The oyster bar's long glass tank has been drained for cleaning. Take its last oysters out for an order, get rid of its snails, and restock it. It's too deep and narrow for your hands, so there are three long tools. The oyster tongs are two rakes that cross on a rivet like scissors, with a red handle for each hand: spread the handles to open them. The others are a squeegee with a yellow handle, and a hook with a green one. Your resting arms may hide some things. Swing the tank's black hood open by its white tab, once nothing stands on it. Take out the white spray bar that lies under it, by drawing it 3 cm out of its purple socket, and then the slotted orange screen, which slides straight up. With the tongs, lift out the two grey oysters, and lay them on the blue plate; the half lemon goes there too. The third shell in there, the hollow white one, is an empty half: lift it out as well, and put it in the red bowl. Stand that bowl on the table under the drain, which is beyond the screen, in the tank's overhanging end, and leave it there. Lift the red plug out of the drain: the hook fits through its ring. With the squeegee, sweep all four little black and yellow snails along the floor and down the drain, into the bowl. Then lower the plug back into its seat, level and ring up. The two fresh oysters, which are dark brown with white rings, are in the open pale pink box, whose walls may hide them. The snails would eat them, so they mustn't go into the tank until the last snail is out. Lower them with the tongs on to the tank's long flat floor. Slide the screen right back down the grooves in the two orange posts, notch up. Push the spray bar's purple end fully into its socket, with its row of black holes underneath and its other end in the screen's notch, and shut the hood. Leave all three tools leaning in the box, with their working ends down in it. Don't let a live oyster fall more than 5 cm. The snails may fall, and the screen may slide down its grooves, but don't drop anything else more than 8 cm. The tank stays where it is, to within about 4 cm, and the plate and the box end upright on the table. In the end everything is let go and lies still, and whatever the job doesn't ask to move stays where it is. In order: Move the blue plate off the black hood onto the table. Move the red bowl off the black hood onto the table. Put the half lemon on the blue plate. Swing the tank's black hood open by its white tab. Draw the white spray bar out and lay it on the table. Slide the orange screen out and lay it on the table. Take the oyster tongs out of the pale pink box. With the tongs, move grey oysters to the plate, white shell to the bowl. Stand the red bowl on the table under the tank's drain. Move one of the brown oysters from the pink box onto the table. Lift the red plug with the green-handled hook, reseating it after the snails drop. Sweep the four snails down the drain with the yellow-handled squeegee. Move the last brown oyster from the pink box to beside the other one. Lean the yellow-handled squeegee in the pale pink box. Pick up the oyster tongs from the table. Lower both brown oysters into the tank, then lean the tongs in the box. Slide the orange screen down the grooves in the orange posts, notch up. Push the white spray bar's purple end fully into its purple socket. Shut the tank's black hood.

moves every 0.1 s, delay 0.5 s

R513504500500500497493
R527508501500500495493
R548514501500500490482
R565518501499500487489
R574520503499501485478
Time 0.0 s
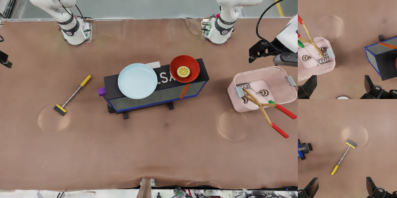C570 R360638332504600502400504501085e362594447 L604638335500600504401500510085e623595444

R576520505499501485488
R576519508499502485478
R575518510499502484488
R574517511499502484478
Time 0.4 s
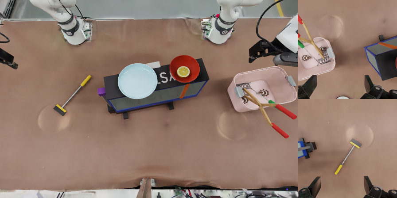C570 R370641331511599503401511499068e363594447 L604638335500600504401500510085e623595444

R573517511499502484487
R573517511499503484479
R573516510499503484489
R573516510499503484487
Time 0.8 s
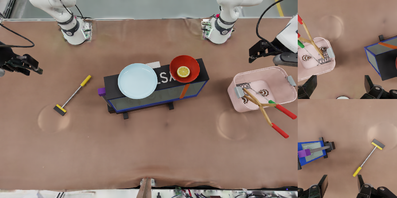C570 R393649330525597504403525498046e364594447 L604638335500600504401500510085e623595444

R572516510499502485500
R571516509500502485500
R571517507500502485500
R568518504500502485500
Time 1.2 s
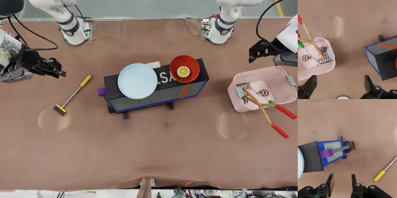C570 R415655331540592503408540497024e366594448 L604638335500600504401500510085e623595444

R566520501500501486500
R554520500500500489500
R544520498499500492500
R531516497499500494500
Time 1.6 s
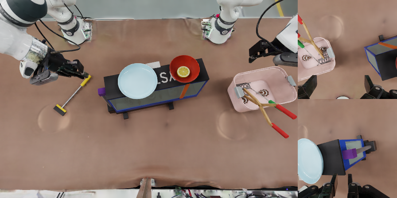C570 R437661334553585502415553497020e368594448 L604638335500600504401500510085e623595444

R523512497499500495500
R516507498499500496500
R511503498499500497500
R508500498499500497500
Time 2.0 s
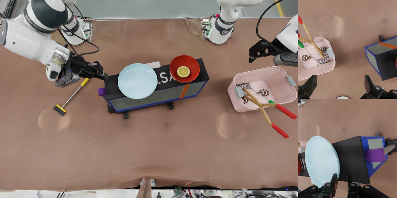C570 R454668336561579503421561499020e371594445 L604638335500600504401500510085e623595444

R507498498499500497500
R506497498499500497500
R506497498499500497500
R506497498499500497500
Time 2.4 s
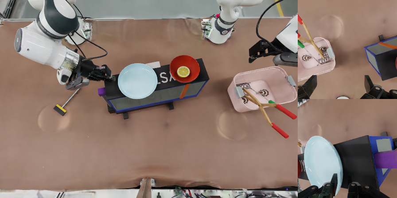C570 R459672335562578503422562499020e372595443 L604638335500600504401500510085e623595444

R506497498499500497500
R505498499
R503499499
hold
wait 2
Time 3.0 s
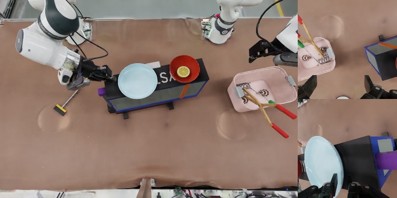C570 R460672335563577502423563498020e372595443 L604638335500600504401500510085e623595444

hold
R504505500
R508510500
R510513500
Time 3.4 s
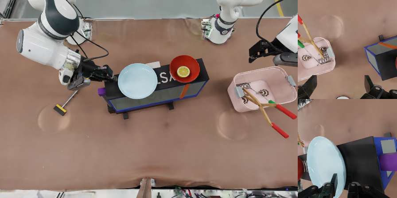C570 R461671335564576502424564498020e372596442 L604638335500600504401500510085e623595444

R510514501
R509512500
R509510500
R509509501
R510510501
R509509501
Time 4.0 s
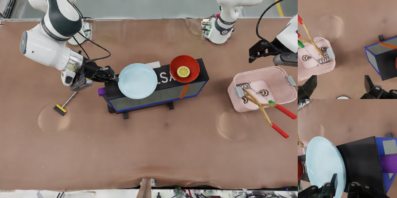C570 R463674335564576502424564498020e373596441 L604638335500600504401500510085e623595444

R508509501
R506507501
R505508501
R504508501
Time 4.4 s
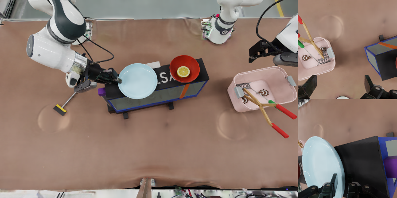C570 R465677335564576502424564498020e374597440 L604638335500600504401500510085e623595444

R504508501
R503508501
R503508501
R503508501
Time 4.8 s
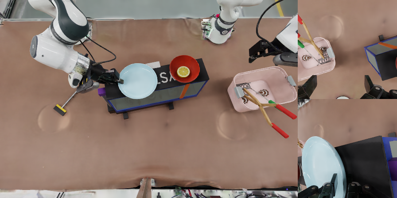C570 R467678335565576501424565498020e374597439 L604638335500600504401500510085e623595444

R503508501
R503508501
R502508502
R502508501
R499505501
R497503501
R495500501
R493497501
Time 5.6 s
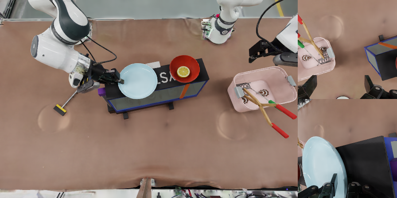C570 R468678335565576501424565498020e374597439 L604638335500600504401500510085e623595444

R491496501
R490494501
R490494501
R489493501
R489493502
R489493502
R489493502
R490493502
R490493502
R491493502
R493493502
R496493503
R499494503
R500495502
R500498502
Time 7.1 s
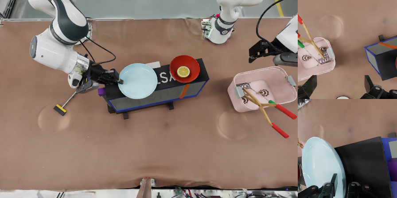C570 R466678334565576502424565499020e374597439 L604638335500600504401500510085e623595444

hold
R500502501
R499503501
R499503500
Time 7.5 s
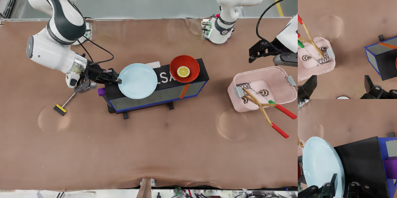C570 R465676335565576502424565498020e374597440 L604638335500600504401500510085e623595444

R499503500
R499502500
hold
hold
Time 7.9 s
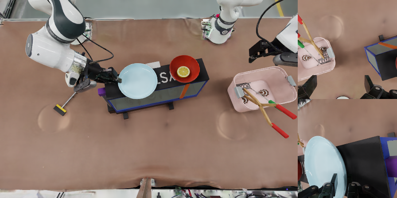C570 R465676335565576502424565497020e374596440 L604638335500600504401500510085e623595444

R501502499
R503503499
R504506499
R506508499
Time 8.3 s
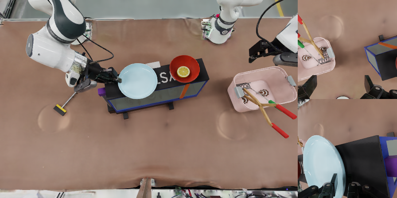C570 R465676335564576502424564497020e374596440 L604638335500600504401500510085e623595444

R507509498
R508509496
R508508494
R509507493
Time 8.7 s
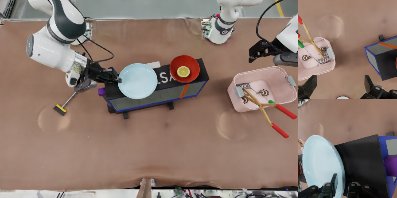C570 R465677336564577503423564498020e374596440 L604638335500600504401500510085e623595444

R508507493
R508507493
R507507493
R507508493
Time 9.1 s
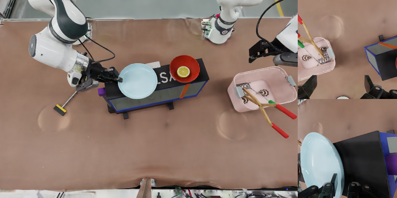C570 R466678337564577503423564498020e374596440 L604638335500600504401500510085e623595444

R507508493
R506507493
R506507494
R505507495
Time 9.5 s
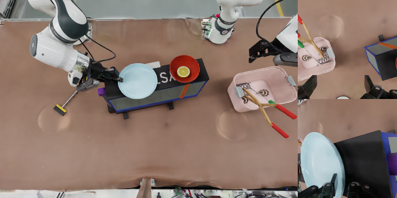C570 R466678337564577503423564498020e374596440 L604638335500600504401500510085e623595444

R504507496
R502507497
R501507499
R501507499
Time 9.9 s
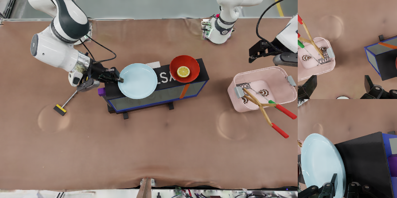C570 R467678336564577501423564498020e374597440 L604638335500600504401500510085e623595444

R500507500
R498505500
R496502499
R493499499
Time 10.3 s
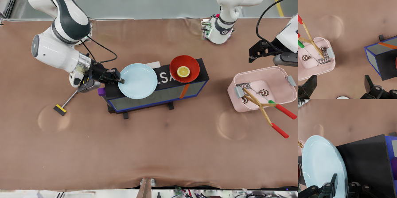C570 R468678335564577501424564498020e374597439 L604638335500600504401500510085e623595444

R491496500
R489494500
R488492500
R488492500
R489491502
R491491503
R492491504
R492491504
R492491504
R493491504
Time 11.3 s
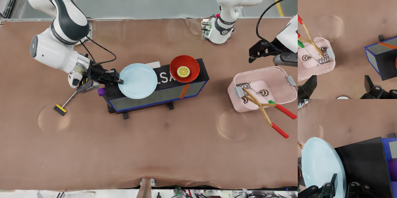C570 R467678334564577501423564498020e374597439 L604638335500600504401500510085e623595444

R495491504
R497492504
R498493504
R499495504
R499497503
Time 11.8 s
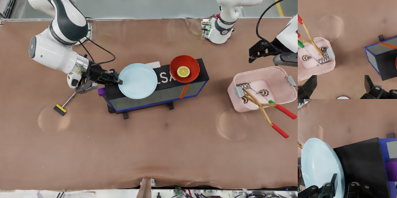C570 R465678334564577502423564499020e374597439 L604638335500600504401500510085e623595444

R499500502
R499503502
R499504501
R499504501
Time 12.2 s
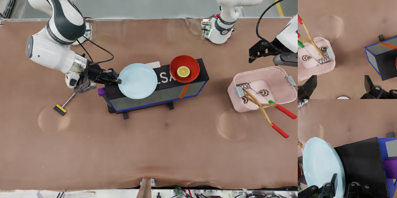C570 R465676334565576502424565499020e374597439 L604638335500600504401500510085e623595444

R499502500
hold
hold
R502501499
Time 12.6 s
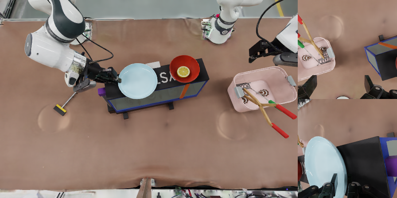C570 R465675335564576502424565498020e374596440 L604638335500600504401500510085e623595444

R503503499
R505507499
R506510499
R507510497
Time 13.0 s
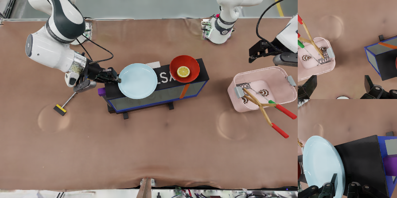C570 R464676335564577502423564498020e374596440 L604638335500600504401500510085e623595444

R509510496
R510508495
R510508494
R510507494
R509507493
R509507493
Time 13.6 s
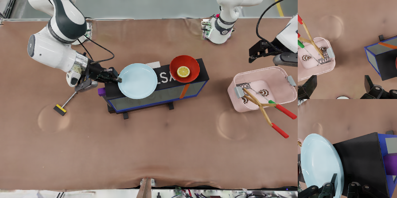C570 R465678336564577503423564498020e374596440 L604638335500600504401500510085e623595444

R508507493
R508507493
R508507493
R508507493
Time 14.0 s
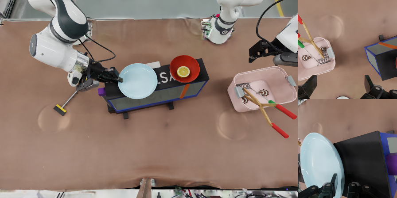C570 R466678337564577502423564498020e374596440 L604638335500600504401500510085e623595444

R507507494
R506507495
R505507496
R505507496
R505507496501500499480
R505507496501500499480
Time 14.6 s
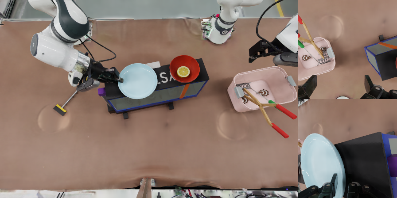C570 R467678336564577501423564497020e374596440 L604638335500600504401500510085e623595444

R505507496501500499480
R504504496501500499495
R502499498
R502499498
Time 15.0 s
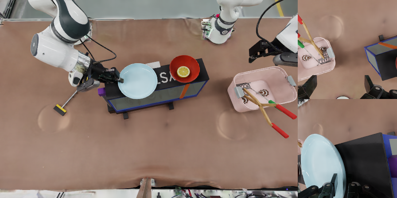C570 R467678336564577501423564497020e374597440 L604638335500600504401500510085e623595444

R502499498
R502499498
R502499498
R502499498
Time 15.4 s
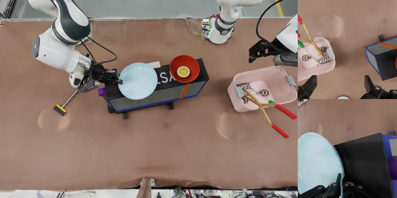C570 R467680336564577502423564498003e374597439 L604638335500600504401500510085e623595444

R502499498
R502499499
hold
hold
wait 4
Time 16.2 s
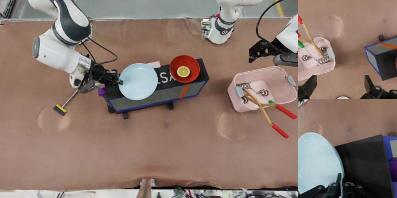C570 R467680335564577502423564498003e375597438 L604638335500600504401500510085e623595444

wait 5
R500492501
R500486501
R499472503
R497458504
R490456515499502501497
R482458526499502503497
R473472543498502505497
R466485555498503506497
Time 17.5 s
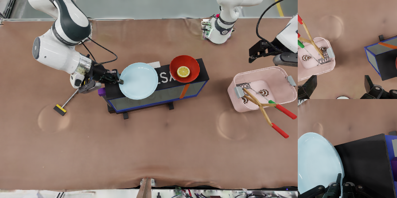C570 R468679336565576503424565497003e375597439 L604638335500600504401500510085e623595444

R460497564498503507497
R457504569498503507497
R456506570498503507497
R457506570498503506497
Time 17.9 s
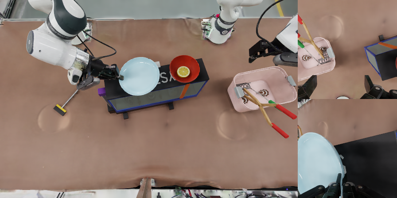C570 R469669339566575505425566497003e373596444 L604638335500600504401500510085e623595444

R461509566498503505497
R464512562497504505497
R469520552497504504497
R474527544497504503497
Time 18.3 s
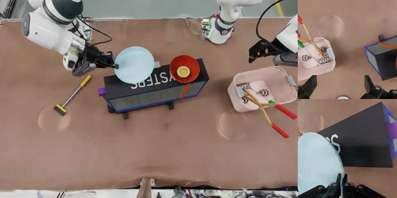C570 R461670355561579505421562497003e370593458 L604638335500600504401500510085e623595444

R480536532497504502497
R485542522496503502497
R489549514495502502497
R492552509495502501497
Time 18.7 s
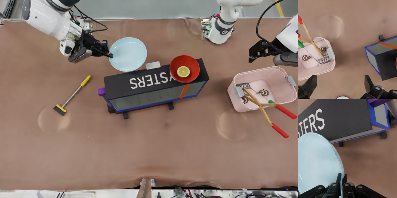C570 R453674371557582506418558497003e366592473 L604638335500600504401500510085e623595444

R495555504495502501497
R498559501496501501497
R500562497497501502497
R501564495497501502497
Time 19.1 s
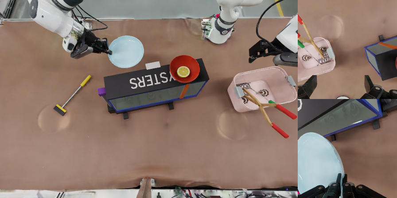C570 R449687380556583506417556499003e365593479 L604638335500600504401500510085e623595444

R502565493497501502497
R502566493497501502497
R502565493497500502497
R503564493497500502497
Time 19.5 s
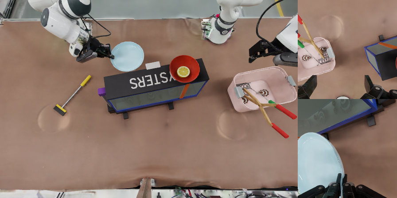C570 R450703382556583504417556499003e367593473 L604638335500600504401500510085e623595444

R503560491497500502497
R504558490497500502497
R502554490496500502497
R501551491496500502497
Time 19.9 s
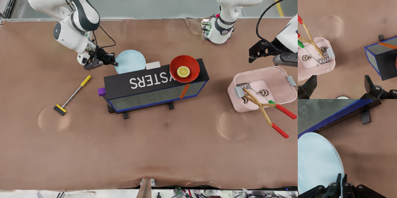C570 R451723383556583504417556499003e372593458 L604638335500600504401500510085e623595444

R499543492496500502497
R498535492497500502497
R497525492497500502497
R496517492496500502497
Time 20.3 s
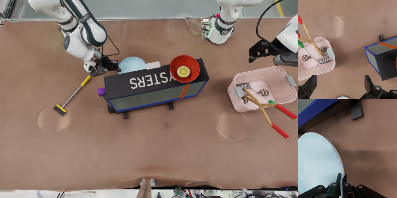C570 R453741382556583505417556499003e379597442 L604638335500600504401500510085e623595444

R494510492496500502497
R493507493496500503497
R492503494496500503497
R491501494496501503497
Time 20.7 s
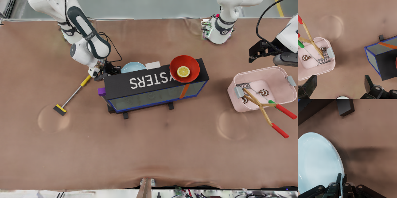C570 R454754382556583505417556500003e384603430 L604638335500600504401500510085e623595444

R491500494496501503497
R491500495496500503497
R491500495496500503497
R492500495496500503497
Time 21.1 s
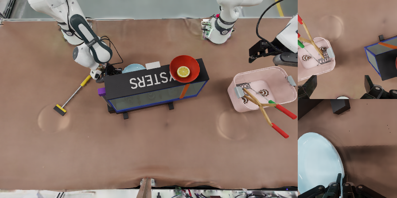C570 R454757382556582505418557499003e386606426 L604638335500600504401500510085e623595444

R493500496497500503497
R495499498
R497499500
R497499500
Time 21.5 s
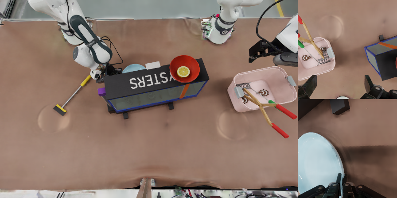C570 R454757381556583504417556499003e386606426 L604638335500600504401500510085e623595444

R497499500
R497499500
R497499500
R497499500500500500514 L488503505499504499495
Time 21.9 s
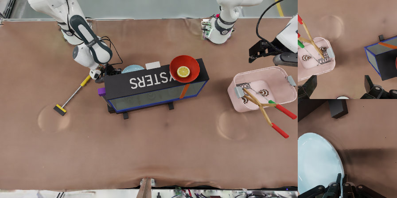C570 R453758380555584502416555498003e386606426 L604638335500600504401500510085e623595444

R497499500500500500508 L477505510498508498495
R497498500500500500513 L458510518496515496486
R498498501 L446513526495520494490
R496495503501500499508 L441515532494523492482
R494491503 L442515535493524491490
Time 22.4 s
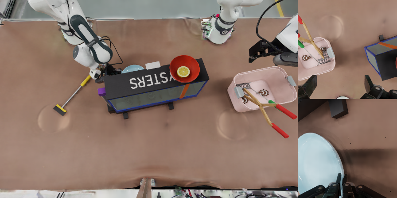C570 R453758380555584502416555498003e386606426 L604638335500600504401500510085e622595445

R489482503501500499505 L445515534492525491482
R484474504 L447515533492525491491
R482457505 L449515531492525491482
R482443506 L448515530492524491490
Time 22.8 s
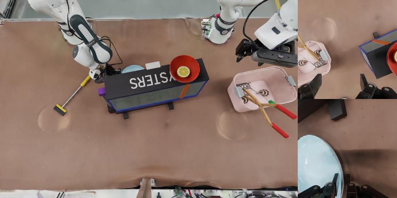C570 R452758379554584501416554498016e386605426 L588641339502600502403502526071e621594448

R479430508 L448515528492524492487
R475422510501499499500 L447514527492525492500
R468420513501499501512 L447514526492525492500
R462422514501499502512 L447514525492524492500
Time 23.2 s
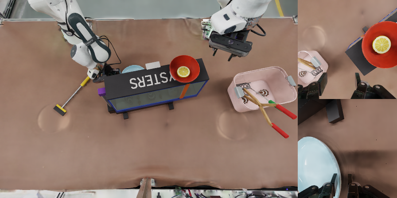C570 R449755378553585500415553498020e384603431 L568646349509599494413510549052e618593455

R457425515502499503522 L451515521493522493500
R453428515502500504510 L455518517494521493500
R452430514502500505519 L467523507495516495500
R452432513502500505510 L477527499496513496500
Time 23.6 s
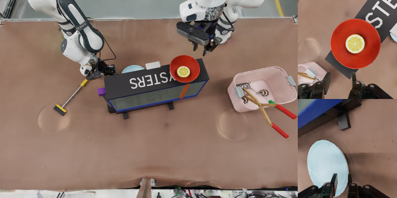C570 R443736377554584500416554498021e376596447 L549650358513598486428519567039e616593458

R452433513501500506519 L489525493497508497500
R452434512501501506510 L497520491498505497500
R452434511501501507515 L501511492498503498500
R453433509502501507506 L501504494498503499500
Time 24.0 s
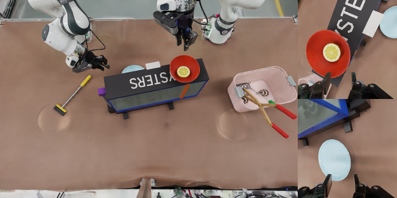C570 R432715377552586501414552497042e367593470 L534655366514596477444527579039e614593459

R453432507502501507507 L501500495498502499500
R453432506502501507500 L502499496498502499500
R455438505502501507500 L502499496498502499500
R458443504502501507500 L502499496498502499500
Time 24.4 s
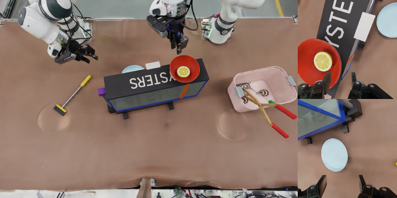C570 R419696379549587500413549496061e363596488 L531662365515596476449528581039e612594457

R464453504502502507500 L502499496
R468461504503502507500 L502499498
R475473505503502506500
R480481505503502506500
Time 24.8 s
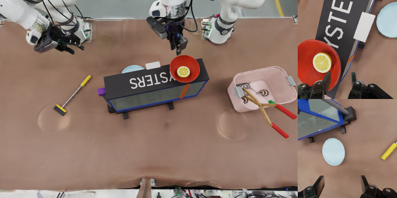C570 R407677380546589500411546496068e362599498 L531662365515596476450528582039e612594457

R484489505503502505500
R487493505503502505500
R488496505503502505500
R489496505503502505500
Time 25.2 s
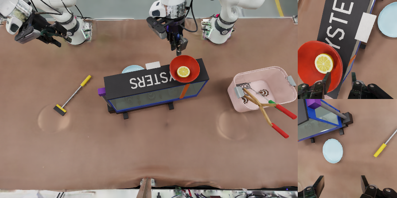C570 R399664380544590500410544495068e363600501 L531662364515596475451529582039e612594457

R489496505503502505500
R489496505503502505500
R492496504503501503500
R495497502
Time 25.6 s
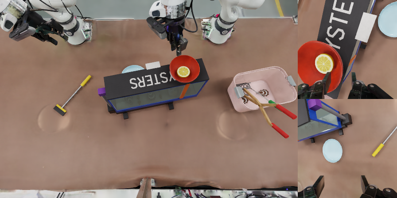C570 R398662380543590499410543495068e363600501 L531662364515596475451530582039e612594457

R497499501
hold
hold
hold
hold
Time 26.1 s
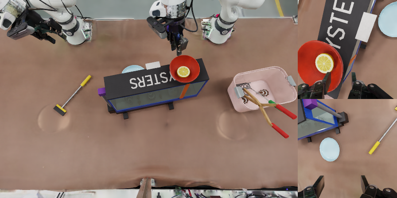C570 R396661381540592501408540497068e363600501 L531662364515595474451530582039e612594457

hold
hold
R501501499
R501502499
R501502499
R501501499
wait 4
L500507498
L501513496
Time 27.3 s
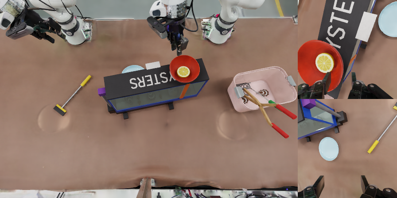C570 R395661381540592502408540498068e363600501 L531662364515595474451530582039e613594457

L501516494
L502517494
L501516494
L501514494
L501515494
L501515493
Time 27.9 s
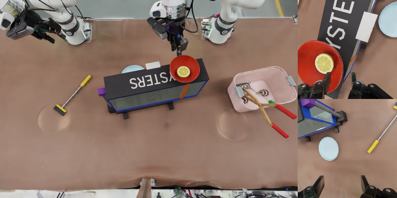C570 R395661381540592502408540498068e363600500 L532664363515595474451530582039e613594457

L500515493
L500514493
L500511493
L499509494
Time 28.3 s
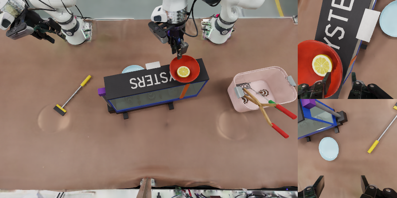C570 R395661381540592502408540498068e363600500 L533668363515596474451530582039e613594457

L499506494
L499504494
L499503494
L498503494
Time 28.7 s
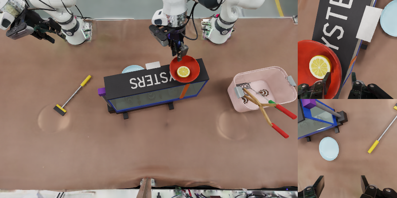C570 R395661381540592502408540498068e363600500 L533671362514596474451529582039e613594457

L498503495
L498502496
L498500498
L498498499
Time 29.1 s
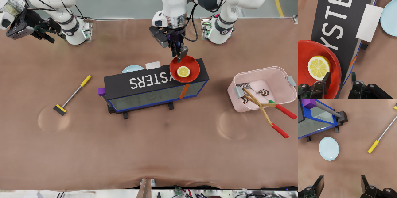C570 R395661381540592502408540498068e363600500 L533672362515596474452530582039e613594456

L497497500
L497497500
L498498501
hold
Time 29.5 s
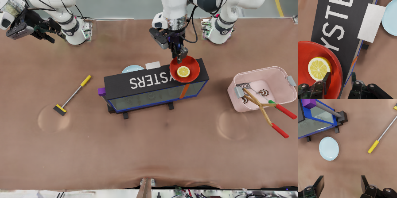C570 R395661381540592502408540497068e363600500 L534674361515595474452530582039e612594456

hold
hold
hold
hold
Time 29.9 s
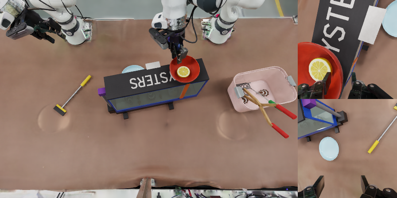C570 R395661381540592502408540497068e363600500 L533673360514595474451530582039e612594455

hold
L501499500500500499461
L500500500500500500461
L500500500500500500463
L500500500500500500479
L500500500500500500494
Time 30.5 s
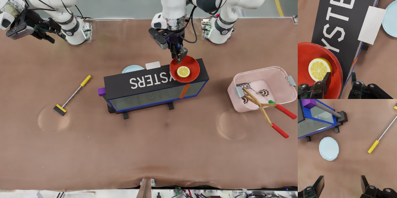C570 R395661381540592502408540497068e363600500 L533673360515595474451530582039e612594455

hold
hold
hold
hold
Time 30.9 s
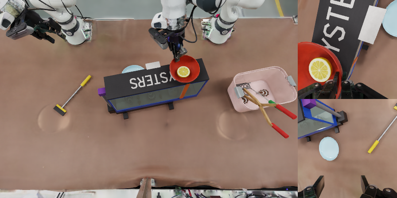C570 R395661381540592502408540497068e363600500 L533673360515595474451530582004e612594455

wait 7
L500494500
L500487500
L499473503
L498461506
L495462519
L493467531
L492482548
L491494561
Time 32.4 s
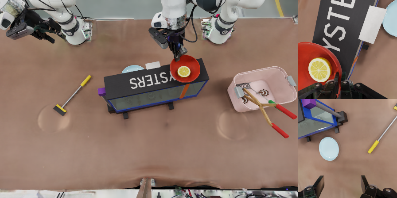C570 R395661381540592502408540497068e363600500 L533671360516595474451530582004e612594455

L492505569
L495512572
L499519569
L501523565
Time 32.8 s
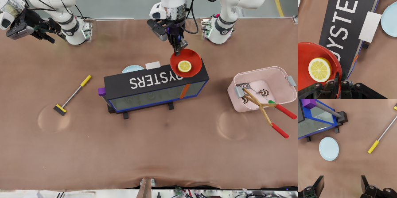C570 R395661381540592502408540497068e363600500 L531661364517595474451531581004e612594458

L502528559
L502533553
L502541546500500503497
L502547540500499503497
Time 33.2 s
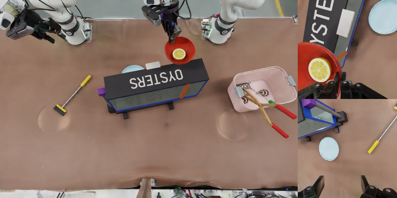C570 R395661381540592502408540497068e363600500 L526663382517595474452531582004e614593465

L503554534500499503497
L504558530500499504497
L505561526500499504497
L505563524501499503497
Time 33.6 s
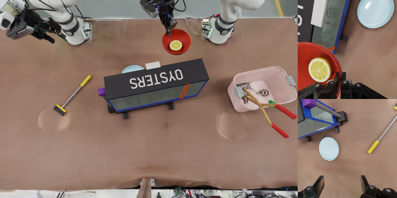C570 R395661381540592502408540497068e363600500 L524671398518595474453531582004e616593471

L504564521
L502565519
L501567515
L501568512
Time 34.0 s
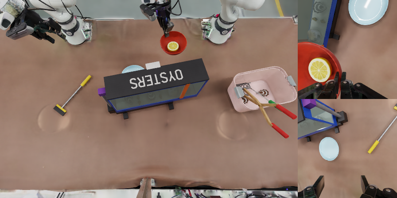C570 R395661381540592502408540497068e363600500 L523687406517595473452532582004e615593473

L501568510
L501568509
L502566508
L502565507
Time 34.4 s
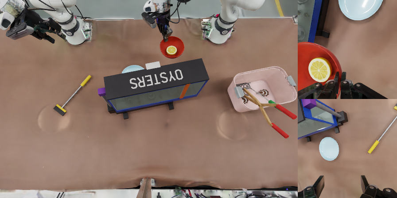C570 R395661381540592502408540498068e363600500 L523705412516595474451531582004e613593470

L502561506
L502558505
L503549503
L504541502
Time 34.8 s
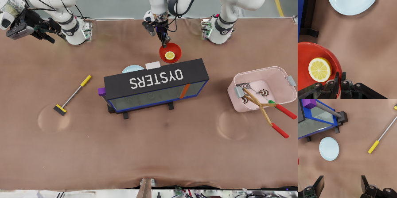C570 R395661381540592502408540498068e363600500 L523724415516595473451532582004e607595459

L503530502
L501522502
L499515502
L499511502
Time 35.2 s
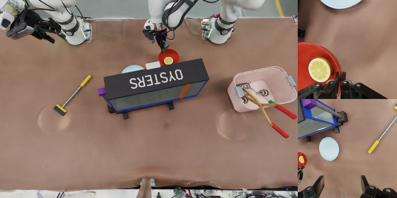C570 R395661381540592502408540498068e363600500 L523740416516595473451531582004e601599446

L500508502
L501507502
L501505501
L502504501
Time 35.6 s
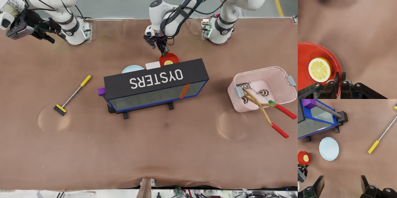C570 R395661381540592502408540497068e363600500 L523748416517595475451530582004e597602439

L502503502
L502503502
L502503502
L502503502
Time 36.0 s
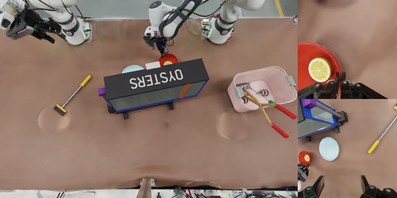C570 R395661381540592502408540497068e363600500 L523750416516595475451530582004e596603437

L503502502
L504502502
L504501502
L504500501
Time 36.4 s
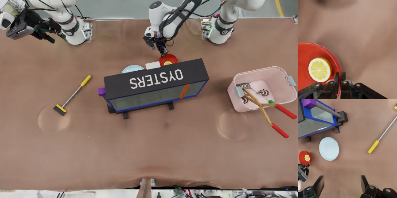C570 R395661381540592502408540498068e363600500 L522750416516595475451530582004e595603437

L502499500
L502498499
L502498499
L502498499
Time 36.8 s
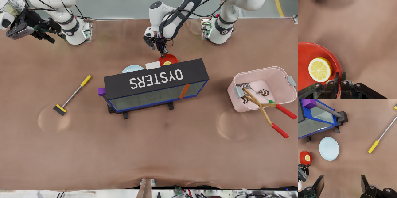C570 R395661381540592502408540498068e363600500 L523751416516595475451530582004e595603438

L502498499
L502498499
L502498499
L501498499
L501498499
L500498499
L499498499
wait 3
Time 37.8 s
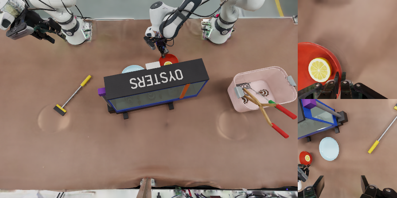C570 R395661381540592502408540498068e363600500 L523751417516595475451530582004e595603438

hold
hold
L500500500500500500514
L500500500500500500512
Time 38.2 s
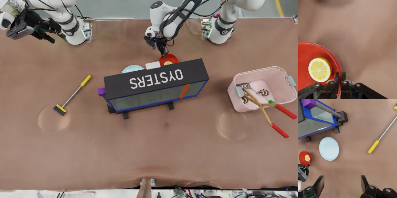C570 R395661381540592502408540498068e363600500 L523751416515595474451530582004e595603438

L500500501500500500525
L500500501500500500513
L499496502500500500519
L499492503500500500508
L498484504501500500510
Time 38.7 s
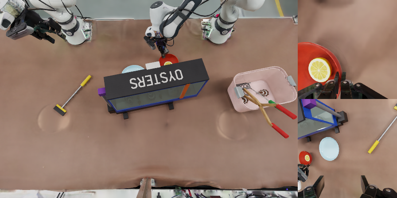C570 R395661381540592502408540498068e363600500 L523751416515595474451530582016e596603438

L498477506
L503473501504500502506
L509472493507501502500
L517476483510501504509
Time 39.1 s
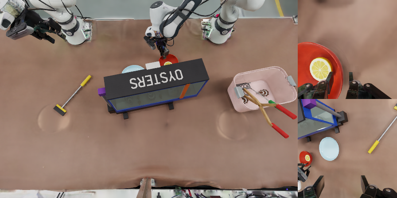C570 R395661381540592502408540498068e363600500 L523750416515595474451530582037e596602439

L521482475512501506506
L522491472513501508516
L522499474513501508510
L518508480512501507523
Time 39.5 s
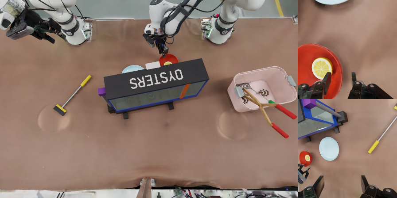C570 R395661381540592502408540498068e363600500 L522744417513596477450527582043e599600443

L513515485511501506513
L506519492509501505516
L501521497508501504500
L496522503507501503505
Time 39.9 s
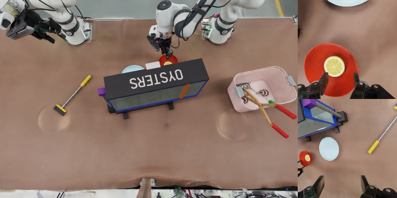C570 R395661381540592502408540498068e363600500 L528739407506599488448513584058e605597447

L493521505507502502500
L493518505506502501500
L493515504504502501500
L492511502503502501500
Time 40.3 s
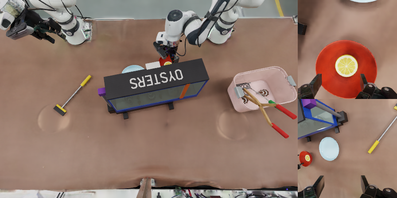C570 R395661381540592502408540498068e363600500 L533742401502600494447506585076e607597445

L492508501502503501500
L492507501502503500500
L493506501502503500500
L493506501502502500500
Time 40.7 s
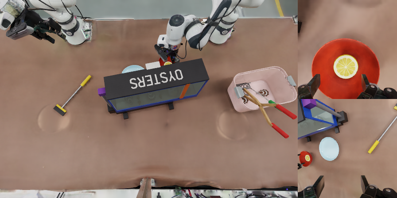C570 R395661381540592502408540498068e363600500 L534746402501600498447502585076e607598441

L493506501502502500500
L493505500
L494503500
L497501499
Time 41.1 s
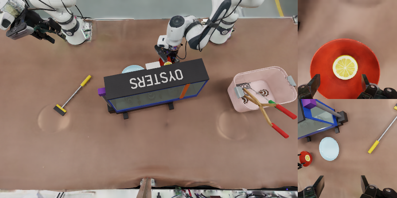C570 R395661381540592502408540498068e363600500 L533747402500600498447502585076e607599440

hold
L502498499
L503497500
L503498500
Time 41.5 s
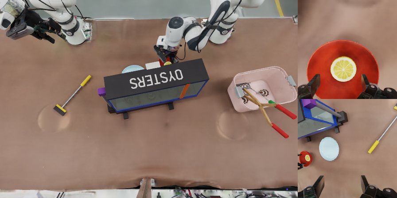C570 R395661381540592502408540498068e363600500 L532748403500600499448500586076e606599438

L503498500
L503498500
L503498500
L502497500
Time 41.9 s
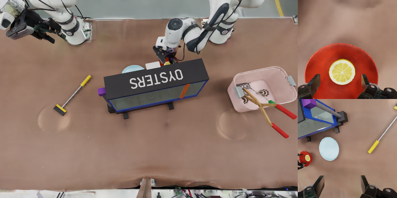C570 R395661381540592502408540498068e363600500 L531749403500600500449500586076e606600437

L502497500
L502497500
L501497500
L501498501
hold
L501500502
L501501502
L501501502
L501501502
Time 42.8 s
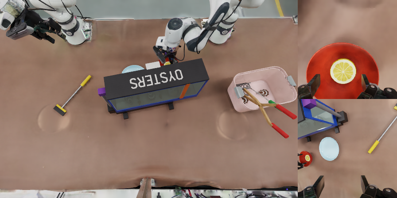C570 R395661381540592502408540498068e363600500 L531748402500600499449500586076e606600437

L501506502
L500510501
L499517500
L497522500
L494525500
L493527501502499502500
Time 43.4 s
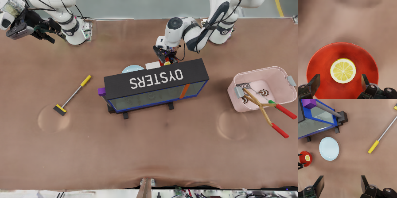C570 R395661381540592502408540498068e363600500 L532748403500600499449501586076e606600437

L492525501503498503500
L492522500503498503500
L491517499502498502500
L491514498
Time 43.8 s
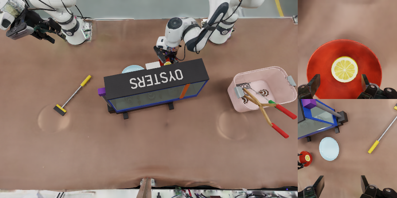C570 R395661381540592502408540498068e363600500 L533751402502600497450503586076e605600436

L490511497
L489509497
L489508496
L490508496501499502500
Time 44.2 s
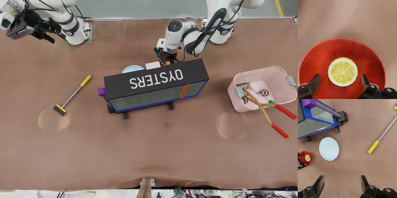C570 R395661381540592502408540498068e363600500 L534755403502600499450502586076e604602433

L490509496501499502500
L491508497
L493507499
L496505500
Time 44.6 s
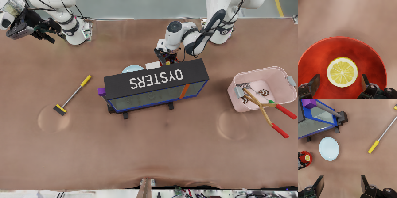C570 R395661381540592502408540498068e363600500 L534756404502600499450502586076e603603432

L498502500
hold
L501497500
L502496500
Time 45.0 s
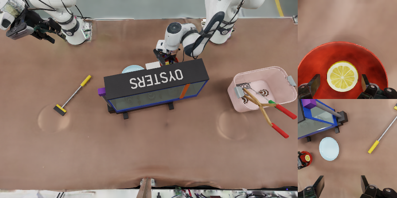C570 R395661381540592502408540498068e363600500 L532757403501600499449501586076e602604430

L502496500
L503496499
L503496499
L503496499
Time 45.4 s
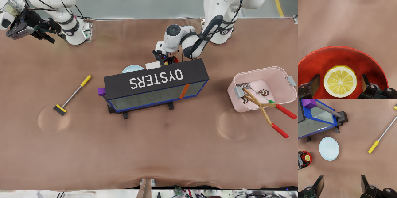C570 R395661381540592502408540497068e363600500 L531759403500600500449500586076e602605428

L503497500
L503497500
L503499501
L504500502
L504501503
L503501503
L502500502
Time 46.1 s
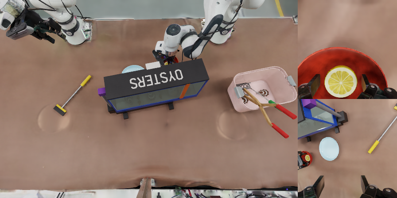C570 R395661381540592502408540497068e363600500 L530758402500600499449500586076e602605428

hold
hold
hold
L499500500501500500460
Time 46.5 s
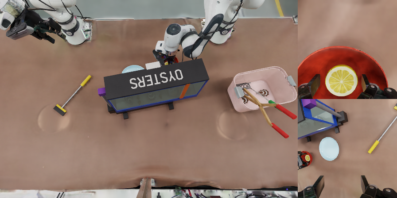C570 R395661381540592502408540497068e363600500 L531758403500600499449501586076e602605429

L499500500501500500460
L499500500501500500460
L500500500501500500460
L500500500501500500460
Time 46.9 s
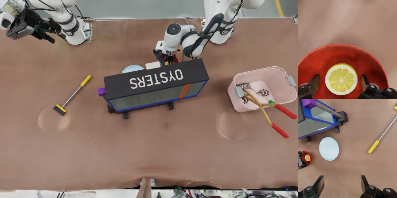C570 R395661381540592502408540497068e363600500 L531758403500600499449501586076e602605429

L500500500501500500460
L500500500501500500460
hold
hold
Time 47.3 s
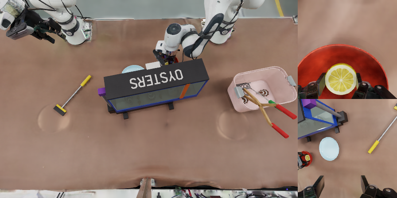C570 R395661381540592502408540497068e363600500 L531758403500600499449501586056e602604429

hold
hold
hold
hold
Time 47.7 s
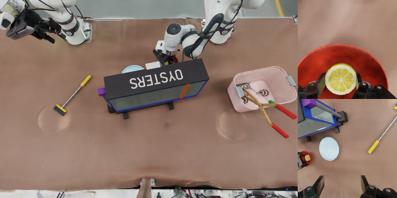C570 R395661381540592502408540497068e363600500 L531758403500600499449501586056e602604429

hold
hold
hold
hold
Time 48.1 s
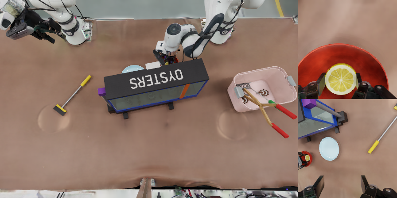C570 R395661381540592502408540497068e363600500 L532758403500600500449500586056e602604429

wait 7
L499493500
L499486500
L500470500
L502455498
L505441502497500500490
L509432506495500499490
L513431519494500498490
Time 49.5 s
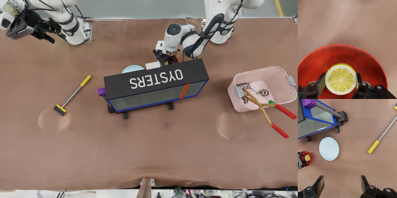C570 R395661381540592502408540497068e363600500 L531757403500600501449499586056e603604430

L518433530493500497490
L522438539493500497490
L523440544492499498490
L521441546492499499490
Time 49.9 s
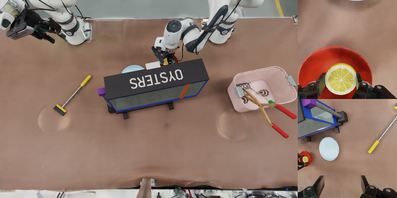C570 R395661381540592502408540497068e363600500 L527744405498600506448494585056e606599441

L520441547492499499490
L519441545493498500490
L517441545494498501490
L515442544495497502490
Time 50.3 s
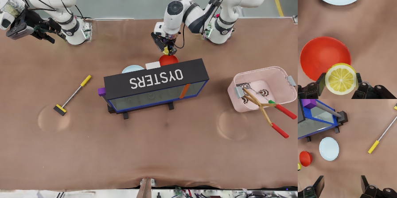C570 R395661381540592502408540498068e363600500 L528726417499600506449494586056e612594467

L513442545496496502490
L509443544497494502490
L504443543497494502490
L499445541497493502490
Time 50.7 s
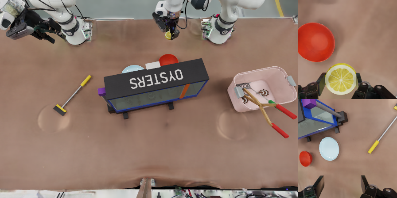C570 R395661381540592502408540498068e363600500 L531709434501600503450498587056e622597492

L495446539498492502490
L490450536499490502490
L485452533499489502490
L479457529499488502490
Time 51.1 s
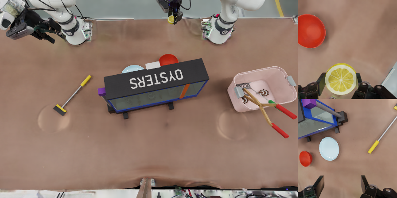C570 R395661381540592502408540498068e363600500 L534694450502600501450500586056e633603505

L474460526499487502490
L466465521499484501490
L459469516500482501490
L448476507501480500490
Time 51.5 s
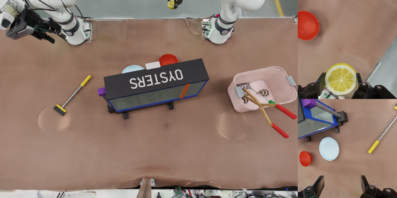C570 R395661381540592502408540498068e363600500 L532681463501600501445500584056e639606510

L439481501502478500490
L438487493503478500490
L438490488503479500490
L447492483502482501490
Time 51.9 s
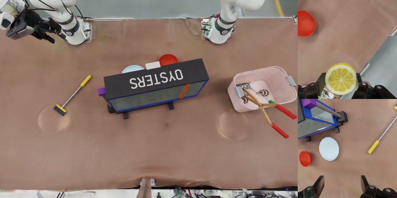C570 R395661381540592502408540498068e363600500 L524671472500600498436501577056e635606510

L455493480500484501490
L468493481499488501490
L477492483498490501490
L485491485497493501490
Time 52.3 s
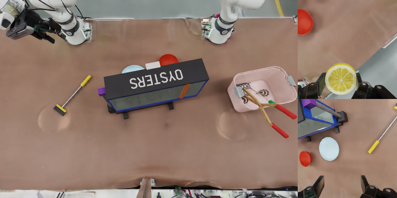C570 R395661381540592502408540498068e363600500 L508670475501600499423501564056e624603506

L490491486496494501490
L493492487495495502490
L495492486495496502490
L495492486495496501490
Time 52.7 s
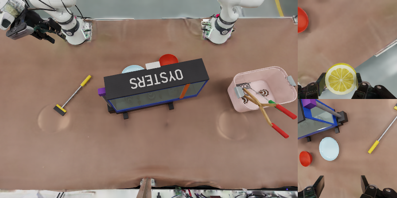C570 R395661381540592502408540498068e363600500 L498671473501600503417499555056e614600499

L495492486495496501490
L496493488497497501490
L497495492
L499498496
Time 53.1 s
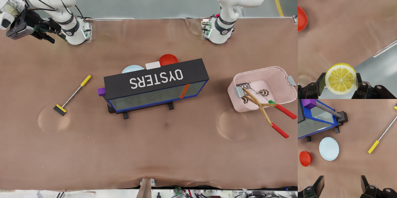C570 R395661381540592502408540498068e363600500 L497670473501600504416499554056e612600497

L500500498
hold
hold
L493504495499497500490
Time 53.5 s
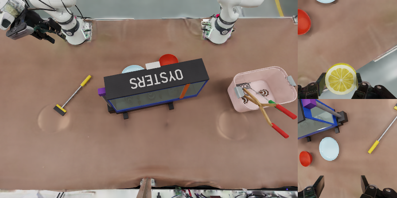C570 R395661381540592502408540498068e363600500 L496668470500600499414501551056e612599497

L484508490499494500490
L473517481500490500490
L465524475501487500490
L464530468502486500490
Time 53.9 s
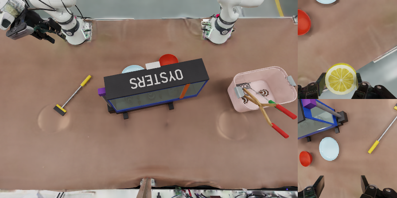C570 R395661381540592502408540498068e363600500 L496668469500600500414500551056e611599495

L466532465502486500490
L472536461502487499490
L476540459501487499490
L479546458501487499490
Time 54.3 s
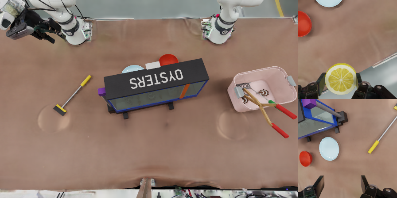C570 R395661381540592502408540498068e363600500 L490672464500600498410501543056e607599492

L481552456500487499490
L483558452498488498490
L485564448497489498490
L486568445497491498490
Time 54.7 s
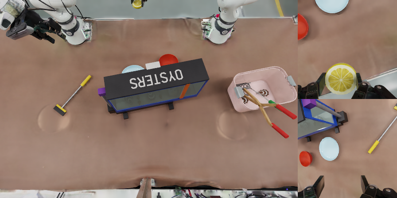C570 R395661381540592502408540498068e363600500 L481681452499600500405499531056e596601486

L488570442498491498490
L490570440498492497490
L490569439498492497490
L490569438499492498490
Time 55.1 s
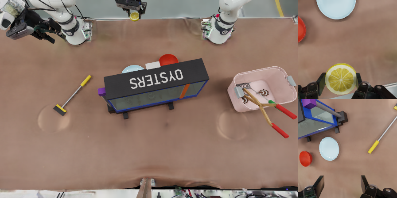C570 R395661381540592502408540498068e363600500 L477692439498600502402498518056e587605484

L489570439499492498490
L490571439499492498490
L491571439499492498490
L492571446499493498490
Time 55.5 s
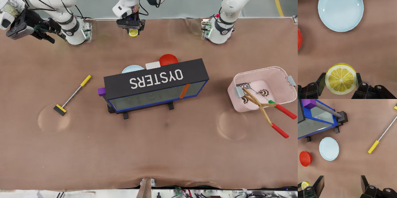C570 R395661381540592502408540498068e363600500 L475708423499600501400499508056e575612483

L493570453500494499490
L495568466500496499490
L496566475
L498559485
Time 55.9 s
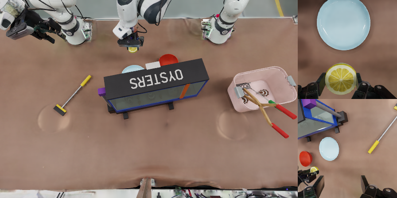C570 R395661381540592502408540498068e363600500 L473723406499600500400499499056e564622478

L500552490
L501544492
L502539492
L503534492
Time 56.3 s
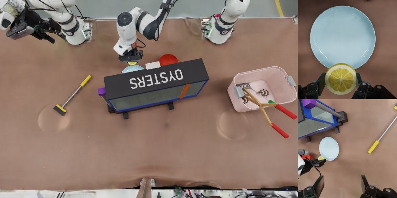C570 R395661381540592502408540498068e363600500 L471738395500600500400500493056e555632472

L504532491
L505530491
L505529491
L505528491
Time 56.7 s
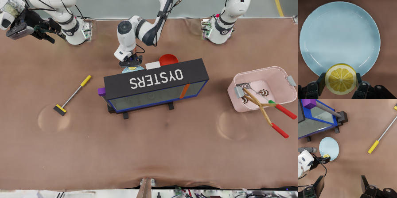C570 R395661381540592502408540498068e363600500 L470747395500600499400500493056e552638471

L505526491
L505524491
L505523491
L505522492
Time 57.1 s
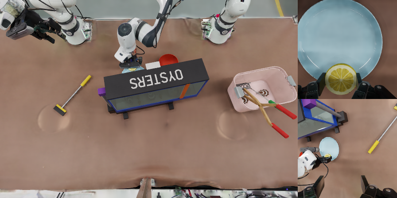C570 R395661381540592502408540498068e363600500 L470750395500600499400500493056e551639471

L504521492
L503515494
L500508497
hold
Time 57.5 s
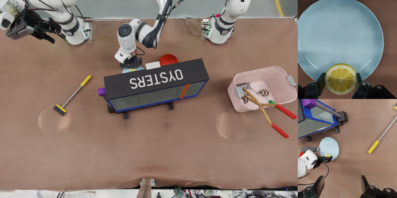C570 R395661381540592502408540498068e363600500 L470752395500600500400500493056e551641471

L498496502
L499495502
L501496501
L502497501
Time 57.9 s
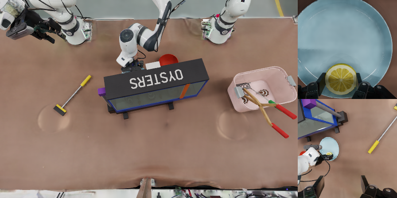C570 R395661381540592502408540498068e363600500 L471758392501600500400501493056e549644470

L503497501
L503497501
L503498501
L503498502
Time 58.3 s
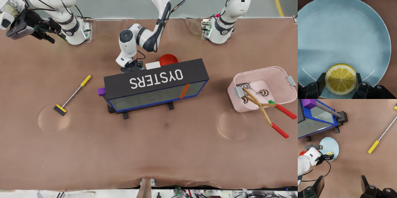C570 R395661381540592502408540498068e363600500 L470757393500600500400500494056e549645470

L502498502
L502499503
L503499503
L503499503
L503500503
L502500503
L502500502
L501500502
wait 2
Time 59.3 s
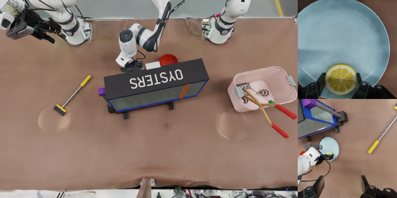C570 R395661381540592502408540498068e363600500 L471757392500600500400500493056e549644470

hold
hold
hold
hold
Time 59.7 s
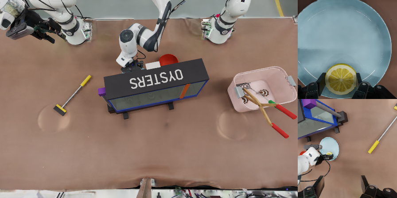C570 R395661381540592502408540498068e363600500 L471757393500600501400500493056e549644470

L500500499500500500514
L500500499500500500507
L500499499500500500511
hold
L500489499500500500505
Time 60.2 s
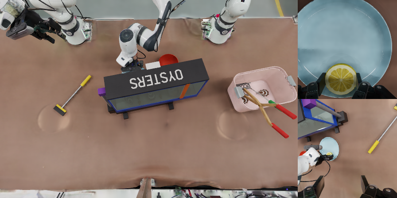C570 R395661381540592502408540498068e363600500 L471757393500600501400500493056e549644470

L500479499
L502460499498500499500
L504445499497500499500
L512433495493499498500
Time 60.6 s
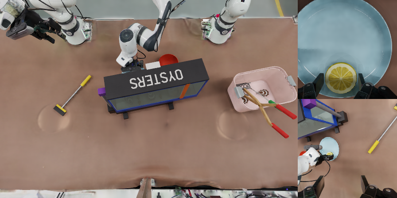C570 R395661381540592502408540498068e363600500 L471757393500600500400500493067e550643470

L521429492490498496500
L530429487486497495507
L535432484483497495507
L538434482480496495511
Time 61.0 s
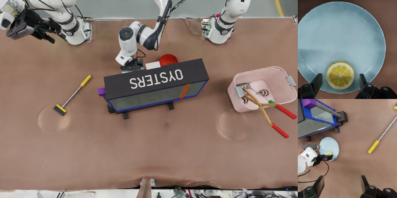C570 R395661381540592502408540498068e363600500 L470748392499600500400499492069e551640472

L538436480479496495500
L537436478477496495508
L536436476477497495500
L535436475476497495505
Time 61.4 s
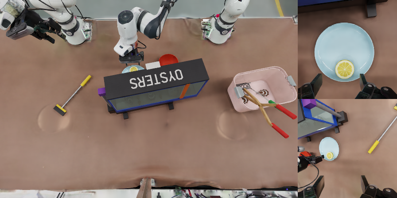C570 R395661381540592502408540498068e363600500 L475726388500599488401499490076e557632479

L534435473476497495500
L533436472475496495500
L532437471475496494500
L528447470476496494500
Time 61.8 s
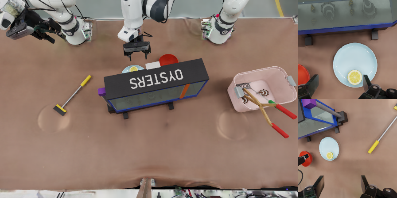C570 R395661381540592502408540498068e363600500 L486705382505595470401500485084e564626489

L525457469477497493500
L519475470481497494500
L515489471484498494500
L511499475487499494500
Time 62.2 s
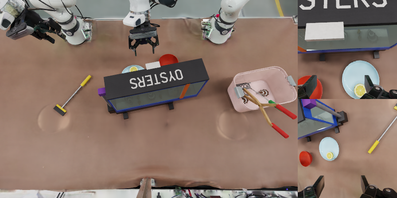C570 R395661381540592502408540498068e363600500 L496686376507589454402498482085e569624497

L508504477489499494500
L504503480491500495500
L501502482492500495500
L499500485493500495500
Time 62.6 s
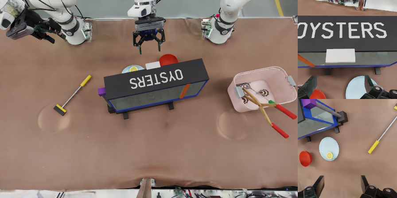C570 R395661381540592502408540498068e363600500 L501678370510582444402497479085e570625501

L498498487493500495500
L498496488493500495500
L497496489493501496500
L497495489493501496500
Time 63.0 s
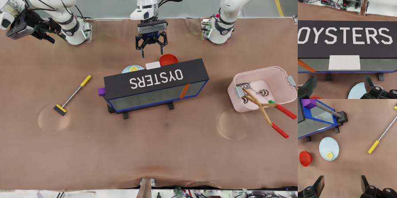C570 R395661381540592502408540498068e363600500 L504680367511580442402497478085e569627501

L497496489493501496500
L498497490494500495500
L499497493495500496500
L498497495497500498500
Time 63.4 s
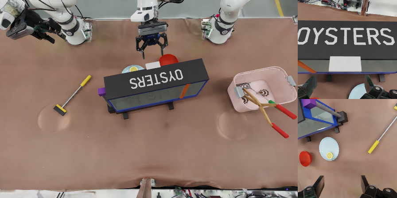C570 R395661381540592502408540498068e363600500 L504680366511581442402498478085e569627501

L497496498
L498497500
L498498501
hold
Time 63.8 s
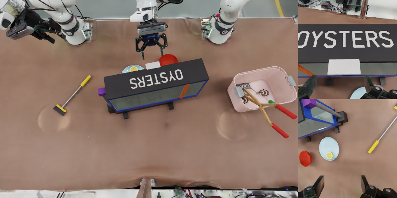C570 R395661381540592502408540498068e363600500 L504680364513577438402500479085e567629501

hold
hold
L500500502
L500500502
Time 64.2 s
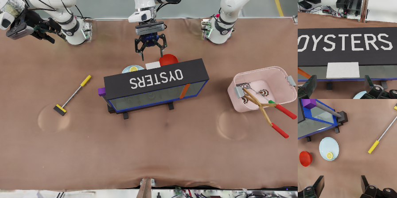C570 R395661381540592502408540497068e363600500 L503679363514575436402501479085e566631502

L500500502
L500500502
L500500502
L500500502
L500501502
L500501502
L500501502
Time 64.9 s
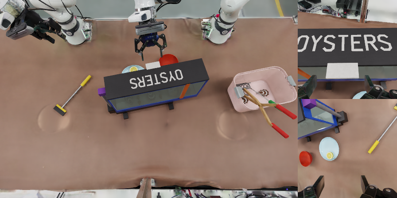C570 R395661381540592502408540498068e363600500 L503679363514576436402500479085e566630501

L500501502
L500501502
L501504499
L501506497
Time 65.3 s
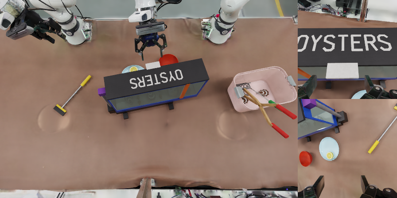C570 R395661381540592502408540498068e363600500 L503679363513577437402499479085e567629501

L502511493
L503515488
L504516485
L504516482
L503513483
L502512486
L501509489
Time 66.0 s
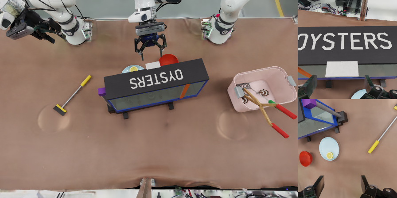C570 R395661381540592502408540498068e363600500 L503681364514577438402500479085e566629500

L501507491
L501506492
L501505493
L501504493
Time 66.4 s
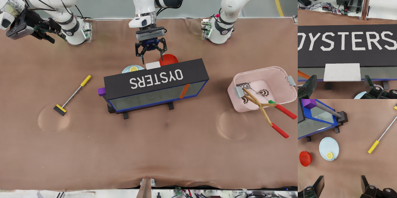C570 R395661381540592502408540498068e363600500 L504684360515577438402501478085e565630499

L501504493
L501504493
L501505494
L500504497
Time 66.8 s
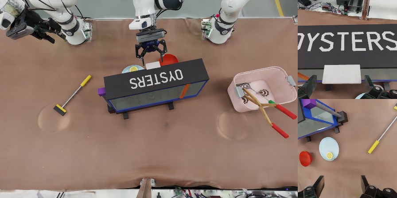C570 R395661381540592502408540498068e363600500 L504685360515577438402502478085e564630498

L499503499
hold
hold
hold
hold
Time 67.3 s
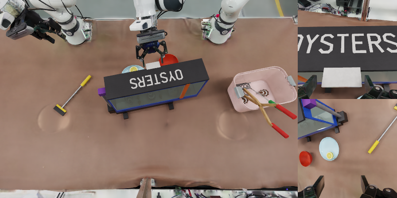C570 R395661381540592502408540498068e363600500 L505686358514576437402500478085e564630498

L500499500499500499460
L500499500499500499460
L500499500499500499460
L501499500499499499473
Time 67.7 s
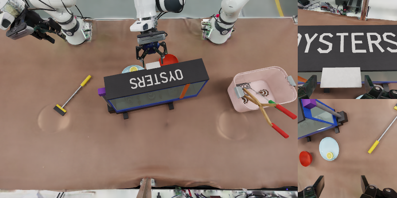C570 R395661381540592502408540498068e363600500 L504686358513577437402500479085e564630498

L501499500499499499473
L501499500499499499473
hold
hold
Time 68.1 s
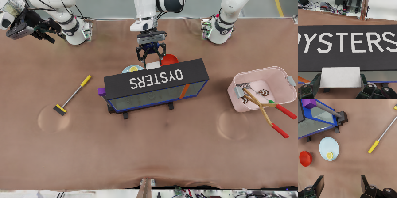C570 R395661381540592502408540498068e363600500 L504686358513577437402500479071e564630498

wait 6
L501494499
L501489499
L502480497
L502471495
L503460491
L503454488
L505450482
L506448477
L507448470500502497490
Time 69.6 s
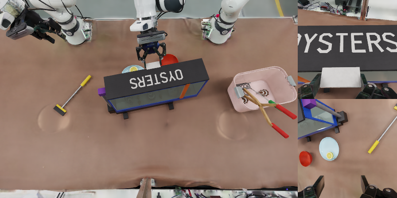C570 R395661381540592502408540498068e363600500 L504685358513577437402499479071e564630497

L508449465
L509452459
L510456454
L511461450
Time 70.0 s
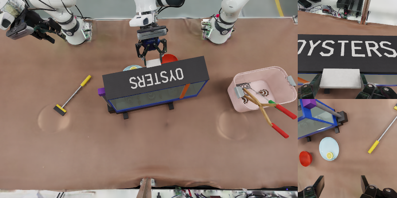C570 R395661381540592502408540498068e363600500 L505675356514577437403499477070e564629495

L512466446
L512473443
L512480442
L512488443
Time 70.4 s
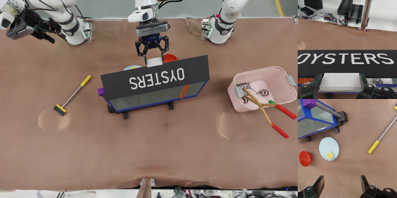C570 R395661381540592502408540498068e363600500 L506663349515576437403501477070e563627489

L512495444
L511502449503501501490
L509507454503502501490
L508510462503502502490
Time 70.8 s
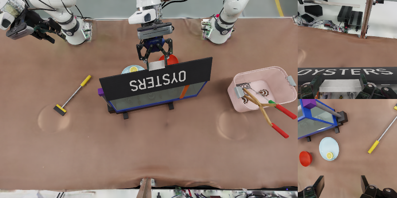C570 R395661381540592502408540498068e363600500 L509655336515575436403501478070e561625479

L506512469504502502490
L504512478504502502490
L503512484505502502490
L501511491505502503490
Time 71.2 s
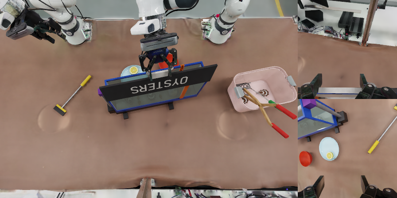C570 R395661381540592502408540498068e363600500 L513652321517574435403501477070e560625467

L500510495505502503490
L500508499505502503490
L499508501505502503490
L499507502505502503490
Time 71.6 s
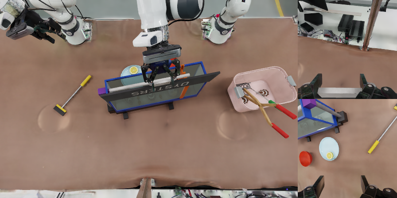C570 R395661381540592502408540498068e363600500 L515653312517573434403502477070e559626460

L499507502505502503490
L499507502505502503490
L499507502505502503490
L499507502505502503490
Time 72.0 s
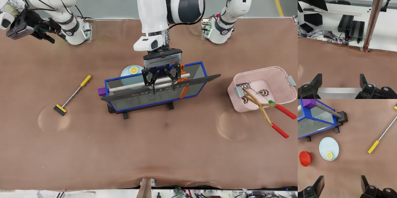C570 R395661381540592502408540498068e363600500 L515654310517573434403502477070e559626458

L499507503505502503490
L499507503505502503514
L499507503505502503507
L499507503504502503512
L499503502504502503506
L500486506502501504508
L499476513502501504500
L495466524501503503500
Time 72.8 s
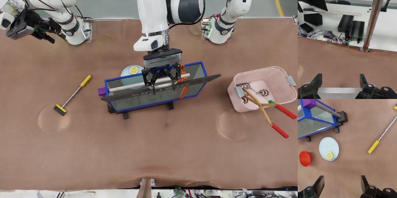C570 R395661381540592502408540498068e363600500 L515655310517574435403502477077e559626458

L493459533501505502500
L491462537500510501500
L493470536500513501500
L496486531501518500489
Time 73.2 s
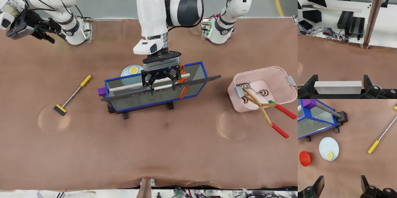C570 R395661381540592502408540498068e363600500 L514657311516576437403502478085e560625458

L498498526501521500489
L499508521501524501484
L499513519501525501494
L497516519501527502488
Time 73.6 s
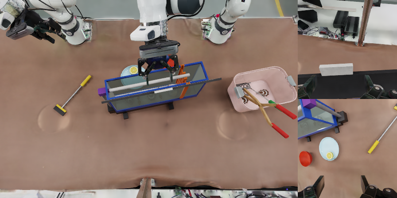C570 R395661381540592502408540498068e363600500 L509649320510577436401501486085e563621463

L495517519502527502493
L493518519503528503488
L490518518503528503494
L488518517504529504488
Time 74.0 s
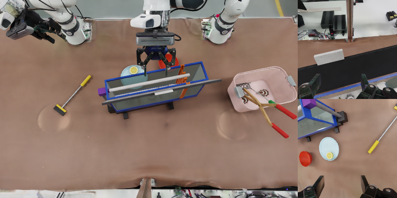C570 R395661381540592502408540498068e363600500 L506650326497577436400503508068e569615470

L486518516504529504494
L486517515504529505488
L485516514504529505494
L485515512503529505491
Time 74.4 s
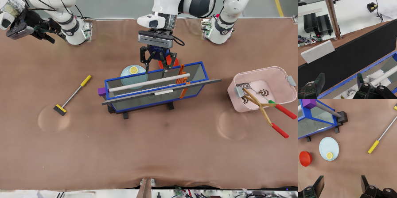C570 R395661381540592502408540498068e363600500 L505656330483577439406506534056e578608471

L486513509503529505500
L486510506502529505500
L487508504502528505500
L488508502501527504500
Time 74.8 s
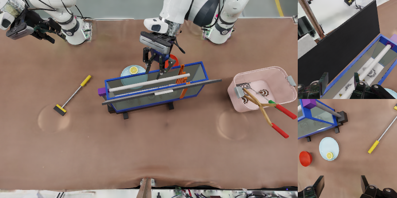C570 R395661381540592502408540498068e363600500 L503664334468579448419506559043e588602465

L488508502501527503500
L487504500500525503500
L486501497499523502500
L487499494499518501500
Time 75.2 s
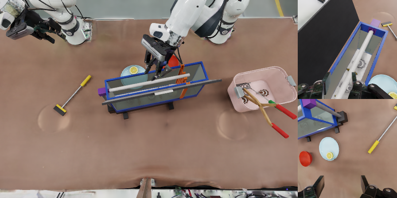C570 R395661381540592502408540498068e363600500 L500671337454581463440503580040e595599456

L487499492498515501500
L488498491498510500500
L489496491498507500500
L490493492498504501500
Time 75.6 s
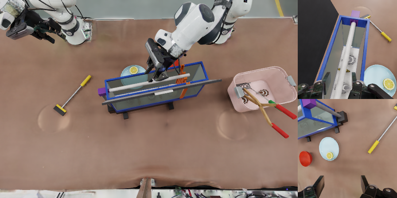C570 R395661381540592502408540498068e363600500 L498677339444580479464499593040e595599451

L491490492
L492489492
L493488492
L494488492
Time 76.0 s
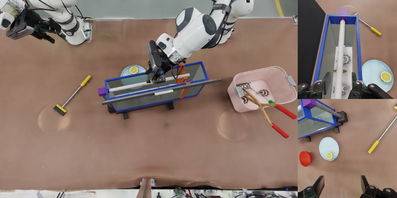C570 R395661381540592502408540498068e363600500 L497680340442581487477499597040e593601448

L495490493
L496494495
L497499497
hold
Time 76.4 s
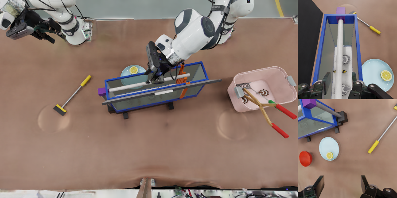C570 R395661381540592502408540498068e363600500 L496680339442580488479500598040e592601448

hold
hold
hold
L501498500
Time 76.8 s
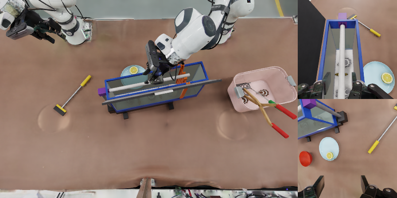C570 R395661381540592502408540498068e363600500 L495677338441579487479500598040e591602447

L501498501
L501498501
L501499501
L501499501
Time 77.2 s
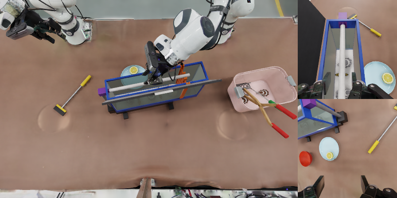C570 R395661381540592502408540498068e363600500 L495678337441580487479500598040e590602447

L501499501
L501499501
L501499501
L501499501
L501499501
L501499501
L501499501
L501499501
L498508500
L494519499
L492528498
L492537497
L494536495500499497500
L496532494499498497500
L497523493499498498500
L497516494
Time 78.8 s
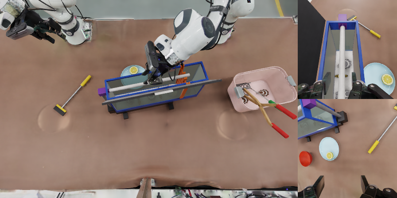C570 R395661381540592502408540498068e363600500 L494679338439578488480499598040e589603447

L498511495
L499508495
L499507495
L499507495
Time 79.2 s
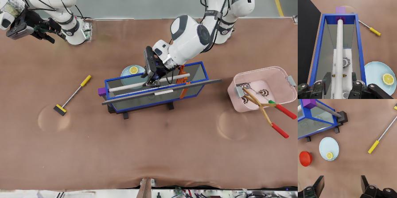C570 R395661381540592502408540498068e363600500 L492687338440579489479499598040e586605446

L499507496
L499506497
L499504498
L499501499
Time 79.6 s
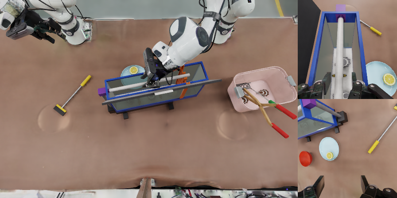C570 R395661381540592502408540498068e363600500 L492688338440579488479499598040e585605446

hold
L499497499
L499497499
L499497499
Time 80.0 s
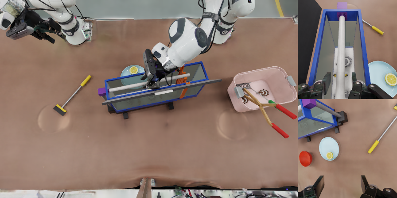C570 R395661381540592502408540498068e363600500 L492690337441580487478500598040e584606446

hold
hold
hold
L500501501500500500461
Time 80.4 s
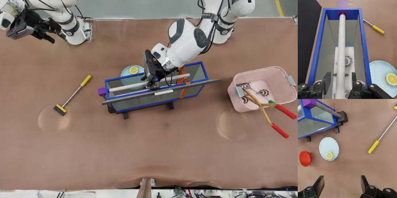C570 R395661381540592502408540498068e363600500 L492690337441580487478500598040e584606446

L500501501500500499461
L500501501500500499462
L500501501500500499479
L500501501500500499485
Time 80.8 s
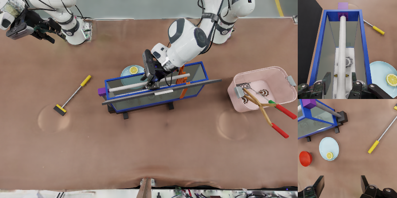C570 R395661381540592502408540498068e363600500 L492689336441579487478500598040e584606446

L500501501500500499485
L500501501500500499485
hold
hold
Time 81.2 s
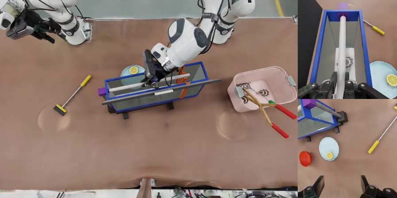C570 R395661381540592502408540498068e363600500 L492689336441579487478500598016e584606446

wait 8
L506501502
L511501503
L519501504
L526501506
L529501508
L531500508
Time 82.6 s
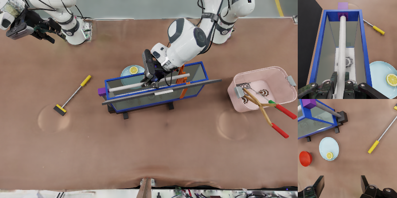C570 R395661381540592502408540498068e363600500 L492689336441580486478500598016e584606446

L528499508
L524497507
L520487506
L515475506500501503490
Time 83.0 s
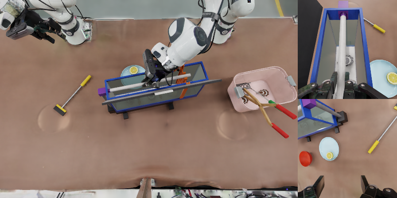C570 R395661381540592502408540498068e363600500 L494689337442581486478501598016e584606447

L514457504499501504490
L514443504499501505490
L517428500498503507490
L520419497497504509490
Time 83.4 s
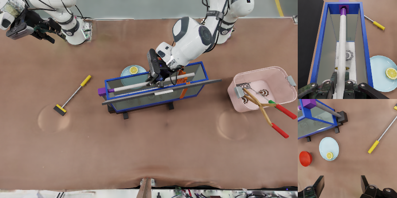C570 R395661381540592502408540498068e363600500 L499690337444582487478501597016e588604448

L527413491495506511490
L533411487494507512490
L539414483493508512490
L543417480492509512490
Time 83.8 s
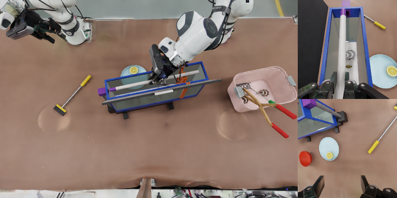C570 R395661381540592502408540498068e363600500 L502678336444581484478505597016e594601449

L550428474491510512490
L555439470491510512490
L561460464492510510490
L562474458493509510490
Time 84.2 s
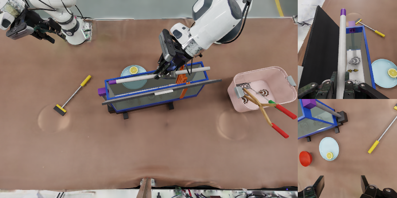C570 R395661381540592502408540498068e363600500 L510653330438576480481511598016e605597448

L562499452494507508490
L560520445494505504490
L553544444496504501490
L547560445498504499490
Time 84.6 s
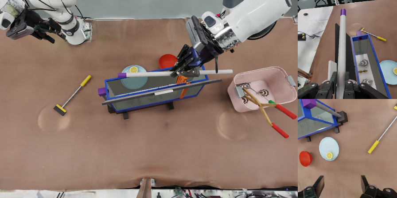C570 R395661381540592502408540498068e363600500 L526635321430569479488518598016e613595446

L540572449499504498490
L536576454500505498490
L531577462501506498490
L527577467501506499490
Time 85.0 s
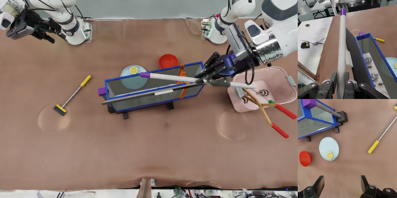C570 R395661381540592502408540498068e363600500 L546635310424563483495520598016e608599440

L523577473501506499490
L521577478501507499490
L518577484501507499490
L517577487501507499490
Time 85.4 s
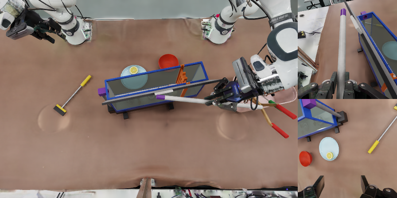C570 R395661381540592502408540498068e363600500 L558661300428569489501516599016e598608426

L515577491501507499490
L514578494501508499490
L513578496502508500490
L512578496502508500490
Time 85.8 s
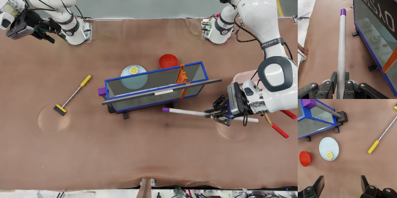C570 R395661381540592502408540498068e363600500 L565690296433574499509510599016e593620414

L511575494501506501490
L509572493500505501490
L506561491498504503490
L503552488497502504490
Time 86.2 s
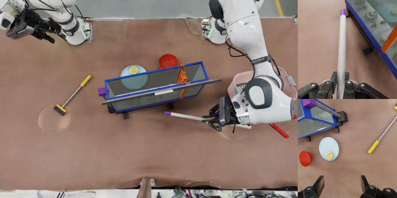C570 R395661381540592502408540498068e363600500 L569718298439579509517502599016e589632405

L501536484495501505490
L500524482494499506490
L500511481494499507490
L500503481494498507490
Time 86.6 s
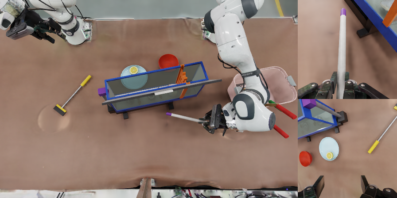C570 R395661381540592502408540498068e363600500 L573745302445581518524495597016e587645399

L501497481494498507490
L501497483494498506490
L500497483494498506490
L500497484494498506490
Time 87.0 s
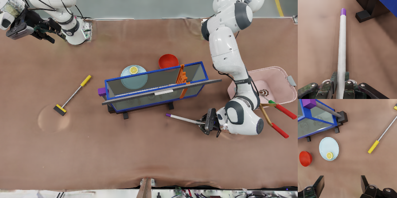C570 R395661381540592502408540498068e363600500 L573759302446582520526493596016e587654396

L500497484494498506490
L500497484494498506490
L500497484494498506490
L500497484494498506490
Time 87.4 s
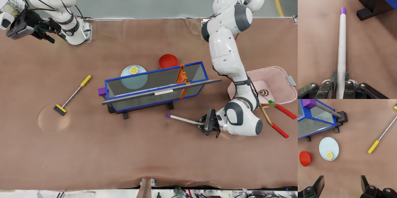C570 R395661381540592502408540498068e363600500 L573759302446582520526494596016e587655395

L501497487495498505490
L502497491497499504490
L501497495
L500497497
L499497498
L498497499
L498497500
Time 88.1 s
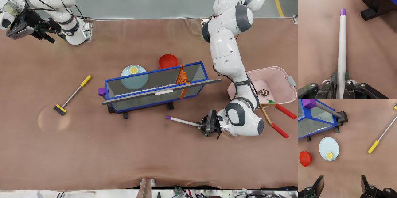C570 R395661381540592502408540498068e363600500 L573759298442580516525499597016e588655395

L499497500
L500498500
L500498501
L500498501
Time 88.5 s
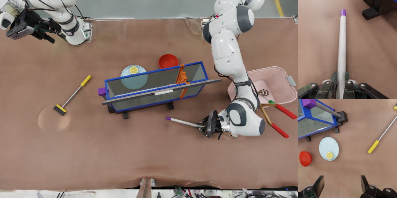C570 R395661381540592502408540498068e363600500 L573759298442580515524500597016e589656394

L500498501
L500498501
L500498501
L500498501
L500498501
L500498501
L500498501
L500498501
L501498501500500500514
L501498501500500500511
L505492500500500500520
L509487499500500500511
L518474500502498500511
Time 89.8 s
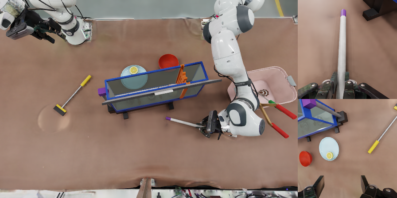C570 R395661381540592502408540498068e363600500 L573759297441580515525500597016e589656394

L526463501503496500500
L530453509507490499500
L530448518511485499500
L525449533516478498500
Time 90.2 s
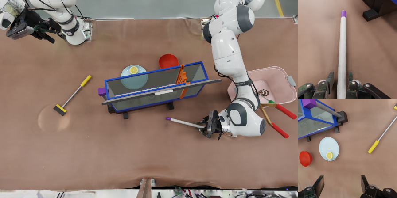C570 R395661381540592502408540498068e363600500 L574757297441580514525501597035e590654394

L518452544520474498500
L512456553522471497500
L507459559524469497500
L506461561524469497500
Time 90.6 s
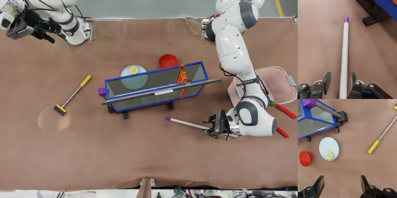C570 R395661381540592502408540498068e363600500 L581744295439578513518498598039e591649396

L506463562524468498500
L506464562524468498505
L507464562524468499505
L506466561524468499505
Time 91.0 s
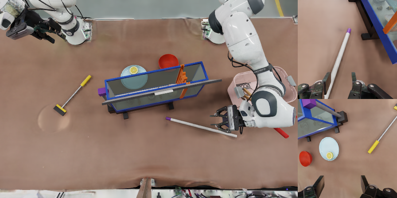C570 R395661381540592502408540498068e363600500 L586728304436576510490479597039e590636402

L506467559524468499500
L505470558524468498500
L504472557524468498500
L504474556524468498500
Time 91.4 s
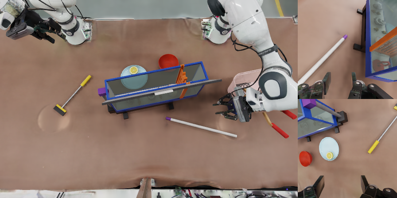C570 R395661381540592502408540498068e363600500 L588714317434575506461459582044e587623415

L504476555524468497500
L504478553524469497500
L504480551524469496500
L503483548524469496500
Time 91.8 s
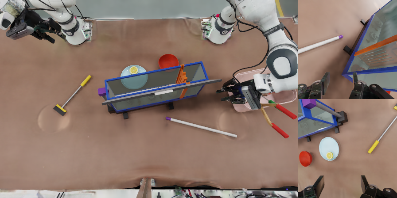C570 R395661381540592502408540498068e363600500 L589700331432574500438443554044e585612430

L503485545525469494500
L501489540525469492505
L498491536524469491505
L494494530524468491505
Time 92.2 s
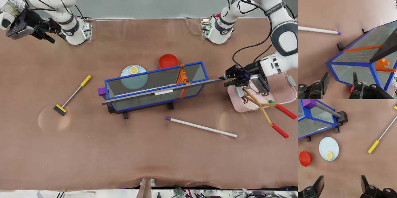C570 R395661381540592502408540498068e363600500 L589688343431572494428432517044e583607447

L491495526523468491500
L487497520523467493500
L484498514522467494500
L480499508522466495500
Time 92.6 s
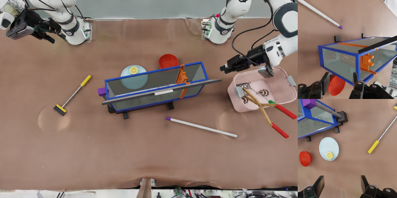C570 R395661381540592502408540498068e363600500 L587679353431572492430432478049e578608459

L478501503521466495500
L475502499521466496500
L473503495521466496500
L471504490521466495500
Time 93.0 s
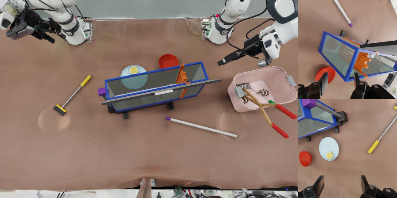C570 R395661381540592502408540498068e363600500 L582674358437577490440444443049e570614468

L469506486521467495500
L469508483520468494500
L470509482519468494500
L472511482518470495500
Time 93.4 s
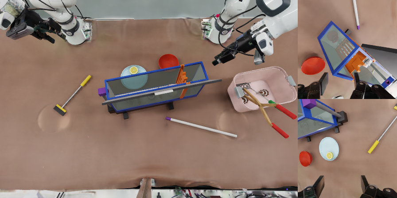C570 R395661381540592502408540498068e363600500 L573672358441580489463461416049e565620473

L473513482516472495500
L478519483512477495500
L482523484509481495500
L488526485506486495500
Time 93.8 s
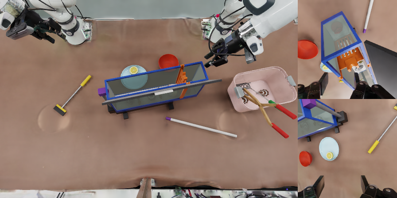C570 R395661381540592502408540498068e363600500 L562671356445583490491482402049e562624474

L493527487503490495500
L498523488501493495500
L502518489500494496500
L505513490500495496500
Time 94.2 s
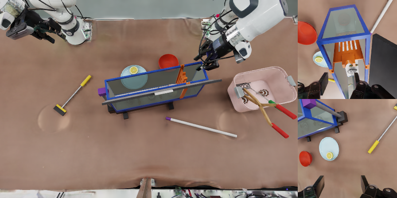C570 R395661381540592502408540498068e363600500 L551674353447585491513498401049e560626474

L507511490499495496500
L508510491499495496500
L507509491499495496500
L507510492499496495500
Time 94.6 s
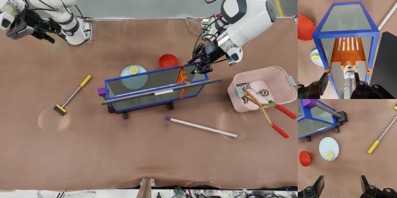C570 R395661381540592502408540498068e363600500 L547678352448585492517501401049e559627474

L507510492499496495500
L506509493499496496500
L505507495499497497500
L503503497
hold
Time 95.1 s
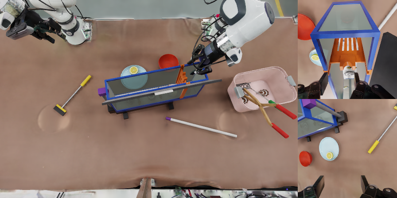C570 R395661381540592502408540498068e363600500 L548679351448585492518502402049e558628474

hold
L499498502
L499498502
L499498502
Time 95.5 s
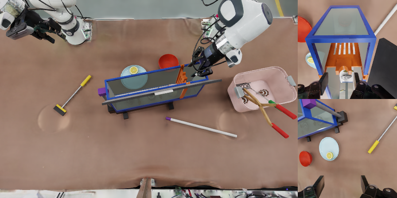C570 R395661381540592502408540498068e363600500 L549681349452587489522500402049e557630473

L500498502
L500498502
L500498502
L500499502
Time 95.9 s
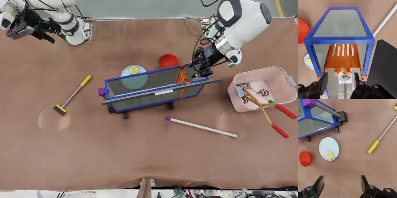C570 R395661381540592502408540498068e363600500 L550681349452587489522499403049e556631473

L499499502
L499500502
L499499502
L498499502
L498499502
L498499502
L499499502
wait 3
L499504499
L497508498
L494512497
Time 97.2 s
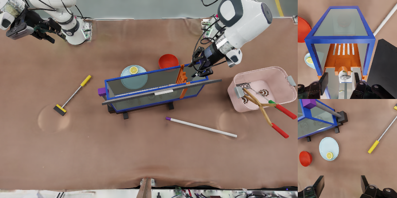C570 R395661381540592502408540498068e363600500 L549681349451587489522500402049e557630473

L491515496
L491515496
L492514495
L495510496
L496508496
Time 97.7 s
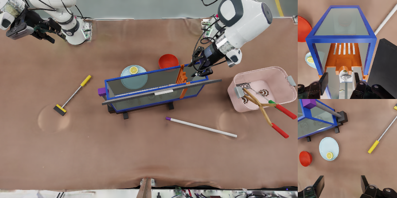C570 R395661381540592502408540498068e363600500 L549681349451586489522500402049e557630474

L498506496
L498505496
L499504497
L499504497
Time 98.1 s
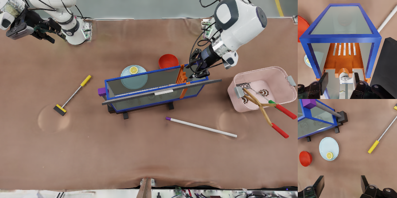C570 R395661381540592502408540498068e363600500 L546685349451587490521500402049e557631474

L499504497
L499504497
L499504497
L500503498
L501502498
L501500498
L501500498
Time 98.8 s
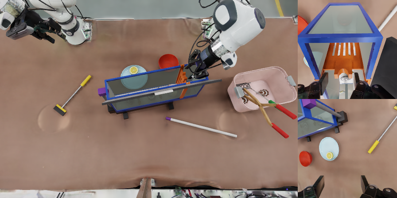C570 R395661381540592502408540498068e363600500 L546685349451586489521500402049e556631474

hold
hold
hold
hold
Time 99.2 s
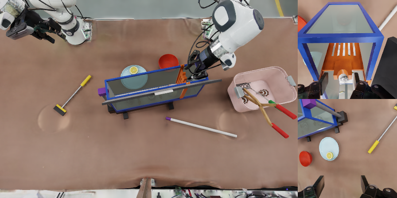C570 R395661381540592502408540498068e363600500 L546686348451586489522500402049e556631474

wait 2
L499502499
L498504499
L496506499
L496508499
L496509498
L496509498
L497508499
L498506499
L499504499
L499503499
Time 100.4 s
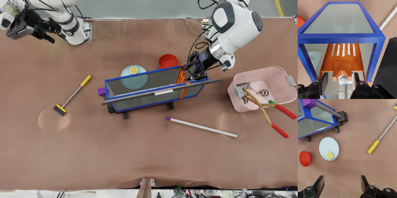C570 R395661381540592502408540498068e363600500 L544688348451586490522501402049e556631473

L500502499
L500502499
hold
hold
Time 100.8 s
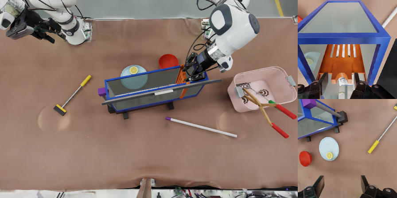C570 R395661381540592502408540498068e363600500 L543690348451586490521501402049e556632473

L501501500500501499460
L501501500500501499460
L500501500500501500460
L500500500500501500463
L500500500500501500463
L500500500500501500463
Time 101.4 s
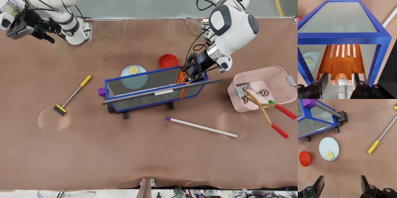C570 R395661381540592502408540498068e363600500 L543690348451586489522500402048e556632473

hold
hold
hold
hold
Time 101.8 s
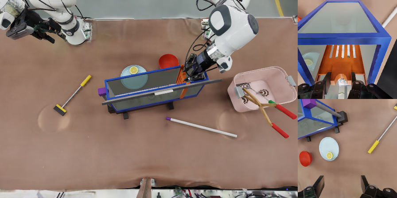C570 R395661381540592502408540498068e363600500 L543690347451587489522500402038e555632473

hold
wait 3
L500492500
L500484501
L500467501
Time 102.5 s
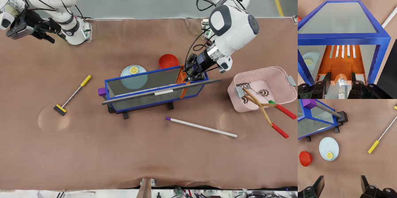C570 R395661381540592502408540498068e363600500 L543690347451586490521500402038e556632473

L500449501
L501431501
L500419500
L501412500
L501407500
L502403500502499502490
L502400499502499503490
L507402500504497503490
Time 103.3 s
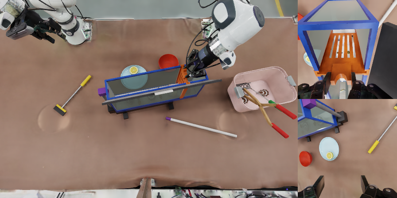C570 R395661381540592502408540498068e363600500 L543677348452587489520499402038e557630473

L512406500505496502490
L526421503509491499490
L538437506513487496490
L551455510517483492490
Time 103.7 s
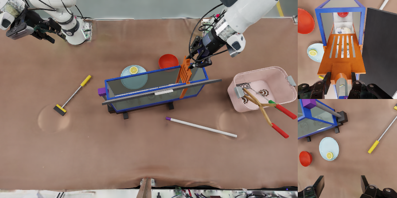C570 R395661381540592502408540498068e363600500 L542655348454588488520497402038e561625471

L559467512519480490490
L564480515520478487490
L566489517520477486490
L567504521520478484490
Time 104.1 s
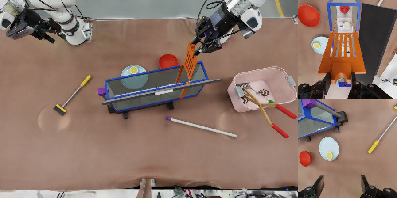C570 R395661381540592502408540498068e363600500 L545633349457590490526501403038e567617466

L567517524520480482490
L567533528520482480490
L568544530519484478490
L569554534518487476490
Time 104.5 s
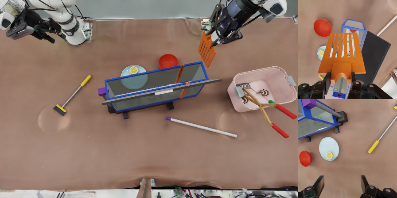C570 R395661381540592502408540498068e363600500 L561629354471596500545514412038e572613459

L571562538517489474490
L572565543516493472490
L574566544514497470490
L574565546513503469490
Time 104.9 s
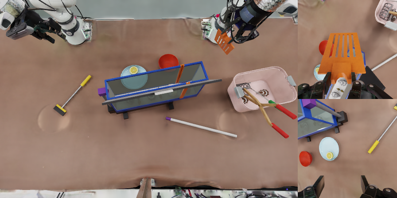C570 R395661381540592502408540498068e363600500 L579637362490598517562520424038e571614456

L574563549512507469490
L573562551511512470490
L572560552510515471490
L569561550509518474490
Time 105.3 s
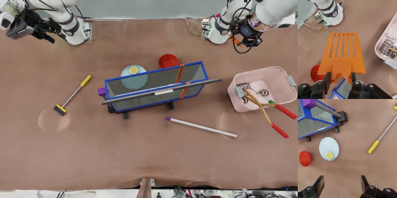C570 R395661381540592502408540498068e363600500 L596655372511593536573517434038e565620456

L565562548508520476490
L560566543507522479490
L556568540507523482490
L550572535506523485490
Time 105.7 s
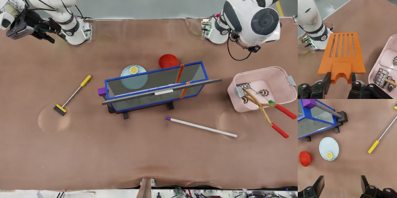C570 R395661381540592502408540498068e363600500 L615676383538580546571506430038e555633463

L544577530505522488490
L539580526504522491490
L536581523504521492490
L530578519503519493490
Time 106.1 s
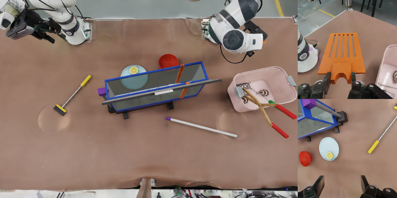C570 R395661381540592502408540498068e363600500 L630698395560567544559500419038e550646477

L524575516502517494490
L515567511501513496490
L507561508501510498490
L501548504500506501490
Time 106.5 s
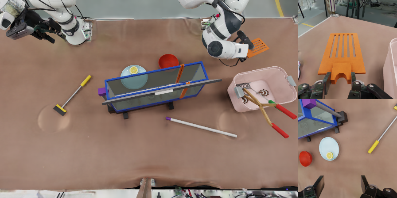C570 R395661381540592502408540498068e363600500 L641724403574558535543500410038e549655488

L497538500500504502490
L493528497500503503490e497499490
L491522496499503503490e498499494
L491515495499503502490
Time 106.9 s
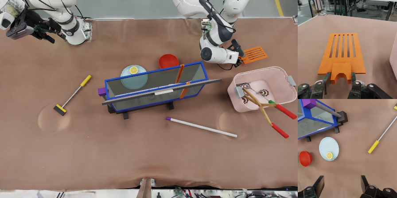C570 R395661381540592502408540498068e363600500 L649745407582551526531499405038e548661490

L492509495499504501490
L493505494498505501490
L493503494498505501490
L493502494498505500490
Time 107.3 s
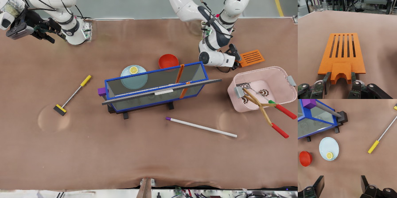C570 R395661381540592502408540498068e363600500 L650755409581552527531501405038e547664486

L494501495498504500490
L494501495498504500490
L494500496499504500490
L495499498499503500490
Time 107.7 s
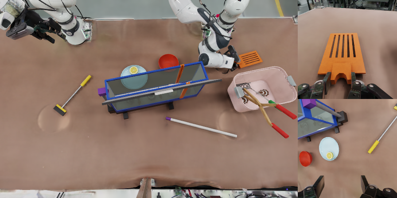C570 R395661381540592502408540498068e363600500 L650758409581552527531501405038e546665485

L495499501
L497499502
L499499503
L501499503
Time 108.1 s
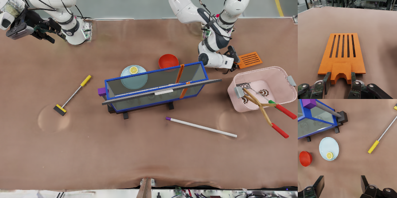C570 R395661381540592502408540498068e363600500 L649758407581552525529500404038e546665485

L502498504
L502498504
L502499503
L500499503
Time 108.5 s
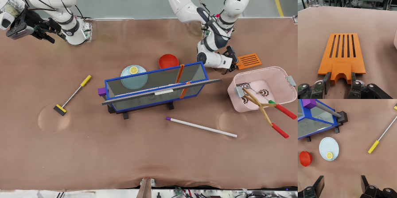C570 R395661381540592502408540498068e363600500 L647758407582552522527499404038e547665487

hold
hold
hold
hold
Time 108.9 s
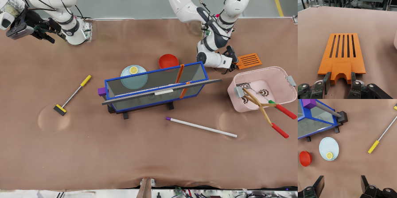C570 R395661381540592502408540498068e363600500 L648758407582552523527499404038e547665487

hold
L501499498
L501499498
L501499498
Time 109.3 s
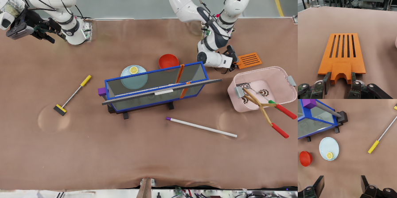C570 R395661381540592502408540498068e363600500 L648758408582552523527500404038e547664487

L501499498
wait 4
L501500500500500500514
L500500500500500500507
L499500500500500500512
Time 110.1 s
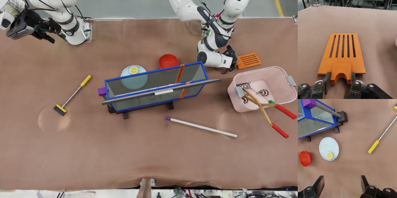C570 R395661381540592502408540498068e363600500 L648758408582553523527500404038e547663487

L499499500500500500506
L491495498500500500507
L483490496
L470480491501501501500
L458472488501502502500
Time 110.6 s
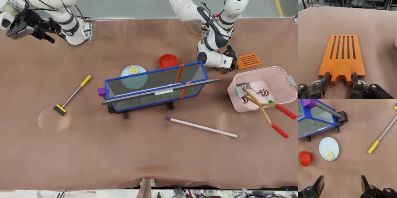C570 R395661381540592502408540498068e363600500 L648758407582552523527500404046e547663487

L457461482502506504500
L461454479503509506500
L474447475504514508500
L484443473506517510500e516478525
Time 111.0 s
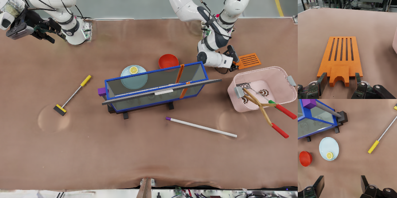C570 R395661381540592502408540498068e363600500 L647754406582552523527500404053e548662488

L494439473507519511500
L499438471508521511500
L500438469507523511500
L498439467507523511500
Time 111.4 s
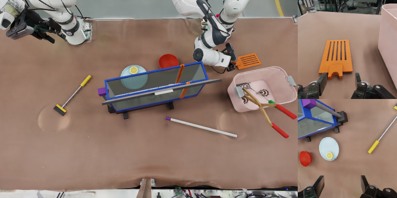C570 R395661381540592502408540498068e363600500 L637741397582554517519502402053e550656492

L496440466507524511500
L494440465507524511500
L493440463506524512500
L490439460506524512500
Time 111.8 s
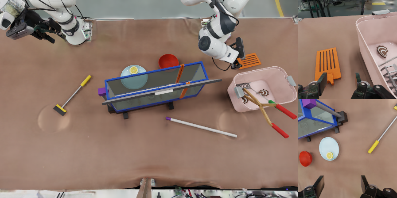C570 R395661381540592502408540498068e363600500 L638720388579561506500509400053e554649496

L487438456506525512500
L486437453506525512500
L486438449506525512500
L488438447506524511500
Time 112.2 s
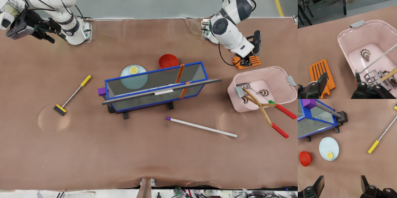C570 R395661381540592502408540498068e363600500 L642701379572569494478515404053e558640496

L489440443506524511500
L488441441506525511500
L488445438506525512500e550444461
L487449436507526512500e556445459
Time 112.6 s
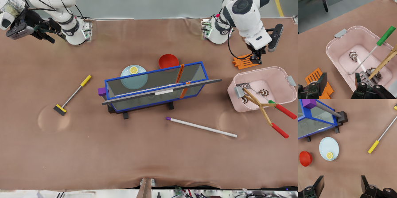C570 R395661381540592502408540498068e363600500 L643684369561577483455517412053e564629493

L486459432507526513500
L486468428508526514500
L488479425507526513500
L490487424507527513500
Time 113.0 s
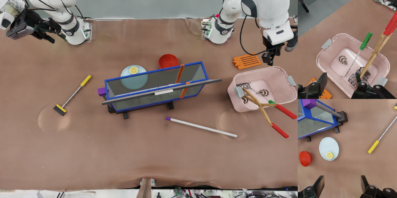C570 R395661381540592502408540498068e363600500 L646669356549584476435516425053e573615484

L493497425506526513500
L495504426506526513500
L496508432504524512500
L496508437503522511500
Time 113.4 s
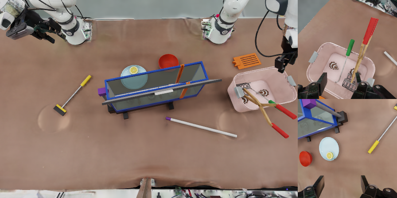C570 R395661381540592502408540498068e363600500 L649663340534590473419513443053e590601471

L494503447501518509500
L491498454500515507500
L486489464498512505500
L483482472498510504500
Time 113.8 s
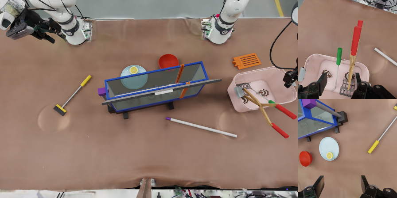C570 R395661381540592502408540498068e363600500 L655669323518595476408508462053e612595455

L480476480497507502500
L479472486497506500500
L478471489497505499500
L478471490498505499500
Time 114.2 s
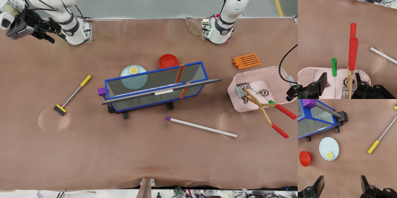C570 R395661381540592502408540498068e363600500 L660679313507597478403501474053e631595444

L479472491498504499500
L479472491498504499500
L482476494498503499500
L488484497
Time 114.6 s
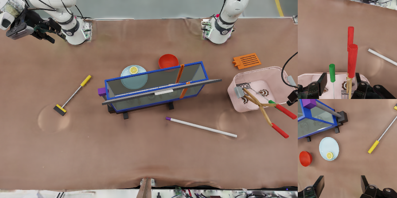C570 R395661381540592502408540498068e363600500 L660680310504597477403499477053e637597441

L495492501
L500498503
L501501503
L501502503
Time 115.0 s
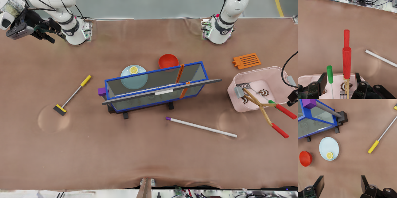C570 R395661381540592502408540498068e363600500 L656674307504597475402499480053e636597441

L501502502
L501502502
L501502502
L500502502
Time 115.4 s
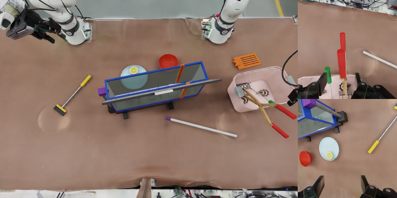C570 R395661381540592502408540498068e363600500 L655672307505597475402500481053e635596441

L499502502
L498501501
L498500501
hold
hold
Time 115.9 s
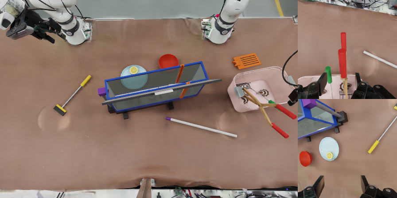C570 R395661381540592502408540498068e363600500 L655672307505597475402500480053e635596442

hold
hold
L500501498
L500501498
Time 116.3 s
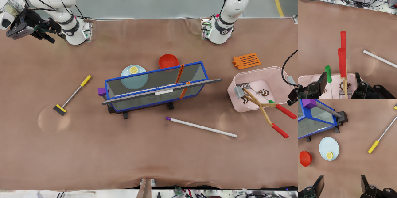C570 R395661381540592502408540498068e363600500 L655673308504597475402499480053e635596442

L500501498
hold
hold
hold
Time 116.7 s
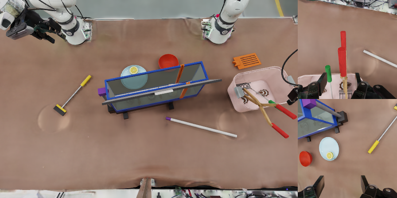C570 R395661381540592502408540498068e363600500 L655672308505597475402500480053e634596442

L500508497
L501515495
L502527491
L502537488501500500500
L503540485501499500493
L502541483501499500493
L501535484501499500491
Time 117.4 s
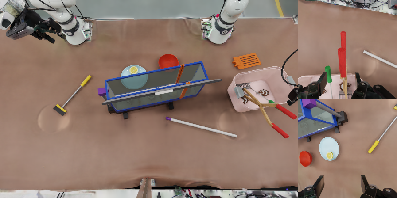C570 R395661381540592502408540498068e363600500 L655673308505597474402500480053e635596442

L500529485
L500520487
L500513489
L501507491
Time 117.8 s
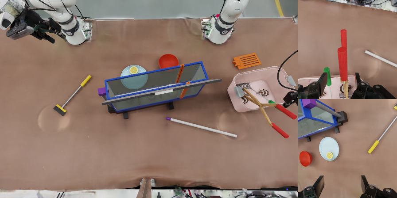C570 R395661381540592502408540498068e363600500 L656683306505597475402500480046e638597440

L501504492
L501502492
L501502493
L501502493
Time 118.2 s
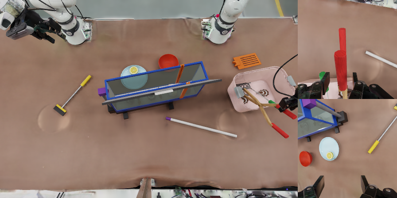C570 R395661381540592502408540498068e363600500 L656690304503597476402499481044e642599436

L501502493
L500502493
L500502493
L500501494
L501500496
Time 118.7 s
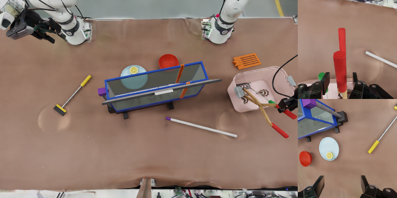C570 R395661381540592502408540498068e363600500 L656690304504597476402499480044e643600436

L501499498
hold
L500498502
L500499503
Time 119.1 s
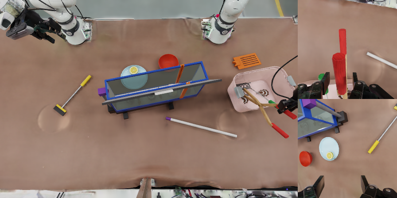C570 R395661381540592502408540498068e363600500 L656691303505597476402500480044e644600435

L499499503
L500499504
L500499504
L500499503
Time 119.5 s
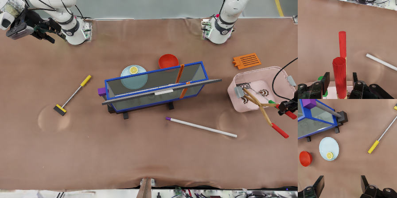C570 R395661381540592502408540498068e363600500 L656691302505597475402499480044e645601434

L500499503
L500499502
L500498502
L500498502
L500498502
hold
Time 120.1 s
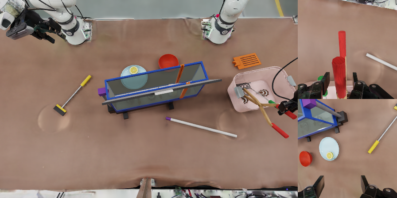C570 R395661381540592502408540498068e363600500 L656691302505597476402500480044e645601434

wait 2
L500502501500499500460
L500502501500499500460
L500502501500499500460
L500502501500499500475
L500502501500499500481
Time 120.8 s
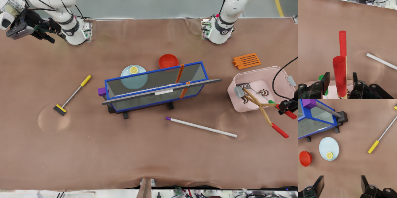C570 R395661381540592502408540498068e363600500 L656690302505597476402500480044e644601434

L500502501500500500481
L500502501500500500481
L500502501
L500502501
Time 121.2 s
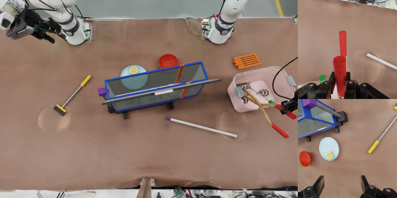C570 R395661381540592502408540498068e363600500 L656690302505597476402500480020e644601434

L500502501
L500502501
L500502501
L500502501
L500502501
L500502501
L500502501
L500502501
L500502501
L500502501
R505497500498497505500 L499496507498500500490
R509493499497493509500 L498490512495500499490
R515488498495488516500 L496480524490500498490
R517484496494484522500 L493470534487501497490
R519482495494482525500 L493462546483500495490
R519481494495482525500 L493457553481499492490
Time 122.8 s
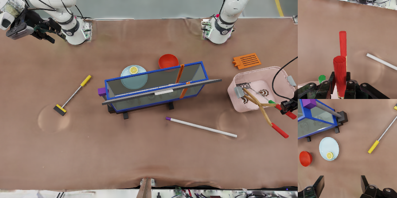C570 R396661381540592502408540497068e363600500 L656690302506597475402501479020e642600436

R518481493496482525500 L494451561479498490490
R518482491496483526500 L492446565477498489490
R518481489496482526500 L489437564476499490490
R520480489496482527500 L485431561476500492490
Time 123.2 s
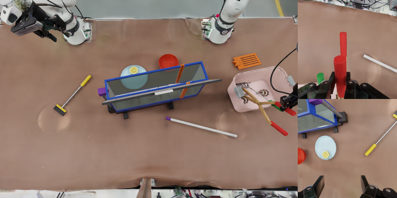C570 R402657381525597499405525482068e364600500 L654686308502593465402495481020e630596445

R520479489496482527495 L484422551479501494490
R521478489496481527495 L484414542481502495490
R521478489496481526494 L484406531484503496490
R521478489496481526500 L483401524487505498490e482528549
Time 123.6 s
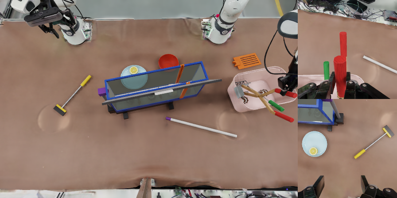C570 R409652381502600494407499464068e366599498 L653676325511584447402499478020e605596465

R521477488496481526500 L478401523489507499490e490524542
R522477488496481527500 L475402523490510499490
R523476488496481527500 L466410530490515499490
R524476488496481526500 L458417537490520499490
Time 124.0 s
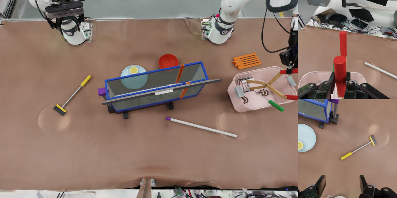C570 R416646380478596485419473448063e369597493 L651656341518572433403501475020e591604489

R525476488496481526500 L449428546489526500490
R525476488496481526500 L442434554488530500490
R525476488495481526500 L437438558487532500490
R526476488495481525500 L434440560487533500490
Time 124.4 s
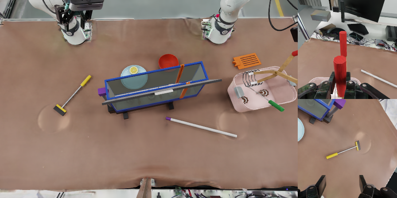C570 R422640379459587472440451437062e372596488 L647633350515565426402498479020e587613503

R526475489495481525500 L431443557487533501490
R526475489495481526500 L429445553487533501490
R527475490495481526495 L426446544488533502490e548517528
R527476490495481526495 L424446537489533502490e550506519
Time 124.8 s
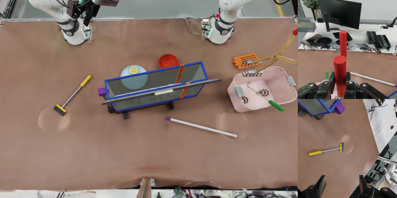C570 R430634377445572457468434432062e375595483 L635617364496558419400497503020e592622518

R528476490495481525494 L420447527490532502490
R527476490495482525500 L418447519491532502490
R527477490494481526500 L414450509493532501490
R528479490493481526500 L410452499495531501490
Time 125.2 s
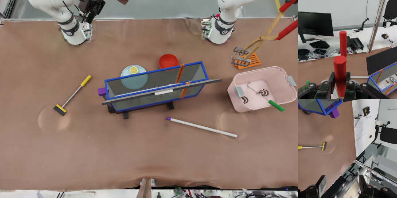C570 R437627375440553441499425434062e377595480 L616607380471551419405497531020e603631531

R529480490493480526500 L406454487496531500490
R529480491493480526500 L404455478497530500490
R529478491492480527500 L404455470497529500490
R527476493491480527500 L404455464497528501490
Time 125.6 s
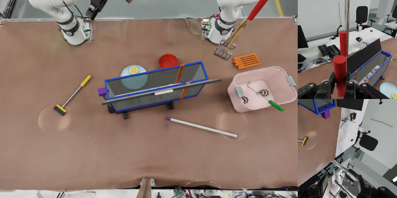C570 R445620374442535427529425441056e378595479 L595599388448544427418498557020e615632535

R525474494491480527500 L405457459497526502490
R523472496490480527500 L405459454497525503490e509434410
R521470498490480527500 L406466451497523503490e503441405
R520471499489480527500 L407471448497523504490
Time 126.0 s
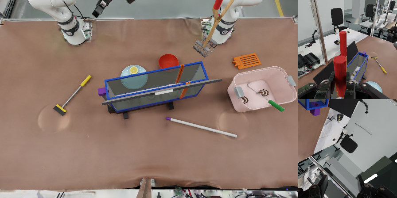C570 R454615371452518414557432454056e378595480 L570594386432544442435499576020e624621527

R520471500489481527500 L407480448497522504490
R520473500489481527500 L408487447497521505490
R521474501490481527500 L420489453497518505490
R522476501490481527500 L431488460497516505490
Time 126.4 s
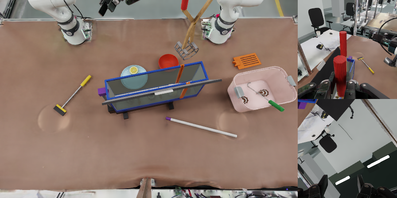C570 R463609369469502405580447472056e376595483 L546591375422546458452499588020e627606509

R519478501491482525500 L450481473497512506490
R517480502491483523500 L465477483497509506490
R514484502492486520500 L476478491496507505490
R511487503493489517500 L482478496496506504490
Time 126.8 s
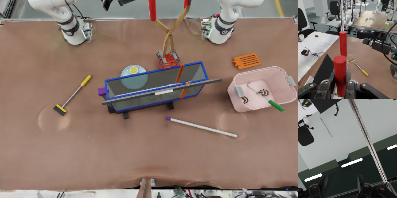C570 R471601367490488401594467494056e372596488 L524595362416547472468499595020e625596488

R508491504495492513500 L485478498496505504490
R506494504496494510500 L485478499497505504490
R503496504496496507500 L485478499497505504490
R501497504497498505500 L486477499497505504490
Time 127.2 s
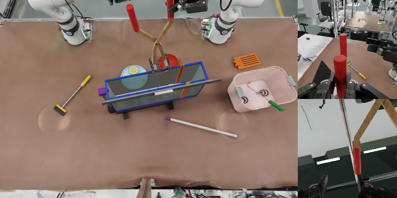C570 R478595366511481402598488513056e369596490 L515596355414546478474498597020e622593475

R499497504497498504500 L487478498497504504490
R499498504497499504500 L490481498498503504490
R499498504497499504500 L494485498499502503490
R498498503498499503500 L497491500
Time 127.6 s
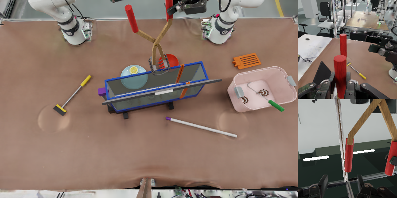C570 R481593366519480404598497520056e368596491 L514596355414546478475498597020e622593473

R497499502 L500495501
R497499501 L501498502
R498500501 L502500502
L502501502
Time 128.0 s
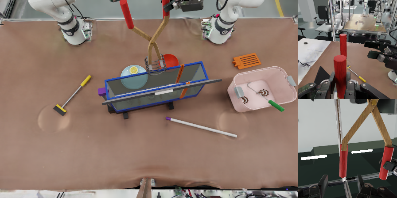C570 R481593367520479404598499521056e368597491 L511592355412543480478500598020e622592471

L502502502
L502502502
L502502502
L502502502
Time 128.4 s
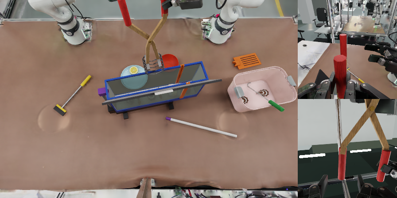C570 R480592367521478405598501521056e368597492 L510590354411542481479500598020e621592470

L502502502
L502502502
L502502502
L502502502
L502502502
L502501502
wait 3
L501500498
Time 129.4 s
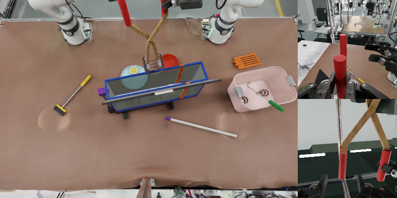C570 R480592367521478405598502521056e367597493 L510591355411542481479499598020e621592470

L500500498
L500500498
hold
hold
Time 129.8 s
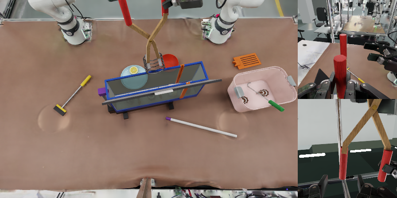C570 R480592367521478405598502521056e367597492 L511591355411542481479500598020e622592471

R503500491501500498500
R504500483
R507500470501500495492
R508499458502500494492
R509499453502500493489
R510498453502501494500
R510498460502501495495
R510497467501501495500
R508496477500500496500
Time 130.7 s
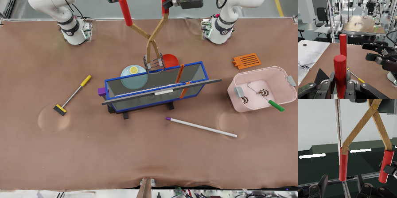C570 R481593363521478405598499522049e369596489 L511591355411542481478500598020e622592471

R506495484499500496500
R503495490499501497500
R501495494
R501496496
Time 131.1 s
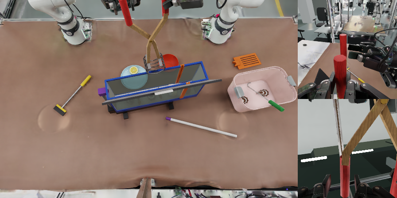C570 R482593352520481404598494521044e372594480 L511591355411542481478500598020e622592471

R500496497
R500497496
R500498496
R500499496
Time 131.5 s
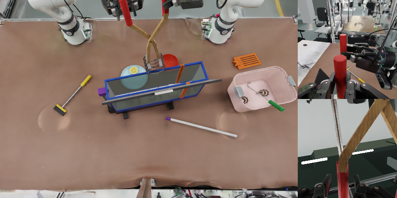C570 R484593348520481404597492522043e373593476 L511591355411542480478500598020e622592471

R501499498
R501500499
hold
hold
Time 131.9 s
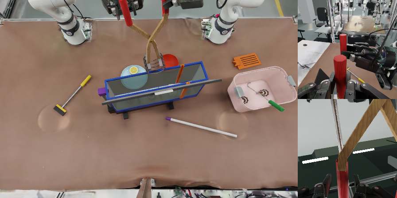C570 R484592348519480404597491521043e374593476 L511591355411542480478500598020e622592471

R500500501500500500460
R499500501500500500460
R499500501500500500460
R499500501500500500474
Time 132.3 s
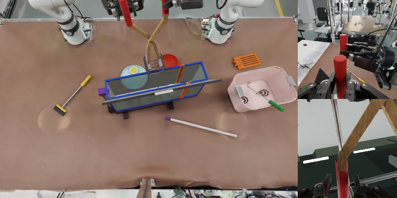C570 R484592347518480404597491521043e374593475 L511591355411542480478499598020e622592471

R500500502500499501479
R500500502500499501479
R500500501500499501479
hold
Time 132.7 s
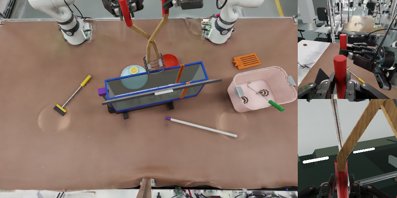C570 R484592347518479404597491520021e374593475 L511591355411542480478499598020e622592471

hold
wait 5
R500500502
R500500502
R500500503
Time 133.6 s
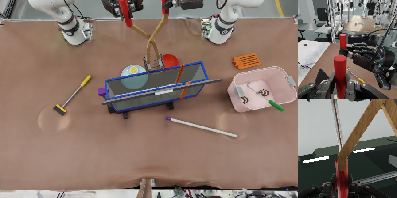C570 R484592347518479404597491521021e374593475 L511591355411542480478499598020e622592471

R500500502
R500501502
R500501502
R500501502
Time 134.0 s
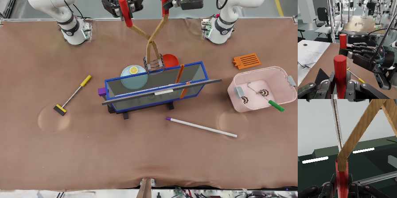C570 R484592347519480404597491521021e374593475 L511591355411542480478499598020e621592470

R500501502
R502501493499500501490 L503502492499500502490
R504500484499500503490 L506504483499500504490
R506499473498501504490 L509507473499500506490
R509501463499501505490 L513510464499500508490
R512502460500501505490 L515510462498499507490
R513502461500501504490 L516509463498499506490
R512500468 L515506471498498504490
R510498475 L513503478498498503490
R507496483 L510500485498498502490
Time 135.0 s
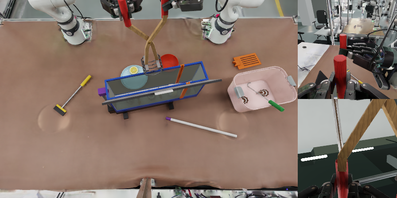C570 R483591344520477405598495521021e375593473 L511592352409538482480499598020e621592468

R505495488 L509498490
R504495490 L508498492
R504496490 L507499492
R504496490 L507499492
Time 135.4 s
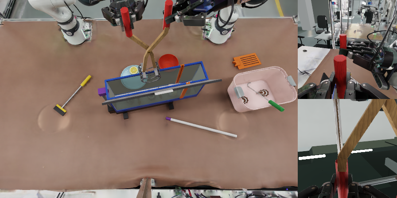C570 R486593337521478405598500521021e376593466 L513595344407533482480498598020e621592464

R504497491 L507500492
R503498492 L506501493
R501499493 L504502495
R499499496 L502503497
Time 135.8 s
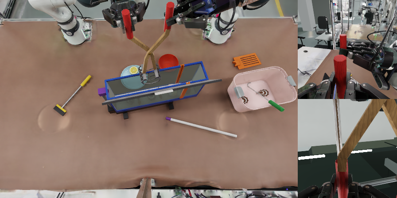C570 R486593336521478405598500521021e376593464 L513594343407533481480498598020e621592463

R497498498 L500502499
R496498500 L499502501
R496497501 L499502502
R496497501 L499502502
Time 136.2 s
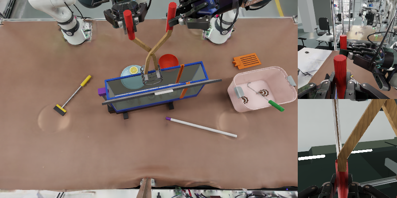C570 R488592334521479404598499521021e377593462 L515594342407532480479499598020e621592463

R496497501 L499502502
R496498501 L499502502
R496498501 L499502502
R496498502 L499502502
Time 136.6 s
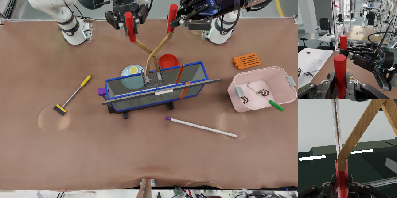C570 R488592333520479404598499521021e377593461 L515594341407531479478500598020e621592463

R497498502 L499502503
R497498502 L500502503
R497498502 L500502503
R497498502 L500502502
R497498502 L500502502
R497499502 L500502502
R497499501 L500502502
R497499501 L500502502
R498499501 L501502502
L501502501
L502502501
L502502501
L502502501
R500501500 L502503501
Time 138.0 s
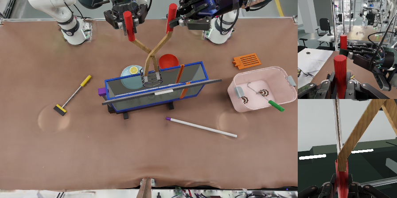C570 R487592334520478404598500520021e377593461 L515594341407531480478500598020e621592463

R500502500 L502504501
R499505500 L502507501
R499508500 L502510501
R499514501 L502517501
R498519501 L501522501499499500490
R497529501499499499490 L501532501
R497538501499499498490 L502540502497499501490
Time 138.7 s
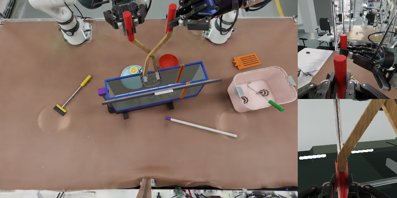C570 R487593334520478404598499520021e377593462 L515594341407532480478499598020e621592463

R495550501500499496490 L504552502496499503490
R494558501500499494490 L508559503496499505490
R494566501500499492490 L512567504496499507490
R496571500501499491490 L515571504496499508490
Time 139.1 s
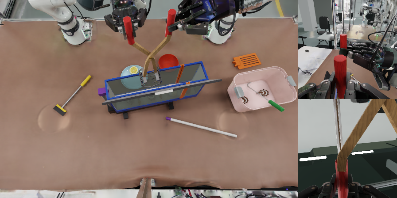C570 R486598333520480404598499520021e377593462 L514600341407532480478497598020e621592463

R501568500501499492490 L516567503496498506490
R505563500501499494490 L515561502497498504490
R509551500501498496490 L512547501498499502490
R510542500500498497490 L508537499
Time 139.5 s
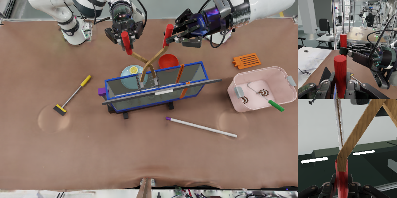C570 R482614333518479404598494520021e378593461 L514616342405526480479498598020e621592464

R510530500 L505524497
R510523500 L502516496
R510516501 L500508496
R510511501 L499503496
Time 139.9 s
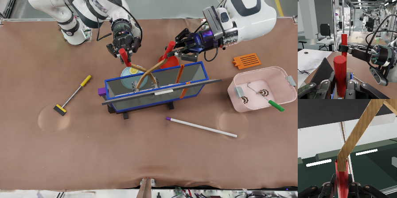C570 R479633333517479404597487520021e379594457 L517636343405521479478498598020e622592464

R509509501 L499501496
R509508501 L499500496
R509509501 L499500496
R510509501 L499500496
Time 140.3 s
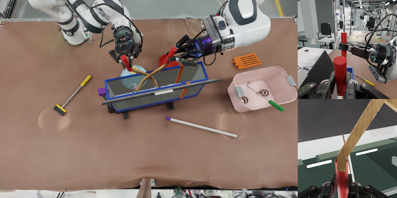C570 R479639333517478404597486520021e380595453 L519643344405521478477498597020e622592463

R510508501 L499499496
R510507501 L499498497
R509505502 L499496497
R509503502 L499494498
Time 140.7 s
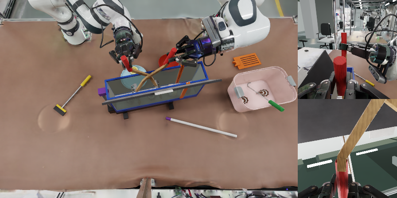C570 R479639332517478404597486520021e380595452 L519643343404520478478498597020e622592463

R508502502 L498493498
R507501502 L498493499
R506501502 L498493499
R504501501 L498494499
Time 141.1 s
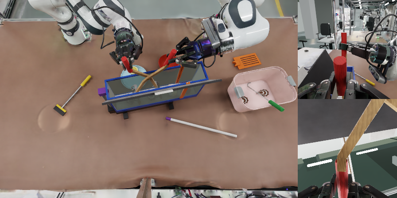C570 R479640332516477404597486520021e380595451 L519645343404520479478499598020e622592462

R502501501 L499496499
L500498499
hold
hold
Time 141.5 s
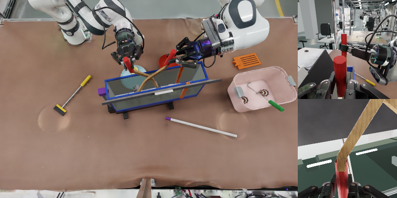C570 R481641333517478404597486520021e381595450 L519644343404520479478499598020e622592462

hold
hold
hold
hold
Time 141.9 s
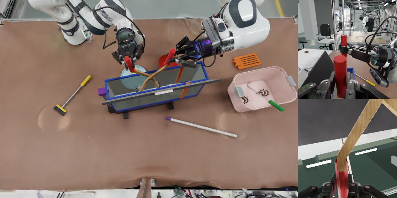C570 R481641333517478404597485521021e381595450 L519643343404520479478500598020e622592462

hold
hold
hold
R499505500 L501504499
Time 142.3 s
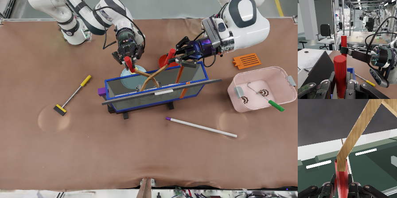C570 R482641333518478404597485521021e381595449 L519643343404520479478500598020e622592461

R499508500 L501508499
R500514500 L502514499
R500520500 L502519500
R500522501 L503521500
R499521501 L503520500
R498517502 L501517501
R498513503 L500513501
R497510503498502501490 L498510501
R496508504498502502490 L497509501498500499490
R496506504498502502490 L496508501498500498490
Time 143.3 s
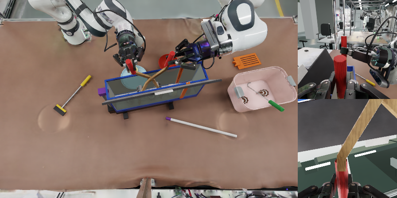C570 R482646332519480404596486522021e381596447 L519648342404520478478498597020e621592460

R496505504498502503490 L496507501499500497490
R497503504497502504490 L495505500499500496490
R498502504497502504490 L494505500499500495490
R500501504497502506490 L493503500500500494490
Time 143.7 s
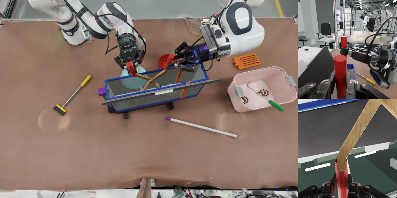C570 R483649332519480404596486522021e382597445 L518650342404520478477498597020e621593459

R503500504497502508490 L492503499500500492490
R505499505497502509490 L491502499501501490490
R507499505497502510490 L491502498502501489490
R508499505497502511490 L490502498502501489490
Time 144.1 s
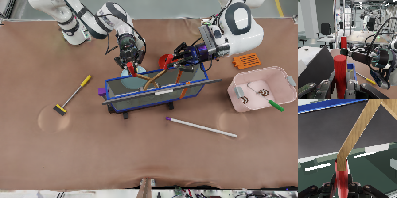C570 R483649332519480404596486522021e382597445 L517651342405520478477498597020e621593458

R508499504497502511490 L490502497502501489490
R508500503498502510490 L491503496502501490490
R508501501498502510490 L492503496502501490490
R507501500498502509490 L494504496502500491490
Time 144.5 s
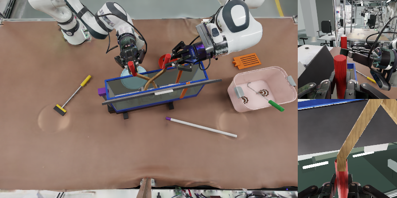C570 R484648333521479404597492523021e382597445 L515649342406525478477499597020e620593459

R507502500499502509490 L494504496501500492490
R508501501499502509490 L494505496501500493490
R508501501499502508490 L493504496500500494490
R508501501499501507490 L493504496500500495490
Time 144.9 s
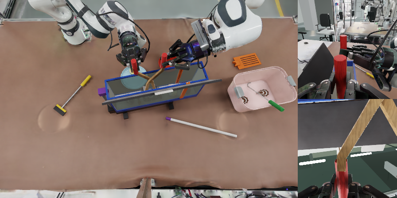C570 R486647334522478405597498523021e382597445 L513648342408532479477499597020e619593459

R508501501499501506490 L493504497500501495490
R508501501499501506490 L493504497500501496490
R508501501499501506490 L493504497500501496490
R508501502499501506490 L493504497500501496490
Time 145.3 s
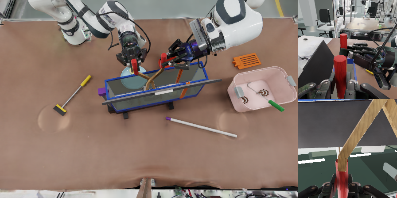C570 R486647334522478405598501522021e383597445 L513648342409535479477499597020e619593458

R508501502499501506490 L493504498500501496490
R508501502499501506490 L493504498500501496490
R508501502499501506490 L493504498500501496490
R508496502499501506490 L493498498500501496490
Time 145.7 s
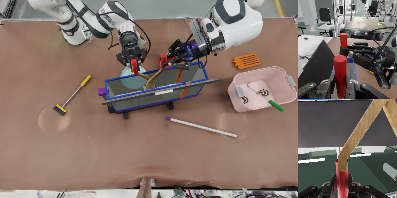C570 R486647334522478405598502522021e382597445 L513648341409536479477499597020e619593458

R508491502499501506490 L493493497500501496490
R507482502499501506490 L492484498500501496490
R506474502500501505490 L492477498500501497490
R506467504500501504490 L495470500500501499490
R505461506500501503490 L497465503500501500490
R505456509501501502490 L501459507499502501490
R505453511501501500490 L504456509499502502490
R504447511 L504450510
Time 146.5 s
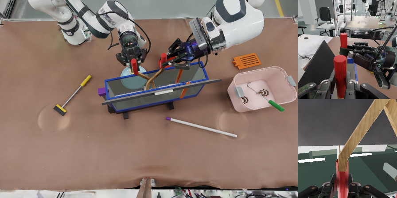C570 R486644332521478405598502521021e382597446 L513646340410537478476499597020e619593459

R503443510 L504448509
R501439509 L502444507
R499436507 L500442506500502498490
R498435506 L499441505500502498490
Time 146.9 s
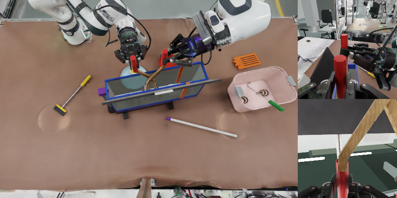C570 R487634331521477405598501522021e381595450 L513635339409534477475499597020e620593460

R497435506 L498441504501502498490
R497435505 L498441504501502497490
R497435505 L498441503501502497490
R495441509502502501490 L496446508501502497490
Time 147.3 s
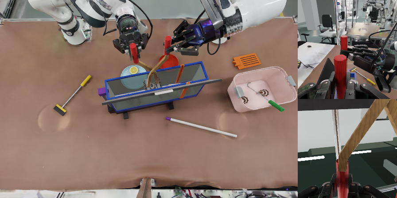C570 R488617333522477405597500522021e379594455 L515618340408532477475500597020e621592464

R493447512503502501490 L494453511501502497490
R487462523503502501490 L488468522501502496490
R482474533502502501490 L482480532501502496490
R476488546502502502490 L477494545500501496490
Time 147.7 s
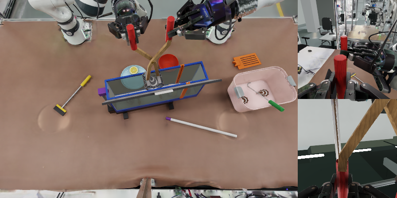C570 R488598334522476405597500522021e377593460 L515599341408531477476499597020e622592465

R472497557502501502490 L473503556500501496490
R470507563502501502490 L471514562500500495490
R470514565502501503490 L471522564500500495490
R472525560501501503490 L473532560500500496490
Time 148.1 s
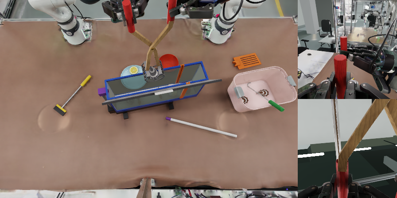C570 R487584338522477405597500522021e375593467 L514584345407530478477499597020e622592466

R475532554 L475540553500499496490
R478543543 L478550543500499497490
R480550535 L480557535
R482557527 L482564527
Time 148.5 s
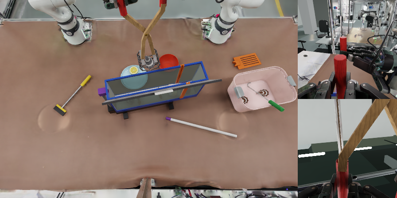C570 R480582351521477405598499522021e371594480 L507582359407531479478499598020e622593473

R483560523 L484568522
R485561519 L486569518
R487560518 L488568516497500498490
R489559516 L490567515497500498490
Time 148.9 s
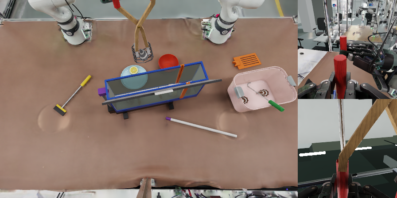C570 R473592364521477405598500522021e366597494 L500592371408532479478498597020e624594481

R490558515 L491566513497500498490
R491557512 L492566510497501498490
R492557509 L493566507497501498490
R495553505 L496562503497501498490
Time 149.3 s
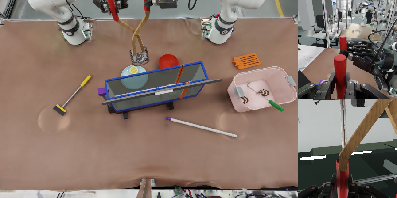C570 R469611368521480404598501522021e364600499 L496612375408533479477497597020e625594483

R498550502 L499558500497500498490
R500541499 L501549497497500498490
R501533498 L502541496497500497490
R502522498 L503529496497500497490
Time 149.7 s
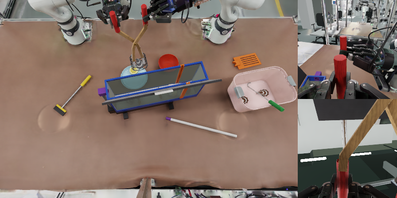C570 R467630371522480404598501522021e365600500 L493630379408532480477497597020e625594482

R502513498 L503521497497500497490
R502505499 L503513498497500498490
L502508498497500498490
R501497500 L502506499497500498490
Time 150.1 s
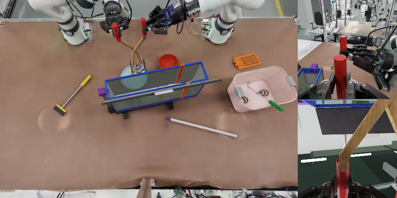C570 R466645372522480404598501522021e368599497 L492646380407532480478497597020e623593478

R501496500 L502505499497500498490
R501496500 L502505499497500498490
R501496500 L502505499497500498490
R501496500 L502505499497499498490
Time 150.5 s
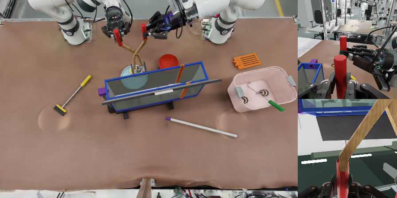C570 R466650372522480404598500522021e370598493 L493650379408533480478496597020e622593476

R501496500 L502505499
R501497500 L501504499
R500496500 L501504499
R500496500 L501503500
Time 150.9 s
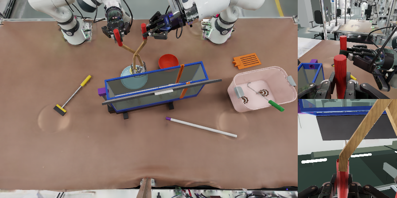C570 R466649372521479405598501521021e371597493 L493650379408533480478498598020e622593476

R500496500 L501503500
R500496500 L501503500
R500496501 L501503500
R500496501 L501503500
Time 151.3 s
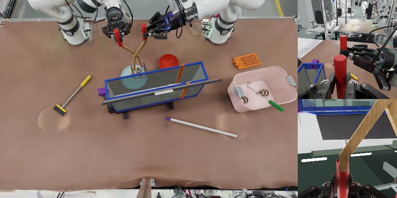C570 R466650371521479405598501521021e371597492 L493650379408534479477500597020e622593477

R500505500 L501512499
R500515500499500502490 L501522499500500500490
R500529499 L501534499
R499540499500500503490 L500544498
R499543498 L500546498
R499543497 L499544497
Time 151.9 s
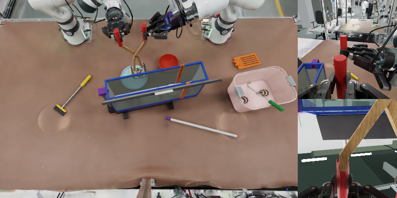C570 R466650371521478405598501521021e372597492 L493650379408533479477500597020e622593476

R499534497 L500534497
R499527497 L500526498501501500490
R497517498501499496490 L502516499500502503490
R494510498501499495490 L503509500500502505490
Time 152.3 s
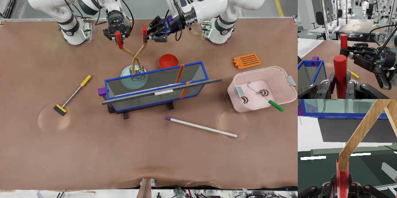C570 R466657372521478405598506521021e374596487 L493659379408533478477501597020e621593474

R490506498502499492490 L506505501499502507490
R487505498502500490490 L508502502499502509490
R484505497502500489490 L511501503499502510490
R481504496502500489490 L513499503499502510490
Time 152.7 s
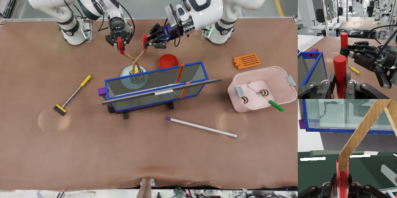C570 R466665371522479405598506521021e378595479 L493668379409534477476501597020e619593470

R480503496502501488490 L514497504499502510490
R479502496502501488490 L515495504498501511490
R480501497501501489490 L514494505498501510490
R480501498501501490490 L514494506498501509490
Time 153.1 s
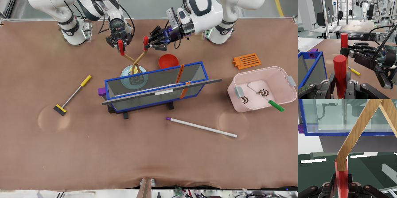C570 R466667371522479405598501522021e378594477 L494670379407528477476501597020e618593469

R481500499501501491490 L512494506499501508490
R482500499501502492490 L511493506499501507490
R483500499500502493490 L509493505499501506490
R484499500500502494490 L508492505499501505490
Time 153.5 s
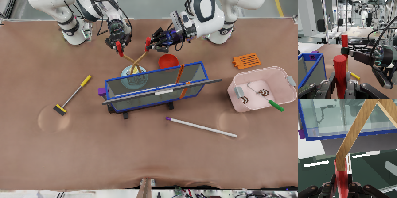C570 R464668370520480404597492522021e378594476 L496671379405520477477500597020e619592469

R485499500500502495490 L507492505500501504490
R485499500500502495490 L507492505500501504490
R485499500500502495490 L506492505500501503490
R486499500500502496490 L506493505500501503490
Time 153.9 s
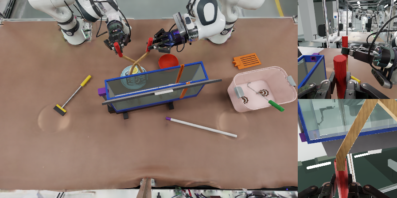C570 R463668370520479404597488522021e378594476 L498672379404516477477500597020e619592469

R488499501 L506493505500501503490
R490499501 L505494505
R491500501 L503496504
R491502500 L502497502
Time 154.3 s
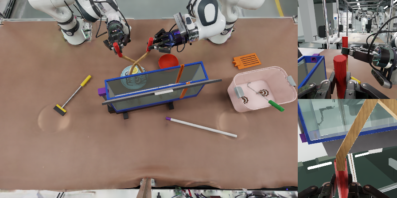C570 R462668369519479404596485522021e378594476 L498671379404515477477500597020e619592469

R492503498 L501498501
R493505497
R495505497
R497505497
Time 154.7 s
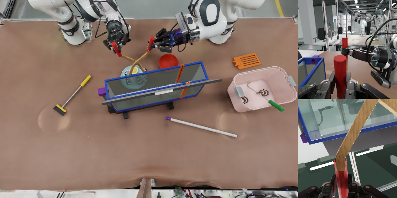C570 R461667370518478404596482522021e378594477 L499670380403512478478500597020e620592471

R498504497
R499503497
R500503497
R500503498
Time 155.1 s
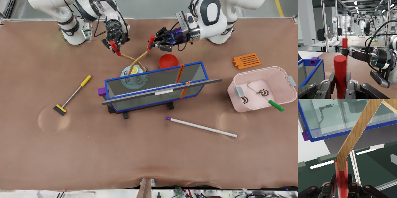C570 R459667370518477404596482522021e377595479 L499669380403512478478500598020e620593471

R500503498
R500502498
R501502498
R501502499
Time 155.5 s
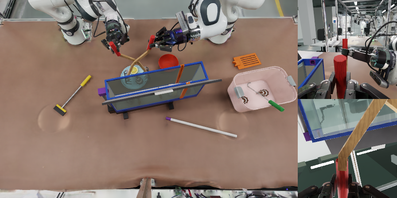C570 R459668370517478404596482521021e377595479 L499669380403512478478500597020e620593471

R501502499
R502502499
R502502500 L499498500
R502502500 L499498500
R502502500 L499498500
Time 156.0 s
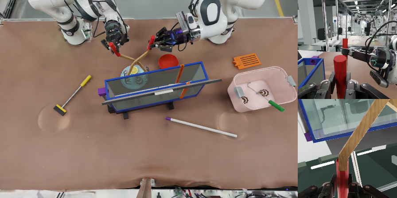C570 R458668370517478404596483521021e377595479 L500670380403512477477500597020e620593472

R502495500 L499492500
R502489500 L499486500
R504472500500500502490 L497469500500501499490
R505456502500499503490 L495453500500501498490
R504437504498499505490 L490436501500502496490
R503425507497499505490 L485425502500503495490
R499421510496499505490 L480422504500503495490
R496423510497499505490 L477424504500503495490
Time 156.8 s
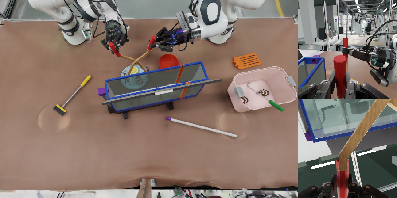C570 R459667369517479404597484520021e376595481 L501669380404513476476499597020e621593474

R493427508497499505490 L474428503500503496490
R491431506498499504490 L472432501501503497490
R489433504498499504490 L471434499501502497490
R489434503499499504490 L470435497501502497490
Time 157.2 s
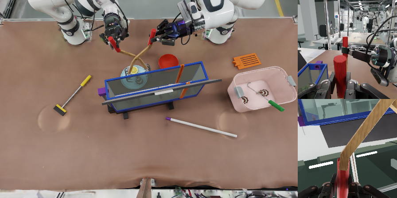C570 R461649368518480404597489520021e370597492 L500651378405519476476500597020e624594480

R489434502499499504490 L470435496501502497490
R488434501499500504490 L469435495501503497490
R488436499499500504490 L469437492501503497490
R488439496499501504490 L468440489502503497490
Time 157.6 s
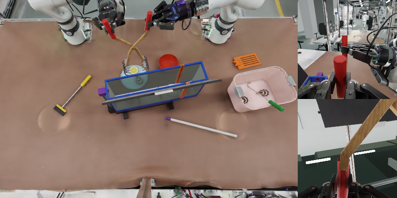C570 R460628369519479404598494521021e363602503 L496630379406523476476500597020e626594485

R488445490499501505490 L467446482502503496490
R489449484499501505490 L468450476502504496490
R489457474499501504490 L470458467502504497490
R490464466500501503490 L473465459502504498490
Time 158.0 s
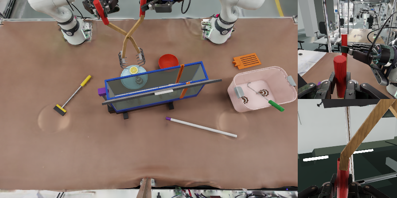C570 R458608369521479405598497522021e358604507 L492610379407527476475501597020e625594484

R494475454 L478476448502504499490
R498482444 L482483439502503499490
R502490435 L486491430502503500490
R505494428 L487495424502502500490
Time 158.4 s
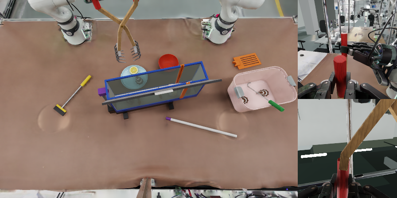C570 R455592368522478405598501522021e356604507 L487593377408530475475502597020e622594480

R506500425 L489499421502502500490
R507503424 L489501421501503501490
R508509433 L490507430501503501490
R509515442 L491512439501503501490
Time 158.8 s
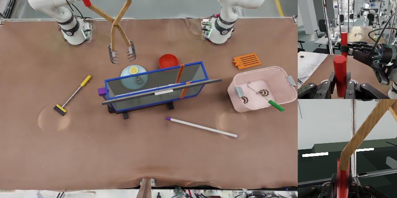C570 R451585358520478404598502520021e359601501 L484587366408532476476501597020e617593469

R510519456 L492516453501503501490
R510520467 L493518464500503501490
R510516477 L493514474499504501490
R509512483498498499490 L493510480499504501490
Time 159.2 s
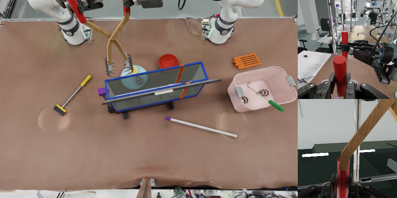C570 R451585339520479404598503519021e363595488 L484588348408532476475501597020e613594455

R508507488497498499490 L493505485499504502490
R508504490497498499490 L493502487498504502490
R508503492497498500490 L493501488498504502490
R508502492 L492501489499504502490
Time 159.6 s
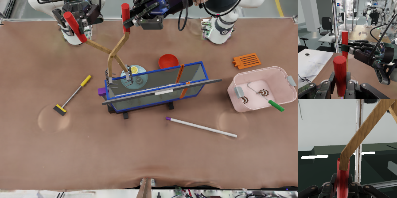C570 R452591329520481404598503520021e365593479 L484593338409533476475499597020e612596446

R508503492 L492501489499504502490
R508503492 L492501489499504502490
R508503493 L493501490499503502490
R509503495 L493501492500503502490
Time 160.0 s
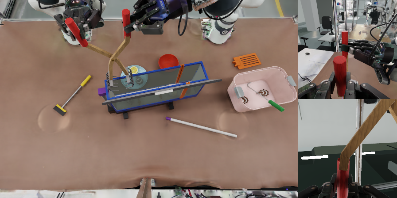C570 R452592328520480404598503520021e366593477 L484594337409533476475499597020e611596445

R508501498 L495500495
R507499501 L496498499
R505497504 L497498502
R504497505 L498498504
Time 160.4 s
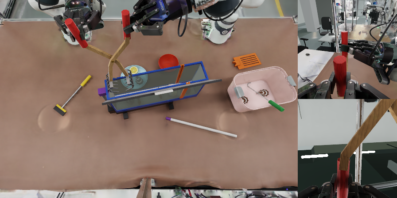C570 R452592327520479404598504520021e366593476 L483594335408533477476501597020e611597443

R503498505 L498499504
R501498504 L499501503
R499499503 L500502503
R498499502 L500502502
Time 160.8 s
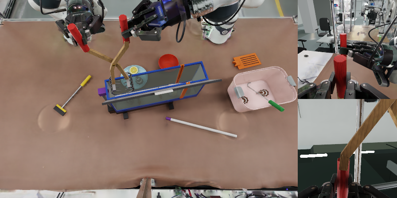C570 R453593325521478405598504520021e367593474 L482595333408532479478500598020e610598441

R497499501 L501503501
R497499501 L501503501
R497499501 L501503501
R497499501 L501503501
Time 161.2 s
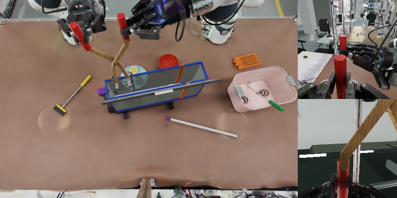C570 R455593326522478405598504521021e367593474 L482594334407531479478500598020e610598440

R497499501 L501503501
R497499501 L501503501
R497499501 L501503501
R497499501 L501503501
R497499501 L501504501
R498499501 L501504501
R498499501 L502504501
R498499501 L502503501
R498498501 L502503501
R498498501 L502503500
R498498500 L502502500
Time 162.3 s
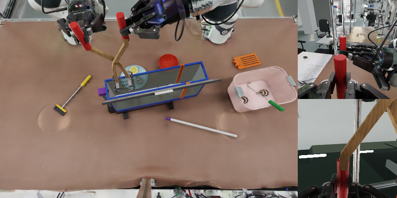C570 R454593326522479405598504522021e367593474 L482593334407531479478500598020e610598441

R498498500 L502502499
R498498500 L502502499
R498498500 L502503499
R498498500 L503503499501501499490
R498498501499502501490 L503503499
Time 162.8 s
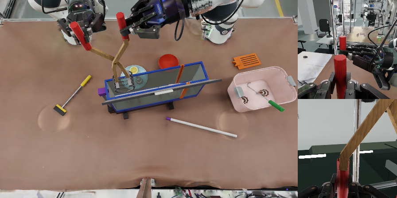C570 R454593326522479405597504522021e367593475 L482594334407531479478500598020e610597441

R498498501 L503503500
R498498501 L503503500
R498498501 L503503500
R498498501 L503503500
R498498500 L503503499
R499498500 L503503499
R498499499 L502502499
R498499499 L501502499
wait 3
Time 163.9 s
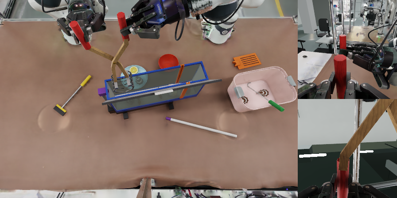C570 R454593327522478405598505521021e367593475 L482594335407532480479500598020e610597441

hold
hold
hold
R502501501 L500500500500500501490
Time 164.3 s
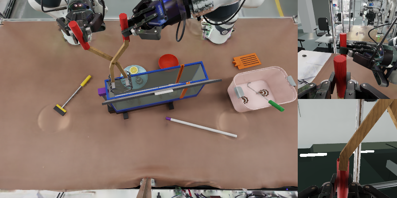C570 R453592327521478405598505520021e367593475 L483595334407532480479499598020e610597441

R502501501 L500501500
R503504501 L501504500
R504507501 L501506500
R504514501 L501514500
R503520501 L501520500
R501532500500499498490 L500531500
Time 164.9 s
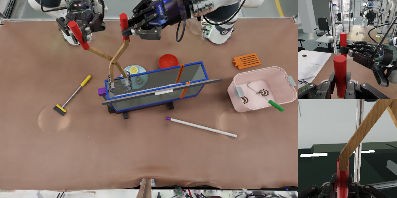C570 R453592327520478405598505520021e367593475 L483595334407532480479499598020e610597441

R499541499500498497490 L500539500499498501490
R497552498500498495490 L503551501498498503490
R497560498500497494490 L506559501498498505490
R497568497501497493490 L510567502497497507490
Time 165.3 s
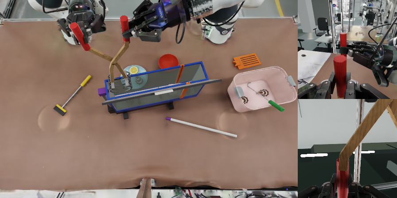C570 R453595327520479404598506519021e367593476 L483598334407532481480498598020e611597441

R498573497501496491490 L513571502497497507490
R501569496500496493490 L513568502498497505490
R502564496500496494490 L511563501499497503490
R503550496499497497490 L508550500
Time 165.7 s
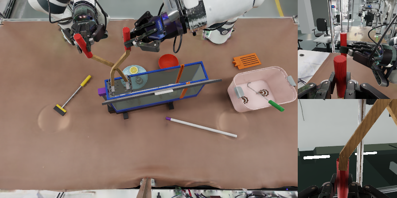C570 R450608327517479404598501517021e367593475 L482611334406528482481498598020e611597442

R503539496499497498490 L506540498
R504526496498497499490 L503527497
R503519495498497500490 L501519496
R503512495498497500490 L499512495
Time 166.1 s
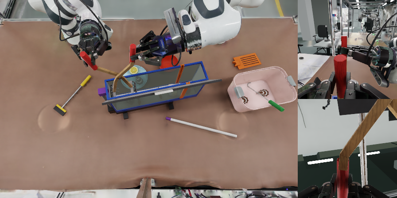C570 R448629327516480403598493518021e369592472 L485631336404520480480499598020e612596443

R502508495498497500490 L498507495
R502505495498497500490 L497505495
R502504495498497501490 L497504495
R502504495498497501490 L497504495
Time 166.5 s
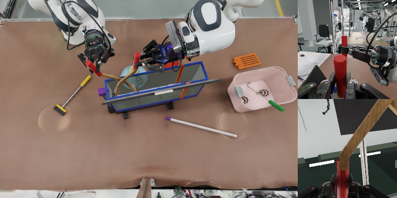C570 R449639327516480403598491518021e370592468 L487641336404520479479499598020e612596443

R502504495498497501490 L497504495
R502505496 L497504495
R502504497 L497503495
R502502498 L497502496
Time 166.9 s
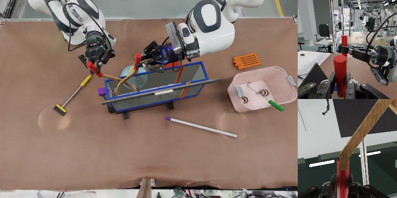C570 R449640327516480403598491518021e371592467 L487642336404520479479499598020e612596443

R501500498 L497500496
R501499499 L497498497
L498498497
L498498498
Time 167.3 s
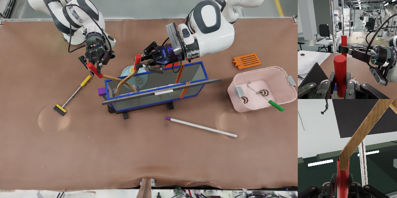C570 R449641326517479404598491520021e371592466 L487643336404520479479499598020e612597443

R502503500 L499502498
R503507501 L500506498
R504513501 L501512499
R505518501 L502517499
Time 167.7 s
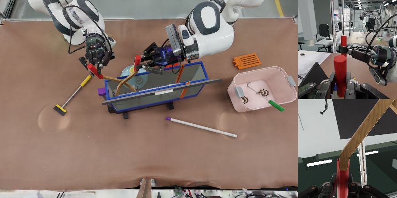C570 R449641326518479404598492520021e371592465 L487643336404520479478499598020e612597442

R506519502 L503519500
R506519503 L503519501
R506516503 L503516502
R506513504501499501490 L502513502
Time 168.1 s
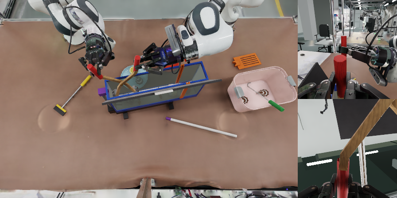C570 R449642326518478404598492520021e371592464 L486644335404519479479499598020e612597441

R505510504 L501510503501500498490
R505508505 L499508503
R505506505500499502490 L498506503500500497490
R505505505 L498505502500500496490
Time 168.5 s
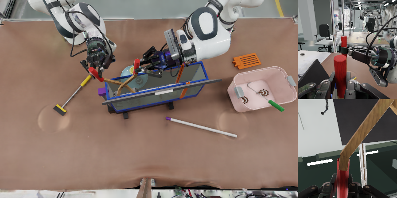C570 R448647325518478404598492520021e372592462 L486649334404519479479500598020e611598439

R507503505499499503490 L497503502500500496490
R508502504500499503490 L497502501501500495490
R510500505499500505490 L496501500501500494490
R512499505499500506490 L495500499502500492490
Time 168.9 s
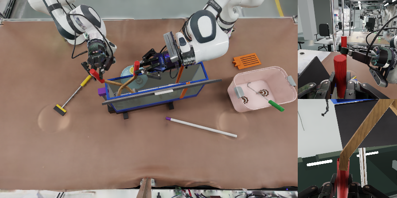C570 R448649325518479404598493520021e373593460 L485651334404520479479499598020e611598438

R515498505499500508490 L493499499502500491490
R517498505500499509490 L492498499503500491490
R518498506500499510490 L491498499503500491490
R519498506500499510490 L491498499503500491490
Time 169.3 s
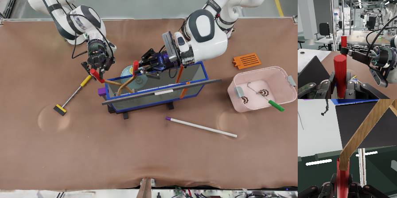C570 R448649325519478404598495520021e373593460 L484651335405521479478500598020e610599437

R519499506500499510490 L491499499503500491490
R519500505500499510490 L492500499503499492490
R518500505501499509490 L493500499503499493490
R518501505501499508490 L494501499503499494490
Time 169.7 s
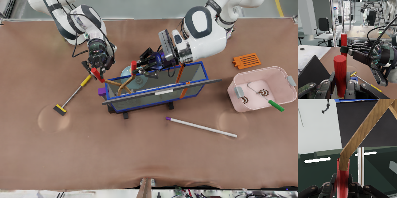C570 R450648326519477405598500520021e373593460 L483650334406528479479500598020e609599437

R516502504502499507490 L496502499503499495490
R515503504502499506490 L497502500502499496490
R515503504502499505490 L498502500502499496490
R515503504502499505490 L499502500502499497490
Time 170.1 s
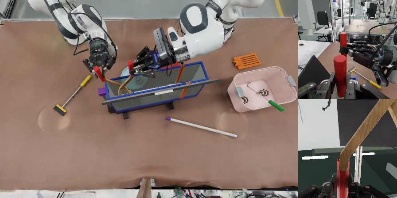C570 R452646326520476405598507519021e373593461 L480649334408534480479501598020e608600436

R515503504502499505490 L499502500502499497490
R515503504502498504490 L499502500502499497490
R515504504503498503490 L498501501
R514504504503498502490 L498500501
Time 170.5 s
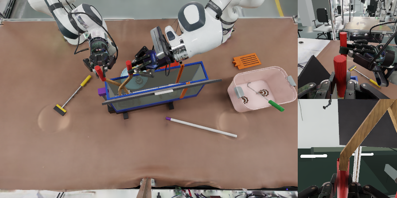C570 R452646326521476405598509519021e373593461 L479649333409536480479500598020e608600435

R513504505502498501490 L497500502
R513504506 L496499503
R512504506 L496499503
R512504506 L496499503
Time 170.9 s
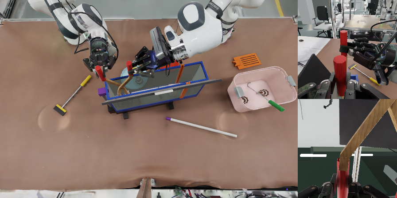C570 R453646326521476405598512519021e373593461 L480649333410539480478500598020e608600435

R512499506 L497494503500501500490
R511494506502498499490 L497489503
R510486505502498498490 L498480503500501502490
R508477506502498497490 L499472504499501503490
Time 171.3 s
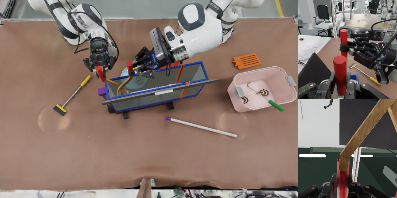C570 R453646326521477405597513519021e373593461 L480650333410539480478499597020e608600435

R508469507502498496490 L501463506499501504490
R508462510503498495490 L503456509499501504490
R508456512502498495490 L506448510499502504490
R509452512502499495490 L508444511499502504490
R508448512502499495490 L507440511499502503490
R506446511503499496490 L506437510500502502490
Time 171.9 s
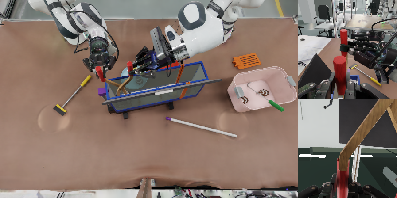C570 R453642324521477405597512519021e372593462 L481647332410538479477499597020e608600436

R504443509503499496490 L504434509
R503440508503499496490 L503431508
R502439508502499496490 L502430507
R501439507502499497490 L501430507
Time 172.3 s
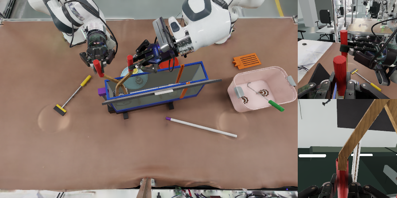C570 R455629325521477405598511519021e371592466 L482634332409535478476500597020e609598439

R501439507503499497490 L501430506
R501439506503499497490 L501430506
R500444511503499497490 L500435510
R499450514503499497490 L498441514
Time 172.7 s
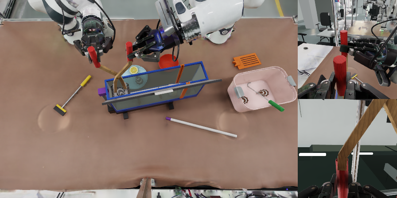C570 R456612326521477405598510519021e368592471 L483616333409535478476500597020e610597442

R496464526503499497490 L496456526
R494476537503499497490 L494468537
R493490551503499497490 L492482551
R493500563503498497490 L492491563
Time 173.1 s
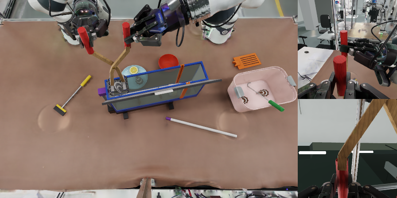C570 R456592327521477405598510519021e367593474 L484597334409534478476500597020e610597443

R494511570503498497490 L494502571
R496519573503498497490 L495511574
R498529568503498498490 L497522569
R500537562503497498490 L499530563
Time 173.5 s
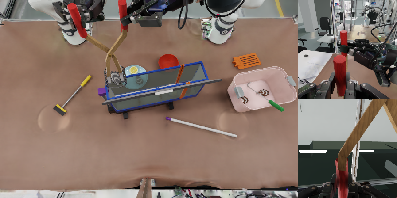C570 R455581333520477405598510519021e365594480 L482586340408533479477500597020e611596445

R502548551502497498490 L501541553
R504555543502498498490 L503548544
R505563535502498497490 L505555536
R506567530502498497490 L506559531
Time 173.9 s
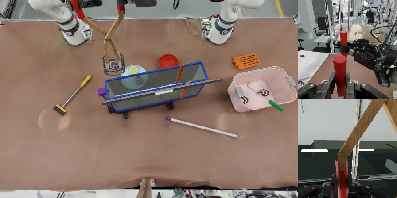C570 R452582349520477405598509518021e361597493 L479586356408534479478499598020e613594455

R507569526502498497490 L506561527
R507568524501498497490 L506560524
R507566521500497497490 L506559522
R507565520499497497490 L506557520
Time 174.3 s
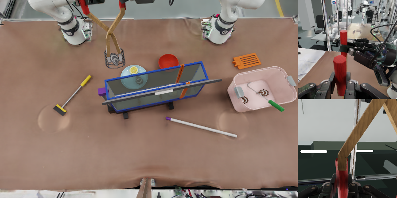C570 R451594360520478405598510519021e358602503 L479599367408535480478498597020e616593465

R507564517499496497490 L506556517
R507564513499496497490 L506556514
R507560508499497497490 L506552509
R505557504500497496490 L505549505
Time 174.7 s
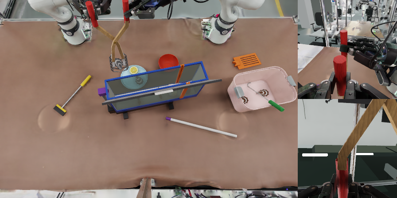C570 R452615364519480404598509518021e357603506 L479619371409535480478498598020e617593468

R504548502500497496490 L504540502
R504540500500497496490 L503532500
R503528500500498497490 L502520500
R503519501500498497490 L502512500
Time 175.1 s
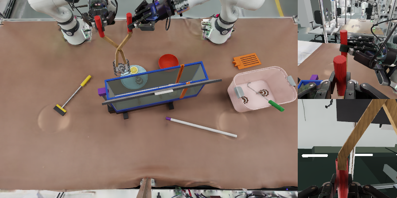C570 R452633369520479404598510518021e359603505 L479637376409535480478499598020e617593468

R503511501499498497490 L502503501
R503505502499497496490 L502498502498500502490
R503503502499497496490 L502495502498500502490
R503502502499497496490 L502494502498500503490
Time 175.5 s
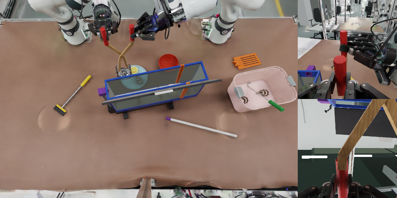C570 R453646369520479404598510519021e362601501 L480650376409536480478498598020e616593465

R503502502499497497490 L502494502498500503490
R503502502499497496490 L502494502498500502490
R503502502500498496490 L502494502
R503502502500498497490 L502494502
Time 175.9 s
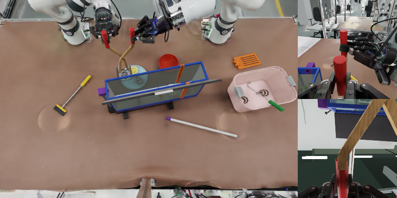C570 R453648368520480404598510518021e363600499 L480652376409536481478498598020e615593464

R503501502 L502494501
R503500502 L503494501
R503500502 L503494501
R503500502 L503494501
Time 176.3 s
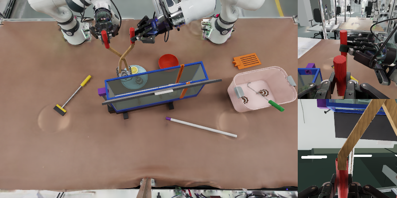C570 R453648368521479405598508519021e364600499 L480652376409535480479499598020e615593464

R503509501500499498490 L503503501
R502518501501499496490 L503513501
R502529501501499495490 L503524501499499501490
R501538499502499494490 L503533500
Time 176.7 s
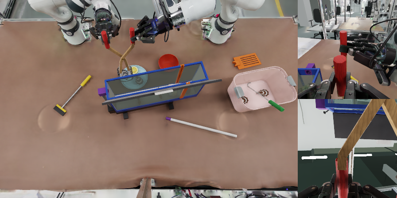C570 R453648368521478405598507520021e364599498 L480652376409535480479499598020e615593464

R500540498502500496490 L502537498499499501490
R499540496502501497490 L501538496
R498531496 L500530494
R498523495 L500523494
R496513495500501497490 L502513495500500503490
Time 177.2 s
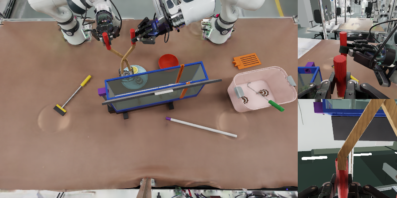C570 R453654370522478405598504521021e366598495 L480657377408534479478500598020e615593463

R494505495500501496490 L504506496499501505490
R491501495500501494490 L507502497499501507490
R488499495501501492490 L510500498498501509490
R485498495501502491490 L513500499498500509490
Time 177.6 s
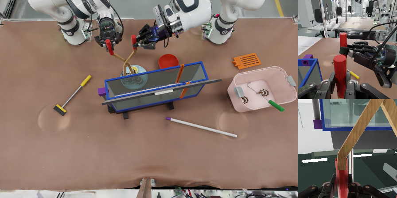C570 R454665370521479405598502521021e371596487 L481668377409534478477501597020e613593460

R482498494501502490490 L515500500498500509490
R481497494501502490490 L517499500498500509490
R480495494501502490490 L519498501498500509490
R480494494500503491490 L519497501498500509490
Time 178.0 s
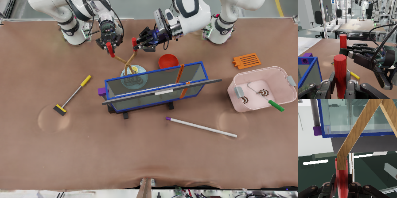C570 R453668369521479404597498522021e373595484 L481669377407529479478500597020e612593459

R481494495500503491490 L518496502498499508490
R482494496500503493490 L516496502498499506490
R483494497500503494490 L514496502498499505490
R484494497499503495490 L512496502499499504490
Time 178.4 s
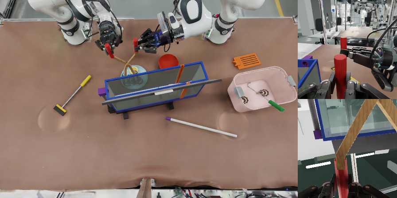C570 R451669368520480404597490522021e373595484 L482670377405521479478500598020e613593459

R484494497499503495490 L511497501499500503490
R484494497499503496490e497503512 L510497501
R485493497499503497490e497503512 L510497501
R486493497499503497490 L510497501
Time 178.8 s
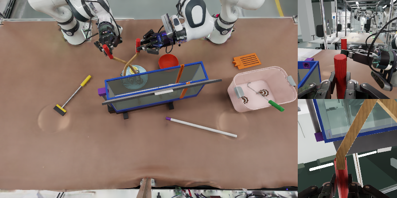C570 R450669368519480404596484522021e373595484 L484671377404515478478500598020e614593459

R486493498499503498490 L510497501
R487493499499503499490 L509498502
R488494499 L508499502
R489497500 L506501502
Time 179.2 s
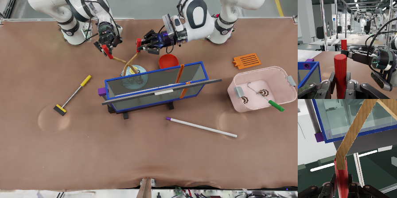C570 R449669368519480404596482522021e373595484 L485671377403514478478500598020e614593459

R490500499 L505503502
R492502499 L503503501
R494503499
R497504498
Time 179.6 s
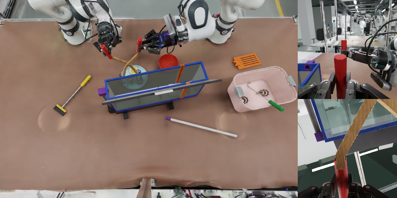C570 R449668367518479404595479522021e372595485 L486669377403512478478501598020e615593460

R499505498 L499497499
R500505498 L498497499
R500505498 L498497499
R501505498 L498497499
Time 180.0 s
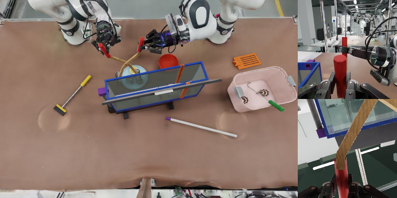C570 R446666368516478404596479521021e372596487 L488670378403512478478501598020e615593461

R502504499 L498497499
R502504499 L498497499
R502504499 L498497499
R502504499 L498497499
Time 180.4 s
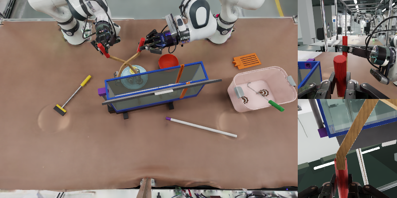C570 R446667367516478404596479520021e371596488 L488671378403513478478500598020e615593461

R502504499 L498497499
R502504499 L498497499
R503504500 L498497500
R503504500 L498498500
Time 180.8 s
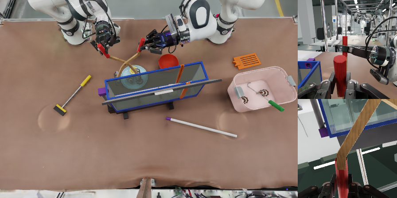C570 R446667367516478404596480520021e371596488 L488671378403513478478500598020e615593461

R503504500 L498498500
R503504500 L498498500
R503504500 L498498500
R503503500 L498498500
R503503500 L498498500
R502502500 L498498500
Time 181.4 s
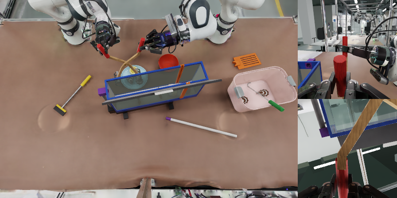C570 R445667367515478404596481520021e371596488 L488670377403513478478500597020e615593461

L499498500
hold
hold
hold
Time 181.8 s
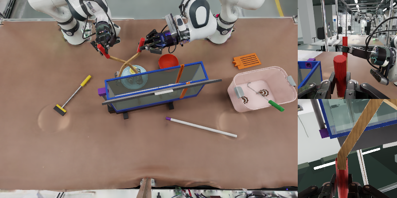C570 R446667367516479403596480520021e372596487 L488670377403513478477500597020e615593461

hold
hold
hold
R500492501 L500494501
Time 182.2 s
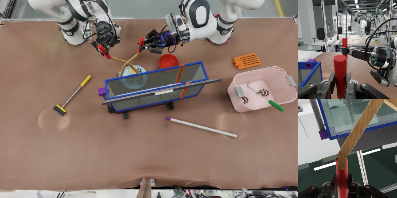C570 R446668367516480403596480520021e372596487 L487670377403513478477500597020e615593461

R500486501 L500488501
R501468501499500502490 L498471501500500499490
R502451502499500503490 L497454501501500497490
R506434504498499504490 L498438502501500496490
R507421507497499505490 L499428505501500495490
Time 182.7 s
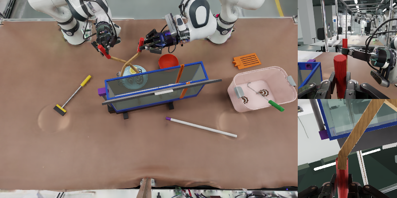C570 R446668367516480403596480520021e372596487 L487669377403513478478500597020e615593462

R512419511497499504490 L505427509501499495490
R516422513497499504490 L511430512501499496490
R521427514498500503490 L518435513501500497490
R526432513499500503490 L524439512501500497490
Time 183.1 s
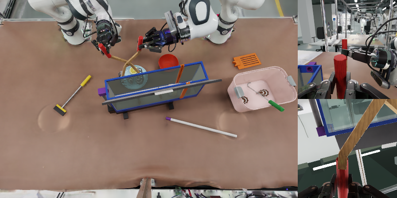C570 R449661366516481403597484519021e369597491 L487661375404516478478500598020e617593465

R530435512 L528442511
R531436510500499503490 L530444510502499498490
R532436510 L530444509502500498490
R532437509500499503490 L531444508502500498490
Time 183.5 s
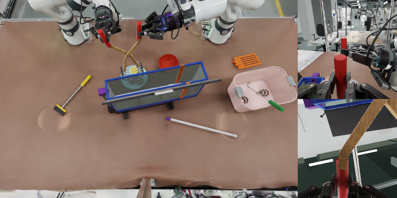C570 R455639368518478404597490520021e363600500 L489639377405521478478501598020e622593475

R533437508 L531445507502500498490
R535439506500500503490 L532446505502500498490
R537442502500500503490 L533450501502500497490
R539444499501500503490 L533452498502500497490
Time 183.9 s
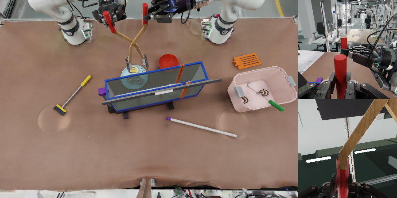C570 R465620371518478404598493520021e362601501 L497621379406525478478502597020e628595485

R540450492500500503490 L534458491502499497490
R541455487 L535462486502500497490
R542463479 L537471477
R543470473501501501490 L539477471
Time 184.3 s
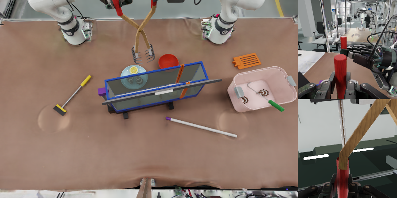C570 R475603375519477404598497520021e363599499 L505603383406528479478501598020e632597492

R544478465 L541485463
R545482458 L542490457
R546486452 L541494451
R547489448 L540497446
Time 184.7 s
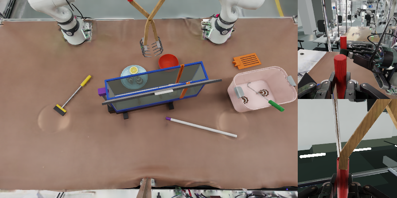C570 R486590373521478405598499521021e368596490 L515590381407531478478501597020e633598495

R546491446 L539500443
R546493445 L539501443
R538499451 L532507449
R531505458 L525513455
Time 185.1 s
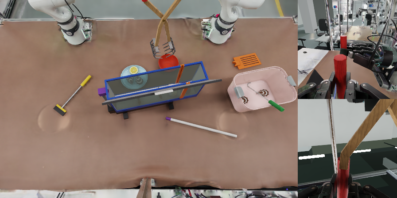C570 R499586365521480404598499521021e376594473 L529587373408531478477500597020e634597493

R521509469 L515517466
R514510479497502501490 L507518475
R508504488496501501490 L501513484
R504499493496501501490 L498508489498502500490
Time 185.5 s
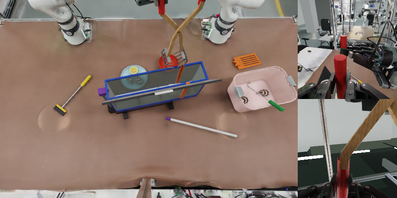C570 R512587350521480404598499522021e384596452 L542587359408531477476500597020e633595486

R502494497496501500490 L497502494498502501490
R501491500496501500490 L497499496498502501490
R501490500496501500490 L497498497498502501490
R501490500496501500490 L497498497498502501490
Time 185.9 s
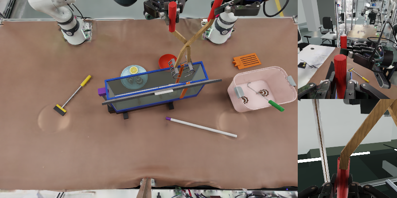C570 R518593341521482404598499522021e389601439 L547594350408533477476499597020e632594480

R501490500496501500490 L497498497498502501490
R501490500496501500490 L497498497498502501490
R501491500497501500490 L497499497
R500492500 L497499497
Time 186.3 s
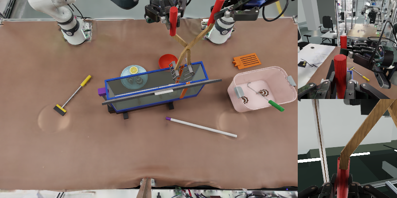C570 R518594341521482404598500521021e389601438 L547595349408533477476499597020e632594479

R500493500 L497500497
R500494500 L497501498
R500495500 L497502499
R501496501 L497502500
R501496502 L497502501
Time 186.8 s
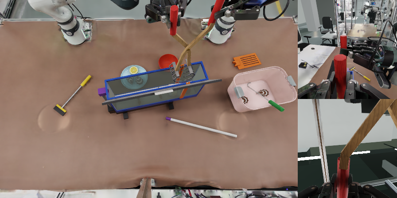C570 R518593341520480404598500521021e390602437 L547594349408533478477501597020e632593479

R501496503 L497502501
R501497503 L497502501
R501497502 L498503501
R501497502 L498503501
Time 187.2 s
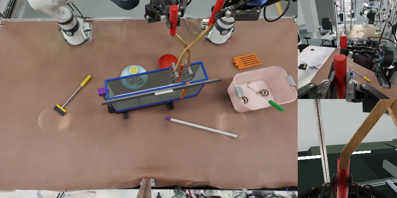C570 R518593340520479404598501520021e390602437 L547594348408532478477501597020e631593478

R501498502 L498503501
R501498502 L498503501
R501498502 L499503501
R501498502 L499502501
R501498501 L500502501
R501498501 L500502501
R500498501 L500502501
L500502500
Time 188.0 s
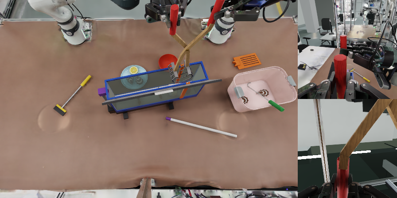C570 R518592340520479404598501520021e390602437 L547594348408531478477500597020e631593478

L501502500
L501502500
R500499501 L501502500
R501498501499500501490 L502503501
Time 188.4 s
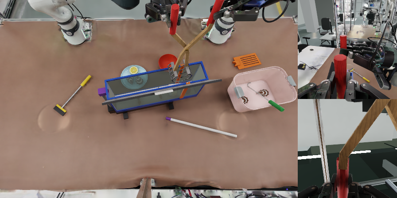C570 R518592341520479404598501520021e390602437 L546594348408531479477500597020e631593478

R501498501 L502503501
R501498501499500502490 L502503501501500500490
R501498501 L503503501
R502498501 L503503501
R501498501 L503503501
R501498501 L503503501
L503504501
L503503500
L503503500
L503503500
L503502500
L502502500
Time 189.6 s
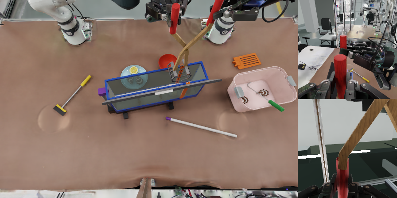C570 R518592341520478404598502520021e390602437 L546594349407531479478500597020e631593478

hold
hold
hold
hold
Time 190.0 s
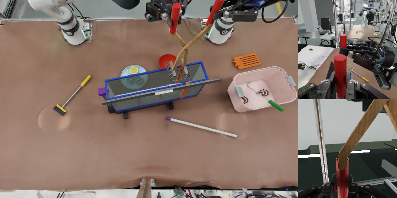C570 R519592341520478404598503520021e390602437 L546594349407531479478499598020e631593478

hold
hold
hold
hold
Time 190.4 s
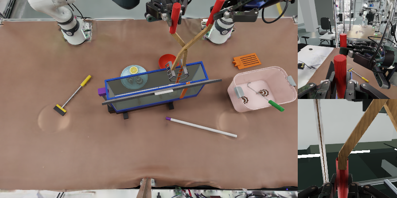C570 R518592341520478404598503520021e390602437 L547595349407531479478499598020e631593478

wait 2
R500501500 L500501499
L500501499
R500504500 L501504499
R500507500500500499490 L501507500
R500514500 L501515500
R500521501 L501521500
R499533501500500497490 L501532501
R497542502500500496490 L501539502498501502490
R492554503500500493490 L504551503497501505490
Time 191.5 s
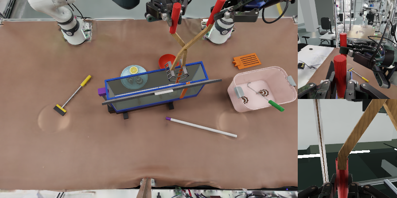C570 R519592341520479404598503520021e390602437 L547595349407532479477498597020e632593478

R488562503500501491490 L506559505496501508490
R485570504500501488490 L509566506496501510490
R483574504500501487490 L511570508496501512490
R484569504500501488490 L509564507496501510490
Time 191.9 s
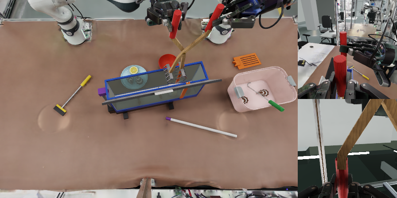C570 R519599340521480404598503521021e391603436 L548603348408533478476498597020e632594479

R486562505499501490490 L507557507497501509490
R489548505499501493490 L502542505497501506490
R490538504498501495490 L498530502498502504490
R491525503498502496490 L495517499498502503490
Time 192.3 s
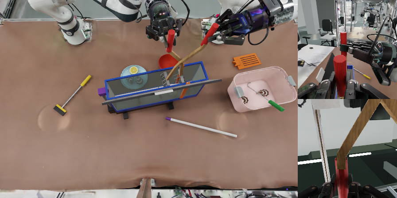C570 R517619339519481404598494521021e391604434 L551623348406524478477498597020e633594480

R490517502498502497490 L494509497498502503490
R490510501498502497490 L493501496498503503490
R490506501497502497490 L493497496498503503490
R490503502497502497490 L493495497498503503490
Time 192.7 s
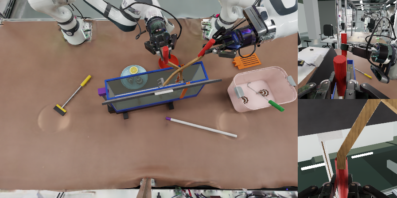C570 R516636339519481404597488522021e393606431 L554641351405519476476498597020e634594479

R491503502497502498490 L493494497498503502490
R491503502498502498490 L493494497498503502490
R491503502498502498490 L493494497499502502490
R492503502 L493494497
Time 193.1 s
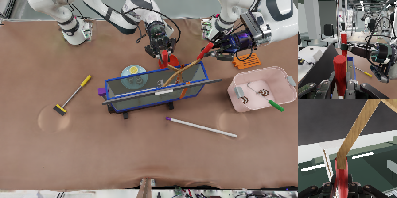C570 R515640339519481404597487522021e394607429 L554645351405519476475498597020e634594478

R494503501 L494494497
R497503501 L496494498
R499502502 L498493498
R500502503 L500493500
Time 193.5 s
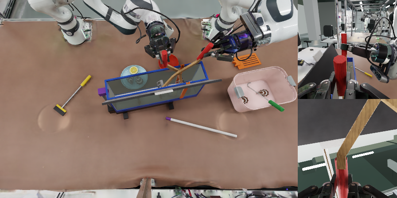C570 R515640339518480404597486521021e394607429 L554645350404518477476499597020e634593477

R501502503 L500493500
R501502503 L501494500
R501502503 L501494500
R501502503 L501495500
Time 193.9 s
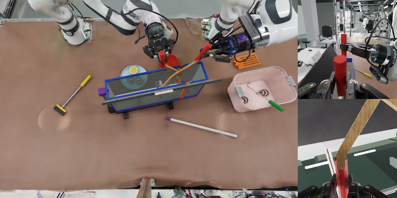C570 R513640339516479404597485519021e394607429 L552645350404517478478499597020e634593476

R501503503 L501495500
R501503503 L501496500
R501503502 L502496500
R501503502 L502496500
R501503501 L502497499
R501503501 L503497499
R501504501 L503497499
R500503500 L503498499
R500503499 L503499499
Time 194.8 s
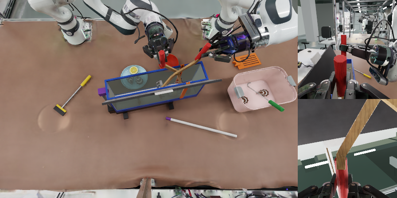C570 R513640340516478404597485520021e394607430 L552644350404517479478499598020e634593475

R499503499 L503499499
R499503499 L502500498
R498502499 L502500498
R498502498 L502500498
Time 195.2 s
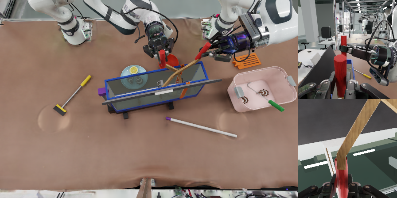C570 R513640340517478404597486520021e394607430 L552644350404516479478499598020e634593476

R498502498 L502500498
R498501498 L502500498
R498501499 L502500499
R498501499 L502501499
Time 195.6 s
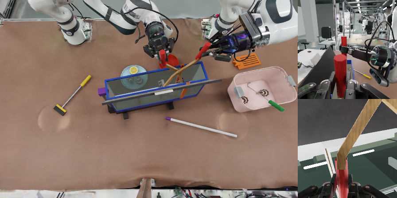C570 R514640340518479404597485521021e394607430 L552643350404516479478499598020e634593476

R498501499 L502501499
R499503499 L503503499
R501505499 L504505499
R502510499 L505510499
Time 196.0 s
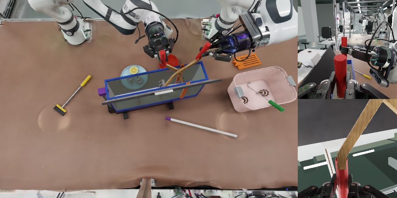C570 R514640340518479404597485521021e394607430 L552643350404516478478499598020e634593476

R504514500 L506515499
R504518500 L506520499
R504521499 L506523498
R504520499 L505522498
R503519498 L504522497
R503516498 L503519496
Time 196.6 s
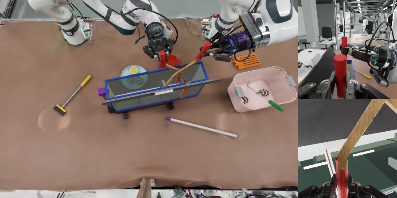C570 R513642340518479404597486521021e394607430 L552644350404516478478498597020e634593476

R504513498 L502517496
R505509498498501501490 L501514495499501499490
R506507498497501501490 L500512495
R506505499497501502490 L499510495499501498490
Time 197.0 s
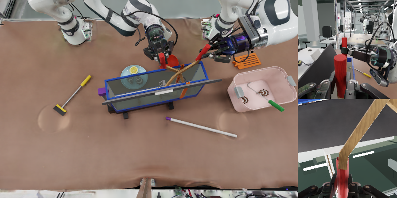C570 R514646340518480404597486521021e395608429 L553648351404517478477498597020e634593476

R507504499497501503490 L499509495499501497490
R508502499497501503490 L498508495499501496490
R509501499497501504490 L496507495499501495490
R512499500496501506490 L494505495500501493490
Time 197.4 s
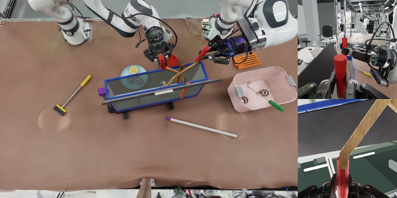C570 R514649340518481403597486521021e396608429 L553650351404517478477498597020e633593475

R514497501496501508490 L493503494501501492490
R517495501496501509490 L492501494501502490490
R519494501496500510490 L492499494502502489490
R521494501496500510490 L492499494502501488490
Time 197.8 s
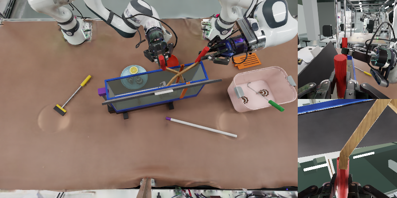C570 R514649340518481404597487521021e396609428 L553651351404518477477498597020e633593475

R523495501496500511490 L492499494502501488490
R523496500497500510490 L493501494502501488490
R523497500497499509490 L494502494502501489490
R521498499498499508490 L496503494501501490490
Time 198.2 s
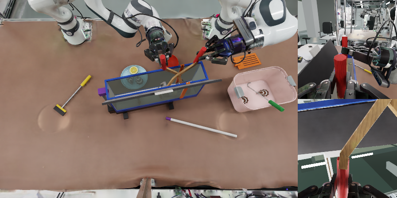C570 R515648341519480404598494520021e397609429 L550650350405523478477499597020e632593475

R520499499498499507490 L496504494501501491490
R519500499498499506490 L498504494501501492490
R518501498498499505490 L499505494501501493490
R517502499498499505490 L499506495501501494490
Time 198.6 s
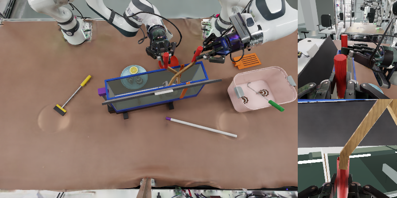C570 R518646342520479404598502520021e398609429 L547648350407531479477499597020e632593476

R517502499499499504490 L499507495500501495490
R517502500499499504490 L499507496500501495490
R517502500499499504490 L499507496500501495490
R516502500499499503490 L498506496500502496490
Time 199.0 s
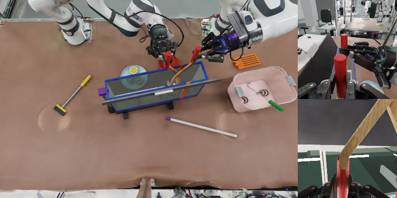C570 R519646342520479404598506520021e398609429 L546647349409535479477499597020e631593476

R514502501 L496504498500502498490
R511501503 L493503500
R509501505 L491502501500503500490
R508501506 L490502502500503500490
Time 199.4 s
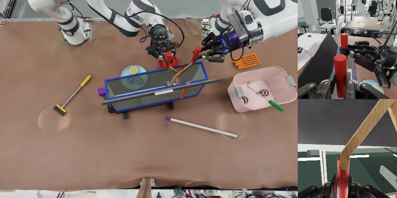C570 R519646341521479404598508519021e398610428 L547648349410537478476499597020e631593476

R507501506 L490502502500503500490
R507501506 L490502502500503500490
R507495506 L489497502500503500490
R506490506 L488491502500503500490
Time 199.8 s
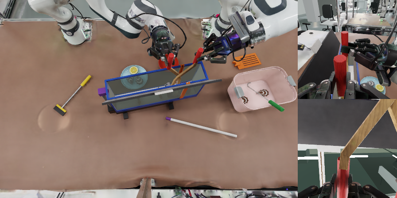C570 R521646340521479405598509519021e399611427 L549649348411539477475500597020e631593476

R504481506 L487482502500503500490
R502474506 L485475503500503501490
R499466507501498499490 L485467504500503502490
R496460507501498498490 L486461505499504504490
R494454508502498497490 L487455507499504505490
R492451508503498496490 L488452508499504506490
R492446508504498496490 L490447509499504505490
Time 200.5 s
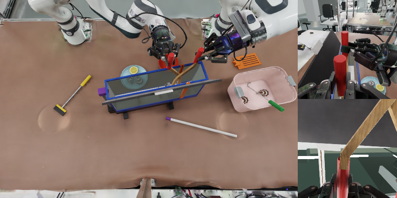C570 R521643339520478405598509518021e399611427 L549646347411540477474500597020e631593476

R493442508504498496490 L491445509500504504490
R494439508504498497490 L493442508500504502490
R495437508504499497490 L493441508500504501490
R495436507504499498490 L494440507500504501490
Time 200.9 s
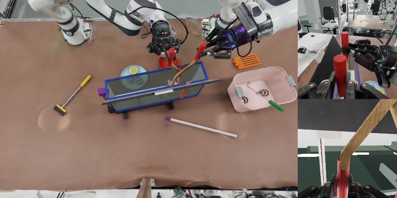C570 R520632339520476405598508519021e397608429 L548635346410537476474500597020e631593477

R495436506504499498490 L494441506500504500490
R495437506504499498490 L494442506501504500490
R495438506504499498490 L493442505501504500490
R494445511504499498490 L493450511501504499490
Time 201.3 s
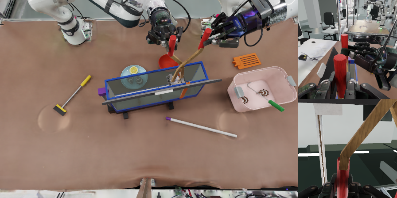C570 R520615339520476405598506519021e393605434 L547617347409534476474500597020e632594479

R493453516504500498490 L492457516501504499490
R491468529504500498490 L490473529501504499490
R491481541504500498490 L490485541501504499490
R491493555504500498490 L490498555501504499490
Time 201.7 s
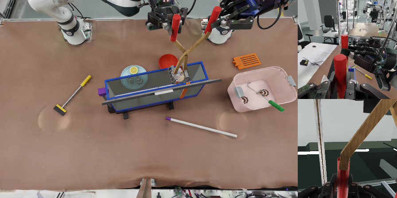C570 R520595341521475405598507520021e392602437 L547597348409533476474500597020e632594480

R491502566503500498490 L490507566500504499490
R490513572503501499490 L490519570500505499490
R490520573503502499490 L490527571500506499490
R491529569503504499490 L491536565500507499490
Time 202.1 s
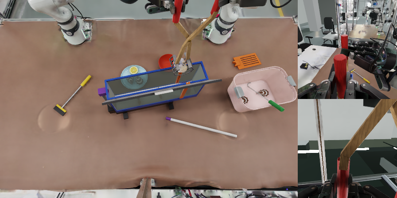C570 R520582346521476405598506520021e390601441 L547583353409533476474500597020e632594482

R491535564502505499490 L491542558500509499490
R492543557502507498490 L492549549500511500490
R493547551502509498490 L493553542500513500490
R494551546503510497490 L493556536500515502490
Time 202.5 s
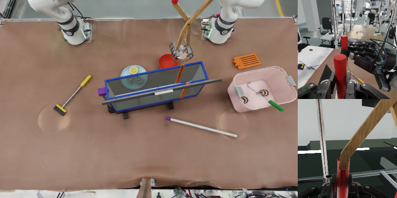C570 R519580362519477405598505519021e389598448 L546582369408533477476499597020e635598493

R496553543503511496490e529513491 L496558531500516503490
R499554540503511496490 L498558528499516504490
R501554538501511496490 L499558527499516504490
R502553536501511496490 L500557525498515505490
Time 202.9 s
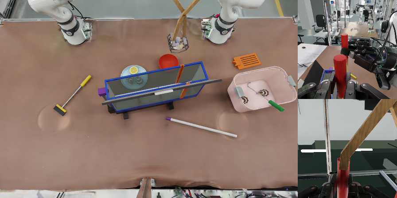C570 R517589380513476404599507511021e390598453 L545591385408536484482499598020e638603504

R504552534500510495490 L501555524498514505490
R504553529500508495490 L501556521499512506490
R504553525500507495490 L500556519499511506490
R503551519500505496490 L499554515499508506490
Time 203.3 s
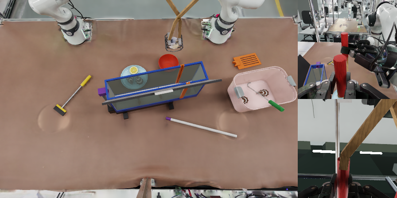C570 R515605391500478402600508499021e398602450 L544608393408538497496498600020e641605506

R502547514500503496490 L499550512499506506490
R501538509500501496490 L498541509498504506490
R499531506500500495490 L497534506498503506490
R498520504499500495490 L496523505498502507490
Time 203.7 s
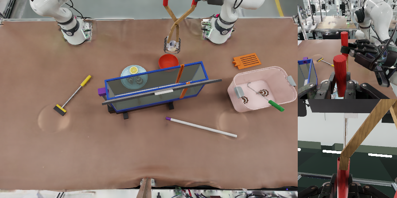C570 R516622400490478403599508488021e409609448 L544625398408539507507498600020e644605506

R498513504499500495490 L495515504498502507490
R497505504499500495490 L494508504498502507490
R497500503499500495490e499498505 L494502504498502506490
R497497503498500495490e498497506 L494499504498502506490
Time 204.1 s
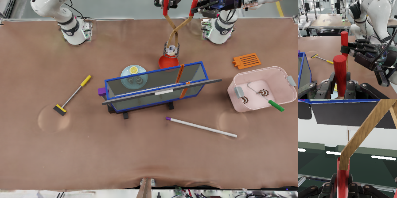C570 R517637403488479403599508486021e416615446 L545639400408539511510497599020e644606506

R497496503499499495490 L494499504498502506490
R496496503499499495490 L494499504499502506490
R496496504500499495490 L494498505500502506490
R496496504500499495490 L494498505500502506490
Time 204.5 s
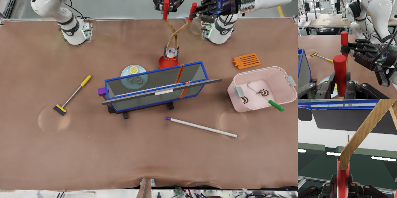C570 R517641403487479403599508485021e418617446 L545644400408539510510497599020e645606506

R496496504500499496490 L494499505500502506490
R496496504500499496490 L494499505500502505490
R496496504500499496490 L494499505500502505490
R496496504500499496490 L494499505499502505490
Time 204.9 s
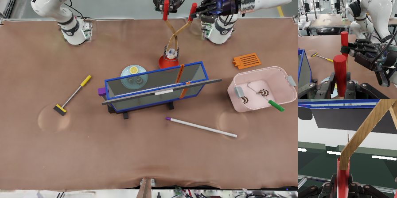C570 R517641402487478403599508485021e419617446 L546643400408538510510499599020e645606506

R496496504500499496490 L494499505500502505490
R495506504501499497490 L494509505499501505490
R494517504501499498490 L493519505498500505490
R493530505501499499490 L493532505498500505490
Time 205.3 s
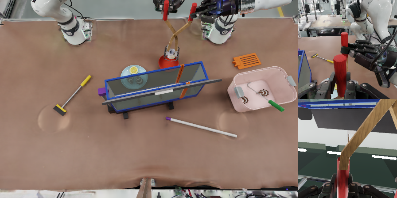C570 R517641402487477403599507485021e419618446 L546643400408537510511499599020e645606506

R493540504 L494541505497499505490
R494542504 L495543504497500504490
R494540505 L495540504498500504490
R492532505501501496490 L497531503498501505490
R489524505500501494490 L499523502499501506490
R486515504500502491490 L501514500499501509490
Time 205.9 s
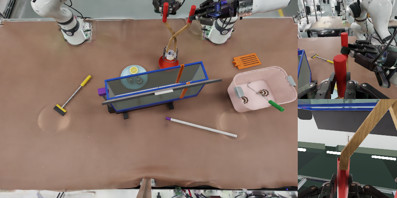C570 R516647403488477403599509486021e420619446 L545650400407535509510499600020e645605506

R482508503499502489490 L504508498500501511490
R479504504499502488490 L507504498500501513490
R477502505499502487490 L509503498501501514490
R476501505499502487490 L509502498501501514490
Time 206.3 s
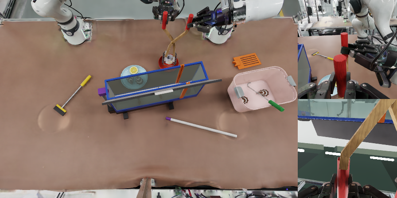C570 R517658403489478403599509487021e422622445 L545660401407535508509500600020e645605505

R475501505499502487490 L509502499501501514490
R476500505499501487490 L507501499501501513490
R477499505499501488490e492489503 L506501499501501512490
R478498504500501490490 L504501499501500511490
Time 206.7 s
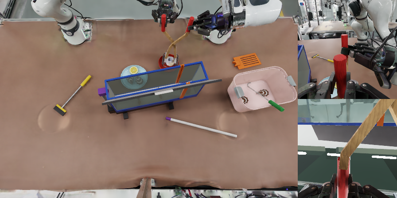C570 R515661403487478403599501487021e424623445 L547663401404528508509501600020e646604503

R479497504500501491490 L503500499501500510490
R480495504499501493490 L501499500500500509490e494494490
R481493504499501494490 L501498500500500508490e494495491
R482493504499501495490 L500498500500500506490
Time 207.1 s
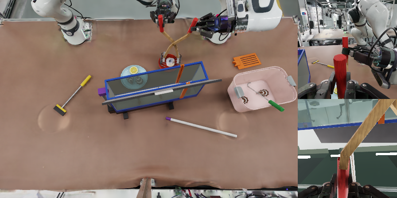C570 R512662404485478404599491486021e424623445 L551664400402519509509501600020e647603500

R483492504499501495490 L501498500500500506490
R483492504499501496490 L501498500499500505490
R483492504499501496490 L501498500499500505490
R485493503500501497490 L502500499500500504490
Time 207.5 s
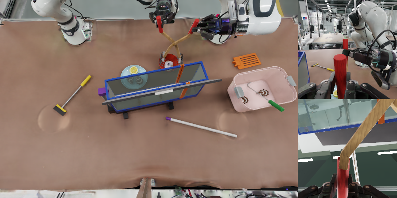C570 R511663404484479404598487486021e423623445 L551664400402515509510500600020e647602498

R489494502 L502501499
R493495500 L503502498
R496497499 L503504498
R498499499 L502504498
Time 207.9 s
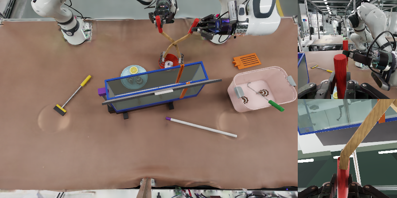C570 R510663404483479404598485486021e423623445 L551663400401512510510501599020e646601497

L502504499
L501503500
L501503500
L501502500
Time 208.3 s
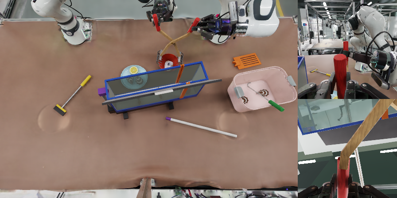C570 R507662405482479404597483486021e421621446 L551663400401509510510500599020e645601496

L501502500
R501492500 L500494500
R502485500500500502490 L499486501499500497490
R506467500500500505490 L496469502499500494490
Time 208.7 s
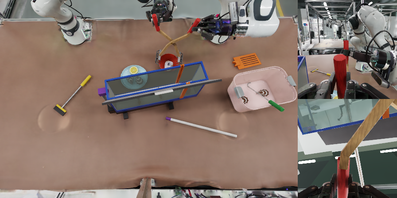C570 R507661405482479404598483486021e421620446 L551663400401509509510500600020e645601497

R510451500501500508490 L492452502498500491490
R515440499501500511490 L489441503498500488490
R521436497502499513490 L487437504497499485490
R524445496502498514490 L488445505497499485490
R525455495502498513490 L488454504497499486490
R524467495501498512490 L490467503498499488490
R523476494501498511490 L492476502498499489490
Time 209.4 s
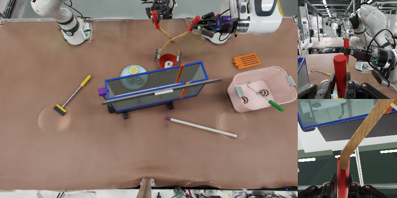C570 R507652405481479404598488484021e418617447 L549655400401514511511501599020e645603500

R521484494500498509490 L494484501499499491490
R519488495500498507490 L496488501499499493490
R517491495500498505490 L498492501499499495490
R515493496500498504490 L500493501499499496490
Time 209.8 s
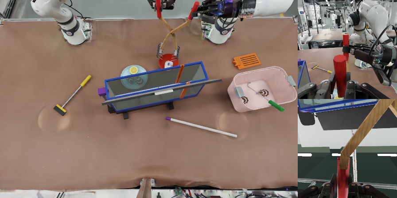C570 R510637405484479404599499483021e414613449 L545640401404525510511501599020e645606507

R514494496499498503490 L500494500499499497490
R514494496499498503490 L500494500499499497490
R514494496499498503490 L500494500499499497490
R514494496499498503490 L500494501499499497490
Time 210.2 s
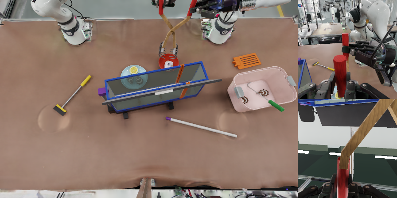C570 R512635405485479403599505484021e414612450 L544637401405531510511502599020e644607508

R513495497 L500495501
R510497498 L500497502
R507500500 L499499502
R505502501 L499501503
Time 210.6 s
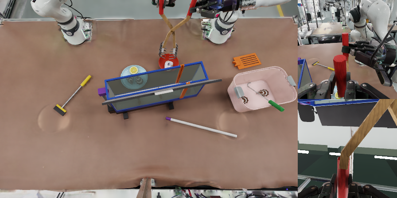C570 R512634404485479403599506484021e414612450 L544637401405531510511502599020e644607508

R504502501 L498502503
R503502501 L498502502
R503502501 L498502502
R502502501 L498501502
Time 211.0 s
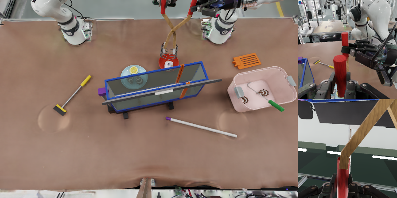C570 R514632403487478403599508485021e414612449 L544635401406534508509503600020e644607509

R502501501 L498501502
L499501501
hold
hold
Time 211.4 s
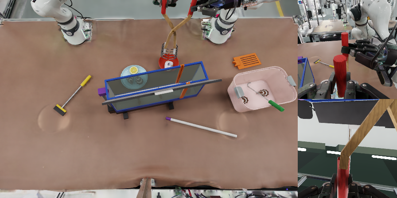C570 R515633403487478403599508485021e414613449 L544635401406534508509503600020e644607509

hold
L499500501501500501528
L499500501501500501528
L499500501501500501528
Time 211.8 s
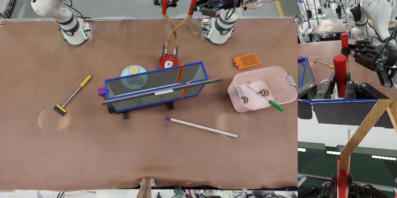C570 R515633403487478403599508485021e415613449 L544636401406534508510503600020e644607509

R497498499 L498499503501501501518
R495497495 L498499504501502501505
R494496493 L498499504
R494497493 L498499504
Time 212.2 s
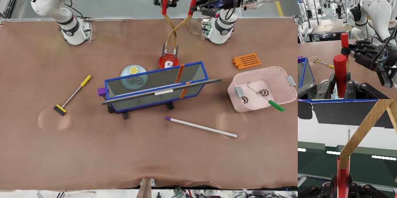C570 R516633404488478403599508486021e415613449 L544636401406534508509502600030e644607509

R494498495 L498499504
R495499498 L499500503
R496499500 L499500501
R497499502
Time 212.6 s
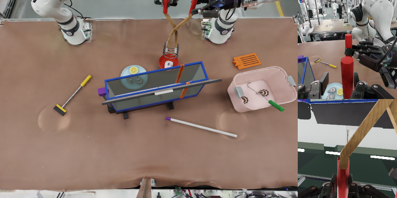C570 R517634405488479403599508486021e415613450 L544636400406534507509502600048e644607509

R497499502
R498499502
R498499502
R498499502
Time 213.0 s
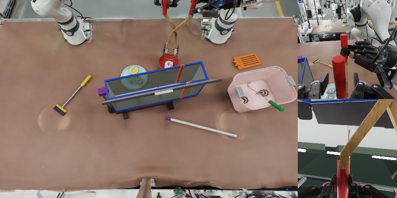C570 R516633403487479403599507485021e415613449 L544636401406534509510502600048e644607509

R498499502
hold
hold
R499499499
R499499499
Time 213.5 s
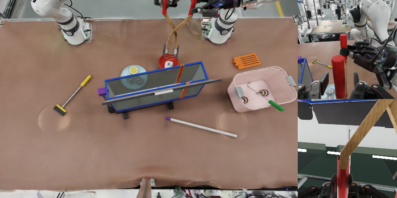C570 R516633403487478403599507485021e415613449 L544635402406533509510501599048e644607509

hold
hold
hold
hold
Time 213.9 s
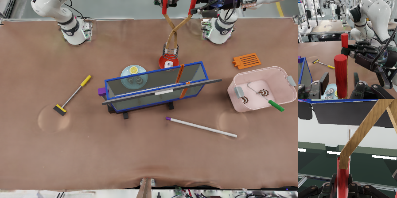C570 R515633404487478403599507485021e415613449 L544636401406533509510501599048e644607508

hold
R505506512501496500490 L513494498
R509512525501493500490 L527490497
R516520546501487500490 L547487495
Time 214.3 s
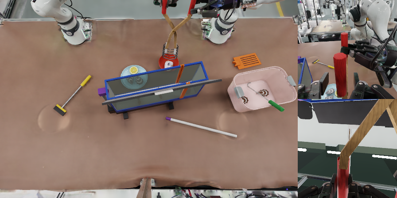C570 R515633404487478403599507485021e415613449 L544636401406533509510501599048e644607508

R521526561501483500490 L563488493499500496500
R525532572501481501490 L570498485498497493506
R525534576501480501490 L570510484497498489506
R518535563502484499490 L563530484497499485513
R513538548504487497490 L556545482497500482508
R500543522508495494490 L552556477498501479513
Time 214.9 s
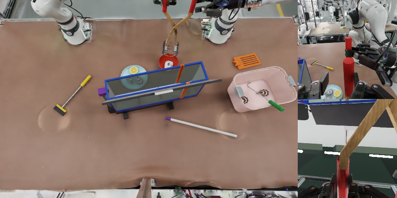C570 R518637412495479402600506493021e415613451 L552633400406531511512500599048e645607508

R490550503512502492490e510509499 L551562474499501478506
R476554485516509490490e507508494 L549560474500501479507
R468553475518513488490 L548557475500501479500
R461547471519515487490 L540545480499501483500
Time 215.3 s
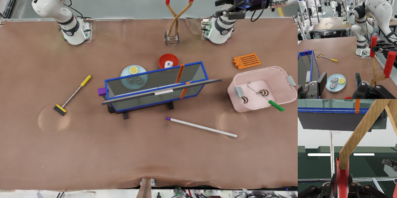C570 R522645434513479403599506512021e416613455 L572637395409540508510503599061e645606507

R458543470520517486490 L532534484499500486500
R456538473520517486490 L522520491499500490500
R455534477520516486490 L516511496499500492500
R455533482520516485490 L512506499499500494500
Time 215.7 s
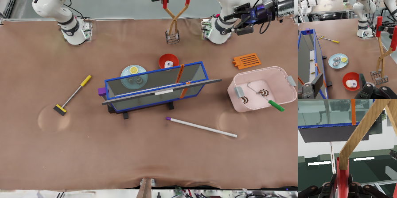C570 R516659433509489401599495509021e416613454 L585654388417555508511502599068e642603502

R454532486520515485490 L511504500499500495500
R455533490519515485490 L511505500499500495500
R455534494519515485490 L510505500499500495500
R456536498518516485490e467478503 L509503500499499496500
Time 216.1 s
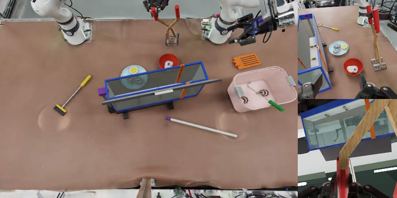C570 R502671423491508401598481489021e413612450 L590661384421561508512502599069e640600496

R457538501518516484490e466478506 L505502500
R460540506518516484490 L502501501
R462540509518516484490
R465545514518515484490 L498500502
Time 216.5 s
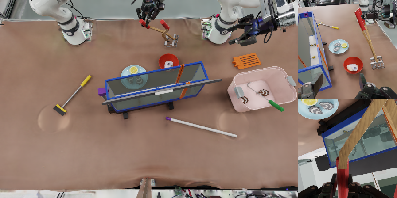C570 R488682418477529407591471469021e407608445 L591662384423563508512502599069e640600496

R468548518519515484490 L498500502
R472549522518514485490 L499499501
R475548524518513486490
R480544526516512487490
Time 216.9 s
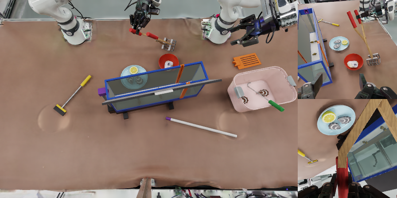C570 R475695417468549419579466448021e398603445 L593662384424565507511502599069e639600496

R485540527515511488490
R489536528514511489490
R492534529514510489490e492494519
R496532530514510489490e494495518
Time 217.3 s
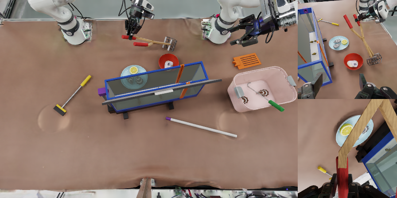C570 R465710420464566434564466431021e390599447 L593662384424565507512502599069e639599496

R498530530513509489490
R501528529512510489490 L500501501
R503528530512510488490 L500502501
R505529531513510488490 L500502501
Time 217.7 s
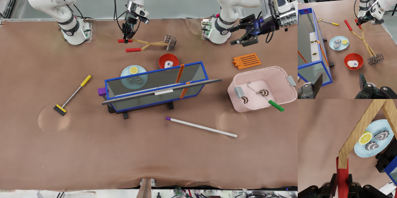C570 R458723426464578449551470419021e387597449 L593662384424565507512503599069e639600497

R507529532513510488490 L500501501
R510528534513511488490
R512528538515511488490
R515528543516512488490
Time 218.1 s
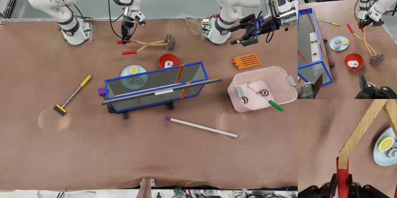C570 R454734434467587462539476411021e385596451 L593662384424565507511502599069e639600497

R518529547518512487490
R521527547518511488490
R522524545517510489490
R522520538514508490490
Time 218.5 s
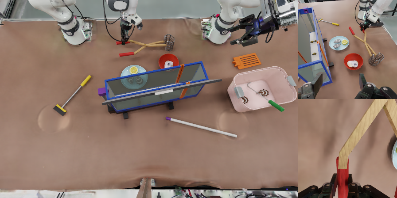C570 R451744440473592472528480406021e385597449 L593662384424565507511502599069e639600497

R522517533512506491490
R521512527509504493490
R520508523507502495490
R519504518506500496490
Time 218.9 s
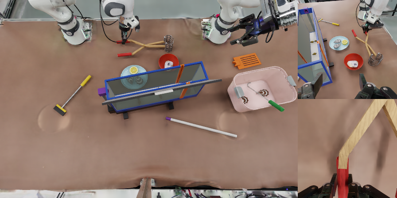C570 R451752449480597487515490402021e387599443 L593662384424565507511502599069e639600497

R518502515505499496490
R518501514504498497490
R518501513504498497490
R518501513504498497490
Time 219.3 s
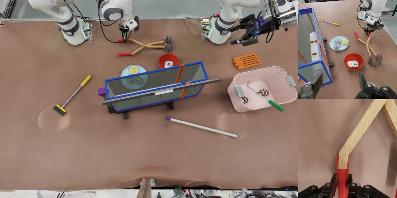C570 R452756455484599495508496400021e388601439 L593662384424565507511502599069e639600497

R518501513504498497490
R517501512504499497490
R514500509503500498490
R509500504
R505500501
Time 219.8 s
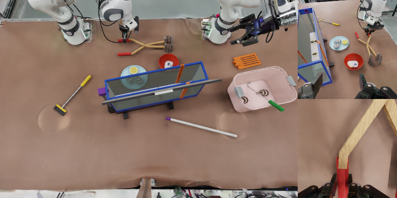C570 R452757456485599496508497400021e389601437 L593662384424565507511502599069e639600497

R501499498
R498499498
R497499497
R497499497
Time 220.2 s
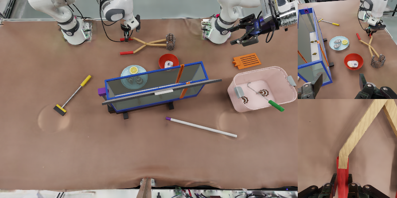C570 R456757459487599499509500400021e390603435 L593662384424565507511502599069e639600497

R497499497
R497499497
R497499497
R497499497
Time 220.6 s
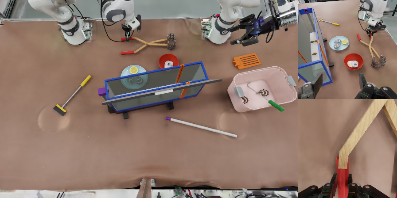C570 R457757459488599500508501400021e391604434 L593662384424565507511502599069e639600497

R497499497
R497499497
R497499497
R497499497
R497499497
R497499498
R498499499
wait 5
R501500501501500500514 L491509505500499497500
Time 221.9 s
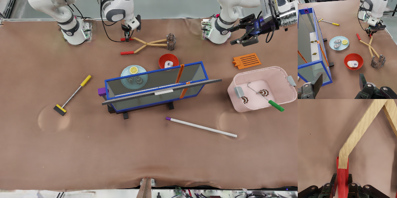C570 R456757458487599499508500400021e391603434 L593662384424565507511502599069e639600497

R502499501501500500510 L483518510499497494500
R502499501501500500519 L469532517498493489494
R502499501501500500514 L460541524497490485494
R502490501501500500513 L455546529496488483491
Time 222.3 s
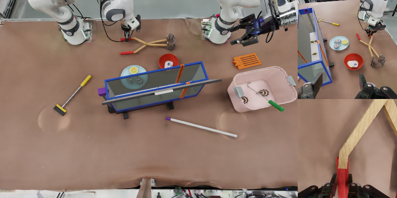C570 R456757458487599498508499400021e391603435 L593662384424565507511502599069e639600498

R503481500501500500507 L454547531495487483500
R503470498501499500507 L459542528495487486494
R502463494 L464537524495488488500
R499462491 L471531518496489491495
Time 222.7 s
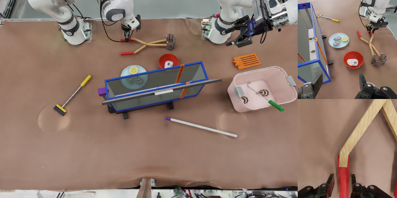C570 R456757459487599498508499400039e390602435 L586670386430571505508501600062e638602502

R496465490 L475526514497491492500
R491464485 L472528515497491492495
R488460482 L467531516497490491500
R483453474503499498505 L460538521497489488494
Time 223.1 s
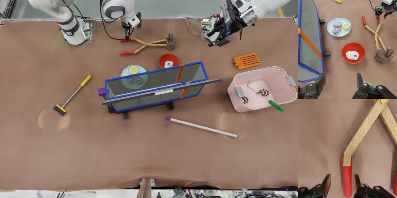C570 R458749460488599501507502400046e385600437 L573683395444583495498505600056e635608513

R480446469506498496505 L457543524497489486500
R476442465508499494508 L455546526497488485494
R472440463509499492500 L453549525497488485500
R470440461509498491506 L450551525499488485500
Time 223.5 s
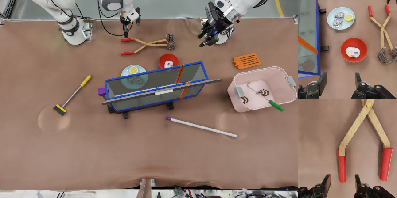C570 R454740456485599494507495400046e374597439 L565692400454588488490509599051e634612519

R468441461508498491500 L446552525500489486500
R468442460507497491506 L442551525502489486500
R468444458505497491500 L442551523503489486500
R469445456503497491506 L442550522503489485500
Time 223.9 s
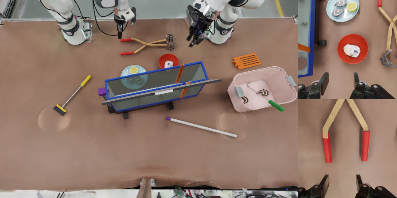C570 R445727443481598493507494400054e356600432 L554704407472593477480518596045e629614521

R469446453502497492500 L441549522503489485500
R469445451502497492505 L449539519503491488500
R468444449502497492500 L460530516504492491500
R468444447501497492505 L474515510504495494500
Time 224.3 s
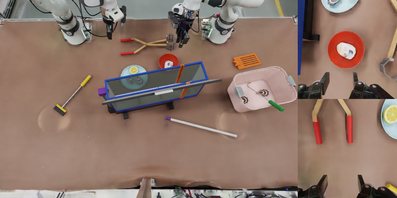C570 R434712431482598498506499400060e331609425 L541719416491595470473527592045e617614519

R467445447501497493500 L486505505503497497500
R466446446501497493500 L492500502502499498500
R465447445500497493500 L495499502
R464447445500497494500 L496499502
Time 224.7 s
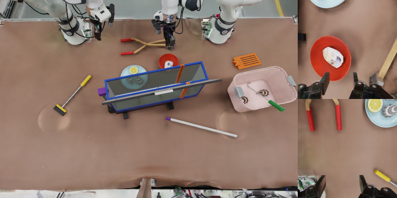C570 R422699419484599499506500400065e314619427 L527733422507595469467532589045e599615516

R462447445500497494500 L496499502
R464451448500497494500 L495499502
R466455450500498494500 L496499500
R471463457500498495500 L497500500
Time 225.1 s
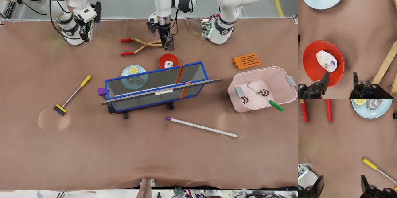C570 R411685405485599500506501400068e306625431 L525735423509595470466531589045e594617515

R475469463500498495500
R481478471500497496500
R485484476500497496500
R489490482500497497500
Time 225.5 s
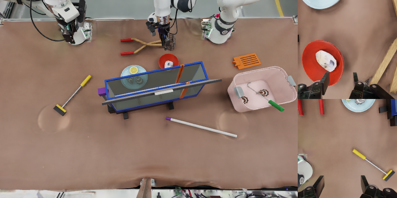C570 R401671392487599500506501400068e302627434 L524734423510595471467531589045e593617514

R491494485500498497500
R493496487500498497500
R494497487500498497500
R494497487500498497500
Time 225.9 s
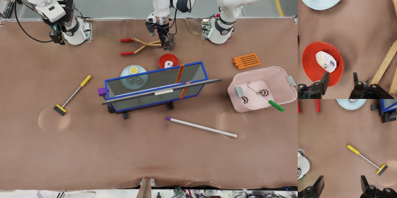C570 R396664385489599500506501400068e302627434 L524734423511595471466531589045e593617514

R494497487500498497500
R494498489500498497500
R496499493500498497500
R498501497
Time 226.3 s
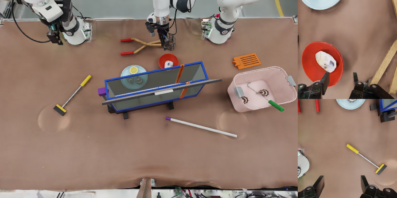C570 R395663385489599500506501400068e302627434 L524734423511595471466531589045e593617514

hold
R501502502
R502502502
R503502502
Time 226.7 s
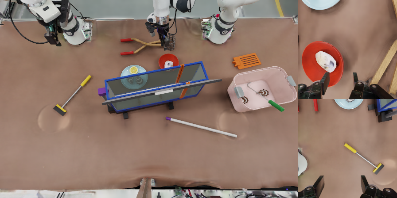C570 R394662381490599499508500400068e301628434 L524734423511595471466531589045e593617514

R503502502
R502502501
hold
hold
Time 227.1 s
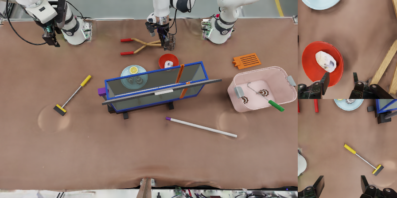C570 R393662381492600500509500400068e300630433 L524734423511595471466531589045e593617514

hold
L501507498
L502514496
L503525493500499500494
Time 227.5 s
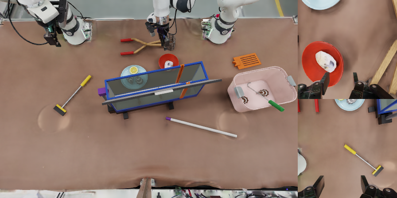C570 R394662381491600499510500400068e301630433 L524734423511595471467531589045e592617514

L504534489500499501494
L503537487501499502492
L503536487
L502530488
L501525490
L500518492
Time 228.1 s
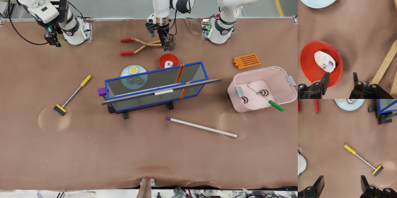C570 R394662381491600499509500400068e301630433 L524739423512595470467532589039e590618513

L499514494e488501490
L498509495e492500492
L497507497
L497505498
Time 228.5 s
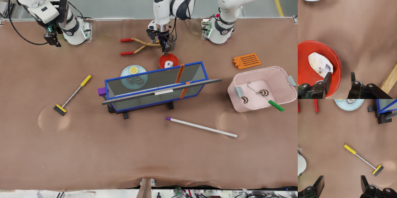C570 R394662381491600499509500400068e301630433 L526748420512595470466532588036e584619511

L497504498
L497504498
L497504498
L498503498
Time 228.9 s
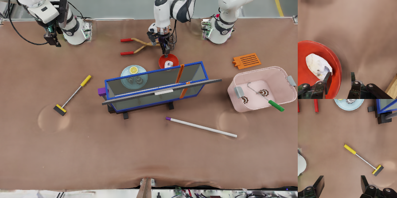C570 R394662381491600499509500400068e301630433 L526750419512595470466532588036e582620510

L498502499
hold
hold
hold
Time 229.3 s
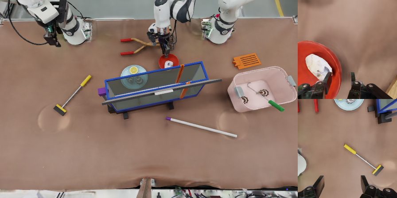C570 R394662381491600499509500400068e300630433 L526750419511595470466532589036e582620509

hold
hold
hold
L500500499499500499464
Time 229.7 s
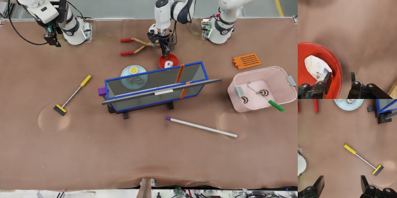C570 R394662381492600499509500400068e300630433 L526751418510595472466530589036e581620508

L500500499499500499464
L501500499499500499466
L501500499499500499482
hold
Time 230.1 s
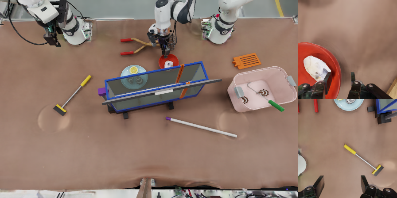C570 R394662381492600499509500400068e300630433 L525751419510595472466530589036e581620508

hold
hold
hold
hold
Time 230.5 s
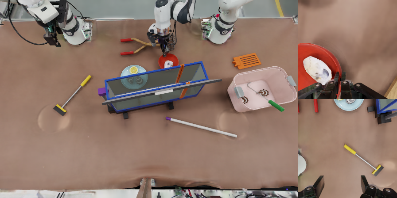C570 R394662381492600499509500400068e300630433 L525751419510596472466530589004e581620508

hold
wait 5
L501500499
L501500499
L501500499
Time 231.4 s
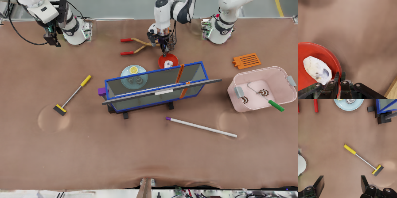C570 R394662381492600499509500400068e300630433 L525751419510595472466530589004e581620508

L501500499
L501500499
L502500499
L502500499
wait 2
L506490495
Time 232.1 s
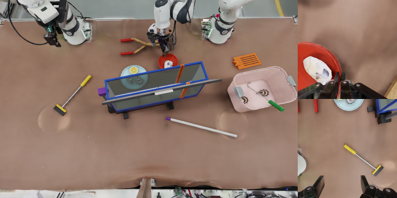C570 R394662381492600499509500400068e301630433 L525751419510595471467530589004e581620509

L510480491501502500497
L522471480501505500497
L533467473501508500497
L545481470502511501497
L552497470504512501497
L545514477505511501497
L536524483506509502497
L519526491506506503497
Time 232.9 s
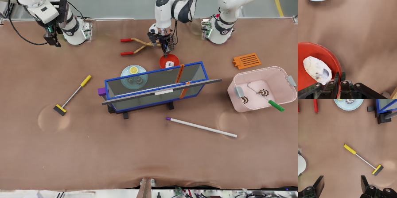C570 R394662381491600499509500400068e301630433 L529744412511594468468533589004e583619509

L507525496506505503497
L499518501505504504497
L495513502504503504497
L493507504504503505497
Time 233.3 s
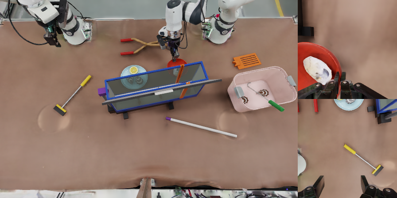C570 R394662381491600499509500400068e301630433 L544743401510593466477536590004e584615504

L491503505504503505497
L491501505504503505497
L490501506504502505497
L490501505504502505497
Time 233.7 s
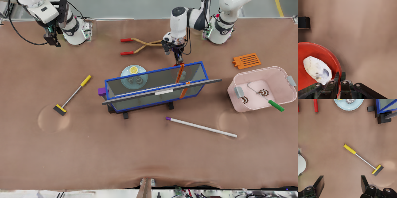C570 R394662381491600499509500400068e301630433 L548750399511594468479534592004e581612497

L490501505503502505497
L491501505503502505497
L493500506503501504497
L496500505503500503497
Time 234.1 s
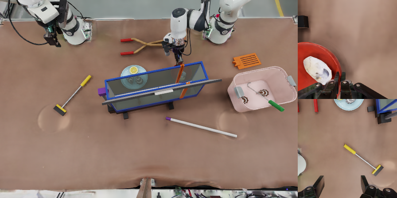C570 R394662381491600499509500400068e301630433 L548750398511594468479534592004e580612495

L499500504
hold
L503500500
L504500499
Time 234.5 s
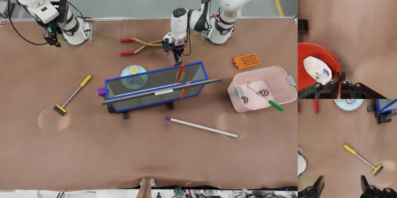C570 R394662381491600499509500400068e301630433 L546750399507595469480532593004e581611493

L504500498
L504500498
L503500498
L502500498
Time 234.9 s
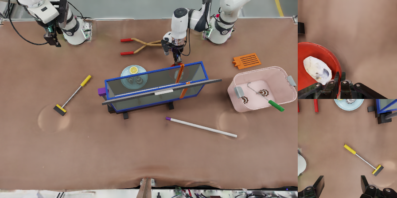C570 R394662381491600499509500400068e301630433 L544750400505596472479529593004e582609490

hold
hold
L502499493
L503499487
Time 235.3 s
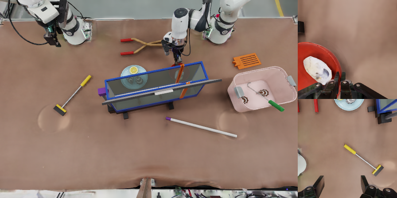C570 R394662381491600499509500400068e301630433 L545751400505596472479529593004e582609490

L505500477
L507500468
L507501463
L504501462
L500501463
L498500464
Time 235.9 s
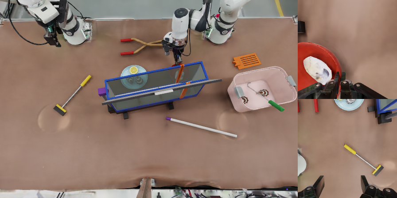C570 R394662381491600499509500400068e301630433 L546750398505595471479530593004e581609489

L497500465
L498500464
L497501469
L496502474
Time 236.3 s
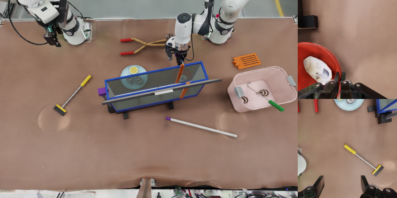C570 R394662381491600499509500400068e301630433 L551750388507595470479531593004e578609483

L494502483500501500514
L492502489
L491502493500501500508
L492502495
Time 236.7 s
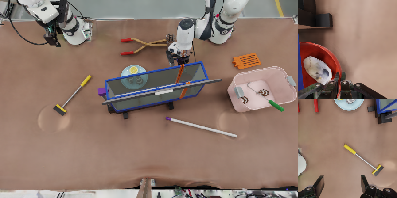C570 R394662381491600499509500400068e301630433 L553750379506595470479530593004e576610476

L493501495500500500495
L494501495
L494501495
L495501495
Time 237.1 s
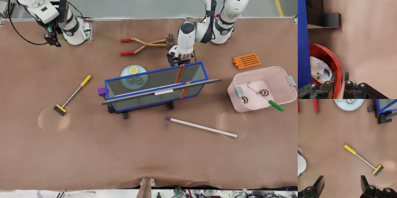C570 R394662381491600499509500400068e301630433 L553751375506595470479530593017e574610473

L497501496
L499501498
hold
hold
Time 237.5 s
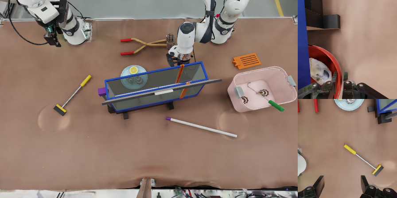C570 R394662381491600499509500400068e301630433 L552751375506595470479530593012e574610472

L501500502501500499507
L501500502501500500507
L500499501501500500506
hold
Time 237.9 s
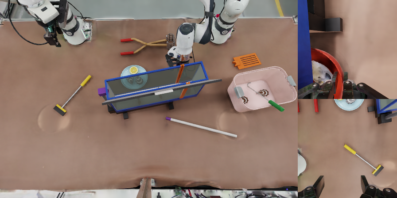C570 R394662381491600499509500400068e301630433 L551751374506595470479531593012e573611472

hold
hold
hold
hold
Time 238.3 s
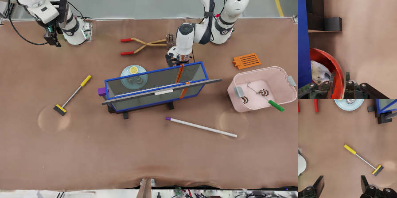C570 R394662381491600499509500400068e301630433 L551751374506595470480530593019e573611472

hold
hold
L499496503500500500505
L499492504500500500505
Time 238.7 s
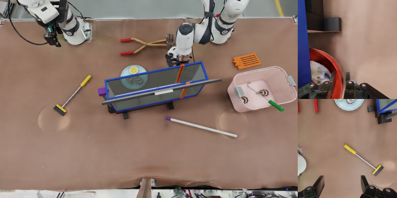C570 R394662381491600499509500400068e301630433 L551751374506595470480530593019e573611472

L498487506500500500506
L497483508
L498482510
L499484511
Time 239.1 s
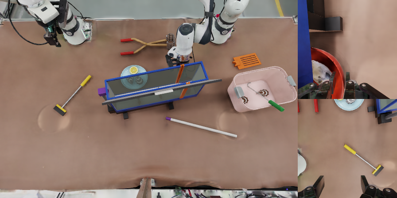C570 R394662381491600499509500400068e301630433 L551751374507595470480530593019e573611472

L501489511
L504494511
L505498509
L506501508
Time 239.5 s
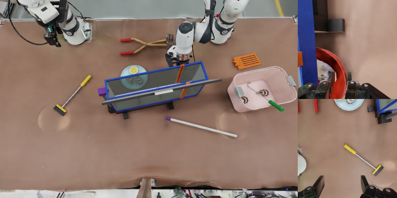C570 R394662381491600499509500400068e301630433 L550747374507595470479530593025e575610475

L506502507
L505502507
L505502507
L504502506
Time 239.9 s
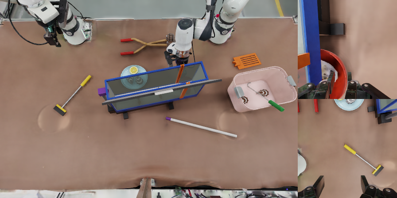C570 R394662381491600499509500400068e301630433 L549743375507595470480531593025e577609478

L502501505
L500500503
hold
L498499499
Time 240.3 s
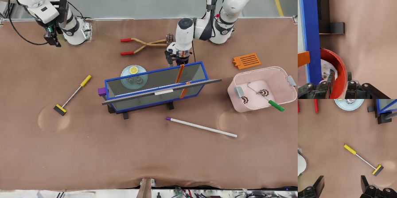C570 R394662381491600499509500400068e301630433 L550743375507595470480531593025e577609479

L498499499
hold
hold
hold
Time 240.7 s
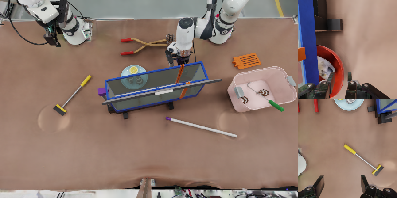C570 R394662381491600499509500400068e301630433 L551744377508595471480530593025e578609479

hold
hold
hold
L500501503497500499494
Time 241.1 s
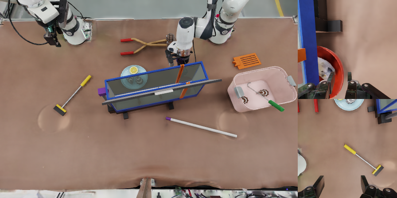C570 R394662381491600499509500400068e301630433 L550743377506595470480530593025e578608479

L499501508494500499494
L497503516489500498486
L496504523485500496491
L497508522482500495488
L501512515480499494495
L505517503479498493495
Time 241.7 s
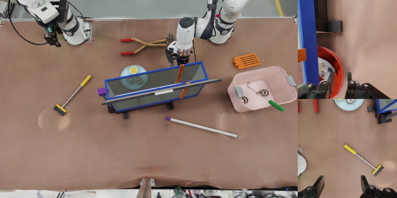C570 R394662381492600499509500400068e301630433 L550743377506595469480531593019e579608481

L508522494480498493500
L510522485482498494500
L512521480484498495500
L514516473489497496495
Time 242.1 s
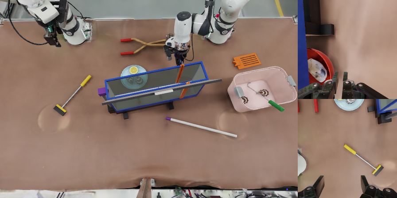C570 R394662381492600499509500400068e301630433 L547745386506591460481541589006e578611488

L514512470492497497514
L512507468495497499500
L510505468497497500500
L509505470498498499490
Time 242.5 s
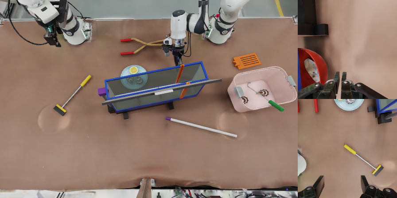C570 R394662381492600499509500400068e301630433 L548751387509584446484554582005e572620497

L509505472499499499485
L506505477500500499487
L505505481
L503505486
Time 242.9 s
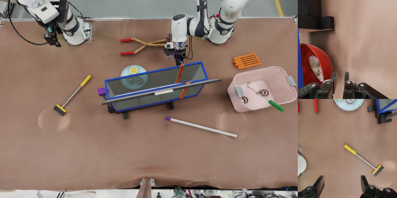C570 R394662381492600499509500400068e301630433 L552753380511580441483560578020e567625495

L501504490
L499503497
L497501503
L496499510
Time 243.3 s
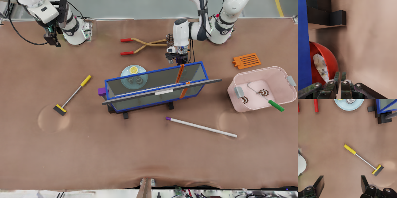C570 R394662381492600499509500400068e301630433 L555753373513579440483561577005e564625489

L495497516
L496496519
L500495521
L504496517
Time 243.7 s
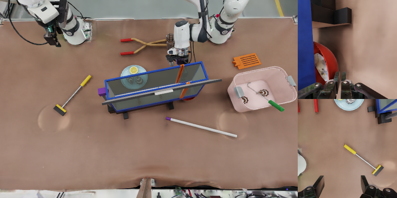C570 R394662381492600499509500400068e301630433 L555753371512579441482561577005e563625487

L507498512
L509499506499497499496
L509500502499497499514
L509501500499497499500
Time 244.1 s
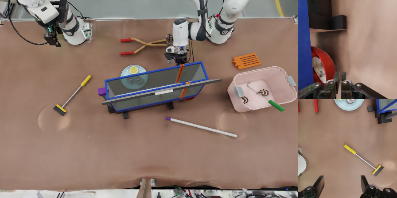C570 R394662381492600499509500400068e301630433 L551752375511580441484560578005e565625490

L509501500500497499500
L508501500500497499490
L507500499499497499486
L504500499499499499487
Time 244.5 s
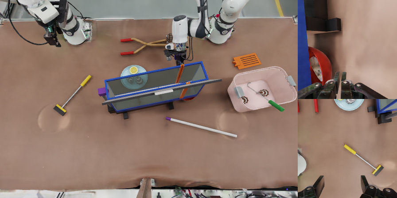C570 R394662381492600499509500400068e301630433 L551751378510580441485560579002e567624494

L503499498
L502500497
L501500497
L500500498
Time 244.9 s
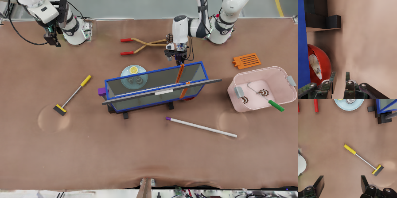C570 R394662381492600499509500400068e301630433 L552751379512581442482559579005e567625495

hold
L498500500
L498500500
L498500500
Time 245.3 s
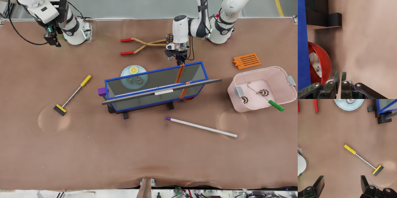C570 R394662381492600499509500400068e301630433 L553751379513580441482560578005e567625496

L498500500
L497500500
L497500500
L498500500
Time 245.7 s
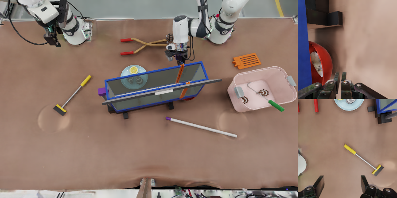C570 R394662381492600499509500400068e301630433 L554751378513580441483561578005e566626496

L498501500
hold
hold
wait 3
L499490507500500500514
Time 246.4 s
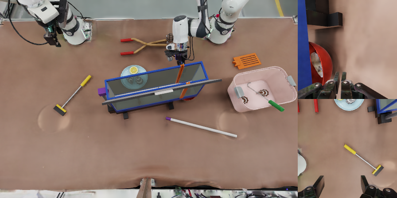C570 R394662381492600499509500400068e301630433 L553751378513580441483560578005e567626496

L498479513500500500511
L501463519502500501525
L507452524503501501513
L524449520506502501522
L539452516509503501509
L553460508513503501512
L561468503516503502505
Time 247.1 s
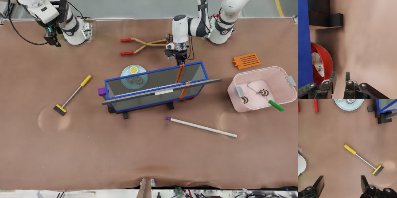C570 R394662381492600499509500400068e301630433 L552747380513581442482559579017e571624500

L565476500518503502509
L566480498519504502505
L567484496519504502509
L568484494517505501500
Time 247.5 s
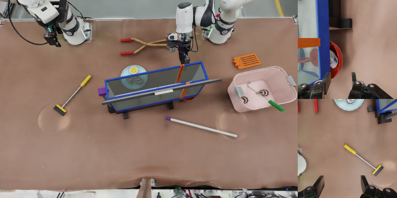C570 R394662381492600499509500400068e301630433 L557729382509584447481554582039e585618509

L570487492516505500507
L571490490515505499500
L574494488514505498506
L575495485514505497500
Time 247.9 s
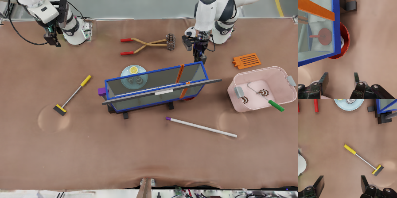C570 R394662381492600499509500400068e301630433 L576719380504593463482537591049e597609507

L574498483514505497506
L574499481515505498500
L574502480515505498506
L574504479515506498500
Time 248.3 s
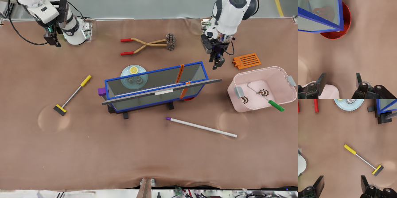C570 R394662381492600499509500400068e301630433 L597714377500597476486524596056e601605501

L574506478514506498505e536476429
L573507478513506498500e543480431
L572509477512506498505
L572510476511507497500
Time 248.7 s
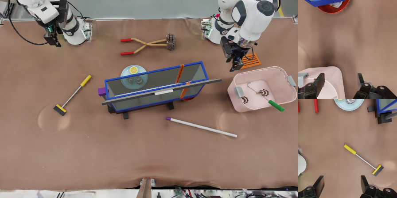C570 R394662381492600499509500400068e301630433 L619712373501599488492512599062e602600489

L572512475509507496500
L572514473507507494500
L565516472503506493500
L559518471500506492500
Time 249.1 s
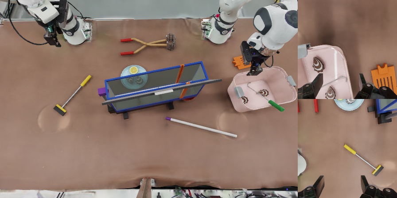C570 R394662381492600499509500400068e301630433 L642712368503600498497502600067e609595473

L547518472497506492500
L538518475496506491500
L526514481497505493500
L518510485497504494500
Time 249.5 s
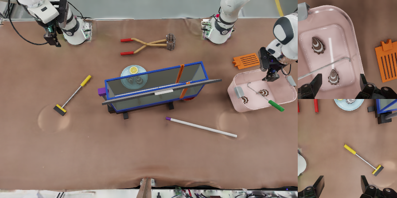C570 R394662381492600499509500400068e301630433 L664714362507600504503496600070e620593459

L510506490498502495500
L506503492499501496500
L504503494500501496500
L503503495500501496500
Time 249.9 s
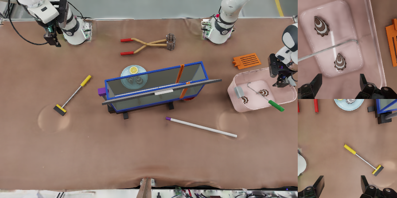C570 R394662381492600499509500400068e301630433 L676719356513599500507499600070e628593452

L503503495500501497500
L502503495500500497500
L501504495
L500504496
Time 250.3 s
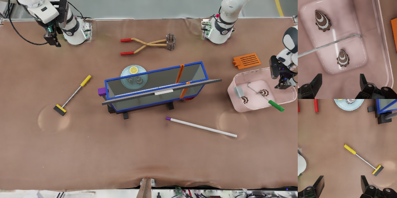C570 R394662381492600499509500400068e301630433 L678720354514599499508500600070e630594450

L499503497
L499501498
hold
hold
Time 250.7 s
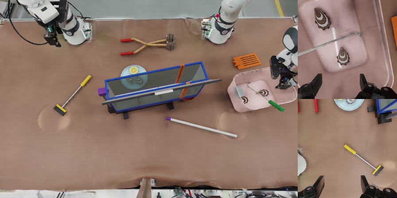C570 R394662381492600499509500400068e301630433 L679720354516599499509500600070e630594450

hold
L500499502
L500499502
L500499502
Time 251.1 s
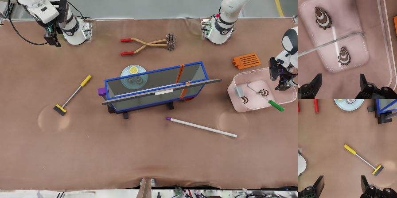C570 R394662381492600499509500400068e301630433 L679721353517599499509500600070e631594449

L500499502
L500499502
L500499502
L500499502
L500499502
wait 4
L502513501500498500500
L505527501500496500500
L508550500500493500500
L509570497499492501500
L509584494499493503500
L509590493499495504500
L509581493500497504500
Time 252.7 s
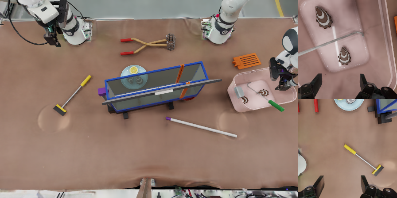C570 R394662381492600499509500400068e301630433 L680721353518598499507499600070e633595447

L509568492500498504500
L507549489
L505534488
L503522489
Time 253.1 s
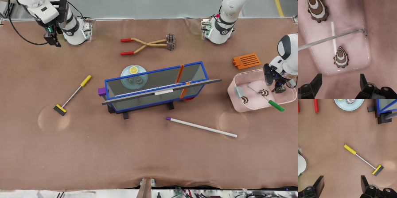C570 R394662381492600499509500400068e301630433 L683739355520598500500500600070e642599440

L502515491
L501510493
L501509494
L500508495
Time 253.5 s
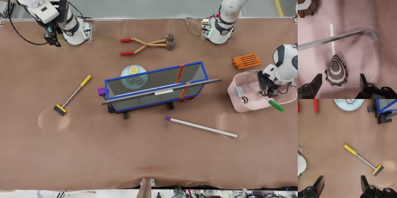C570 R394662381492600499509500400068e301630433 L685756355516599501498499600070e653605431

L500508495
L500508495
L500508495
L499508496
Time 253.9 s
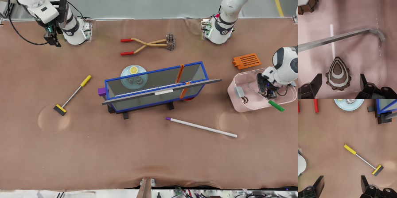C570 R394662381492600499509500400068e301630433 L686758354517599501498499600070e654607428

L499507496
L500505498
L501502499
hold
L501498500
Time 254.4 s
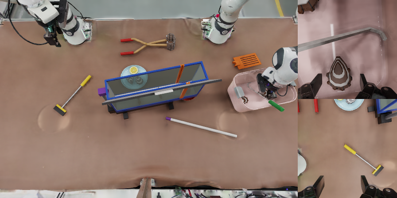C570 R394662381492600499509500400068e301630433 L686759353517599501498500600070e654608427

L500497501
L500498501
L499498501
L499498501
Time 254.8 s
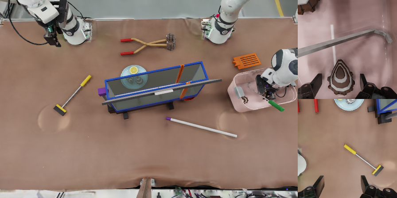C570 R394662381492600499509500400068e301630433 L686760352516599501498500600070e655609426

L499498501
L499498501
L499498501
L499498501
L499498502
L499498502
L499498502
L499498502
L499499502
L499499502
L499500503500500500460
L499500503500500500460
L499500503500500500460
L500500501500500500460
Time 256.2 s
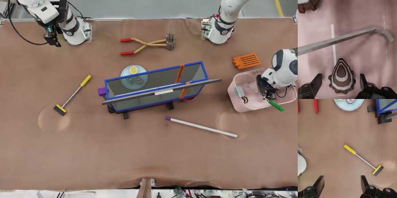C570 R394662381492600499509500400068e301630433 L686760352517599500498500600070e655609426

L500500501500500500460
L501500500500500500460
L501500499500500500460
hold
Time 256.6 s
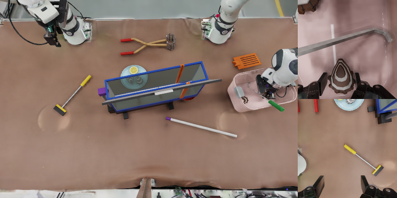C570 R394662381492600499509500400068e301630433 L686760352517599500498500600048e655608426

hold
hold
hold
hold
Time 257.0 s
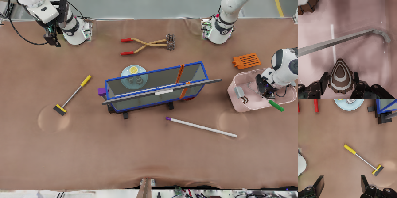C570 R394662381492600499509500400068e301630433 L686760353517599501498500600048e654608427

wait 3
L498484499
L495467499
L490442500
L485422504
L478411508501500500490
L473408512501499500490
L461416515500497501490
L452424516499496503490
L440436516499494505490
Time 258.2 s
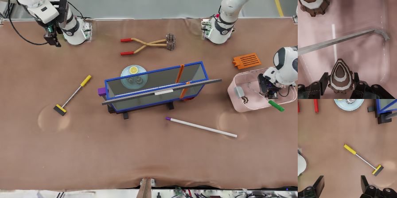C570 R394662381492600499509500400068e301630433 L685749350517599500498501600048e649604432

L430443515498492506490
L423449514498491507490
L418451513497489507490
L417454515497487507490
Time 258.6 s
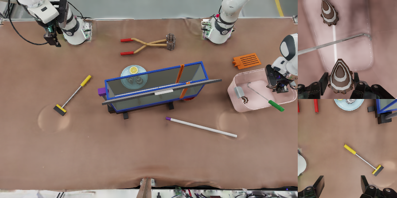C570 R394662381492600499509500400068e301630433 L677722351518598500494501600048e633595446

L416456517497486508490
L417460521497485508490
L418463524497485508490
L419468529497484507490e481511550
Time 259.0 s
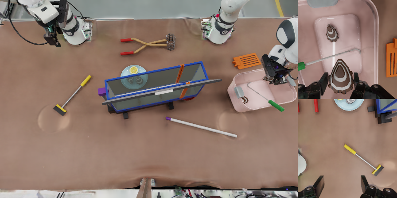C570 R394662381492600499509500400068e301630433 L658705355514599501485502599048e617593460

L419472533498483507490e484513550
L418479540499481507490
L418484545499480508490
L420492549499479507490
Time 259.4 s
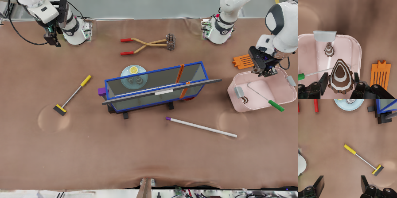C570 R394662381492600499509500400068e301630433 L635693360510599501470503595048e607595473

L422497552500479506490
L423505552500479505490
L424510551500480505490e496523545
L425518546500480505490e499519536
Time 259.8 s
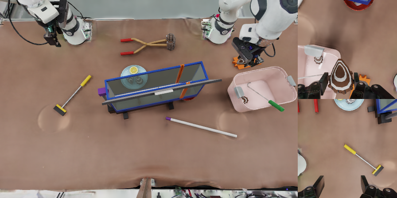C570 R394662381492600499509500400068e301630433 L613686370507600502451502587048e602599486

L425524542501481505490
L425532537502482505490
L425536532502483505490
L425542525502483504490
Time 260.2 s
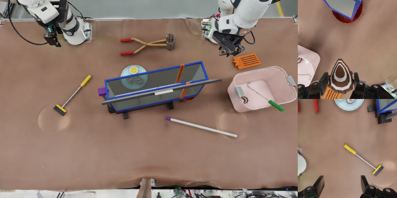C570 R394662381491600499509500400068e301630433 L592688385506600505432501573048e597605498

L425546521502484504490
L424551518503484504490
L422554515505485505490e487484458
L420555512506485506490e483481445
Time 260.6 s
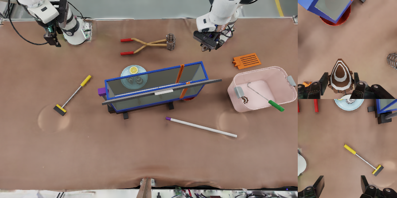C570 R394662381491600499509500400068e301630433 L572698397506600507418501557048e595609505

L414553512507485507490
L411551512508485508490
L411549512509485509490
L421545509508488509490
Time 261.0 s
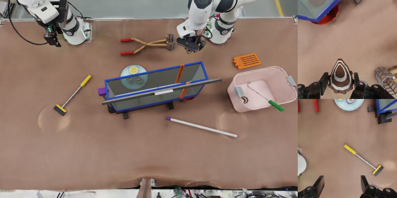C570 R394662381491600499509500400068e301630433 L556715403510599506409506542048e590611503

L432542506506490508490
L447536503503493507490
L459533500501496506490
L467527498499498506490
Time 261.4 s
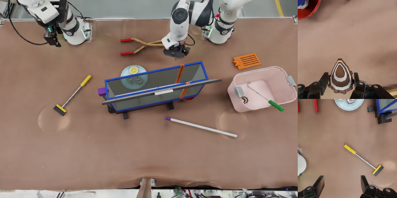C570 R394662381491600499509500400068e301630433 L539736407511599511404508527048e581611492

L471522497499500506490
L472514496499501506490
L472508496499502507490
L471503495499502507490
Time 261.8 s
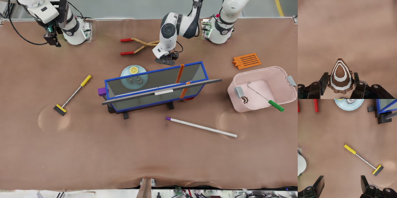C570 R394662381491600499509500400068e301630433 L528750409508598518402505518048e571616482

L470500496499503508490
L470497496499503508490
L471497497499503508490
L471497497499502508490
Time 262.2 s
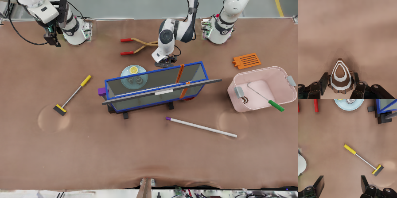C570 R394662381491600499509500400068e301630433 L528759410509598518402507516048e565620481

L471497497499502508490
L472497497499502508490
L472497497499503507490
L472497497499503507490
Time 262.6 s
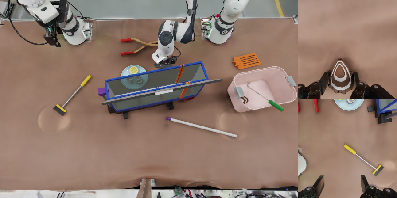C570 R394662381491600499509500400068e301630433 L528760409509598518402506516048e564622481

L472497497499503507490
L472497498499503507490
L472497498499503507490
L472493497499502507490
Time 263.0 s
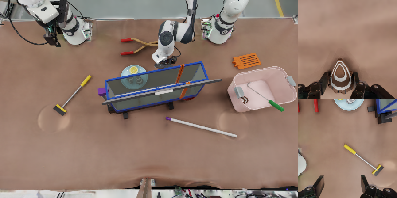C570 R394662381491600499509500400068e301630433 L528760409509598518402506516048e564622481

L472489496499502507490
L472487496499502507490
L472484495499502507490
L472483495499502507490
L473483496499502507490
L474484497499502507490
L474485498499503506490
L474485499499503506490
L475485499499503506490
L478487500500502506490
L485491502500502505490
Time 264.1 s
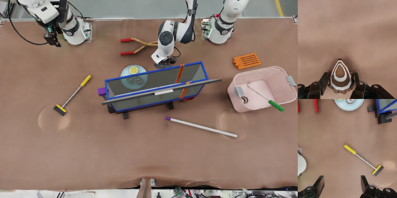C570 R394662381491600499509500400068e301630433 L527759408508598517401505516048e564622481

L492495504501501503490
L498499504
L501500503
L502501501
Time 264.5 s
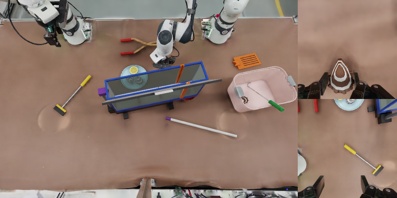C570 R394662381491600499509500400068e301630433 L523757407506599515402503518048e564622481

L502501500
L502501500
L502501500
L502501500
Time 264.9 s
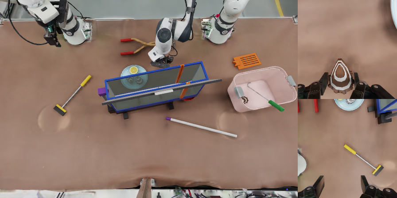C570 R394662381491600499509500400068e301630433 L520756408503599516402500519048e565621482

L502501500
L502501500
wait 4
L499501499
L498503499
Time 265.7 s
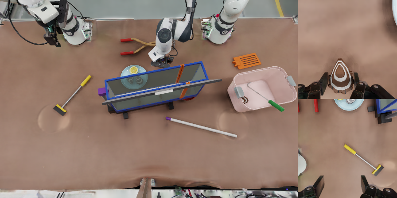C570 R394662381491600499509500400068e301630433 L521756408503599516402500519048e565621482

L497507499
L496510499
L497511500
L497510499
L498509498
L499507498
L500507497
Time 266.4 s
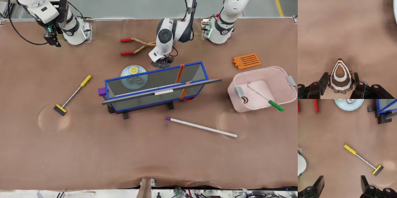C570 R394662381491600499509500400068e301630433 L521756408503599517402499518048e565621482

L500507497
L500506497
L501506496
L501506496
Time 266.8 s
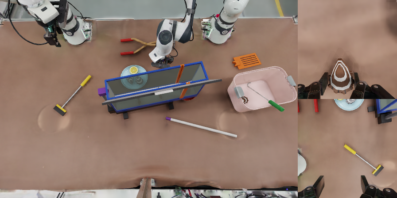C570 R394662381491600499509500400068e301630433 L521758409502598518402499518048e564622481

L501506496
L501506497
L501505497
L500503498
L499501498
L498499499
L497498500
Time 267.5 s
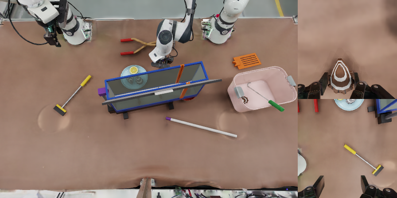C570 R394662381491600499509500400068e301630433 L521759409502598517402499518048e564622481

L497498500
L497498500
L497498500
L498498500
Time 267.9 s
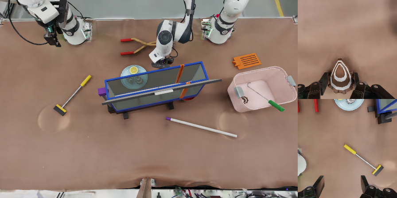C570 R394662381491600499509500400068e301630433 L522760409503599516402500518048e563623482

hold
hold
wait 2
L501499500501499500514
L501499500501499500507
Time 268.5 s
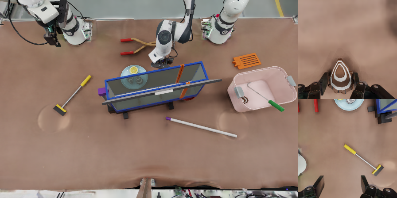C570 R394662381491600499509500400068e301630433 L521760408503599516402500519048e563623482

L501498500501499500511
L500498501501500500505
L500488502501500500505
L500478503
L504460504
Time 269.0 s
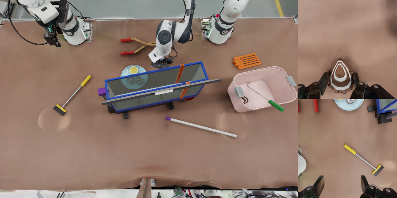C570 R394662381491600499509500400068e301630433 L521760408503599516402500519054e563623482

L509446507
L522437514501499499500
L534436520502497499500
L549443527503496499500
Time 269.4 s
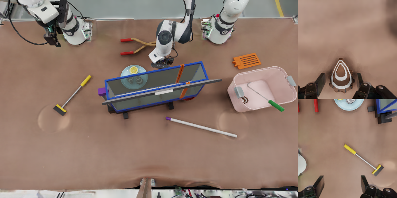C570 R394662381491600499509500400068e301630433 L521758407502599516402499518062e564622482

L559451531504496498500
L564460531505495498500
L566466529505494497500
L567471522504492496500
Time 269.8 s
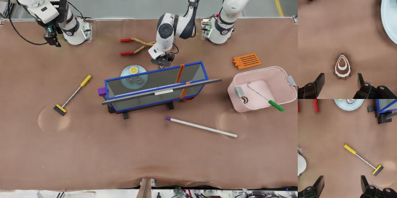C570 R394662381491600499509500400068e301630433 L522741405502599514402499518062e572616486

L568474516503490495500
L569478507502487493495
L570481502502485492495
L570485498502483492495
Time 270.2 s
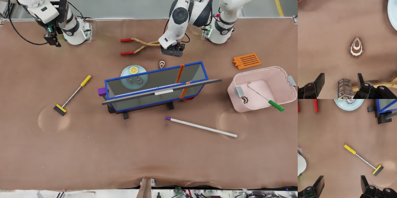C570 R394662381491600499509500400068e301630433 L536724412499598518401497513062e588607493

L570489496503482492500
L570492494504481491500
L570494492505479491500
L569496490506478491500e494498491
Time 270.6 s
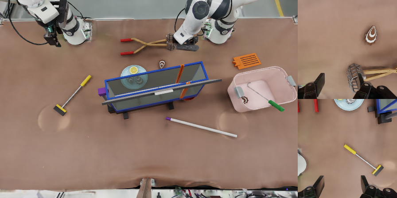C570 R394662381491600499509500400068e301630433 L552715415496597526400495501057e596606500

L568497489507477492500e493494483
L567499489508476492500
L565501489509476493500
L564503488510475493500
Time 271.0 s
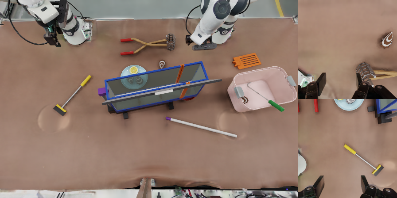C570 R394662381491600499509500400068e301630433 L568710413494595529401499483057e596607503

L562505488512475494500
L561506487513475495500
L559505486514475495500
L553504485513477496500
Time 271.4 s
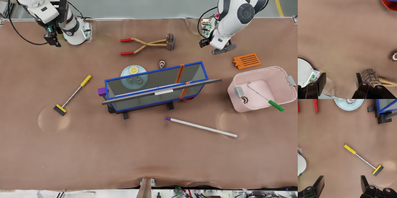C570 R394662381491600499509500400068e301630433 L586707408490594532408504460057e594606498

L548503485512479496500
L539503487511482497500
L533503489510485497500e530483460
L525503493508490497500
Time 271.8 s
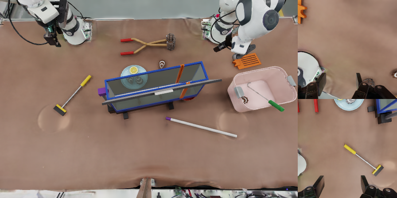C570 R394662381491600499509500400068e301630433 L603707403484592535422510438057e592603488

L519504496507494497500
L513504499506497497500
L510505501505499496500
L508505502504500496500
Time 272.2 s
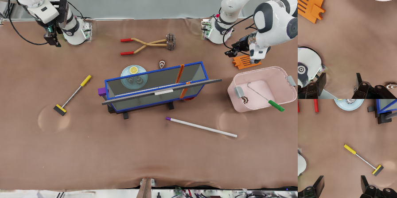C570 R394662381491600499509500400068e301630433 L615707399477589538437516424057e596599476

L508505503504501496500
L508505503504501496500
L508505503504501496500
L506504502503501497500
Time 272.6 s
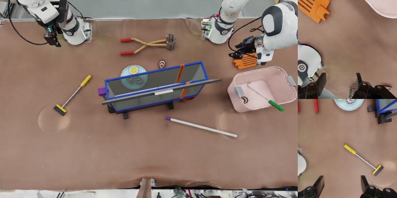C570 R394662381491600499509500400068e301630433 L618707397474588539441518421057e600597472

L503504500
L501503499
L500502499
hold
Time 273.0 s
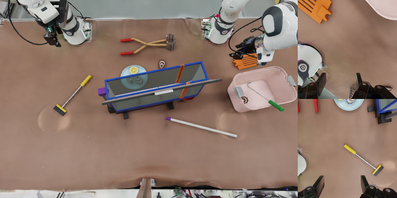C570 R394662381491600499509500400068e301630433 L619707397476588541442520421056e600596471

hold
hold
L510500496501495499500
L519500493503490499500
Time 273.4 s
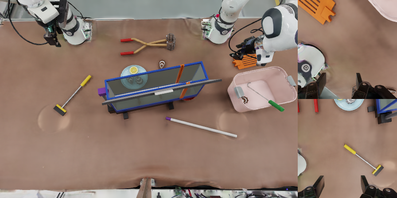C570 R394662381491600499509500400068e301630433 L620708398477587543441523422056e602596470

L534500487505484499500
L544500482507479500500
L549500478508476501500
L550501476508474501500
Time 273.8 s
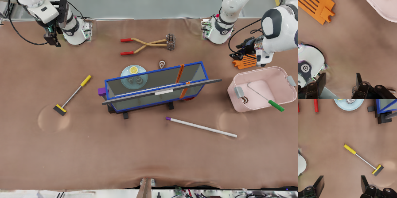C570 R394662381491600499509500400068e301630433 L620708397477588543442523422056e602595468

L550501475509473502500
L549501475509473502500
L548500475509474501500
L548499476509474501500
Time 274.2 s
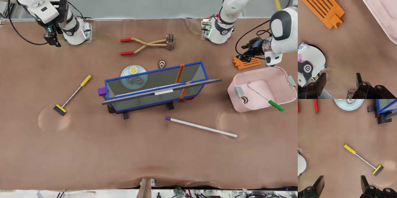C570 R394662381491600499509500400068e301630433 L632708394474587542458529414056e608594463

L547498476509475501500
L546497477510475501500
L545496477510475501500
L544496477510475501500
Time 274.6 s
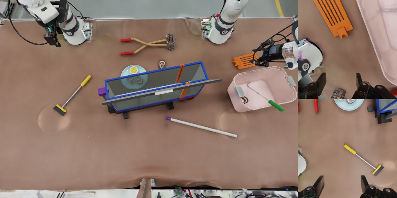C570 R394662381491600499509500400068e301630433 L648708387464584540484536408056e623594453

L543496475509476501500
L542496475509477501500
L539496473509477501500
L537496472509477501500
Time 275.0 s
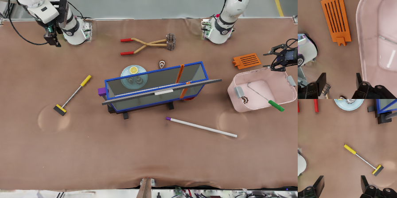C570 R394662381491600499509500400068e301630433 L664709380455582535510544411056e639596447

L534496470508478501500
L532496468508479501500
L527495465508480501500
L523495462508481501500e524524477
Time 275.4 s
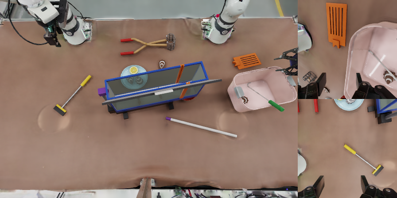C570 R394662381491600499509500400068e301630433 L678709373448581529533550420056e653601442

L516495457507482501495e519524474
L509494453506483501495
L496492444505484502500
L488491440504485503500
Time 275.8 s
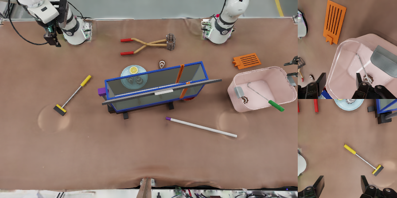C570 R394662381491600499509500400068e301630433 L690709365444580522552555434056e663607438

L477491434503487503500
L470491430503488504500
L466491431502490504500
L465491433501492504500
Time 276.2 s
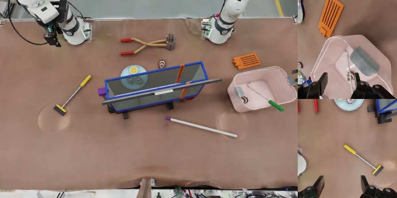C570 R394662381491600499509500400068e301630433 L697710354443580517565557449051e669613433

L469492443501494504500
L473491451500495504500
L479491464500496504500
L483490474499497504500
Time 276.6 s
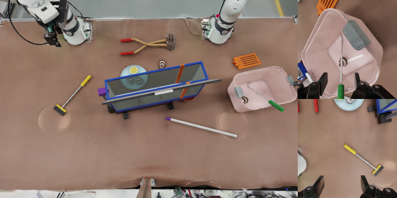C570 R394662381491600499509500400068e301630433 L691709336442580513571558461051e671619425

L486489484499498505500
L488489490499499505500
L488489493499500505500
L487489494499500505500
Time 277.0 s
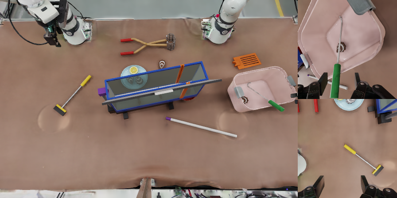C570 R394662381491600499509500400068e301630433 L685710322442581511574558466051e671625418

L487489494499500505500
L486490494499500504500
L489492495499500503500
L492495496
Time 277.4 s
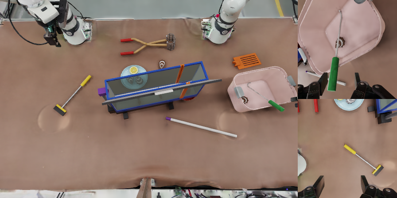C570 R394662381491600499509500400068e301630433 L685710319442581510574558467051e671628416

L496497499
hold
hold
L502500501
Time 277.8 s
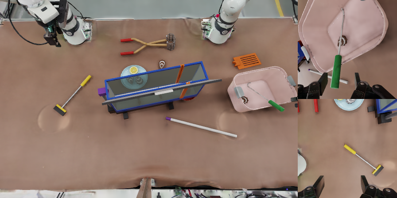C570 R394662381491600499509500400068e301630433 L683708318439579509573560467051e671628416

L502500501
hold
hold
hold
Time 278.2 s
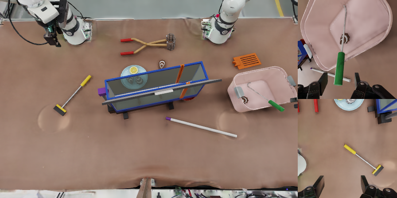C570 R394662381491600499509500400068e301630433 L682707317438578509572561466051e671628415

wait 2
L496502501500499498500
L492504502500497495500
L485509503499495491500
L479513505499493487500
L474517510499493485500
L472518515500492485500
L475521518500494487500
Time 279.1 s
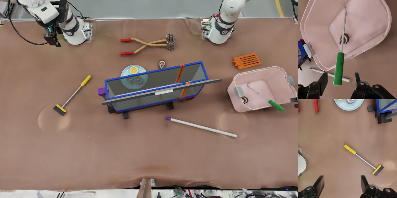C570 R394662381491600499509500400068e301630433 L682707317439579509573560467051e670626416

L480523519500495489500
L486522517500497492500
L490521515500498494500
L494516512500499496500
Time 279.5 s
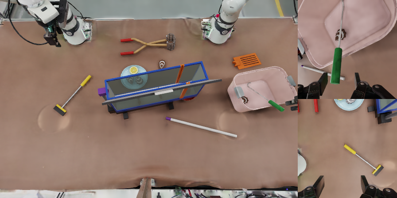C570 R394662381491600499509500400068e301630433 L676711314447585503581552471051e665621418

L496512509500499497500
L498507507499499497500
L498504506499500497500
L498502506
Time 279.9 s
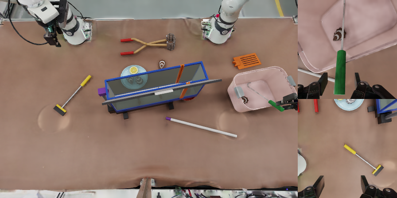C570 R394662381491600499509500400068e301630433 L670716317453588502585546475051e660615421

L498502506
L498502506
L498502506
L498501507
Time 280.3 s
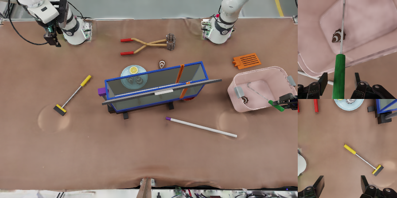C570 R394662381491600499509500400068e301630433 L670719317453588502586546475051e660614421

L498501506
L499500504
hold
hold
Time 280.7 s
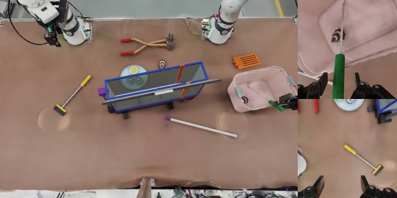C570 R394662381491600499509500400068e301630433 L670719317454589501586545475051e659614422

L502501499
L502502498
L501502498
L501501498
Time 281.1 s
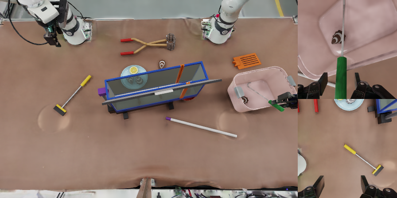C570 R394662381491600499509500400068e301630433 L669719319456590501587543475051e658612423

L500501498
L500501498
L500501498
L500501498
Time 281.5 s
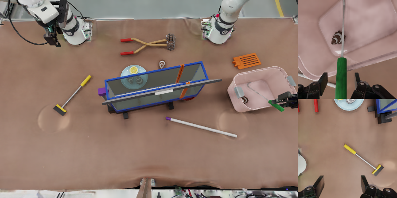C570 R394662381491600499509500400068e301630433 L669719319456590501587543475051e658612423

L500501498
L500501498
L500501498
L501501498
L501500498
L501499497
L501499498
L501499498500500500460
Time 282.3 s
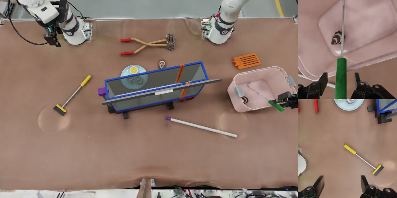C570 R394662381491600499509500400068e301630433 L669719319456590501587543475051e658612423

L500500499500500500460
L500500500500500500460
L499500501501500500467
L500500501501500500480
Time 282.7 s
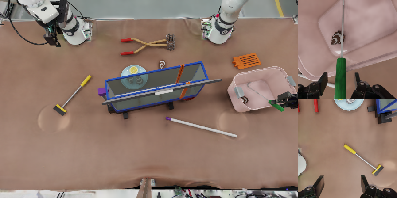C570 R394662381491600499509500400068e301630433 L669720319455590501587543475051e658612423

L500500501501500500480
L500500501501500500480
hold
hold
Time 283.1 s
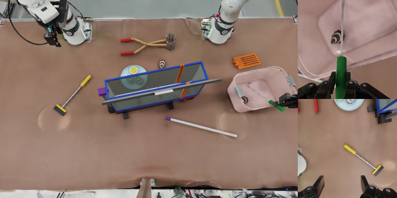C570 R394662381491600499509500400068e301630433 L670719319455589501587543475021e658613423

hold
hold
hold
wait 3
L500486501
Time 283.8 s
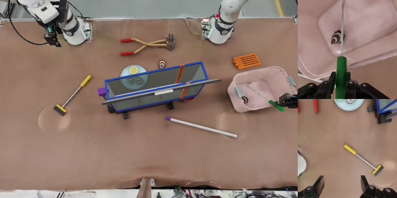C570 R394662381491600499509500400068e301630433 L669719319455589501586544475021e658613422

L500471501
L500448501
L500430501
L500418503
L499413504
L494416506498500500490
L490420506497501501490
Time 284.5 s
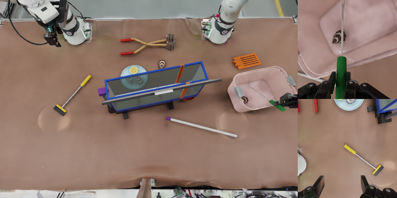C570 R394662381491600499509500400068e301630433 L669715318455589502586545475021e658612423

L477428507494503502490
L466434508492505504490
L452439510489508506490
L443442514487511507490
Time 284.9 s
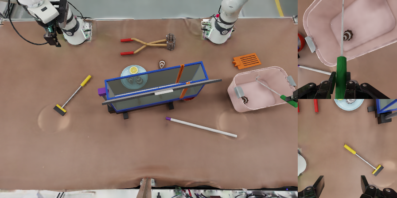C570 R394662381491600499509500400068e301630433 L670691318456590503587543475021e654608426

L439445517486513507490
L437449521485513507490
L436452523485513507490
L436454524485513507490
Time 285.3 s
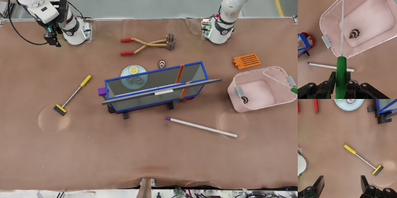C570 R394662381491600499509500400068e301630433 L663671319456590501585542469021e649604431

L436455524485513506490
L437456523484513506490
L436457522484512506490
L436458522484512506490
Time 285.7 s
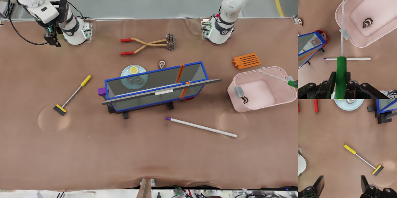C570 R394662381491600499509500400068e301630433 L645654321451587496577542453021e641599438

L435459521484513506490
L435460520484513506490
L434461519484513507490
L434463519484513507490e476497533
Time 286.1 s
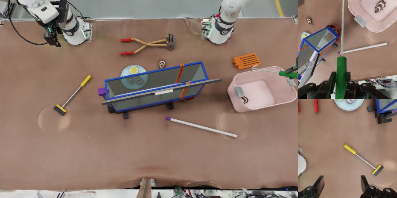C570 R394662381491600499509500400068e301630433 L626639326445583492568539437021e631595446

L433465519483513507490e478498533
L433467519483513507490
L433470518483512507490
L434473517483511507490
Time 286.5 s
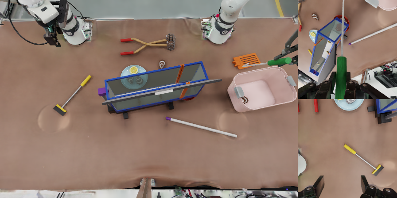C570 R394662381491600499509500400068e301630433 L607625331440579489556532424021e624593453

L434481518483510507490
L432487518483509507490
L430496520483509507490
L429502521484508506490
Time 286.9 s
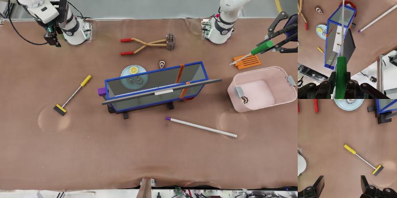C570 R394662381491600499509500400068e301630433 L586615336435575490542524412021e619593459

L438514519485506506490
L448524516487505505490
L467541510489502504490
L482554505492500504490
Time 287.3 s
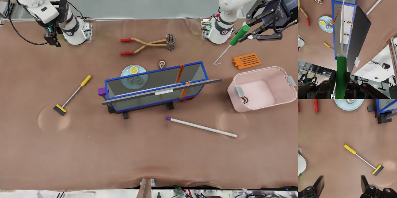C570 R394662381491600499509500400068e301630433 L564608342430571489529514405021e614593465

L495565501494498504490
L503572499495497503490
L506574498495496503490
L507574498495496503490e497503516
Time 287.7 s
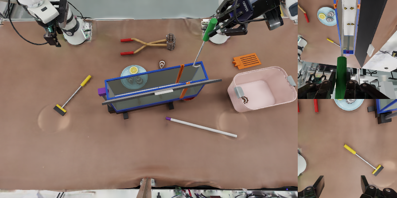C570 R394662381491600499509500400068e301630433 L545613348427568489519505402021e610594471

L507568499495495503490e499502513
L507562500496495502490
L506550499496496502490
L506541497496496502490
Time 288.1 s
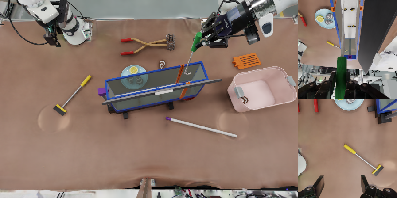C570 R394662381491600499509500400068e301630433 L542633348426567490517504401021e608594475

L506529495496496503490
L505522494497496503490
L506513493497496503490
L505508493497496503490
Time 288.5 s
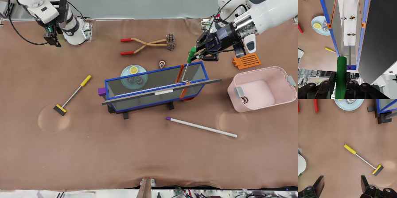C570 R394662381491600499509500400068e301630433 L542652349426567489517503402021e608595476

L505505493496497503490
L505504493496497503490
L505504493496496503490
L505504493497496503490
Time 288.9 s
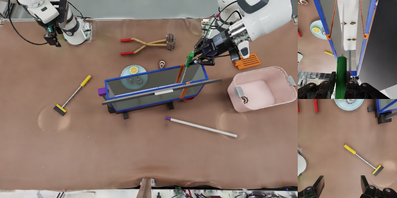C570 R394662381491600499509500400068e301630433 L542659350426567489518503402021e608595475

L505505496498497502490
L504503499
L502500500
L501498500
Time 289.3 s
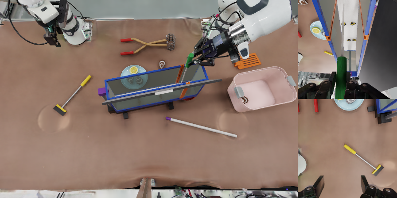C570 R394662381491600499509500400068e301630433 L542659349426566488518502402021e609594475

L501497501
L501497501
L501497501
L501497501
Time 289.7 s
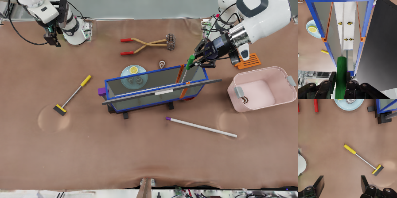C570 R394662381491600499509500400068e301630433 L543661348425565485520501402021e609594475

L501498501
L500498501
L500499502
hold
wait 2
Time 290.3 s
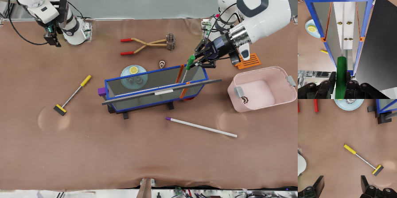C570 R394662381491600499509500400068e301630433 L544660348425564484521500402021e609594475

hold
hold
hold
hold
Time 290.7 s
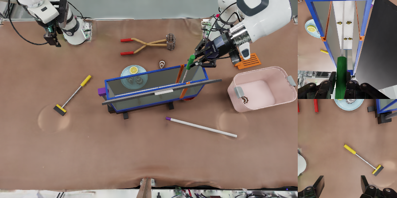C570 R394662381491600499509500400068e301630433 L544660348425564485520500402021e608595476

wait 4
L500506499
L500511499
L499519498
L498525497500500499490
L498525496
L497523494
L498517493
L498512492
L498508492
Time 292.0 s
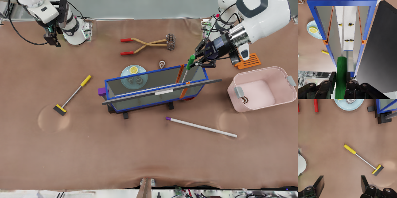C570 R394662381491600499509500400068e301630433 L544663349426565485521502402021e608595476

L497506491
L497505491
L497505491
L497505491
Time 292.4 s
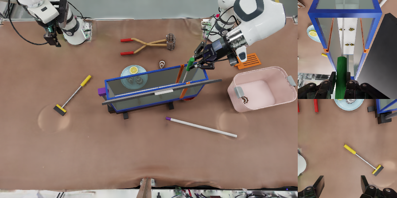C570 R394662381491600499509500400068e301630433 L545668350426566485521502402021e608595476

L496505493
L496503495
L496500496
L497497497
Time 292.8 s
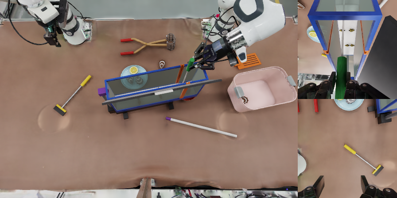C570 R394662381491600499509500400068e301630433 L545669350426566485521502402021e608594475

L498495498
L499496499
L500498500
hold
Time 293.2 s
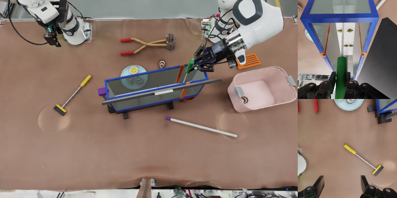C570 R394662381491600499509500400068e301630433 L545671348426565485521501402021e609594473

hold
hold
L503500501
L506500502
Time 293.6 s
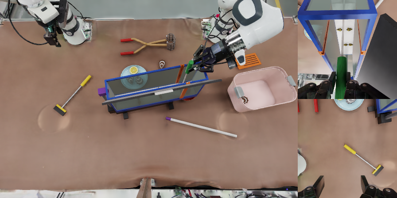C570 R394662381491600499509500400068e301630433 L544670348426565485520500402021e609594473

L510500503
L515500504
L518500505
L521501507
L520502509
L519503510
L515500510
L513497510
L511492510500501497490
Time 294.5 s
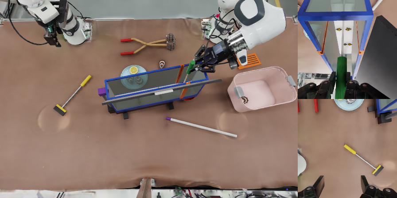C570 R394662381491600499509500400068e301630433 L547669347425564484521501402021e610594473

L510486510500501497490
L510478509500501497490
L510472508500500496490
L512466508501500496490
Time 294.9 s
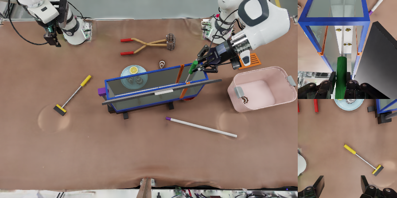C570 R394662381491600499509500400068e301630433 L549669347424563485521501402021e610594473

L513464509501500496490
L513465509501500496490
L513468508501499496490
L513474508502499495490
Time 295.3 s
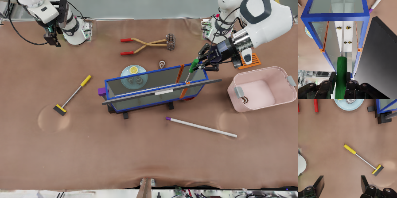C570 R394662381491600499509500400068e301630433 L548664347424563484520500402021e610594474

L512479508502499495490
L512486508502500496490
L512491508502500496490
L512496508502500496490
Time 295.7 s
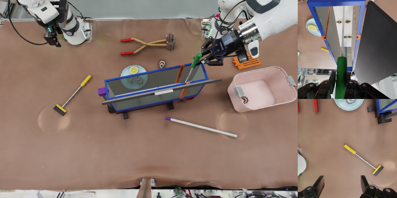C570 R394662381491600499509500400068e301630433 L549653348423562484520499402021e609595477

L512499507503499496490
L511500507503499495490
L511501507502499495490
L510501507502500495490
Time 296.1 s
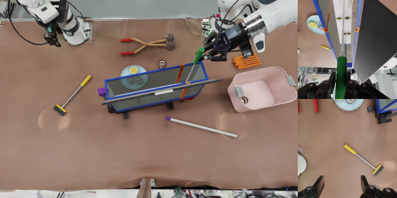C570 R394662381491600499509500400068e301630433 L549647348423562484520499402021e609595479

L510501507502500496490
L509500506502499497490
L507499505
L504499503
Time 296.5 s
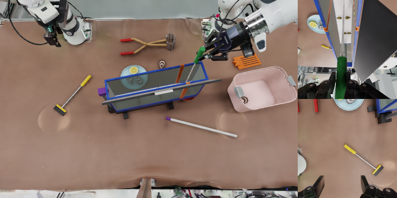C570 R394662381491600499509500400068e301630433 L550647348424562484520499402021e609595479

L501501502
L500502501
L500503501
L500503500
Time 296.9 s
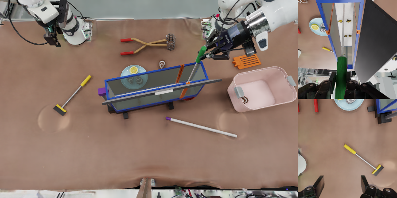C570 R394662381491600499509500400068e301630433 L552647349425565485521501402021e608595479

L500503500
L500503500
L499502500
hold
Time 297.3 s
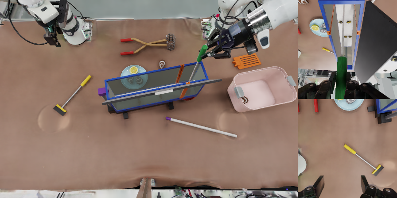C570 R394662381491600499509500400068e301630433 L552646349426565485521501402021e608595480

hold
hold
hold
L495503499
L491506498
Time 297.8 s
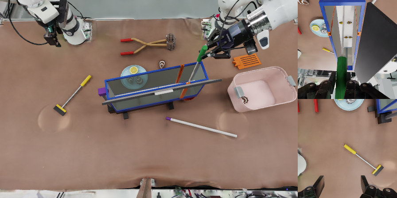C570 R394662381491600499509500400068e301630433 L552647350426566485521501402021e608596480

L485511496
L480515494
L478516493
L477515492
L479512492500500504490
L481509491500500504490
L485506492500500504490
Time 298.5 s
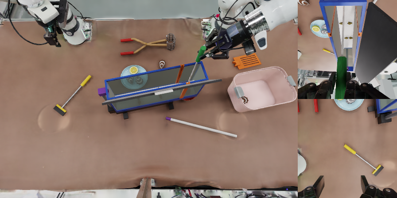C570 R394662381491600499509500400068e301630433 L551649350427567485521501402021e607596480

L487503492499500504490
L489500493499500504490
L490498494499500504490
L491498494499500504490
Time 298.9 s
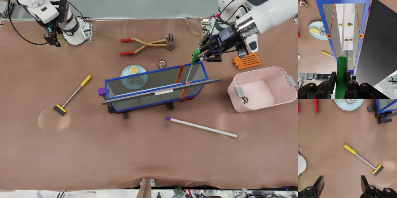C570 R394662381491600499509500400068e301630433 L546654350428568485521501402021e607595479

L491497494499500504490
L491497494499500504490
L492498495499500504490
L495499496
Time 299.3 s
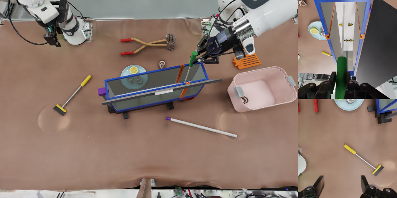C570 R394662381491600499509500400068e301630433 L545655349428568486521501402021e607595478

L497500497
hold
hold
L500497500
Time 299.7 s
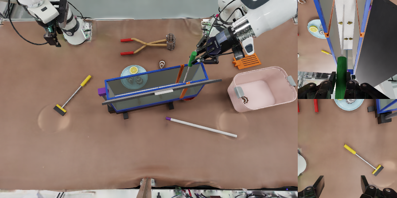C570 R394662381491600499509500400068e301630433 L544655348427566485521501402021e607595477

L500497500
L500497500
L500498500
hold
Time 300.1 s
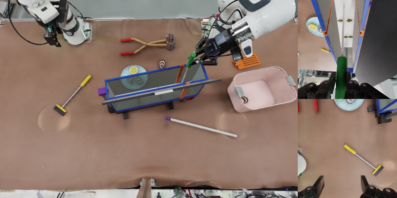C570 R394662381491600499509500400068e301630433 L543655348425565485521501402021e608595476

hold
hold
hold
L502506499500495499490
L502512497500491499490
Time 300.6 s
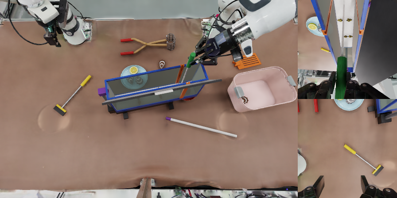C570 R394662381491600499509500400068e301630433 L543655347425565485521501402021e608595476

L503522497500487499490
L503532499501486499490
L505537503502489499490
L507537506502492498490
L508530507501495498490
L509524506500497498490
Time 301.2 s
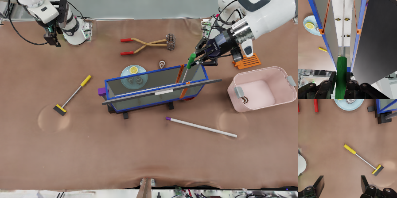C570 R394662381491600499509500400068e301630433 L543656345426564480526500403021e608595476

L508517506
L508512506
L506509505
L506507505
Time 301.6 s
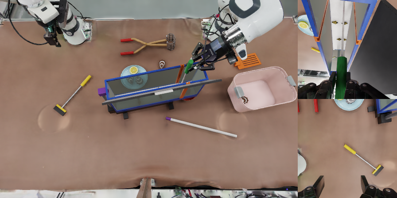C570 R394662381491600499509500400068e301630433 L543665345428564475534502406020e607595477

L505506504
L505505504
L505505504
L505505504
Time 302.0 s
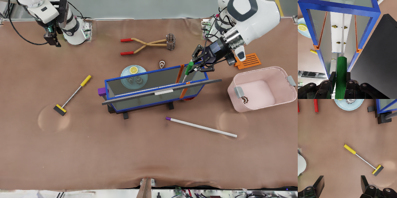C570 R394662381491600499509500400068e301630433 L544669345428565475535502406020e607595477

L504504504
L503502504
L502500504
L501499503
L500499502
L500499500
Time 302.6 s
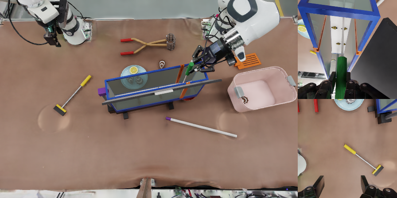C570 R394662381491600499509500400068e301630433 L545670345428565474535502406020e607595477

hold
hold
hold
L502500500
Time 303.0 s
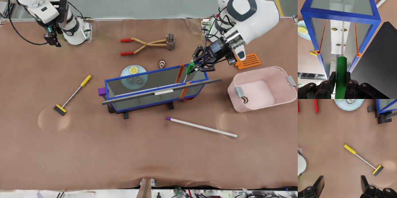C570 R394662381491600499509500400068e301630433 L545670346429565473535500406020e606595478

L505500501
L509500502
L512500504
L514500506
L515499509
L513498509
L510498509
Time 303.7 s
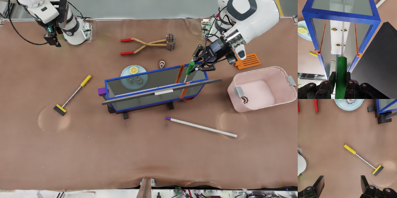C570 R394662381491600499509500400068e301630433 L546670346429565473536500407020e606596479

L506496508
L503493507
L502488506
L501484505
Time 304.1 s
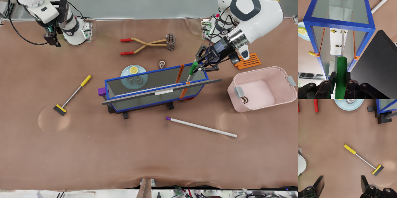C570 R394662381491600499509500400068e301630433 L550670347429565473537501407020e606596480

L501477504
L501471504
L502464503
L503460503
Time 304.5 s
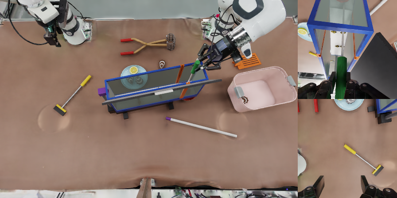C570 R394662381491600499509500400068e301630433 L551669348429565472537500407020e606596482

L504461502502501498490
L505463502502501498490
L506471501502501497490
L506476501503501497490
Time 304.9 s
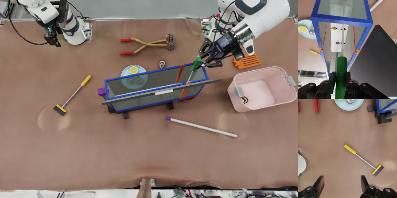C570 R394662381491600499509500400068e301630433 L551662348428563472536500407020e605597485

L505483501503501497490
L505488500503500497490
L506493500503500497490
L506496500503500497490
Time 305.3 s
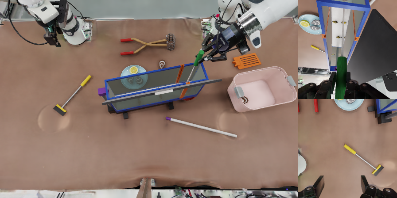C570 R394662381491600499509500400068e301630433 L551652349427563472536499407020e605598487

L506497500503501497490
L506498500503501497490
L506498500503501497490
L506498499502500497490
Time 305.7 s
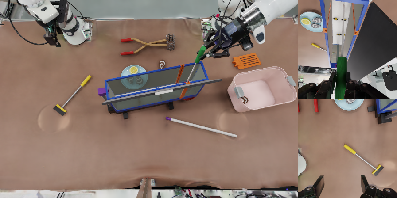C570 R394662381491600499509500400068e301630433 L551648349427562472536499407020e605598488

L505497498502500497490
L504498498
L502499499
hold
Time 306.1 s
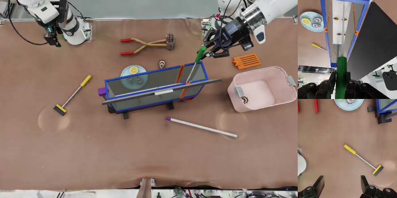C570 R394662381491600499509500400068e301630433 L551648349427563472536500407020e605598488

L499502499
L498502499
L498502499
L498502499
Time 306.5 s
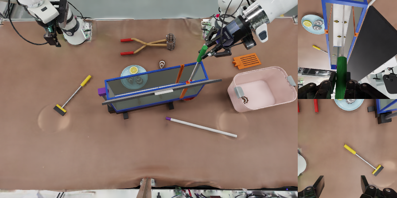C570 R394662381491600499509500400068e301630433 L553646349429565473536500407020e605598488

L499502499
L499502499
L499501499
L500501499
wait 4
R500506500499505500500
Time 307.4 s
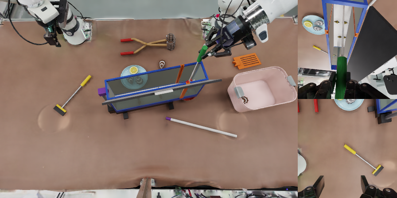C570 R394662381491600499509500400068e301630433 L552647349429565474535501406020e605598488

R499513500498510499500
R499524499496518498500
R498534499494523497500
R496541499492527497495
R495543497490528497495
R494543496489528497493
R495542496489528497500
R495541496489528497500
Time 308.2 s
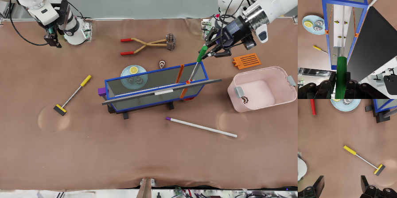C570 R395666381493600500497499400068e299630435 L553647349429565474535501406020e605598487

R495540495489528497500
R496539495489529497500
R496538495489529497500
R496538496489528497495
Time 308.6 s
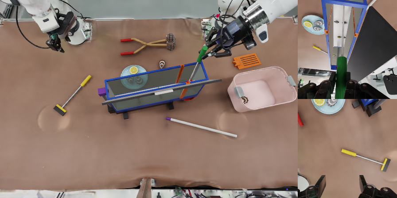C570 R395677381496600495470494405061e296632441 L553647349429565474536501407020e605598487

R495537496489528498495
R495537496490528498494
R495536496490528498500
R495536495490528498500
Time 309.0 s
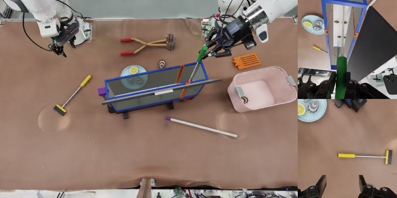C570 R395688381497599489445489417061e293634447 L553647349429565474536501407020e605598487

R495536494489528499500
R494537493490529500500
R493537493490529501500
R492538493490529502500
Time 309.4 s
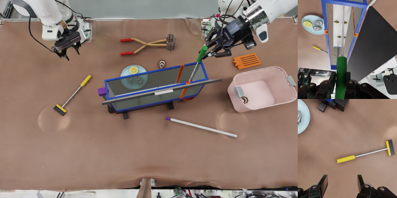C570 R395698381498599483424488436056e292634451 L553647349429565474536501407020e605598487

R492538492490528502500e523464499
R492538492490528503500e526463495
R492538493490528502500
R493537493490528502500
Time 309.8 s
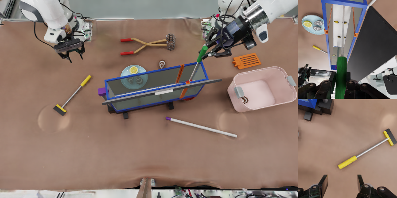C570 R396707381498597478409490461055e292633454 L553647349429565474536501407020e605598487

R495537493490527501500
R496537493490527502500
R496537493490527502500
R496537493490527502500
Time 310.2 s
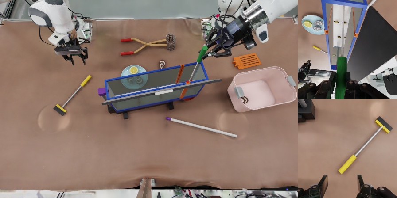C570 R396717381494596473401490489055e295628453 L553647349429565474536501407020e605598487

R496536492490526502500
R495533491490524502500
R494529488490522503500
R494523487490519503500
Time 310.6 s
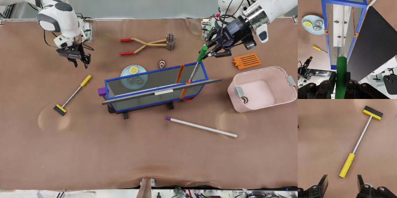C570 R396726381489595470402494518055e301622448 L553647349429565474536501407020e605598487

R494519486491515503500e543477480
R494513486492511503500e535481486
R494509487493507503500
R495505488493504502500
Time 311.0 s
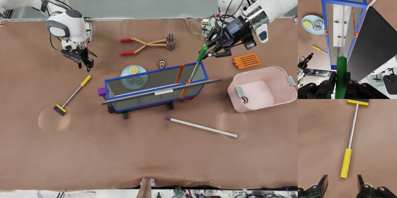C570 R396736382483594470410497543055e311615440 L553647349429565474536501407020e605598487

R495503489494502502500
R494502490494501502500
R494502491495500503500
R494502491495500503500
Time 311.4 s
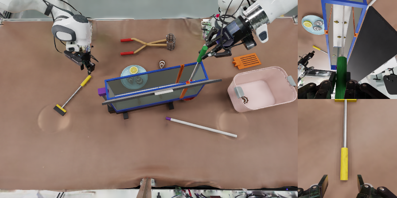C570 R396741382478593470417498555055e318611435 L553647349429565474536501407020e605598487

R495502491495500503500
R495502492496500503500
R495502495497500503500
R497501496498500502500
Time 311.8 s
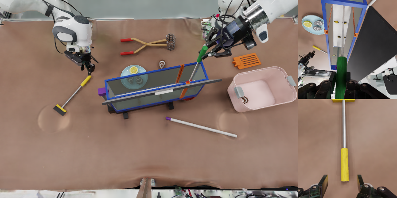C570 R396741381478593469418499557055e319611434 L553647349429565474536501407020e605598487

R498500498
hold
hold
hold
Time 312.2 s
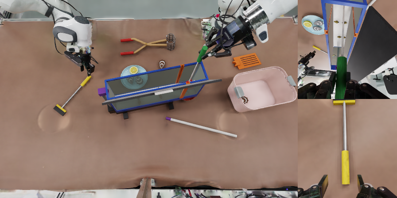C570 R395742379477591466418500557055e321609435 L553647349429565474536501407020e605598487

R502499501
R502499501
R502499501
R502499501
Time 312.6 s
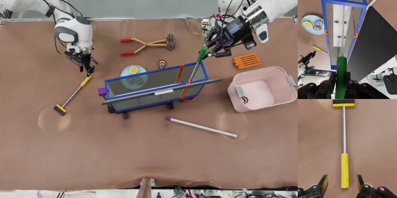C570 R394742379475590465418499557055e324607435 L553647349429565474536501407020e605598487

R502499501
R502499502
R501499502
R501499502
R501499502
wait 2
R498500501
R497500501
R497501501
R497501501
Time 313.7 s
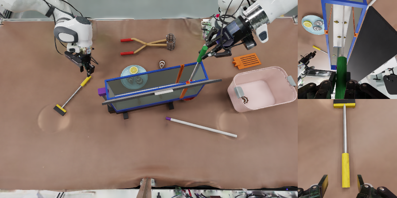C570 R395742378476591465418500557055e323608435 L553647349429565474536501407020e605598487

R497501501
R498501501
hold
R497506498
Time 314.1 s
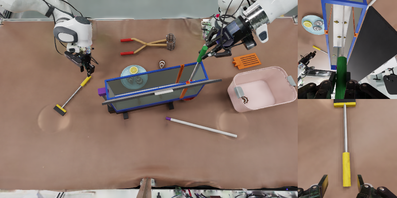C570 R395742378477591465418501557055e323608435 L553647349429565474536501407020e605598487

R495512494
R492523490
R491532488
R493533486
R495530483
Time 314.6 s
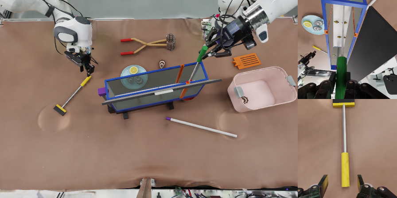C570 R395742379476591465418500557055e323609434 L553647349429565474536501407020e605598487

R496523482
R497518482497501501500
R499512484497501500500
R500508487
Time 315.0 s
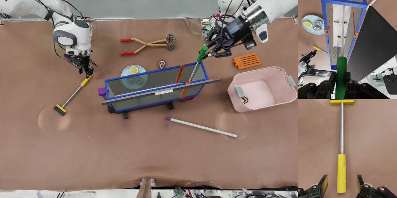C570 R391750378476591467417499556055e323610431 L553647349429565474535501407020e605598487

R501504489
R502502491
R502501492
R503500492
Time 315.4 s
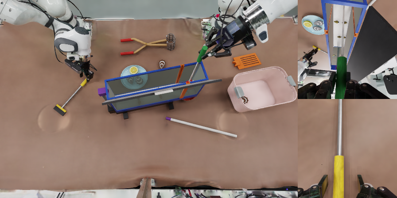C570 R389756375476591467417498555055e324613425 L553647349429565474535501407020e605598487

R503500492
R503500492
R501500493
R500499494
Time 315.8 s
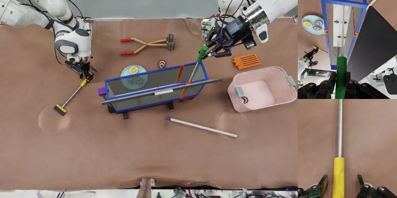C570 R389758374476591466417498555055e325613423 L553647349429565474535501407020e605598487

R498498496
R496498498
R496498500
R496499501
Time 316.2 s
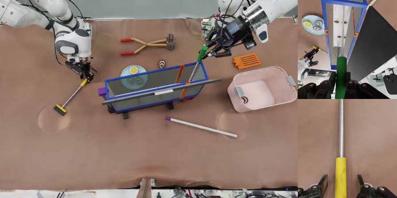C570 R390758373477591466417500556055e326613422 L553647349429565474535501407020e605598487

R498500502
R499500503
R500501504
R501501504
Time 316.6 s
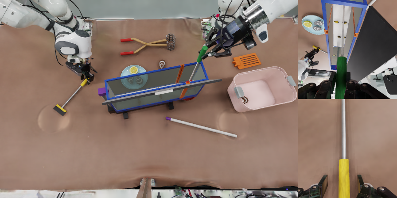C570 R390758372477591465417500556055e327613422 L553647349429565474535501407020e605598487

R501501503
R501500502
hold
hold
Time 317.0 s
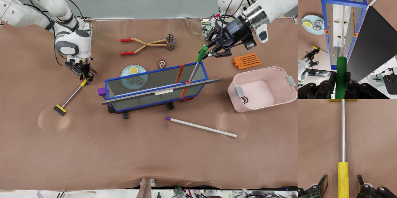C570 R389757372476590464417500556055e329612423 L553647349429565474535501407020e605598487

R501500501500500500460
R501500501500500500460
R501500501500500500460
R500500500500500500461
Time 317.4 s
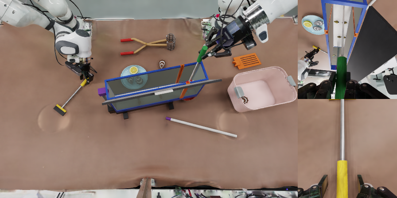C570 R389758372476590465417500556055e329612423 L553647349429565474535501407020e605598487

R500500500500500500478
R500500500500500500480
R500500500500500500481
R500500500500500500481
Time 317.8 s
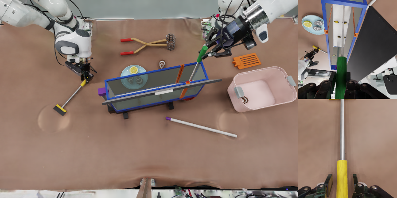C570 R389758372476590465417500556022e329612423 L553647349429565474536501407020e605598487

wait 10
R501488500
R501477500
R500459500
R496448502503500500490
R494440499504501500490
R495438498504502498490
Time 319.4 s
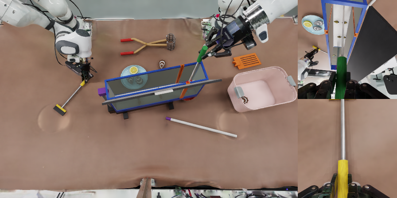C570 R390757372476590464417500556020e328611425 L553647349429565474535501407020e605598487

R501438494506503494490
R509438491507504489490
R515437486509506484490
R518435482509507481490
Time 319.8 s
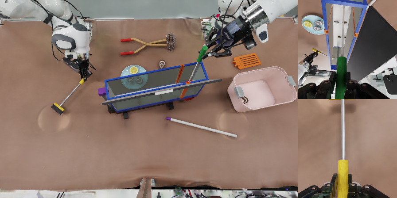C570 R391742371477590464418502558020e323608435 L553647349429565474535501407020e605598487

R520435479510508479490
R521435478510508479490
R522435478510508479490
R523435477509507480490
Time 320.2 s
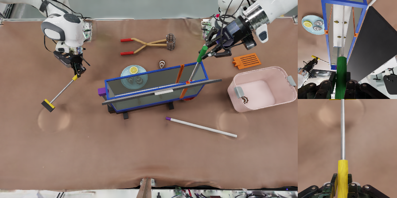C570 R390724368479592468423504563020e315609447 L553647349429565474536501407020e605598487

R526436478509507480490
R529436478509507480490
R532437479509507480490
R533437479509507480490
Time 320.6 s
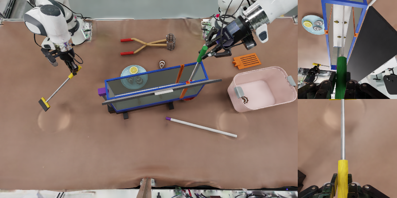C570 R393705362494597476433514573020e306616450 L553647349429565474536501407020e605598487

R534437480509508480490
R535436481509509480490
R536437483508510479490
R538437484508510479490
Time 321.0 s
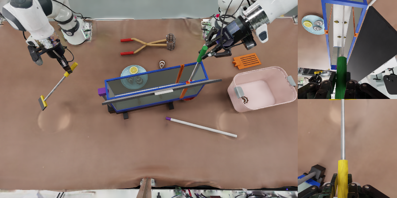C570 R398687355510598482444521580020e303619449 L553647349429565474536501407020e605598487

R539438485508510479490e512495481
R540438486508510479490e513494481
R542438485507510479490
R544437483506511479490
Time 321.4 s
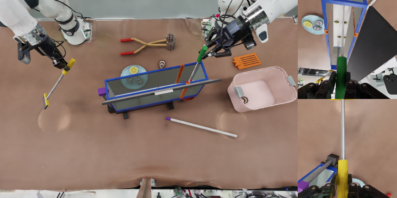C570 R405670350526596486457525587020e304620445 L553647349429565474536501407020e605598487

R547438483506511479490
R548439483506512479490
R549440483506512479490
R550441482505512479490
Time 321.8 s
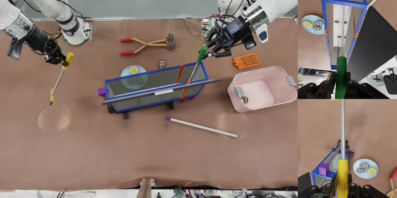C570 R413653347542590488472525592020e305620441 L553647349429565474536501407020e605598487

R552443482505512480490
R553445482505513481490e528479491
R556448482506513481490e532476492
R558451481506513482490
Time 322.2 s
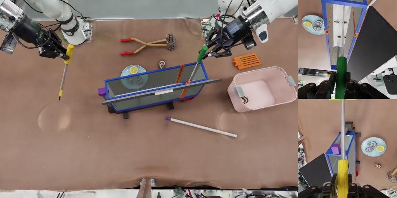C570 R423636344557581487488524596020e307620437 L553647349429565474536501407020e605598487

R562456480506514483490
R566460479506514483490
R569466478507514483490
R570470478507514483490
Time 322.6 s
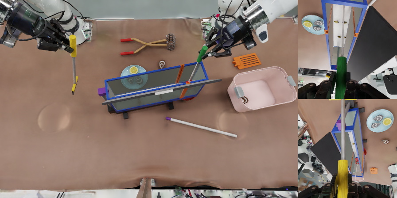C570 R435621343571568484503520598020e310618434 L553647349429565474536501407020e605598487

R562479476506512485490e550470498
R553486474505511488490e548471501
R537496470502510492490
R526503468500508495490
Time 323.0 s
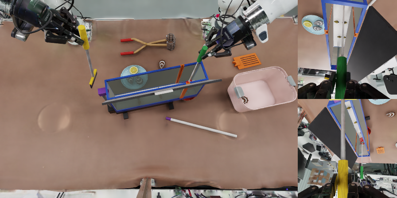C570 R452611342580556480517511598020e317614432 L553647349429565474536501407020e605598487

R517504470499506497490
R511504473499505497490e523489500
R508499477498504497490e520489502
R507497479497503498490
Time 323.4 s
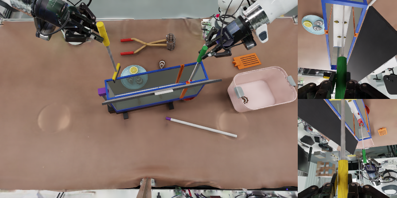C570 R467608340585547478525501597020e325610430 L553647349429565474536501407020e605598487

R507495481496503499490
R507494483496503499490
R507493483496503498490
R507492484496503498490
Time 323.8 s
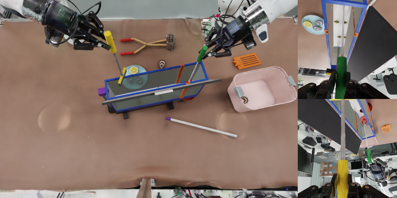C570 R470612336585547477527498596020e328608429 L553647349429565474536501407020e605598487

R507492484496503498490
R507493484496503499490
R507494486497503500490
R506496490498503500490
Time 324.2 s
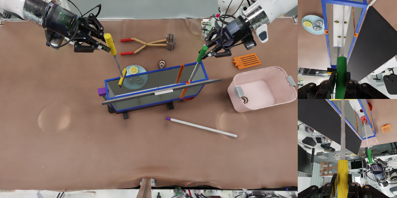C570 R470613336585547477527498596020e329608429 L553647349429565474536501407020e605598487

R505496494
R502498498
hold
R497501501
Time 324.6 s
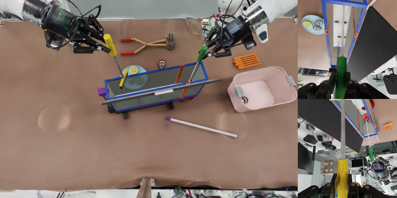C570 R470612333586545474529500596020e331607429 L553647349429565474536501407020e605598487

R497501501
R497501501
R498500503
R498499503
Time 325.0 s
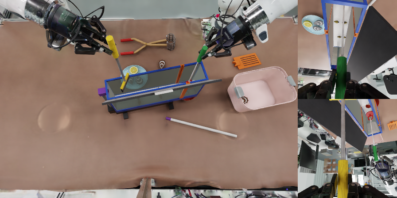C570 R472611331585545472531502595020e334605430 L553647349429565474536501407020e605598487

R499499504
R499499504
R499499504
R499499504
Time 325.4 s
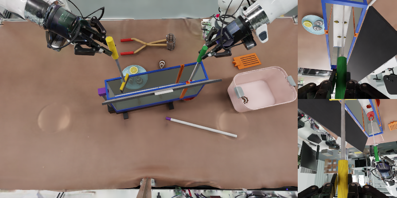C570 R472611331585545471531502595020e334605430 L553647349429565474536501407020e605598487

R499500504
R499500504
R500502503
R500503502
R500503501
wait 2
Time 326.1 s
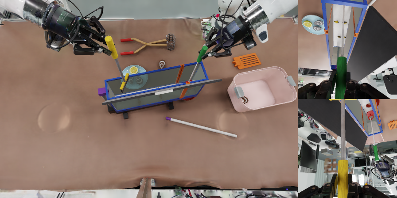C570 R471610331585544472531501595020e333605430 L553647349429565474536501407020e605598487

hold
hold
R498503499
R497507500500500502490
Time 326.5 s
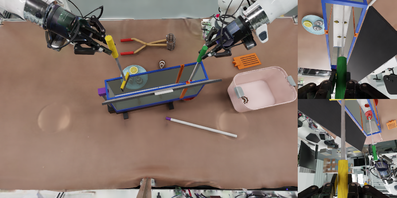C570 R472611332586544473530500595020e333606430 L553647349429565474536501407020e605598487

R495513500
R494517500
R494522500500499502490
R496524500
R497528499499497501490e494505496
R499531498498496500490e493508491
R500538498498493500490
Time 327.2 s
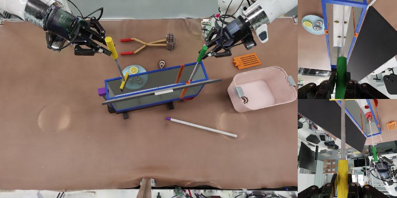C570 R471614332585545473531500595020e332606430 L553647349429565474536501407020e605598487

R501550499499490501490
R503563500500487502490
R504575502500485504490
R505590505501486506490
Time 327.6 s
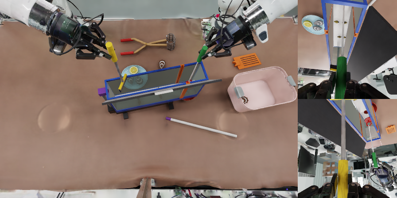C570 R469618332585546474530500595020e330607429 L553647349429565474536501407020e605598487

R506604508501487509490
R506620513501489511490
R507634518502490515490
R507648525503490518490e502509488
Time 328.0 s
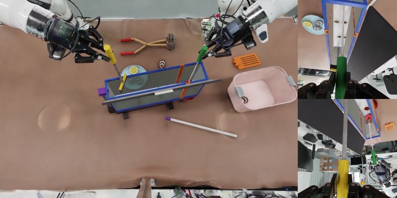C570 R468619329589540477524500597020e327612424 L553647349429565474536501407020e605598487

R500500500500500500477
R500500500500500500478
R501499501500500501478
R501501500500500501479
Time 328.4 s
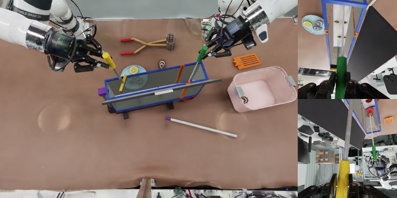C570 R468621323593530479522500597023e324618418 L553647349429565474536501407020e605598487

R501502500500500501479
R501503500500500501479
R501503500
R502500503
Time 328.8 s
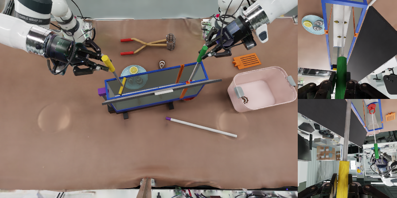C570 R467621323594528479523499597021e323620416 L553647349429565474536501407020e605598487

R503498505499502502490
R504493509499504502490
R505491512499506503490
R506490512499508503490
R507491512500510504490
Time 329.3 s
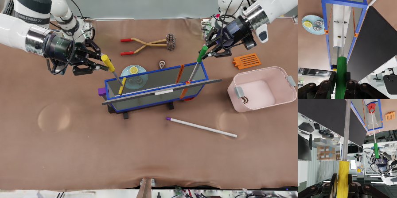C570 R467620323594528479522498597021e323620417 L553647349429565474536501407020e605598487

R507494510500511504490
R506496507501511504490
R505498504501510504490
R504498501501509503490
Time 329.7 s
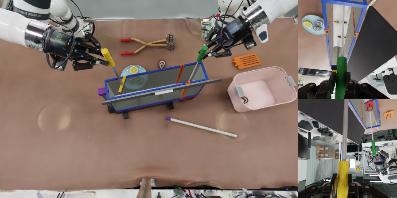C570 R468616327594527478523500597020e323618419 L553647349429565474536501407020e605598487

R503499498501507502490
R502499496501506502490
R502499495501506501490
R501499494501505501490
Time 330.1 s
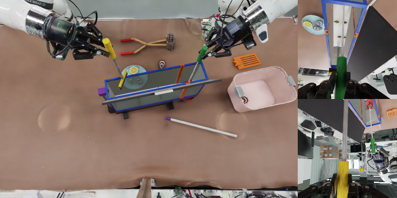C570 R470613332592528473528501596020e324613425 L553647349429565474536501407020e605598487

R502499494501505501490
R502500493501505501490
R502500494501505500490
R502500494500504501490
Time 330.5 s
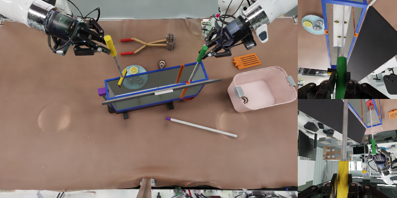C570 R470613334591530471530502595020e325610428 L553647349429565474536501407020e605598487

R502500496500503501490
R501500497
R500498498
R499497499
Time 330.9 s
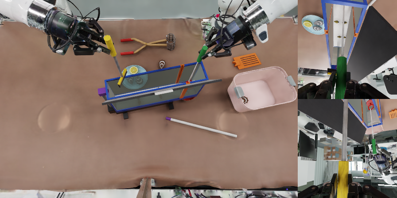C570 R470612333590530469532501595020e326609429 L553647349429565474536501407020e605598487

R499497499
R499496499
R499497500
R500498501
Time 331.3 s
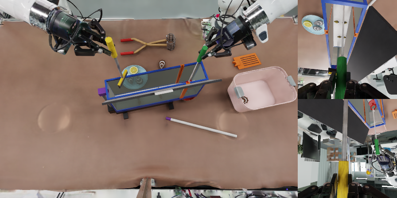C570 R471613332589531466535502594020e328608430 L553647349429565474536501407020e605598487

hold
hold
hold
hold
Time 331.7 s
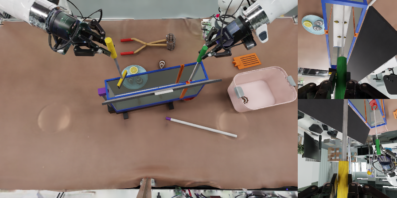C570 R470613332589531466535502594020e328607430 L553647349429565474536501407020e605598487

hold
hold
hold
hold
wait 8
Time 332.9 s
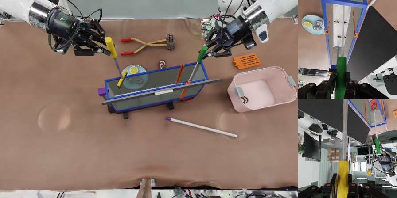C570 R471613332589531466535501594020e328608430 L553647349429565474536501407020e605598487

hold
hold
R499504498497503500490
R499506496495505500490
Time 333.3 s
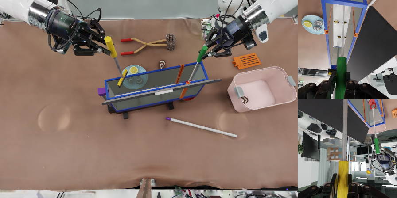C570 R470612332589530467534501594020e328608430 L553647349429565474536501407020e605598487

R499506496494506500490
R499510496495505501490
R498512496496504501490
R497513496497504502490
R497511495497504502490
R497511496497503502490
R498511496497503501490
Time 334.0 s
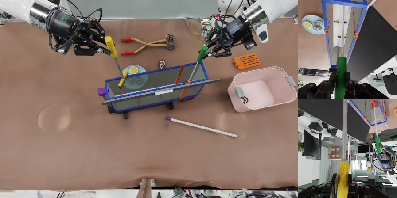C570 R471613333589528465536502593020e327608430 L553647349429565474536501407020e605598487

R498512496497503501490
R498511497497503501490
R499511498497503501490
R499510498497503501490
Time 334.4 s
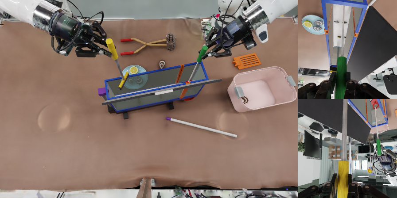C570 R471616333589529465536503593020e327608429 L553647349429565474536501407020e605598487

R499511498497503500490
R499511498498502500490
R499511498498502500490
R499510498497502500490
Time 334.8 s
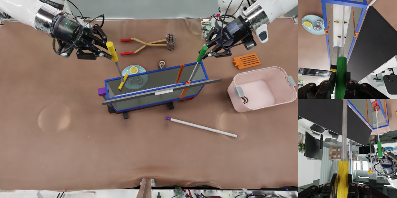C570 R470619332589529464537503593020e327608429 L553647349429565474536501407020e605598487

R499509498497502500490
R499508499497502500490
R499506499
R499503500
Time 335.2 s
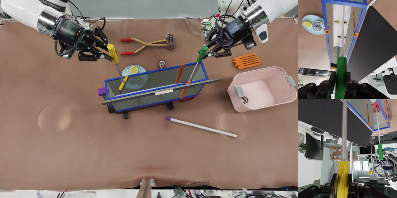C570 R470622332588529463537503593020e327609429 L553647349429565474536501407020e605598487

hold
hold
hold
hold
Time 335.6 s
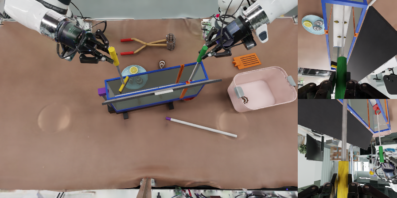C570 R470624332588530463538503593020e327609428 L553647349429565474536501407020e605598487

hold
hold
hold
hold
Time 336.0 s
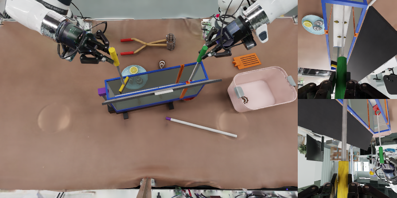C570 R470625332588529463538504592020e327609428 L553647349429565474536501407020e605598487

R499500498
R499500498
R499500498
hold
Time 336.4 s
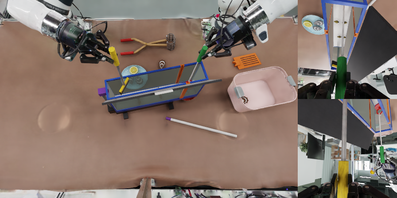C570 R471625332588528461539505592020e327609428 L553647349429565474536501407020e605598487

hold
R499507499501499500490
R499515498501497500490
R500527498501495500490
R503536501501492499490
R505542504500489498490
R505544506500487497490
R505545508500486496490
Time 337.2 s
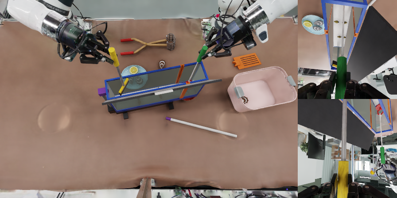C570 R470626331587529461539506592020e327610427 L553647349429565474536501407020e605598487

R505545509500485496490
R506546510500484496490
R506546509500484496490
R507542509500484496490
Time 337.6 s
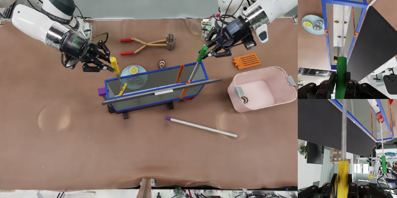C570 R469638329588532465535506593020e325614422 L553647349429565474536501407020e605598487

R507538509500485496490
R507529508500488496490e492538479
R508522507500490497490e495530484
R508514506500492497490
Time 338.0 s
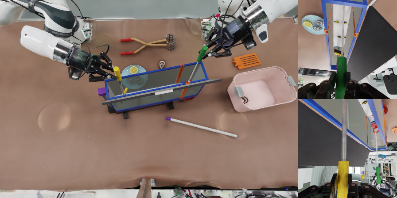C570 R469654329591531474525506597020e320625413 L553647349429565474536501407020e605598487

R509510506500493498490
R508506505500494498490
R508504505500494499490
R508502505500495499490
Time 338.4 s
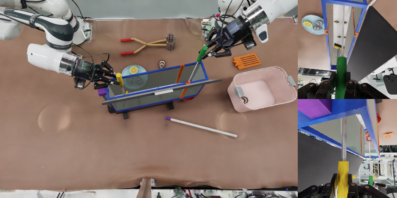C570 R468666329594530483516505599020e317636408 L553647349429565474536501407020e605598487

R507500505500495499490
R507499506500496498490
R507499506500496498490
R507499506500496498490
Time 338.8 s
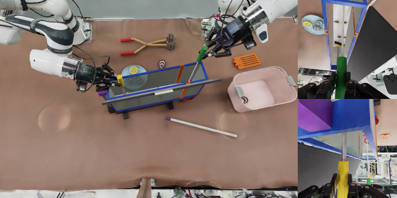C570 R469668329594530486513505599020e316639406 L553647349429565474536501407020e605598487

R506499505500496498490
R505499503500497498490
R502499501
hold
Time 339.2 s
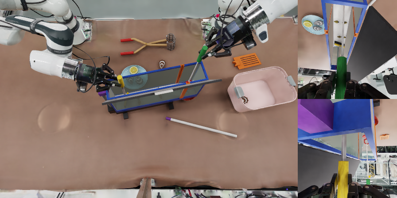C570 R469669330595530487512505599020e316640406 L553647349429565473536501407020e605598487

hold
hold
hold
hold
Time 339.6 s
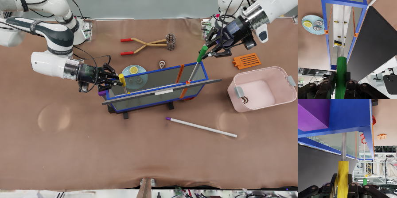C570 R471669331595528490509506599020e316642405 L553647349429565473536501407020e605598487

hold
R505501501
R509501502
R518502504501501501490
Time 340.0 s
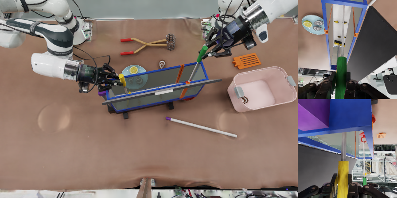C570 R471668331596527490509505599020e316643404 L553647349429565473536501407020e605598487

R525502505
R530502503
R532502502500503502490
R532502501500503503490
R531502500500504503490
R529502499500504504490
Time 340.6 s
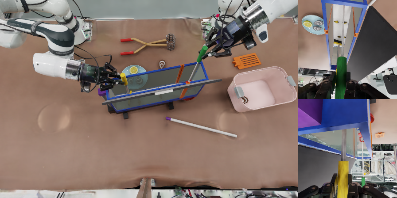C570 R474668333596527492507504600020e318643402 L553647349429565473536501407020e605598487

R529502499500505504490
R529502499500505504490
R529501500500505504490
R529501500500505504490
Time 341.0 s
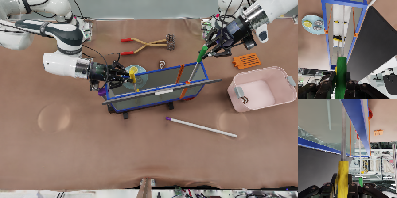C570 R484669336597525493506504600020e325643398 L553647349429565473536501407020e605598487

R529501500500504504490
R529500499500504504490
R529500499500505504490
R526499498500505503490
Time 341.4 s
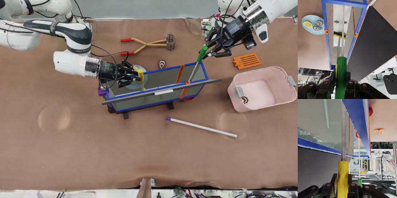C570 R493669337597525493506505600020e332642395 L553647349429565473536501407020e605598487

R524499498500505503490
R519498497500505503490
R515498496501505503490
R510498496501505503490
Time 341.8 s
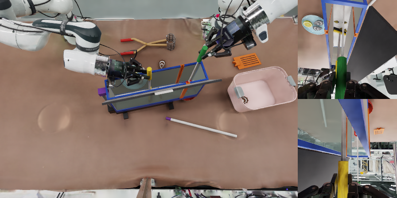C570 R502669340596526493505505600020e340641393 L553647349429565473536501407020e605598487

R506498495500504503490
R502498495500504503490
R500499494500504503490
R498499495500504503490
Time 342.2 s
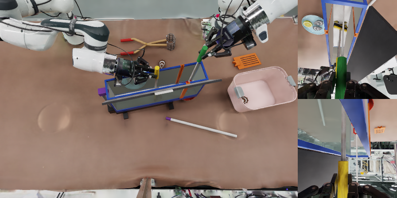C570 R510670341596526493506505600020e346640392 L553647349429565473536501407020e605598487

R498499496500504503490
R499499496500504503490
R499499496500504503490
R499498497500504503490
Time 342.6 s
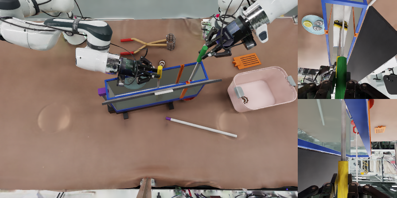C570 R512669341596526493506505600020e349639391 L553647349429565473536501407020e605598487

R499498498500503502490
hold
hold
R499502501
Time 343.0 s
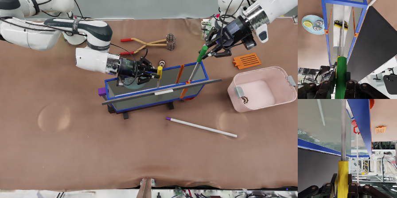C570 R511670340596527492507504600020e349638392 L553647349429565473536501407020e605598487

R499502501
R499502501
hold
hold
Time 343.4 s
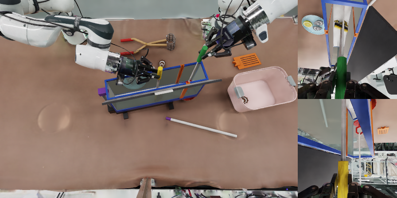C570 R511669340595529489510505599020e350635393 L553647349429565473536501407020e605598487

hold
hold
R506499503
R512499504
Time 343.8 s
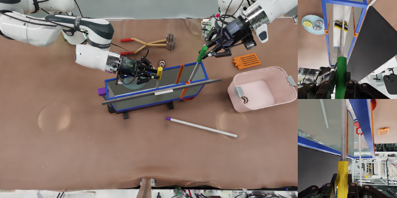C570 R511669339595529489511505599020e351634394 L553647349429565473536501407020e605598487

R522499506
R531499507
R537499506
R539498504500500498490
R539498502
R538498501
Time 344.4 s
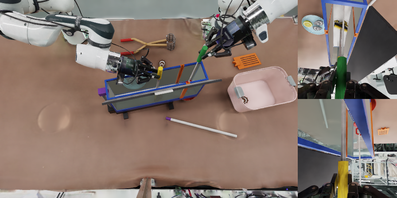C570 R512669341595529489510505599020e353634393 L553647349429565473536501407020e605598487

R538498500
R538499500
R538499501
R538499501500501499490
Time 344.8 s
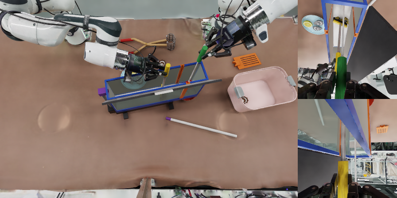C570 R522669345596528490509505599020e360635392 L553647349429565473536501407020e605598487

R535498501500499499490
R533499501501496499490
R528499499501494499490
R524499498501491498490
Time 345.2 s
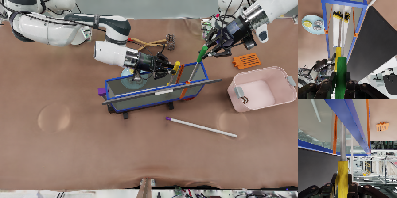C570 R532669347596527490509505599020e369636392 L553647349429565473536501407020e605598487

R521499498501490498490
R519498500500489497490
R517498501500491497490
R514497501499492497490
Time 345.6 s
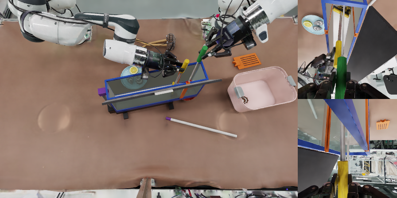C570 R541669349596527491507506600020e377638392 L553647349429565473536501407020e605598487

R512497502499494497490
R510497502498495498490
R509496502498495498490
R508496502498495498490
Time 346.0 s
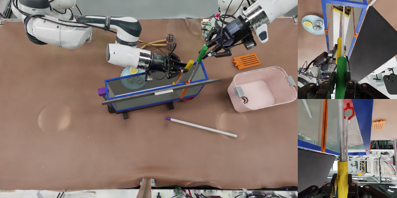C570 R544670348596527498501504600020e379641391 L553647349429565473536501407020e605598487

R507496502498496498490
R506496501498497498490
R505496500499498498490
R504496499
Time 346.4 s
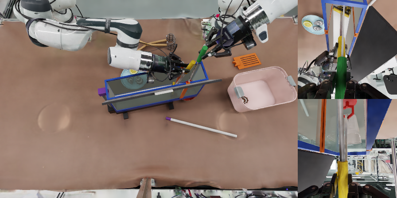C570 R545670348597526500500503600020e380643390 L553647349429565473536501407020e605598487

R502496499
R500497499
hold
hold
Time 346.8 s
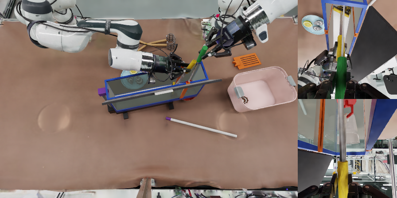C570 R547670349597525503496504600020e380645390 L553647349429565473536501407020e605598487

R499502500 L499502500
R499502500 L499502500
R499502500 L499502500
R499502500 L499502500
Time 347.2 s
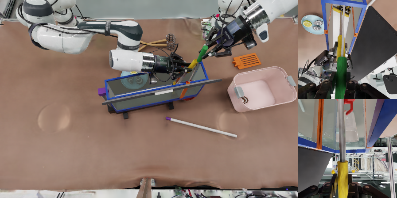C570 R548669349597524504495504600021e381647389 L553646349429565473536500407020e605598488

R499502500 L499502500
L499502500
hold
hold
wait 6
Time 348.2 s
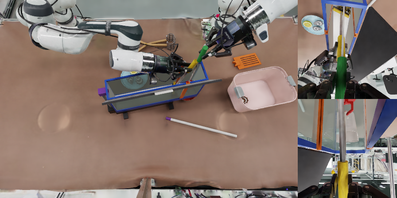C570 R548669349597524503495504600020e381647389 L553647349429565473536500407020e605598488

hold
hold
hold
hold
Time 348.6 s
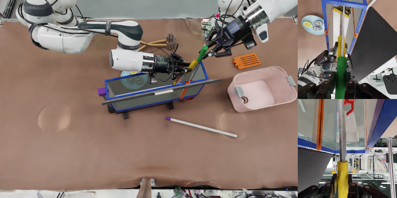C570 R548669349597524503496505600020e381647389 L553647349429565473536500407020e604598488

hold
R499500501502500501490
R497502501501500502490
R495504501500500504490
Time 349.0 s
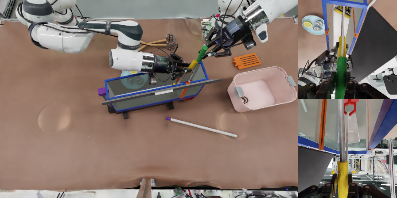C570 R547669348597525502496507600020e381646390 L553647349429566473536500407020e604598488

R493506501498500506490
R492509501498500507490 L500499498
R491511502498500507490 L500498498
R491513502499500506490 L500498498
R491515501500500505490 L500497499
R489515500501501505490 L500496499
R486514499501502505490 L500496499
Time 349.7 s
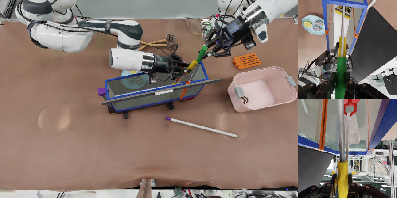C570 R547670348596527501497507600020e381644390 L552647349429566474535501406020e605598488

R483512499502503506490 L500497499
R480510499502504507490 L501498499
R477510499502505508490
R476508499503505508490
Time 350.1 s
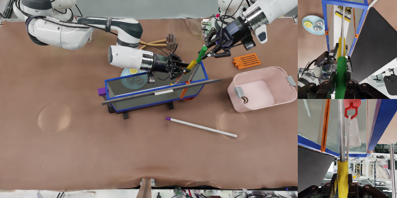C570 R546671348595530500497509600020e380641392 L552648349429566474535501406020e605598487

R475507499503505508490
R475506498503506508490
R475507498504506508490
R475507500505506509490
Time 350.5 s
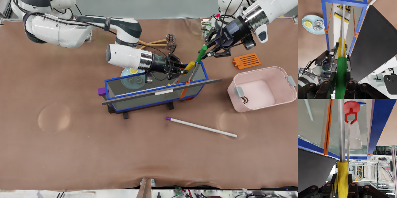C570 R542671347594533497500508600020e379637393 L552647349429565474535501406020e605598487

R475508501505506509490
R474508501506506509490
R474509502506505509490
R474509502506505509490
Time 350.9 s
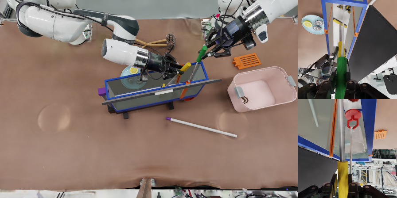C570 R537671346592538492505507600021e377630397 L552647349429565474535501406020e605598487

R477508503506504508490
R480506504506503508490
R485504506506502507490
R489502506505501506490
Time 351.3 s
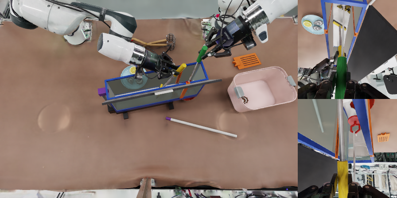C570 R532670344589543488511506599021e375623401 L552647349429565473535500407020e605598487

R492501506505500504490
R493501506505500503490
R494503506505499503490
R495504506505499503490
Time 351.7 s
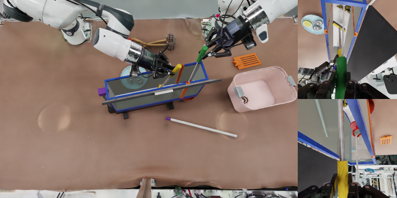C570 R528669343587547485515505599021e374619405 L552647349429565473536500407020e605598487

R495504506505499503490
R496504506505499503490
R496504506505499502490
R496504506505499502490
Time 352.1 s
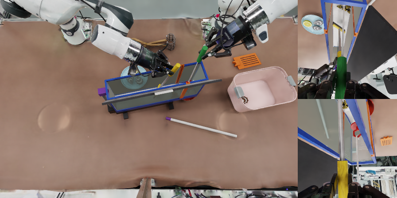C570 R527667343586548484516505599021e374616407 L552647349429565473536500407020e605598487

R497504506504499502490
R498504506503499502490
R500503506
R501503504
R501503503
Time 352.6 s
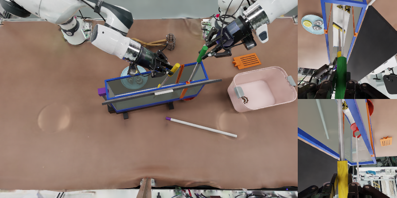C570 R526668343586549485516504599021e374616408 L553647349429565473536500407020e605598487

R501503503
R501502502
R501502502
R501502502
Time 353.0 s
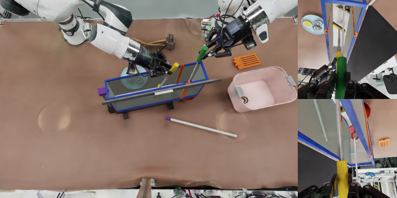C570 R525668344585551486515502599021e373615408 L553647349429565473536500407020e605598487

R501501502
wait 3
R501498499
R501498499
R496497495500501498490
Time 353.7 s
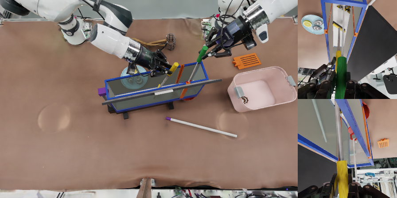C570 R525669345585552487515501599021e373615408 L553647349429565473536501407020e605598487

R491495491501502498490
R482492484502503497490
R476489478503504496490
R471487475503504495490
R468486473502504495490
R464487474500503494490
R460487476499502493490
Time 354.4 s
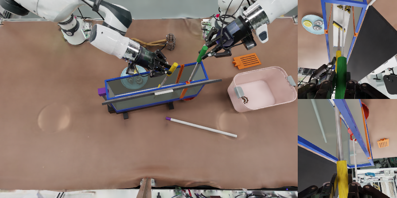C570 R524669344585552487516499599021e371615408 L552647349429565474536501407020e605598487

R455488479497501492490
R451487482495500491490
R448487485494500490490
R446486487493500489490
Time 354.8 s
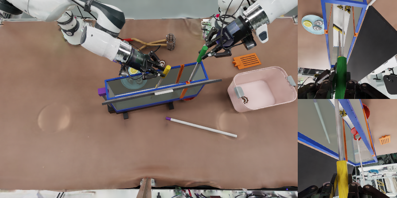C570 R515666339585550485521494598021e364614409 L553647349429565474535501407020e605598487

R446485488492500488490
R446484489491500488490
R447484489491500488490
R448484489490499488490
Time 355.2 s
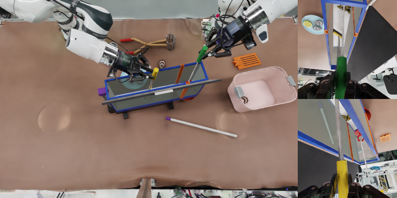C570 R501665337587547484522492597021e352615409 L553647349429565474536501407020e605598487

R451486490490499487490
R454487490490498487490
R456489491490498487490e447548499
R458489491490497487490e449550501
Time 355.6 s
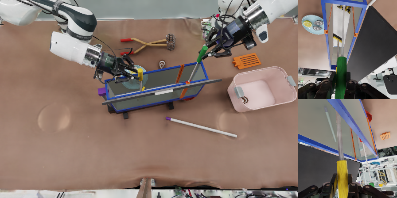C570 R486665336589541483523492597021e336619410 L553647349429565474535501407020e605598487

R458490492490497487490
R458491492491497488490
R459492492491497488490
R459493492491497488490
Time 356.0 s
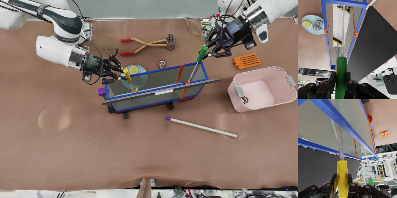C570 R473665335592535483521493597021e322626411 L553647349429565474536501407020e605598487

R464494492491497489490
R468496493492497490490
R474500493492497491490
R478503493492498492490
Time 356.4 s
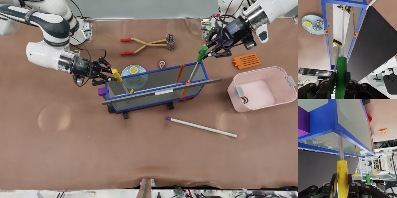C570 R462667335595527484518494598021e311636413 L553647349429565474536501407020e605598487

R482504493492498493490
R484505493493499494490
R486504493493499495490
R487504493493499495490
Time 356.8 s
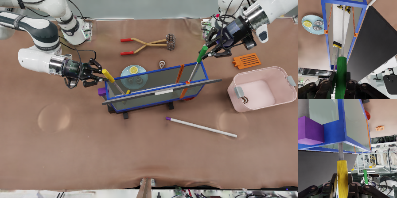C570 R453667335597520487514495599021e303645416 L553647349429565474535501407020e605598487

R489503493493500496490
R490502493494500497490e493520501
R492501493494501497490
R493501493494501498490
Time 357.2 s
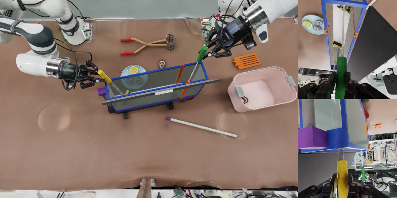C570 R450669335598516489512495599021e299651417 L553647349429565474536501407020e605598487

R493501493494501498490
R493501493494501498490
R493500493495501498490
R495499494496501498490
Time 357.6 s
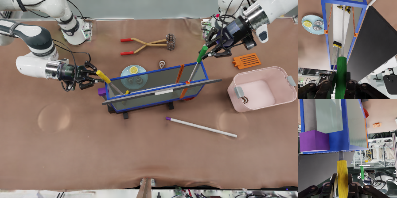C570 R449670335598514490511496599021e298654418 L553647349429565474536501407020e605598487

R497498495497501498490
R499498497
R501498498
R501499498
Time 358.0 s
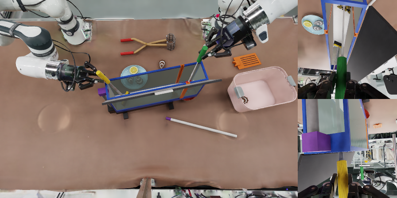C570 R448670335598514489511499599021e297656418 L553647349429565474535501407020e605598487

R501500498
R501500498
R501500498
R501500498
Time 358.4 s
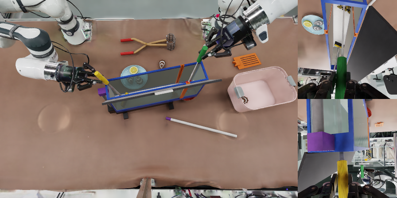C570 R447670334599511489511501599021e296659418 L553647349429565474535501407020e605598487

R501500498
R501501498
R502501499
R502502499
R502502499
R501502499
R501502500
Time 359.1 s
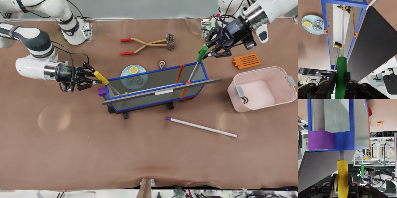C570 R447669334599510488512501599021e296659418 L553647349429565474535501407020e605598487

R500502500
R500502500
R499502499
hold
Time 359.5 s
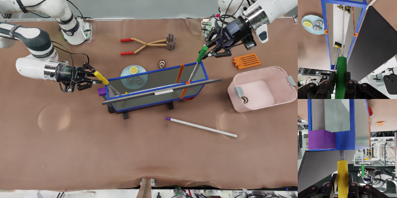C570 R447669334599510488512501599021e296659418 L553647349429565474535501407020e605598487

hold
hold
hold
hold
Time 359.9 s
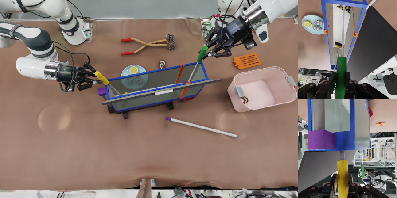C570 R447670334599511488512502599021e297658418 L553647349429565474535501407020e605598487

R499499499501499503490
R498498498501499506490
R498498498501499508490
R498499499501498510490
R498502500501498509490
R498505501501498507490
R498506502501498504490
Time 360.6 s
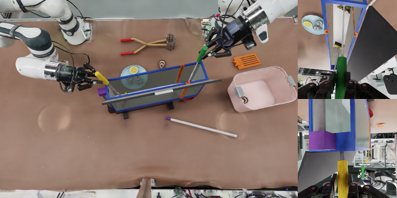C570 R447670333598512488512502599021e297656418 L553647349429565474536501407020e605598487

R498504503502498502490
R497503502
R497503502
R497503502
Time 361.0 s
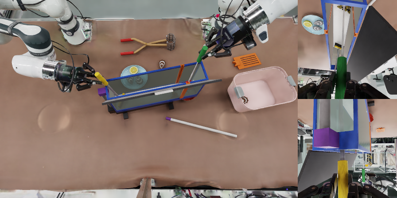C570 R447669332597520488512504599021e298651418 L553647349429565474535501407020e605598487

R497503502
R497502501
R497501501
R498501501
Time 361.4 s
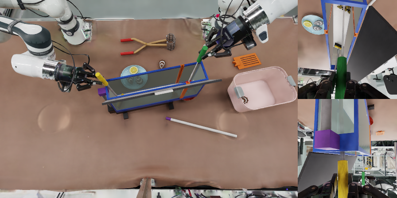C570 R447670333597521488511504599021e299649418 L553647349429565474535501407020e605598487

R498501500
R498501500
R498501500
R498501500
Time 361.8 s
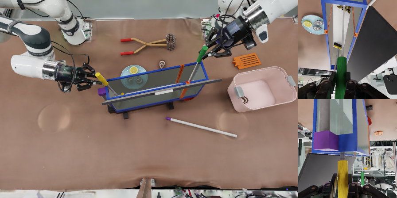C570 R447670333597521490510503599021e299649419 L553647349429565474535501407020e605598487

hold
hold
hold
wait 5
R501500501500501500522
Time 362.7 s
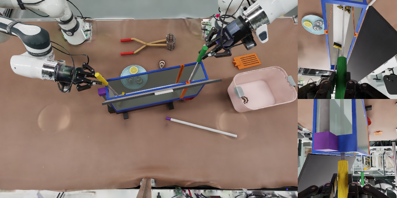C570 R446670333597522490510502600021e299649419 L553647349429565474535501407020e605598487

R501500501500501500522
R501500501500500500522
R501499501499500500515
R503498503
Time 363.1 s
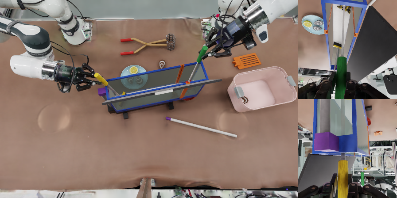C570 R446671333597522490510502600021e299649419 L553647349429565474535501407020e605598487

R504498503
R504498503
R503497501
R502497500
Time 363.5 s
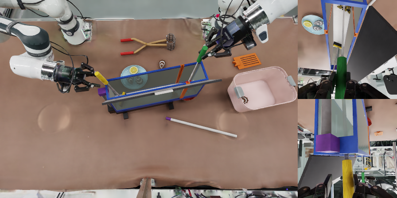C570 R445671332597522489510502599042e299649419 L553647349429565474535501407020e605598487

R502498499
R501499498
R501500498
hold
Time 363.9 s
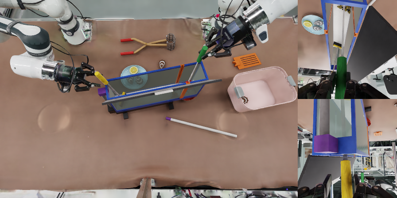C570 R446671333597522490510502600042e298649419 L553647349429565474535501407020e605598487

hold
hold
hold
hold
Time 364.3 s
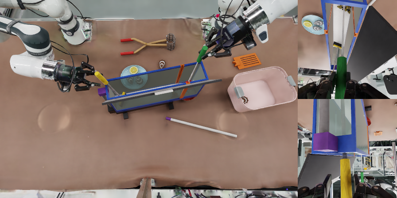C570 R446670333597522490510503599042e299649419 L553647349429565474535501407020e605598487

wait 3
R501501500501502503500
R502502501502505507500
R503503503504508513505
R505504506506510518505
R504505506507511521500
R502508505506511522500
R497510503506511520500
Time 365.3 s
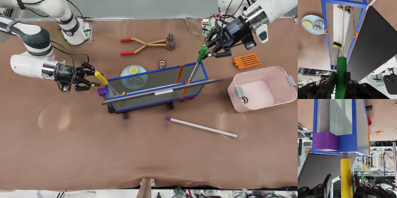C570 R446670333597522488511504599042e300646419 L553647349429565474535501407020e605598487

R494511501505510518500
R492509499505508513495
R491507499504507509495
R491504499503505505495
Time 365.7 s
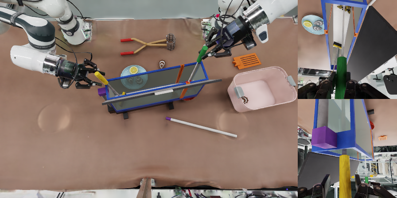C570 R450669334592535483518502598048e306633422 L553647349429565474535501407020e605598487

R492501499503504502500
R493499500503503500500
R493498500503503499500
R495497501502502499500
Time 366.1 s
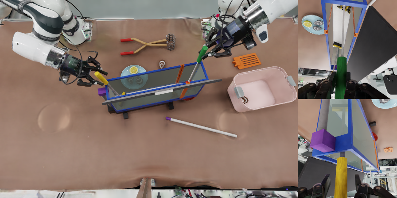C570 R450671334584549477524504597043e314619427 L553647349429565474535501407020e605598487

R497498501
R500498502
R501499501
hold
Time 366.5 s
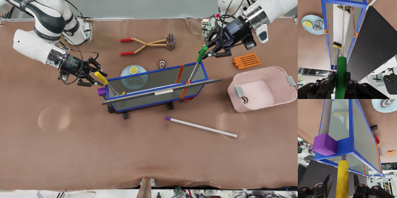C570 R449672333583550476526503596042e316616429 L553647349429565474535501407020e605598487

hold
hold
R501499500500499500460
R501499500500499500460
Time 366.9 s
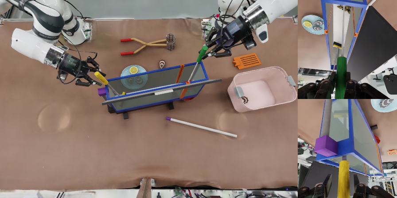C570 R448671334583550476527502596042e315616430 L553647349429565474535501407020e605598487

R501499500500499500460
R501499500500499500474
R501499500500500500480
R501499500500500500480
R501499500500500500480
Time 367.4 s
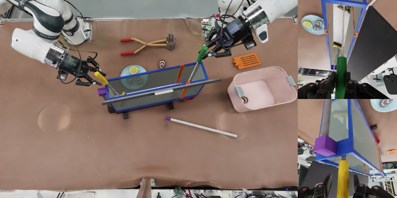C570 R448671334583550476527502596026e315616430 L553647349429565474535501407020e605598487

hold
hold
hold
hold
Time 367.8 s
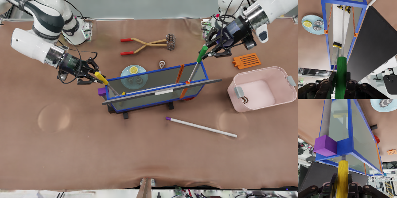C570 R448671334583550476527502596021e316616430 L553647349429565474535501407020e605598487

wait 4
R503497499
R506494498501500501490
R513490498501500503490
R517488497502500504490
R526489496502500506490
R533492496502501508490
R541495496502501510490
R546497496502502511490
R548499495502502512490
R548501493502502512490
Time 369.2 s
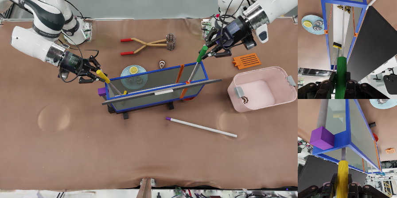C570 R453667335583551477526501597021e319614429 L553647349429565474535501407020e605598487

R547502493502502511490
R546501493501502510490
R545501493501502508490e561486502
R544502494500501507490
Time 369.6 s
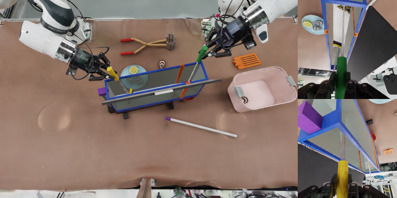C570 R466664336580557480524500597021e331608427 L553647349429565474535501407020e605598487

R543502495500501506490
R542502495499500505490
R542502495499500504490
R541503495499500504490
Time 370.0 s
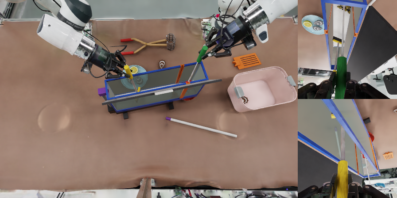C570 R483664338575563482523500597021e348603426 L553647349429565474536501407020e605598487

R540505495500499504490
R540507495499499505490
R536510494499497505490e530515483
R533514494499496504490
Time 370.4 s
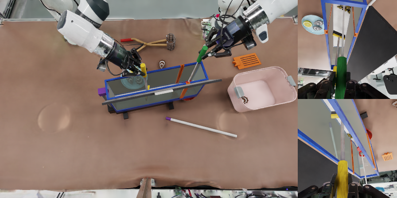C570 R499664341573566483522500598021e362602425 L553647349429565474536501407020e605598487

R525519492500494503490
R519523490500493503490
R513526487501493502490
R509527486501493502490
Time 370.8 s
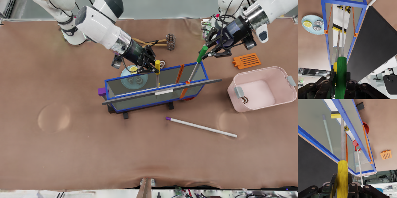C570 R514662344572567485520501598021e372604423 L553647349429565474536501407020e605598487

R506526487501493501490
R504524488500494501490
R502522489499495502490
R501520490499496502490
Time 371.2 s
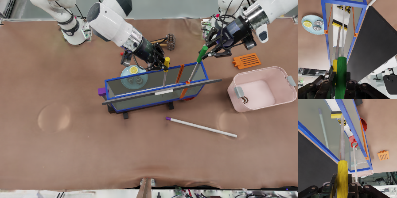C570 R521662346572569488516502599021e378606420 L553647349429565474536501407020e605598487

R500519490498496502490
R499519490498497502490
R499520490498497502490
R499518491499498502490
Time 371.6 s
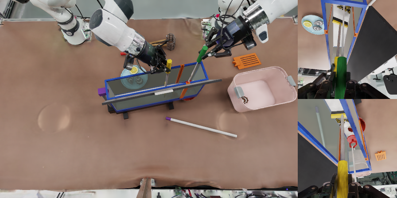C570 R523664345572568491512499599021e379609417 L553647349429565474536501407020e605598487

R500513492
R501506495
R501500498
R500496500
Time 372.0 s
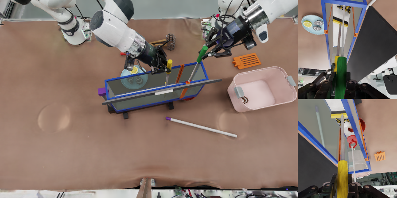C570 R523666344572569492511501599021e379610415 L553647349429565474536501407020e605598487

R499496501
R498496501
R497498501
R496499501
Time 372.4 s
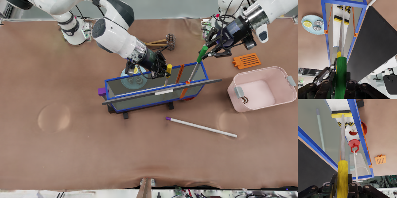C570 R523670342571570493509500600021e379613413 L553647349429565474536501407020e605598487

R496499501
R496499501
R496499501
R496500501
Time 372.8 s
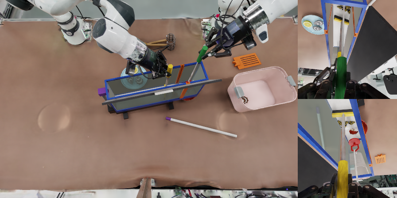C570 R524669342572569493509500600021e380613412 L553647349429565474536501407020e605598487

R496501501
R496503501
R497503500
R498503500
R499502501
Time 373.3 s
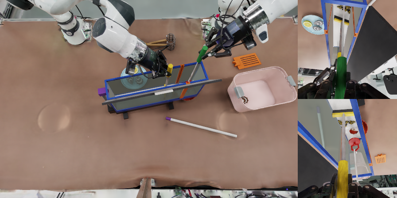C570 R524668342572569493509501600021e380613413 L553647349429565474536501407020e605598487

hold
hold
R501499502
R501498501
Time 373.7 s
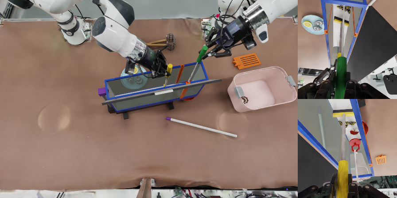C570 R523669342571570492509502600021e379612413 L553647349429565474536501407020e605598487

R501498501
R504499503501499499490
R508499504
R514500507
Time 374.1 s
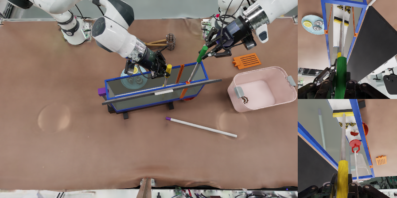C570 R523669342571570492509502600021e380612414 L553647349429565474536501407020e605598487

R521501508501498499490
R528501509501498498490
R532501507
R537501506501499497490
R540502505501499497490
R542503504502499496490
R543505503502499496490
R542506501502497496490
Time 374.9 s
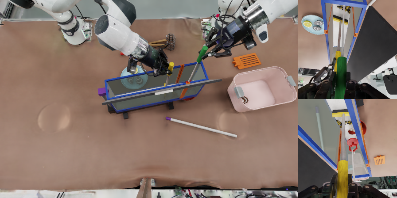C570 R526669345571570493508503600021e382612414 L553647349429565474536501407020e605598487

R540507500502495496490
R535508499502493496490
R530509498502492496490
R525509497502492497490
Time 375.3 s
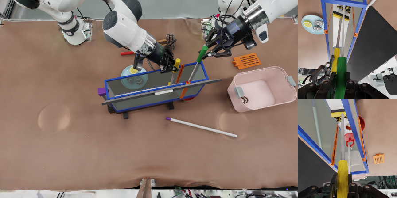C570 R534668349571570493507503600021e386614414 L553647349429565474536501407020e605598487

R523508497501492497490
R520508498501492497490
R518508498500493498490
R515508497500495498490e512518491
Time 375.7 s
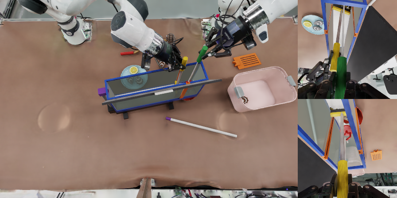C570 R541667350573568496504502600021e391618412 L553647349429565474536501407020e605598487

R513509497500496498490
R512509498500496499490
R511509498500496499490
R510508497501497499490
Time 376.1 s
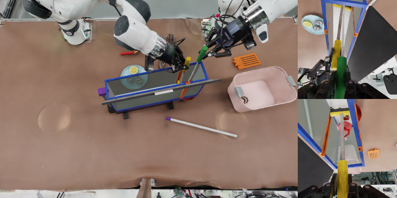C570 R544667350575567500499501600021e392621410 L553647349429565474536501407020e605598487

R508508496
R504508496
R500508497
R498504497
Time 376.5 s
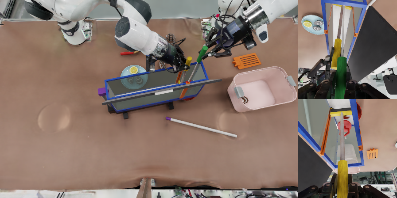C570 R545668351575566501497502600021e394623409 L553647349429565474536501407020e605598487

R498495499
R498493501
R498494502
R498494502
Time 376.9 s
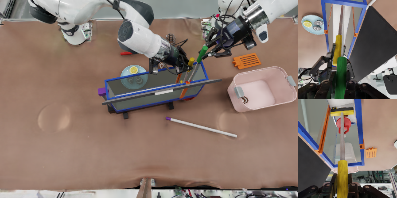C570 R548671350575566504495501600021e396626407 L553647349429565474536501407020e605598487

R498495503
R498496503
R497497502
R497499502
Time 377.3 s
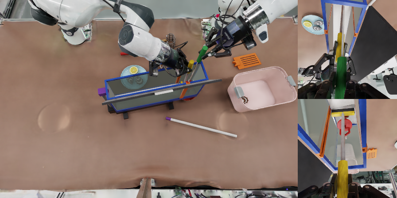C570 R548671349575565504495500600021e396627407 L553647349429565474536501407020e605598487

R497501501
R497503501
R498503501
R498503500
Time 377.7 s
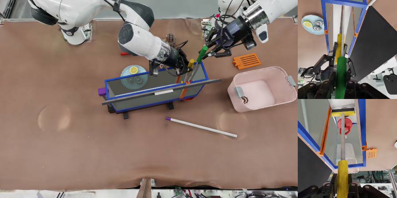C570 R548669349576565503495501600021e396626407 L553647349429565474536501407020e605598487

R498502499
R498501499
R498500499
hold
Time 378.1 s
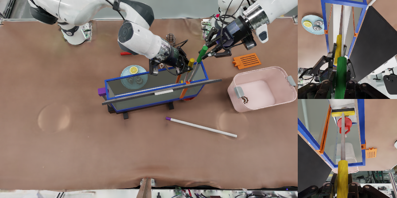C570 R548669350575566503495501600021e396626407 L553647349429565474536501407020e605598487

hold
hold
hold
hold
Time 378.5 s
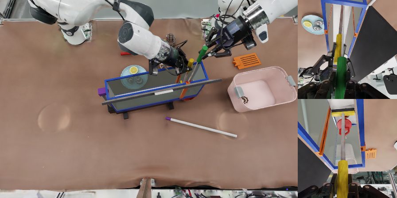C570 R547670350575566503495501600021e395626407 L553647349429565474536501407020e605598487

hold
R498496498500504500490
R494492496500507500490
R486483494500511502490
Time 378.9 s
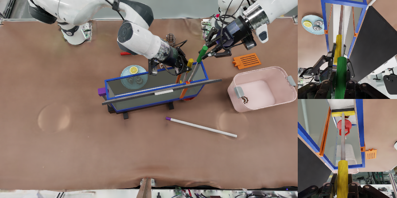C570 R547670350575566503495501600021e395625407 L553647349429565474536501407020e605598487

R479476493499514503490
R474471492499515504490
R472469492498514505490
R475473493498512505490
R478478494499510504490e497476528
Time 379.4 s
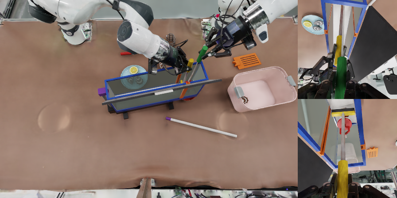C570 R546668349576565500500500600021e394623409 L553647349429565473536501407020e605598487

R484486496500507503490e500482523
R489491498500504502490
R495494501
R499496502
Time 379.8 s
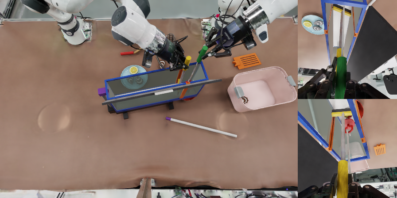C570 R540658347573568489515500599021e392616415 L553647349429565473536501407020e605598487

R501497502
R502498502
R503497502
R503497503
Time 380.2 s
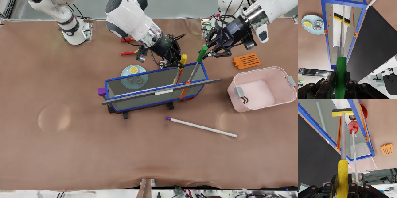C570 R535655345570569483522503598021e391611420 L553647349429565473536501407020e605598487

R503497503
R503496503
R502497502
R501498500
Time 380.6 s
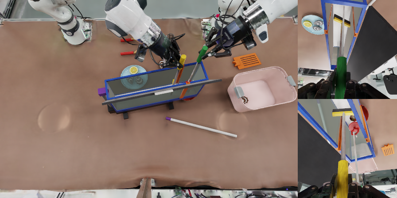C570 R535655345570569482522502597021e391610421 L553647349429565473536501407020e605598487

hold
hold
hold
hold
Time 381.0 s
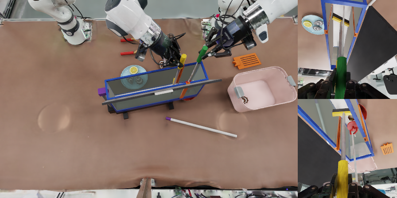C570 R535655346570569483522501597021e391610422 L553647349429565473536501407020e605598487

R502501500
R502501500
R502501500
R502501500
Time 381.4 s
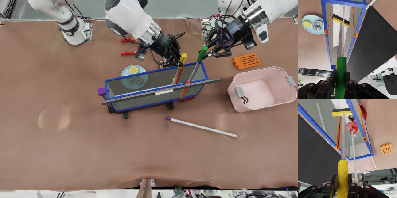C570 R535654345570569483521502598021e391610422 L553647349429565473536501407020e605598487

R502501499
R502501499
R502501499
R502501499
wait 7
R496489500 L500506500
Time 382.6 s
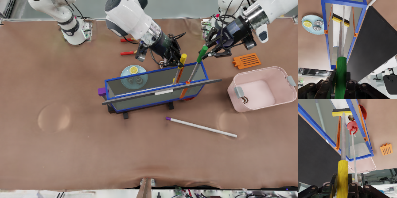C570 R536655345570569484521501598021e391610421 L553647349429565473536501407020e605598487

R493478499 L501511500
R488461499 L501520500
R482448498501499501490 L502526499
R477439499 L502530498
R475435499500498501490e494487517 L501531498
R475435500e496488516 L500527497
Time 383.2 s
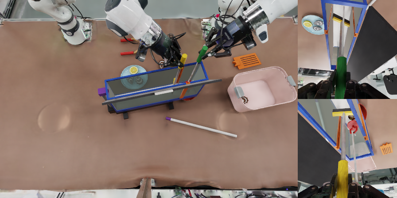C570 R536653345571569484521501598021e391610421 L553648349429566474536501407020e605598487

R476437500499498502490 L499523497
R477440502 L499518496
R477442503500498501490 L498515495
R470452510500496501490 L497511495
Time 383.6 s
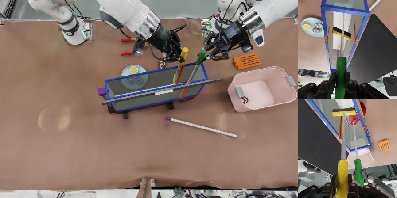C570 R533637343571569486519500598021e391610422 L553655350430566473536501407020e604598487

R462461517500493501490 L496509495
R449474527500491501490 L496506495
R438484535500489502490 L496504495
R428494539499489503490 L496503494
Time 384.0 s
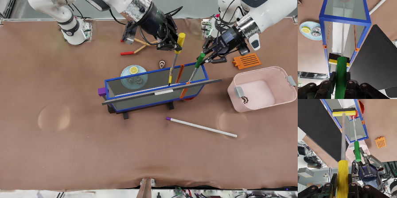C570 R526618344571569487516501599021e390608425 L554661350430566473537501407020e604598487

R422504540498490505490 L496503494
R419512536498491506490 L496503494
R417517530498492507490 L495503495
R415519523498493506490 L495501496
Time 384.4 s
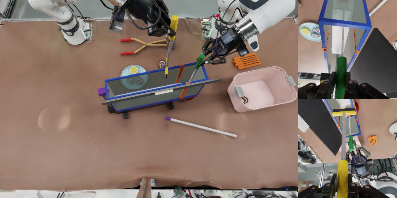C570 R517605349575566497504499600021e385604429 L554662350430566473537501407020e604598487

R414518517498493505490 L495499497
R420516513499494503490 L496497498
R426514512499495503490 L497497499
R439512510500496502490 L499497500
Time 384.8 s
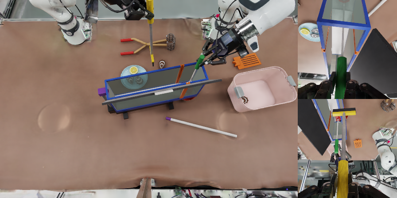C570 R497602361574566510486500599021e377597442 L554664349430566473537500407020e604598486

R448511509500497502490 L501498501
R462509507 L502499501
R471508506501502501490 L502500501
R480507504501503501490 L502500502
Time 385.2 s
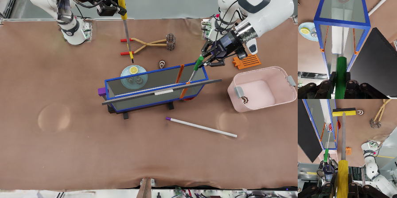C570 R475604366570569518473502596021e373593453 L553664348429565474535501407020e605597484

R484507504501504501490 L502500502
R487507503501505501490 L502500502
R487506502501505501490 L502500502
R487506501501506501490 L502500502
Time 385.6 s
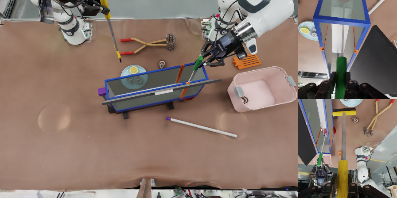C570 R465605367568569523466502594021e372593456 L553663348429565474535501406020e605597484

R487506501501506501490 L501500502
R489506501501505501490 L501500502
R493505502501504501490 L501501502
R497504502 L501501502
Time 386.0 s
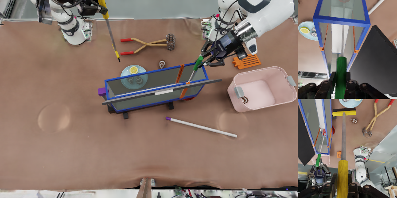C570 R464605368568569524465503594021e372593457 L553663348429565473535501406020e605597484

R500503501 L501501502
R502501499 L501501502
R502500497 L501501502
R502499496 L501501502
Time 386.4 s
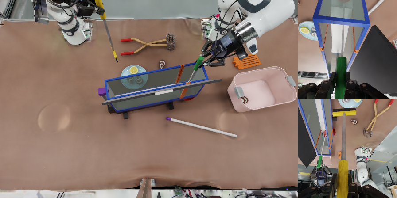C570 R461606368569570521469502595021e372593459 L553663348429565473535501407020e606597484

R502498496 L501501502
R502498496 L501501502
R502498497 L501501502
R502499498 L501501502
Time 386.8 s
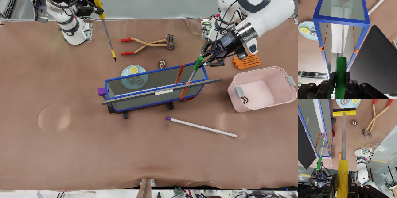C570 R460607369568570521470501595021e372592462 L553663348429565473535501406020e606597484

R502499498 L501501502
R502499498
R502499499
R502499499
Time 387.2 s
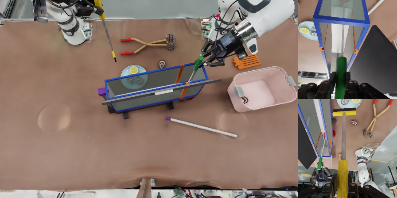C570 R460607369569570520470502595020e372592462 L553663348429565473535500406020e605597484

R502499499
R502498499
R502498500
R502499500
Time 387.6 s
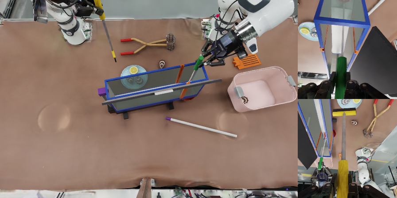C570 R460607369569570520470502595020e372592461 L553663349429565473536500407020e605597485

R502500501
hold
hold
hold
hold
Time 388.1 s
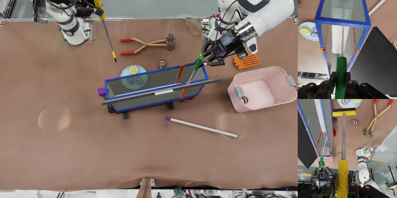C570 R461606368569569520470502595020e372592461 L553663349429565473536501407020e605597485

hold
hold
L499499500
L498499500
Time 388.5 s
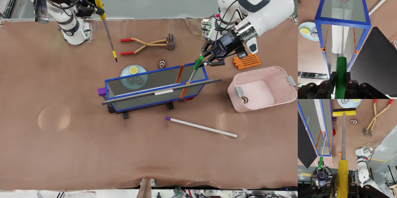C570 R461606368569569521470501595020e372593460 L553663349429565474535501406020e605597485

L498498501
L498499501
L498499501
L498500500
L498502500
L499503500
L499504499
L499506499
L499508499
L499510499
L499512498
L498513498
L498514497
L497513497
L496511496
L493509494
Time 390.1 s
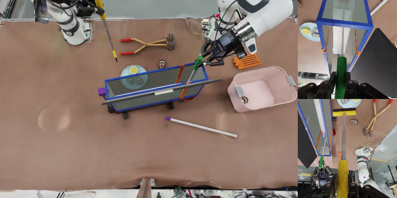C570 R461606368569569521470501595020e372593460 L553665350429566474535502406020e605597485

L490507492
L486506490
L483505489
L481504487498500503490
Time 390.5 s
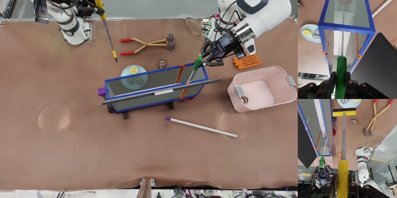C570 R461606368569569521470501595020e372593460 L553667351430566475536502407020e605597485

L479502485498500503490
L480500484499499504490
L480498484499499504490
L483488485499499504490
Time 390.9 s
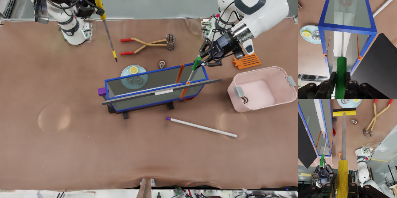C570 R461607368569570521470501595020e372593460 L552668351431568475535501406020e605597485

L485478486500499504490
L488469487500499504490
L491465489500500504490
L495467492
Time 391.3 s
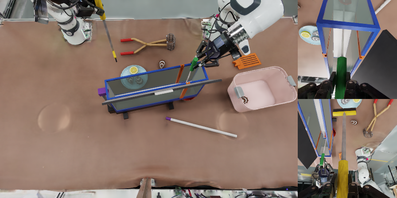C570 R461607368569570521470501595020e372593460 L549669350431568474535500406020e605597484

L498470494
L499478495
L499484496
L499490497
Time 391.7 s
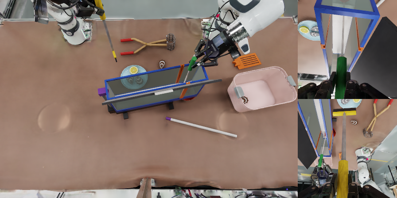C570 R461607368569570521470501595020e372593460 L546662348430566473536500407020e605597484

L499494497
L500496497
L500496496
L500496496
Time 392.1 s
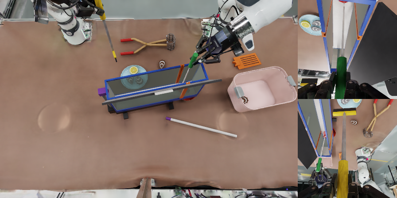C570 R461607368569570521470501595020e372593460 L545655348429565474535501406020e605597484

L500496496
L500497496
L501498497
L501500497
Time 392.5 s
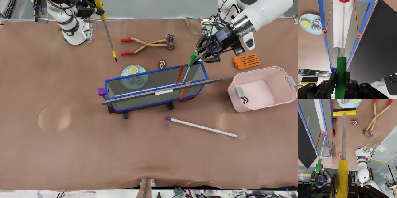C570 R461607368569570521470501595020e372593460 L545654348429565474535501406020e605597484

L500501498
L499501498
L498501499
L498501499
L498502499
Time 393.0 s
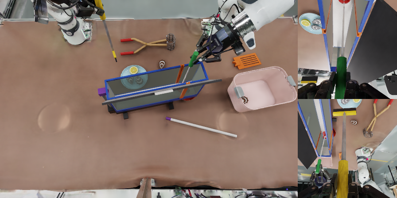C570 R461607368569570521470501595020e372593460 L546653347429565474535501406020e605597484

L499502499
hold
hold
hold
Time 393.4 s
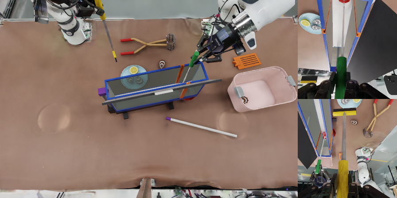C570 R461607368569570521470501595020e372593460 L546653347429565474535501406020e605597484

L503502500500500499490
L506503501
L510506502500499498490
L514508504
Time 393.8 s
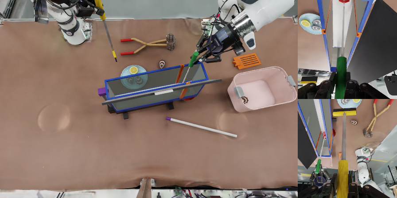C570 R461607368569570521470501595020e372593460 L546654347429565474535501406020e605597484

L515511506501499498490
L515514508
L513517508
L511518508500500498490
L508518507
L507517506
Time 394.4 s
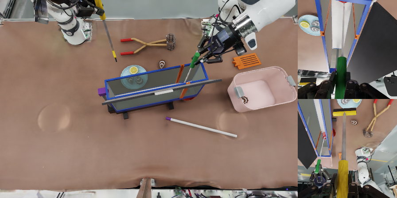C570 R461607368569570521470501595020e372593460 L548655346430566473536501407020e605597483

L505515505
L504513504
L503511503
L502510502
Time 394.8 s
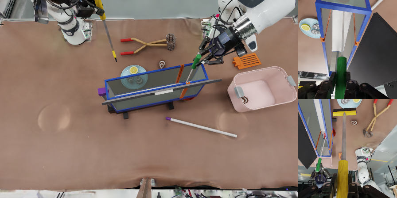C570 R461607368569570521470501595021e372593460 L550659347431567475537503407020e605597483

L502508502
L502507501
L502506501
L502506501
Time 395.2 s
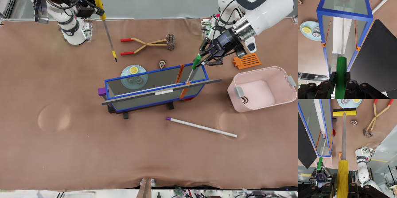C570 R461607368569570521470501595021e372593460 L550661348431568475536503407020e605597483

L502506501
L501505501
L499502502
L497499502
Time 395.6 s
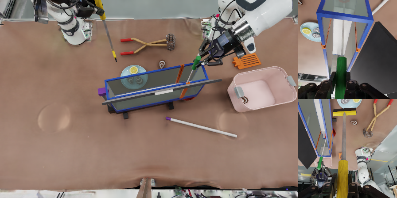C570 R461607368569570521470501595021e372592460 L551662348431568475536503407020e605597483

L497498502
L498497502
L500497501
L501498501
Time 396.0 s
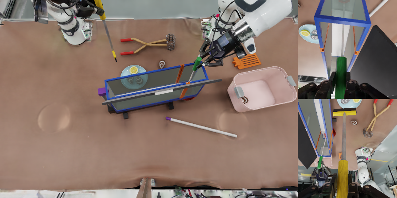C570 R461607368569570521470501595021e372592460 L552664348432569474536501407020e605597483

L502498501
L502498501
L502498501
L501499501
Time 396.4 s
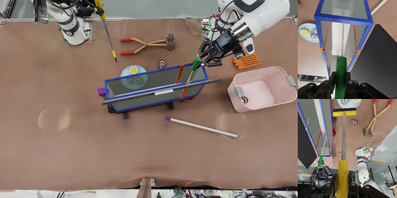C570 R461607368569570521470501595021e372592460 L551664348431568474536501407020e605597484

hold
hold
hold
hold
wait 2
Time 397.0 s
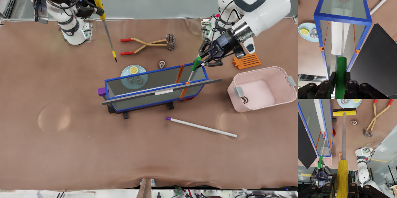C570 R461607368569570521470501595021e372592460 L551664348431568473536500407020e605597484

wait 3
L500501500
L500502499
L500502499
L500503499
L500504498
L500505498
L500505498
L500505497
L499507497
L499508497
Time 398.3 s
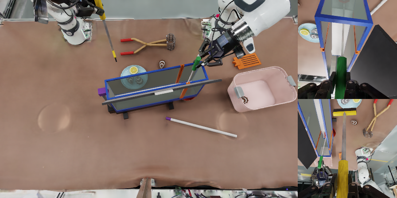C570 R461607368569570521470501595021e372592460 L551664349432568473537501407020e605597484

L499511497
L499514497
L499515497
L498515496
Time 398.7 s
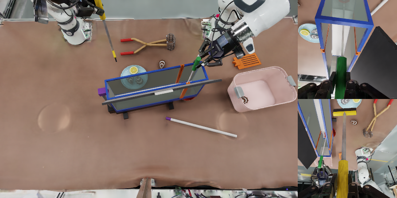C570 R461607368569570521470501595021e372592460 L551665349431568474536501407020e605597484

L496512495
L494510494
L491508492
L488507491
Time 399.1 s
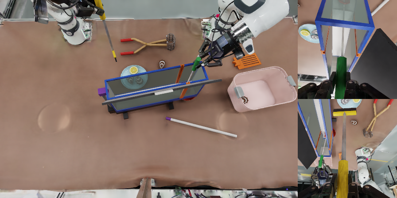C570 R461607368569570521470501595021e372592460 L552667349431567474536501407020e605597484

L485506489
L483505488
L482504487
L481502486
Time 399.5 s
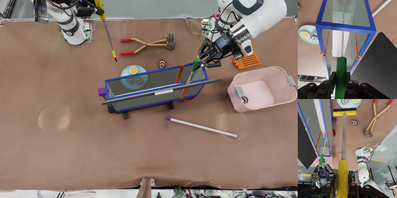C570 R461607368569570521470501595021e372592460 L551668350431568473536500407020e604597484

L483501485
L484500486
L487500486
L488500487
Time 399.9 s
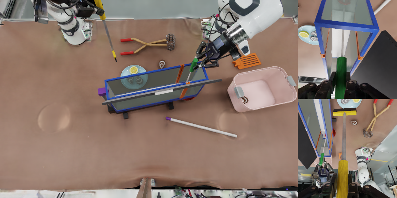C570 R461607368569570521470501595021e372592460 L549670350432568473536499407020e604597484

L490500488
L491500489
L492500489
L492500490
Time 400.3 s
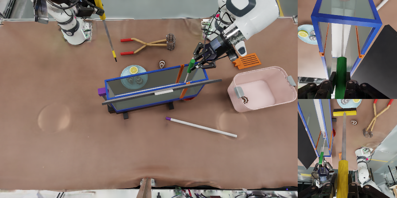C570 R461607368569570521470501595021e372592460 L546670349432568473536499407020e604597482

L493500491
L496501493
L499501495
L501501498
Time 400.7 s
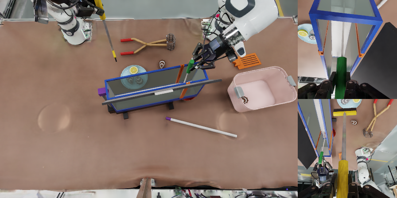C570 R461607368569570521470501595021e372592460 L545670348432568473536499407020e605596481

L503501500
L503501502
L504501502
L504501502
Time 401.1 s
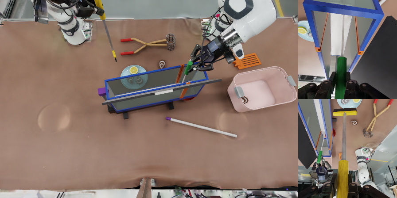C570 R461607368569570521470501595020e372592460 L543670346431567474536501407020e606596478

L504501502
L503500502
L502500502
L502499503
L501499503
L501499503
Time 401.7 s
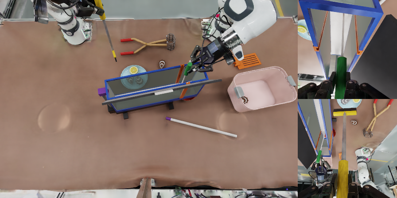C570 R461607368569570521470501595020e372592460 L543670345431567474536501407020e606595477

L501500503
L501501502
L501502502
L501503502
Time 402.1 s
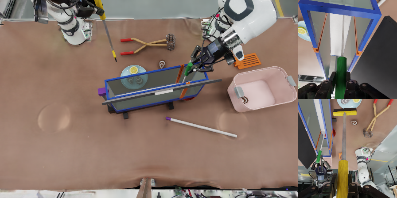C570 R461607368569570521470501595020e372592460 L543670345431568474536500407020e606595477

L501503502
L501502502
hold
hold
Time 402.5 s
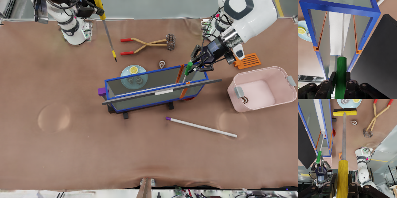C570 R461607368569570521470501595020e372592460 L543669345432568473536500407020e606596478

hold
hold
L500494500
L500488500
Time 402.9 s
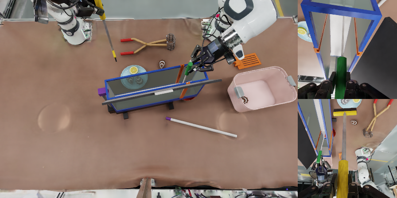C570 R461607368569570521470501595020e372592460 L544670346432568474536501407020e605596478

L500476500
L500465499
L500451498
L499442497
L499434497
L498430497
L498426497
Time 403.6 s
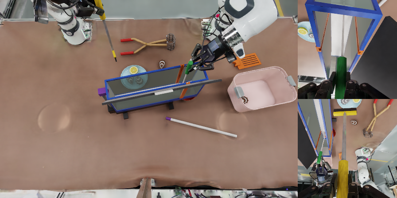C570 R461607368569570521470501595020e372592460 L544667347432569474536501407020e605596480

L498424497
L498423496
L498423496
L499428501
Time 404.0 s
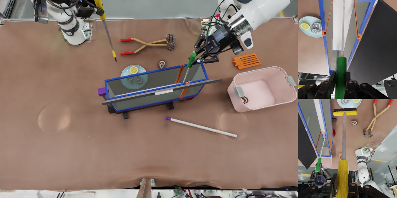C570 R461607368569570521470501595020e372592460 L544650347432569474537500407020e604597484

L499432507
L502446522
L505458535499502501490
L517474542498505499490e508507528
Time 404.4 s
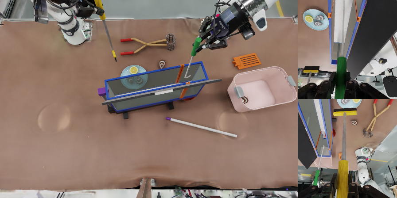C570 R461607368569570521470501595020e372592460 L543629349433569473537500407020e603598486

L528485545496508497490e512507530
L544497538495513495490
L556506531494518494490
L565514521493522493490
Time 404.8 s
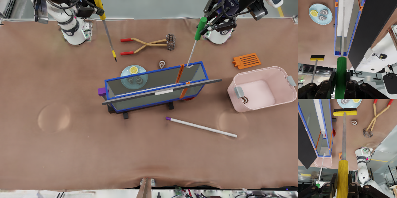C570 R461607368569570521470501595020e372592460 L543613355432569475536501407020e603599489

L567518514492525492490
L566522510492526492490
L563524508492527492490
L560526506493527492490
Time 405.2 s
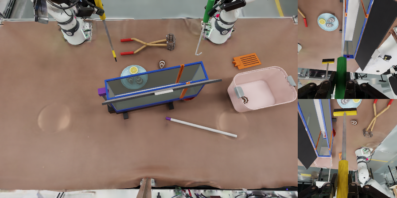C570 R461607368569570521470501595020e372592460 L554609369436574479527496404020e605601496

L559528504493528491490
L558530502493528491490
L558532501493528491490
L557533500493528491490
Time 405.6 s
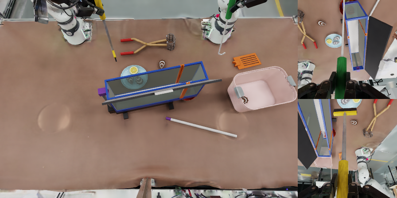C570 R461607368569570521470501595020e372592460 L577615377441580487505488401020e609601497

L557535501493528491490
L557536501493528491490
L557537501494528491490
L557538501494528491490
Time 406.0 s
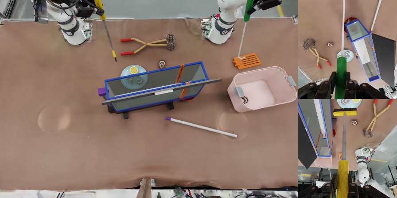C570 R461607368569570521470501595020e372592460 L597624382450587496479483404020e612599496

L557538500494529491490
L557539498493529491490
L557540495492528491490
L557541495492528491490
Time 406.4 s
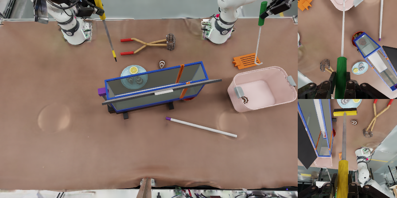C570 R461607368569570521470501595020e372592460 L616634387461592501455482413020e615599496

L557542496492528490490
L556543497491528490490
L555543497491528490490
L553544498491528490490
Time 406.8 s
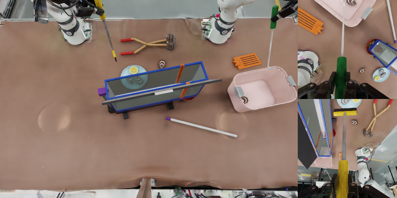C570 R461607368569570521470501595020e372592460 L636643391473596505433485427020e617599496

L552545498491528490490
L545545495492525491490
L539545493492522492490
L529541490494518494490
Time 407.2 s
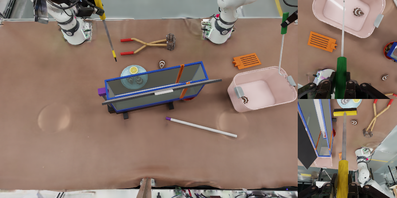C570 R461607368569570521470501595020e372592460 L655655394485599505417490446020e619599498

L521537488495516495490
L513528487496513496490
L508520486496511497490
L504512486497509498490
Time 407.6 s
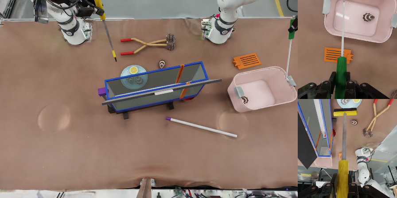C570 R461607368569570521470501595020e372592460 L672667397495600501407496464020e620600500

L502507486497508498490
L500505487498507499490
L500504487498506499490
L499504487498506499490
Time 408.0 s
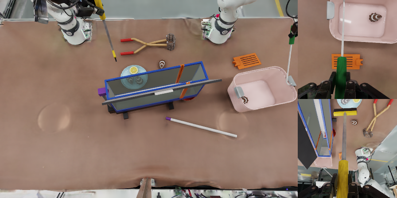C570 R461607368569570521470501595020e372592460 L678676397499600499404499472020e621600501

L499504487498506499490
L499504489498505499490
L500504492499503500490
L501503496
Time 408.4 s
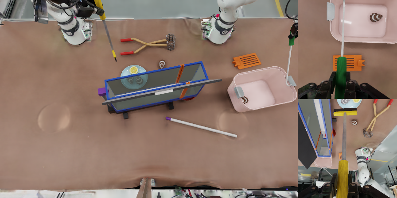C570 R461607368569570521470501595020e372592460 L679676397500600498404499474020e621600501

L502502498
L502501499
L502500499
hold
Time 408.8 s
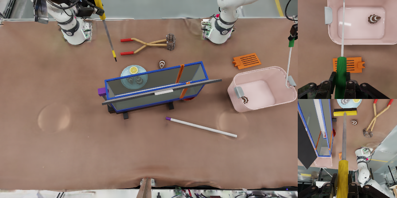C570 R461607368569570521470501595020e372592460 L678677394500600496402499478020e622601501

hold
hold
L501498500
L501498500
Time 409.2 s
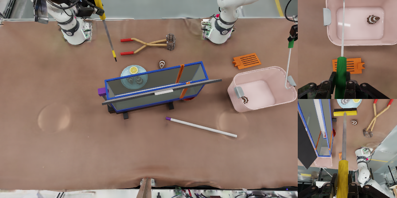C570 R461607368569570521470501595020e372592460 L678678394500600496402499479020e623600501

L501498500
L501498500
L501498500
hold
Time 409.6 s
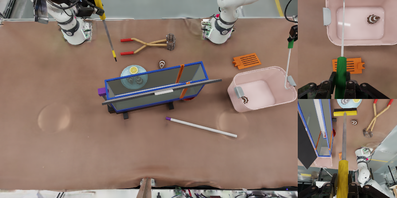C570 R461607368569570521470501595020e372592460 L678678393500600496402499479020e623600501

hold
hold
hold
hold
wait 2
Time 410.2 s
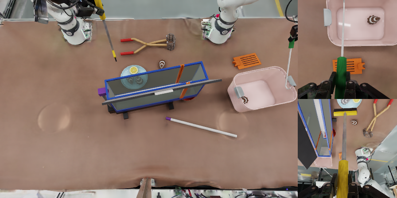C570 R461607368569570521470501595020e372592460 L679678393500600496402499479020e623600500

hold
L499510498
L499521496
L499538493
L500553489
L499563488500499500490
L499567489
L499563489
L500559489
L500551489
L499545489499498501490
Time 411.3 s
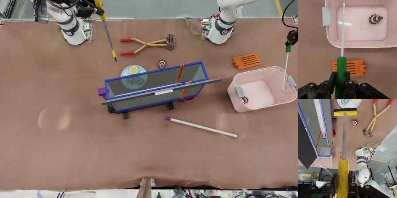C570 R461607368569570521470501595020e372592460 L679688391501600497402500479020e625598495

L498536489
L496530489498498501490
L494524489497498502490
L492519490497498502490
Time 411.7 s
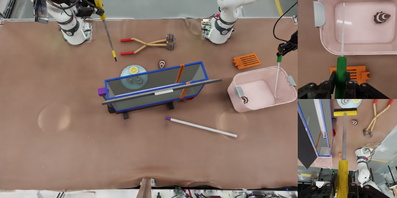C570 R461607368569570521470501595020e372592460 L680706387501600499402501479020e627595486

L491514492497498502490
L490510494496498503490
L490507495496498503490
L490504496496498503490
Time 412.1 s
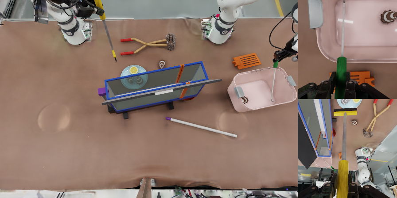C570 R461607368569570521470501595020e372592460 L682715385502600500402502479020e630593478

L490503496496498503490
L490503496496498503490
L489503496496498503490
L491503497497499502490
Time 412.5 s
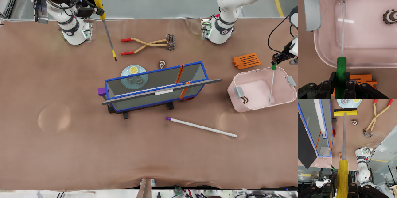C570 R461607368569570521470501595020e372592460 L682718384502600501402502479020e631593474

L493502499
L495500500
L497499501
L498498502
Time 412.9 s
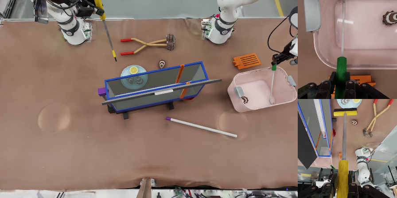C570 R461607368569570521470501595020e372592460 L682718383501600499403501478020e632593474

L498498502
L498498502
L498498502
L499498501
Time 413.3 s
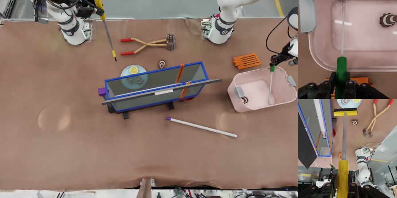C570 R461607368569570521470501595020e372592460 L680719383500600498403500477020e632593474

hold
hold
hold
hold
hold
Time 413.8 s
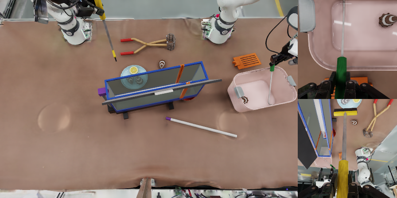C570 R461607368569570521470501595020e372592460 L680719383500600497403499477020e632593475

L501500500501500500514
L501499500501500500509
L501499500501500500516
L501499500501500500508
L501490500500500500510
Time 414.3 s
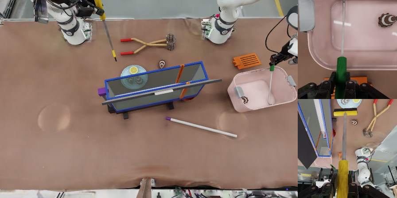C570 R461607368569570521470501595020e372592460 L680719383500600497403499477020e632593476

L502481500
L501468498500502500506
L500458497499503500500
L497460492498508500500
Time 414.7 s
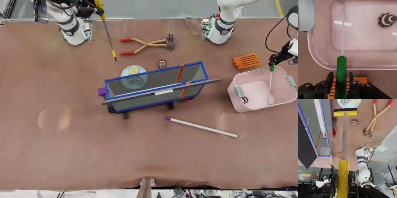C570 R461607368569570521470501595020e372592460 L680719383500600497403499477036e632593476

L494467488497513500500
L491483483497519500507
L488496479497522501507
L486507476497525502511
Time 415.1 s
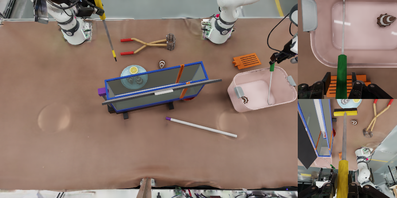C570 R461607368569570521470501595020e372592460 L680713383499600498403498477041e631594479

L487513473497526503505
L490518469496527502509
L492521467496527502505
L493522466496527501509
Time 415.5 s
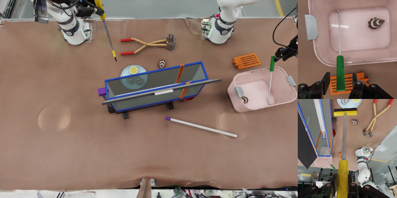C570 R461607368569570521470501595020e372592460 L677704380499600494400498491049e631594483

L494522465496527501505
L494522465496527501509
L495522465496527501505
L495522466496527501508
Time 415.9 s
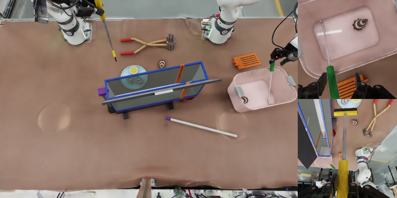C570 R461607368569570521470501595020e372592460 L671706374494599491402495517058e633594481

L495522466496527500500
L496522466496526500500
L496522466496526499500
L496523465496527499500
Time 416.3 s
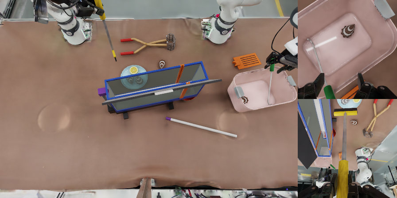C570 R461607368569570521470501595020e372592460 L667711366488599488410494543067e636593473

L497523465495527499500
L498523467496525499500
L500522470496523499500
L502520474497519498500
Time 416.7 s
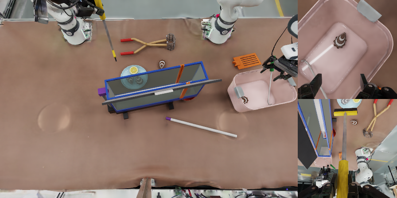C570 R461607368569570521470501595020e372592460 L662715358482598487425495566071e636593464

L503518478498516498500
L505515483499511498500
L505512487499508499500
L505510491500506499500
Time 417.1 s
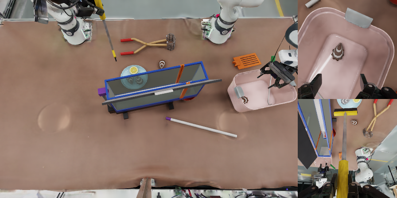C570 R461607368569570521470501595020e372592460 L658719350477596488444497583071e635594454

L505508494500504499500
L505508495
L505508495
L505508496
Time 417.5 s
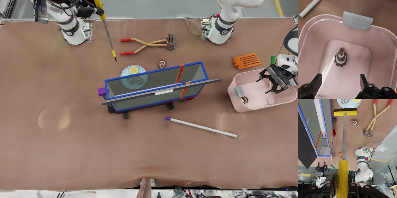C570 R461607368569570521470501595020e372592460 L657721346476596488455500589071e634595447

L505508496
L505508496
L505506497
L505504497
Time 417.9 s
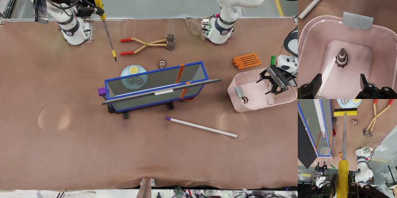C570 R461607368569570521470501595020e372592460 L657721345476596488456500590071e633595446

L504501499
L502499500
L501498501
L500498501
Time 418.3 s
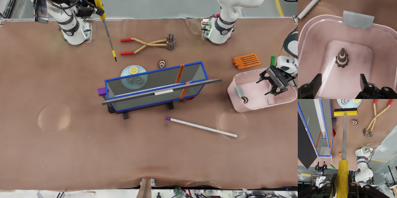C570 R461607368569570521470501595020e372592460 L657723344476596489458500591071e633595444

L500498501
L499498501
L499498501
L499498501
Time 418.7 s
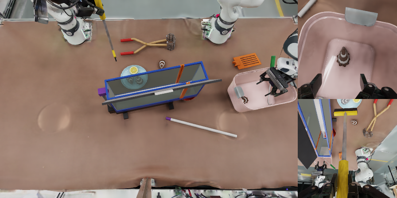C570 R461607368569570521470501595020e372592460 L658724344477597490458500591071e633596443

L499498501
L499498501
L499498501
L499498501
L499499502
L499500502
L499501502
L499502503
L499502503
L499501502
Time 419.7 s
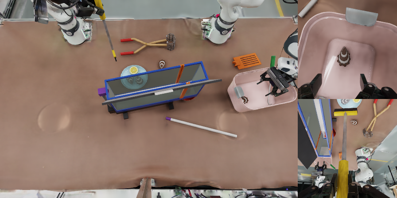C570 R461607368569570521470501595020e372592460 L658723344477597489458500591071e633596443

hold
hold
hold
hold
hold
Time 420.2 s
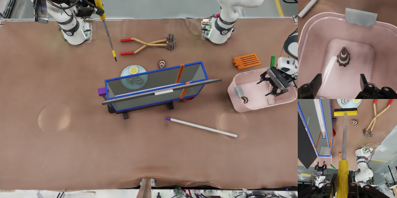C570 R461607368569570521470501595020e372592460 L658723344476597489458500591071e633596443

hold
L498513498500502500500
L495526495500505500500
L491547492500507500500
L490566489501509499500
L490578488503507498500
L490584488504506497500
L492574488503504497500
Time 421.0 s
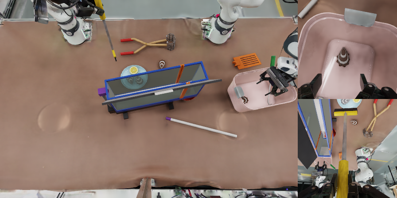C570 R461607368569570521470501595020e372592460 L657724344475596488459501591071e632596441

L494562486502502498500
L498544486
L500531486
L502520487
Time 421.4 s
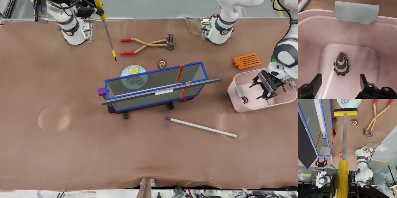C570 R461607368569570521470501595020e372592460 L652741343474596489466501594071e630600431

L502514489
L502510490
L501509491
L501508491
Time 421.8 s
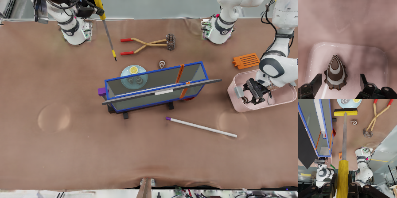C570 R461607368569570521470501595020e372592460 L650756342475597491467500594071e628606420

L501509492
L502509492
L502509492
L502508493
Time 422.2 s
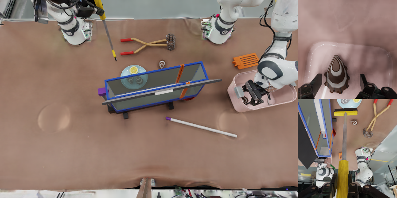C570 R461607368569570521470501595020e372592460 L650758342475596491467501594071e628608418

L501507495
L500504497
hold
hold
L499497501
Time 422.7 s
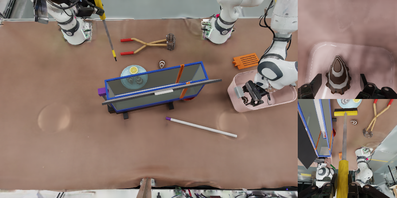C570 R461607368569570521470501595020e372592460 L650759340475596491467501594071e628609416

L499497502
L499497502
L499497502
L498497502
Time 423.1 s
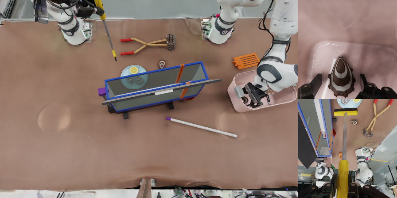C570 R461607368569570521470501595020e372592460 L650761339476597491467500595071e628610414

L498497502
L499497502
L499497501
L499497501
L499498502
L500499502
L500500503
L500501503
L500501503
L500500503
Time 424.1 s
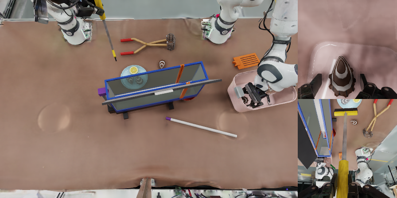C570 R461607368569570521470501595020e372592460 L650760339475596491467500595071e628610415

L500500502500501500460
L500499501500501500460
L500499500500500500460
L500500500500500500460
L500500500501500500460
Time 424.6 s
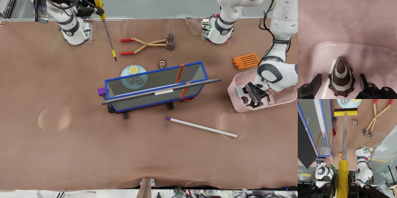C570 R461607368569570521470501595020e372592460 L650760339475596491467500594071e628610415

L500500500501500500460
L500500499500500500460
hold
hold
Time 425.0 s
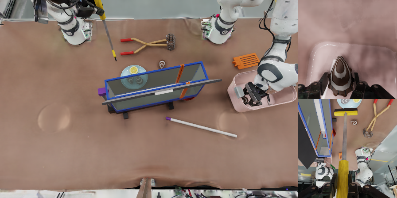C570 R461607368569570521470501595020e372592460 L650760340475596491468500595049e628610415

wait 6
L504486500
L508473501
L514451504
L517434508
L518422513
L516419517
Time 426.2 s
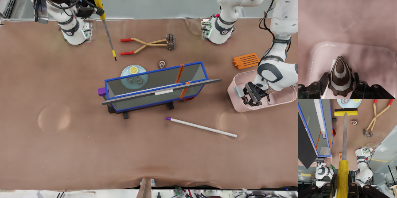C570 R461607368569570521470501595020e372592460 L650759340475596491468500595049e629609417

L511421523
L507425528501498500490
L502430534502497500490
L498432538502497500490
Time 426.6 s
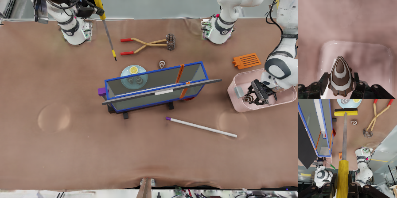C570 R461607368569570521470501595020e372592460 L655744339475597491469501595049e630603425

L495434542501497500490
L494434544501497499490
L493434545500496499490
L492434545500496499490
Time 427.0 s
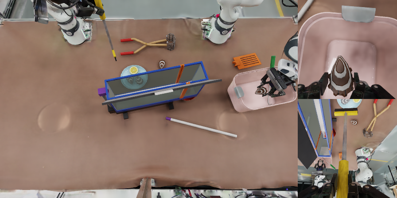C570 R461607368569570521470501595020e372592460 L659720344475597491468501595049e633596444

L492435544500496499490
L492436544501497499490
L492438542501496499490
L491440539501496498490
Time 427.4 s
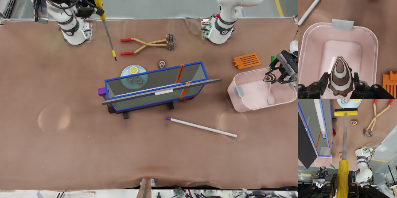C570 R461607368569570521470501595020e372592460 L659699355476597492466499594049e635593465

L490442535501495498490e498515544
L488445532501495498490e498514538
L484450529501494498490
L481454526501493498490
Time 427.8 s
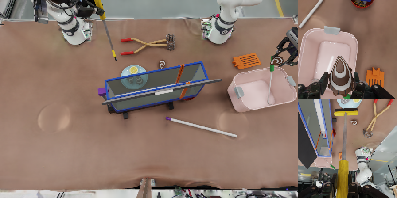C570 R461607368569570521470501595020e372592460 L656679368476597491463499593049e634595485

L476460524501492498490
L474465522501491498490
L469471519501490499490
L465475517501489499490
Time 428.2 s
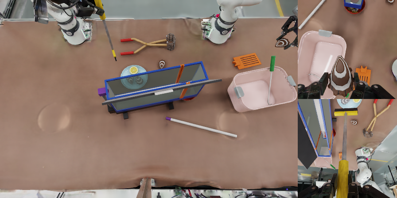C570 R461607368569570521470501595020e372592460 L652662380477597490459499591049e632600499

L457481514500488501490
L451486512500487502490
L444495509499486503490
L440503508499485503490
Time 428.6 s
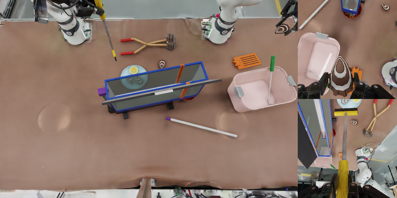C570 R461607368569570521470501595020e372592460 L645651388480597489451500587049e629604508

L441510506499486503490
L443513503499486503490
L452513499498488503490
L459512497498489503490
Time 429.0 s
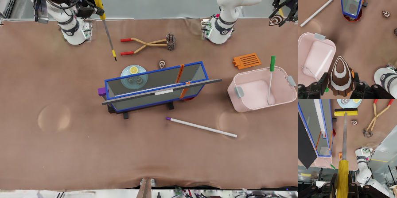C570 R461607368569570521470501595021e372592460 L632645392484598487441501581049e625608514

L470509496498492504490
L477506495498494504490
L485502495498496505490
L490500495498497505490
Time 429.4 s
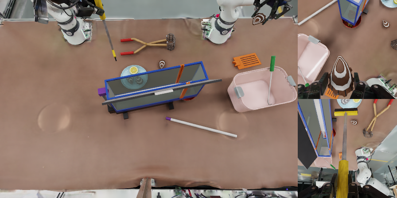C570 R461607368569570521470501595021e372592460 L616648395487598486431501572049e621611518

L492498495497498505490
L493498495497499505490
L492498495498499505490
L492498495498499505490
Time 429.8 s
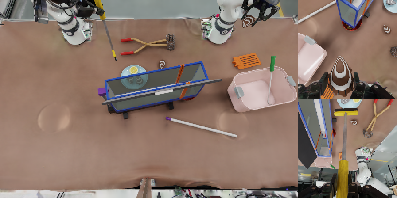C570 R461607368569570521470501595021e372592460 L609651395489598485426502567049e619613520

L494498496498499504490
L497499497
hold
hold
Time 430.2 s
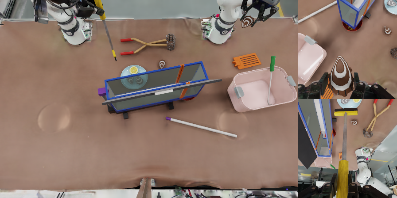C570 R461607368569570521470501595021e372592460 L609651395488598484425502567049e619613520

L488505500500497500490
L475511500500494500490
L456521499500490499490
L442529500500488498490
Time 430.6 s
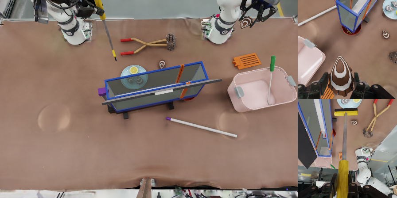C570 R461607368569570521470501595021e372592460 L607651394485597482425501566049e618614520

L437535500500486497490
L437538499500486497490
L441541498499486498490
L443542497499487499490
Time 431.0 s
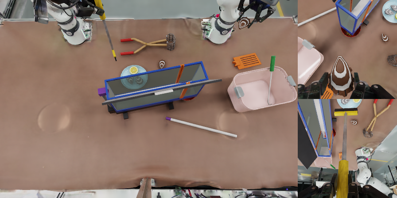C570 R461607368569570521470501595021e372592460 L602653393484597481421499562048e617614521

L446545496500488499490
L447547496500489499490
L448550494501490499490
L447552492502490499490e487480473
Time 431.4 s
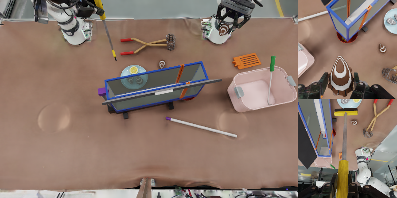C570 R461607368569570521470501595021e372592460 L582664392488597479413500549048e612616522

L448556491502491500490e485475466
L447559490503493501490
L447562491504494501490
L447564491504495501490
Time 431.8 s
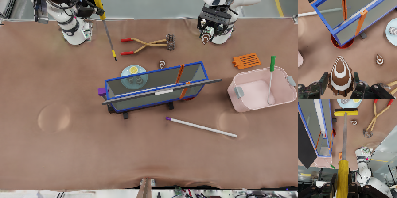C570 R461607368569570521470501595021e372592460 L566677391492596475407502536048e608617521

L447565492504495502490
L444565493504496503490
L442562494504496504490
L439560495505497504490
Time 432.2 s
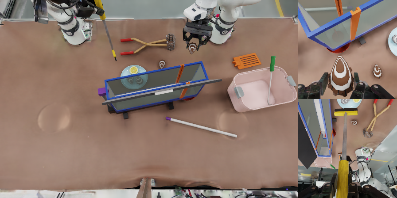C570 R461607368569570521470501595021e372592460 L554694388496596472403503524048e601614515

L438556496505497505490
L438553496505497506490
L441549497504498506490
L445546499503498505490
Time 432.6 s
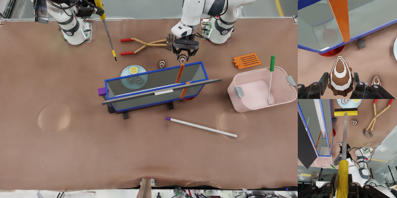C570 R461607368569570521470501595021e372592460 L544716384500595470401505516048e591610502

L452542502502500504490
L459539502501501503490e471520477
L466533502500502502490e476519484
L470527501499503502490
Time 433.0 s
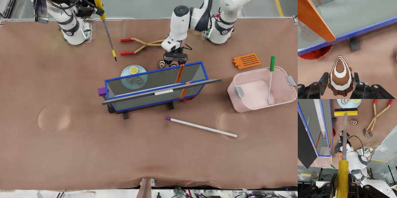C570 R461607368569570521470501595021e372592460 L534735381502596471400504509048e579611488

L472519501499504503490
L471513502499505503490
L470507503499506503490
L469504503500506503490
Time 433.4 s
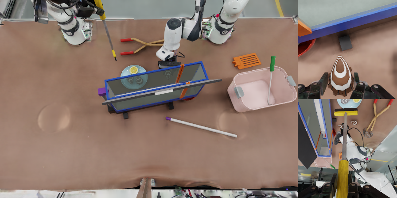C570 R461607368569570521470501595021e372592460 L529750381501597474400503505048e570615479

L469501503500506503490
L469499502500506503490
L469497502499506503490
L470496503500506503490
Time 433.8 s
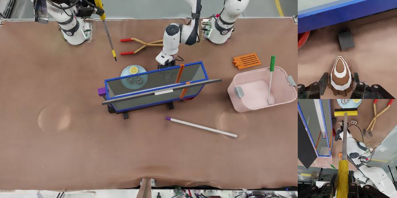C570 R461607368569570521470501595021e372592460 L530758380502596473400503503048e565619475

L470496504500506503490
L471496504500506503490
L471496504500506503490
L471496505500506503490
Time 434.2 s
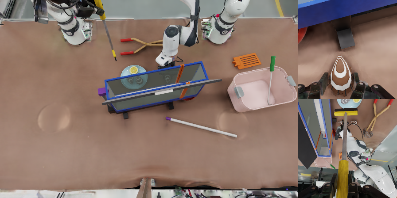C570 R461607368569570521470501595021e372592460 L529760380502596473400503503049e564621475

L474496504500505503490
L482496502500504502490
L491496500
L498497499
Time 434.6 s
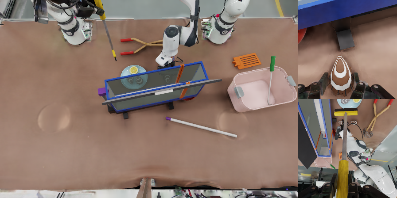C570 R461607368569570521470501595021e372592460 L528760380502596473400503504049e564621474

L502498499
L503499500
L502499500
L502499501
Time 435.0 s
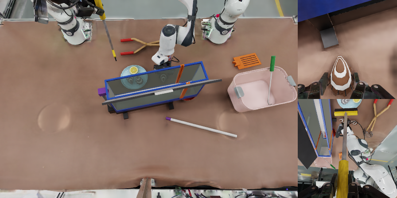C570 R461607368569570521470501595021e372592460 L521760381498596473400500509049e563621474

L501499502
L501499502
L501499502
L501499502
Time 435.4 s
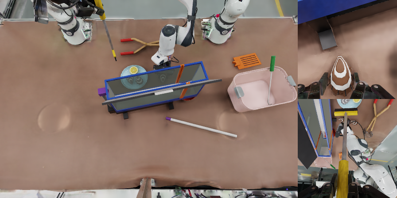C570 R461607368569570521470501595021e372592460 L522760380498596473400500509049e563622474

L501499502
L501499502
L501499502
L501499502
L501499502
L501499502
L501499502
L501499502
L501499502
R511503504499500496490 L500499502500500500514
R522506507497500491490 L500498502500500500507
R540511512495499484490 L500498502500500500511
R553516517493499479490 L500498502500500500505
R559520521492500477490 L501489501500499500505
R561521523492500476490 L501479500
R559521524491500476490 L501461501500498501500
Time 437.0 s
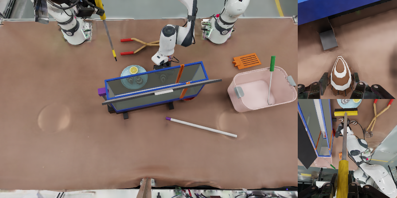C570 R463607368570568520470502595021e372593462 L522759381498596473400501509055e563621474

R558519523491500476490 L502447503501497502500
R558517522491500476490 L505438507502492504500
R559515521492500476490 L508435511503489507500
R560513521492500476490 L511437515504484510495
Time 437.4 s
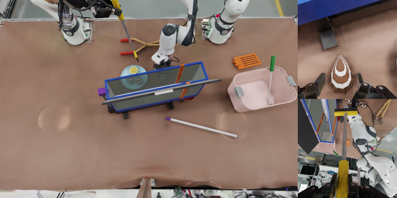C570 R480612373583552517471515595021e374593469 L522757381498596473400500508062e565620476

R561512521492499475490 L512440516505482512495
R564512519493498475490 L513442517505480513493
R567513517493498474490 L512443515504479513500
R558510511495497479490 L512441512503478513495
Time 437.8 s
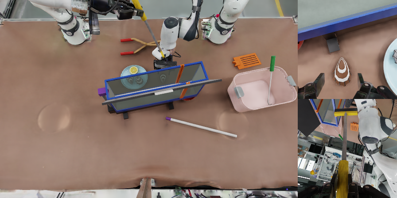C570 R498619379594532513477529593021e374593474 L522740381495596474400496503062e574613482

R548507506497497483490 L510439510502477514500
R533499499499498488490 L509435506501476514494
R523490495500499491490 L510430503499476513500
R517488495500499494490 L512426501498475512494
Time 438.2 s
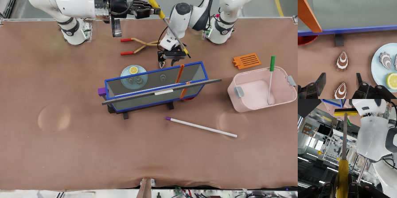C570 R514623387599511510486543589021e375593472 L526722386485597479403482483055e589604488

R513489497500500496490 L514423501497474512500
R511491498500500497490 L516423501497474513495
R510496499 L518422499496474513500
R509501500 L519421497496473514495
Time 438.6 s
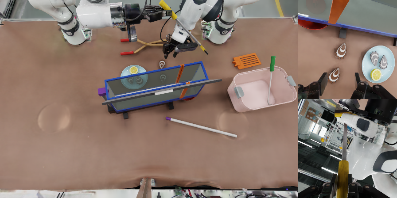C570 R523628389599499512490546588021e377593463 L528707391474595485413470461049e601602496

R507506501 L519420495497473514500e510536548
R504509502 L519419493497472515500e507534542
R501515503 L519414490497472516500
R500519506500498503490 L520411488496472516500
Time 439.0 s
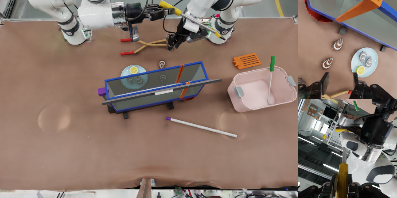C570 R524624388599496511492548588021e377593461 L531690393466593484428463441043e607607509

R500519508500498503490 L519411489497473516500
R500516509499498503490 L517412492497473515500
R500500500500500500490 L500500500500500500500
R500500500 L500500500500500500500
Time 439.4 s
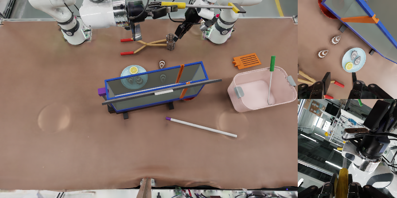C570 R526621386599493510494547588021e378594459 L535674395458589480449459424040e611613518

L500505499498503498500
R500498501 L499499496
R500494502 L498493494497500500500
R501491502 L497490493496499500500
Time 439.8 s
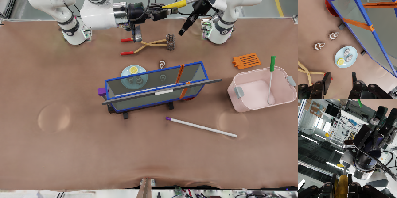C570 R526622386599493509495546589021e378594458 L538665396454586478464459416040e613616522

R500491503 L497489493496499500500
R500491503 L497489493496499500500
R500492503 L498490493496499500500
R500494502 L498492494497499500500
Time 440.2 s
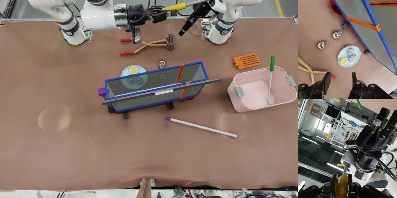C570 R526624385599494509495545589020e378594458 L539669397454587481461461416040e614616522

R499497502 L500495496
L501497497
R499501501 L502499498
R499502501 L502499499
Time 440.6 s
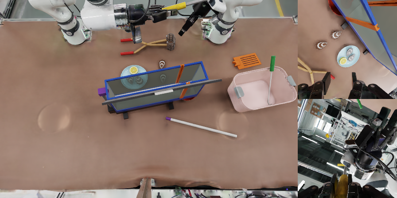C570 R526623386599493509495546589020e378594458 L538668396454586480461460417040e613615521

R499502501
R499502501
R499502501
R499503501
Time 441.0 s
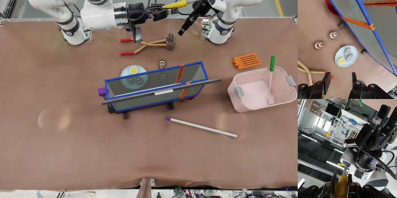C570 R526621386599492510495546588020e378594458 L538667395454586479461459418040e613616522

R499503501
R499503501
R499503501
R499503501
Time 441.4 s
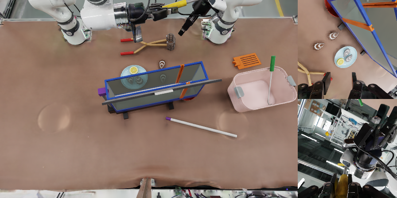C570 R526621386599492510495546588020e378594458 L538667395454586478461458418040e612616522

R499503501
R499503501
R499503501
R499502500
R499502500
R499500495 L501499501
R499497489 L501499501
R499494480 L502500503
R499490471 L502500504
R500487463500500502490 L502502506
R502483457 L501504507
R500484446501501503490 L501506509
R498486437501502504490 L500509510
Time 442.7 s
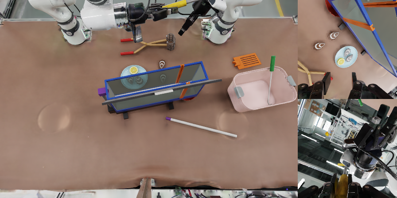C570 R526621385599492510495546589020e378594457 L538667395454586478461459418040e612617522

R495491432502504508490 L500511511
R492494433503505511490 L500511512
R493497444503506515490 L499511512
R493498455503507517490 L499511513
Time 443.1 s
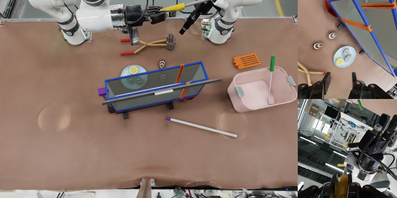C570 R524621379599497511492546589020e378594455 L539665395454585477462457418040e612618523

R495499468503508518490 L499511513
R495499478503508519490 L499510514
R496499485502508519490 L500500514503499499500
R496497490502508520490 L501491514503496499500
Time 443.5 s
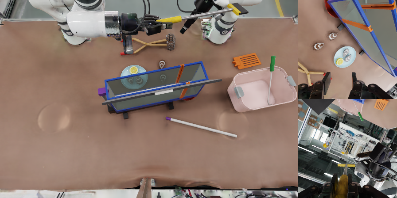C570 R519623365599511508488542590020e378595449 L539665396454586476462457418040e612619525

R498492494501509520490 L503472512504492499500
R499488496501509520490 L504456510505489499500
R501484496500508515490 L506442504506486497500
R503482495500506510490 L508435497507484496500
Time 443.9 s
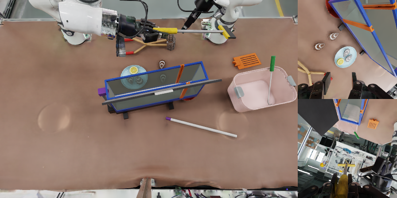C570 R516628361594534504483534592020e378595448 L540665398454585476462457418040e613620526

R504482492499503504490 L506434486507482496500
R504483490 L504435478508480496500
R504484488 L500443466509480496500
R504484488 L496449457510480496500
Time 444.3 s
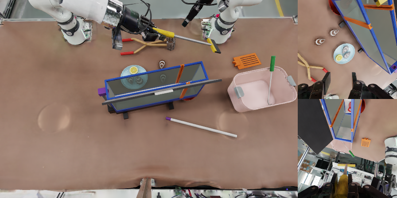C570 R514631363583556499482527595020e378595450 L541653401453584475470458414040e612622528

R504484488 L492464445511481497500
R505485489 L488476436512482497500
R505489491 L485492433511484497500
R506495494 L484502434511486497500
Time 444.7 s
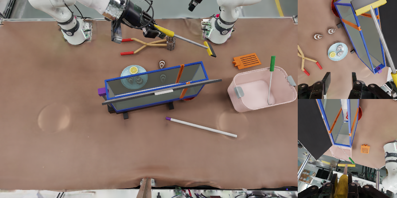C570 R514631364580561498483526595020e378595451 L543631399457585469487460409040e607620524

R505499497 L485507441509489498500
R504502499 L486509448507491499500
R502501500 L488507461505493499500
L490506472504495499500
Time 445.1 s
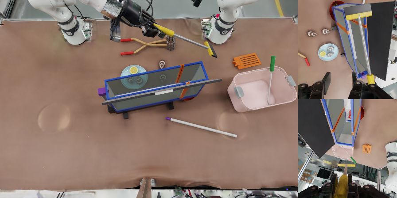C570 R514627362580560496484528595020e378595450 L542620385464587467505466406040e599613513

L491504482502497498500
R499499501 L493503487502498498500
R498500501 L494503490
R498500501 L494503491
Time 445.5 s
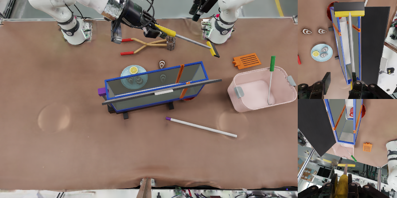C570 R515627360581559497484527595020e379595448 L540622371467589469514472405040e595606500

R498500501 L494504491
R498500501 L495505491
R498500501 L494504491
R498500501 L496503493
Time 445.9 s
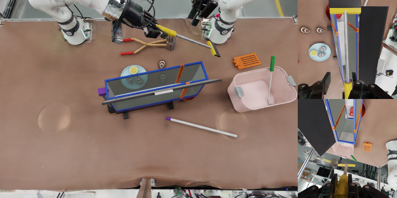C570 R516627361581559497483527595020e379595447 L539622369468589469515473405040e595605497

R498500501 L498502495
R498500501 L499501498
R498500501
R498501501 L499500503
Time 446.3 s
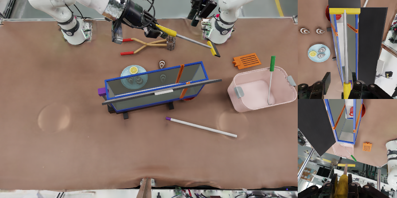C570 R516627361581559497483527595020e379595447 L538623367470590469516473405040e595604496

R498501500 L499500504
R498502500 L500500504
R498502500 L501500503
R499502499 L502500501
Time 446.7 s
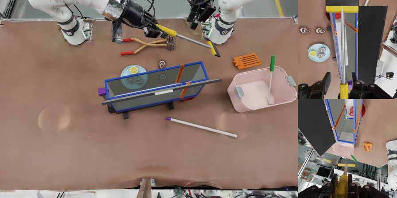C570 R516627361581559497483527595020e379595447 L538623365469591471516475405040e596602493

L503500501
L503500500
L503500501
L503501501
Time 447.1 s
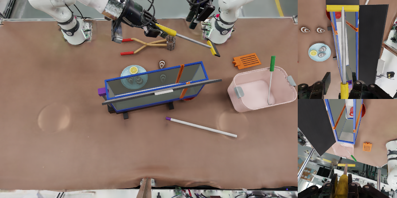C570 R515627361581559497483527595020e379595448 L537623366469591471516475404040e597602493

L503501501
L503501501
L502502501
L502503500
L502503500
L501502500
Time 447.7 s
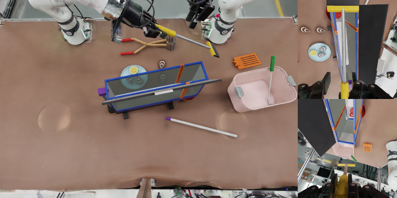C570 R515627361581559497484528595020e379595448 L537623366469590471516475405040e597602493

hold
hold
hold
hold
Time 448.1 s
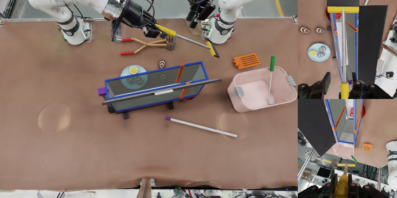C570 R515627361581559497484528595020e379595448 L537623366469591470516474405040e597603493

L497507496501501500500
L495515493503501500500
L492525489504501500500
L489532485505502500500
L487532484504502501500
L486528485503503501500
L486520488503503502500
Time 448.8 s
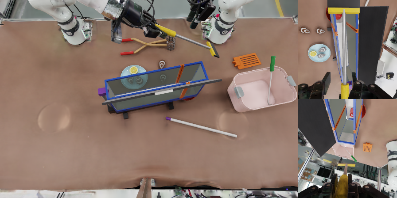C570 R515627361581559497484528595020e379595448 L538624366470591471516475405040e596603493

L487514491502503502500
L489509493502503502500
L490506494501503503500
L490503495501503503500
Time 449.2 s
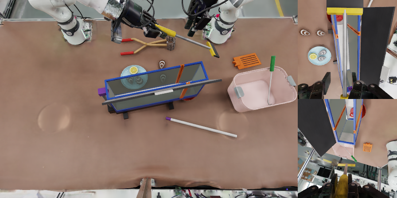C570 R515627361581559497484528595020e379595448 L537633363472592473517477404040e595603492

L491502495501503503500
L490501497501503503500
L490501497501503503500
L490500497502503503500
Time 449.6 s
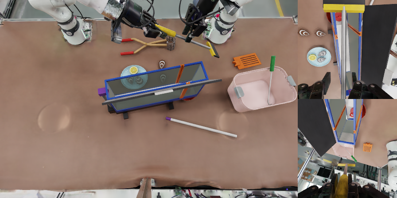C570 R515627361581559497484528595020e379595448 L536637362472592474517478404040e595602491

L490500497502503503500
L492499497502502502500
L494498498
L496496499
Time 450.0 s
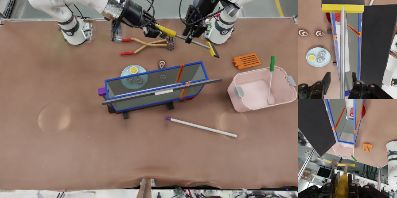C570 R515627361581559497484528595020e379595448 L536637362472592473516477404040e595602490

L498495500
L499496501
L500498502
L501500502
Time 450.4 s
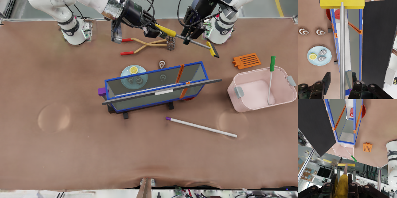C570 R515627361581559497484528595020e379595448 L534639361470592476515479403040e596601489

L502502502
L502502502
L502501502
hold
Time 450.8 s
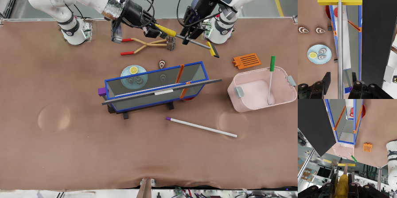C570 R515627361581559497484528595020e379595448 L533637360469592475514479403040e596601488

hold
hold
hold
L501500500499500500460
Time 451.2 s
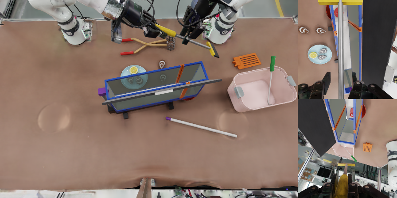C570 R515627361581559497484528595020e379595448 L533637361469592476514480403040e596601488

L501500500499500500460
L501500500499500500462
L501500500499500500478
L501500501499500500491
L501500501499500500491
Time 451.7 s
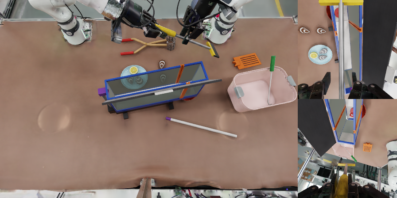C570 R515627361581559497484528595020e379595448 L533638361469592476514480403039e596601488

L501500501499500500491
hold
hold
hold
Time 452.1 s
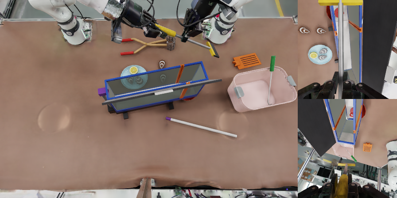C570 R515627361581559497484528595020e379595448 L533637361469592476514480403010e596601488

hold
hold
hold
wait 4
R499500499501501500514
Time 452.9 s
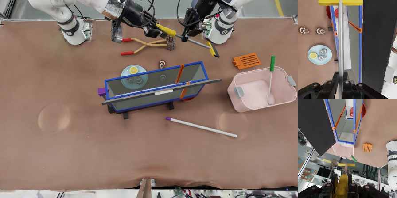C570 R515627361581559497483528595020e379595448 L533637361469592475515479403010e596601488

R499500499501501500510
R499500499501501500521
R499500500501501500515
R496497503501500500517
R494494505501500500509
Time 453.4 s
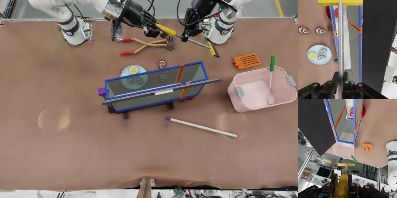C570 R515627361581559497483528595020e379595448 L533637361469592475515479403010e596601489

R481484506501500500511
R469475507
R454465510 L512505500502504500491
R444458513 L526511502502508500491
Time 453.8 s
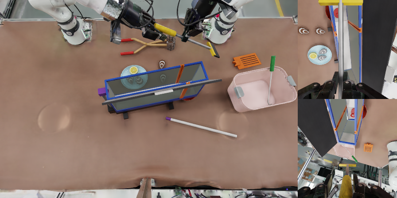C570 R514627360581559496484528595041e378595448 L533638361469592475514478403010e596601489

R449463515498498501500 L546520505504515500491
R458471515497498501500 L560527508505520500491
R474486514498498501500 L567532510506523501491
R486498513 L567533511507524501491
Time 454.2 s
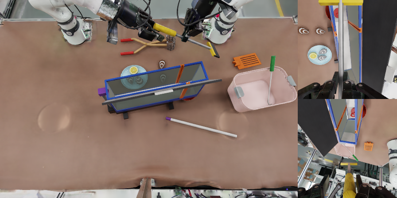C570 R509623358581558496486526596051e377595451 L534638361469592475513478403010e596601489

R492505511 L565534511507525501491
R494506510 L564534510507526500491
R494504510 L564535508507526499491
R494502509 L567536507507526498491
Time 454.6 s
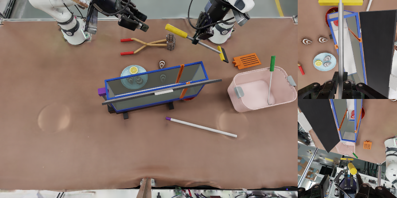C570 R497611359582558496486527595051e375593458 L551643362467593482497480402010e600600490

R494500507 L568536507508526497491
R496499505 L570536506508527497491
R497499502 L570535506508527497491
L571535505508527497491
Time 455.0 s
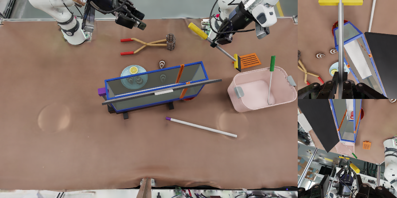C570 R497612360581558497484526595051e374593459 L572652365462592495474484405010e605598488

R501501498 L572534505508526497491
R501501497 L573533505508526497491
R502500498 L575532504508526497491
R502500498 L576530503508526497491
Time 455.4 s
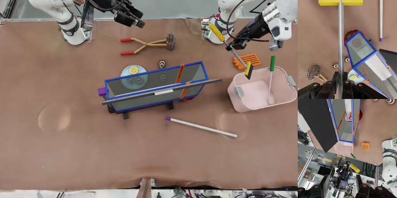C570 R495612362581559497484527595051e374593462 L592662368463592508450487414010e611595482

R503499499 L577529502508527497491
R503499499 L577528501509527497491
R503499499 L578528501509527497491
R503499499 L578528500509526497491
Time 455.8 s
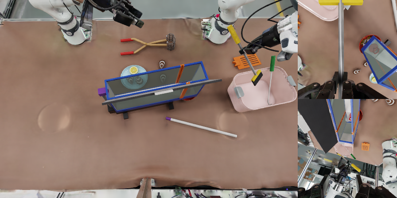C570 R494612362581559496484527595051e374593462 L613672371467592520430491429010e617593473

R503499499 L573525500509524498491
R503499498 L568523499508522498491
R503499499 L558519498507519498491
R503499499 L550516496506517497491
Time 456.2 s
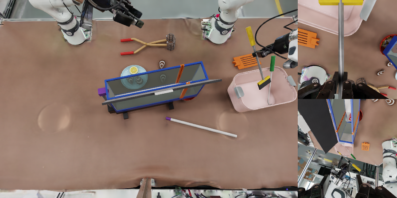C570 R494612362581559496484527595051e374593462 L635682374475592532414495449010e622592464

R503499499 L538511495505513497491
R502499499 L530507494504510497491
R502499500 L522504493503507497491
L517502493502505496491
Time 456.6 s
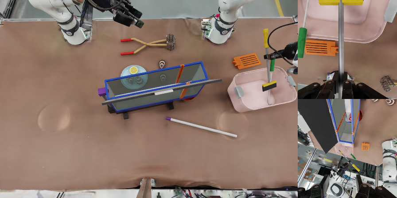C570 R494612362581559497484527595051e374593462 L654690377483590541405496468010e628593455

L515501493502504496491
L514501494502503496491
L513501494502503496491
L513501494502503496491
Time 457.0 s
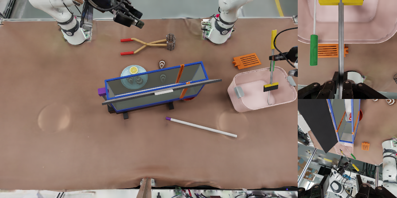C570 R495612362581559497484527595051e374593462 L660693377486589544403496477010e630594451

L511501494502503497491
L506501494502502499491
L503501496
hold
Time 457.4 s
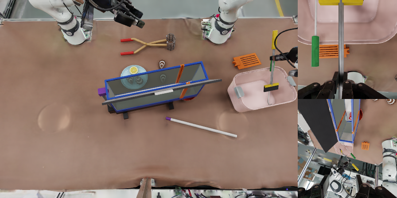C570 R495612362581558497484527595051e374593461 L661693377488589544403497478010e631594451

L500499502
L499497504
L499497504
L498497503
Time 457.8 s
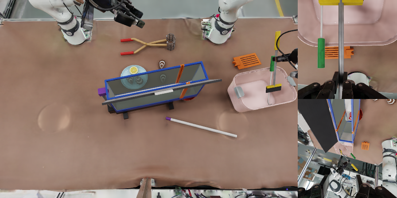C570 R495612362581558497484527595051e374593461 L664693375491589545402500480010e632594449

L498498503
L499498502
L499499502
L499499502
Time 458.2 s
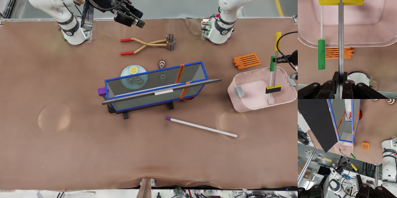C570 R495612362581558497484527595051e374593461 L664693375490588546402500480010e632595447

L499499502
L499499502
L499500502
L499501502
L499502502
L499502502
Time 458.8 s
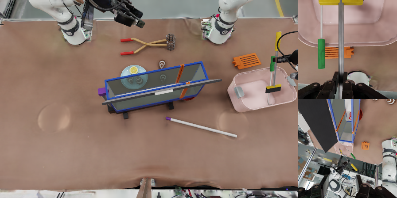C570 R495612362581558497484527595051e374593461 L664693375490588546402500480010e632594448

L499502502
hold
hold
hold
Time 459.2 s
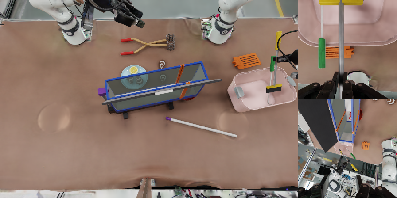C570 R495612362581558497484527595051e374593461 L664692375490588546402500480010e632594448

hold
hold
hold
hold
hold
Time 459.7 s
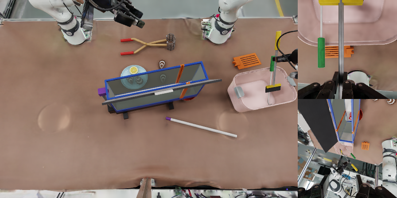C570 R495612362581558497484527595051e374593461 L664693376491588546402500480010e632594448

L500512496
L500522494
L500538492500499500491
L500551489
L500560487501497500491
L499565485502497500491
L499562484503496500491
L500558484503496500491
L501551483502497499491
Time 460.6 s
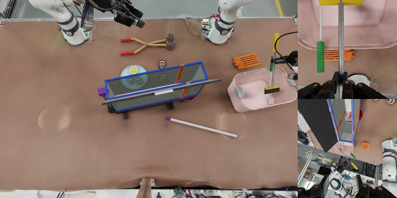C570 R495612362581558497484527595051e374593461 L664699375491589544402500481010e633595446

L501545483502498499491
L502536484502498498491
L503529485502498498491
L503522485502499497491
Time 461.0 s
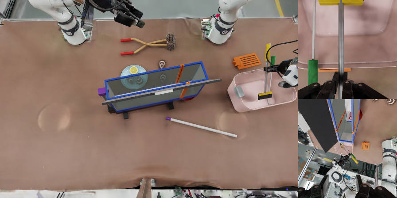C570 R495612362581558497484527595051e374593461 L664717372489589544402499479010e637597439

L503518485502499498491
L503514487502499498491
L503514485
L503514485
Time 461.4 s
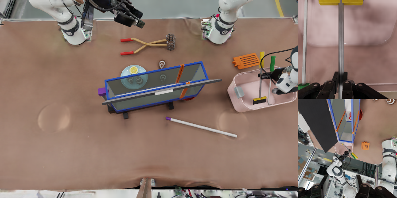C570 R495612362581558497484527595051e374593461 L664729369488589544403498478010e641601433

L503514485
L503514485
L503514485
L503514485
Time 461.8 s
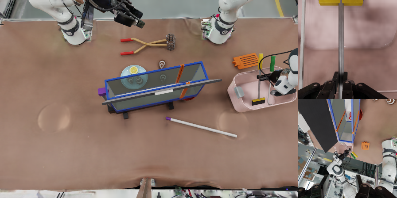C570 R495612362581558497484527595051e374593461 L664731369488589544403498478010e642602431

L503514485
L503514485
L503514485
R498507505498496501500 L503514485501499498514
R496515511496492501500 L503513485501499498509
R493526520493485502500 L503513485501499498516
R490534528492480502500 L502512487502499498506
R489537534491476501500 L502502488503499498510
R490536536491475500500 L501492488
R491535537491475499500 L503473485502500500505
R491534537492475499500 L504456482
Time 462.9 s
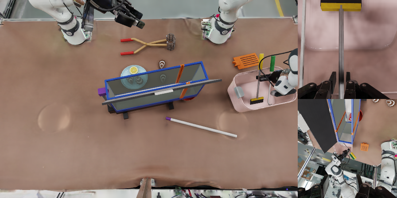C570 R495616363580560499478530593051e374593462 L665732367488589543403498478020e642602430

R492533538492475499500 L505453483
R492533537492475499500 L504456486
R492533537492475499500 L501471494
R491533537491474499500 L498483501
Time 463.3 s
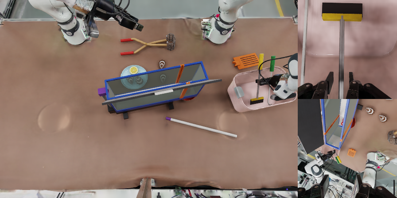C570 R491629372575565512455538581051e373593464 L665733363489589544403500477030e643604426

R490534536491474500500 L497491506
R489535535490474501500 L496494508
R488537535490475502500 L496494508
R488537535490474502500 L496495506
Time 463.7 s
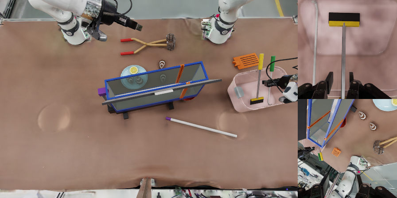C570 R488641382570568524436544563051e372592465 L668721356490589544403500477031e643605426

R488537535490474502500 L497495504
R487537534489474502500 L498496502
R488537534489474502500 L499496502
R488538535489474502500 L499497501
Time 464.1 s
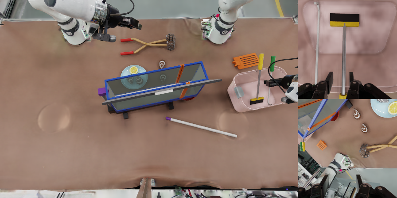C570 R485652392562571534422548541051e372592466 L668720356490589545403500477031e643605426

R488538535489474502500 L499498501
R488537534489474502500
R488537533489474502500 L499501502
R489537532489475502500 L498502502
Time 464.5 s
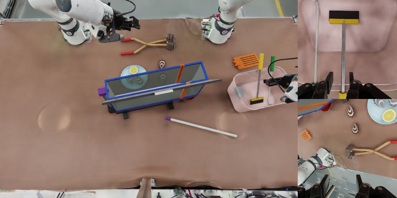C570 R482664401550576540414549515051e372592466 L667719357490588546403500477031e643604426

R490538531488475501500 L498502502
R491539530488475501500 L498502502
R491539530488475501500 L499501501
R490538530488474501500
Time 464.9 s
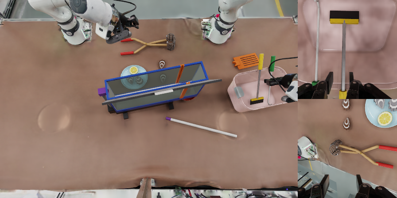C570 R478676412537582544412547487051e372593468 L667718357490588545403501477031e643604427

R490538529488474501500
R490538529488474501500
R490538529487474501500
R490538529488474501500
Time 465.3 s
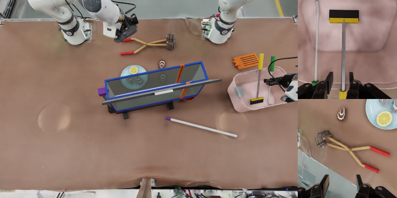C570 R474688421524587543418542461051e373593469 L667719358490588546403500478031e643604427

R490537529488474501500
R490537529488474501500
R490537529488474501500
R491537529488474501500
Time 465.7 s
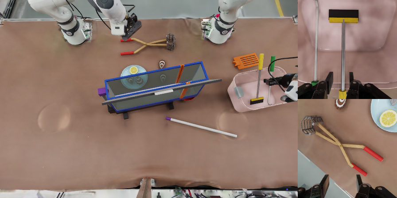C570 R471701430511592538430535438051e373593471 L667719357489588546403500477031e643604427

R491538529489474501500
R492538529489474501500
R493539530490473502500
R495540531491473502500
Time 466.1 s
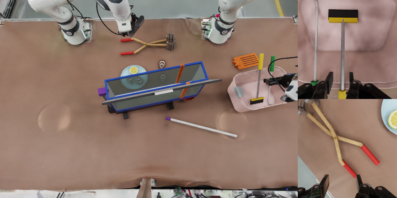C570 R467713439501596529448525419051e373593473 L667718357489588546403500477031e643604427

R498538531493475502500
R500536530495477501500
R503531527497482501500
R504527524498486501500
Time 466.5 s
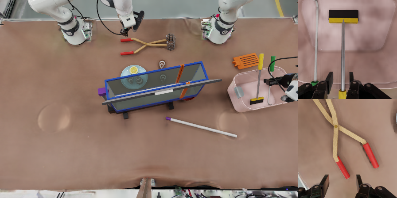C570 R462724447492599515469512406051e374593475 L667719357489588545403500477031e643604427

R506520521500491500500
R508515518501494500500
R509509514502497499500
R509505511
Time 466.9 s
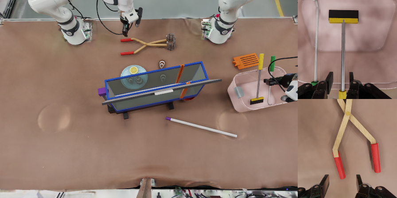C570 R459734454487599502493501400051e376594474 L667719357489588545403500477031e643604427

R509503510
R509503509
R509503509
R508503508
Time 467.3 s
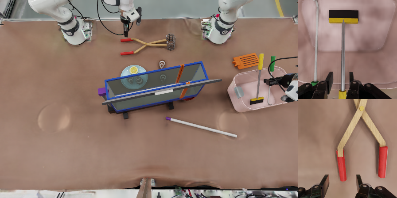C570 R458739457486599498502498400051e378594472 L667719357489588545403500477031e643604427

R506502506
R505500503
R504499501
R503499499
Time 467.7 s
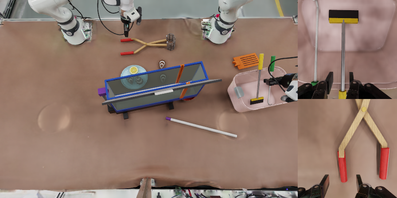C570 R458739458487599498503499400051e379594471 L667719357489588545403500477031e643604427

hold
hold
R498499499
R498499500
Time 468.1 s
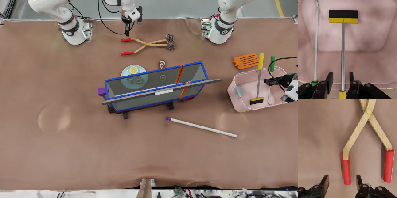C570 R460740460488599500502501400051e380594469 L667719357489588545403500477031e643604427

R498499500
R498499499
R498499499
R498499499
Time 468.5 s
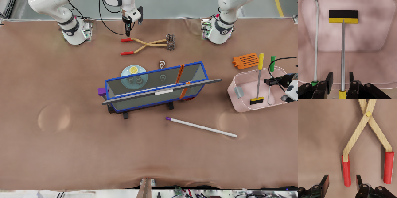C570 R460740460487599501502501400051e381594468 L667719357489588545403500477031e643604427

R498499499
R498499499
R498499499
R498499499
R499499499
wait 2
R498506498
R497514498499499500500
R495526497
R495538500501498500500
R497544505504498499494
R498547510508498499494
R500542512509499499492
R501537513508499499500
R502528514507499499500
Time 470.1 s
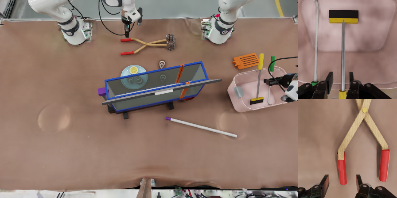C570 R458743456486599493504494400051e383595464 L667719357489588545403500477031e643604427

R504520514505499499500
R506512513504499498500
R505509511503500498500
R505508510503500498500
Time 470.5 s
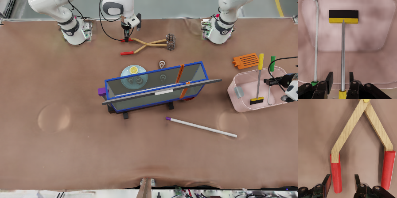C570 R456753455486599495505496400044e389597452 L667719357489588545403500477031e643604427

R504508510503500498500
R504508510503499499500
R503508509503499499500
R502506507503500500500
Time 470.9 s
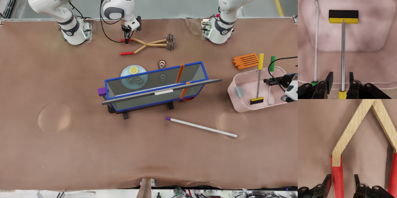C570 R456756456486599497506498400044e392599447 L667719357489588545403500477031e643604427

R502504504
R502501501
hold
R500498499
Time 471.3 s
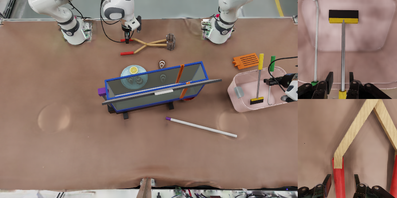C570 R457757457487599498506499400044e393600446 L667719357489588545403500477031e643604427

R499498498
R498498498
R498498498
R498498498
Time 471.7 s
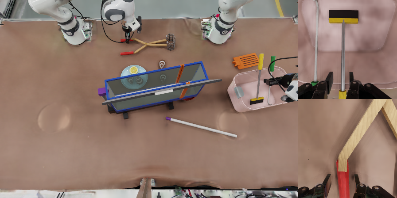C570 R457759459487599500506501400044e394601445 L667719357489588545403500477031e643604427

R498498498
R498498498
R498498498
R498498498
R498498498
R498498498
R498498498
R498498498
R498499498
R498499499
R498499499
hold
R499500500500500500460
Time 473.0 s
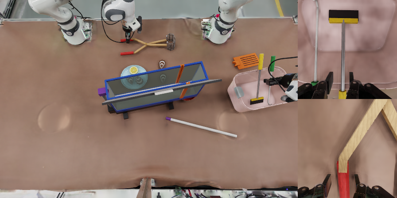C570 R458758458487599500506501400044e394601445 L667719357489588545403500477031e643604427

R500500500500500500460
R500501501500500500460
R500501501501500500474
R501501501501500500480
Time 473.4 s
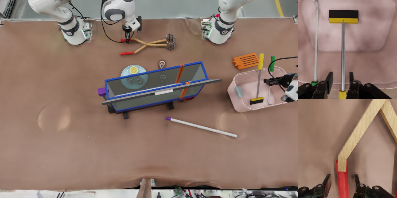C570 R457758458487599499506500400044e394601445 L667719357489588545403500477031e643604427

R501501501501500500480
R501501501501500500480
R501501501
R500501501
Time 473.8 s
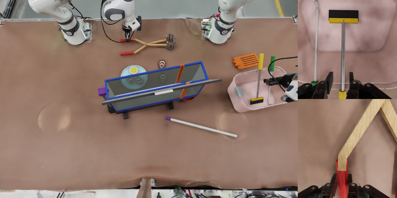C570 R457758458487599499506500400021e394601445 L667719357489588545403500477031e643604427

R501501501
R501501501
R501501501
R501501501
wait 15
R500494493497497502490
R499487484494494505490
R498476470489490509490
R497465458484486512490
R499455451480484513490
R500448446477483513490
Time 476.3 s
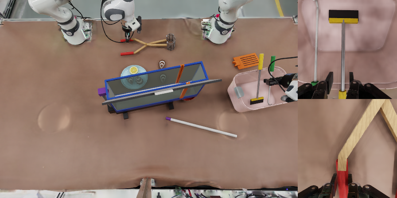C570 R457758458487599499506500400021e394601445 L667719357489588545403500477031e643604427

R502442445474482513490
R504439444473481512490
R509437447473481512490
R513435450473481512490
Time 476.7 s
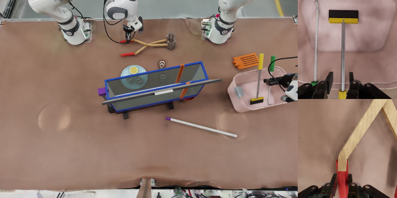C570 R457753451477597492517496401021e393600446 L667719357489588545403500477031e643604427

R517434453473481512490
R521433457473481512490
R526434461473481512490 L491494502497502502500
R530435466474481512490 L482488504493505504500
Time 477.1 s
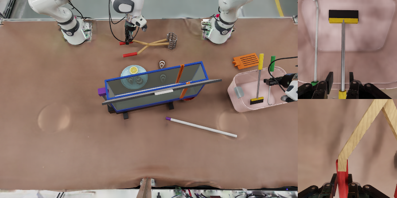C570 R458741439468590472534483407021e392599450 L667719357489588545403500477031e643604427

R535438472475482511490 L469477508488509507500
R539440475476482511490 L460468514484512509500
R543443480476483511490 L455461520481513510507
R545444483476483511490 L454459523480514509507
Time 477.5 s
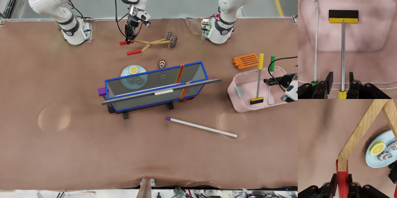C570 R462726428463577448553472420021e393599452 L667719357489588545403499477031e642603428

R548445488476483511490 L454460525480514509508
R549446491476483511490 L454462525480514509500
R550448496476483511490 L454465523480514510500
R551449500476483511490 L454466521480513510500
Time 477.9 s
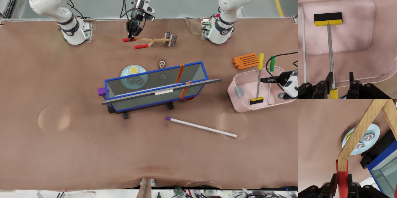C570 R470711422465561429571467437021e397601452 L656713357484592536402487488031e637599436

R552449506475483511490 L454466519479514510505
R553450510475483511490 L453466518479514510505
R553448517475483510490 L453465518479514511507
R553446522476483510490 L453464518479514511500
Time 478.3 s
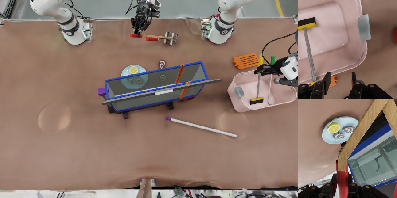C570 R482699420472543414584468457021e405605451 L642701362477595520403475506039e627593454

R554443528477483510490 L453464518479513511500
R553441533477483510490 L453463518479513512500
R552439534477483509490 L452463519479514512505
R550437534477483508490 L452463519479514512505
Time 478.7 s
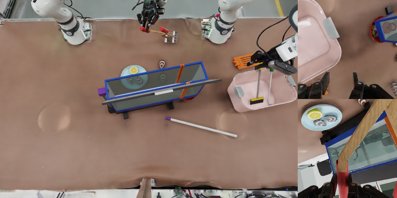C570 R495689422484522404594474478021e413611454 L628691365468594506409467525044e619593471

R545435528478484506490 L451462519479514512507
R540432521479485504490 L451462520479514513500
R529433506481487501490 L451462520480514513500
R521434492484489499490 L451462520480515513500
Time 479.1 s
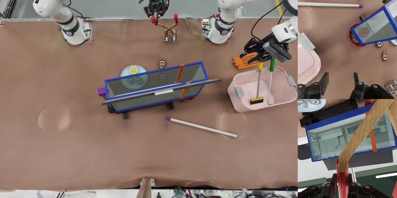C570 R509679430499504400599487498021e418614458 L614680369457590493418464544047e615596486

R509436473487490497490 L451461519480515513500
R499436458489491496490 L451461518479515514500
R488436445490492495490 L452461518479514514500
R481436439491492495490 L453461518480514514500
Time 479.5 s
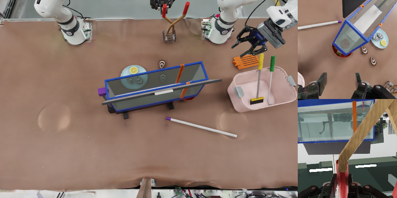C570 R520670434513490401599501513021e419615460 L600670373445582483429465562054e615600499

R477437438491492495490 L453461519480514514500
R476439440491492495490 L453461519480514514500
R475440441491493494490 L453461519480514514500
R476442442491493494490 L454461519480514514500
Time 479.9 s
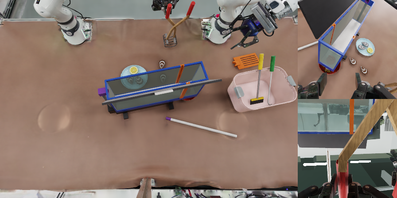C570 R522664422515487402599504515021e415612458 L585659376433571478444471578054e618605509

R478445448491493494490 L458463518482513513500
R481447453492493494490 L461465517483512512500
R484451465492493493490 L468471515486510510500e528505503
R487453474492493493490 L473475513488509509500e525503501
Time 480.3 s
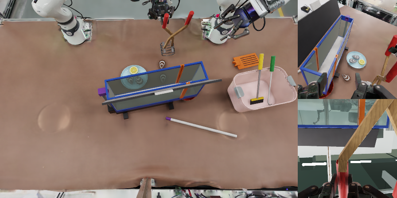C570 R516656399516487402599505515021e404604454 L570649380422558476459482589054e624609515

R492456487492493493490 L481481510492506507500
R495459496493493493490 L487484508494505506500
R498461504493493493490 L493488505496503505500
R500463509493493493490 L496490504497502504500
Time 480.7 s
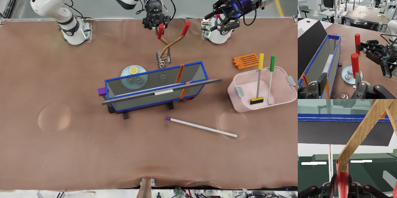C570 R510651379516486402599506515021e396600453 L558639384413545478472494596054e630611517

R500463510492493493490 L498491503498501504500
R500463510492493493490 L498492503499501503500
R500463510492493493490 L498492503499501503500
R500463510492494493490 L498493503499501503500
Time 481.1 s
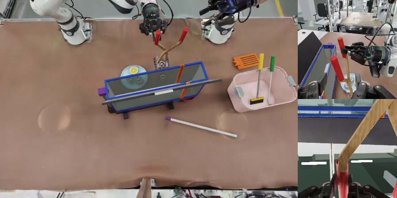C570 R508649372516486402599506516021e394599453 L553636386411540479477499597054e633611517

R498466509494495494490 L499493503499501503500
R498473508495496496490 L500495503
R498481506497498497490 L500497502
R499490503 L500499502
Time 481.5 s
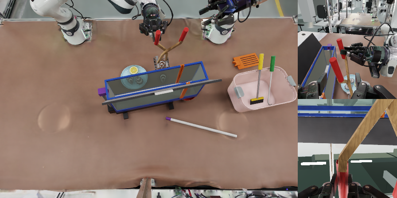C570 R508648373517485403598505517021e393599453 L553636386411540479478500597054e633611517

R501498501
R503503500
R504505499
R504504499
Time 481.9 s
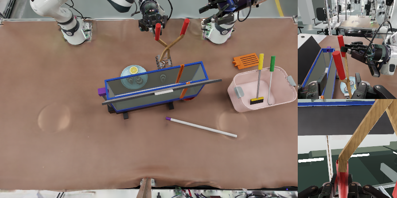C570 R508640375521479405598501521021e390597455 L553634386409537480479500598054e635611517

R504503498
R503503498
R503503498
R503502498
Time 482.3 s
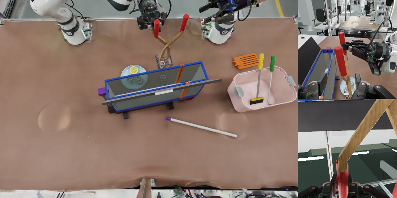C570 R507639375521478405598501521021e388597457 L553634387409537480479500598054e635611517

R503501499
R503499499
R502498499 L493503497502499500500
R501498500 L485506495503500500500
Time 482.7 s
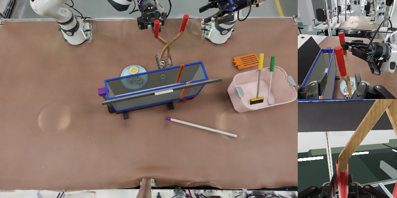C570 R507639375521478405598501521021e389597456 L553634387409537480479500598054e636611517

L473510492505500500495
L464515489507500500495
L461516486508501500493
L460516485509501500500
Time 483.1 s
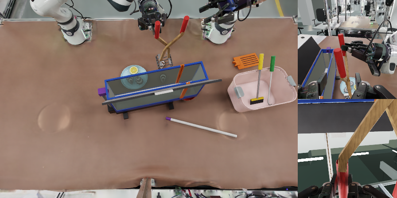C570 R508640375521479405598501521021e389597456 L552634387409537480478500598054e635611517

L465512485508502501500
L469507485507502501500
L476502486506502501500
L481500488504501500500
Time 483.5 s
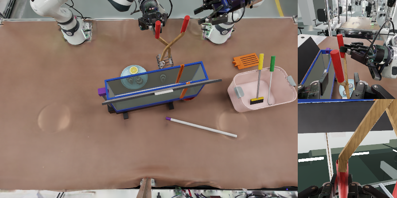C570 R508640375521478405598500521021e390597456 L545637386409537480477498597049e634610515

L486498490503501500500
L489497492
L491496493
L492496493
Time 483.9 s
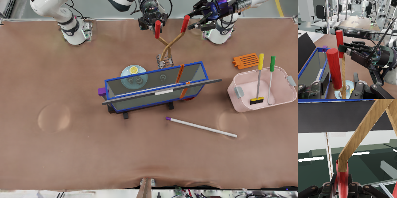C570 R508640375521478405598500521021e390597456 L538641384409537482477492597046e633606510

L492496493
L492497494
L494499495
L497500497
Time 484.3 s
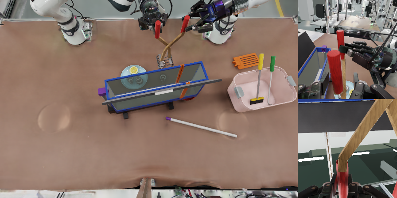C570 R508640375521478405598500521021e390597456 L536642383409538482477491597046e632604507

hold
hold
L503499502
L503499502
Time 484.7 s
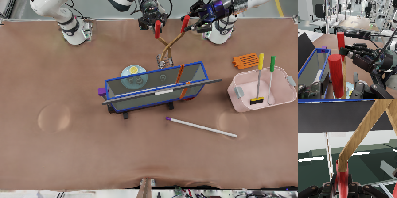C570 R508640375521478405598500521021e390597456 L534641382409537483478490597046e632603505

L503499502
L503499503
L503499503
L502499503
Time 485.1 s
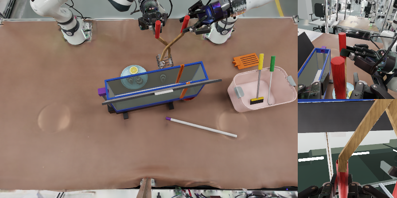C570 R508640375521478405598501521021e390597456 L534641381409537484478488597046e632602503

L502500503
L502500503
L502501503
L502502503
L502503502
L501504502
L501504502
L501503501
L501502501
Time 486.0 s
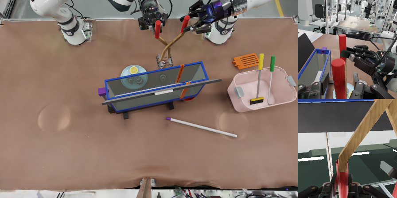C570 R508640375521478405598501521021e390597456 L534640381409537484478489597046e632602504

L501501501500500500460
L500500500500500500460
L500499500500500500460
L500499500500500500472
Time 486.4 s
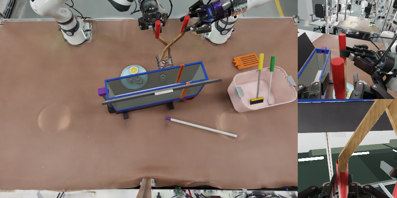C570 R508640375521478405598501521021e390597456 L534641382409537484478489597046e632602504

L499499501500501500480
L499499501500501500480
L499499501500501500480
hold
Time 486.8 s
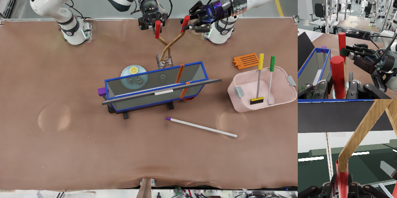C570 R508640375521478405598501521021e390597456 L534641381409538483478489597020e632602504

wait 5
R499500498 L498499501
R499500498 L498499501
R499500498 L498499501
R499500498 L498499501
R499500498 L498499501
R499500498 L498499501
R499500498 L498499501
R497503500499502499490 L500504500499502501490
R496507502498504498490 L501509499497504503490
R493513504496508496490 L503516497495507504490
R491521505496511494490 L505523495494509506490
R492530505496513492490 L505531493494510507490
R493536505496513491490 L505535491495510508490
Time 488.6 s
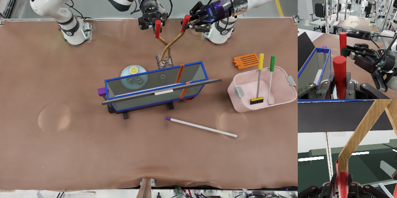C570 R508640375521478405598501521021e390597456 L535641382409538484478489597020e632602504

R494541505497513491490 L504539489496509508490
R495544505498513491490 L504541489497508509490
R495548504499511491490 L503544490497505508490
R496550504500509492490 L502545492498503508490
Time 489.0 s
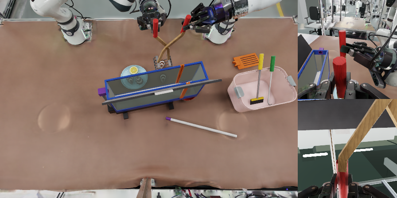C570 R505641377513472405599499514021e394599454 L536644382407534490487495599021e632600501

R497547503501506493490 L500543494499501507490
R498544502501505494490 L499539495500499506490
R498534502502504494490 L498529496500498506490
R498526503501503495490 L498521497500498505490
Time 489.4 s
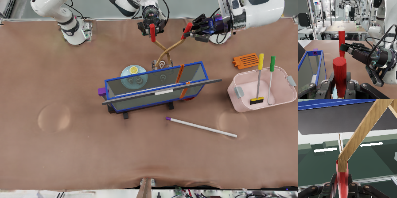C570 R503651378502467406600493505021e403605449 L538654381404529499498499600021e632597491

R499518504501503495490 L497513498500498504490
R500512504501503496490 L497507498500498504490
R500510504501503496490 L497505499500498504490
R500509504502502496490 L496504499500498504490
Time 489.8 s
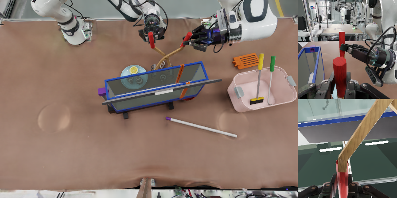C570 R502662378498466406599489502021e410610446 L540665380403526501501500600021e631594483

R500510504502502496490 L496505499500498503490
R500510504502502497490 L496505499500498503490
R501509504501502497490 L496505499500498503490
R502507503 L498503498
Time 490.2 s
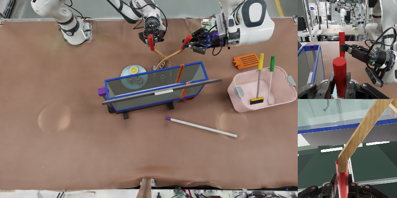C570 R501664378498466406599488502021e412612445 L540667379403525501501500600021e630594481

R503505502 L499502497
R503502501 L500500496
L501500496
R500498501 L501500497
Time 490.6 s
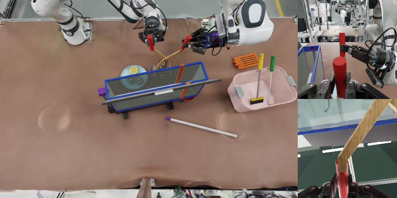C570 R501666378495467406599486500021e413612445 L539668380403523501501499600021e630594480

R499497501 L501500497
R499497501 L501500497
R499497501 L501500497
R499497501 L501500497
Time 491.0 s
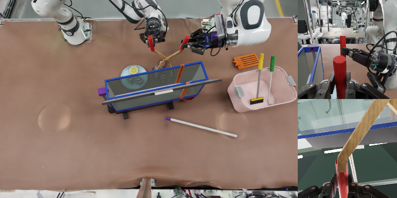C570 R502668379494467406599485499021e414614445 L539669380402521500500499600021e630593480

R499497501 L501500497
R499497501 L501500497
R499497501 L501500497
R499497501 L501500497
R499497501 L501500497
R499497501 L501500497
R499498501 L502500498
R499498501 L502501498
R499499502 L502501498
R499499502 L502502499
R500499502 L502502499
R500503502 L502506499
R499507502 L502510499
R499514502 L502516499
R499521502 L501522500
R500524502 L501525500
R501526501 L501525500
R502524500 L500521500
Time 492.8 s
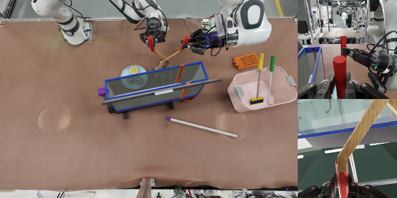C570 R501667378494467406599485499021e415614445 L539668379402522500500500600020e630593479

R503521500 L500517500
R504517500499500499490 L499513500
R505514501499500500490 L499510501501499500490
R506511501 L498507501
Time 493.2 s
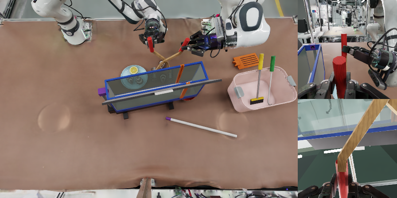C570 R501670379495468406599487499021e415614445 L539673379403523500500501600020e630593477

R506510501499501501490 L497506501501499499490
R508509501499501502490 L496505501501499498490
R509508501499500503490 L496504502
R511505501499500505490 L494501502501499496490
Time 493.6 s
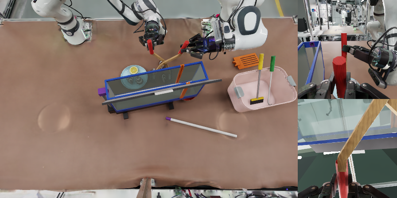C570 R500674379495468405599487500021e416615444 L539677379403523500500500600020e629593474

R513502501498500506490 L492498502501499495490
R516500501498500508490 L490496502501499493490
R520499501499500510490 L488495503501500491490
R522498502499499511490 L488495504502500490490
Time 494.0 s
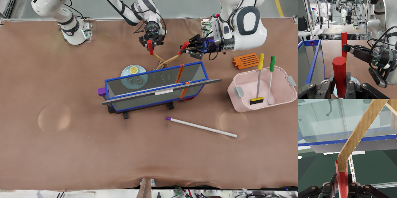C570 R500675379496469405599488500021e416616444 L538678378403525500500501600020e629593474

R524499502499498511490 L489495505502500490490
R525500501499498510490 L490497505502500491490
R525500501499497510490 L491498505502500491490
R524501501499497509490 L493499505502500493490
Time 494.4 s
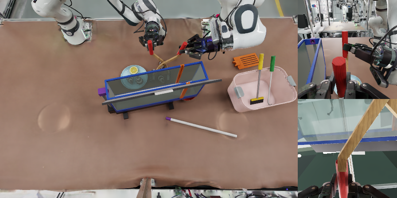C570 R501674378495468405600492498021e416616444 L536677378404529498499502600020e628593476

R523501501499497508490 L493499505503500493490
R521502501499497507490 L495500505503501495490
R520503501499497506490 L496501505503501496490
R518503502499497505490 L498501505503501497490
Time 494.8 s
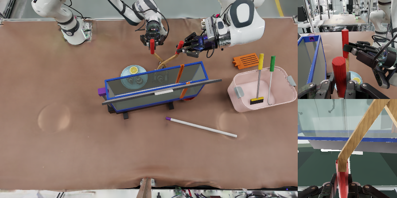C570 R503672379497468405600500497021e416616445 L533675378407537498499502600020e628593478

R518503502499497504490 L498501506503501497490
R518503502499497504490 L498501506503501497490
R518503502499497504490 L498501506502501497490
R517503502499497503490 L497501506
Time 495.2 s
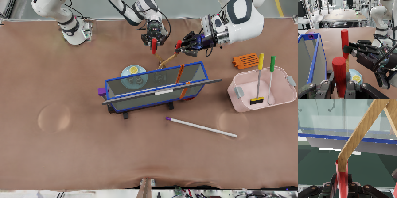C570 R505672378498468405600504497021e417616445 L532675378409541498499502600020e628593479

R516504502500497502490 L496501506
R516504502500497502490 L496500506
R516504502500497502490 L496500506
R516499502500497502490 L496495506
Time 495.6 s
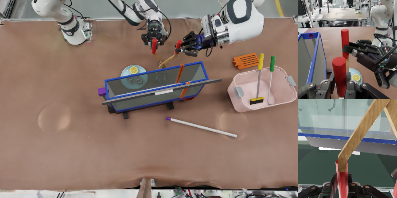C570 R505672378499467406600505497021e417616445 L532675377409542498498501600020e628593479

R515494502500497502490 L496490506
R515485502500497501490 L496481507502501500490
R514478502500496501490 L495473507
R513474501500493500490 L496469508501498502490
R512473500501490499490 L496467509501495503490
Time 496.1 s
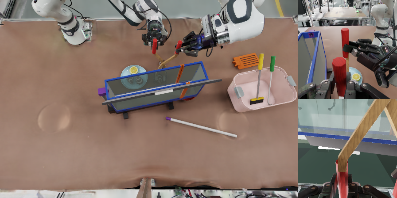C570 R505672378499467406600506497021e417616445 L533675377410543498498501600020e628593480

R510475499501487498490 L497470511502492504490
R508478498500484497490 L497473514502490504490
R506478499500483497490 L497474515501488505490
R503479499500482496490 L496474517501488506490
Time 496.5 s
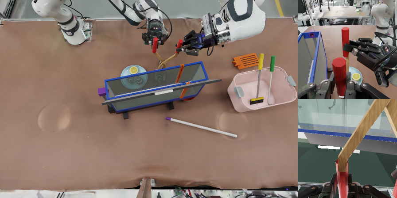C570 R506668378499466406600507497021e415614446 L533672377410544497497501600020e629594482

R501472501500484495490 L495467516501490506490
R499466501501486495490 L493460515501492506490
R496455502501489495490 L491450513501494505490
R493447501500491495490 L489442511501496505490
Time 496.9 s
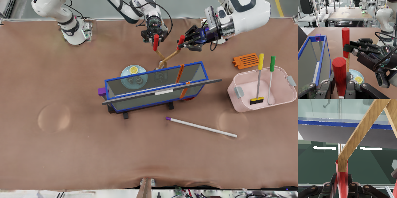C570 R507661376507467406600506505021e409609448 L534664377410543489489501599020e631596490

R491439501500494496490 L487436508501498504490
R490435500500496497490 L486433505
R489434500500497498490 L486433504
R489436500 L485435503
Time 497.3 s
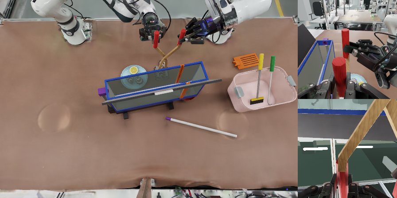C570 R507652375517468407599505516021e399602451 L534655379411540480479501598021e633600499

R488438500 L485437503503502500490
R489440500 L485438502503503500490
R489440499503500498490 L486439501503503499490
R490441497503500498490 L486440498503502499490
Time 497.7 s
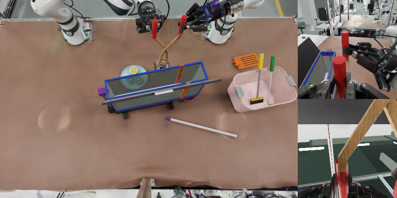C570 R504633375520466408598503520021e388597457 L531636380410537476475502597020e634602504

R490444492504500498490 L486442494503502498490
R490447488504500498490 L486445490504502498490
R490453481504501498490 L487452482504502498490
R491459475504501498490 L487457476504503498490
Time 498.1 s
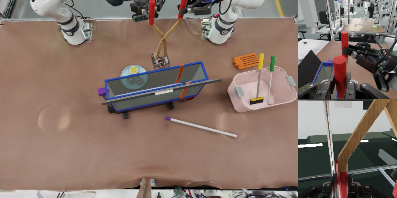C570 R501613376521464409598504521021e378594463 L528616381410536476476502597020e634602504

R492469465504501498490 L489467466504503498490
R494476457505501498490 L490474458504503498490
R496485447504501498490 L492484448503502498490
R497491440504501498490 L494490441503502498490
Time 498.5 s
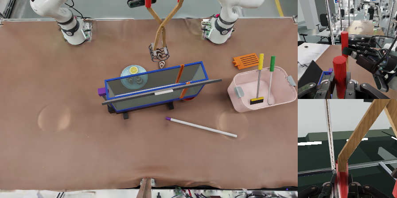C570 R498594375522464409597504522021e372592467 L525597380410535476475503597020e631601501

R501499434503501498490 L497497435502502498490
R504504429502501498490 L500502431501502497490
R507512435501501497490 L503511437501502497490
R509518441501500496490 L505517444500502497490
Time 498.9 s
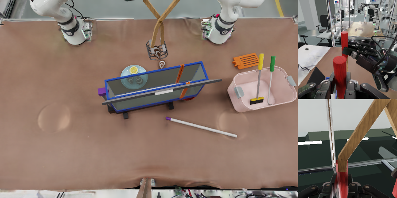C570 R496584367522465409597504522021e370592467 L522587372409535477476501597020e627597492

R510523454501500496490 L506521457
R511524465501499496490 L507522468
R510519476501499496490 L506517479
R509514483501499497490 L505512486
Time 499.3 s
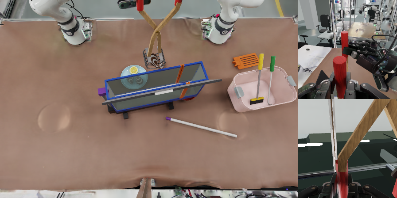C570 R494584351521467408598505521021e373593463 L520587355409536478476500597020e624593478

R508508488500499497490 L504507491
R507505490500499496490 L503504493
R507505491500499496490 L503503494
R507505491500499496490 L503503494
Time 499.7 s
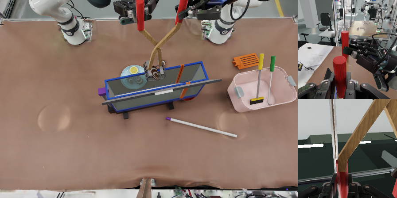C570 R495590340521467408598504520021e377593457 L521593345410537478476499597020e622592469

R507505491500499496490 L503503494
R507505491500499496490 L503503494
R507504491500499496490 L503503495
R505503493500499497490 L501502497
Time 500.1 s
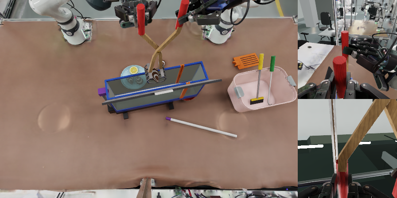C570 R495591340521468408598505520021e378594456 L522594344410537479477499597020e622592468

R503500496 L500500499
R501498499 L498499502
R500497501 L496498504
R499497502 L496499505
R500499502 L496501505
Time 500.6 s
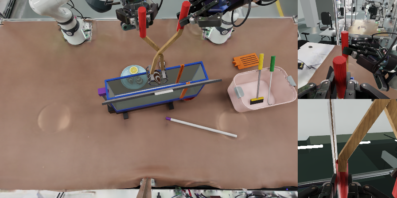C570 R496593338521467408598503521021e379594455 L523595342410538478476500597020e622592467

L496502505
L496502504
R500500502 L497503505501500500490
R500501503500498500490 L497503505501498501490
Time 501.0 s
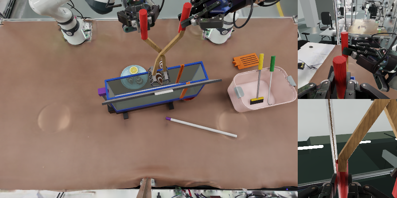C570 R497592337521467408598501521021e380595454 L523594342410538478477501597020e622592466

R500501503 L498504505
R500502503500497500490 L498504505501497501490
R500502504500497500490 L498504505501497501490
R500502504501497500490 L498504505501496501490
R500501504 L498505505501496501490
R500501504 L499505505501496501490
R500500505 L499504505501497501490
R500499505 L499503505
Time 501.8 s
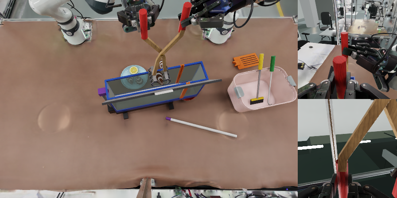C570 R497592337521466408598501522021e380595454 L523594342410538478477501597020e622592466

R499499505 L498503505
R499499505 L498503505
R499499505 L498503505
R499499505 L498503505
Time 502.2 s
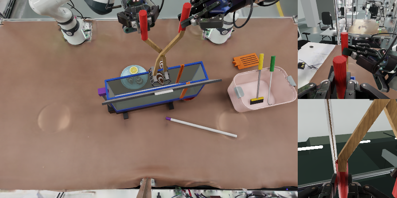C570 R497593336521467408597500523021e380594454 L523595342410538477476501597020e622592467

R500499505 L499503505
R500499506 L499503505
R500499506 L499503506
R500499506 L499503506
R500499506 L499503506
R500499506 L499503506
R500499506 L499503506
R500499506 L499503506
R500499506 L499503506
R500499506 L499503506
R500499506 L499503506
R500499506 L499503506
R500499506 L499503506
R500499506 L499503506
R500499506 L499503506
R500499506 L499503506
R500499506 L499503506
R500499506 L499503506
R500499506 L499503506
R500499506 L499503506
R500499506 L499503506
R500499506 L499503506
R500499506 L499503506
R500499506 L499503506
R500499506 L499503506
R500499506 L499503506
R500499506 L499503506
R500499506 L499503506
R500499506 L498503506
R500499506 L498503506
R500499506 L498503506
R500499506 L498503506
R500499506 L498503506
R500499506 L498503506
R500499506 L498503506
R500499506 L498503506
R500499506 L498503506
R500499506 L498503506
R500499506 L498503506
R500499506 L498503506
R500499506 L498503506
R500499506 L498503506
R500499506 L499503506
R500499506 L499503506
R500499506 L499503506
R500499506 L499503506
R500499506 L499503506
R500499506 L499503506
R500499506 L499503506
R500499506 L499503506
R500499506 L499503506
R500499506 L499503506
R500499506 L499503506
R500499506 L499503506
R500499506 L499503506
R500499506 L499503506
R500499508 L498503508
R499499510 L498503510
R499499511 L497503511
R498499512 L497503512
R498499511 L497504511
R498500511 L496504510
R498500509 L497504509
R498500509 L497504508
R498500508 L497504507
R498500508 L497504507
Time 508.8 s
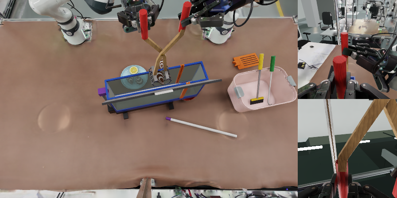C570 R497593337522467408597500523021e380594454 L523594343410538477475501597020e622592468

R498500508 L497504507
R498500508 L497504507
R498500508 L497504507
R498499508 L497504507
R499500507 L497504506
R499500507 L497505506
R499503507 L497508506
R499506508 L497511507
R498512508 L497518507
R498518509 L497523508
R498525509 L497531508
R499531509 L497536508
R500540508498499502490 L498546507
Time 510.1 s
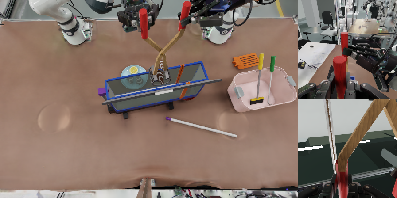C570 R497594338522467408597500523021e380594455 L523595343411538477475501597020e622592469

R501547507498499502490 L500553506
R503555506 L501560505
R504560505 L502565504
R505563504 L503567504
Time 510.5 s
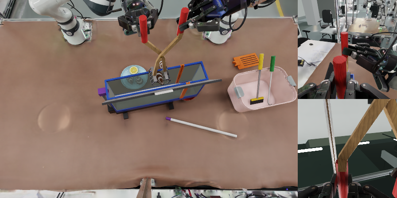C570 R496601338522468408597500524021e380594454 L523602344411539477475499597020e622592469

R505564504 L503568503
R504558503 L502562502
R502553502 L501557501
R501542502 L500546500
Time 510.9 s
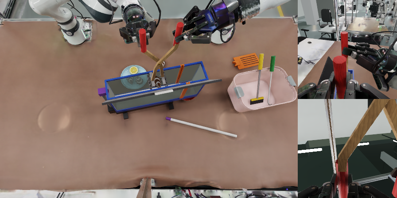C570 R495616339523468408597501524021e382595453 L522618344410538478476499597020e622592470

R501535502 L499538500
R500523502 L499527500
R500515502 L499519500
R498508502498501499490 L501512501498499503490
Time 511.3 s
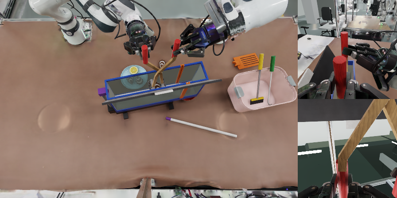C570 R496635339524469408597501525021e387597448 L523637344411538477475499597020e622592469

R495504502498501497490 L503508502498499504490
R492503501499501495490 L506506502497499506490
R490502500499501493490 L509506502497499508490
R487502499499501492490 L512507502497499510490
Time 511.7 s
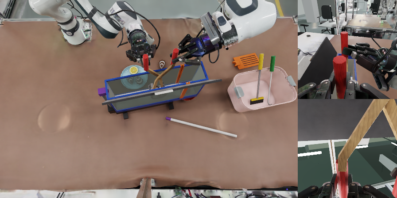C570 R496645338524469408597500525021e390599444 L523647344411539477475499597020e622592466

R485502498499502491490 L516509502498499510490
R483502497500502491490 L517510502498499510490
R482502497500502491490 L518511502498498509490
R481503496500503491490 L518513501498498508490
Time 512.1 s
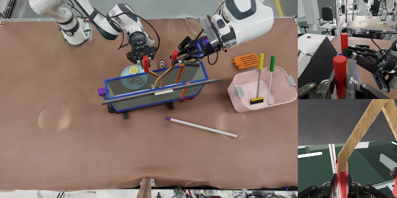C570 R496647338523469408597497526021e391600443 L523648344409535476475500597020e622592466

R480504496500503492490 L518514501498497508490
R480503496500504493490 L517515501499497506490
R481503497500504494490 L516516501499497505490
R481502497500504496490 L514516500500497504490
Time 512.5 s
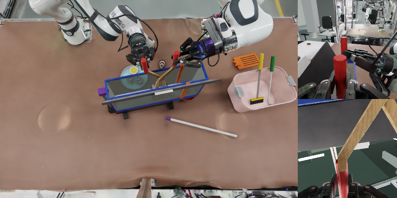C570 R495649338522469408596489527021e392601442 L525649344406525477476499597020e622592465

R482502498500504496490 L513516500500498503490
R482501498499504497490 L512516500
R483500498499505498490 L511516500
R483500498499505499490 L511515499
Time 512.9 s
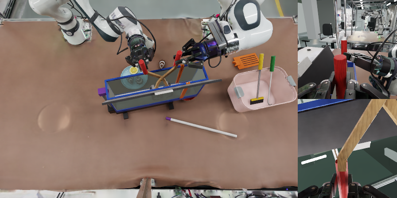C570 R494650337521468408595482527021e392601442 L527649345405518476476500597020e623592465

R483499498499505499490 L510515499
R483499498499505499490 L510515499
R484499498499505500490 L508514499
R485498498499504500490 L507513499501497498490
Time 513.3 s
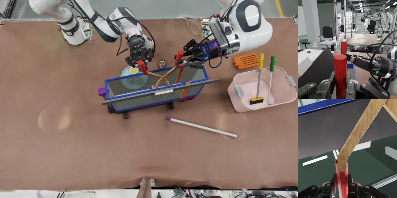C570 R493651337520468407594480528021e392601442 L527649345404516477476499597020e623592465

R489498498500504500490 L507511498501497498490
R492497498 L506508498501498498490
R495497499 L506505498
R498495499 L504502500
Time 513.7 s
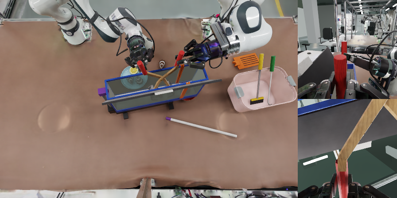C570 R492651337519467408594479527021e392601442 L528650345404515476476499597020e623592465

R500495500 L502499500
R500495501 L502499501
R501496501 L501498501
R502497501 L501498501
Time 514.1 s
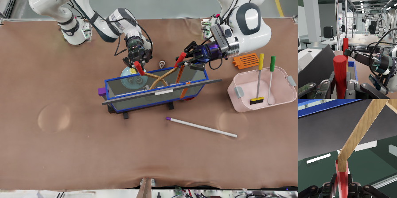C570 R489652336516467407595479524021e392601442 L529653345404516475475498597020e623592464

R503498501 L501498501
R503499501 L501498501
R503500501
R503501501
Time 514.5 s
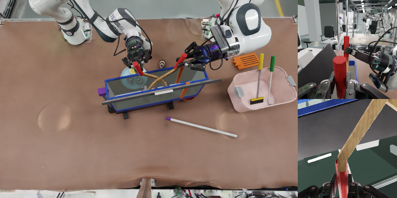C570 R489651336515467407595479523021e392601442 L530653344405516475474498597020e623592464

R503502501
R503502501
R502502501
R502502501
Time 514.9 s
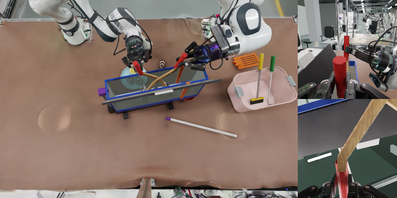C570 R489650336515467407595479523021e392601442 L530653344405516475474499597020e623592465

R501501501
R501501500
R501495500 L500494500
R501488500 L500487500
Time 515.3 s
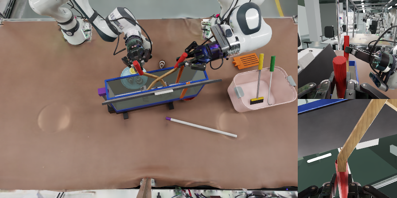C570 R489650336516467407595479523021e392600443 L530653345405516475474499597020e624592465

R502475500500499501490 L499474500
R502464500499500502490 L497464499500500499490
R505451501499500505490 L493450497501500495490
R507443501498500508490 L488442496502500492490
R510436501498500511490 L483435494502500489490
R512432501497501513490 L480432493503500488490
R510432499497501511490 L482433492503501490490
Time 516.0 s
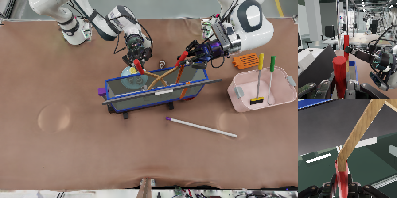C570 R490646337517467407595480524021e390599444 L530649345405517474474499596020e624592468

R508434497498501509490 L484435490502501492490
R505437495499501506490 L488438489502501495490
R503439494500501504490 L491439489502501497490
R502440494500501503490 L493440490502502498490
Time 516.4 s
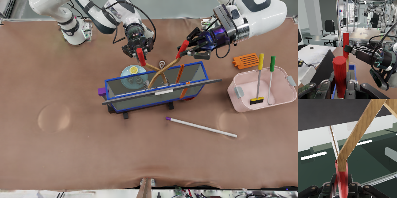C570 R494628338521467408596491525021e385597450 L528631346408528474473500596020e624593473

R502440494 L494441490503502499490
R500447499 L493448496503502499490
R498454504500502502490 L491455501503502499490
R494469518 L488470514503502499490
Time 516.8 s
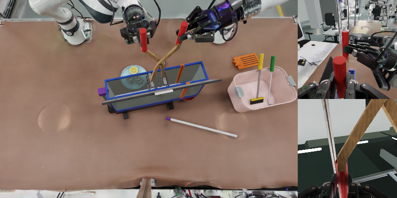C570 R496607340524467409597499526021e380594454 L524610346410535473472502596020e624593475

R492481529 L485481526503502499490
R490493543 L484493541503502499490
R489500554 L485501552503502499490
R490507561 L488509559503503500490
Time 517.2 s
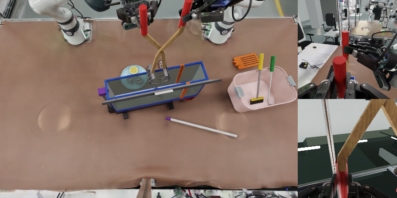C570 R496589342524467409597500526021e377593458 L524592348411536473472502596020e623593475

R492513564499502501490 L491516561502504500490
R498521563498505502490 L496524558502506500490
R502526560498507502490 L501530553503507501490
R509534555498510502490 L508538547503510502490
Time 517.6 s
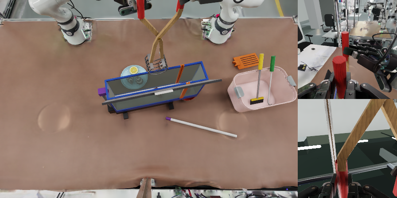C570 R493583351523468408597500525021e372593464 L520585357411537474473502596020e624594480

R515538551498511502490 L514542542503512503490
R521541548499512502490 L519545538503513503490
R526543546499513502490 L524547535502514503490
R529544543499513501490 L526547532502514503490
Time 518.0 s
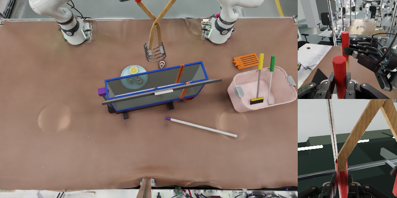C570 R491586370520468407598499522021e368592472 L518588374411539477476503597020e627597492

R531545542500513501490 L526546531502513504490
R531545540500513500490 L525546529502512504490
R531546538501513500490 L523546528502511504490
R529548534501512500490 L520547525502510504490
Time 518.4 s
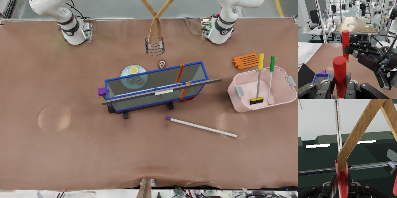C570 R493598387511467406599501511021e372593472 L521601388409540488487502599021e632600500

R527549530500511500490 L517548522502509505490
R522546521499508500490 L513545516501507505490
R519544514498506500490 L509542511501505505490
R514538507497504499490 L505534506501503505490
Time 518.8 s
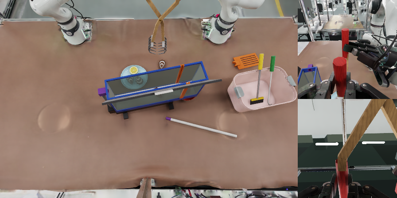C570 R499612400500467406600501499021e386596464 L528615398409541500500502600020e637604505

R510531503496502498490 L501527503500502505490
R507521501496501497490 L499517501500501505490
R505513500496501497490 L498509500500501505490
R504505500496501497490 L497501501500501505490
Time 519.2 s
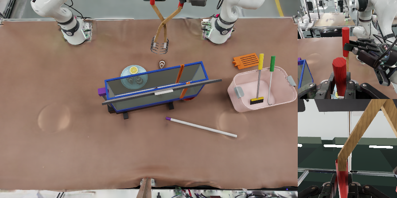C570 R504627408492470405599504491021e401602457 L532631404409542507508500600020e640606508

R504501500496501497490 L496496501500501505490
R504499500496501497490 L496494501500501505490
R503499500496501497490 L496494501500501505490
R503499500496501497490 L496494501500501505490
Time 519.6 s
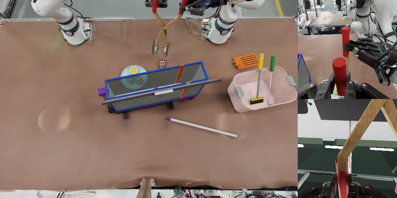C570 R505636409491470405599504490021e407606454 L534640404409542508509499600020e641606509

R504499500496501497490 L496494501500501505490
R505500500496501497490 L496495501500501505490
R506501499497500497490 L497496501501501504490
R506502499 L497497501
R505501499 L497497502
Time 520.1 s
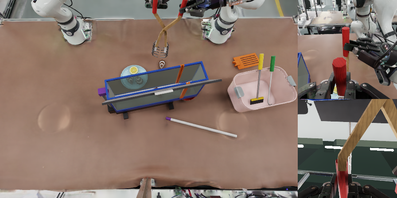C570 R505637409491470405599504489020e408607454 L533641404409541508509500600020e641606509

R503499500 L497498502
R501498501 L497498502
R500498501 L498499501
L498499501
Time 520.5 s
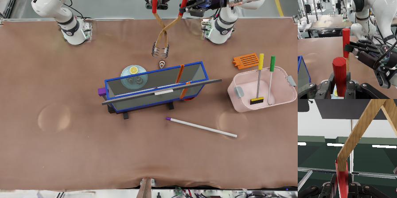C570 R505637409489467406599501488021e410609453 L533640404408538508509501600021e641606509

L498500501
L498500501
R496511501500499497490 L501511500501500503490
R492523501499499494490 L504523499501500506490
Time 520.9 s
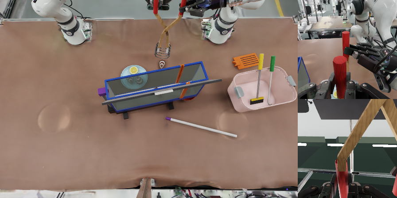C570 R506637409489467406599500488021e412610453 L533639404407537508509501600020e642606508

R488543502498499490490 L508543498501499509490
R483560503498500487490 L512561497502499510490
R482565503499501488490 L513567496501499508490
R483563504500501490490 L511567496501499505490
R485550503500502493490 L507555496501499503490
R486539503500503495490 L504544495
R487524503501503497490 L503530495
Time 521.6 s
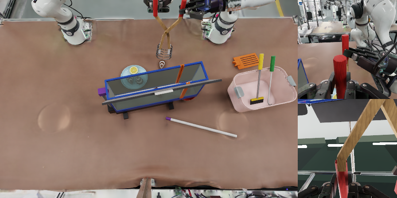C570 R505645408488466407599492490021e415613451 L534646404404528508509500600021e643606507

R487515503501503498490 L502521495500500500490
R488506503501504498490 L502513495
R488502504501504498490 L502508495
R488499504501504498490 L502506496
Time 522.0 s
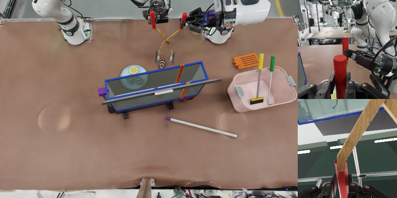C570 R503663409487466407598484492021e421619449 L537663405403522508508500600020e643603503

R489499504501503499490 L502505496
R489498504501503499490 L502505496
R489499504501503499490 L502505496
R489498504501503499490 L502505496
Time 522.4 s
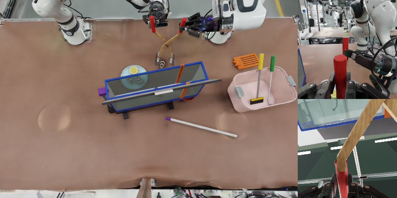C570 R503667408487466407598483492021e423622449 L537667404403522508508499600020e642602500

R491497502 L502504495
R493496501 L503504494
R495496500 L502502495
R497496499 L502501495
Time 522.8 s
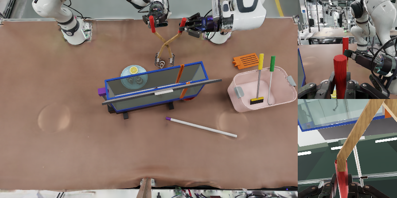C570 R502668409486466407598482491021e423622449 L537668405403522508508499600020e642601499

R498497499 L501500496
R499497499 L501499497
R499498499 L501500497
L501500498
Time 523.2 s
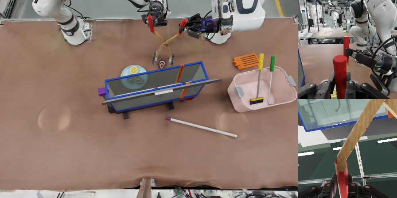C570 R500668410483467407598482489021e423622449 L537669404403522509508499600020e642601498

L501501498
L501502499
hold
hold
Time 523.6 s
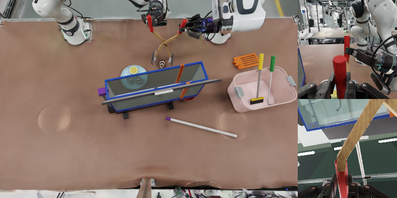C570 R500667410483467407598481488021e423621450 L537668404403522508508499600020e642601498

R502504500 L501506500
R502509500 L501510500
R503515500 L501516500
R503521501 L501521501
R504524501 L501523501
R504526502 L501523502
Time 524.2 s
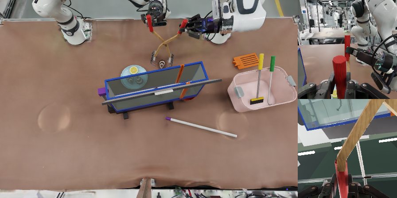C570 R500667409482467407598481488021e423621450 L537668403403522508508500600020e641600498

R506524502 L500519503
R506521502 L500515504
R507517502500500499490 L499511504
R508514502 L498508504501500500490
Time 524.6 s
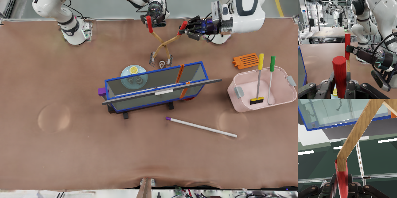C570 R499669409484466407598483489021e423622449 L537672403403523508508500600021e640599496

R509512502501500500490 L497505505501499499490
R509511502 L496504505
R510509502501500501490 L495502505501500498490
R512508502 L495501506
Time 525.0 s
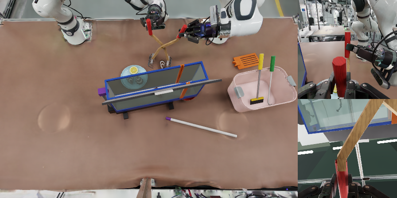C570 R499673409484466407598484489021e424623449 L538677402403524508508500600021e639598493

R514506502501500503490 L493498506501500496490
R516504502501500505490 L491496506501500495490
R518501501502500506490 L489494506501500493490
R521500501502500508490 L488493507500500492490
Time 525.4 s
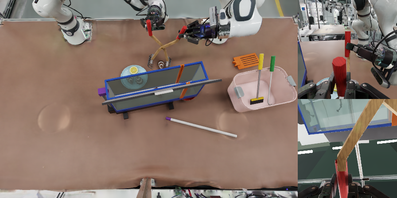C570 R499674409484466407598485489021e425624449 L537678402403525508508501600021e638598492

R524499501502499509490 L488493509500500490490
R526499501502498510490 L488493510500500490490
R527499501502497510490 L489494511501500490490
R527500501502497509490 L490495512501500491490
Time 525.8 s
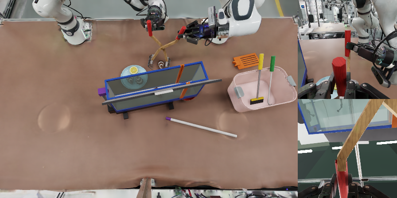C570 R499674408485466407599488488021e425624449 L536678402404528507508501600021e638598493

R526500502501497508490 L492496512501501492490
R525501502501497507490 L493497512501501493490
R524502502500496506490 L494497511501501495490
R523502502500496505490 L496498511501501496490
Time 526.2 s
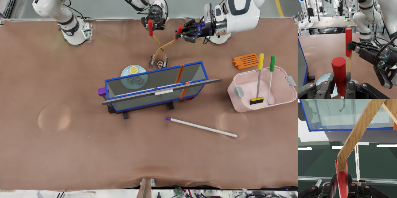C570 R501673408485467407599495486021e425623450 L533676401407535506507502600021e637599495

R522502502500496504490 L497498511501501496490
R521503502500496503490 L497499511501501497490
R521503503500496503490 L498499511501501497490
R520503503500496503490 L498499511502501497490
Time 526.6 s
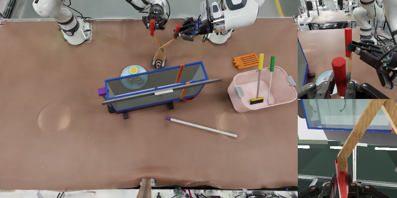C570 R503672408486468406599501485021e424623450 L531675402409540506507502600021e637599497

R520503503500496503490 L498499511502501497490
R520503503500496503490 L498499511502501497490
R520503503500496502490 L498499511
R520503503500496502490 L498499511
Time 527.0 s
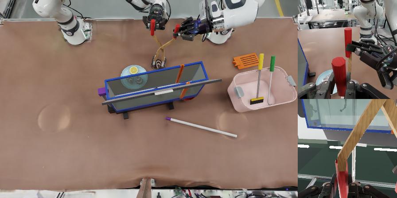C570 R503672407487468406599502485021e424623450 L531675402409541505507502600021e637599497

R520503503500496502490 L498499511
R520498503500496502490 L498494511
R520493503500496502490 L498489511
R519484503499496502490 L498480511
R517475503499496501490 L498471511501501499490
R514468504498496499490 L500463511502501501490
R511463504498496498490 L502459510502500503490
R507458502499495496490 L501454509503500504490
R503455500499494496490 L500451507503499505490
R497450495500492496490 L494446504503498504490
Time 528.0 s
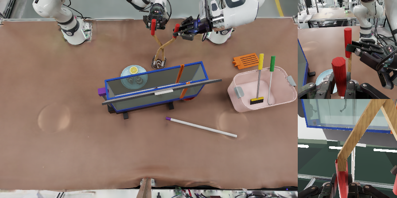C570 R504670407487468406599503485021e423621451 L530673402410543506507502600021e637600498

R492446492500491497490 L488443501503497503490
R487442489500490499490 L482440500503497501490
R484440487500490500490 L478440498503496500490
R482440486500490501490 L475440498503496498490
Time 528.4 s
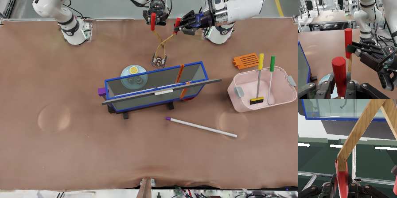C570 R503659407486467407599500485021e418616452 L530662401408540504506503600021e639602502

R481440486500490501490 L474441497503495498490
R481441485500490501490 L473442497503496498490
R481442485500490502490 L473443495503496498490
R480443484500491502490 L472444494503496498490
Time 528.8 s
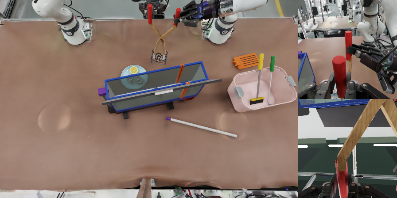C570 R498643403489467406599497490021e406606456 L527645398407536500502503600021e640603504

R480443483500491502490 L472445493503496497490
R480442483500492502490 L471444492503496497490
R481442483500492502490 L472444492503496497490
R481443482500493502490 L472445490503496498490
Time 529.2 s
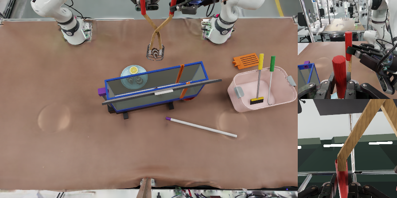C570 R491625398496467406600496497021e387596464 L520627396407535494495503600021e638603504

R482444481500493502490 L473447489503496498490
R484449477500493502490 L474452484503496498490
R485453472499493503490 L475456480502496497490
R488460465498493503490 L476463472502496497490
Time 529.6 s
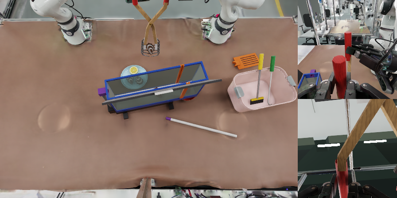C570 R483608393503467406600496505021e369593474 L512610392407536488489503599021e633601501

R490465459497493503490 L477469466502496497490
R492473451497494504490 L479478459502496498490
R493479446497494504490 L480484453502497498490
R495485441497494503490 L481489448502496498490
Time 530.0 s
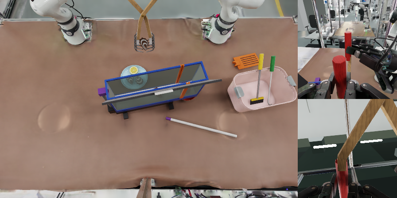C570 R475594386508469405599495510021e357594482 L505595387408535484483501599021e628598495

R496488437496494502490 L482491445502496498490
R498489435496494501490 L482492443502496498490
R501490434497494501490 L483492441501496499490
R505493432497494502490 L485493440501496499490
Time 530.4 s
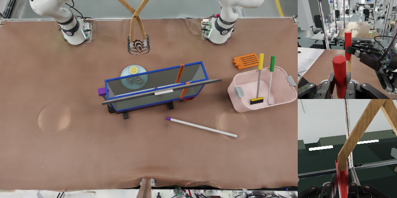C570 R469587374513470406599496515021e352595484 L499588375409536480479502598021e622595484

R509495432498494502490 L486495439501495499490
R514501440498494502490 L490501447501496499490
R517507448498494502490 L492506455501496499490
R521512461498495502490 L496510468501497499490
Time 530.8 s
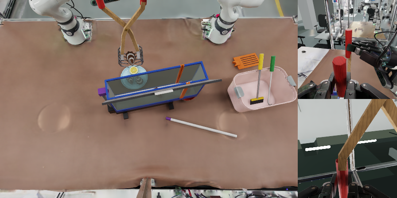C570 R461586356517469407598496519021e352594482 L493588359410537477476501597021e617593468

R523514472497495501490 L498513478
R525510482497495501490 L500508487
R524505487497495501490 L500504493
R524500492497495501490 L500498497
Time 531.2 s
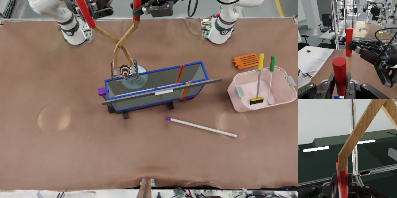C570 R457587339519469407598496521021e356593476 L490591343410537475474501596021e614594454

R524496494497495501490 L500495500
R524495495496495501490 L501494501
R524495496496495501490 L501493501
R524495496497495501490 L501494501
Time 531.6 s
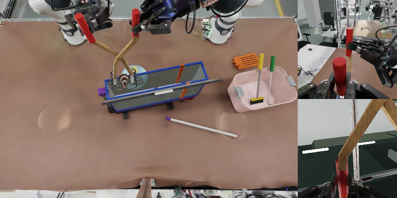C570 R457593333519470407598496521021e359592472 L489596337411538475473500596021e613595448

R524495496497496501490 L501494501
R524496496497496501490 L501494501
R524495496497496501490 L501494501
R524495495495495501490 L499493501499498501490
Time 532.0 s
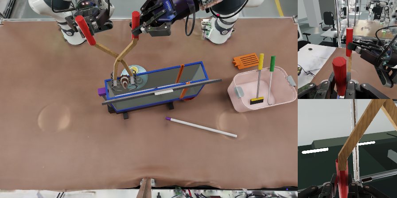C570 R457593333520469407598497522021e360592472 L489596336411538475473500596021e613595448

R525495494494494501490 L497492500499497502490
R525494492493493502490 L495491499499496504490
R527495491494493502490 L493491499499495505490
R528496491495493503490 L491490498500495503490
R529496491496492503490 L490490499502495502490
R530496492497491503490 L490490499503495500490
R530497492498491503490 L489489499504495498490
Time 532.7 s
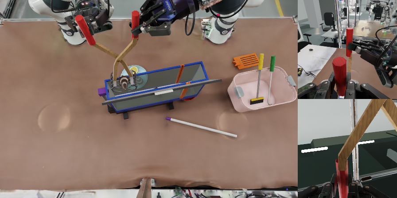C570 R457592332521467408597498523021e360592472 L489596336411537473472502596021e613595448

R529496492498492503490 L489489499504496498490
R528495492498492503490 L488488499503496499490
R527495492498493503490 L490489499503497500490
R527496493499493502490 L491490499503497500490
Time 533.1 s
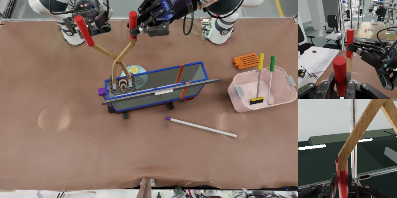C570 R457592331523465409597500525021e360592471 L487596335412536469468503595021e612595448

R527497494499494502490 L492491500503498501490
R527497494498494501490 L493491500502498501490
R527497495498494501490 L493491501
R527497495498494501490 L493491501
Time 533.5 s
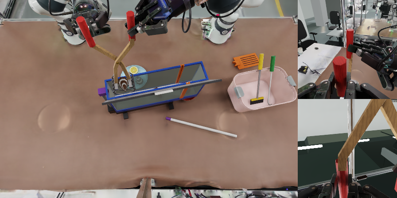C570 R458592330526466410596502527021e360592470 L486595334414539467466503594021e612596447

R527497495498494501490 L493491501
R527497495498494501490 L493491501
R527497495498494501490 L494491501
R527497495498494501490 L494491501
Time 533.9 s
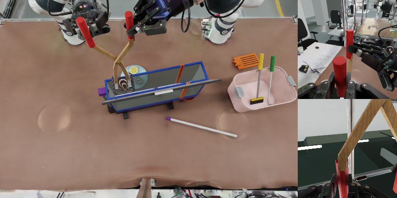C570 R458592330526466410596502527021e360592470 L486595334414540467465502594021e611596446

R527497497498494501490 L494491503
R528497499498494501490 L494492505
R529498502498494501490 L495492507
R530499505498494501490 L495493510
R531501507498494501490 L496495512
R531502508498494501490 L497496514
R530503508498495501490 L498498514
R530503509498495501490 L498498515
R530503508498495501490 L498498515
R530503508498495501490 L498498514
R530502508498495502490 L498497514
R530501508498495502490 L497497514
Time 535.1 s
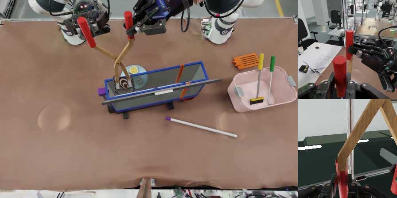C570 R458592330527466410596502528021e360592470 L485595334414540467465502594021e611596446

R530501508498495502490 L497496514
R530501508498495502490 L497496514
R530501508498495502490 L497496514
R530500508498495502490 L497496514
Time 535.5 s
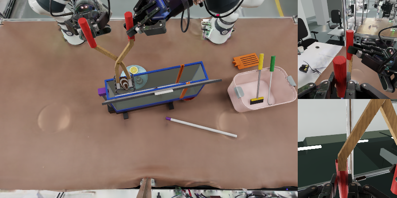C570 R459593330527466410596501528021e360592470 L486596334415540467465502593021e611596447

R530500508498495502490 L497496514
R530500507498495502490 L497496514
R529500507498495502490 L497496514
R529500507498495502490 L497496513
R529501509498495502490 L497496515
R529501510498495502490 L497496516
R528501512498495502490 L496497518
R528502514498495501490 L496497520
R527502515498495501490 L495497521
R527502515498495501490 L495497521
R526501514498495502490 L494496520
R526501514498495502490 L494496519
R525500513498495502490 L493495518
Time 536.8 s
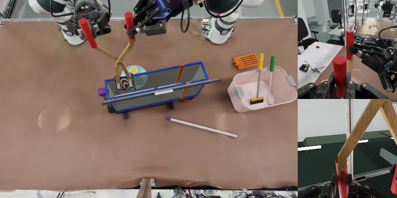C570 R459593331527467410596502528021e360592470 L486596335415540466464502593021e612595447

R526500512498495502490 L494495518
R526500512498495502490 L494495517
R526500511498495502490 L494495517
R526500511498495502490 L494495517
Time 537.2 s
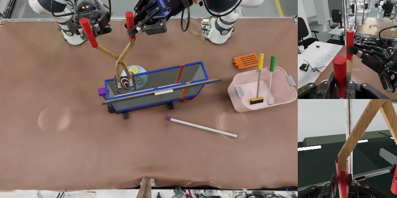C570 R459594332527467410596501528021e360592471 L486597336415540466464502593021e612595448

R526500511498495502490 L494495517
R526499511498495502490 L494495517
R526499511498495502490 L494495516
R526499511498495501490 L494495516
R526499511498495501490 L494495516
R526500511498495501490 L494496516
R526501511498495501490 L494497516
R526504511498495501490 L494499516
R526506510497495502490 L494501516
R527509510497496502490 L495504516
R527511510497495502490 L495506516
R529516508497495501490 L497511515
R530520507497495501490 L498516514
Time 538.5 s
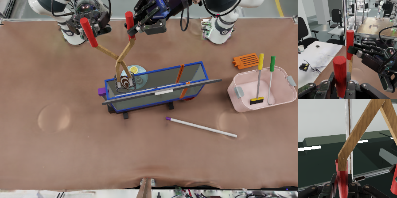C570 R459595332527467410596501529021e360592471 L486597336415540466464502593021e612595449

R532528505497495501490 L500523513
R534534503497494501490 L502530511
R536540501497494501490 L504536510
R538544500497493501490 L506539509
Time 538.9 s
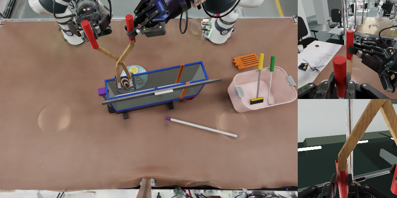C570 R458598332527467409596501528021e360592471 L485601337415540467464502593021e612595449

R538545500497493501490 L507541510
R539545501496493501490 L507540511
R539544502496493501490 L507540512
R538544503496493501490 L507539514
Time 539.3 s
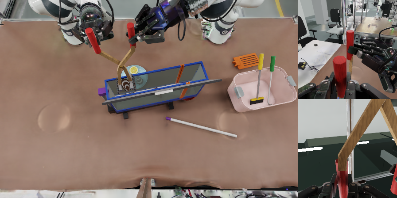C570 R459607333526468409596501527021e362592470 L486610337414540467465501594021e612595450

R538542503496493501490 L506538514
R537541503496493501490 L506536514
R535537503496494501490 L504531514
R533533502496494501490 L503528513
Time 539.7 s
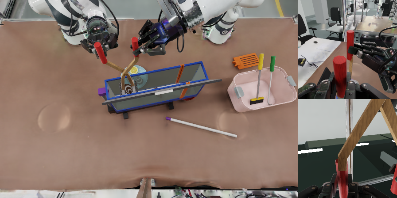C570 R461622332526468409596501527021e366592466 L488625336414539467465501594021e612595450

R531527501496494501490 L500522512
R529523500497494501490 L498517511
R526516500497494501490 L495511511
R525512500497494501490 L494506510
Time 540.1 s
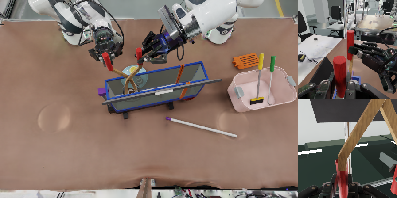C570 R463635332526468409596502527021e370592461 L490638337415540466464501593021e612595450

R524508500496495501490 L493502510
R524505500496495500490 L493500510
R524504500496495500490 L493498510
R524503500497494500490 L493497511
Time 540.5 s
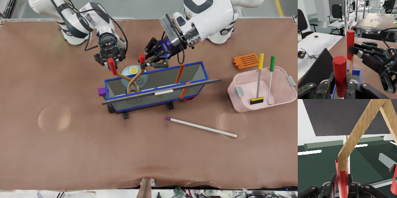C570 R465643333527468409596502528021e374593457 L492646337415540466463501593021e612595450

R524502500497494500490 L493496511
R523502500497494501490 L493496511
R523501500497494500490 L493495510
R524501500497494500490 L493495510
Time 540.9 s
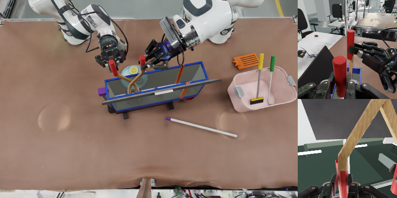C570 R465645333527468409596502528021e375593456 L492648337415540466463501593021e612595449

R524501500497495500490 L493495510
R524501500497495500490 L493495510
R524501500497495500490 L493495510
R524501500497495500490 L493495510
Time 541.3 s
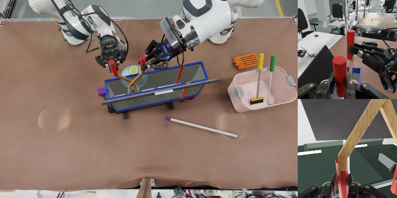C570 R465645333527468409596502528021e375593455 L492648337415540465463501593021e611595449

R521500495497494500490 L493495506501500502490
R519500490497493499490 L493495502500497503490
R516500486498492497490 L494495500500496505490
R512501484499492495490 L496496498500495506490
R510503485500493493490 L499498499499497507490
R510505487500494492490 L501499501499499508490
R510506490500495492490 L503500503499500509490
R509507491500495491490 L505500505499501509490
R508507492500495490490 L507501506499502509490
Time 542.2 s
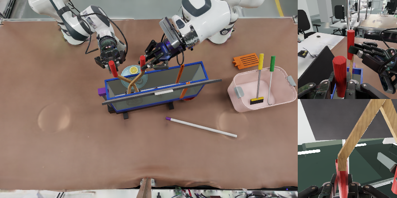C570 R464645331529466410595501530021e375593455 L492648337415538462459501591021e611595449

R508506493500495489490 L508500507499502509490
R508505494499496489490 L509499508498502510490
R508505495499496489490 L510499509498502510490
R509504496499496490490 L510497510498502509490
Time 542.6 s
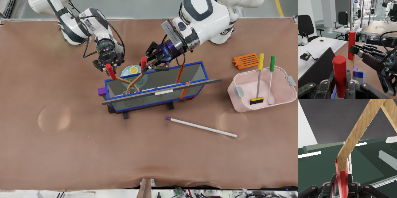C570 R462646329528467410595495531021e375594454 L493649336414531459457499590021e611595449

R510503496499496490490 L510496510498502508490
R512495496499496492490 L508488510499501506490
R513488497499496493490 L507481510499501505490
R515474497498497495490 L504467509500501503490
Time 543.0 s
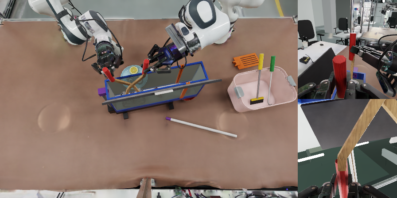C570 R459649328526467409594488531021e376594453 L494652336412523459457497590021e612595448

R516461498498497496490 L503455508500501502490
R519448499498497500490 L499442508501501499490
R521439500498497503490 L495434506502501496490
R522436502497498506490 L490432505502501493490
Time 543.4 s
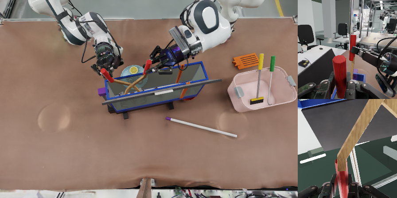C570 R458650327525466409593484532021e376594453 L496653336411519459458497590021e613595449

R522437502496499508490 L486434505502501492490
R521445502497499509490 L485443505503501493490
R520453500497499508490 L486451504503501494490
R519463499498499507490 L488461503503501495490
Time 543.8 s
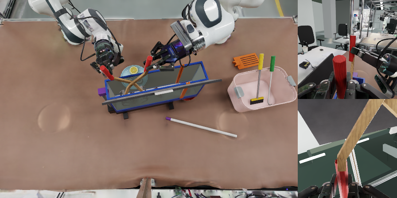C570 R460640328526465410593484533021e374593456 L497642336411521459458497590021e613594452

R519471498499499506490 L489468503503500496490
R518480497499499505490 L491477503503500497490
R516486497500499504490 L492483503503500498490
R514491496 L493489503
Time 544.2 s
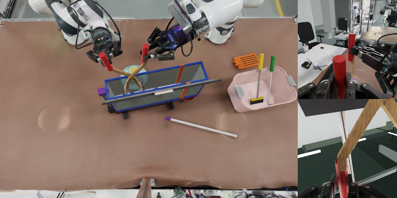C570 R463623329529464411594492534021e369592462 L494626336413530460458500591021e613594455

R513494496 L494492503
R512496495 L494494503
R512496495 L494494503
R511496495 L494494503
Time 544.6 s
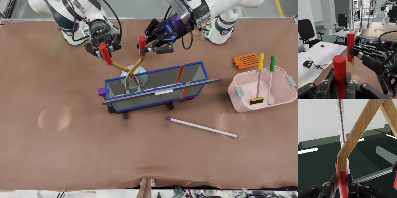C570 R465616330531464412594497534021e368592464 L492619336415534460458501591021e613594455

R511496495 L494494503
R510497495 L494494503
R509499496 L494496503
R509501497 L494499504
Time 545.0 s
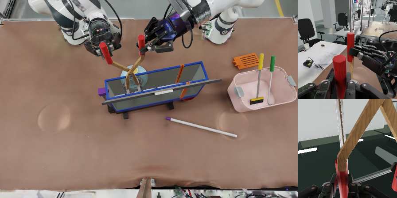C570 R465616330531465412594498534021e368592465 L492618336415534460457501590021e613594455

R509503497 L495501504
R509504498 L495502504
R509504498 L495502505
R509494499 L495492505
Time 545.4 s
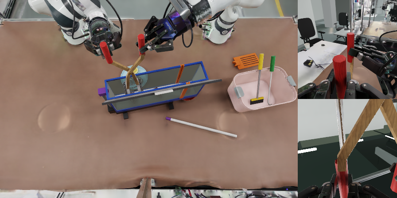C570 R466614330531465412594498534021e368592465 L492616335416535459457500590021e613594455

R509485499 L496482506
R508469500 L496467507
R507458502 L497456508
R506449505 L496447510500503500490
R505444507 L496442512500503500490
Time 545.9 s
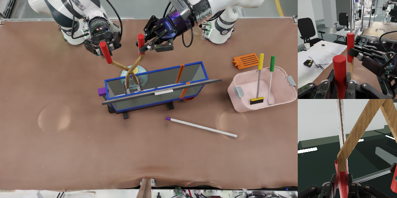C570 R466614329531465412594498534021e368592465 L492616335416535459456500590021e613594455

R509446512 L499444517500503500490
R512451516 L503449521
R521465527 L512463532
R528478538 L519474542
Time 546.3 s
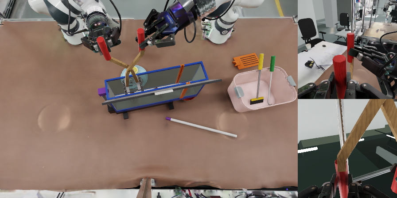C570 R466603328531465411594498533021e367592466 L493605334416535459456499590021e613594455

R537491550 L528488554
R543500559500497501490 L535496564
R547505566499497502490 L539502571
R549509570499497502490 L541506575
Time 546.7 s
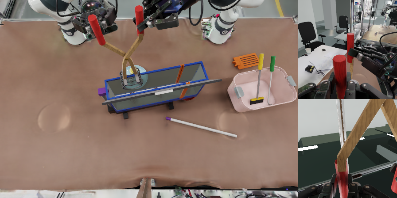C570 R467586331530465411594498533021e365592470 L493588337415533460457499590021e614593457

R545511567499497503490 L538508572
R542511563499497503490 L535509567
R535511553499498503490 L529509556
R530511544499498503490 L523509547
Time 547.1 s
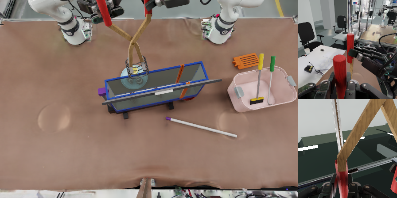C570 R474581344529465411595496532021e365592474 L501582349415535460458500591021e618593470

R523510532499498503490 L516508535500502503490
R517509524499498503490 L511508526501502503490
R512509516499499503490 L506507518501502503490
R509508511 L503506514501502503490
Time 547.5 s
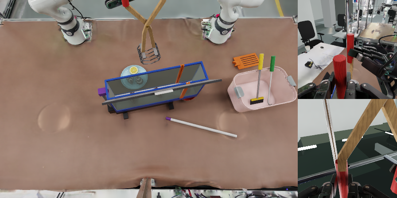C570 R485581361530465411594496533021e365593478 L511582366416536459457501590021e623595488

R507508509 L501506511501503503490
R507507508 L501505511501503503490
R507507508 L501505511501503503490
R507507508 L501505511501503503490
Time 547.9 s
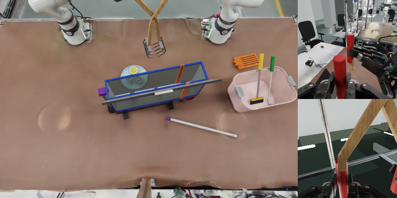C570 R489582367531465412594496534021e365593479 L515583373416536459456501590021e625598496

R507507508 L501505511501502503490
R507507508 L501505511501502503490
R507507508499499502514 L501505511501502503490
R507507509499499502511 L501505511501502503490
R507507509499499502523 L501505511501502503490
R505507508499499502518 L501504511501502503490
R499511513499500503517 L501502510501502503490
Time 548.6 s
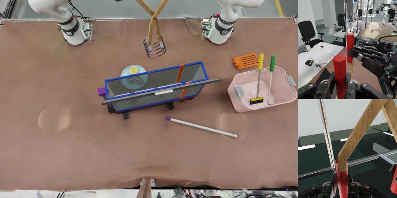C570 R489582367530465412594496534021e365593480 L516583373416536459456501590021e626598497

R492515519499501503508 L502500510500502503490
R484522534500501502508 L502499510500502503490
R475529546500502501500 L503498509500502503490
R466535550501505498500 L516497502501497502490
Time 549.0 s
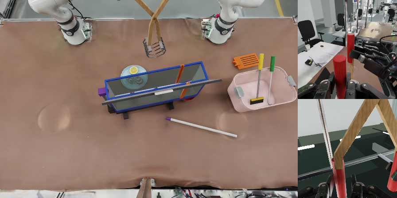C570 R491582370532464412594496535042e365593480 L515584373417537459456501590021e626598497

R453538544502509494500 L528496498503493500490
R440539523504513490500 L546497492506487496490
R435539508506516486500 L561499489508482492490
R432538495507517483505 L571501488510479489490
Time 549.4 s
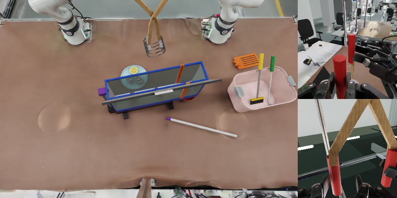C570 R491584377533465412593496537051e362594484 L515585374416538461457500591021e626598497

R433537490508518481505 L574500489510478489490
R435537488508518479507 L573499489510477489490
R435536489508519479500 L571498488510477488490
R436535490508519479500 L571499486510477488490
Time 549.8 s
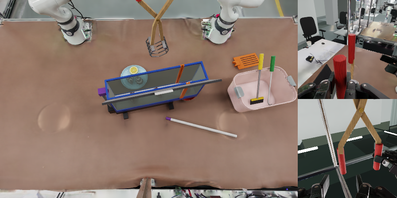C570 R482592391524466409595487530051e356597493 L522586370420541456450496586021e625599498

R435534491508519479500 L571499485510477489490
R435533492508518479500 L572499484510477489490
R434533492507519479500 L573500485510476489490e485498492
R434533493507519479506e491502502 L574501485510476489490e487497489
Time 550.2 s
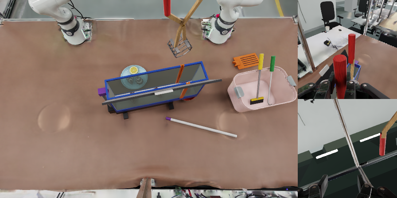C570 R467601391503473404593467512058e354599497 L542587365436554445432494573021e620601502

R434533494507519479506 L574501484509476490490
R434533494507519479508 L573504483508477491490
R434533494508519479500 L573508481507477492490
R433533494508519479500 L572514481506477493490
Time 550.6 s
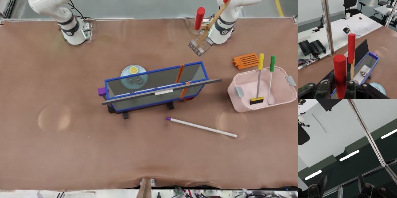C570 R453610390482484403585447493058e354600498 L563589359456566439417495555021e614602502

R433533495508519479500 L571519482504477493490
R432534496508519479500 L569525484502478494490
R432534497508519480500 L567530485500478494490
R432534498508520480500 L566536485498478495490
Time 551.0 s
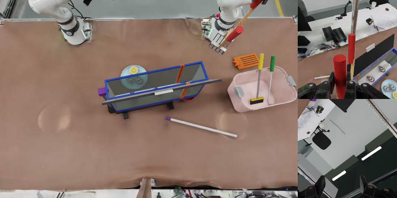C570 R439618390465499406569432475066e353600499 L583591353477573436406500534021e610601499

R432535499509520480500 L566540486496478495490
R433536499509520480500 L565543489495478495490
R433536500509519480500 L565544492494478494490
R433537500509519480500 L565545495494478494490
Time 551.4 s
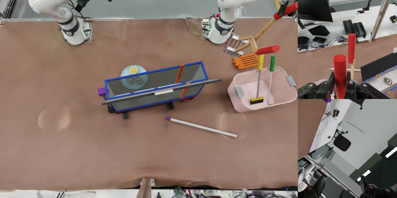C570 R425626389452517414547422458066e351601500 L603597346493576436401503514021e607600496

R433538501509519480500 L565544496493478494490e479509504
R444534502507516483500 L561540498494479494490e480507501
R454529502506513487500 L556536499494481495490
R469523502504509492500 L546529501495484495490
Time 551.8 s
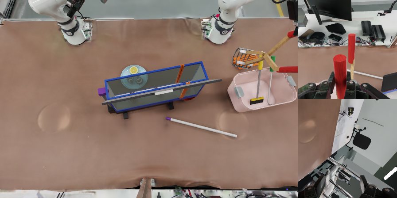C570 R411634388444536425522420445066e347603502 L621610338506574433400504495021e604600494

R478519502503506496500 L539522501496486495490
R484517501502504498500 L529514502497490496490
R485516500502504499500 L522508503498492496490
R485516500502503499500 L515502504499495496490
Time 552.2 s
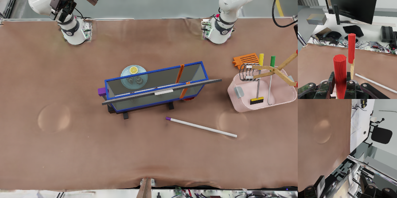C570 R397640388442551437499422437066e342605504 L638623333521570431403505475021e600601492

R485515500502503499500 L510499504499496497490
R487513500501503500500 L508497504499497497490
R491509500 L508496505500497497490
R496504501 L508497505500497497490
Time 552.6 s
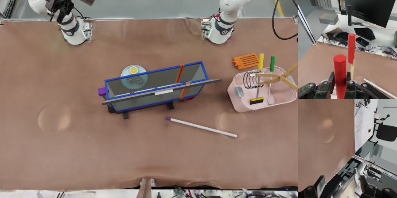C570 R395641389442554439496423437066e341606505 L646630332529567431406505466021e597601490

L508497505500498496490
R501498501 L506497505500498497490
R501497500 L504497504
R501498499 L502498504
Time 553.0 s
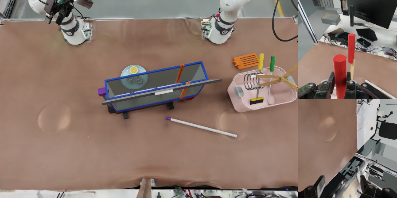C570 R392645389440555442493424436066e340606505 L647631332529567431407504464021e597601489

L501498504
L500498504
L500499503
L500501502
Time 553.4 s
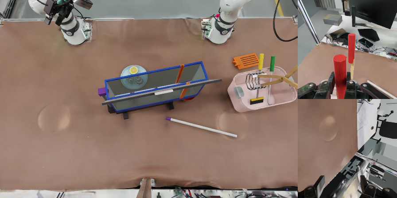C570 R392645389440555441493424436066e340607506 L649630332532566432407507463021e596601489

L500502502
hold
hold
hold
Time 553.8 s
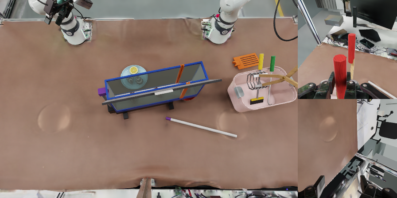C570 R392645389440555441493424436066e340607506 L649629333533565432408507463021e596602490

hold
hold
hold
hold
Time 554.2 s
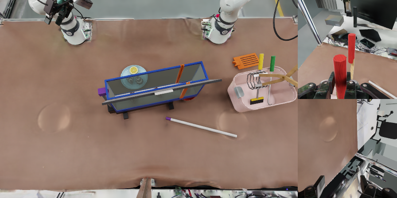C570 R392645389440555441493424436066e340607506 L649630333533566432408507462021e595602490

hold
hold
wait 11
L500510501
L500521503
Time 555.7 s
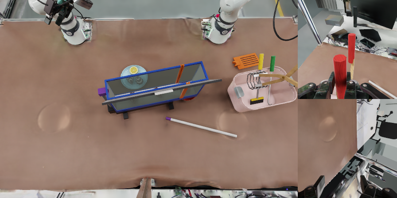C570 R392645389440554441494423436066e340606505 L649630333533566432408507462021e595602490

L500539506
L500553507
L499562509499500499490
L497565511
L497561510
L497556509498500501490
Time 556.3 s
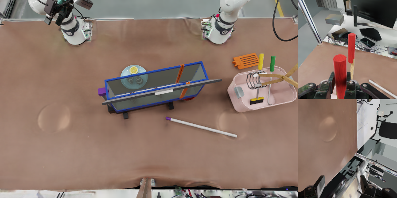C570 R392645388440554441494423436066e340606505 L650633334533566433408508462021e595602490

L497546503500500501490
L497539497501500502490
L497531489503500503490
L500526483503500503490
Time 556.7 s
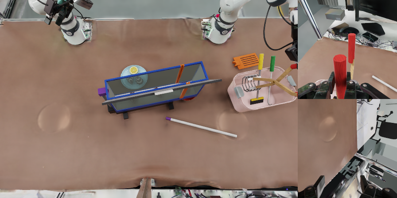C570 R392645389440554441494424436066e340606505 L651652336535567434408510462021e595602490

L503523479504500503490
L504522476505501503490
L503521473506501503490
L503521472507501503490
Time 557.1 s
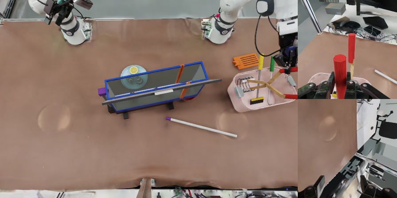C570 R392645389440554441493424436066e340606505 L650664338535568436408511461021e594602488

L504523467510501503490
L505524463512501503490
L506527455515501504490
L507530447518501505490
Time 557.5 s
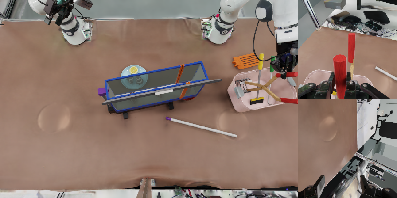C570 R392645389440554441493424436066e340606505 L651670335534572439409511461021e596600482

L507531445519502507490
L507530444518502508490
L505530451516502509490
L502528458513502509490
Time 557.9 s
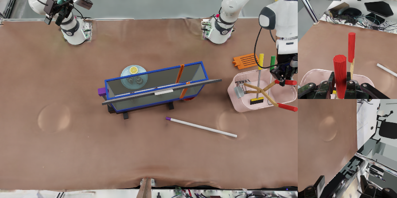C570 R392645389440554441493424436066e340606505 L653677329534578448409514462021e601597470

L498524466510502509490
L495521472508503508490
L492517479505502507490
L488514484504502506490
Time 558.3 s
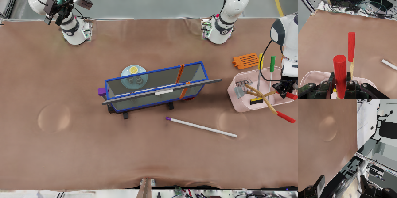C570 R392645389440554441493424436066e340606505 L656683316535587464409521463021e614595453

L485510489502502505490
L484508492501502504490
L484507494501502503490
L485506495
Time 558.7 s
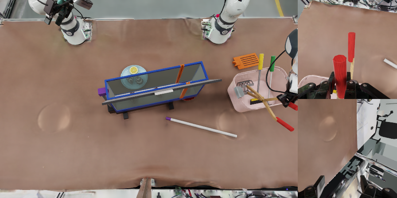C570 R392645389440554441493424436066e340606505 L660688309530591472408520465021e632596443

L486506495
L488506495
L492505496
L496504497
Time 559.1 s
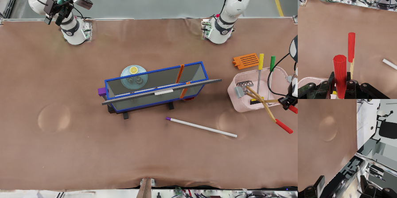C570 R392645389440554441493423436066e340606505 L660689308528592473408518466021e637597440

L499503499
L500502500
hold
hold
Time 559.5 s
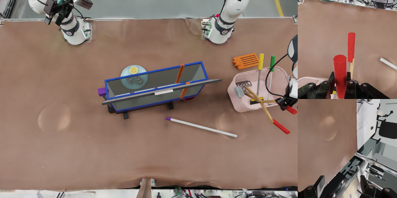C570 R392645389440554441493423436066e340606505 L657690307527592473407518467021e638597440

hold
hold
L500500501500500499514
L500500501500500499510
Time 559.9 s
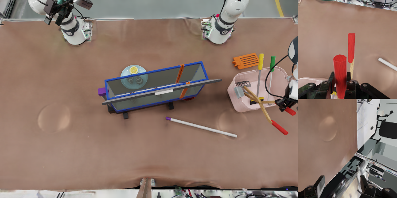C570 R392645389440554441493423436066e340606505 L657691306526593473407516468021e639598439

L500500502500500499520
L501499502500500499513
L499489505500500499514
L496479508500500499505
L491466518499498498506
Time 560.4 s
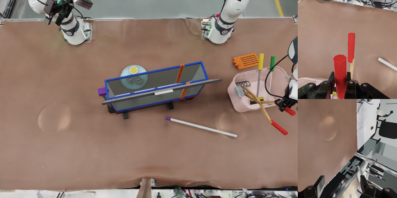C570 R392645389440554441493423436066e340606505 L656690306526593473407516467028e639598439

L488454527499497498500
L488458545498493494500
L489468560497488490500
L491487575496483487500
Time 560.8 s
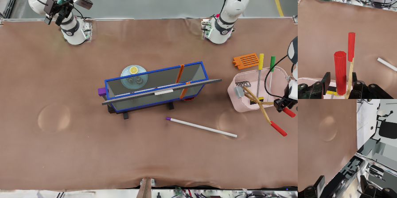C570 R392645389440554441493423436066e340606505 L655690306525593473407516467047e637597440

L493500585494480485500
L494507587491477485506
L495510587489476486506
L495512585488475486507
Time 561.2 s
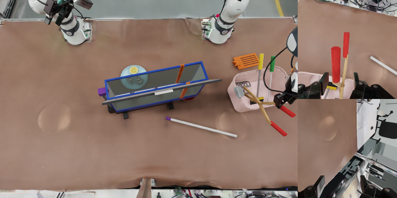C570 R392645389440554441493423436066e340606505 L648680311524593472408512463047e623595447

L495512583487475487500
L495514579486475487500e437553577
L495517577487475487500e446558575
L495522573487475487505
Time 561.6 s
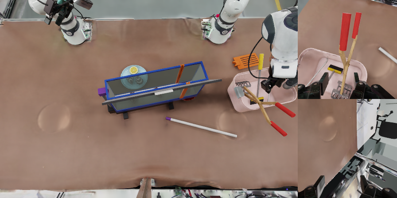C570 R392645389440554441493423436066e340606505 L641684334539589477419522445054e598598463

L496526569487475488505
L500531562487475488505
L504534557487475488500
L507538551488475488500
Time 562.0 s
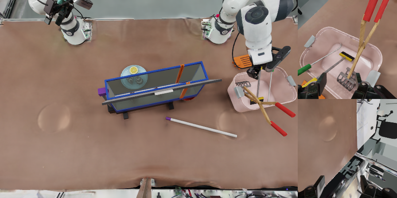C570 R392645389440554441493423436066e340606505 L637692356555581481438525425055e580609482

L508541546488476489500
L509545541488476490500
L510548538488476490500
L511550535489475490500
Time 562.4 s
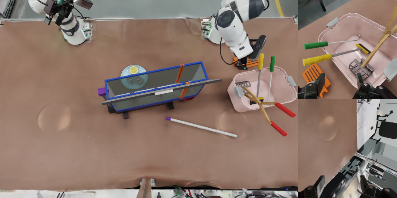C570 R392645389440554441493423436066e340606505 L633704375568573490462523410060e571621495

L513551532489475490500
L512547528490476491500
L510543523491478492500
L507535516492481494500
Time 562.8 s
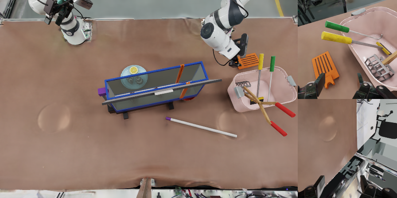C570 R392645389440554441493423436066e340606505 L632719389577563501487517402060e565630498

L505529511493484495500
L504520506494488497500
L504513502495491498500
L503506499497494499500
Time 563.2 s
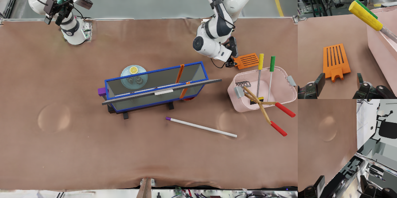C570 R392645389440554441493423436066e340606505 L635736401582555514512508401060e559636494

L503502497497496500500
L502501495498497501500
L503501495498498501500
L503500495
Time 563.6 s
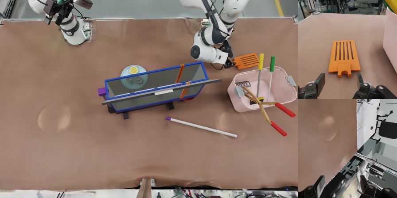C570 R392645389440554441493423436066e340606505 L635744405583552522524502403060e554641489

L503500495
L504499495
L503499496
L502499497
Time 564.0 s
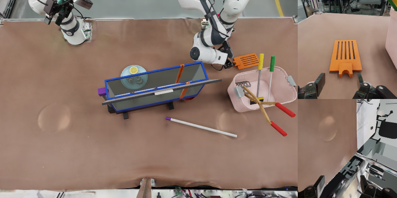C570 R392645389440554441493423436066e340606505 L635744406583552523526501403060e553642488

hold
hold
hold
L499500502
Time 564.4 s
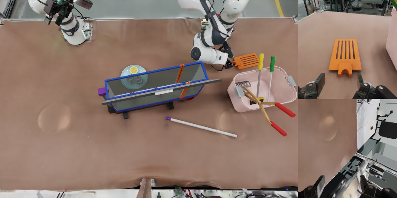C570 R392645389440554441493423436066e340606505 L636744405582552523528499404060e553644488

L499500502
hold
hold
hold
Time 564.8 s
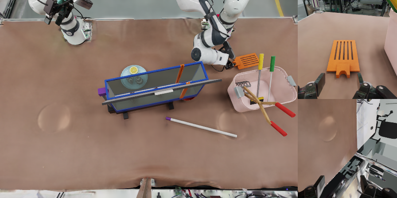C570 R392645389440554441493423436066e340606505 L636744404582552523527500404060e552646488

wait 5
L499501502
L499501502
hold
hold
L507509502
L513517504
L521528506499500500492
L528536506499500500492
L530533505499500499492
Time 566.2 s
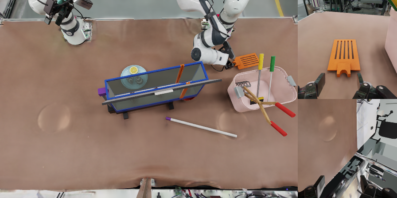C570 R392645389440554441493423436066e340606505 L636744405582553523527500404060e552645488

L528528504
L523520501
L519514499
L516509498
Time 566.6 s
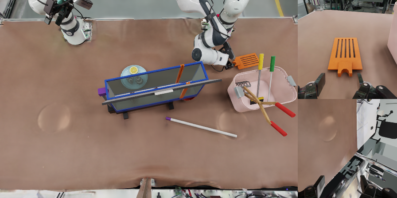C570 R392645389440554441493423436066e340606505 L639750406581553523527501404052e551646485

L514507498
L512505497
L511503497e495516502
L510503496e496515502
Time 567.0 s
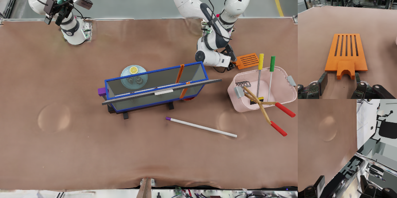C570 R392645389440554441493423436066e340606505 L644757409581554525529501404052e549648480

L511502496500502498500
L511501495500502497500
L511501495500502497500
L509500496
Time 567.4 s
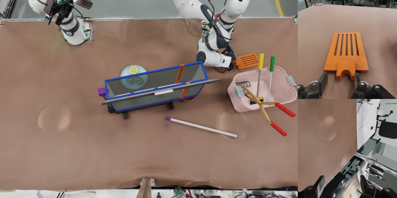C570 R392645389440554441493423436066e340606505 L645758409580554525529501404052e549649478

L505500497
L501500498
L498501499
L495502499
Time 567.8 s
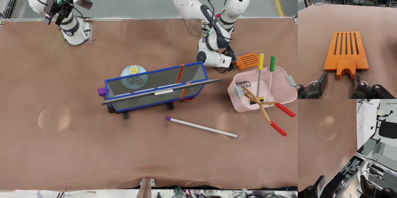C570 R392645389440554441493423436066e340606505 L646758409581554524528501404052e548650479

L495502500
L495502500
L496501501
L497501501
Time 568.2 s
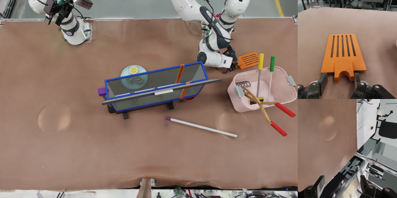C570 R392645389440554441493423436066e340606505 L649758408583552523527500404052e547653479

L498501502
L498500502
L498500502
L498500502
L498500502
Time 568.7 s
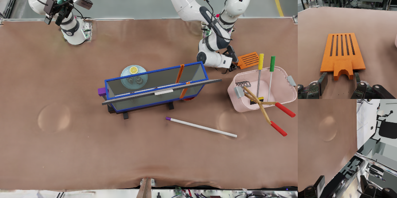C570 R392645389440554441493423436066e340606505 L648758407582552523526500404052e547653479

L498500502
L498500502
L499500502
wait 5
L501499500499500500460
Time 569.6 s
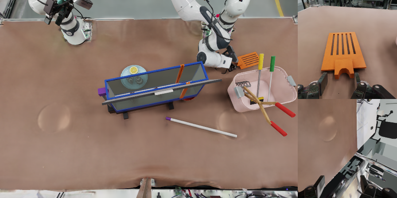C570 R392645389440554441493423436066e340606505 L647759408582553523527500404052e547652478

L501499500499500500460
L501499500499500500460
L501499500500500500467
L501499500500500500482
L501499500500500500492
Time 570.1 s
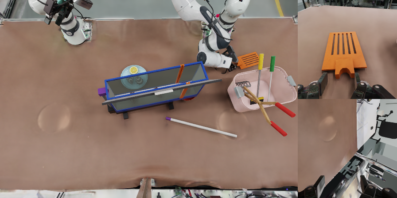C570 R392645389440554441493423436066e340606505 L647759408582553524527501404050e548652478

L501499500500500499494
L501499501500500499494
L501499501500500499494
hold
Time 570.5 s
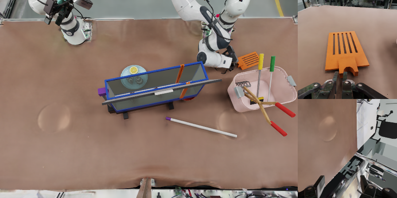C570 R392645389440554441493423436066e340606505 L647759408582553524527500404007e548652478

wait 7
L500499499500501500514
hold
L499498499500501500521
L498498499500501500510
L497498498500501500524
L496497498500501500517
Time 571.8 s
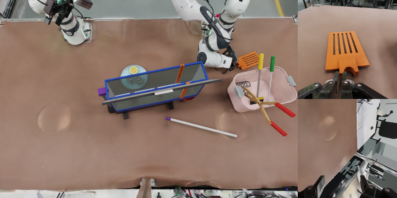C570 R392645389440554441493423436066e340606505 L647759408581553524528500404007e548652478

L489492496500501500522
L482488494500501500509
L474484492500501500507
L468483491e507494521
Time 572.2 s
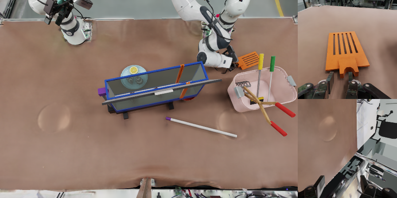C570 R392645389440554441493423436066e340606505 L648758408582553524528500404029e548652479

L470486492
L475490492
L484494494
L490497495
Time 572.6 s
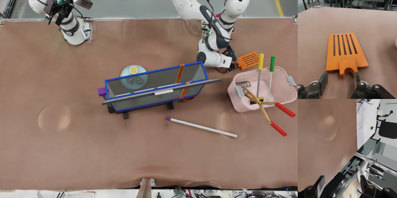C570 R392645389440554441493423436066e340606505 L646756407582552524527500404051e548651481

L493499495
L494499495
L493500495
L494500496
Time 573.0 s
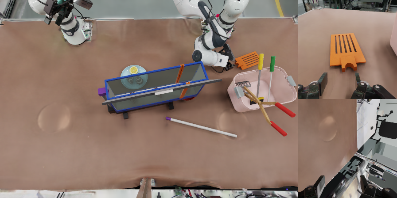C570 R392645389440554441493423436066e340606505 L639752406582552523527500404052e550650486

L495500497
L498501498
hold
hold
hold
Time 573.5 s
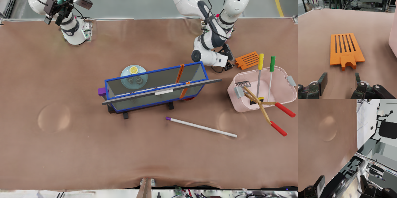C570 R392645389440554441493423436066e340606505 L638752406582552523527500404052e550650486

hold
L502493495500496500500e497500490
L505478485500489500500e494500474
L507470480500486500500e493500466
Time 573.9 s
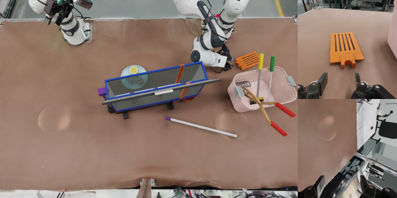C570 R392645389440554441493423436066e340606505 L637752405582553523527500404052e550650486

L506476481499488501500e494502471
L505487486500493500500
L502496494
hold
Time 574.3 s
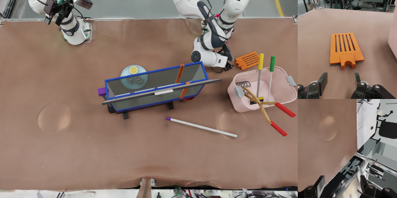C570 R392645389440554441493423436066e340606505 L638750405581552526530500405052e549649483

L499499500501503499500
L500499500501503499500
L501499500501503499500
L502499500500503498500
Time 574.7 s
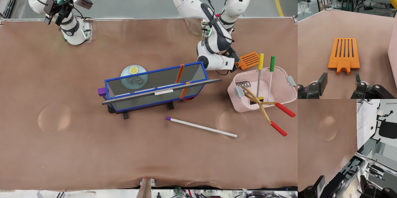C570 R392645389440554441493423436066e340606505 L640744400577554535542500409052e548648475

L503499500
L503500500
L503500501
L502501501
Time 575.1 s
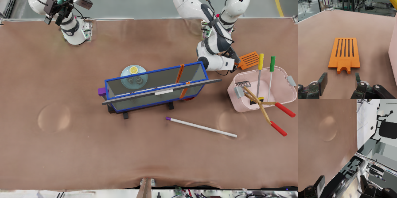C570 R392645389440554441493423436066e340606505 L639744400577554535541501409052e548648475

L500502502
L499503502
L499503502
L499502501
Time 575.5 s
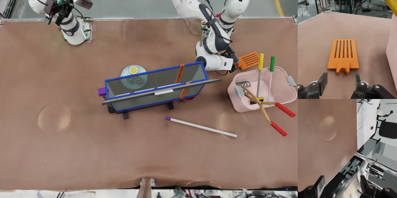C570 R392645389440554441493423436066e340606505 L639743400580551533538500408052e548650477

hold
hold
hold
L506509503
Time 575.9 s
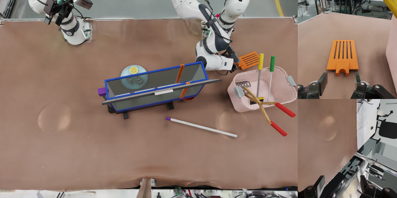C570 R392645389440554441493423436066e340606505 L640744400579552533539499408052e548651477

L513518506
L523528510
L531535512
L531532511
L528527508
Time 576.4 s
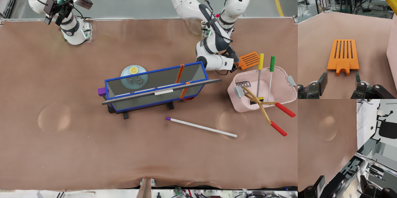C570 R392645389440554441493423436066e340606505 L640744400579552533539499408052e548652477

L521519504
L516515501
L511511500
L508508499
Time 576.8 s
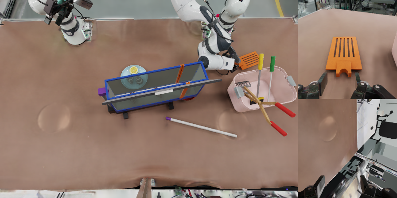C570 R392645389440554441493423436066e340606505 L646752404579553532538499408052e547653475

L505506499
L504505498
L503504498
L503504498
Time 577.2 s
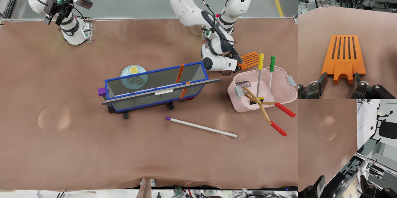C570 R392645389440554441493423436066e340606505 L651757406578553533539499408052e546655470

L503504498
L503504499
L502503499
L501502498
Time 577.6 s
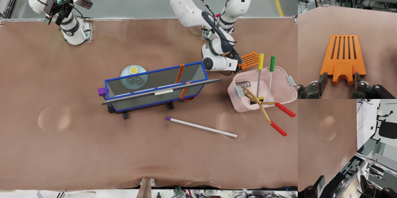C570 R392645389440554441493423436066e340606505 L652757406578553533539499408052e546656470

L499501498
L498501498
L497501498
L497501498
L498500499
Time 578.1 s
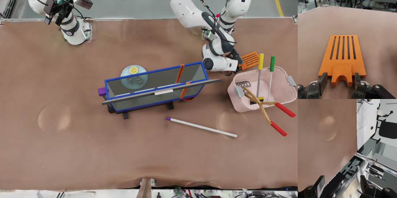C570 R392645389440554441493423436066e340606505 L653758406579552533539499408052e546656469

hold
hold
hold
L500499501501499500460
L500499501500499500460
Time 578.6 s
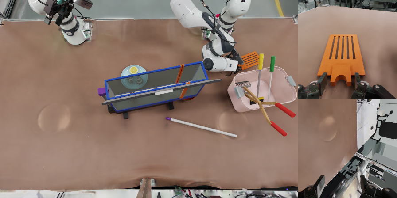C570 R392645389440554441493423436066e340606505 L653758406579553533539500408052e546656468

L500499501501499500460
L500499501500499500463
L499499500500499500463
L499499500500499500463
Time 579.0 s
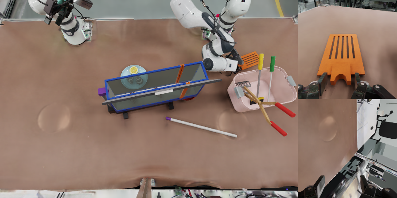C570 R392645389440554441493423436066e340606505 L653758406579553533539500408050e545656468

hold
hold
hold
hold
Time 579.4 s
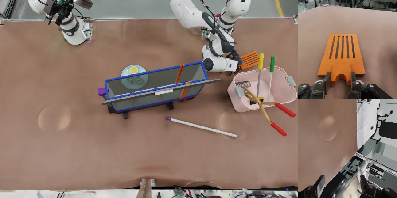C570 R392645389440554441493423436066e340606505 L653758406578552533539500408038e545656468

hold
hold
hold
hold
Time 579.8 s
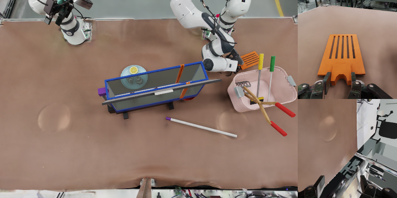C570 R392645389440554441493423436066e340606505 L652758406578553534540500408038e546656468

L500486500
L500473500
L494453500500502502490
L489437502499503504490
L479430506498505507490
L470431512497506511490
L462437516496507514490
L459442517496507516490
L460445515496507516490
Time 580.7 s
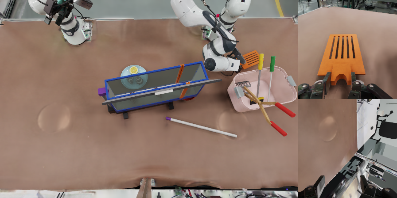C570 R392645389440554441493423436066e340606505 L651749403577554534541499409038e547653473

L462447512496506516490
L464446509496506515490
L466444506495506514490e528500540
L465440502494506513490e522506532
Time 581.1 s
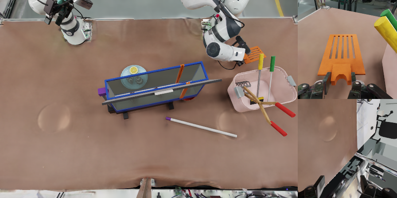C570 R392645389440554441493423436066e340606505 L639726402571565526537496407038e554645492

L464437500494506512490
L464435498493505511490
L463436498493505511490
L462437497493505511490
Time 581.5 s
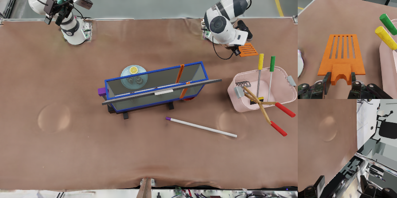C570 R392645389440554441493423436066e340606505 L625711404557580518533498406038e566639509

L462439497494505512490
L460440496494505513490
L458442495494504514490
L455444493494504515490
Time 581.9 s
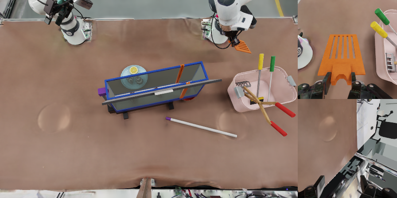C570 R392645389440554441493423436066e340606505 L611692403543590508529495404038e572639516

L452446491495504517490
L450448488495504519490
L449449484496504520490
L449451479497503521490
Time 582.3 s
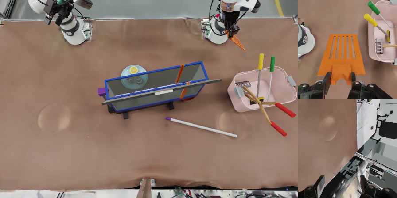C570 R392645389440554441493423436066e340606505 L598673402531595498525489404038e575638519

L448453476497502521490
L448456470498502521490
L448458466498502522490
L449462458498501522490
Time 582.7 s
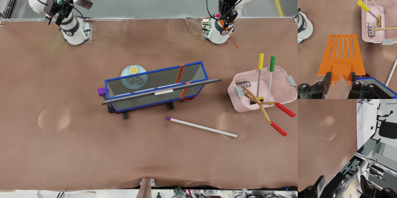C570 R392645389440554441493423436066e340606505 L584656401516598486520483403038e577635519

L450465451498501523490
L450470444498501523490
L450475439498501523490
L453481436499500521490
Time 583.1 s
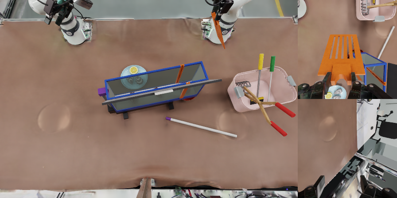C570 R392645389440554441493423436066e340606505 L568642396496598479517480404038e580628516

L457485435499500520490
L469493436500500516490
L479499437500499513490
L490505446501499509490e502478460
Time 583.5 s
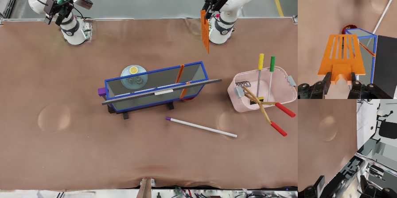C570 R392645389440554441493423436066e340606505 L553631384474593474517478404038e582621509

L496509453501500506490
L499511464501500504490
L500511472501499503490
L499509479501499503490
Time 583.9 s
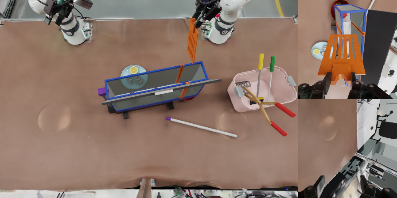C570 R392645389440554441493423436066e340606505 L542628369460587470519476405038e582614501

L498506483501499503490
L498504486501499504490
L499504486501499504490
L499504487501499504490
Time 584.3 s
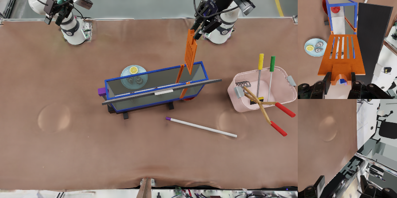C570 R392645389440554441493423436066e340606505 L542631359458586471519477405038e582611494

L500504487502499503490
L500504487502499503490
L500504487502499503490
L500503489502499503490
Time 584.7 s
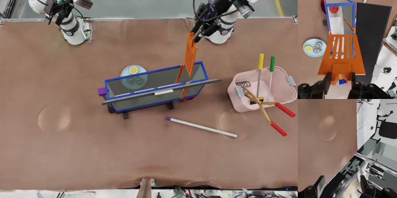C570 R392645389440554441493423436066e340606505 L542632358458586470519476405038e582611493

L499502492501499503490
L498499496
L498498500
L498498502
L499499502
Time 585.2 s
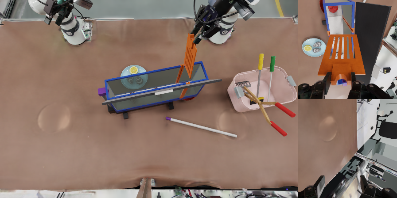C570 R392645389440554441493423436066e340606505 L542633356457585471520477405038e582610492

L499500502
L500501502
L501501502
L501501502
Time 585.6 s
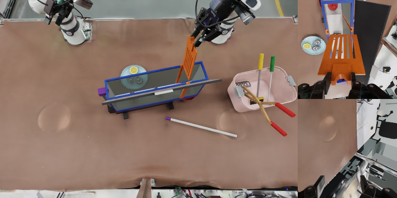C570 R392645389440554441493423436066e340606505 L542633355455584471521478405038e583609490

L501501502
L501501502
L501501502
L501501502
L501501502
L501501502
L501501502
L502502501
L502502501
L502502501
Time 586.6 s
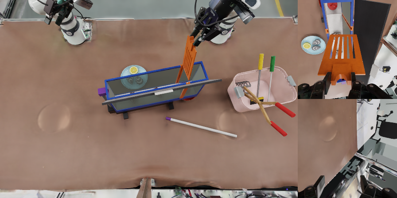C570 R392645389440554441493423436066e340606505 L541632355455584471521478405038e583609490

L502501501
hold
hold
hold
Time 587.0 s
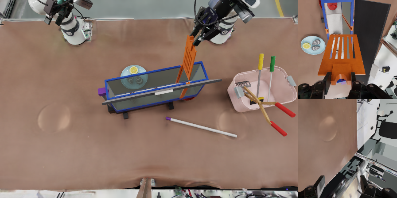C570 R392645389440554441493423436066e340606505 L541632355456585470521478405038e582609491

hold
hold
hold
hold
L500503498
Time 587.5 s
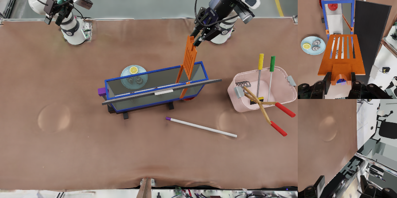C570 R392645389440554441493423436066e340606505 L542633355456585470522478405038e582609491

L501506497500500499490
L501509496500499498490
L501512495
L500514495
L500515494
L500514495
L499513495
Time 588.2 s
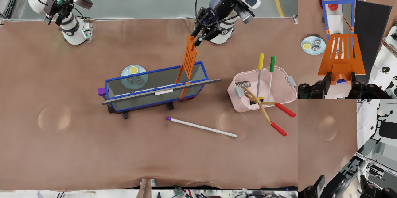C570 R392645389440554441493423436066e340606505 L542633355456585471522479405038e582609491

L498510497
L497508498
L497505498
L497503498
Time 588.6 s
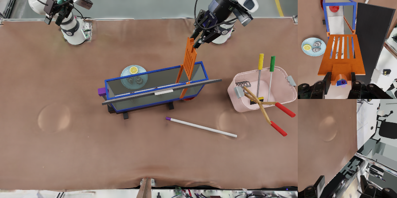C570 R392645389440554441493423436066e340606505 L543637355457585471523480405038e582610491

L497502498
L497502497
L497502497
L497502497
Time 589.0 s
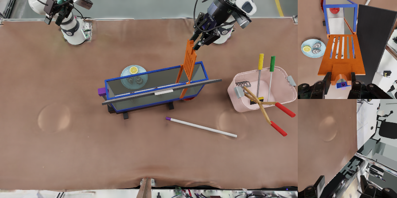C570 R392645389440554441493423436066e340606505 L543639355457586471523480405038e581610492

L498502497
L498501498
hold
hold
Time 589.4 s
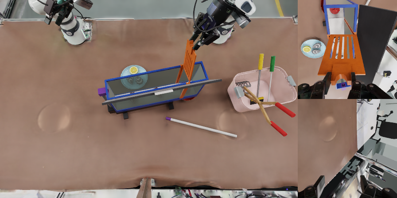C570 R392645389440554441493423436066e340606505 L543640356457586471523479405038e581611492

hold
hold
L500500501
L499500502
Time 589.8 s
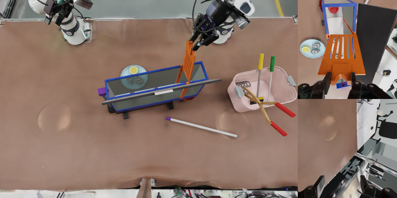C570 R392645389440554441493423436066e340606505 L542640355457585470522478405038e581611493

L499500504
L499500506
L499500507
L499500508
L500500507
L501500506
L502499505
L502499505
L502499504
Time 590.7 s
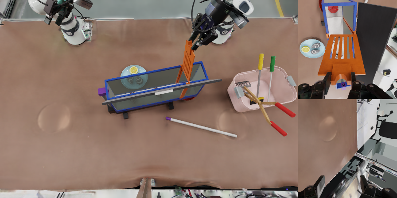C570 R392645389440554441493423436066e340606505 L541640356458585470522477405038e581611493

L502499504
L502499504
L501499504
L500500503
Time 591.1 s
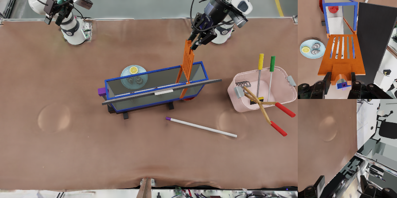C570 R392645389440554441493423436066e340606505 L541640356458585469522477405038e580612494

L499500502
hold
hold
hold
L500501498502499500490
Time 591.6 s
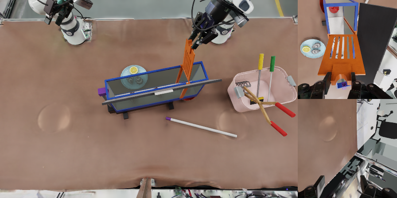C570 R392645389440554441493423436066e340606505 L542640357457585470522477405038e581612494

L501501496503499500490
L501501493505499500490
L502502491506500500490
L501502490507501500490
L500501488508502501490
L499501487508502501490
L500501486509502501490
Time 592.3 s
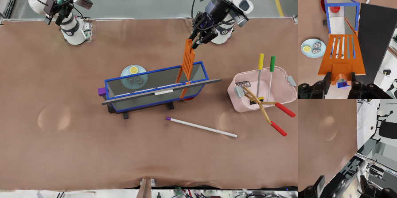C570 R392645389440554441493423436066e340606505 L542640357457585470523478405038e581612494

L499501487508502501490
L499501487508502501490
L499500488508503500490
L499500488508503500490
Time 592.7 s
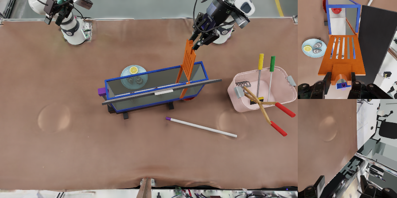C570 R392645389440554441493423436066e340606505 L543641356457586473524482405038e581611492

L499501488507503500490
L499502488507502500490
L499503489507502500490
L499504489507502500490
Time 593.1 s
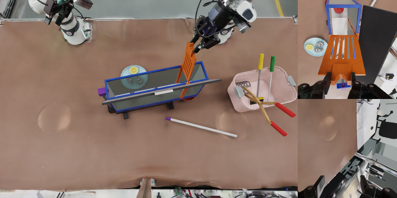C570 R392645389440554441493423436066e340606505 L543642354455586477525487404038e581608487

L499506489507502500490
L499508489507502499490
L499508490506501499490
L499508491505501499490
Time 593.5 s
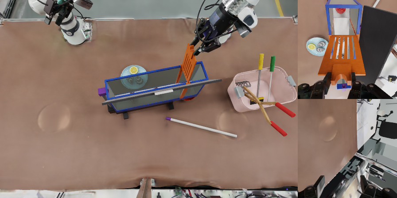C570 R392645389440554441493423436066e340606505 L544643352454587481524492403038e583606483

L500507491505501499490
L500507492504501499490
L500506492504501499490
L500504493503501499490
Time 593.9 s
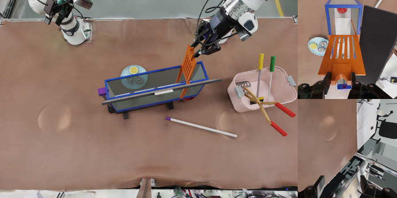C570 R392645389440554441493423436066e340606505 L544644350453587484524495403038e584605480

L500503494503501499490
L500503494503501499490
L500503494503501499490
L500502494503501499490
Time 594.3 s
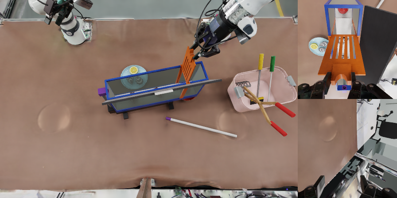C570 R392645389440554441493423436066e340606505 L544646349453587486524497403038e584604478

L500499495
L501497496
L501496498
L500496499
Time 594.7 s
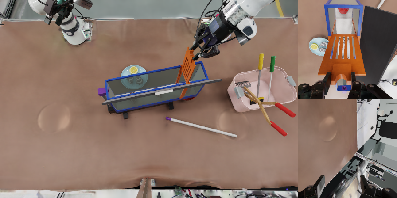C570 R392645389440554441493423436066e340606505 L544647349454588487524498403038e585604477

L500497500
hold
hold
hold
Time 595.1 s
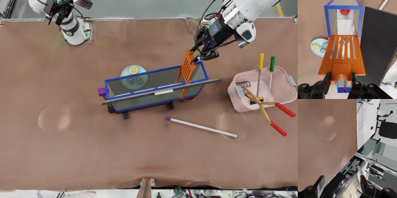C570 R392645389440554441493423436066e340606505 L544647348453588490523501403038e587602474

L500499501498500499514
L500499501498500499514
L500499501498500499514
L500500501499500500508
L502502501
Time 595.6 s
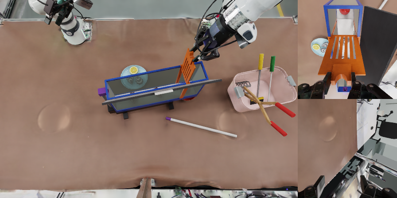C570 R392645389440554441493423436066e340606505 L544647348453588490523501403038e588602474

L502504501
L502504501
L502504501
L502504501
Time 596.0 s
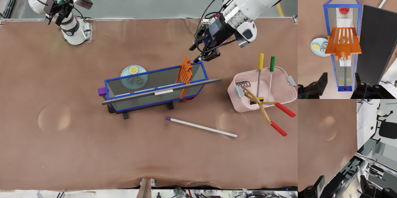C570 R392645389440554441493423436066e340606505 L543646348454588489523500403052e587602474

L501503501
L500502501
hold
L498500501
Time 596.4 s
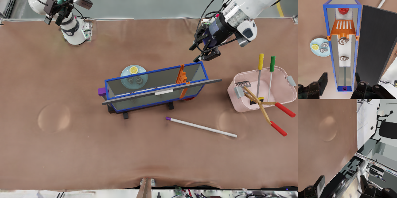C570 R392645389440554441493423436066e340606505 L544646348454588489523499403052e587602474

L497499501
L498499500
hold
hold
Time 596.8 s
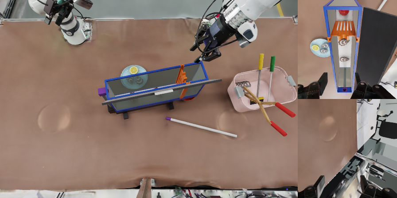C570 R392645389440554441493423436066e340606505 L544647348454588489523500403052e587602474

hold
hold
L497499490497505500500
L494499479493510500500
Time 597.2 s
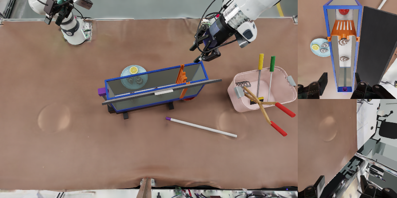C570 R392645389440554441493423436066e340606505 L544647348453588489523500403052e587602475

L489497462489516500500
L485496449487522501500
L482493441487525501500
L483487439487527502500
L485479443487526503500
L485472447487525505500
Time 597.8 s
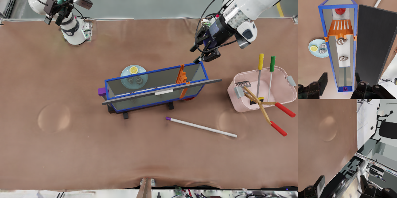C570 R392645389440554441493423436066e340606505 L543647345454588485516492402052e587602472

L487467451487524505500
L488467452485524504500
L488470450483524502500
L485473450482525501500
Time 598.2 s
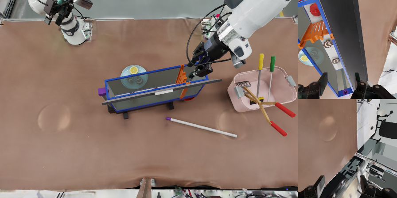C570 R392645389440554441493423436066e340606505 L539653329454587484493479403052e591601459

L485481448481526499500
L485487447480526498500
L487491449480527497500
L489491453480527498500
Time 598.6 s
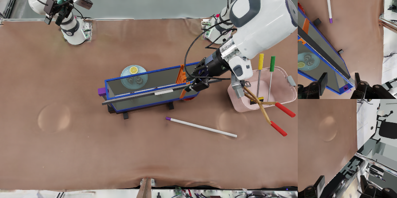C570 R392645389440554441493423436066e340606505 L536649315445583486472466410052e595602442

L492490459480528498500
L495489464479528499500
L498489471479528500500
L501490475479528501500
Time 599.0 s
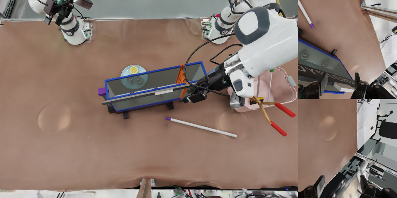C570 R392645389440554441493423436066e340606505 L534651302441579487451451428052e592609429

L504493482479528501500
L506495486479528501500
L509498492479528501500
L511500496479528502500
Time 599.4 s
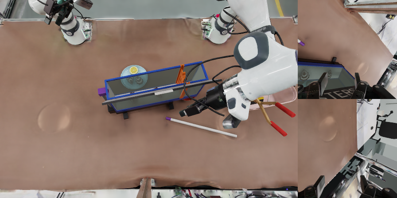C570 R392645389440554441493423436066e340606505 L534658290439578489434441453052e590619416

L514503500479529502500
L516506504479529503500
L518509507480528504500
L518511509480528504500
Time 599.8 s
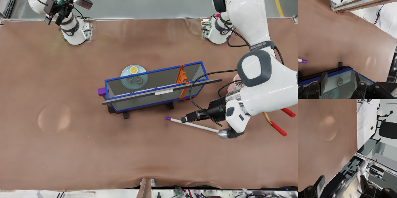C570 R392645389440554441493423436066e340606505 L538667286436577493425436484052e592625409

L518512509481528504500
L517512509481528504500e514493498
L516513508481528504500e514495497
L517515507480528504500
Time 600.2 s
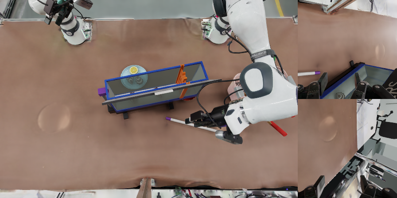C570 R392645389440554441493423436066e340606505 L545678286436576497424437518052e593627406

L520517507480528502500
L521518507480528501500
L520520508480529500500
L520521508480529500500
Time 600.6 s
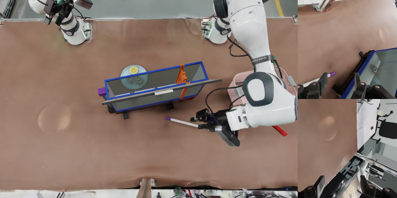C570 R392645389440554441493423436066e340606505 L552692288433575502435441548052e595628405

L520522507480530500500
L520522506480530500500
L520523505480530500500
L519523505480529500500
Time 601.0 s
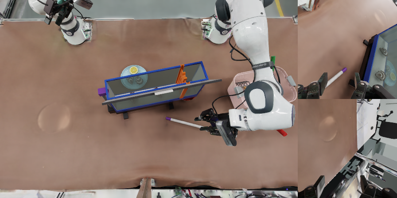C570 R392645389440554441493423436066e340606505 L560706291433574506452451573052e597631402

L519524504480529500500
L519524502480529500500
L517521500481527499500
L515518498482525499500e501510495
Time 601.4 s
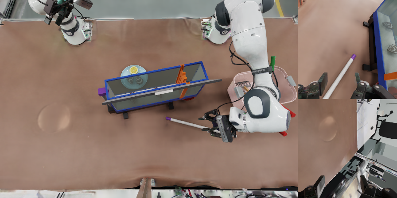C570 R392645389440554441493423436066e340606505 L568721293435575510476466591052e598635399

L510510496484521499500e499507497
L507504495486518499500
L501495492489514500500
L497488491491510500500
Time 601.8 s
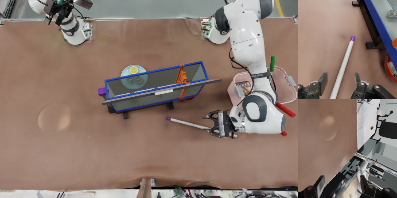C570 R392645389440554441493423436066e340606505 L577736297438577514502483599052e598640396

L495481490493507500500
L493477489494504500500
L493476489495503500500
L492476489496503500500
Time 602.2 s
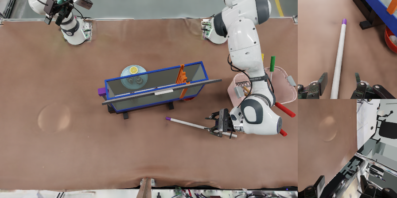C570 R392645389440554441493423436066e340606505 L582746299441579517519494598052e598643395

L492476490496503500500
L492476490496503500500
L492477490497502500500
L494481493
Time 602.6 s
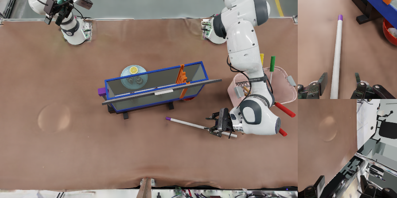C570 R392645389440554441493423436066e340606505 L583748299441579517523496597052e598644394

L497488497
L500496501
L500502503
L500504503
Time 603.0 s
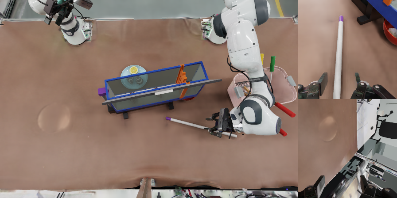C570 R392645389440554441493423436066e340606505 L581745297441579515524499597052e598644394

L499504502
L499503502
L500503501
L501502501
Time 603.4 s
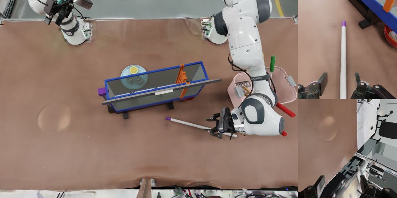C570 R392645389440554441493423436066e340606505 L581741296442580515526501597052e598642395

L501502500
hold
hold
hold
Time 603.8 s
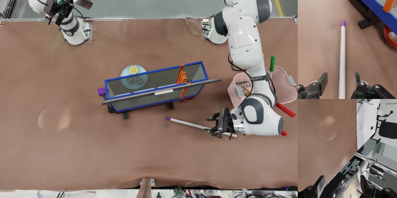C570 R392645389440554441493423436066e340606505 L580741296442580515525500597052e598642395

hold
hold
L495508500500500501494
L489517501500500501494
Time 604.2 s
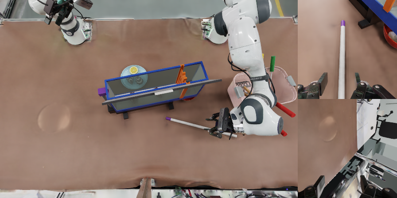C570 R392645389440554441493423436066e340606505 L580742296442580515525499597052e598642395

L482530502500500501492
L478539502
L480539498
L484534496497499501500
L489525493496499501500
L492517491496499501500
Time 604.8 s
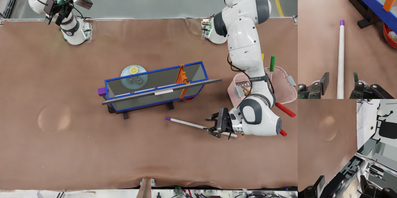C570 R392645389440554441493423436066e340606505 L579745298442580517526498597046e598644395

L493510490496500502500e492513499
L493506490496500502500e492511500
L495503491496500501500
L495502493497501501500
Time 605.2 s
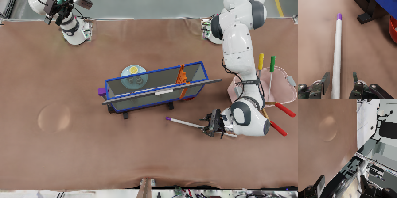C570 R392645389440554441493423436066e340606505 L575756300443580518525496597043e596648394

L495500494497501501500
L495499494497501502500
L495499494497501502500
L496500496
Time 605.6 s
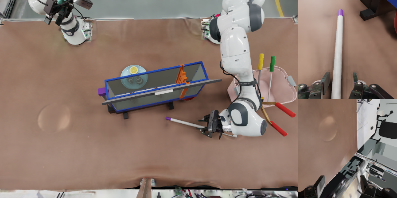C570 R392645389440554441493423436066e340606505 L575759299442580517524497597043e595650393

L498501498
hold
hold
hold
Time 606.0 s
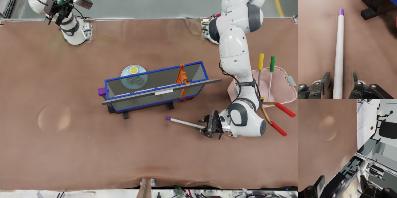C570 R392645389440554441493423436066e340606505 L574759298442579516525498597043e595651393

hold
L500499500500499500460
L500499500500499500460
L500499500500499500460
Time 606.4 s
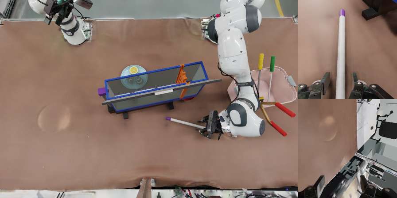C570 R392645389440554441493423436066e340606505 L573759298442580516526500597043e594652393

L500499500500499500475
L500499500500499500485
L500499500500499500485
L500499500500499500485
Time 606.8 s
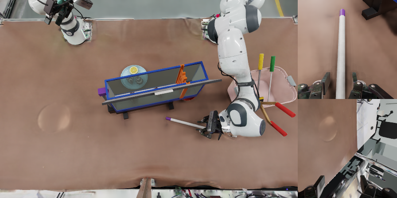C570 R392645389440554441493423436066e340606505 L574759298442580516526500597026e594652393

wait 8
L503486501
L506473501
L507451500499499499490
L507434501
L500423502499498498490
L495421504499497497490
L489423504498496496490
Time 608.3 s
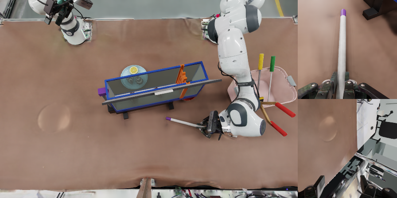C570 R392645389440554441493423436066e340606505 L574758297441580514524500597016e594650394

L485427504498495495490
L482431503497495494490
L481433500497494493490
L478436500496494493490
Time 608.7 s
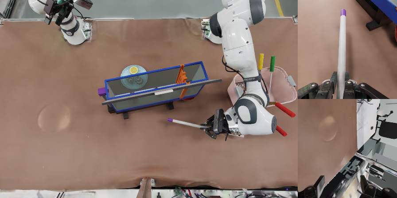C570 R392645389440554441493423436066e340606505 L575738292441580508520504598016e594642398

L476437499496494493490
L473439500496494493490
L470440500496494493490
L466440499496494493490
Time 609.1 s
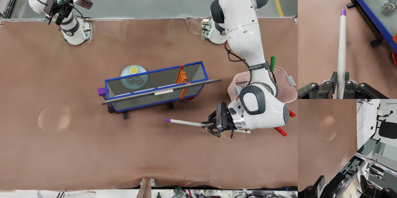C570 R392645389440554441493423436066e340606505 L568714291442582501513508599016e591630405

L464440498495495492490
L462440498495495492490
L462440498494494492490
L462439499494494491490
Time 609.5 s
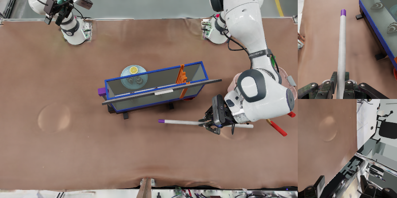C570 R392645389440554441493423436066e340606505 L558695290445583493504512599016e589623413

L463439501493493491490
L464438504493493491490
L464438506492493491490
L466440512492492492490
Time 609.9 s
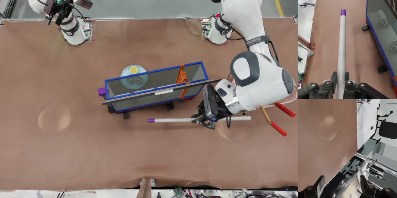C570 R392645389440554441493423436066e340606505 L545676290447584485498516599016e586619419

L467443517492492493490
L468449526493491495490
L468454534494491497490
L471468544495491499490
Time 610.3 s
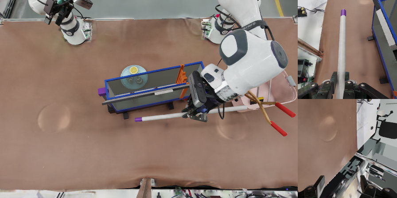C570 R392645389440554441493423436066e340606505 L532658292452584477490521597016e584617425

L474481551497492501490
L478501557501494503490
L482515560504497503490e517473553
L486530559507499503490e523475544
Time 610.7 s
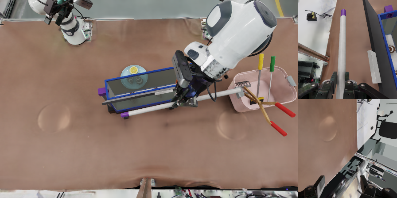C570 R392645389440554441493423436066e340606505 L520642299456583467482527594016e581614433

L488538558509501503490
L489544557510503504490
L489547556510505503490
L489548553511505504490
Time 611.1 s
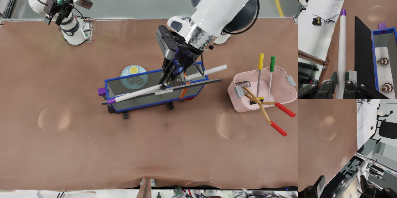C570 R392645389440554441493423436066e340606505 L510637314455581463473527592016e580608447

L487547552511506504490
L488542539509505505490
L490537527507505505490
L494529505504505504490
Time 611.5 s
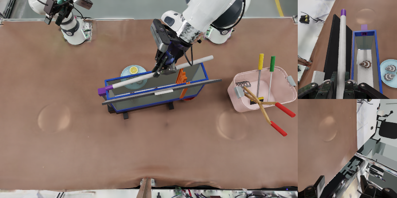C570 R392645389440554441493423436066e340606505 L505650331450582472472515595016e585603458

L497524489501505503490
L497518479499504502490
L497515475498504501490
L495510480497504501490
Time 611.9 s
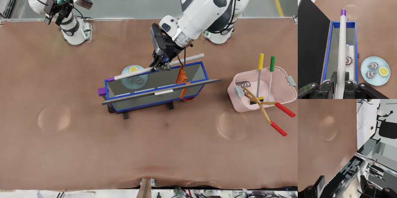C570 R392645389440554441493423436066e340606505 L503666345447583484474502597016e589601461

L491507484496503500490
L490503488495503499490
L489501489495503498490
L490500490495503498490
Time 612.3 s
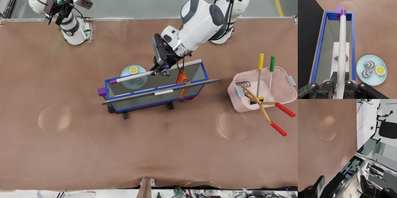C570 R392645389440554441493423436066e340606505 L504676343444582489475496597016e589601458

L492498489495503498490
L493497488495502498490
L493496489495502498490
L493496489495503498490
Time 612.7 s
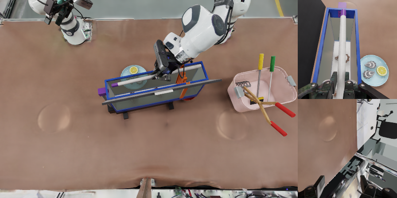C570 R392645389440554441493423436066e340606505 L504679342442581490476495597016e588602455

L493496490495502498490
L495498492497501498490
L497499496
hold
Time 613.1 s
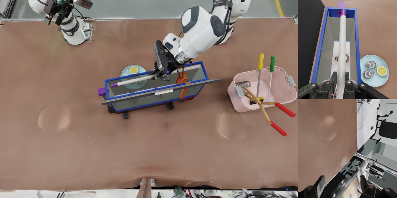C570 R392645389440554441493423436066e340606505 L504680341442581490477496597016e587602455

hold
L501498502
L502498503
L501497502
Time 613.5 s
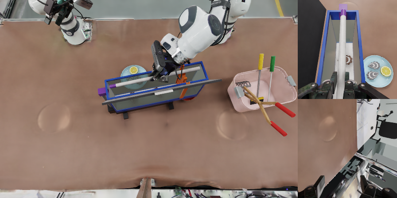C570 R392645389440554441493423436066e340606505 L502679339444582487478500598016e585604455

L501498503
L500497503
L500498503
L500498503
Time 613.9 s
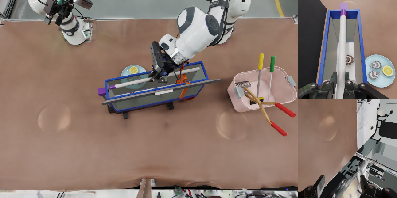C570 R392645389440554441493423436066e340606505 L502680338445582487478501598016e584604455

L500498502
L500498502
L500498502
L500499502
hold
L501501502
L501502502
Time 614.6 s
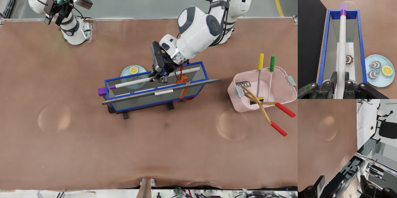C570 R392645389440554441493423436066e340606505 L502679338444582487478500598016e584604455

L501502502
L500506501
L500511500
L500517499
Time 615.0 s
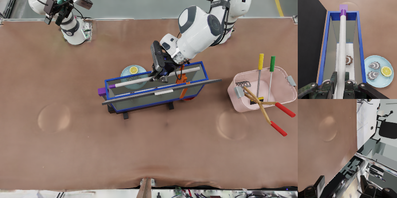C570 R392645389440554441493423436066e340606505 L502679339443582488478500598016e584604455

L499523498
L497523496
L497523493
L498520490496500499490
L499517488496500498490
L499515488496500498490
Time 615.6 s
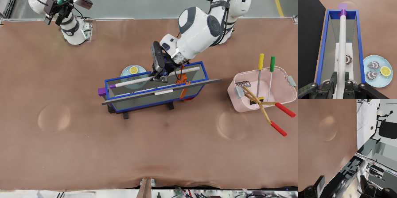C570 R392645389440554441493423436066e340606505 L502681340443582489478498597016e584604455

L499513488496500498490
L500511488496500498490
L500510488496500499490
L500509488496500499490
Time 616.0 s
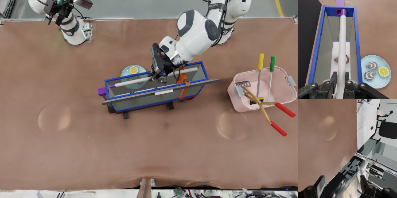C570 R392645389440554441493423436066e340606505 L501684341443581490478496597016e584604454

L500509488496500499490
L501509488496500498490
L501508490497500498490
L500506493
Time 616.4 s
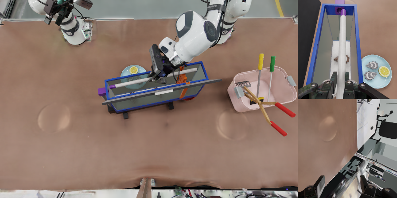C570 R392645389440554441493423436066e340606505 L500685341443581490478496597016e583605454

L498502495
L497498497
L497495498
L498495499
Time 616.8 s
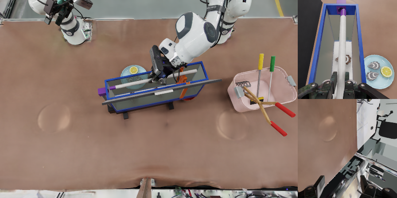C570 R392645389440554441493423436066e340606505 L501687339443581488478499598016e582605454

L500496500
L501499501
L501500502
L501500503
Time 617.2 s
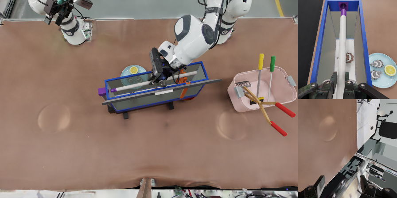C570 R392645389440554441493423436066e340606505 L501689338444582487478500598016e580607454

L500500503
L500500503
L500500503
L501500503
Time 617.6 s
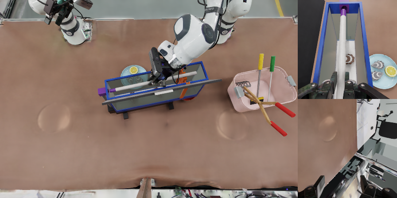C570 R392645389440554441493423436066e340606505 L500688338444582487478501598016e580607453

L501500502
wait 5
L498499501
L496500500
L496499500
L495499499
L495499499
L494499499
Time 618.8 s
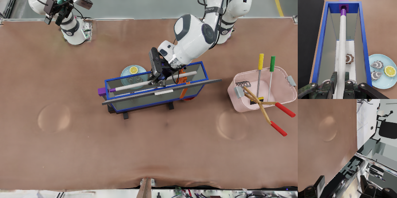C570 R392645389440554441493423436066e340606505 L500688338444582488478499598016e580607453

L494499498
L494499498
L493499497
L493499497
L494499496
L495500496
L496501495
L497501495
L497501495
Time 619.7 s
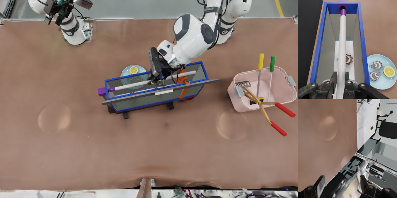C570 R392645389440554441493423436066e340606505 L499688339444582488478499598016e580607453

L497501495
L495502495
L494502495
L492503495
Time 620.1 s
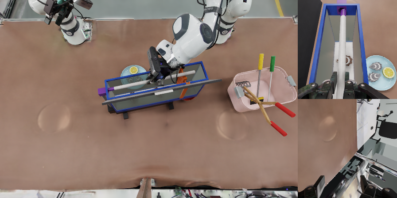C570 R392645389440554441493423436066e340606505 L498687339443582488478499598016e580607453

L490503495498499500490
L489504495
L488504496498500501490
L487504496
L488504496498500502490
L488504495
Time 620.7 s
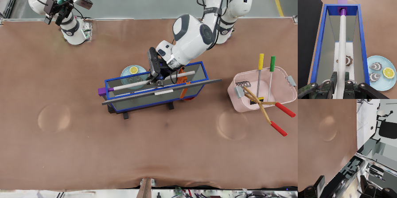C570 R392645389440554441493423436066e340606505 L498688338443582488478499598016e579607453

L488503495
L490503496
L489502496
L489502496
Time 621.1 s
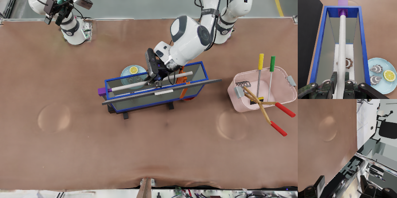C570 R392645389440554441493423436066e340606505 L495688337442581488477498597016e578609452

L490502496
L491501497
L500500500500500500490
hold
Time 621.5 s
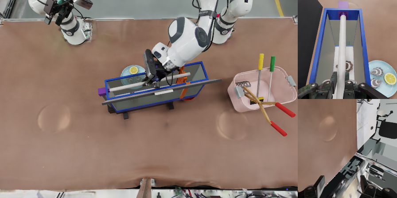C570 R392645389440554441493423436066e340606505 L493689337442580488477498597016e576610451

hold
hold
L500500500500500500514
L500500500500500500507
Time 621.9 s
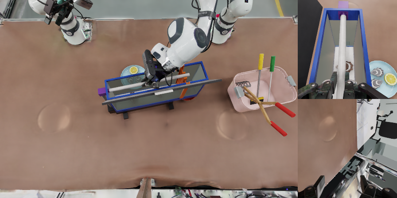C570 R392645389440554441493423436066e340606505 L492689337442580488477498597016e576610451

L500500500500500500507
hold
hold
hold
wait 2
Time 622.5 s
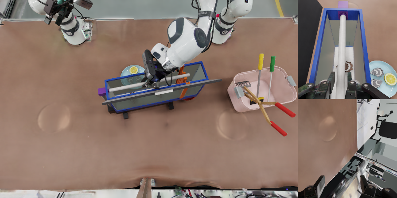C570 R392645389440554441493423436066e340606505 L492689337441580488477498597024e576610451

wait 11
L500500501500500500508
L500500501500500500508
L500500501500500500507
hold
hold
hold
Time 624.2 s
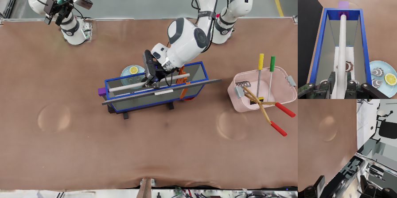C570 R392645389440554441493423436066e340606505 L492689337442580488477498597023e576610451

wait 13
L501488501500500500506
L502476501500500500506
L507458506500499500506
L511444511
L515441513501495500500
L518444514501492501500
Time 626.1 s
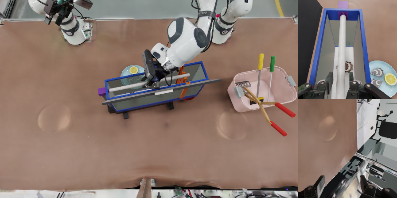C570 R392645389440554441493423436066e340606505 L492689337442580488477498597031e576610452

L518457509502487501510
L518471505501483501510
L516484499501479500516
L515490494500476499507
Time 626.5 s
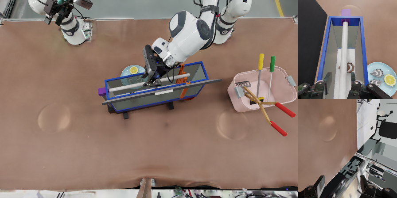C570 R392645389440554441493423436066e340606505 L494677337443580484474500596036e579608455

L514493491499475498513
L516493486498474497506
L517494483497472496513
L518494482497471495507
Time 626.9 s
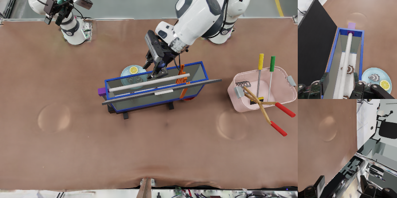C570 R392645389440554441493423436066e340606505 L498663338444579476458498591047e584604461

L518495481497471494514
L518494481497471494506
L518492479496471494513
L517490479497471494507
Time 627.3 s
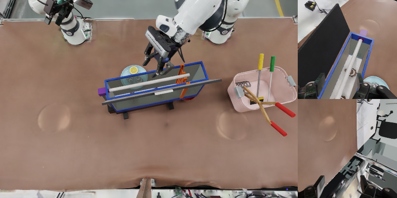C570 R392645389440554441493423436066e340606505 L500658336448578464438495578060e582605467

L518490479497471494511e469529504
L519491477498470494500
L521491475498470494505
L522492474499470495500
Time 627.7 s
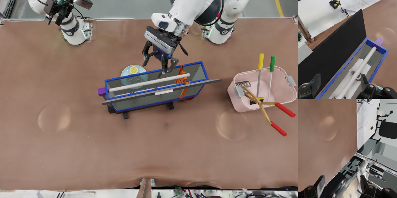C570 R392645389440554441493423436066e340606505 L502655333460578451419495558073e575610473

L523491473498470494500
L523491473498470494500
L522492473498471494500
L522493472498472494500
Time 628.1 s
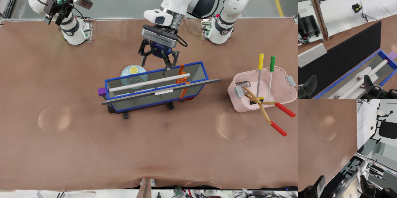C570 R392645389440554441493423436066e340606505 L504650331475577442406495534085e568617476

L523497470498474494500
L524500468498477495500
L523506467498482495500
L522510468498486495500
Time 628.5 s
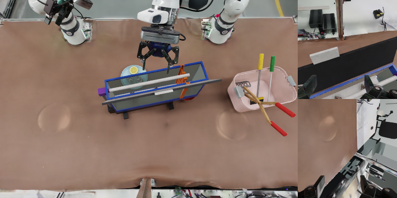C570 R392645389440554441493423436066e340606505 L506646327492578438400495507085e561624473

L520514471499491495500
L519515473499493495500
L517512478500495496500
L516508480500496497500
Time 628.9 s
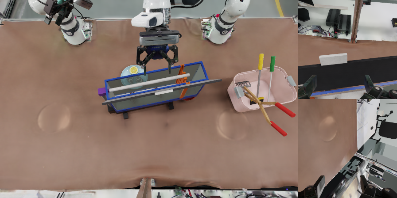C570 R392645389440554441493423436066e340606505 L509646323506577437401496487085e557630467

L514504483499497497500
L514502485499497497500
L513501486499497497500
L513501486499497497500
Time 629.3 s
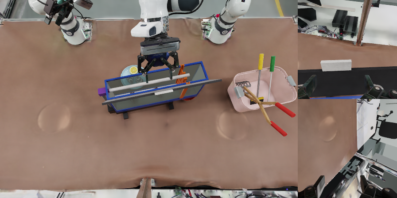C570 R392645389440554441493423436066e340606505 L510650318510577437402498481085e555633463

L513501486499497497500
L513502486499497497500
L512502487499497498500
L508501490
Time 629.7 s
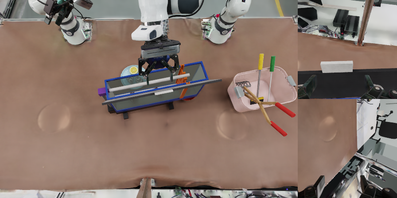C570 R392645389440554441493423436066e340606505 L511650317511577437402498481085e554633462

L503499494
L500498499
L498498502
L498499503
L499500502
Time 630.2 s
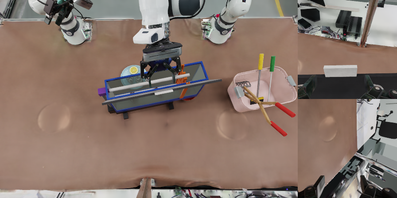C570 R392645389440554441493423436066e340606505 L514651314514577437402500478085e554634460

L500501502
L500501502
L500501502
L500501502
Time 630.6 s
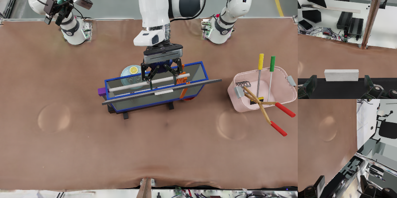C570 R392645389440554441493423436066e340606505 L514651313515576437402500478085e554634459

L501501502
L501501502
L501501502
L502501501
L502501501
L502501501
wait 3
L501502498
L502506495
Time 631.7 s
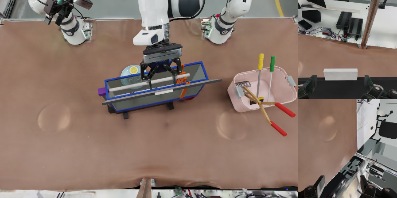C570 R392645389440554441493423436066e340606505 L514651314515576437402500478085e554634459

L502510491
L502514488
L501514487
L501513487
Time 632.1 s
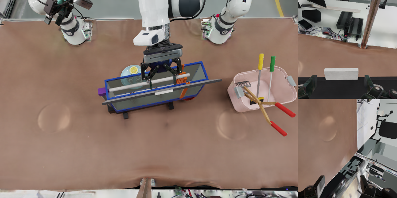C570 R392645389440554441493423436066e340606505 L514651314514576437402500478085e554634460

L501509488
L500506490
L499503492
L498502493
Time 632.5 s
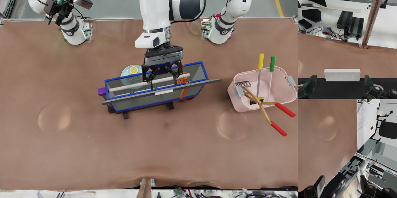C570 R392645389440554441493423436066e340606505 L515654312515576437403500477085e554634459

L498502493
L498502493
L497501494
L496500496
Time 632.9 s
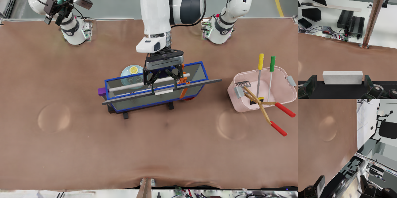C570 R392645389440554441493423436066e340606505 L516656311515576437403500477085e554634459

L495499498
L496499499
L497499499
hold
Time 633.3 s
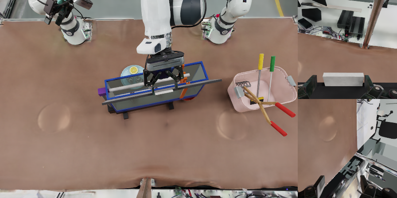C570 R392645389440554441493423436066e340606505 L516657310515576437403500477085e554634458

hold
L502501501
L502501501
L502500502
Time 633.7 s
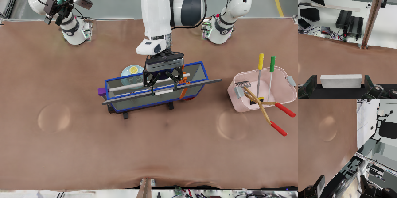C570 R392645389440554441493423436066e340606505 L515656309513576437402499479085e554635457

L502499502
L502499502
L501498501
hold
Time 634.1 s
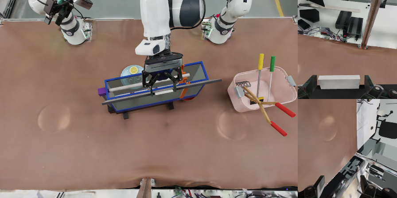C570 R392645389440554441493423436066e340606505 L515657309514576437402500479085e554635457

hold
hold
hold
L500500501501501500460
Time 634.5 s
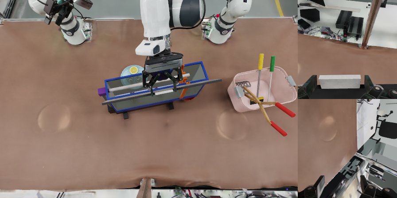C570 R392645389440554441493423436066e340606505 L515657309514576437402500478085e554635457

L500500501501501500460
L500500501501501500460
L500500501500501500473
L500500501500501500473
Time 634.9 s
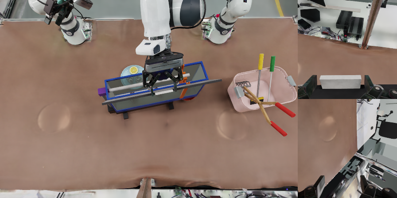C570 R392645389440554441493423436066e340606505 L515656309514576437402500478085e554635457

L500500501500501500473
hold
hold
hold
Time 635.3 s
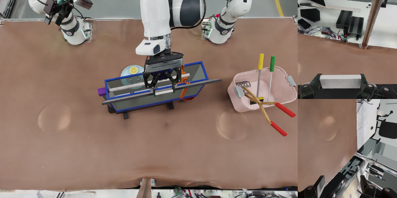C570 R392645389440554441493423436066e340606505 L515657309514576437402500478070e554635457

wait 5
L499498505
L498497510
L496494519
L494492526
L493491535
L492492541
L490496546
L490499549
L490505550
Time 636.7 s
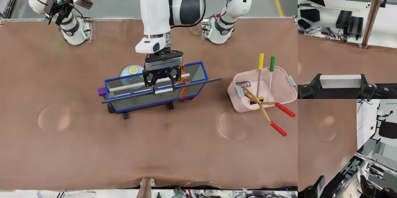C570 R392645389440554441493423436066e340606505 L515655312514576437402501479071e554635460

L490510551500497500490
L490516550500496500490
L491521548499495500490
L491527545499494501490
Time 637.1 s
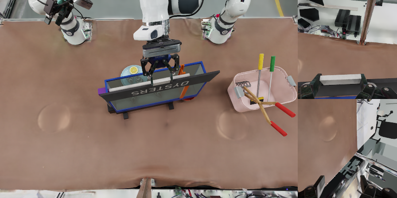C570 R392645389440554441493423436066e340606505 L512653323512577437402500482071e554634469

L492532543499494501490
L493538539498493502490
L493542536498493503490
L494546531498492503490e504517531
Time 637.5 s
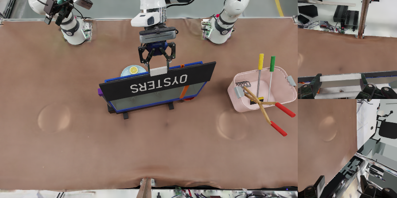C570 R392645389440554441493423436066e340606505 L509655337511577437401501484071e555635481

L495549527498492504490e504517527
L497550521499492504490
L498549515499493504490
L499544509499493504490
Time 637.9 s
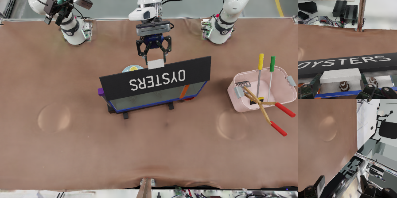C570 R392645389440554441493423436066e340606505 L506662349512577437401504486071e557638491

L500539505499493504490
L501532501499493504490
L502528499498494503490
L502523497498494503490
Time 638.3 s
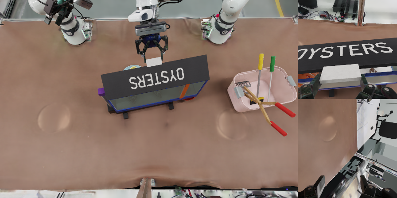C570 R392645389440554441493423436066e340606505 L505673357513577437401504484071e558642499

L502519496498494503490
L503515496498494503490
L503513495498494504490
L503512495498493504490
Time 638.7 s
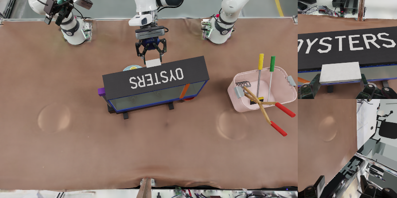C570 R392645389440554441493423436066e340606505 L504681359513577438401503484071e558644502

L503511495498493503490
L503510495498493503490
L503509495498494503490
L503506494498494503490
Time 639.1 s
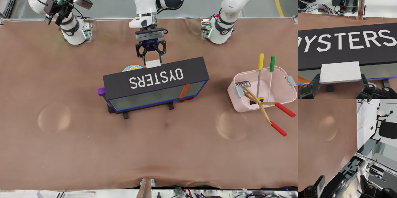C570 R392645389440554441493423436066e340606505 L504683360513577438401503484071e558645502

L503502494498495502490
L503498494498497501490
L503496494
L503496494
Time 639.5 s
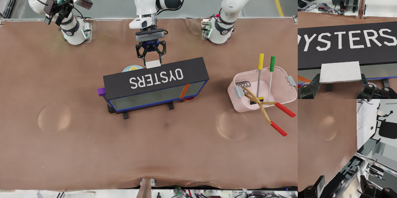C570 R392645389440554441493423436066e340606505 L504685360513577438402502483071e558645502

L503496494
L503496494
L503495494499499500514
L503495494499499500507
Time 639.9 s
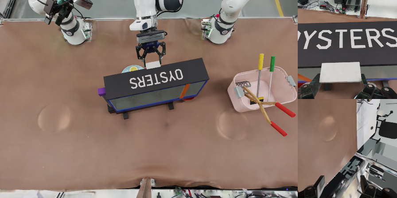C570 R392645389440554441493423436066e340606505 L504687360513577438402500480071e558646503

L503495495499499500512
L502495496500500498505
L497488508500502497506
L494480517501503497500
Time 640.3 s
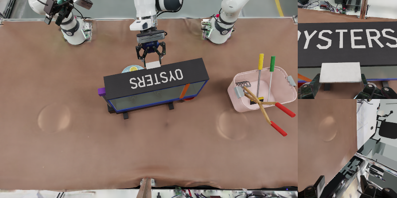C570 R392645389440554441493423436066e340606505 L504687360513577438402500480071e558646502

L495469529501503497500
L499460540501503497500
L515460544501502496500
L531463544501502495500
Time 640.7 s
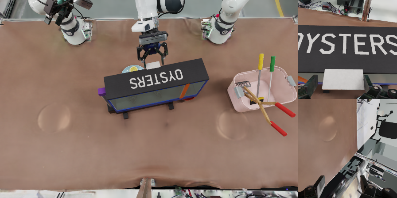C570 R392645389440554441493423436066e340606505 L506686357513576437403498476082e558646502

L553473540501501495500
L569482535502501495500
L580489532502501494500
L585492531502502494500
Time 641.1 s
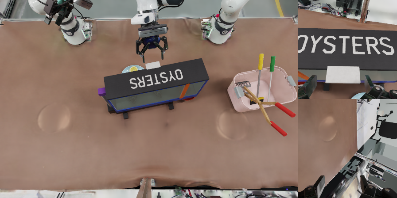C570 R392645389440554441493423436066e340606505 L504677364511576436403496478086e561645506

L585494531502502494500e548499542
L584494531501502494500
L577495529501502494500
L571497526501502494500
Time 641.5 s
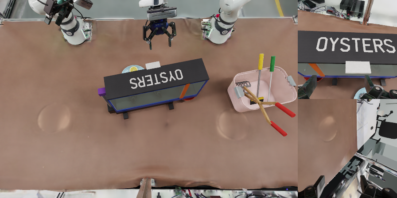C570 R392645389440554441493423436066e340606505 L518668373511576436403495477086e570643517

L560499521501502493500
L552501518501502492500
L539503514502502492500
L529504512502501492500e518500509
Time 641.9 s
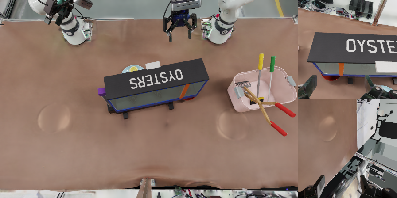C570 R392645389440554441493423436066e340606505 L541663380510577437403494477086e581644527

L520506509503501492500e513496505
L513507507503502493500
L509507506503502493500
L508507505503501493500
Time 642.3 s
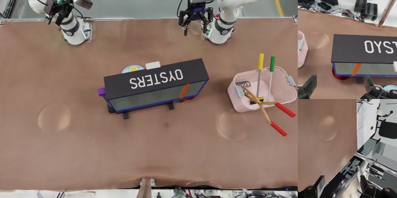C570 R392645389440554441493423436066e340606505 L555661385509576435403493478086e590646534

L508507505503501493500
L507507505503501493500
L505507505503502495500
L502506504503502496500
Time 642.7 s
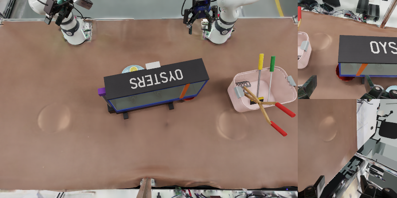C570 R392645389440554441493423436066e340606505 L558661386510575435403494478086e592647535

L500505502503502498500
L499504500
L498502498
L498501498
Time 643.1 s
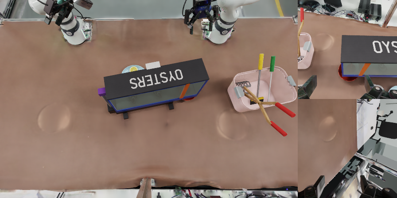C570 R392645389440554441493423436066e340606505 L560661386513575436403498477086e593647536

L498500498
L498499498
L497497499
L497496499
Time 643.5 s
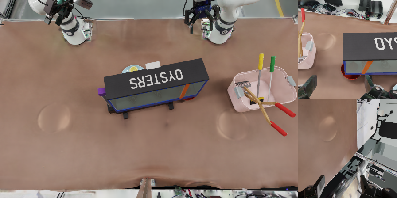C570 R392645389440554441493423436066e340606505 L560662387514576437402500479086e594647536

L497495499
L498496499
L499497499
hold
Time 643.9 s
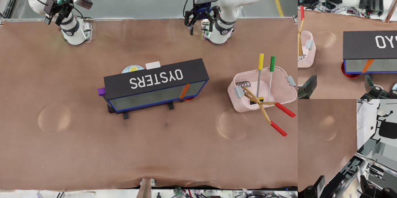C570 R392645389440554441493423436066e340606505 L561664387514577438402501479086e594646535

hold
hold
hold
hold
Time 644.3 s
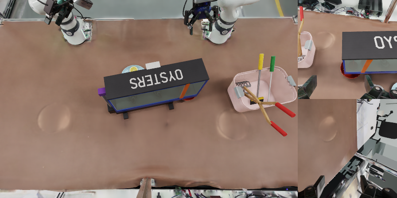C570 R392645389440554441493423436066e340606505 L560663387513577437402500479086e594645535

hold
hold
hold
hold
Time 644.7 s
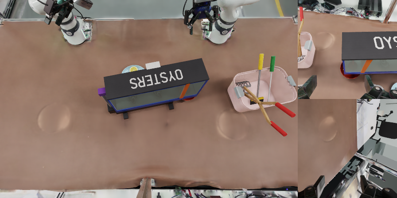C570 R392645389440554441493423436066e340606505 L560662387513577437402500479086e594645535

hold
hold
hold
hold
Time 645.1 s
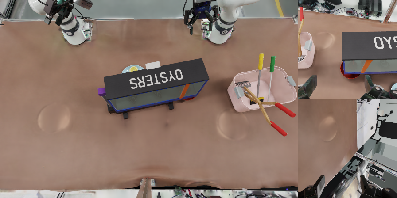C570 R392645389440554441493423436066e340606505 L560662387513577437402500479086e594645535

hold
hold
hold
hold
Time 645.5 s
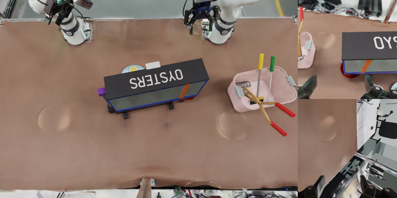C570 R392645389440554441493423436066e340606505 L560662387513577437402500479086e594645535

done
